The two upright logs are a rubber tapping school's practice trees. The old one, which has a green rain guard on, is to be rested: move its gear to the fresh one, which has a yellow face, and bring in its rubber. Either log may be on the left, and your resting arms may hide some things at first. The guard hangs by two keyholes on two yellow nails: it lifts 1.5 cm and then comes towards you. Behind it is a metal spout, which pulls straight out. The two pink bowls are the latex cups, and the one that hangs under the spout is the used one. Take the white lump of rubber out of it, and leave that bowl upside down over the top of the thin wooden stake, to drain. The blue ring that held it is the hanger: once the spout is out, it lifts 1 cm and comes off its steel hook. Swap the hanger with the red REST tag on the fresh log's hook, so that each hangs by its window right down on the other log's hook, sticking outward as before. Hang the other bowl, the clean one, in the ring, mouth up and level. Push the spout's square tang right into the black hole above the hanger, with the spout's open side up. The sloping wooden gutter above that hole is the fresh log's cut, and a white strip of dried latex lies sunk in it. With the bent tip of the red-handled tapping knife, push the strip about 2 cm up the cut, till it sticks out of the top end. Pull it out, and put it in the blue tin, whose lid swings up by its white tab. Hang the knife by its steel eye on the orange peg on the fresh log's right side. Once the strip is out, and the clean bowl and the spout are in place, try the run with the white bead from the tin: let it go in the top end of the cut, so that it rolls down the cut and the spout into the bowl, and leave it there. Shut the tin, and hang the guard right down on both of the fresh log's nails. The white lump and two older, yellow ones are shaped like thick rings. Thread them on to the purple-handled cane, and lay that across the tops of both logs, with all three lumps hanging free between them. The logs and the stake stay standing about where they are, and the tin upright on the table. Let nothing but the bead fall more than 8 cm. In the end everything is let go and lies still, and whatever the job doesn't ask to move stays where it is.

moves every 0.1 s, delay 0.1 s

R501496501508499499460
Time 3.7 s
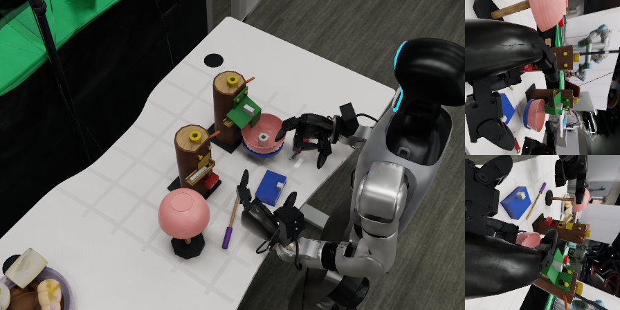C554 R539772452456506410416462539103e608760453 L520763424534482592589538475100e569758375

R502493502516498498460
R502490503522497498460
R501489503522497498460
R500489505523497498464
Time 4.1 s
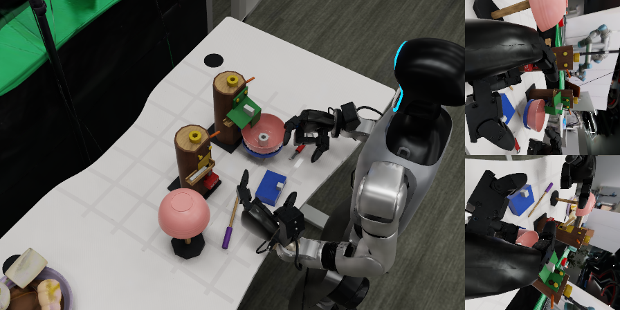C554 R540770452460526412413458527057e611759456 L520763424534482592589538475100e569758375

R499489506523497499476
R497489507523497499487
R496489507523497500500
R495489507523497500500
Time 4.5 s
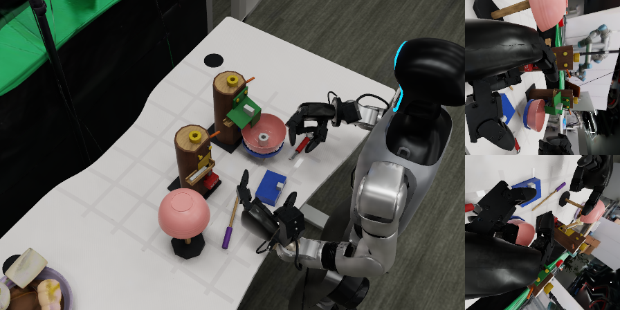C554 R540767453466549420412454510033e612757459 L520763424534482592589538475100e569758375

R495490508523497501500
R494490508523497501500
R493490509524497501500
R492490509524497502500
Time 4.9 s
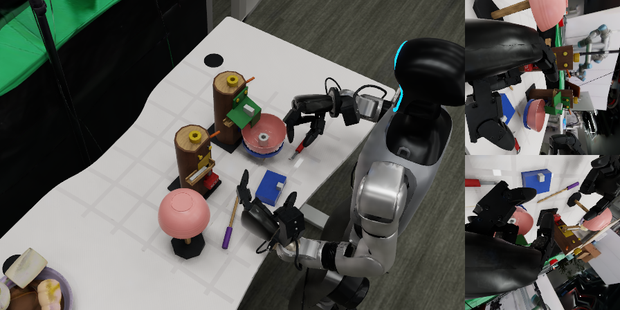C554 R538764455469569435412453492033e611756463 L520763424534482592589538475100e569758375

R492491509523496502500
R492492508523496502500
R492492508523496502500
R491493509523496503500
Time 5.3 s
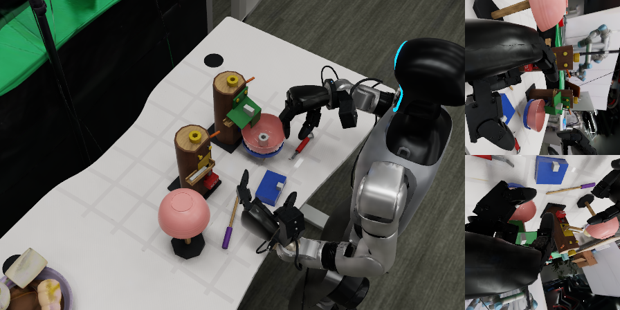C554 R535761457471584454414456474033e607755468 L520763424534482592589538475100e569758375

R490493510522496504500
R490493510522496504500
R489493509523496504500
R489493510523496505500
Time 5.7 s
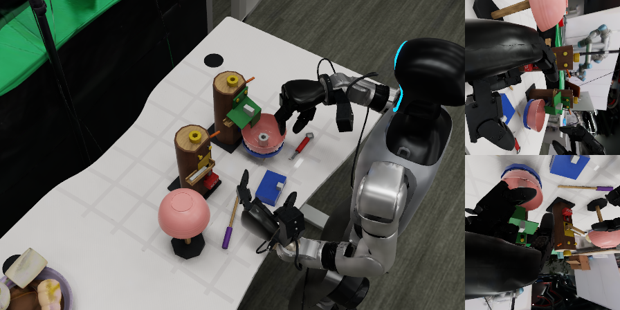C554 R532759459469592475418461458033e604753472 L520763424534482592589538475100e569758375

R489494510523496505500
R488494511522495506500
R487494512522495506500
R487495513522495506500
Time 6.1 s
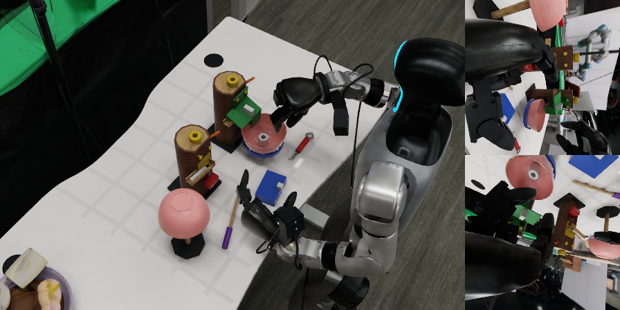C554 R528758461465594497424470443033e600751475 L520763424534482592589538475100e569758375

R487495513522496507500
R486495513522496508500
R486495514522496508500
R485496515522496508500
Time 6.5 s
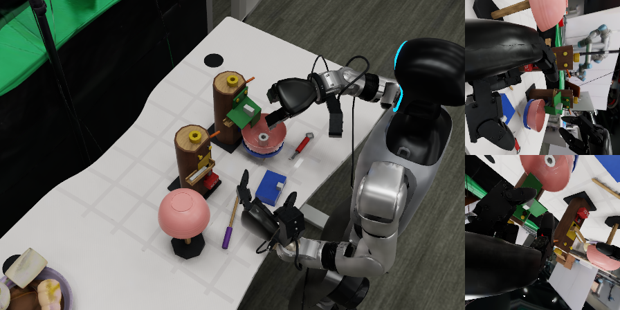C554 R524758464457589518430480431033e596749478 L520763424534482592589538475100e569758375

R485496515522496508500
R486496515520496508500
R488495514517497508500
R489495513514497507500
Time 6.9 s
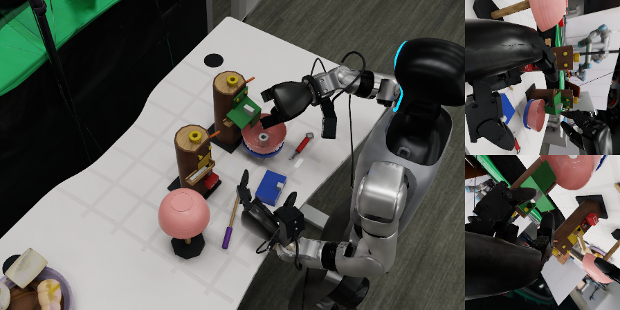C554 R520758467449579534436492423033e594747479 L520763424534482592589538475100e569758375

R492495510509499505500
R492495510508499505500
R492494510509499506500
R491494511510499507500
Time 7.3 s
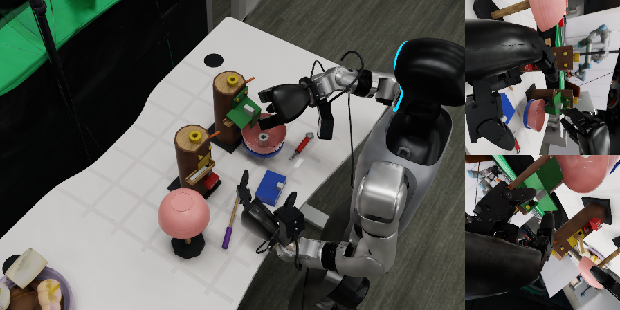C554 R519759468444572540440497420033e593746480 L520763424534482592589538475100e569758375

R491493512511499507500
R492493511507500506500
R494492509504501504500
R496492507502502503500
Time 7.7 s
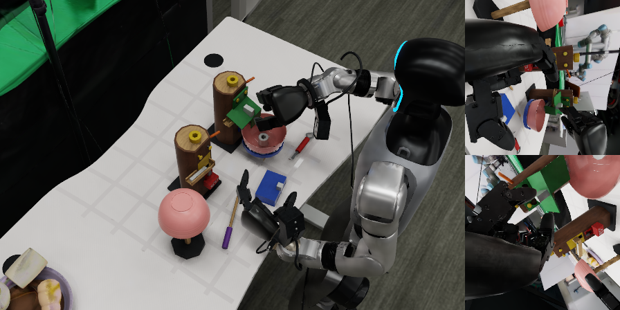C554 R517759470440567544442502419033e593746480 L520763424534482592589538475100e569758375

R496491507501502503500
R496491507501502503500
R496491506501502503500
R497493506
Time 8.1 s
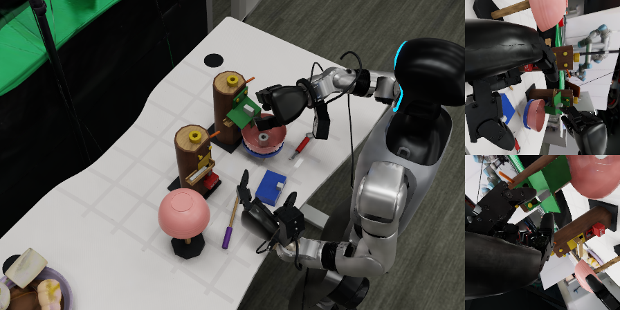C554 R517758470439566545442502419033e593746480 L520763424534482592589538475100e569758375

R498495505
R499497503
hold
hold
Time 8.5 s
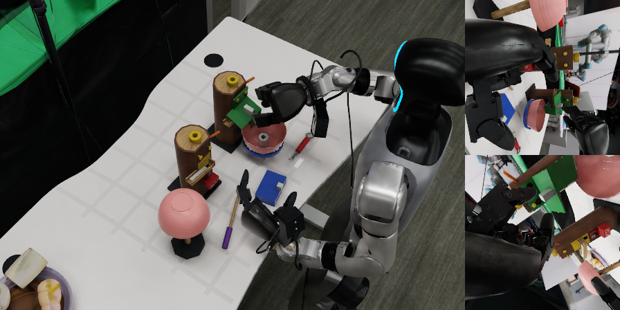C554 R516757471439565546441501420033e592745481 L520763424534482592589538475100e569758375

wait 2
R495504504
R491509507500500501500
R488513509
R489514507500499501500
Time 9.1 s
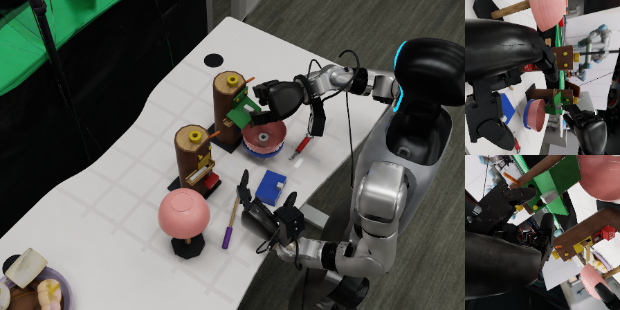C554 R514759474438564546440500420033e591745481 L520763424534482592589538475100e569758375

R492511505
R494509503e496494504
R495508502e496493505
R497506500
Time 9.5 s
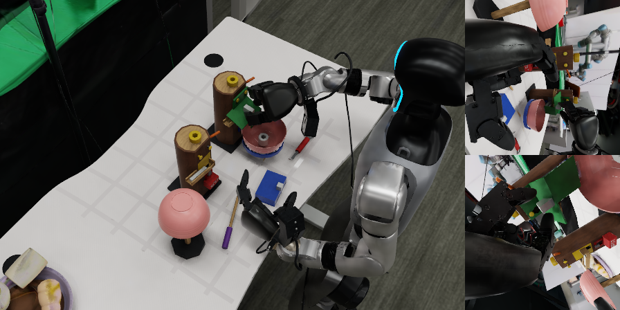C554 R511761476438562548440501420033e589745481 L520763424534482592589538475100e569758375

R499505497
R500502497
R500501497
R500501497499500499470
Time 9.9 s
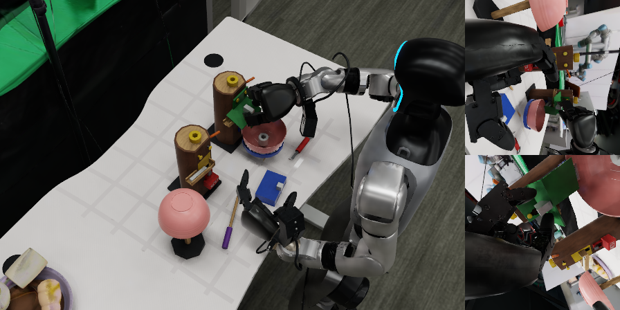C554 R511762476438563547440501420033e589744481 L520763424534482592589538475100e569758375

R500501498499500500470
R500500499500500500480
R500500499500500500494
R500500499500500500494
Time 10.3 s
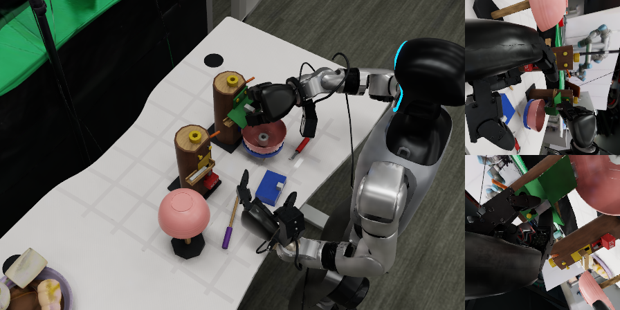C554 R511762476438563547440501420011e589744481 L520763424534482592589538475100e569758375

R500500499500500500494
R500497499
R500493499
R500490499
R500488499
R500491500
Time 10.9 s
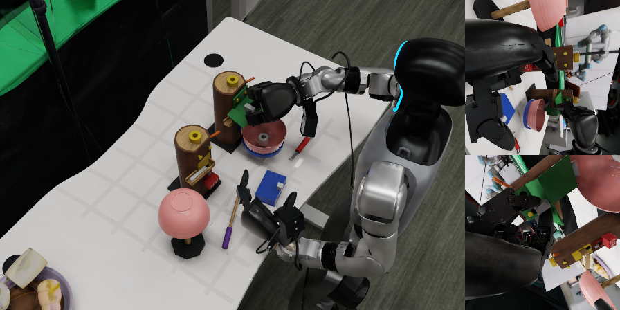C554 R511761475439563547440501420011e589743482 L520763424534482592589538475100e569758375

R500494501e500494504
R499497501e500495504
R499498500
hold
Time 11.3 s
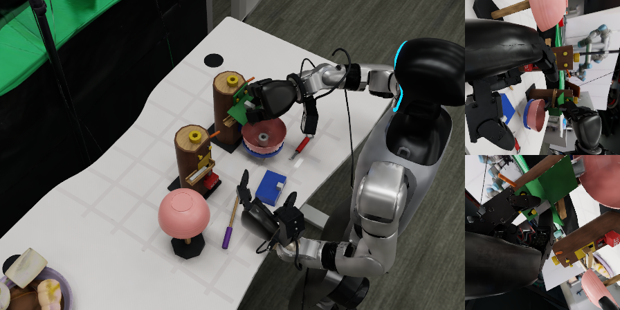C554 R511759475438563547440501420011e589742483 L520763424534482592589538475100e569758375

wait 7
R503500499
R505500497
R504500496
R505500495
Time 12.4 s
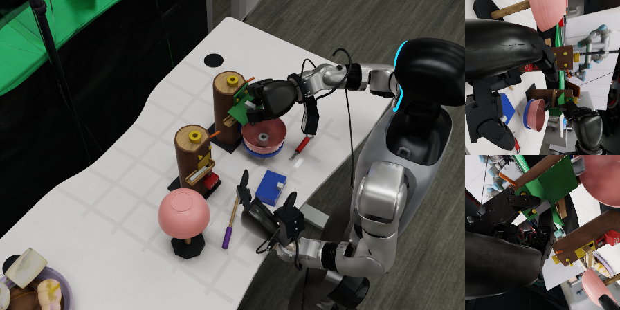C554 R511759475438563547440501420011e589742483 L520763424534482592589538475100e569758375

R506501496
R506501496
R503500498
hold
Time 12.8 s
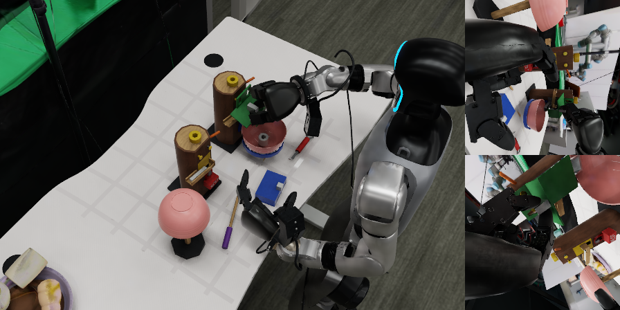C554 R513759474438563547441501420011e590742483 L520763424534482592589538475100e569758375

hold
hold
hold
hold
hold
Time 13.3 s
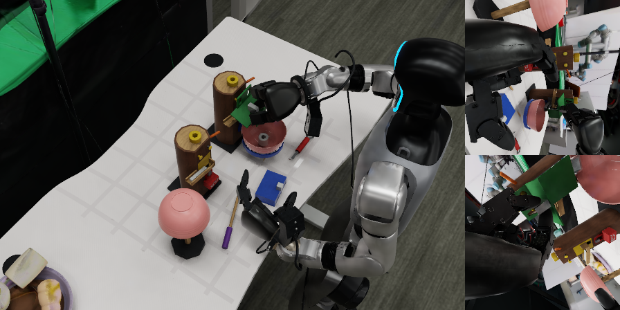C554 R513759474438563547440501420011e592742483 L520763424534482592589538475100e569758375

hold
R512501509495506498494
R523502517490513497494
R530502523487517497494
R529500522486518498494
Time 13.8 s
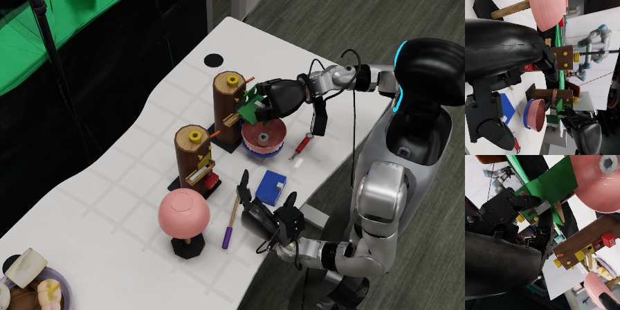C554 R520761478447570548431497428011e597742483 L520763424534482592589538475100e569758375

R528501524486518498494
R527502524486518497494
R527504525486518497494
R527506525485518497494
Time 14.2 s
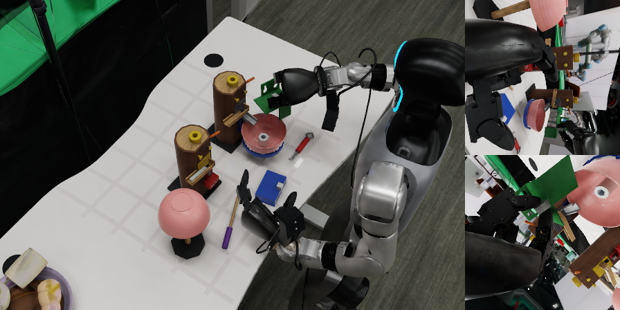C554 R530762487461580546416490446011e606743482 L520763424534482592589538475100e569758375

R526509525485518498494
R525510526486518498494
R525513527486519497494
R525514528486519497494
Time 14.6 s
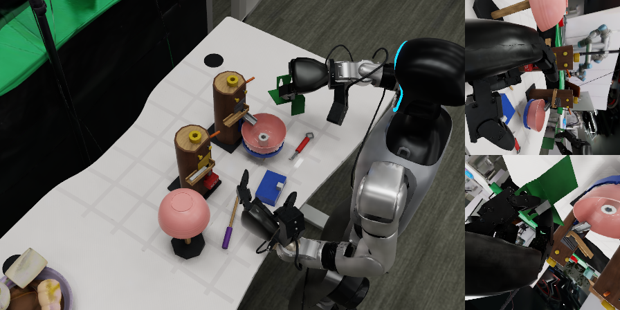C554 R539766495473589538406485468011e613742481 L520763424534482592589538475100e569758375

R524516528486519497494
R524518528486519497494
R524520528486519497494
R524522527486520497494
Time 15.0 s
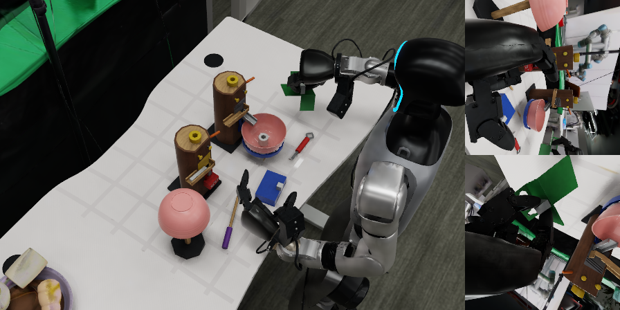C554 R546772504484595527401485492011e615742479 L520763424534482592589538475100e569758375

R523523527487520496494
R523524527487521496494
R523525527487521496494
R522524527488521497494
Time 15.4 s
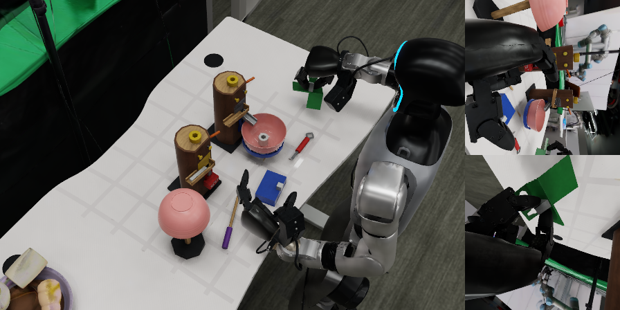C554 R554780513493599515402490518011e614744479 L520763424534482592589538475100e569758375

R521524527489521497494
R521525527489521496494
R518528522491517496494
R516530517493514497494
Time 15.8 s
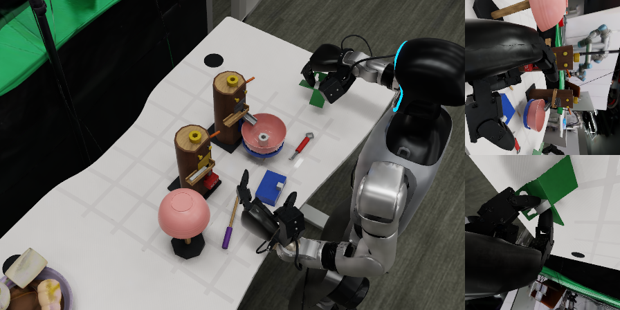C554 R559788522498600503410497543011e611745479 L520763424534482592589538475100e569758375

R511526509496507497494
R506521502498502498494
R503512500
R502507499
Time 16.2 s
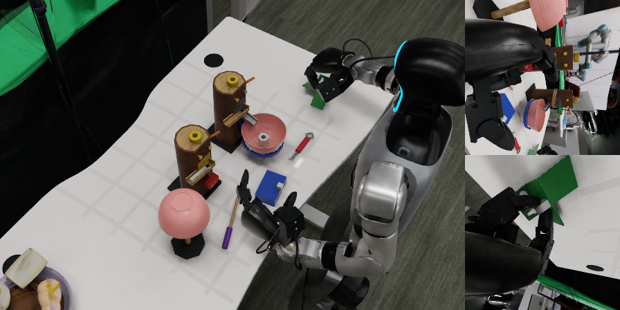C554 R561794525498600499414498550011e607746480 L520763424534482592589538475100e569758375

R502503499501498497524
R502503499501498497524
R502503499501498497517
R502503498501498498512
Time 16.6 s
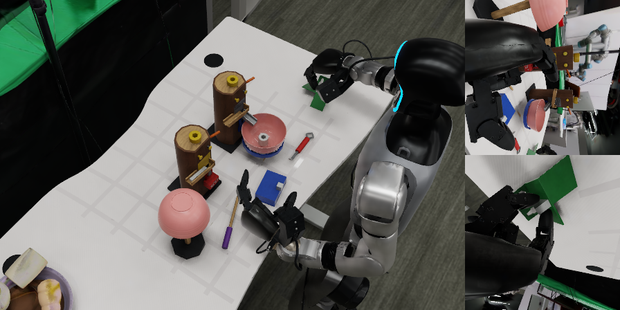C554 R561795525498600499413499550019e606746480 L520763424534482592589538475100e569758375

R502502499501499498509
R502502499500499498507
R502502499500499499506
R502502499499500499506
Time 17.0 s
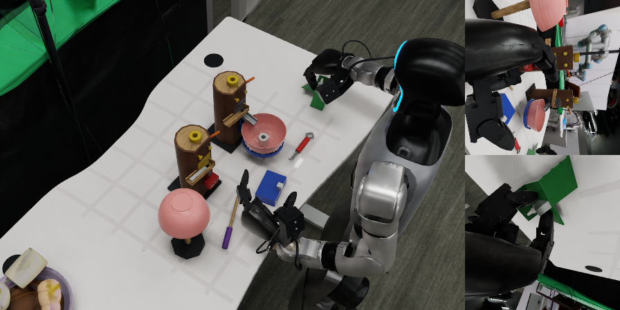C554 R561795525499600501413499548022e606746480 L520763424534482592589538475100e569758375

R502502499499500499506
R502489499500500499506
R502476499500500499506
R488471492504496502509
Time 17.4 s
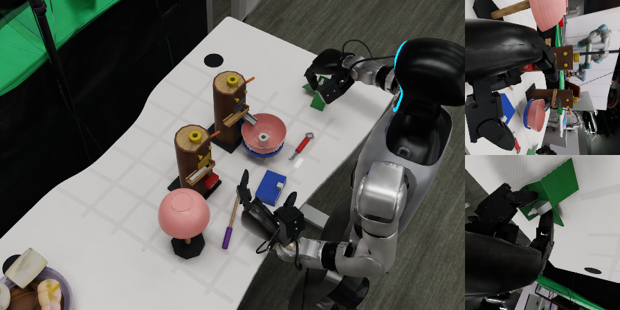C554 R564794523504600499412504547023e608746479 L520763424534482592589538475100e569758375

R471468488508492506509
R474478490507493505508
R475485486509490503507
R472489481511488503506
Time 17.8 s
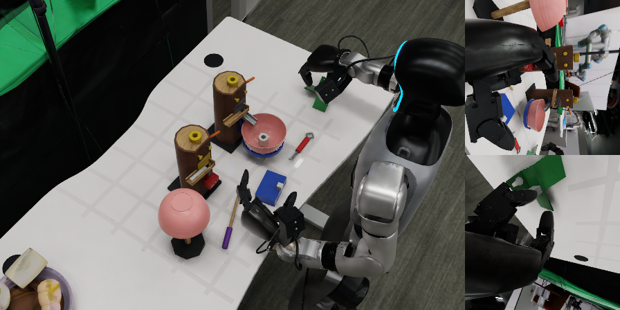C554 R556786520500600506408497540026e610746479 L520763424534482592589538475100e569758375

R475490484510489503505
R476488483511488504505
R474485482512485504505
R469482477514482505505
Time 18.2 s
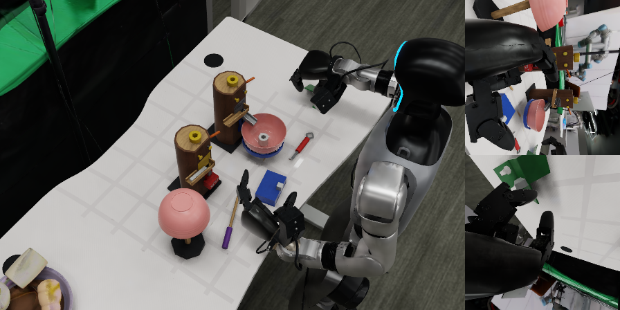C554 R548784512496598517403492524027e609747478 L520763424534482592589538475100e569758375

R470483476514481504505
R471482475514480505505
R473482476514480505505
R475482476514480505505
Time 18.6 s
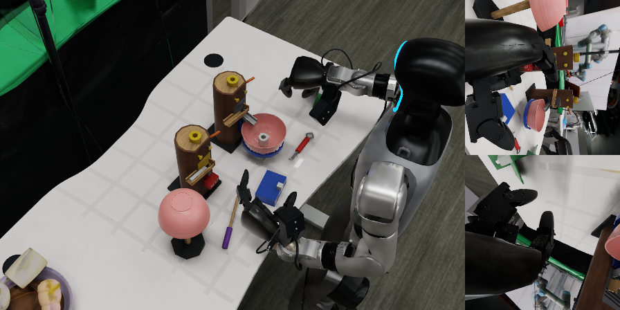C554 R540780504489595530401488501027e608747478 L520763424534482592589538475100e569758375

R476481477514480505505
R477482476514479505505
R477483476513479504505
R478484476513480504505
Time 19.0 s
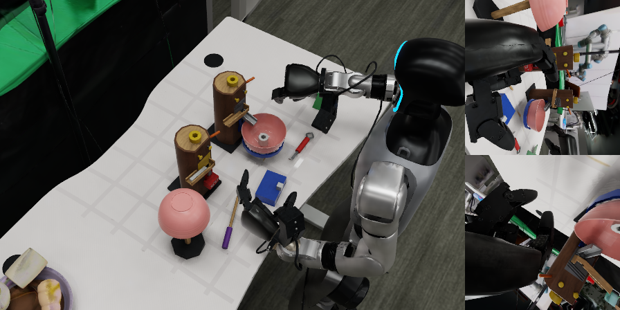C554 R534776496478589540404487476027e606747479 L520763424534482592589538475100e569758375

R479485476513480504505
R480486476513479505505
R481486477512479505505
R481488476512479505505
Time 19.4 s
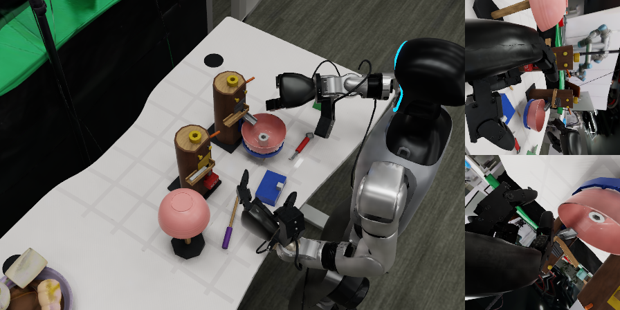C554 R528773489466582546413490452027e604745480 L520763424534482592589538475100e569758375

R481489476512479504505
R482491477511480504505
R484494479509483504505
R487496484507486503505
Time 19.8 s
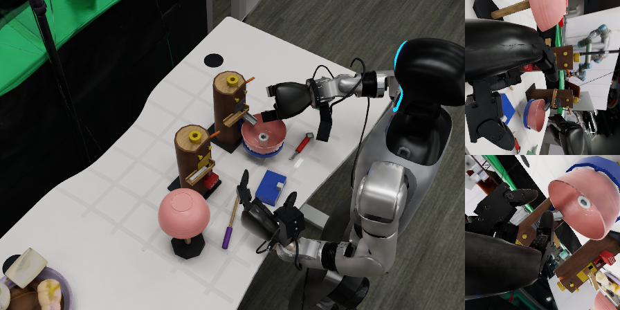C554 R523772482453574547426496433027e600744482 L520763424534482592589538475100e569758375

R490495489504491503505
R492495491503493503505
R491495491503494503505
R490494491503493504505
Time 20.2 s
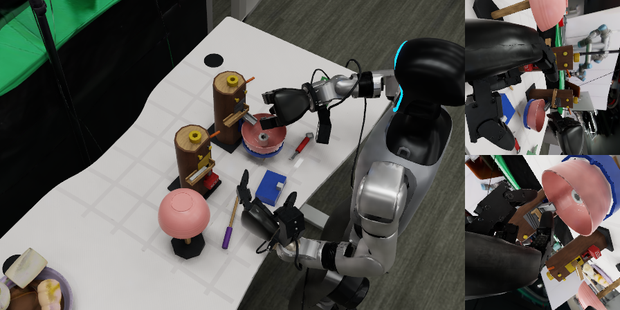C554 R521772478448572546433499426027e598744482 L520763424534482592589538475100e569758375

R490494492503493504505
R491495492503493503505
R491494491503493503505
R492494492502494503505
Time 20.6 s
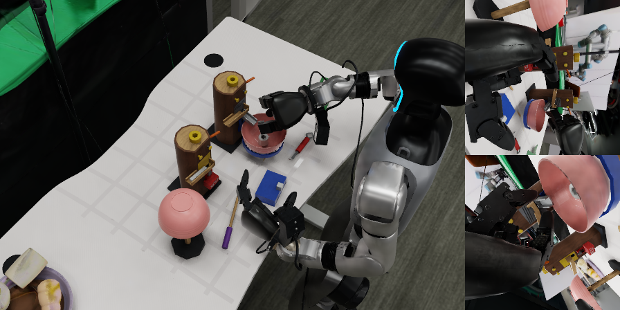C554 R519772476444569545438501421027e596744482 L520763424534482592589538475100e569758375

R494494495500496503505
R495494497499498503505
R495493498499499503505
R495493498500499503505
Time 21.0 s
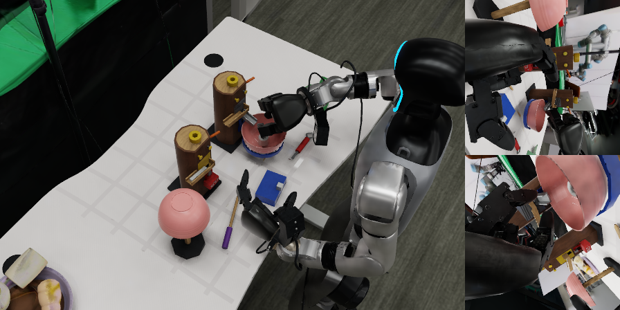C554 R519773475442569544440502420027e595744482 L520763424534482592589538475100e569758375

R495493498499499503505
R497494499500499502505
R498495500500500502505
R498496500500500501505
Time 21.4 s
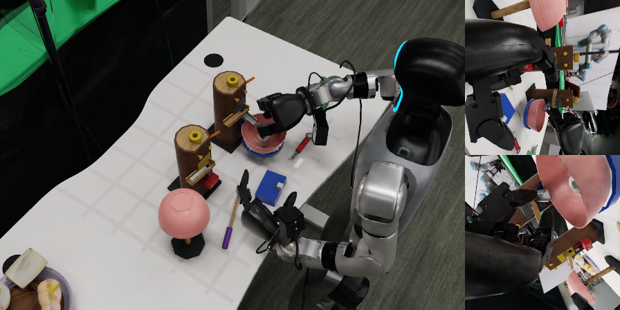C554 R518772475441568544441501419027e595744482 L520763424534482592589538475100e569758375

R499497500500500501505
R500499500500500500505
R500500500500500500505
R500500500500500500505
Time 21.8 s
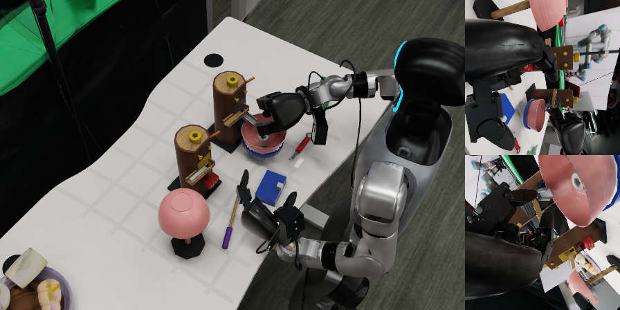C554 R518771475440567544441500419027e594744482 L520763424534482592589538475100e569758375

R500500500500500500505
R496505504500500500505
R493509506500499500505
R494510507501499500505
R495510506501499499505
R496509505501500499505
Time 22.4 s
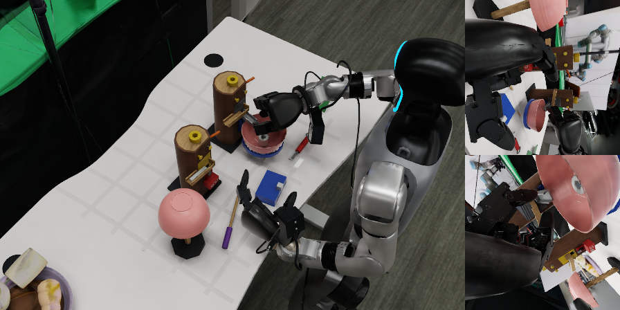C554 R516773477440567543442500419027e592744482 L520763424534482592589538475100e569758375

R495508504500500500505
R496508504501499500505e493494503
R496506503501499500505e494493505
R497507503500500499505
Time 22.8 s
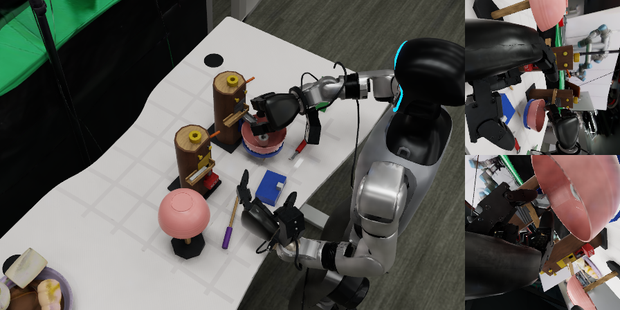C554 R514774478439566544442501418027e590744482 L520763424534482592589538475100e569758375

R497508502498500499505
R498506503499500499505
R499503501499500500505
R500502500499500500505
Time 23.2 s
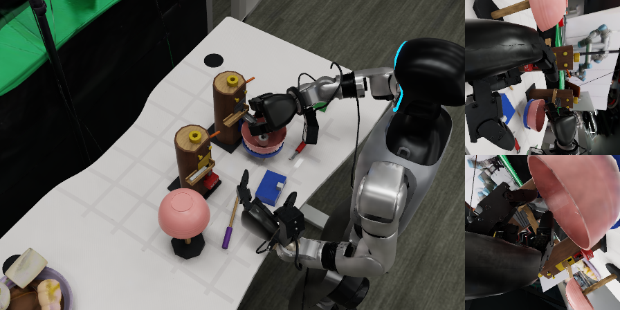C554 R513776479440567544442501418027e589743482 L520763424534482592589538475100e569758375

R499501500499500500505
R500501500500500500505
R500501500500500500471
R500500499500500500471
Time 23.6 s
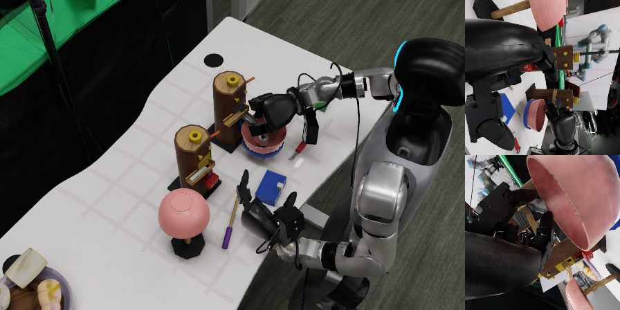C554 R513777479439567543442501418021e589743482 L520763424534482592589538475100e569758375

R500500500500500500482
R500500500500500500486
R500500500500500500486
R500500500500500500486
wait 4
R502500498
R505500497
R505500496
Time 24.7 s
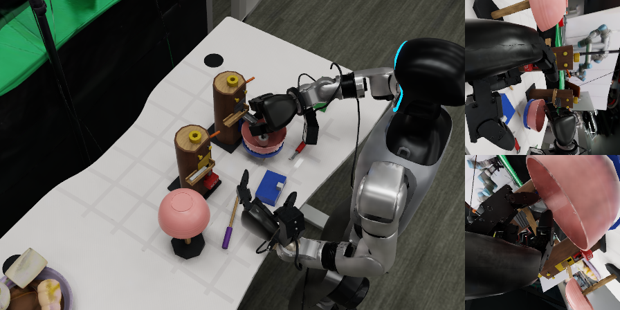C554 R514777479439567543442501418019e589743482 L520763424534482592589538475100e569758375

R505500496
R506500495
R505500496
R505500496
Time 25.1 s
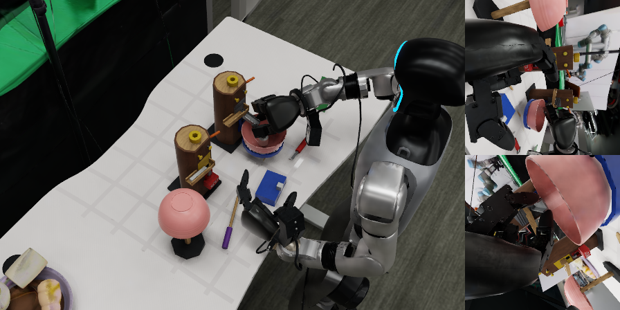C554 R515777477439567543443501418019e591743482 L520763424534482592589538475100e569758375

R506500495e504496504
R505500496e504496504
R506501495
R505500494
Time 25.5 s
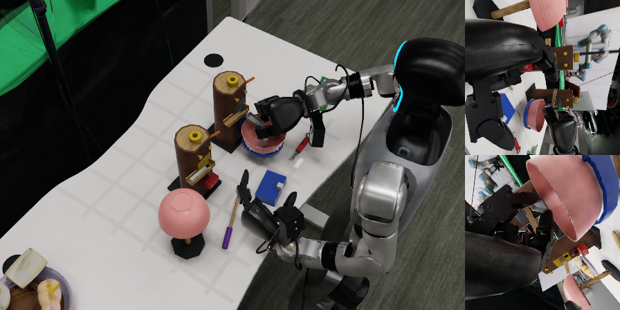C554 R517776476439567544443501418019e593742483 L520763424534482592589538475100e569758375

R504500496
R503501498
R502502499
R502502500
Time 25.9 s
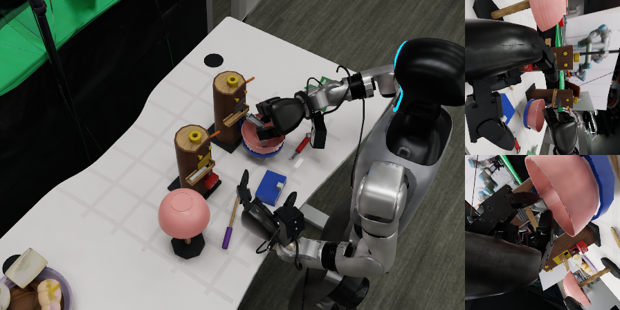C554 R517776475439566543443501418019e593742483 L520763424534482592589538475100e569758375

R502502500
R502502500
hold
hold
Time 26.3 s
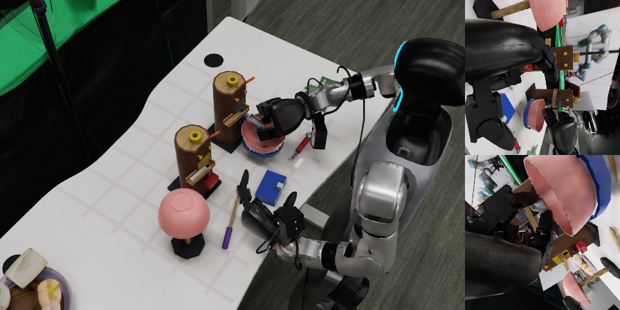C554 R518776475439567543442501418019e594742484 L520763424534482592589538475100e569758375

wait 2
R512496506498505497490
R524492511496510495490
R533488516493511493490
R532486515492510494490
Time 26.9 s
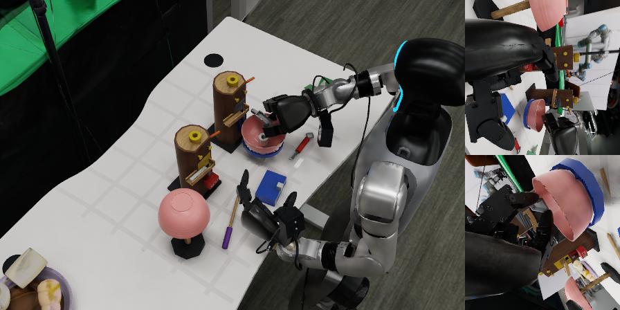C554 R526775479448571547435503424019e600739485 L520763424534482592589538475100e569758375

R532487516491509494490
R531494517490508494490
R530498521489508495490
R530501522489507495490
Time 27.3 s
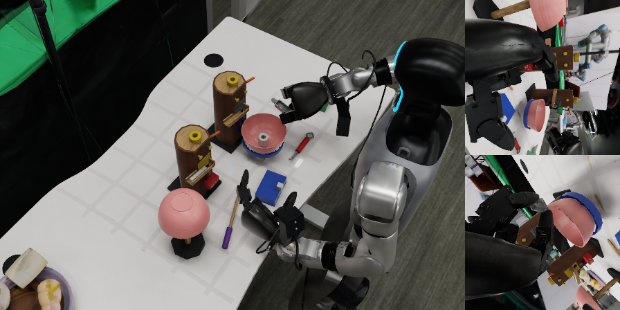C554 R538773486460580545427502431019e609733487 L520763424534482592589538475100e569758375

R523511524490508497490
R516521526492509498490
R511529526493510498490
R505534523497510498490
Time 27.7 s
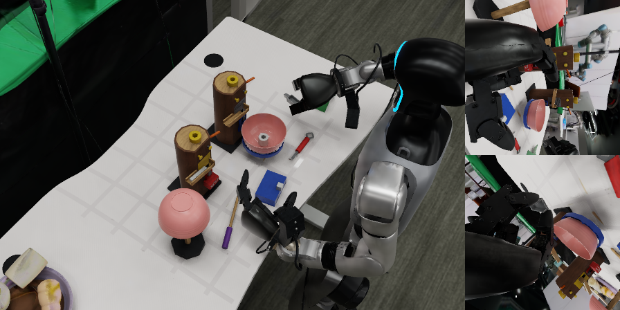C554 R543778494465585540421497438019e611733487 L520763424534482592589538475100e569758375

R499539518500510498490
R493540517503510500490
R494540516504509500490
R495541513504507499490
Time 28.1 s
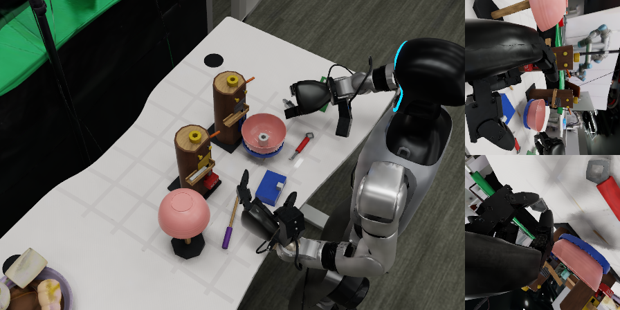C554 R541792498470585543415495448019e606741484 L520763424534482592589538475100e569758375

R499531509504504498490
R503522506503501498490
R504510504
R502505501
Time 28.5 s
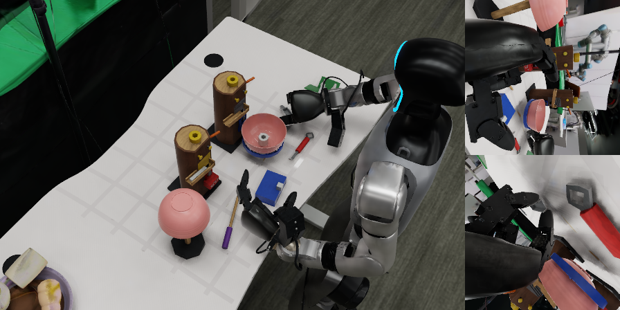C554 R540800500472584546413497451019e601746481 L520763424534482592589538475100e569758375

R501502501501499499520
R501502501501500499520
R501502501501500499516
R501502500501499499510
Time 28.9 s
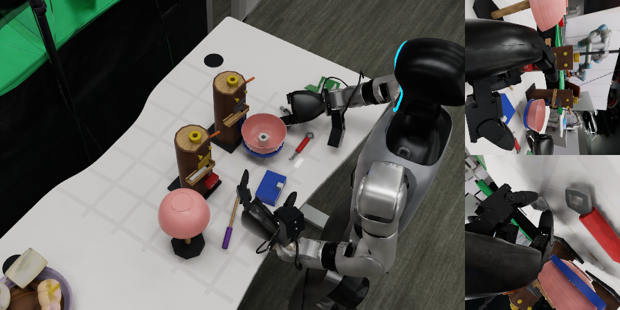C554 R540800500471584546413497451024e600746480 L520763424534482592589538475100e569758375

R501502500500499499508
R501502499500500499507
R501502499500500499506
R501501499500500499506
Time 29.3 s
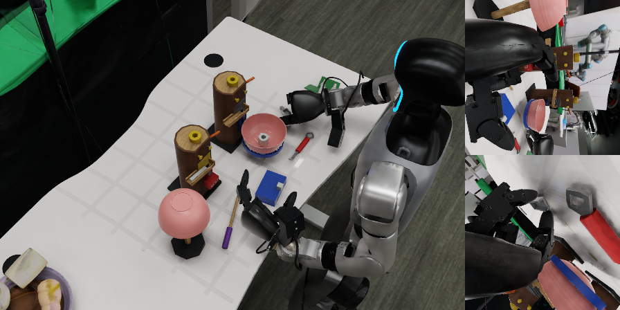C554 R540800500471584547413497451026e602745481 L520763424534482592589538475100e569758375

R503489496500500499507
R505477493500500499507
R509458489498498501516
R510445489496497503516
R505439479496495502513
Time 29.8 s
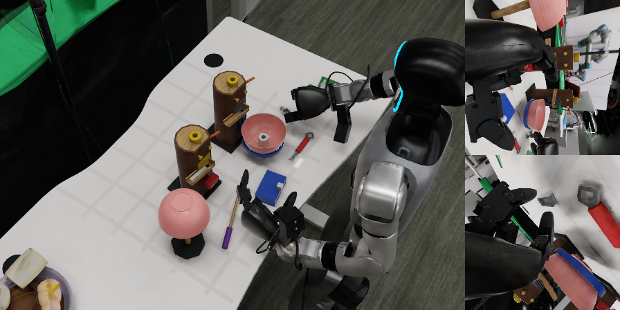C554 R545789499474584548414501450033e608739484 L520763424534482592589538475100e569758375

R497439467495492502510
R486445455495491502508
R481450451495492501507
R477462454496493500506
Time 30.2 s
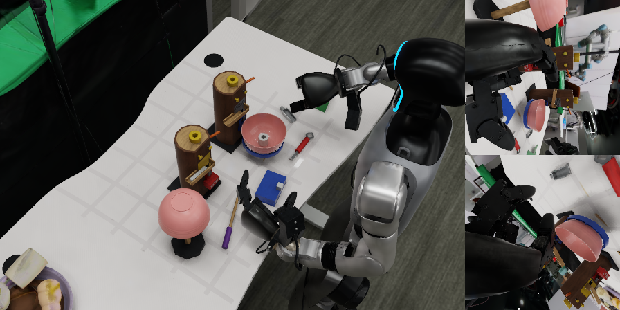C554 R543771487470586541418499442037e613730487 L520763424534482592589538475100e569758375

R478469462498494500505
R480477466499495499505e481514500
R489487476499496499505e487512499
R487488477499496499505
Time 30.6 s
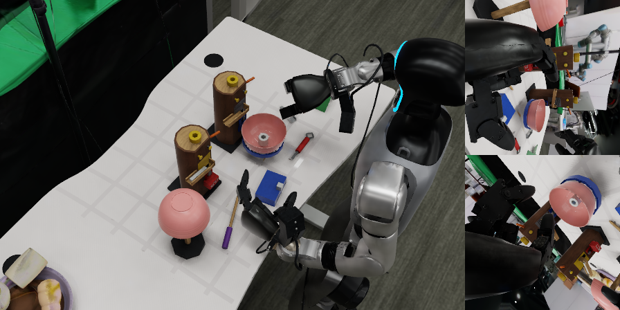C554 R536763475468587537422499437038e607733488 L520763424534482592589538475100e569758375

R482484478501497500505
R476481469500496501505
R487490478500497499505
R485491480500498500505
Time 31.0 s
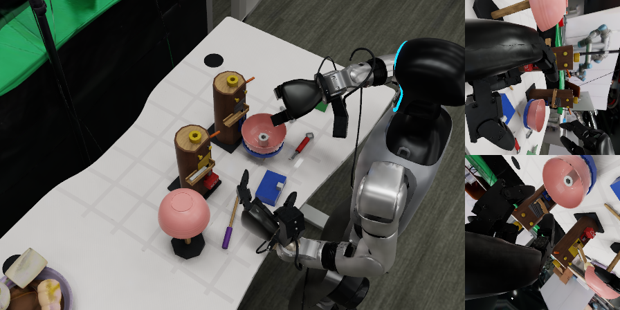C554 R529758466467587536425499434038e598737487 L520763424534482592589538475100e569758375

R480489478501498500505
R473485472501497501505
R483491483501499500505
R482492484501499500505
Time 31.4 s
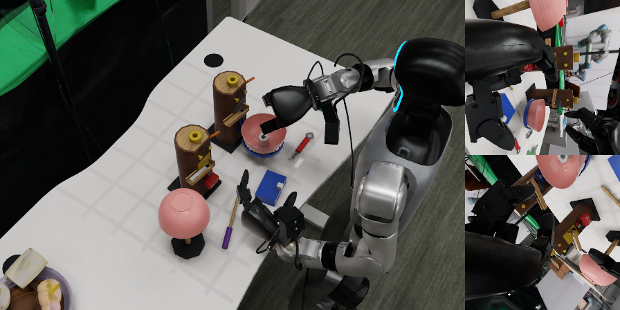C554 R522754458465587536428500431038e587739484 L520763424534482592589538475100e569758375

R477490482501499501505
R470486475501498502505
R480492485501500501505
R478492487502500501505
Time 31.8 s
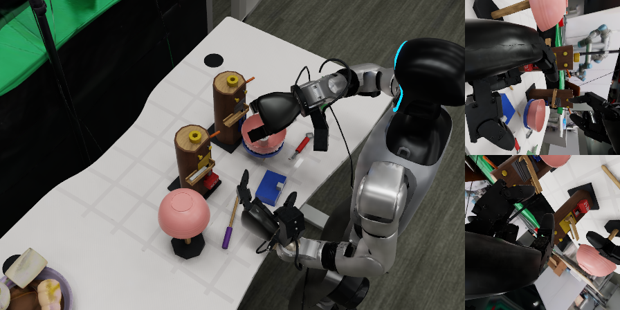C554 R514750450464586536429500429038e576738480 L520763424534482592589538475100e569758375

R473489485502500502505
R466485478502499503505
R477491487501500502505
R475491491501501502505
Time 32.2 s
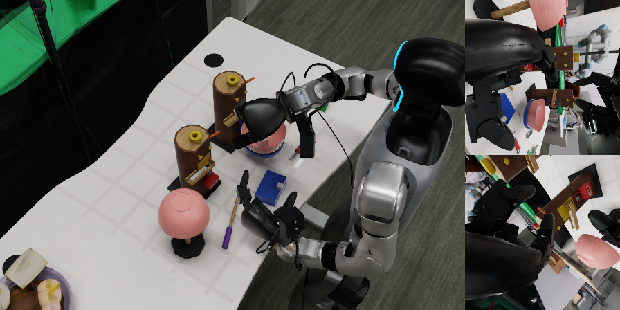C554 R505747444463585537430501428038e567735475 L520763424534482592589538475100e569758375

R470488489502500504505
R465485485502499505505
R474490491502500504505
R477492496502501504505
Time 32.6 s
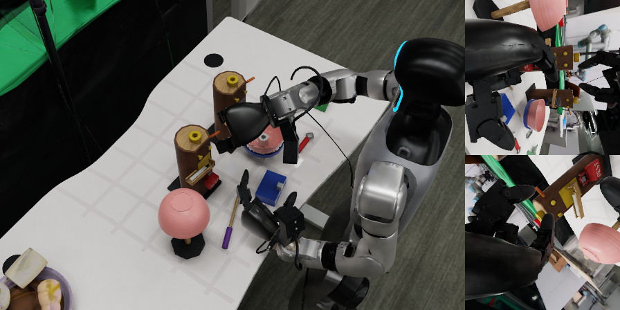C554 R496745440460583539430500428038e560731469 L520763424534482592589538475100e569758375

R478490498502501504505
R479489498502500504505
R483491498501500504505
R486492499501500504505
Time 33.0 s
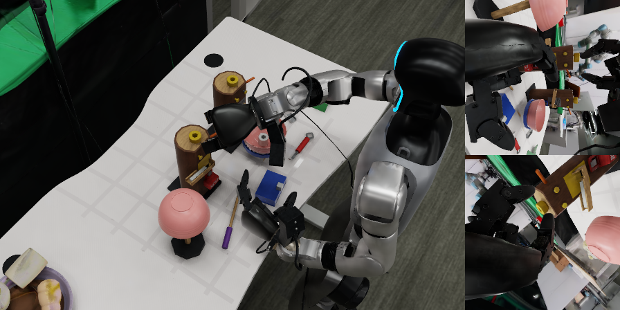C554 R489743439458581541429500429038e556728465 L520763424534482592589538475100e569758375

R488492498501500504505
R489492498501500504505
R490492497500499503505
R490492498500499503505
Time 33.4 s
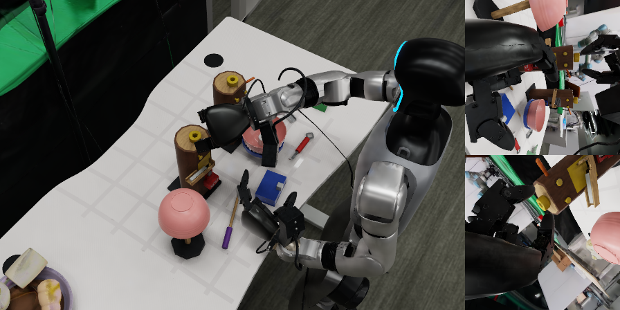C554 R486742439457580543429499430038e555726463 L520763424534482592589538475100e569758375

R490491498500499503505
R493492497500499503505
R496493497500499502505
R498494497500499502505
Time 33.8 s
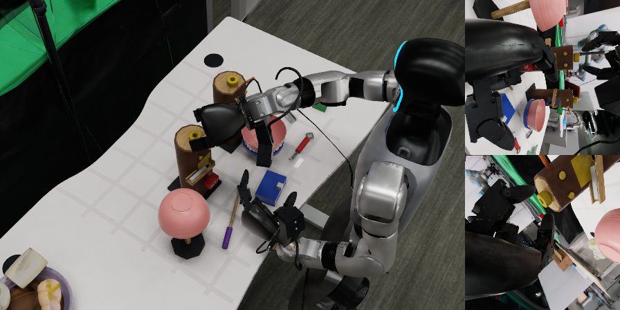C554 R484742439457579543429499430038e554725462 L520763424534482592589538475100e569758375

R498494497500499502505
R498493497500499502505
R498493497500499502505
R498495497500499502505
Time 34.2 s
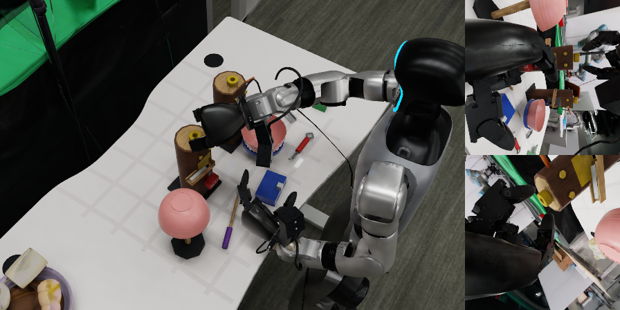C554 R484741439456579543429499430038e554725461 L520763424534482592589538475100e569758375

R499497498499500501505
R499498499499500501505
R500498500500500501505
R500499500500500500505
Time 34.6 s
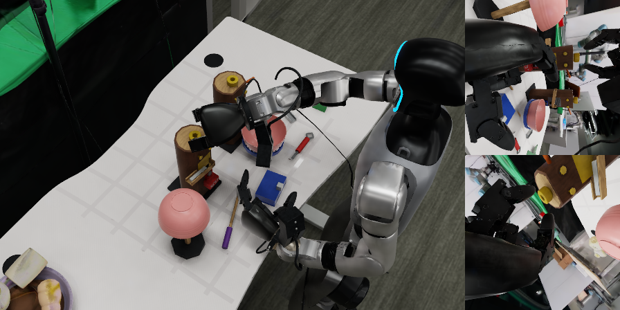C554 R483740438455578543429498429038e554725461 L520763424534482592589538475100e569758375

R500499500500500500505
R500500500500500500505
R500500501500500500505
R500500501500500500505
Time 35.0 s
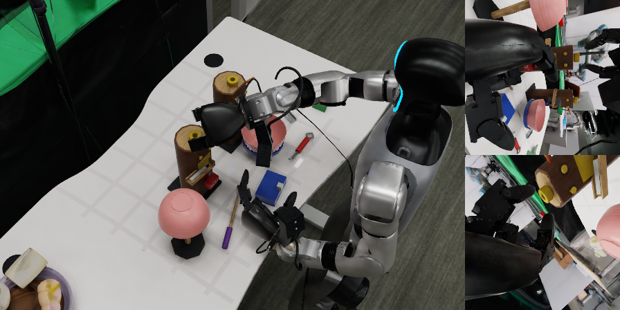C554 R483740438454578543429498429038e553724461 L520763424534482592589538475100e569758375

R497506504500500500505
R493512507500500500505
R491516509500500500505
R491518510501500500505
R493515508502500500505
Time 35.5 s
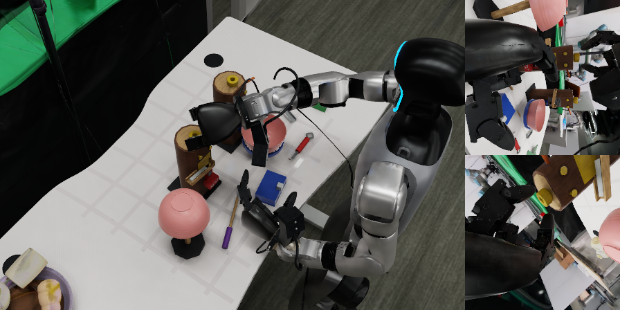C554 R480743441454578542429496430038e553725460 L520763424534482592589538475100e569758375

R495513506502500499505
R498508503502499499505
R499504501501499499505
R500501500501499500505
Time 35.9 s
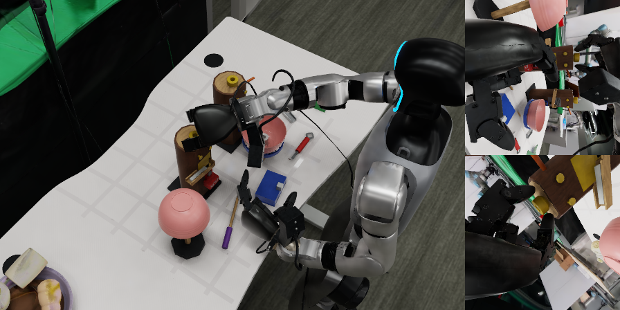C554 R479746442454578542429496430038e553725459 L520763424534482592589538475100e569758375

R500501500501500500505
R500501499501499500460
R500501499501499500460
R500501499501499500473
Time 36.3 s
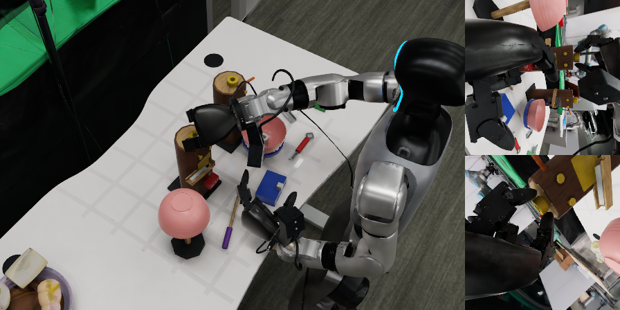C554 R479746443454578542429496430027e553725459 L520763424534482592589538475100e569758375

R501501500501500500478
R501501500501500499478
R501501500501500499478
R500489500
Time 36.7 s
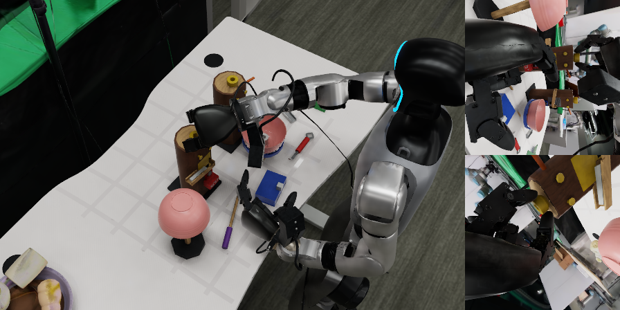C554 R479746442454578543429497429027e553724459 L520763424534482592589538475100e569758375

R500476500
R500478500
R501488499
R501497498
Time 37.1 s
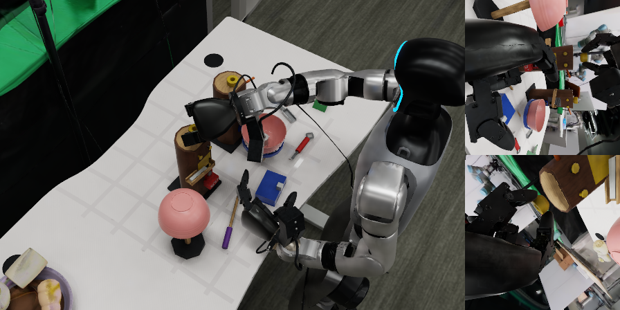C554 R479741443455577545429499429027e552722460 L520763424534482592589538475100e569758375

R500498499
hold
hold
hold
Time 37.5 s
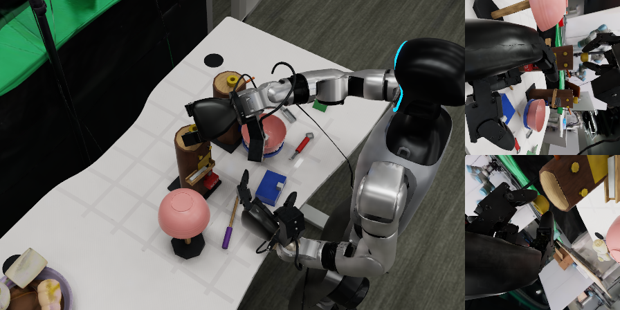C554 R479741442454577544429499429027e552722460 L520763424534482592589538475100e569758375

hold
hold
hold
L496505497492498500460
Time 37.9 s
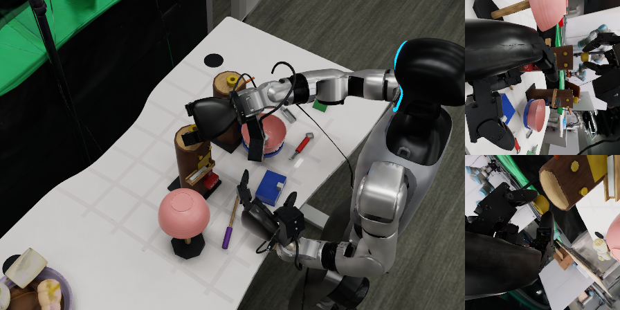C554 R479741442455578544429498429027e552722460 L520763424534482592589538475100e570758374

L492511493484496500460
L489515491479495500460
L487515490478494500460
L487515490478494500462
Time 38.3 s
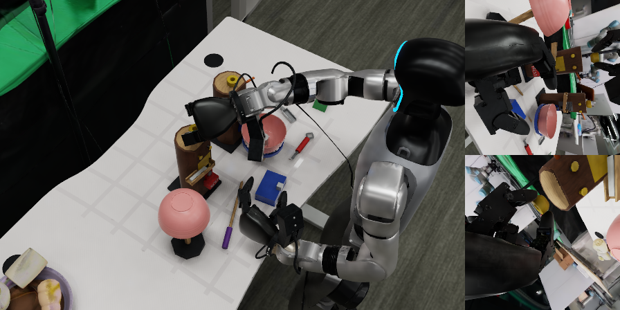C554 R479741442455578544429498429027e552722460 L518768422529501596590532472054e570757371

L487515489477494501474
L486516489477494501486
L486516489477493501495
L486516489477493500500
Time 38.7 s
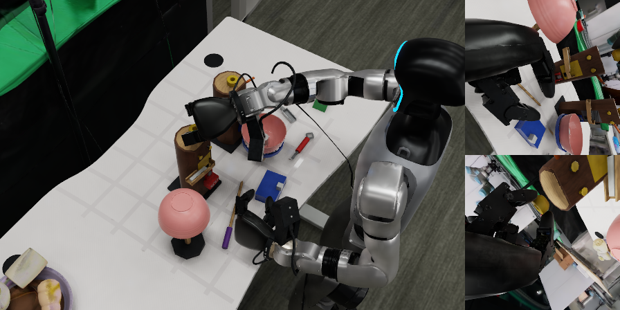C554 R479741442455578544429498429027e552722460 L514774419524527593592524469029e569756368

L486516488477493501500
L486516489476494501500
L486515489476494501500
L485515490477494501500
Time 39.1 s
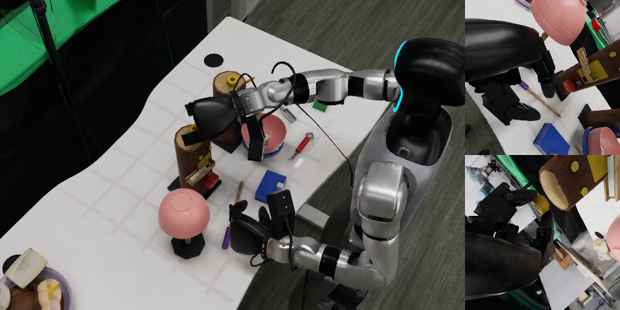C554 R479741442455578544429498429027e552722460 L510779416518552584594516470029e567756367

L485515489477493501500
L485516489477493501500
L485515489476493501500
L485514490478494501500
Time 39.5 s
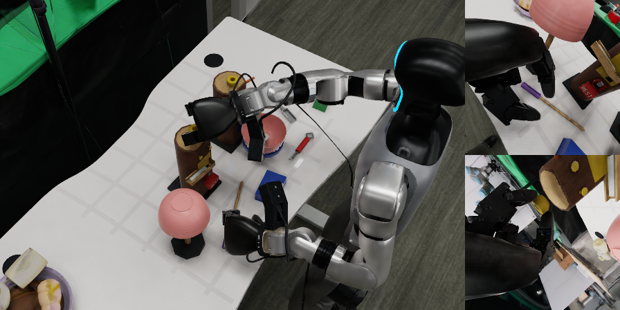C554 R479741442455578544429498429027e552722460 L506785414513572568596508472029e564756368

L486512490480495501500
L489511491483495501500
L492508492489496500500
L493506493491497500500
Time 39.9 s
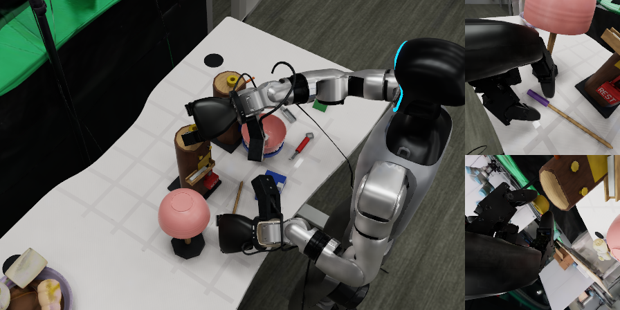C554 R479741442455578544429498429027e552722460 L502789412510584554597504475029e559757370

L493505495492497500500
L492506494490497501500
L491506494490497501500
L491506494490497501500
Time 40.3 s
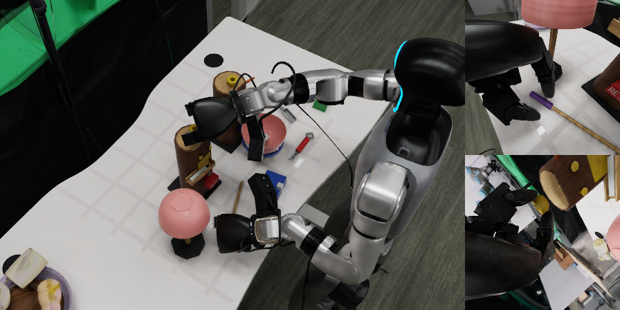C554 R479741442455578544429498429027e552722460 L501791411510588546597501477029e557757371

L493504494493497501500
L495502495495498501500
L496500497
L496499498
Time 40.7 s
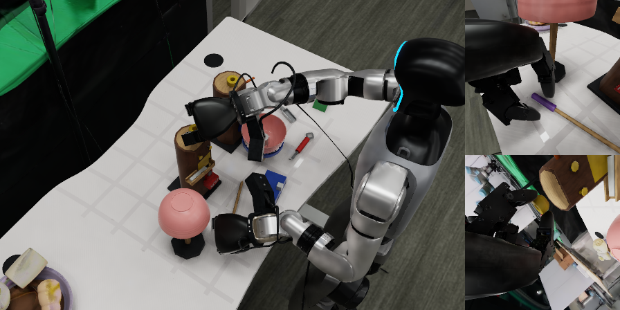C554 R479741442455578544429498429027e552722460 L500792410510591541597500478029e556757372

L496498497
L496498497
L497498498
L497498498
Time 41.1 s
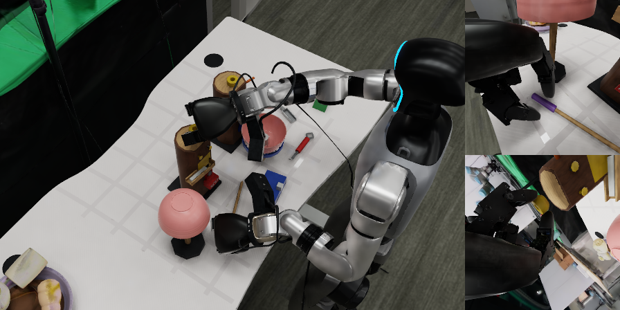C554 R479741442455578544429498429027e552722460 L500792410509591540598500478029e556757372

L498499498
hold
hold
hold
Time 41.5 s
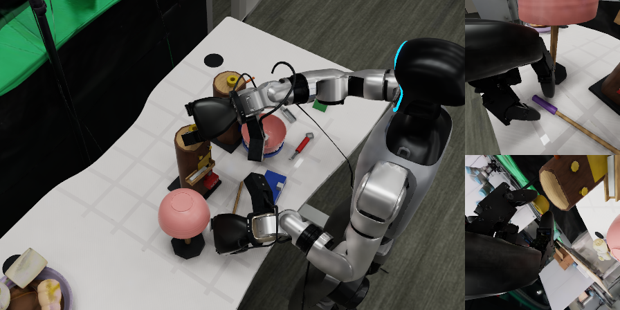C554 R479741442455578544429498429027e552722460 L499792410508591540598501479029e555757372

hold
L498507502
L495514503501501500500
L494519504
L495520505502501498500
L498513504
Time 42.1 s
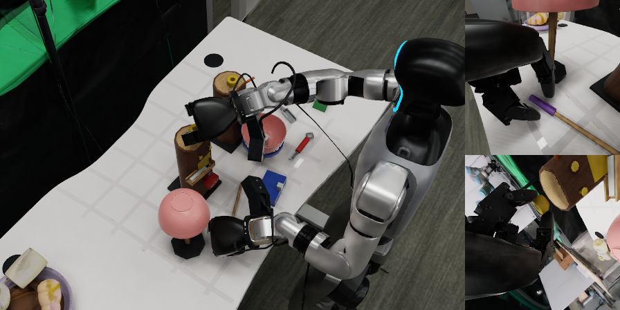C554 R479741442455578544429498429027e552722460 L497797410508591540598501478029e554757374

L499510503
L499508503
L499506503
L500503502
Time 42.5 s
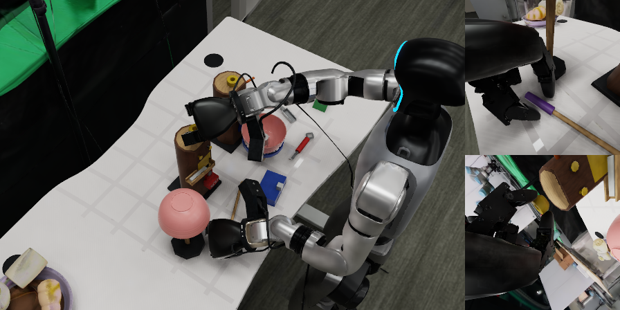C554 R479741442455578544429498429027e552722460 L496800410509591540597500478029e553757375

L501501503
L501500503
L501500503501500500473
L501500502501500500473
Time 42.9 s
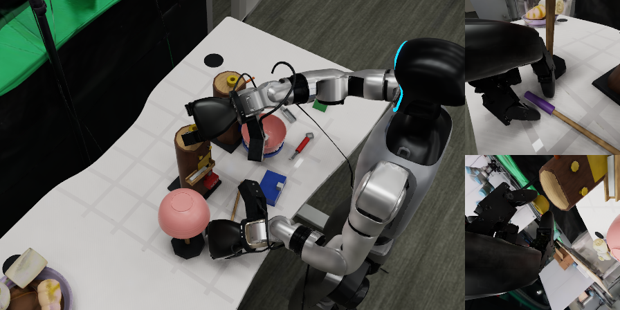C554 R479741442455578544429498429027e552722460 L496800411509591540597500478020e553757375

L501500502501500500482
L501500502501500500492
L501500501501500500492
L501500501500500500492
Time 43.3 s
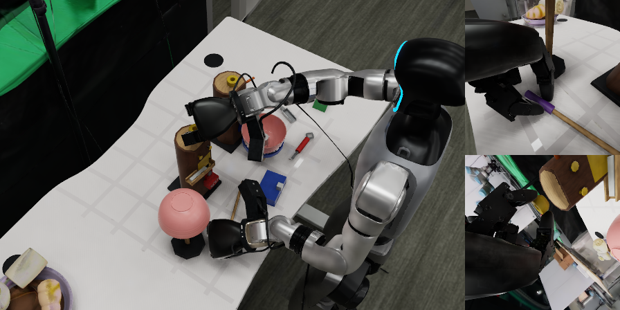C554 R479741442455578544429498429027e552722460 L496800411509591541598500478013e553757375

L503491498
L506482495
L505483496
L501490499
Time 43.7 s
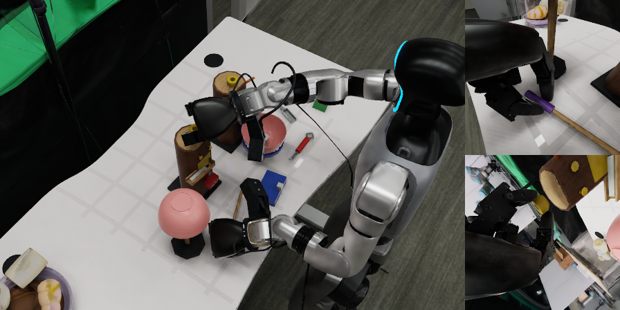C554 R479741442455578544429498429027e552722460 L498796410509590542598500478013e554757374

L500497500
hold
hold
hold
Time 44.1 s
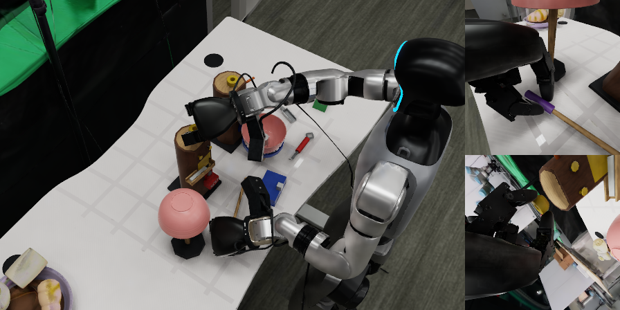C554 R479741442455578544429498429027e552722460 L498795410509590542598500478013e554757373

hold
hold
hold
R506500509493499503490 L512491500508501498492
R513500518486498506490 L524482500516501497492
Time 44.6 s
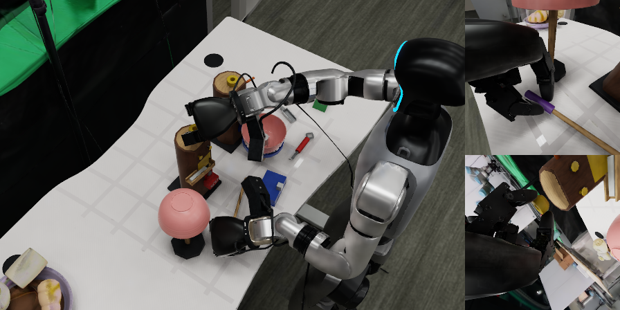C554 R479741444454578543429497430027e554723462 L499795410510590542598500478013e556757372

R512498515487498506490 L520481502515501498492
R517495507485497507490 L517475506518501499492
R523496507482498507490 L521474507520502497492
R533498512478500508490 L524469509524502495492
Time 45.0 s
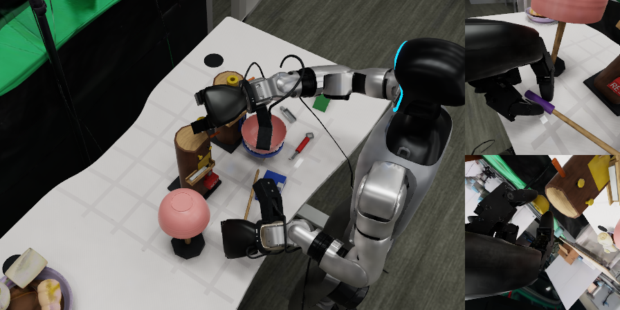C554 R486742451450581529430481431027e561730470 L508789410514580559597499477013e563757369

R536494507477500508490 L520466514525502494492
R538492502477500508490 L513465522524502493492
R539493501478501508490 L509467527522502491492
R528494500484501506490 L505477521515501492492
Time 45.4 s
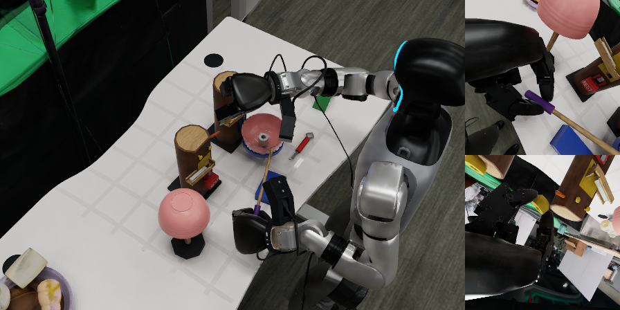C554 R499743454444583508431459440027e573739477 L513778416521560577597499475013e569757368

R529495500485501505490 L504489511508500495492
R533498500483501505490 L503497503503500497492
R530500501485501504490 L502499502
R527498499486500505490 L502499501
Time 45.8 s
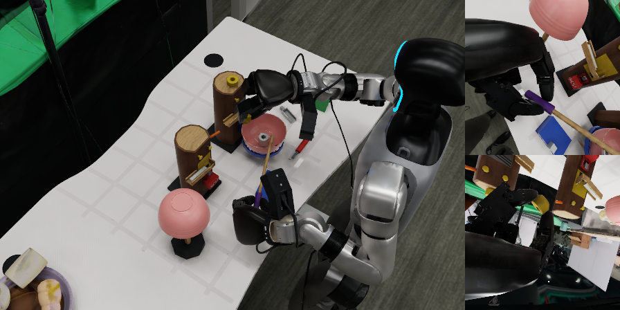C554 R510743455441581495431447450027e585745478 L514775419523554581597496475013e568757370

R526500500486500504490 L501499501
R528504500486500503490 L501499502
R519500499490500503490
R515501499492499503490
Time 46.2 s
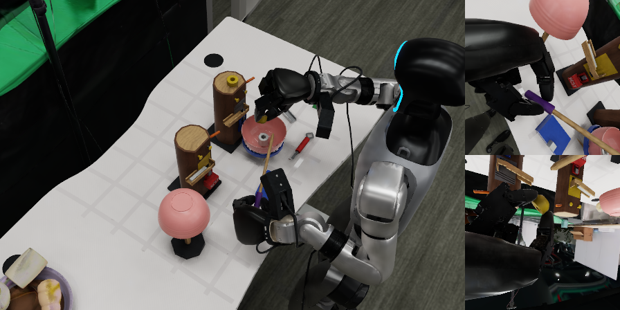C554 R518744456438577484433438459027e594749478 L514775419524554581597496474013e568757370

R515503499492499502490
R515505499492499501490
R513503498493499502490
R511503498494499501490
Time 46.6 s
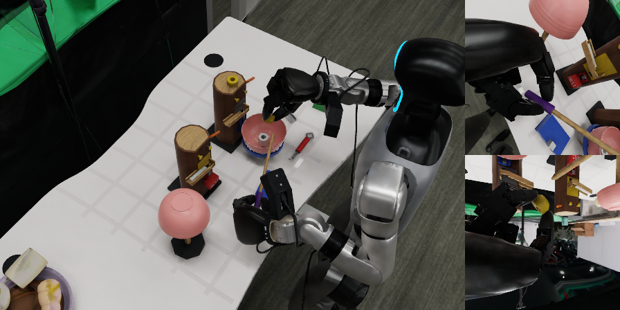C554 R521745457436574479435433464027e600749477 L514775419524553581597496474013e568757370

R511504498494499501490
R511504498495499501490
R511505498495499501490
R509504497496499500490
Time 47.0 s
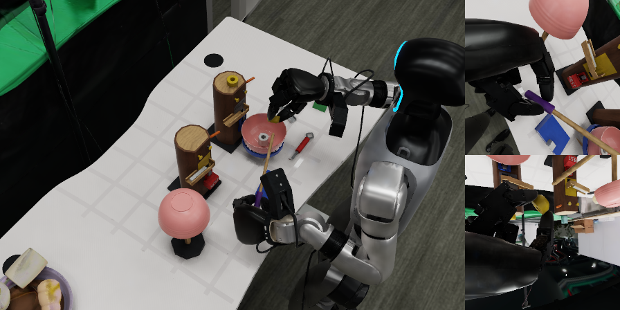C554 R524745457435572475436430468027e603750476 L514775419524553581597496474013e568757370

R506503497497499500490
R504502497
R504503497
R504503498
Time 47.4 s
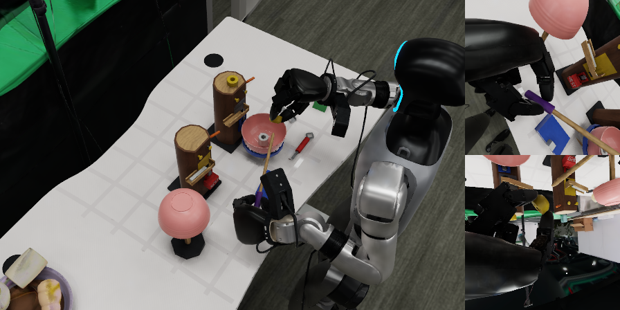C554 R525745457434571474437429468027e604750476 L514775419524553581597496474013e568757370

R504503498
R502502498
R501501498
hold
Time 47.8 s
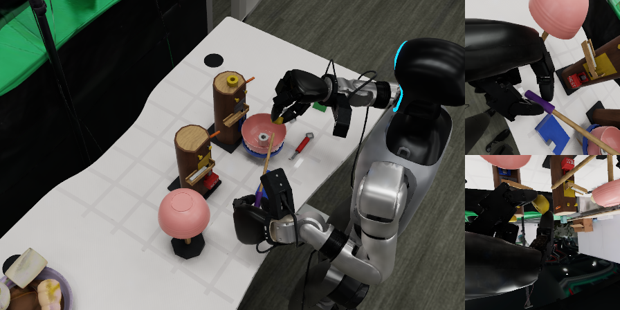C554 R526746456435571473436429469027e605750475 L514775419524553581597496474013e568757370

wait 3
R499504499498500500490
R498508498497500500490
R497511498496499500490
R497513498496499500490
R497511496
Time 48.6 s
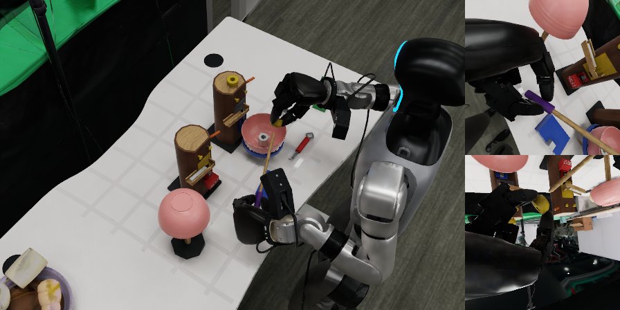C554 R525748456434569470437428472027e605751474 L514775419524553581597496474013e568757370

R497509493
R498508492
R498509492
R497510490
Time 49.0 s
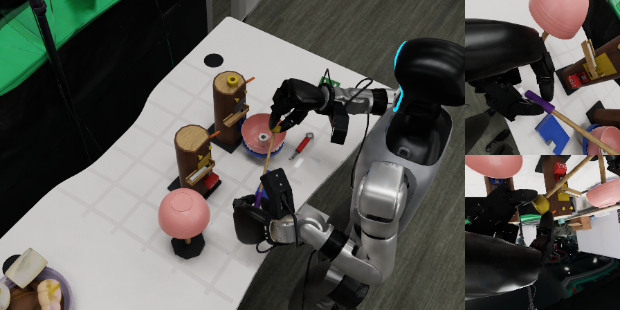C554 R524751453434568467437427473027e604752472 L514775419524553581597496474013e568757370

R495512487
R495512486
R496512488
R497510490
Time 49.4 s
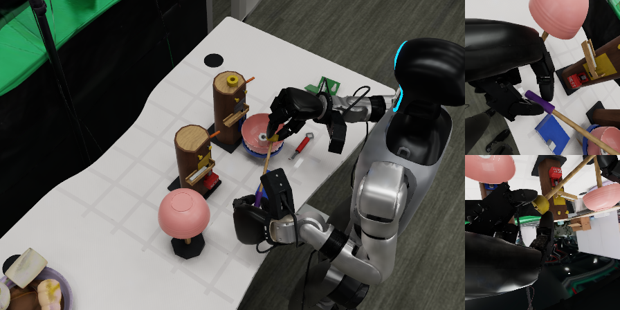C554 R523754449434568467437427473027e603754470 L514775419524553581597496475013e568757370

R498507493
R498506494
R498506494
R498507493
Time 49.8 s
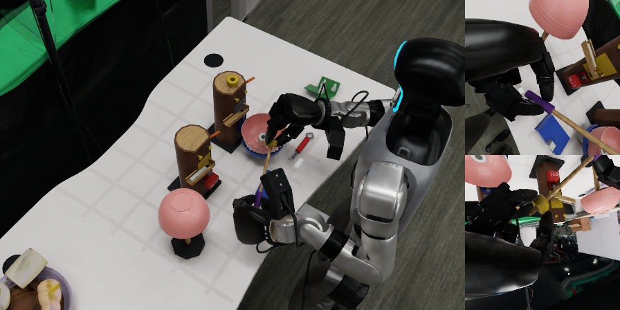C554 R522756446435569468437427473027e602755468 L514775419524553581597496475013e568757370

R498507492
R498506493
R499505495
R500503497
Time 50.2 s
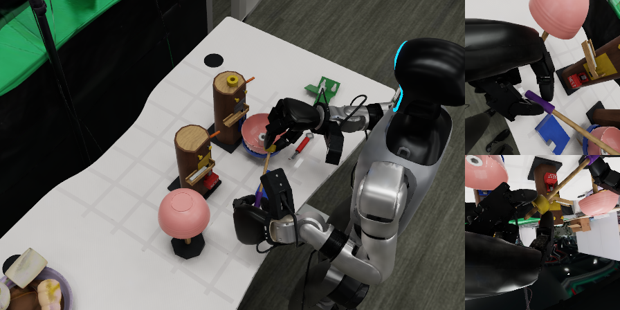C554 R522757444435569468437427473027e601756467 L514775419524553581597496475013e568757370

R500502499
R500502499
R500502499
R500502499
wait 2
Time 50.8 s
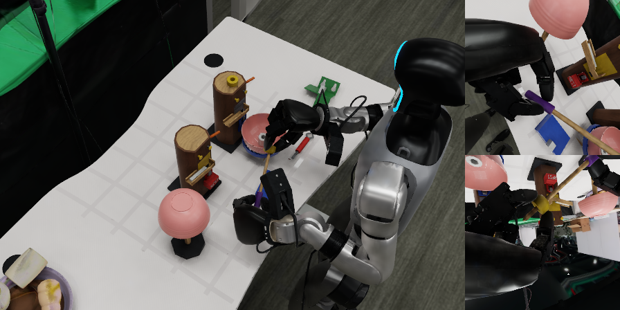C554 R522757444435569468437427472027e601756467 L514775419524553581597496475012e568757370

hold
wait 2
R500500500500500500522
R500500500500500500522
R500500500500500500518
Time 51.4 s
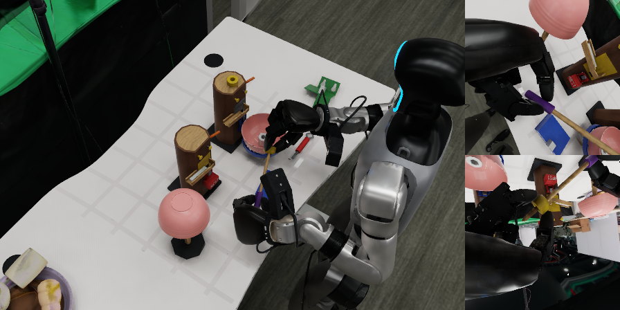C554 R522758444435569469437428472031e601756467 L514775419524553581597496474012e568757370

R500500500500500500511
R500499499500500500508
R500499499500500500507
R500500500500500500506
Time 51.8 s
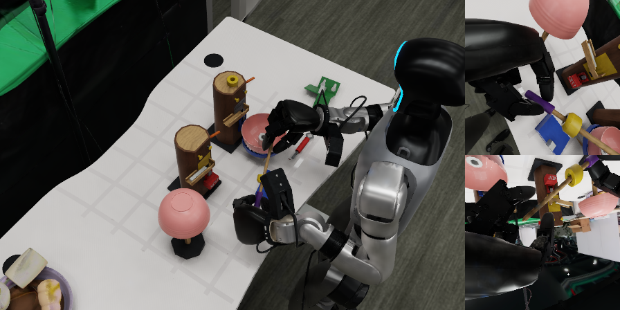C554 R522758444435569469437428472036e601756467 L514775419524553581597496474012e568757370

R500499500500500500506
R500499499500500500505
R500499499500500500505
R504491512500500501505
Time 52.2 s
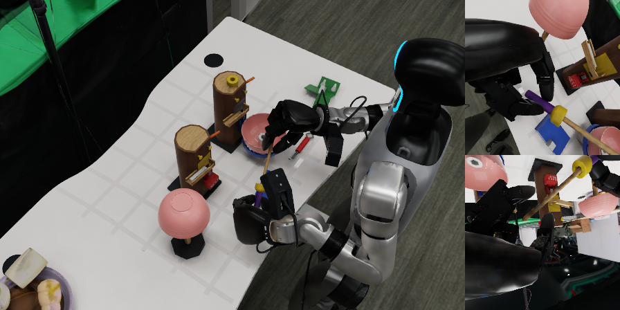C554 R522757444435569469437428472037e602755468 L514775419524553581597496474012e568757370

R507484524500500500505
R509479533500500499500
R507479533499501497500
R502493528502503491500
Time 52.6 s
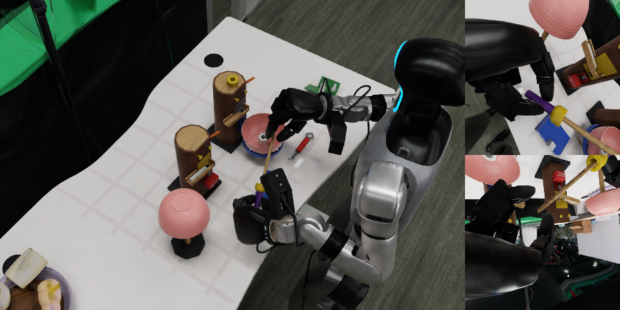C554 R524753453437572470435430471037e603753472 L514775419524553581597496474012e568757370

R497506522504506486500
R495517520506508483500
R495521521507509481500
R495524521508508480500
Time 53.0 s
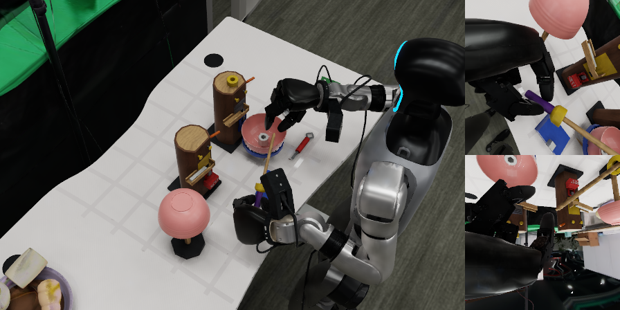C554 R524757459450583478421445472037e602750475 L514775419524553581597496474012e568757370

R494524522509508480500
R494524522509508480500
R495524522508509479500
R495522520507508481500
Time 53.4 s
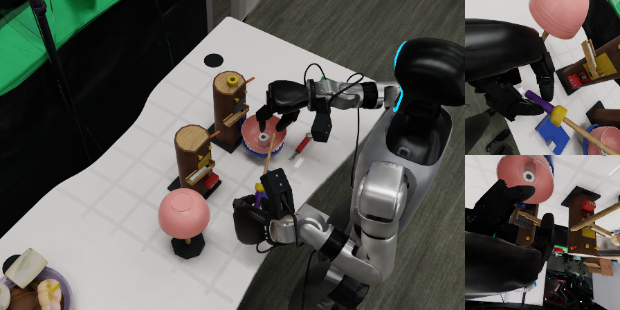C554 R522765464470595490409468473037e597749477 L514775419524553581597496474012e568757370

R496519519507508484500
R497516517506506487500
R497509512504505492500
R497507511503504493500
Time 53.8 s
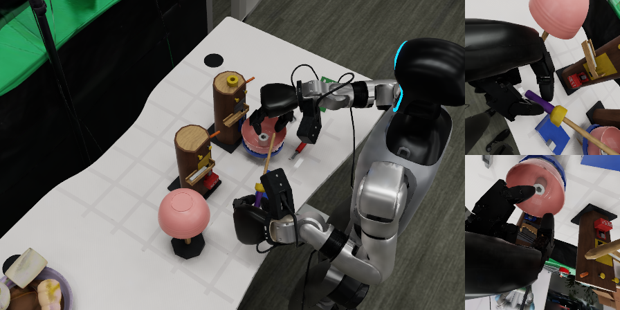C554 R521772468486599497404486477037e592748478 L514775419524553581597496474012e568757370

R497505510503504494500
R496505511504504494500
R496504510504504495500
R496504511504503495500
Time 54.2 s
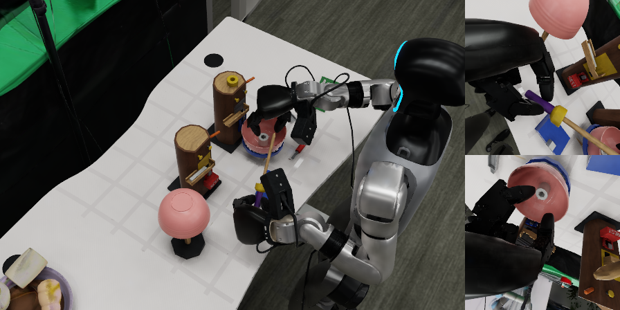C554 R520774470494600500402494480037e590748478 L514775419524553581597496474012e568757370

R497504511503503495500
R497502510503503496500
R497500507502502498500
R497497505
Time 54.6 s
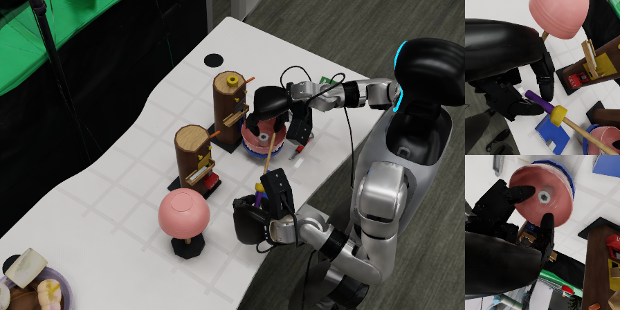C554 R520777471500600502402500481037e588747478 L514775419524553581597496474012e568757370

R497496505
R496495505
R496495505
R497497504
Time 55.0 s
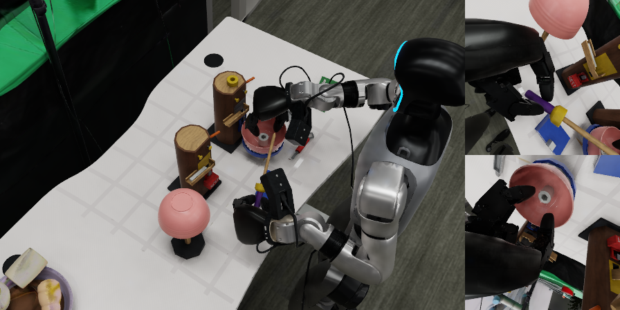C554 R520776472500600503402501481037e587747478 L514775419524553581597496474012e568757370

R499498503
R499498503
R499498502
hold
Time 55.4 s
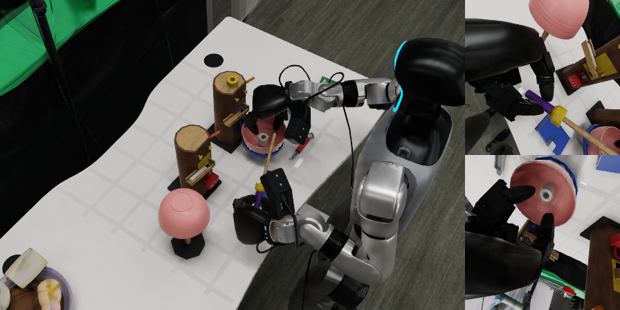C554 R519776472500600503402500482037e587747478 L514775419524553581597496474012e568757370

hold
hold
R500509500
R499518500
R499525500
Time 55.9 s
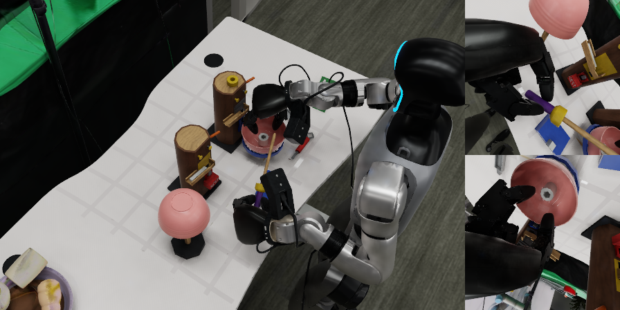C554 R519777473498600503401499484037e587747477 L514775419524553581597496474012e568757370

R501529499
R502525498
R503521498
R503513497
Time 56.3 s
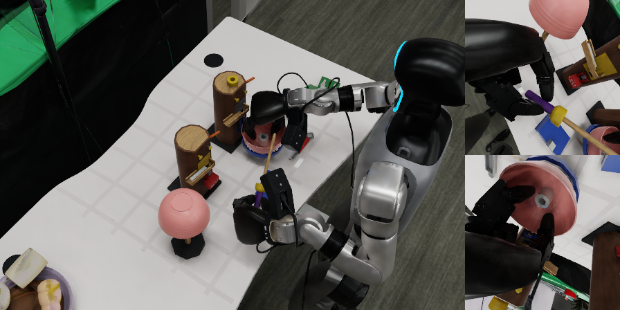C554 R518784474499600504401499484037e586748476 L514775419524553581597496474012e568757370

R503508497
R502505496
R502504496
R502504496499499499462
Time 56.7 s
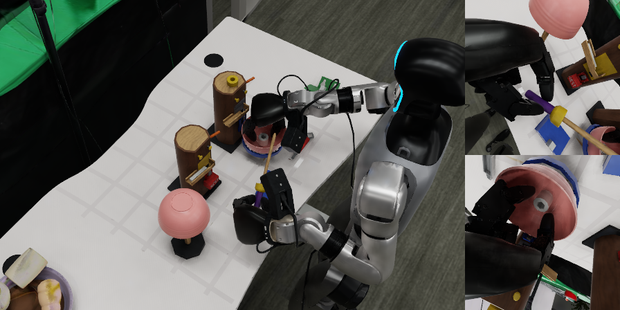C554 R519786474499600504401499484037e586749475 L514775419524553581597496474012e568757370

R502504496499499499462
R502503497499499499474
R502503498499500499481
R502502498499500499481
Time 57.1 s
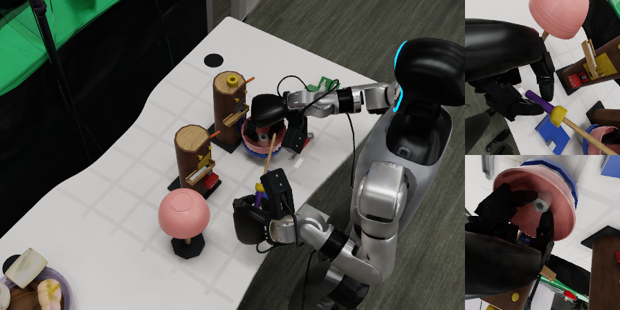C554 R519786474499600504401499483024e587749476 L514775419524553581597496474012e568757370

R501502498500500499481
R502487498
R502472498
R500458499
R497451502499501503490
R495463502499501504490
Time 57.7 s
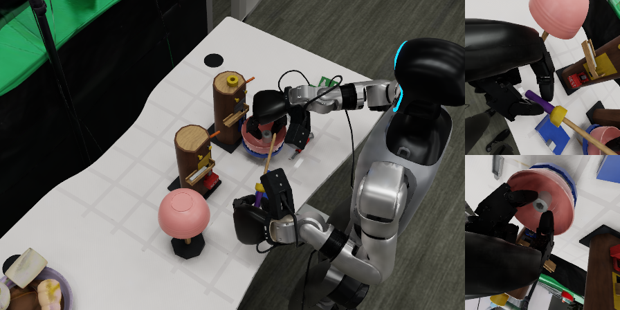C554 R520777473502600504402503482024e587747477 L514775419524553581597496474012e568757370

R496479501499501503490
R496490502
R496491503500501503490
R495491503500501503490
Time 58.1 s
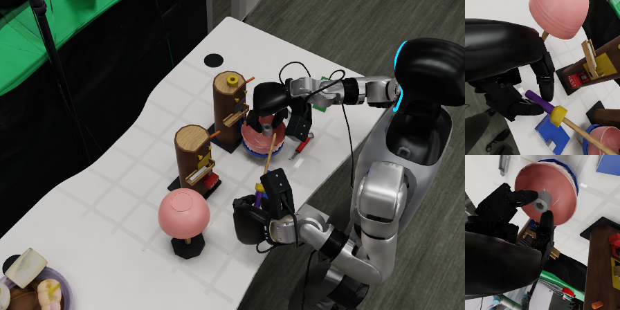C554 R520774472502600503402503482024e587746478 L514775419524553581597496474012e568757370

R495491503500501503490
R497494503
R498497502
R499498501
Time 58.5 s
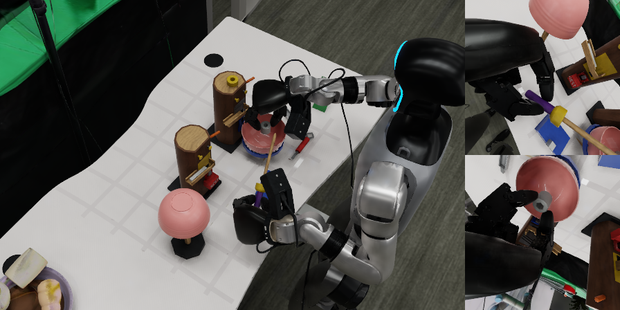C554 R519772473500600503402501482024e587746479 L514775419524553581597496474012e568757370

hold
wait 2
R503492496493499503490
R506484491485498506490
R508478488480496508490
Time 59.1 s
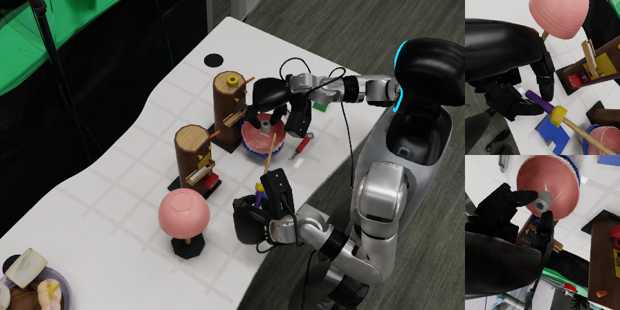C554 R520769472497600496402496483024e588746479 L514775419524553581597496474012e568757370

R508476486478495508490
R507474487478495509490
R506474487478495509490
R506475488478495509490
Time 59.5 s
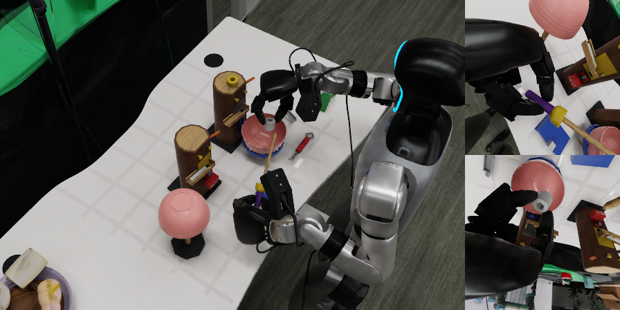C554 R522761469488595471403482481024e592746480 L514775419524553581597496474012e568757370

R506476489478494509490
R506478489478494510490
R506479489478494510490
R506481488478495509490
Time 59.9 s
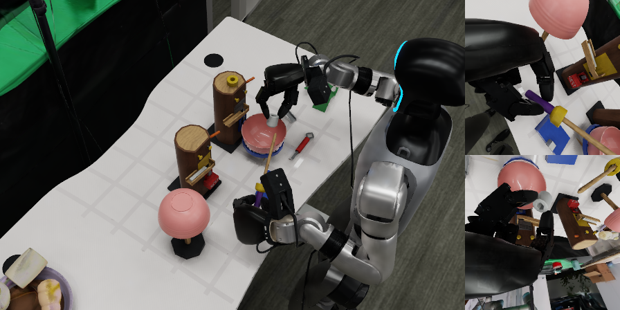C554 R524752465480582447408466482024e594747479 L514775419524553581597496474012e568757370

R506483487478495509490
R506486486478495509490
R506489485478494509490
R504494490485496506490
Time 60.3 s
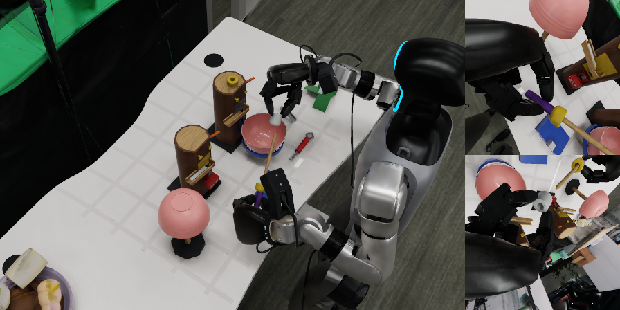C554 R525747461475564427413452488024e595750477 L514775419524553581597496474012e568757370

R503498494493498502490
R502501498
R502503498
R502503498
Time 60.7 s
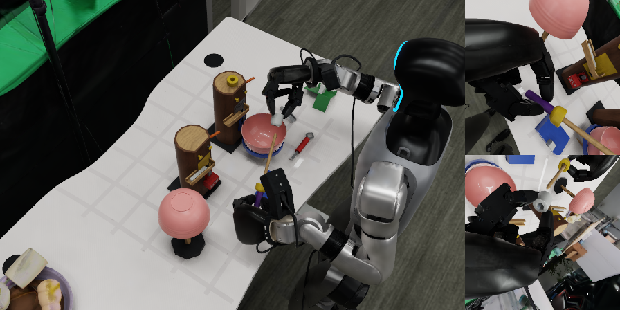C554 R525746460474559424414449490024e596751475 L514775419524553581597496474012e568757370

R502503498
R502503498
R501502498
R501501498
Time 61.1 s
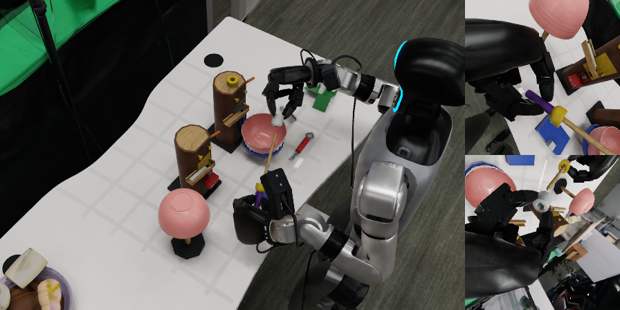C554 R526746460475559423414450490024e596751475 L514775419524553581597496474012e568757370

hold
hold
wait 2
R500505498500502502490
R500509496500505503490
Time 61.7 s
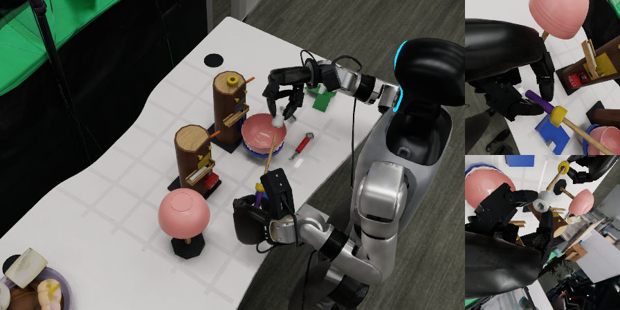C554 R526747460474558423414450491024e597751474 L514775419524553581597496474012e568757370

R499510493501504503490
R497507492502502502490
R496506491
R496507491
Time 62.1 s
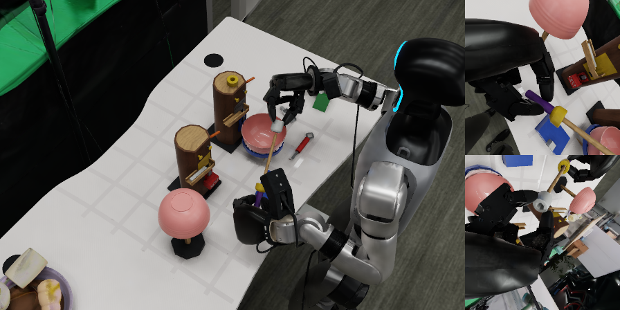C554 R526749457470557424415447494024e598753472 L514775419524553581597496474012e568757370

R496509488
R495511486
R495512485
R495511487
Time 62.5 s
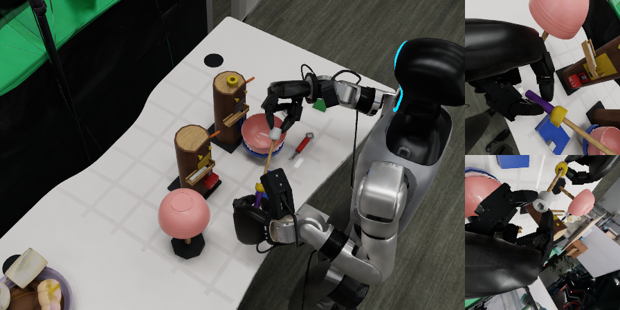C554 R524752453470557424416447494024e597754470 L514775419524553581597496475012e568757370

R496510490
R497507493
R498507494
R498507494
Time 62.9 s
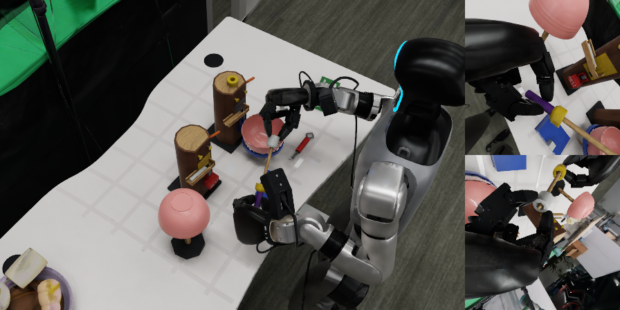C554 R523754450470558424416447493024e596755469 L514775419524553581597496474012e568757370

R497507493
R497507493
R497507493
R498505495
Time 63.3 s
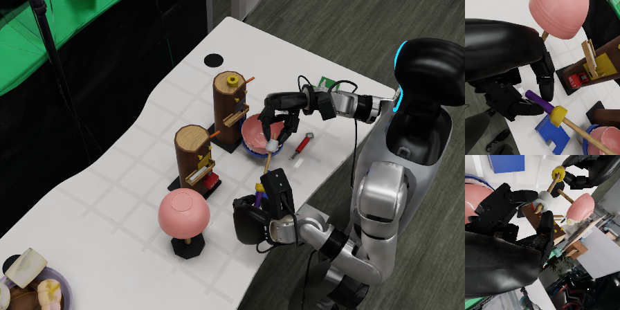C554 R523755448470558424415447494024e596756468 L514775419524553581597496475012e568757370

R499504497
R500502498
R500502498
R500502499
R500502499
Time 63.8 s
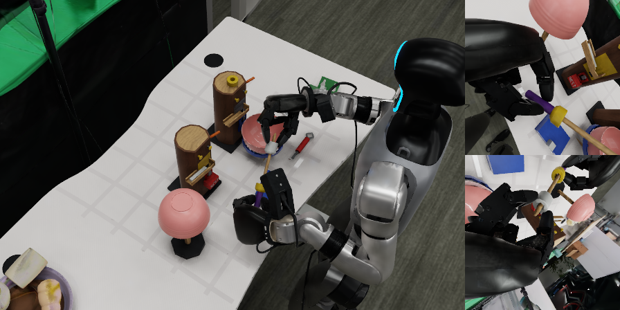C554 R522756448470558424415447494024e596756467 L514775419524553581597496474012e568757370

hold
hold
hold
hold
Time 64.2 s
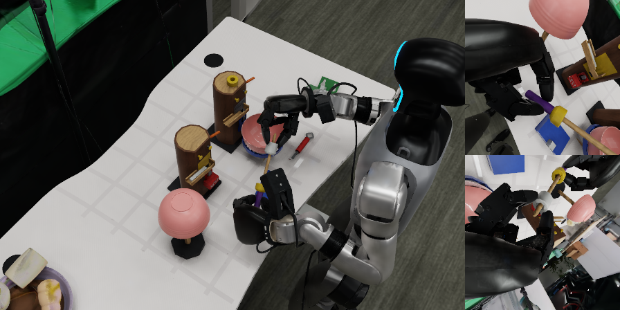C554 R522756447470558424415447493024e596756467 L514775419524553581597496474012e568757370

hold
R500500500500500500524
R500500500500500500524
R500500500500500500520
R499500500500500500513
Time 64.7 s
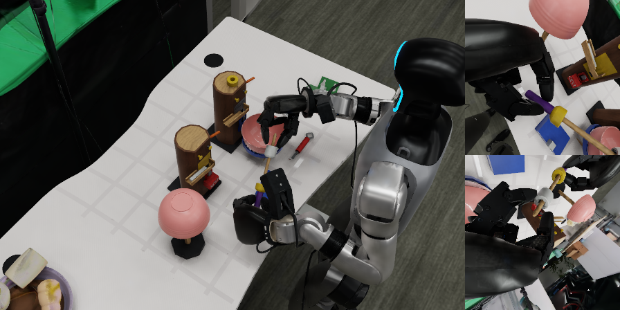C554 R522756447470558425415447493032e596756468 L514775419524553581597496474012e568757370

R504491512500500500509
R508483524500500500507
R507474534501502499507
R503471535503503499507
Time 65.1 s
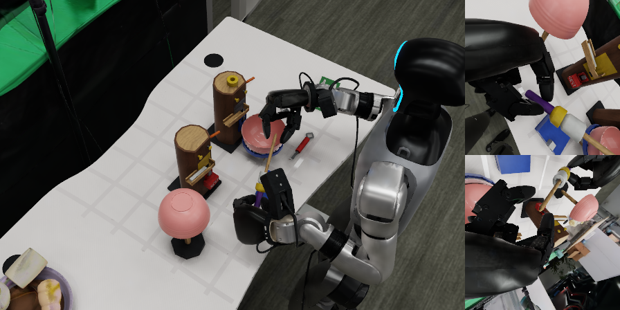C554 R524754454471560426414449493036e596754471 L514775419524553581597496474012e568757370

R494475531508507495507
R486481527512509492506
R481486525515512489505
R480490526517513487505
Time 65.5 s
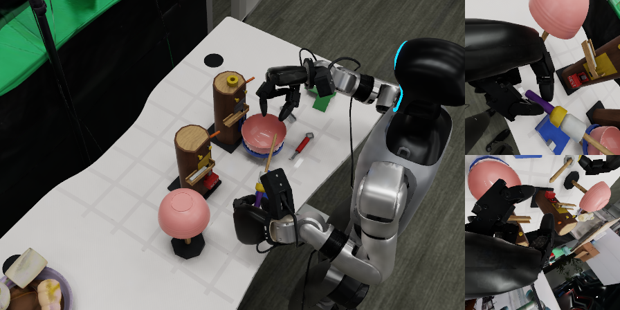C554 R520746463470571436410457494038e592749477 L514775419524553581597496474012e568757370

R480492525517513487505
R480491526517513487505
R480493527517513487505
R481493528517514487505
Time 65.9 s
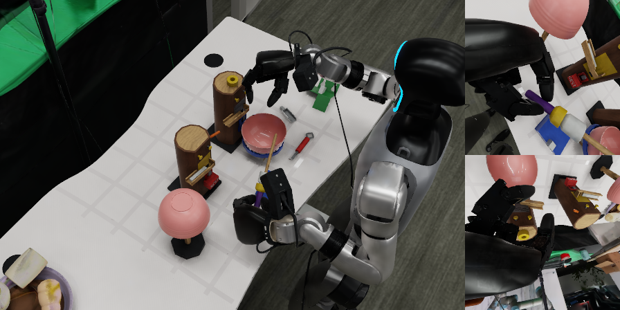C554 R513743469475586456404471497038e583741481 L514775419524553581597496474012e568757370

R481493528517514487505
R481492529517514487505
R482492528516514488505
R484493524514512490505
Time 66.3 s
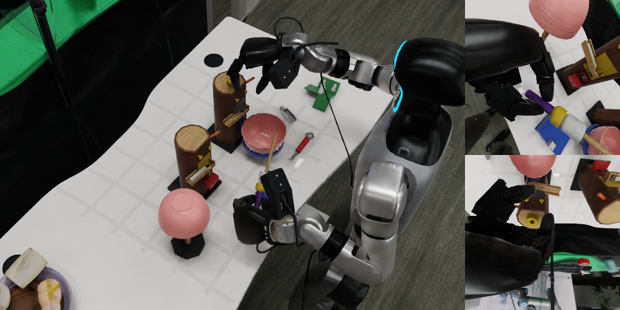C554 R506740477485596478401485505038e574733482 L514775419524553581597496474012e568757370

R487494521512510492505
R493495515508507495505
R494494513506507497505
R494492512506506498505
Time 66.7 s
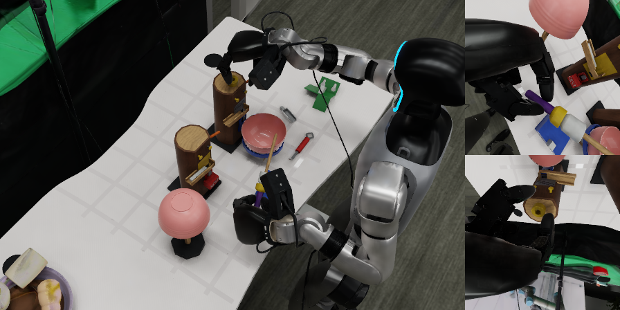C554 R503741481492599489401493511038e569727481 L514775419524553581597496474012e568757370

R492490512506506498505
R493490512506505498505
R493490511506505498505
R494490511506505498505
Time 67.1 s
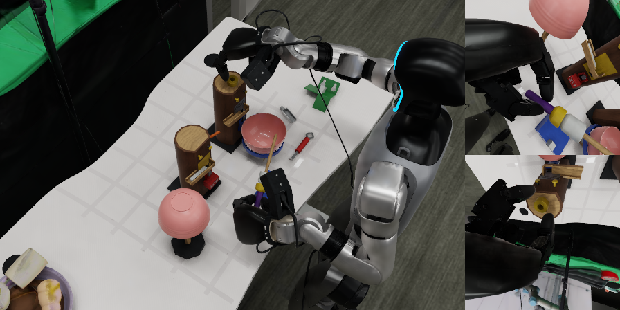C554 R501740483496600496401496516038e566725480 L514775419524553581597496474012e568757370

R494491510505504498505
R496492508503503500505
R498492506502502501505
R499491504502502502505
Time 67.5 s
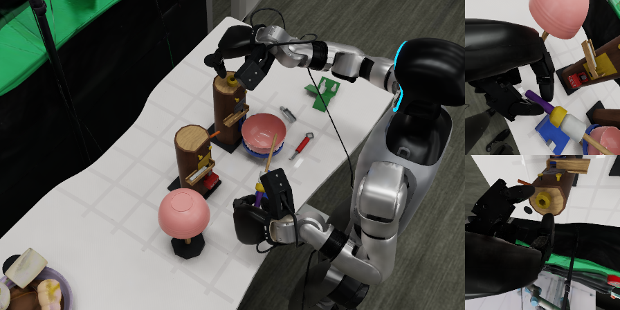C554 R500740485499600499402499517038e564723479 L514775419524553581597496474012e568757370

R499491504502502502505
R498490504501501502505
R498491504501501502505
R499493503500501502505
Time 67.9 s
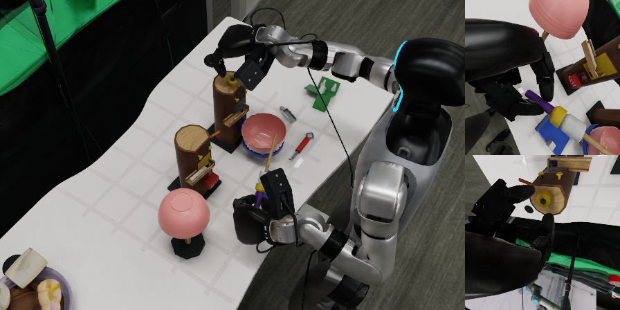C554 R499739485498600500402498518038e564722479 L514775419524553581597496474012e568757370

R500495502500501502505
R500496501500501501505
R500497501500500500505
R500499500500500500505
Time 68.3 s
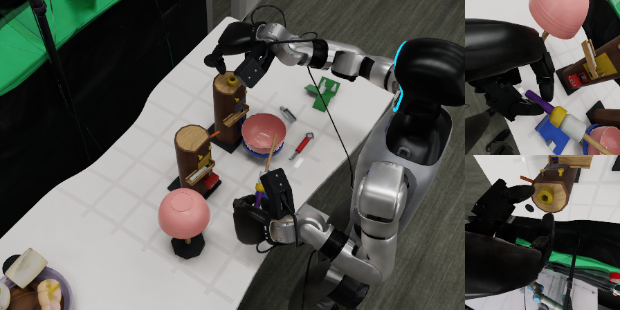C554 R499737486497600500402497518038e564722479 L514775419524553581597496474012e568757370

R500500500500500500505
R500501500500500500505
R500501500500500500505
R499508500500500500505
R498515501500500500505
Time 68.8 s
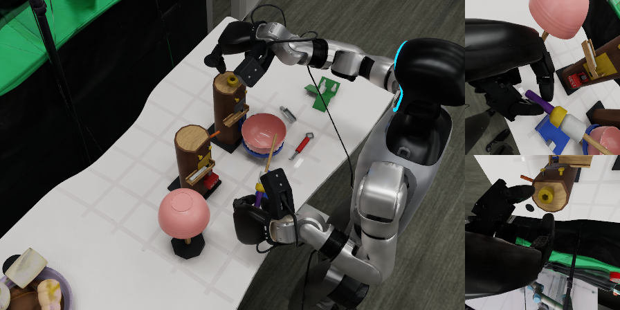C554 R499738486497600500402497518038e564722479 L514775419524553581597496474012e568757370

R498521501500500500505
R499522501500500499505
R499518500500500499505
R499515500501500499505
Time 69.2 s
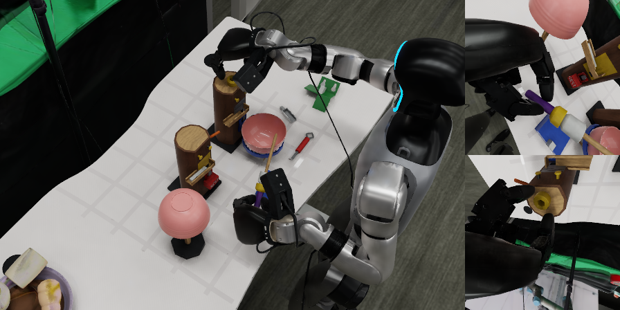C554 R499744486497600500402497519038e564725478 L514775419524553581597496474012e568757370

R500510500501500500505
R500507500501500499505
R500504500501500499505
R500503500501500499505
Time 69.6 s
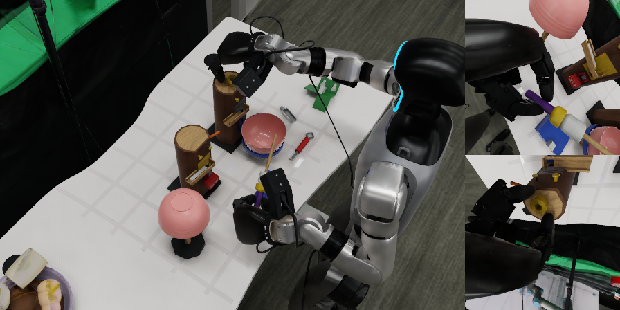C554 R499746486497600500402497519038e564726478 L514775419524553581597496474012e568757370

R500502500501499500461
R500501499500499500461
R500501499500499500473
R501502499500500499479
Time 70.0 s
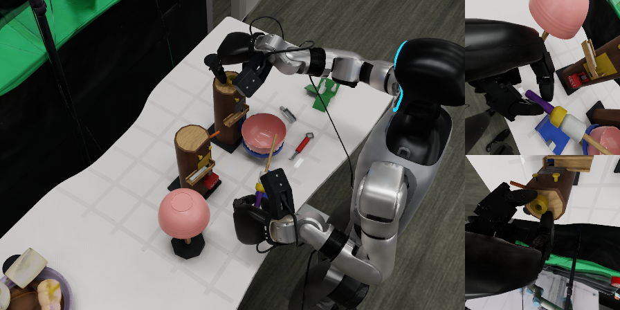C554 R498746486497600500402497519026e564726478 L514775419524553581597496474012e568757370

R501501499500500500479
R501501500500500500479
R501488500
R501476501
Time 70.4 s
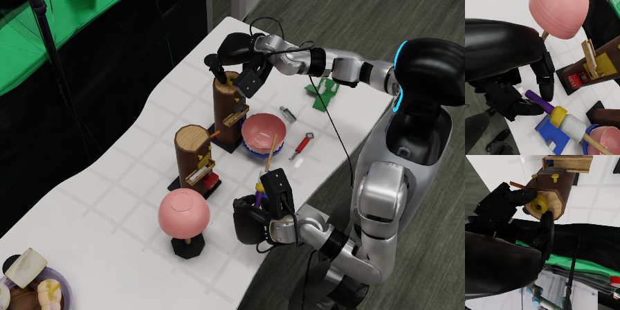C554 R499746486497600501402497519026e564726478 L514775419524553581597496474012e568757370

R500478500
R499487499
R499496499
R499496499
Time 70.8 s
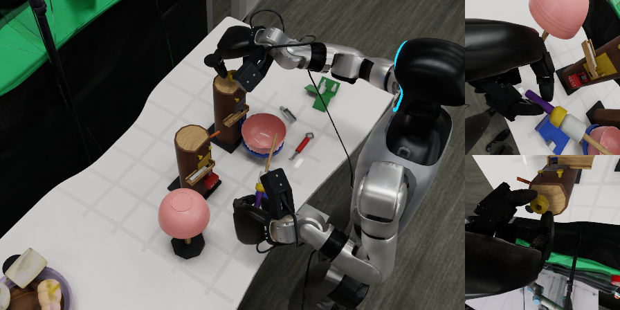C554 R499741486498600501402498519026e564723479 L514775419524553581597496474012e568757370

R499496499
R499497499
R499497499
hold
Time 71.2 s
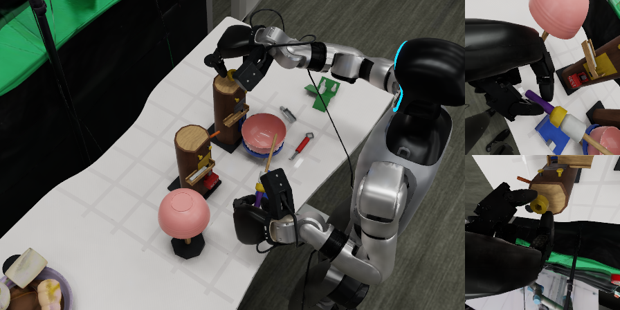C554 R499740486497600501402497519026e564723479 L514775419524553581597496474012e568757370

hold
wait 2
R508503492492498503490
R516505483485497506490
R521506477480496509490
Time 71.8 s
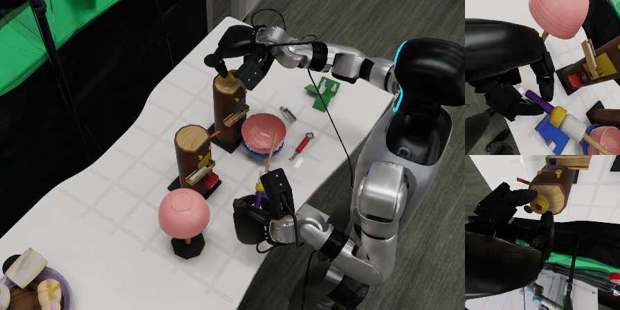C554 R501741484495600493402496518026e566726480 L514775419524553581597496474012e568757370

R521503475479495510490
R521502475479495511490
R522502475479495511490
R522502476479496511490
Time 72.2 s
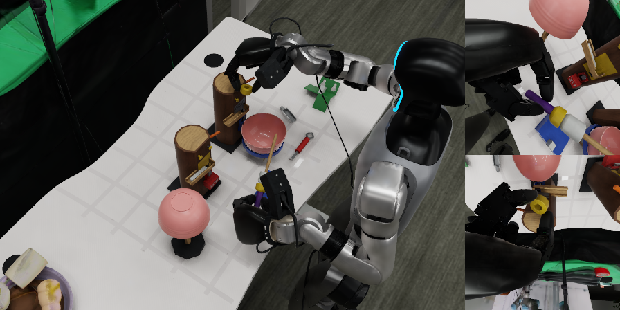C554 R509744475486593467402490515026e575736481 L514775419524553581597496474012e568757370

R522501477480496511490
R521502477480496511490
R521503476479495510490
R520503477481496510490
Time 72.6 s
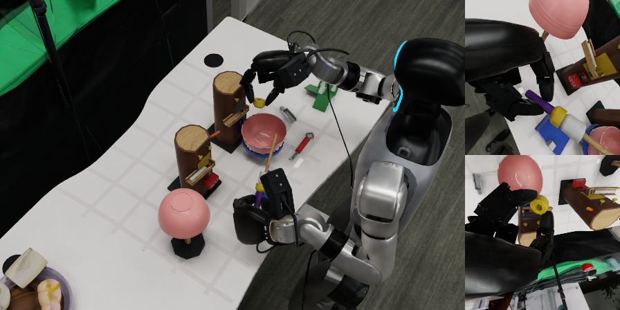C554 R517746468478580444403483515026e583745478 L514775419524553581597496474012e568757370

R518502480484496509490
R515502483487496507490
R510501489492497505490
R508502490493497504490
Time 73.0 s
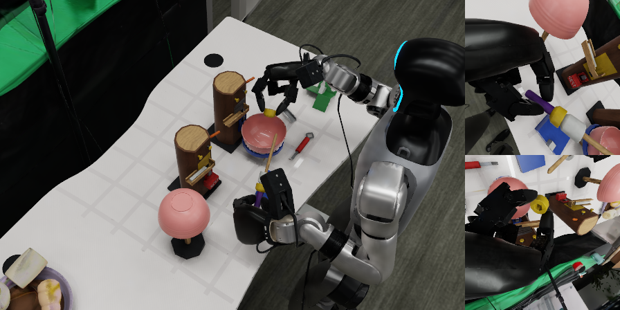C554 R522746463473567431404478515026e590751474 L514775419524553581597496474012e568757370

R508503490494498503490
R509505489493497502490
R509504490494497502490
R508504490494497502490
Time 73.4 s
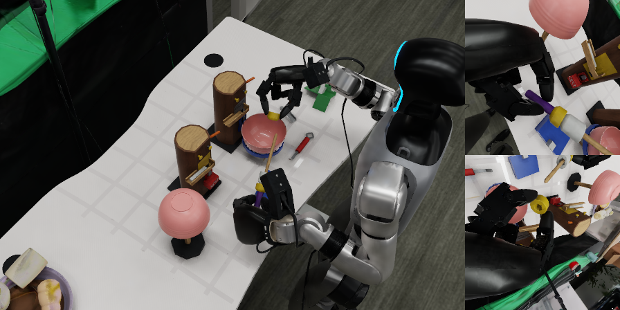C554 R524747461472561426404476516026e592753471 L514775419524553581597496474012e568757370

R508504490494498502490
R508504489494498502490
R506504492496498502490
R504503494498498501490
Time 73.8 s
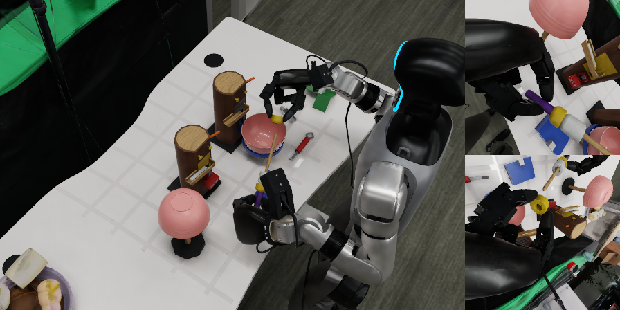C554 R525747459471556422405474517026e594755469 L514775419524553581597496474012e568757370

R503503495
R503504496
R503504496
R503504496
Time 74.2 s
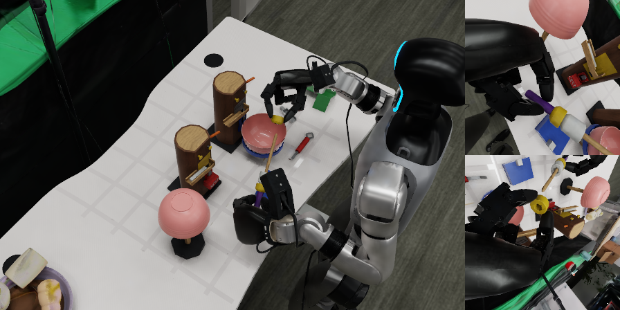C554 R525747459471556422405473516026e595755469 L514775419524553581597496474012e568757370

R503503496
R502502496
R501501497
hold
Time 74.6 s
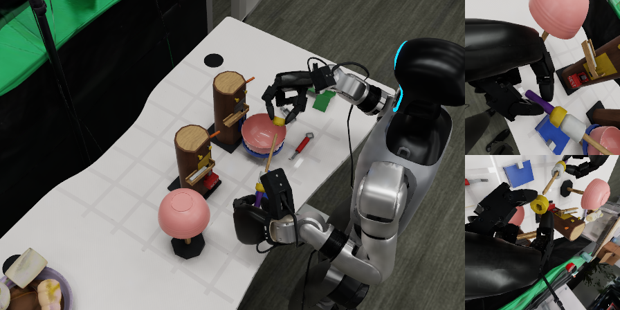C554 R526748458472555422405474516026e596755469 L514775419524553581597496474012e568757370

hold
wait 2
R499506497501502501490
R497512494502503501490
R496512493503503501490
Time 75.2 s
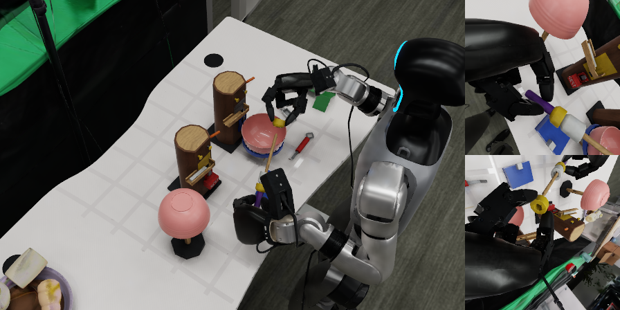C554 R526750457471555421405473517026e596756468 L514775419524553581597496474012e568757370

R496509493503502501490
R496508493
R496508493
R495510490
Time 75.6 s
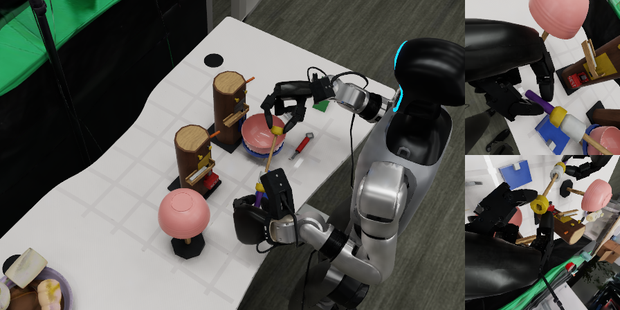C554 R525752454469555423406472517026e597757465 L514775419524553581597496474012e568757370

R495512488
R495512487
R495511488
R496510490
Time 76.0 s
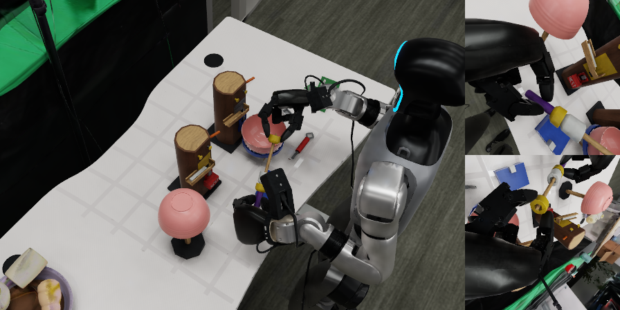C554 R523755449469556423406472518026e596758463 L514775419524553581597496475012e568757370

R498507494
R498506495
R498505495
R497506494
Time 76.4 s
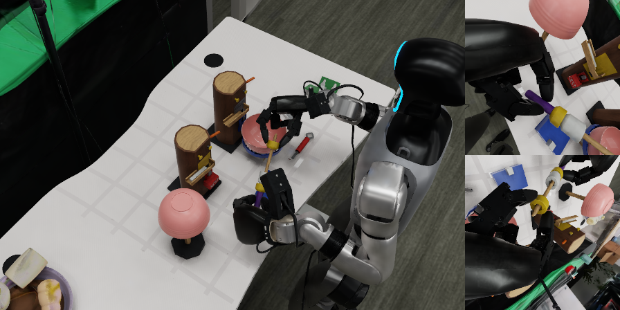C554 R522757447469556423406472518026e596758462 L514775419524553581597496474012e568757370

R497507493
R497507494
R499505496
R499503498
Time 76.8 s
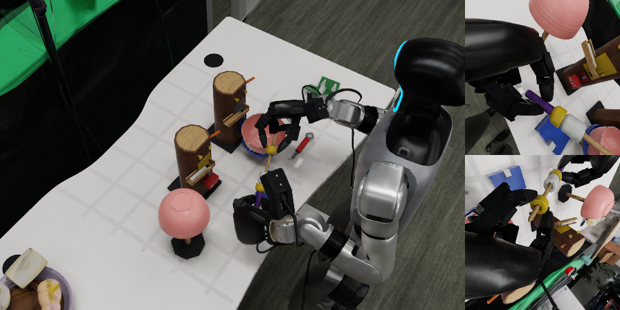C554 R522758445469556423406472518026e596759461 L514775419524553581597496474012e568757370

R500502499
hold
hold
hold
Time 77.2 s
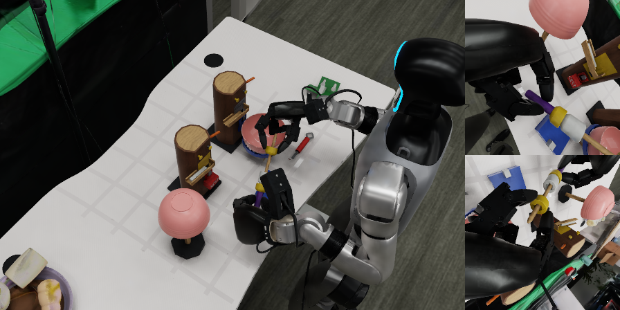C554 R522758445469556423406472518026e596759460 L514775419524553581597496474012e568757370

R500501500500500499522
R500501501500500499522
R500501501500500499518
R500500500500500500512
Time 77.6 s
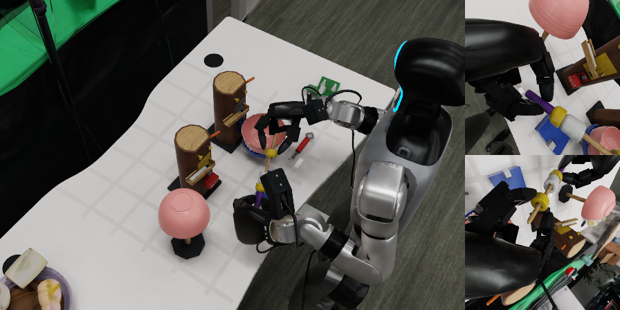C554 R522759445469557423405472517033e596759460 L514775419524553581597496474012e568757370

R500500500500500500509
R500500500500500500507
R500500500500500500506
R500500500500500500506
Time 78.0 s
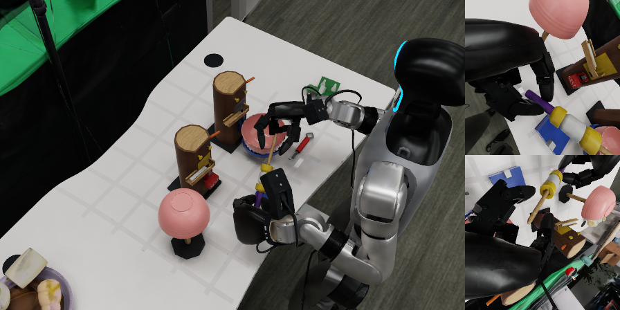C554 R522759445469557424405472518036e596759461 L514775419524553581597496474012e568757370

R500500500500500500505
R500500500500500500505
R500500500500500500505
R500500500500500500505
R500500500500500500505
R500500500500500500505
R500500500500500500505
R503493511500500500505
R507486522500500500505
R510478532500500500505
R511474534499500501505
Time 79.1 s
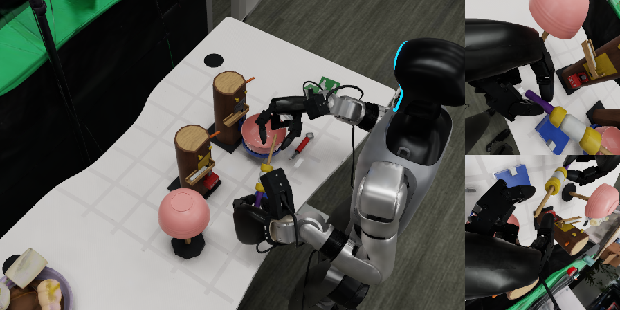C554 R524756451470558424405474517037e596758463 L514775419524553581597496474012e568757370

R508481524499500501505
R510488526501501500505
R513494530504501498505
R516495536506501498505
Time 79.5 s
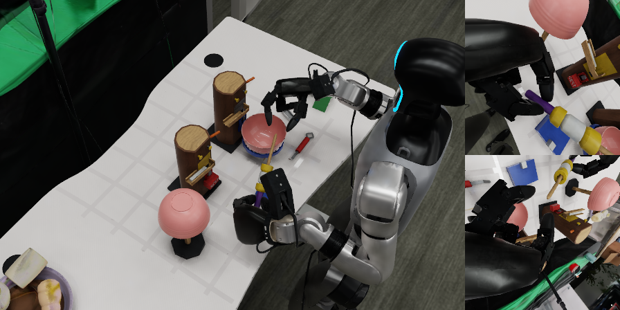C554 R527752461471560426405475517037e598755469 L514775419524553581597496474012e566757371

R516496536505501497505 L493489507497503501492
R517496537505501497505 L486478515493506502492
R517496538506502497505 L481471519490508502492
R517495538506502498505 L483472518489507502492
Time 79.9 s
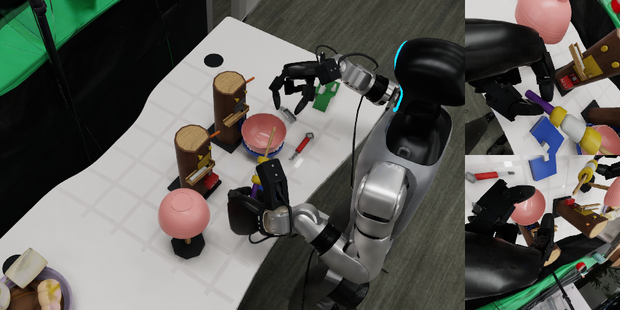C554 R533752473474568431404479516037e602751474 L509768424528558577595498467012e557756372

R517495539506502498505 L484473516489507502492
R517495539505502497505 L485472515489506503492
R512496527503501499505 L484472515488505504492
R506496514501501501505 L483473515488504504492
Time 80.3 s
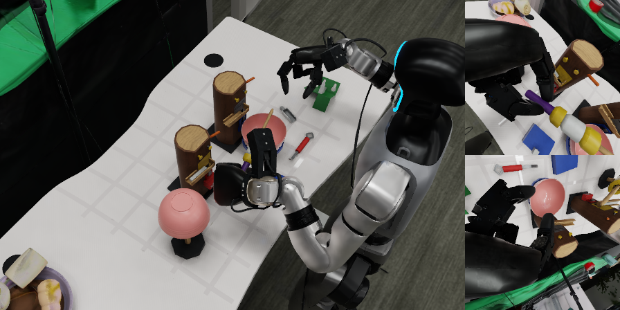C554 R538752484476573436403483516037e605748478 L504756431532569565591499458012e540750376

R501495505500501502505 L481473515488503505492
R501495504500501501505 L478474516489502506492
R501495504500501501505 L476475517489500508492
R501495504500501501505 L474475518489499508492
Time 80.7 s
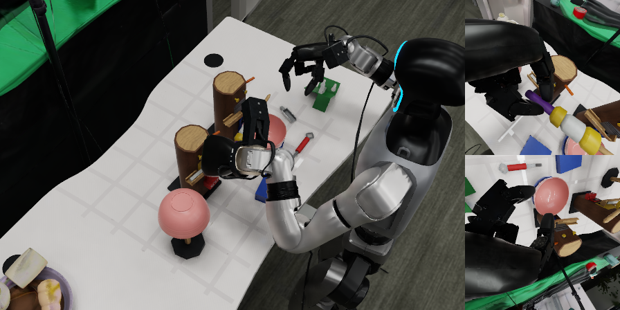C554 R539752485476573436403482516037e605747479 L498746438530579554587500451012e527739383

R500496503500501502505 L470481519490496509492
R500497502500500501505 L466486521491494508492
R500498501500500501505 L466490521492494508492
R500499500500500500505 L473492514494495507492
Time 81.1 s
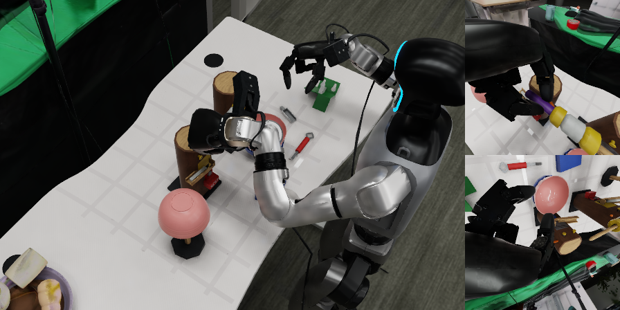C554 R539751485475573436403481516037e605747479 L489740447521587544588503453012e522730392

R500499500500500500505 L477497510496494505492
R500500500500500500505 L479499509498494504492
R500500500500500500505 L480498511499494504492
R500500500500500500505 L481497508500494504492
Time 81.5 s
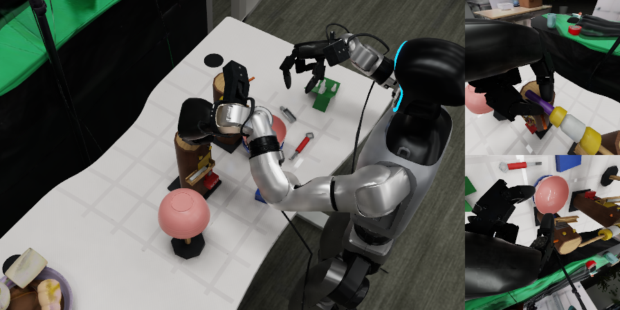C554 R539751485475573436403481516037e605747479 L484742451516590540590504456012e522727399

R500500500500500500505 L484495506501495503492
R500500500500500500505 L486494505501496503492
R500500500500500500505 L488494505501496503492
R500500500500500500505 L489494505500497503492
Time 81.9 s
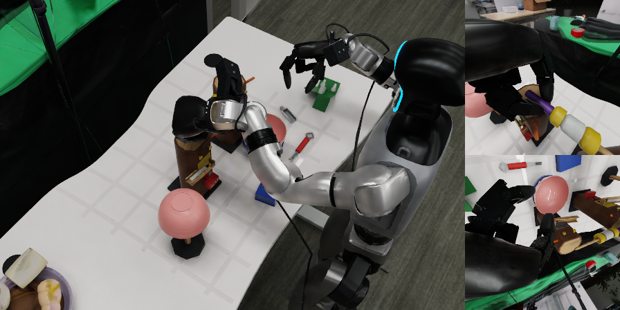C554 R539751485475573436403481516037e605747479 L480743453512591540591505460012e523726403

R500500500500500500505 L489494505500497503493
R500500500500500500505 L489494505500497503493
R500500500500500500505 L492493503501498502493
R500500500500500500505 L494493501
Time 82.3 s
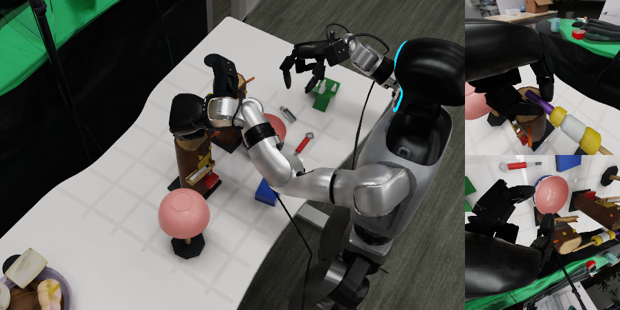C554 R539751485475573436403481516037e605747479 L478744455511591540592506461012e524724406

R500500500500500500505 L496491500
R500500500500500500505 L496491500
R500500500500500500505 L496491500
R500500500500500500505 L496491500
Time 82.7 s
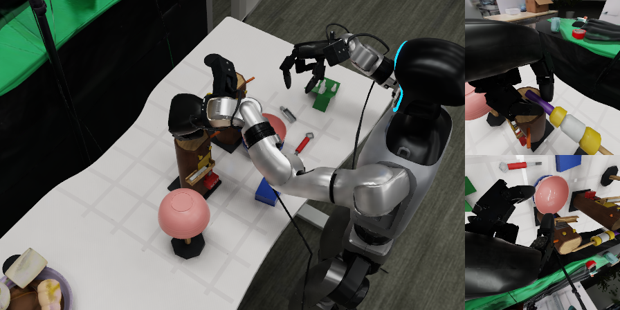C554 R539751485475573436403481516037e605747479 L478743455510591540592507461012e524724406

R500500500500500500505 L497494499
R500500500500500500505 L498496499
R500500500500500500505 L498497499
R500500500500500500505 L499498500
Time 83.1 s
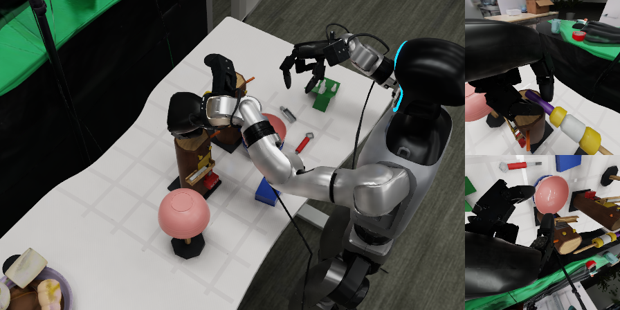C554 R539751485475573436403481516037e605747479 L477742455509591541592507462012e524723406

R500500500500500500505
R500500500500500500505
R500500500500500500505
R500500500500500500505
R500500500500500500505 L500504500
R500500500500500500505 L499508500501500499493
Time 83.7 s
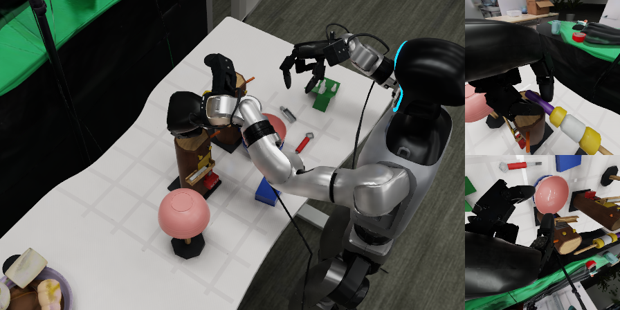C554 R539751485475573436403481516037e605747479 L477742455509591541592508462012e524724406

R500500500500500500505 L499510500
R500500500500500500505 L500511501
R500500500500500500505 L501509501
R500500500500500500505 L502509501501501498493
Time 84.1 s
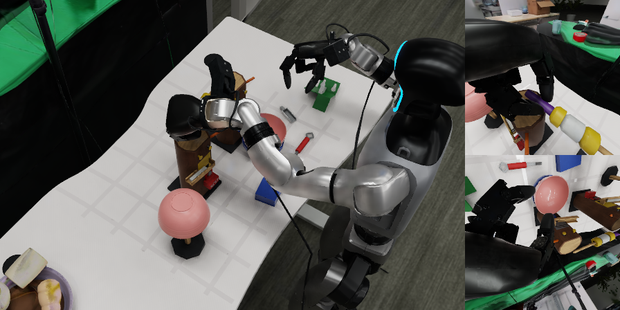C554 R539751485475573436403481516037e605747479 L476744455508591542592509463012e524725406

R500500500500500500505 L502510501
R500500500500500500505 L502509502
R500500500500500500505 L502506502
R500500500500500500505 L502504501
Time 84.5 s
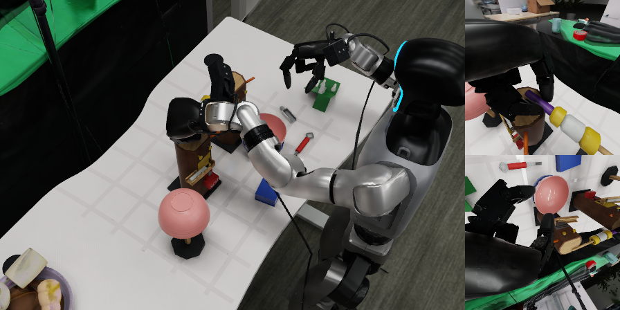C554 R539751485475573436403481516037e605747479 L476746455509590542592508463012e524726406

R500500500500500500505 L502503501
R500500500500500500505 L502503501
R500500500500500500505 L502503501
R500500500500500500505 L502503501
R500500500500500500505 L501502500
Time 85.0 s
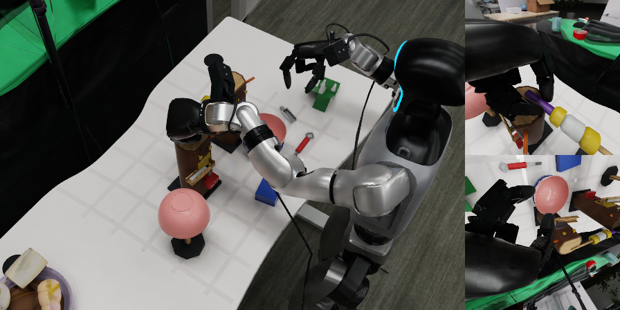C554 R539751485475573436403481516037e605747479 L476747455510590542592508463012e525726406

R500500500500500500505
R500500500500500500505
R500500500500500500505
R500500500500500500505
R500500500500500500505 L500500500500500500520
R500500500500500500505 L500500500500500500520
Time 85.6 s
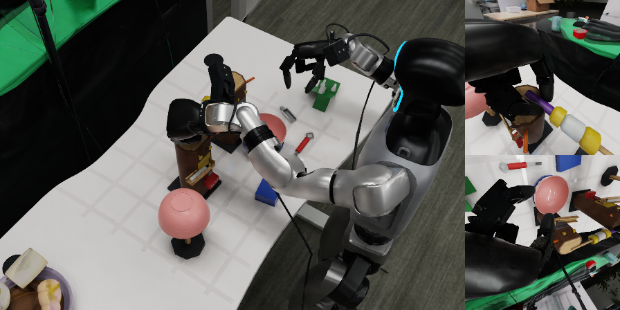C554 R539751485475573436403481516037e605747479 L476747455510590542592507462012e525726406

R500500500500500500505 L500500500500500500515
R500500500500500500505 L500500500500500500510
R500500500500500500505 L500500500500500500508
R500500500500500500505 L500500500500500500506
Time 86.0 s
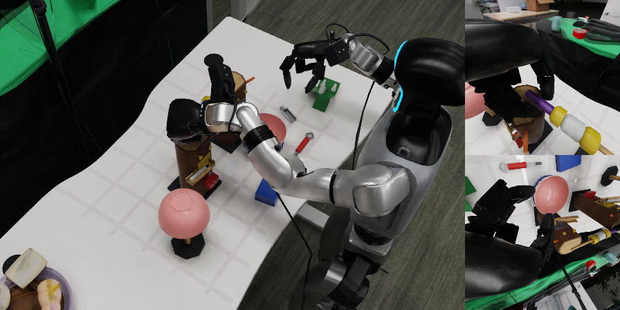C554 R539751485475573436403481516037e605747479 L476747455510590542592507462020e525726406

R500500500500500500505 L500500500500500500505
R500500500500500500505 L500500500500500500505
R500500500500500500505 L500500500500500500505
R500500500500500500505 L500488500500500500505
R500500500500500500505 L500476500500500500505
R500500500500500500505 L515476497501503501505
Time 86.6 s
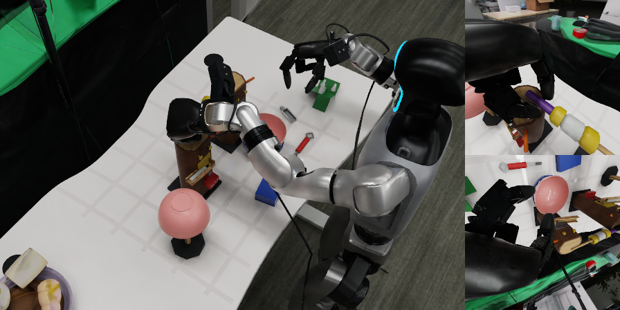C554 R539751485475573436403481516037e605747479 L476744455511590542592507462021e524726405

R500500500500500500505 L529485494501506503500
R500500500500500500505 L527491496501506504500
R500500500500500500505 L529499501500507504500
R500500500500500500505 L531508501500508503500
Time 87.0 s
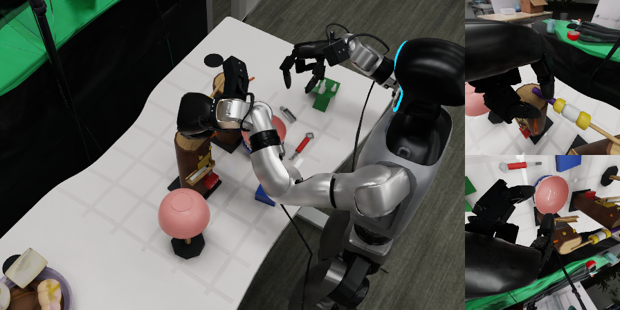C554 R539751485475573436403481516037e605747479 L485741454512590542589509455022e523728400

R500500500500500500505 L535514499499510503500
R500500500500500500505 L534516503499511504500
R500500500500500500505 L532519506498511504500
R500500500500500500505 L531522508498511504500
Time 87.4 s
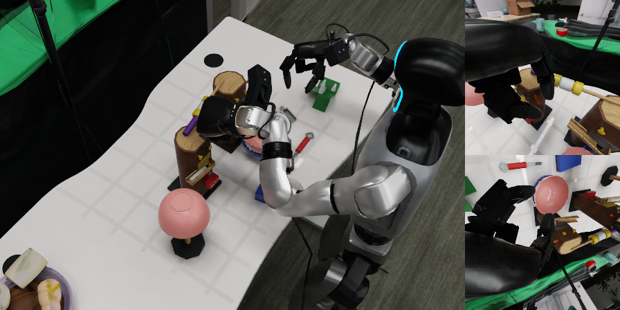C554 R539751485475573436403481516037e605747479 L498748455516591537582509443022e525734397

R500500500500500500505 L528524509498511505500
R500500500500500500505 L526526510498511506500
R500500500500500500505 L525527510498512507500
R500500500500500500505 L525527509498511508500
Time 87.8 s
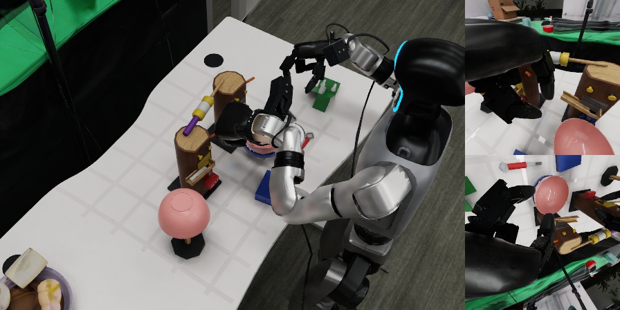C554 R539751485475573436403481516037e605747479 L508758458517593532572510432022e530741396

R500500500500500500505 L526527508499511508500
R500500500500500500505 L524525508500510508500
R500500500500500500505 L517517506500508506500
R500500500500500500505 L514513504500506506500
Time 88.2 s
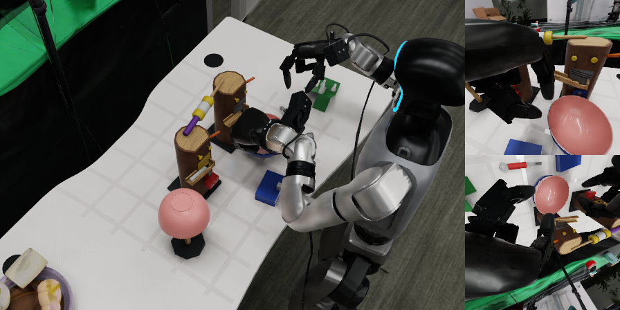C554 R539751485475573436403481516037e605747479 L517767460513595528562514423022e534746395

R500500500500500500505 L513513501500504505500
R500500500500500500505 L514513500501504505500
R500500500500500500505 L511510501501504504500
R500500500500500500505 L509507501501503504500
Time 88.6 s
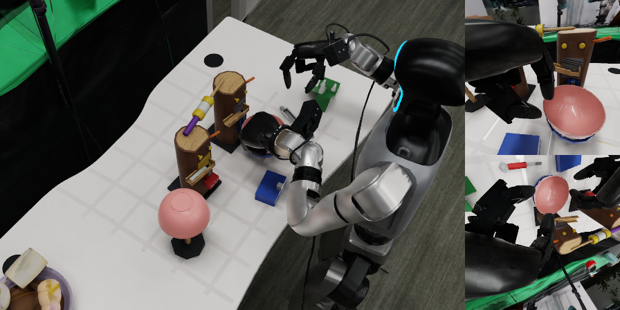C554 R539751485475573436403481516037e605747479 L521772460510596527557517419022e537749394

R500500500500500500505 L508505502501502503500
R500500500500500500505 L508506501501502502500
R500500500500500500505 L507505501501502502500
R500500500500500500505 L506506500
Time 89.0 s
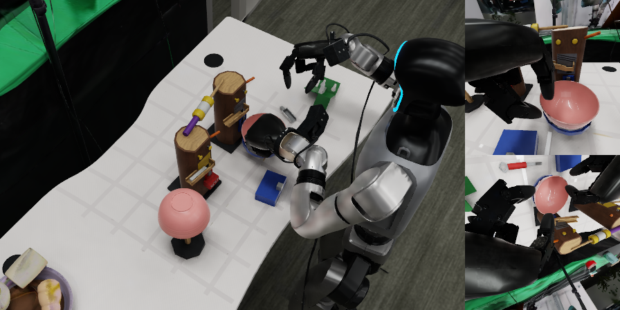C554 R539751485475573436403481516037e605747479 L524774460508596527553519417022e539750393

R500500500500500500505 L506505500501501502500
R500500500500500500505 L504504500
R500500500500500500505 L502502500
R500500500500500500505
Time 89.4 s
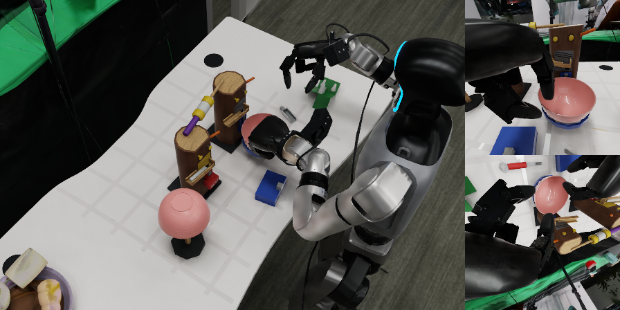C554 R539751485475573436403481516037e605747479 L525775460507596527551520417022e540751393

R500500500500500500505
R500500500500500500505
R500500500500500500505 L501507502
R500500500500500500505 L501514504
R500500500500500500505 L501518506
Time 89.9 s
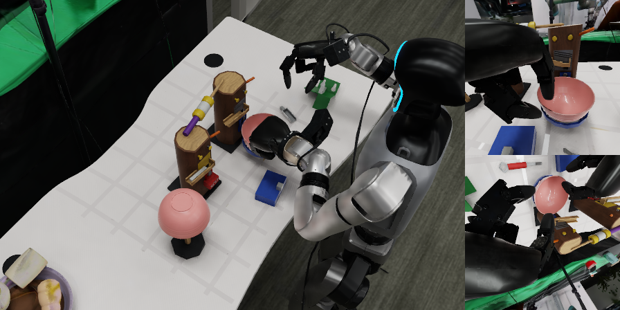C554 R539751485475573436403481516037e605747479 L526777461506596528551521417022e541751393

R500500500500500500505 L501519506
R500500500500500500505 L502516505
R500500500500500500505 L501513503
R500500500500500500505 L501508502
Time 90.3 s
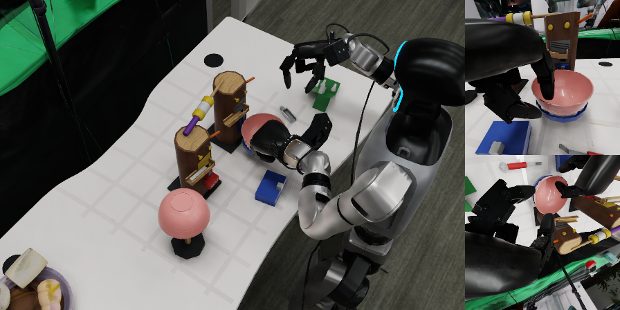C554 R539751485475573436403481516037e605747479 L526782463506596528552521417022e543753395

R500500500500500500505 L501504501
R500500500500500500505 L501501500
R500500500500500500505 L501501500
R500500500500500500505 L502501500501500498476
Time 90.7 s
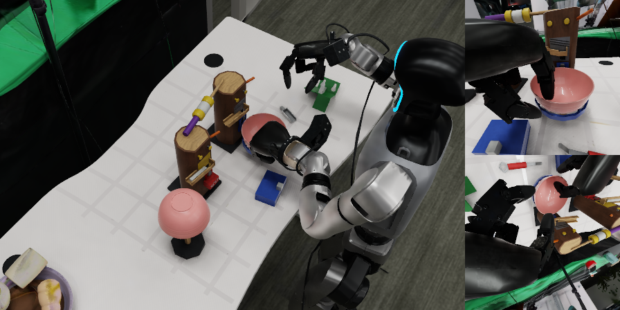C554 R539751485475573436403481516037e605747479 L526783463506596527552521417022e544753395

R500500500500500500505 L501501500501500498476
R500500500500500500505 L501500500500501499485
R500500500500500500505
R500500500500500500505
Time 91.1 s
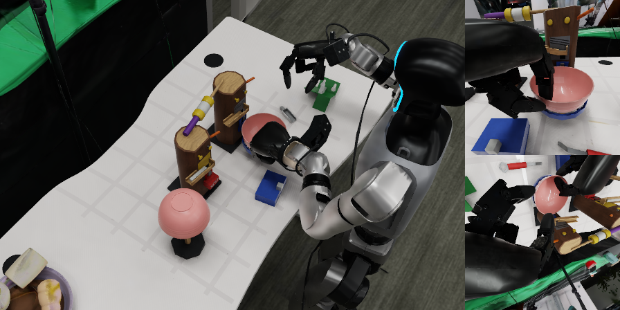C554 R539751485475573436403481516037e605747479 L526783463507596528552520417002e544753395

R500500500500500500505
R500500500500500500505 L501495500
R500500500500500500505 L501490500
R500500500500500500505 L503486499
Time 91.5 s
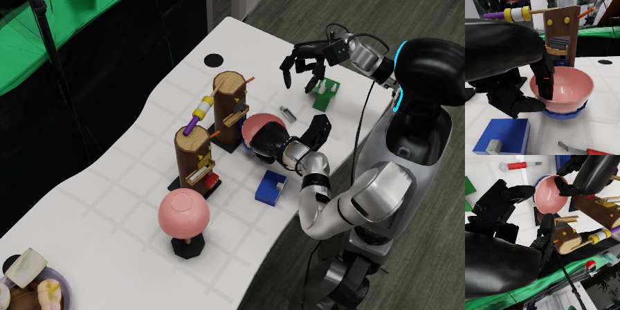C554 R539751485475573436403481516037e605747479 L527782462508596527551519416002e543753395

R500500500500500500505 L503484498
R500500500500500500505 L506483495
R500500500500500500505 L507483493
R500500500500500500505 L506488496
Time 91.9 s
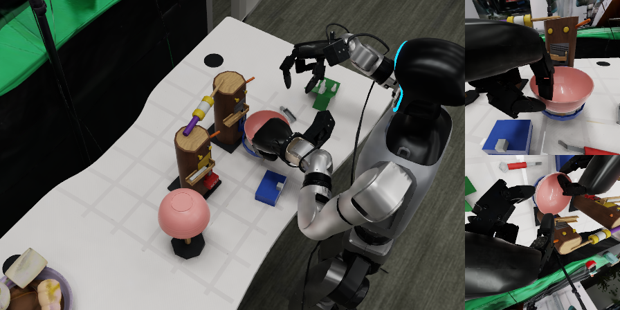C554 R539751485475573436403481516037e605747479 L529778461508596527551519416002e542752394

R500500500500500500505 L502493499
R500500500500500500505 L499497500
R500500500500500500505 L499498501
R500500500500500500505 L499498501
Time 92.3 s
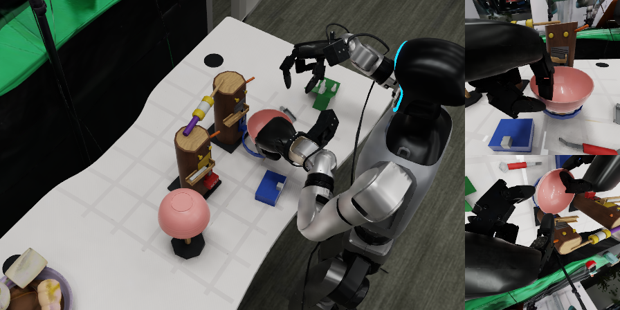C554 R539751485475573436403481516037e605747479 L529776460508596527551519416002e542752393

R500500500500500500505 L499498501
R500500500500500500505 L499498501
R500500500500500500505
R500500500500500500505
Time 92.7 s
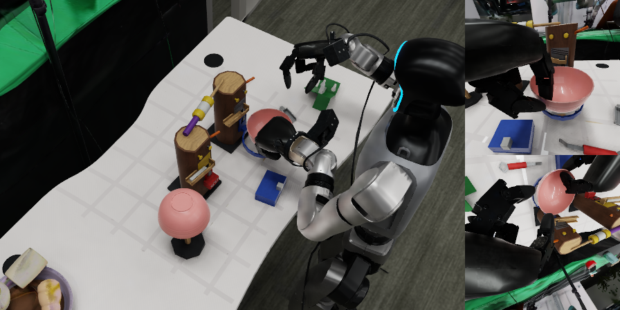C554 R539751485475573436403481516037e605747479 L529776461507596527551520416002e542752393

R500500500500500500505
R500500500500500500505
R501507499504502498485 L493493488502497498500
R502513498508505495485 L486486477503494496500
R503519497511507492490 L482479470504492495500
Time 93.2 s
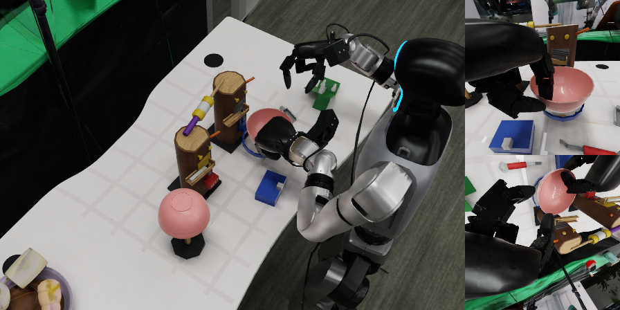C554 R539752485475575439403481518031e606747479 L527774457508596528554520418002e541752391

R502516498508506493495 L487483478503493496500
R502516498509506494500 L489490475502492497500
R503517498510506494500 L488496469501490497500
R504520497511507492500 L485497461501488498500
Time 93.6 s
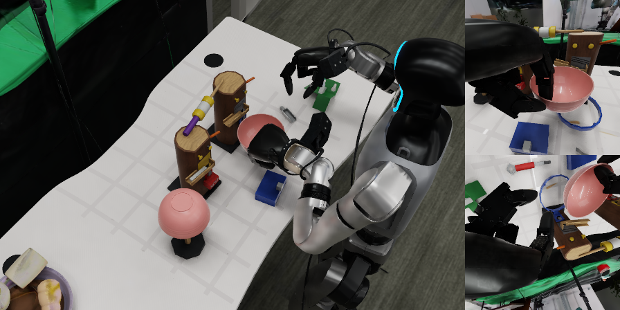C554 R540757484477583449403487522027e608748477 L523771448509595531562519424002e540751383

R503516498508506494500 L488496471501490498500
R502517498509506494500 L489498471500490499500
R503518497510507494500 L488503467499488499500
R504520497511507492500 L486506460498486500500
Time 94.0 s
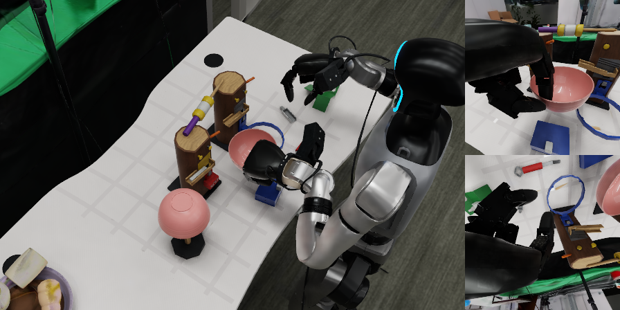C554 R540762483479589459404491528027e609748476 L519771436507595532572517433002e541751375

R503516498509506494500 L489503471500490500500
R503516498509506494500 L488504471499490501500
R503517497510507494500 L488507467499489501500
R504520497511507493500 L487510461497487501500
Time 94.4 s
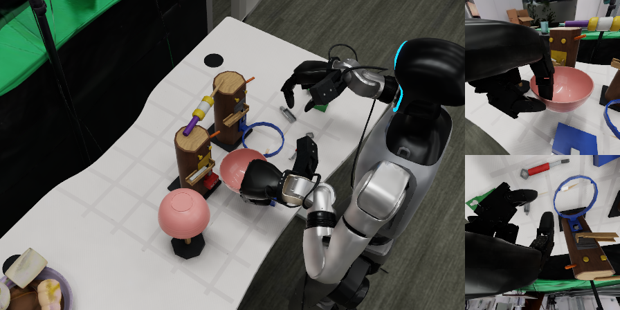C554 R541767482484594470406494534027e609750475 L516773425503595531580516443002e546751367

R504516498509506494500 L490506471499490501500
R504516498510506494500 L489506472499490501500
R504517497511506494500 L488509468498489500500
R503518496512507493500 L486512461497487501500
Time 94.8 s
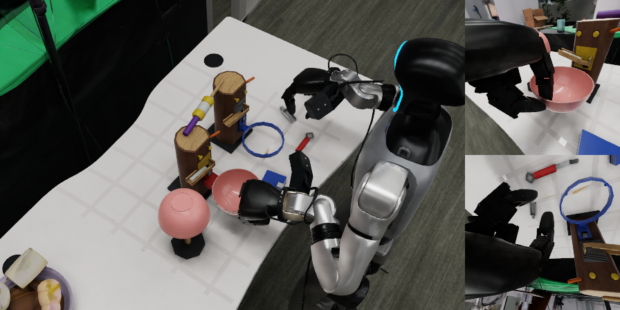C554 R542773481489598481408497540027e608751473 L513776414498595530587516454002e551750361

R503514498509505494500 L489509470497490501500
R503514498510506494500 L488510469497489501500
R504516498511506494500 L486511466497488501500
R503518497512507493500 L484514459497486500500
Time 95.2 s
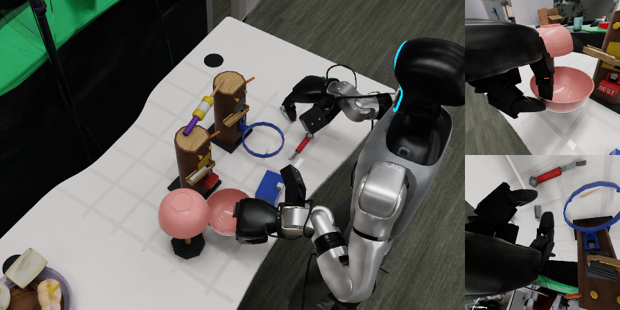C554 R543778480495600492411499545027e606753471 L509779404493596527592517466002e556750358

R503514498510505494500 L488510469498490500500
R502514497510505494500 L487509469498490500500
R503515497511506494500 L485510466498488500500
R503518496512506493500 L482512459497486500500
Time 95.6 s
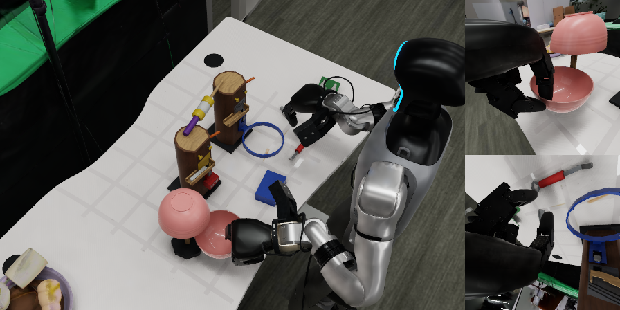C554 R544783479502600502414501552027e603755468 L504782394489596524596517478002e559749356

R503513497510505495500 L487510468498489500500
R503513497511504495500 L485508468498489500500
R502514496512505494500 L483508466499488500500
R502516495513505493500 L479509459499486500500
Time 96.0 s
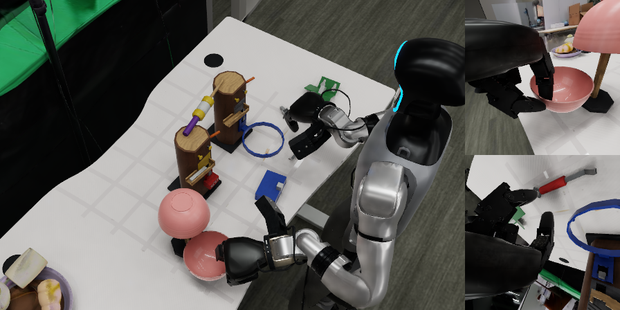C554 R545789479510599512418501558027e600758463 L498785383484597521598518491002e560749356

R502512496511504495500 L484507467499489500500
R502505498507501497500 L482504468500489500500
R500500498504499499500e496498504 L479502467500488501500
R498498497503498500500e496498506 L475502461501487501500
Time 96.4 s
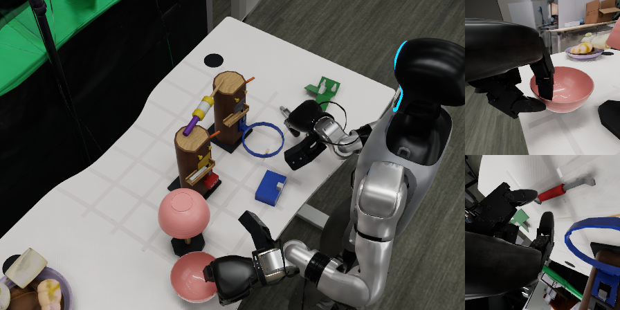C554 R546792479516597519421501562027e597759460 L491786374481596519598519504002e558749356

R499500495 L482502468500490500500
R500502493 L482506470501490500500
R499501494 L481509472501491500500
R499500496 L485508476501492500500
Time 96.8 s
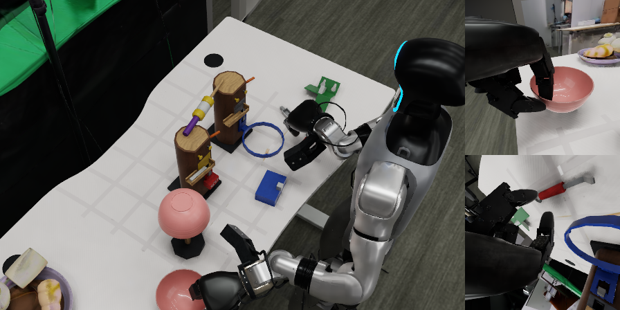C554 R545792478516597520421500561027e596758462 L484788366477596519597520515002e554749358

L495510483500496499500
L499510489
L500507493
L500504494
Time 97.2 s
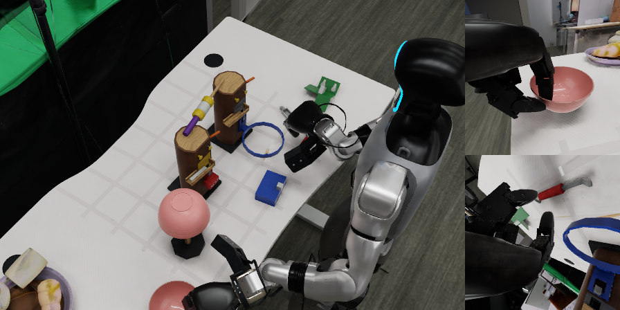C554 R545791478515597521420499560027e596758462 L482791363477596518596520518002e552749359

L501501494500499500528
L501501494500498500528
L501500494500498499522
L501500494500498499514
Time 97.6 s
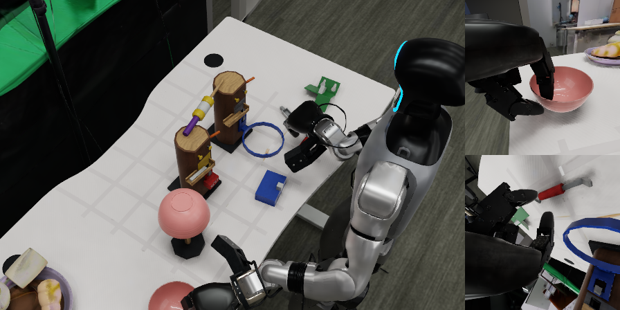C554 R545791478515597521420499560027e596758462 L482791363476595518596521518016e552750359

L501500494500499499510
L500500496499499500508
L500500498499500500506
L500500499500500500506
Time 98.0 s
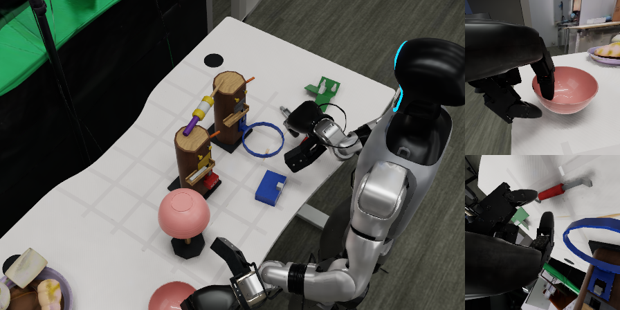C554 R545791478515597521420499560027e596758462 L482792362477596518596520519021e552749359

L500500500500500500505
L500500500500500500505
L500500500500500500505
L500500500500500500505
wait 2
L501493499
L502487499
L501484499
L499488501
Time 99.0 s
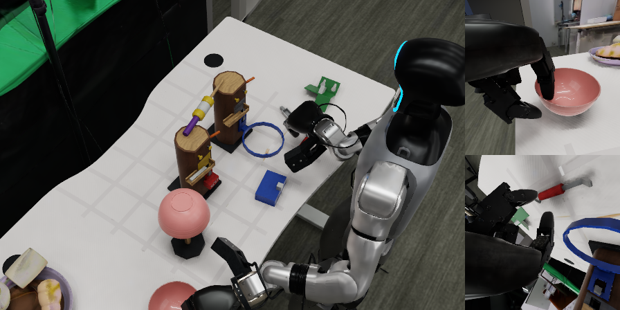C554 R545791478515597521420499560027e596758462 L483789361477596518596519519022e552749358

L500490501
L501491500
L501489499
L500489499
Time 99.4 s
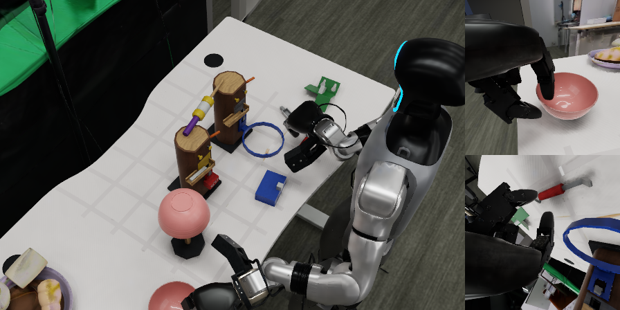C554 R545791478515597521420499560027e596758462 L483786361477596518596519519022e553748356

L500489500
L500490500
L500493500
L499496499
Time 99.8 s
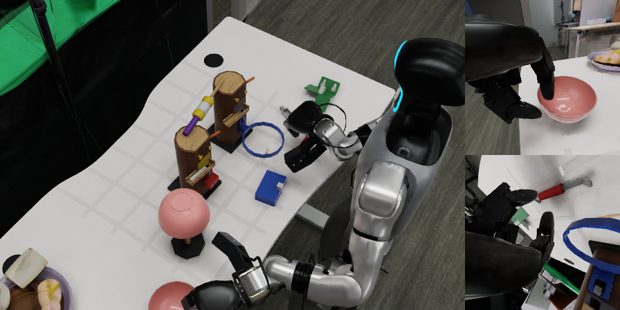C554 R545791478515597521420499560027e596758462 L484784361478596518596519519022e553747355

L499497499
L499498499
L499498499
L499498500
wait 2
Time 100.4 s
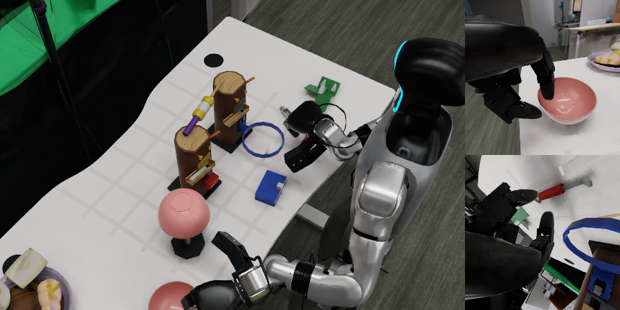C554 R545791478515597521420499560027e596758461 L483783361477596518596519519022e553747355

hold
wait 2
R501507501
R502514503
R503520503
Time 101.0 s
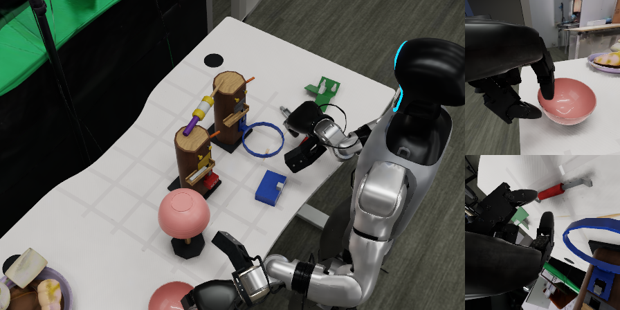C554 R545793478515596522420499560027e596759461 L483783361477596518596520519022e553747355

R503519504
R502514503
R501511503
R501509503
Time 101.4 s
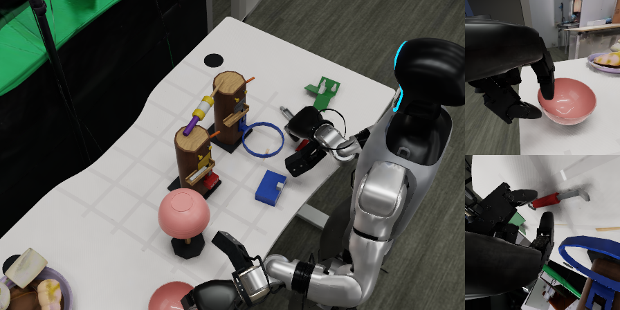C554 R546798479515596522420499560027e597759459 L483783361477596518596520519022e553747355

R501507501
R501504501
hold
hold
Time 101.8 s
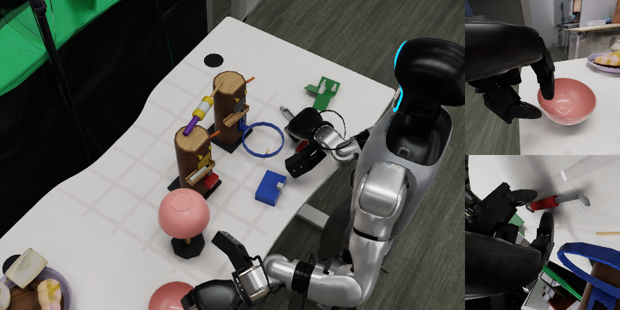C554 R546800479515596522420499560027e597759458 L483783361477596518596520519022e553747355

hold
R500501500499500500476
R500501500499500500476
R500500500499500500485
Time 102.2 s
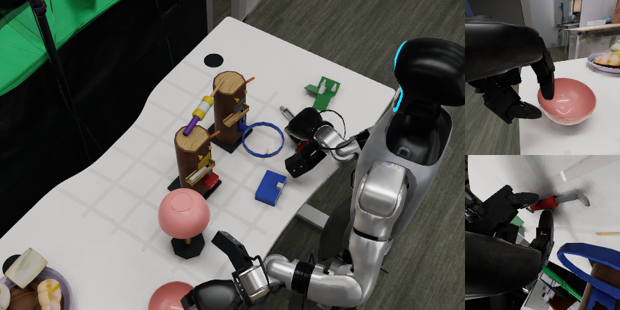C554 R546800479515597521420499560012e597759458 L483783361477596518596520519022e553747355

R500500499499500500492
R500500499499500500492
R500500499499500500492
R500494499
R500488500
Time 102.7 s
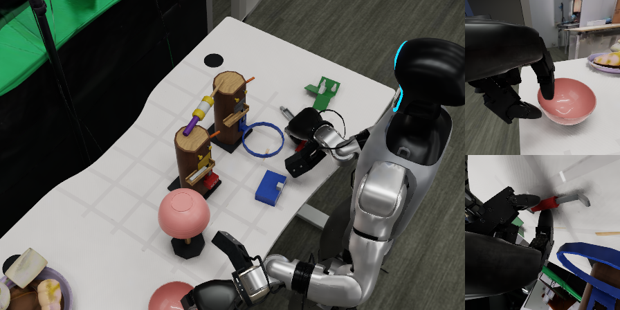C554 R546800479515597519421501561012e597759459 L483783361477596518596520519022e553747355

R500489500
R497491501503499502493
R497495501502499502493
R497496501
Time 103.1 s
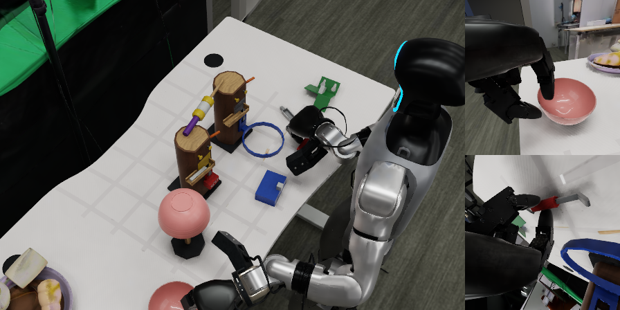C554 R547798479516597519421502561012e598759460 L483783361477596518596520519022e553747355

R497496501
R498497501
R498497501
R498498501
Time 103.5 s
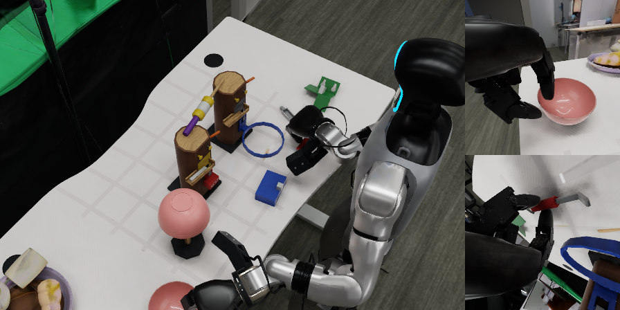C554 R547797479515597520420501560012e598759460 L483783361477596518596520519022e553747355

R499499501
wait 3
R501491496501492501493
R502482492502484502493
R500478487501477502493
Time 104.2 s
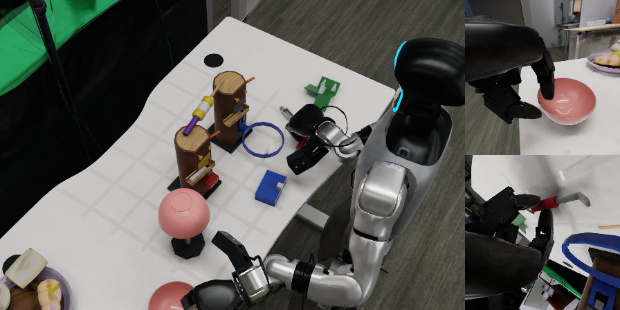C554 R547794479512596524416497554012e600758462 L483783361477596518596520519022e553747355

R497480480499476502493
R494483478499476501493
R493485478499476501493
R491488478498476500493
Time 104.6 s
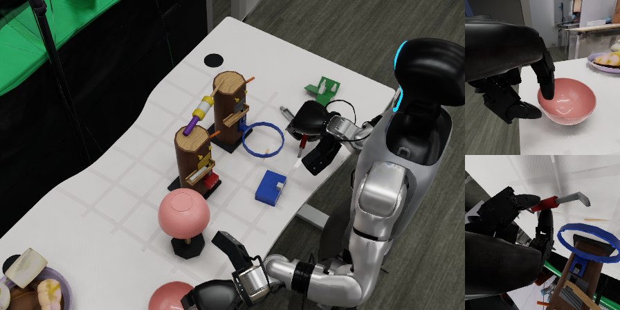C554 R546787474503596527404495529012e604755469 L483783361477596518596520519022e553747355

R489489477497475499493
R488491475497475498493
R488493475497476498493
R487495474497476498493
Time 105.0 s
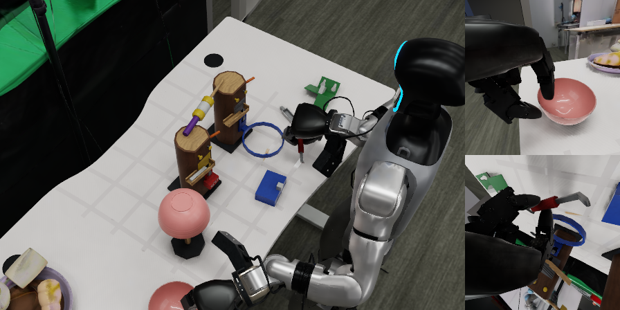C554 R541783466495597526400495500012e604752473 L483783361477596518596520519022e553747355

R487496474496476498493
R487498474497476497493
R487499473497476497493
R486501473497476497493
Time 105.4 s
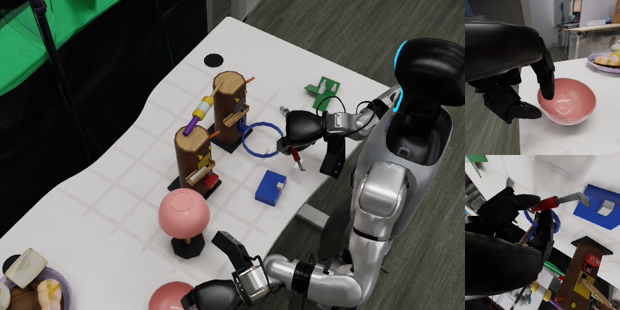C554 R536781458489597522404496471012e600749477 L483783361477596518596520519022e553747355

R487503474497477496493
R487504474497477496493
R486505473497477496493
R486506473497477496493
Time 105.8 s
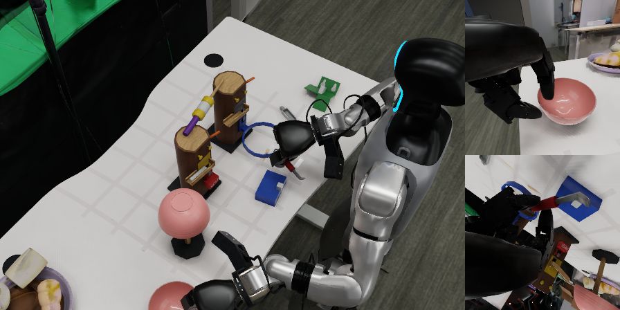C554 R531781449485597518416498445012e592747478 L483783361477596518596520519022e553747355

R487507473498477496493
R488509473498477496493
R488510473498477497493
R488511472498477497493
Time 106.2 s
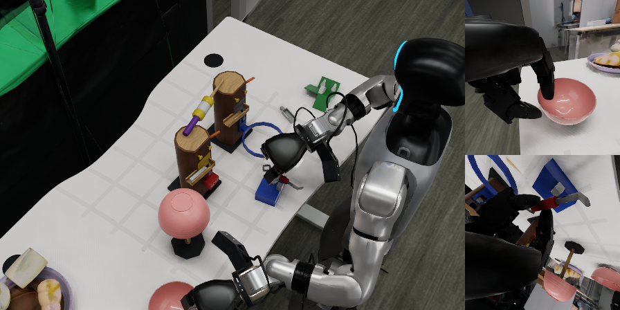C554 R525784440483598514436499423012e583746477 L483783361477596518596520519022e553747355

R489512473498478497493
R490514473499478498493
R491515474499478499493
R492518474500478500493
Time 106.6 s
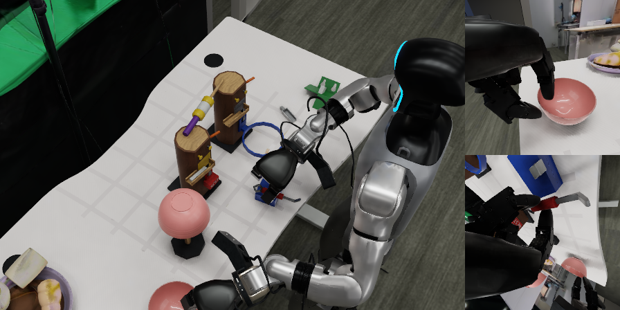C554 R522788429480598508461499408012e573744472 L483783361477596518596520519022e553747355

R493520475501479501493
R496523479501481502493 L507497508500508498500
R498526483501484502493 L513494517501516496500
R499522493501491501493 L518493525502523496500
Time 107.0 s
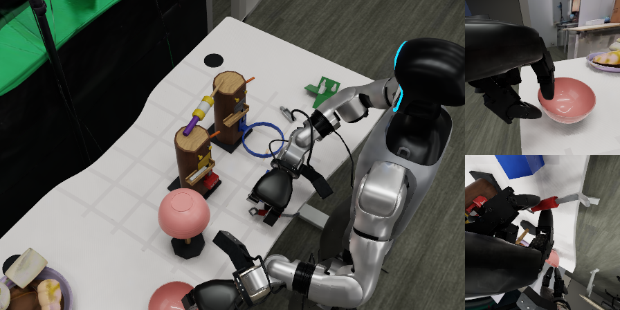C554 R521796420474597504486500401012e566743464 L485782362480596519598518513022e555746354

R498516499 L518495530503524495500
R497508504 L519498530503525495500
R497502500498502499493 L519499529503524495500
R499500501499502499516 L520502528503524495500
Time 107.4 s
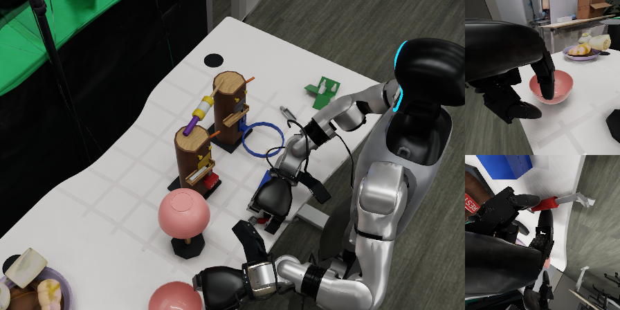C554 R520800419473596503490500400012e564744459 L492781371492596525598512485022e557742349

R499500501499502499516 L520503528503524495500
R499500501499502499512 L521505528503524495500
R499499500499503499508 L521506527503524495500
R499499500499503499507 L521507527503524494500
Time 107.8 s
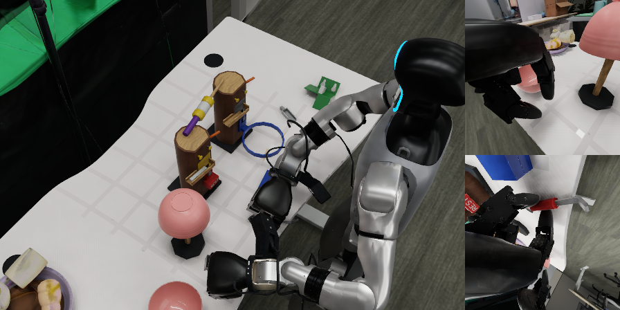C554 R520800420473596503490501400016e564744459 L498782381504596528590509458022e557740347

R499499500499502499506 L521509526502524494500
R501486500498502499506 L521510525502523494500
R503473499498502499506 L521510525502523494500
R502464506494506498505 L520511524502523494500
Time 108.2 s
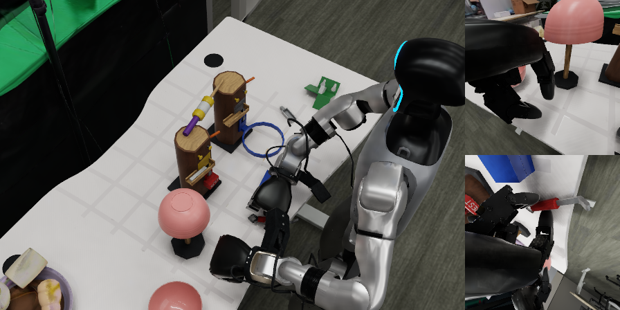C554 R521797422475597506487503401017e565743462 L504784390517595528576505435022e555739348

R500463511490510498505 L519511524502524494500
R497468523488515497505 L519512524501523494500
R497473528486517496505 L519512523501523494500
R497481517489512498505 L514510515500515495500
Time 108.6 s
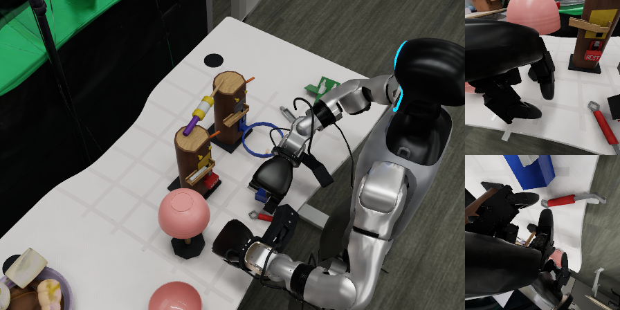C554 R521788430480598500471494404017e570742472 L509787399528593522554504416022e550740351

R498482520489512499505 L514509515500515495500
R499482525489514499505 L513509518501517495500
R498484524491512499505 L511507516501514495500
R498483523490512499505 L512508516500514495500
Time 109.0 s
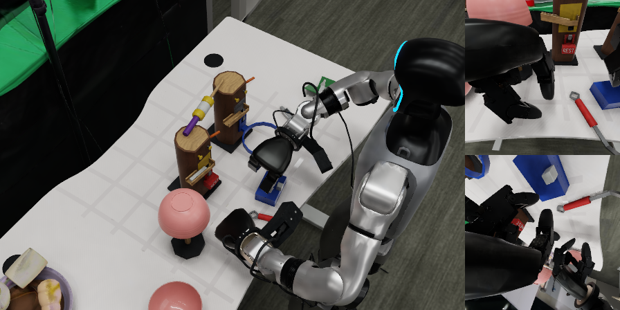C554 R521785440483598493456486411017e576741478 L512789405535592517537503407022e545742355

R500482527489514499505 L512508518500516495500
R501485526490513499505 L509506517501514496500
R500483525490513500505 L509507516500515495500
R500483529489514501505 L509506518500516495500
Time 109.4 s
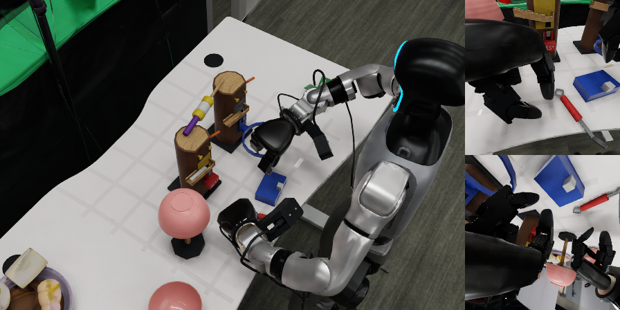C554 R522781448484598486443480421017e581740482 L515791411540591510521501402022e540743361

R501485528491512501505 L508505518500514495500
R501485529490513501505 L507505516499515495500
R502485532489514501505 L504504519499516496500
R502487532491514501505 L504503518499515496500
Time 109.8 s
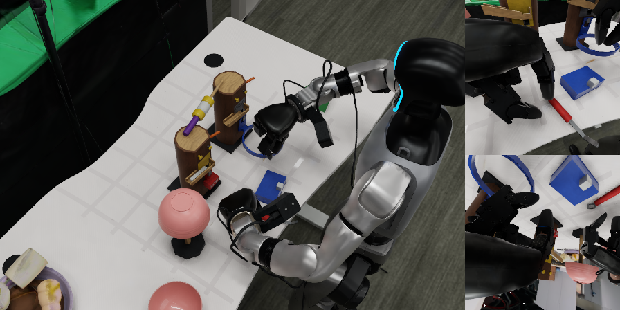C554 R524779460483596480430474434017e586738485 L516792419543590501501501400022e535744368

R501486532491513502505 L505503508499508496500
R501487532491513502505 L504502501500502497500
R502488533491513502505e511499503
R500489521493509502505e507501501 L501499502
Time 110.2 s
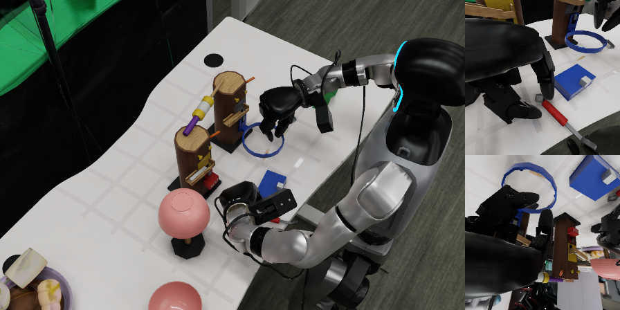C554 R525777470480594473421469448017e590737486 L517793420545589496494499400022e532743374

R499489518495507503505 L501498502
R499490517496507502505 L501498502
R501492518496507502505 L500498502
R500492516496506502505 L500499502
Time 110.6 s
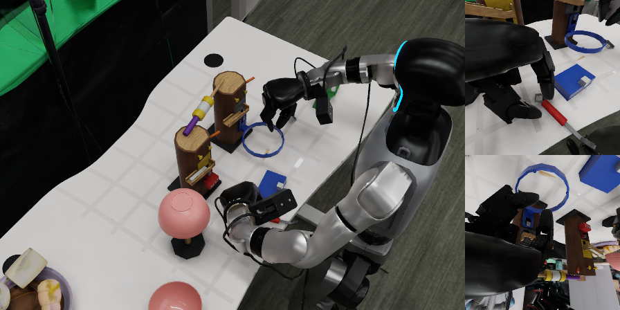C554 R526775475478593470417466456017e592737487 L517793420546589497494500400022e532743374

R500492514496505502505
R499492512497505502505
R499492512497505503505
R499492512498504503505
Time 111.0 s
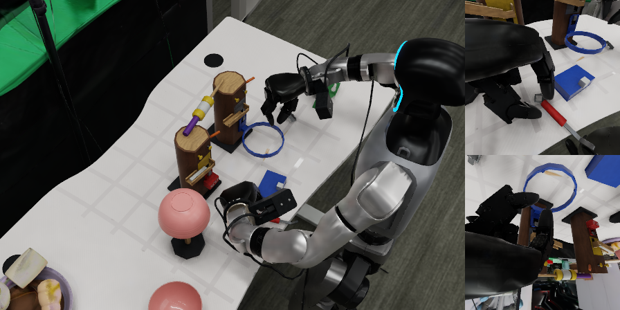C554 R526775479476592468415465461018e592736487 L517793421546589498495500400022e532743374

R500493512498504502505
R500493509498503502505
R498493506499502502500
R498494504
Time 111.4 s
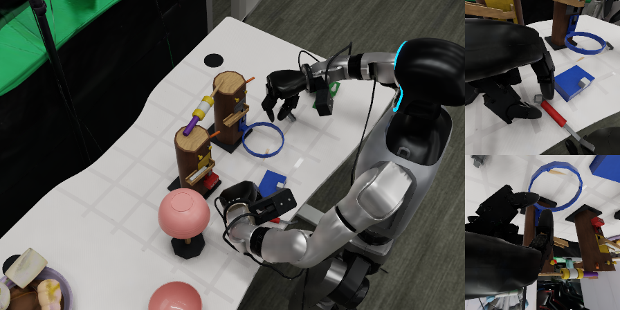C554 R527774481475591467414464464018e593736487 L517793421546589498495500400022e532743374

R498494504
R498494503
R498494503
R498494502
R499496501
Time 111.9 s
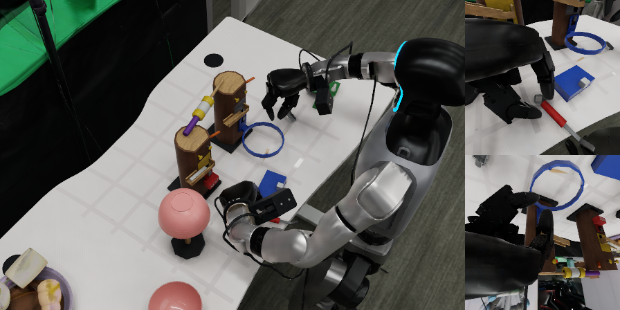C554 R526774482474591467414463465018e593736487 L517793421546589498495500400022e532743374

R499497500
hold
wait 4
L502503502499507500500
L503505504499513500500
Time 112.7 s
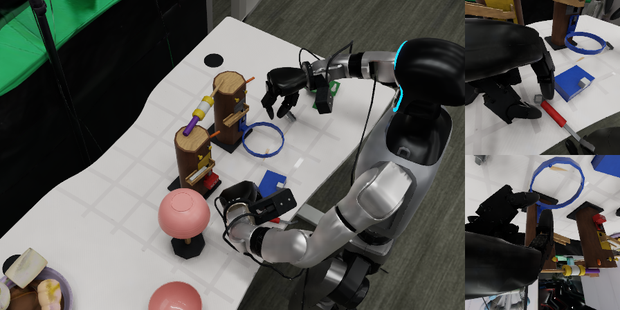C554 R526773482474591467414463465018e593736487 L517792422546589498493501400022e531743377

L507511502498517499500
L510515497497516499500
L512519492496510498500
L511520488496504499500
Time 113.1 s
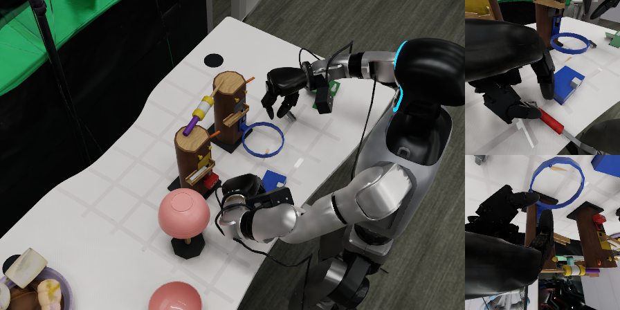C554 R526773482474591467414463465018e593736487 L519795425544589491475502403022e527740387

L507517489497501499500
L504512494
L504511495
L502508495
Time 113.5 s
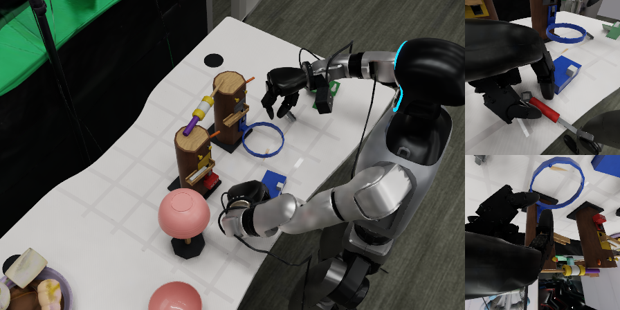C554 R526773482474591467414463465018e593736487 L521799423545589490475501403022e528740392

L500505496
L499504496
L499504496
L499503497
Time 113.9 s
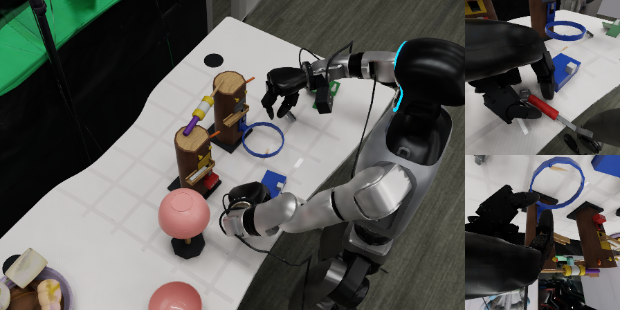C554 R526773482474591467414463465018e593736487 L521800423544589489475500403022e528740392

L499502498499501499476
L499502499500501499476
L499496499500501499485
L499490499500501499492
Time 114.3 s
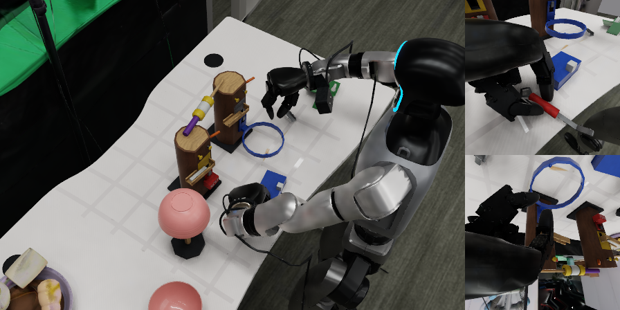C554 R526773482474591467414463465018e593736487 L521800422544589488475499403013e528740392

L500490499500500499492
L500493501500499499492
L500496501
L500496501
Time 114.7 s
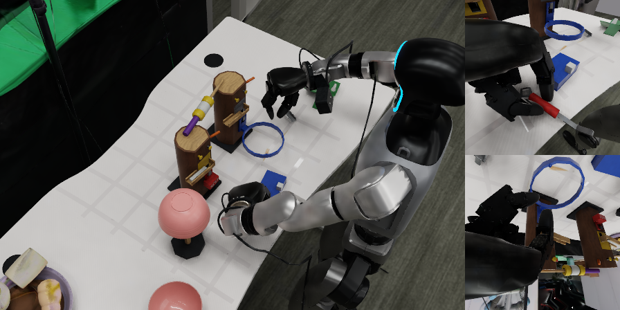C554 R526773482474591467414463465018e593736487 L521798422546588487474499403013e528739394

L500497501
L501499498e500502493
L500500496e499504485
L499499499e497504480
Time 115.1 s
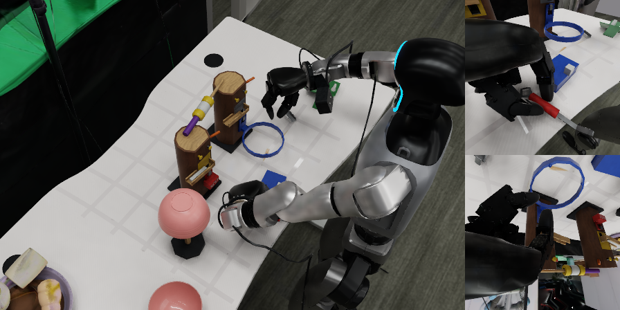C554 R526773482474591467414463465018e593736487 L522798422546588487474499403013e528739397

L498497503e495501480
L498498503e494499481
L498499500e492496480
Le490495480
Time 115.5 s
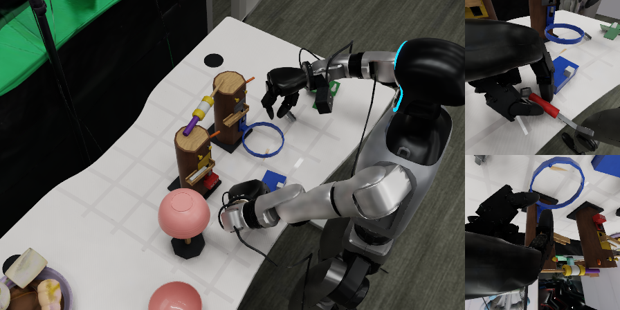C554 R526773482474591467414463465018e593736487 L522797423546588489475501403013e530741397

L499501498e489493480
Le488492481
Le488491481
Le487491482
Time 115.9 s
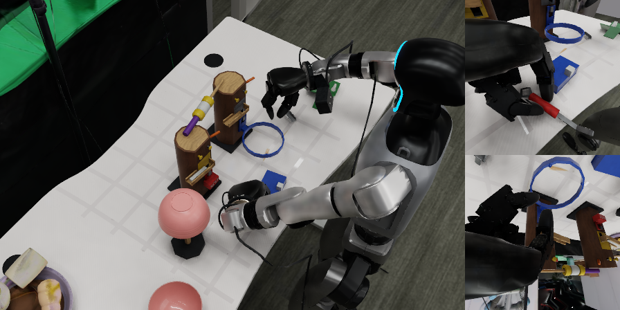C554 R526773482474591467414463465018e593736487 L521797423545588488474500403013e531742397

Le487490482
Le487490483
Le487490483
Le487489483
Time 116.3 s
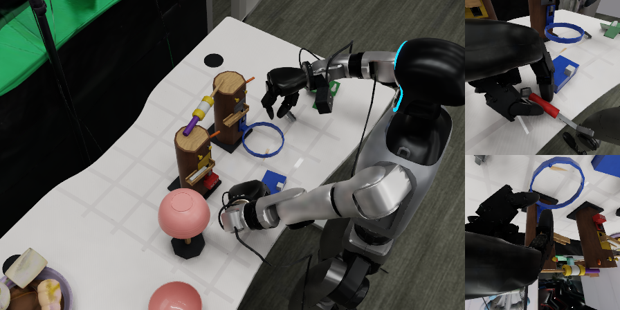C554 R526773482474591467414463465018e593736487 L521797422545588488474500403013e530742396

L498495501508501501492
L495491503516502501492
L493485502520503503492
L494480505521503504492
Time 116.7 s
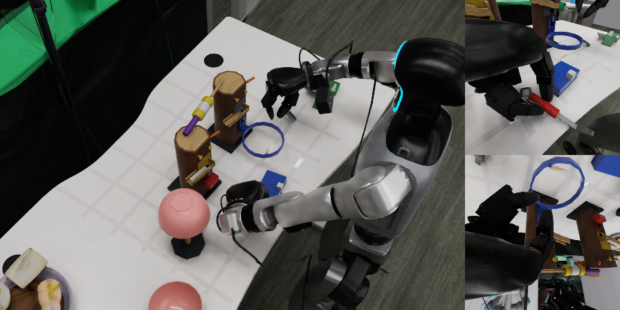C554 R526773482474591467414463465018e593736487 L519794422543590501474513404013e527738391

L493473507520500509492
L489467504518497513492
L490462507516493515492
L497461518515495515492
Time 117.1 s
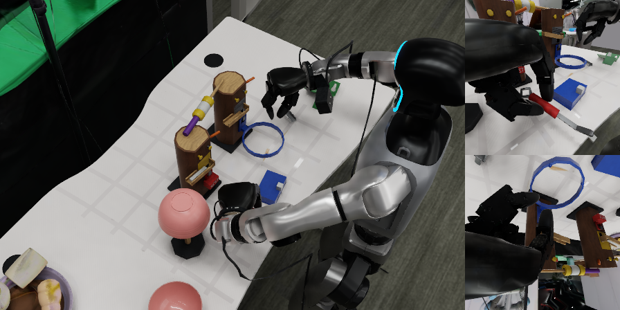C554 R526773482474591467414463465018e593736487 L515785422531593520474528408013e521727378

L490462512511492518492
L488463512509491520492
L490466512508491521492
L489466511507491521492
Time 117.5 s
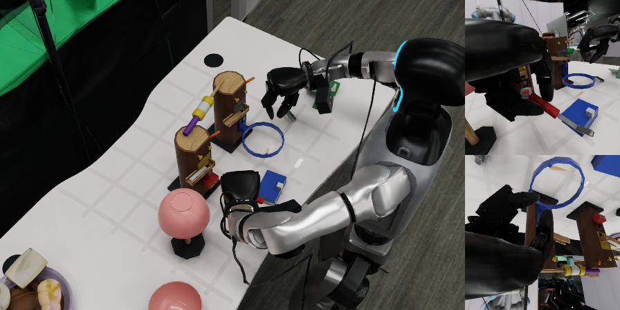C554 R526773482474591467414463465018e593736487 L510774422507595529479530407013e522717368

L489468511507491522492
L489468510506492522492
L489470510506493523492
L489471509506493524492
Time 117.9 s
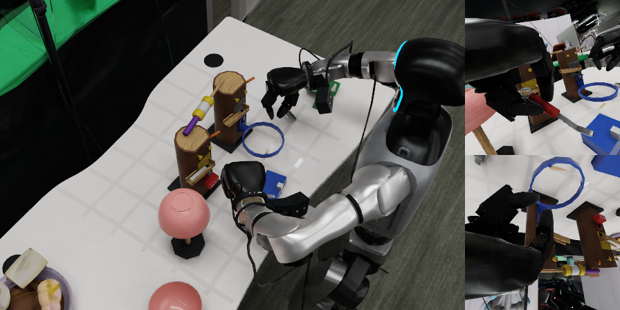C554 R526773482474591467414463465018e593736487 L506765423481593532483529406013e524713362

L490473510506493524492
L490474509506493524492
L490475509507494525492
L490475508507495525492
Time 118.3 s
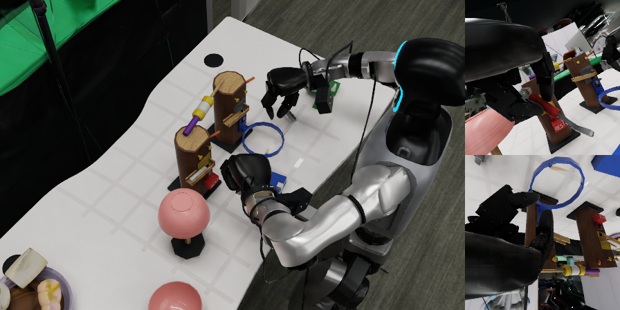C554 R526773482474591467414463465018e593736487 L503760425456584532484528405013e525713361

L492477509507496526492
L493478509507496525492e500515502
L494480509507497525492e500517504
L493477509509498526492
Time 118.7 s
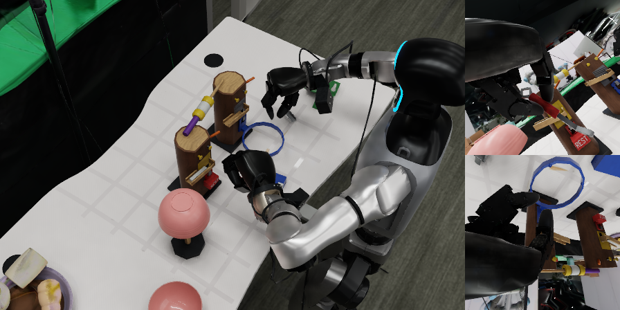C554 R526773482474591467414463465018e593736487 L501757426435569531483527405013e525717362

L492476510509498528492
L493481507508498527492
L494484507508499526492
L494485506508500526492
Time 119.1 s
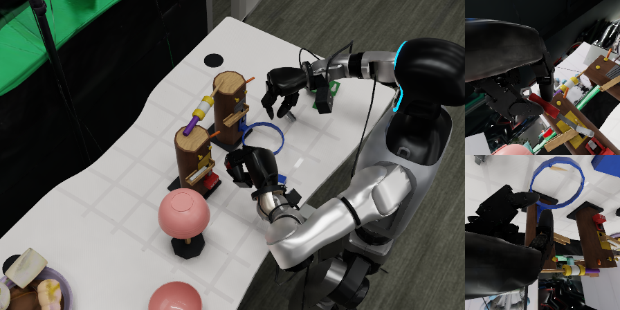C554 R526773482474591467414463465018e593736487 L498753428417545533477527407013e524723365

L495486506508500526492
L495487506508501526492
L496488506508501526492
L496489506507502525492
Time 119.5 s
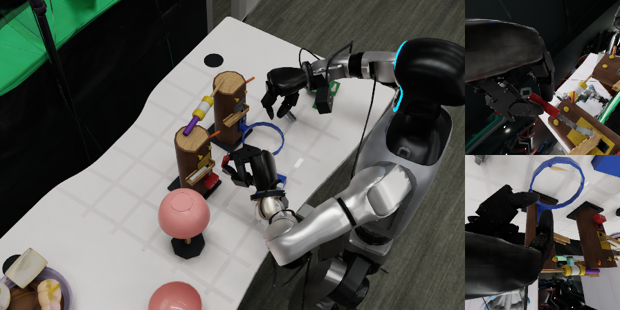C554 R526773482474591467414463465018e593736487 L496751430409519536470525408013e525730369

L496490506508502526492e510525508
L495491506508502525492e512527508
L494491506508503526492
L493490507507504526492
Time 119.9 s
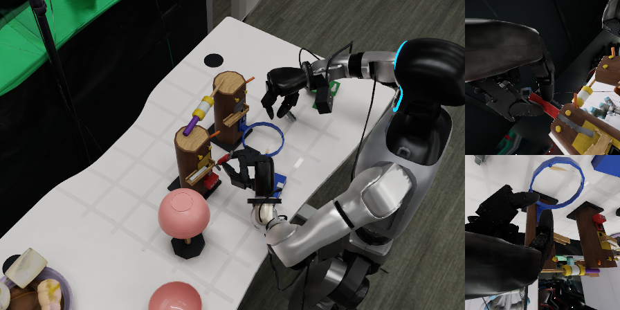C554 R526773482474591467414463465018e593736487 L496751433409491540459522412012e528738373

L494493502505501517492
L494493499503499509492
L497493498502499504492
L499494499
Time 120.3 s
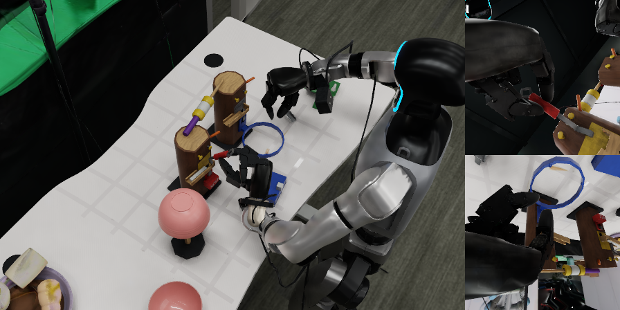C554 R526773482474591467414463465018e593736487 L494751433412478541455518413012e530742376

L500494500
L500495500
L501496500
L501497501
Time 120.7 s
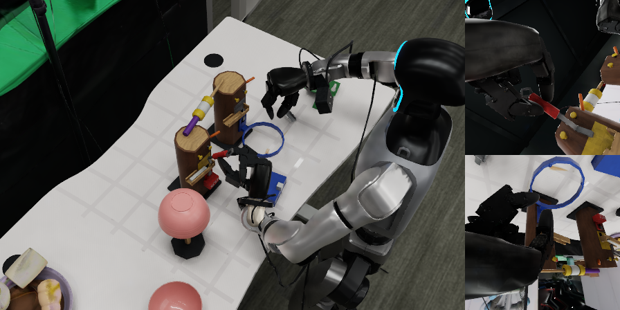C554 R526773482474591467414463465018e593736487 L494750433412477540455519413012e530742376

L501499501
hold
hold
hold
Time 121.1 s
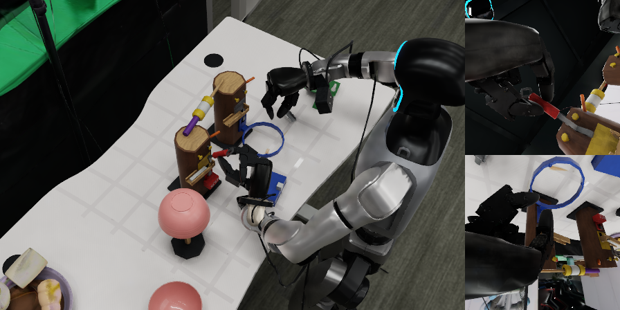C554 R526773482474591467414463465018e593736487 L494749433412476541455519413012e530742377

hold
L499503502
L498506503
L496506502
L494506501
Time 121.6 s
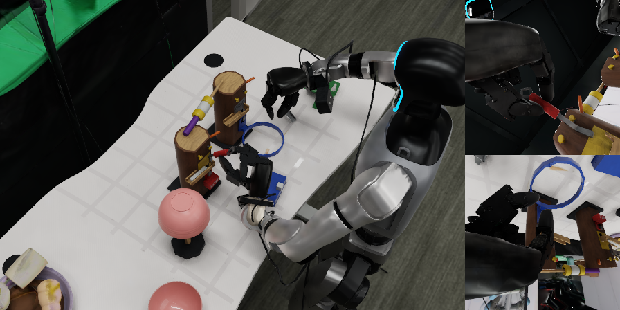C554 R526773482474591467414463465018e593736487 L494750434412476541454520414012e530743378

L495506501
L495506502
L496504500
L497502499
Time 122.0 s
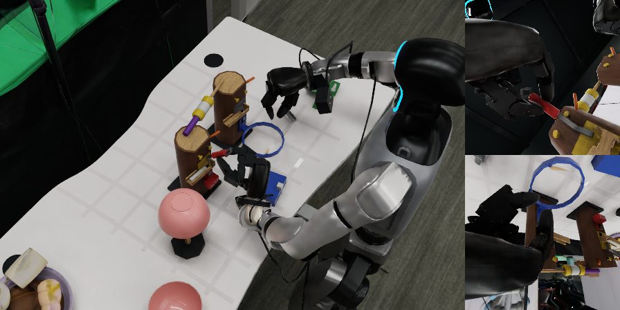C554 R526773482474591467414463465018e593736487 L493752435412476541454520413012e532745380

L498504499
L499507499
L498507499
L497505497
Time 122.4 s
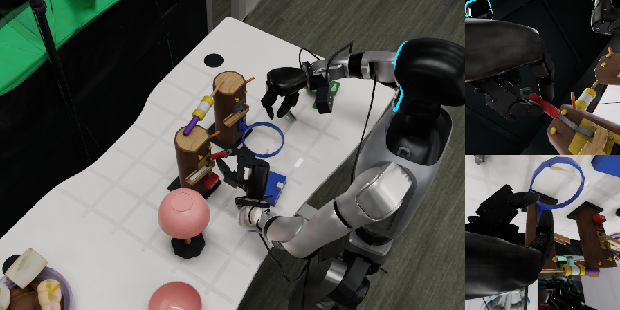C554 R526773482474591467414463465018e593736487 L493754435412476541454520413012e532746381

L496504495
L495502494e504504496
L494500493e504503495
L495498495
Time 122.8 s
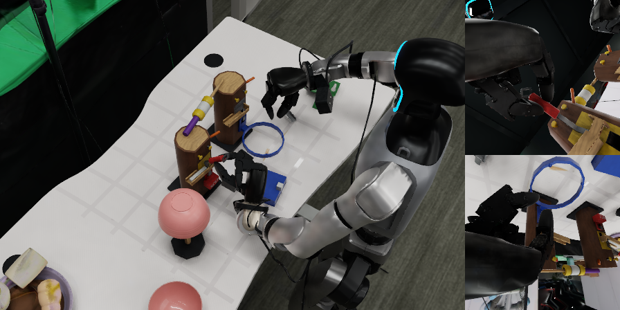C554 R526773482474591467414463465018e593736487 L492755433412477540455520413012e533746381

L495497495
L495498494
L495499494
L496499494
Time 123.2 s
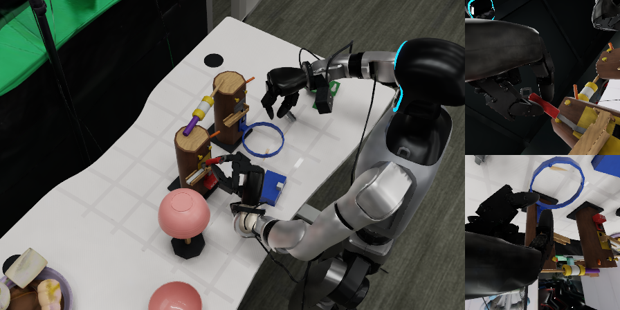C554 R526773482474591467414463465018e593736487 L490754431412476541454520413012e534746379

L495499493
L495499493
L497499497
L498500498
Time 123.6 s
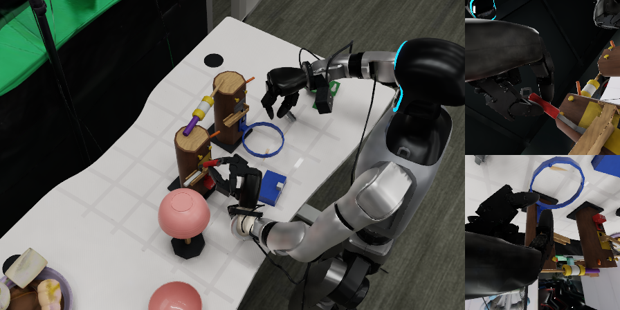C554 R526773482474591467414463465018e593736487 L489753429412476541454520413012e533746379

hold
hold
L502499502
L504498505
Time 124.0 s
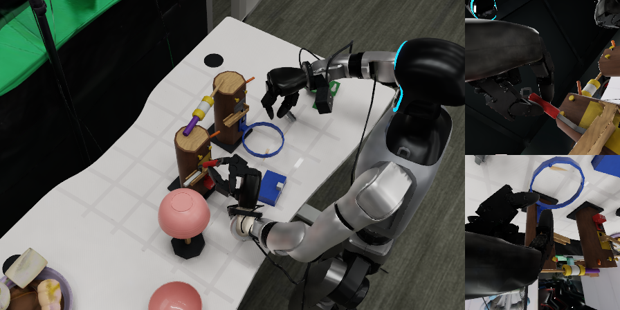C554 R526773482474591467414463465018e593736487 L488753429412476540455520413012e533746378

L506497507
L507492506
L507487503
L506489502
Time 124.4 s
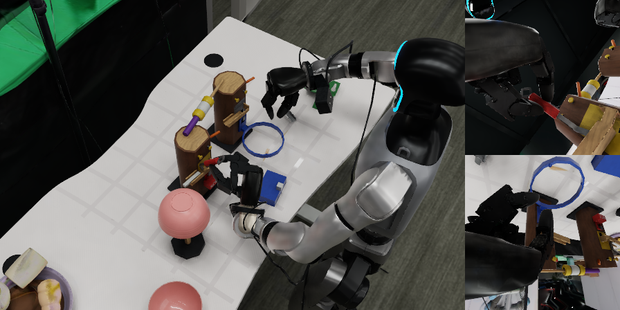C554 R526773482474591467414463465018e593736487 L489752430411477539456520412012e533745377

L505495504
L502498503
L501498502
L501498501
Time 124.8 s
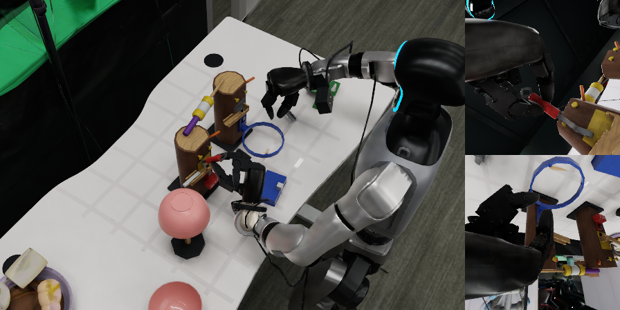C554 R526773482474591467414463465018e593736487 L491751431411477540455520413012e532744376

L501498501
hold
hold
hold
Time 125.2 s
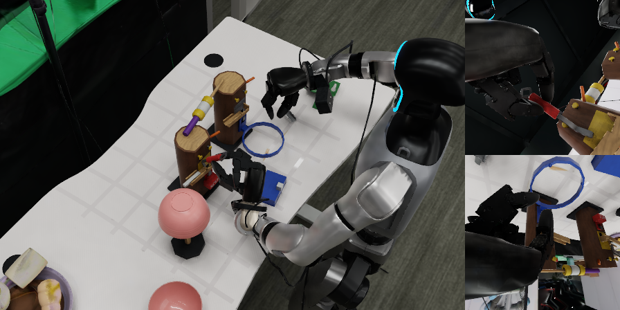C554 R526773482474591467414463465018e593736487 L491750431412476541455520413012e532743375

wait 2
L503499500500499492492
L507499501499498484492
L511500504499498479492
L515502509500498478492
L515504511500497477492
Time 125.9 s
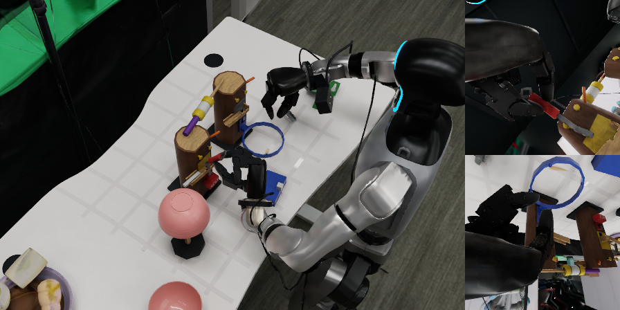C554 R526773482474591467414463465018e593736487 L493750431407495536464527411012e530740371

L514504512499496478492
L514505513498495478492
L514505514498494478492
L513506514497493479492
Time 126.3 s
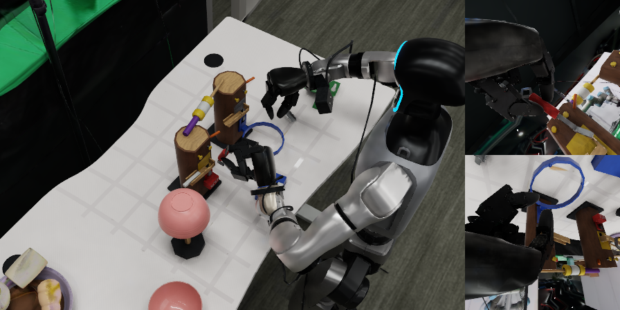C554 R526773482474591467414463465018e593736487 L496751435407521529479533408012e529738371

L513506515497492479492
L512506517497492480492
L511506517497492480492
L509506517496491481492
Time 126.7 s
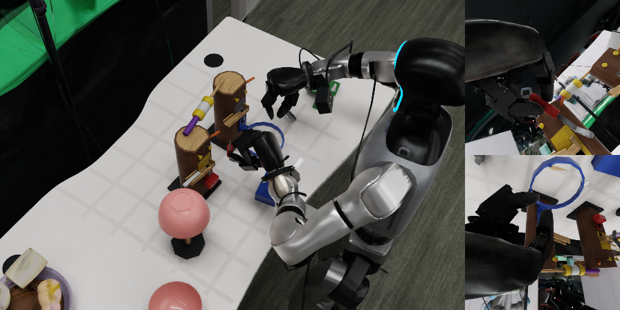C554 R526773482474591467414463465018e593736487 L500754440412544518497533405012e527738376

L508505517496490481492
L506504518496490481492
L504505517496490481492
L501506517495489481492e496495529
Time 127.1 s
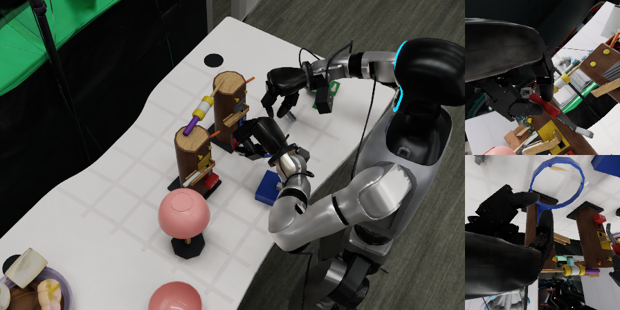C554 R526773482474591467414463465018e593736487 L503755446423564505515526405012e526738384

L499507516494488482492e497493530
L496507514493488483492
L496508511493489485492
L494505510495491488492
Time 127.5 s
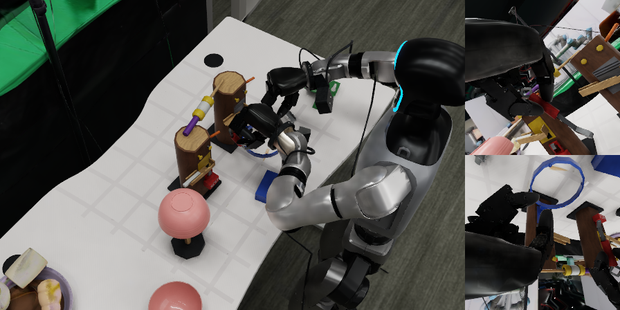C554 R526773482474591467414463465018e593736487 L502758452437577490532514406012e525736393

L494503508496492490492
L493502507497493492492
L493500508497494493492
L494500508497495493492
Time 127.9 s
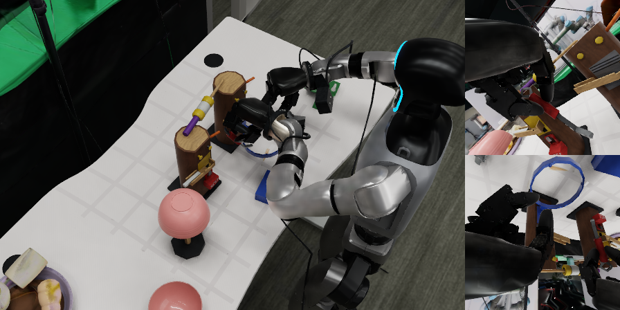C554 R526773482474591467414463465018e593736487 L501759454447583482540506409012e526735398

L494500507497495493492
L496500504498497496492
L497499503
L499498502
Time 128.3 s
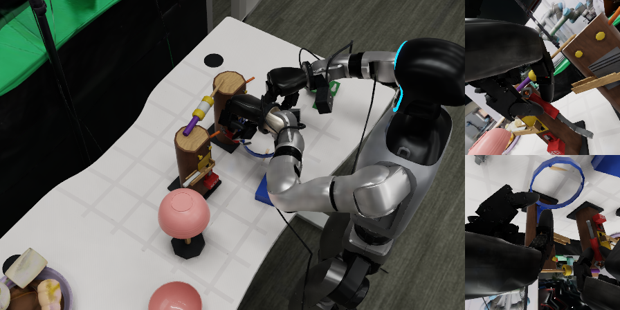C554 R526773482474591467414463465018e593736487 L499760455453585477544500410012e526734401

L499497502
L500497503
L500497503
L499497502
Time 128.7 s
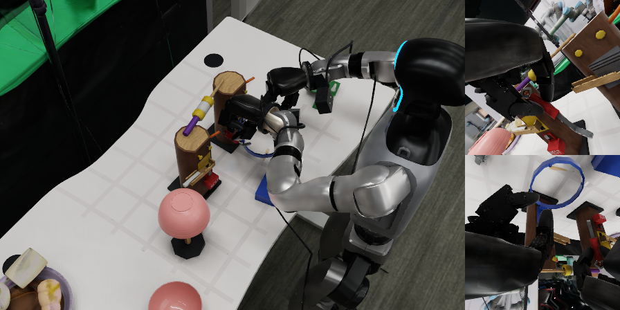C554 R526773482474591467414463465018e593736487 L499760456453585477544500410012e526734401

L499498501
hold
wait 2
L498500499
L496501498
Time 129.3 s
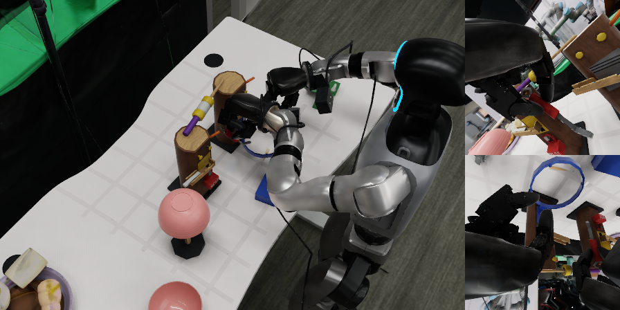C554 R526773482474591467414463465018e593736487 L499759456452585477544501410012e526734401

L496501498
L498503498
L497504497
L495505496
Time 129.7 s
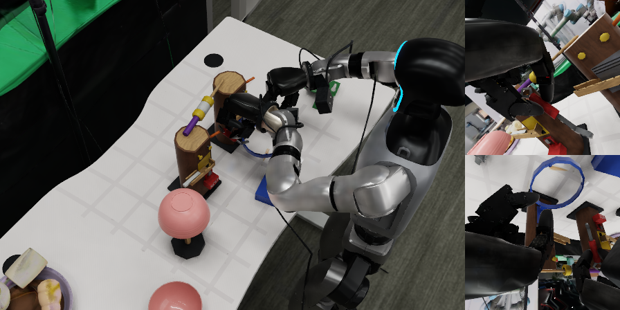C554 R526773482474591467414463465018e593736487 L498759456451585478544502410012e526734401

L495505496
L494505496
L493505495
L493505495
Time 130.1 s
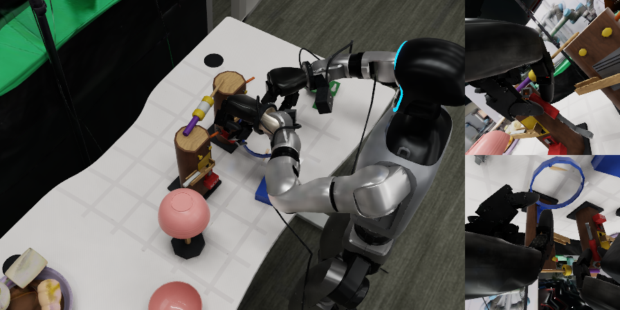C554 R526773482474591467414463465018e593736487 L497760455452585478543501410012e526734400

L500500500500500500492
L500500500
hold
hold
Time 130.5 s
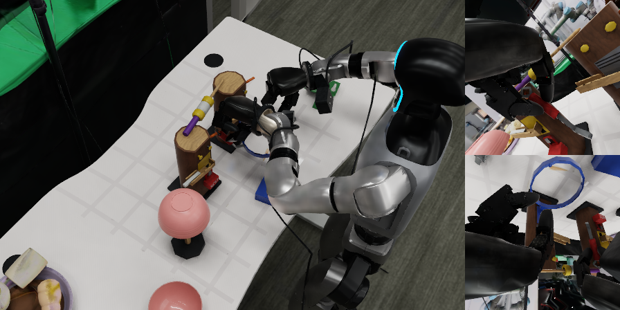C554 R526773482474591467414463465018e593736487 L496760455452585478544501410012e526734400

hold
hold
hold
hold
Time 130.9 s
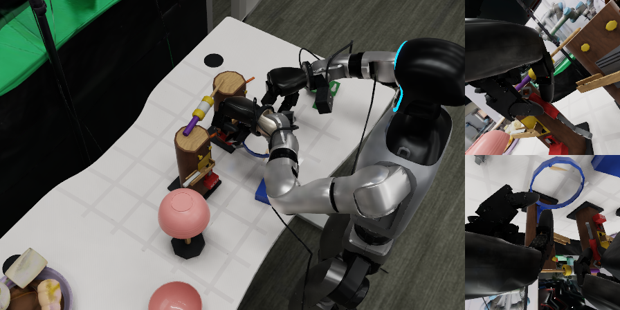C554 R526773482474591467414463465018e593736487 L496760455452585478544501410012e526734399

hold
L503499501
L506498502
L505498502
L506498503
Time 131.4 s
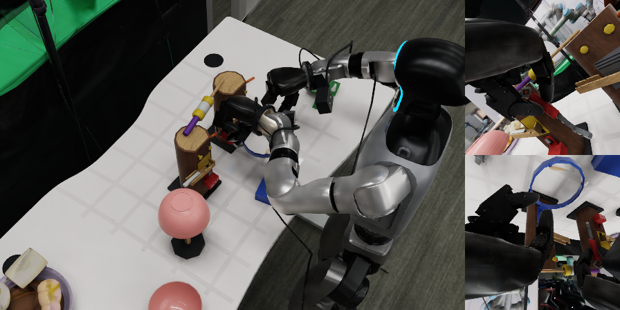C554 R526773482474591467414463465018e593736487 L497760455452585479543502410012e526734400

L506498503
L506498502
L504499501
hold
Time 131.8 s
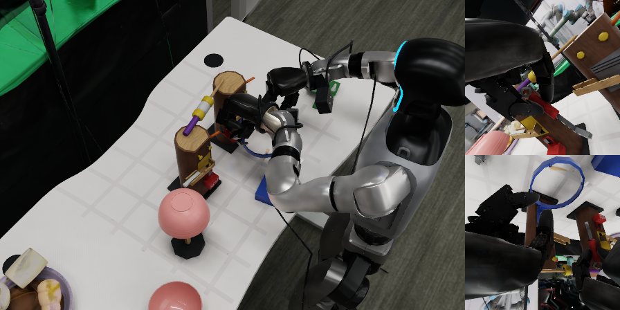C554 R526773482474591467414463465018e593736487 L498759456452585479543502410012e526734401

hold
hold
L499502498
L498503497
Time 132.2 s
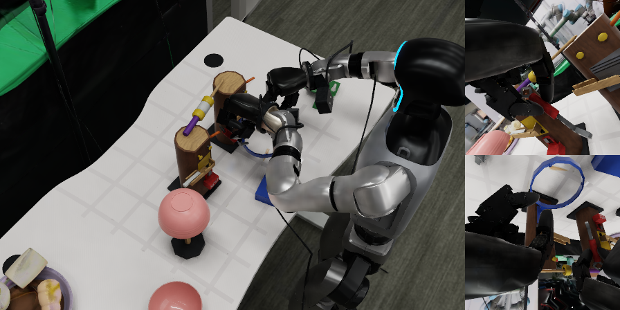C554 R526773482474591467414463465018e593736487 L498759456452585478543502410012e526734401

L498503497
L499502498
L497503497
L495504496
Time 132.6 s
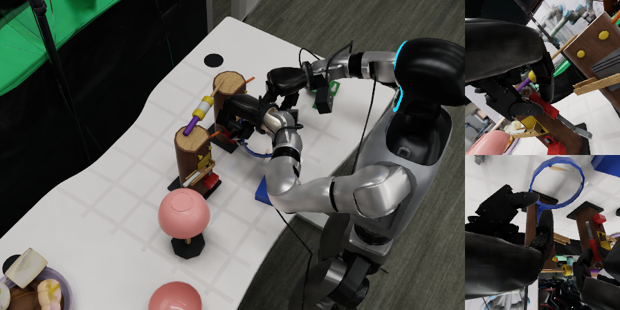C554 R526773482474591467414463465018e593736487 L498759455451585479543502410012e526734400

L494504496
L493504496
L492504495
L493504496
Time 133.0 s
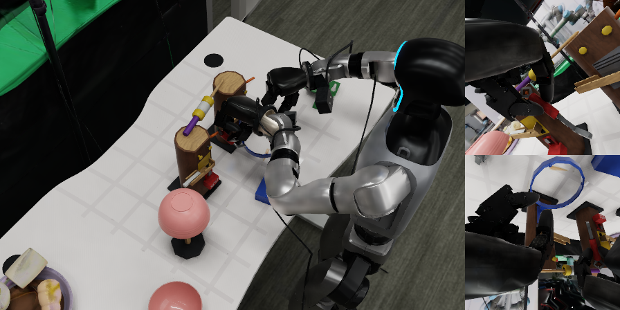C554 R526773482474591467414463465018e593736487 L496760454451585479542502409012e526734399

L493504496
L492504496
L492504495
L495503496
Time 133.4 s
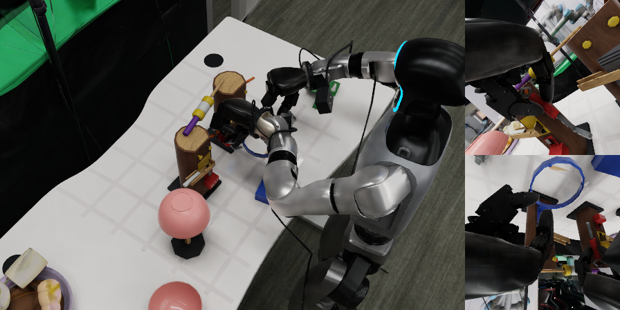C554 R526773482474591467414463465018e593736487 L494761454451585479542502409012e526734398

L497503497
L498502498
L498502498
L499502498
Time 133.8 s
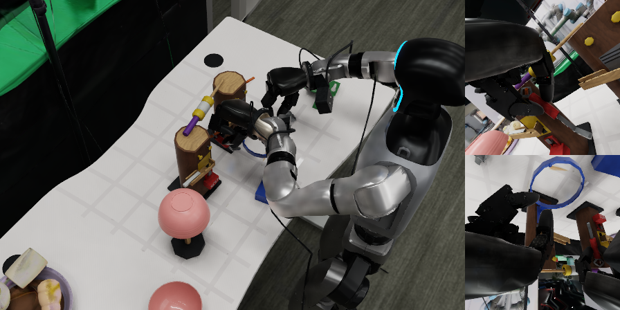C554 R526773482474591467414463465018e593736487 L494761453451585479542502409012e525734398

L499502498
L499501499
hold
hold
hold
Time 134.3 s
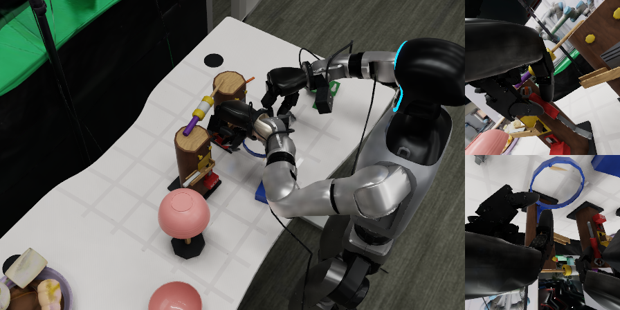C554 R526773482474591467414463465018e593736487 L493762453452585478543501410012e526735398

hold
L501502500
L501503501
L501503501
hold
L500501500500500501520
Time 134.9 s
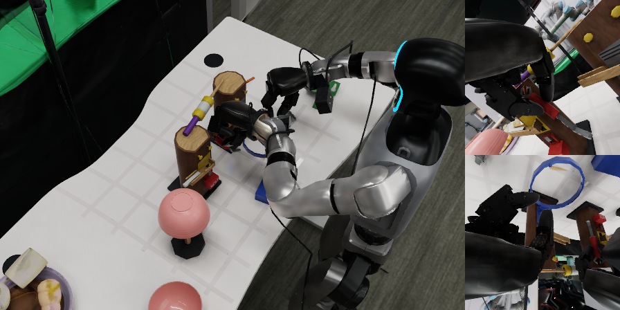C554 R526773482474591467414463465018e593736487 L493763453452585478543501410012e526735398

L500500500500500501520
L501500500500500501515
L501500501500500500510
L501500500500500500507
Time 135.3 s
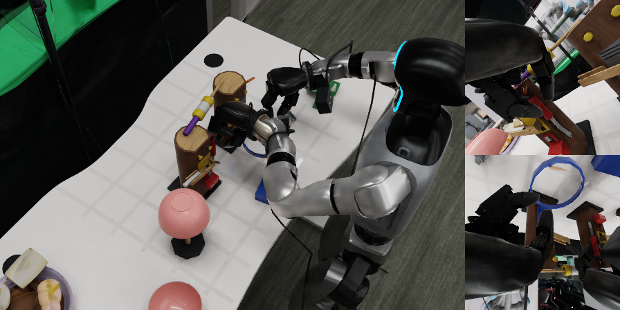C554 R526773482474591467414463465018e593736487 L493763453452585478544502410020e526735398

L500500500500500500506
L500500500500500500505
L500500500500500500505
L506489502500500500505
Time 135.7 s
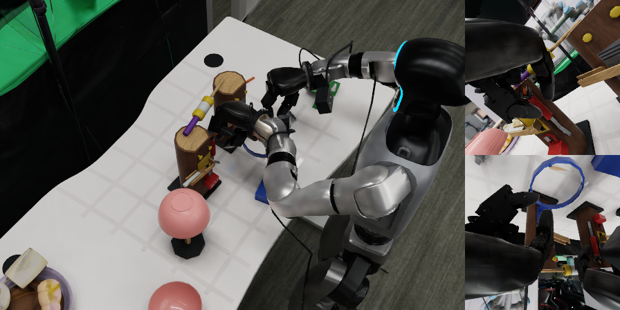C554 R526773482474591467414463465018e593736487 L494763453452585478543501410021e526734398

L512478505500500500505
L515481503496505503509
L514491498492509506508
L510505491487512508508
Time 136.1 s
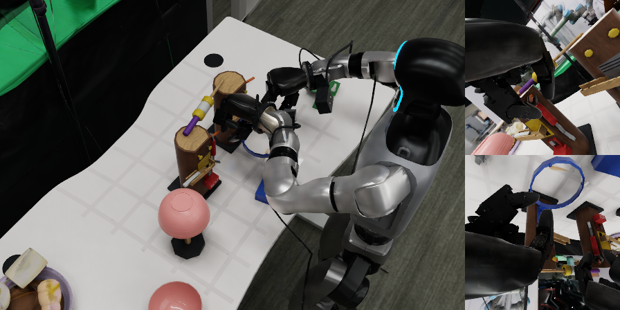C554 R526773482474591467414463465018e593736487 L497758453449583476541499409023e524732398

L508510491485515509506
L506513490484516509505
L506514490484516509505
L506514490484516508505
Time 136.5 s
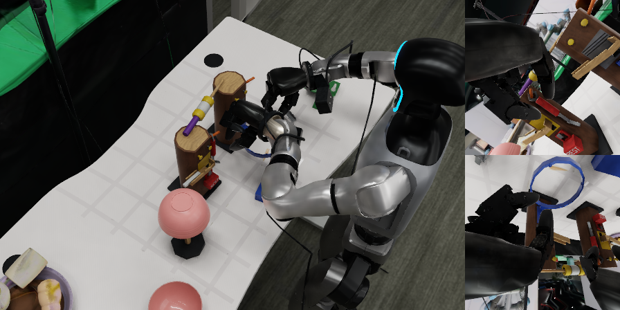C554 R526773482474591467414463465018e593736487 L499761449436572472526485405025e523731394

L505514490484516508505
L504514489483516508505
L504513490483516508505
L503512490483516507505
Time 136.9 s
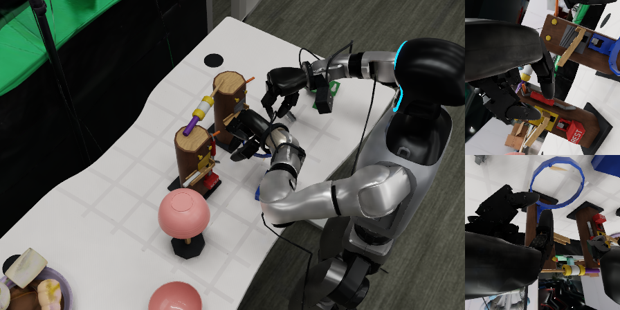C554 R526773482474591467414463465018e593736487 L500766445425559471510468406025e521729391

L503512490483515507500
L502512490483515507500
L502512491482515507500
L500512490482515507500
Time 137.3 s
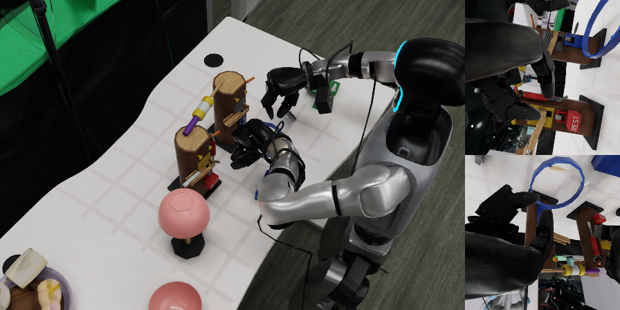C554 R526773482474591467414463465018e593736487 L501770442415547475498450414025e520727389

L499512490481514506500
L498513489481514506500
L498513490481513506500
L496513489481512506500
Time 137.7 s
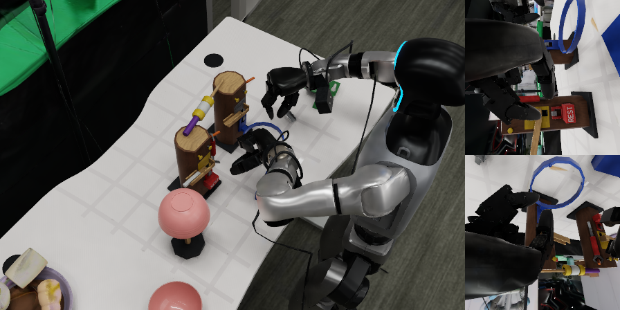C554 R526773482474591467414463465018e593736487 L501774439408536482488432427025e519724389

L495512489480512507500
L494512490480512507500
L494513490480512507500e500499504
L492513491479511506500e501500505
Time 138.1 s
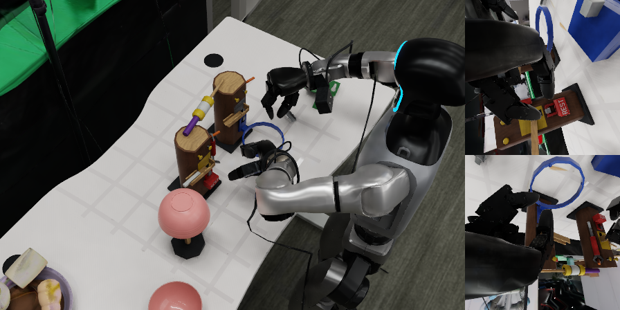C554 R526773482474591467414463465018e593736487 L500777436404526490483417446025e519723391

L490512491479511507500
L489513492479510507500
L488512492479510508500
L487512492480508508500
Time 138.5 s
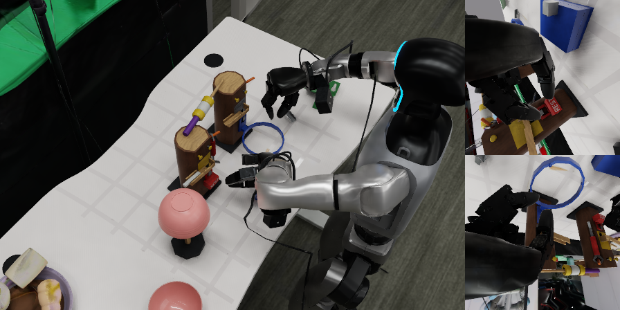C554 R526773482474591467414463465018e593736487 L497781435401517499484406469025e520723394

L486511493482507507500
L487509493485505506500
L487507494488503506500
L488505495489502505500
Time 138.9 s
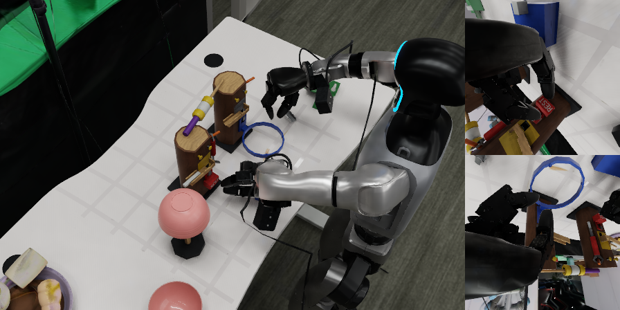C554 R526773482474591467414463465018e593736487 L495785434401511505489401487025e521724399

L489505496490502505500
L489505495490502505500
L489505495491502505500
L491503495493501504500
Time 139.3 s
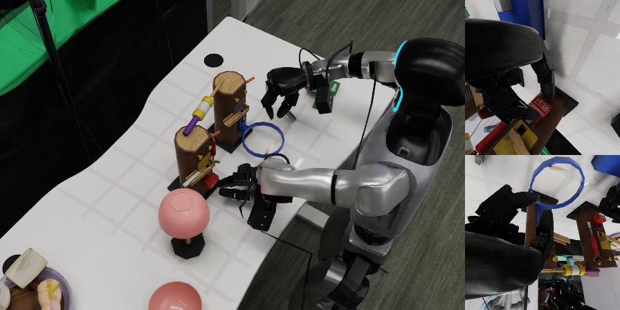C554 R526773482474591467414463465018e593736487 L492786434401507509493400497025e522725401

L493502495496500502500
L495501495
L496500495
L496500495
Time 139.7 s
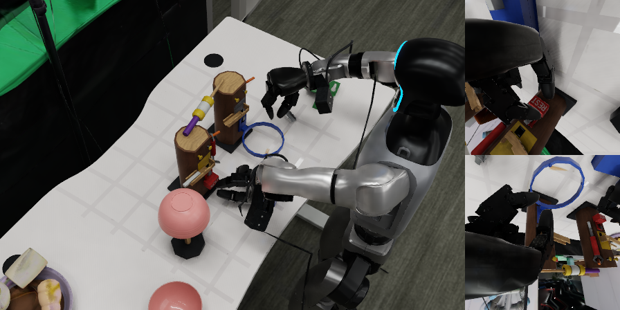C554 R526773482474591467414463465018e593736487 L492787434401506510494400499025e523725402

L496500495
L497500497
L498500497
L499500498
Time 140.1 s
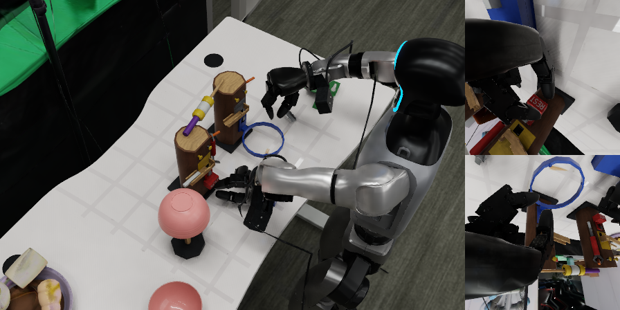C554 R526773482474591467414463465018e593736487 L491787433401505509495400500025e523725402

hold
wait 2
L495501505
L491502509500500501500
L489502511501500502500
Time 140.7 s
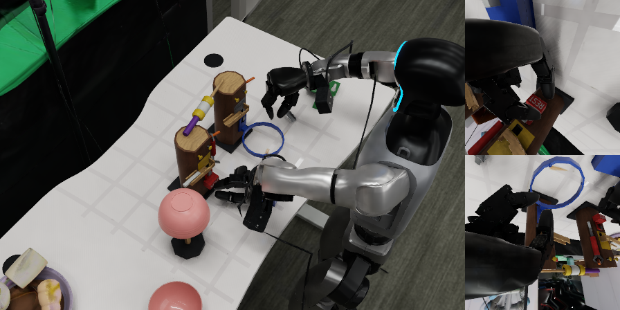C554 R526773482474591467414463465018e593736487 L490787434401506509494400500026e523726403

L489501509
L491500508
L493500507
L496501505
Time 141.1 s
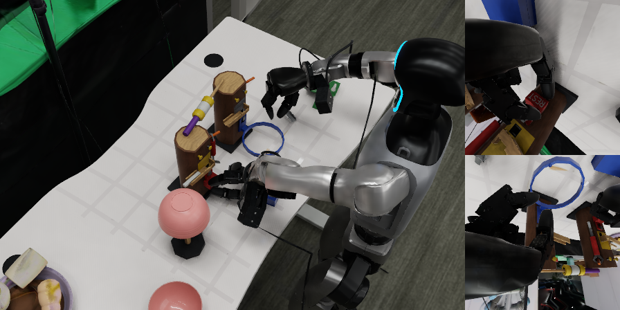C554 R526773482474591467414463465018e593736487 L487788437400505508495400500026e525728405

L497500503
L499500501
L500500501
L500500501500501501473e501498504
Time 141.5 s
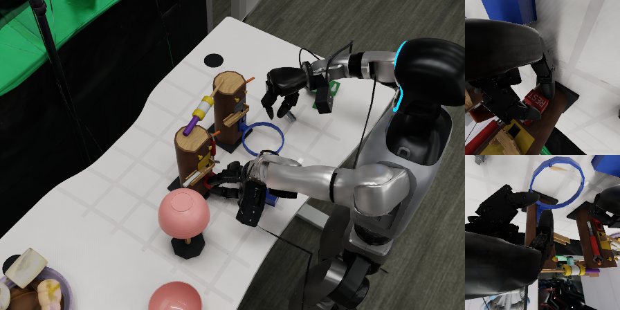C554 R526773482474591467414463465018e593736487 L486788437400505508495400500026e525728406

L500500501500501501473
L500500500500500500483
L499500500500499500484
L499499500500500500484
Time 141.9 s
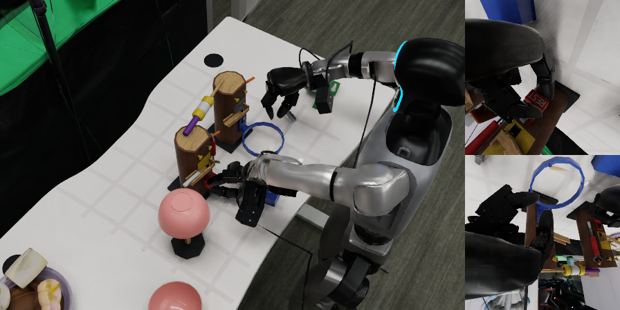C554 R526773482474591467414463465019e593736487 L486788437400504509496400500020e526728406

L500499500500500500484
L500497500
L500495500
L500493501
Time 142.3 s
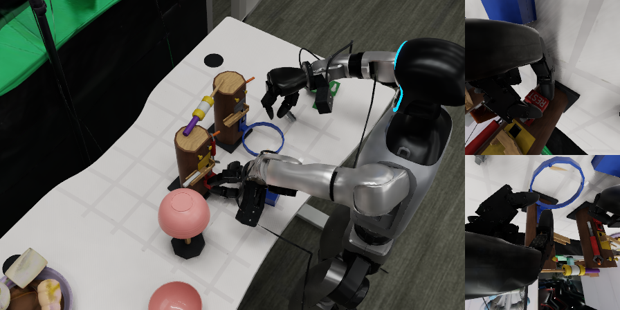C554 R526773482474591467414463465019e593736487 L486787437400504509496400500020e525727406

L500492500
L500494500
L500496500
L501499501
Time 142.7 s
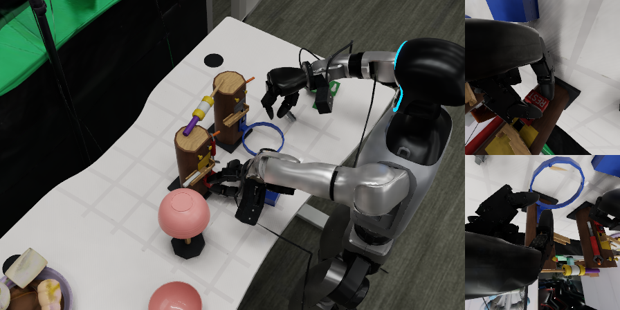C554 R526773482474591467414463465019e593736487 L486785437400504509496400500020e524725406

L500499501
L500498501
hold
hold
hold
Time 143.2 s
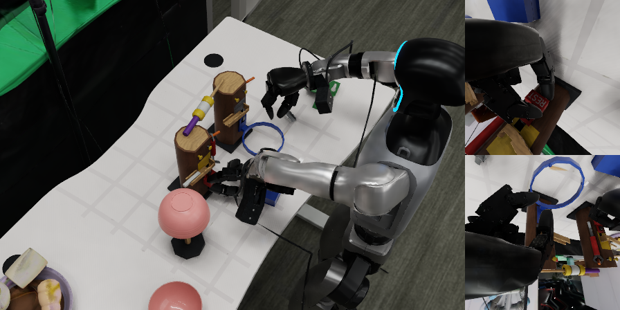C554 R526773482474591467414463465019e593736487 L486785437400504509496400500020e524725406

hold
L502500499
L504500497
L505500496
L506500496
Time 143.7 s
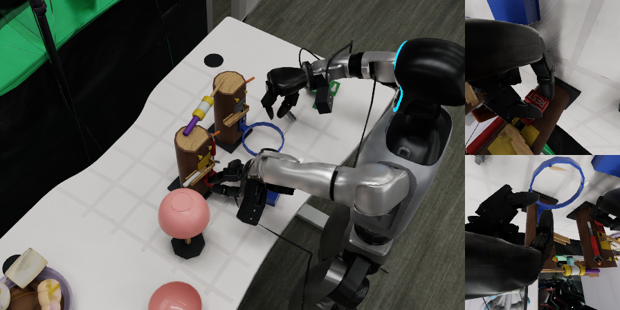C554 R526773482474591467414463465019e593736487 L487785436400503509497400500020e524725406

L507501496
L506501498
L504500499
hold
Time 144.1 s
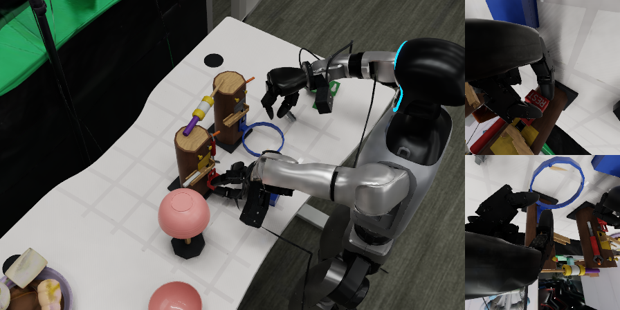C554 R526773482474591467414463465019e593736487 L489785435400503509497400500020e523724405

hold
hold
hold
L506500499506496495490
L512499498511492490490
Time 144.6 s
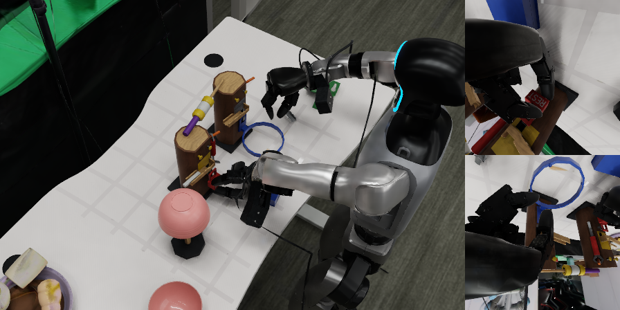C554 R526773482474591467414463465019e593736487 L489785435400504508496400499020e523723403

L517498499516490487490
L519498502517491486490
L519498503518491486490
L519498503518490485490
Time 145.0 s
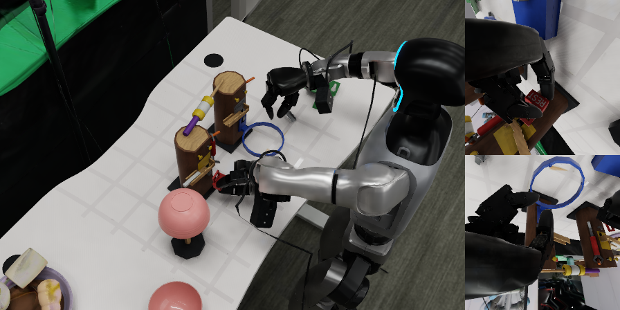C554 R526773482474591467414463465019e593736487 L493784434402517497484404479020e520722398

L519498504519490485490
L518496506519490486490
L517495506519490487490
L516495507519490487490
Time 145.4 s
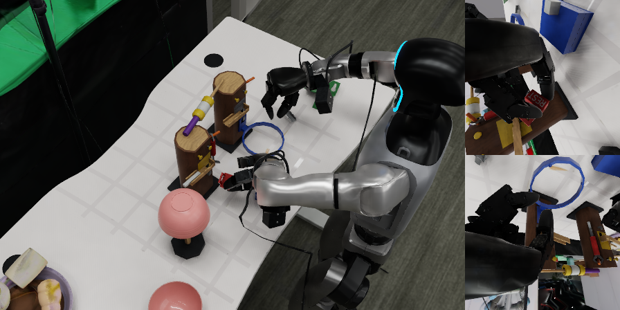C554 R526773482474591467414463465019e593736487 L498783434406533490474413457020e519722393

L514495507519489486490
L514494508519489486490
L513493508520489487490
L513493509520489487490
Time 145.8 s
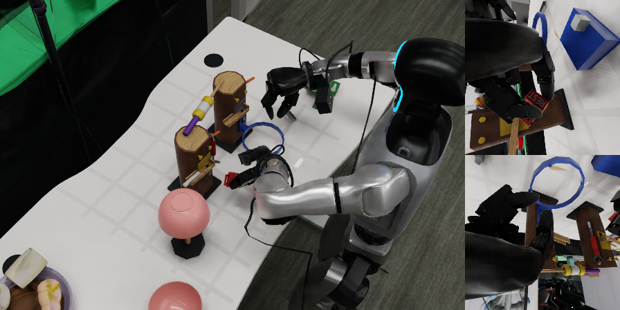C554 R526773482474591467414463465019e593736487 L502782435414549486470428437020e519723387

L511492509520489487490
L511492510520489487490
L510492509519488487490
L510492510519488487490
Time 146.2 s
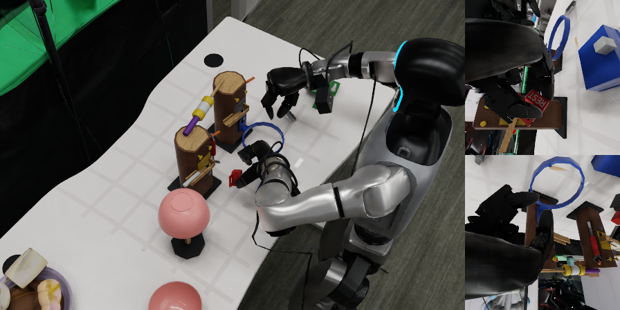C554 R526773482474591467414463465019e593736487 L505781436424563486471447420020e520726383

L509491510519488488490
L508491510520488488490
L508491510519487488490
L507491510519487487490
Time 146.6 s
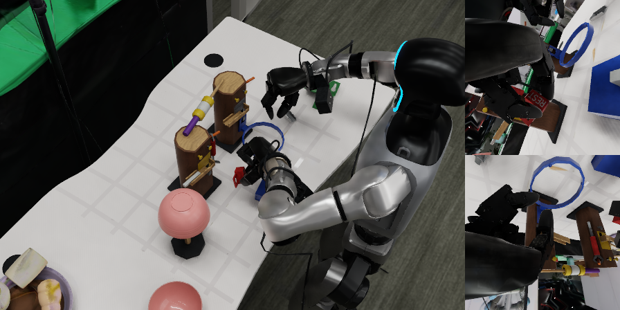C554 R526773482474591467414463465019e593736487 L507779438435575488479468408020e522730380

L507492511519487487490e509517493
L507492512519487487490e510518494
L505491513519487488490
L504489513519487488490
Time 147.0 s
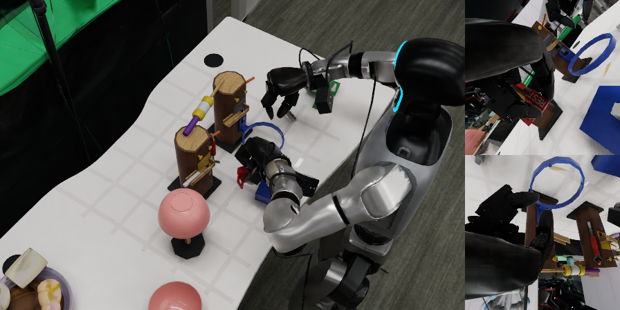C554 R526773482474591467414463465019e593736487 L509779440449586494492488401020e525735378

L505491511518486487490
L505492511518486487490
L504493512518486487490
L503494512517486487490
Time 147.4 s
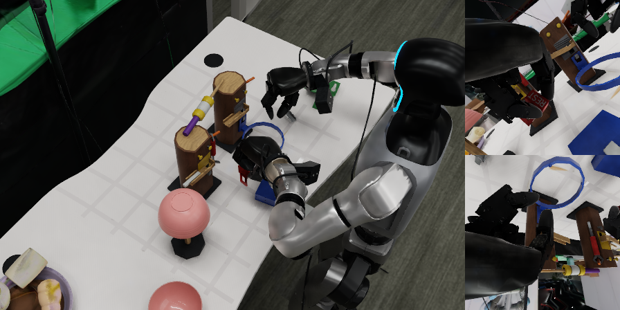C554 R526773482474591467414463465019e593736487 L511778443463593502508506401020e528740378

L502496511516486487490
L501497510515485486490
L501498510515485486490
L500499510515485485490
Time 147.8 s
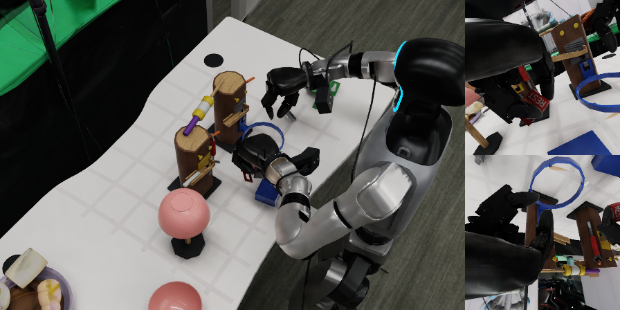C554 R526773482474591467414463465019e593736487 L512778446477597513527519406020e531744380

L500501510514485485490
L499502511513485485490
L499503511512485484490
L499505512512486484490
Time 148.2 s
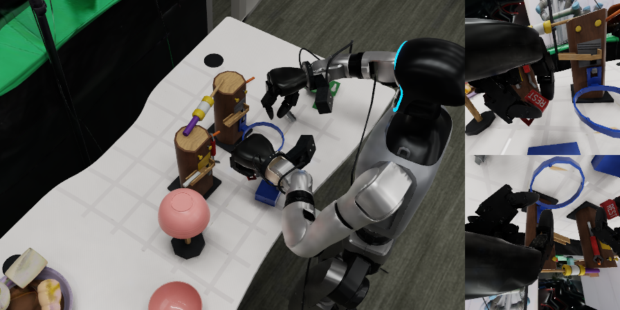C554 R526773482474591467414463465019e593736487 L512780450492597523547524415020e536748383

L499507512511486483490
L498509512510487482490
L498512512509488481490
L498515513509488481490
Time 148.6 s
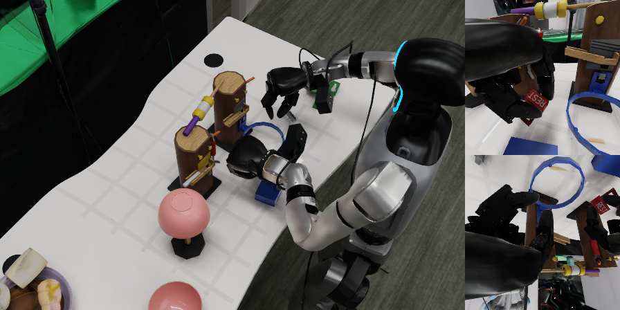C554 R526773482474591467414463465019e593736487 L510784453507594533566521428020e539751389

L499518514508489480490
L498520514506490479490
L498523512505493483490
L499527510504495486490
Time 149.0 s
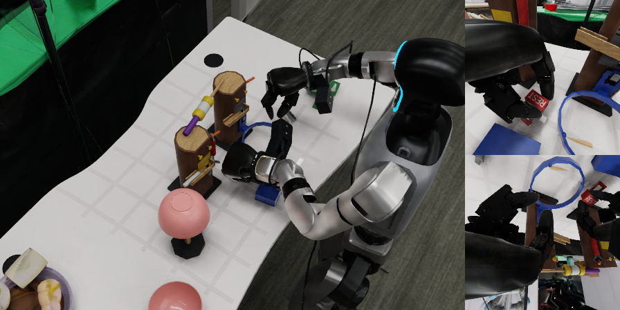C554 R526773482474591467414463465019e593736487 L509791457523588541578508438020e541751395

L501523506503498492490
L502517505502499496490
L504507504
L505501505
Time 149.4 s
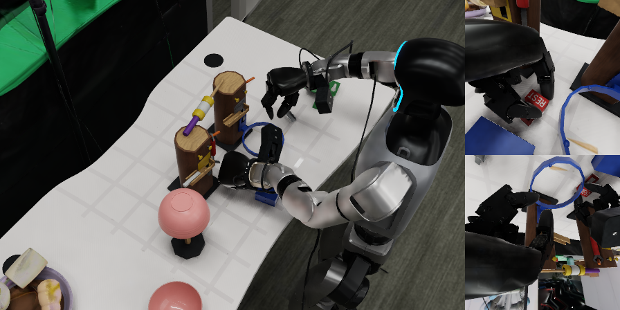C554 R526773482474591467414463465019e593736487 L508798458528586543581503442020e541750400

L505499505502502501516
L505499504502502501516
L505499504502502500513
L505498505501502500508
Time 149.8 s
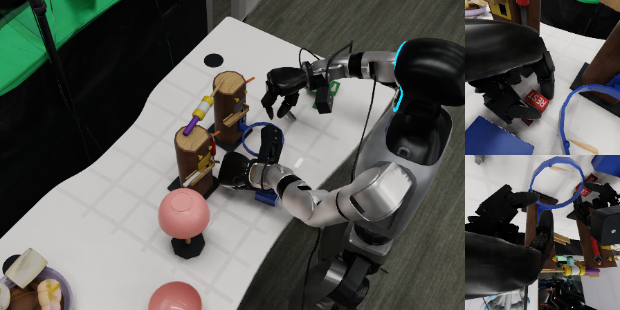C554 R526773482474591467414463465019e593736487 L508799458528586544581503442023e541749400

L504497505501502500506
L503498504501501500505
L502498503501501501505
L501499501500500500505
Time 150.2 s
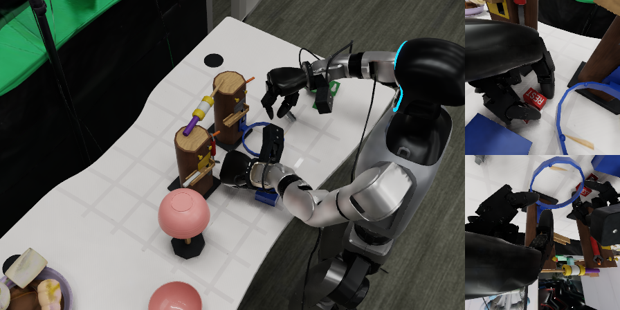C554 R526773482474591467414463465019e593736487 L509798459529585544580504441025e542750401

R502503498496505497500 L500499500500500500505
R504506496492510493500 L499500499500500500505
R505508494489514490500
R505507494489515490500
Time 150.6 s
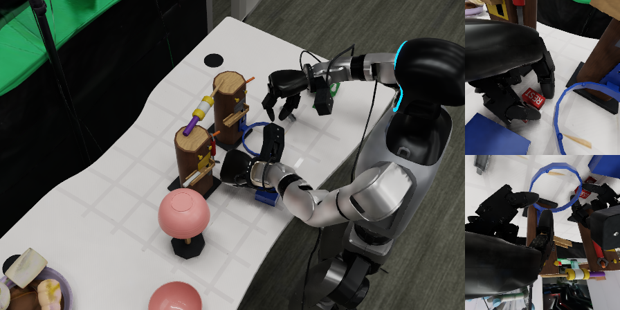C554 R527775480477590464409467475019e595737487 L509798459528585544580504440025e542750399

R505508494489515490500 L500490493
R505508495488515490500 L501478486
R505507496489514490500 L504467481500501504500
R505506495491512491500 L508463481500502507500
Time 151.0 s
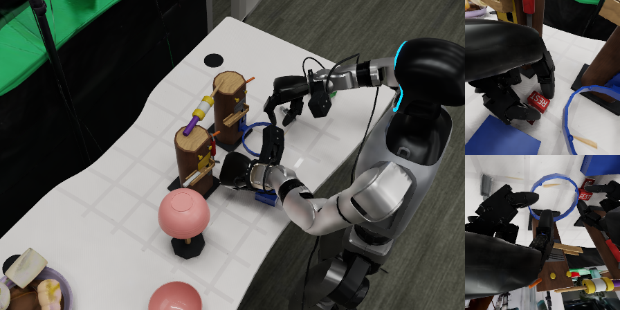C554 R529778479481588456403477495019e599739486 L509793454528586543580503441025e541751393

R504506495492510492500 L510462480500503509500
R504506496493510493500 L505461479500502507500
R504507496492510493500 L500462477501502505500
R505507495492509493500 L497462476501502504500
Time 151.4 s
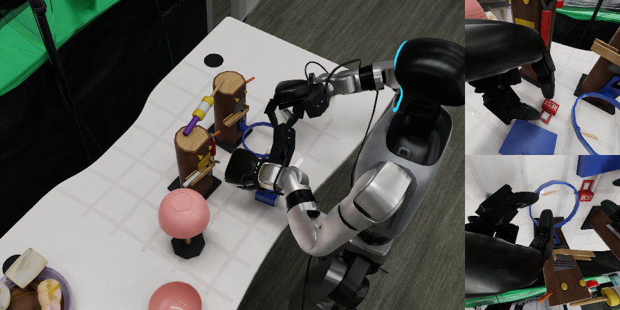C554 R531780477483585450401486509019e600740485 L512781446523588541578509437026e541752383

R504505496495507495500 L498473483501501503500
R504505496495507495500 L493472484502500501500
R504505496494507495500 L487471482502499499500
R504506496493509493500 L482465477501498498500
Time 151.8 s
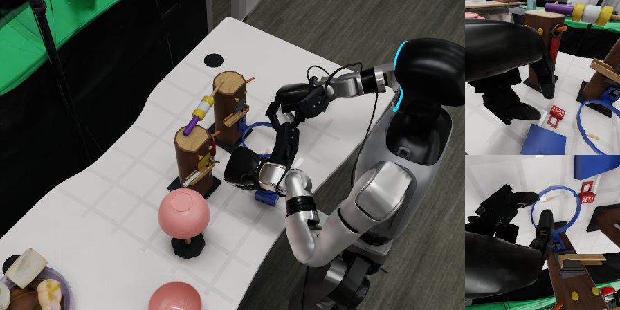C554 R532782476484583446402493519019e601741485 L510772440523588541576510435026e538749376

R504505496495506495500 L487473485502498498500
R503503497497503497500 L484473486502498497500
R502502498 L479471485502498496500
R501501498 L474467482502497496500
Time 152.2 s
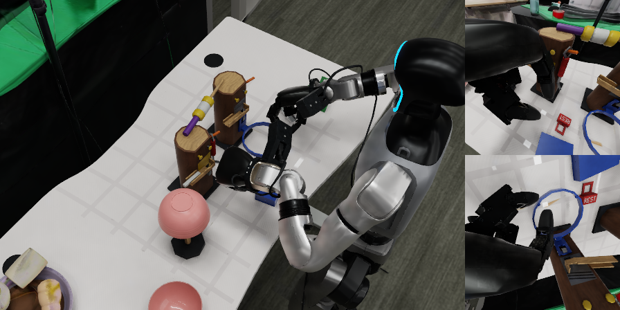C554 R532783476484581444403498524019e601741484 L506763434527587541576506436026e534744372

R501501498 L480473487502498497500
R501501499 L482477490502497498500
L481481491501496499500
L480482491501495500500
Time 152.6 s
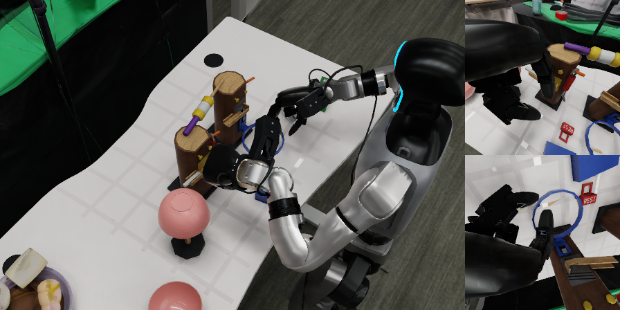C554 R533783476484581443403498524019e601741484 L501755431530586542577505436026e530740370

L482484492501496500500
L485486493501496500500
L486488493501496500500
L487489494501496500500
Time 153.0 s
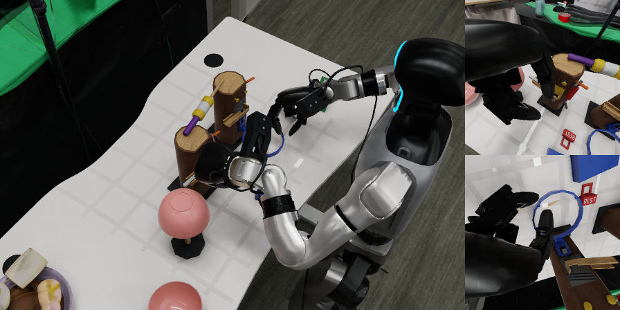C554 R533783476484581443403498524019e601741484 L497752430530586542578504438026e528737370

L488489494501497500500
L488489495501497500500
L488489494501497500500
L489491495501497501500
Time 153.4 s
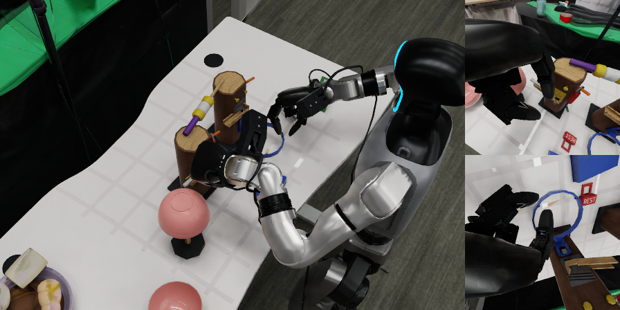C554 R533783476484581443403498524019e601741484 L495750429531585542579502438026e527736370

L491493495501497501500
L493494496502497501500
L493494497502497501500
L494494497502497501500
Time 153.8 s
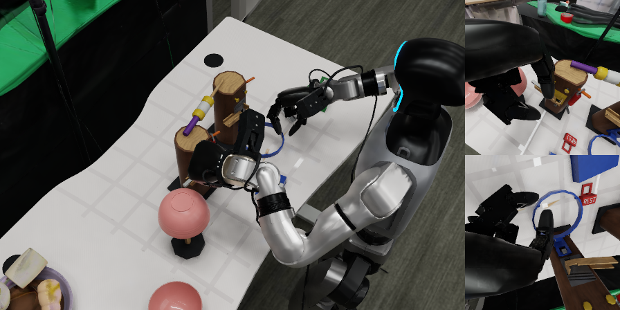C554 R533783476484581443403498524019e601741484 L495749429530585543579503439026e527735370

L494495497501497501500
L495496497
L496497498
L498498499
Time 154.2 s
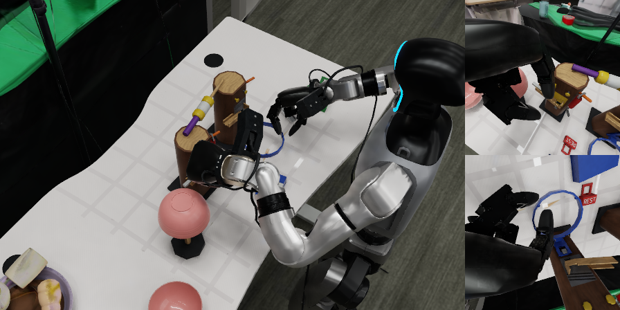C554 R533783476484581443403498524019e601741484 L493748428529585544580504440026e527735370

hold
hold
hold
hold
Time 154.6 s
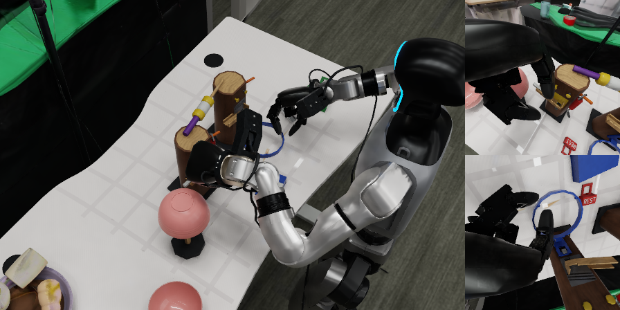C554 R533783476484581443403498524019e601742484 L493748428529585544581504441026e527735370

R499506496
R498511493
R498515490501500501500
R499515491
R500512493
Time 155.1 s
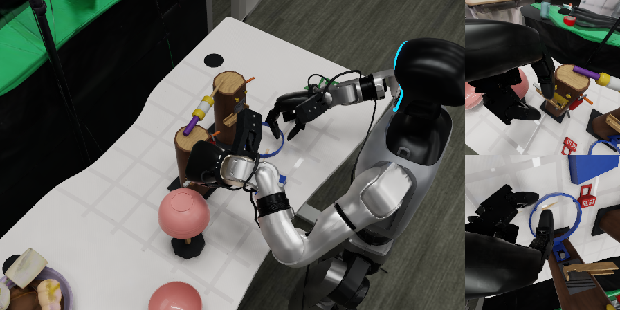C554 R532786473483581443403497524019e600744482 L493748428529585544581504441026e527735370

R500509495
R500508495
R500506495
R501504497
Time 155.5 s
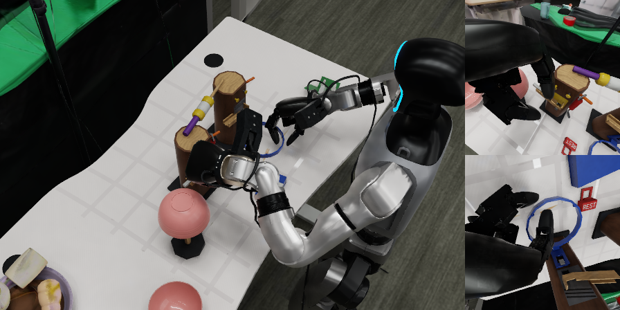C554 R531789472483581444403497524019e600745481 L493748428528585544581504441026e527735370

R501502498
R501502498
R501502498500500500480
R501502498500500500480
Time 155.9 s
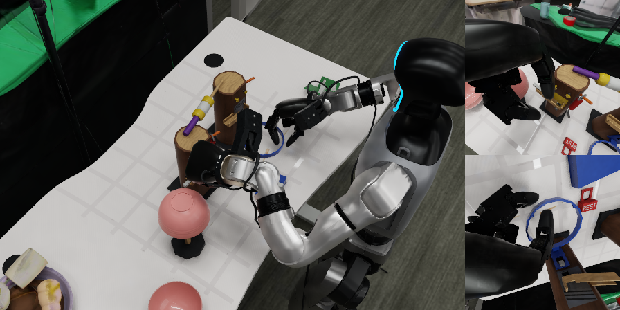C554 R531789472483581444403497525015e600745481 L493748428528585544581504441026e527735370

R501501498500499500488
hold
hold
hold
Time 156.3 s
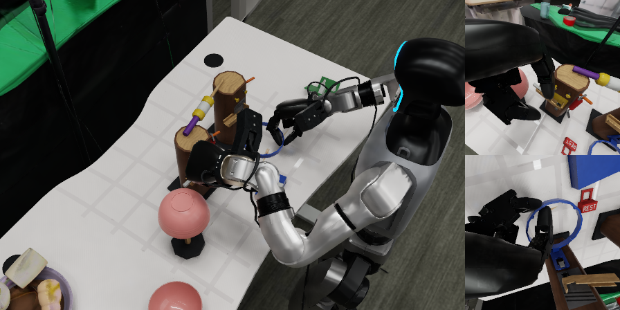C554 R532789471483581444403496524003e600745481 L493748428528585544581504441026e527735370

R500495499
R501490499
R501491499
R500494499
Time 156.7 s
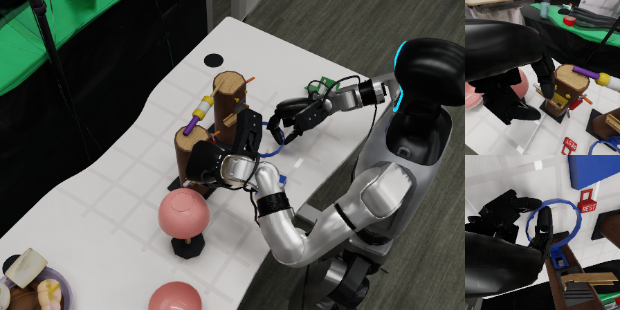C554 R532788471484582445403497523003e600745481 L493748428528585544581504441026e527735370

R499496499
R499497499
R499497499
R499498499
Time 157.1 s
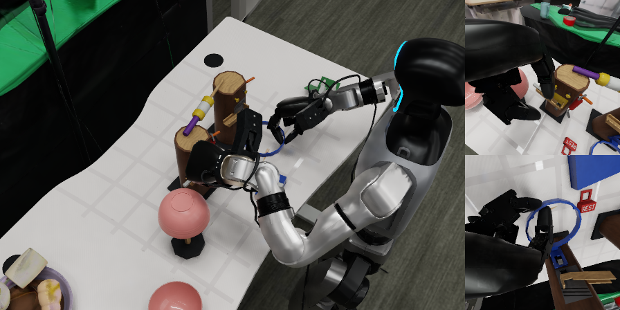C554 R532787471484582445403497523003e600744482 L493748428529585544581504441026e527735370

R499498499
hold
hold
hold
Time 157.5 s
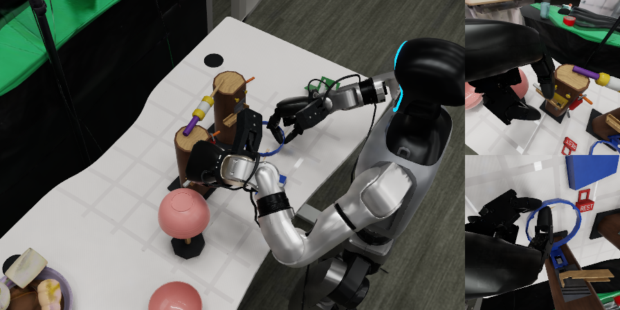C554 R532787471484581444403497523003e600744482 L493748428529585544581504441026e527735370

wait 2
R500497500
R500494500
R500495500
R500497502
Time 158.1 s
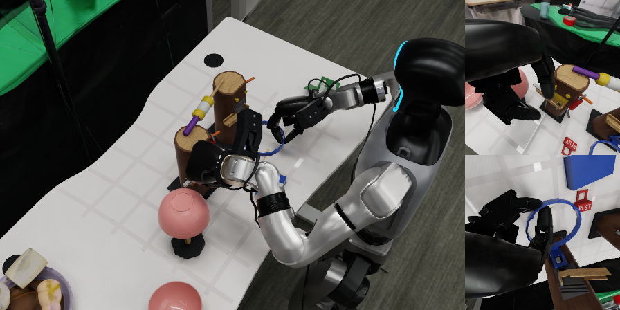C554 R532786470484581444403497523003e601744482 L493748428529585544581504441026e527735370

hold
hold
hold
hold
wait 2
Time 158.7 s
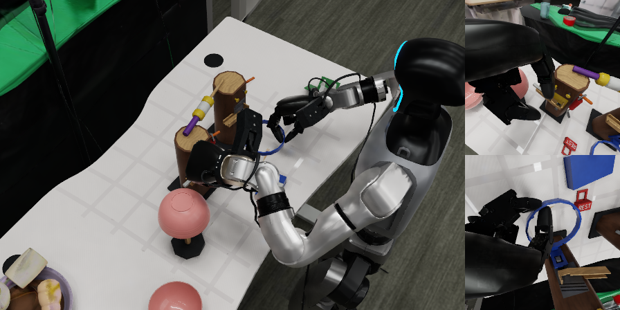C554 R532785471484581444403497524003e601744482 L493748428529585544581504441026e527735370

hold
R500500501
R501500501
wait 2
R503500498
R505500496
R504500496
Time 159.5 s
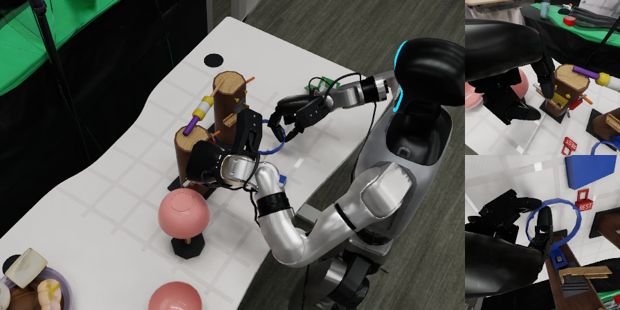C554 R533785471484581444403497523003e601744482 L493748428529585544581504441026e527735370

R504500496
R506501496
R506501497
R503500499
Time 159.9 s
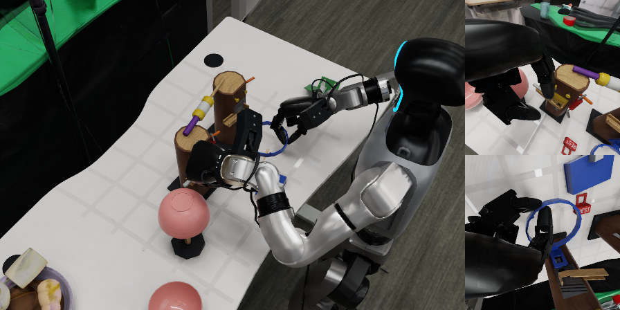C554 R535785469484581443403497523003e603744482 L493748428529585544581504441026e527735370

hold
hold
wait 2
R499501486498499499500
R496500471495498497500
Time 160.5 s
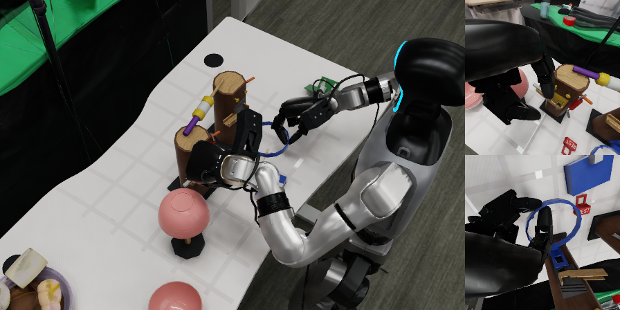C554 R534785469484581443403497524003e603744481 L493748428529585544581504441026e527735370

R496500462494497497500
R496500458495496496500
R496499458496496497500
R495499459497496498500
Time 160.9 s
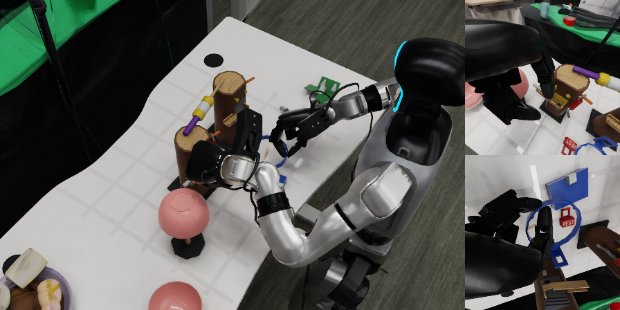C554 R533784455488576436402502521003e600748478 L493748428529585544581504441026e527735370

R494500460499497499500
R492500459500497500500
R491500460501497500500
R487500463503498500500
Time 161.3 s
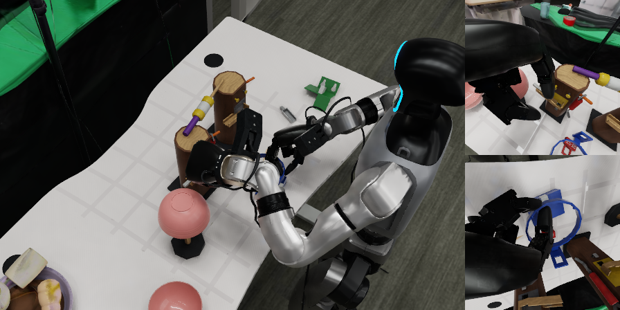C554 R530784441490575434402503519003e593752473 L493748428529585544581504441026e527735370

R483500465504499501500
R482501468504500501500
R488503479504500500500
R487503486504500500500
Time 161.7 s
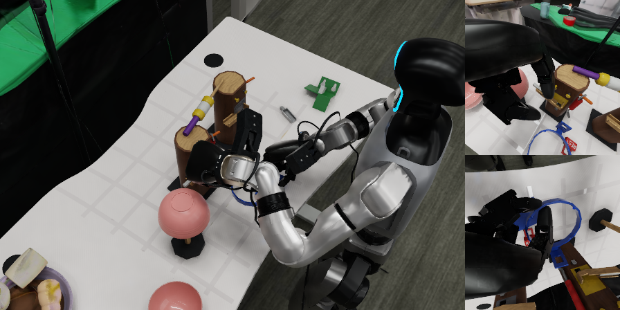C554 R524783430488576436402502520003e586754466 L493748428529585544581504441026e527735370

R486502490503500500500
R484501489503500500500
R487502492
R489501493503501500500
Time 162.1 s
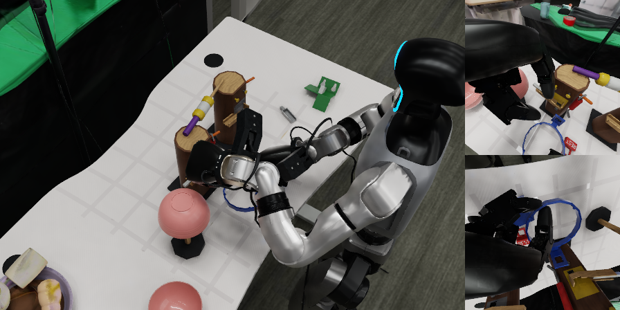C554 R519784428488577438402502522003e581754462 L493748428529585544581504441026e527735370

R491500494
R491499493
R490498495
R491498494502500502500
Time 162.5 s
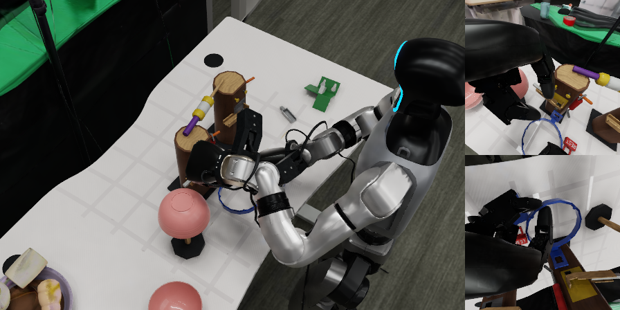C554 R516785427488578439403503524003e578754460 L493748428529585544581504441026e527735370

R492497493
R495498494
R497498496
R498497496
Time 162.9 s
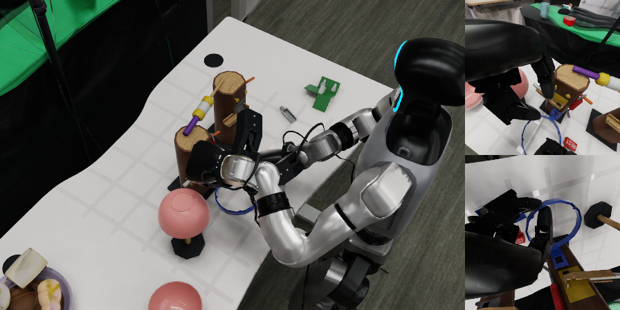C554 R515785427487579440403503525003e577754459 L493748428529585544581504441026e527735370

R498497495
R498497495
R498497496
R499499497
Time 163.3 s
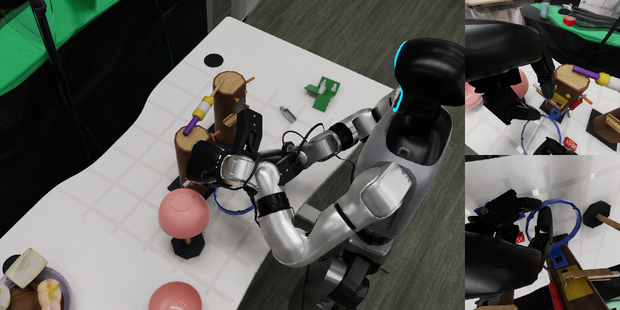C554 R514784426486579440403501524003e576754459 L493748428529585544581504441026e527735370

R500500498
hold
hold
hold
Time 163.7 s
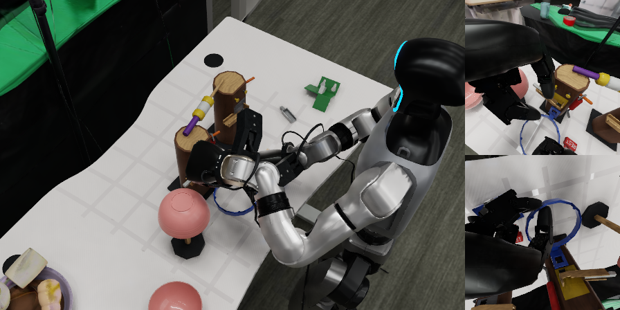C554 R514784426486579440403501523003e576753459 L493748428529585544581504441026e527735370

hold
R498500501
R495500503
R494500504
R494500505
R494500506
R495500504
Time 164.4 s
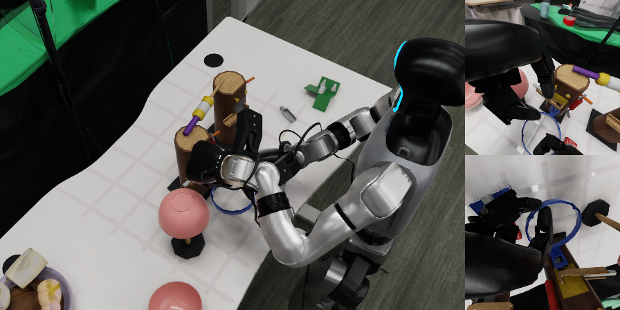C554 R512784427486580441403500523003e575753459 L493748428529585544581504441026e527735370

R497500503
hold
hold
hold
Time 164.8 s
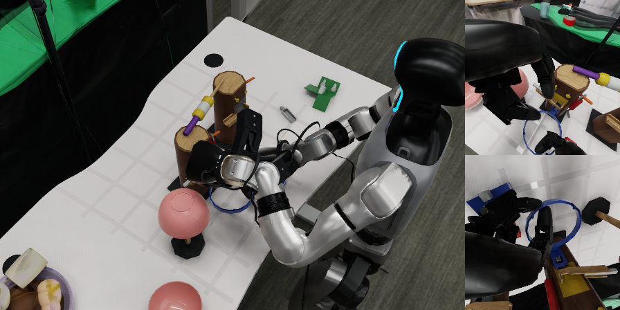C554 R511784428486580441403500523003e574752459 L493748428529585544581504441026e527735370

hold
R499500501
R499500502
hold
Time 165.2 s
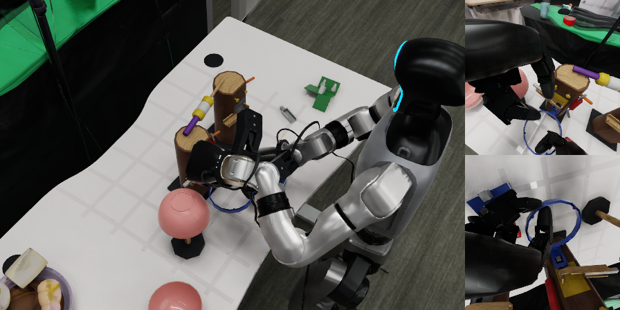C554 R511784428486579440403501523003e574752459 L493748428529585544581504441026e527735370

hold
R499503501
R499505501
R499507501
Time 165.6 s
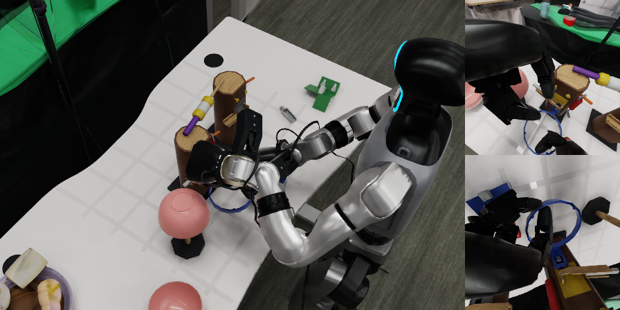C554 R511785428487579440403501523003e574752459 L493748428529585544581504441026e527735370

R500508500
R500509500
R501510500
R501508500
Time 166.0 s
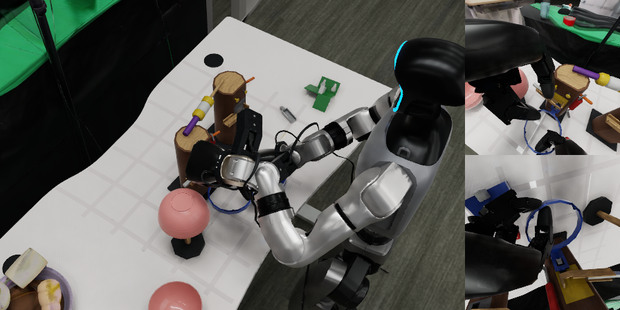C554 R510787428486578440403501523002e574753459 L493748428529585544581504441026e527735370

R501505501
R501503501
R502503501
R502503501
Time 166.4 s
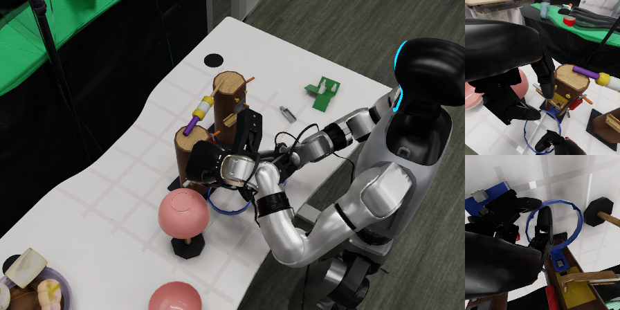C554 R510787428486578439403501523002e574753458 L493748428529585544581504441026e527735370

R502503501
R501502501
R501502501
hold
hold
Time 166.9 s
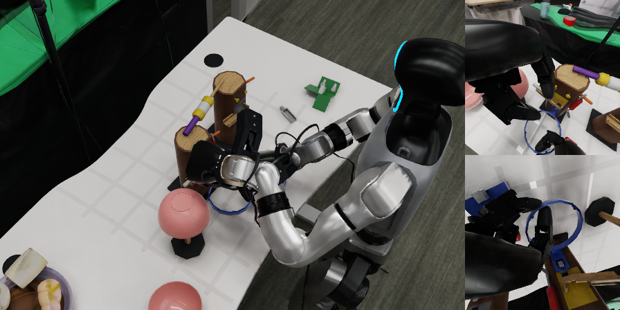C554 R511788428486579440403501523002e575753458 L493748428529585544581504441026e527735370

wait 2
R501500499
R502500498
R501499498
R500498498
R500501498
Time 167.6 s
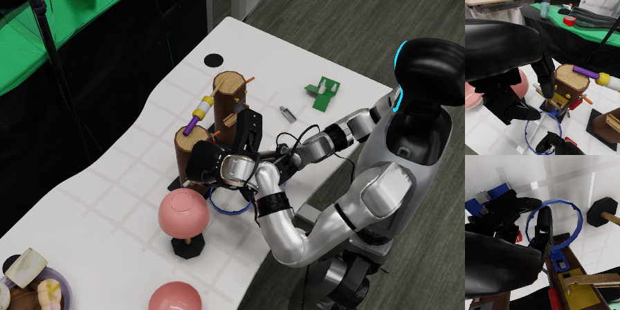C554 R511788428486579441403501524002e575753458 L493748428529585544581504441026e527735370

R500503498
R500506498
R500507498
R500505498
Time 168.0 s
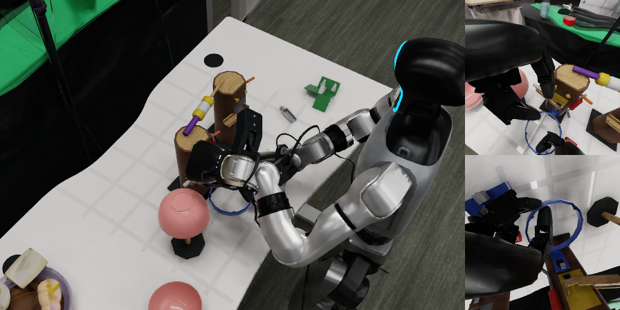C554 R511789428485579440403500523002e575753458 L493748428529585544581504441026e527735370

R500500500500500500500
R500500500
R501500500
hold
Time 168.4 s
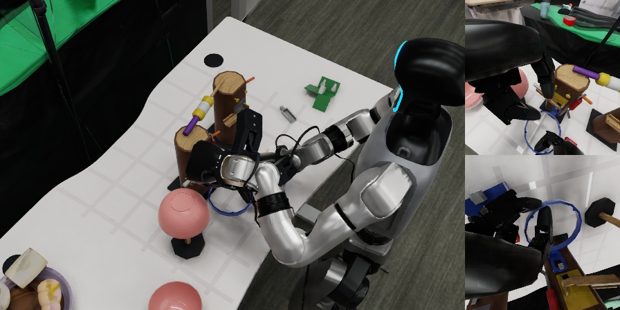C554 R510789428485579440403499523003e575753458 L493748428529585544581504441026e527735370

hold
hold
hold
R500500499499499500524
R500500499499499500524
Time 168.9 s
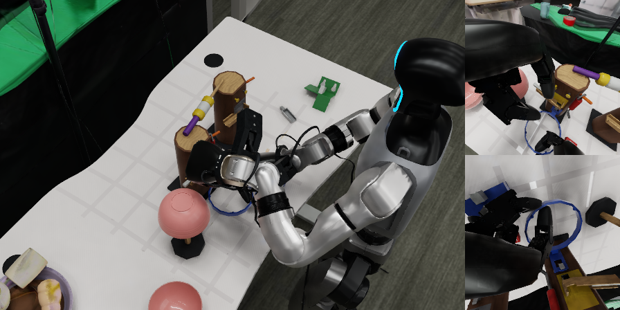C554 R511789428485579440403499523003e575753458 L493748428529585544581504441026e527735370

R500500499499499500518
R500499499499500501513
R500499500500500501509
R500499500500500500507
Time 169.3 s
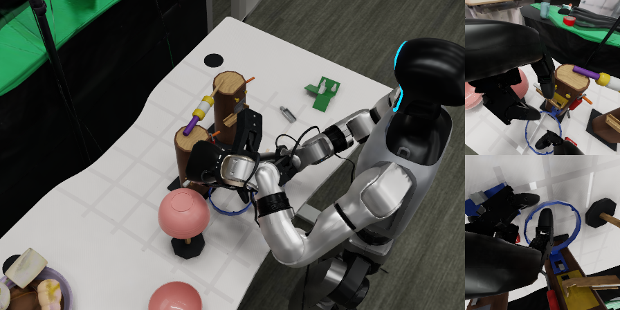C554 R511790428486579440403500523016e575753458 L493748428529585544581504441026e527735370

R499498500500500501506
R500499499500500500506
R499499500500500500506
R502489508500500500507
R504479516500500500507
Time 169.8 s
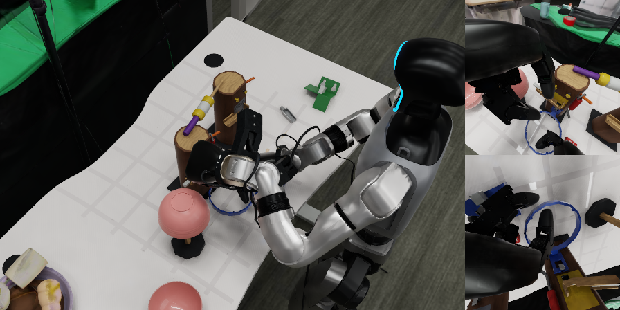C554 R511789428486579440403500523017e576753459 L493748428529585544581504441026e527735370

R507475526498505505513
R509477531496510509512
R507484525496509509510
R506492528498511508508
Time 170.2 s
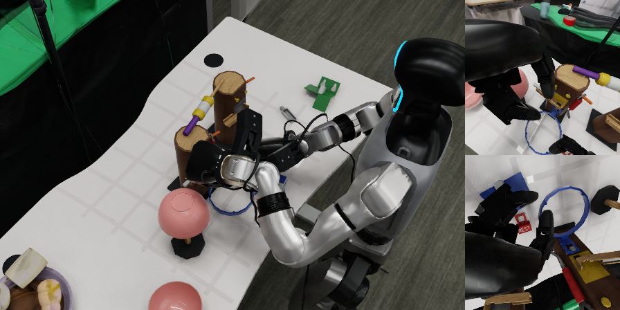C554 R515783438476577440405494530023e582754465 L493748428529585544581504441026e527735370

R506499532500513509507
R507502532500513508506
R501507530503514504506
R496511527504514500505
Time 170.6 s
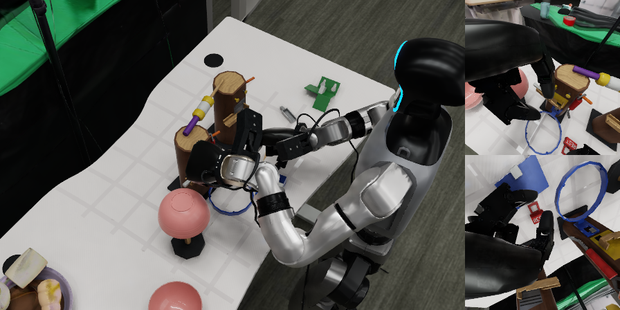C554 R517783447463574444411487543025e588755466 L493748428529585544581504441026e527735370

R496515524504514497505
R494516520503514493505
R491513515503513492505
R490511513502512491505
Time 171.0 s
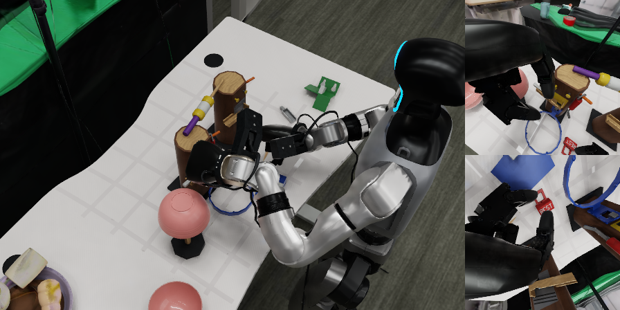C554 R514788452459578452417490555025e586756463 L493748428529585544581504441026e527735370

R495508511502509493505
R495506508501507493505
R494504505501506494505
R493503504500507494505
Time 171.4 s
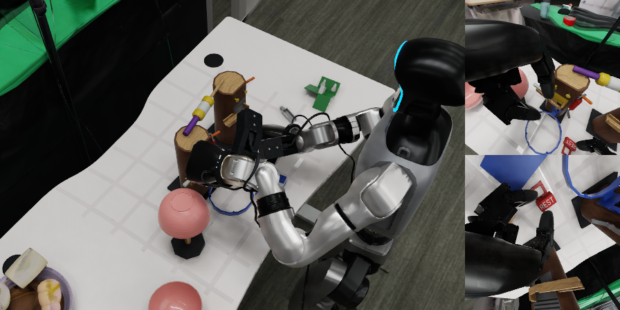C554 R511789454461581457422495562025e581755460 L493748428529585544581504441026e527735370

R494504504500507493505
R494503504499507493505
R495503504500506494505
R498503504500504496505
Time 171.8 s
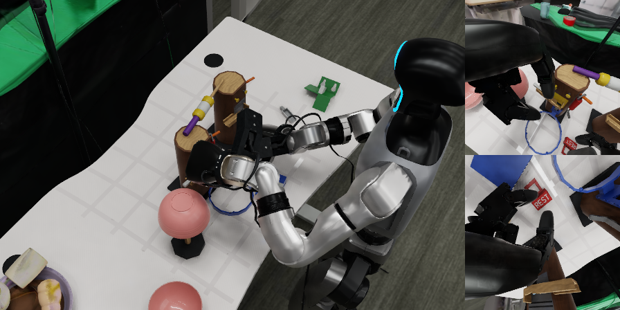C554 R508789455463583459426500567025e576754458 L493748428529585544581504441026e527735370

R500502503500502498505
R500501502500501499505
R500500501500500499505
R500501501500500499505
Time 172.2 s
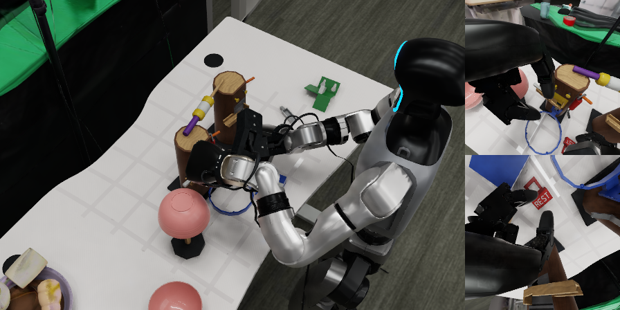C554 R508790455464584460427502569025e575753458 L493748428529585544581504441026e527735370

R500500501500500500505
R500501500500500500505
R499500500500500500505
R499500500500500500505
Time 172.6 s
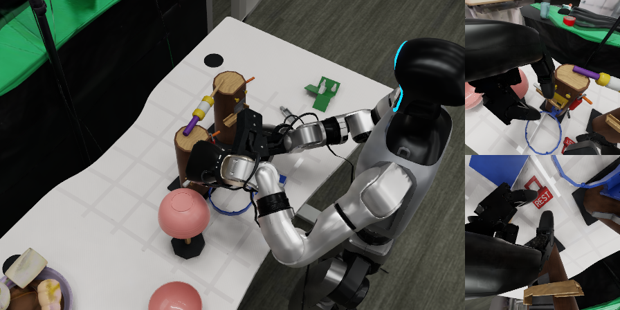C554 R508790456464584460427502569025e575753458 L493748428529585544581504441026e527735370

R497506497500500500505
R494512494500499500505
R492516492500499499505
R492517494501500499505
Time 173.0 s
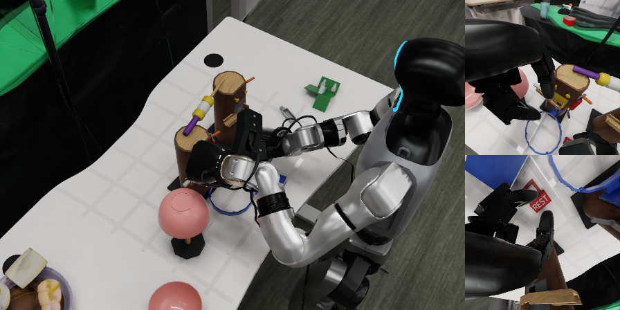C554 R507793454465584459427502568025e573753456 L493748428529585544581504441026e527735370

R495512496501500499505
R497509498501500500505
R498507499501500500505
R498505498500500500505
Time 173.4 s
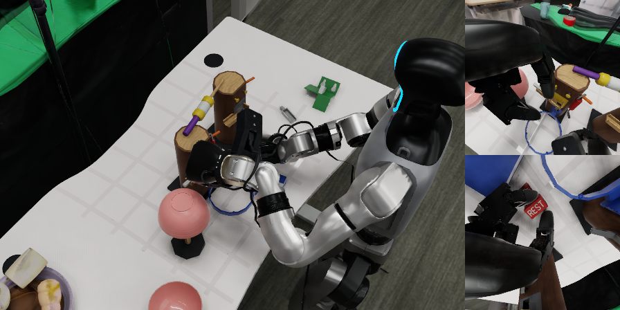C554 R505797452466585460427502568025e571751454 L493748428529585544581504441026e527735370

R499503499500500500505
R500501500500500501505
R499500500500500501505
R499499499500500501473
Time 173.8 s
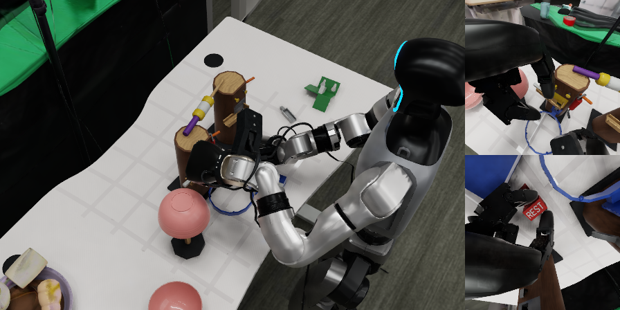C554 R505797452465585460427502568025e570751453 L493748428529585544581504441026e527735370

R500500500500500500473
R500500499500500500483
R500500499500500500485
R500500499500500500485
R500500500500500500485
R503492503
R505484506
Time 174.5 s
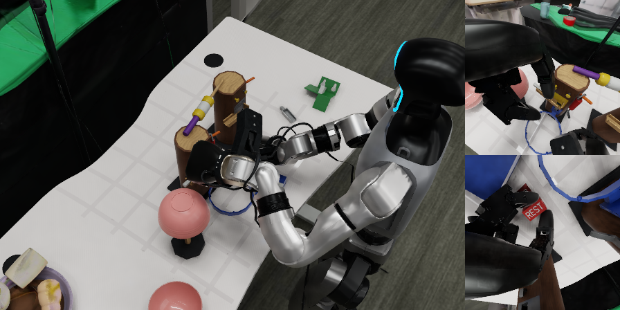C554 R505797453465585460427502569020e571751454 L493748428529585544581504441026e527735370

R505486504
R502493500
R501499499
hold
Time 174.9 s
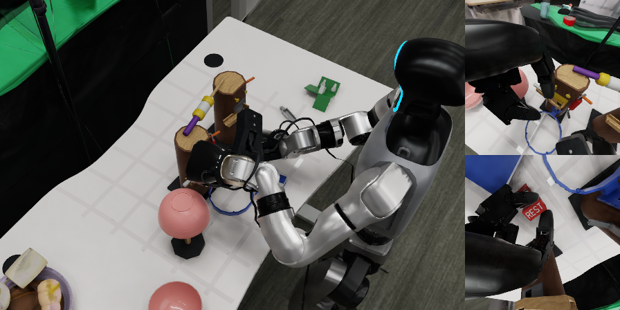C554 R506793454464584460427502569020e572752456 L493748428529585544581504441026e527735370

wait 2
R502500501505493500490
R504500501509486502490
R504499501512481503490
R504498498512479504490
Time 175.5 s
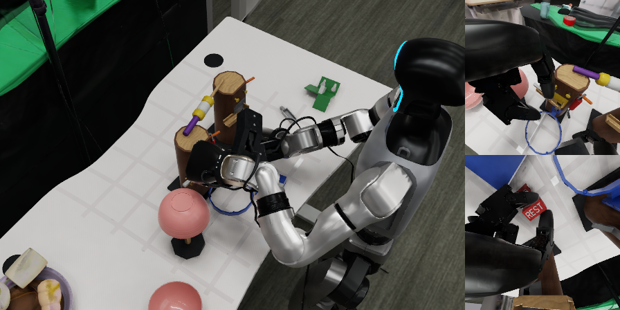C554 R508794455469587463420496559020e574752459 L493748428529585544581504441026e527735370

R503498498513479503490
R503498499513479503490
R503499500513480502490
R502497501513479503490
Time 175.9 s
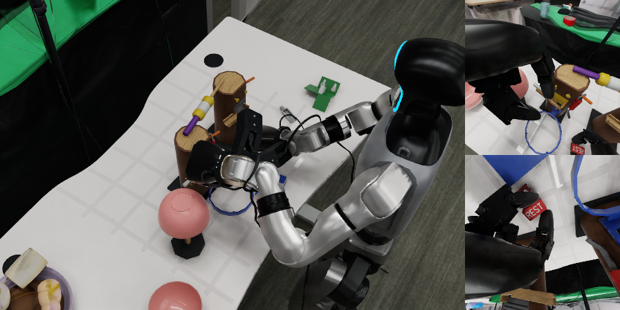C554 R510794455475592469408487537020e576752464 L493748428529585544581504441026e527735370

R501496503514480502490
R501496503514480501490
R501496505514480500490
R502497505513480500490
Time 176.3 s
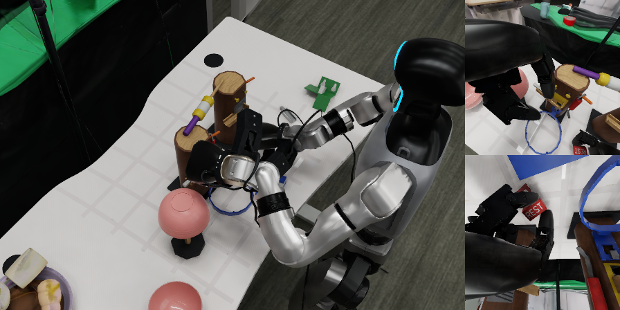C554 R511794456481596479402483511020e577749469 L493748428529585544581504441026e527735370

R502497506514481499490
R501497506514481499490
R501497507515482499490
R501497508515482498490
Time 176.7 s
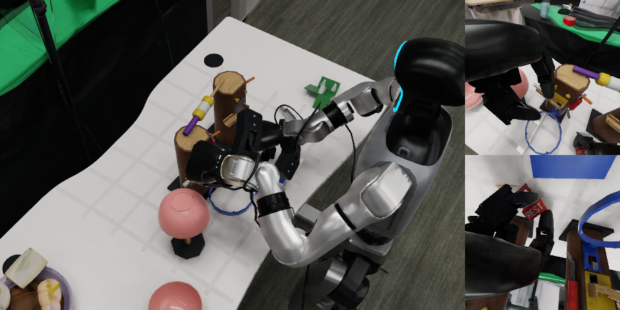C554 R512793457486599492402485484020e576745473 L493748428529585544581504441026e527735370

R501498510515483497490
R500497511515483497490
R500497512516484496490
R500497513516485496490
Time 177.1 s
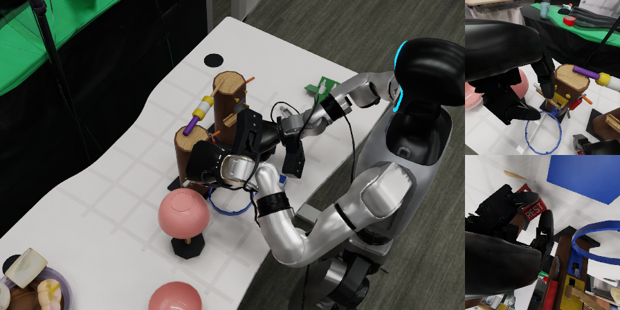C554 R513793459491599507408494461020e574741476 L493748428529585544581504441026e527735370

R500497514517485496490
R500496514517485496490
R499496515517486495490
R499496514517487495490
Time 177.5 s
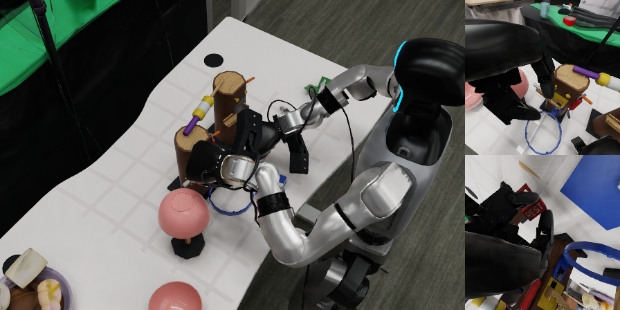C554 R514793461493597524419509442020e572737478 L493748428529585544581504441026e527735370

R499496515518487495490
R498495515518487495490
R498494515518488495490
R498494515518489494490
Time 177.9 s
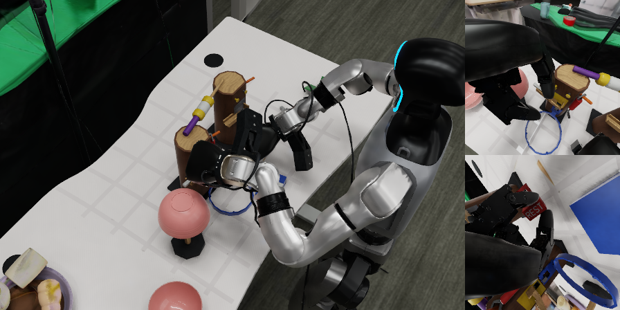C554 R515792464494590543432527432020e569734478 L493748428529585544581504441026e527735370

R497494515518489494490
R497494515519489494490
R497494516519489495490
R497493516520490495490
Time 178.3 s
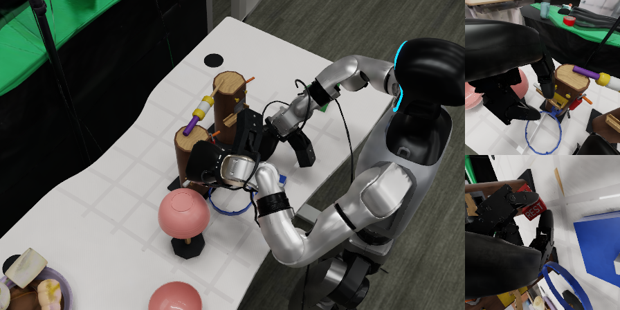C554 R516792467492580560447547430020e565730477 L493748428529585544581504441026e527735370

R496493516520490495490
R495492517520491495490
R495492517520491495490
R495491517521491495490
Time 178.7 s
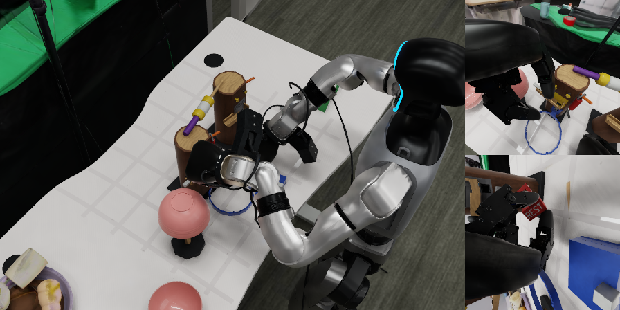C554 R516791470486565575461566436019e562728474 L493748428529585544581504441026e527735370

R496491517521492495490
R495491517521492495490
R495490517521493495490
R495490518522493495490
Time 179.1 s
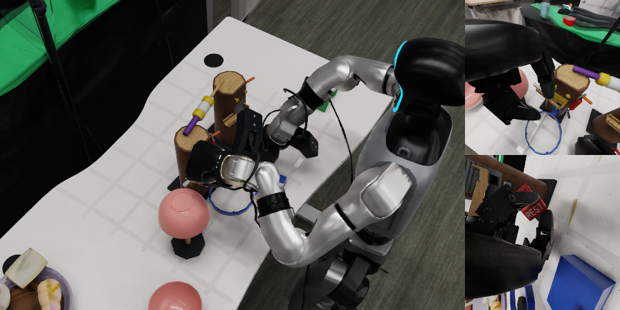C554 R516790472479547586475582449019e559727471 L493748428529585544581504441026e527735370

R495489518523493496490
R494488518523493496490
R494487518523493496490
R494487519523493496490
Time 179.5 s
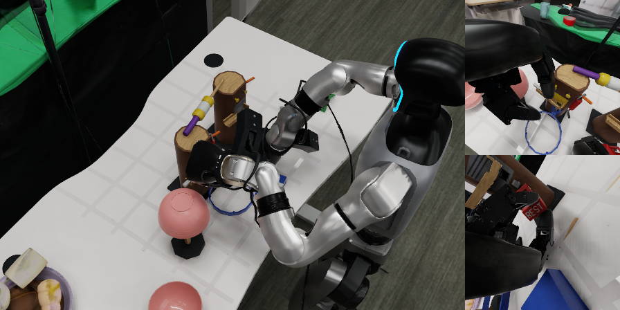C554 R515789476471527592487594468019e557727467 L493748428529585544581504441026e527735370

R494487519523493497490
R493486519523493497490
R494488516516497499490
R495490513509500501490
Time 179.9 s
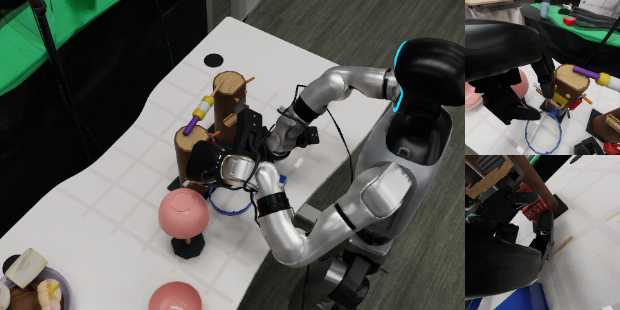C554 R515787479461508592495599490019e556728464 L493748428529585544581504441026e527735370

R496491510504503503490
R496493508502502503490
R496493507502502502490
R496494507502502502490
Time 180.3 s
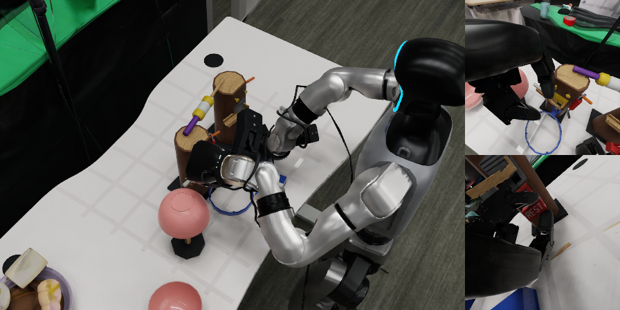C554 R515787480461506592495600492019e555728463 L493748428529585544581504441026e527735370

R496494505502502502490
R497496503
R498498501
hold
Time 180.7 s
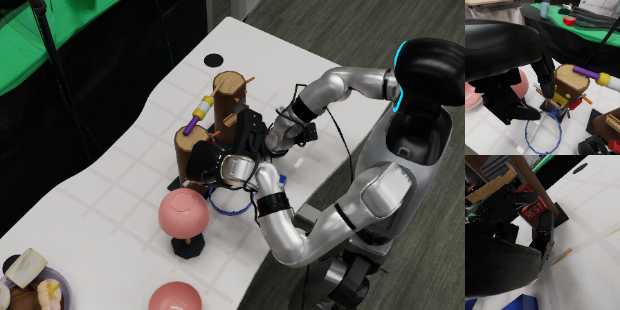C554 R514785481463503593493600494019e555728463 L493748428529585544581504441026e527735370

hold
hold
hold
R499500500
R497501500500500499490
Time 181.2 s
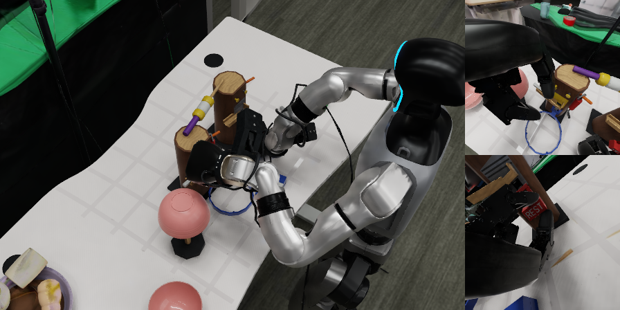C554 R514785481463503593493600494019e555728463 L493748428529585544581504441026e527735370

R498500500
hold
R499501504
R496501505
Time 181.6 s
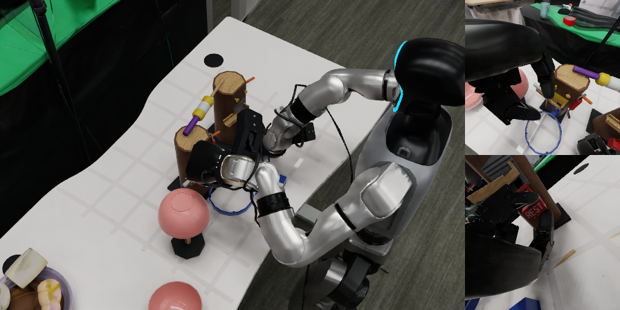C554 R513785481463504593494600493019e555728461 L493748428529585544581504441026e527735370

R496500505
R498502506
R496501508
R497500508
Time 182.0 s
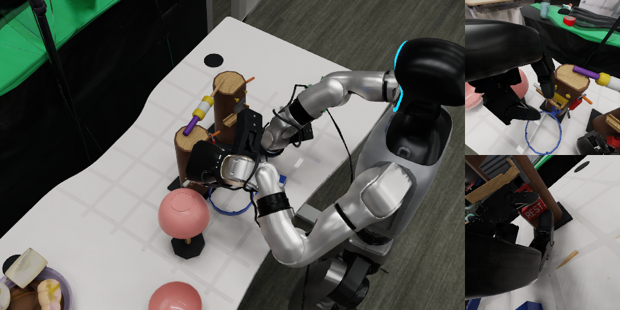C554 R511786481463505593495600492019e555729460 L493748428529585544581504441026e527735370

R500500500500500500490
R500500500
hold
hold
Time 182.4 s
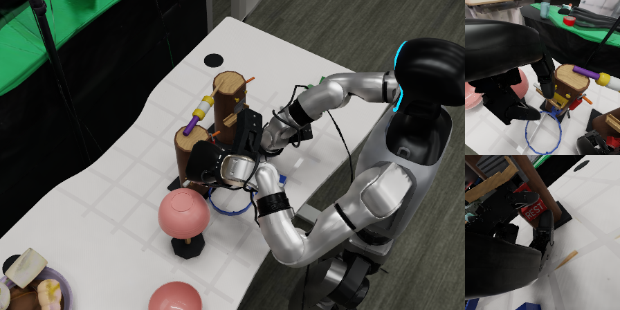C554 R511786481463505593495600492019e555730459 L493748428529585544581504441026e527735370

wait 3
R500499501
hold
hold
R502499499
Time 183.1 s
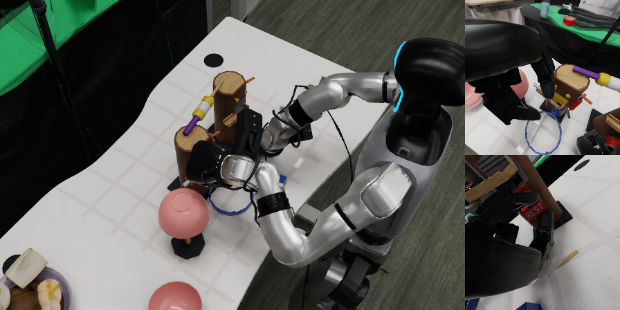C554 R511786481463506593495600492019e555729460 L493748428529585544581504441026e527735370

R504499498
R503500497
R501500497
R500500497
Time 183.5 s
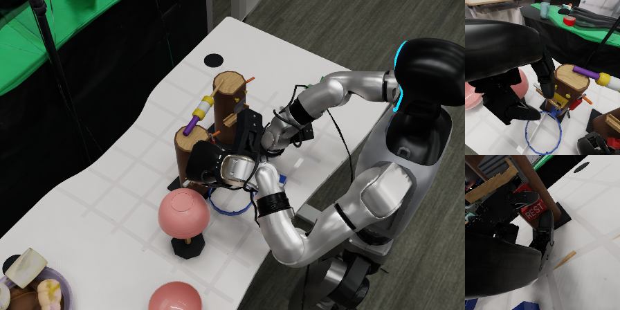C554 R512786481463504593494600493019e555729460 L493748428529585544581504441026e527735370

R500500498
hold
hold
hold
hold
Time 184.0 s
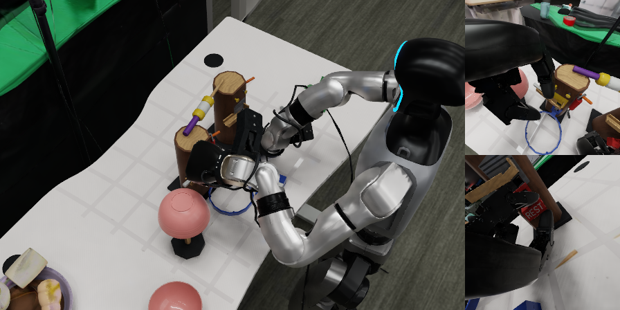C554 R512786481463505593495600493019e555729459 L493748428529585544581504441026e527735370

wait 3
R503500501500504493490
R506500501500509488490
R505498504501509490490
R505498508502506495490
R505499509502503498490
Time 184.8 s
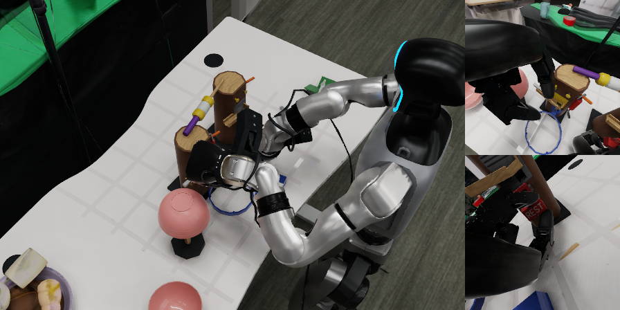C554 R512785480470509595503600492019e554731454 L493748428529585544581504441026e527735370

R503501505
R503502504
R502501504
R501501502
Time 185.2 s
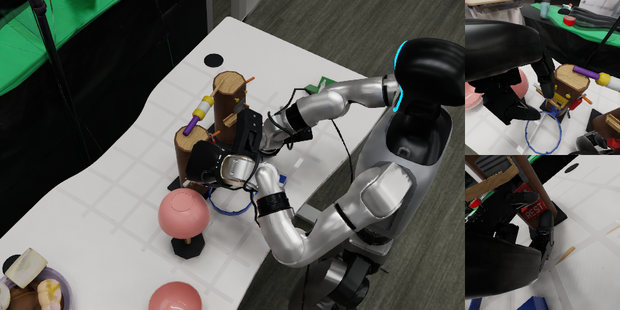C554 R513785481471509595504600492019e554731454 L493748428529585544581504441026e527735370

hold
hold
hold
hold
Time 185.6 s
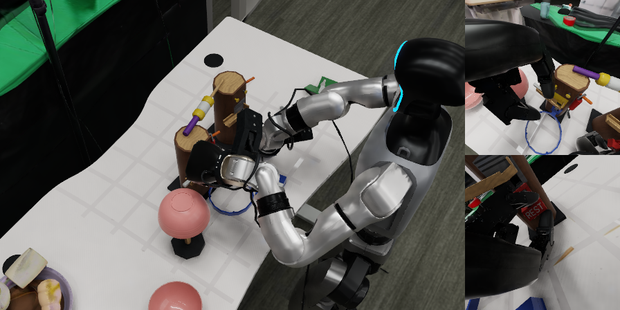C554 R513785481471508595504600492019e554732453 L493748428529585544581504441026e527735370

hold
R500500501
R500499502501501500490
R501500502
R500499503
R500499502
R500499502
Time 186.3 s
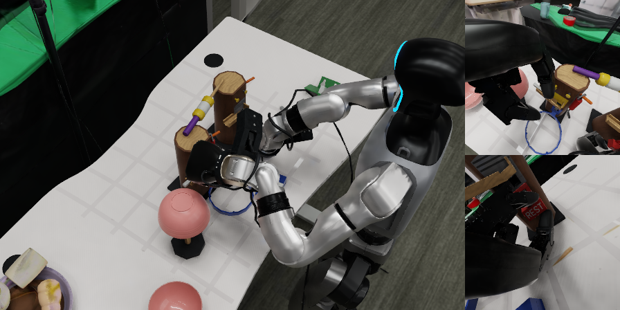C554 R513786481472508596504600493019e554732453 L493748428529585544581504441026e527735370

hold
hold
hold
hold
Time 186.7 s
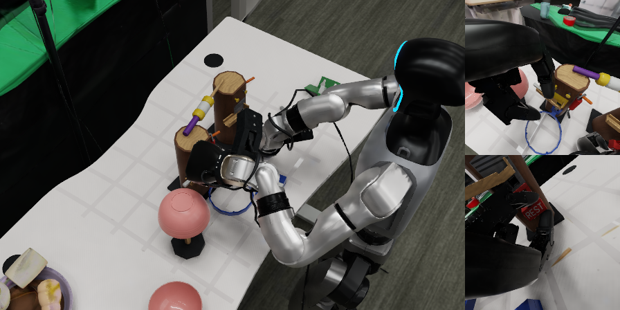C554 R513786482472508596505600493019e554732453 L493748428529585544581504441026e527735370

R499498499
R498497498
R498498498
R499499498
R498499502
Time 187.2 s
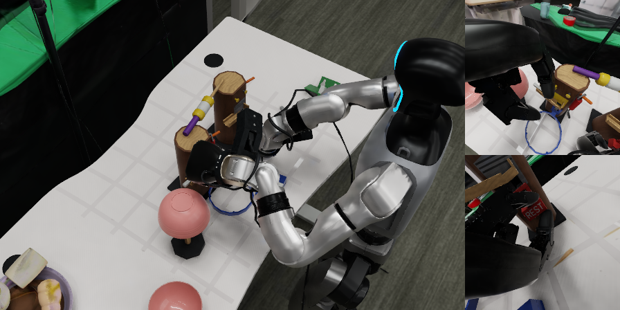C554 R512785481472507596504600494019e554732452 L493748428529585544581504441026e527735370

R496500504
R496499505
R497498507501499501490
R499499505
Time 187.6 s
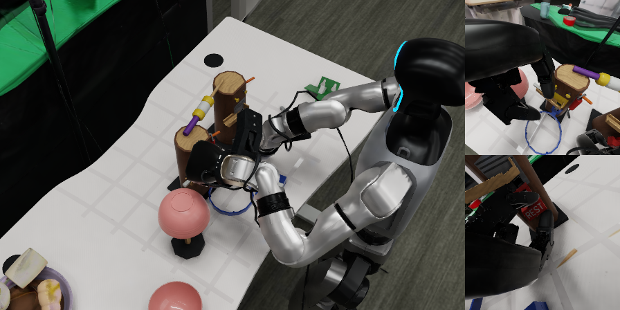C554 R511785482471509595504600492019e555734450 L493748428529585544581504441026e527735370

R500500503
R500500503
R500500503
R500500502
R500500502
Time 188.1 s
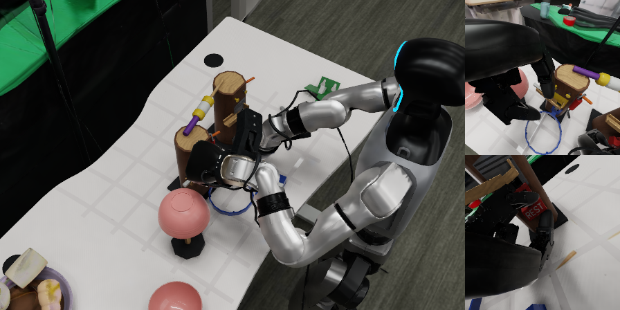C554 R511785482471509595504600492019e555734450 L493748428529585544581504441026e527735370

hold
hold
hold
hold
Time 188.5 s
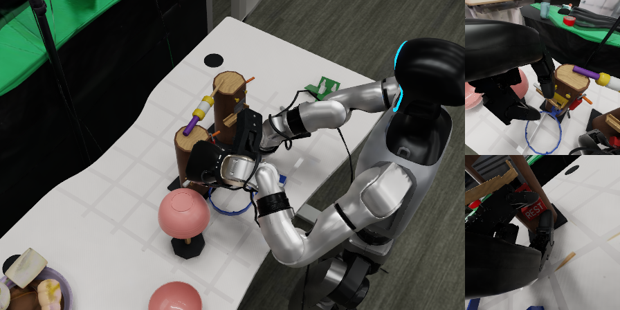C554 R511785483471508595504600493019e555734450 L493748428529585544581504441026e527735370

R500501500
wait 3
R502501498
R503502497
R503502496500501499490
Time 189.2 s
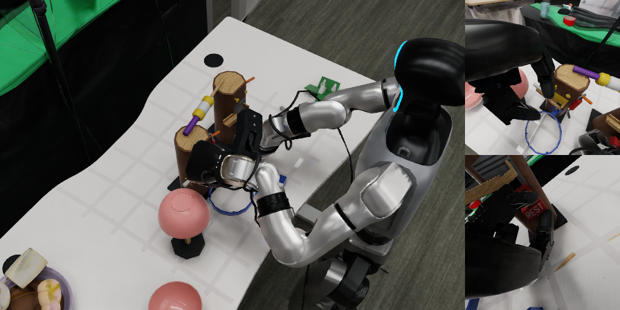C554 R512785483471507595504600494019e555733451 L493748428529585544581504441026e527735370

R504501496498500500490e497487518
R504500495
R505502494497500500490
R503502495
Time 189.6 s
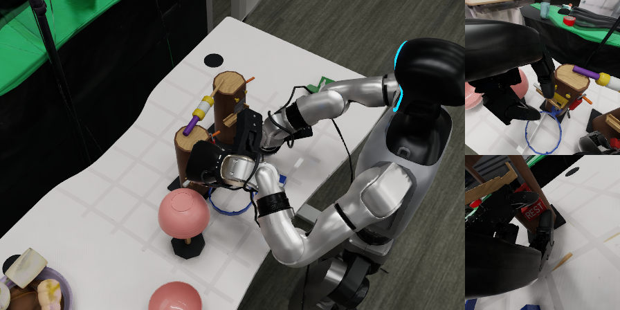C554 R513785483470506595504600495019e554731455 L493748428529585544581504441026e527735370

R501501496
R500500496
R500501497
R500500497
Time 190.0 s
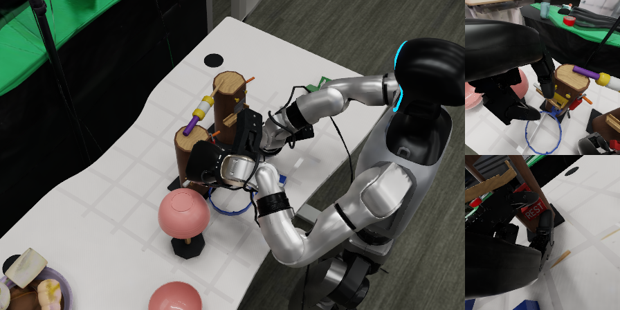C554 R513785482470507595504600494019e554730455 L493748428529585544581504441026e527735370

R499500499
hold
hold
hold
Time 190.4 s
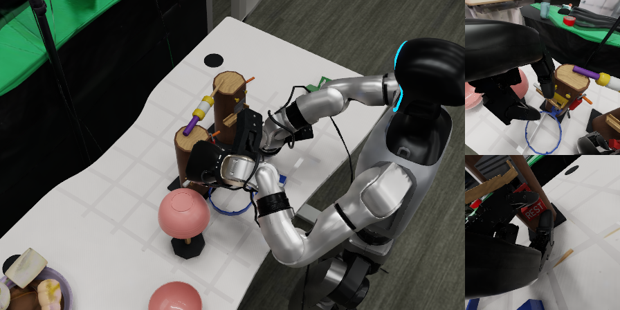C554 R513785482471508595503600493019e554730455 L493748428529585544581504441026e527735370

hold
R501501499500502499490
R500501498499504499490
R500501499500503500490
R500499503
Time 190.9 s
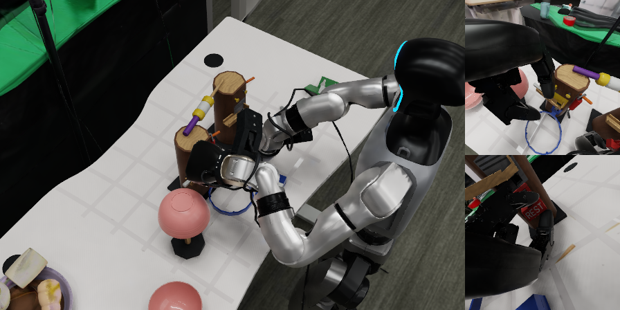C554 R513786480474510596503599490019e554732452 L493748428529585544581504441026e527735370

R498498506
R496499505
R496498506
R498496506
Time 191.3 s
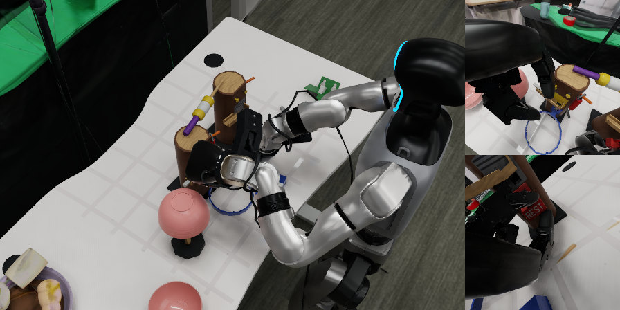C554 R512786481474510596503599490019e555734450 L493748428529585544581504441026e527735370

R499497504
R500499502
hold
hold
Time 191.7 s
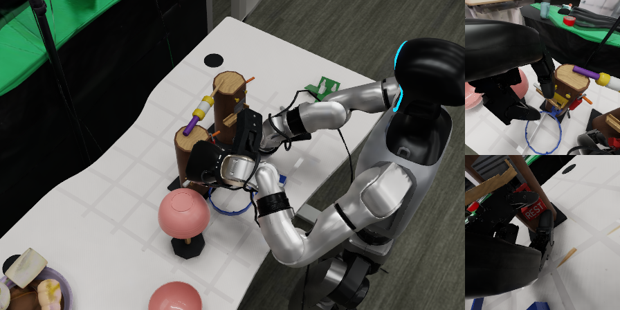C554 R512785482474510596503600491019e555734450 L493748428529585544581504441027e527735370

hold
hold
hold
hold
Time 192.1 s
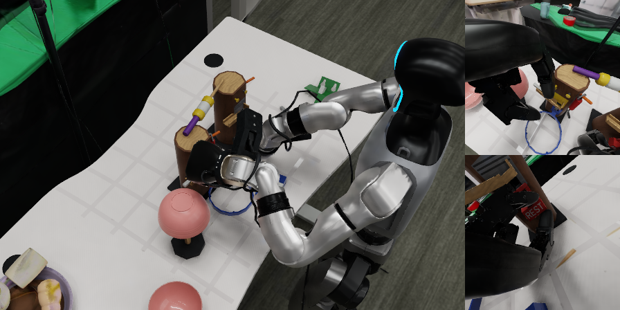C554 R512785482473509596503600492019e555735449 L493748428529585544581504441027e527735370

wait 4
R501500499
R502501497
R503500498
R503500499e509516480
R502500499e509515480
R500494503
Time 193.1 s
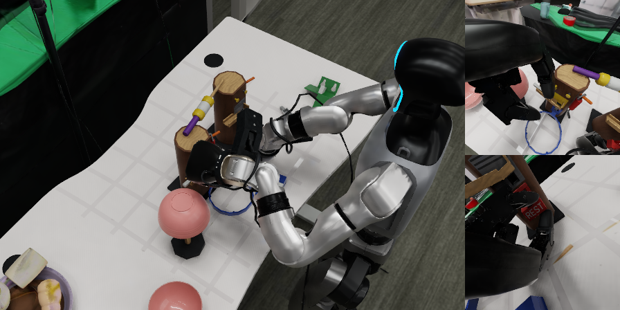C554 R513787479473511596505599490019e556736447 L493748428529585544581504441027e527735370

R498492508e501501497
R498496503
hold
Re501502498
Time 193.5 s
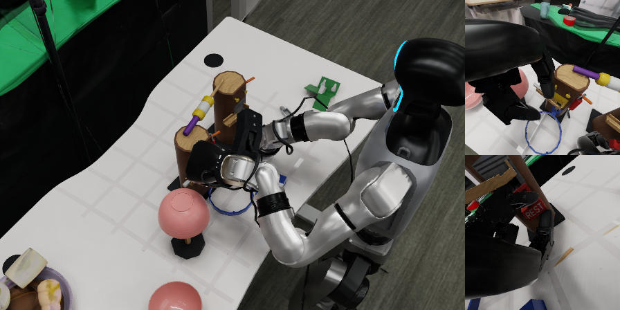C554 R513785481474509596504600492019e557738445 L493748428529585544581504441027e527735370

Re502502497
Re502502497
Re502502497
Re502503496
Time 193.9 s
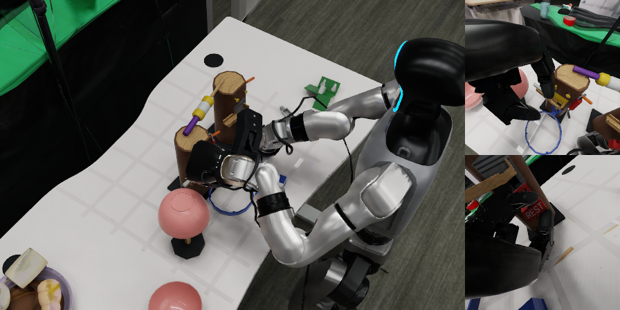C554 R513785481474509596504600492019e557738445 L493748428529585544581504441027e527735370

Re502503496
Re502503496
R500501500499501499490e497495505
R499501500498502498490e493488513
R500503498498502498490
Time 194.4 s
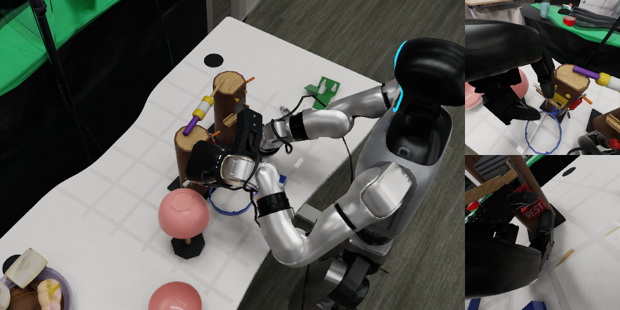C554 R513784483475508596504600493019e556736446 L493748428529585544581504441027e527735370

R500505495
R500504496
R499501499
hold
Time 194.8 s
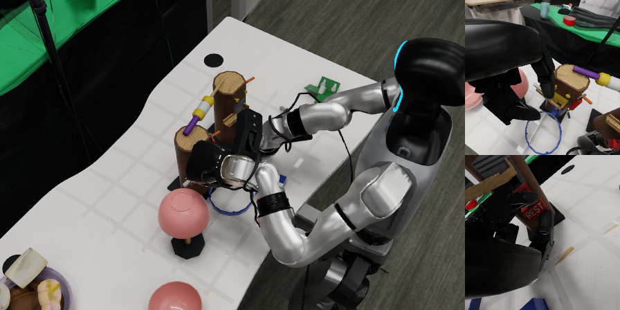C554 R513785481475510596505599491019e555734449 L493748428529585544581504441027e527735370

hold
R498500502500500500490
R497499503500499501490
R497499503
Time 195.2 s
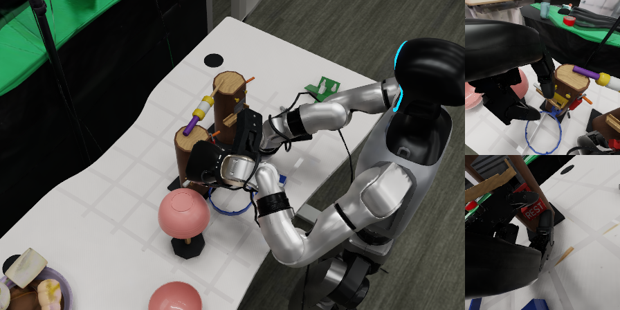C554 R513785482475510596504599491019e555734449 L493748428529585544581504441027e527735370

R498499501
hold
hold
hold
R499500500
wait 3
R501501499
R503501498
R503501498
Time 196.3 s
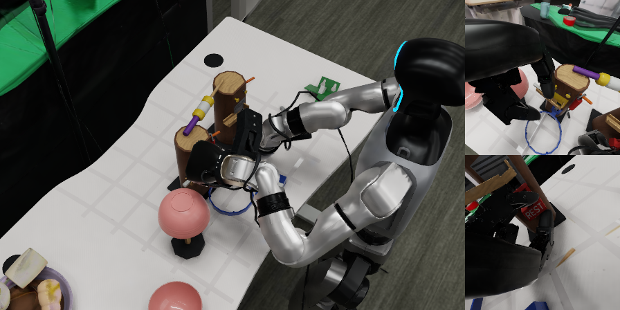C554 R512785482474510596504599490019e555734449 L493748428529585544581504441027e527735370

R503501499
R503501500
R503501500
R503501500
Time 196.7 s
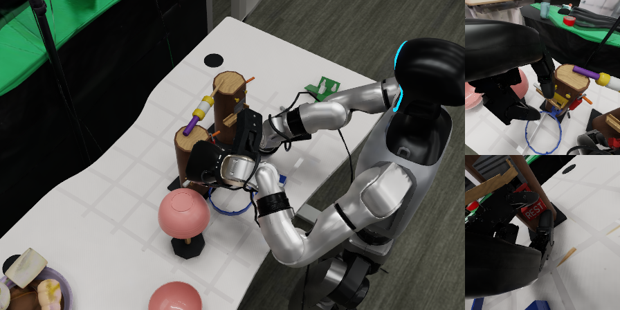C554 R512785481474510596504599491019e555734449 L493748428529585544581504441027e527735370

R502500500
hold
hold
R501498502e499497504
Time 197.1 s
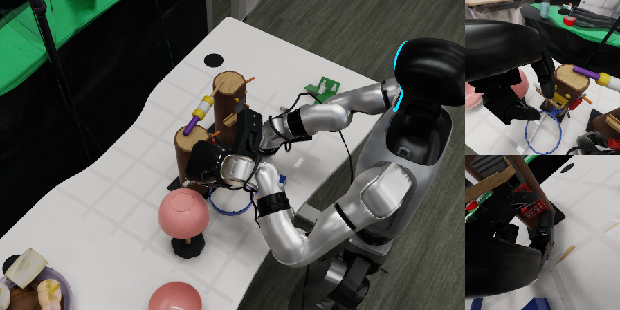C554 R513786481475512596504599489019e556735448 L493748428529585544581504441027e527735370

R499496504e496493509
R499497502e494489514
R499500497e494489513
R499500497e495490512
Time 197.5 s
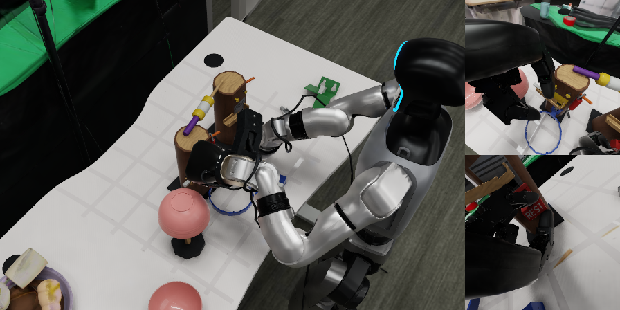C554 R513785481474509596504600491019e557737446 L493748428529585544581504441027e527735370

R501502499e495490514
Re495490514
Re494489515
Re494489515
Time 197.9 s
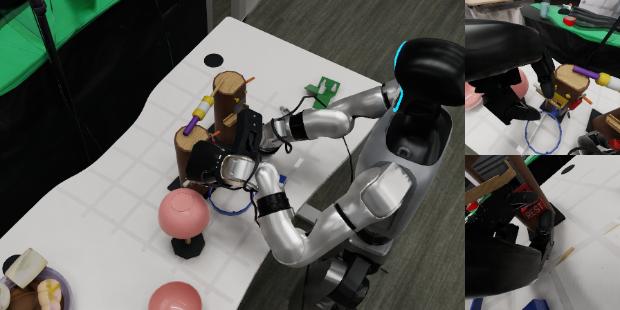C554 R513785481474510596504599490019e557737445 L493748428529585544581504441027e527735370

Re494489515
Re494489515
R507505501494504498490
R513509503487508496490
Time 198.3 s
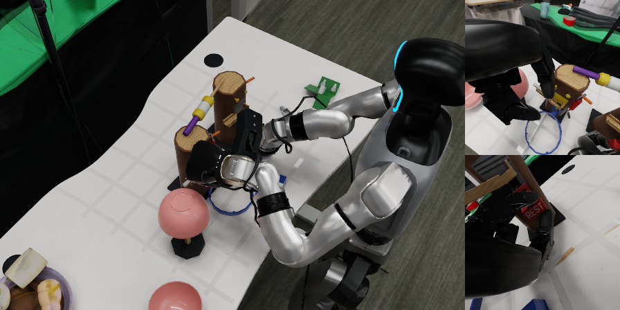C554 R513785481474511596504599489019e557737446 L493748428529585544581504441027e527735370

R518512503483512496490
R519513502482514495490
R517512498481514496490
R516511495479513496490
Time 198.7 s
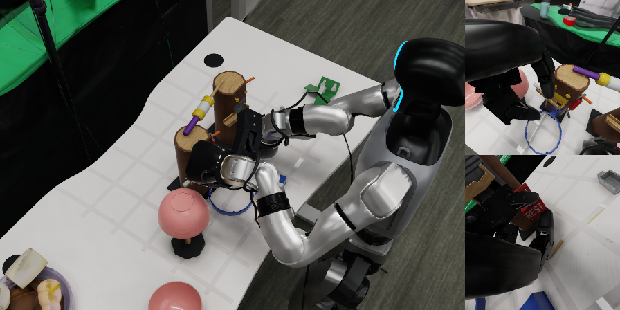C554 R519789484491529595507596471019e556736448 L493748428529585544581504441027e527735370

R513510490479512498490
R512507491480512498490
R507503493486508499490
R504502491486507500490
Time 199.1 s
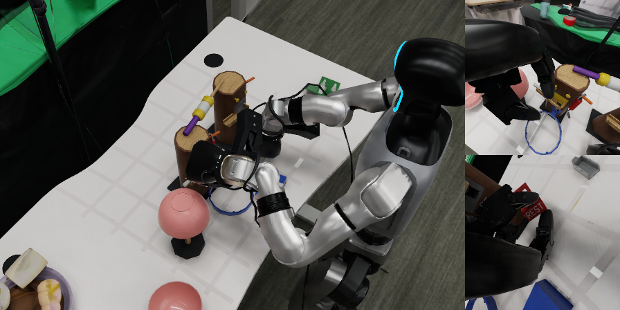C554 R524791483504548588505587452019e556735452 L493748428529585544581504441027e527735370

R503502489486507501490
R503501490486508501490
R502500489486507501490
R502498490486507501490
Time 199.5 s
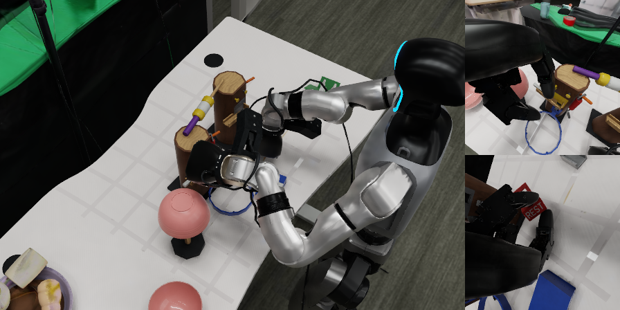C554 R526792480511559580501580440019e555734454 L493748428529585544581504441027e527735370

R501498487485507501490
R500498490488505501490
R498498493493503501490
R497499493496501501490
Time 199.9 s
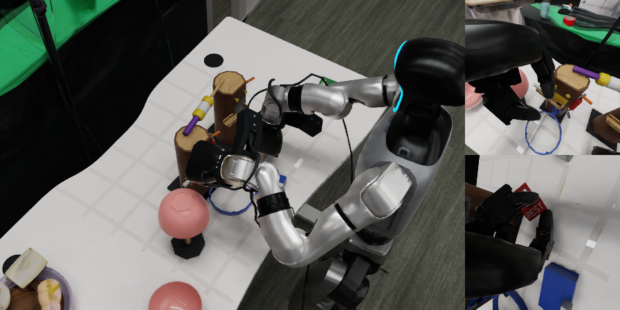C554 R527792478516568572498573432019e555733456 L493748428529585544581504441027e527735370

R497499495497501501490
R497499497498501502490
R496498496498500502490
R497498498
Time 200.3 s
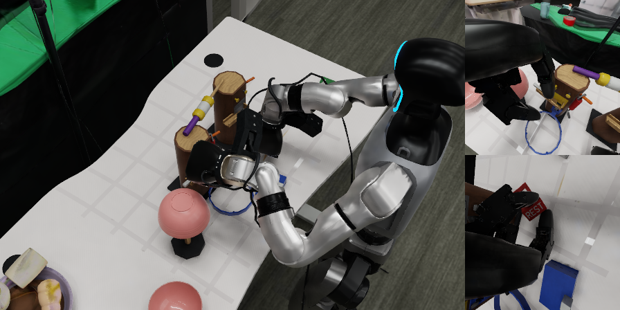C554 R526792476515570570497571430019e555732456 L493748428529585544581504441027e527735370

hold
hold
hold
hold
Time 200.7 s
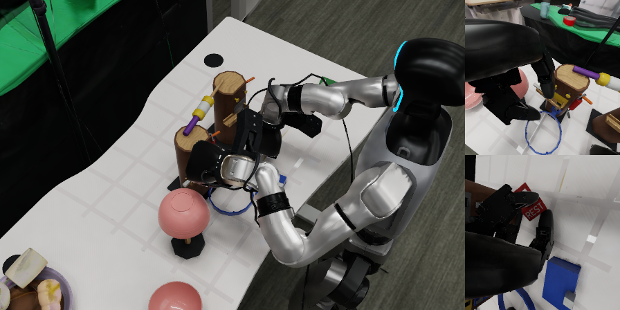C554 R526791477515570570496571429019e555732455 L493748428529585544581504441027e527735370

hold
hold
R502501501499501499490e500498505
R507502506497501498490e502496513
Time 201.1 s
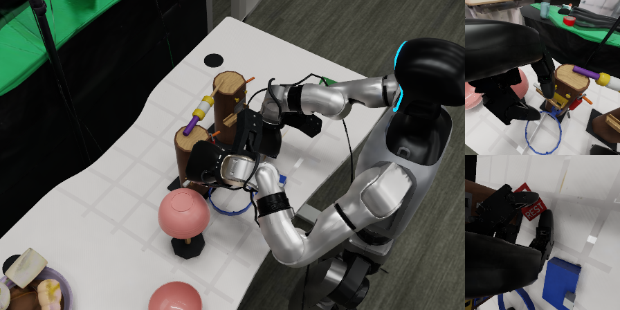C554 R526791477515570570497571430019e555732456 L493748428529585544581504441027e527735370

R514502510494502496490e504493523
R519501513490503495490e507490532
R526499516488504493490e511485541
R530497513486504493490e515480547
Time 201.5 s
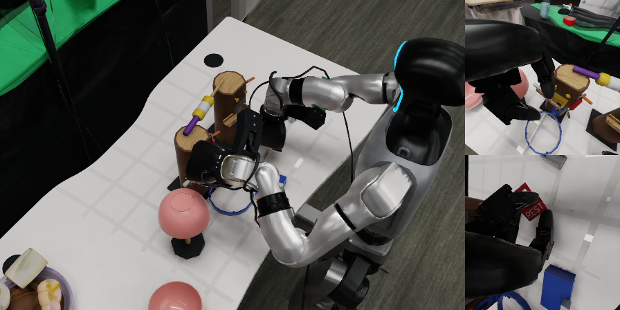C554 R533791484522574564497566425019e558730464 L493748428529585544581504441027e527735370

R529494507486503495490e519476548
R525492502486502497490e521477543
R515493491487501500490e516485526
R507494489490500501490e509491513
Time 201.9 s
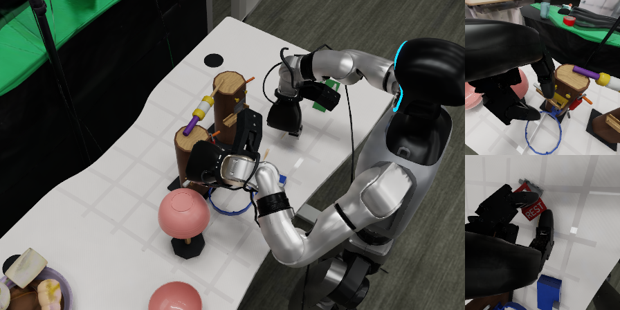C554 R544789489531579553498556417019e563725477 L493748428529585544581504441027e527735370

R502496492493501501490e505494507
R497498493496500502490
R495499494497501502490
R497498497
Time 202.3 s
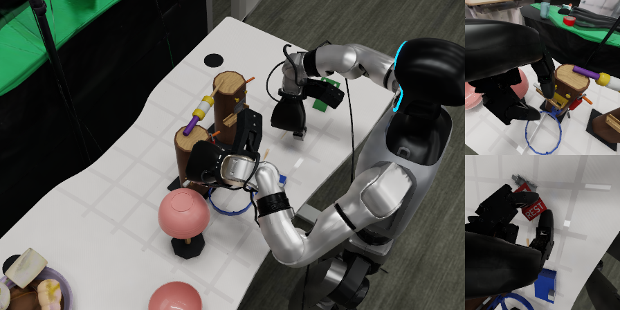C554 R546788488531581550498553415019e564724479 L493748428529585544581504441027e527735370

R495498496
R496498496
R497498497
R497499497
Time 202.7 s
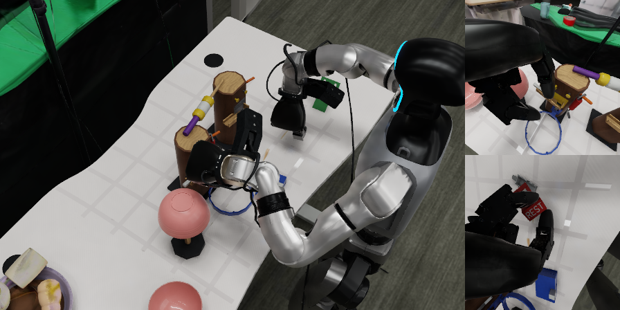C554 R545788487531582548497552414019e564724479 L493748428529585544581504441027e527735370

R498499499
hold
hold
hold
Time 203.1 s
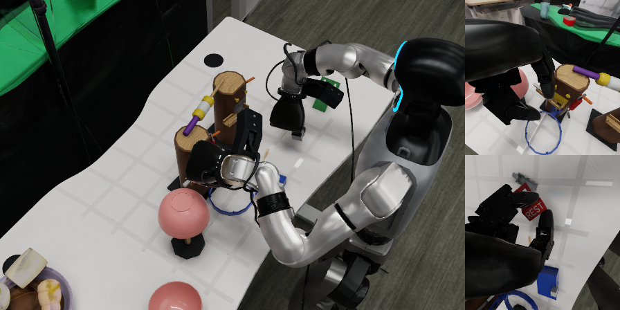C554 R544788487530582548497551414019e565723479 L493748428529585544581504441027e527735370

hold
R499501495495505503490
R498503490490510505490
R497504484485514507490
R497505482484515507490
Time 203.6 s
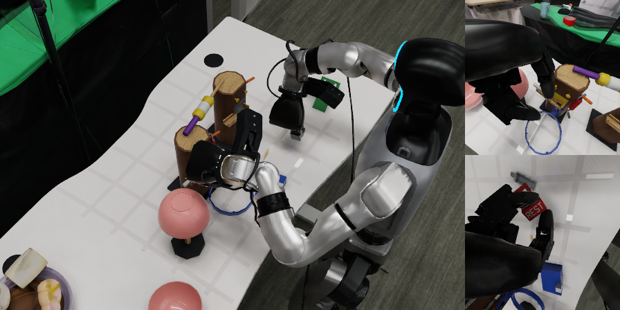C554 R544788484531587538487543411019e566724480 L493748428529585544581504441027e527735370

R496504483484517507490
R495504483484518506490
R495504482485519505490
R495503484486520504490
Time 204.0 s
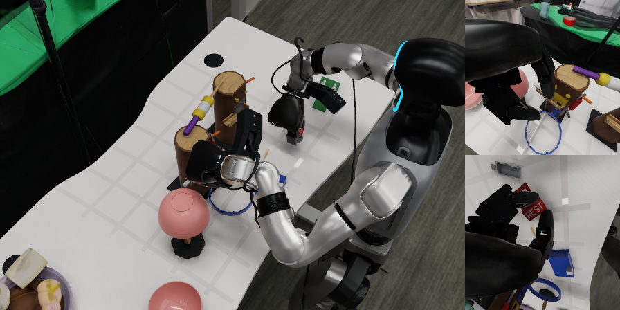C554 R543790479531594516466526410019e570727482 L493748428529585544581504441027e527735370

R495502484486520504490
R494502482485520504490
R494502482486520503490
R493502482486520502490
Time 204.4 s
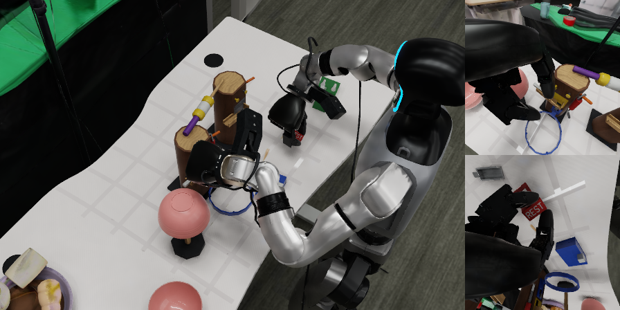C554 R542791475529596495445513417019e574730484 L493748428529585544581504441027e527735370

R493501482486521501490
R494501483486521501490
R494500484487522500490
R493501483487521500490
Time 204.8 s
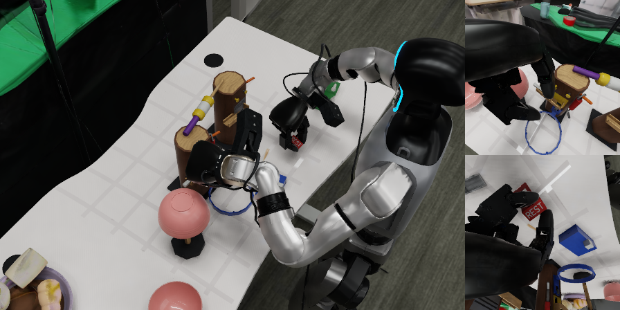C554 R541792471526593476427502432019e580732485 L493748428529585544581504441027e527735370

R493500484487522499490
R494501484487522498490
R495500485488522497490
R495501484487521496490
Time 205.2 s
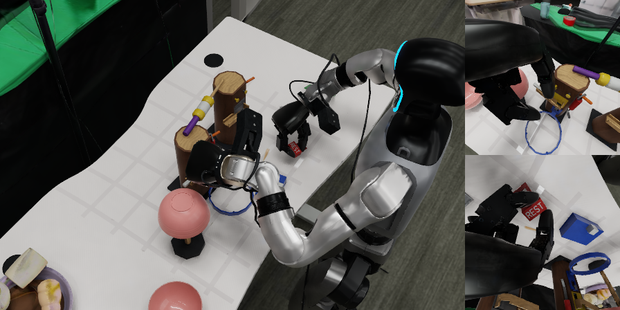C554 R540793466520589458412497452019e584735486 L493748428529585544581504441027e527735370

R495500485487521496490
R495501485487521496490
R496504486489519496490
R496508488490517496490
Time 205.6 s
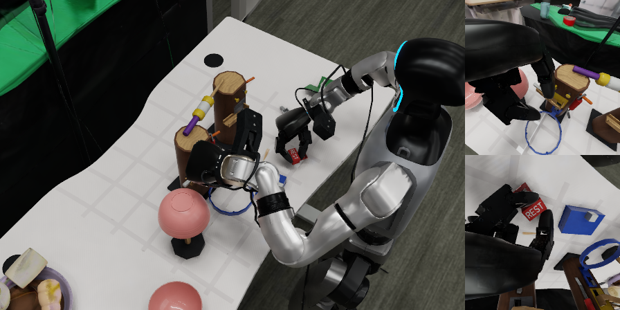C554 R539794462513582444404498473019e587737486 L493748428529585544581504441027e527735370

R497510493493511497490
R498510495496505499490
R500506499
R501502498
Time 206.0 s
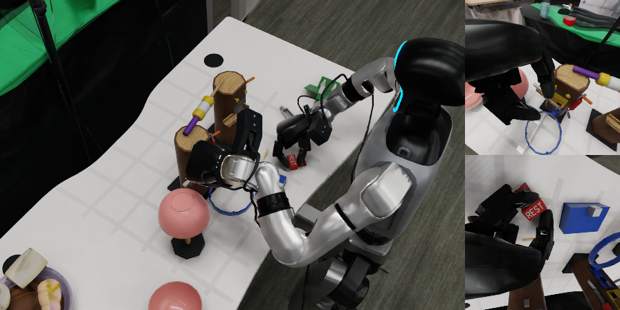C554 R538798461510579440402499482019e587739484 L493748428529585544581504441027e527735370

R502501497498501500517
R503501497498501500517
R502501497498501500514
R502500496498500500509
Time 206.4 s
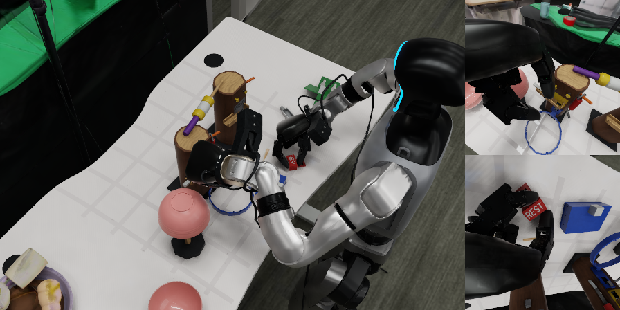C554 R538798461510579439401499483023e587740484 L493748428529585544581504441027e527735370

R501500497499500500507
R501500497499500500506
R501500498499500500506
R500500500500500500505
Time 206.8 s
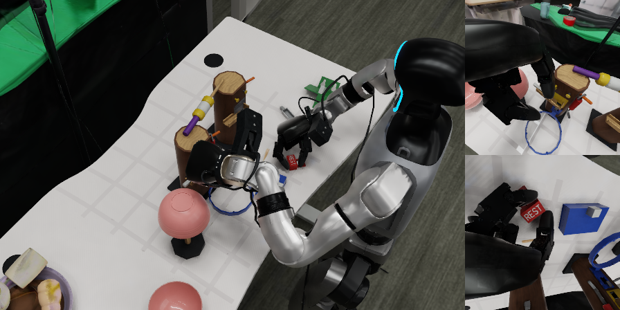C554 R538798460510578438402499483025e588739484 L493748428529585544581504441027e527735370

R499490503500500500505
R499481507500500500505
R499477508503501500505
R497478506505502501505
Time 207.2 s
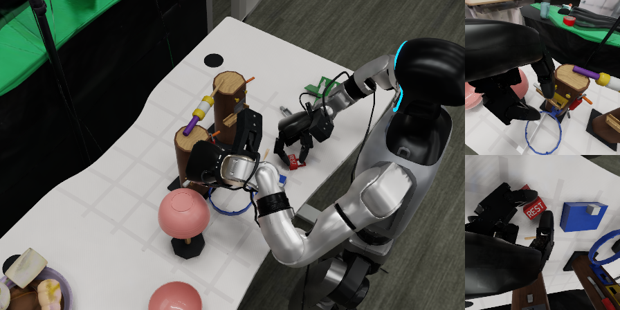C554 R539793462509579440401499483025e590737486 L493748428529585544581504441027e527735370

R498488502510504501505
R498496499513506501505
R499502498517506501505
R501504500518506501505
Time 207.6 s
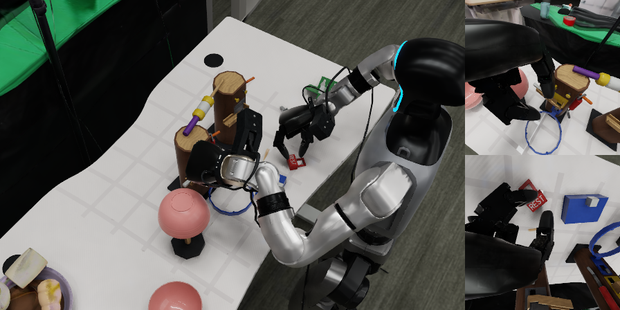C554 R538791462505586449401500489025e591733489 L493748428529585544581504441027e527735370

R500503502513504501505
R500501502507502501505
R499500502503500500505
R499499500502499500505
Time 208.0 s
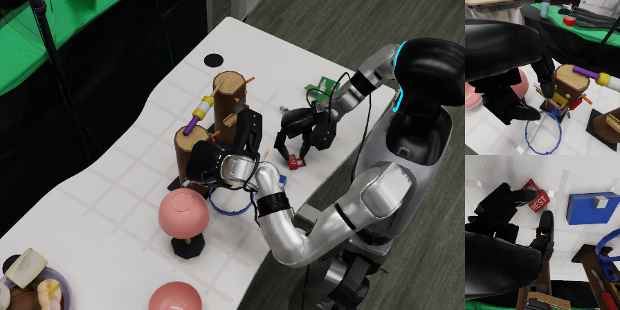C554 R538791463503591458400500493025e591733489 L493748428529585544581504441027e527735370

R500500501502499500505
R500500500501499500505
R500500500501499500505
R500499500501499500505
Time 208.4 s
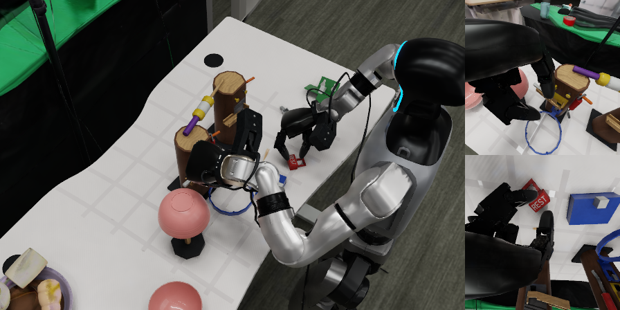C554 R538791463503591459400500493025e591732489 L493748428529585544581504441027e527735370

R500499500500500500505
R500500500500500500505
R500500501500500500505
R500500501500500500505
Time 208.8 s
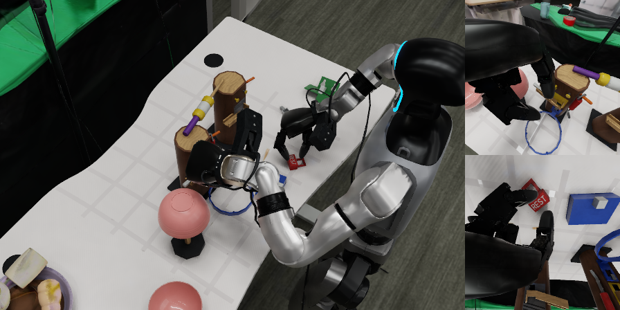C554 R538791463503591460400500492025e591733488 L493748428529585544581504441027e527735370

R499509499500500501505
R499515498501499501505
R499515498501499501505
R501512498501499500505
R502511496500500500505
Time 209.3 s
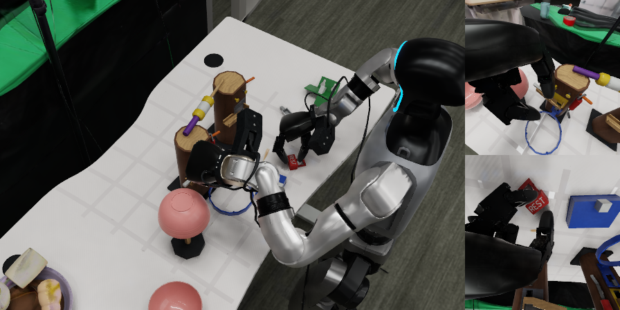C554 R538795462503592461400499491025e590735487 L493748428528585544581504441027e527735370

R502509496500500500505
R502505498500500500505
R501502499500500500505
R502502499499500499505
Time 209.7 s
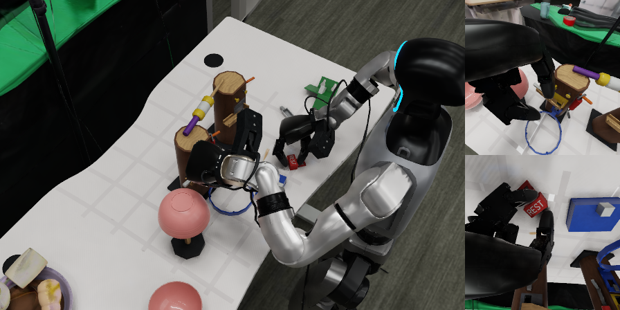C554 R538797461502592461400499492025e589736487 L493748428528585544581504441027e527735370

R502502499499500499474
R501502498499500500474
R501501498499500500483
R501501499500500499486
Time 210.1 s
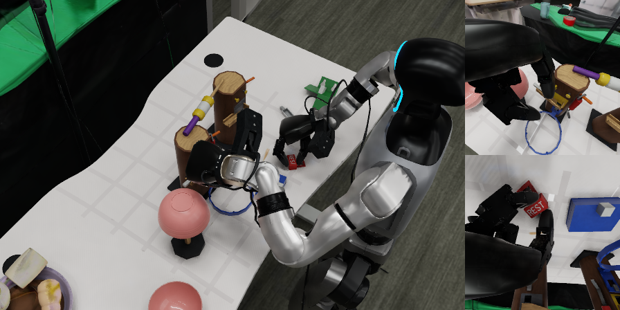C554 R538797462502592461400499492019e589736487 L493748428528585544581504441027e527735370

R501501498500500499486
R502501499500500499486
R501492499
R501483498
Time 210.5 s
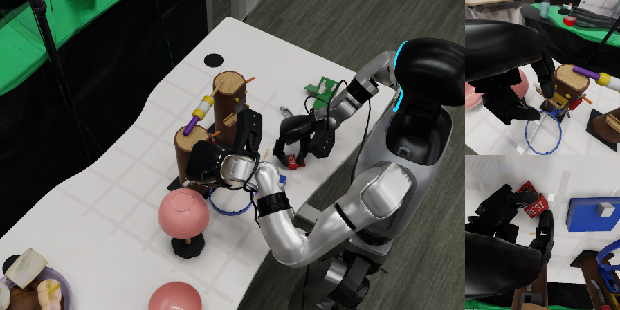C554 R538797461503592461400499492019e590736487 L493748428528585544581504441027e527735370

R500484499
R498490499
R496495500
R496495502
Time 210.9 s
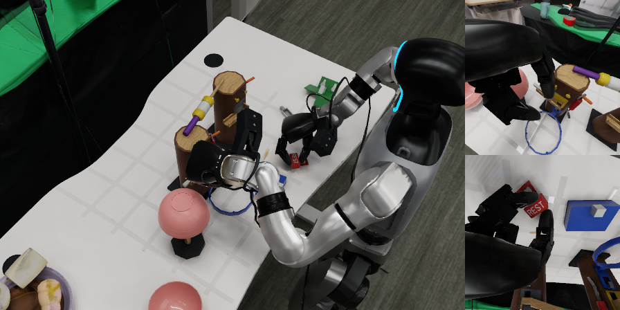C554 R539794461504592461400501491019e590734488 L493748428528585544581504441027e527735370

R496496502
R496496502
R496497502
R498498501
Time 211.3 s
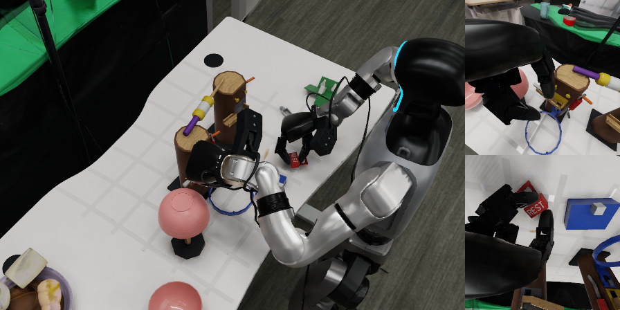C554 R538793461503592461400500491019e590734488 L493748428528585544581504441027e527735370

hold
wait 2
R497499502505493501490
R494498505509486502490
R493498506513480502490
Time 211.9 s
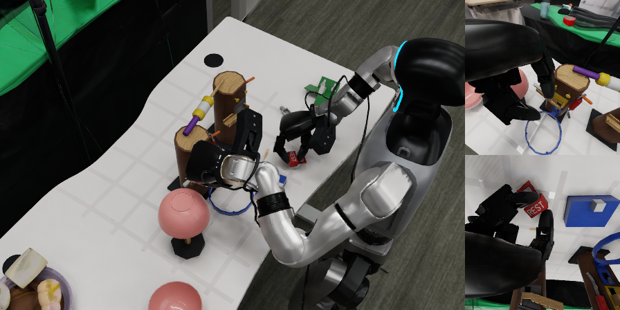C554 R536792462503593465401498486019e589733488 L493748428528585544581504441027e527735370

R496500505514478501490
R496501505514479500490
R496501505514479500490
R496501506514480500490
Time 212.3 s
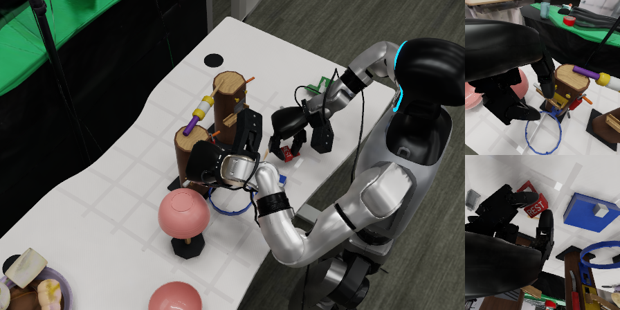C554 R534791463508598481407500462019e585730488 L493748428528585544581504441027e527735370

R496501506515480499490
R496501507515480499490
R495501507516480499490
R496500508516481499490
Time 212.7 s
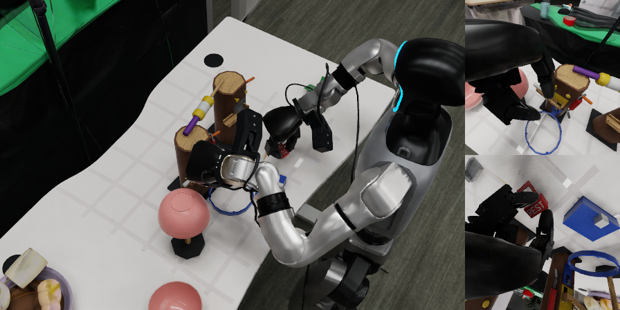C554 R531790465510600500419508442019e580727488 L493748428528585544581504441027e527735370

R495500508517482499490
R495500508517482498490
R495501508517482498490
R495500509518483498490
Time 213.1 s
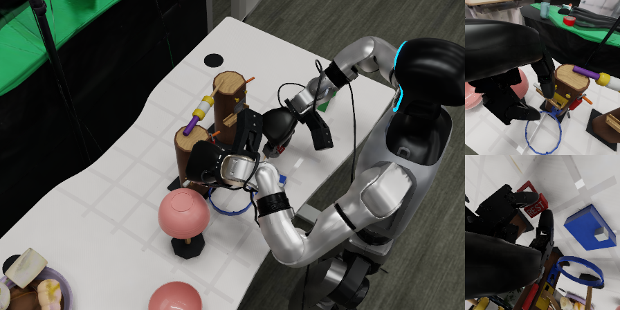C554 R529789466508598520433520428019e575725486 L493748428528585544581504441027e527735370

R495500510518483498490
R495499510519484498490
R495500510519484498490
R495499510519485498490
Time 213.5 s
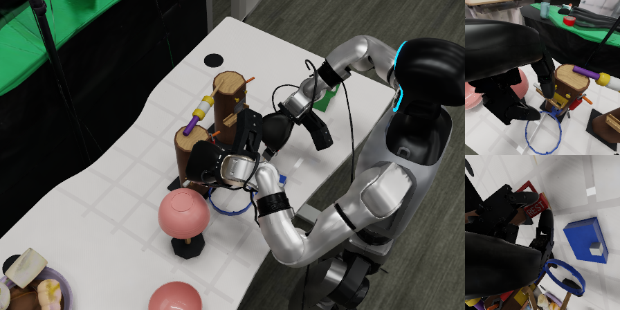C554 R527788468503592539449535422019e571722484 L493748428528585544581504441027e527735370

R494499510520484498490
R494499511520485499490
R494499511520485499490
R494498512521486499490
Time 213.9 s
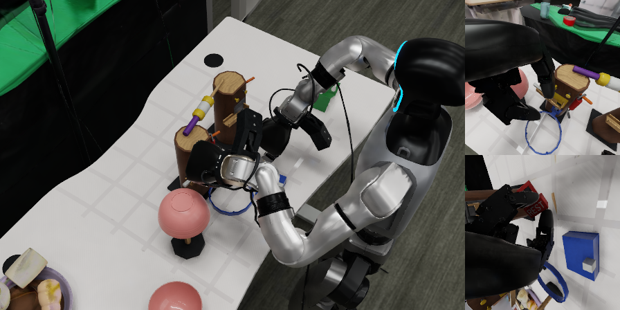C554 R525788469495582557464552423019e566720482 L493748428528585544581504441027e527735370

R493498511521486498490
R493498512522486499490
R493498512522486499490
R493497513522487499490
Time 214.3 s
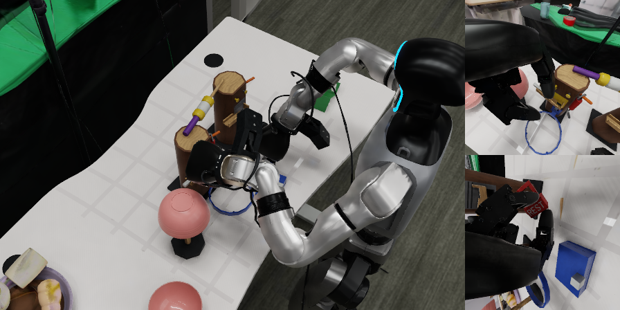C554 R523787471484567572477569431019e563719478 L493748428528585544581504441027e527735370

R493497512522487499490
R493496513523487499490
R493496513523487500490
R492496514523488500490
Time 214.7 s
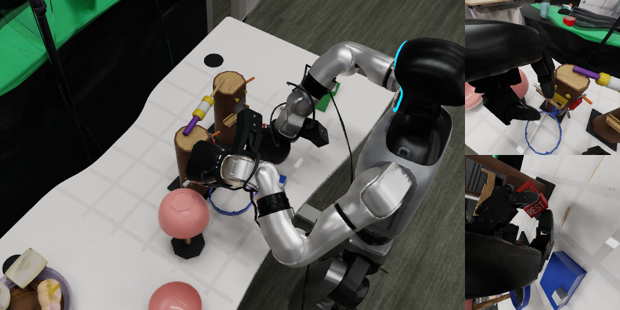C554 R521787472472550582488583445019e559719474 L493748428528585544581504441027e527735370

R492495514524488500490
R491495514524488500490
R491494514524488501490
R491494515524489501490
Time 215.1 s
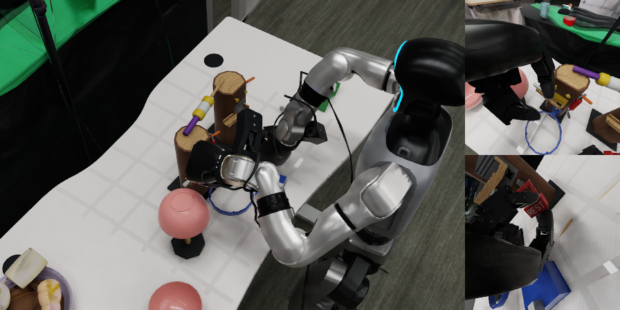C554 R519787474459530586495594465019e557720470 L493748428528585544581504441027e527735370

R491494514525489501490
R491494515521491501490
R492495515517493501490
R492496515513495501490
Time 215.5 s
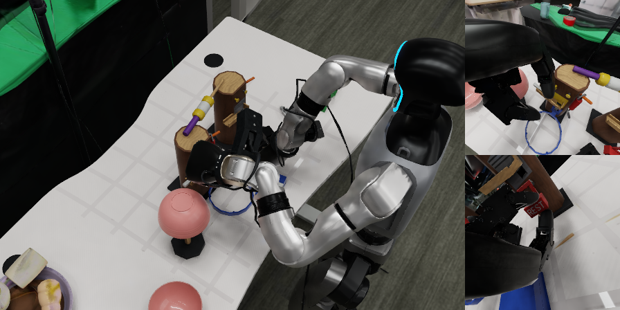C554 R516786476449512585497599484019e555722466 L493748428528585544581504441027e527735370

R494497512510496501490
R494497512507498501490e503507502
R494498511505499500490e503507503
R492497511504500501490
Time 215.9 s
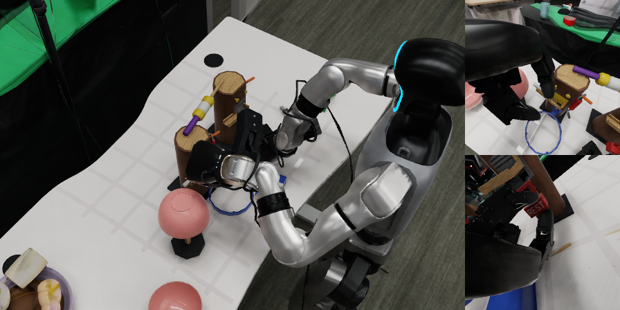C554 R515786479447507585497599490019e555724466 L493748428528585544581504441027e527735370

R492496508503499501490
R495497506503499501490
R498498505503499500490
R498497505503500500490
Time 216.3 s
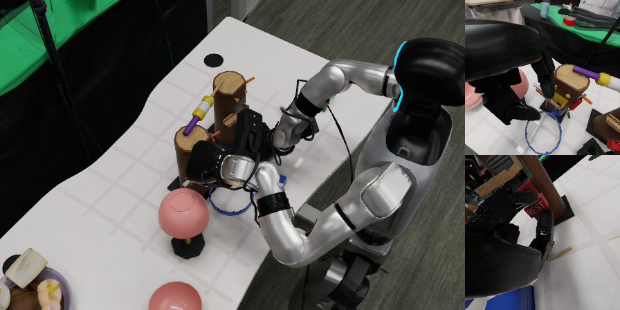C554 R513786479447507584497599490019e556725466 L493748428528585544581504441027e527735370

R498497505503500501490
R498498505503500501490
R498498504
R499498504
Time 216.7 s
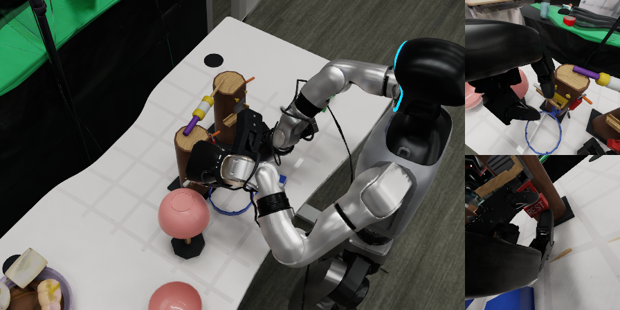C554 R513785480447505585496600492019e556725466 L493748428528585544581504441027e527735370

R500499502
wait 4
R498500502
R495500504
R494501505
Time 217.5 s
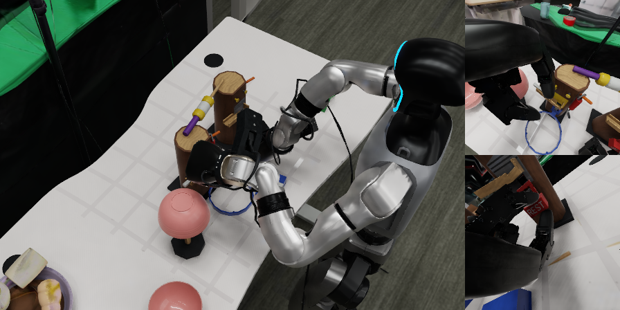C554 R512785481447504585496600493019e556725466 L493748428528585544581504441027e527735370

R494502505
R496501505
R499501503
hold
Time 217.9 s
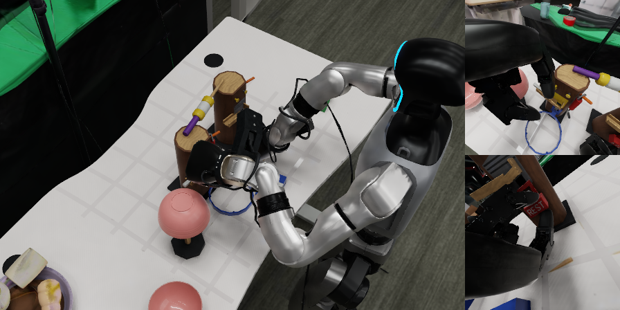C554 R510785482447504585495600493019e555726465 L493748428528585544581504441027e527735370

hold
hold
R501504500
R500506500
R500508501
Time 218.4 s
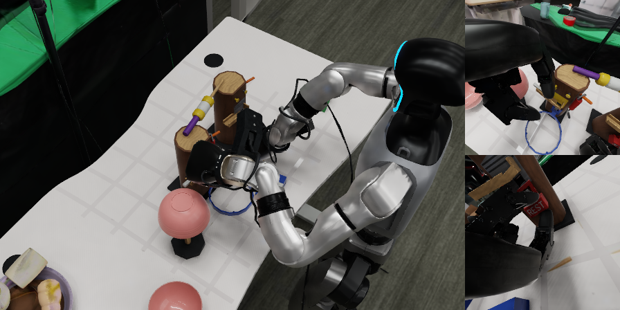C554 R511786482447504585496600493019e556727465 L493748428528585544581504441027e527735370

R500507501
R500506500
R499503499
R499502499
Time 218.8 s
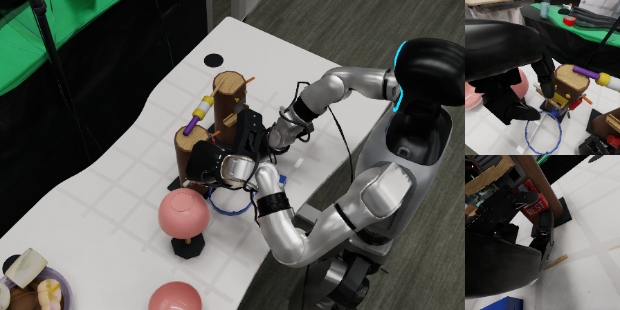C554 R511788483447503585496600493019e556729464 L493748428528585544581504441027e527735370

R500502499
R500500500
hold
hold
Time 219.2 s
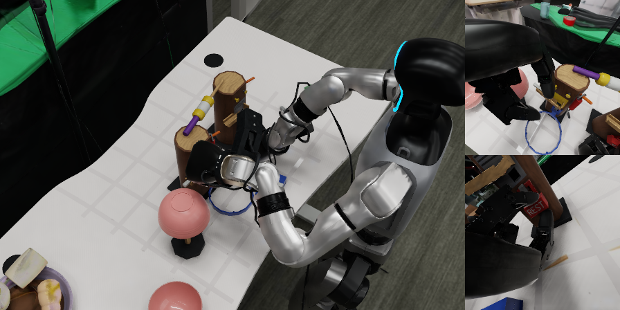C554 R511788483447503585496600493019e556729463 L493748428528585544581504441027e527735370

hold
hold
R500500500500500500517 L510511497505499500500
R500500500500500500517 L520522494509498499500
R500500500500500500514 L528526493513498499500
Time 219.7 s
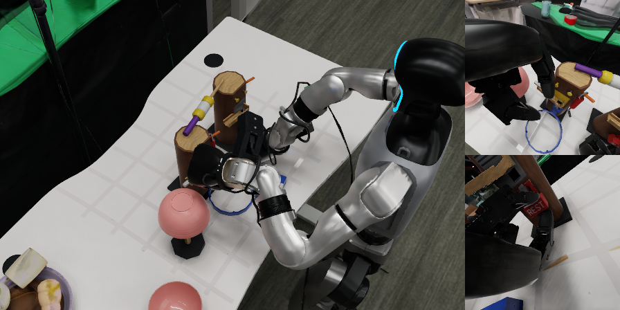C554 R511788483447504585496600493021e556729464 L497753426530583548582503443027e530738368

R500500500501501500509 L519512497511499502500
R500500500501500500507 L518511496512498502500
R500500500501501500506 L520516493514497501500
R501500501500501500506 L524521491515498499500
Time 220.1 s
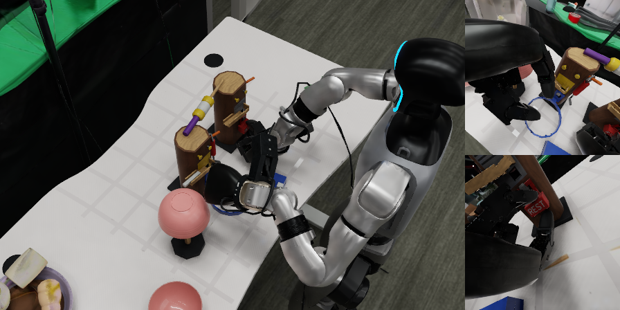C554 R510788483447503584496600493024e556729463 L504761423528575560585510448027e543747363

R501500500500501500506 L522518489518497499500
R500501500500500500505 L522519487521497498500
R503498493500500500505 L519520484523496496500
R507495487499500500505 L515517483523496496500
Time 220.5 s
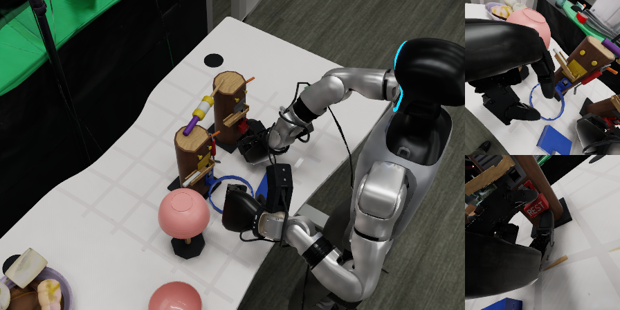C554 R511788483447502585496600495025e556728464 L511770418526560576588517456027e559751359

R510492482499500500505 L510512484523495495500
R509491480499500500505 L508510483523494493500
R506494486499500500505 L504508484523494492500
R502497492499500500505e502499504 L502507484523494492500
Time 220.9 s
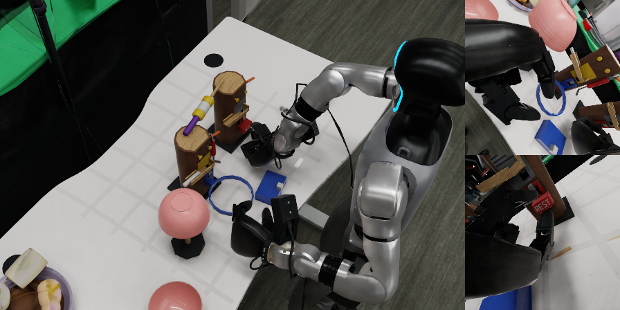C554 R514786477447503585496600494025e555726465 L513774412523537590592522468027e567752359

R500498497499500501505e502501504 L499505485523494491500
R498498498499499501505 L497504485523494490500
R498498498500499501505 L494502486522493490500
R498499498499499500505 L493502487522493490500
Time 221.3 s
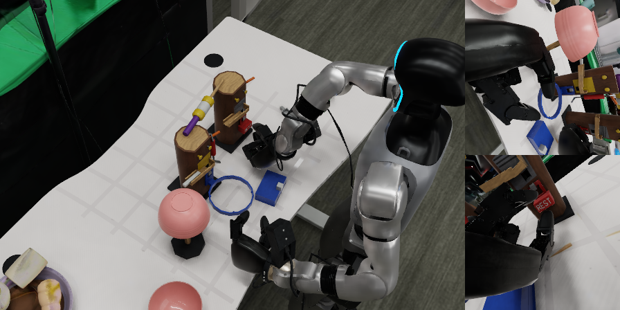C554 R515785477448503585496600494025e556726466 L511775407518511598596519480027e567754363

R498499498499499500505 L492501488521493489500
R498499498500499500505 L490501489521493489500
R499499500500500501505 L489500490521493489500
R499499500500500501505 L487499492522493489500
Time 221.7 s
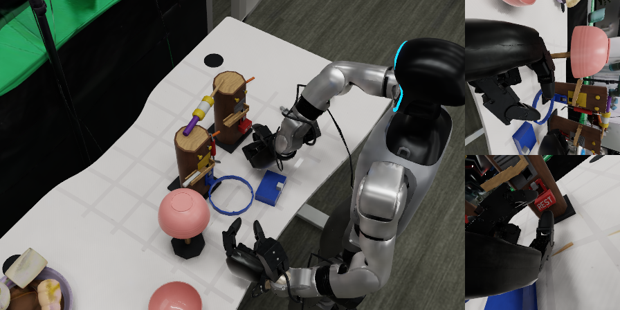C554 R514785477447504585496600493025e556726466 L506775404509485598599512492027e564756367

R499499500500500501505 L486499493521493489500
R500499500500500500505 L485499494521493488500
R500500500500500500505 L485499495521493488500
R500500500500500500505 L484499497521494488500
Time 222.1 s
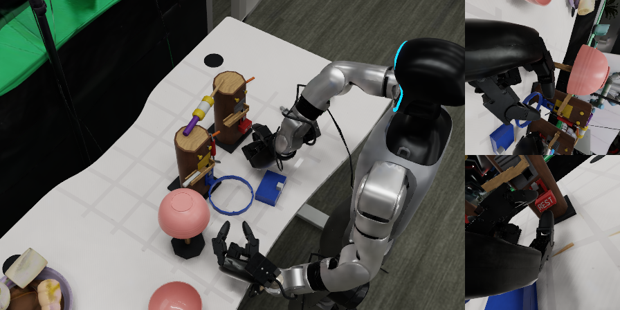C554 R514785477447503585496600493025e556726466 L499773402498461592600502503027e560757371

R500500500500500500505 L484499498520494489500
R500500500500500500505 L486500499517495489500
R500500500500500500505 L490500500514496491500
R500500500500500500505 L492500501511498493500
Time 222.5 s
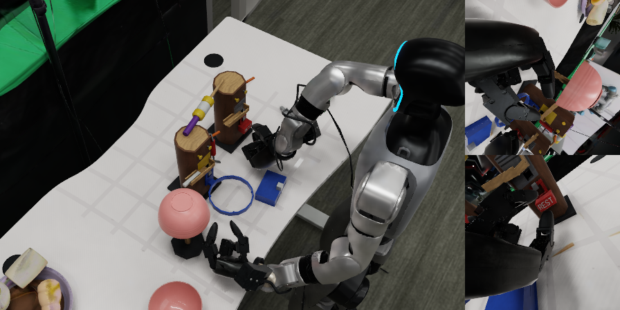C554 R514785477447503585496600493025e556726466 L493771401486444582599491510027e556757375

R500500500500500500505 L493500502509498494500
R500500500500500500505 L494501503508499495500
R500500500500500500505 L495501503508499495500
R500500500500500500505 L495501503508499495500
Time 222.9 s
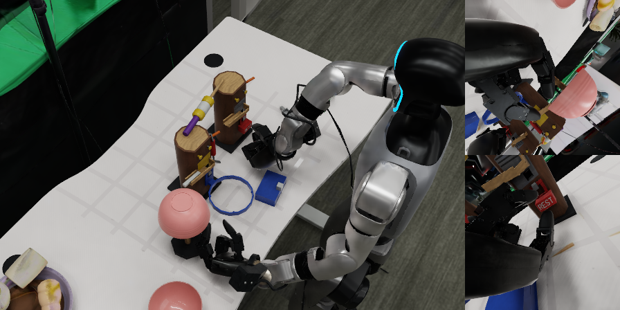C554 R514785477447503585496600493025e556726466 L489771401480437575598485513027e554757377

R500500500500500500505 L497501503507500496500
R500500500500500500505 L499501504504500497500
R500500500500500500505 L501502503502501498500
R500500500500500500505 L503502504
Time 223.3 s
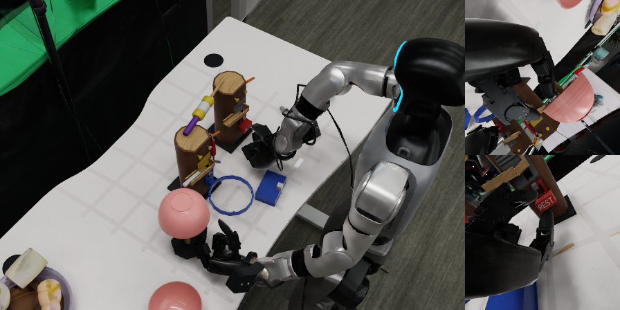C554 R514785477447503585496600493025e556726466 L488771400477434572597481514027e553757378

R500500500500500500505 L503501503
R500500500500500500505 L503501504
R500500500500500500505 L503501504
R500500500500500500505 L503501503
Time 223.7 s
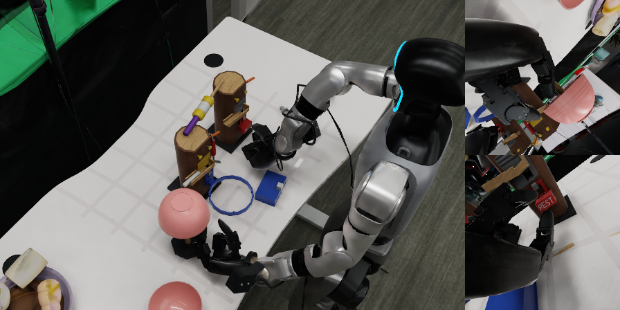C554 R514785477447503585496600493025e556726466 L488771401477434571597481513027e553757378

R500500500500500500505 L502501502
R500500500500500500505
R500500500500500500505
R500500500500500500505
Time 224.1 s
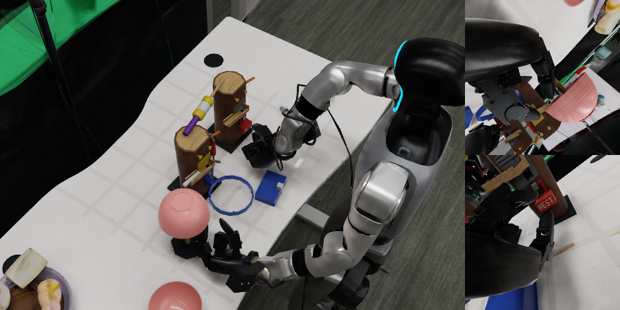C554 R514785477447503585496600493025e556726466 L489771401478434571597480512027e553757377

R500500500500500500505
R500500500500500500505 L498495503500504499500
R500500500500500500505 L496490506500508499500
R500500500500500500505 L495486511500507499500
R500500500500500500505 L495486512500503500500
R500500500500500500505 L496488511
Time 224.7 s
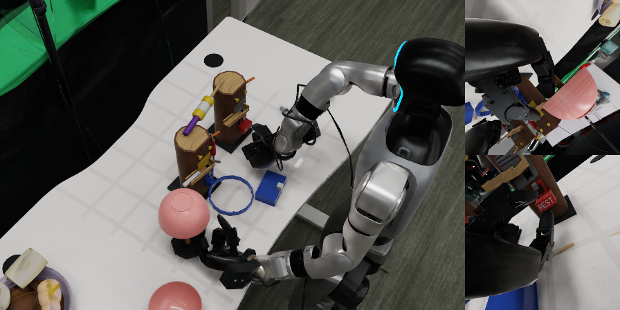C554 R514785477447503585496600493025e556726466 L487767404482434573598479506027e553757376

R500500500500500500505 L497491510
R500500500500500500505 L499495506
R500500500500500500505 L500497503
R500500500500500500505
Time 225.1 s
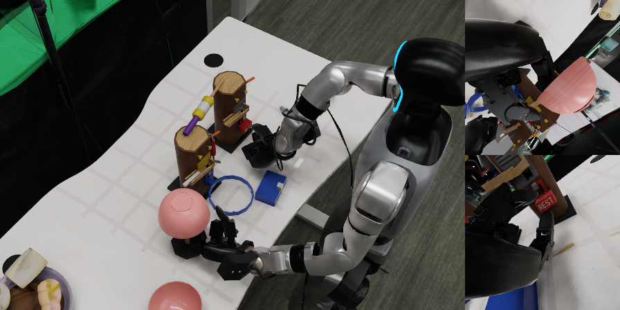C554 R514785477447503585496600493025e556726466 L486765406482434573598480506027e553757377

R500500500500500500505
R500500500500500500505 L500499501500500500471
R500500500500500500505 L500499500500500500471
R500500500500500500505 L500500500500500500481
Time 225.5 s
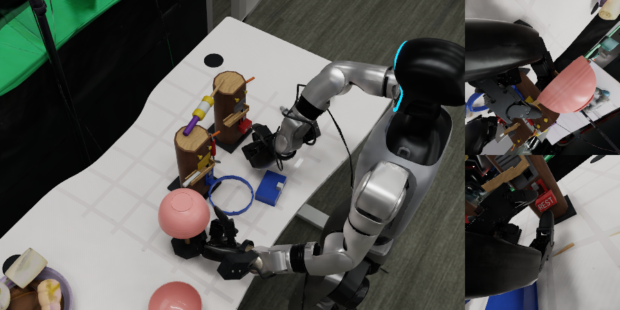C554 R514785477447503585496600493025e556726466 L486765406482433572598480506005e553757377

R500500500500500500505
R500500500500500500505
R500500500500500500505
R500500500500500500505
R500500500500500500505 L500496500
R500500500500500500505 L500491500
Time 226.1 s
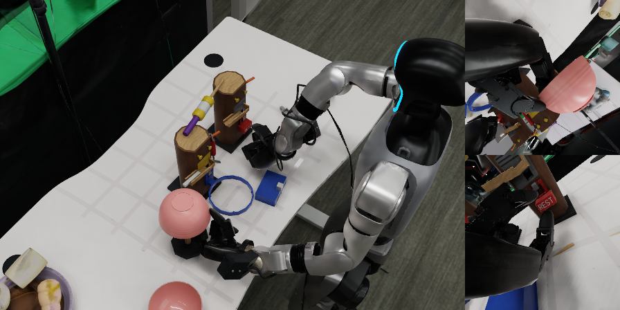C554 R514785477447503585496600493025e556726466 L486765406482434573598480506001e554757377

R500500500500500500505 L500484500
R500500500500500500505 L499478501
R500500500500500500505 L499474501
R500500500500500500505 L499472501
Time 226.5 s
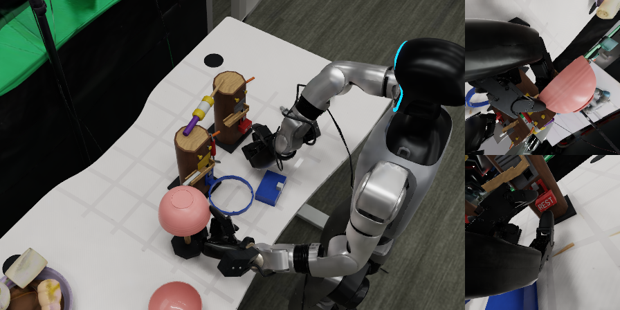C554 R514785477447503585496600493025e556726466 L486760406481434573598479506001e556757375

R500500500500500500505 L500480501
R500500500500500500505 L500488500
R500500500500500500505 L500496499
R500500500500500500505 L500497499
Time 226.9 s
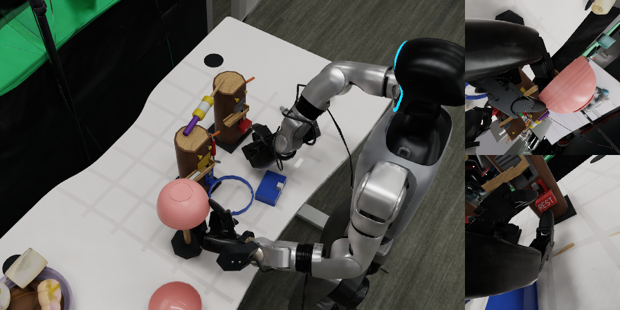C554 R514785477447503585496600493025e556726466 L486756407482434573598479506001e557757374

R500500500500500500505 L500497499
R500500500500500500505 L500497499
R500500500500500500505
R500500500500500500505
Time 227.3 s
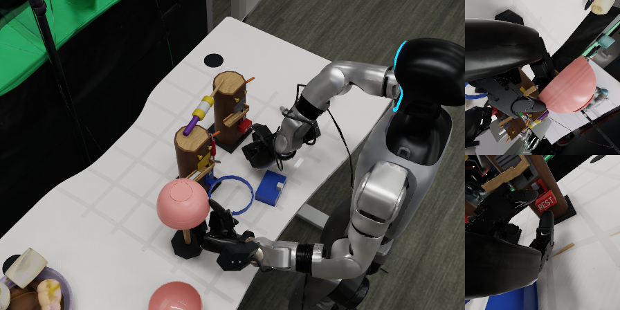C554 R514785477447503585496600493025e556725466 L486755407482434573598479506001e557757373

R500500500500500500505
R500500500500500500505
R500500500500500500505
R504496500494504502505 L502499500492502503500
R508492499488508503505 L505498501485503506500
R512490497482511504505 L507497501480504508500
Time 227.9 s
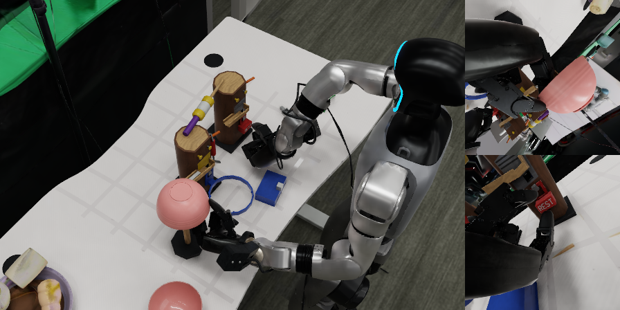C554 R515783478450506586493599489025e557724468 L487755406485439578598483506001e557757371

R512490493480511504505 L508497503479505509500
R512490492480511505505 L507498502479505509500
R512490492480511505505 L507499502479505510500
R511489491479511505505 L507500502479504510500
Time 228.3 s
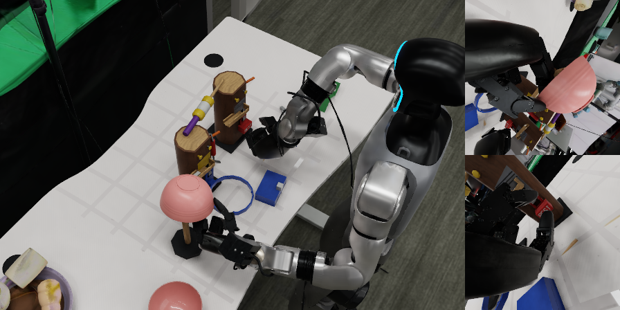C554 R519780478462522590485594471025e561719476 L490754407495459591600494502001e557755366

R511489491479511505505 L507499501479504511500
R510488490479511506505 L507499501479503511500
R510488490479511506505 L506500500479503512500
R510488490479511506505 L506501500479503512500
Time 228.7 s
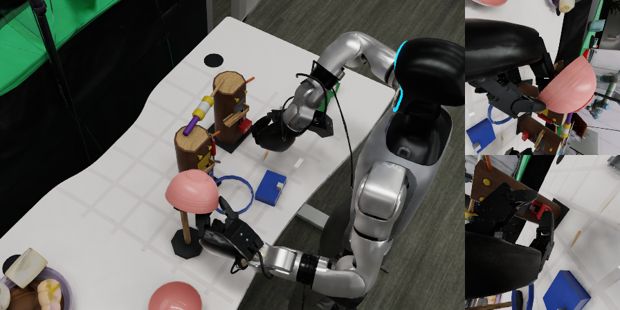C554 R524776478473539588474585454025e566716482 L492754407504482598600506497001e557752361

R510488490479511505505 L506501499480503513500
R511488490479511505505 L506501499480503513500
R511489490479511505505 L505501499481503514500
R511489490479510506505 L504501498481503515500
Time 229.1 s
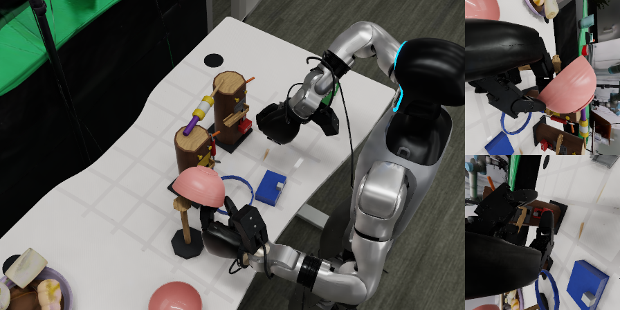C554 R528771477483556581462572442025e573713487 L495755408511507599598517488001e556749357

R510488490478510506505 L504502498481502515500
R510487491478510506505 L504502498481502516500
R510487490479511506505 L504502499481503516500
R506491491485507504505 L504503498482503517500
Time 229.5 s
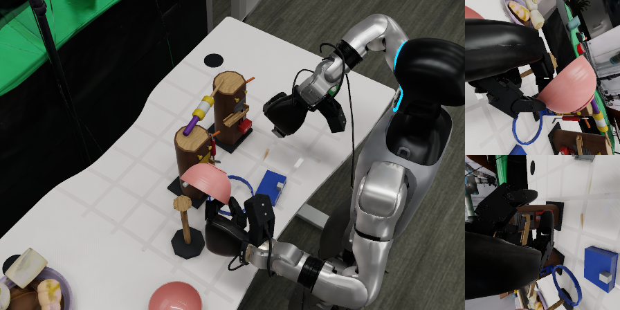C554 R532767477490572569450556434025e580711490 L498756408513531594593529478001e556747354

R502495492491503503505 L503503498482503517500
R499498493496500501505 L503504498483503518500
R499499495497500501505 L502503499483503518500
R499499495498500501505 L502504499483503518500
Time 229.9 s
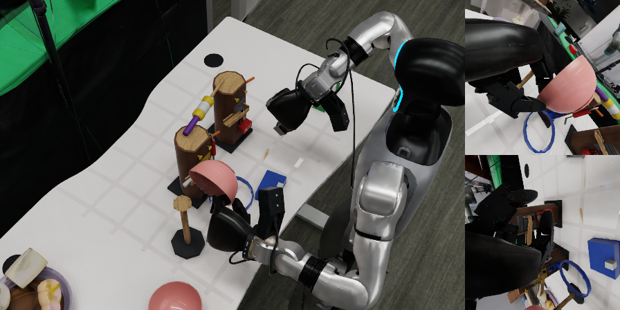C554 R533766475490575565447551432025e583711491 L500758409510552585585540465001e556744351

R499499496498500501505 L501504499483503518500
R499499497498500501505 L501505498484504519500
R500499498499500500505 L501506498484504519500
R500500499499500500505 L500506499485504519500
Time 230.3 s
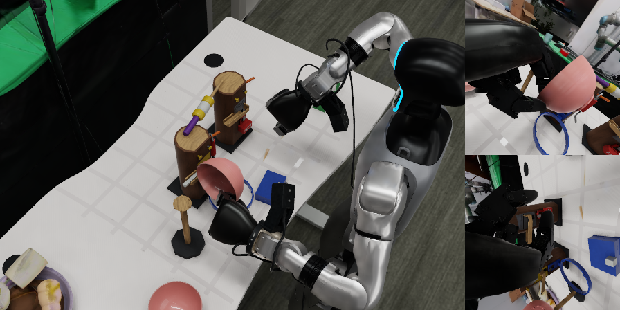C554 R532766475490576564446550432025e583711491 L502760409503569573573548452001e555743350

R500500499500499500505 L500506499485504519500
R500500500500500500505 L499506500485504520500
R500500500500500500505 L498505500485505520500
R500500500500500500505 L498506500486505520500
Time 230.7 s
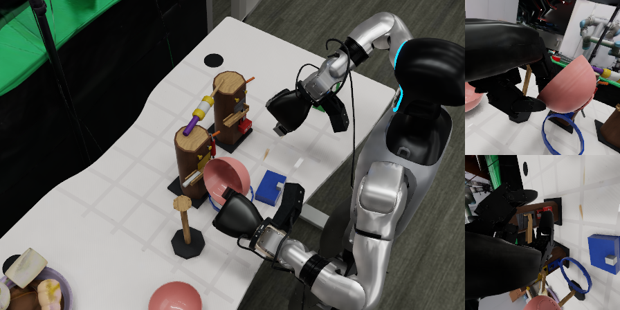C554 R532766474490577563447550432025e583711491 L503763410492580560559552438001e555741349

R500500500500500500505 L497506500486505520500
R500500500500500500505 L496507501486505520500
R500500500500500500505 L495507500486505521500
R500500500500500500505 L494508499486505521500
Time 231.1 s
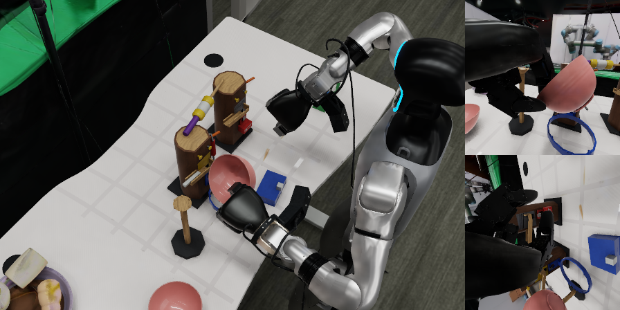C554 R532766474490577563447550432025e583711491 L504765412478585548541553426001e553741349

R500500500500500500505 L493510499486505520500
R500500500500500500505 L493509500487505520500
R500500500500500500505 L493510500487505520500
R500500500500500500505 L492510500487506521500
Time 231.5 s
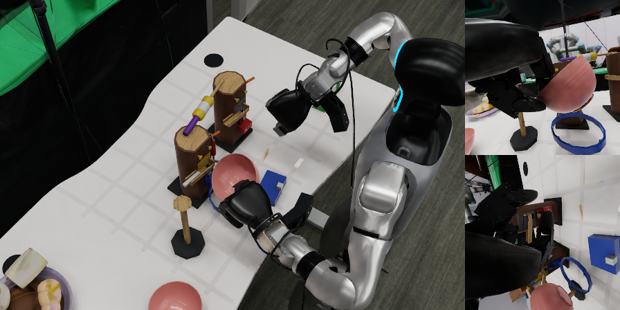C554 R532766474490577563447550432025e583711491 L503769413464585538523548415001e551741350

R500500500500500500505 L491509501487506521500
R500500500500500500505 L491510501487506520500
R500500500500500500505 L490510502488506520500
R500500500500500500505 L490509502489506519500
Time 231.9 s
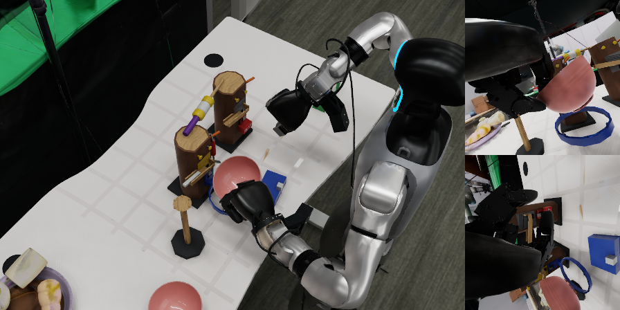C554 R532766474490577563447550432025e583711491 L502772415448580531504538408001e549742352

R500500500500500500505 L490508501490505517500
R500500500500500500505 L491507500492504514500
R500500500500500500505 L491506500493503512500
R500500500500500500505 L491505501493503512500
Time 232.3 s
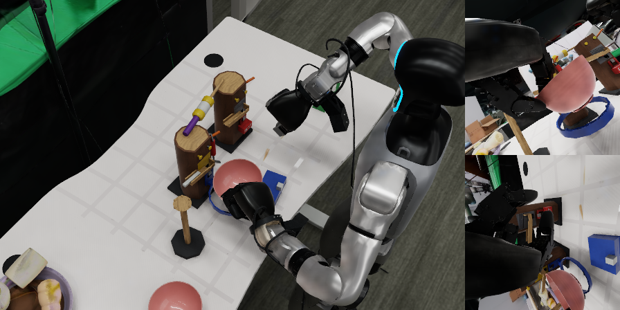C554 R532766474490577563447550432025e583711491 L500775416438573528491528405001e547743354

R500500500500500500505 L490505501493504513500
R500500500500500500505 L491504500494503510500
R500500500500500500505 L493503498497501506500
R500500500500500500505 L494500498499499503500
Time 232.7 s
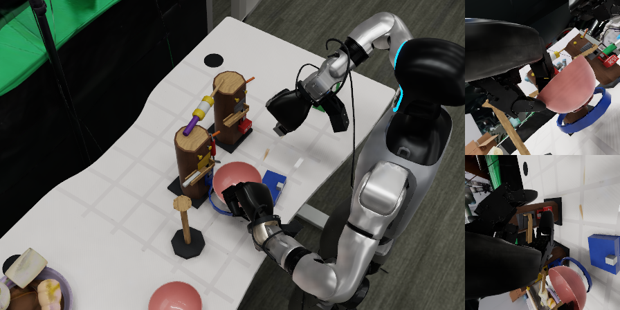C554 R532766474490577563447550432025e583711491 L499777417432569527483520404001e545743356

R500500500500500500505 L494498498500498502500
R500500500500500500505 L494498498500498502500
R500500500500500500505 L494498497
R500500500500500500505 L495498498
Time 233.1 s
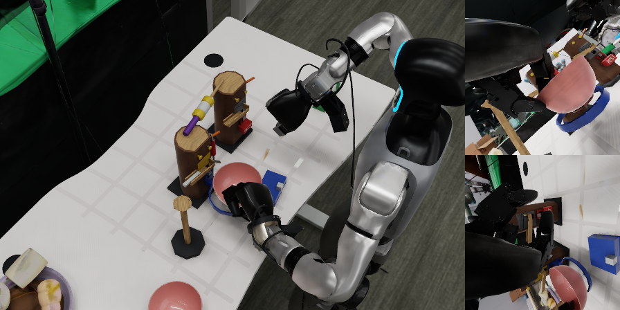C554 R532766474490577563447550432025e583711491 L499777417432568526483520403001e545743356

R500500500500500500505 L496498499
R500500500500500500505 L498499499
R500500500500500500505
R500500500500500500505
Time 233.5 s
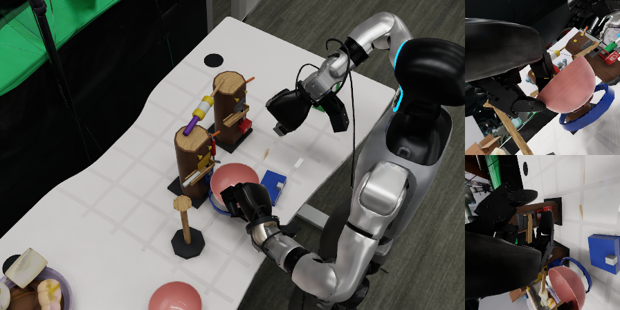C554 R532766474490577563447550432025e583711491 L498776417431567526484520403001e545744356

R500500500500500500505
R500500500500500500505
R500500500500500500505 L498505501
R500500501500500500505 L497510502
R500500500500500500505 L497511501
R500500500500500500505 L498511501
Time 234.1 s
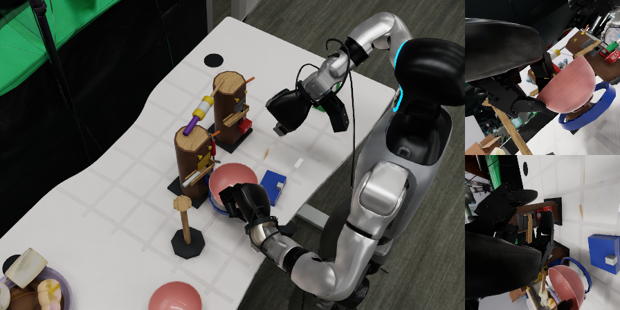C554 R532766474490577563447550431025e583711491 L497778417430567526484521403001e545745358

R500500500500500500505 L498509501
R500500500500500500505 L498509502
R500500500500500500505 L499507501
R500500500500500500505 L499507502
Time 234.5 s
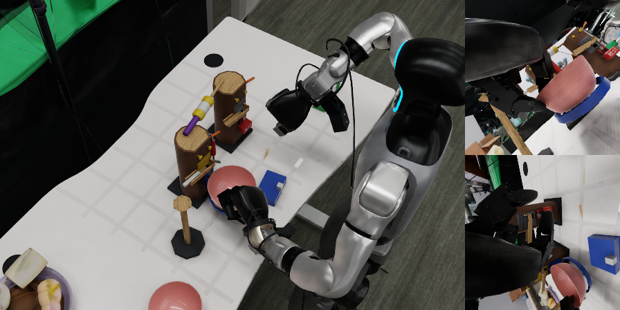C554 R532766474490577563447550431025e583711491 L496781418430567525484520403001e544746359

R500500500500500500505 L498507502
R500500500500500500505 L499506502
R500500500500500500505 L500504501
R500500500500500500505 L501502501
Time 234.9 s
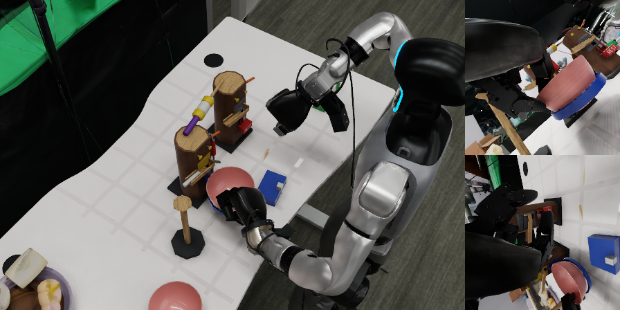C554 R532766474490577563447550431025e583711491 L495782418430567525484520403001e544746361

R500500500500500500505
R500500500500500500505
R500500500500500500505
R500500500500500500505
R500500500500500500505
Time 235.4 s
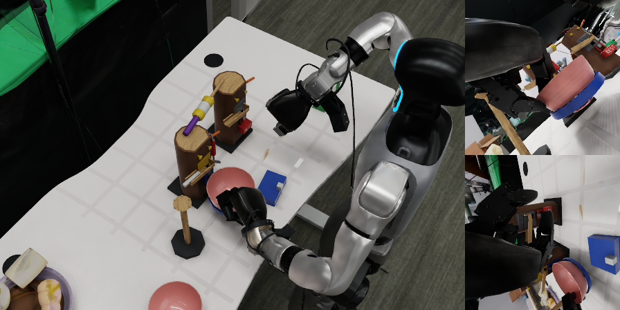C554 R532766474490577563447550431025e584712492 L496783418431567526484520403001e544746361

R500500500500500500505
R500500500500500500505
R504511509497503505507 L500500500500500500528
R508522518493507510507 L500500500500500500528
R511528525492509514506 L500500500500500500522
R509527526492509515506 L500501500500500500515
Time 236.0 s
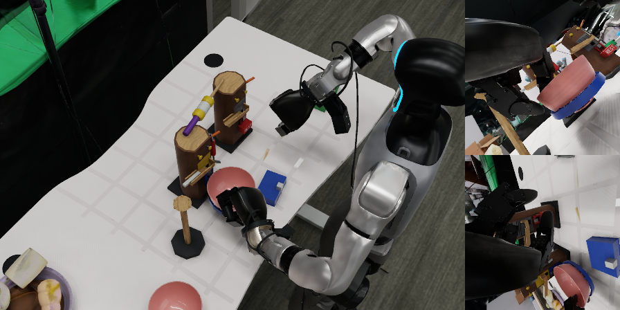C554 R536773479489581557438539432026e588715492 L496783418430567526484520403015e544746361

R509527527493508516505 L500501500500500500510
R509527528493508516505 L500501500500500500508
R510527529493509516505 L509492497500500500506
R510527529493509516505 L518483494500500500505
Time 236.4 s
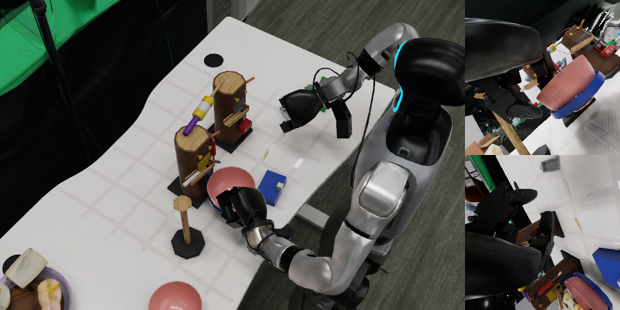C554 R539783487479584550426520436027e594722492 L496783418431568525484520403021e544745359

R510527528492509515505 L514469490500501495505
R509525528492509514505 L503460489501500491505
R507517522495507510505 L498468491502500490505
R504508514498505505505 L496470493503500488505
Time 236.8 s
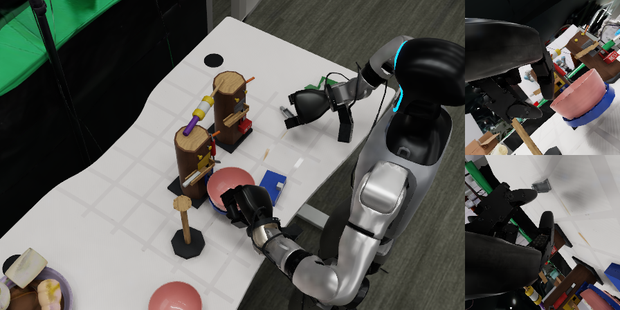C554 R543792495471585544418501442027e597729491 L499772413435572524485519403021e544738352

R502502506500502502505 L491468491502500486505
R502501502500501500505 L487462488501500485500
R503502501500500499505 L486460490503500485500
R503502501500500499505 L485460490503499485500
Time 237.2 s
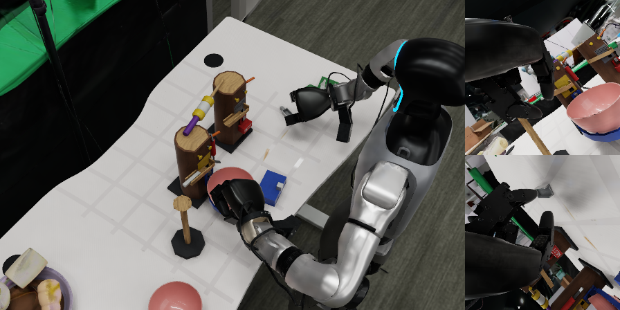C554 R542792496469585544418499443027e597730490 L495761409447581524488521403021e541729349

R503502501500500499505 L483460489503498486500
R503502501500500499505 L487473491503498490500
R502501500500500499505 L483476491504497490500
R502501500500500499505 L477476489504496489500
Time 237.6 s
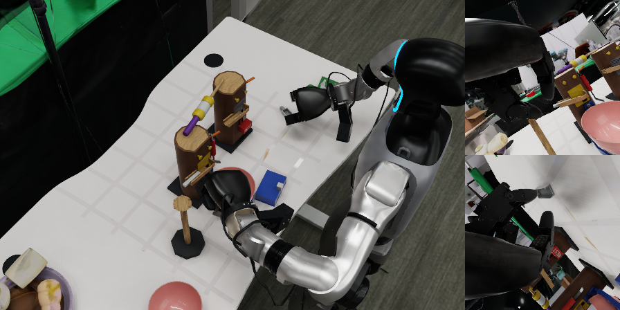C554 R543793496470585544417499444027e597730490 L491752407458587526492525404022e537721349

R502501500500500499505 L473472487504495489500
R501501500500500500505 L481482487503496490500
R500500499500500500505 L483493488503496491500
R500500500500500500505 L483499489504495493500
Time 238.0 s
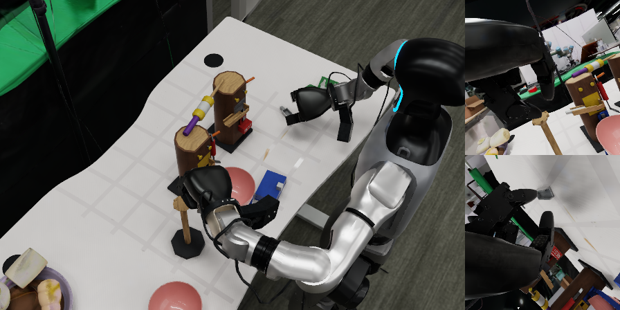C554 R543793496470585544417500444027e597730490 L483745404467590528498529404022e533719352

R500500500500500500505 L483502490504495494500
R500500500500500500505 L484501490503495495500
R500500500500500500505 L487499493503496496500
R500500500500500500505 L489500493502496497500
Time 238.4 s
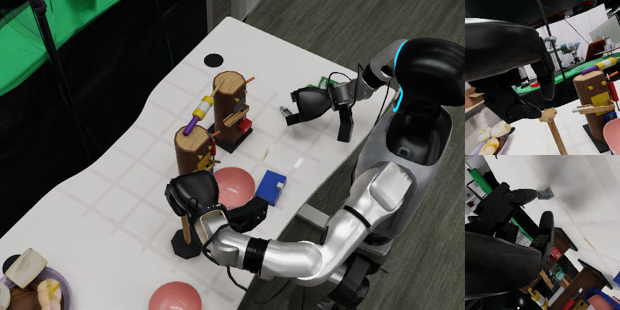C554 R543793496470585544417500444027e597730490 L478746402471591529505532405022e530720355

R500500500500500500505 L490500493502497498500
R500500500500500500505 L490499494502497498500
R500500500500500500505 L490498495503497498500
R500500500500500500505 L492498495502497498500
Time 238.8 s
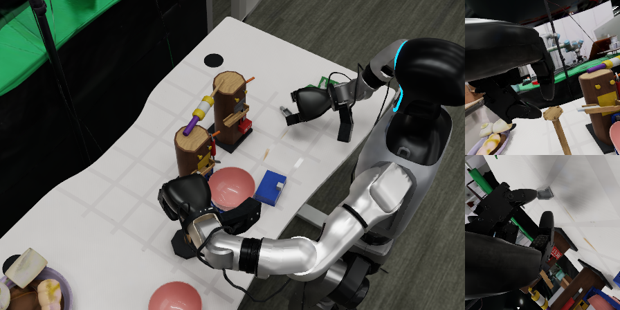C554 R543793496470585544417500444027e597730490 L475747401473592530508533406022e528721358

R500500500500500500505 L495498496
R500500500500500500505 L497497497
R500500500500500500505 L498496498
R500500500500500500505 L498495499
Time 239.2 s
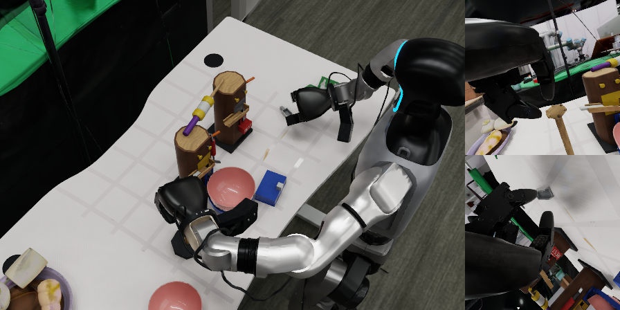C554 R543793496470585544417500444027e597730490 L474747400474592529510532406022e527721359

R500500500500500500505 L498495499
R500500500500500500505 L498495499
R500500500500500500505 L498496499
R500500500500500500505 L499496500
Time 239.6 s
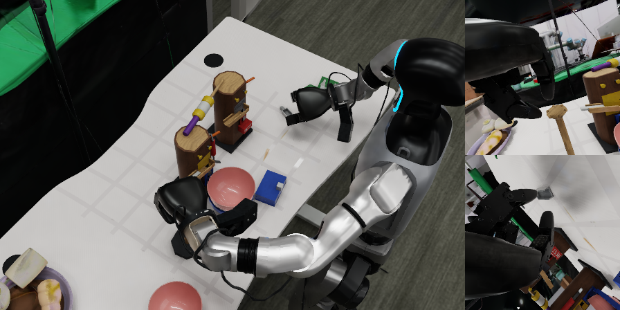C554 R543793496470585544417500444027e597730490 L474747400474592529510533406022e527720359

R500500500500500500505 L499497500
R500500500500500500505 L500498500
R500500500500500500505
R500500500500500500505
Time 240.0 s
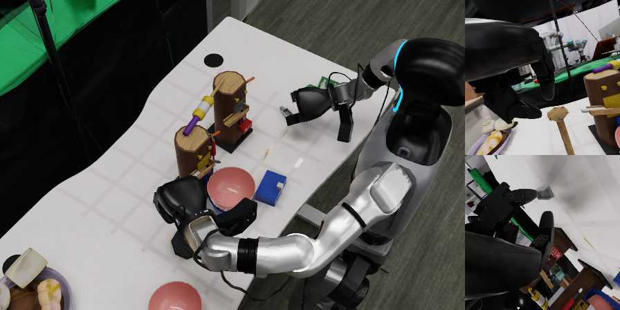C554 R543793496470585544417500444027e597730490 L474746400473591530510534407022e527720359

R500500500500500500505
R500500500500500500505
R500500500500500500505
R498506504500501500505
R495512508500501500505
R494516512500501500505
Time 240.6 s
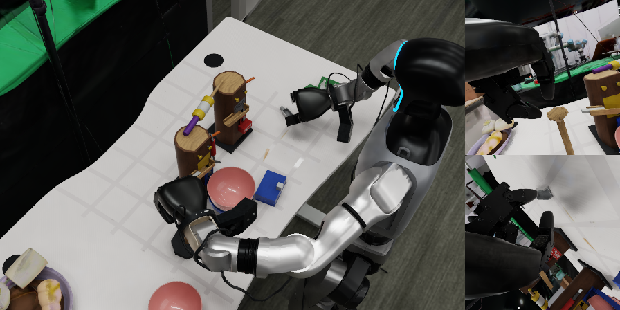C554 R542795496470585543417500444027e596732489 L474746400473591530510534407022e527720359

R495516514500502500505
R497510510500502500505
R498507508501501500505
R498505507501501501505
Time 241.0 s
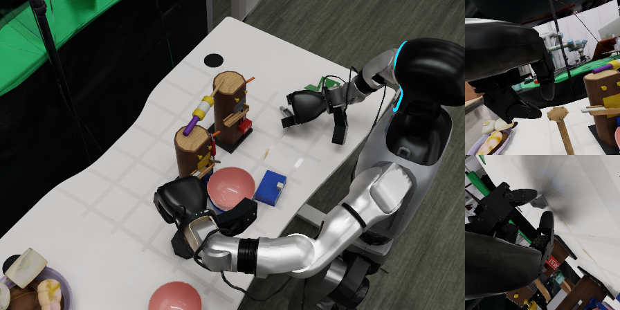C554 R541799500471585544417500445027e592736487 L474746400473591530510534406022e527720359

R498505504500500501505
R499502504500501500505
R500502502500501499505
R500502501500501499505
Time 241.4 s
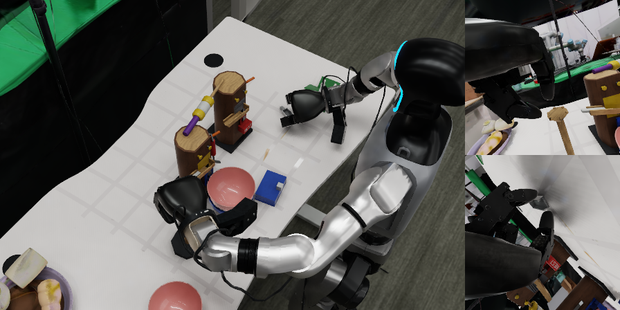C554 R540800500469584544417499444027e592737486 L474746400473591530510534406022e527720359

R500502501500501499472
R500502501500501499472
R501502501500501499481
R502502502500501498487
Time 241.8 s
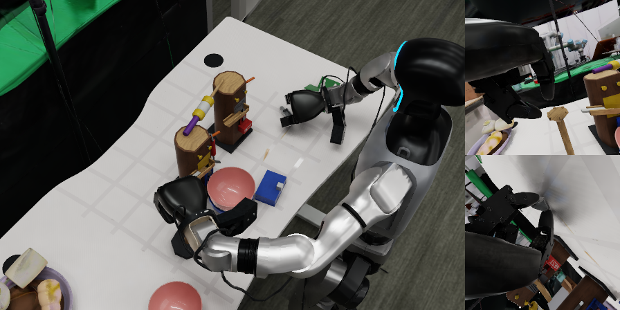C554 R540800500469584543417498444018e591737486 L474746400473591530510534406022e527720359

R502502502500501498487
R502502501500501499487
R502491501
R502481501
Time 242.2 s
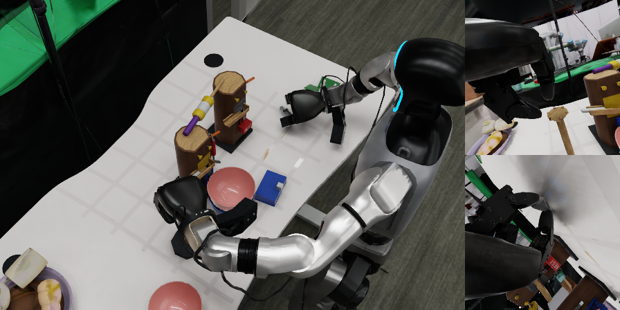C554 R540800501470585544417500445018e592736487 L474746400473591530510534406022e527720359

R500483499
R494489495
R494496496
R495496498
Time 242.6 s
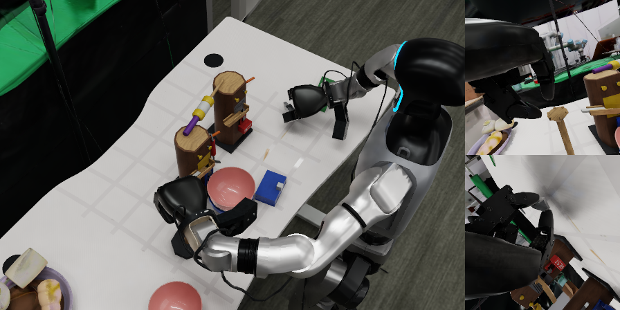C554 R542796501473586544416501446018e594733489 L474746400473591530510534406022e527720359

R495496499
R495496499
R496496499
R497497499
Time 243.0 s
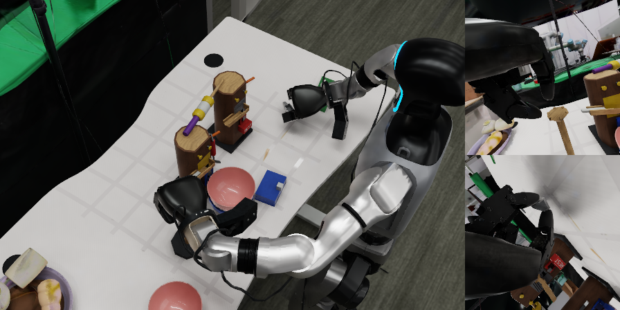C554 R541796501472585544416500446018e594733489 L474746400473591530510534406022e527720359

R498498499
hold
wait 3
R491486482502502500490
R482473464504504500490
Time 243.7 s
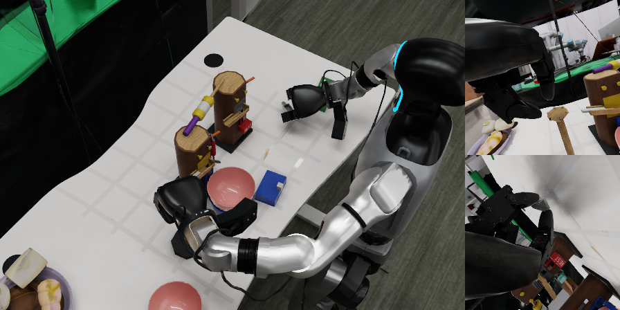C554 R540795500472584545416501446018e593732489 L474746400473591530510534406022e527720359

R480469455504503500490
R482474455
R488479461502501499490
R492486471
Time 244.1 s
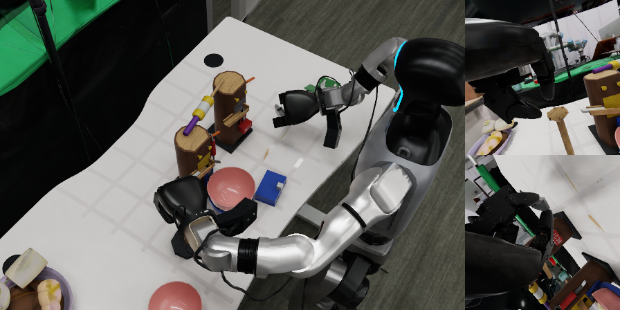C554 R533784486473582550414503449018e592729490 L474746400473591530510534406022e527720359

R491487469
R490486467
R488482461501498500490
R492487470
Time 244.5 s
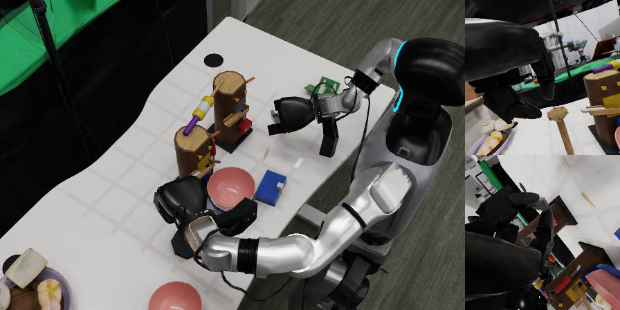C554 R529779476473582551414504449018e588729489 L474746400473591530510534406022e527720359

R492489469500496500490
R491489466500496500490
R488487458499494500490
R492490468500496501490
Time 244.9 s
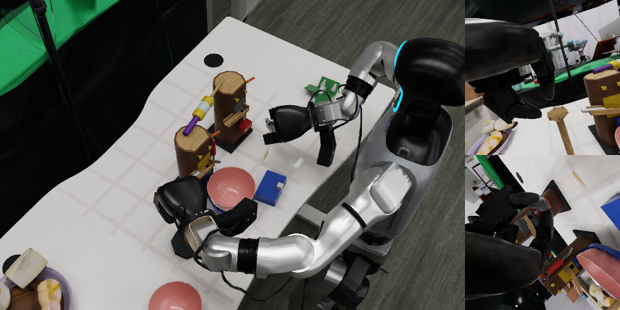C554 R526775465472582550416504446018e582731487 L474746400473591530510534406022e527720359

R491492469500494501490
R489493466500493501490
R485492458499491502490
R489494470500493501490
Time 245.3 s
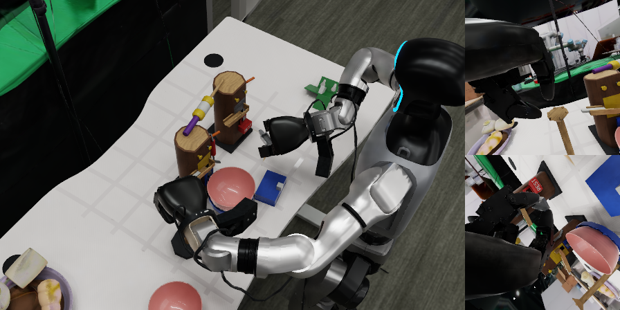C554 R522772453467582548420503440018e575732483 L474746400473591530510534406022e527720359

R486497472501492502490
R482499470501490503490
R477500462501487504490
R483500474501491503490
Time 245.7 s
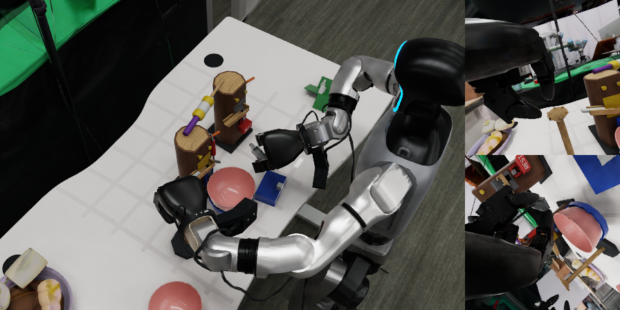C554 R516772443459580544427501431017e569734478 L474746400473591530510534406022e527720359

R478502478502490504490
R474504480503489505490
R472505478503489506490
R477504484503491504490
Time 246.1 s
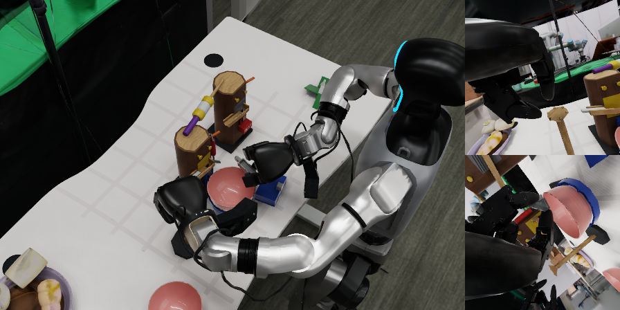C554 R508773436449575542436500423017e564735472 L474746400473591530510534406022e527720359

R480503489503494504490
R483503492502495504490
R485503493502496503490
R487502494501496502490
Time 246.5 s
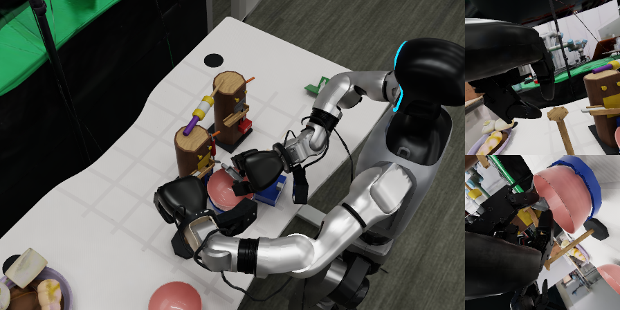C554 R502775434443571541441500419017e562736467 L474746400473591530510534406022e527720359

R490502494501497502490
R491501494501497502490
R491500494501497502490
R492501494501497501490
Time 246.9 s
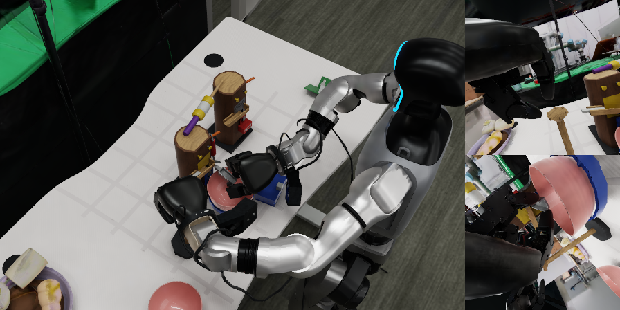C554 R499776433440568541444500417017e561736465 L474746400473591530510534406022e527720359

R492501495500497501490
R495500495
R497499496
R499499495
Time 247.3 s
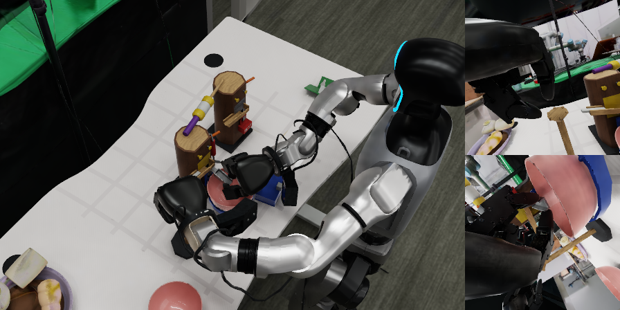C554 R497776433438567541445501416017e560736463 L474746400473591530510534406022e527720359

R500499495
R500498495
R500498495
R500499495
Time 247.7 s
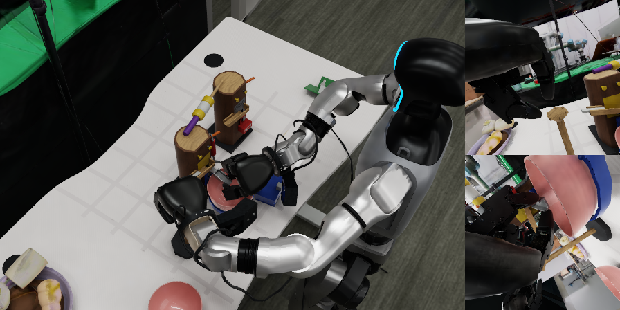C554 R497776432438567540446500416017e560736463 L474746400473591530510534406022e527720359

R500500497
hold
hold
hold
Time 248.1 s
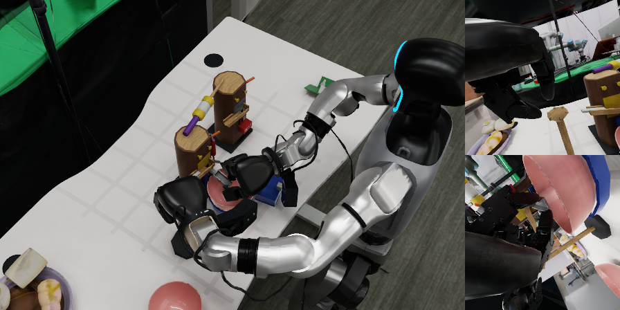C554 R497776431438568539446500416017e560736463 L474746400473591530510534406022e527720359

R498499502
R497499503
R496498504
R496498505
R496498504
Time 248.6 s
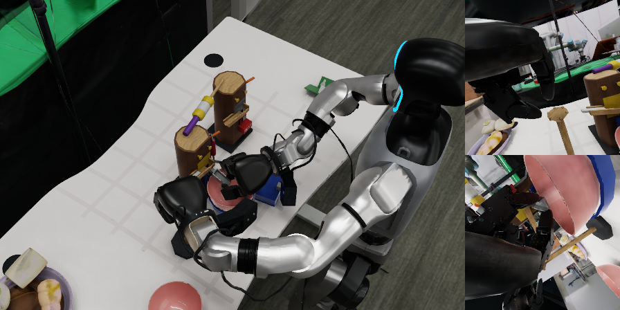C554 R496776432438568539446500416017e559736463 L474746400473591530510534406022e527720359

R497499503
R496500504
R496499504
R494499505
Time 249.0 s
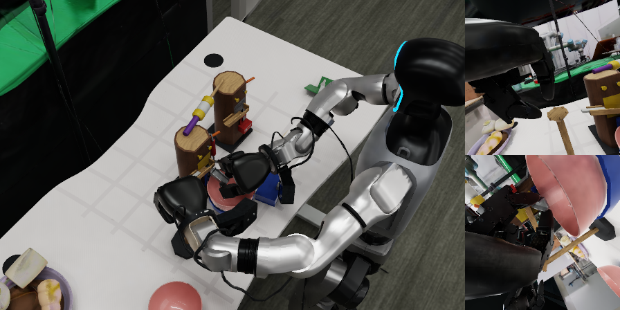C554 R495775433438568540446500416017e559736463 L474746400473591530510534406022e527720359

R494499505
R493499506
R493499506
R493499506
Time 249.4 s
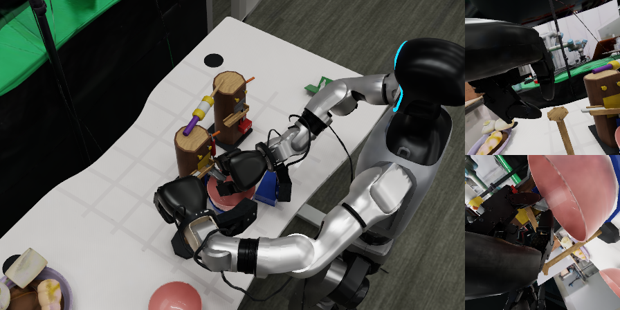C554 R493775435438568539446500416017e559735462 L474746400473591530510534406022e527720359

R493499506
R495499505
R497499503
R498498502
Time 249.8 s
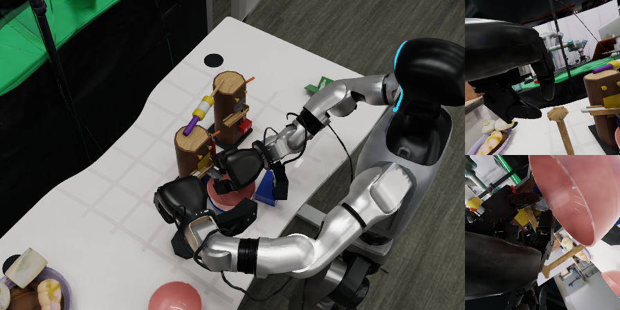C554 R491776436438569539446500416017e558735462 L474746400473591530510534406022e527720359

R498498502
R498498502
R499498501
R500500500500500500490
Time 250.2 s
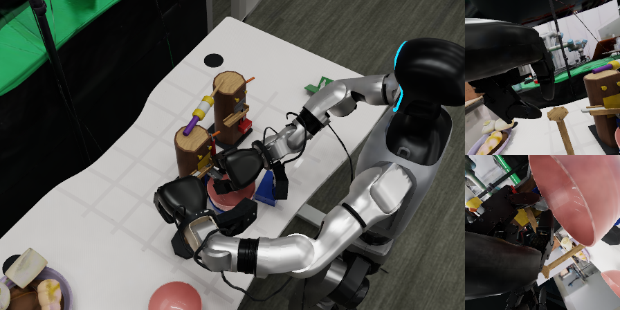C554 R491776436439569539447500415017e558735462 L474746400473591530510534406022e527720359

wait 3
R500500501500500500521
R500500501500500500521
R508491495500500500517
R516483490500500500511
R529483488500498499500
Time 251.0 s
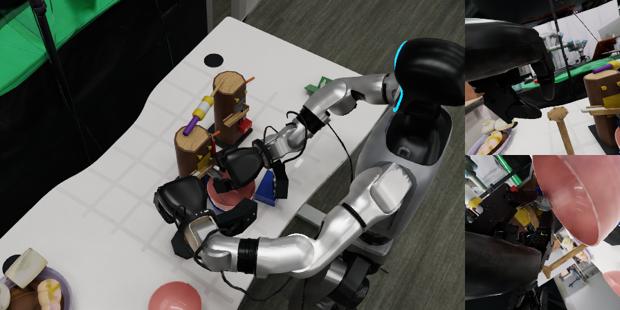C554 R493773436440569540445500417025e559734465 L474746400473591530510534406022e527720359

R538488488499496497500
R536493492499495497500
R537498496497495496500
R539503501496495494500
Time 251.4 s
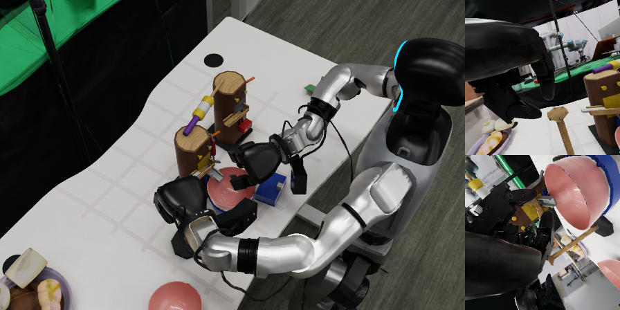C554 R504769434441571537448501415027e563731473 L474746400473591530510534406022e527720359

R543506507494495493500
R533505501495495494500
R531509500494495495500
R533515501492495494500
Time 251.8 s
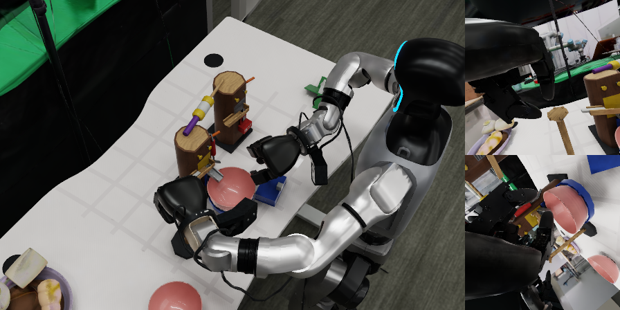C554 R515771438445577531451500413027e570731480 L474746400473591530510534406022e527720359

R537519507492496493500
R530514503493496494500
R523517497495496496500
R518520494495496497500
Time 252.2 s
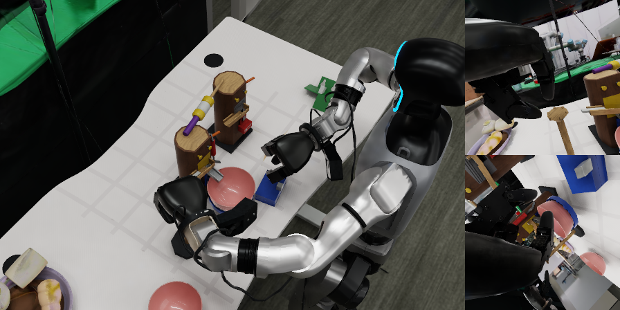C554 R524776441449582524453496412027e576732484 L474746400473591530510534406022e527720359

R516522494496497497500
R512518496498498499500
R511515496
R510512496499498499500
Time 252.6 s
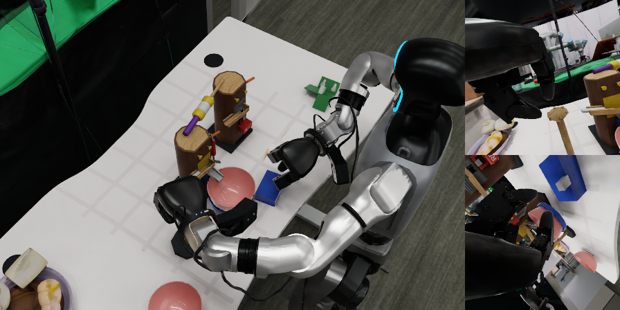C554 R528782440450584520454494411027e578735483 L474746400473591530510534406022e527720359

R509511497
R509511496498498498500
R510511496498498498500
R510511496498498498500
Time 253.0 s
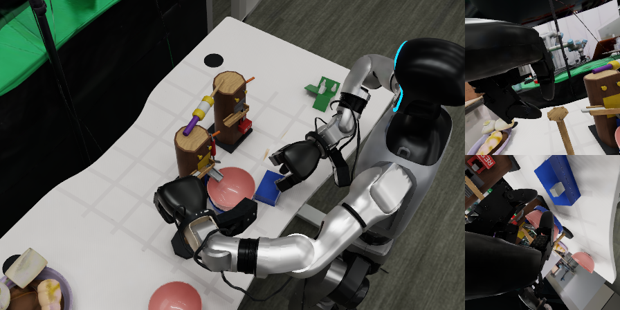C554 R529784440450584519455493411027e579736483 L474746400473591530510534406022e527720359

R510509496498499498500
R508507496499499498496
R507505496
R506504496
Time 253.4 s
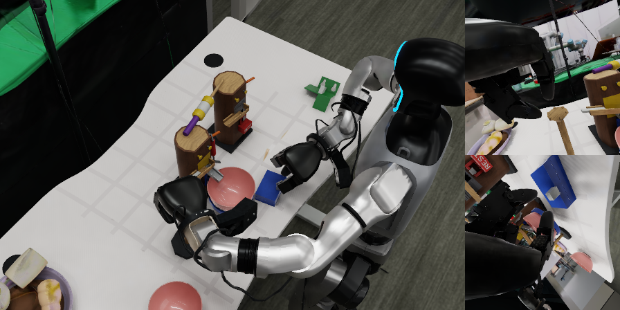C554 R530785440450585518455493411027e579737483 L474746400473591530510534406022e527720359

R507504496
R507504496
R505502497
R503501498
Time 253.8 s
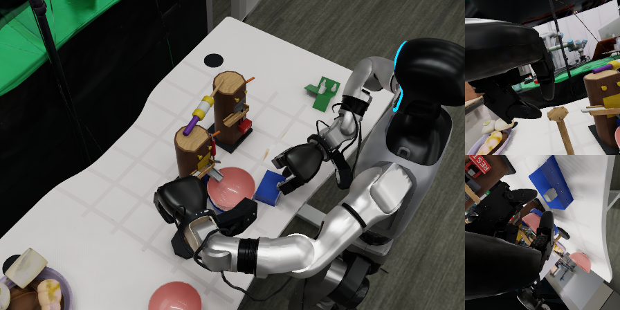C554 R531786439451585518455493411027e579738482 L474746400473591530510534406022e527720359

R502501499
hold
hold
hold
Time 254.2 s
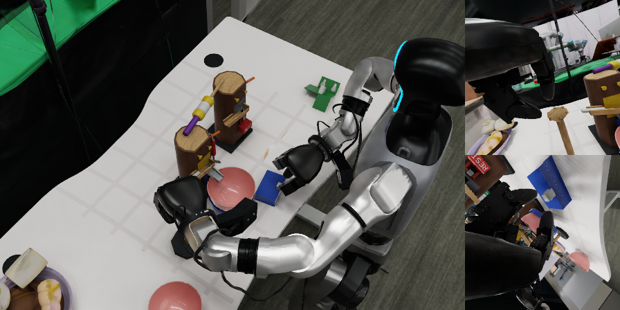C554 R531786439451585518456493411027e579738482 L474746400473591530510534406022e527720359

hold
R499506500
R497512501500498501500
R495515502
R495516503
R496513503
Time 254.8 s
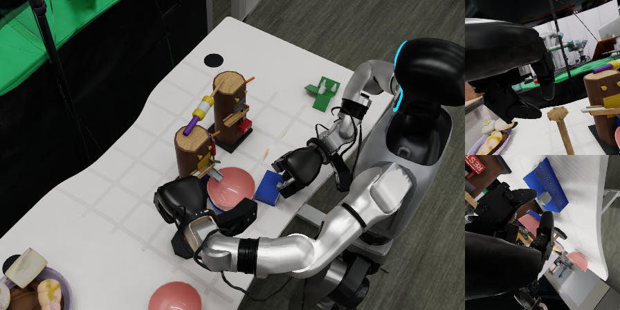C554 R530790439449584516458492410027e579740481 L474746400473591530510534406022e527720359

R496510503
R497506503
R498503502
R498501502
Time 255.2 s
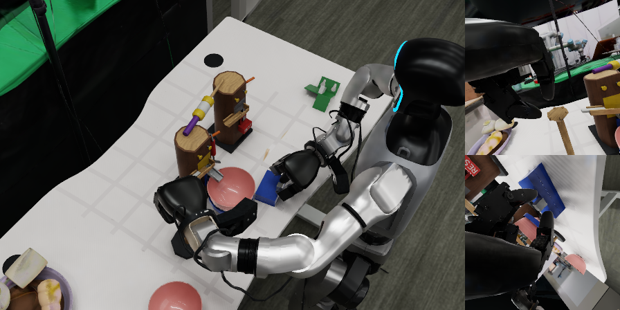C554 R529793439449584516458492409027e579741480 L474746400473591530510534406022e527720359

R499501501
R499501501499500499475
R499501501499501499475
R499500501499500500484
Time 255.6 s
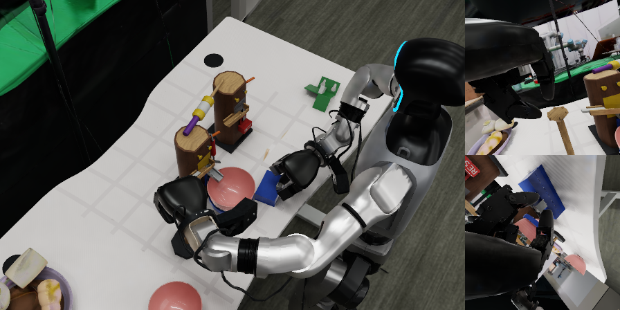C554 R530793439450585516458492409013e579741480 L474746400473591530510534406022e527720359

R498499501500501500492
R499500501500500500492
R499500501500500500492
R498496501497500494492
R496492502495500487492
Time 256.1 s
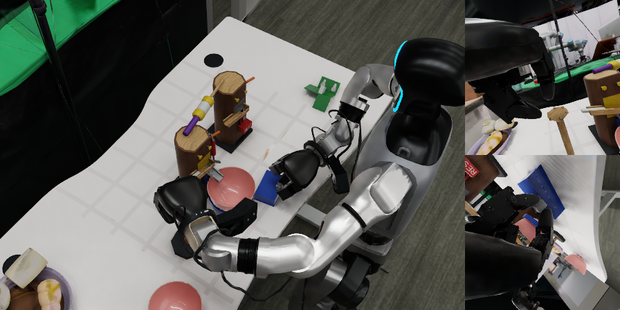C554 R529793440451586515458492410013e578740480 L474746400473591530510534406022e527720359

R496489501492500482492
R496489500491500481492
R495489499490500481492
R494490500490500481492
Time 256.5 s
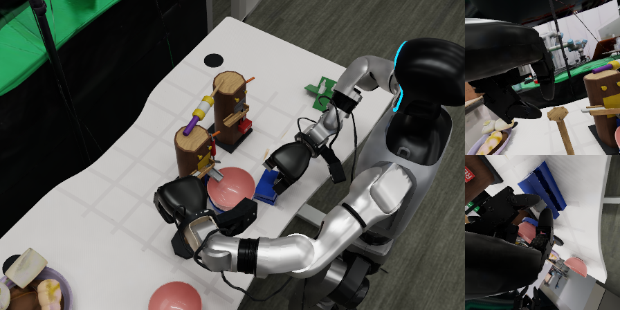C554 R528790440471595508457494410013e574735481 L474746400473591530510534406022e527720359

R493490502491500481492
R492491502491500480492
R492491502491500480492
R491492503490501480492
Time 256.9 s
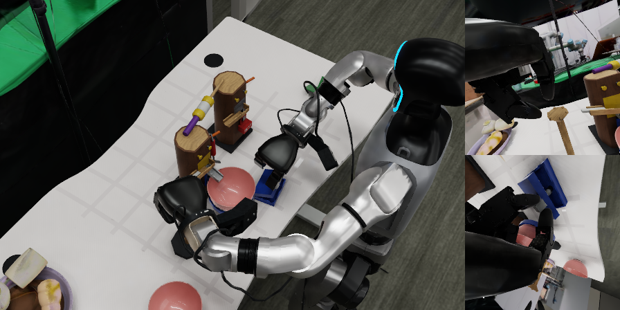C554 R525787441494600499456496410013e569731480 L474746400473591530510534406022e527720359

R492492504491501482492
R491492505491501483492
R493493505494501487492
R495495505496502493492
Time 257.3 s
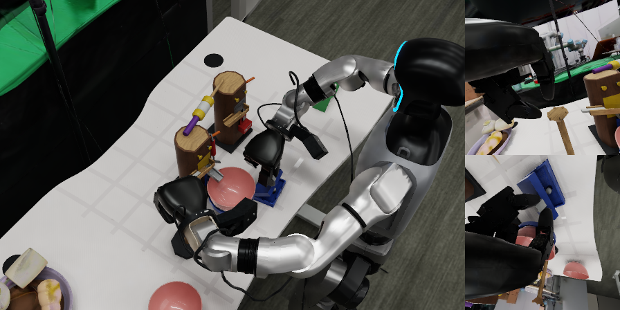C554 R523786441515598489456497410013e564730476 L474746400473591530510534406022e527720359

R497496504498502498492
R497496503
R496496502
R496496502
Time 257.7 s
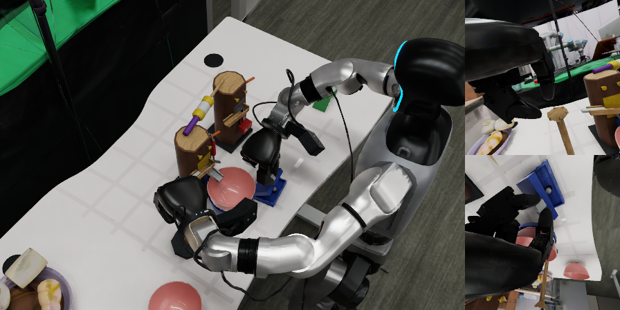C554 R523786442517598488455497411013e563730474 L474746400473591530510534406022e527720359

R497497501
R497497500
R497498500
R498498500
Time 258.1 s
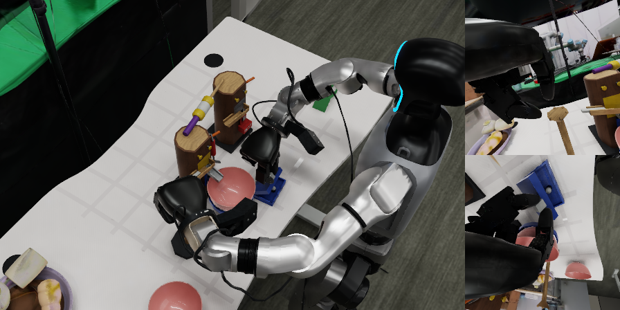C554 R522785443517598488454497411013e563730474 L474746400473591530510534406022e527720359

hold
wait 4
R500500500500500500516
R500501500500500500516
R508496496500500500512
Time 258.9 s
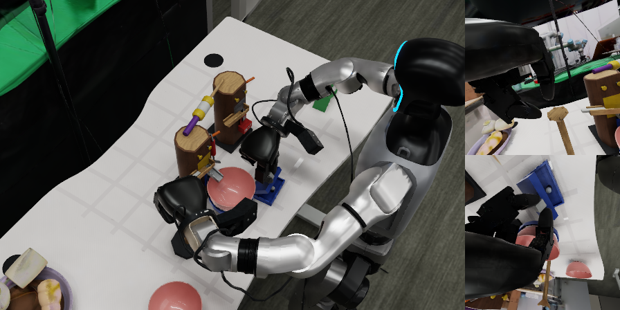C554 R522785443516598487454496411014e564729475 L474746400473591530510534406022e527720359

R516492492501500500508
R519498491504502507483
R516506488506504514482
R512512492509505519489
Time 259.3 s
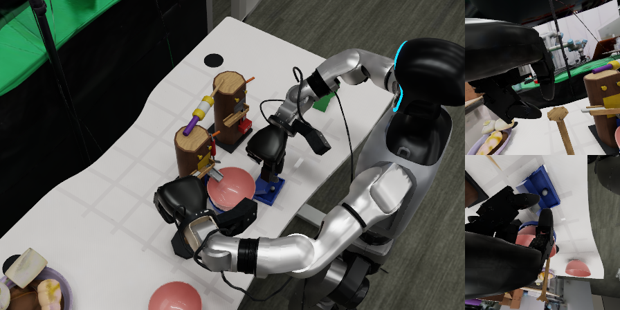C554 R527784441510599490450496413002e568729480 L474746400473591530510534406022e527720359

R510513493509505521500
R507513495510506521500
R506513497510506522500
R503512499510506522500
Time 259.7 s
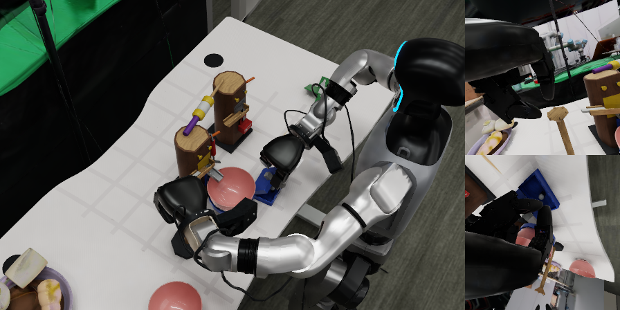C554 R530788440486599500444493417000e575733482 L474746400473591530510534406022e527720359

R503511500510506522500
R501511500509506522500
R500510499509505522500
R496510501509505521500
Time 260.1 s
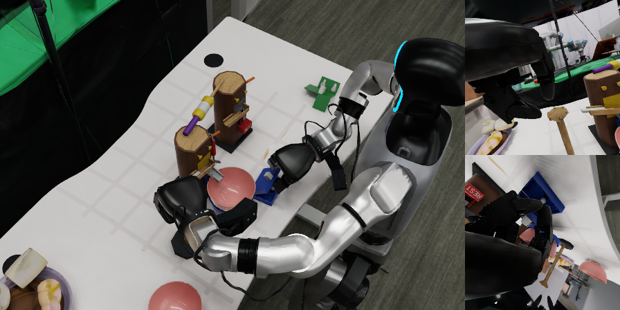C554 R530792440463592512439486422000e579741480 L474746400473591530510534406022e527720359

R493510504509505519500
R490502506506502512500
R488494507504499506500
R487487506501498502500
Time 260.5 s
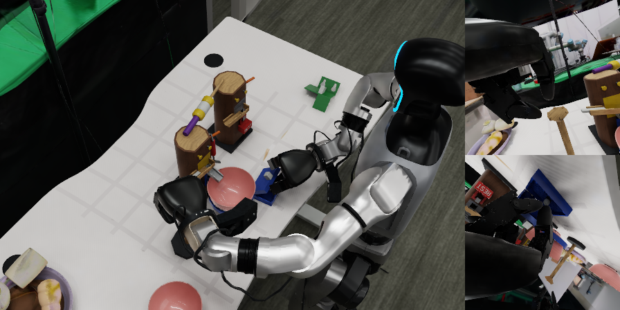C554 R525793443450584522438483424000e580744477 L474746400473591530510534406022e527720359

R485485506
R489490504
R493496500
R496499499
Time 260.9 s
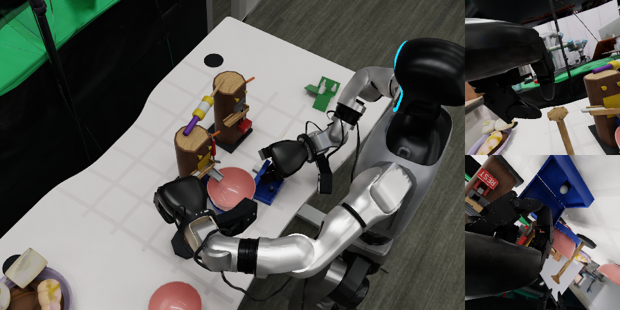C554 R520789446449583522438482424000e577742478 L474746400473591530510534406022e527720359

R495499500
R495499500
R494499500
R496499499
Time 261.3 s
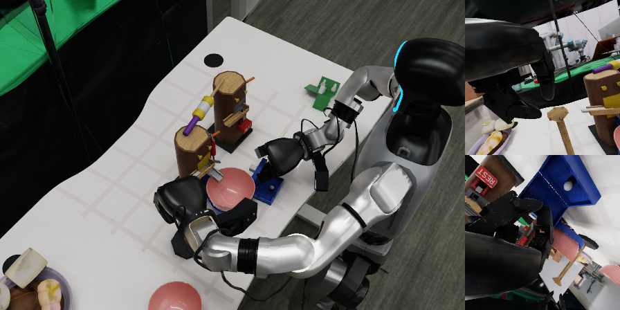C554 R518788447450584522438482424000e576741478 L474746400473591530510534406022e527720359

R498499498
R501500497
R501500497
R501500497
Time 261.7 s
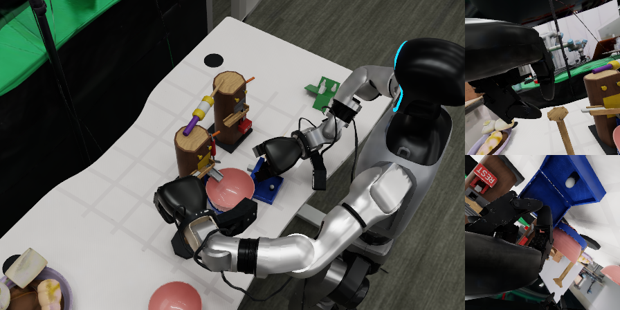C554 R517788447450584521438482424000e576741478 L474746400473591530510534406022e527720359

R501500496
R501500497
R501500497
R502501498
R502501498
R502501499
hold
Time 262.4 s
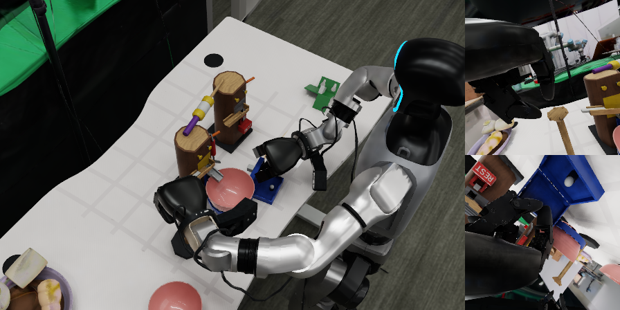C554 R517788447449583521439482423000e576741478 L474746400473591530510534406022e527720359

hold
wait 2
R510491498498501499500 L498497513499494495496
R519481496496502498500 L497494525497488490500
R518469502491505496500 L496491532497485488500
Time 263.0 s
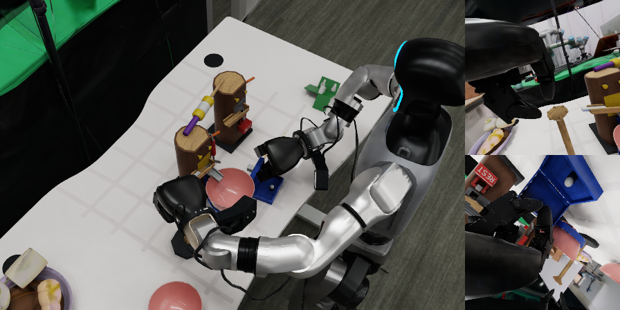C554 R520785447450584521437482425000e578739480 L473746402476594526517530406022e527721359

R511464506486506495500 L495493529496485488500
R503470508487506496500 L495495520497488491500
R499470510487505496500 L496499516496489492500
R496469515486506496500 L497502515495488492500
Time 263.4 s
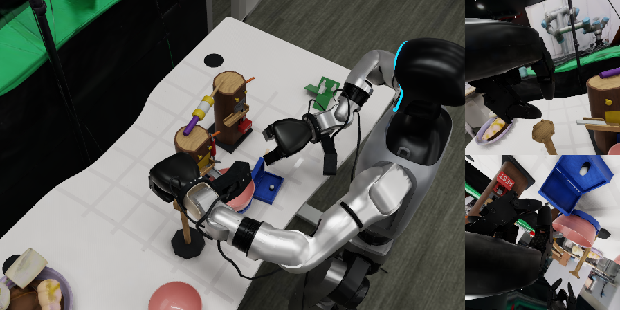C554 R523775450456589513431475432000e583733487 L471745410484597518535523409022e525722363

R496469518487506496500 L497501516496489492500
R493469517486506496500 L497503515496489492500
R491468519486505497500 L497505513495489492500
R490468522486506497500 L497506513494489492500
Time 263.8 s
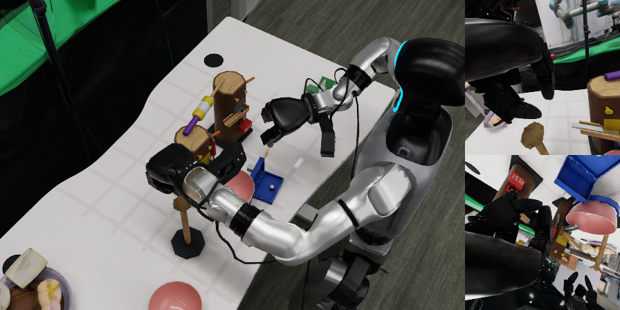C554 R521765458461592503424470442000e586726490 L470746416493599512549514414022e523723367

R489468523485506497500 L497508511494489492500
R488467525485507497500 L497510511494488492500
R488469525486507496500 L497511508495488492500
R488469524486507496500 L498513508495488493500
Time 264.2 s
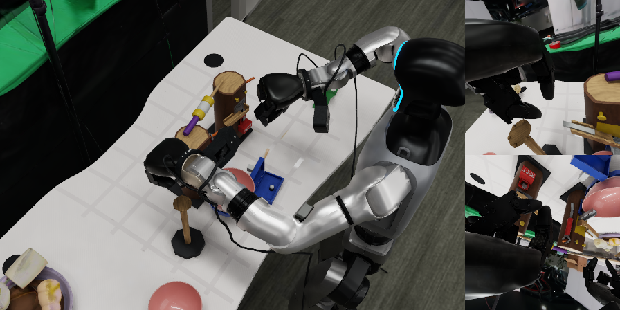C554 R518756467466594492419466453000e588720492 L470749420503600506561503421022e521724374

R488470523486506496500 L499514507495489493500
R489472521488506497500 L500513508496490494500
R491477517490505499500 L499509506496492496500
R494484511494503500500 L499510505497493497500
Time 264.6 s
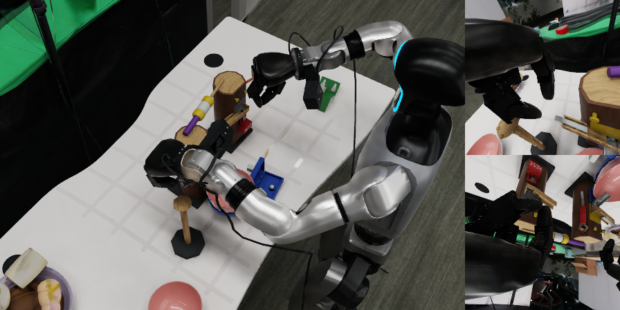C554 R515749473471594482414466462000e588717492 L470754422512599503570494429022e520725379

R496488506496502501500 L500510504497494497500
R496490504498501502500 L501510504498495497500
R497491503 L500507504498496498500
R497491503 L500505504498496499500
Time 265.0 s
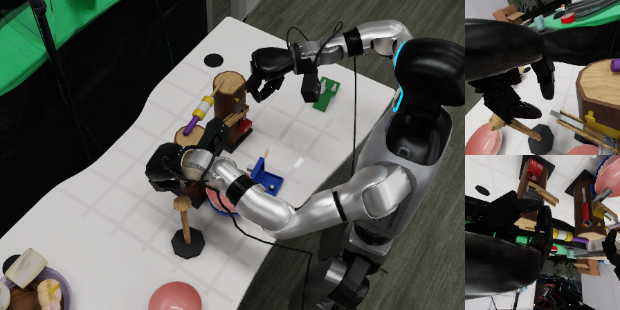C554 R515748474471594480414466463000e588717492 L471758423517598503574489434022e520726382

R496491502 L500505504498497499500
R497494502 L500505505498497499500
R498497502 L500505505498498499500
R499498500 L499502504
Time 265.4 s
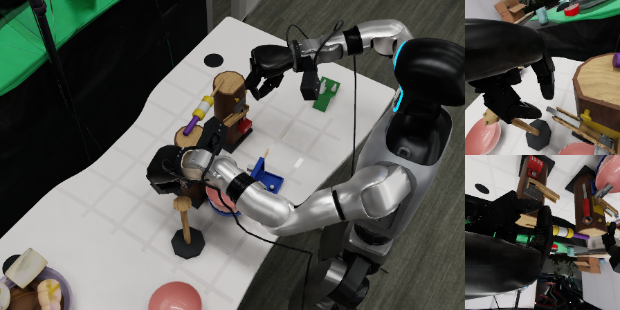C554 R514747474470593480414464464000e588716492 L472761424521598504577486438022e520727384

L499499502
L499497502498501502500
L499497503498501503500
L499497503498501503500
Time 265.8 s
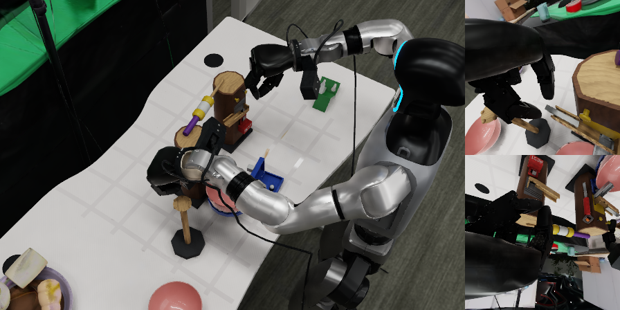C554 R514746475469593480414464464000e588716492 L471762424522598503578485439022e520727384

L499496504499501503500
L500497504
L500498502
hold
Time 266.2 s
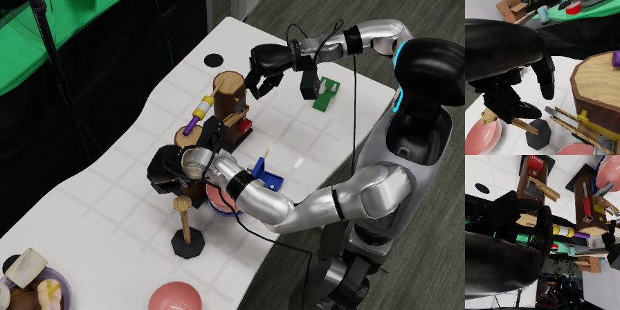C554 R514746475469593480414464464000e588716492 L471761424520598502577486438022e520727385

hold
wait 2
L501508501
L503515502500499500500
L504518501
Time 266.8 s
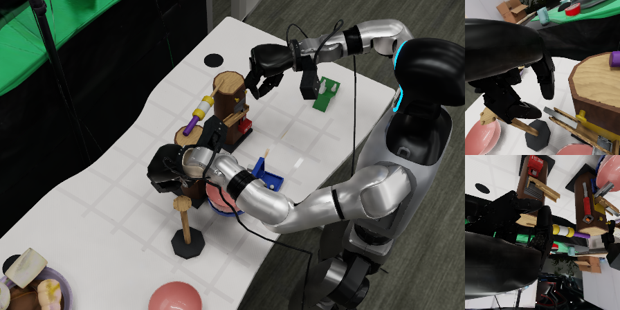C554 R514746475469593480414464464000e588716492 L472762426519598503577487438022e520728385

L503516498
L501510497
L500506498
L500504498
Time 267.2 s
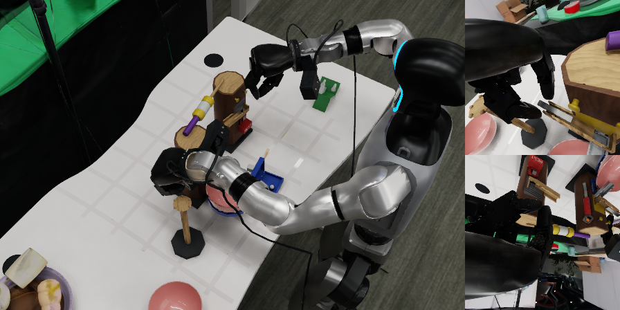C554 R514746475469593480414464464000e588716492 L472766426518598503578487438022e521730385

L501504498
L501503498499499499479
L501503498499499499479
L501502499500500499487
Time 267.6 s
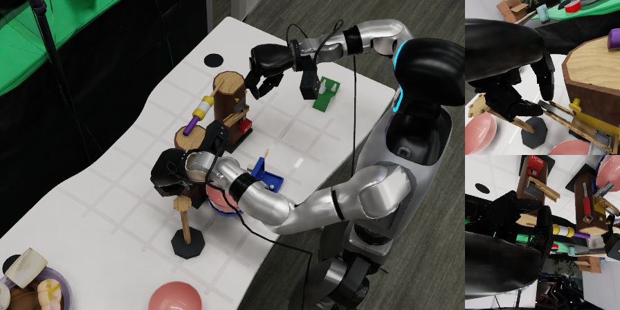C554 R514746475469593480414464464000e588716492 L472766425519598502579486440008e521730385

hold
hold
hold
L500497498
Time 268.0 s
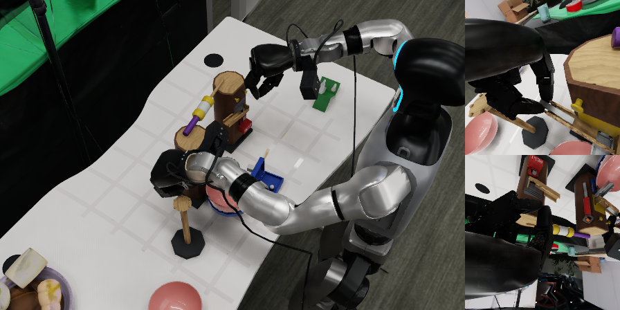C554 R514746475469593480414464464000e588716492 L472766425518598502579487440008e521730385

L498492495
L497488494
L495484493
L497483492
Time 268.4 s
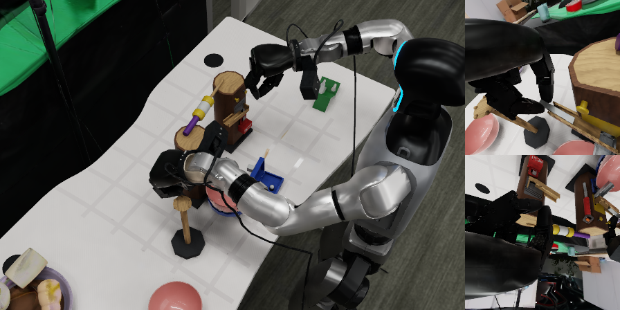C554 R514746475469593480414464464000e588716492 L472764423519598502578486439008e521729384

L498484491
L500487493
L503491494
L504493494
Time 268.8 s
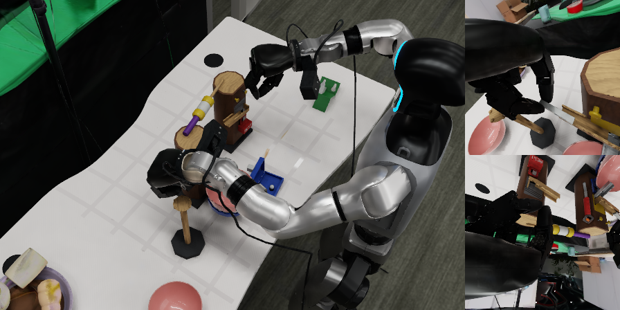C554 R514746475469593480414464464000e588716492 L472761421520598501577485438008e521727381

L504493495
L503494495
L501494497
L499495498
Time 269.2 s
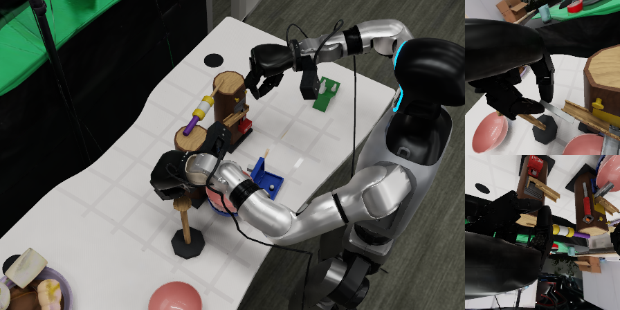C554 R514746475469593480414464464000e588716492 L474760419520598501577485438008e521728379

L498496499
L498496498
L498496498
L498496498
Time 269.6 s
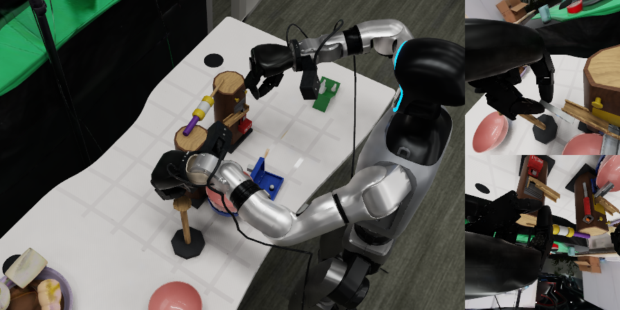C554 R514746475469593480414464464000e588716492 L474759419520598502577485438008e521728378

L498498499
hold
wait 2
L507494502497507503497
L516488503495515506497
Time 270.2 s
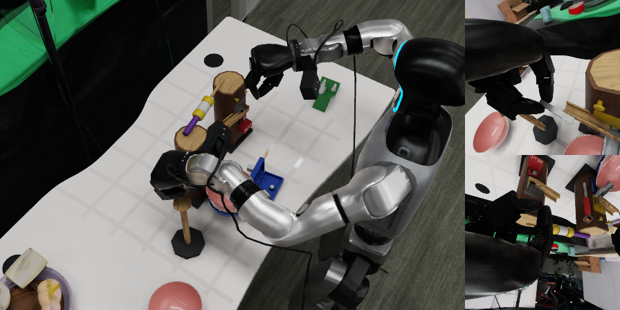C554 R514746475469593480414464464000e588716492 L474758419519598502577486438008e521727377

L522486506493521508497
L525488508493523508497
L524491509493523508497
L524493508493522509497
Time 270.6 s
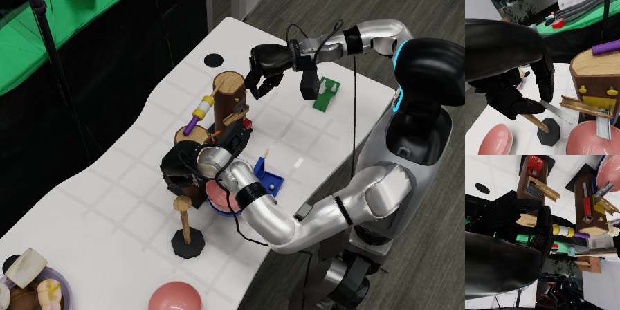C554 R514746475469593480414464464000e588716492 L481754421509599491561487422008e522726372

L524496509494522509497
L524498509494522508497
L523500509494523508497
L522502509493523508497
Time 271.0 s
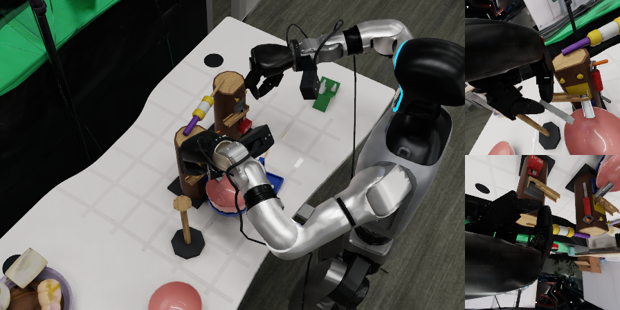C554 R514746475469593480414464464000e588716492 L489752424496599483541486410008e523725369

L522505509493522508497
L522507509494522508497
L521508509494522508497
L520510509494523508497
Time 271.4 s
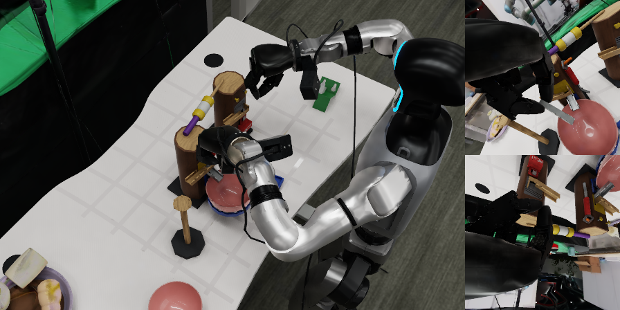C554 R514746475469593480414464464000e588716492 L496753427482596479517483403008e523724369

L520512510493523508497
L520512511494523508497
L520514511494522507497
L520515512493523506497
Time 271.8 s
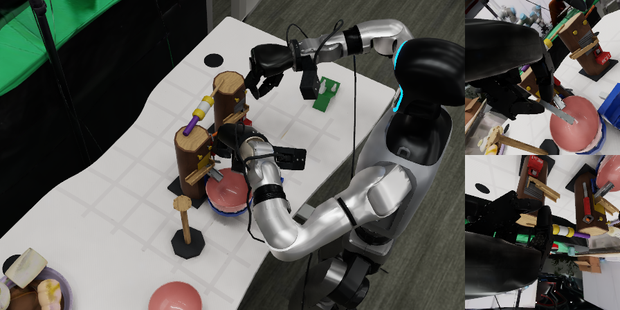C554 R514746475469593480414464464000e588716492 L503757430468592479494476403008e522724370

L519517512493523506497
L518518511493523506497e499508511
L516520510492521506497
L516520511492521506497
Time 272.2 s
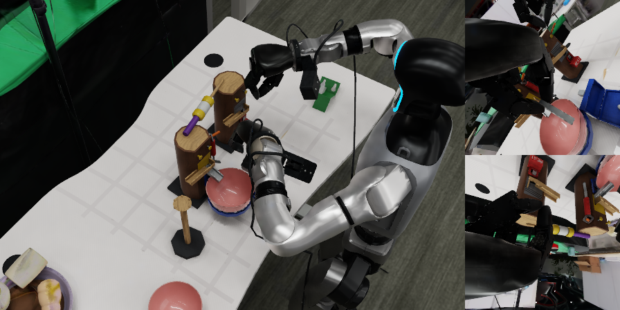C554 R514746475469593480414464464000e588716492 L509762434456588483470468410008e522726373

L515521510492521506497
L515522509492522506497
L514523510491522505497
L514524510490522505497
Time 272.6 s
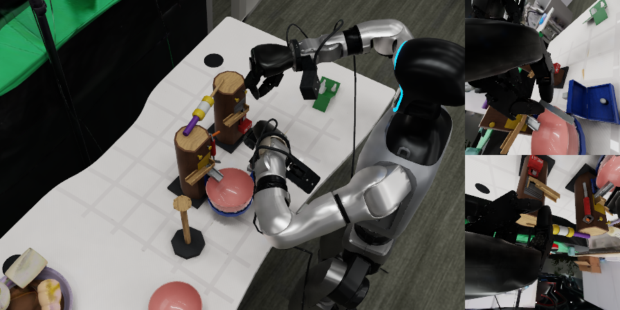C554 R514746475469593480414464464000e588716492 L514769438446583489451458424008e521727378

L513524510490521505497
L512525508490521505497
L511524508489521505497
L510525508489521505497
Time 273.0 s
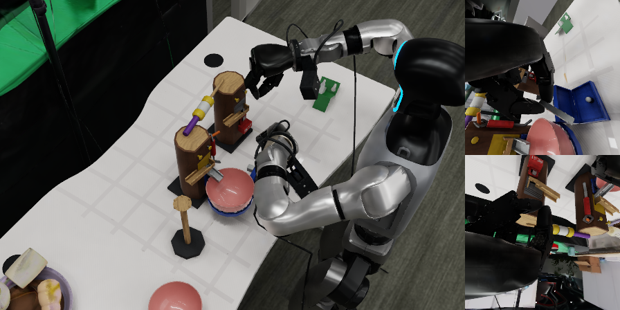C554 R514746475469593480414464464000e588716492 L518776443438578496437447443008e521728386

L509524508488521504497
L508524507488520504497
L505518503491513503497
L504516502492511503497
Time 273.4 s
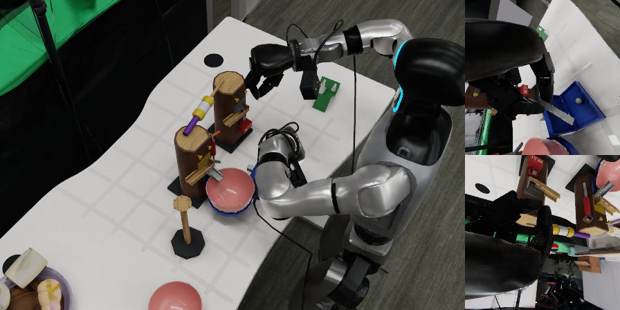C554 R514746475469593480414464464000e588716492 L521782446434575502429439465008e522728395

L503515503492511502497
L504514505492512503497
L501511501494508502497
L501510500495506502497
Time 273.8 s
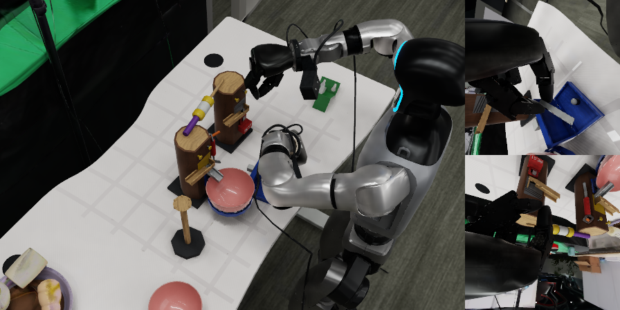C554 R514746475469593480414464464000e588716492 L521786448432573505428435478008e523728401

L502509501495507501497
L502510502494508502497
L501510501494508502497
L501510501493507502497
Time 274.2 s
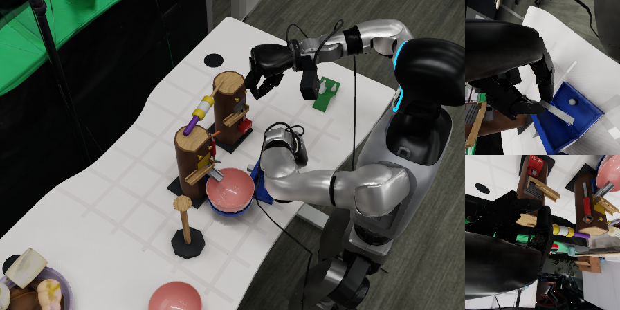C554 R514746475469593480414464464000e588716492 L522788449432573508427433488008e525728404

L500508500495505502497
L499505498496502501497
L499503497
L500503498
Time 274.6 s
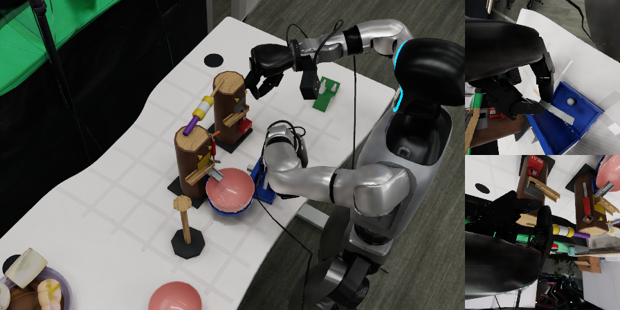C554 R514746475469593480414464464000e588716492 L522789450431572508427432493008e526728407

L501502499
L501502499
L501502499
hold
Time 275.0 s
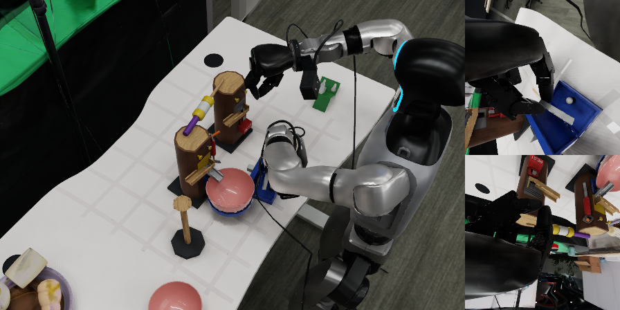C554 R514746475469593480414464464000e588716492 L522790450431572507427431494008e526728407

hold
hold
hold
L499504500502499499497
L498508500503498499497
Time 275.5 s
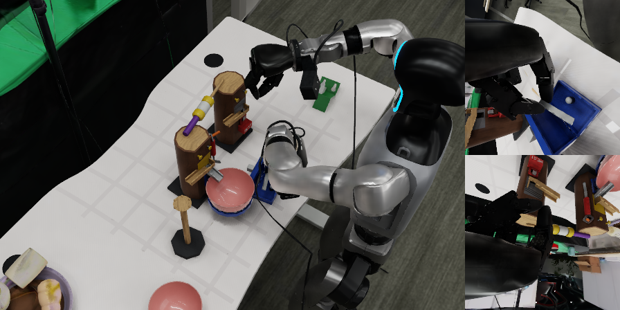C554 R514746475469593480414464464000e588716492 L522790449431572507427432494008e526728407

L498510500504497499497
L496509500503497499497
L498507501503498499497
L498507500
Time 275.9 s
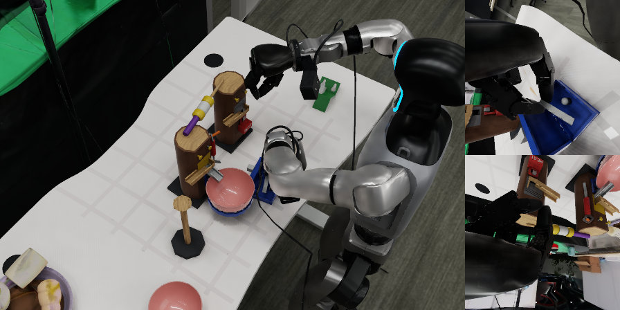C554 R514746475469593480414464464000e588716492 L521793449432573507426433489008e527730406

L499508500
L499507500
L499504500
L499502500
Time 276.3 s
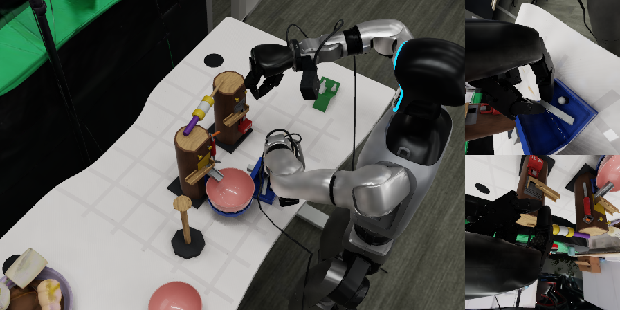C554 R514746475469593480414464464000e588716492 L521795449432573508426433488008e527731406

hold
hold
hold
hold
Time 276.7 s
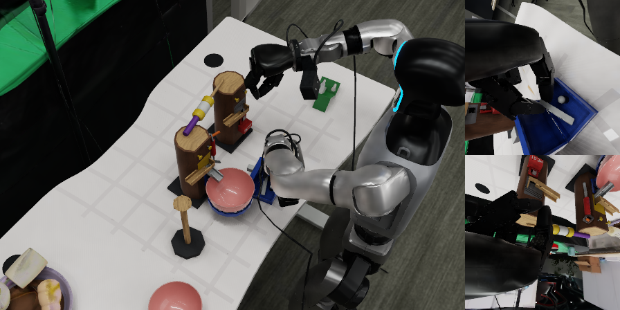C554 R514746475469593480414464464000e588716492 L521795449432573508426433488008e527731407

L500500500500500500514
L500500500500500500513
L500500500500500500509
L500500500500500500506
L500500500500500500506
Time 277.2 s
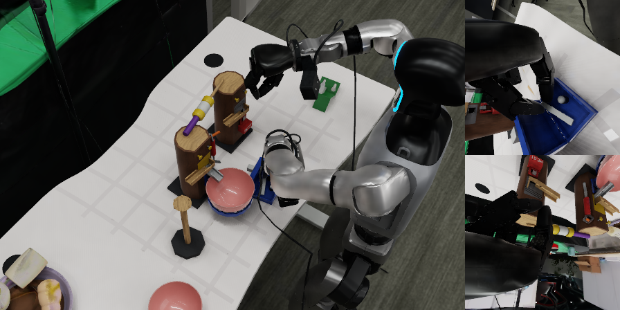C554 R514746475469593480414464464000e588716492 L521795449432573508426433488009e527731406

L500500500500500500505
L507490499501499499510
L513480499501498498510
L514482498505494493509
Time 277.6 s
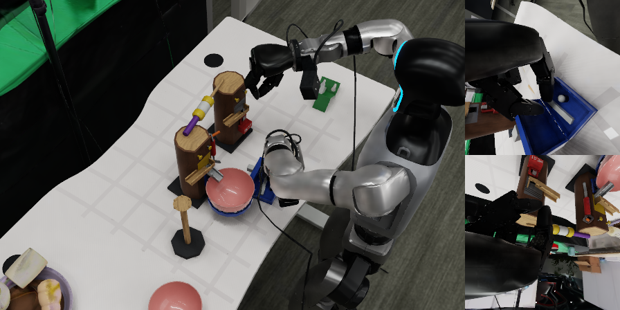C554 R514746475469593480414464464000e588716492 L522793448432573507427433487013e526731404

L511490499510491489507
L505497497513488487506
L504498499514487487505
L504497501514488486505
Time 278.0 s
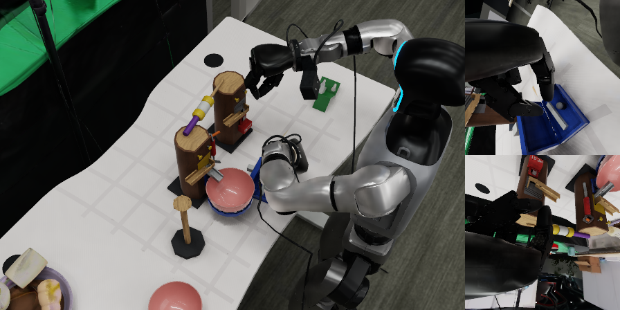C554 R514746475469593480414464464000e588716492 L524792446441580507422445470015e524732397

L503496501514487487505
L502496499514487487505
L503496499515487487505
L502496500515487486505
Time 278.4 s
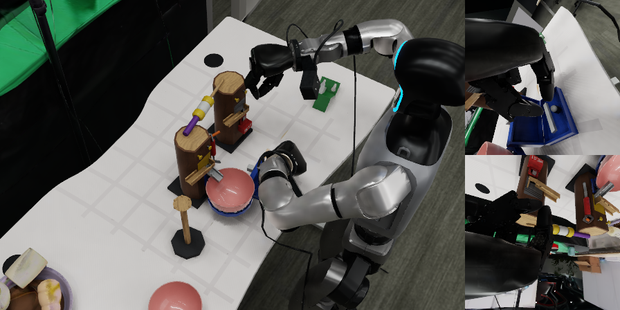C554 R514746475469593480414464464000e588716492 L525793444452587510421462451015e525736389

L502496501515487487505
L501496500515486487505
L501496499515486487505
L501495499515486487505
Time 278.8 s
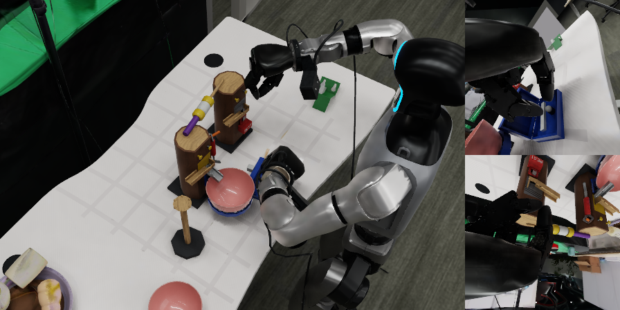C554 R514746475469593480414464464000e588716492 L526794442463591517427483434015e527739382

L500495500515487487505
L500495501510491491500
L499495503506496496500
L498496502
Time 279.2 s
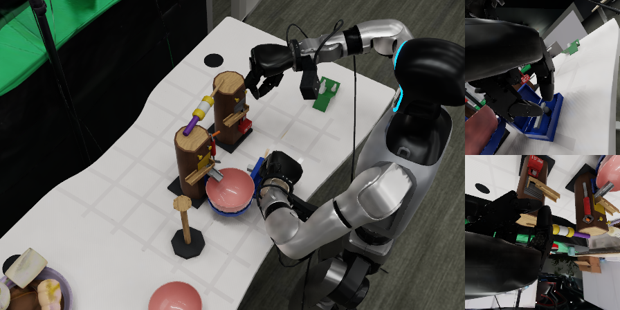C554 R514746475469593480414464464000e588716492 L526794442471593524433498426015e529741378

L499498501
L500498501
L500498501
L500498501
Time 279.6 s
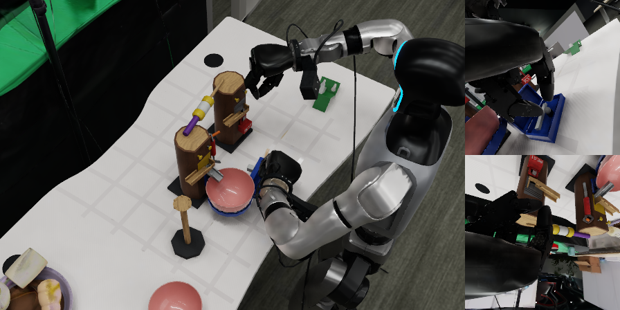C554 R514746475469593480414464464000e588716492 L526793442470592525434499425015e529741378

L501498501
hold
hold
hold
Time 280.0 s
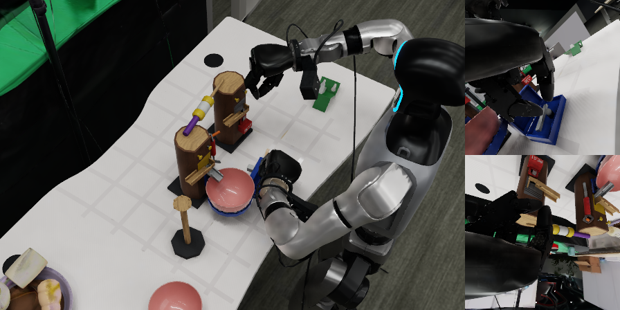C554 R514746475469593480414464464000e588716492 L526793442471592525434500425015e529741378

hold
L498506501
L496511503
L495512502
L495511500
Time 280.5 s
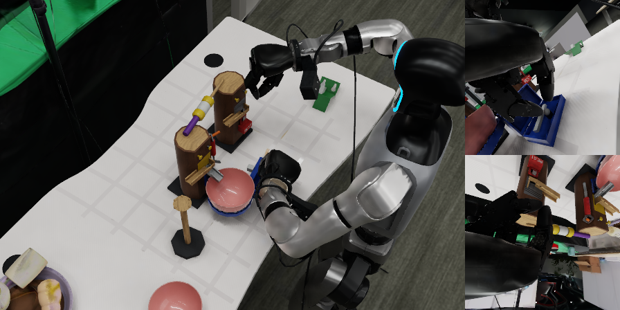C554 R514746475469593480414464464000e588716492 L525795443472592526434501425015e529742380

L496509500
L498507501
L498504500
L499502500
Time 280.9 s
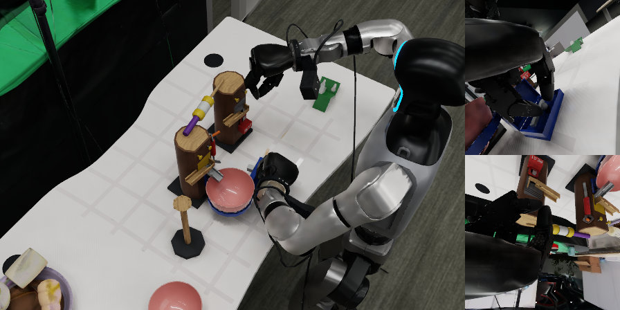C554 R514746475469593480414464464000e588716492 L524797444472593525434501424015e530743381

hold
L499501500499501500483
L499501500499501500483
L500501500499500500490
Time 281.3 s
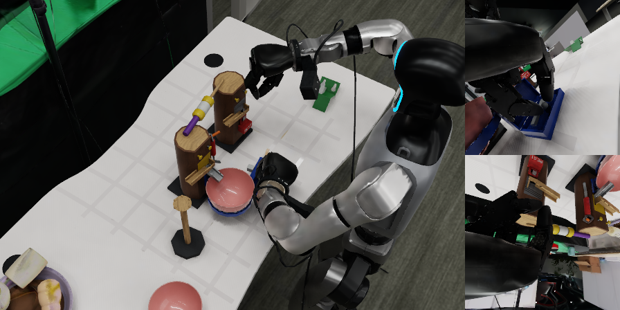C554 R514746475469593480414464464000e588716492 L524797444471592525434500425008e530743382

hold
hold
hold
L501494499
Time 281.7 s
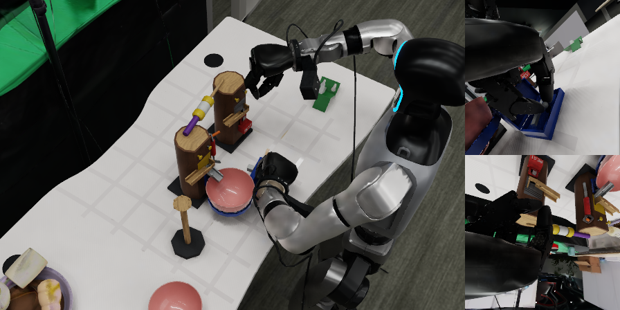C554 R514746475469593480414464464000e588716492 L524797444471593525434500425008e530743382

L500487499
L501488500
L501492503
L500496503
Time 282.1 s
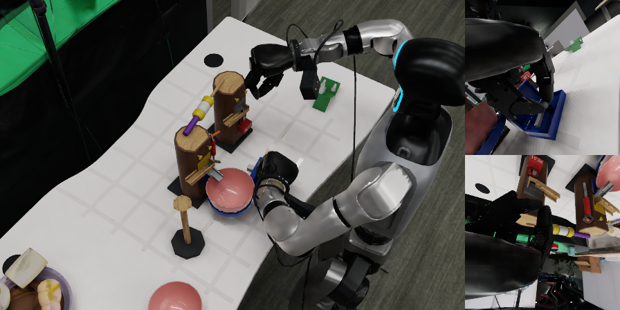C554 R514746475469593480414464464000e588716492 L524795443471593523434499425008e529742380

L499497502
L499497502
L499497502
L499497502
L500498502
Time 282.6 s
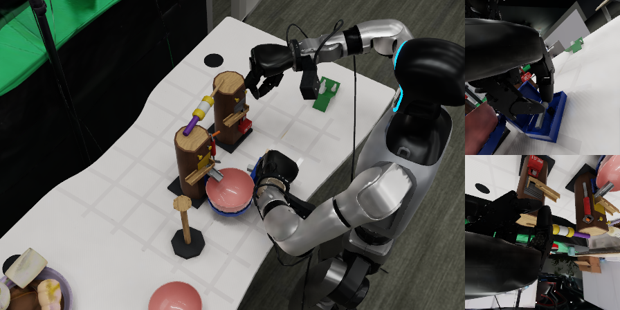C554 R514746475469593480414464464000e588716492 L524795443471593524434499425008e529741380

hold
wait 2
L501476495501500505497
L501453489502499509497
L490439483503499510497
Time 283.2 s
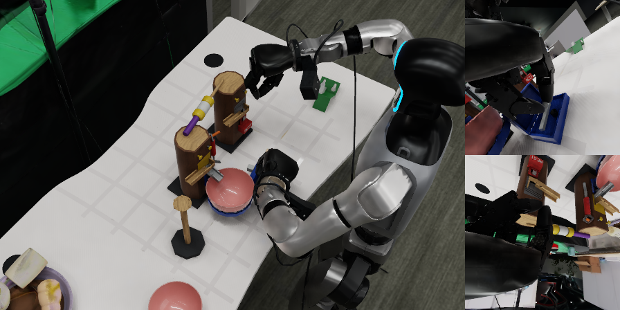C554 R514746475469593480414464464000e588716492 L523788441466591523435495424008e528738376

L484439484503501507497
L468448481502502504497
L460455479502503503497
L459468482502502502497
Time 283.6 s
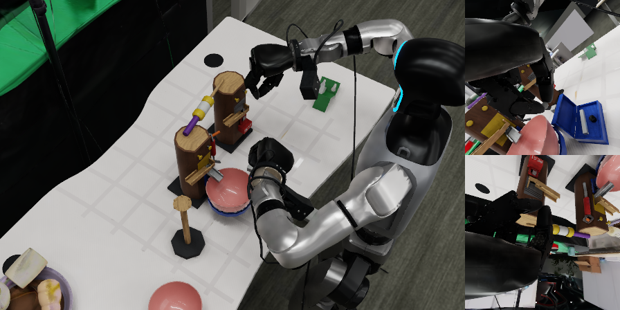C554 R514746475469593480414464464000e588716492 L514768435459587528434493426008e524727368

L459479484502500502497
L460485486502500503497
L467489488500499503497
L465492488500498506497
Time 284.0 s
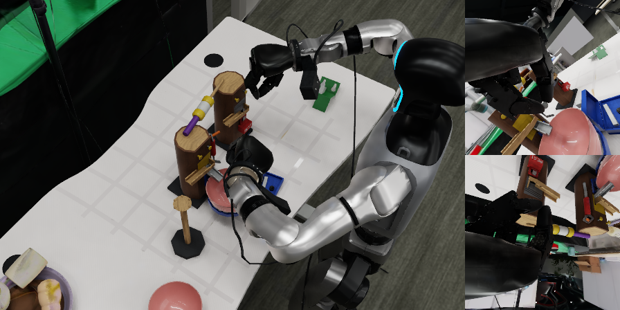C554 R514746475469593480414464464000e588716492 L502762431458585531432493427008e522720367

L462494489501498507497
L458495489502498509497
L463497490501498508497
L469500491501497508497
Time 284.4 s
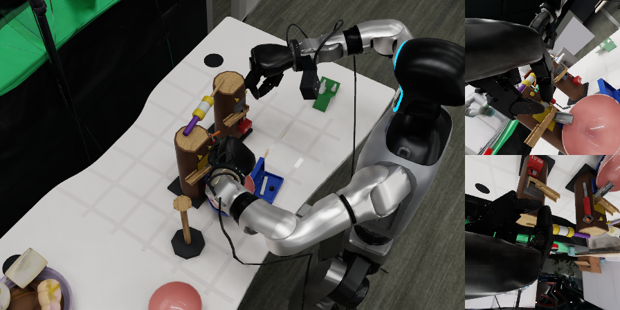C554 R514746475469593480414464464000e588716492 L491759429452581534432490427008e521719370

L473501493501496508497
L475501495501496508497
L478500496500497508497
L481500496500497507497
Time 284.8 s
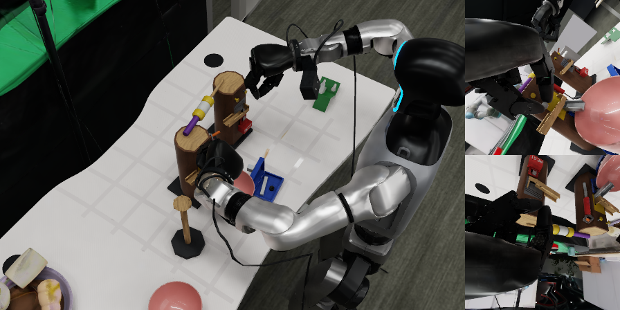C554 R514746475469593480414464464000e588716492 L484760428446576535434487426008e520720373

L484500495500497506497
L485500496501498505497
L485499496501498505497
L485499496500497505497
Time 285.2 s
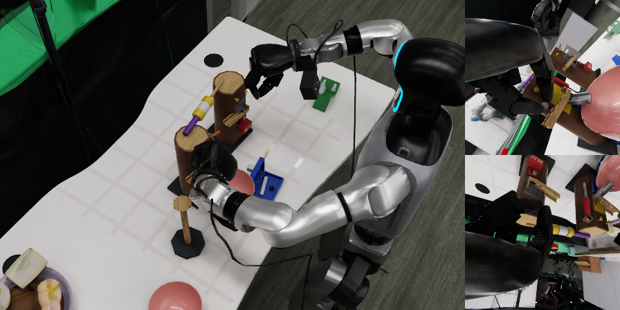C554 R514746475469593480414464464000e588716492 L481760428442573536435485426008e520720374

L487499495500497505497
L491499496499498503497
L493499496
L495500496
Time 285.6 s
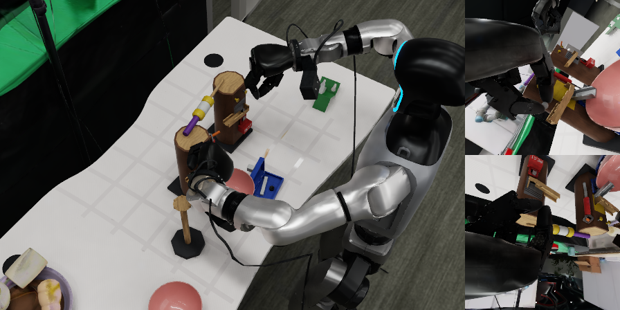C554 R514746475469593480414464464000e588716492 L479760428440571535436483425008e520721375

L495500496
L496500496
L496500496
L498499498
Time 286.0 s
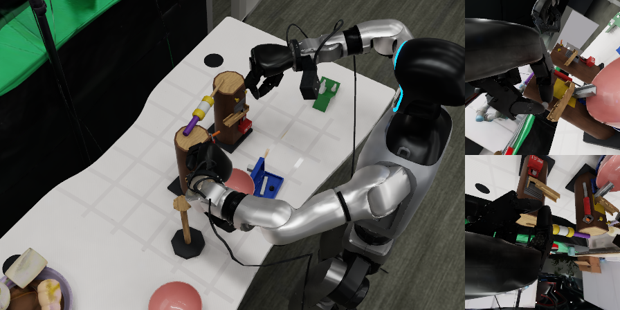C554 R514746475469593480414464464000e588716492 L478760427439571534437483425008e520720375

L498499498
hold
hold
hold
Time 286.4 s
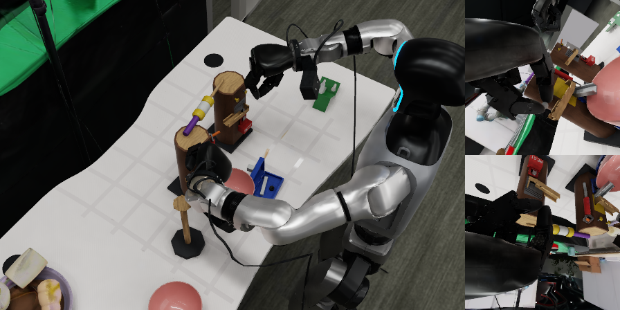C554 R514746475469593480414464464000e588716492 L478760427439571534437482424008e520721376

hold
L498504502
L496508504
L494510506
L494510505
L495507502
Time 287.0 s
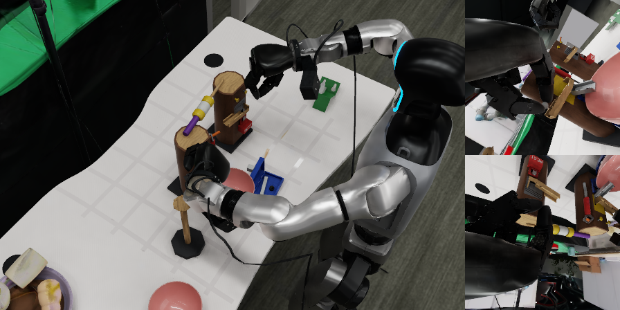C554 R514746475469593480414464464000e588716492 L476763429439571534437482424008e519722379

L497504500
L499501500500499501516
L501501501500500500516
L501500501500500500512
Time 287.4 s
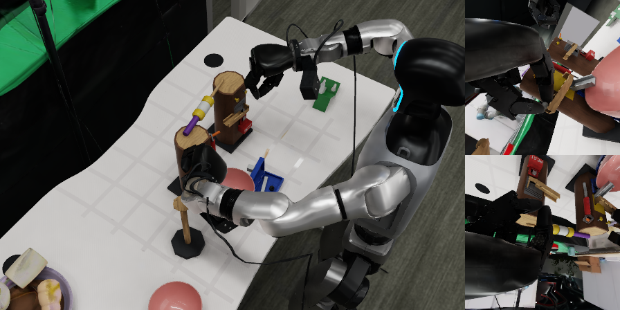C554 R514746475469593480414464464000e588716492 L475764428437571532439481423010e519723381

L502501502501500500508
L502500502501500500507
L501500502500500500506
L500499500500500500505
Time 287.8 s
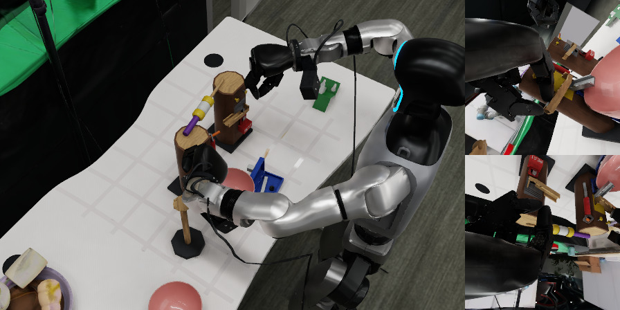C554 R514746475469593480414464464000e588716492 L476764429438571533438481423013e519723380

L499500499500500500505
L500500500500500500505
L499500499500500500505
L502495497500500500505
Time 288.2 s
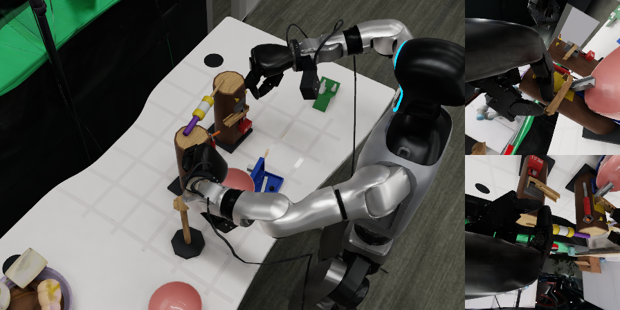C554 R514746475469593480414464464000e588716492 L476764429438571533438482424013e519722379

L504491494500500500505
L507487493500500500505
L510487496501501499505
L507492498501501499505
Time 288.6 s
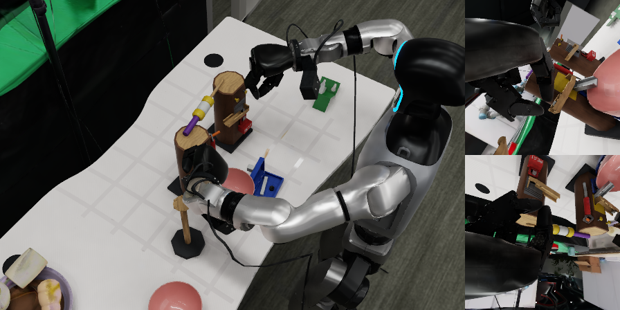C554 R514746475469593480414464464000e588716492 L476760425437571532439480423013e520721376

L505496501501501499505
L503500502500501499505
L502500501500500499505
hold
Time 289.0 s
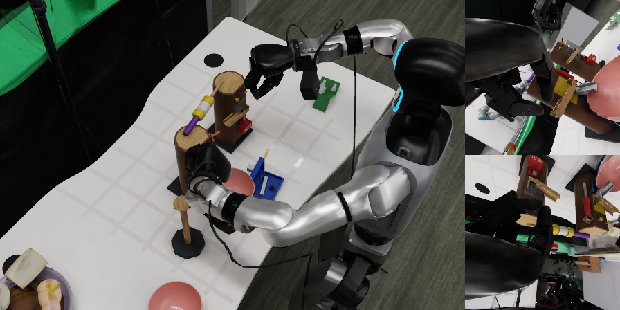C554 R514746475469593480414464464000e588716492 L478760426438571532438481424013e520720374

hold
hold
hold
hold
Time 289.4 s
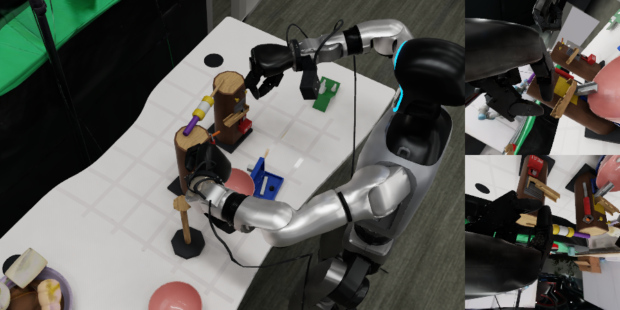C554 R514746475469593480414464464000e588717492 L478759426438571532439481423013e520720374

hold
hold
R501508490497505502500 L510504490502495500512
R502516480495509504500 L521508481504489499512
R503519475494510504500 L525505481506488500511
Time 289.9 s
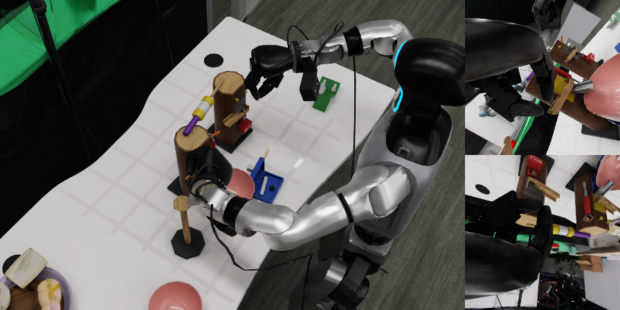C554 R514748472466592478413461469000e588719492 L480763420437573527444481419017e522720369

R502525476494511504500 L525499488508488500508
R502531477495513504500 L521499486508486501507
R502530481496512503500 L516499485507487501506
R500530486498512502500 L512499486508488502505
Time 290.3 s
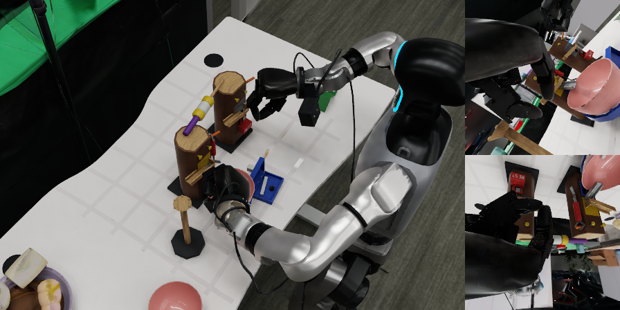C554 R515758463460588476412455485000e586727490 L489765413434572521458487410021e529721357

R498534489497512501500 L509500484507487501505
R497537489497511501500 L508501482506487501505
R494539495497510499500 L506500482506486501500
R491539497497509497500 L504501480506486501500
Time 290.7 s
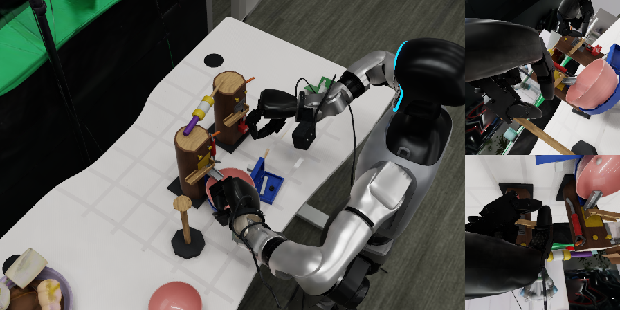C554 R513769459456586477411454500000e583736484 L492767406431571514472493404021e534720351

R490539498496508496500 L503502480505486501500
R488539499494507494500 L501502480505486501500
R484539500492506493500 L500503479505485501500
R483536502492505493500 L499503479504486501500
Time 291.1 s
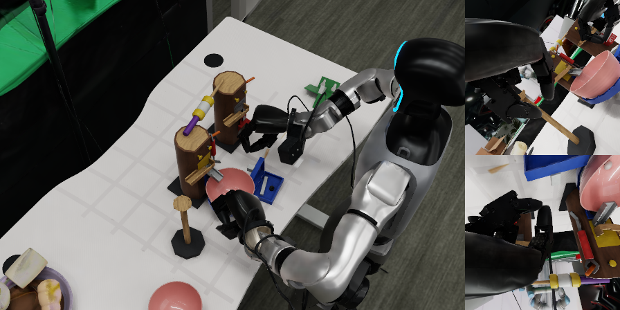C554 R508782458458587475409460512000e578743478 L493768399430571506490498401022e538720348

R491524501495502495500 L497504475504484501500
R498511502498500497500 L495505471505481501500
R501502498 L493507467505479501500
R501500496 L491507467506479501500
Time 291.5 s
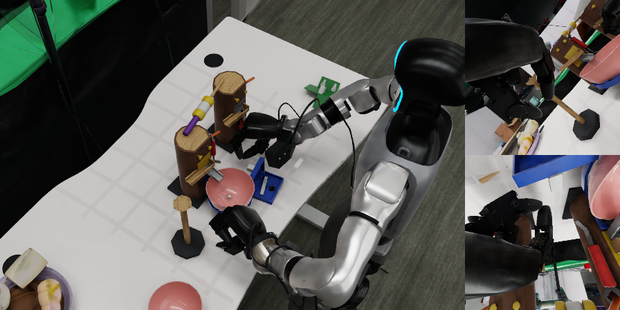C554 R505788460461588473408465517000e575745473 L492770390430571495511504401022e541721346

R501500496 L490509466505478501500
R501500496 L490510465505478501500
R500500495 L490511465504478501500
R501501496 L490512464504478501500
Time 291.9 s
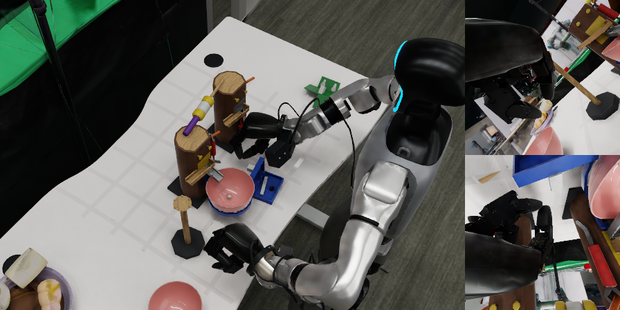C554 R505787459462588472408465516000e575745473 L489774379433572481537510408022e543725346

R501501497 L490513464504478501500
R501501498 L491514463504478501500
L493514465503480501500
L495513469502482501500
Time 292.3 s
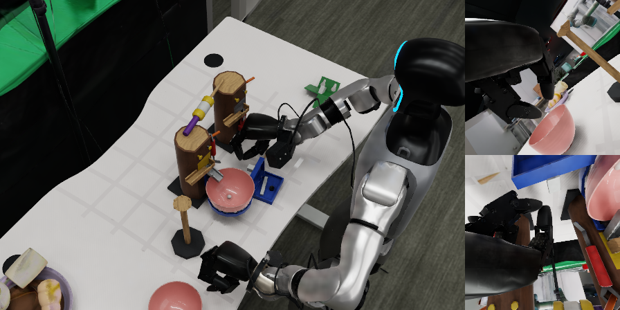C554 R505787459462588472408465515000e575745473 L485778368439573470559517421022e545730347

L497511474501486501500
L499507482500491501500
L500506485500493500500
L501507487500494500500
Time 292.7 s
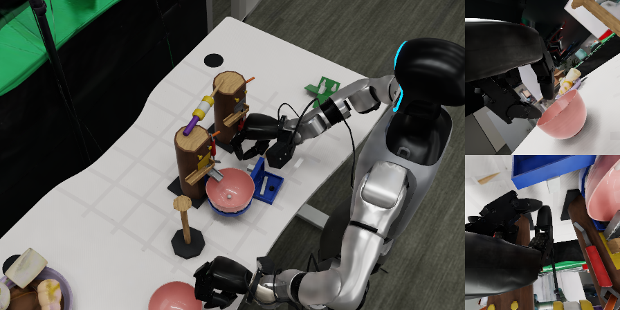C554 R505787459462588472408465515000e575745473 L483781362443574464569519431022e546734348

L502508487500494500500e507509502
L502507488499495500500
L501505490498496501500
L500504491498496501500
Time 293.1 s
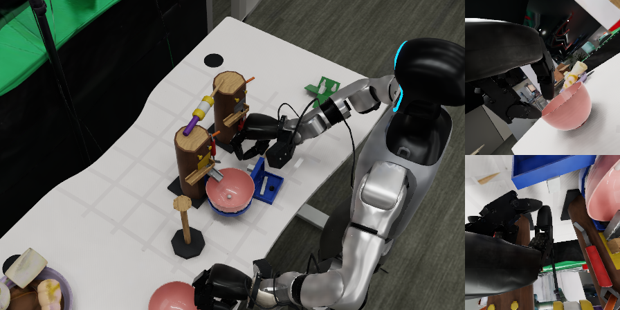C554 R505787459462588472408465515000e575745473 L483783358446574461575521437022e547736348

L501506491499496500500
L501504491499497500500
L502504493
L502503497
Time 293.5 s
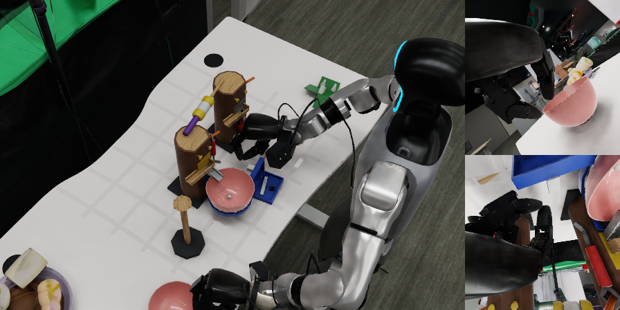C554 R505787459462588472408465515000e575745473 L483784356447574459577522440022e547737349

L503502498
L503502499
L503502499
L503502499
L502502499
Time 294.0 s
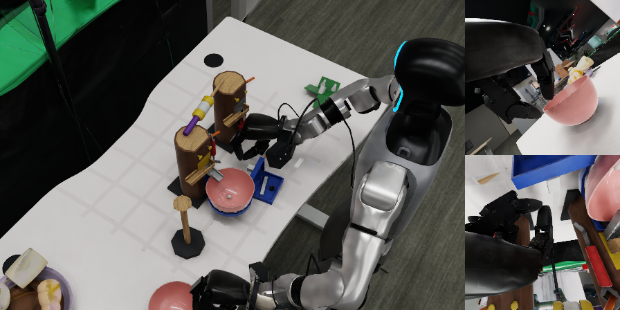C554 R505787459462588472408465515000e575745473 L483784356448574459578521441022e548737349

hold
hold
hold
hold
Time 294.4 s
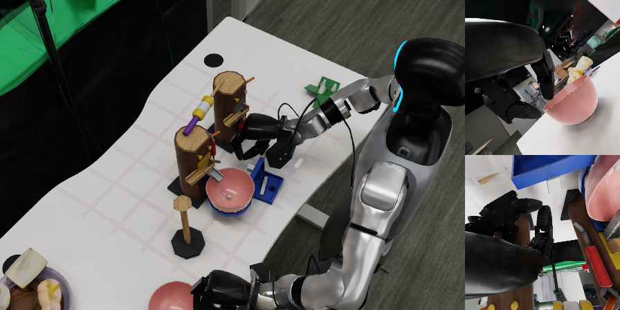C554 R505787459462588472408465515000e576745474 L483784356447574458577521440022e548737349

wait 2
R510500495
R520500490
R527495487
R528492485
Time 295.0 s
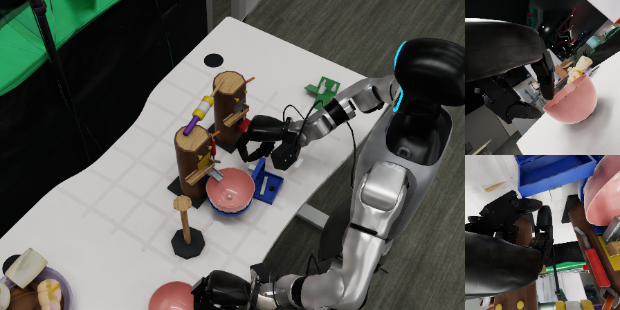C554 R511787457462588471408466516000e579746475 L483784356447574458577521440022e548737349

R529495484
R528498484
R527506485
R526511487
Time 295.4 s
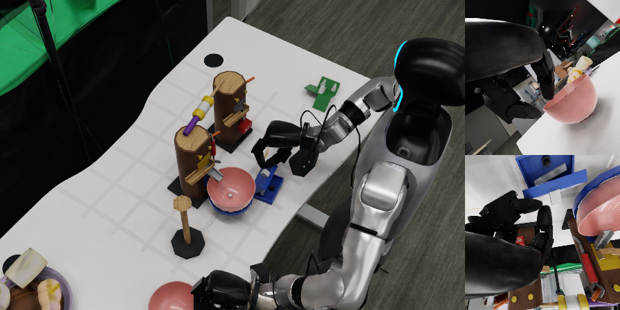C554 R522788451463588471407466516000e586748476 L483784356447574458577521440022e548737349

R516508492
R510508495
R507510497
R507513497
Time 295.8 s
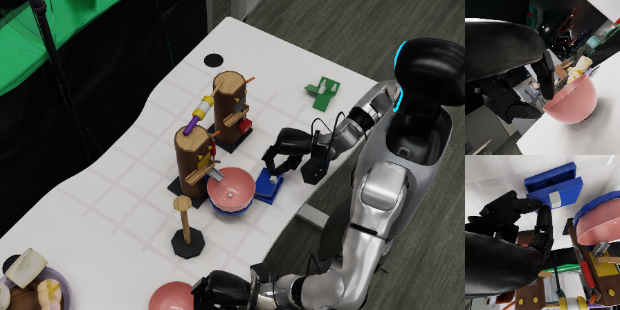C554 R526791449462588471407466516000e589750475 L483784356447574458577521440022e548737349

R506512497
R504507498
R503504499
R503491499
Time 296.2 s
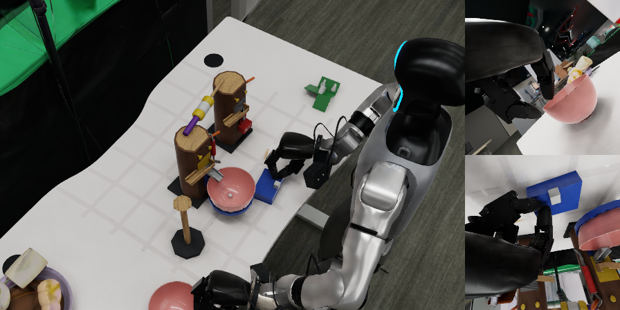C554 R527793449461588471408464516000e590750475 L483784356447574458577521440022e548737349

R503478499
R502479498
R499487498
R499496499
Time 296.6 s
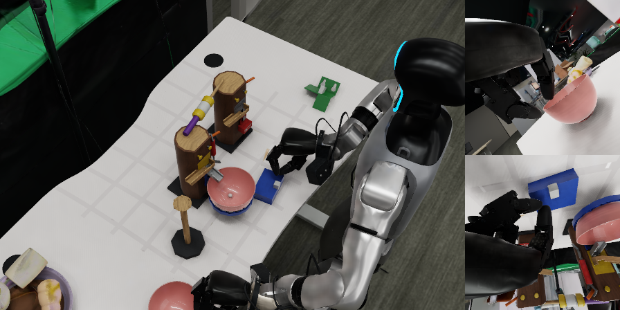C554 R528789448463588472407466515000e591749476 L483784356447574458577521440022e548737349

R499498500
R499498500
R499498500
R499498500
hold
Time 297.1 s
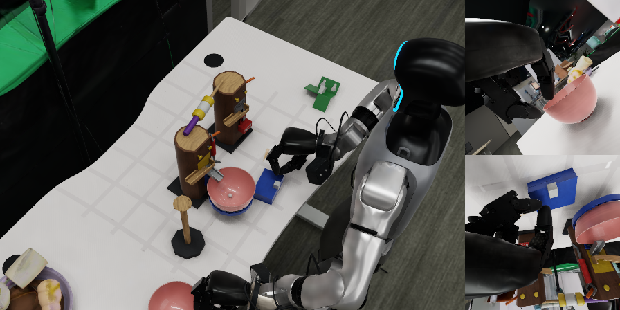C554 R528788448462588471407465515000e591749476 L483784356447574458577521440022e548737349

hold
hold
L496505497
L492511494
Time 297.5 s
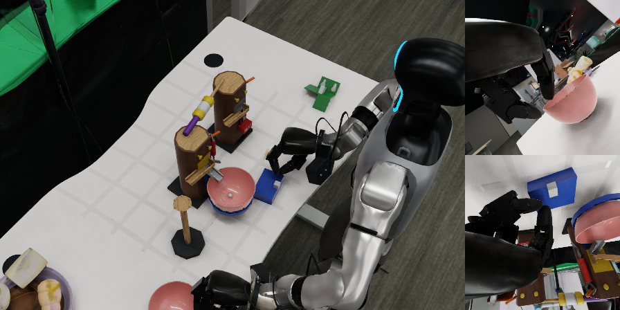C554 R528788448462588472408465515000e591749476 L483785356447574458577521439022e547738350

L490514492
L490514490
L493511491
L495509492
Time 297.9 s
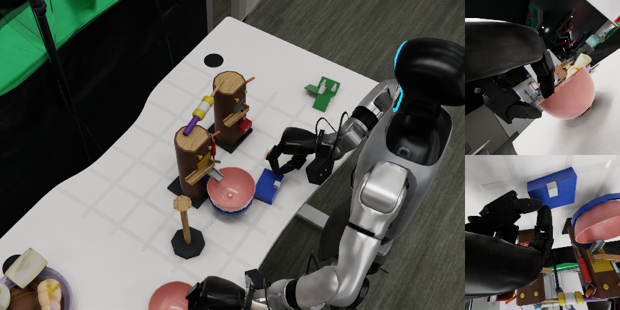C554 R528788448462588472408465515000e591749476 L480789353447574458577521439022e545741353

L497505495
L498503497
hold
hold
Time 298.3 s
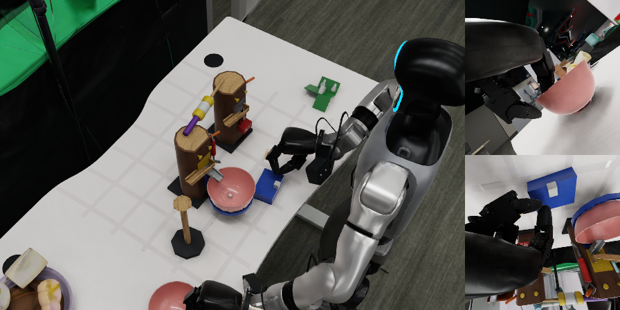C554 R528788448462588472408465515000e591749476 L479791353447574459576521439022e545742355

L500499500500499500476
L499499500500499500476
L499499500500499500485
hold
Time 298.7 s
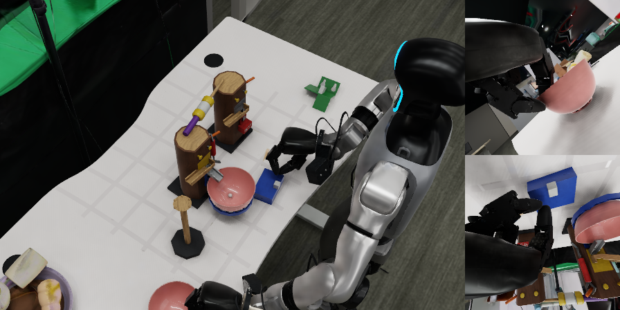C554 R528788448462588472408465515000e591749476 L479791352448574458577520440002e545742355

L500499499
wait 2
L500484500
L500469500
L499472502
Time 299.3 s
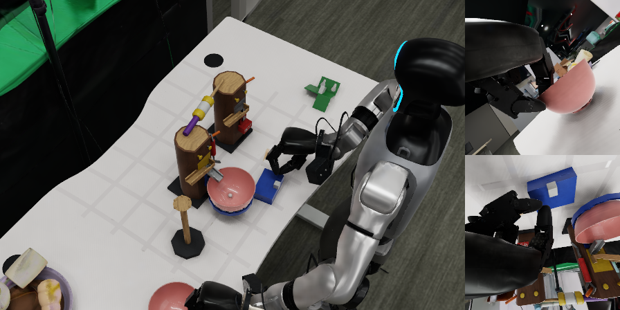C554 R528788448462588472408465515000e591749476 L480786350449574456578518440002e545740353

L498486507
L499498505
hold
hold
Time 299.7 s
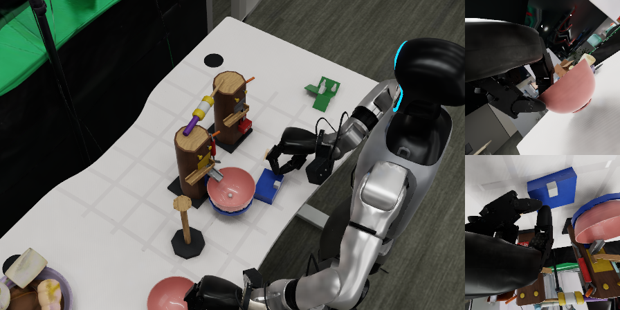C554 R528788448462588472408465515000e591749476 L479783352448574457577519439002e546736350

hold
hold
hold
hold
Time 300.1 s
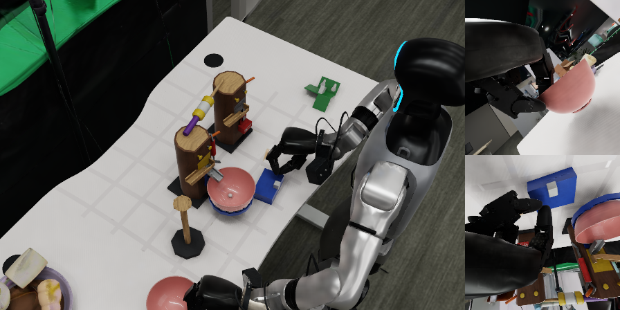C554 R528788448462588472408465515000e591749477 L479783352448574458577520440002e546736350

hold
R506490510499503499530 L500498503505499498500
R511480520499505497530 L500496507510498496500
R515473526498507495526 L499494510513498495500
R511482513497505495517 L498495508509499497500
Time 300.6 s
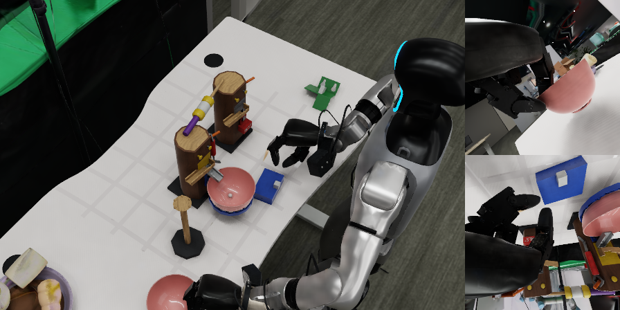C554 R530783455463589474408467519016e594746480 L479782354451579463579523444002e546735349

R511485516497505496512 L499494507510499497500
R515487522498506495509 L499493507511498496500
R519484531499508494507 L499491509514498495500
R512489518498505495506 L498493508510499497500
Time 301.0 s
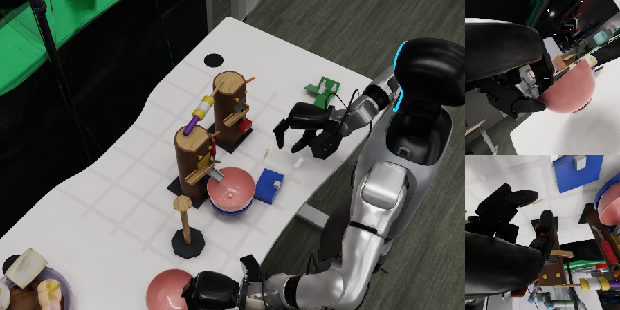C554 R535777463465591476408471526022e599741485 L479780356456585472582526449002e546733348

R512493520498505495506 L499493508510499497500
R515496526499506494506 L499492508511498496500
R520495536500508494505 L499489509514498495500
R512497522499505496505 L499491507510499497500
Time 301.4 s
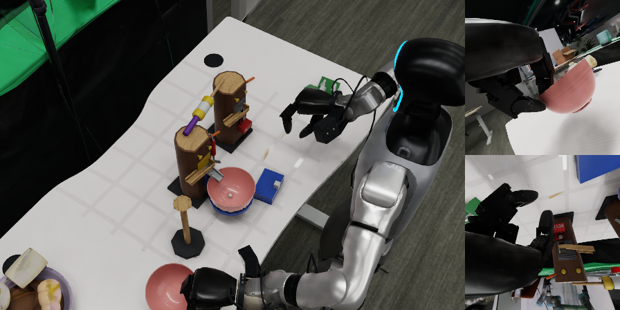C554 R540774472470593480408477532023e604735488 L479778358461591483585527455002e546731346

R511501522499504496505 L499491508510500497500
R513505527500505496505 L499490508512499496500
R519508538501507494505 L499488509514499495500
R513506526500505496505 L498490508510499497500
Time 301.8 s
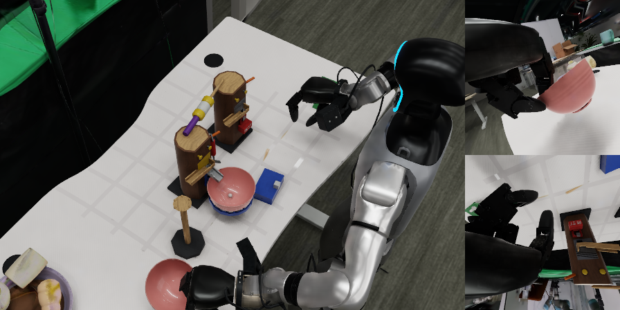C554 R545775481474595482409482536023e608729489 L480776360467594494587528460002e547729345

R511507526500505496505 L499490508510500498500
R513510530501505495505 L499489508512500497500
R519514539502506493505 L499486510514499496500
R514510528501505496505 L498488508510500498500
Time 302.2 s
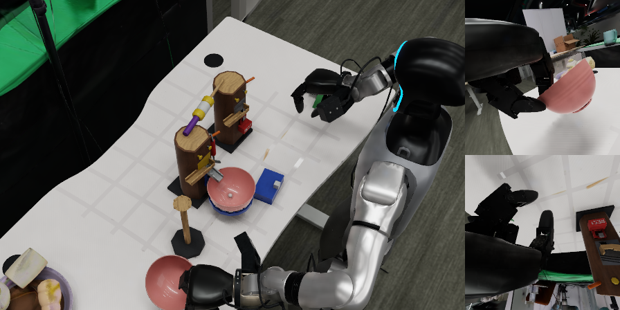C554 R549778491478596485409486540023e611726489 L480774362471596505589529465002e547727344

R513510528502505496505 L499488508510500498500
R515512532502505495505 L500488508512500497500
R519514541503505494505 L500485510515500496500
R515511530503504495505 L499488508511500498500
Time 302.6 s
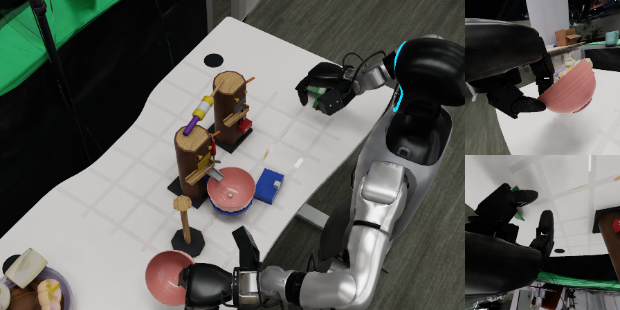C554 R552781500482597487411489543023e612725489 L481771364476595517591528471002e548726344

R516510530503504494505 L499487508511500498500
R518510534503504493505 L499486508512500497500
R520511541503504493505 L500484509514500496500
R515508531503503495505 L499487508510500498500
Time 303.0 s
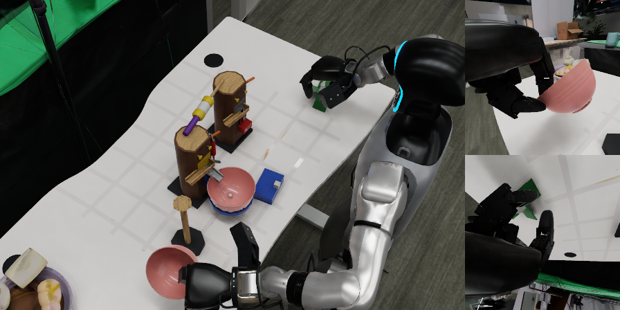C554 R557785510488599491411493546023e611725489 L481768366480593530593527476002e548724343

R515504531502503495505 L499487508511500498500
R517501536503504494505 L500486508512501498500
R521501544503505493505 L500484509514501497500
R518501533502504495505 L499486506510500498500
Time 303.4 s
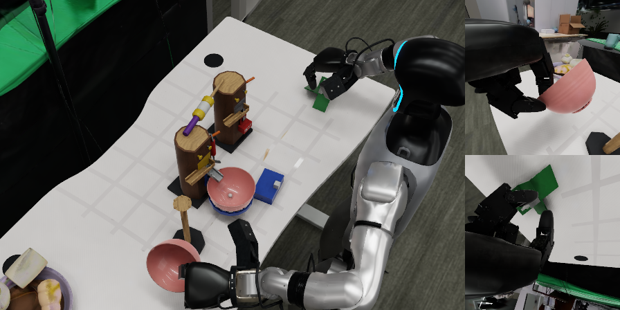C554 R560786520493600493412497547023e610726490 L482765369484590542594526479002e549724342

R513500519501503497505 L499483508513500497500
R508499509501502499505 L501481510517500496500
R505499507501502499505 L502477513522500495500
R505498507501502499505 L502475514524500495500
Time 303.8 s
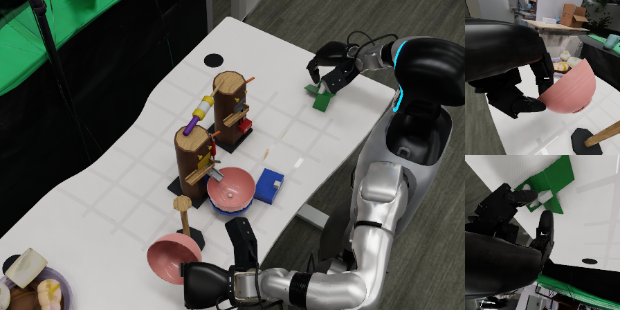C554 R562787523495600493412499547023e609727490 L483761371489582556596523485002e550723342

R505498506501502499505 L503475514524500494500
R504499504501502500505 L503476514524501494500
R503499504501502500505 L503476514524501495500e505508500
R502500503500501500505 L504477514524500495500
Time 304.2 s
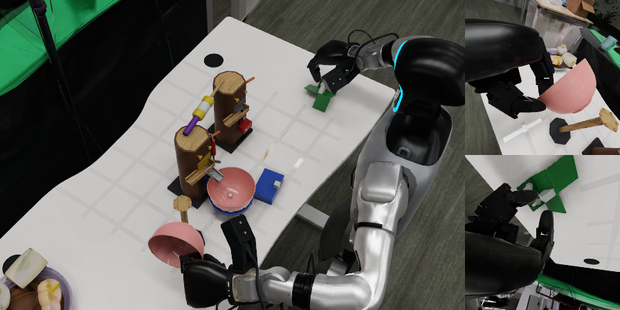C554 R563786524496600495412499548023e609726490 L485755376496564576598517491002e551725342

R502500502500501500505 L504477513524499495500
R501500500500501500505 L504477514523500495500
R499500498499500500505 L504478514524500495500
R500500499500500500505 L504479514524500495500
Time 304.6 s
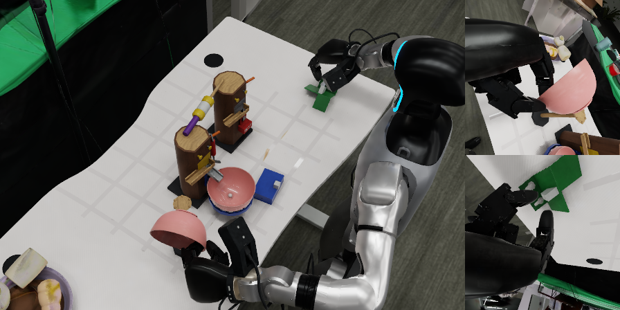C554 R563786525496600495413499549023e609726490 L486749380498542591599511497002e553728342

R500500500500500500505 L505480514524500496500
R500500500500500500505 L505481514524500496500
R500500500500500500505 L505483515524499496500
R500500500500500500505 L504483515524499496500
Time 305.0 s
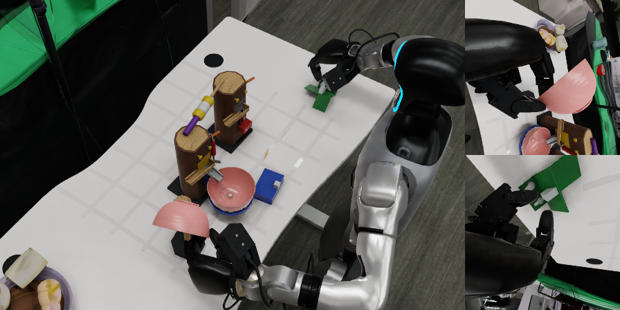C554 R563786525496600495413499549023e609726490 L488745384498515599600505501002e555732343

R500500500500500500505 L504485515523499496500
R500500500500500500505 L504487516523499496500
R500500500500500500505 L504490516524499496500
R500500500500500500505 L504492517524499496500
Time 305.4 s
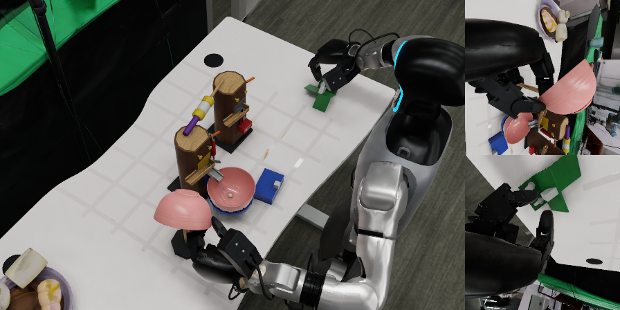C554 R563786525496600495413499549023e609726490 L489742389495488599600498504002e556738346

R500500500500500500505 L503496518523499496500
R500500500500500500505 L502497519523498497500
R500500500500500500505 L501501519523498497500
R500500500500500500505 L500503519523497497500
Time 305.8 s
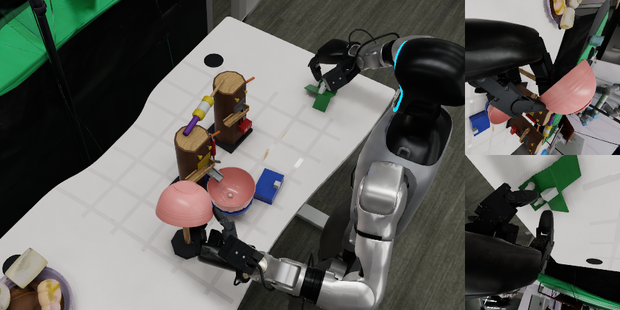C554 R563786525496600495413499549023e609726490 L489742395491461592599491506002e557745352

R500500500500500500505 L499508519523496497500
R500500500500500500505 L498511520523496497500
R500500500500500500505 L496517521522495497500
R500500500500500500505 L496518521520495498500
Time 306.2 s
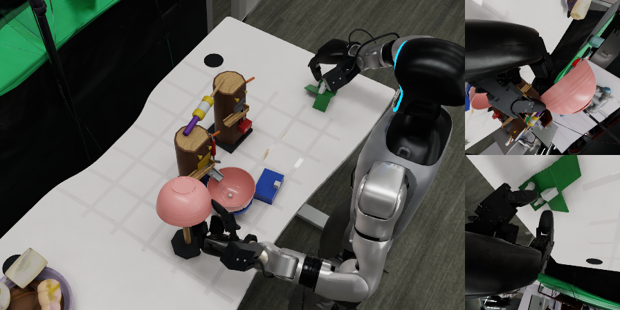C554 R563786525496600495413499549023e609726490 L488746401482438576598483509002e558753362

R500500500500500500505 L498514516513497499500
R500500500500500500505 L500513511508499500500
R500500500500500500505 L500512509505500501500
R500500500500500500505 L500512509505501501500
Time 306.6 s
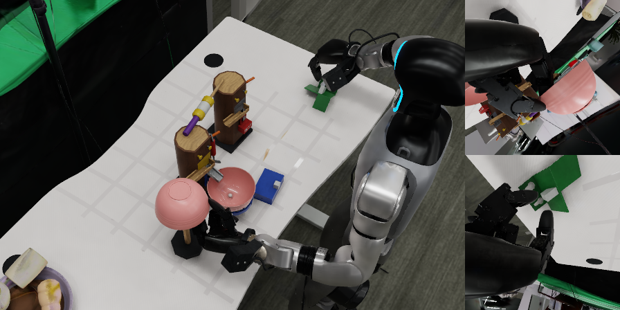C554 R563786525496600495413499549023e609726490 L486752404477429566597479512002e557756370

R500500500500500500505 L501510509503501502500
R500500500500500500505 L502507508503501502500
R500500500500500500505 L502506509502501502500
R500500500500500500505 L502505509502502502500
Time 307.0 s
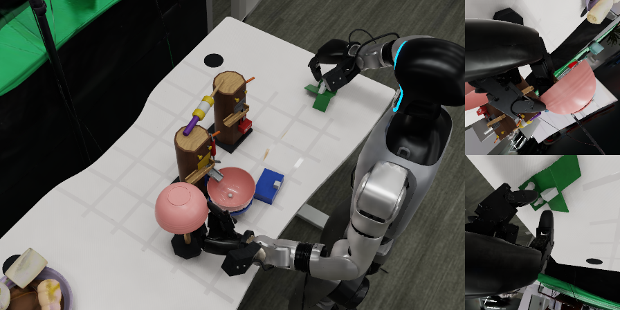C554 R563786525496600495413499549023e609726490 L485756405476427564597479512002e556757373

R500500500500500500505 L502505509502502502500
R500500500500500500505 L502504509503502502500
R500500500500500500505 L502501508502502502500
R500500500500500500505 L502498507
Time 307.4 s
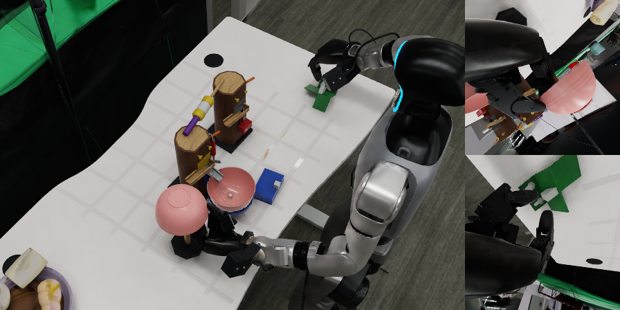C554 R563786525496600495413499549023e609726490 L485759406476426562597478512002e555757375

R500500500500500500505 L503496506
R500500500500500500505 L503495507
R500500500500500500505 L502495507
R500500500500500500505 L502496506
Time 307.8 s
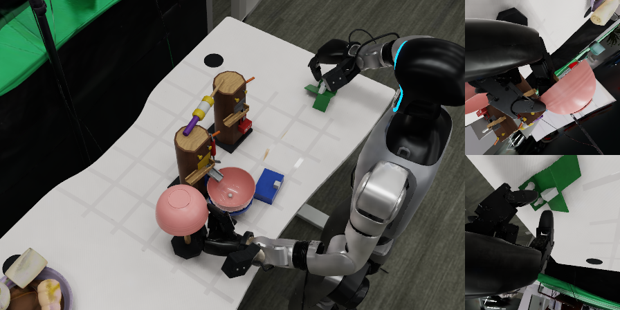C554 R563786525496600495413499549023e609726490 L485759406476425562597479512002e555757376

R500500500500500500505 L502497505
R500500500500500500505 L501498503
R500500500500500500505 L501498502
R500500500500500500505 L500499500
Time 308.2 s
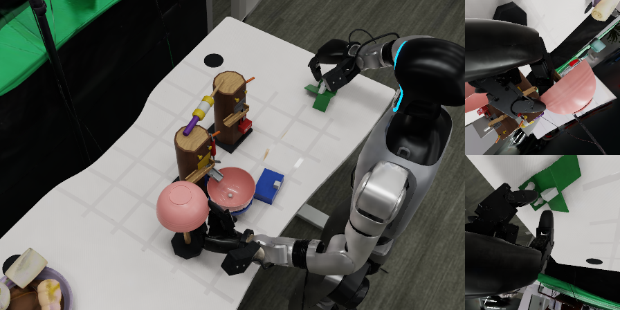C554 R563786525496600495413499549023e609726490 L486758407478425562597480510002e555757376

R500500500500500500505
R500500500500500500505
R500500500500500500505
R500500500500500500505 L499507500
R500500500500500500505 L499512500
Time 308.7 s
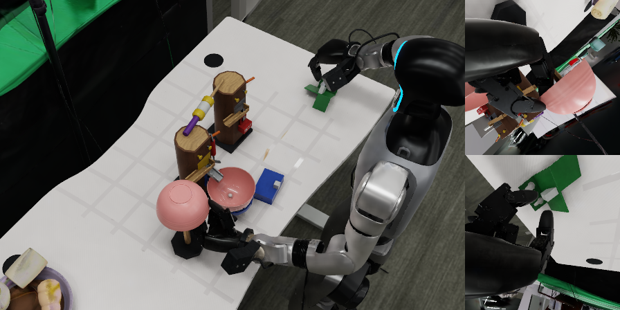C554 R563786525496600495413499549023e609726490 L486758408479425562598481510002e554757376

R500500500500500500505 L499514499
R500500500500500500505 L500513498
R500500500500500500505 L500511498
R500500500500500500505 L500510499
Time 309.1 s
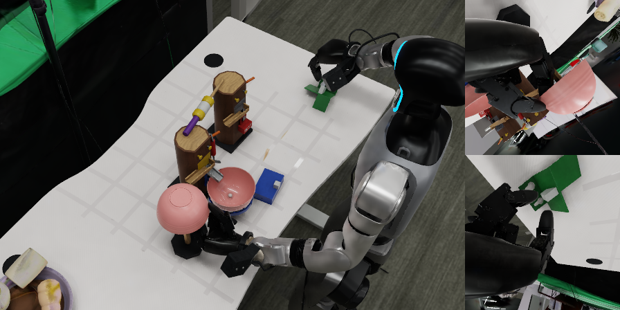C554 R563786525496600495413499549023e609726490 L486762407479425562598480510002e553757378

R500500500500500500505 L500508499
R500500500500500500505 L500508500
R500500500500500500505 L500508500
R500500500500500500505 L500507500
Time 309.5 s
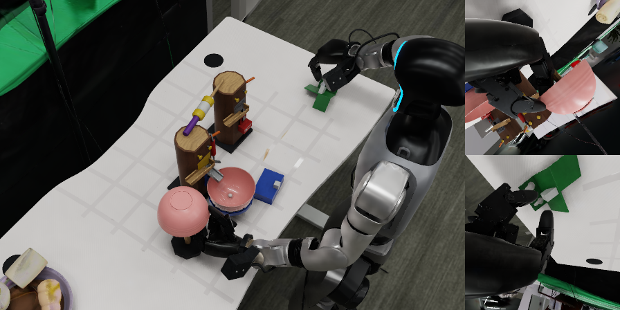C554 R563786525496600495413499549023e609726490 L486765408479425562598480510002e551757379

R500500500500500500505 L500505499
R500500500500500500505 L500502499
R500500500500500500505
R500500500500500500505
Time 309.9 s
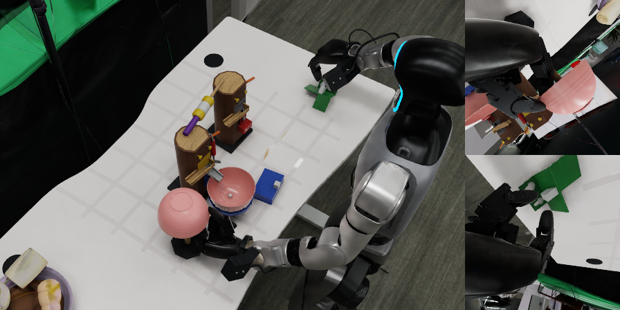C554 R563786525496600495413499549023e609727490 L486765407479425562598481510002e551757380

R500500500500500500505
R500500500500500500505
R499507499500500500505 L500501500500500499526
R499515499500500500505 L500501500500500499526
R498519499500500500505 L500501500500500499520
R498519500501499499505 L500500501500500500513
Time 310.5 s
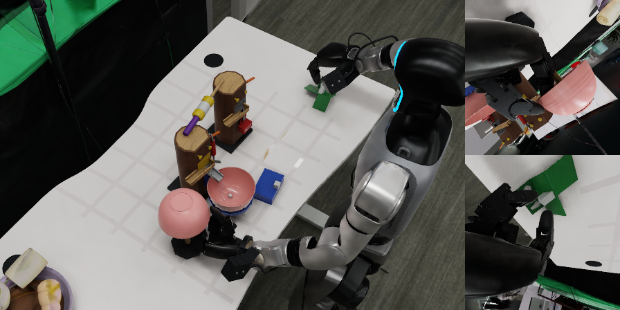C554 R563791524495600493413500550023e607729489 L486766407478425562597480510014e551757380

R498514500502499499505 L500500501500500500510
R499511501502499499505 L500500500500500500507
R500505501501499500505 L499505492500500500506
R499503500501499500505 L498510483500500500505
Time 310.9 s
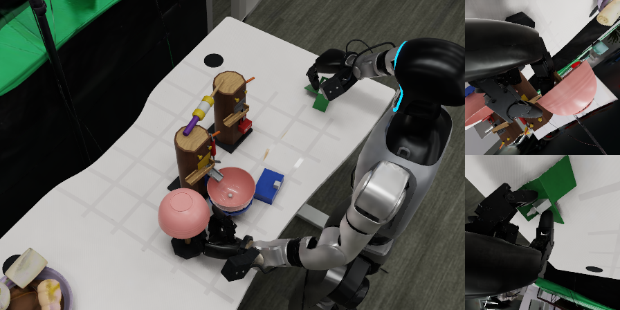C554 R563795524496600494413499550023e605733488 L486766407478425562598480510018e550756380

R499500500501499500505 L497513476500499500505
R499500500501499499505 L497513476500499500505
R499501500500499499505 L498511481500499500505
R500501500500499499475 L499508487500498499505
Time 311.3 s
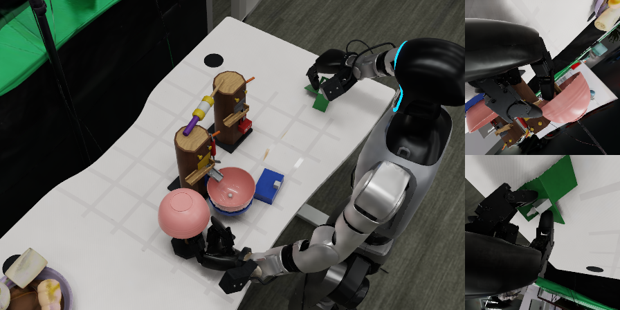C554 R563795524496600494413499550023e605733488 L485769401480425563598481509019e546755380

R499500499500499500475 L500505492500498499505
R499500499500499500484 L500501496501499500505
R499500500500499500495 L500500498500499500505
R500500501500500500495 L499500497
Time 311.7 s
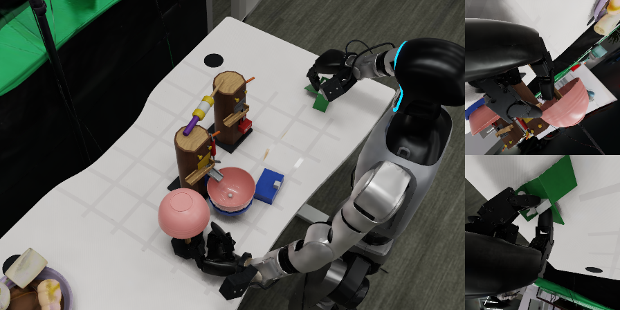C554 R563795524496600494413499549010e605733488 L485771399478425562597480510019e544754380

R500500500500500500495 L499499498
hold
hold
hold
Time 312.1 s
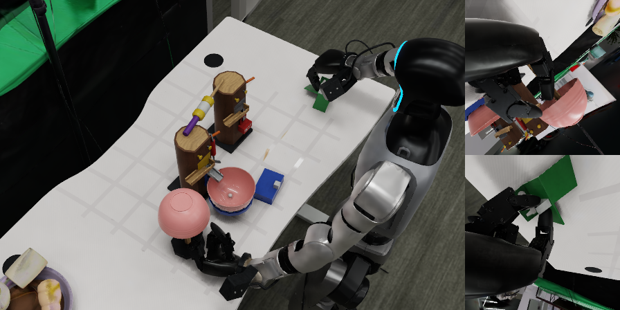C554 R563795524496600494413499549010e605733488 L485770399478425562598480510019e544754380

hold
R500495500
R500491500
R500489499
R499490499
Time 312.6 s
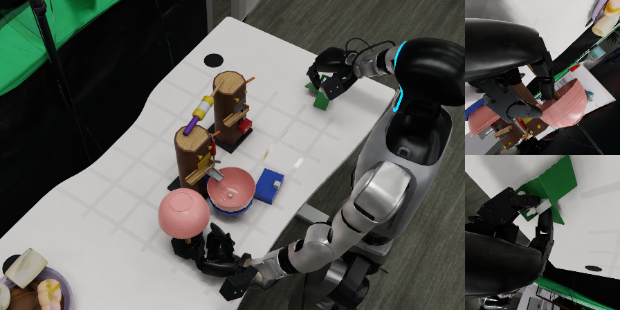C554 R563792524497600496412500548010e606731489 L485771399478425562597480511020e544754380

R499491499
R499491499
R500491499
R500493500
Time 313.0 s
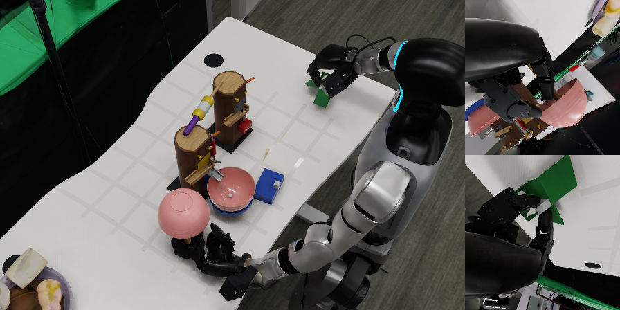C554 R563789524497600495412500548010e607729489 L485771399478425562597480511020e544754380

R500496500
hold
hold
hold
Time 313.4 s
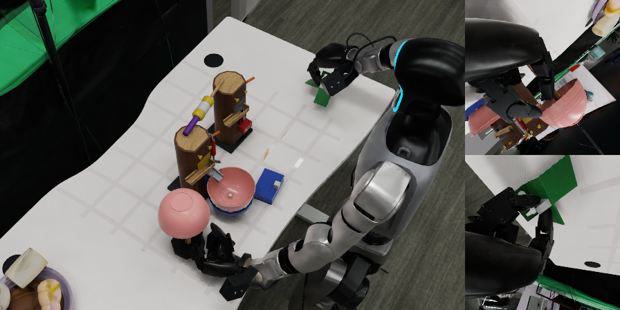C554 R563789524497600495412500548010e608728490 L485771399478425562597480511020e544754380

hold
hold
hold
hold
hold
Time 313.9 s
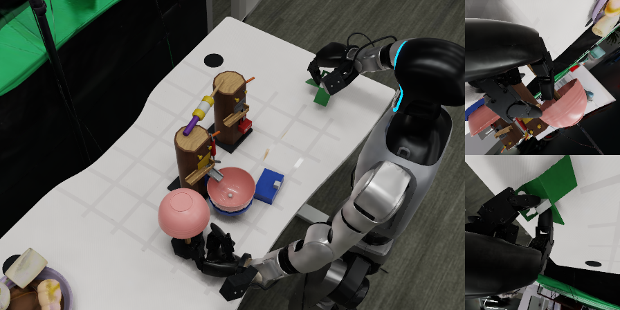C554 R563788524496600495413499549010e608728490 L485771399478425562597480511020e545754379

R492497488503496501495 L504501499497501499500
R483494475506491501495 L508501499493502497500
R477491466508488502495 L510499501490504497500
R482495473507490501495 L506494505493504500500
R483494474507490501495 L506495505493504500500
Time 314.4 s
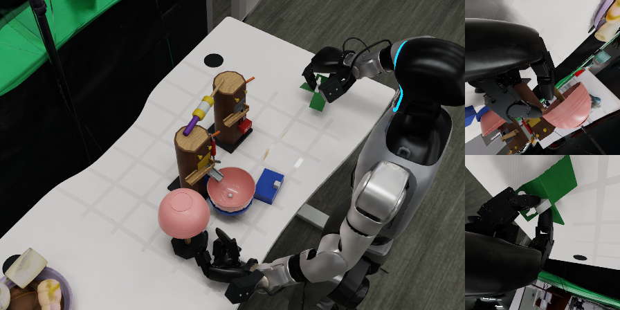C554 R557786515494600500409494540010e609726490 L488772397476432570597477511020e551756374

R481492472508489501495 L508498502492504498500
R477489465509486501495 L511499501490504497500
R481490475508489502495 L507497503493503499500
R481490475508489502495 L507497503493503499500
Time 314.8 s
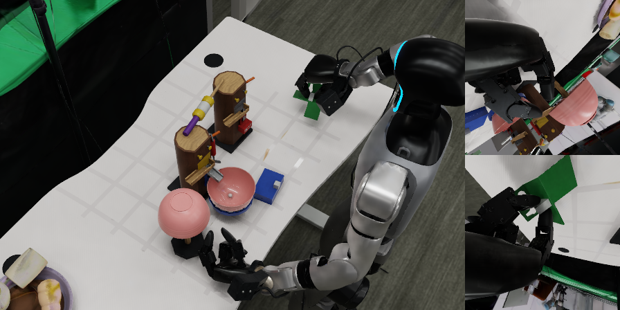C554 R551783506493599507405491529010e608726490 L491772397477440577596475510020e556756369

R479490471509488502495 L508498501491503498500
R475487465510486502495 L511499499489504497500
R482491475507490501495 L507497501493503499500
R483490475507490502495 L507498501493503499500
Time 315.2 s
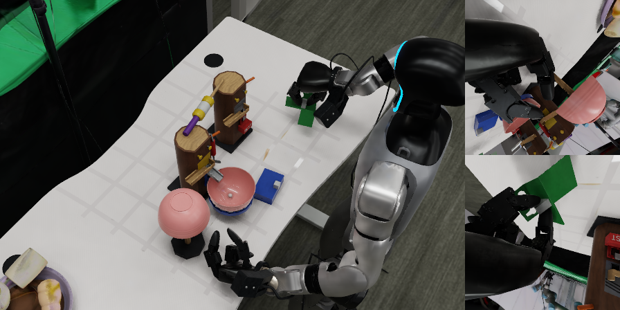C554 R545780497490598514402488516010e605727490 L495773397478450584596473509020e560755365

R480489471508488502495 L509499500492503498500
R475485464510486503495 L512499498489503497500
R475485463511485502495 L507498500493502498500
R476485463511485502495 L502497501497501500500
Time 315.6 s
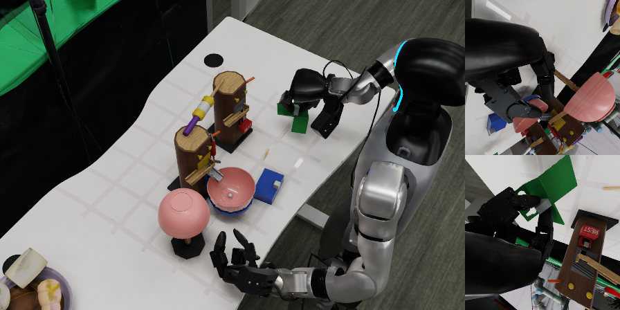C554 R538776487487597522401486503010e600729490 L498773397480459589595470508020e563753361

R477485464511485503495 L499498500
R477485464511485503495 L499498498
R477485463511485503495 L499498498
R477485464510485503495 L499498498
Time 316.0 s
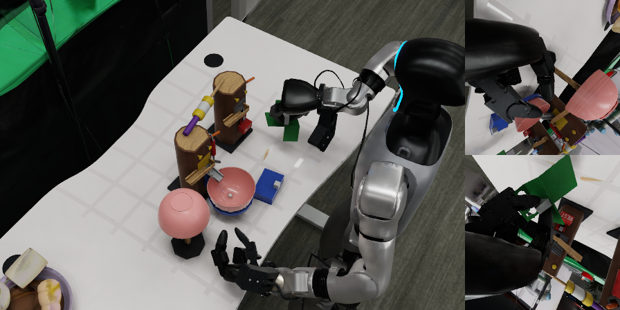C554 R531772476482593530402485485010e591731489 L498773397480459589595470508020e563753361

R477486465510485503495 L499499498
R477486465511485503495 L499499498
R477486466510486503495
R477486467511486504495
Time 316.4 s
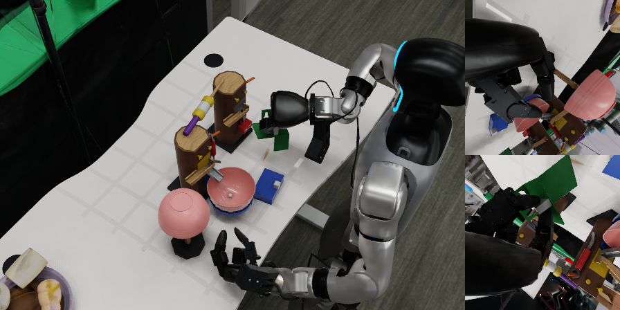C554 R523768465475590537406487468010e580731486 L498773397480459589595471508020e563753361

R476486466511485504495
R476486468510485504495
R476487467510485503495
R475487466510484504495
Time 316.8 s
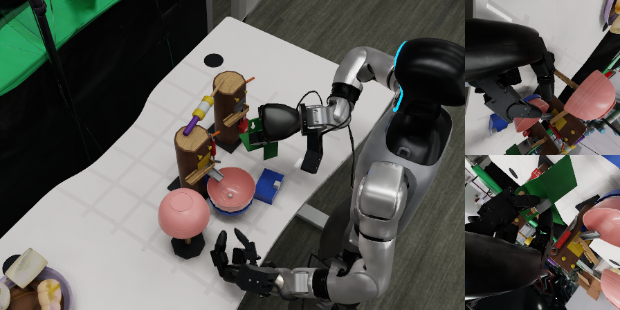C554 R516764455468585542412489454010e570729482 L498773397480459589595471508020e563753361

R476487468510485504495
R475488469510485504495
R473489467511484504495
R475490469510485504495
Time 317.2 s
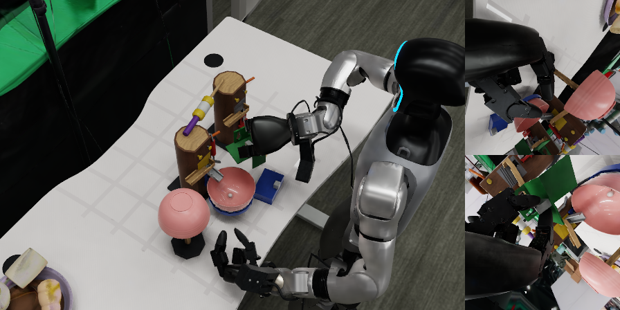C554 R508762444458579545421493439010e563727476 L498773397480459589595471508020e563753361

R475490471509486504495
R477491474507487504495
R478491475506488504495
R482491479505490503495
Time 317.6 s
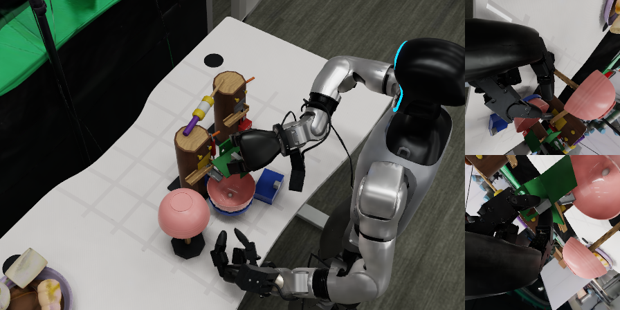C554 R501761436450574545431497428010e558725470 L498773397480459589595471508020e563753361

R486491484504492503495
R487492488503494503495
R488493489502494503495
R488493489502495503495
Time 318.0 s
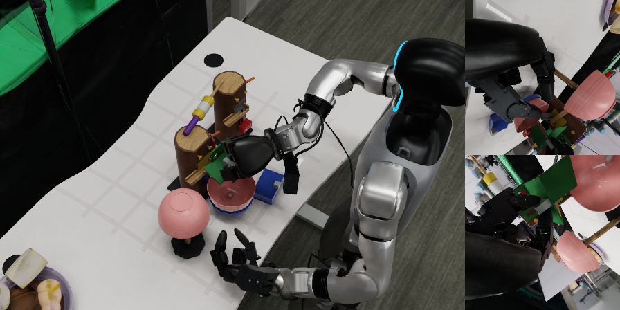C554 R497760433447572544436499424010e556724467 L498773397480459589595471508020e563753361

R489492490502495503495
R489492491502495503495
R489492491502495503495
R489492491502495503495
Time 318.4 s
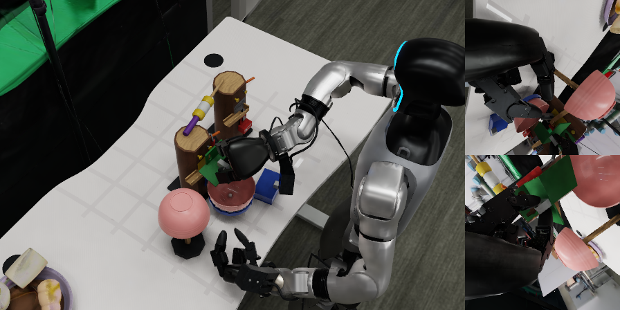C554 R494760432445571544438501421010e555724465 L498773397480459589595471508020e563753361

R492493492501496503495
R495493493500497502495
R497493493500498502495
R498493493500498502495
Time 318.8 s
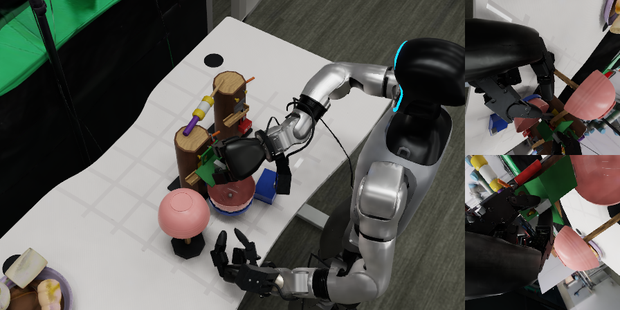C554 R493760432444571543440501420010e555724464 L498773397480459589595471508020e563753361

R498493493500498503495
R498493494501498503495
R498494495
R498496497
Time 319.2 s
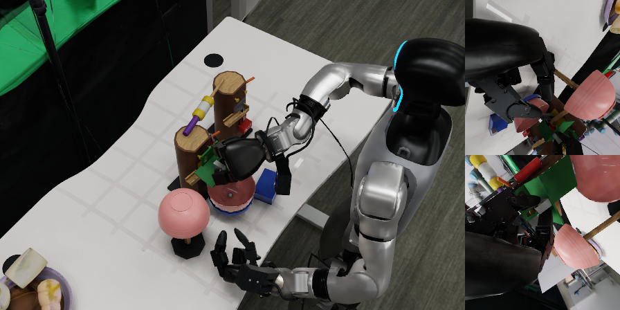C554 R492759431443570543440500420010e554724464 L498773397480459589595471508020e563753361

R499498498
hold
hold
hold
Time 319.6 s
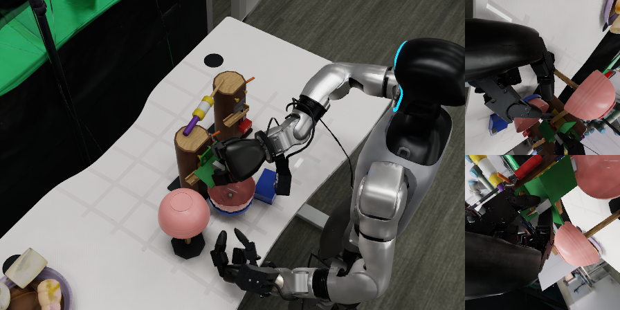C554 R492758430442569543441500419010e554723464 L498773397480459589595471508020e563753361

R498499502
R496499504
R496500503
R498501502
hold
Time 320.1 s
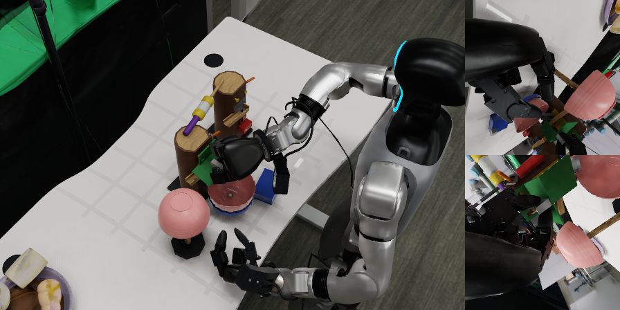C554 R491758431441568543441500419010e554723464 L498773397480459589595471508020e563753361

R498501502
R496501504
R495502505
R494501507
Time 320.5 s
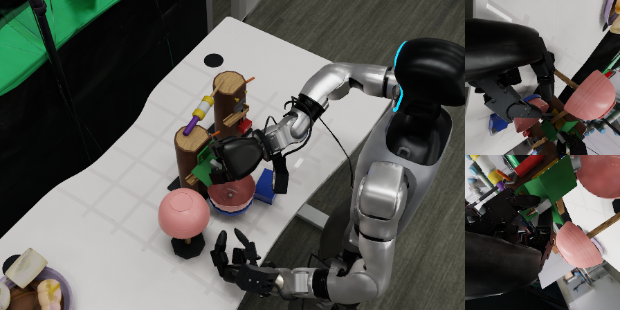C554 R490758431440568542443500418010e554723463 L498773397480459589595471508020e563753361

R500500500500500500495
R500500500
hold
hold
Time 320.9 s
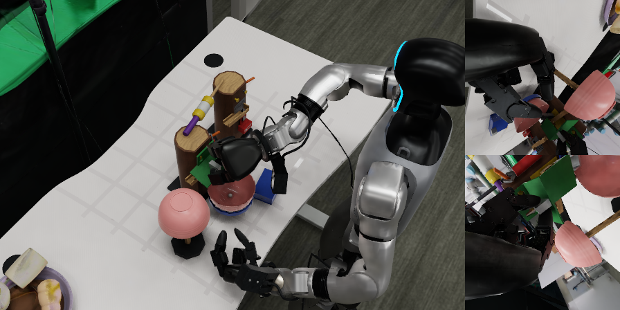C554 R490758430440569541443499418010e554723463 L498773397480459589595471508020e563753361

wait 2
R502501500
R504501498
R503501499
R502501499
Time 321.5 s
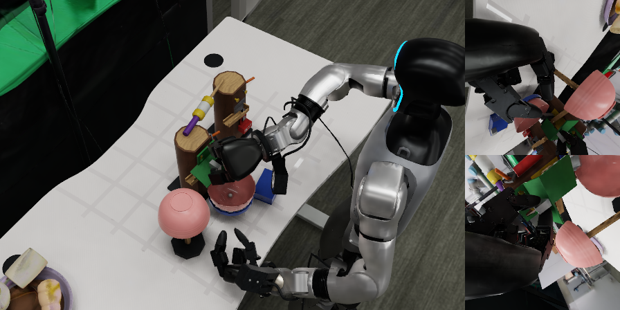C554 R490758430440568542442500419010e554723463 L498773397480459589595471508020e563753361

hold
hold
R502502502499498498495
R503503503498497497495
R503503502498497497495
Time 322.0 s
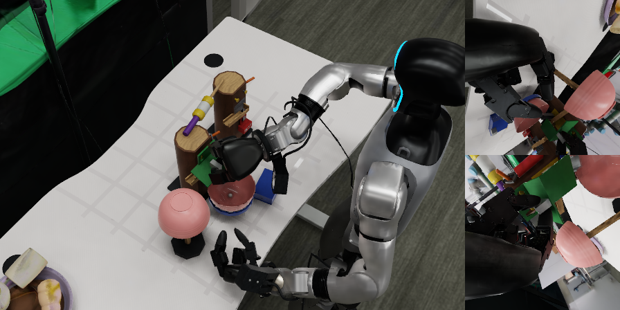C554 R491758431440568542443500418010e554723464 L498773397480459589595471508020e563753361

R502502499498498498495
R499501499
R497501501
R495501503
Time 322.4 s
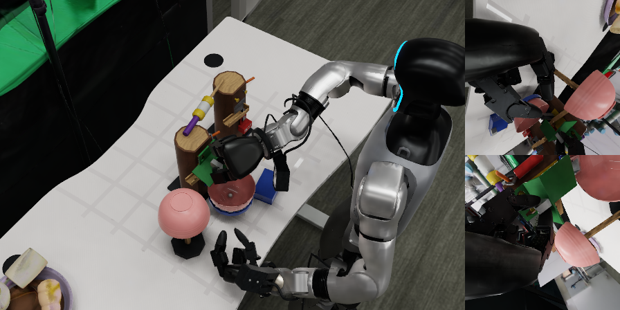C554 R491758431440569540445500417010e554723465 L498773397480459589595471508020e563753361

R494501504
R496501502
R498500500
hold
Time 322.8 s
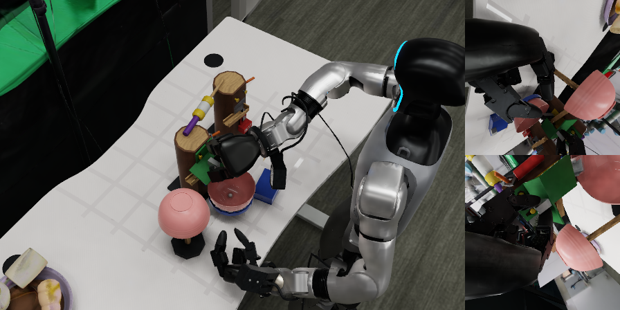C554 R489759433440569540445500417010e554723464 L498773397480459589595471508020e563753361

hold
hold
hold
hold
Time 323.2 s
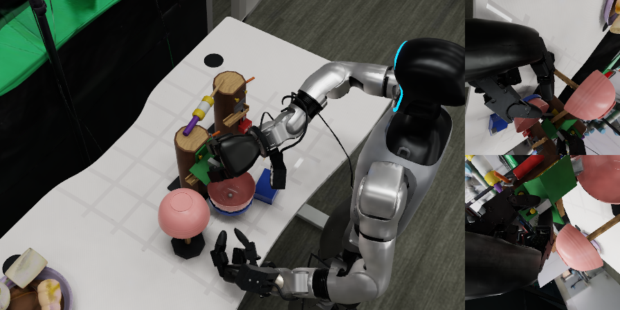C554 R489759432441570540445500417010e554723464 L498773397480459589595471508020e563753361

hold
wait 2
R500503500
R500506501501500500495
R500508501
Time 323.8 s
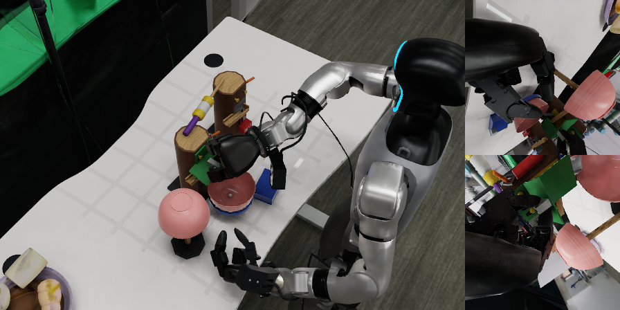C554 R489759432440570539445499417010e554723464 L498773397480459589595471508020e563753361

R501510501
R502511501
R502512500500500499495
R502511501
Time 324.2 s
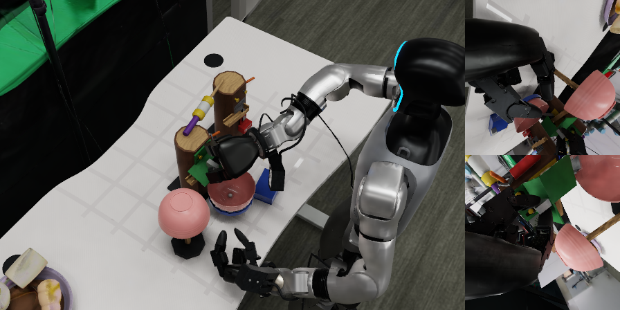C554 R488760432440570539444498417010e554724463 L498773397480459589595471508020e563753361

R500500500500500500494
R500500500
hold
hold
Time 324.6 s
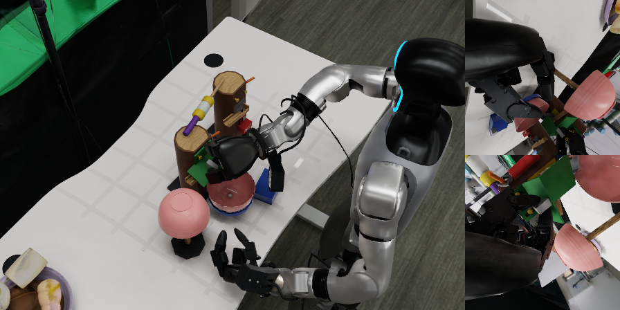C554 R488760432440570539444498417011e554724463 L498773397480459589595471508020e563753361

hold
R501504501
R501507501
R501507501
R502509502
R500500500
R500500500500500500494
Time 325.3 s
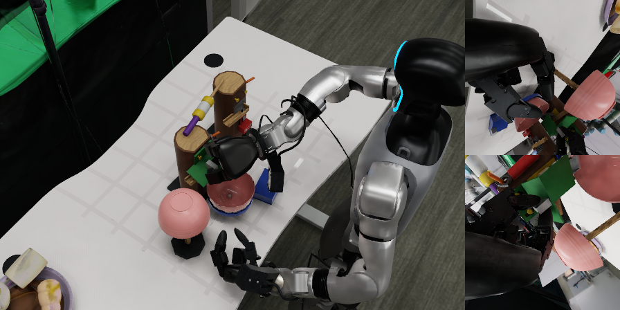C554 R488760432439569538444497417011e554725463 L498773397480459589595471508020e563753361

R501500500
hold
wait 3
R501504502
R501507502
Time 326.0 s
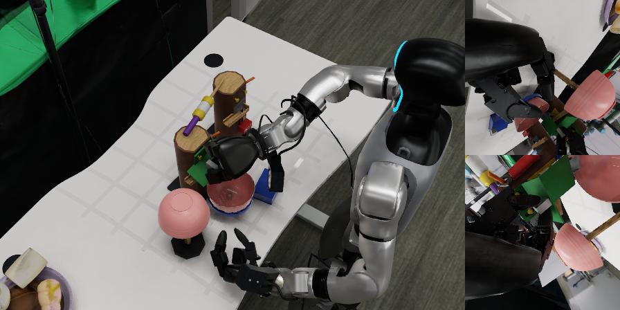C554 R488760432440570538444497417011e554725463 L498773397480459589595471508020e563753361

R501506502
R502507501
R502510502
R502509501
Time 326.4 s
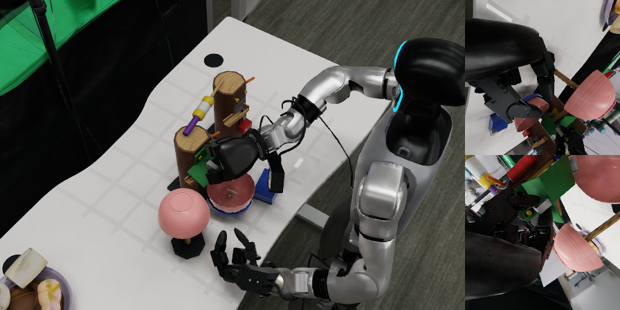C554 R488761432439570538444496417011e554726463 L498773397480459589595471508020e563753361

R502508501
R500500500500500500494
hold
R501500500
hold
R501503501
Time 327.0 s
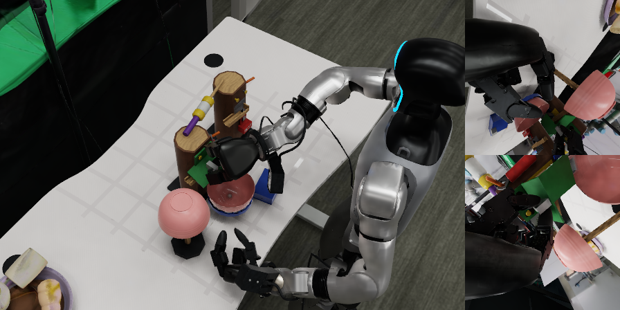C554 R488761432438569538444495417011e555726463 L498773397480459589595471508020e563753361

R501506502
R501507502
R502506501
R501504500
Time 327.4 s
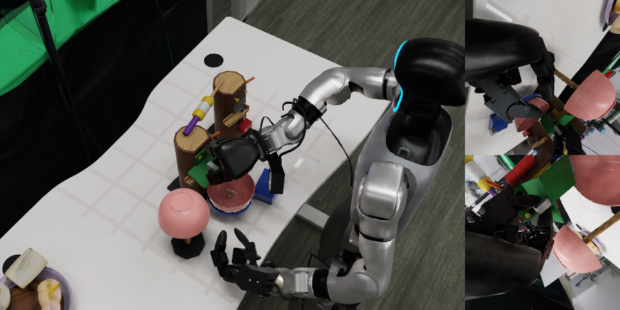C554 R488762432439570537444495417011e555727463 L498773397480459589595471508020e563753361

R501503500
R501503501
R501503500
R501503500
R501503500
R501503500
R500501500500500499522
R500499500500500499522
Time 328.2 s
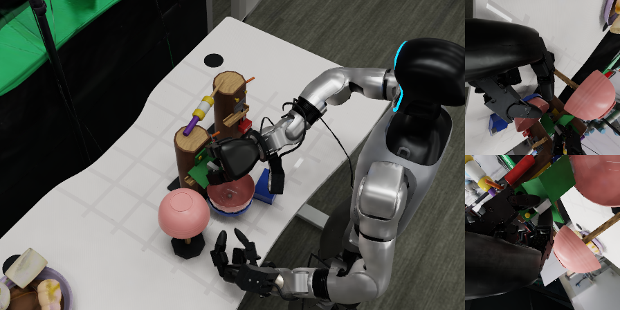C554 R488762432438569537444495417011e555727463 L498773397480459589595471508020e563753361

R504497498500500499517
R509496496500500499511
R511494494500500500509
R512493492500499501507
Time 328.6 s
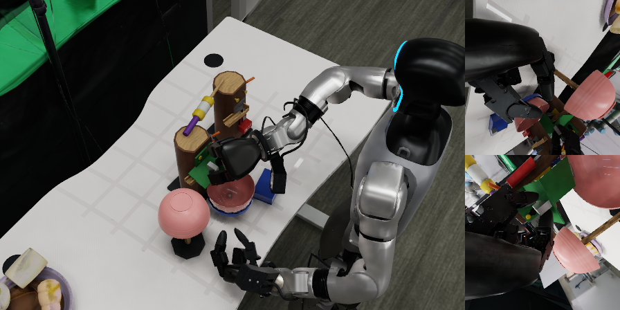C554 R491762432440570538443496418020e555726464 L498773397480459589595471508020e563753361

R507494494500499501506
R503495496500499501506
R511494494501499501505
R519491491501499501505
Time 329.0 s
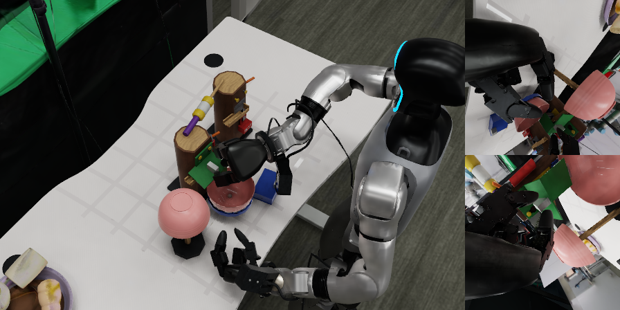C554 R493761431440570538443496418021e556726466 L498773397480459589595471508020e563753361

R518491491500499501505
R516490493500499501505
R515490497500499501505
R515489498500499501505
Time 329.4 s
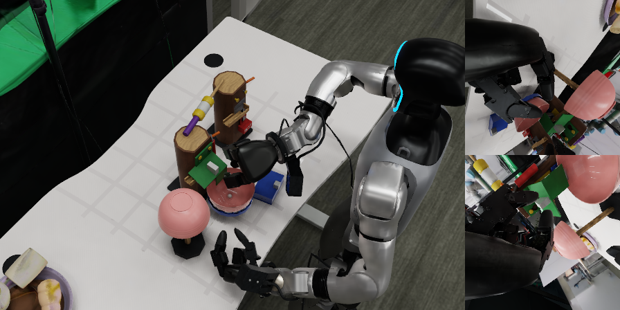C554 R500759430440570539443497418021e557725468 L498773397480459589595471508020e563753361

R513490497499499501505
R510491497500499502505
R508492497500499502505
R507492497500499501505
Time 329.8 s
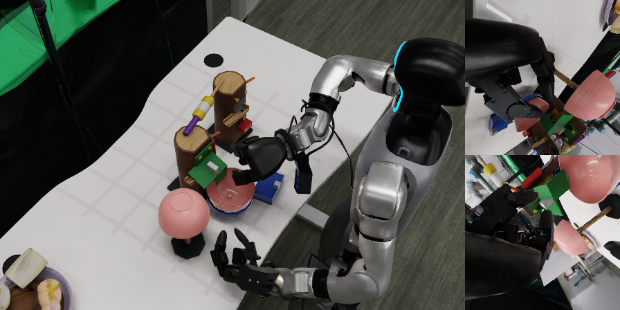C554 R504757429439570538444496417021e558724471 L498773397480459589595471508020e563753361

R507492498500499501505
R508493499500499501505
R505494498500499501505
R503495498500499501505
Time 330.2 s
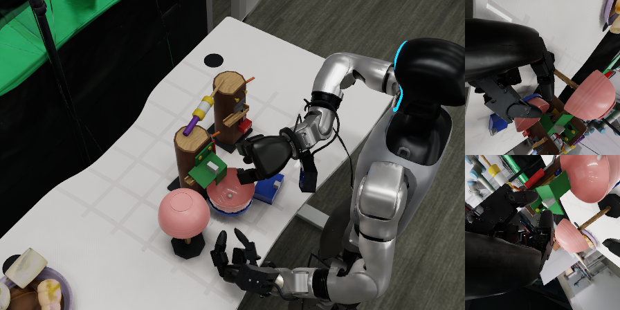C554 R506756429439570538444496417021e558723471 L498773397480459589595471508020e563753361

R500496498500500501505
R500497498500499501505
R500497498500500501505
R500497499500499501505
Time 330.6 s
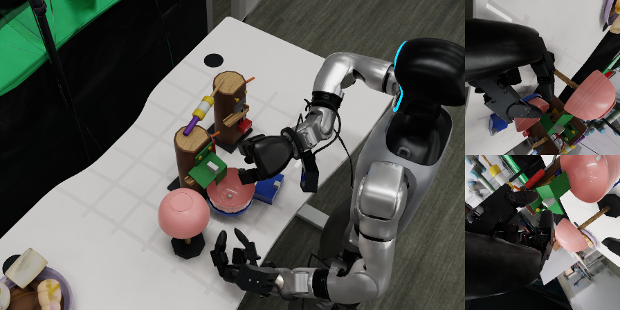C554 R506756429439570538444496417021e558723472 L498773397480459589595471508020e563753361

R500497499500500501505
R500498499499499501505
R500498499499500501505
R500499499499500500505
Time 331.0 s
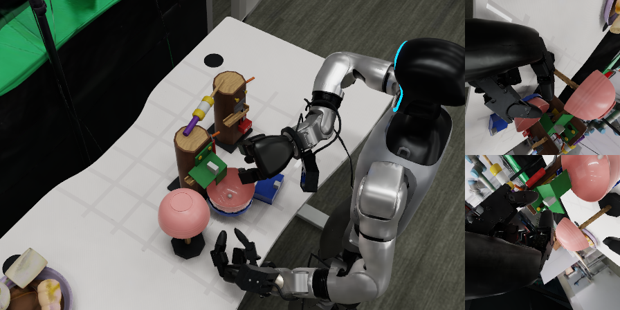C554 R506755429439569538444496417021e558723472 L498773397480459589595471508020e563753361

R500500499500500500505
R500500499500500500505
R500500500500500500505
R500500501500500500505
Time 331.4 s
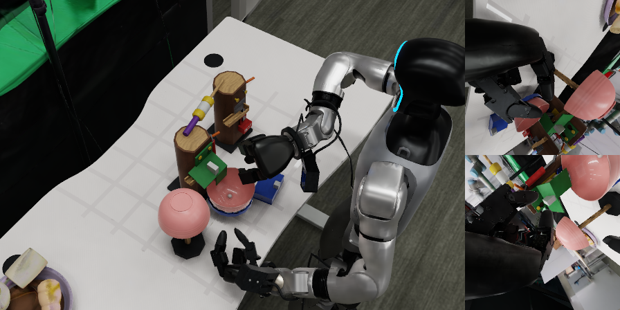C554 R506755429438569538444496417021e558723472 L498773397480459589595471508020e563753361

R500500500500500500505
R500500500500500500505
R500500500500500500505
R500500500500500500505
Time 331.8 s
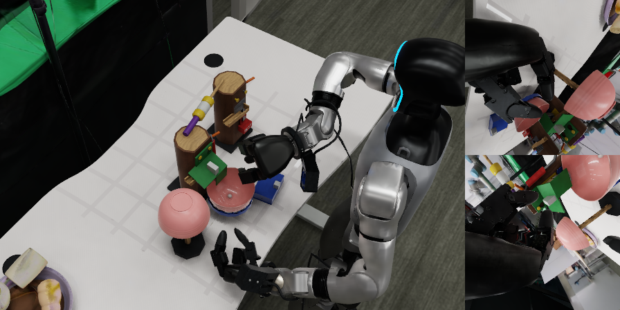C554 R506755429438569538444496417021e558723472 L498773397480459589595471508020e563753361

R500500500500500500505
R500500500500500500505
R500500500500500500505
R500500500500500500505
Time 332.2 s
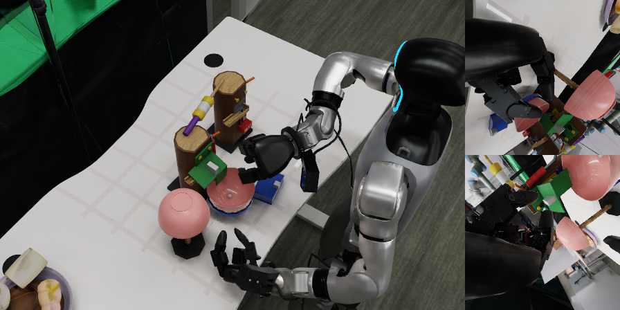C554 R506755429438569538444496417021e558723472 L498773397480459589595471508020e563753361

R500500500500500500505
R500500500500500500505
R500500500500500500505
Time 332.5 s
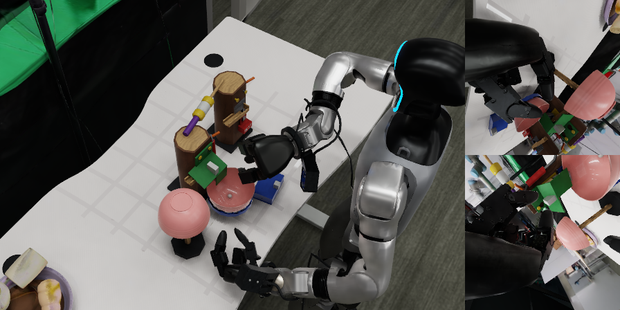C554 R506755429438569538444496417021e558723472 L498773397480459589595471508020e563753361

done
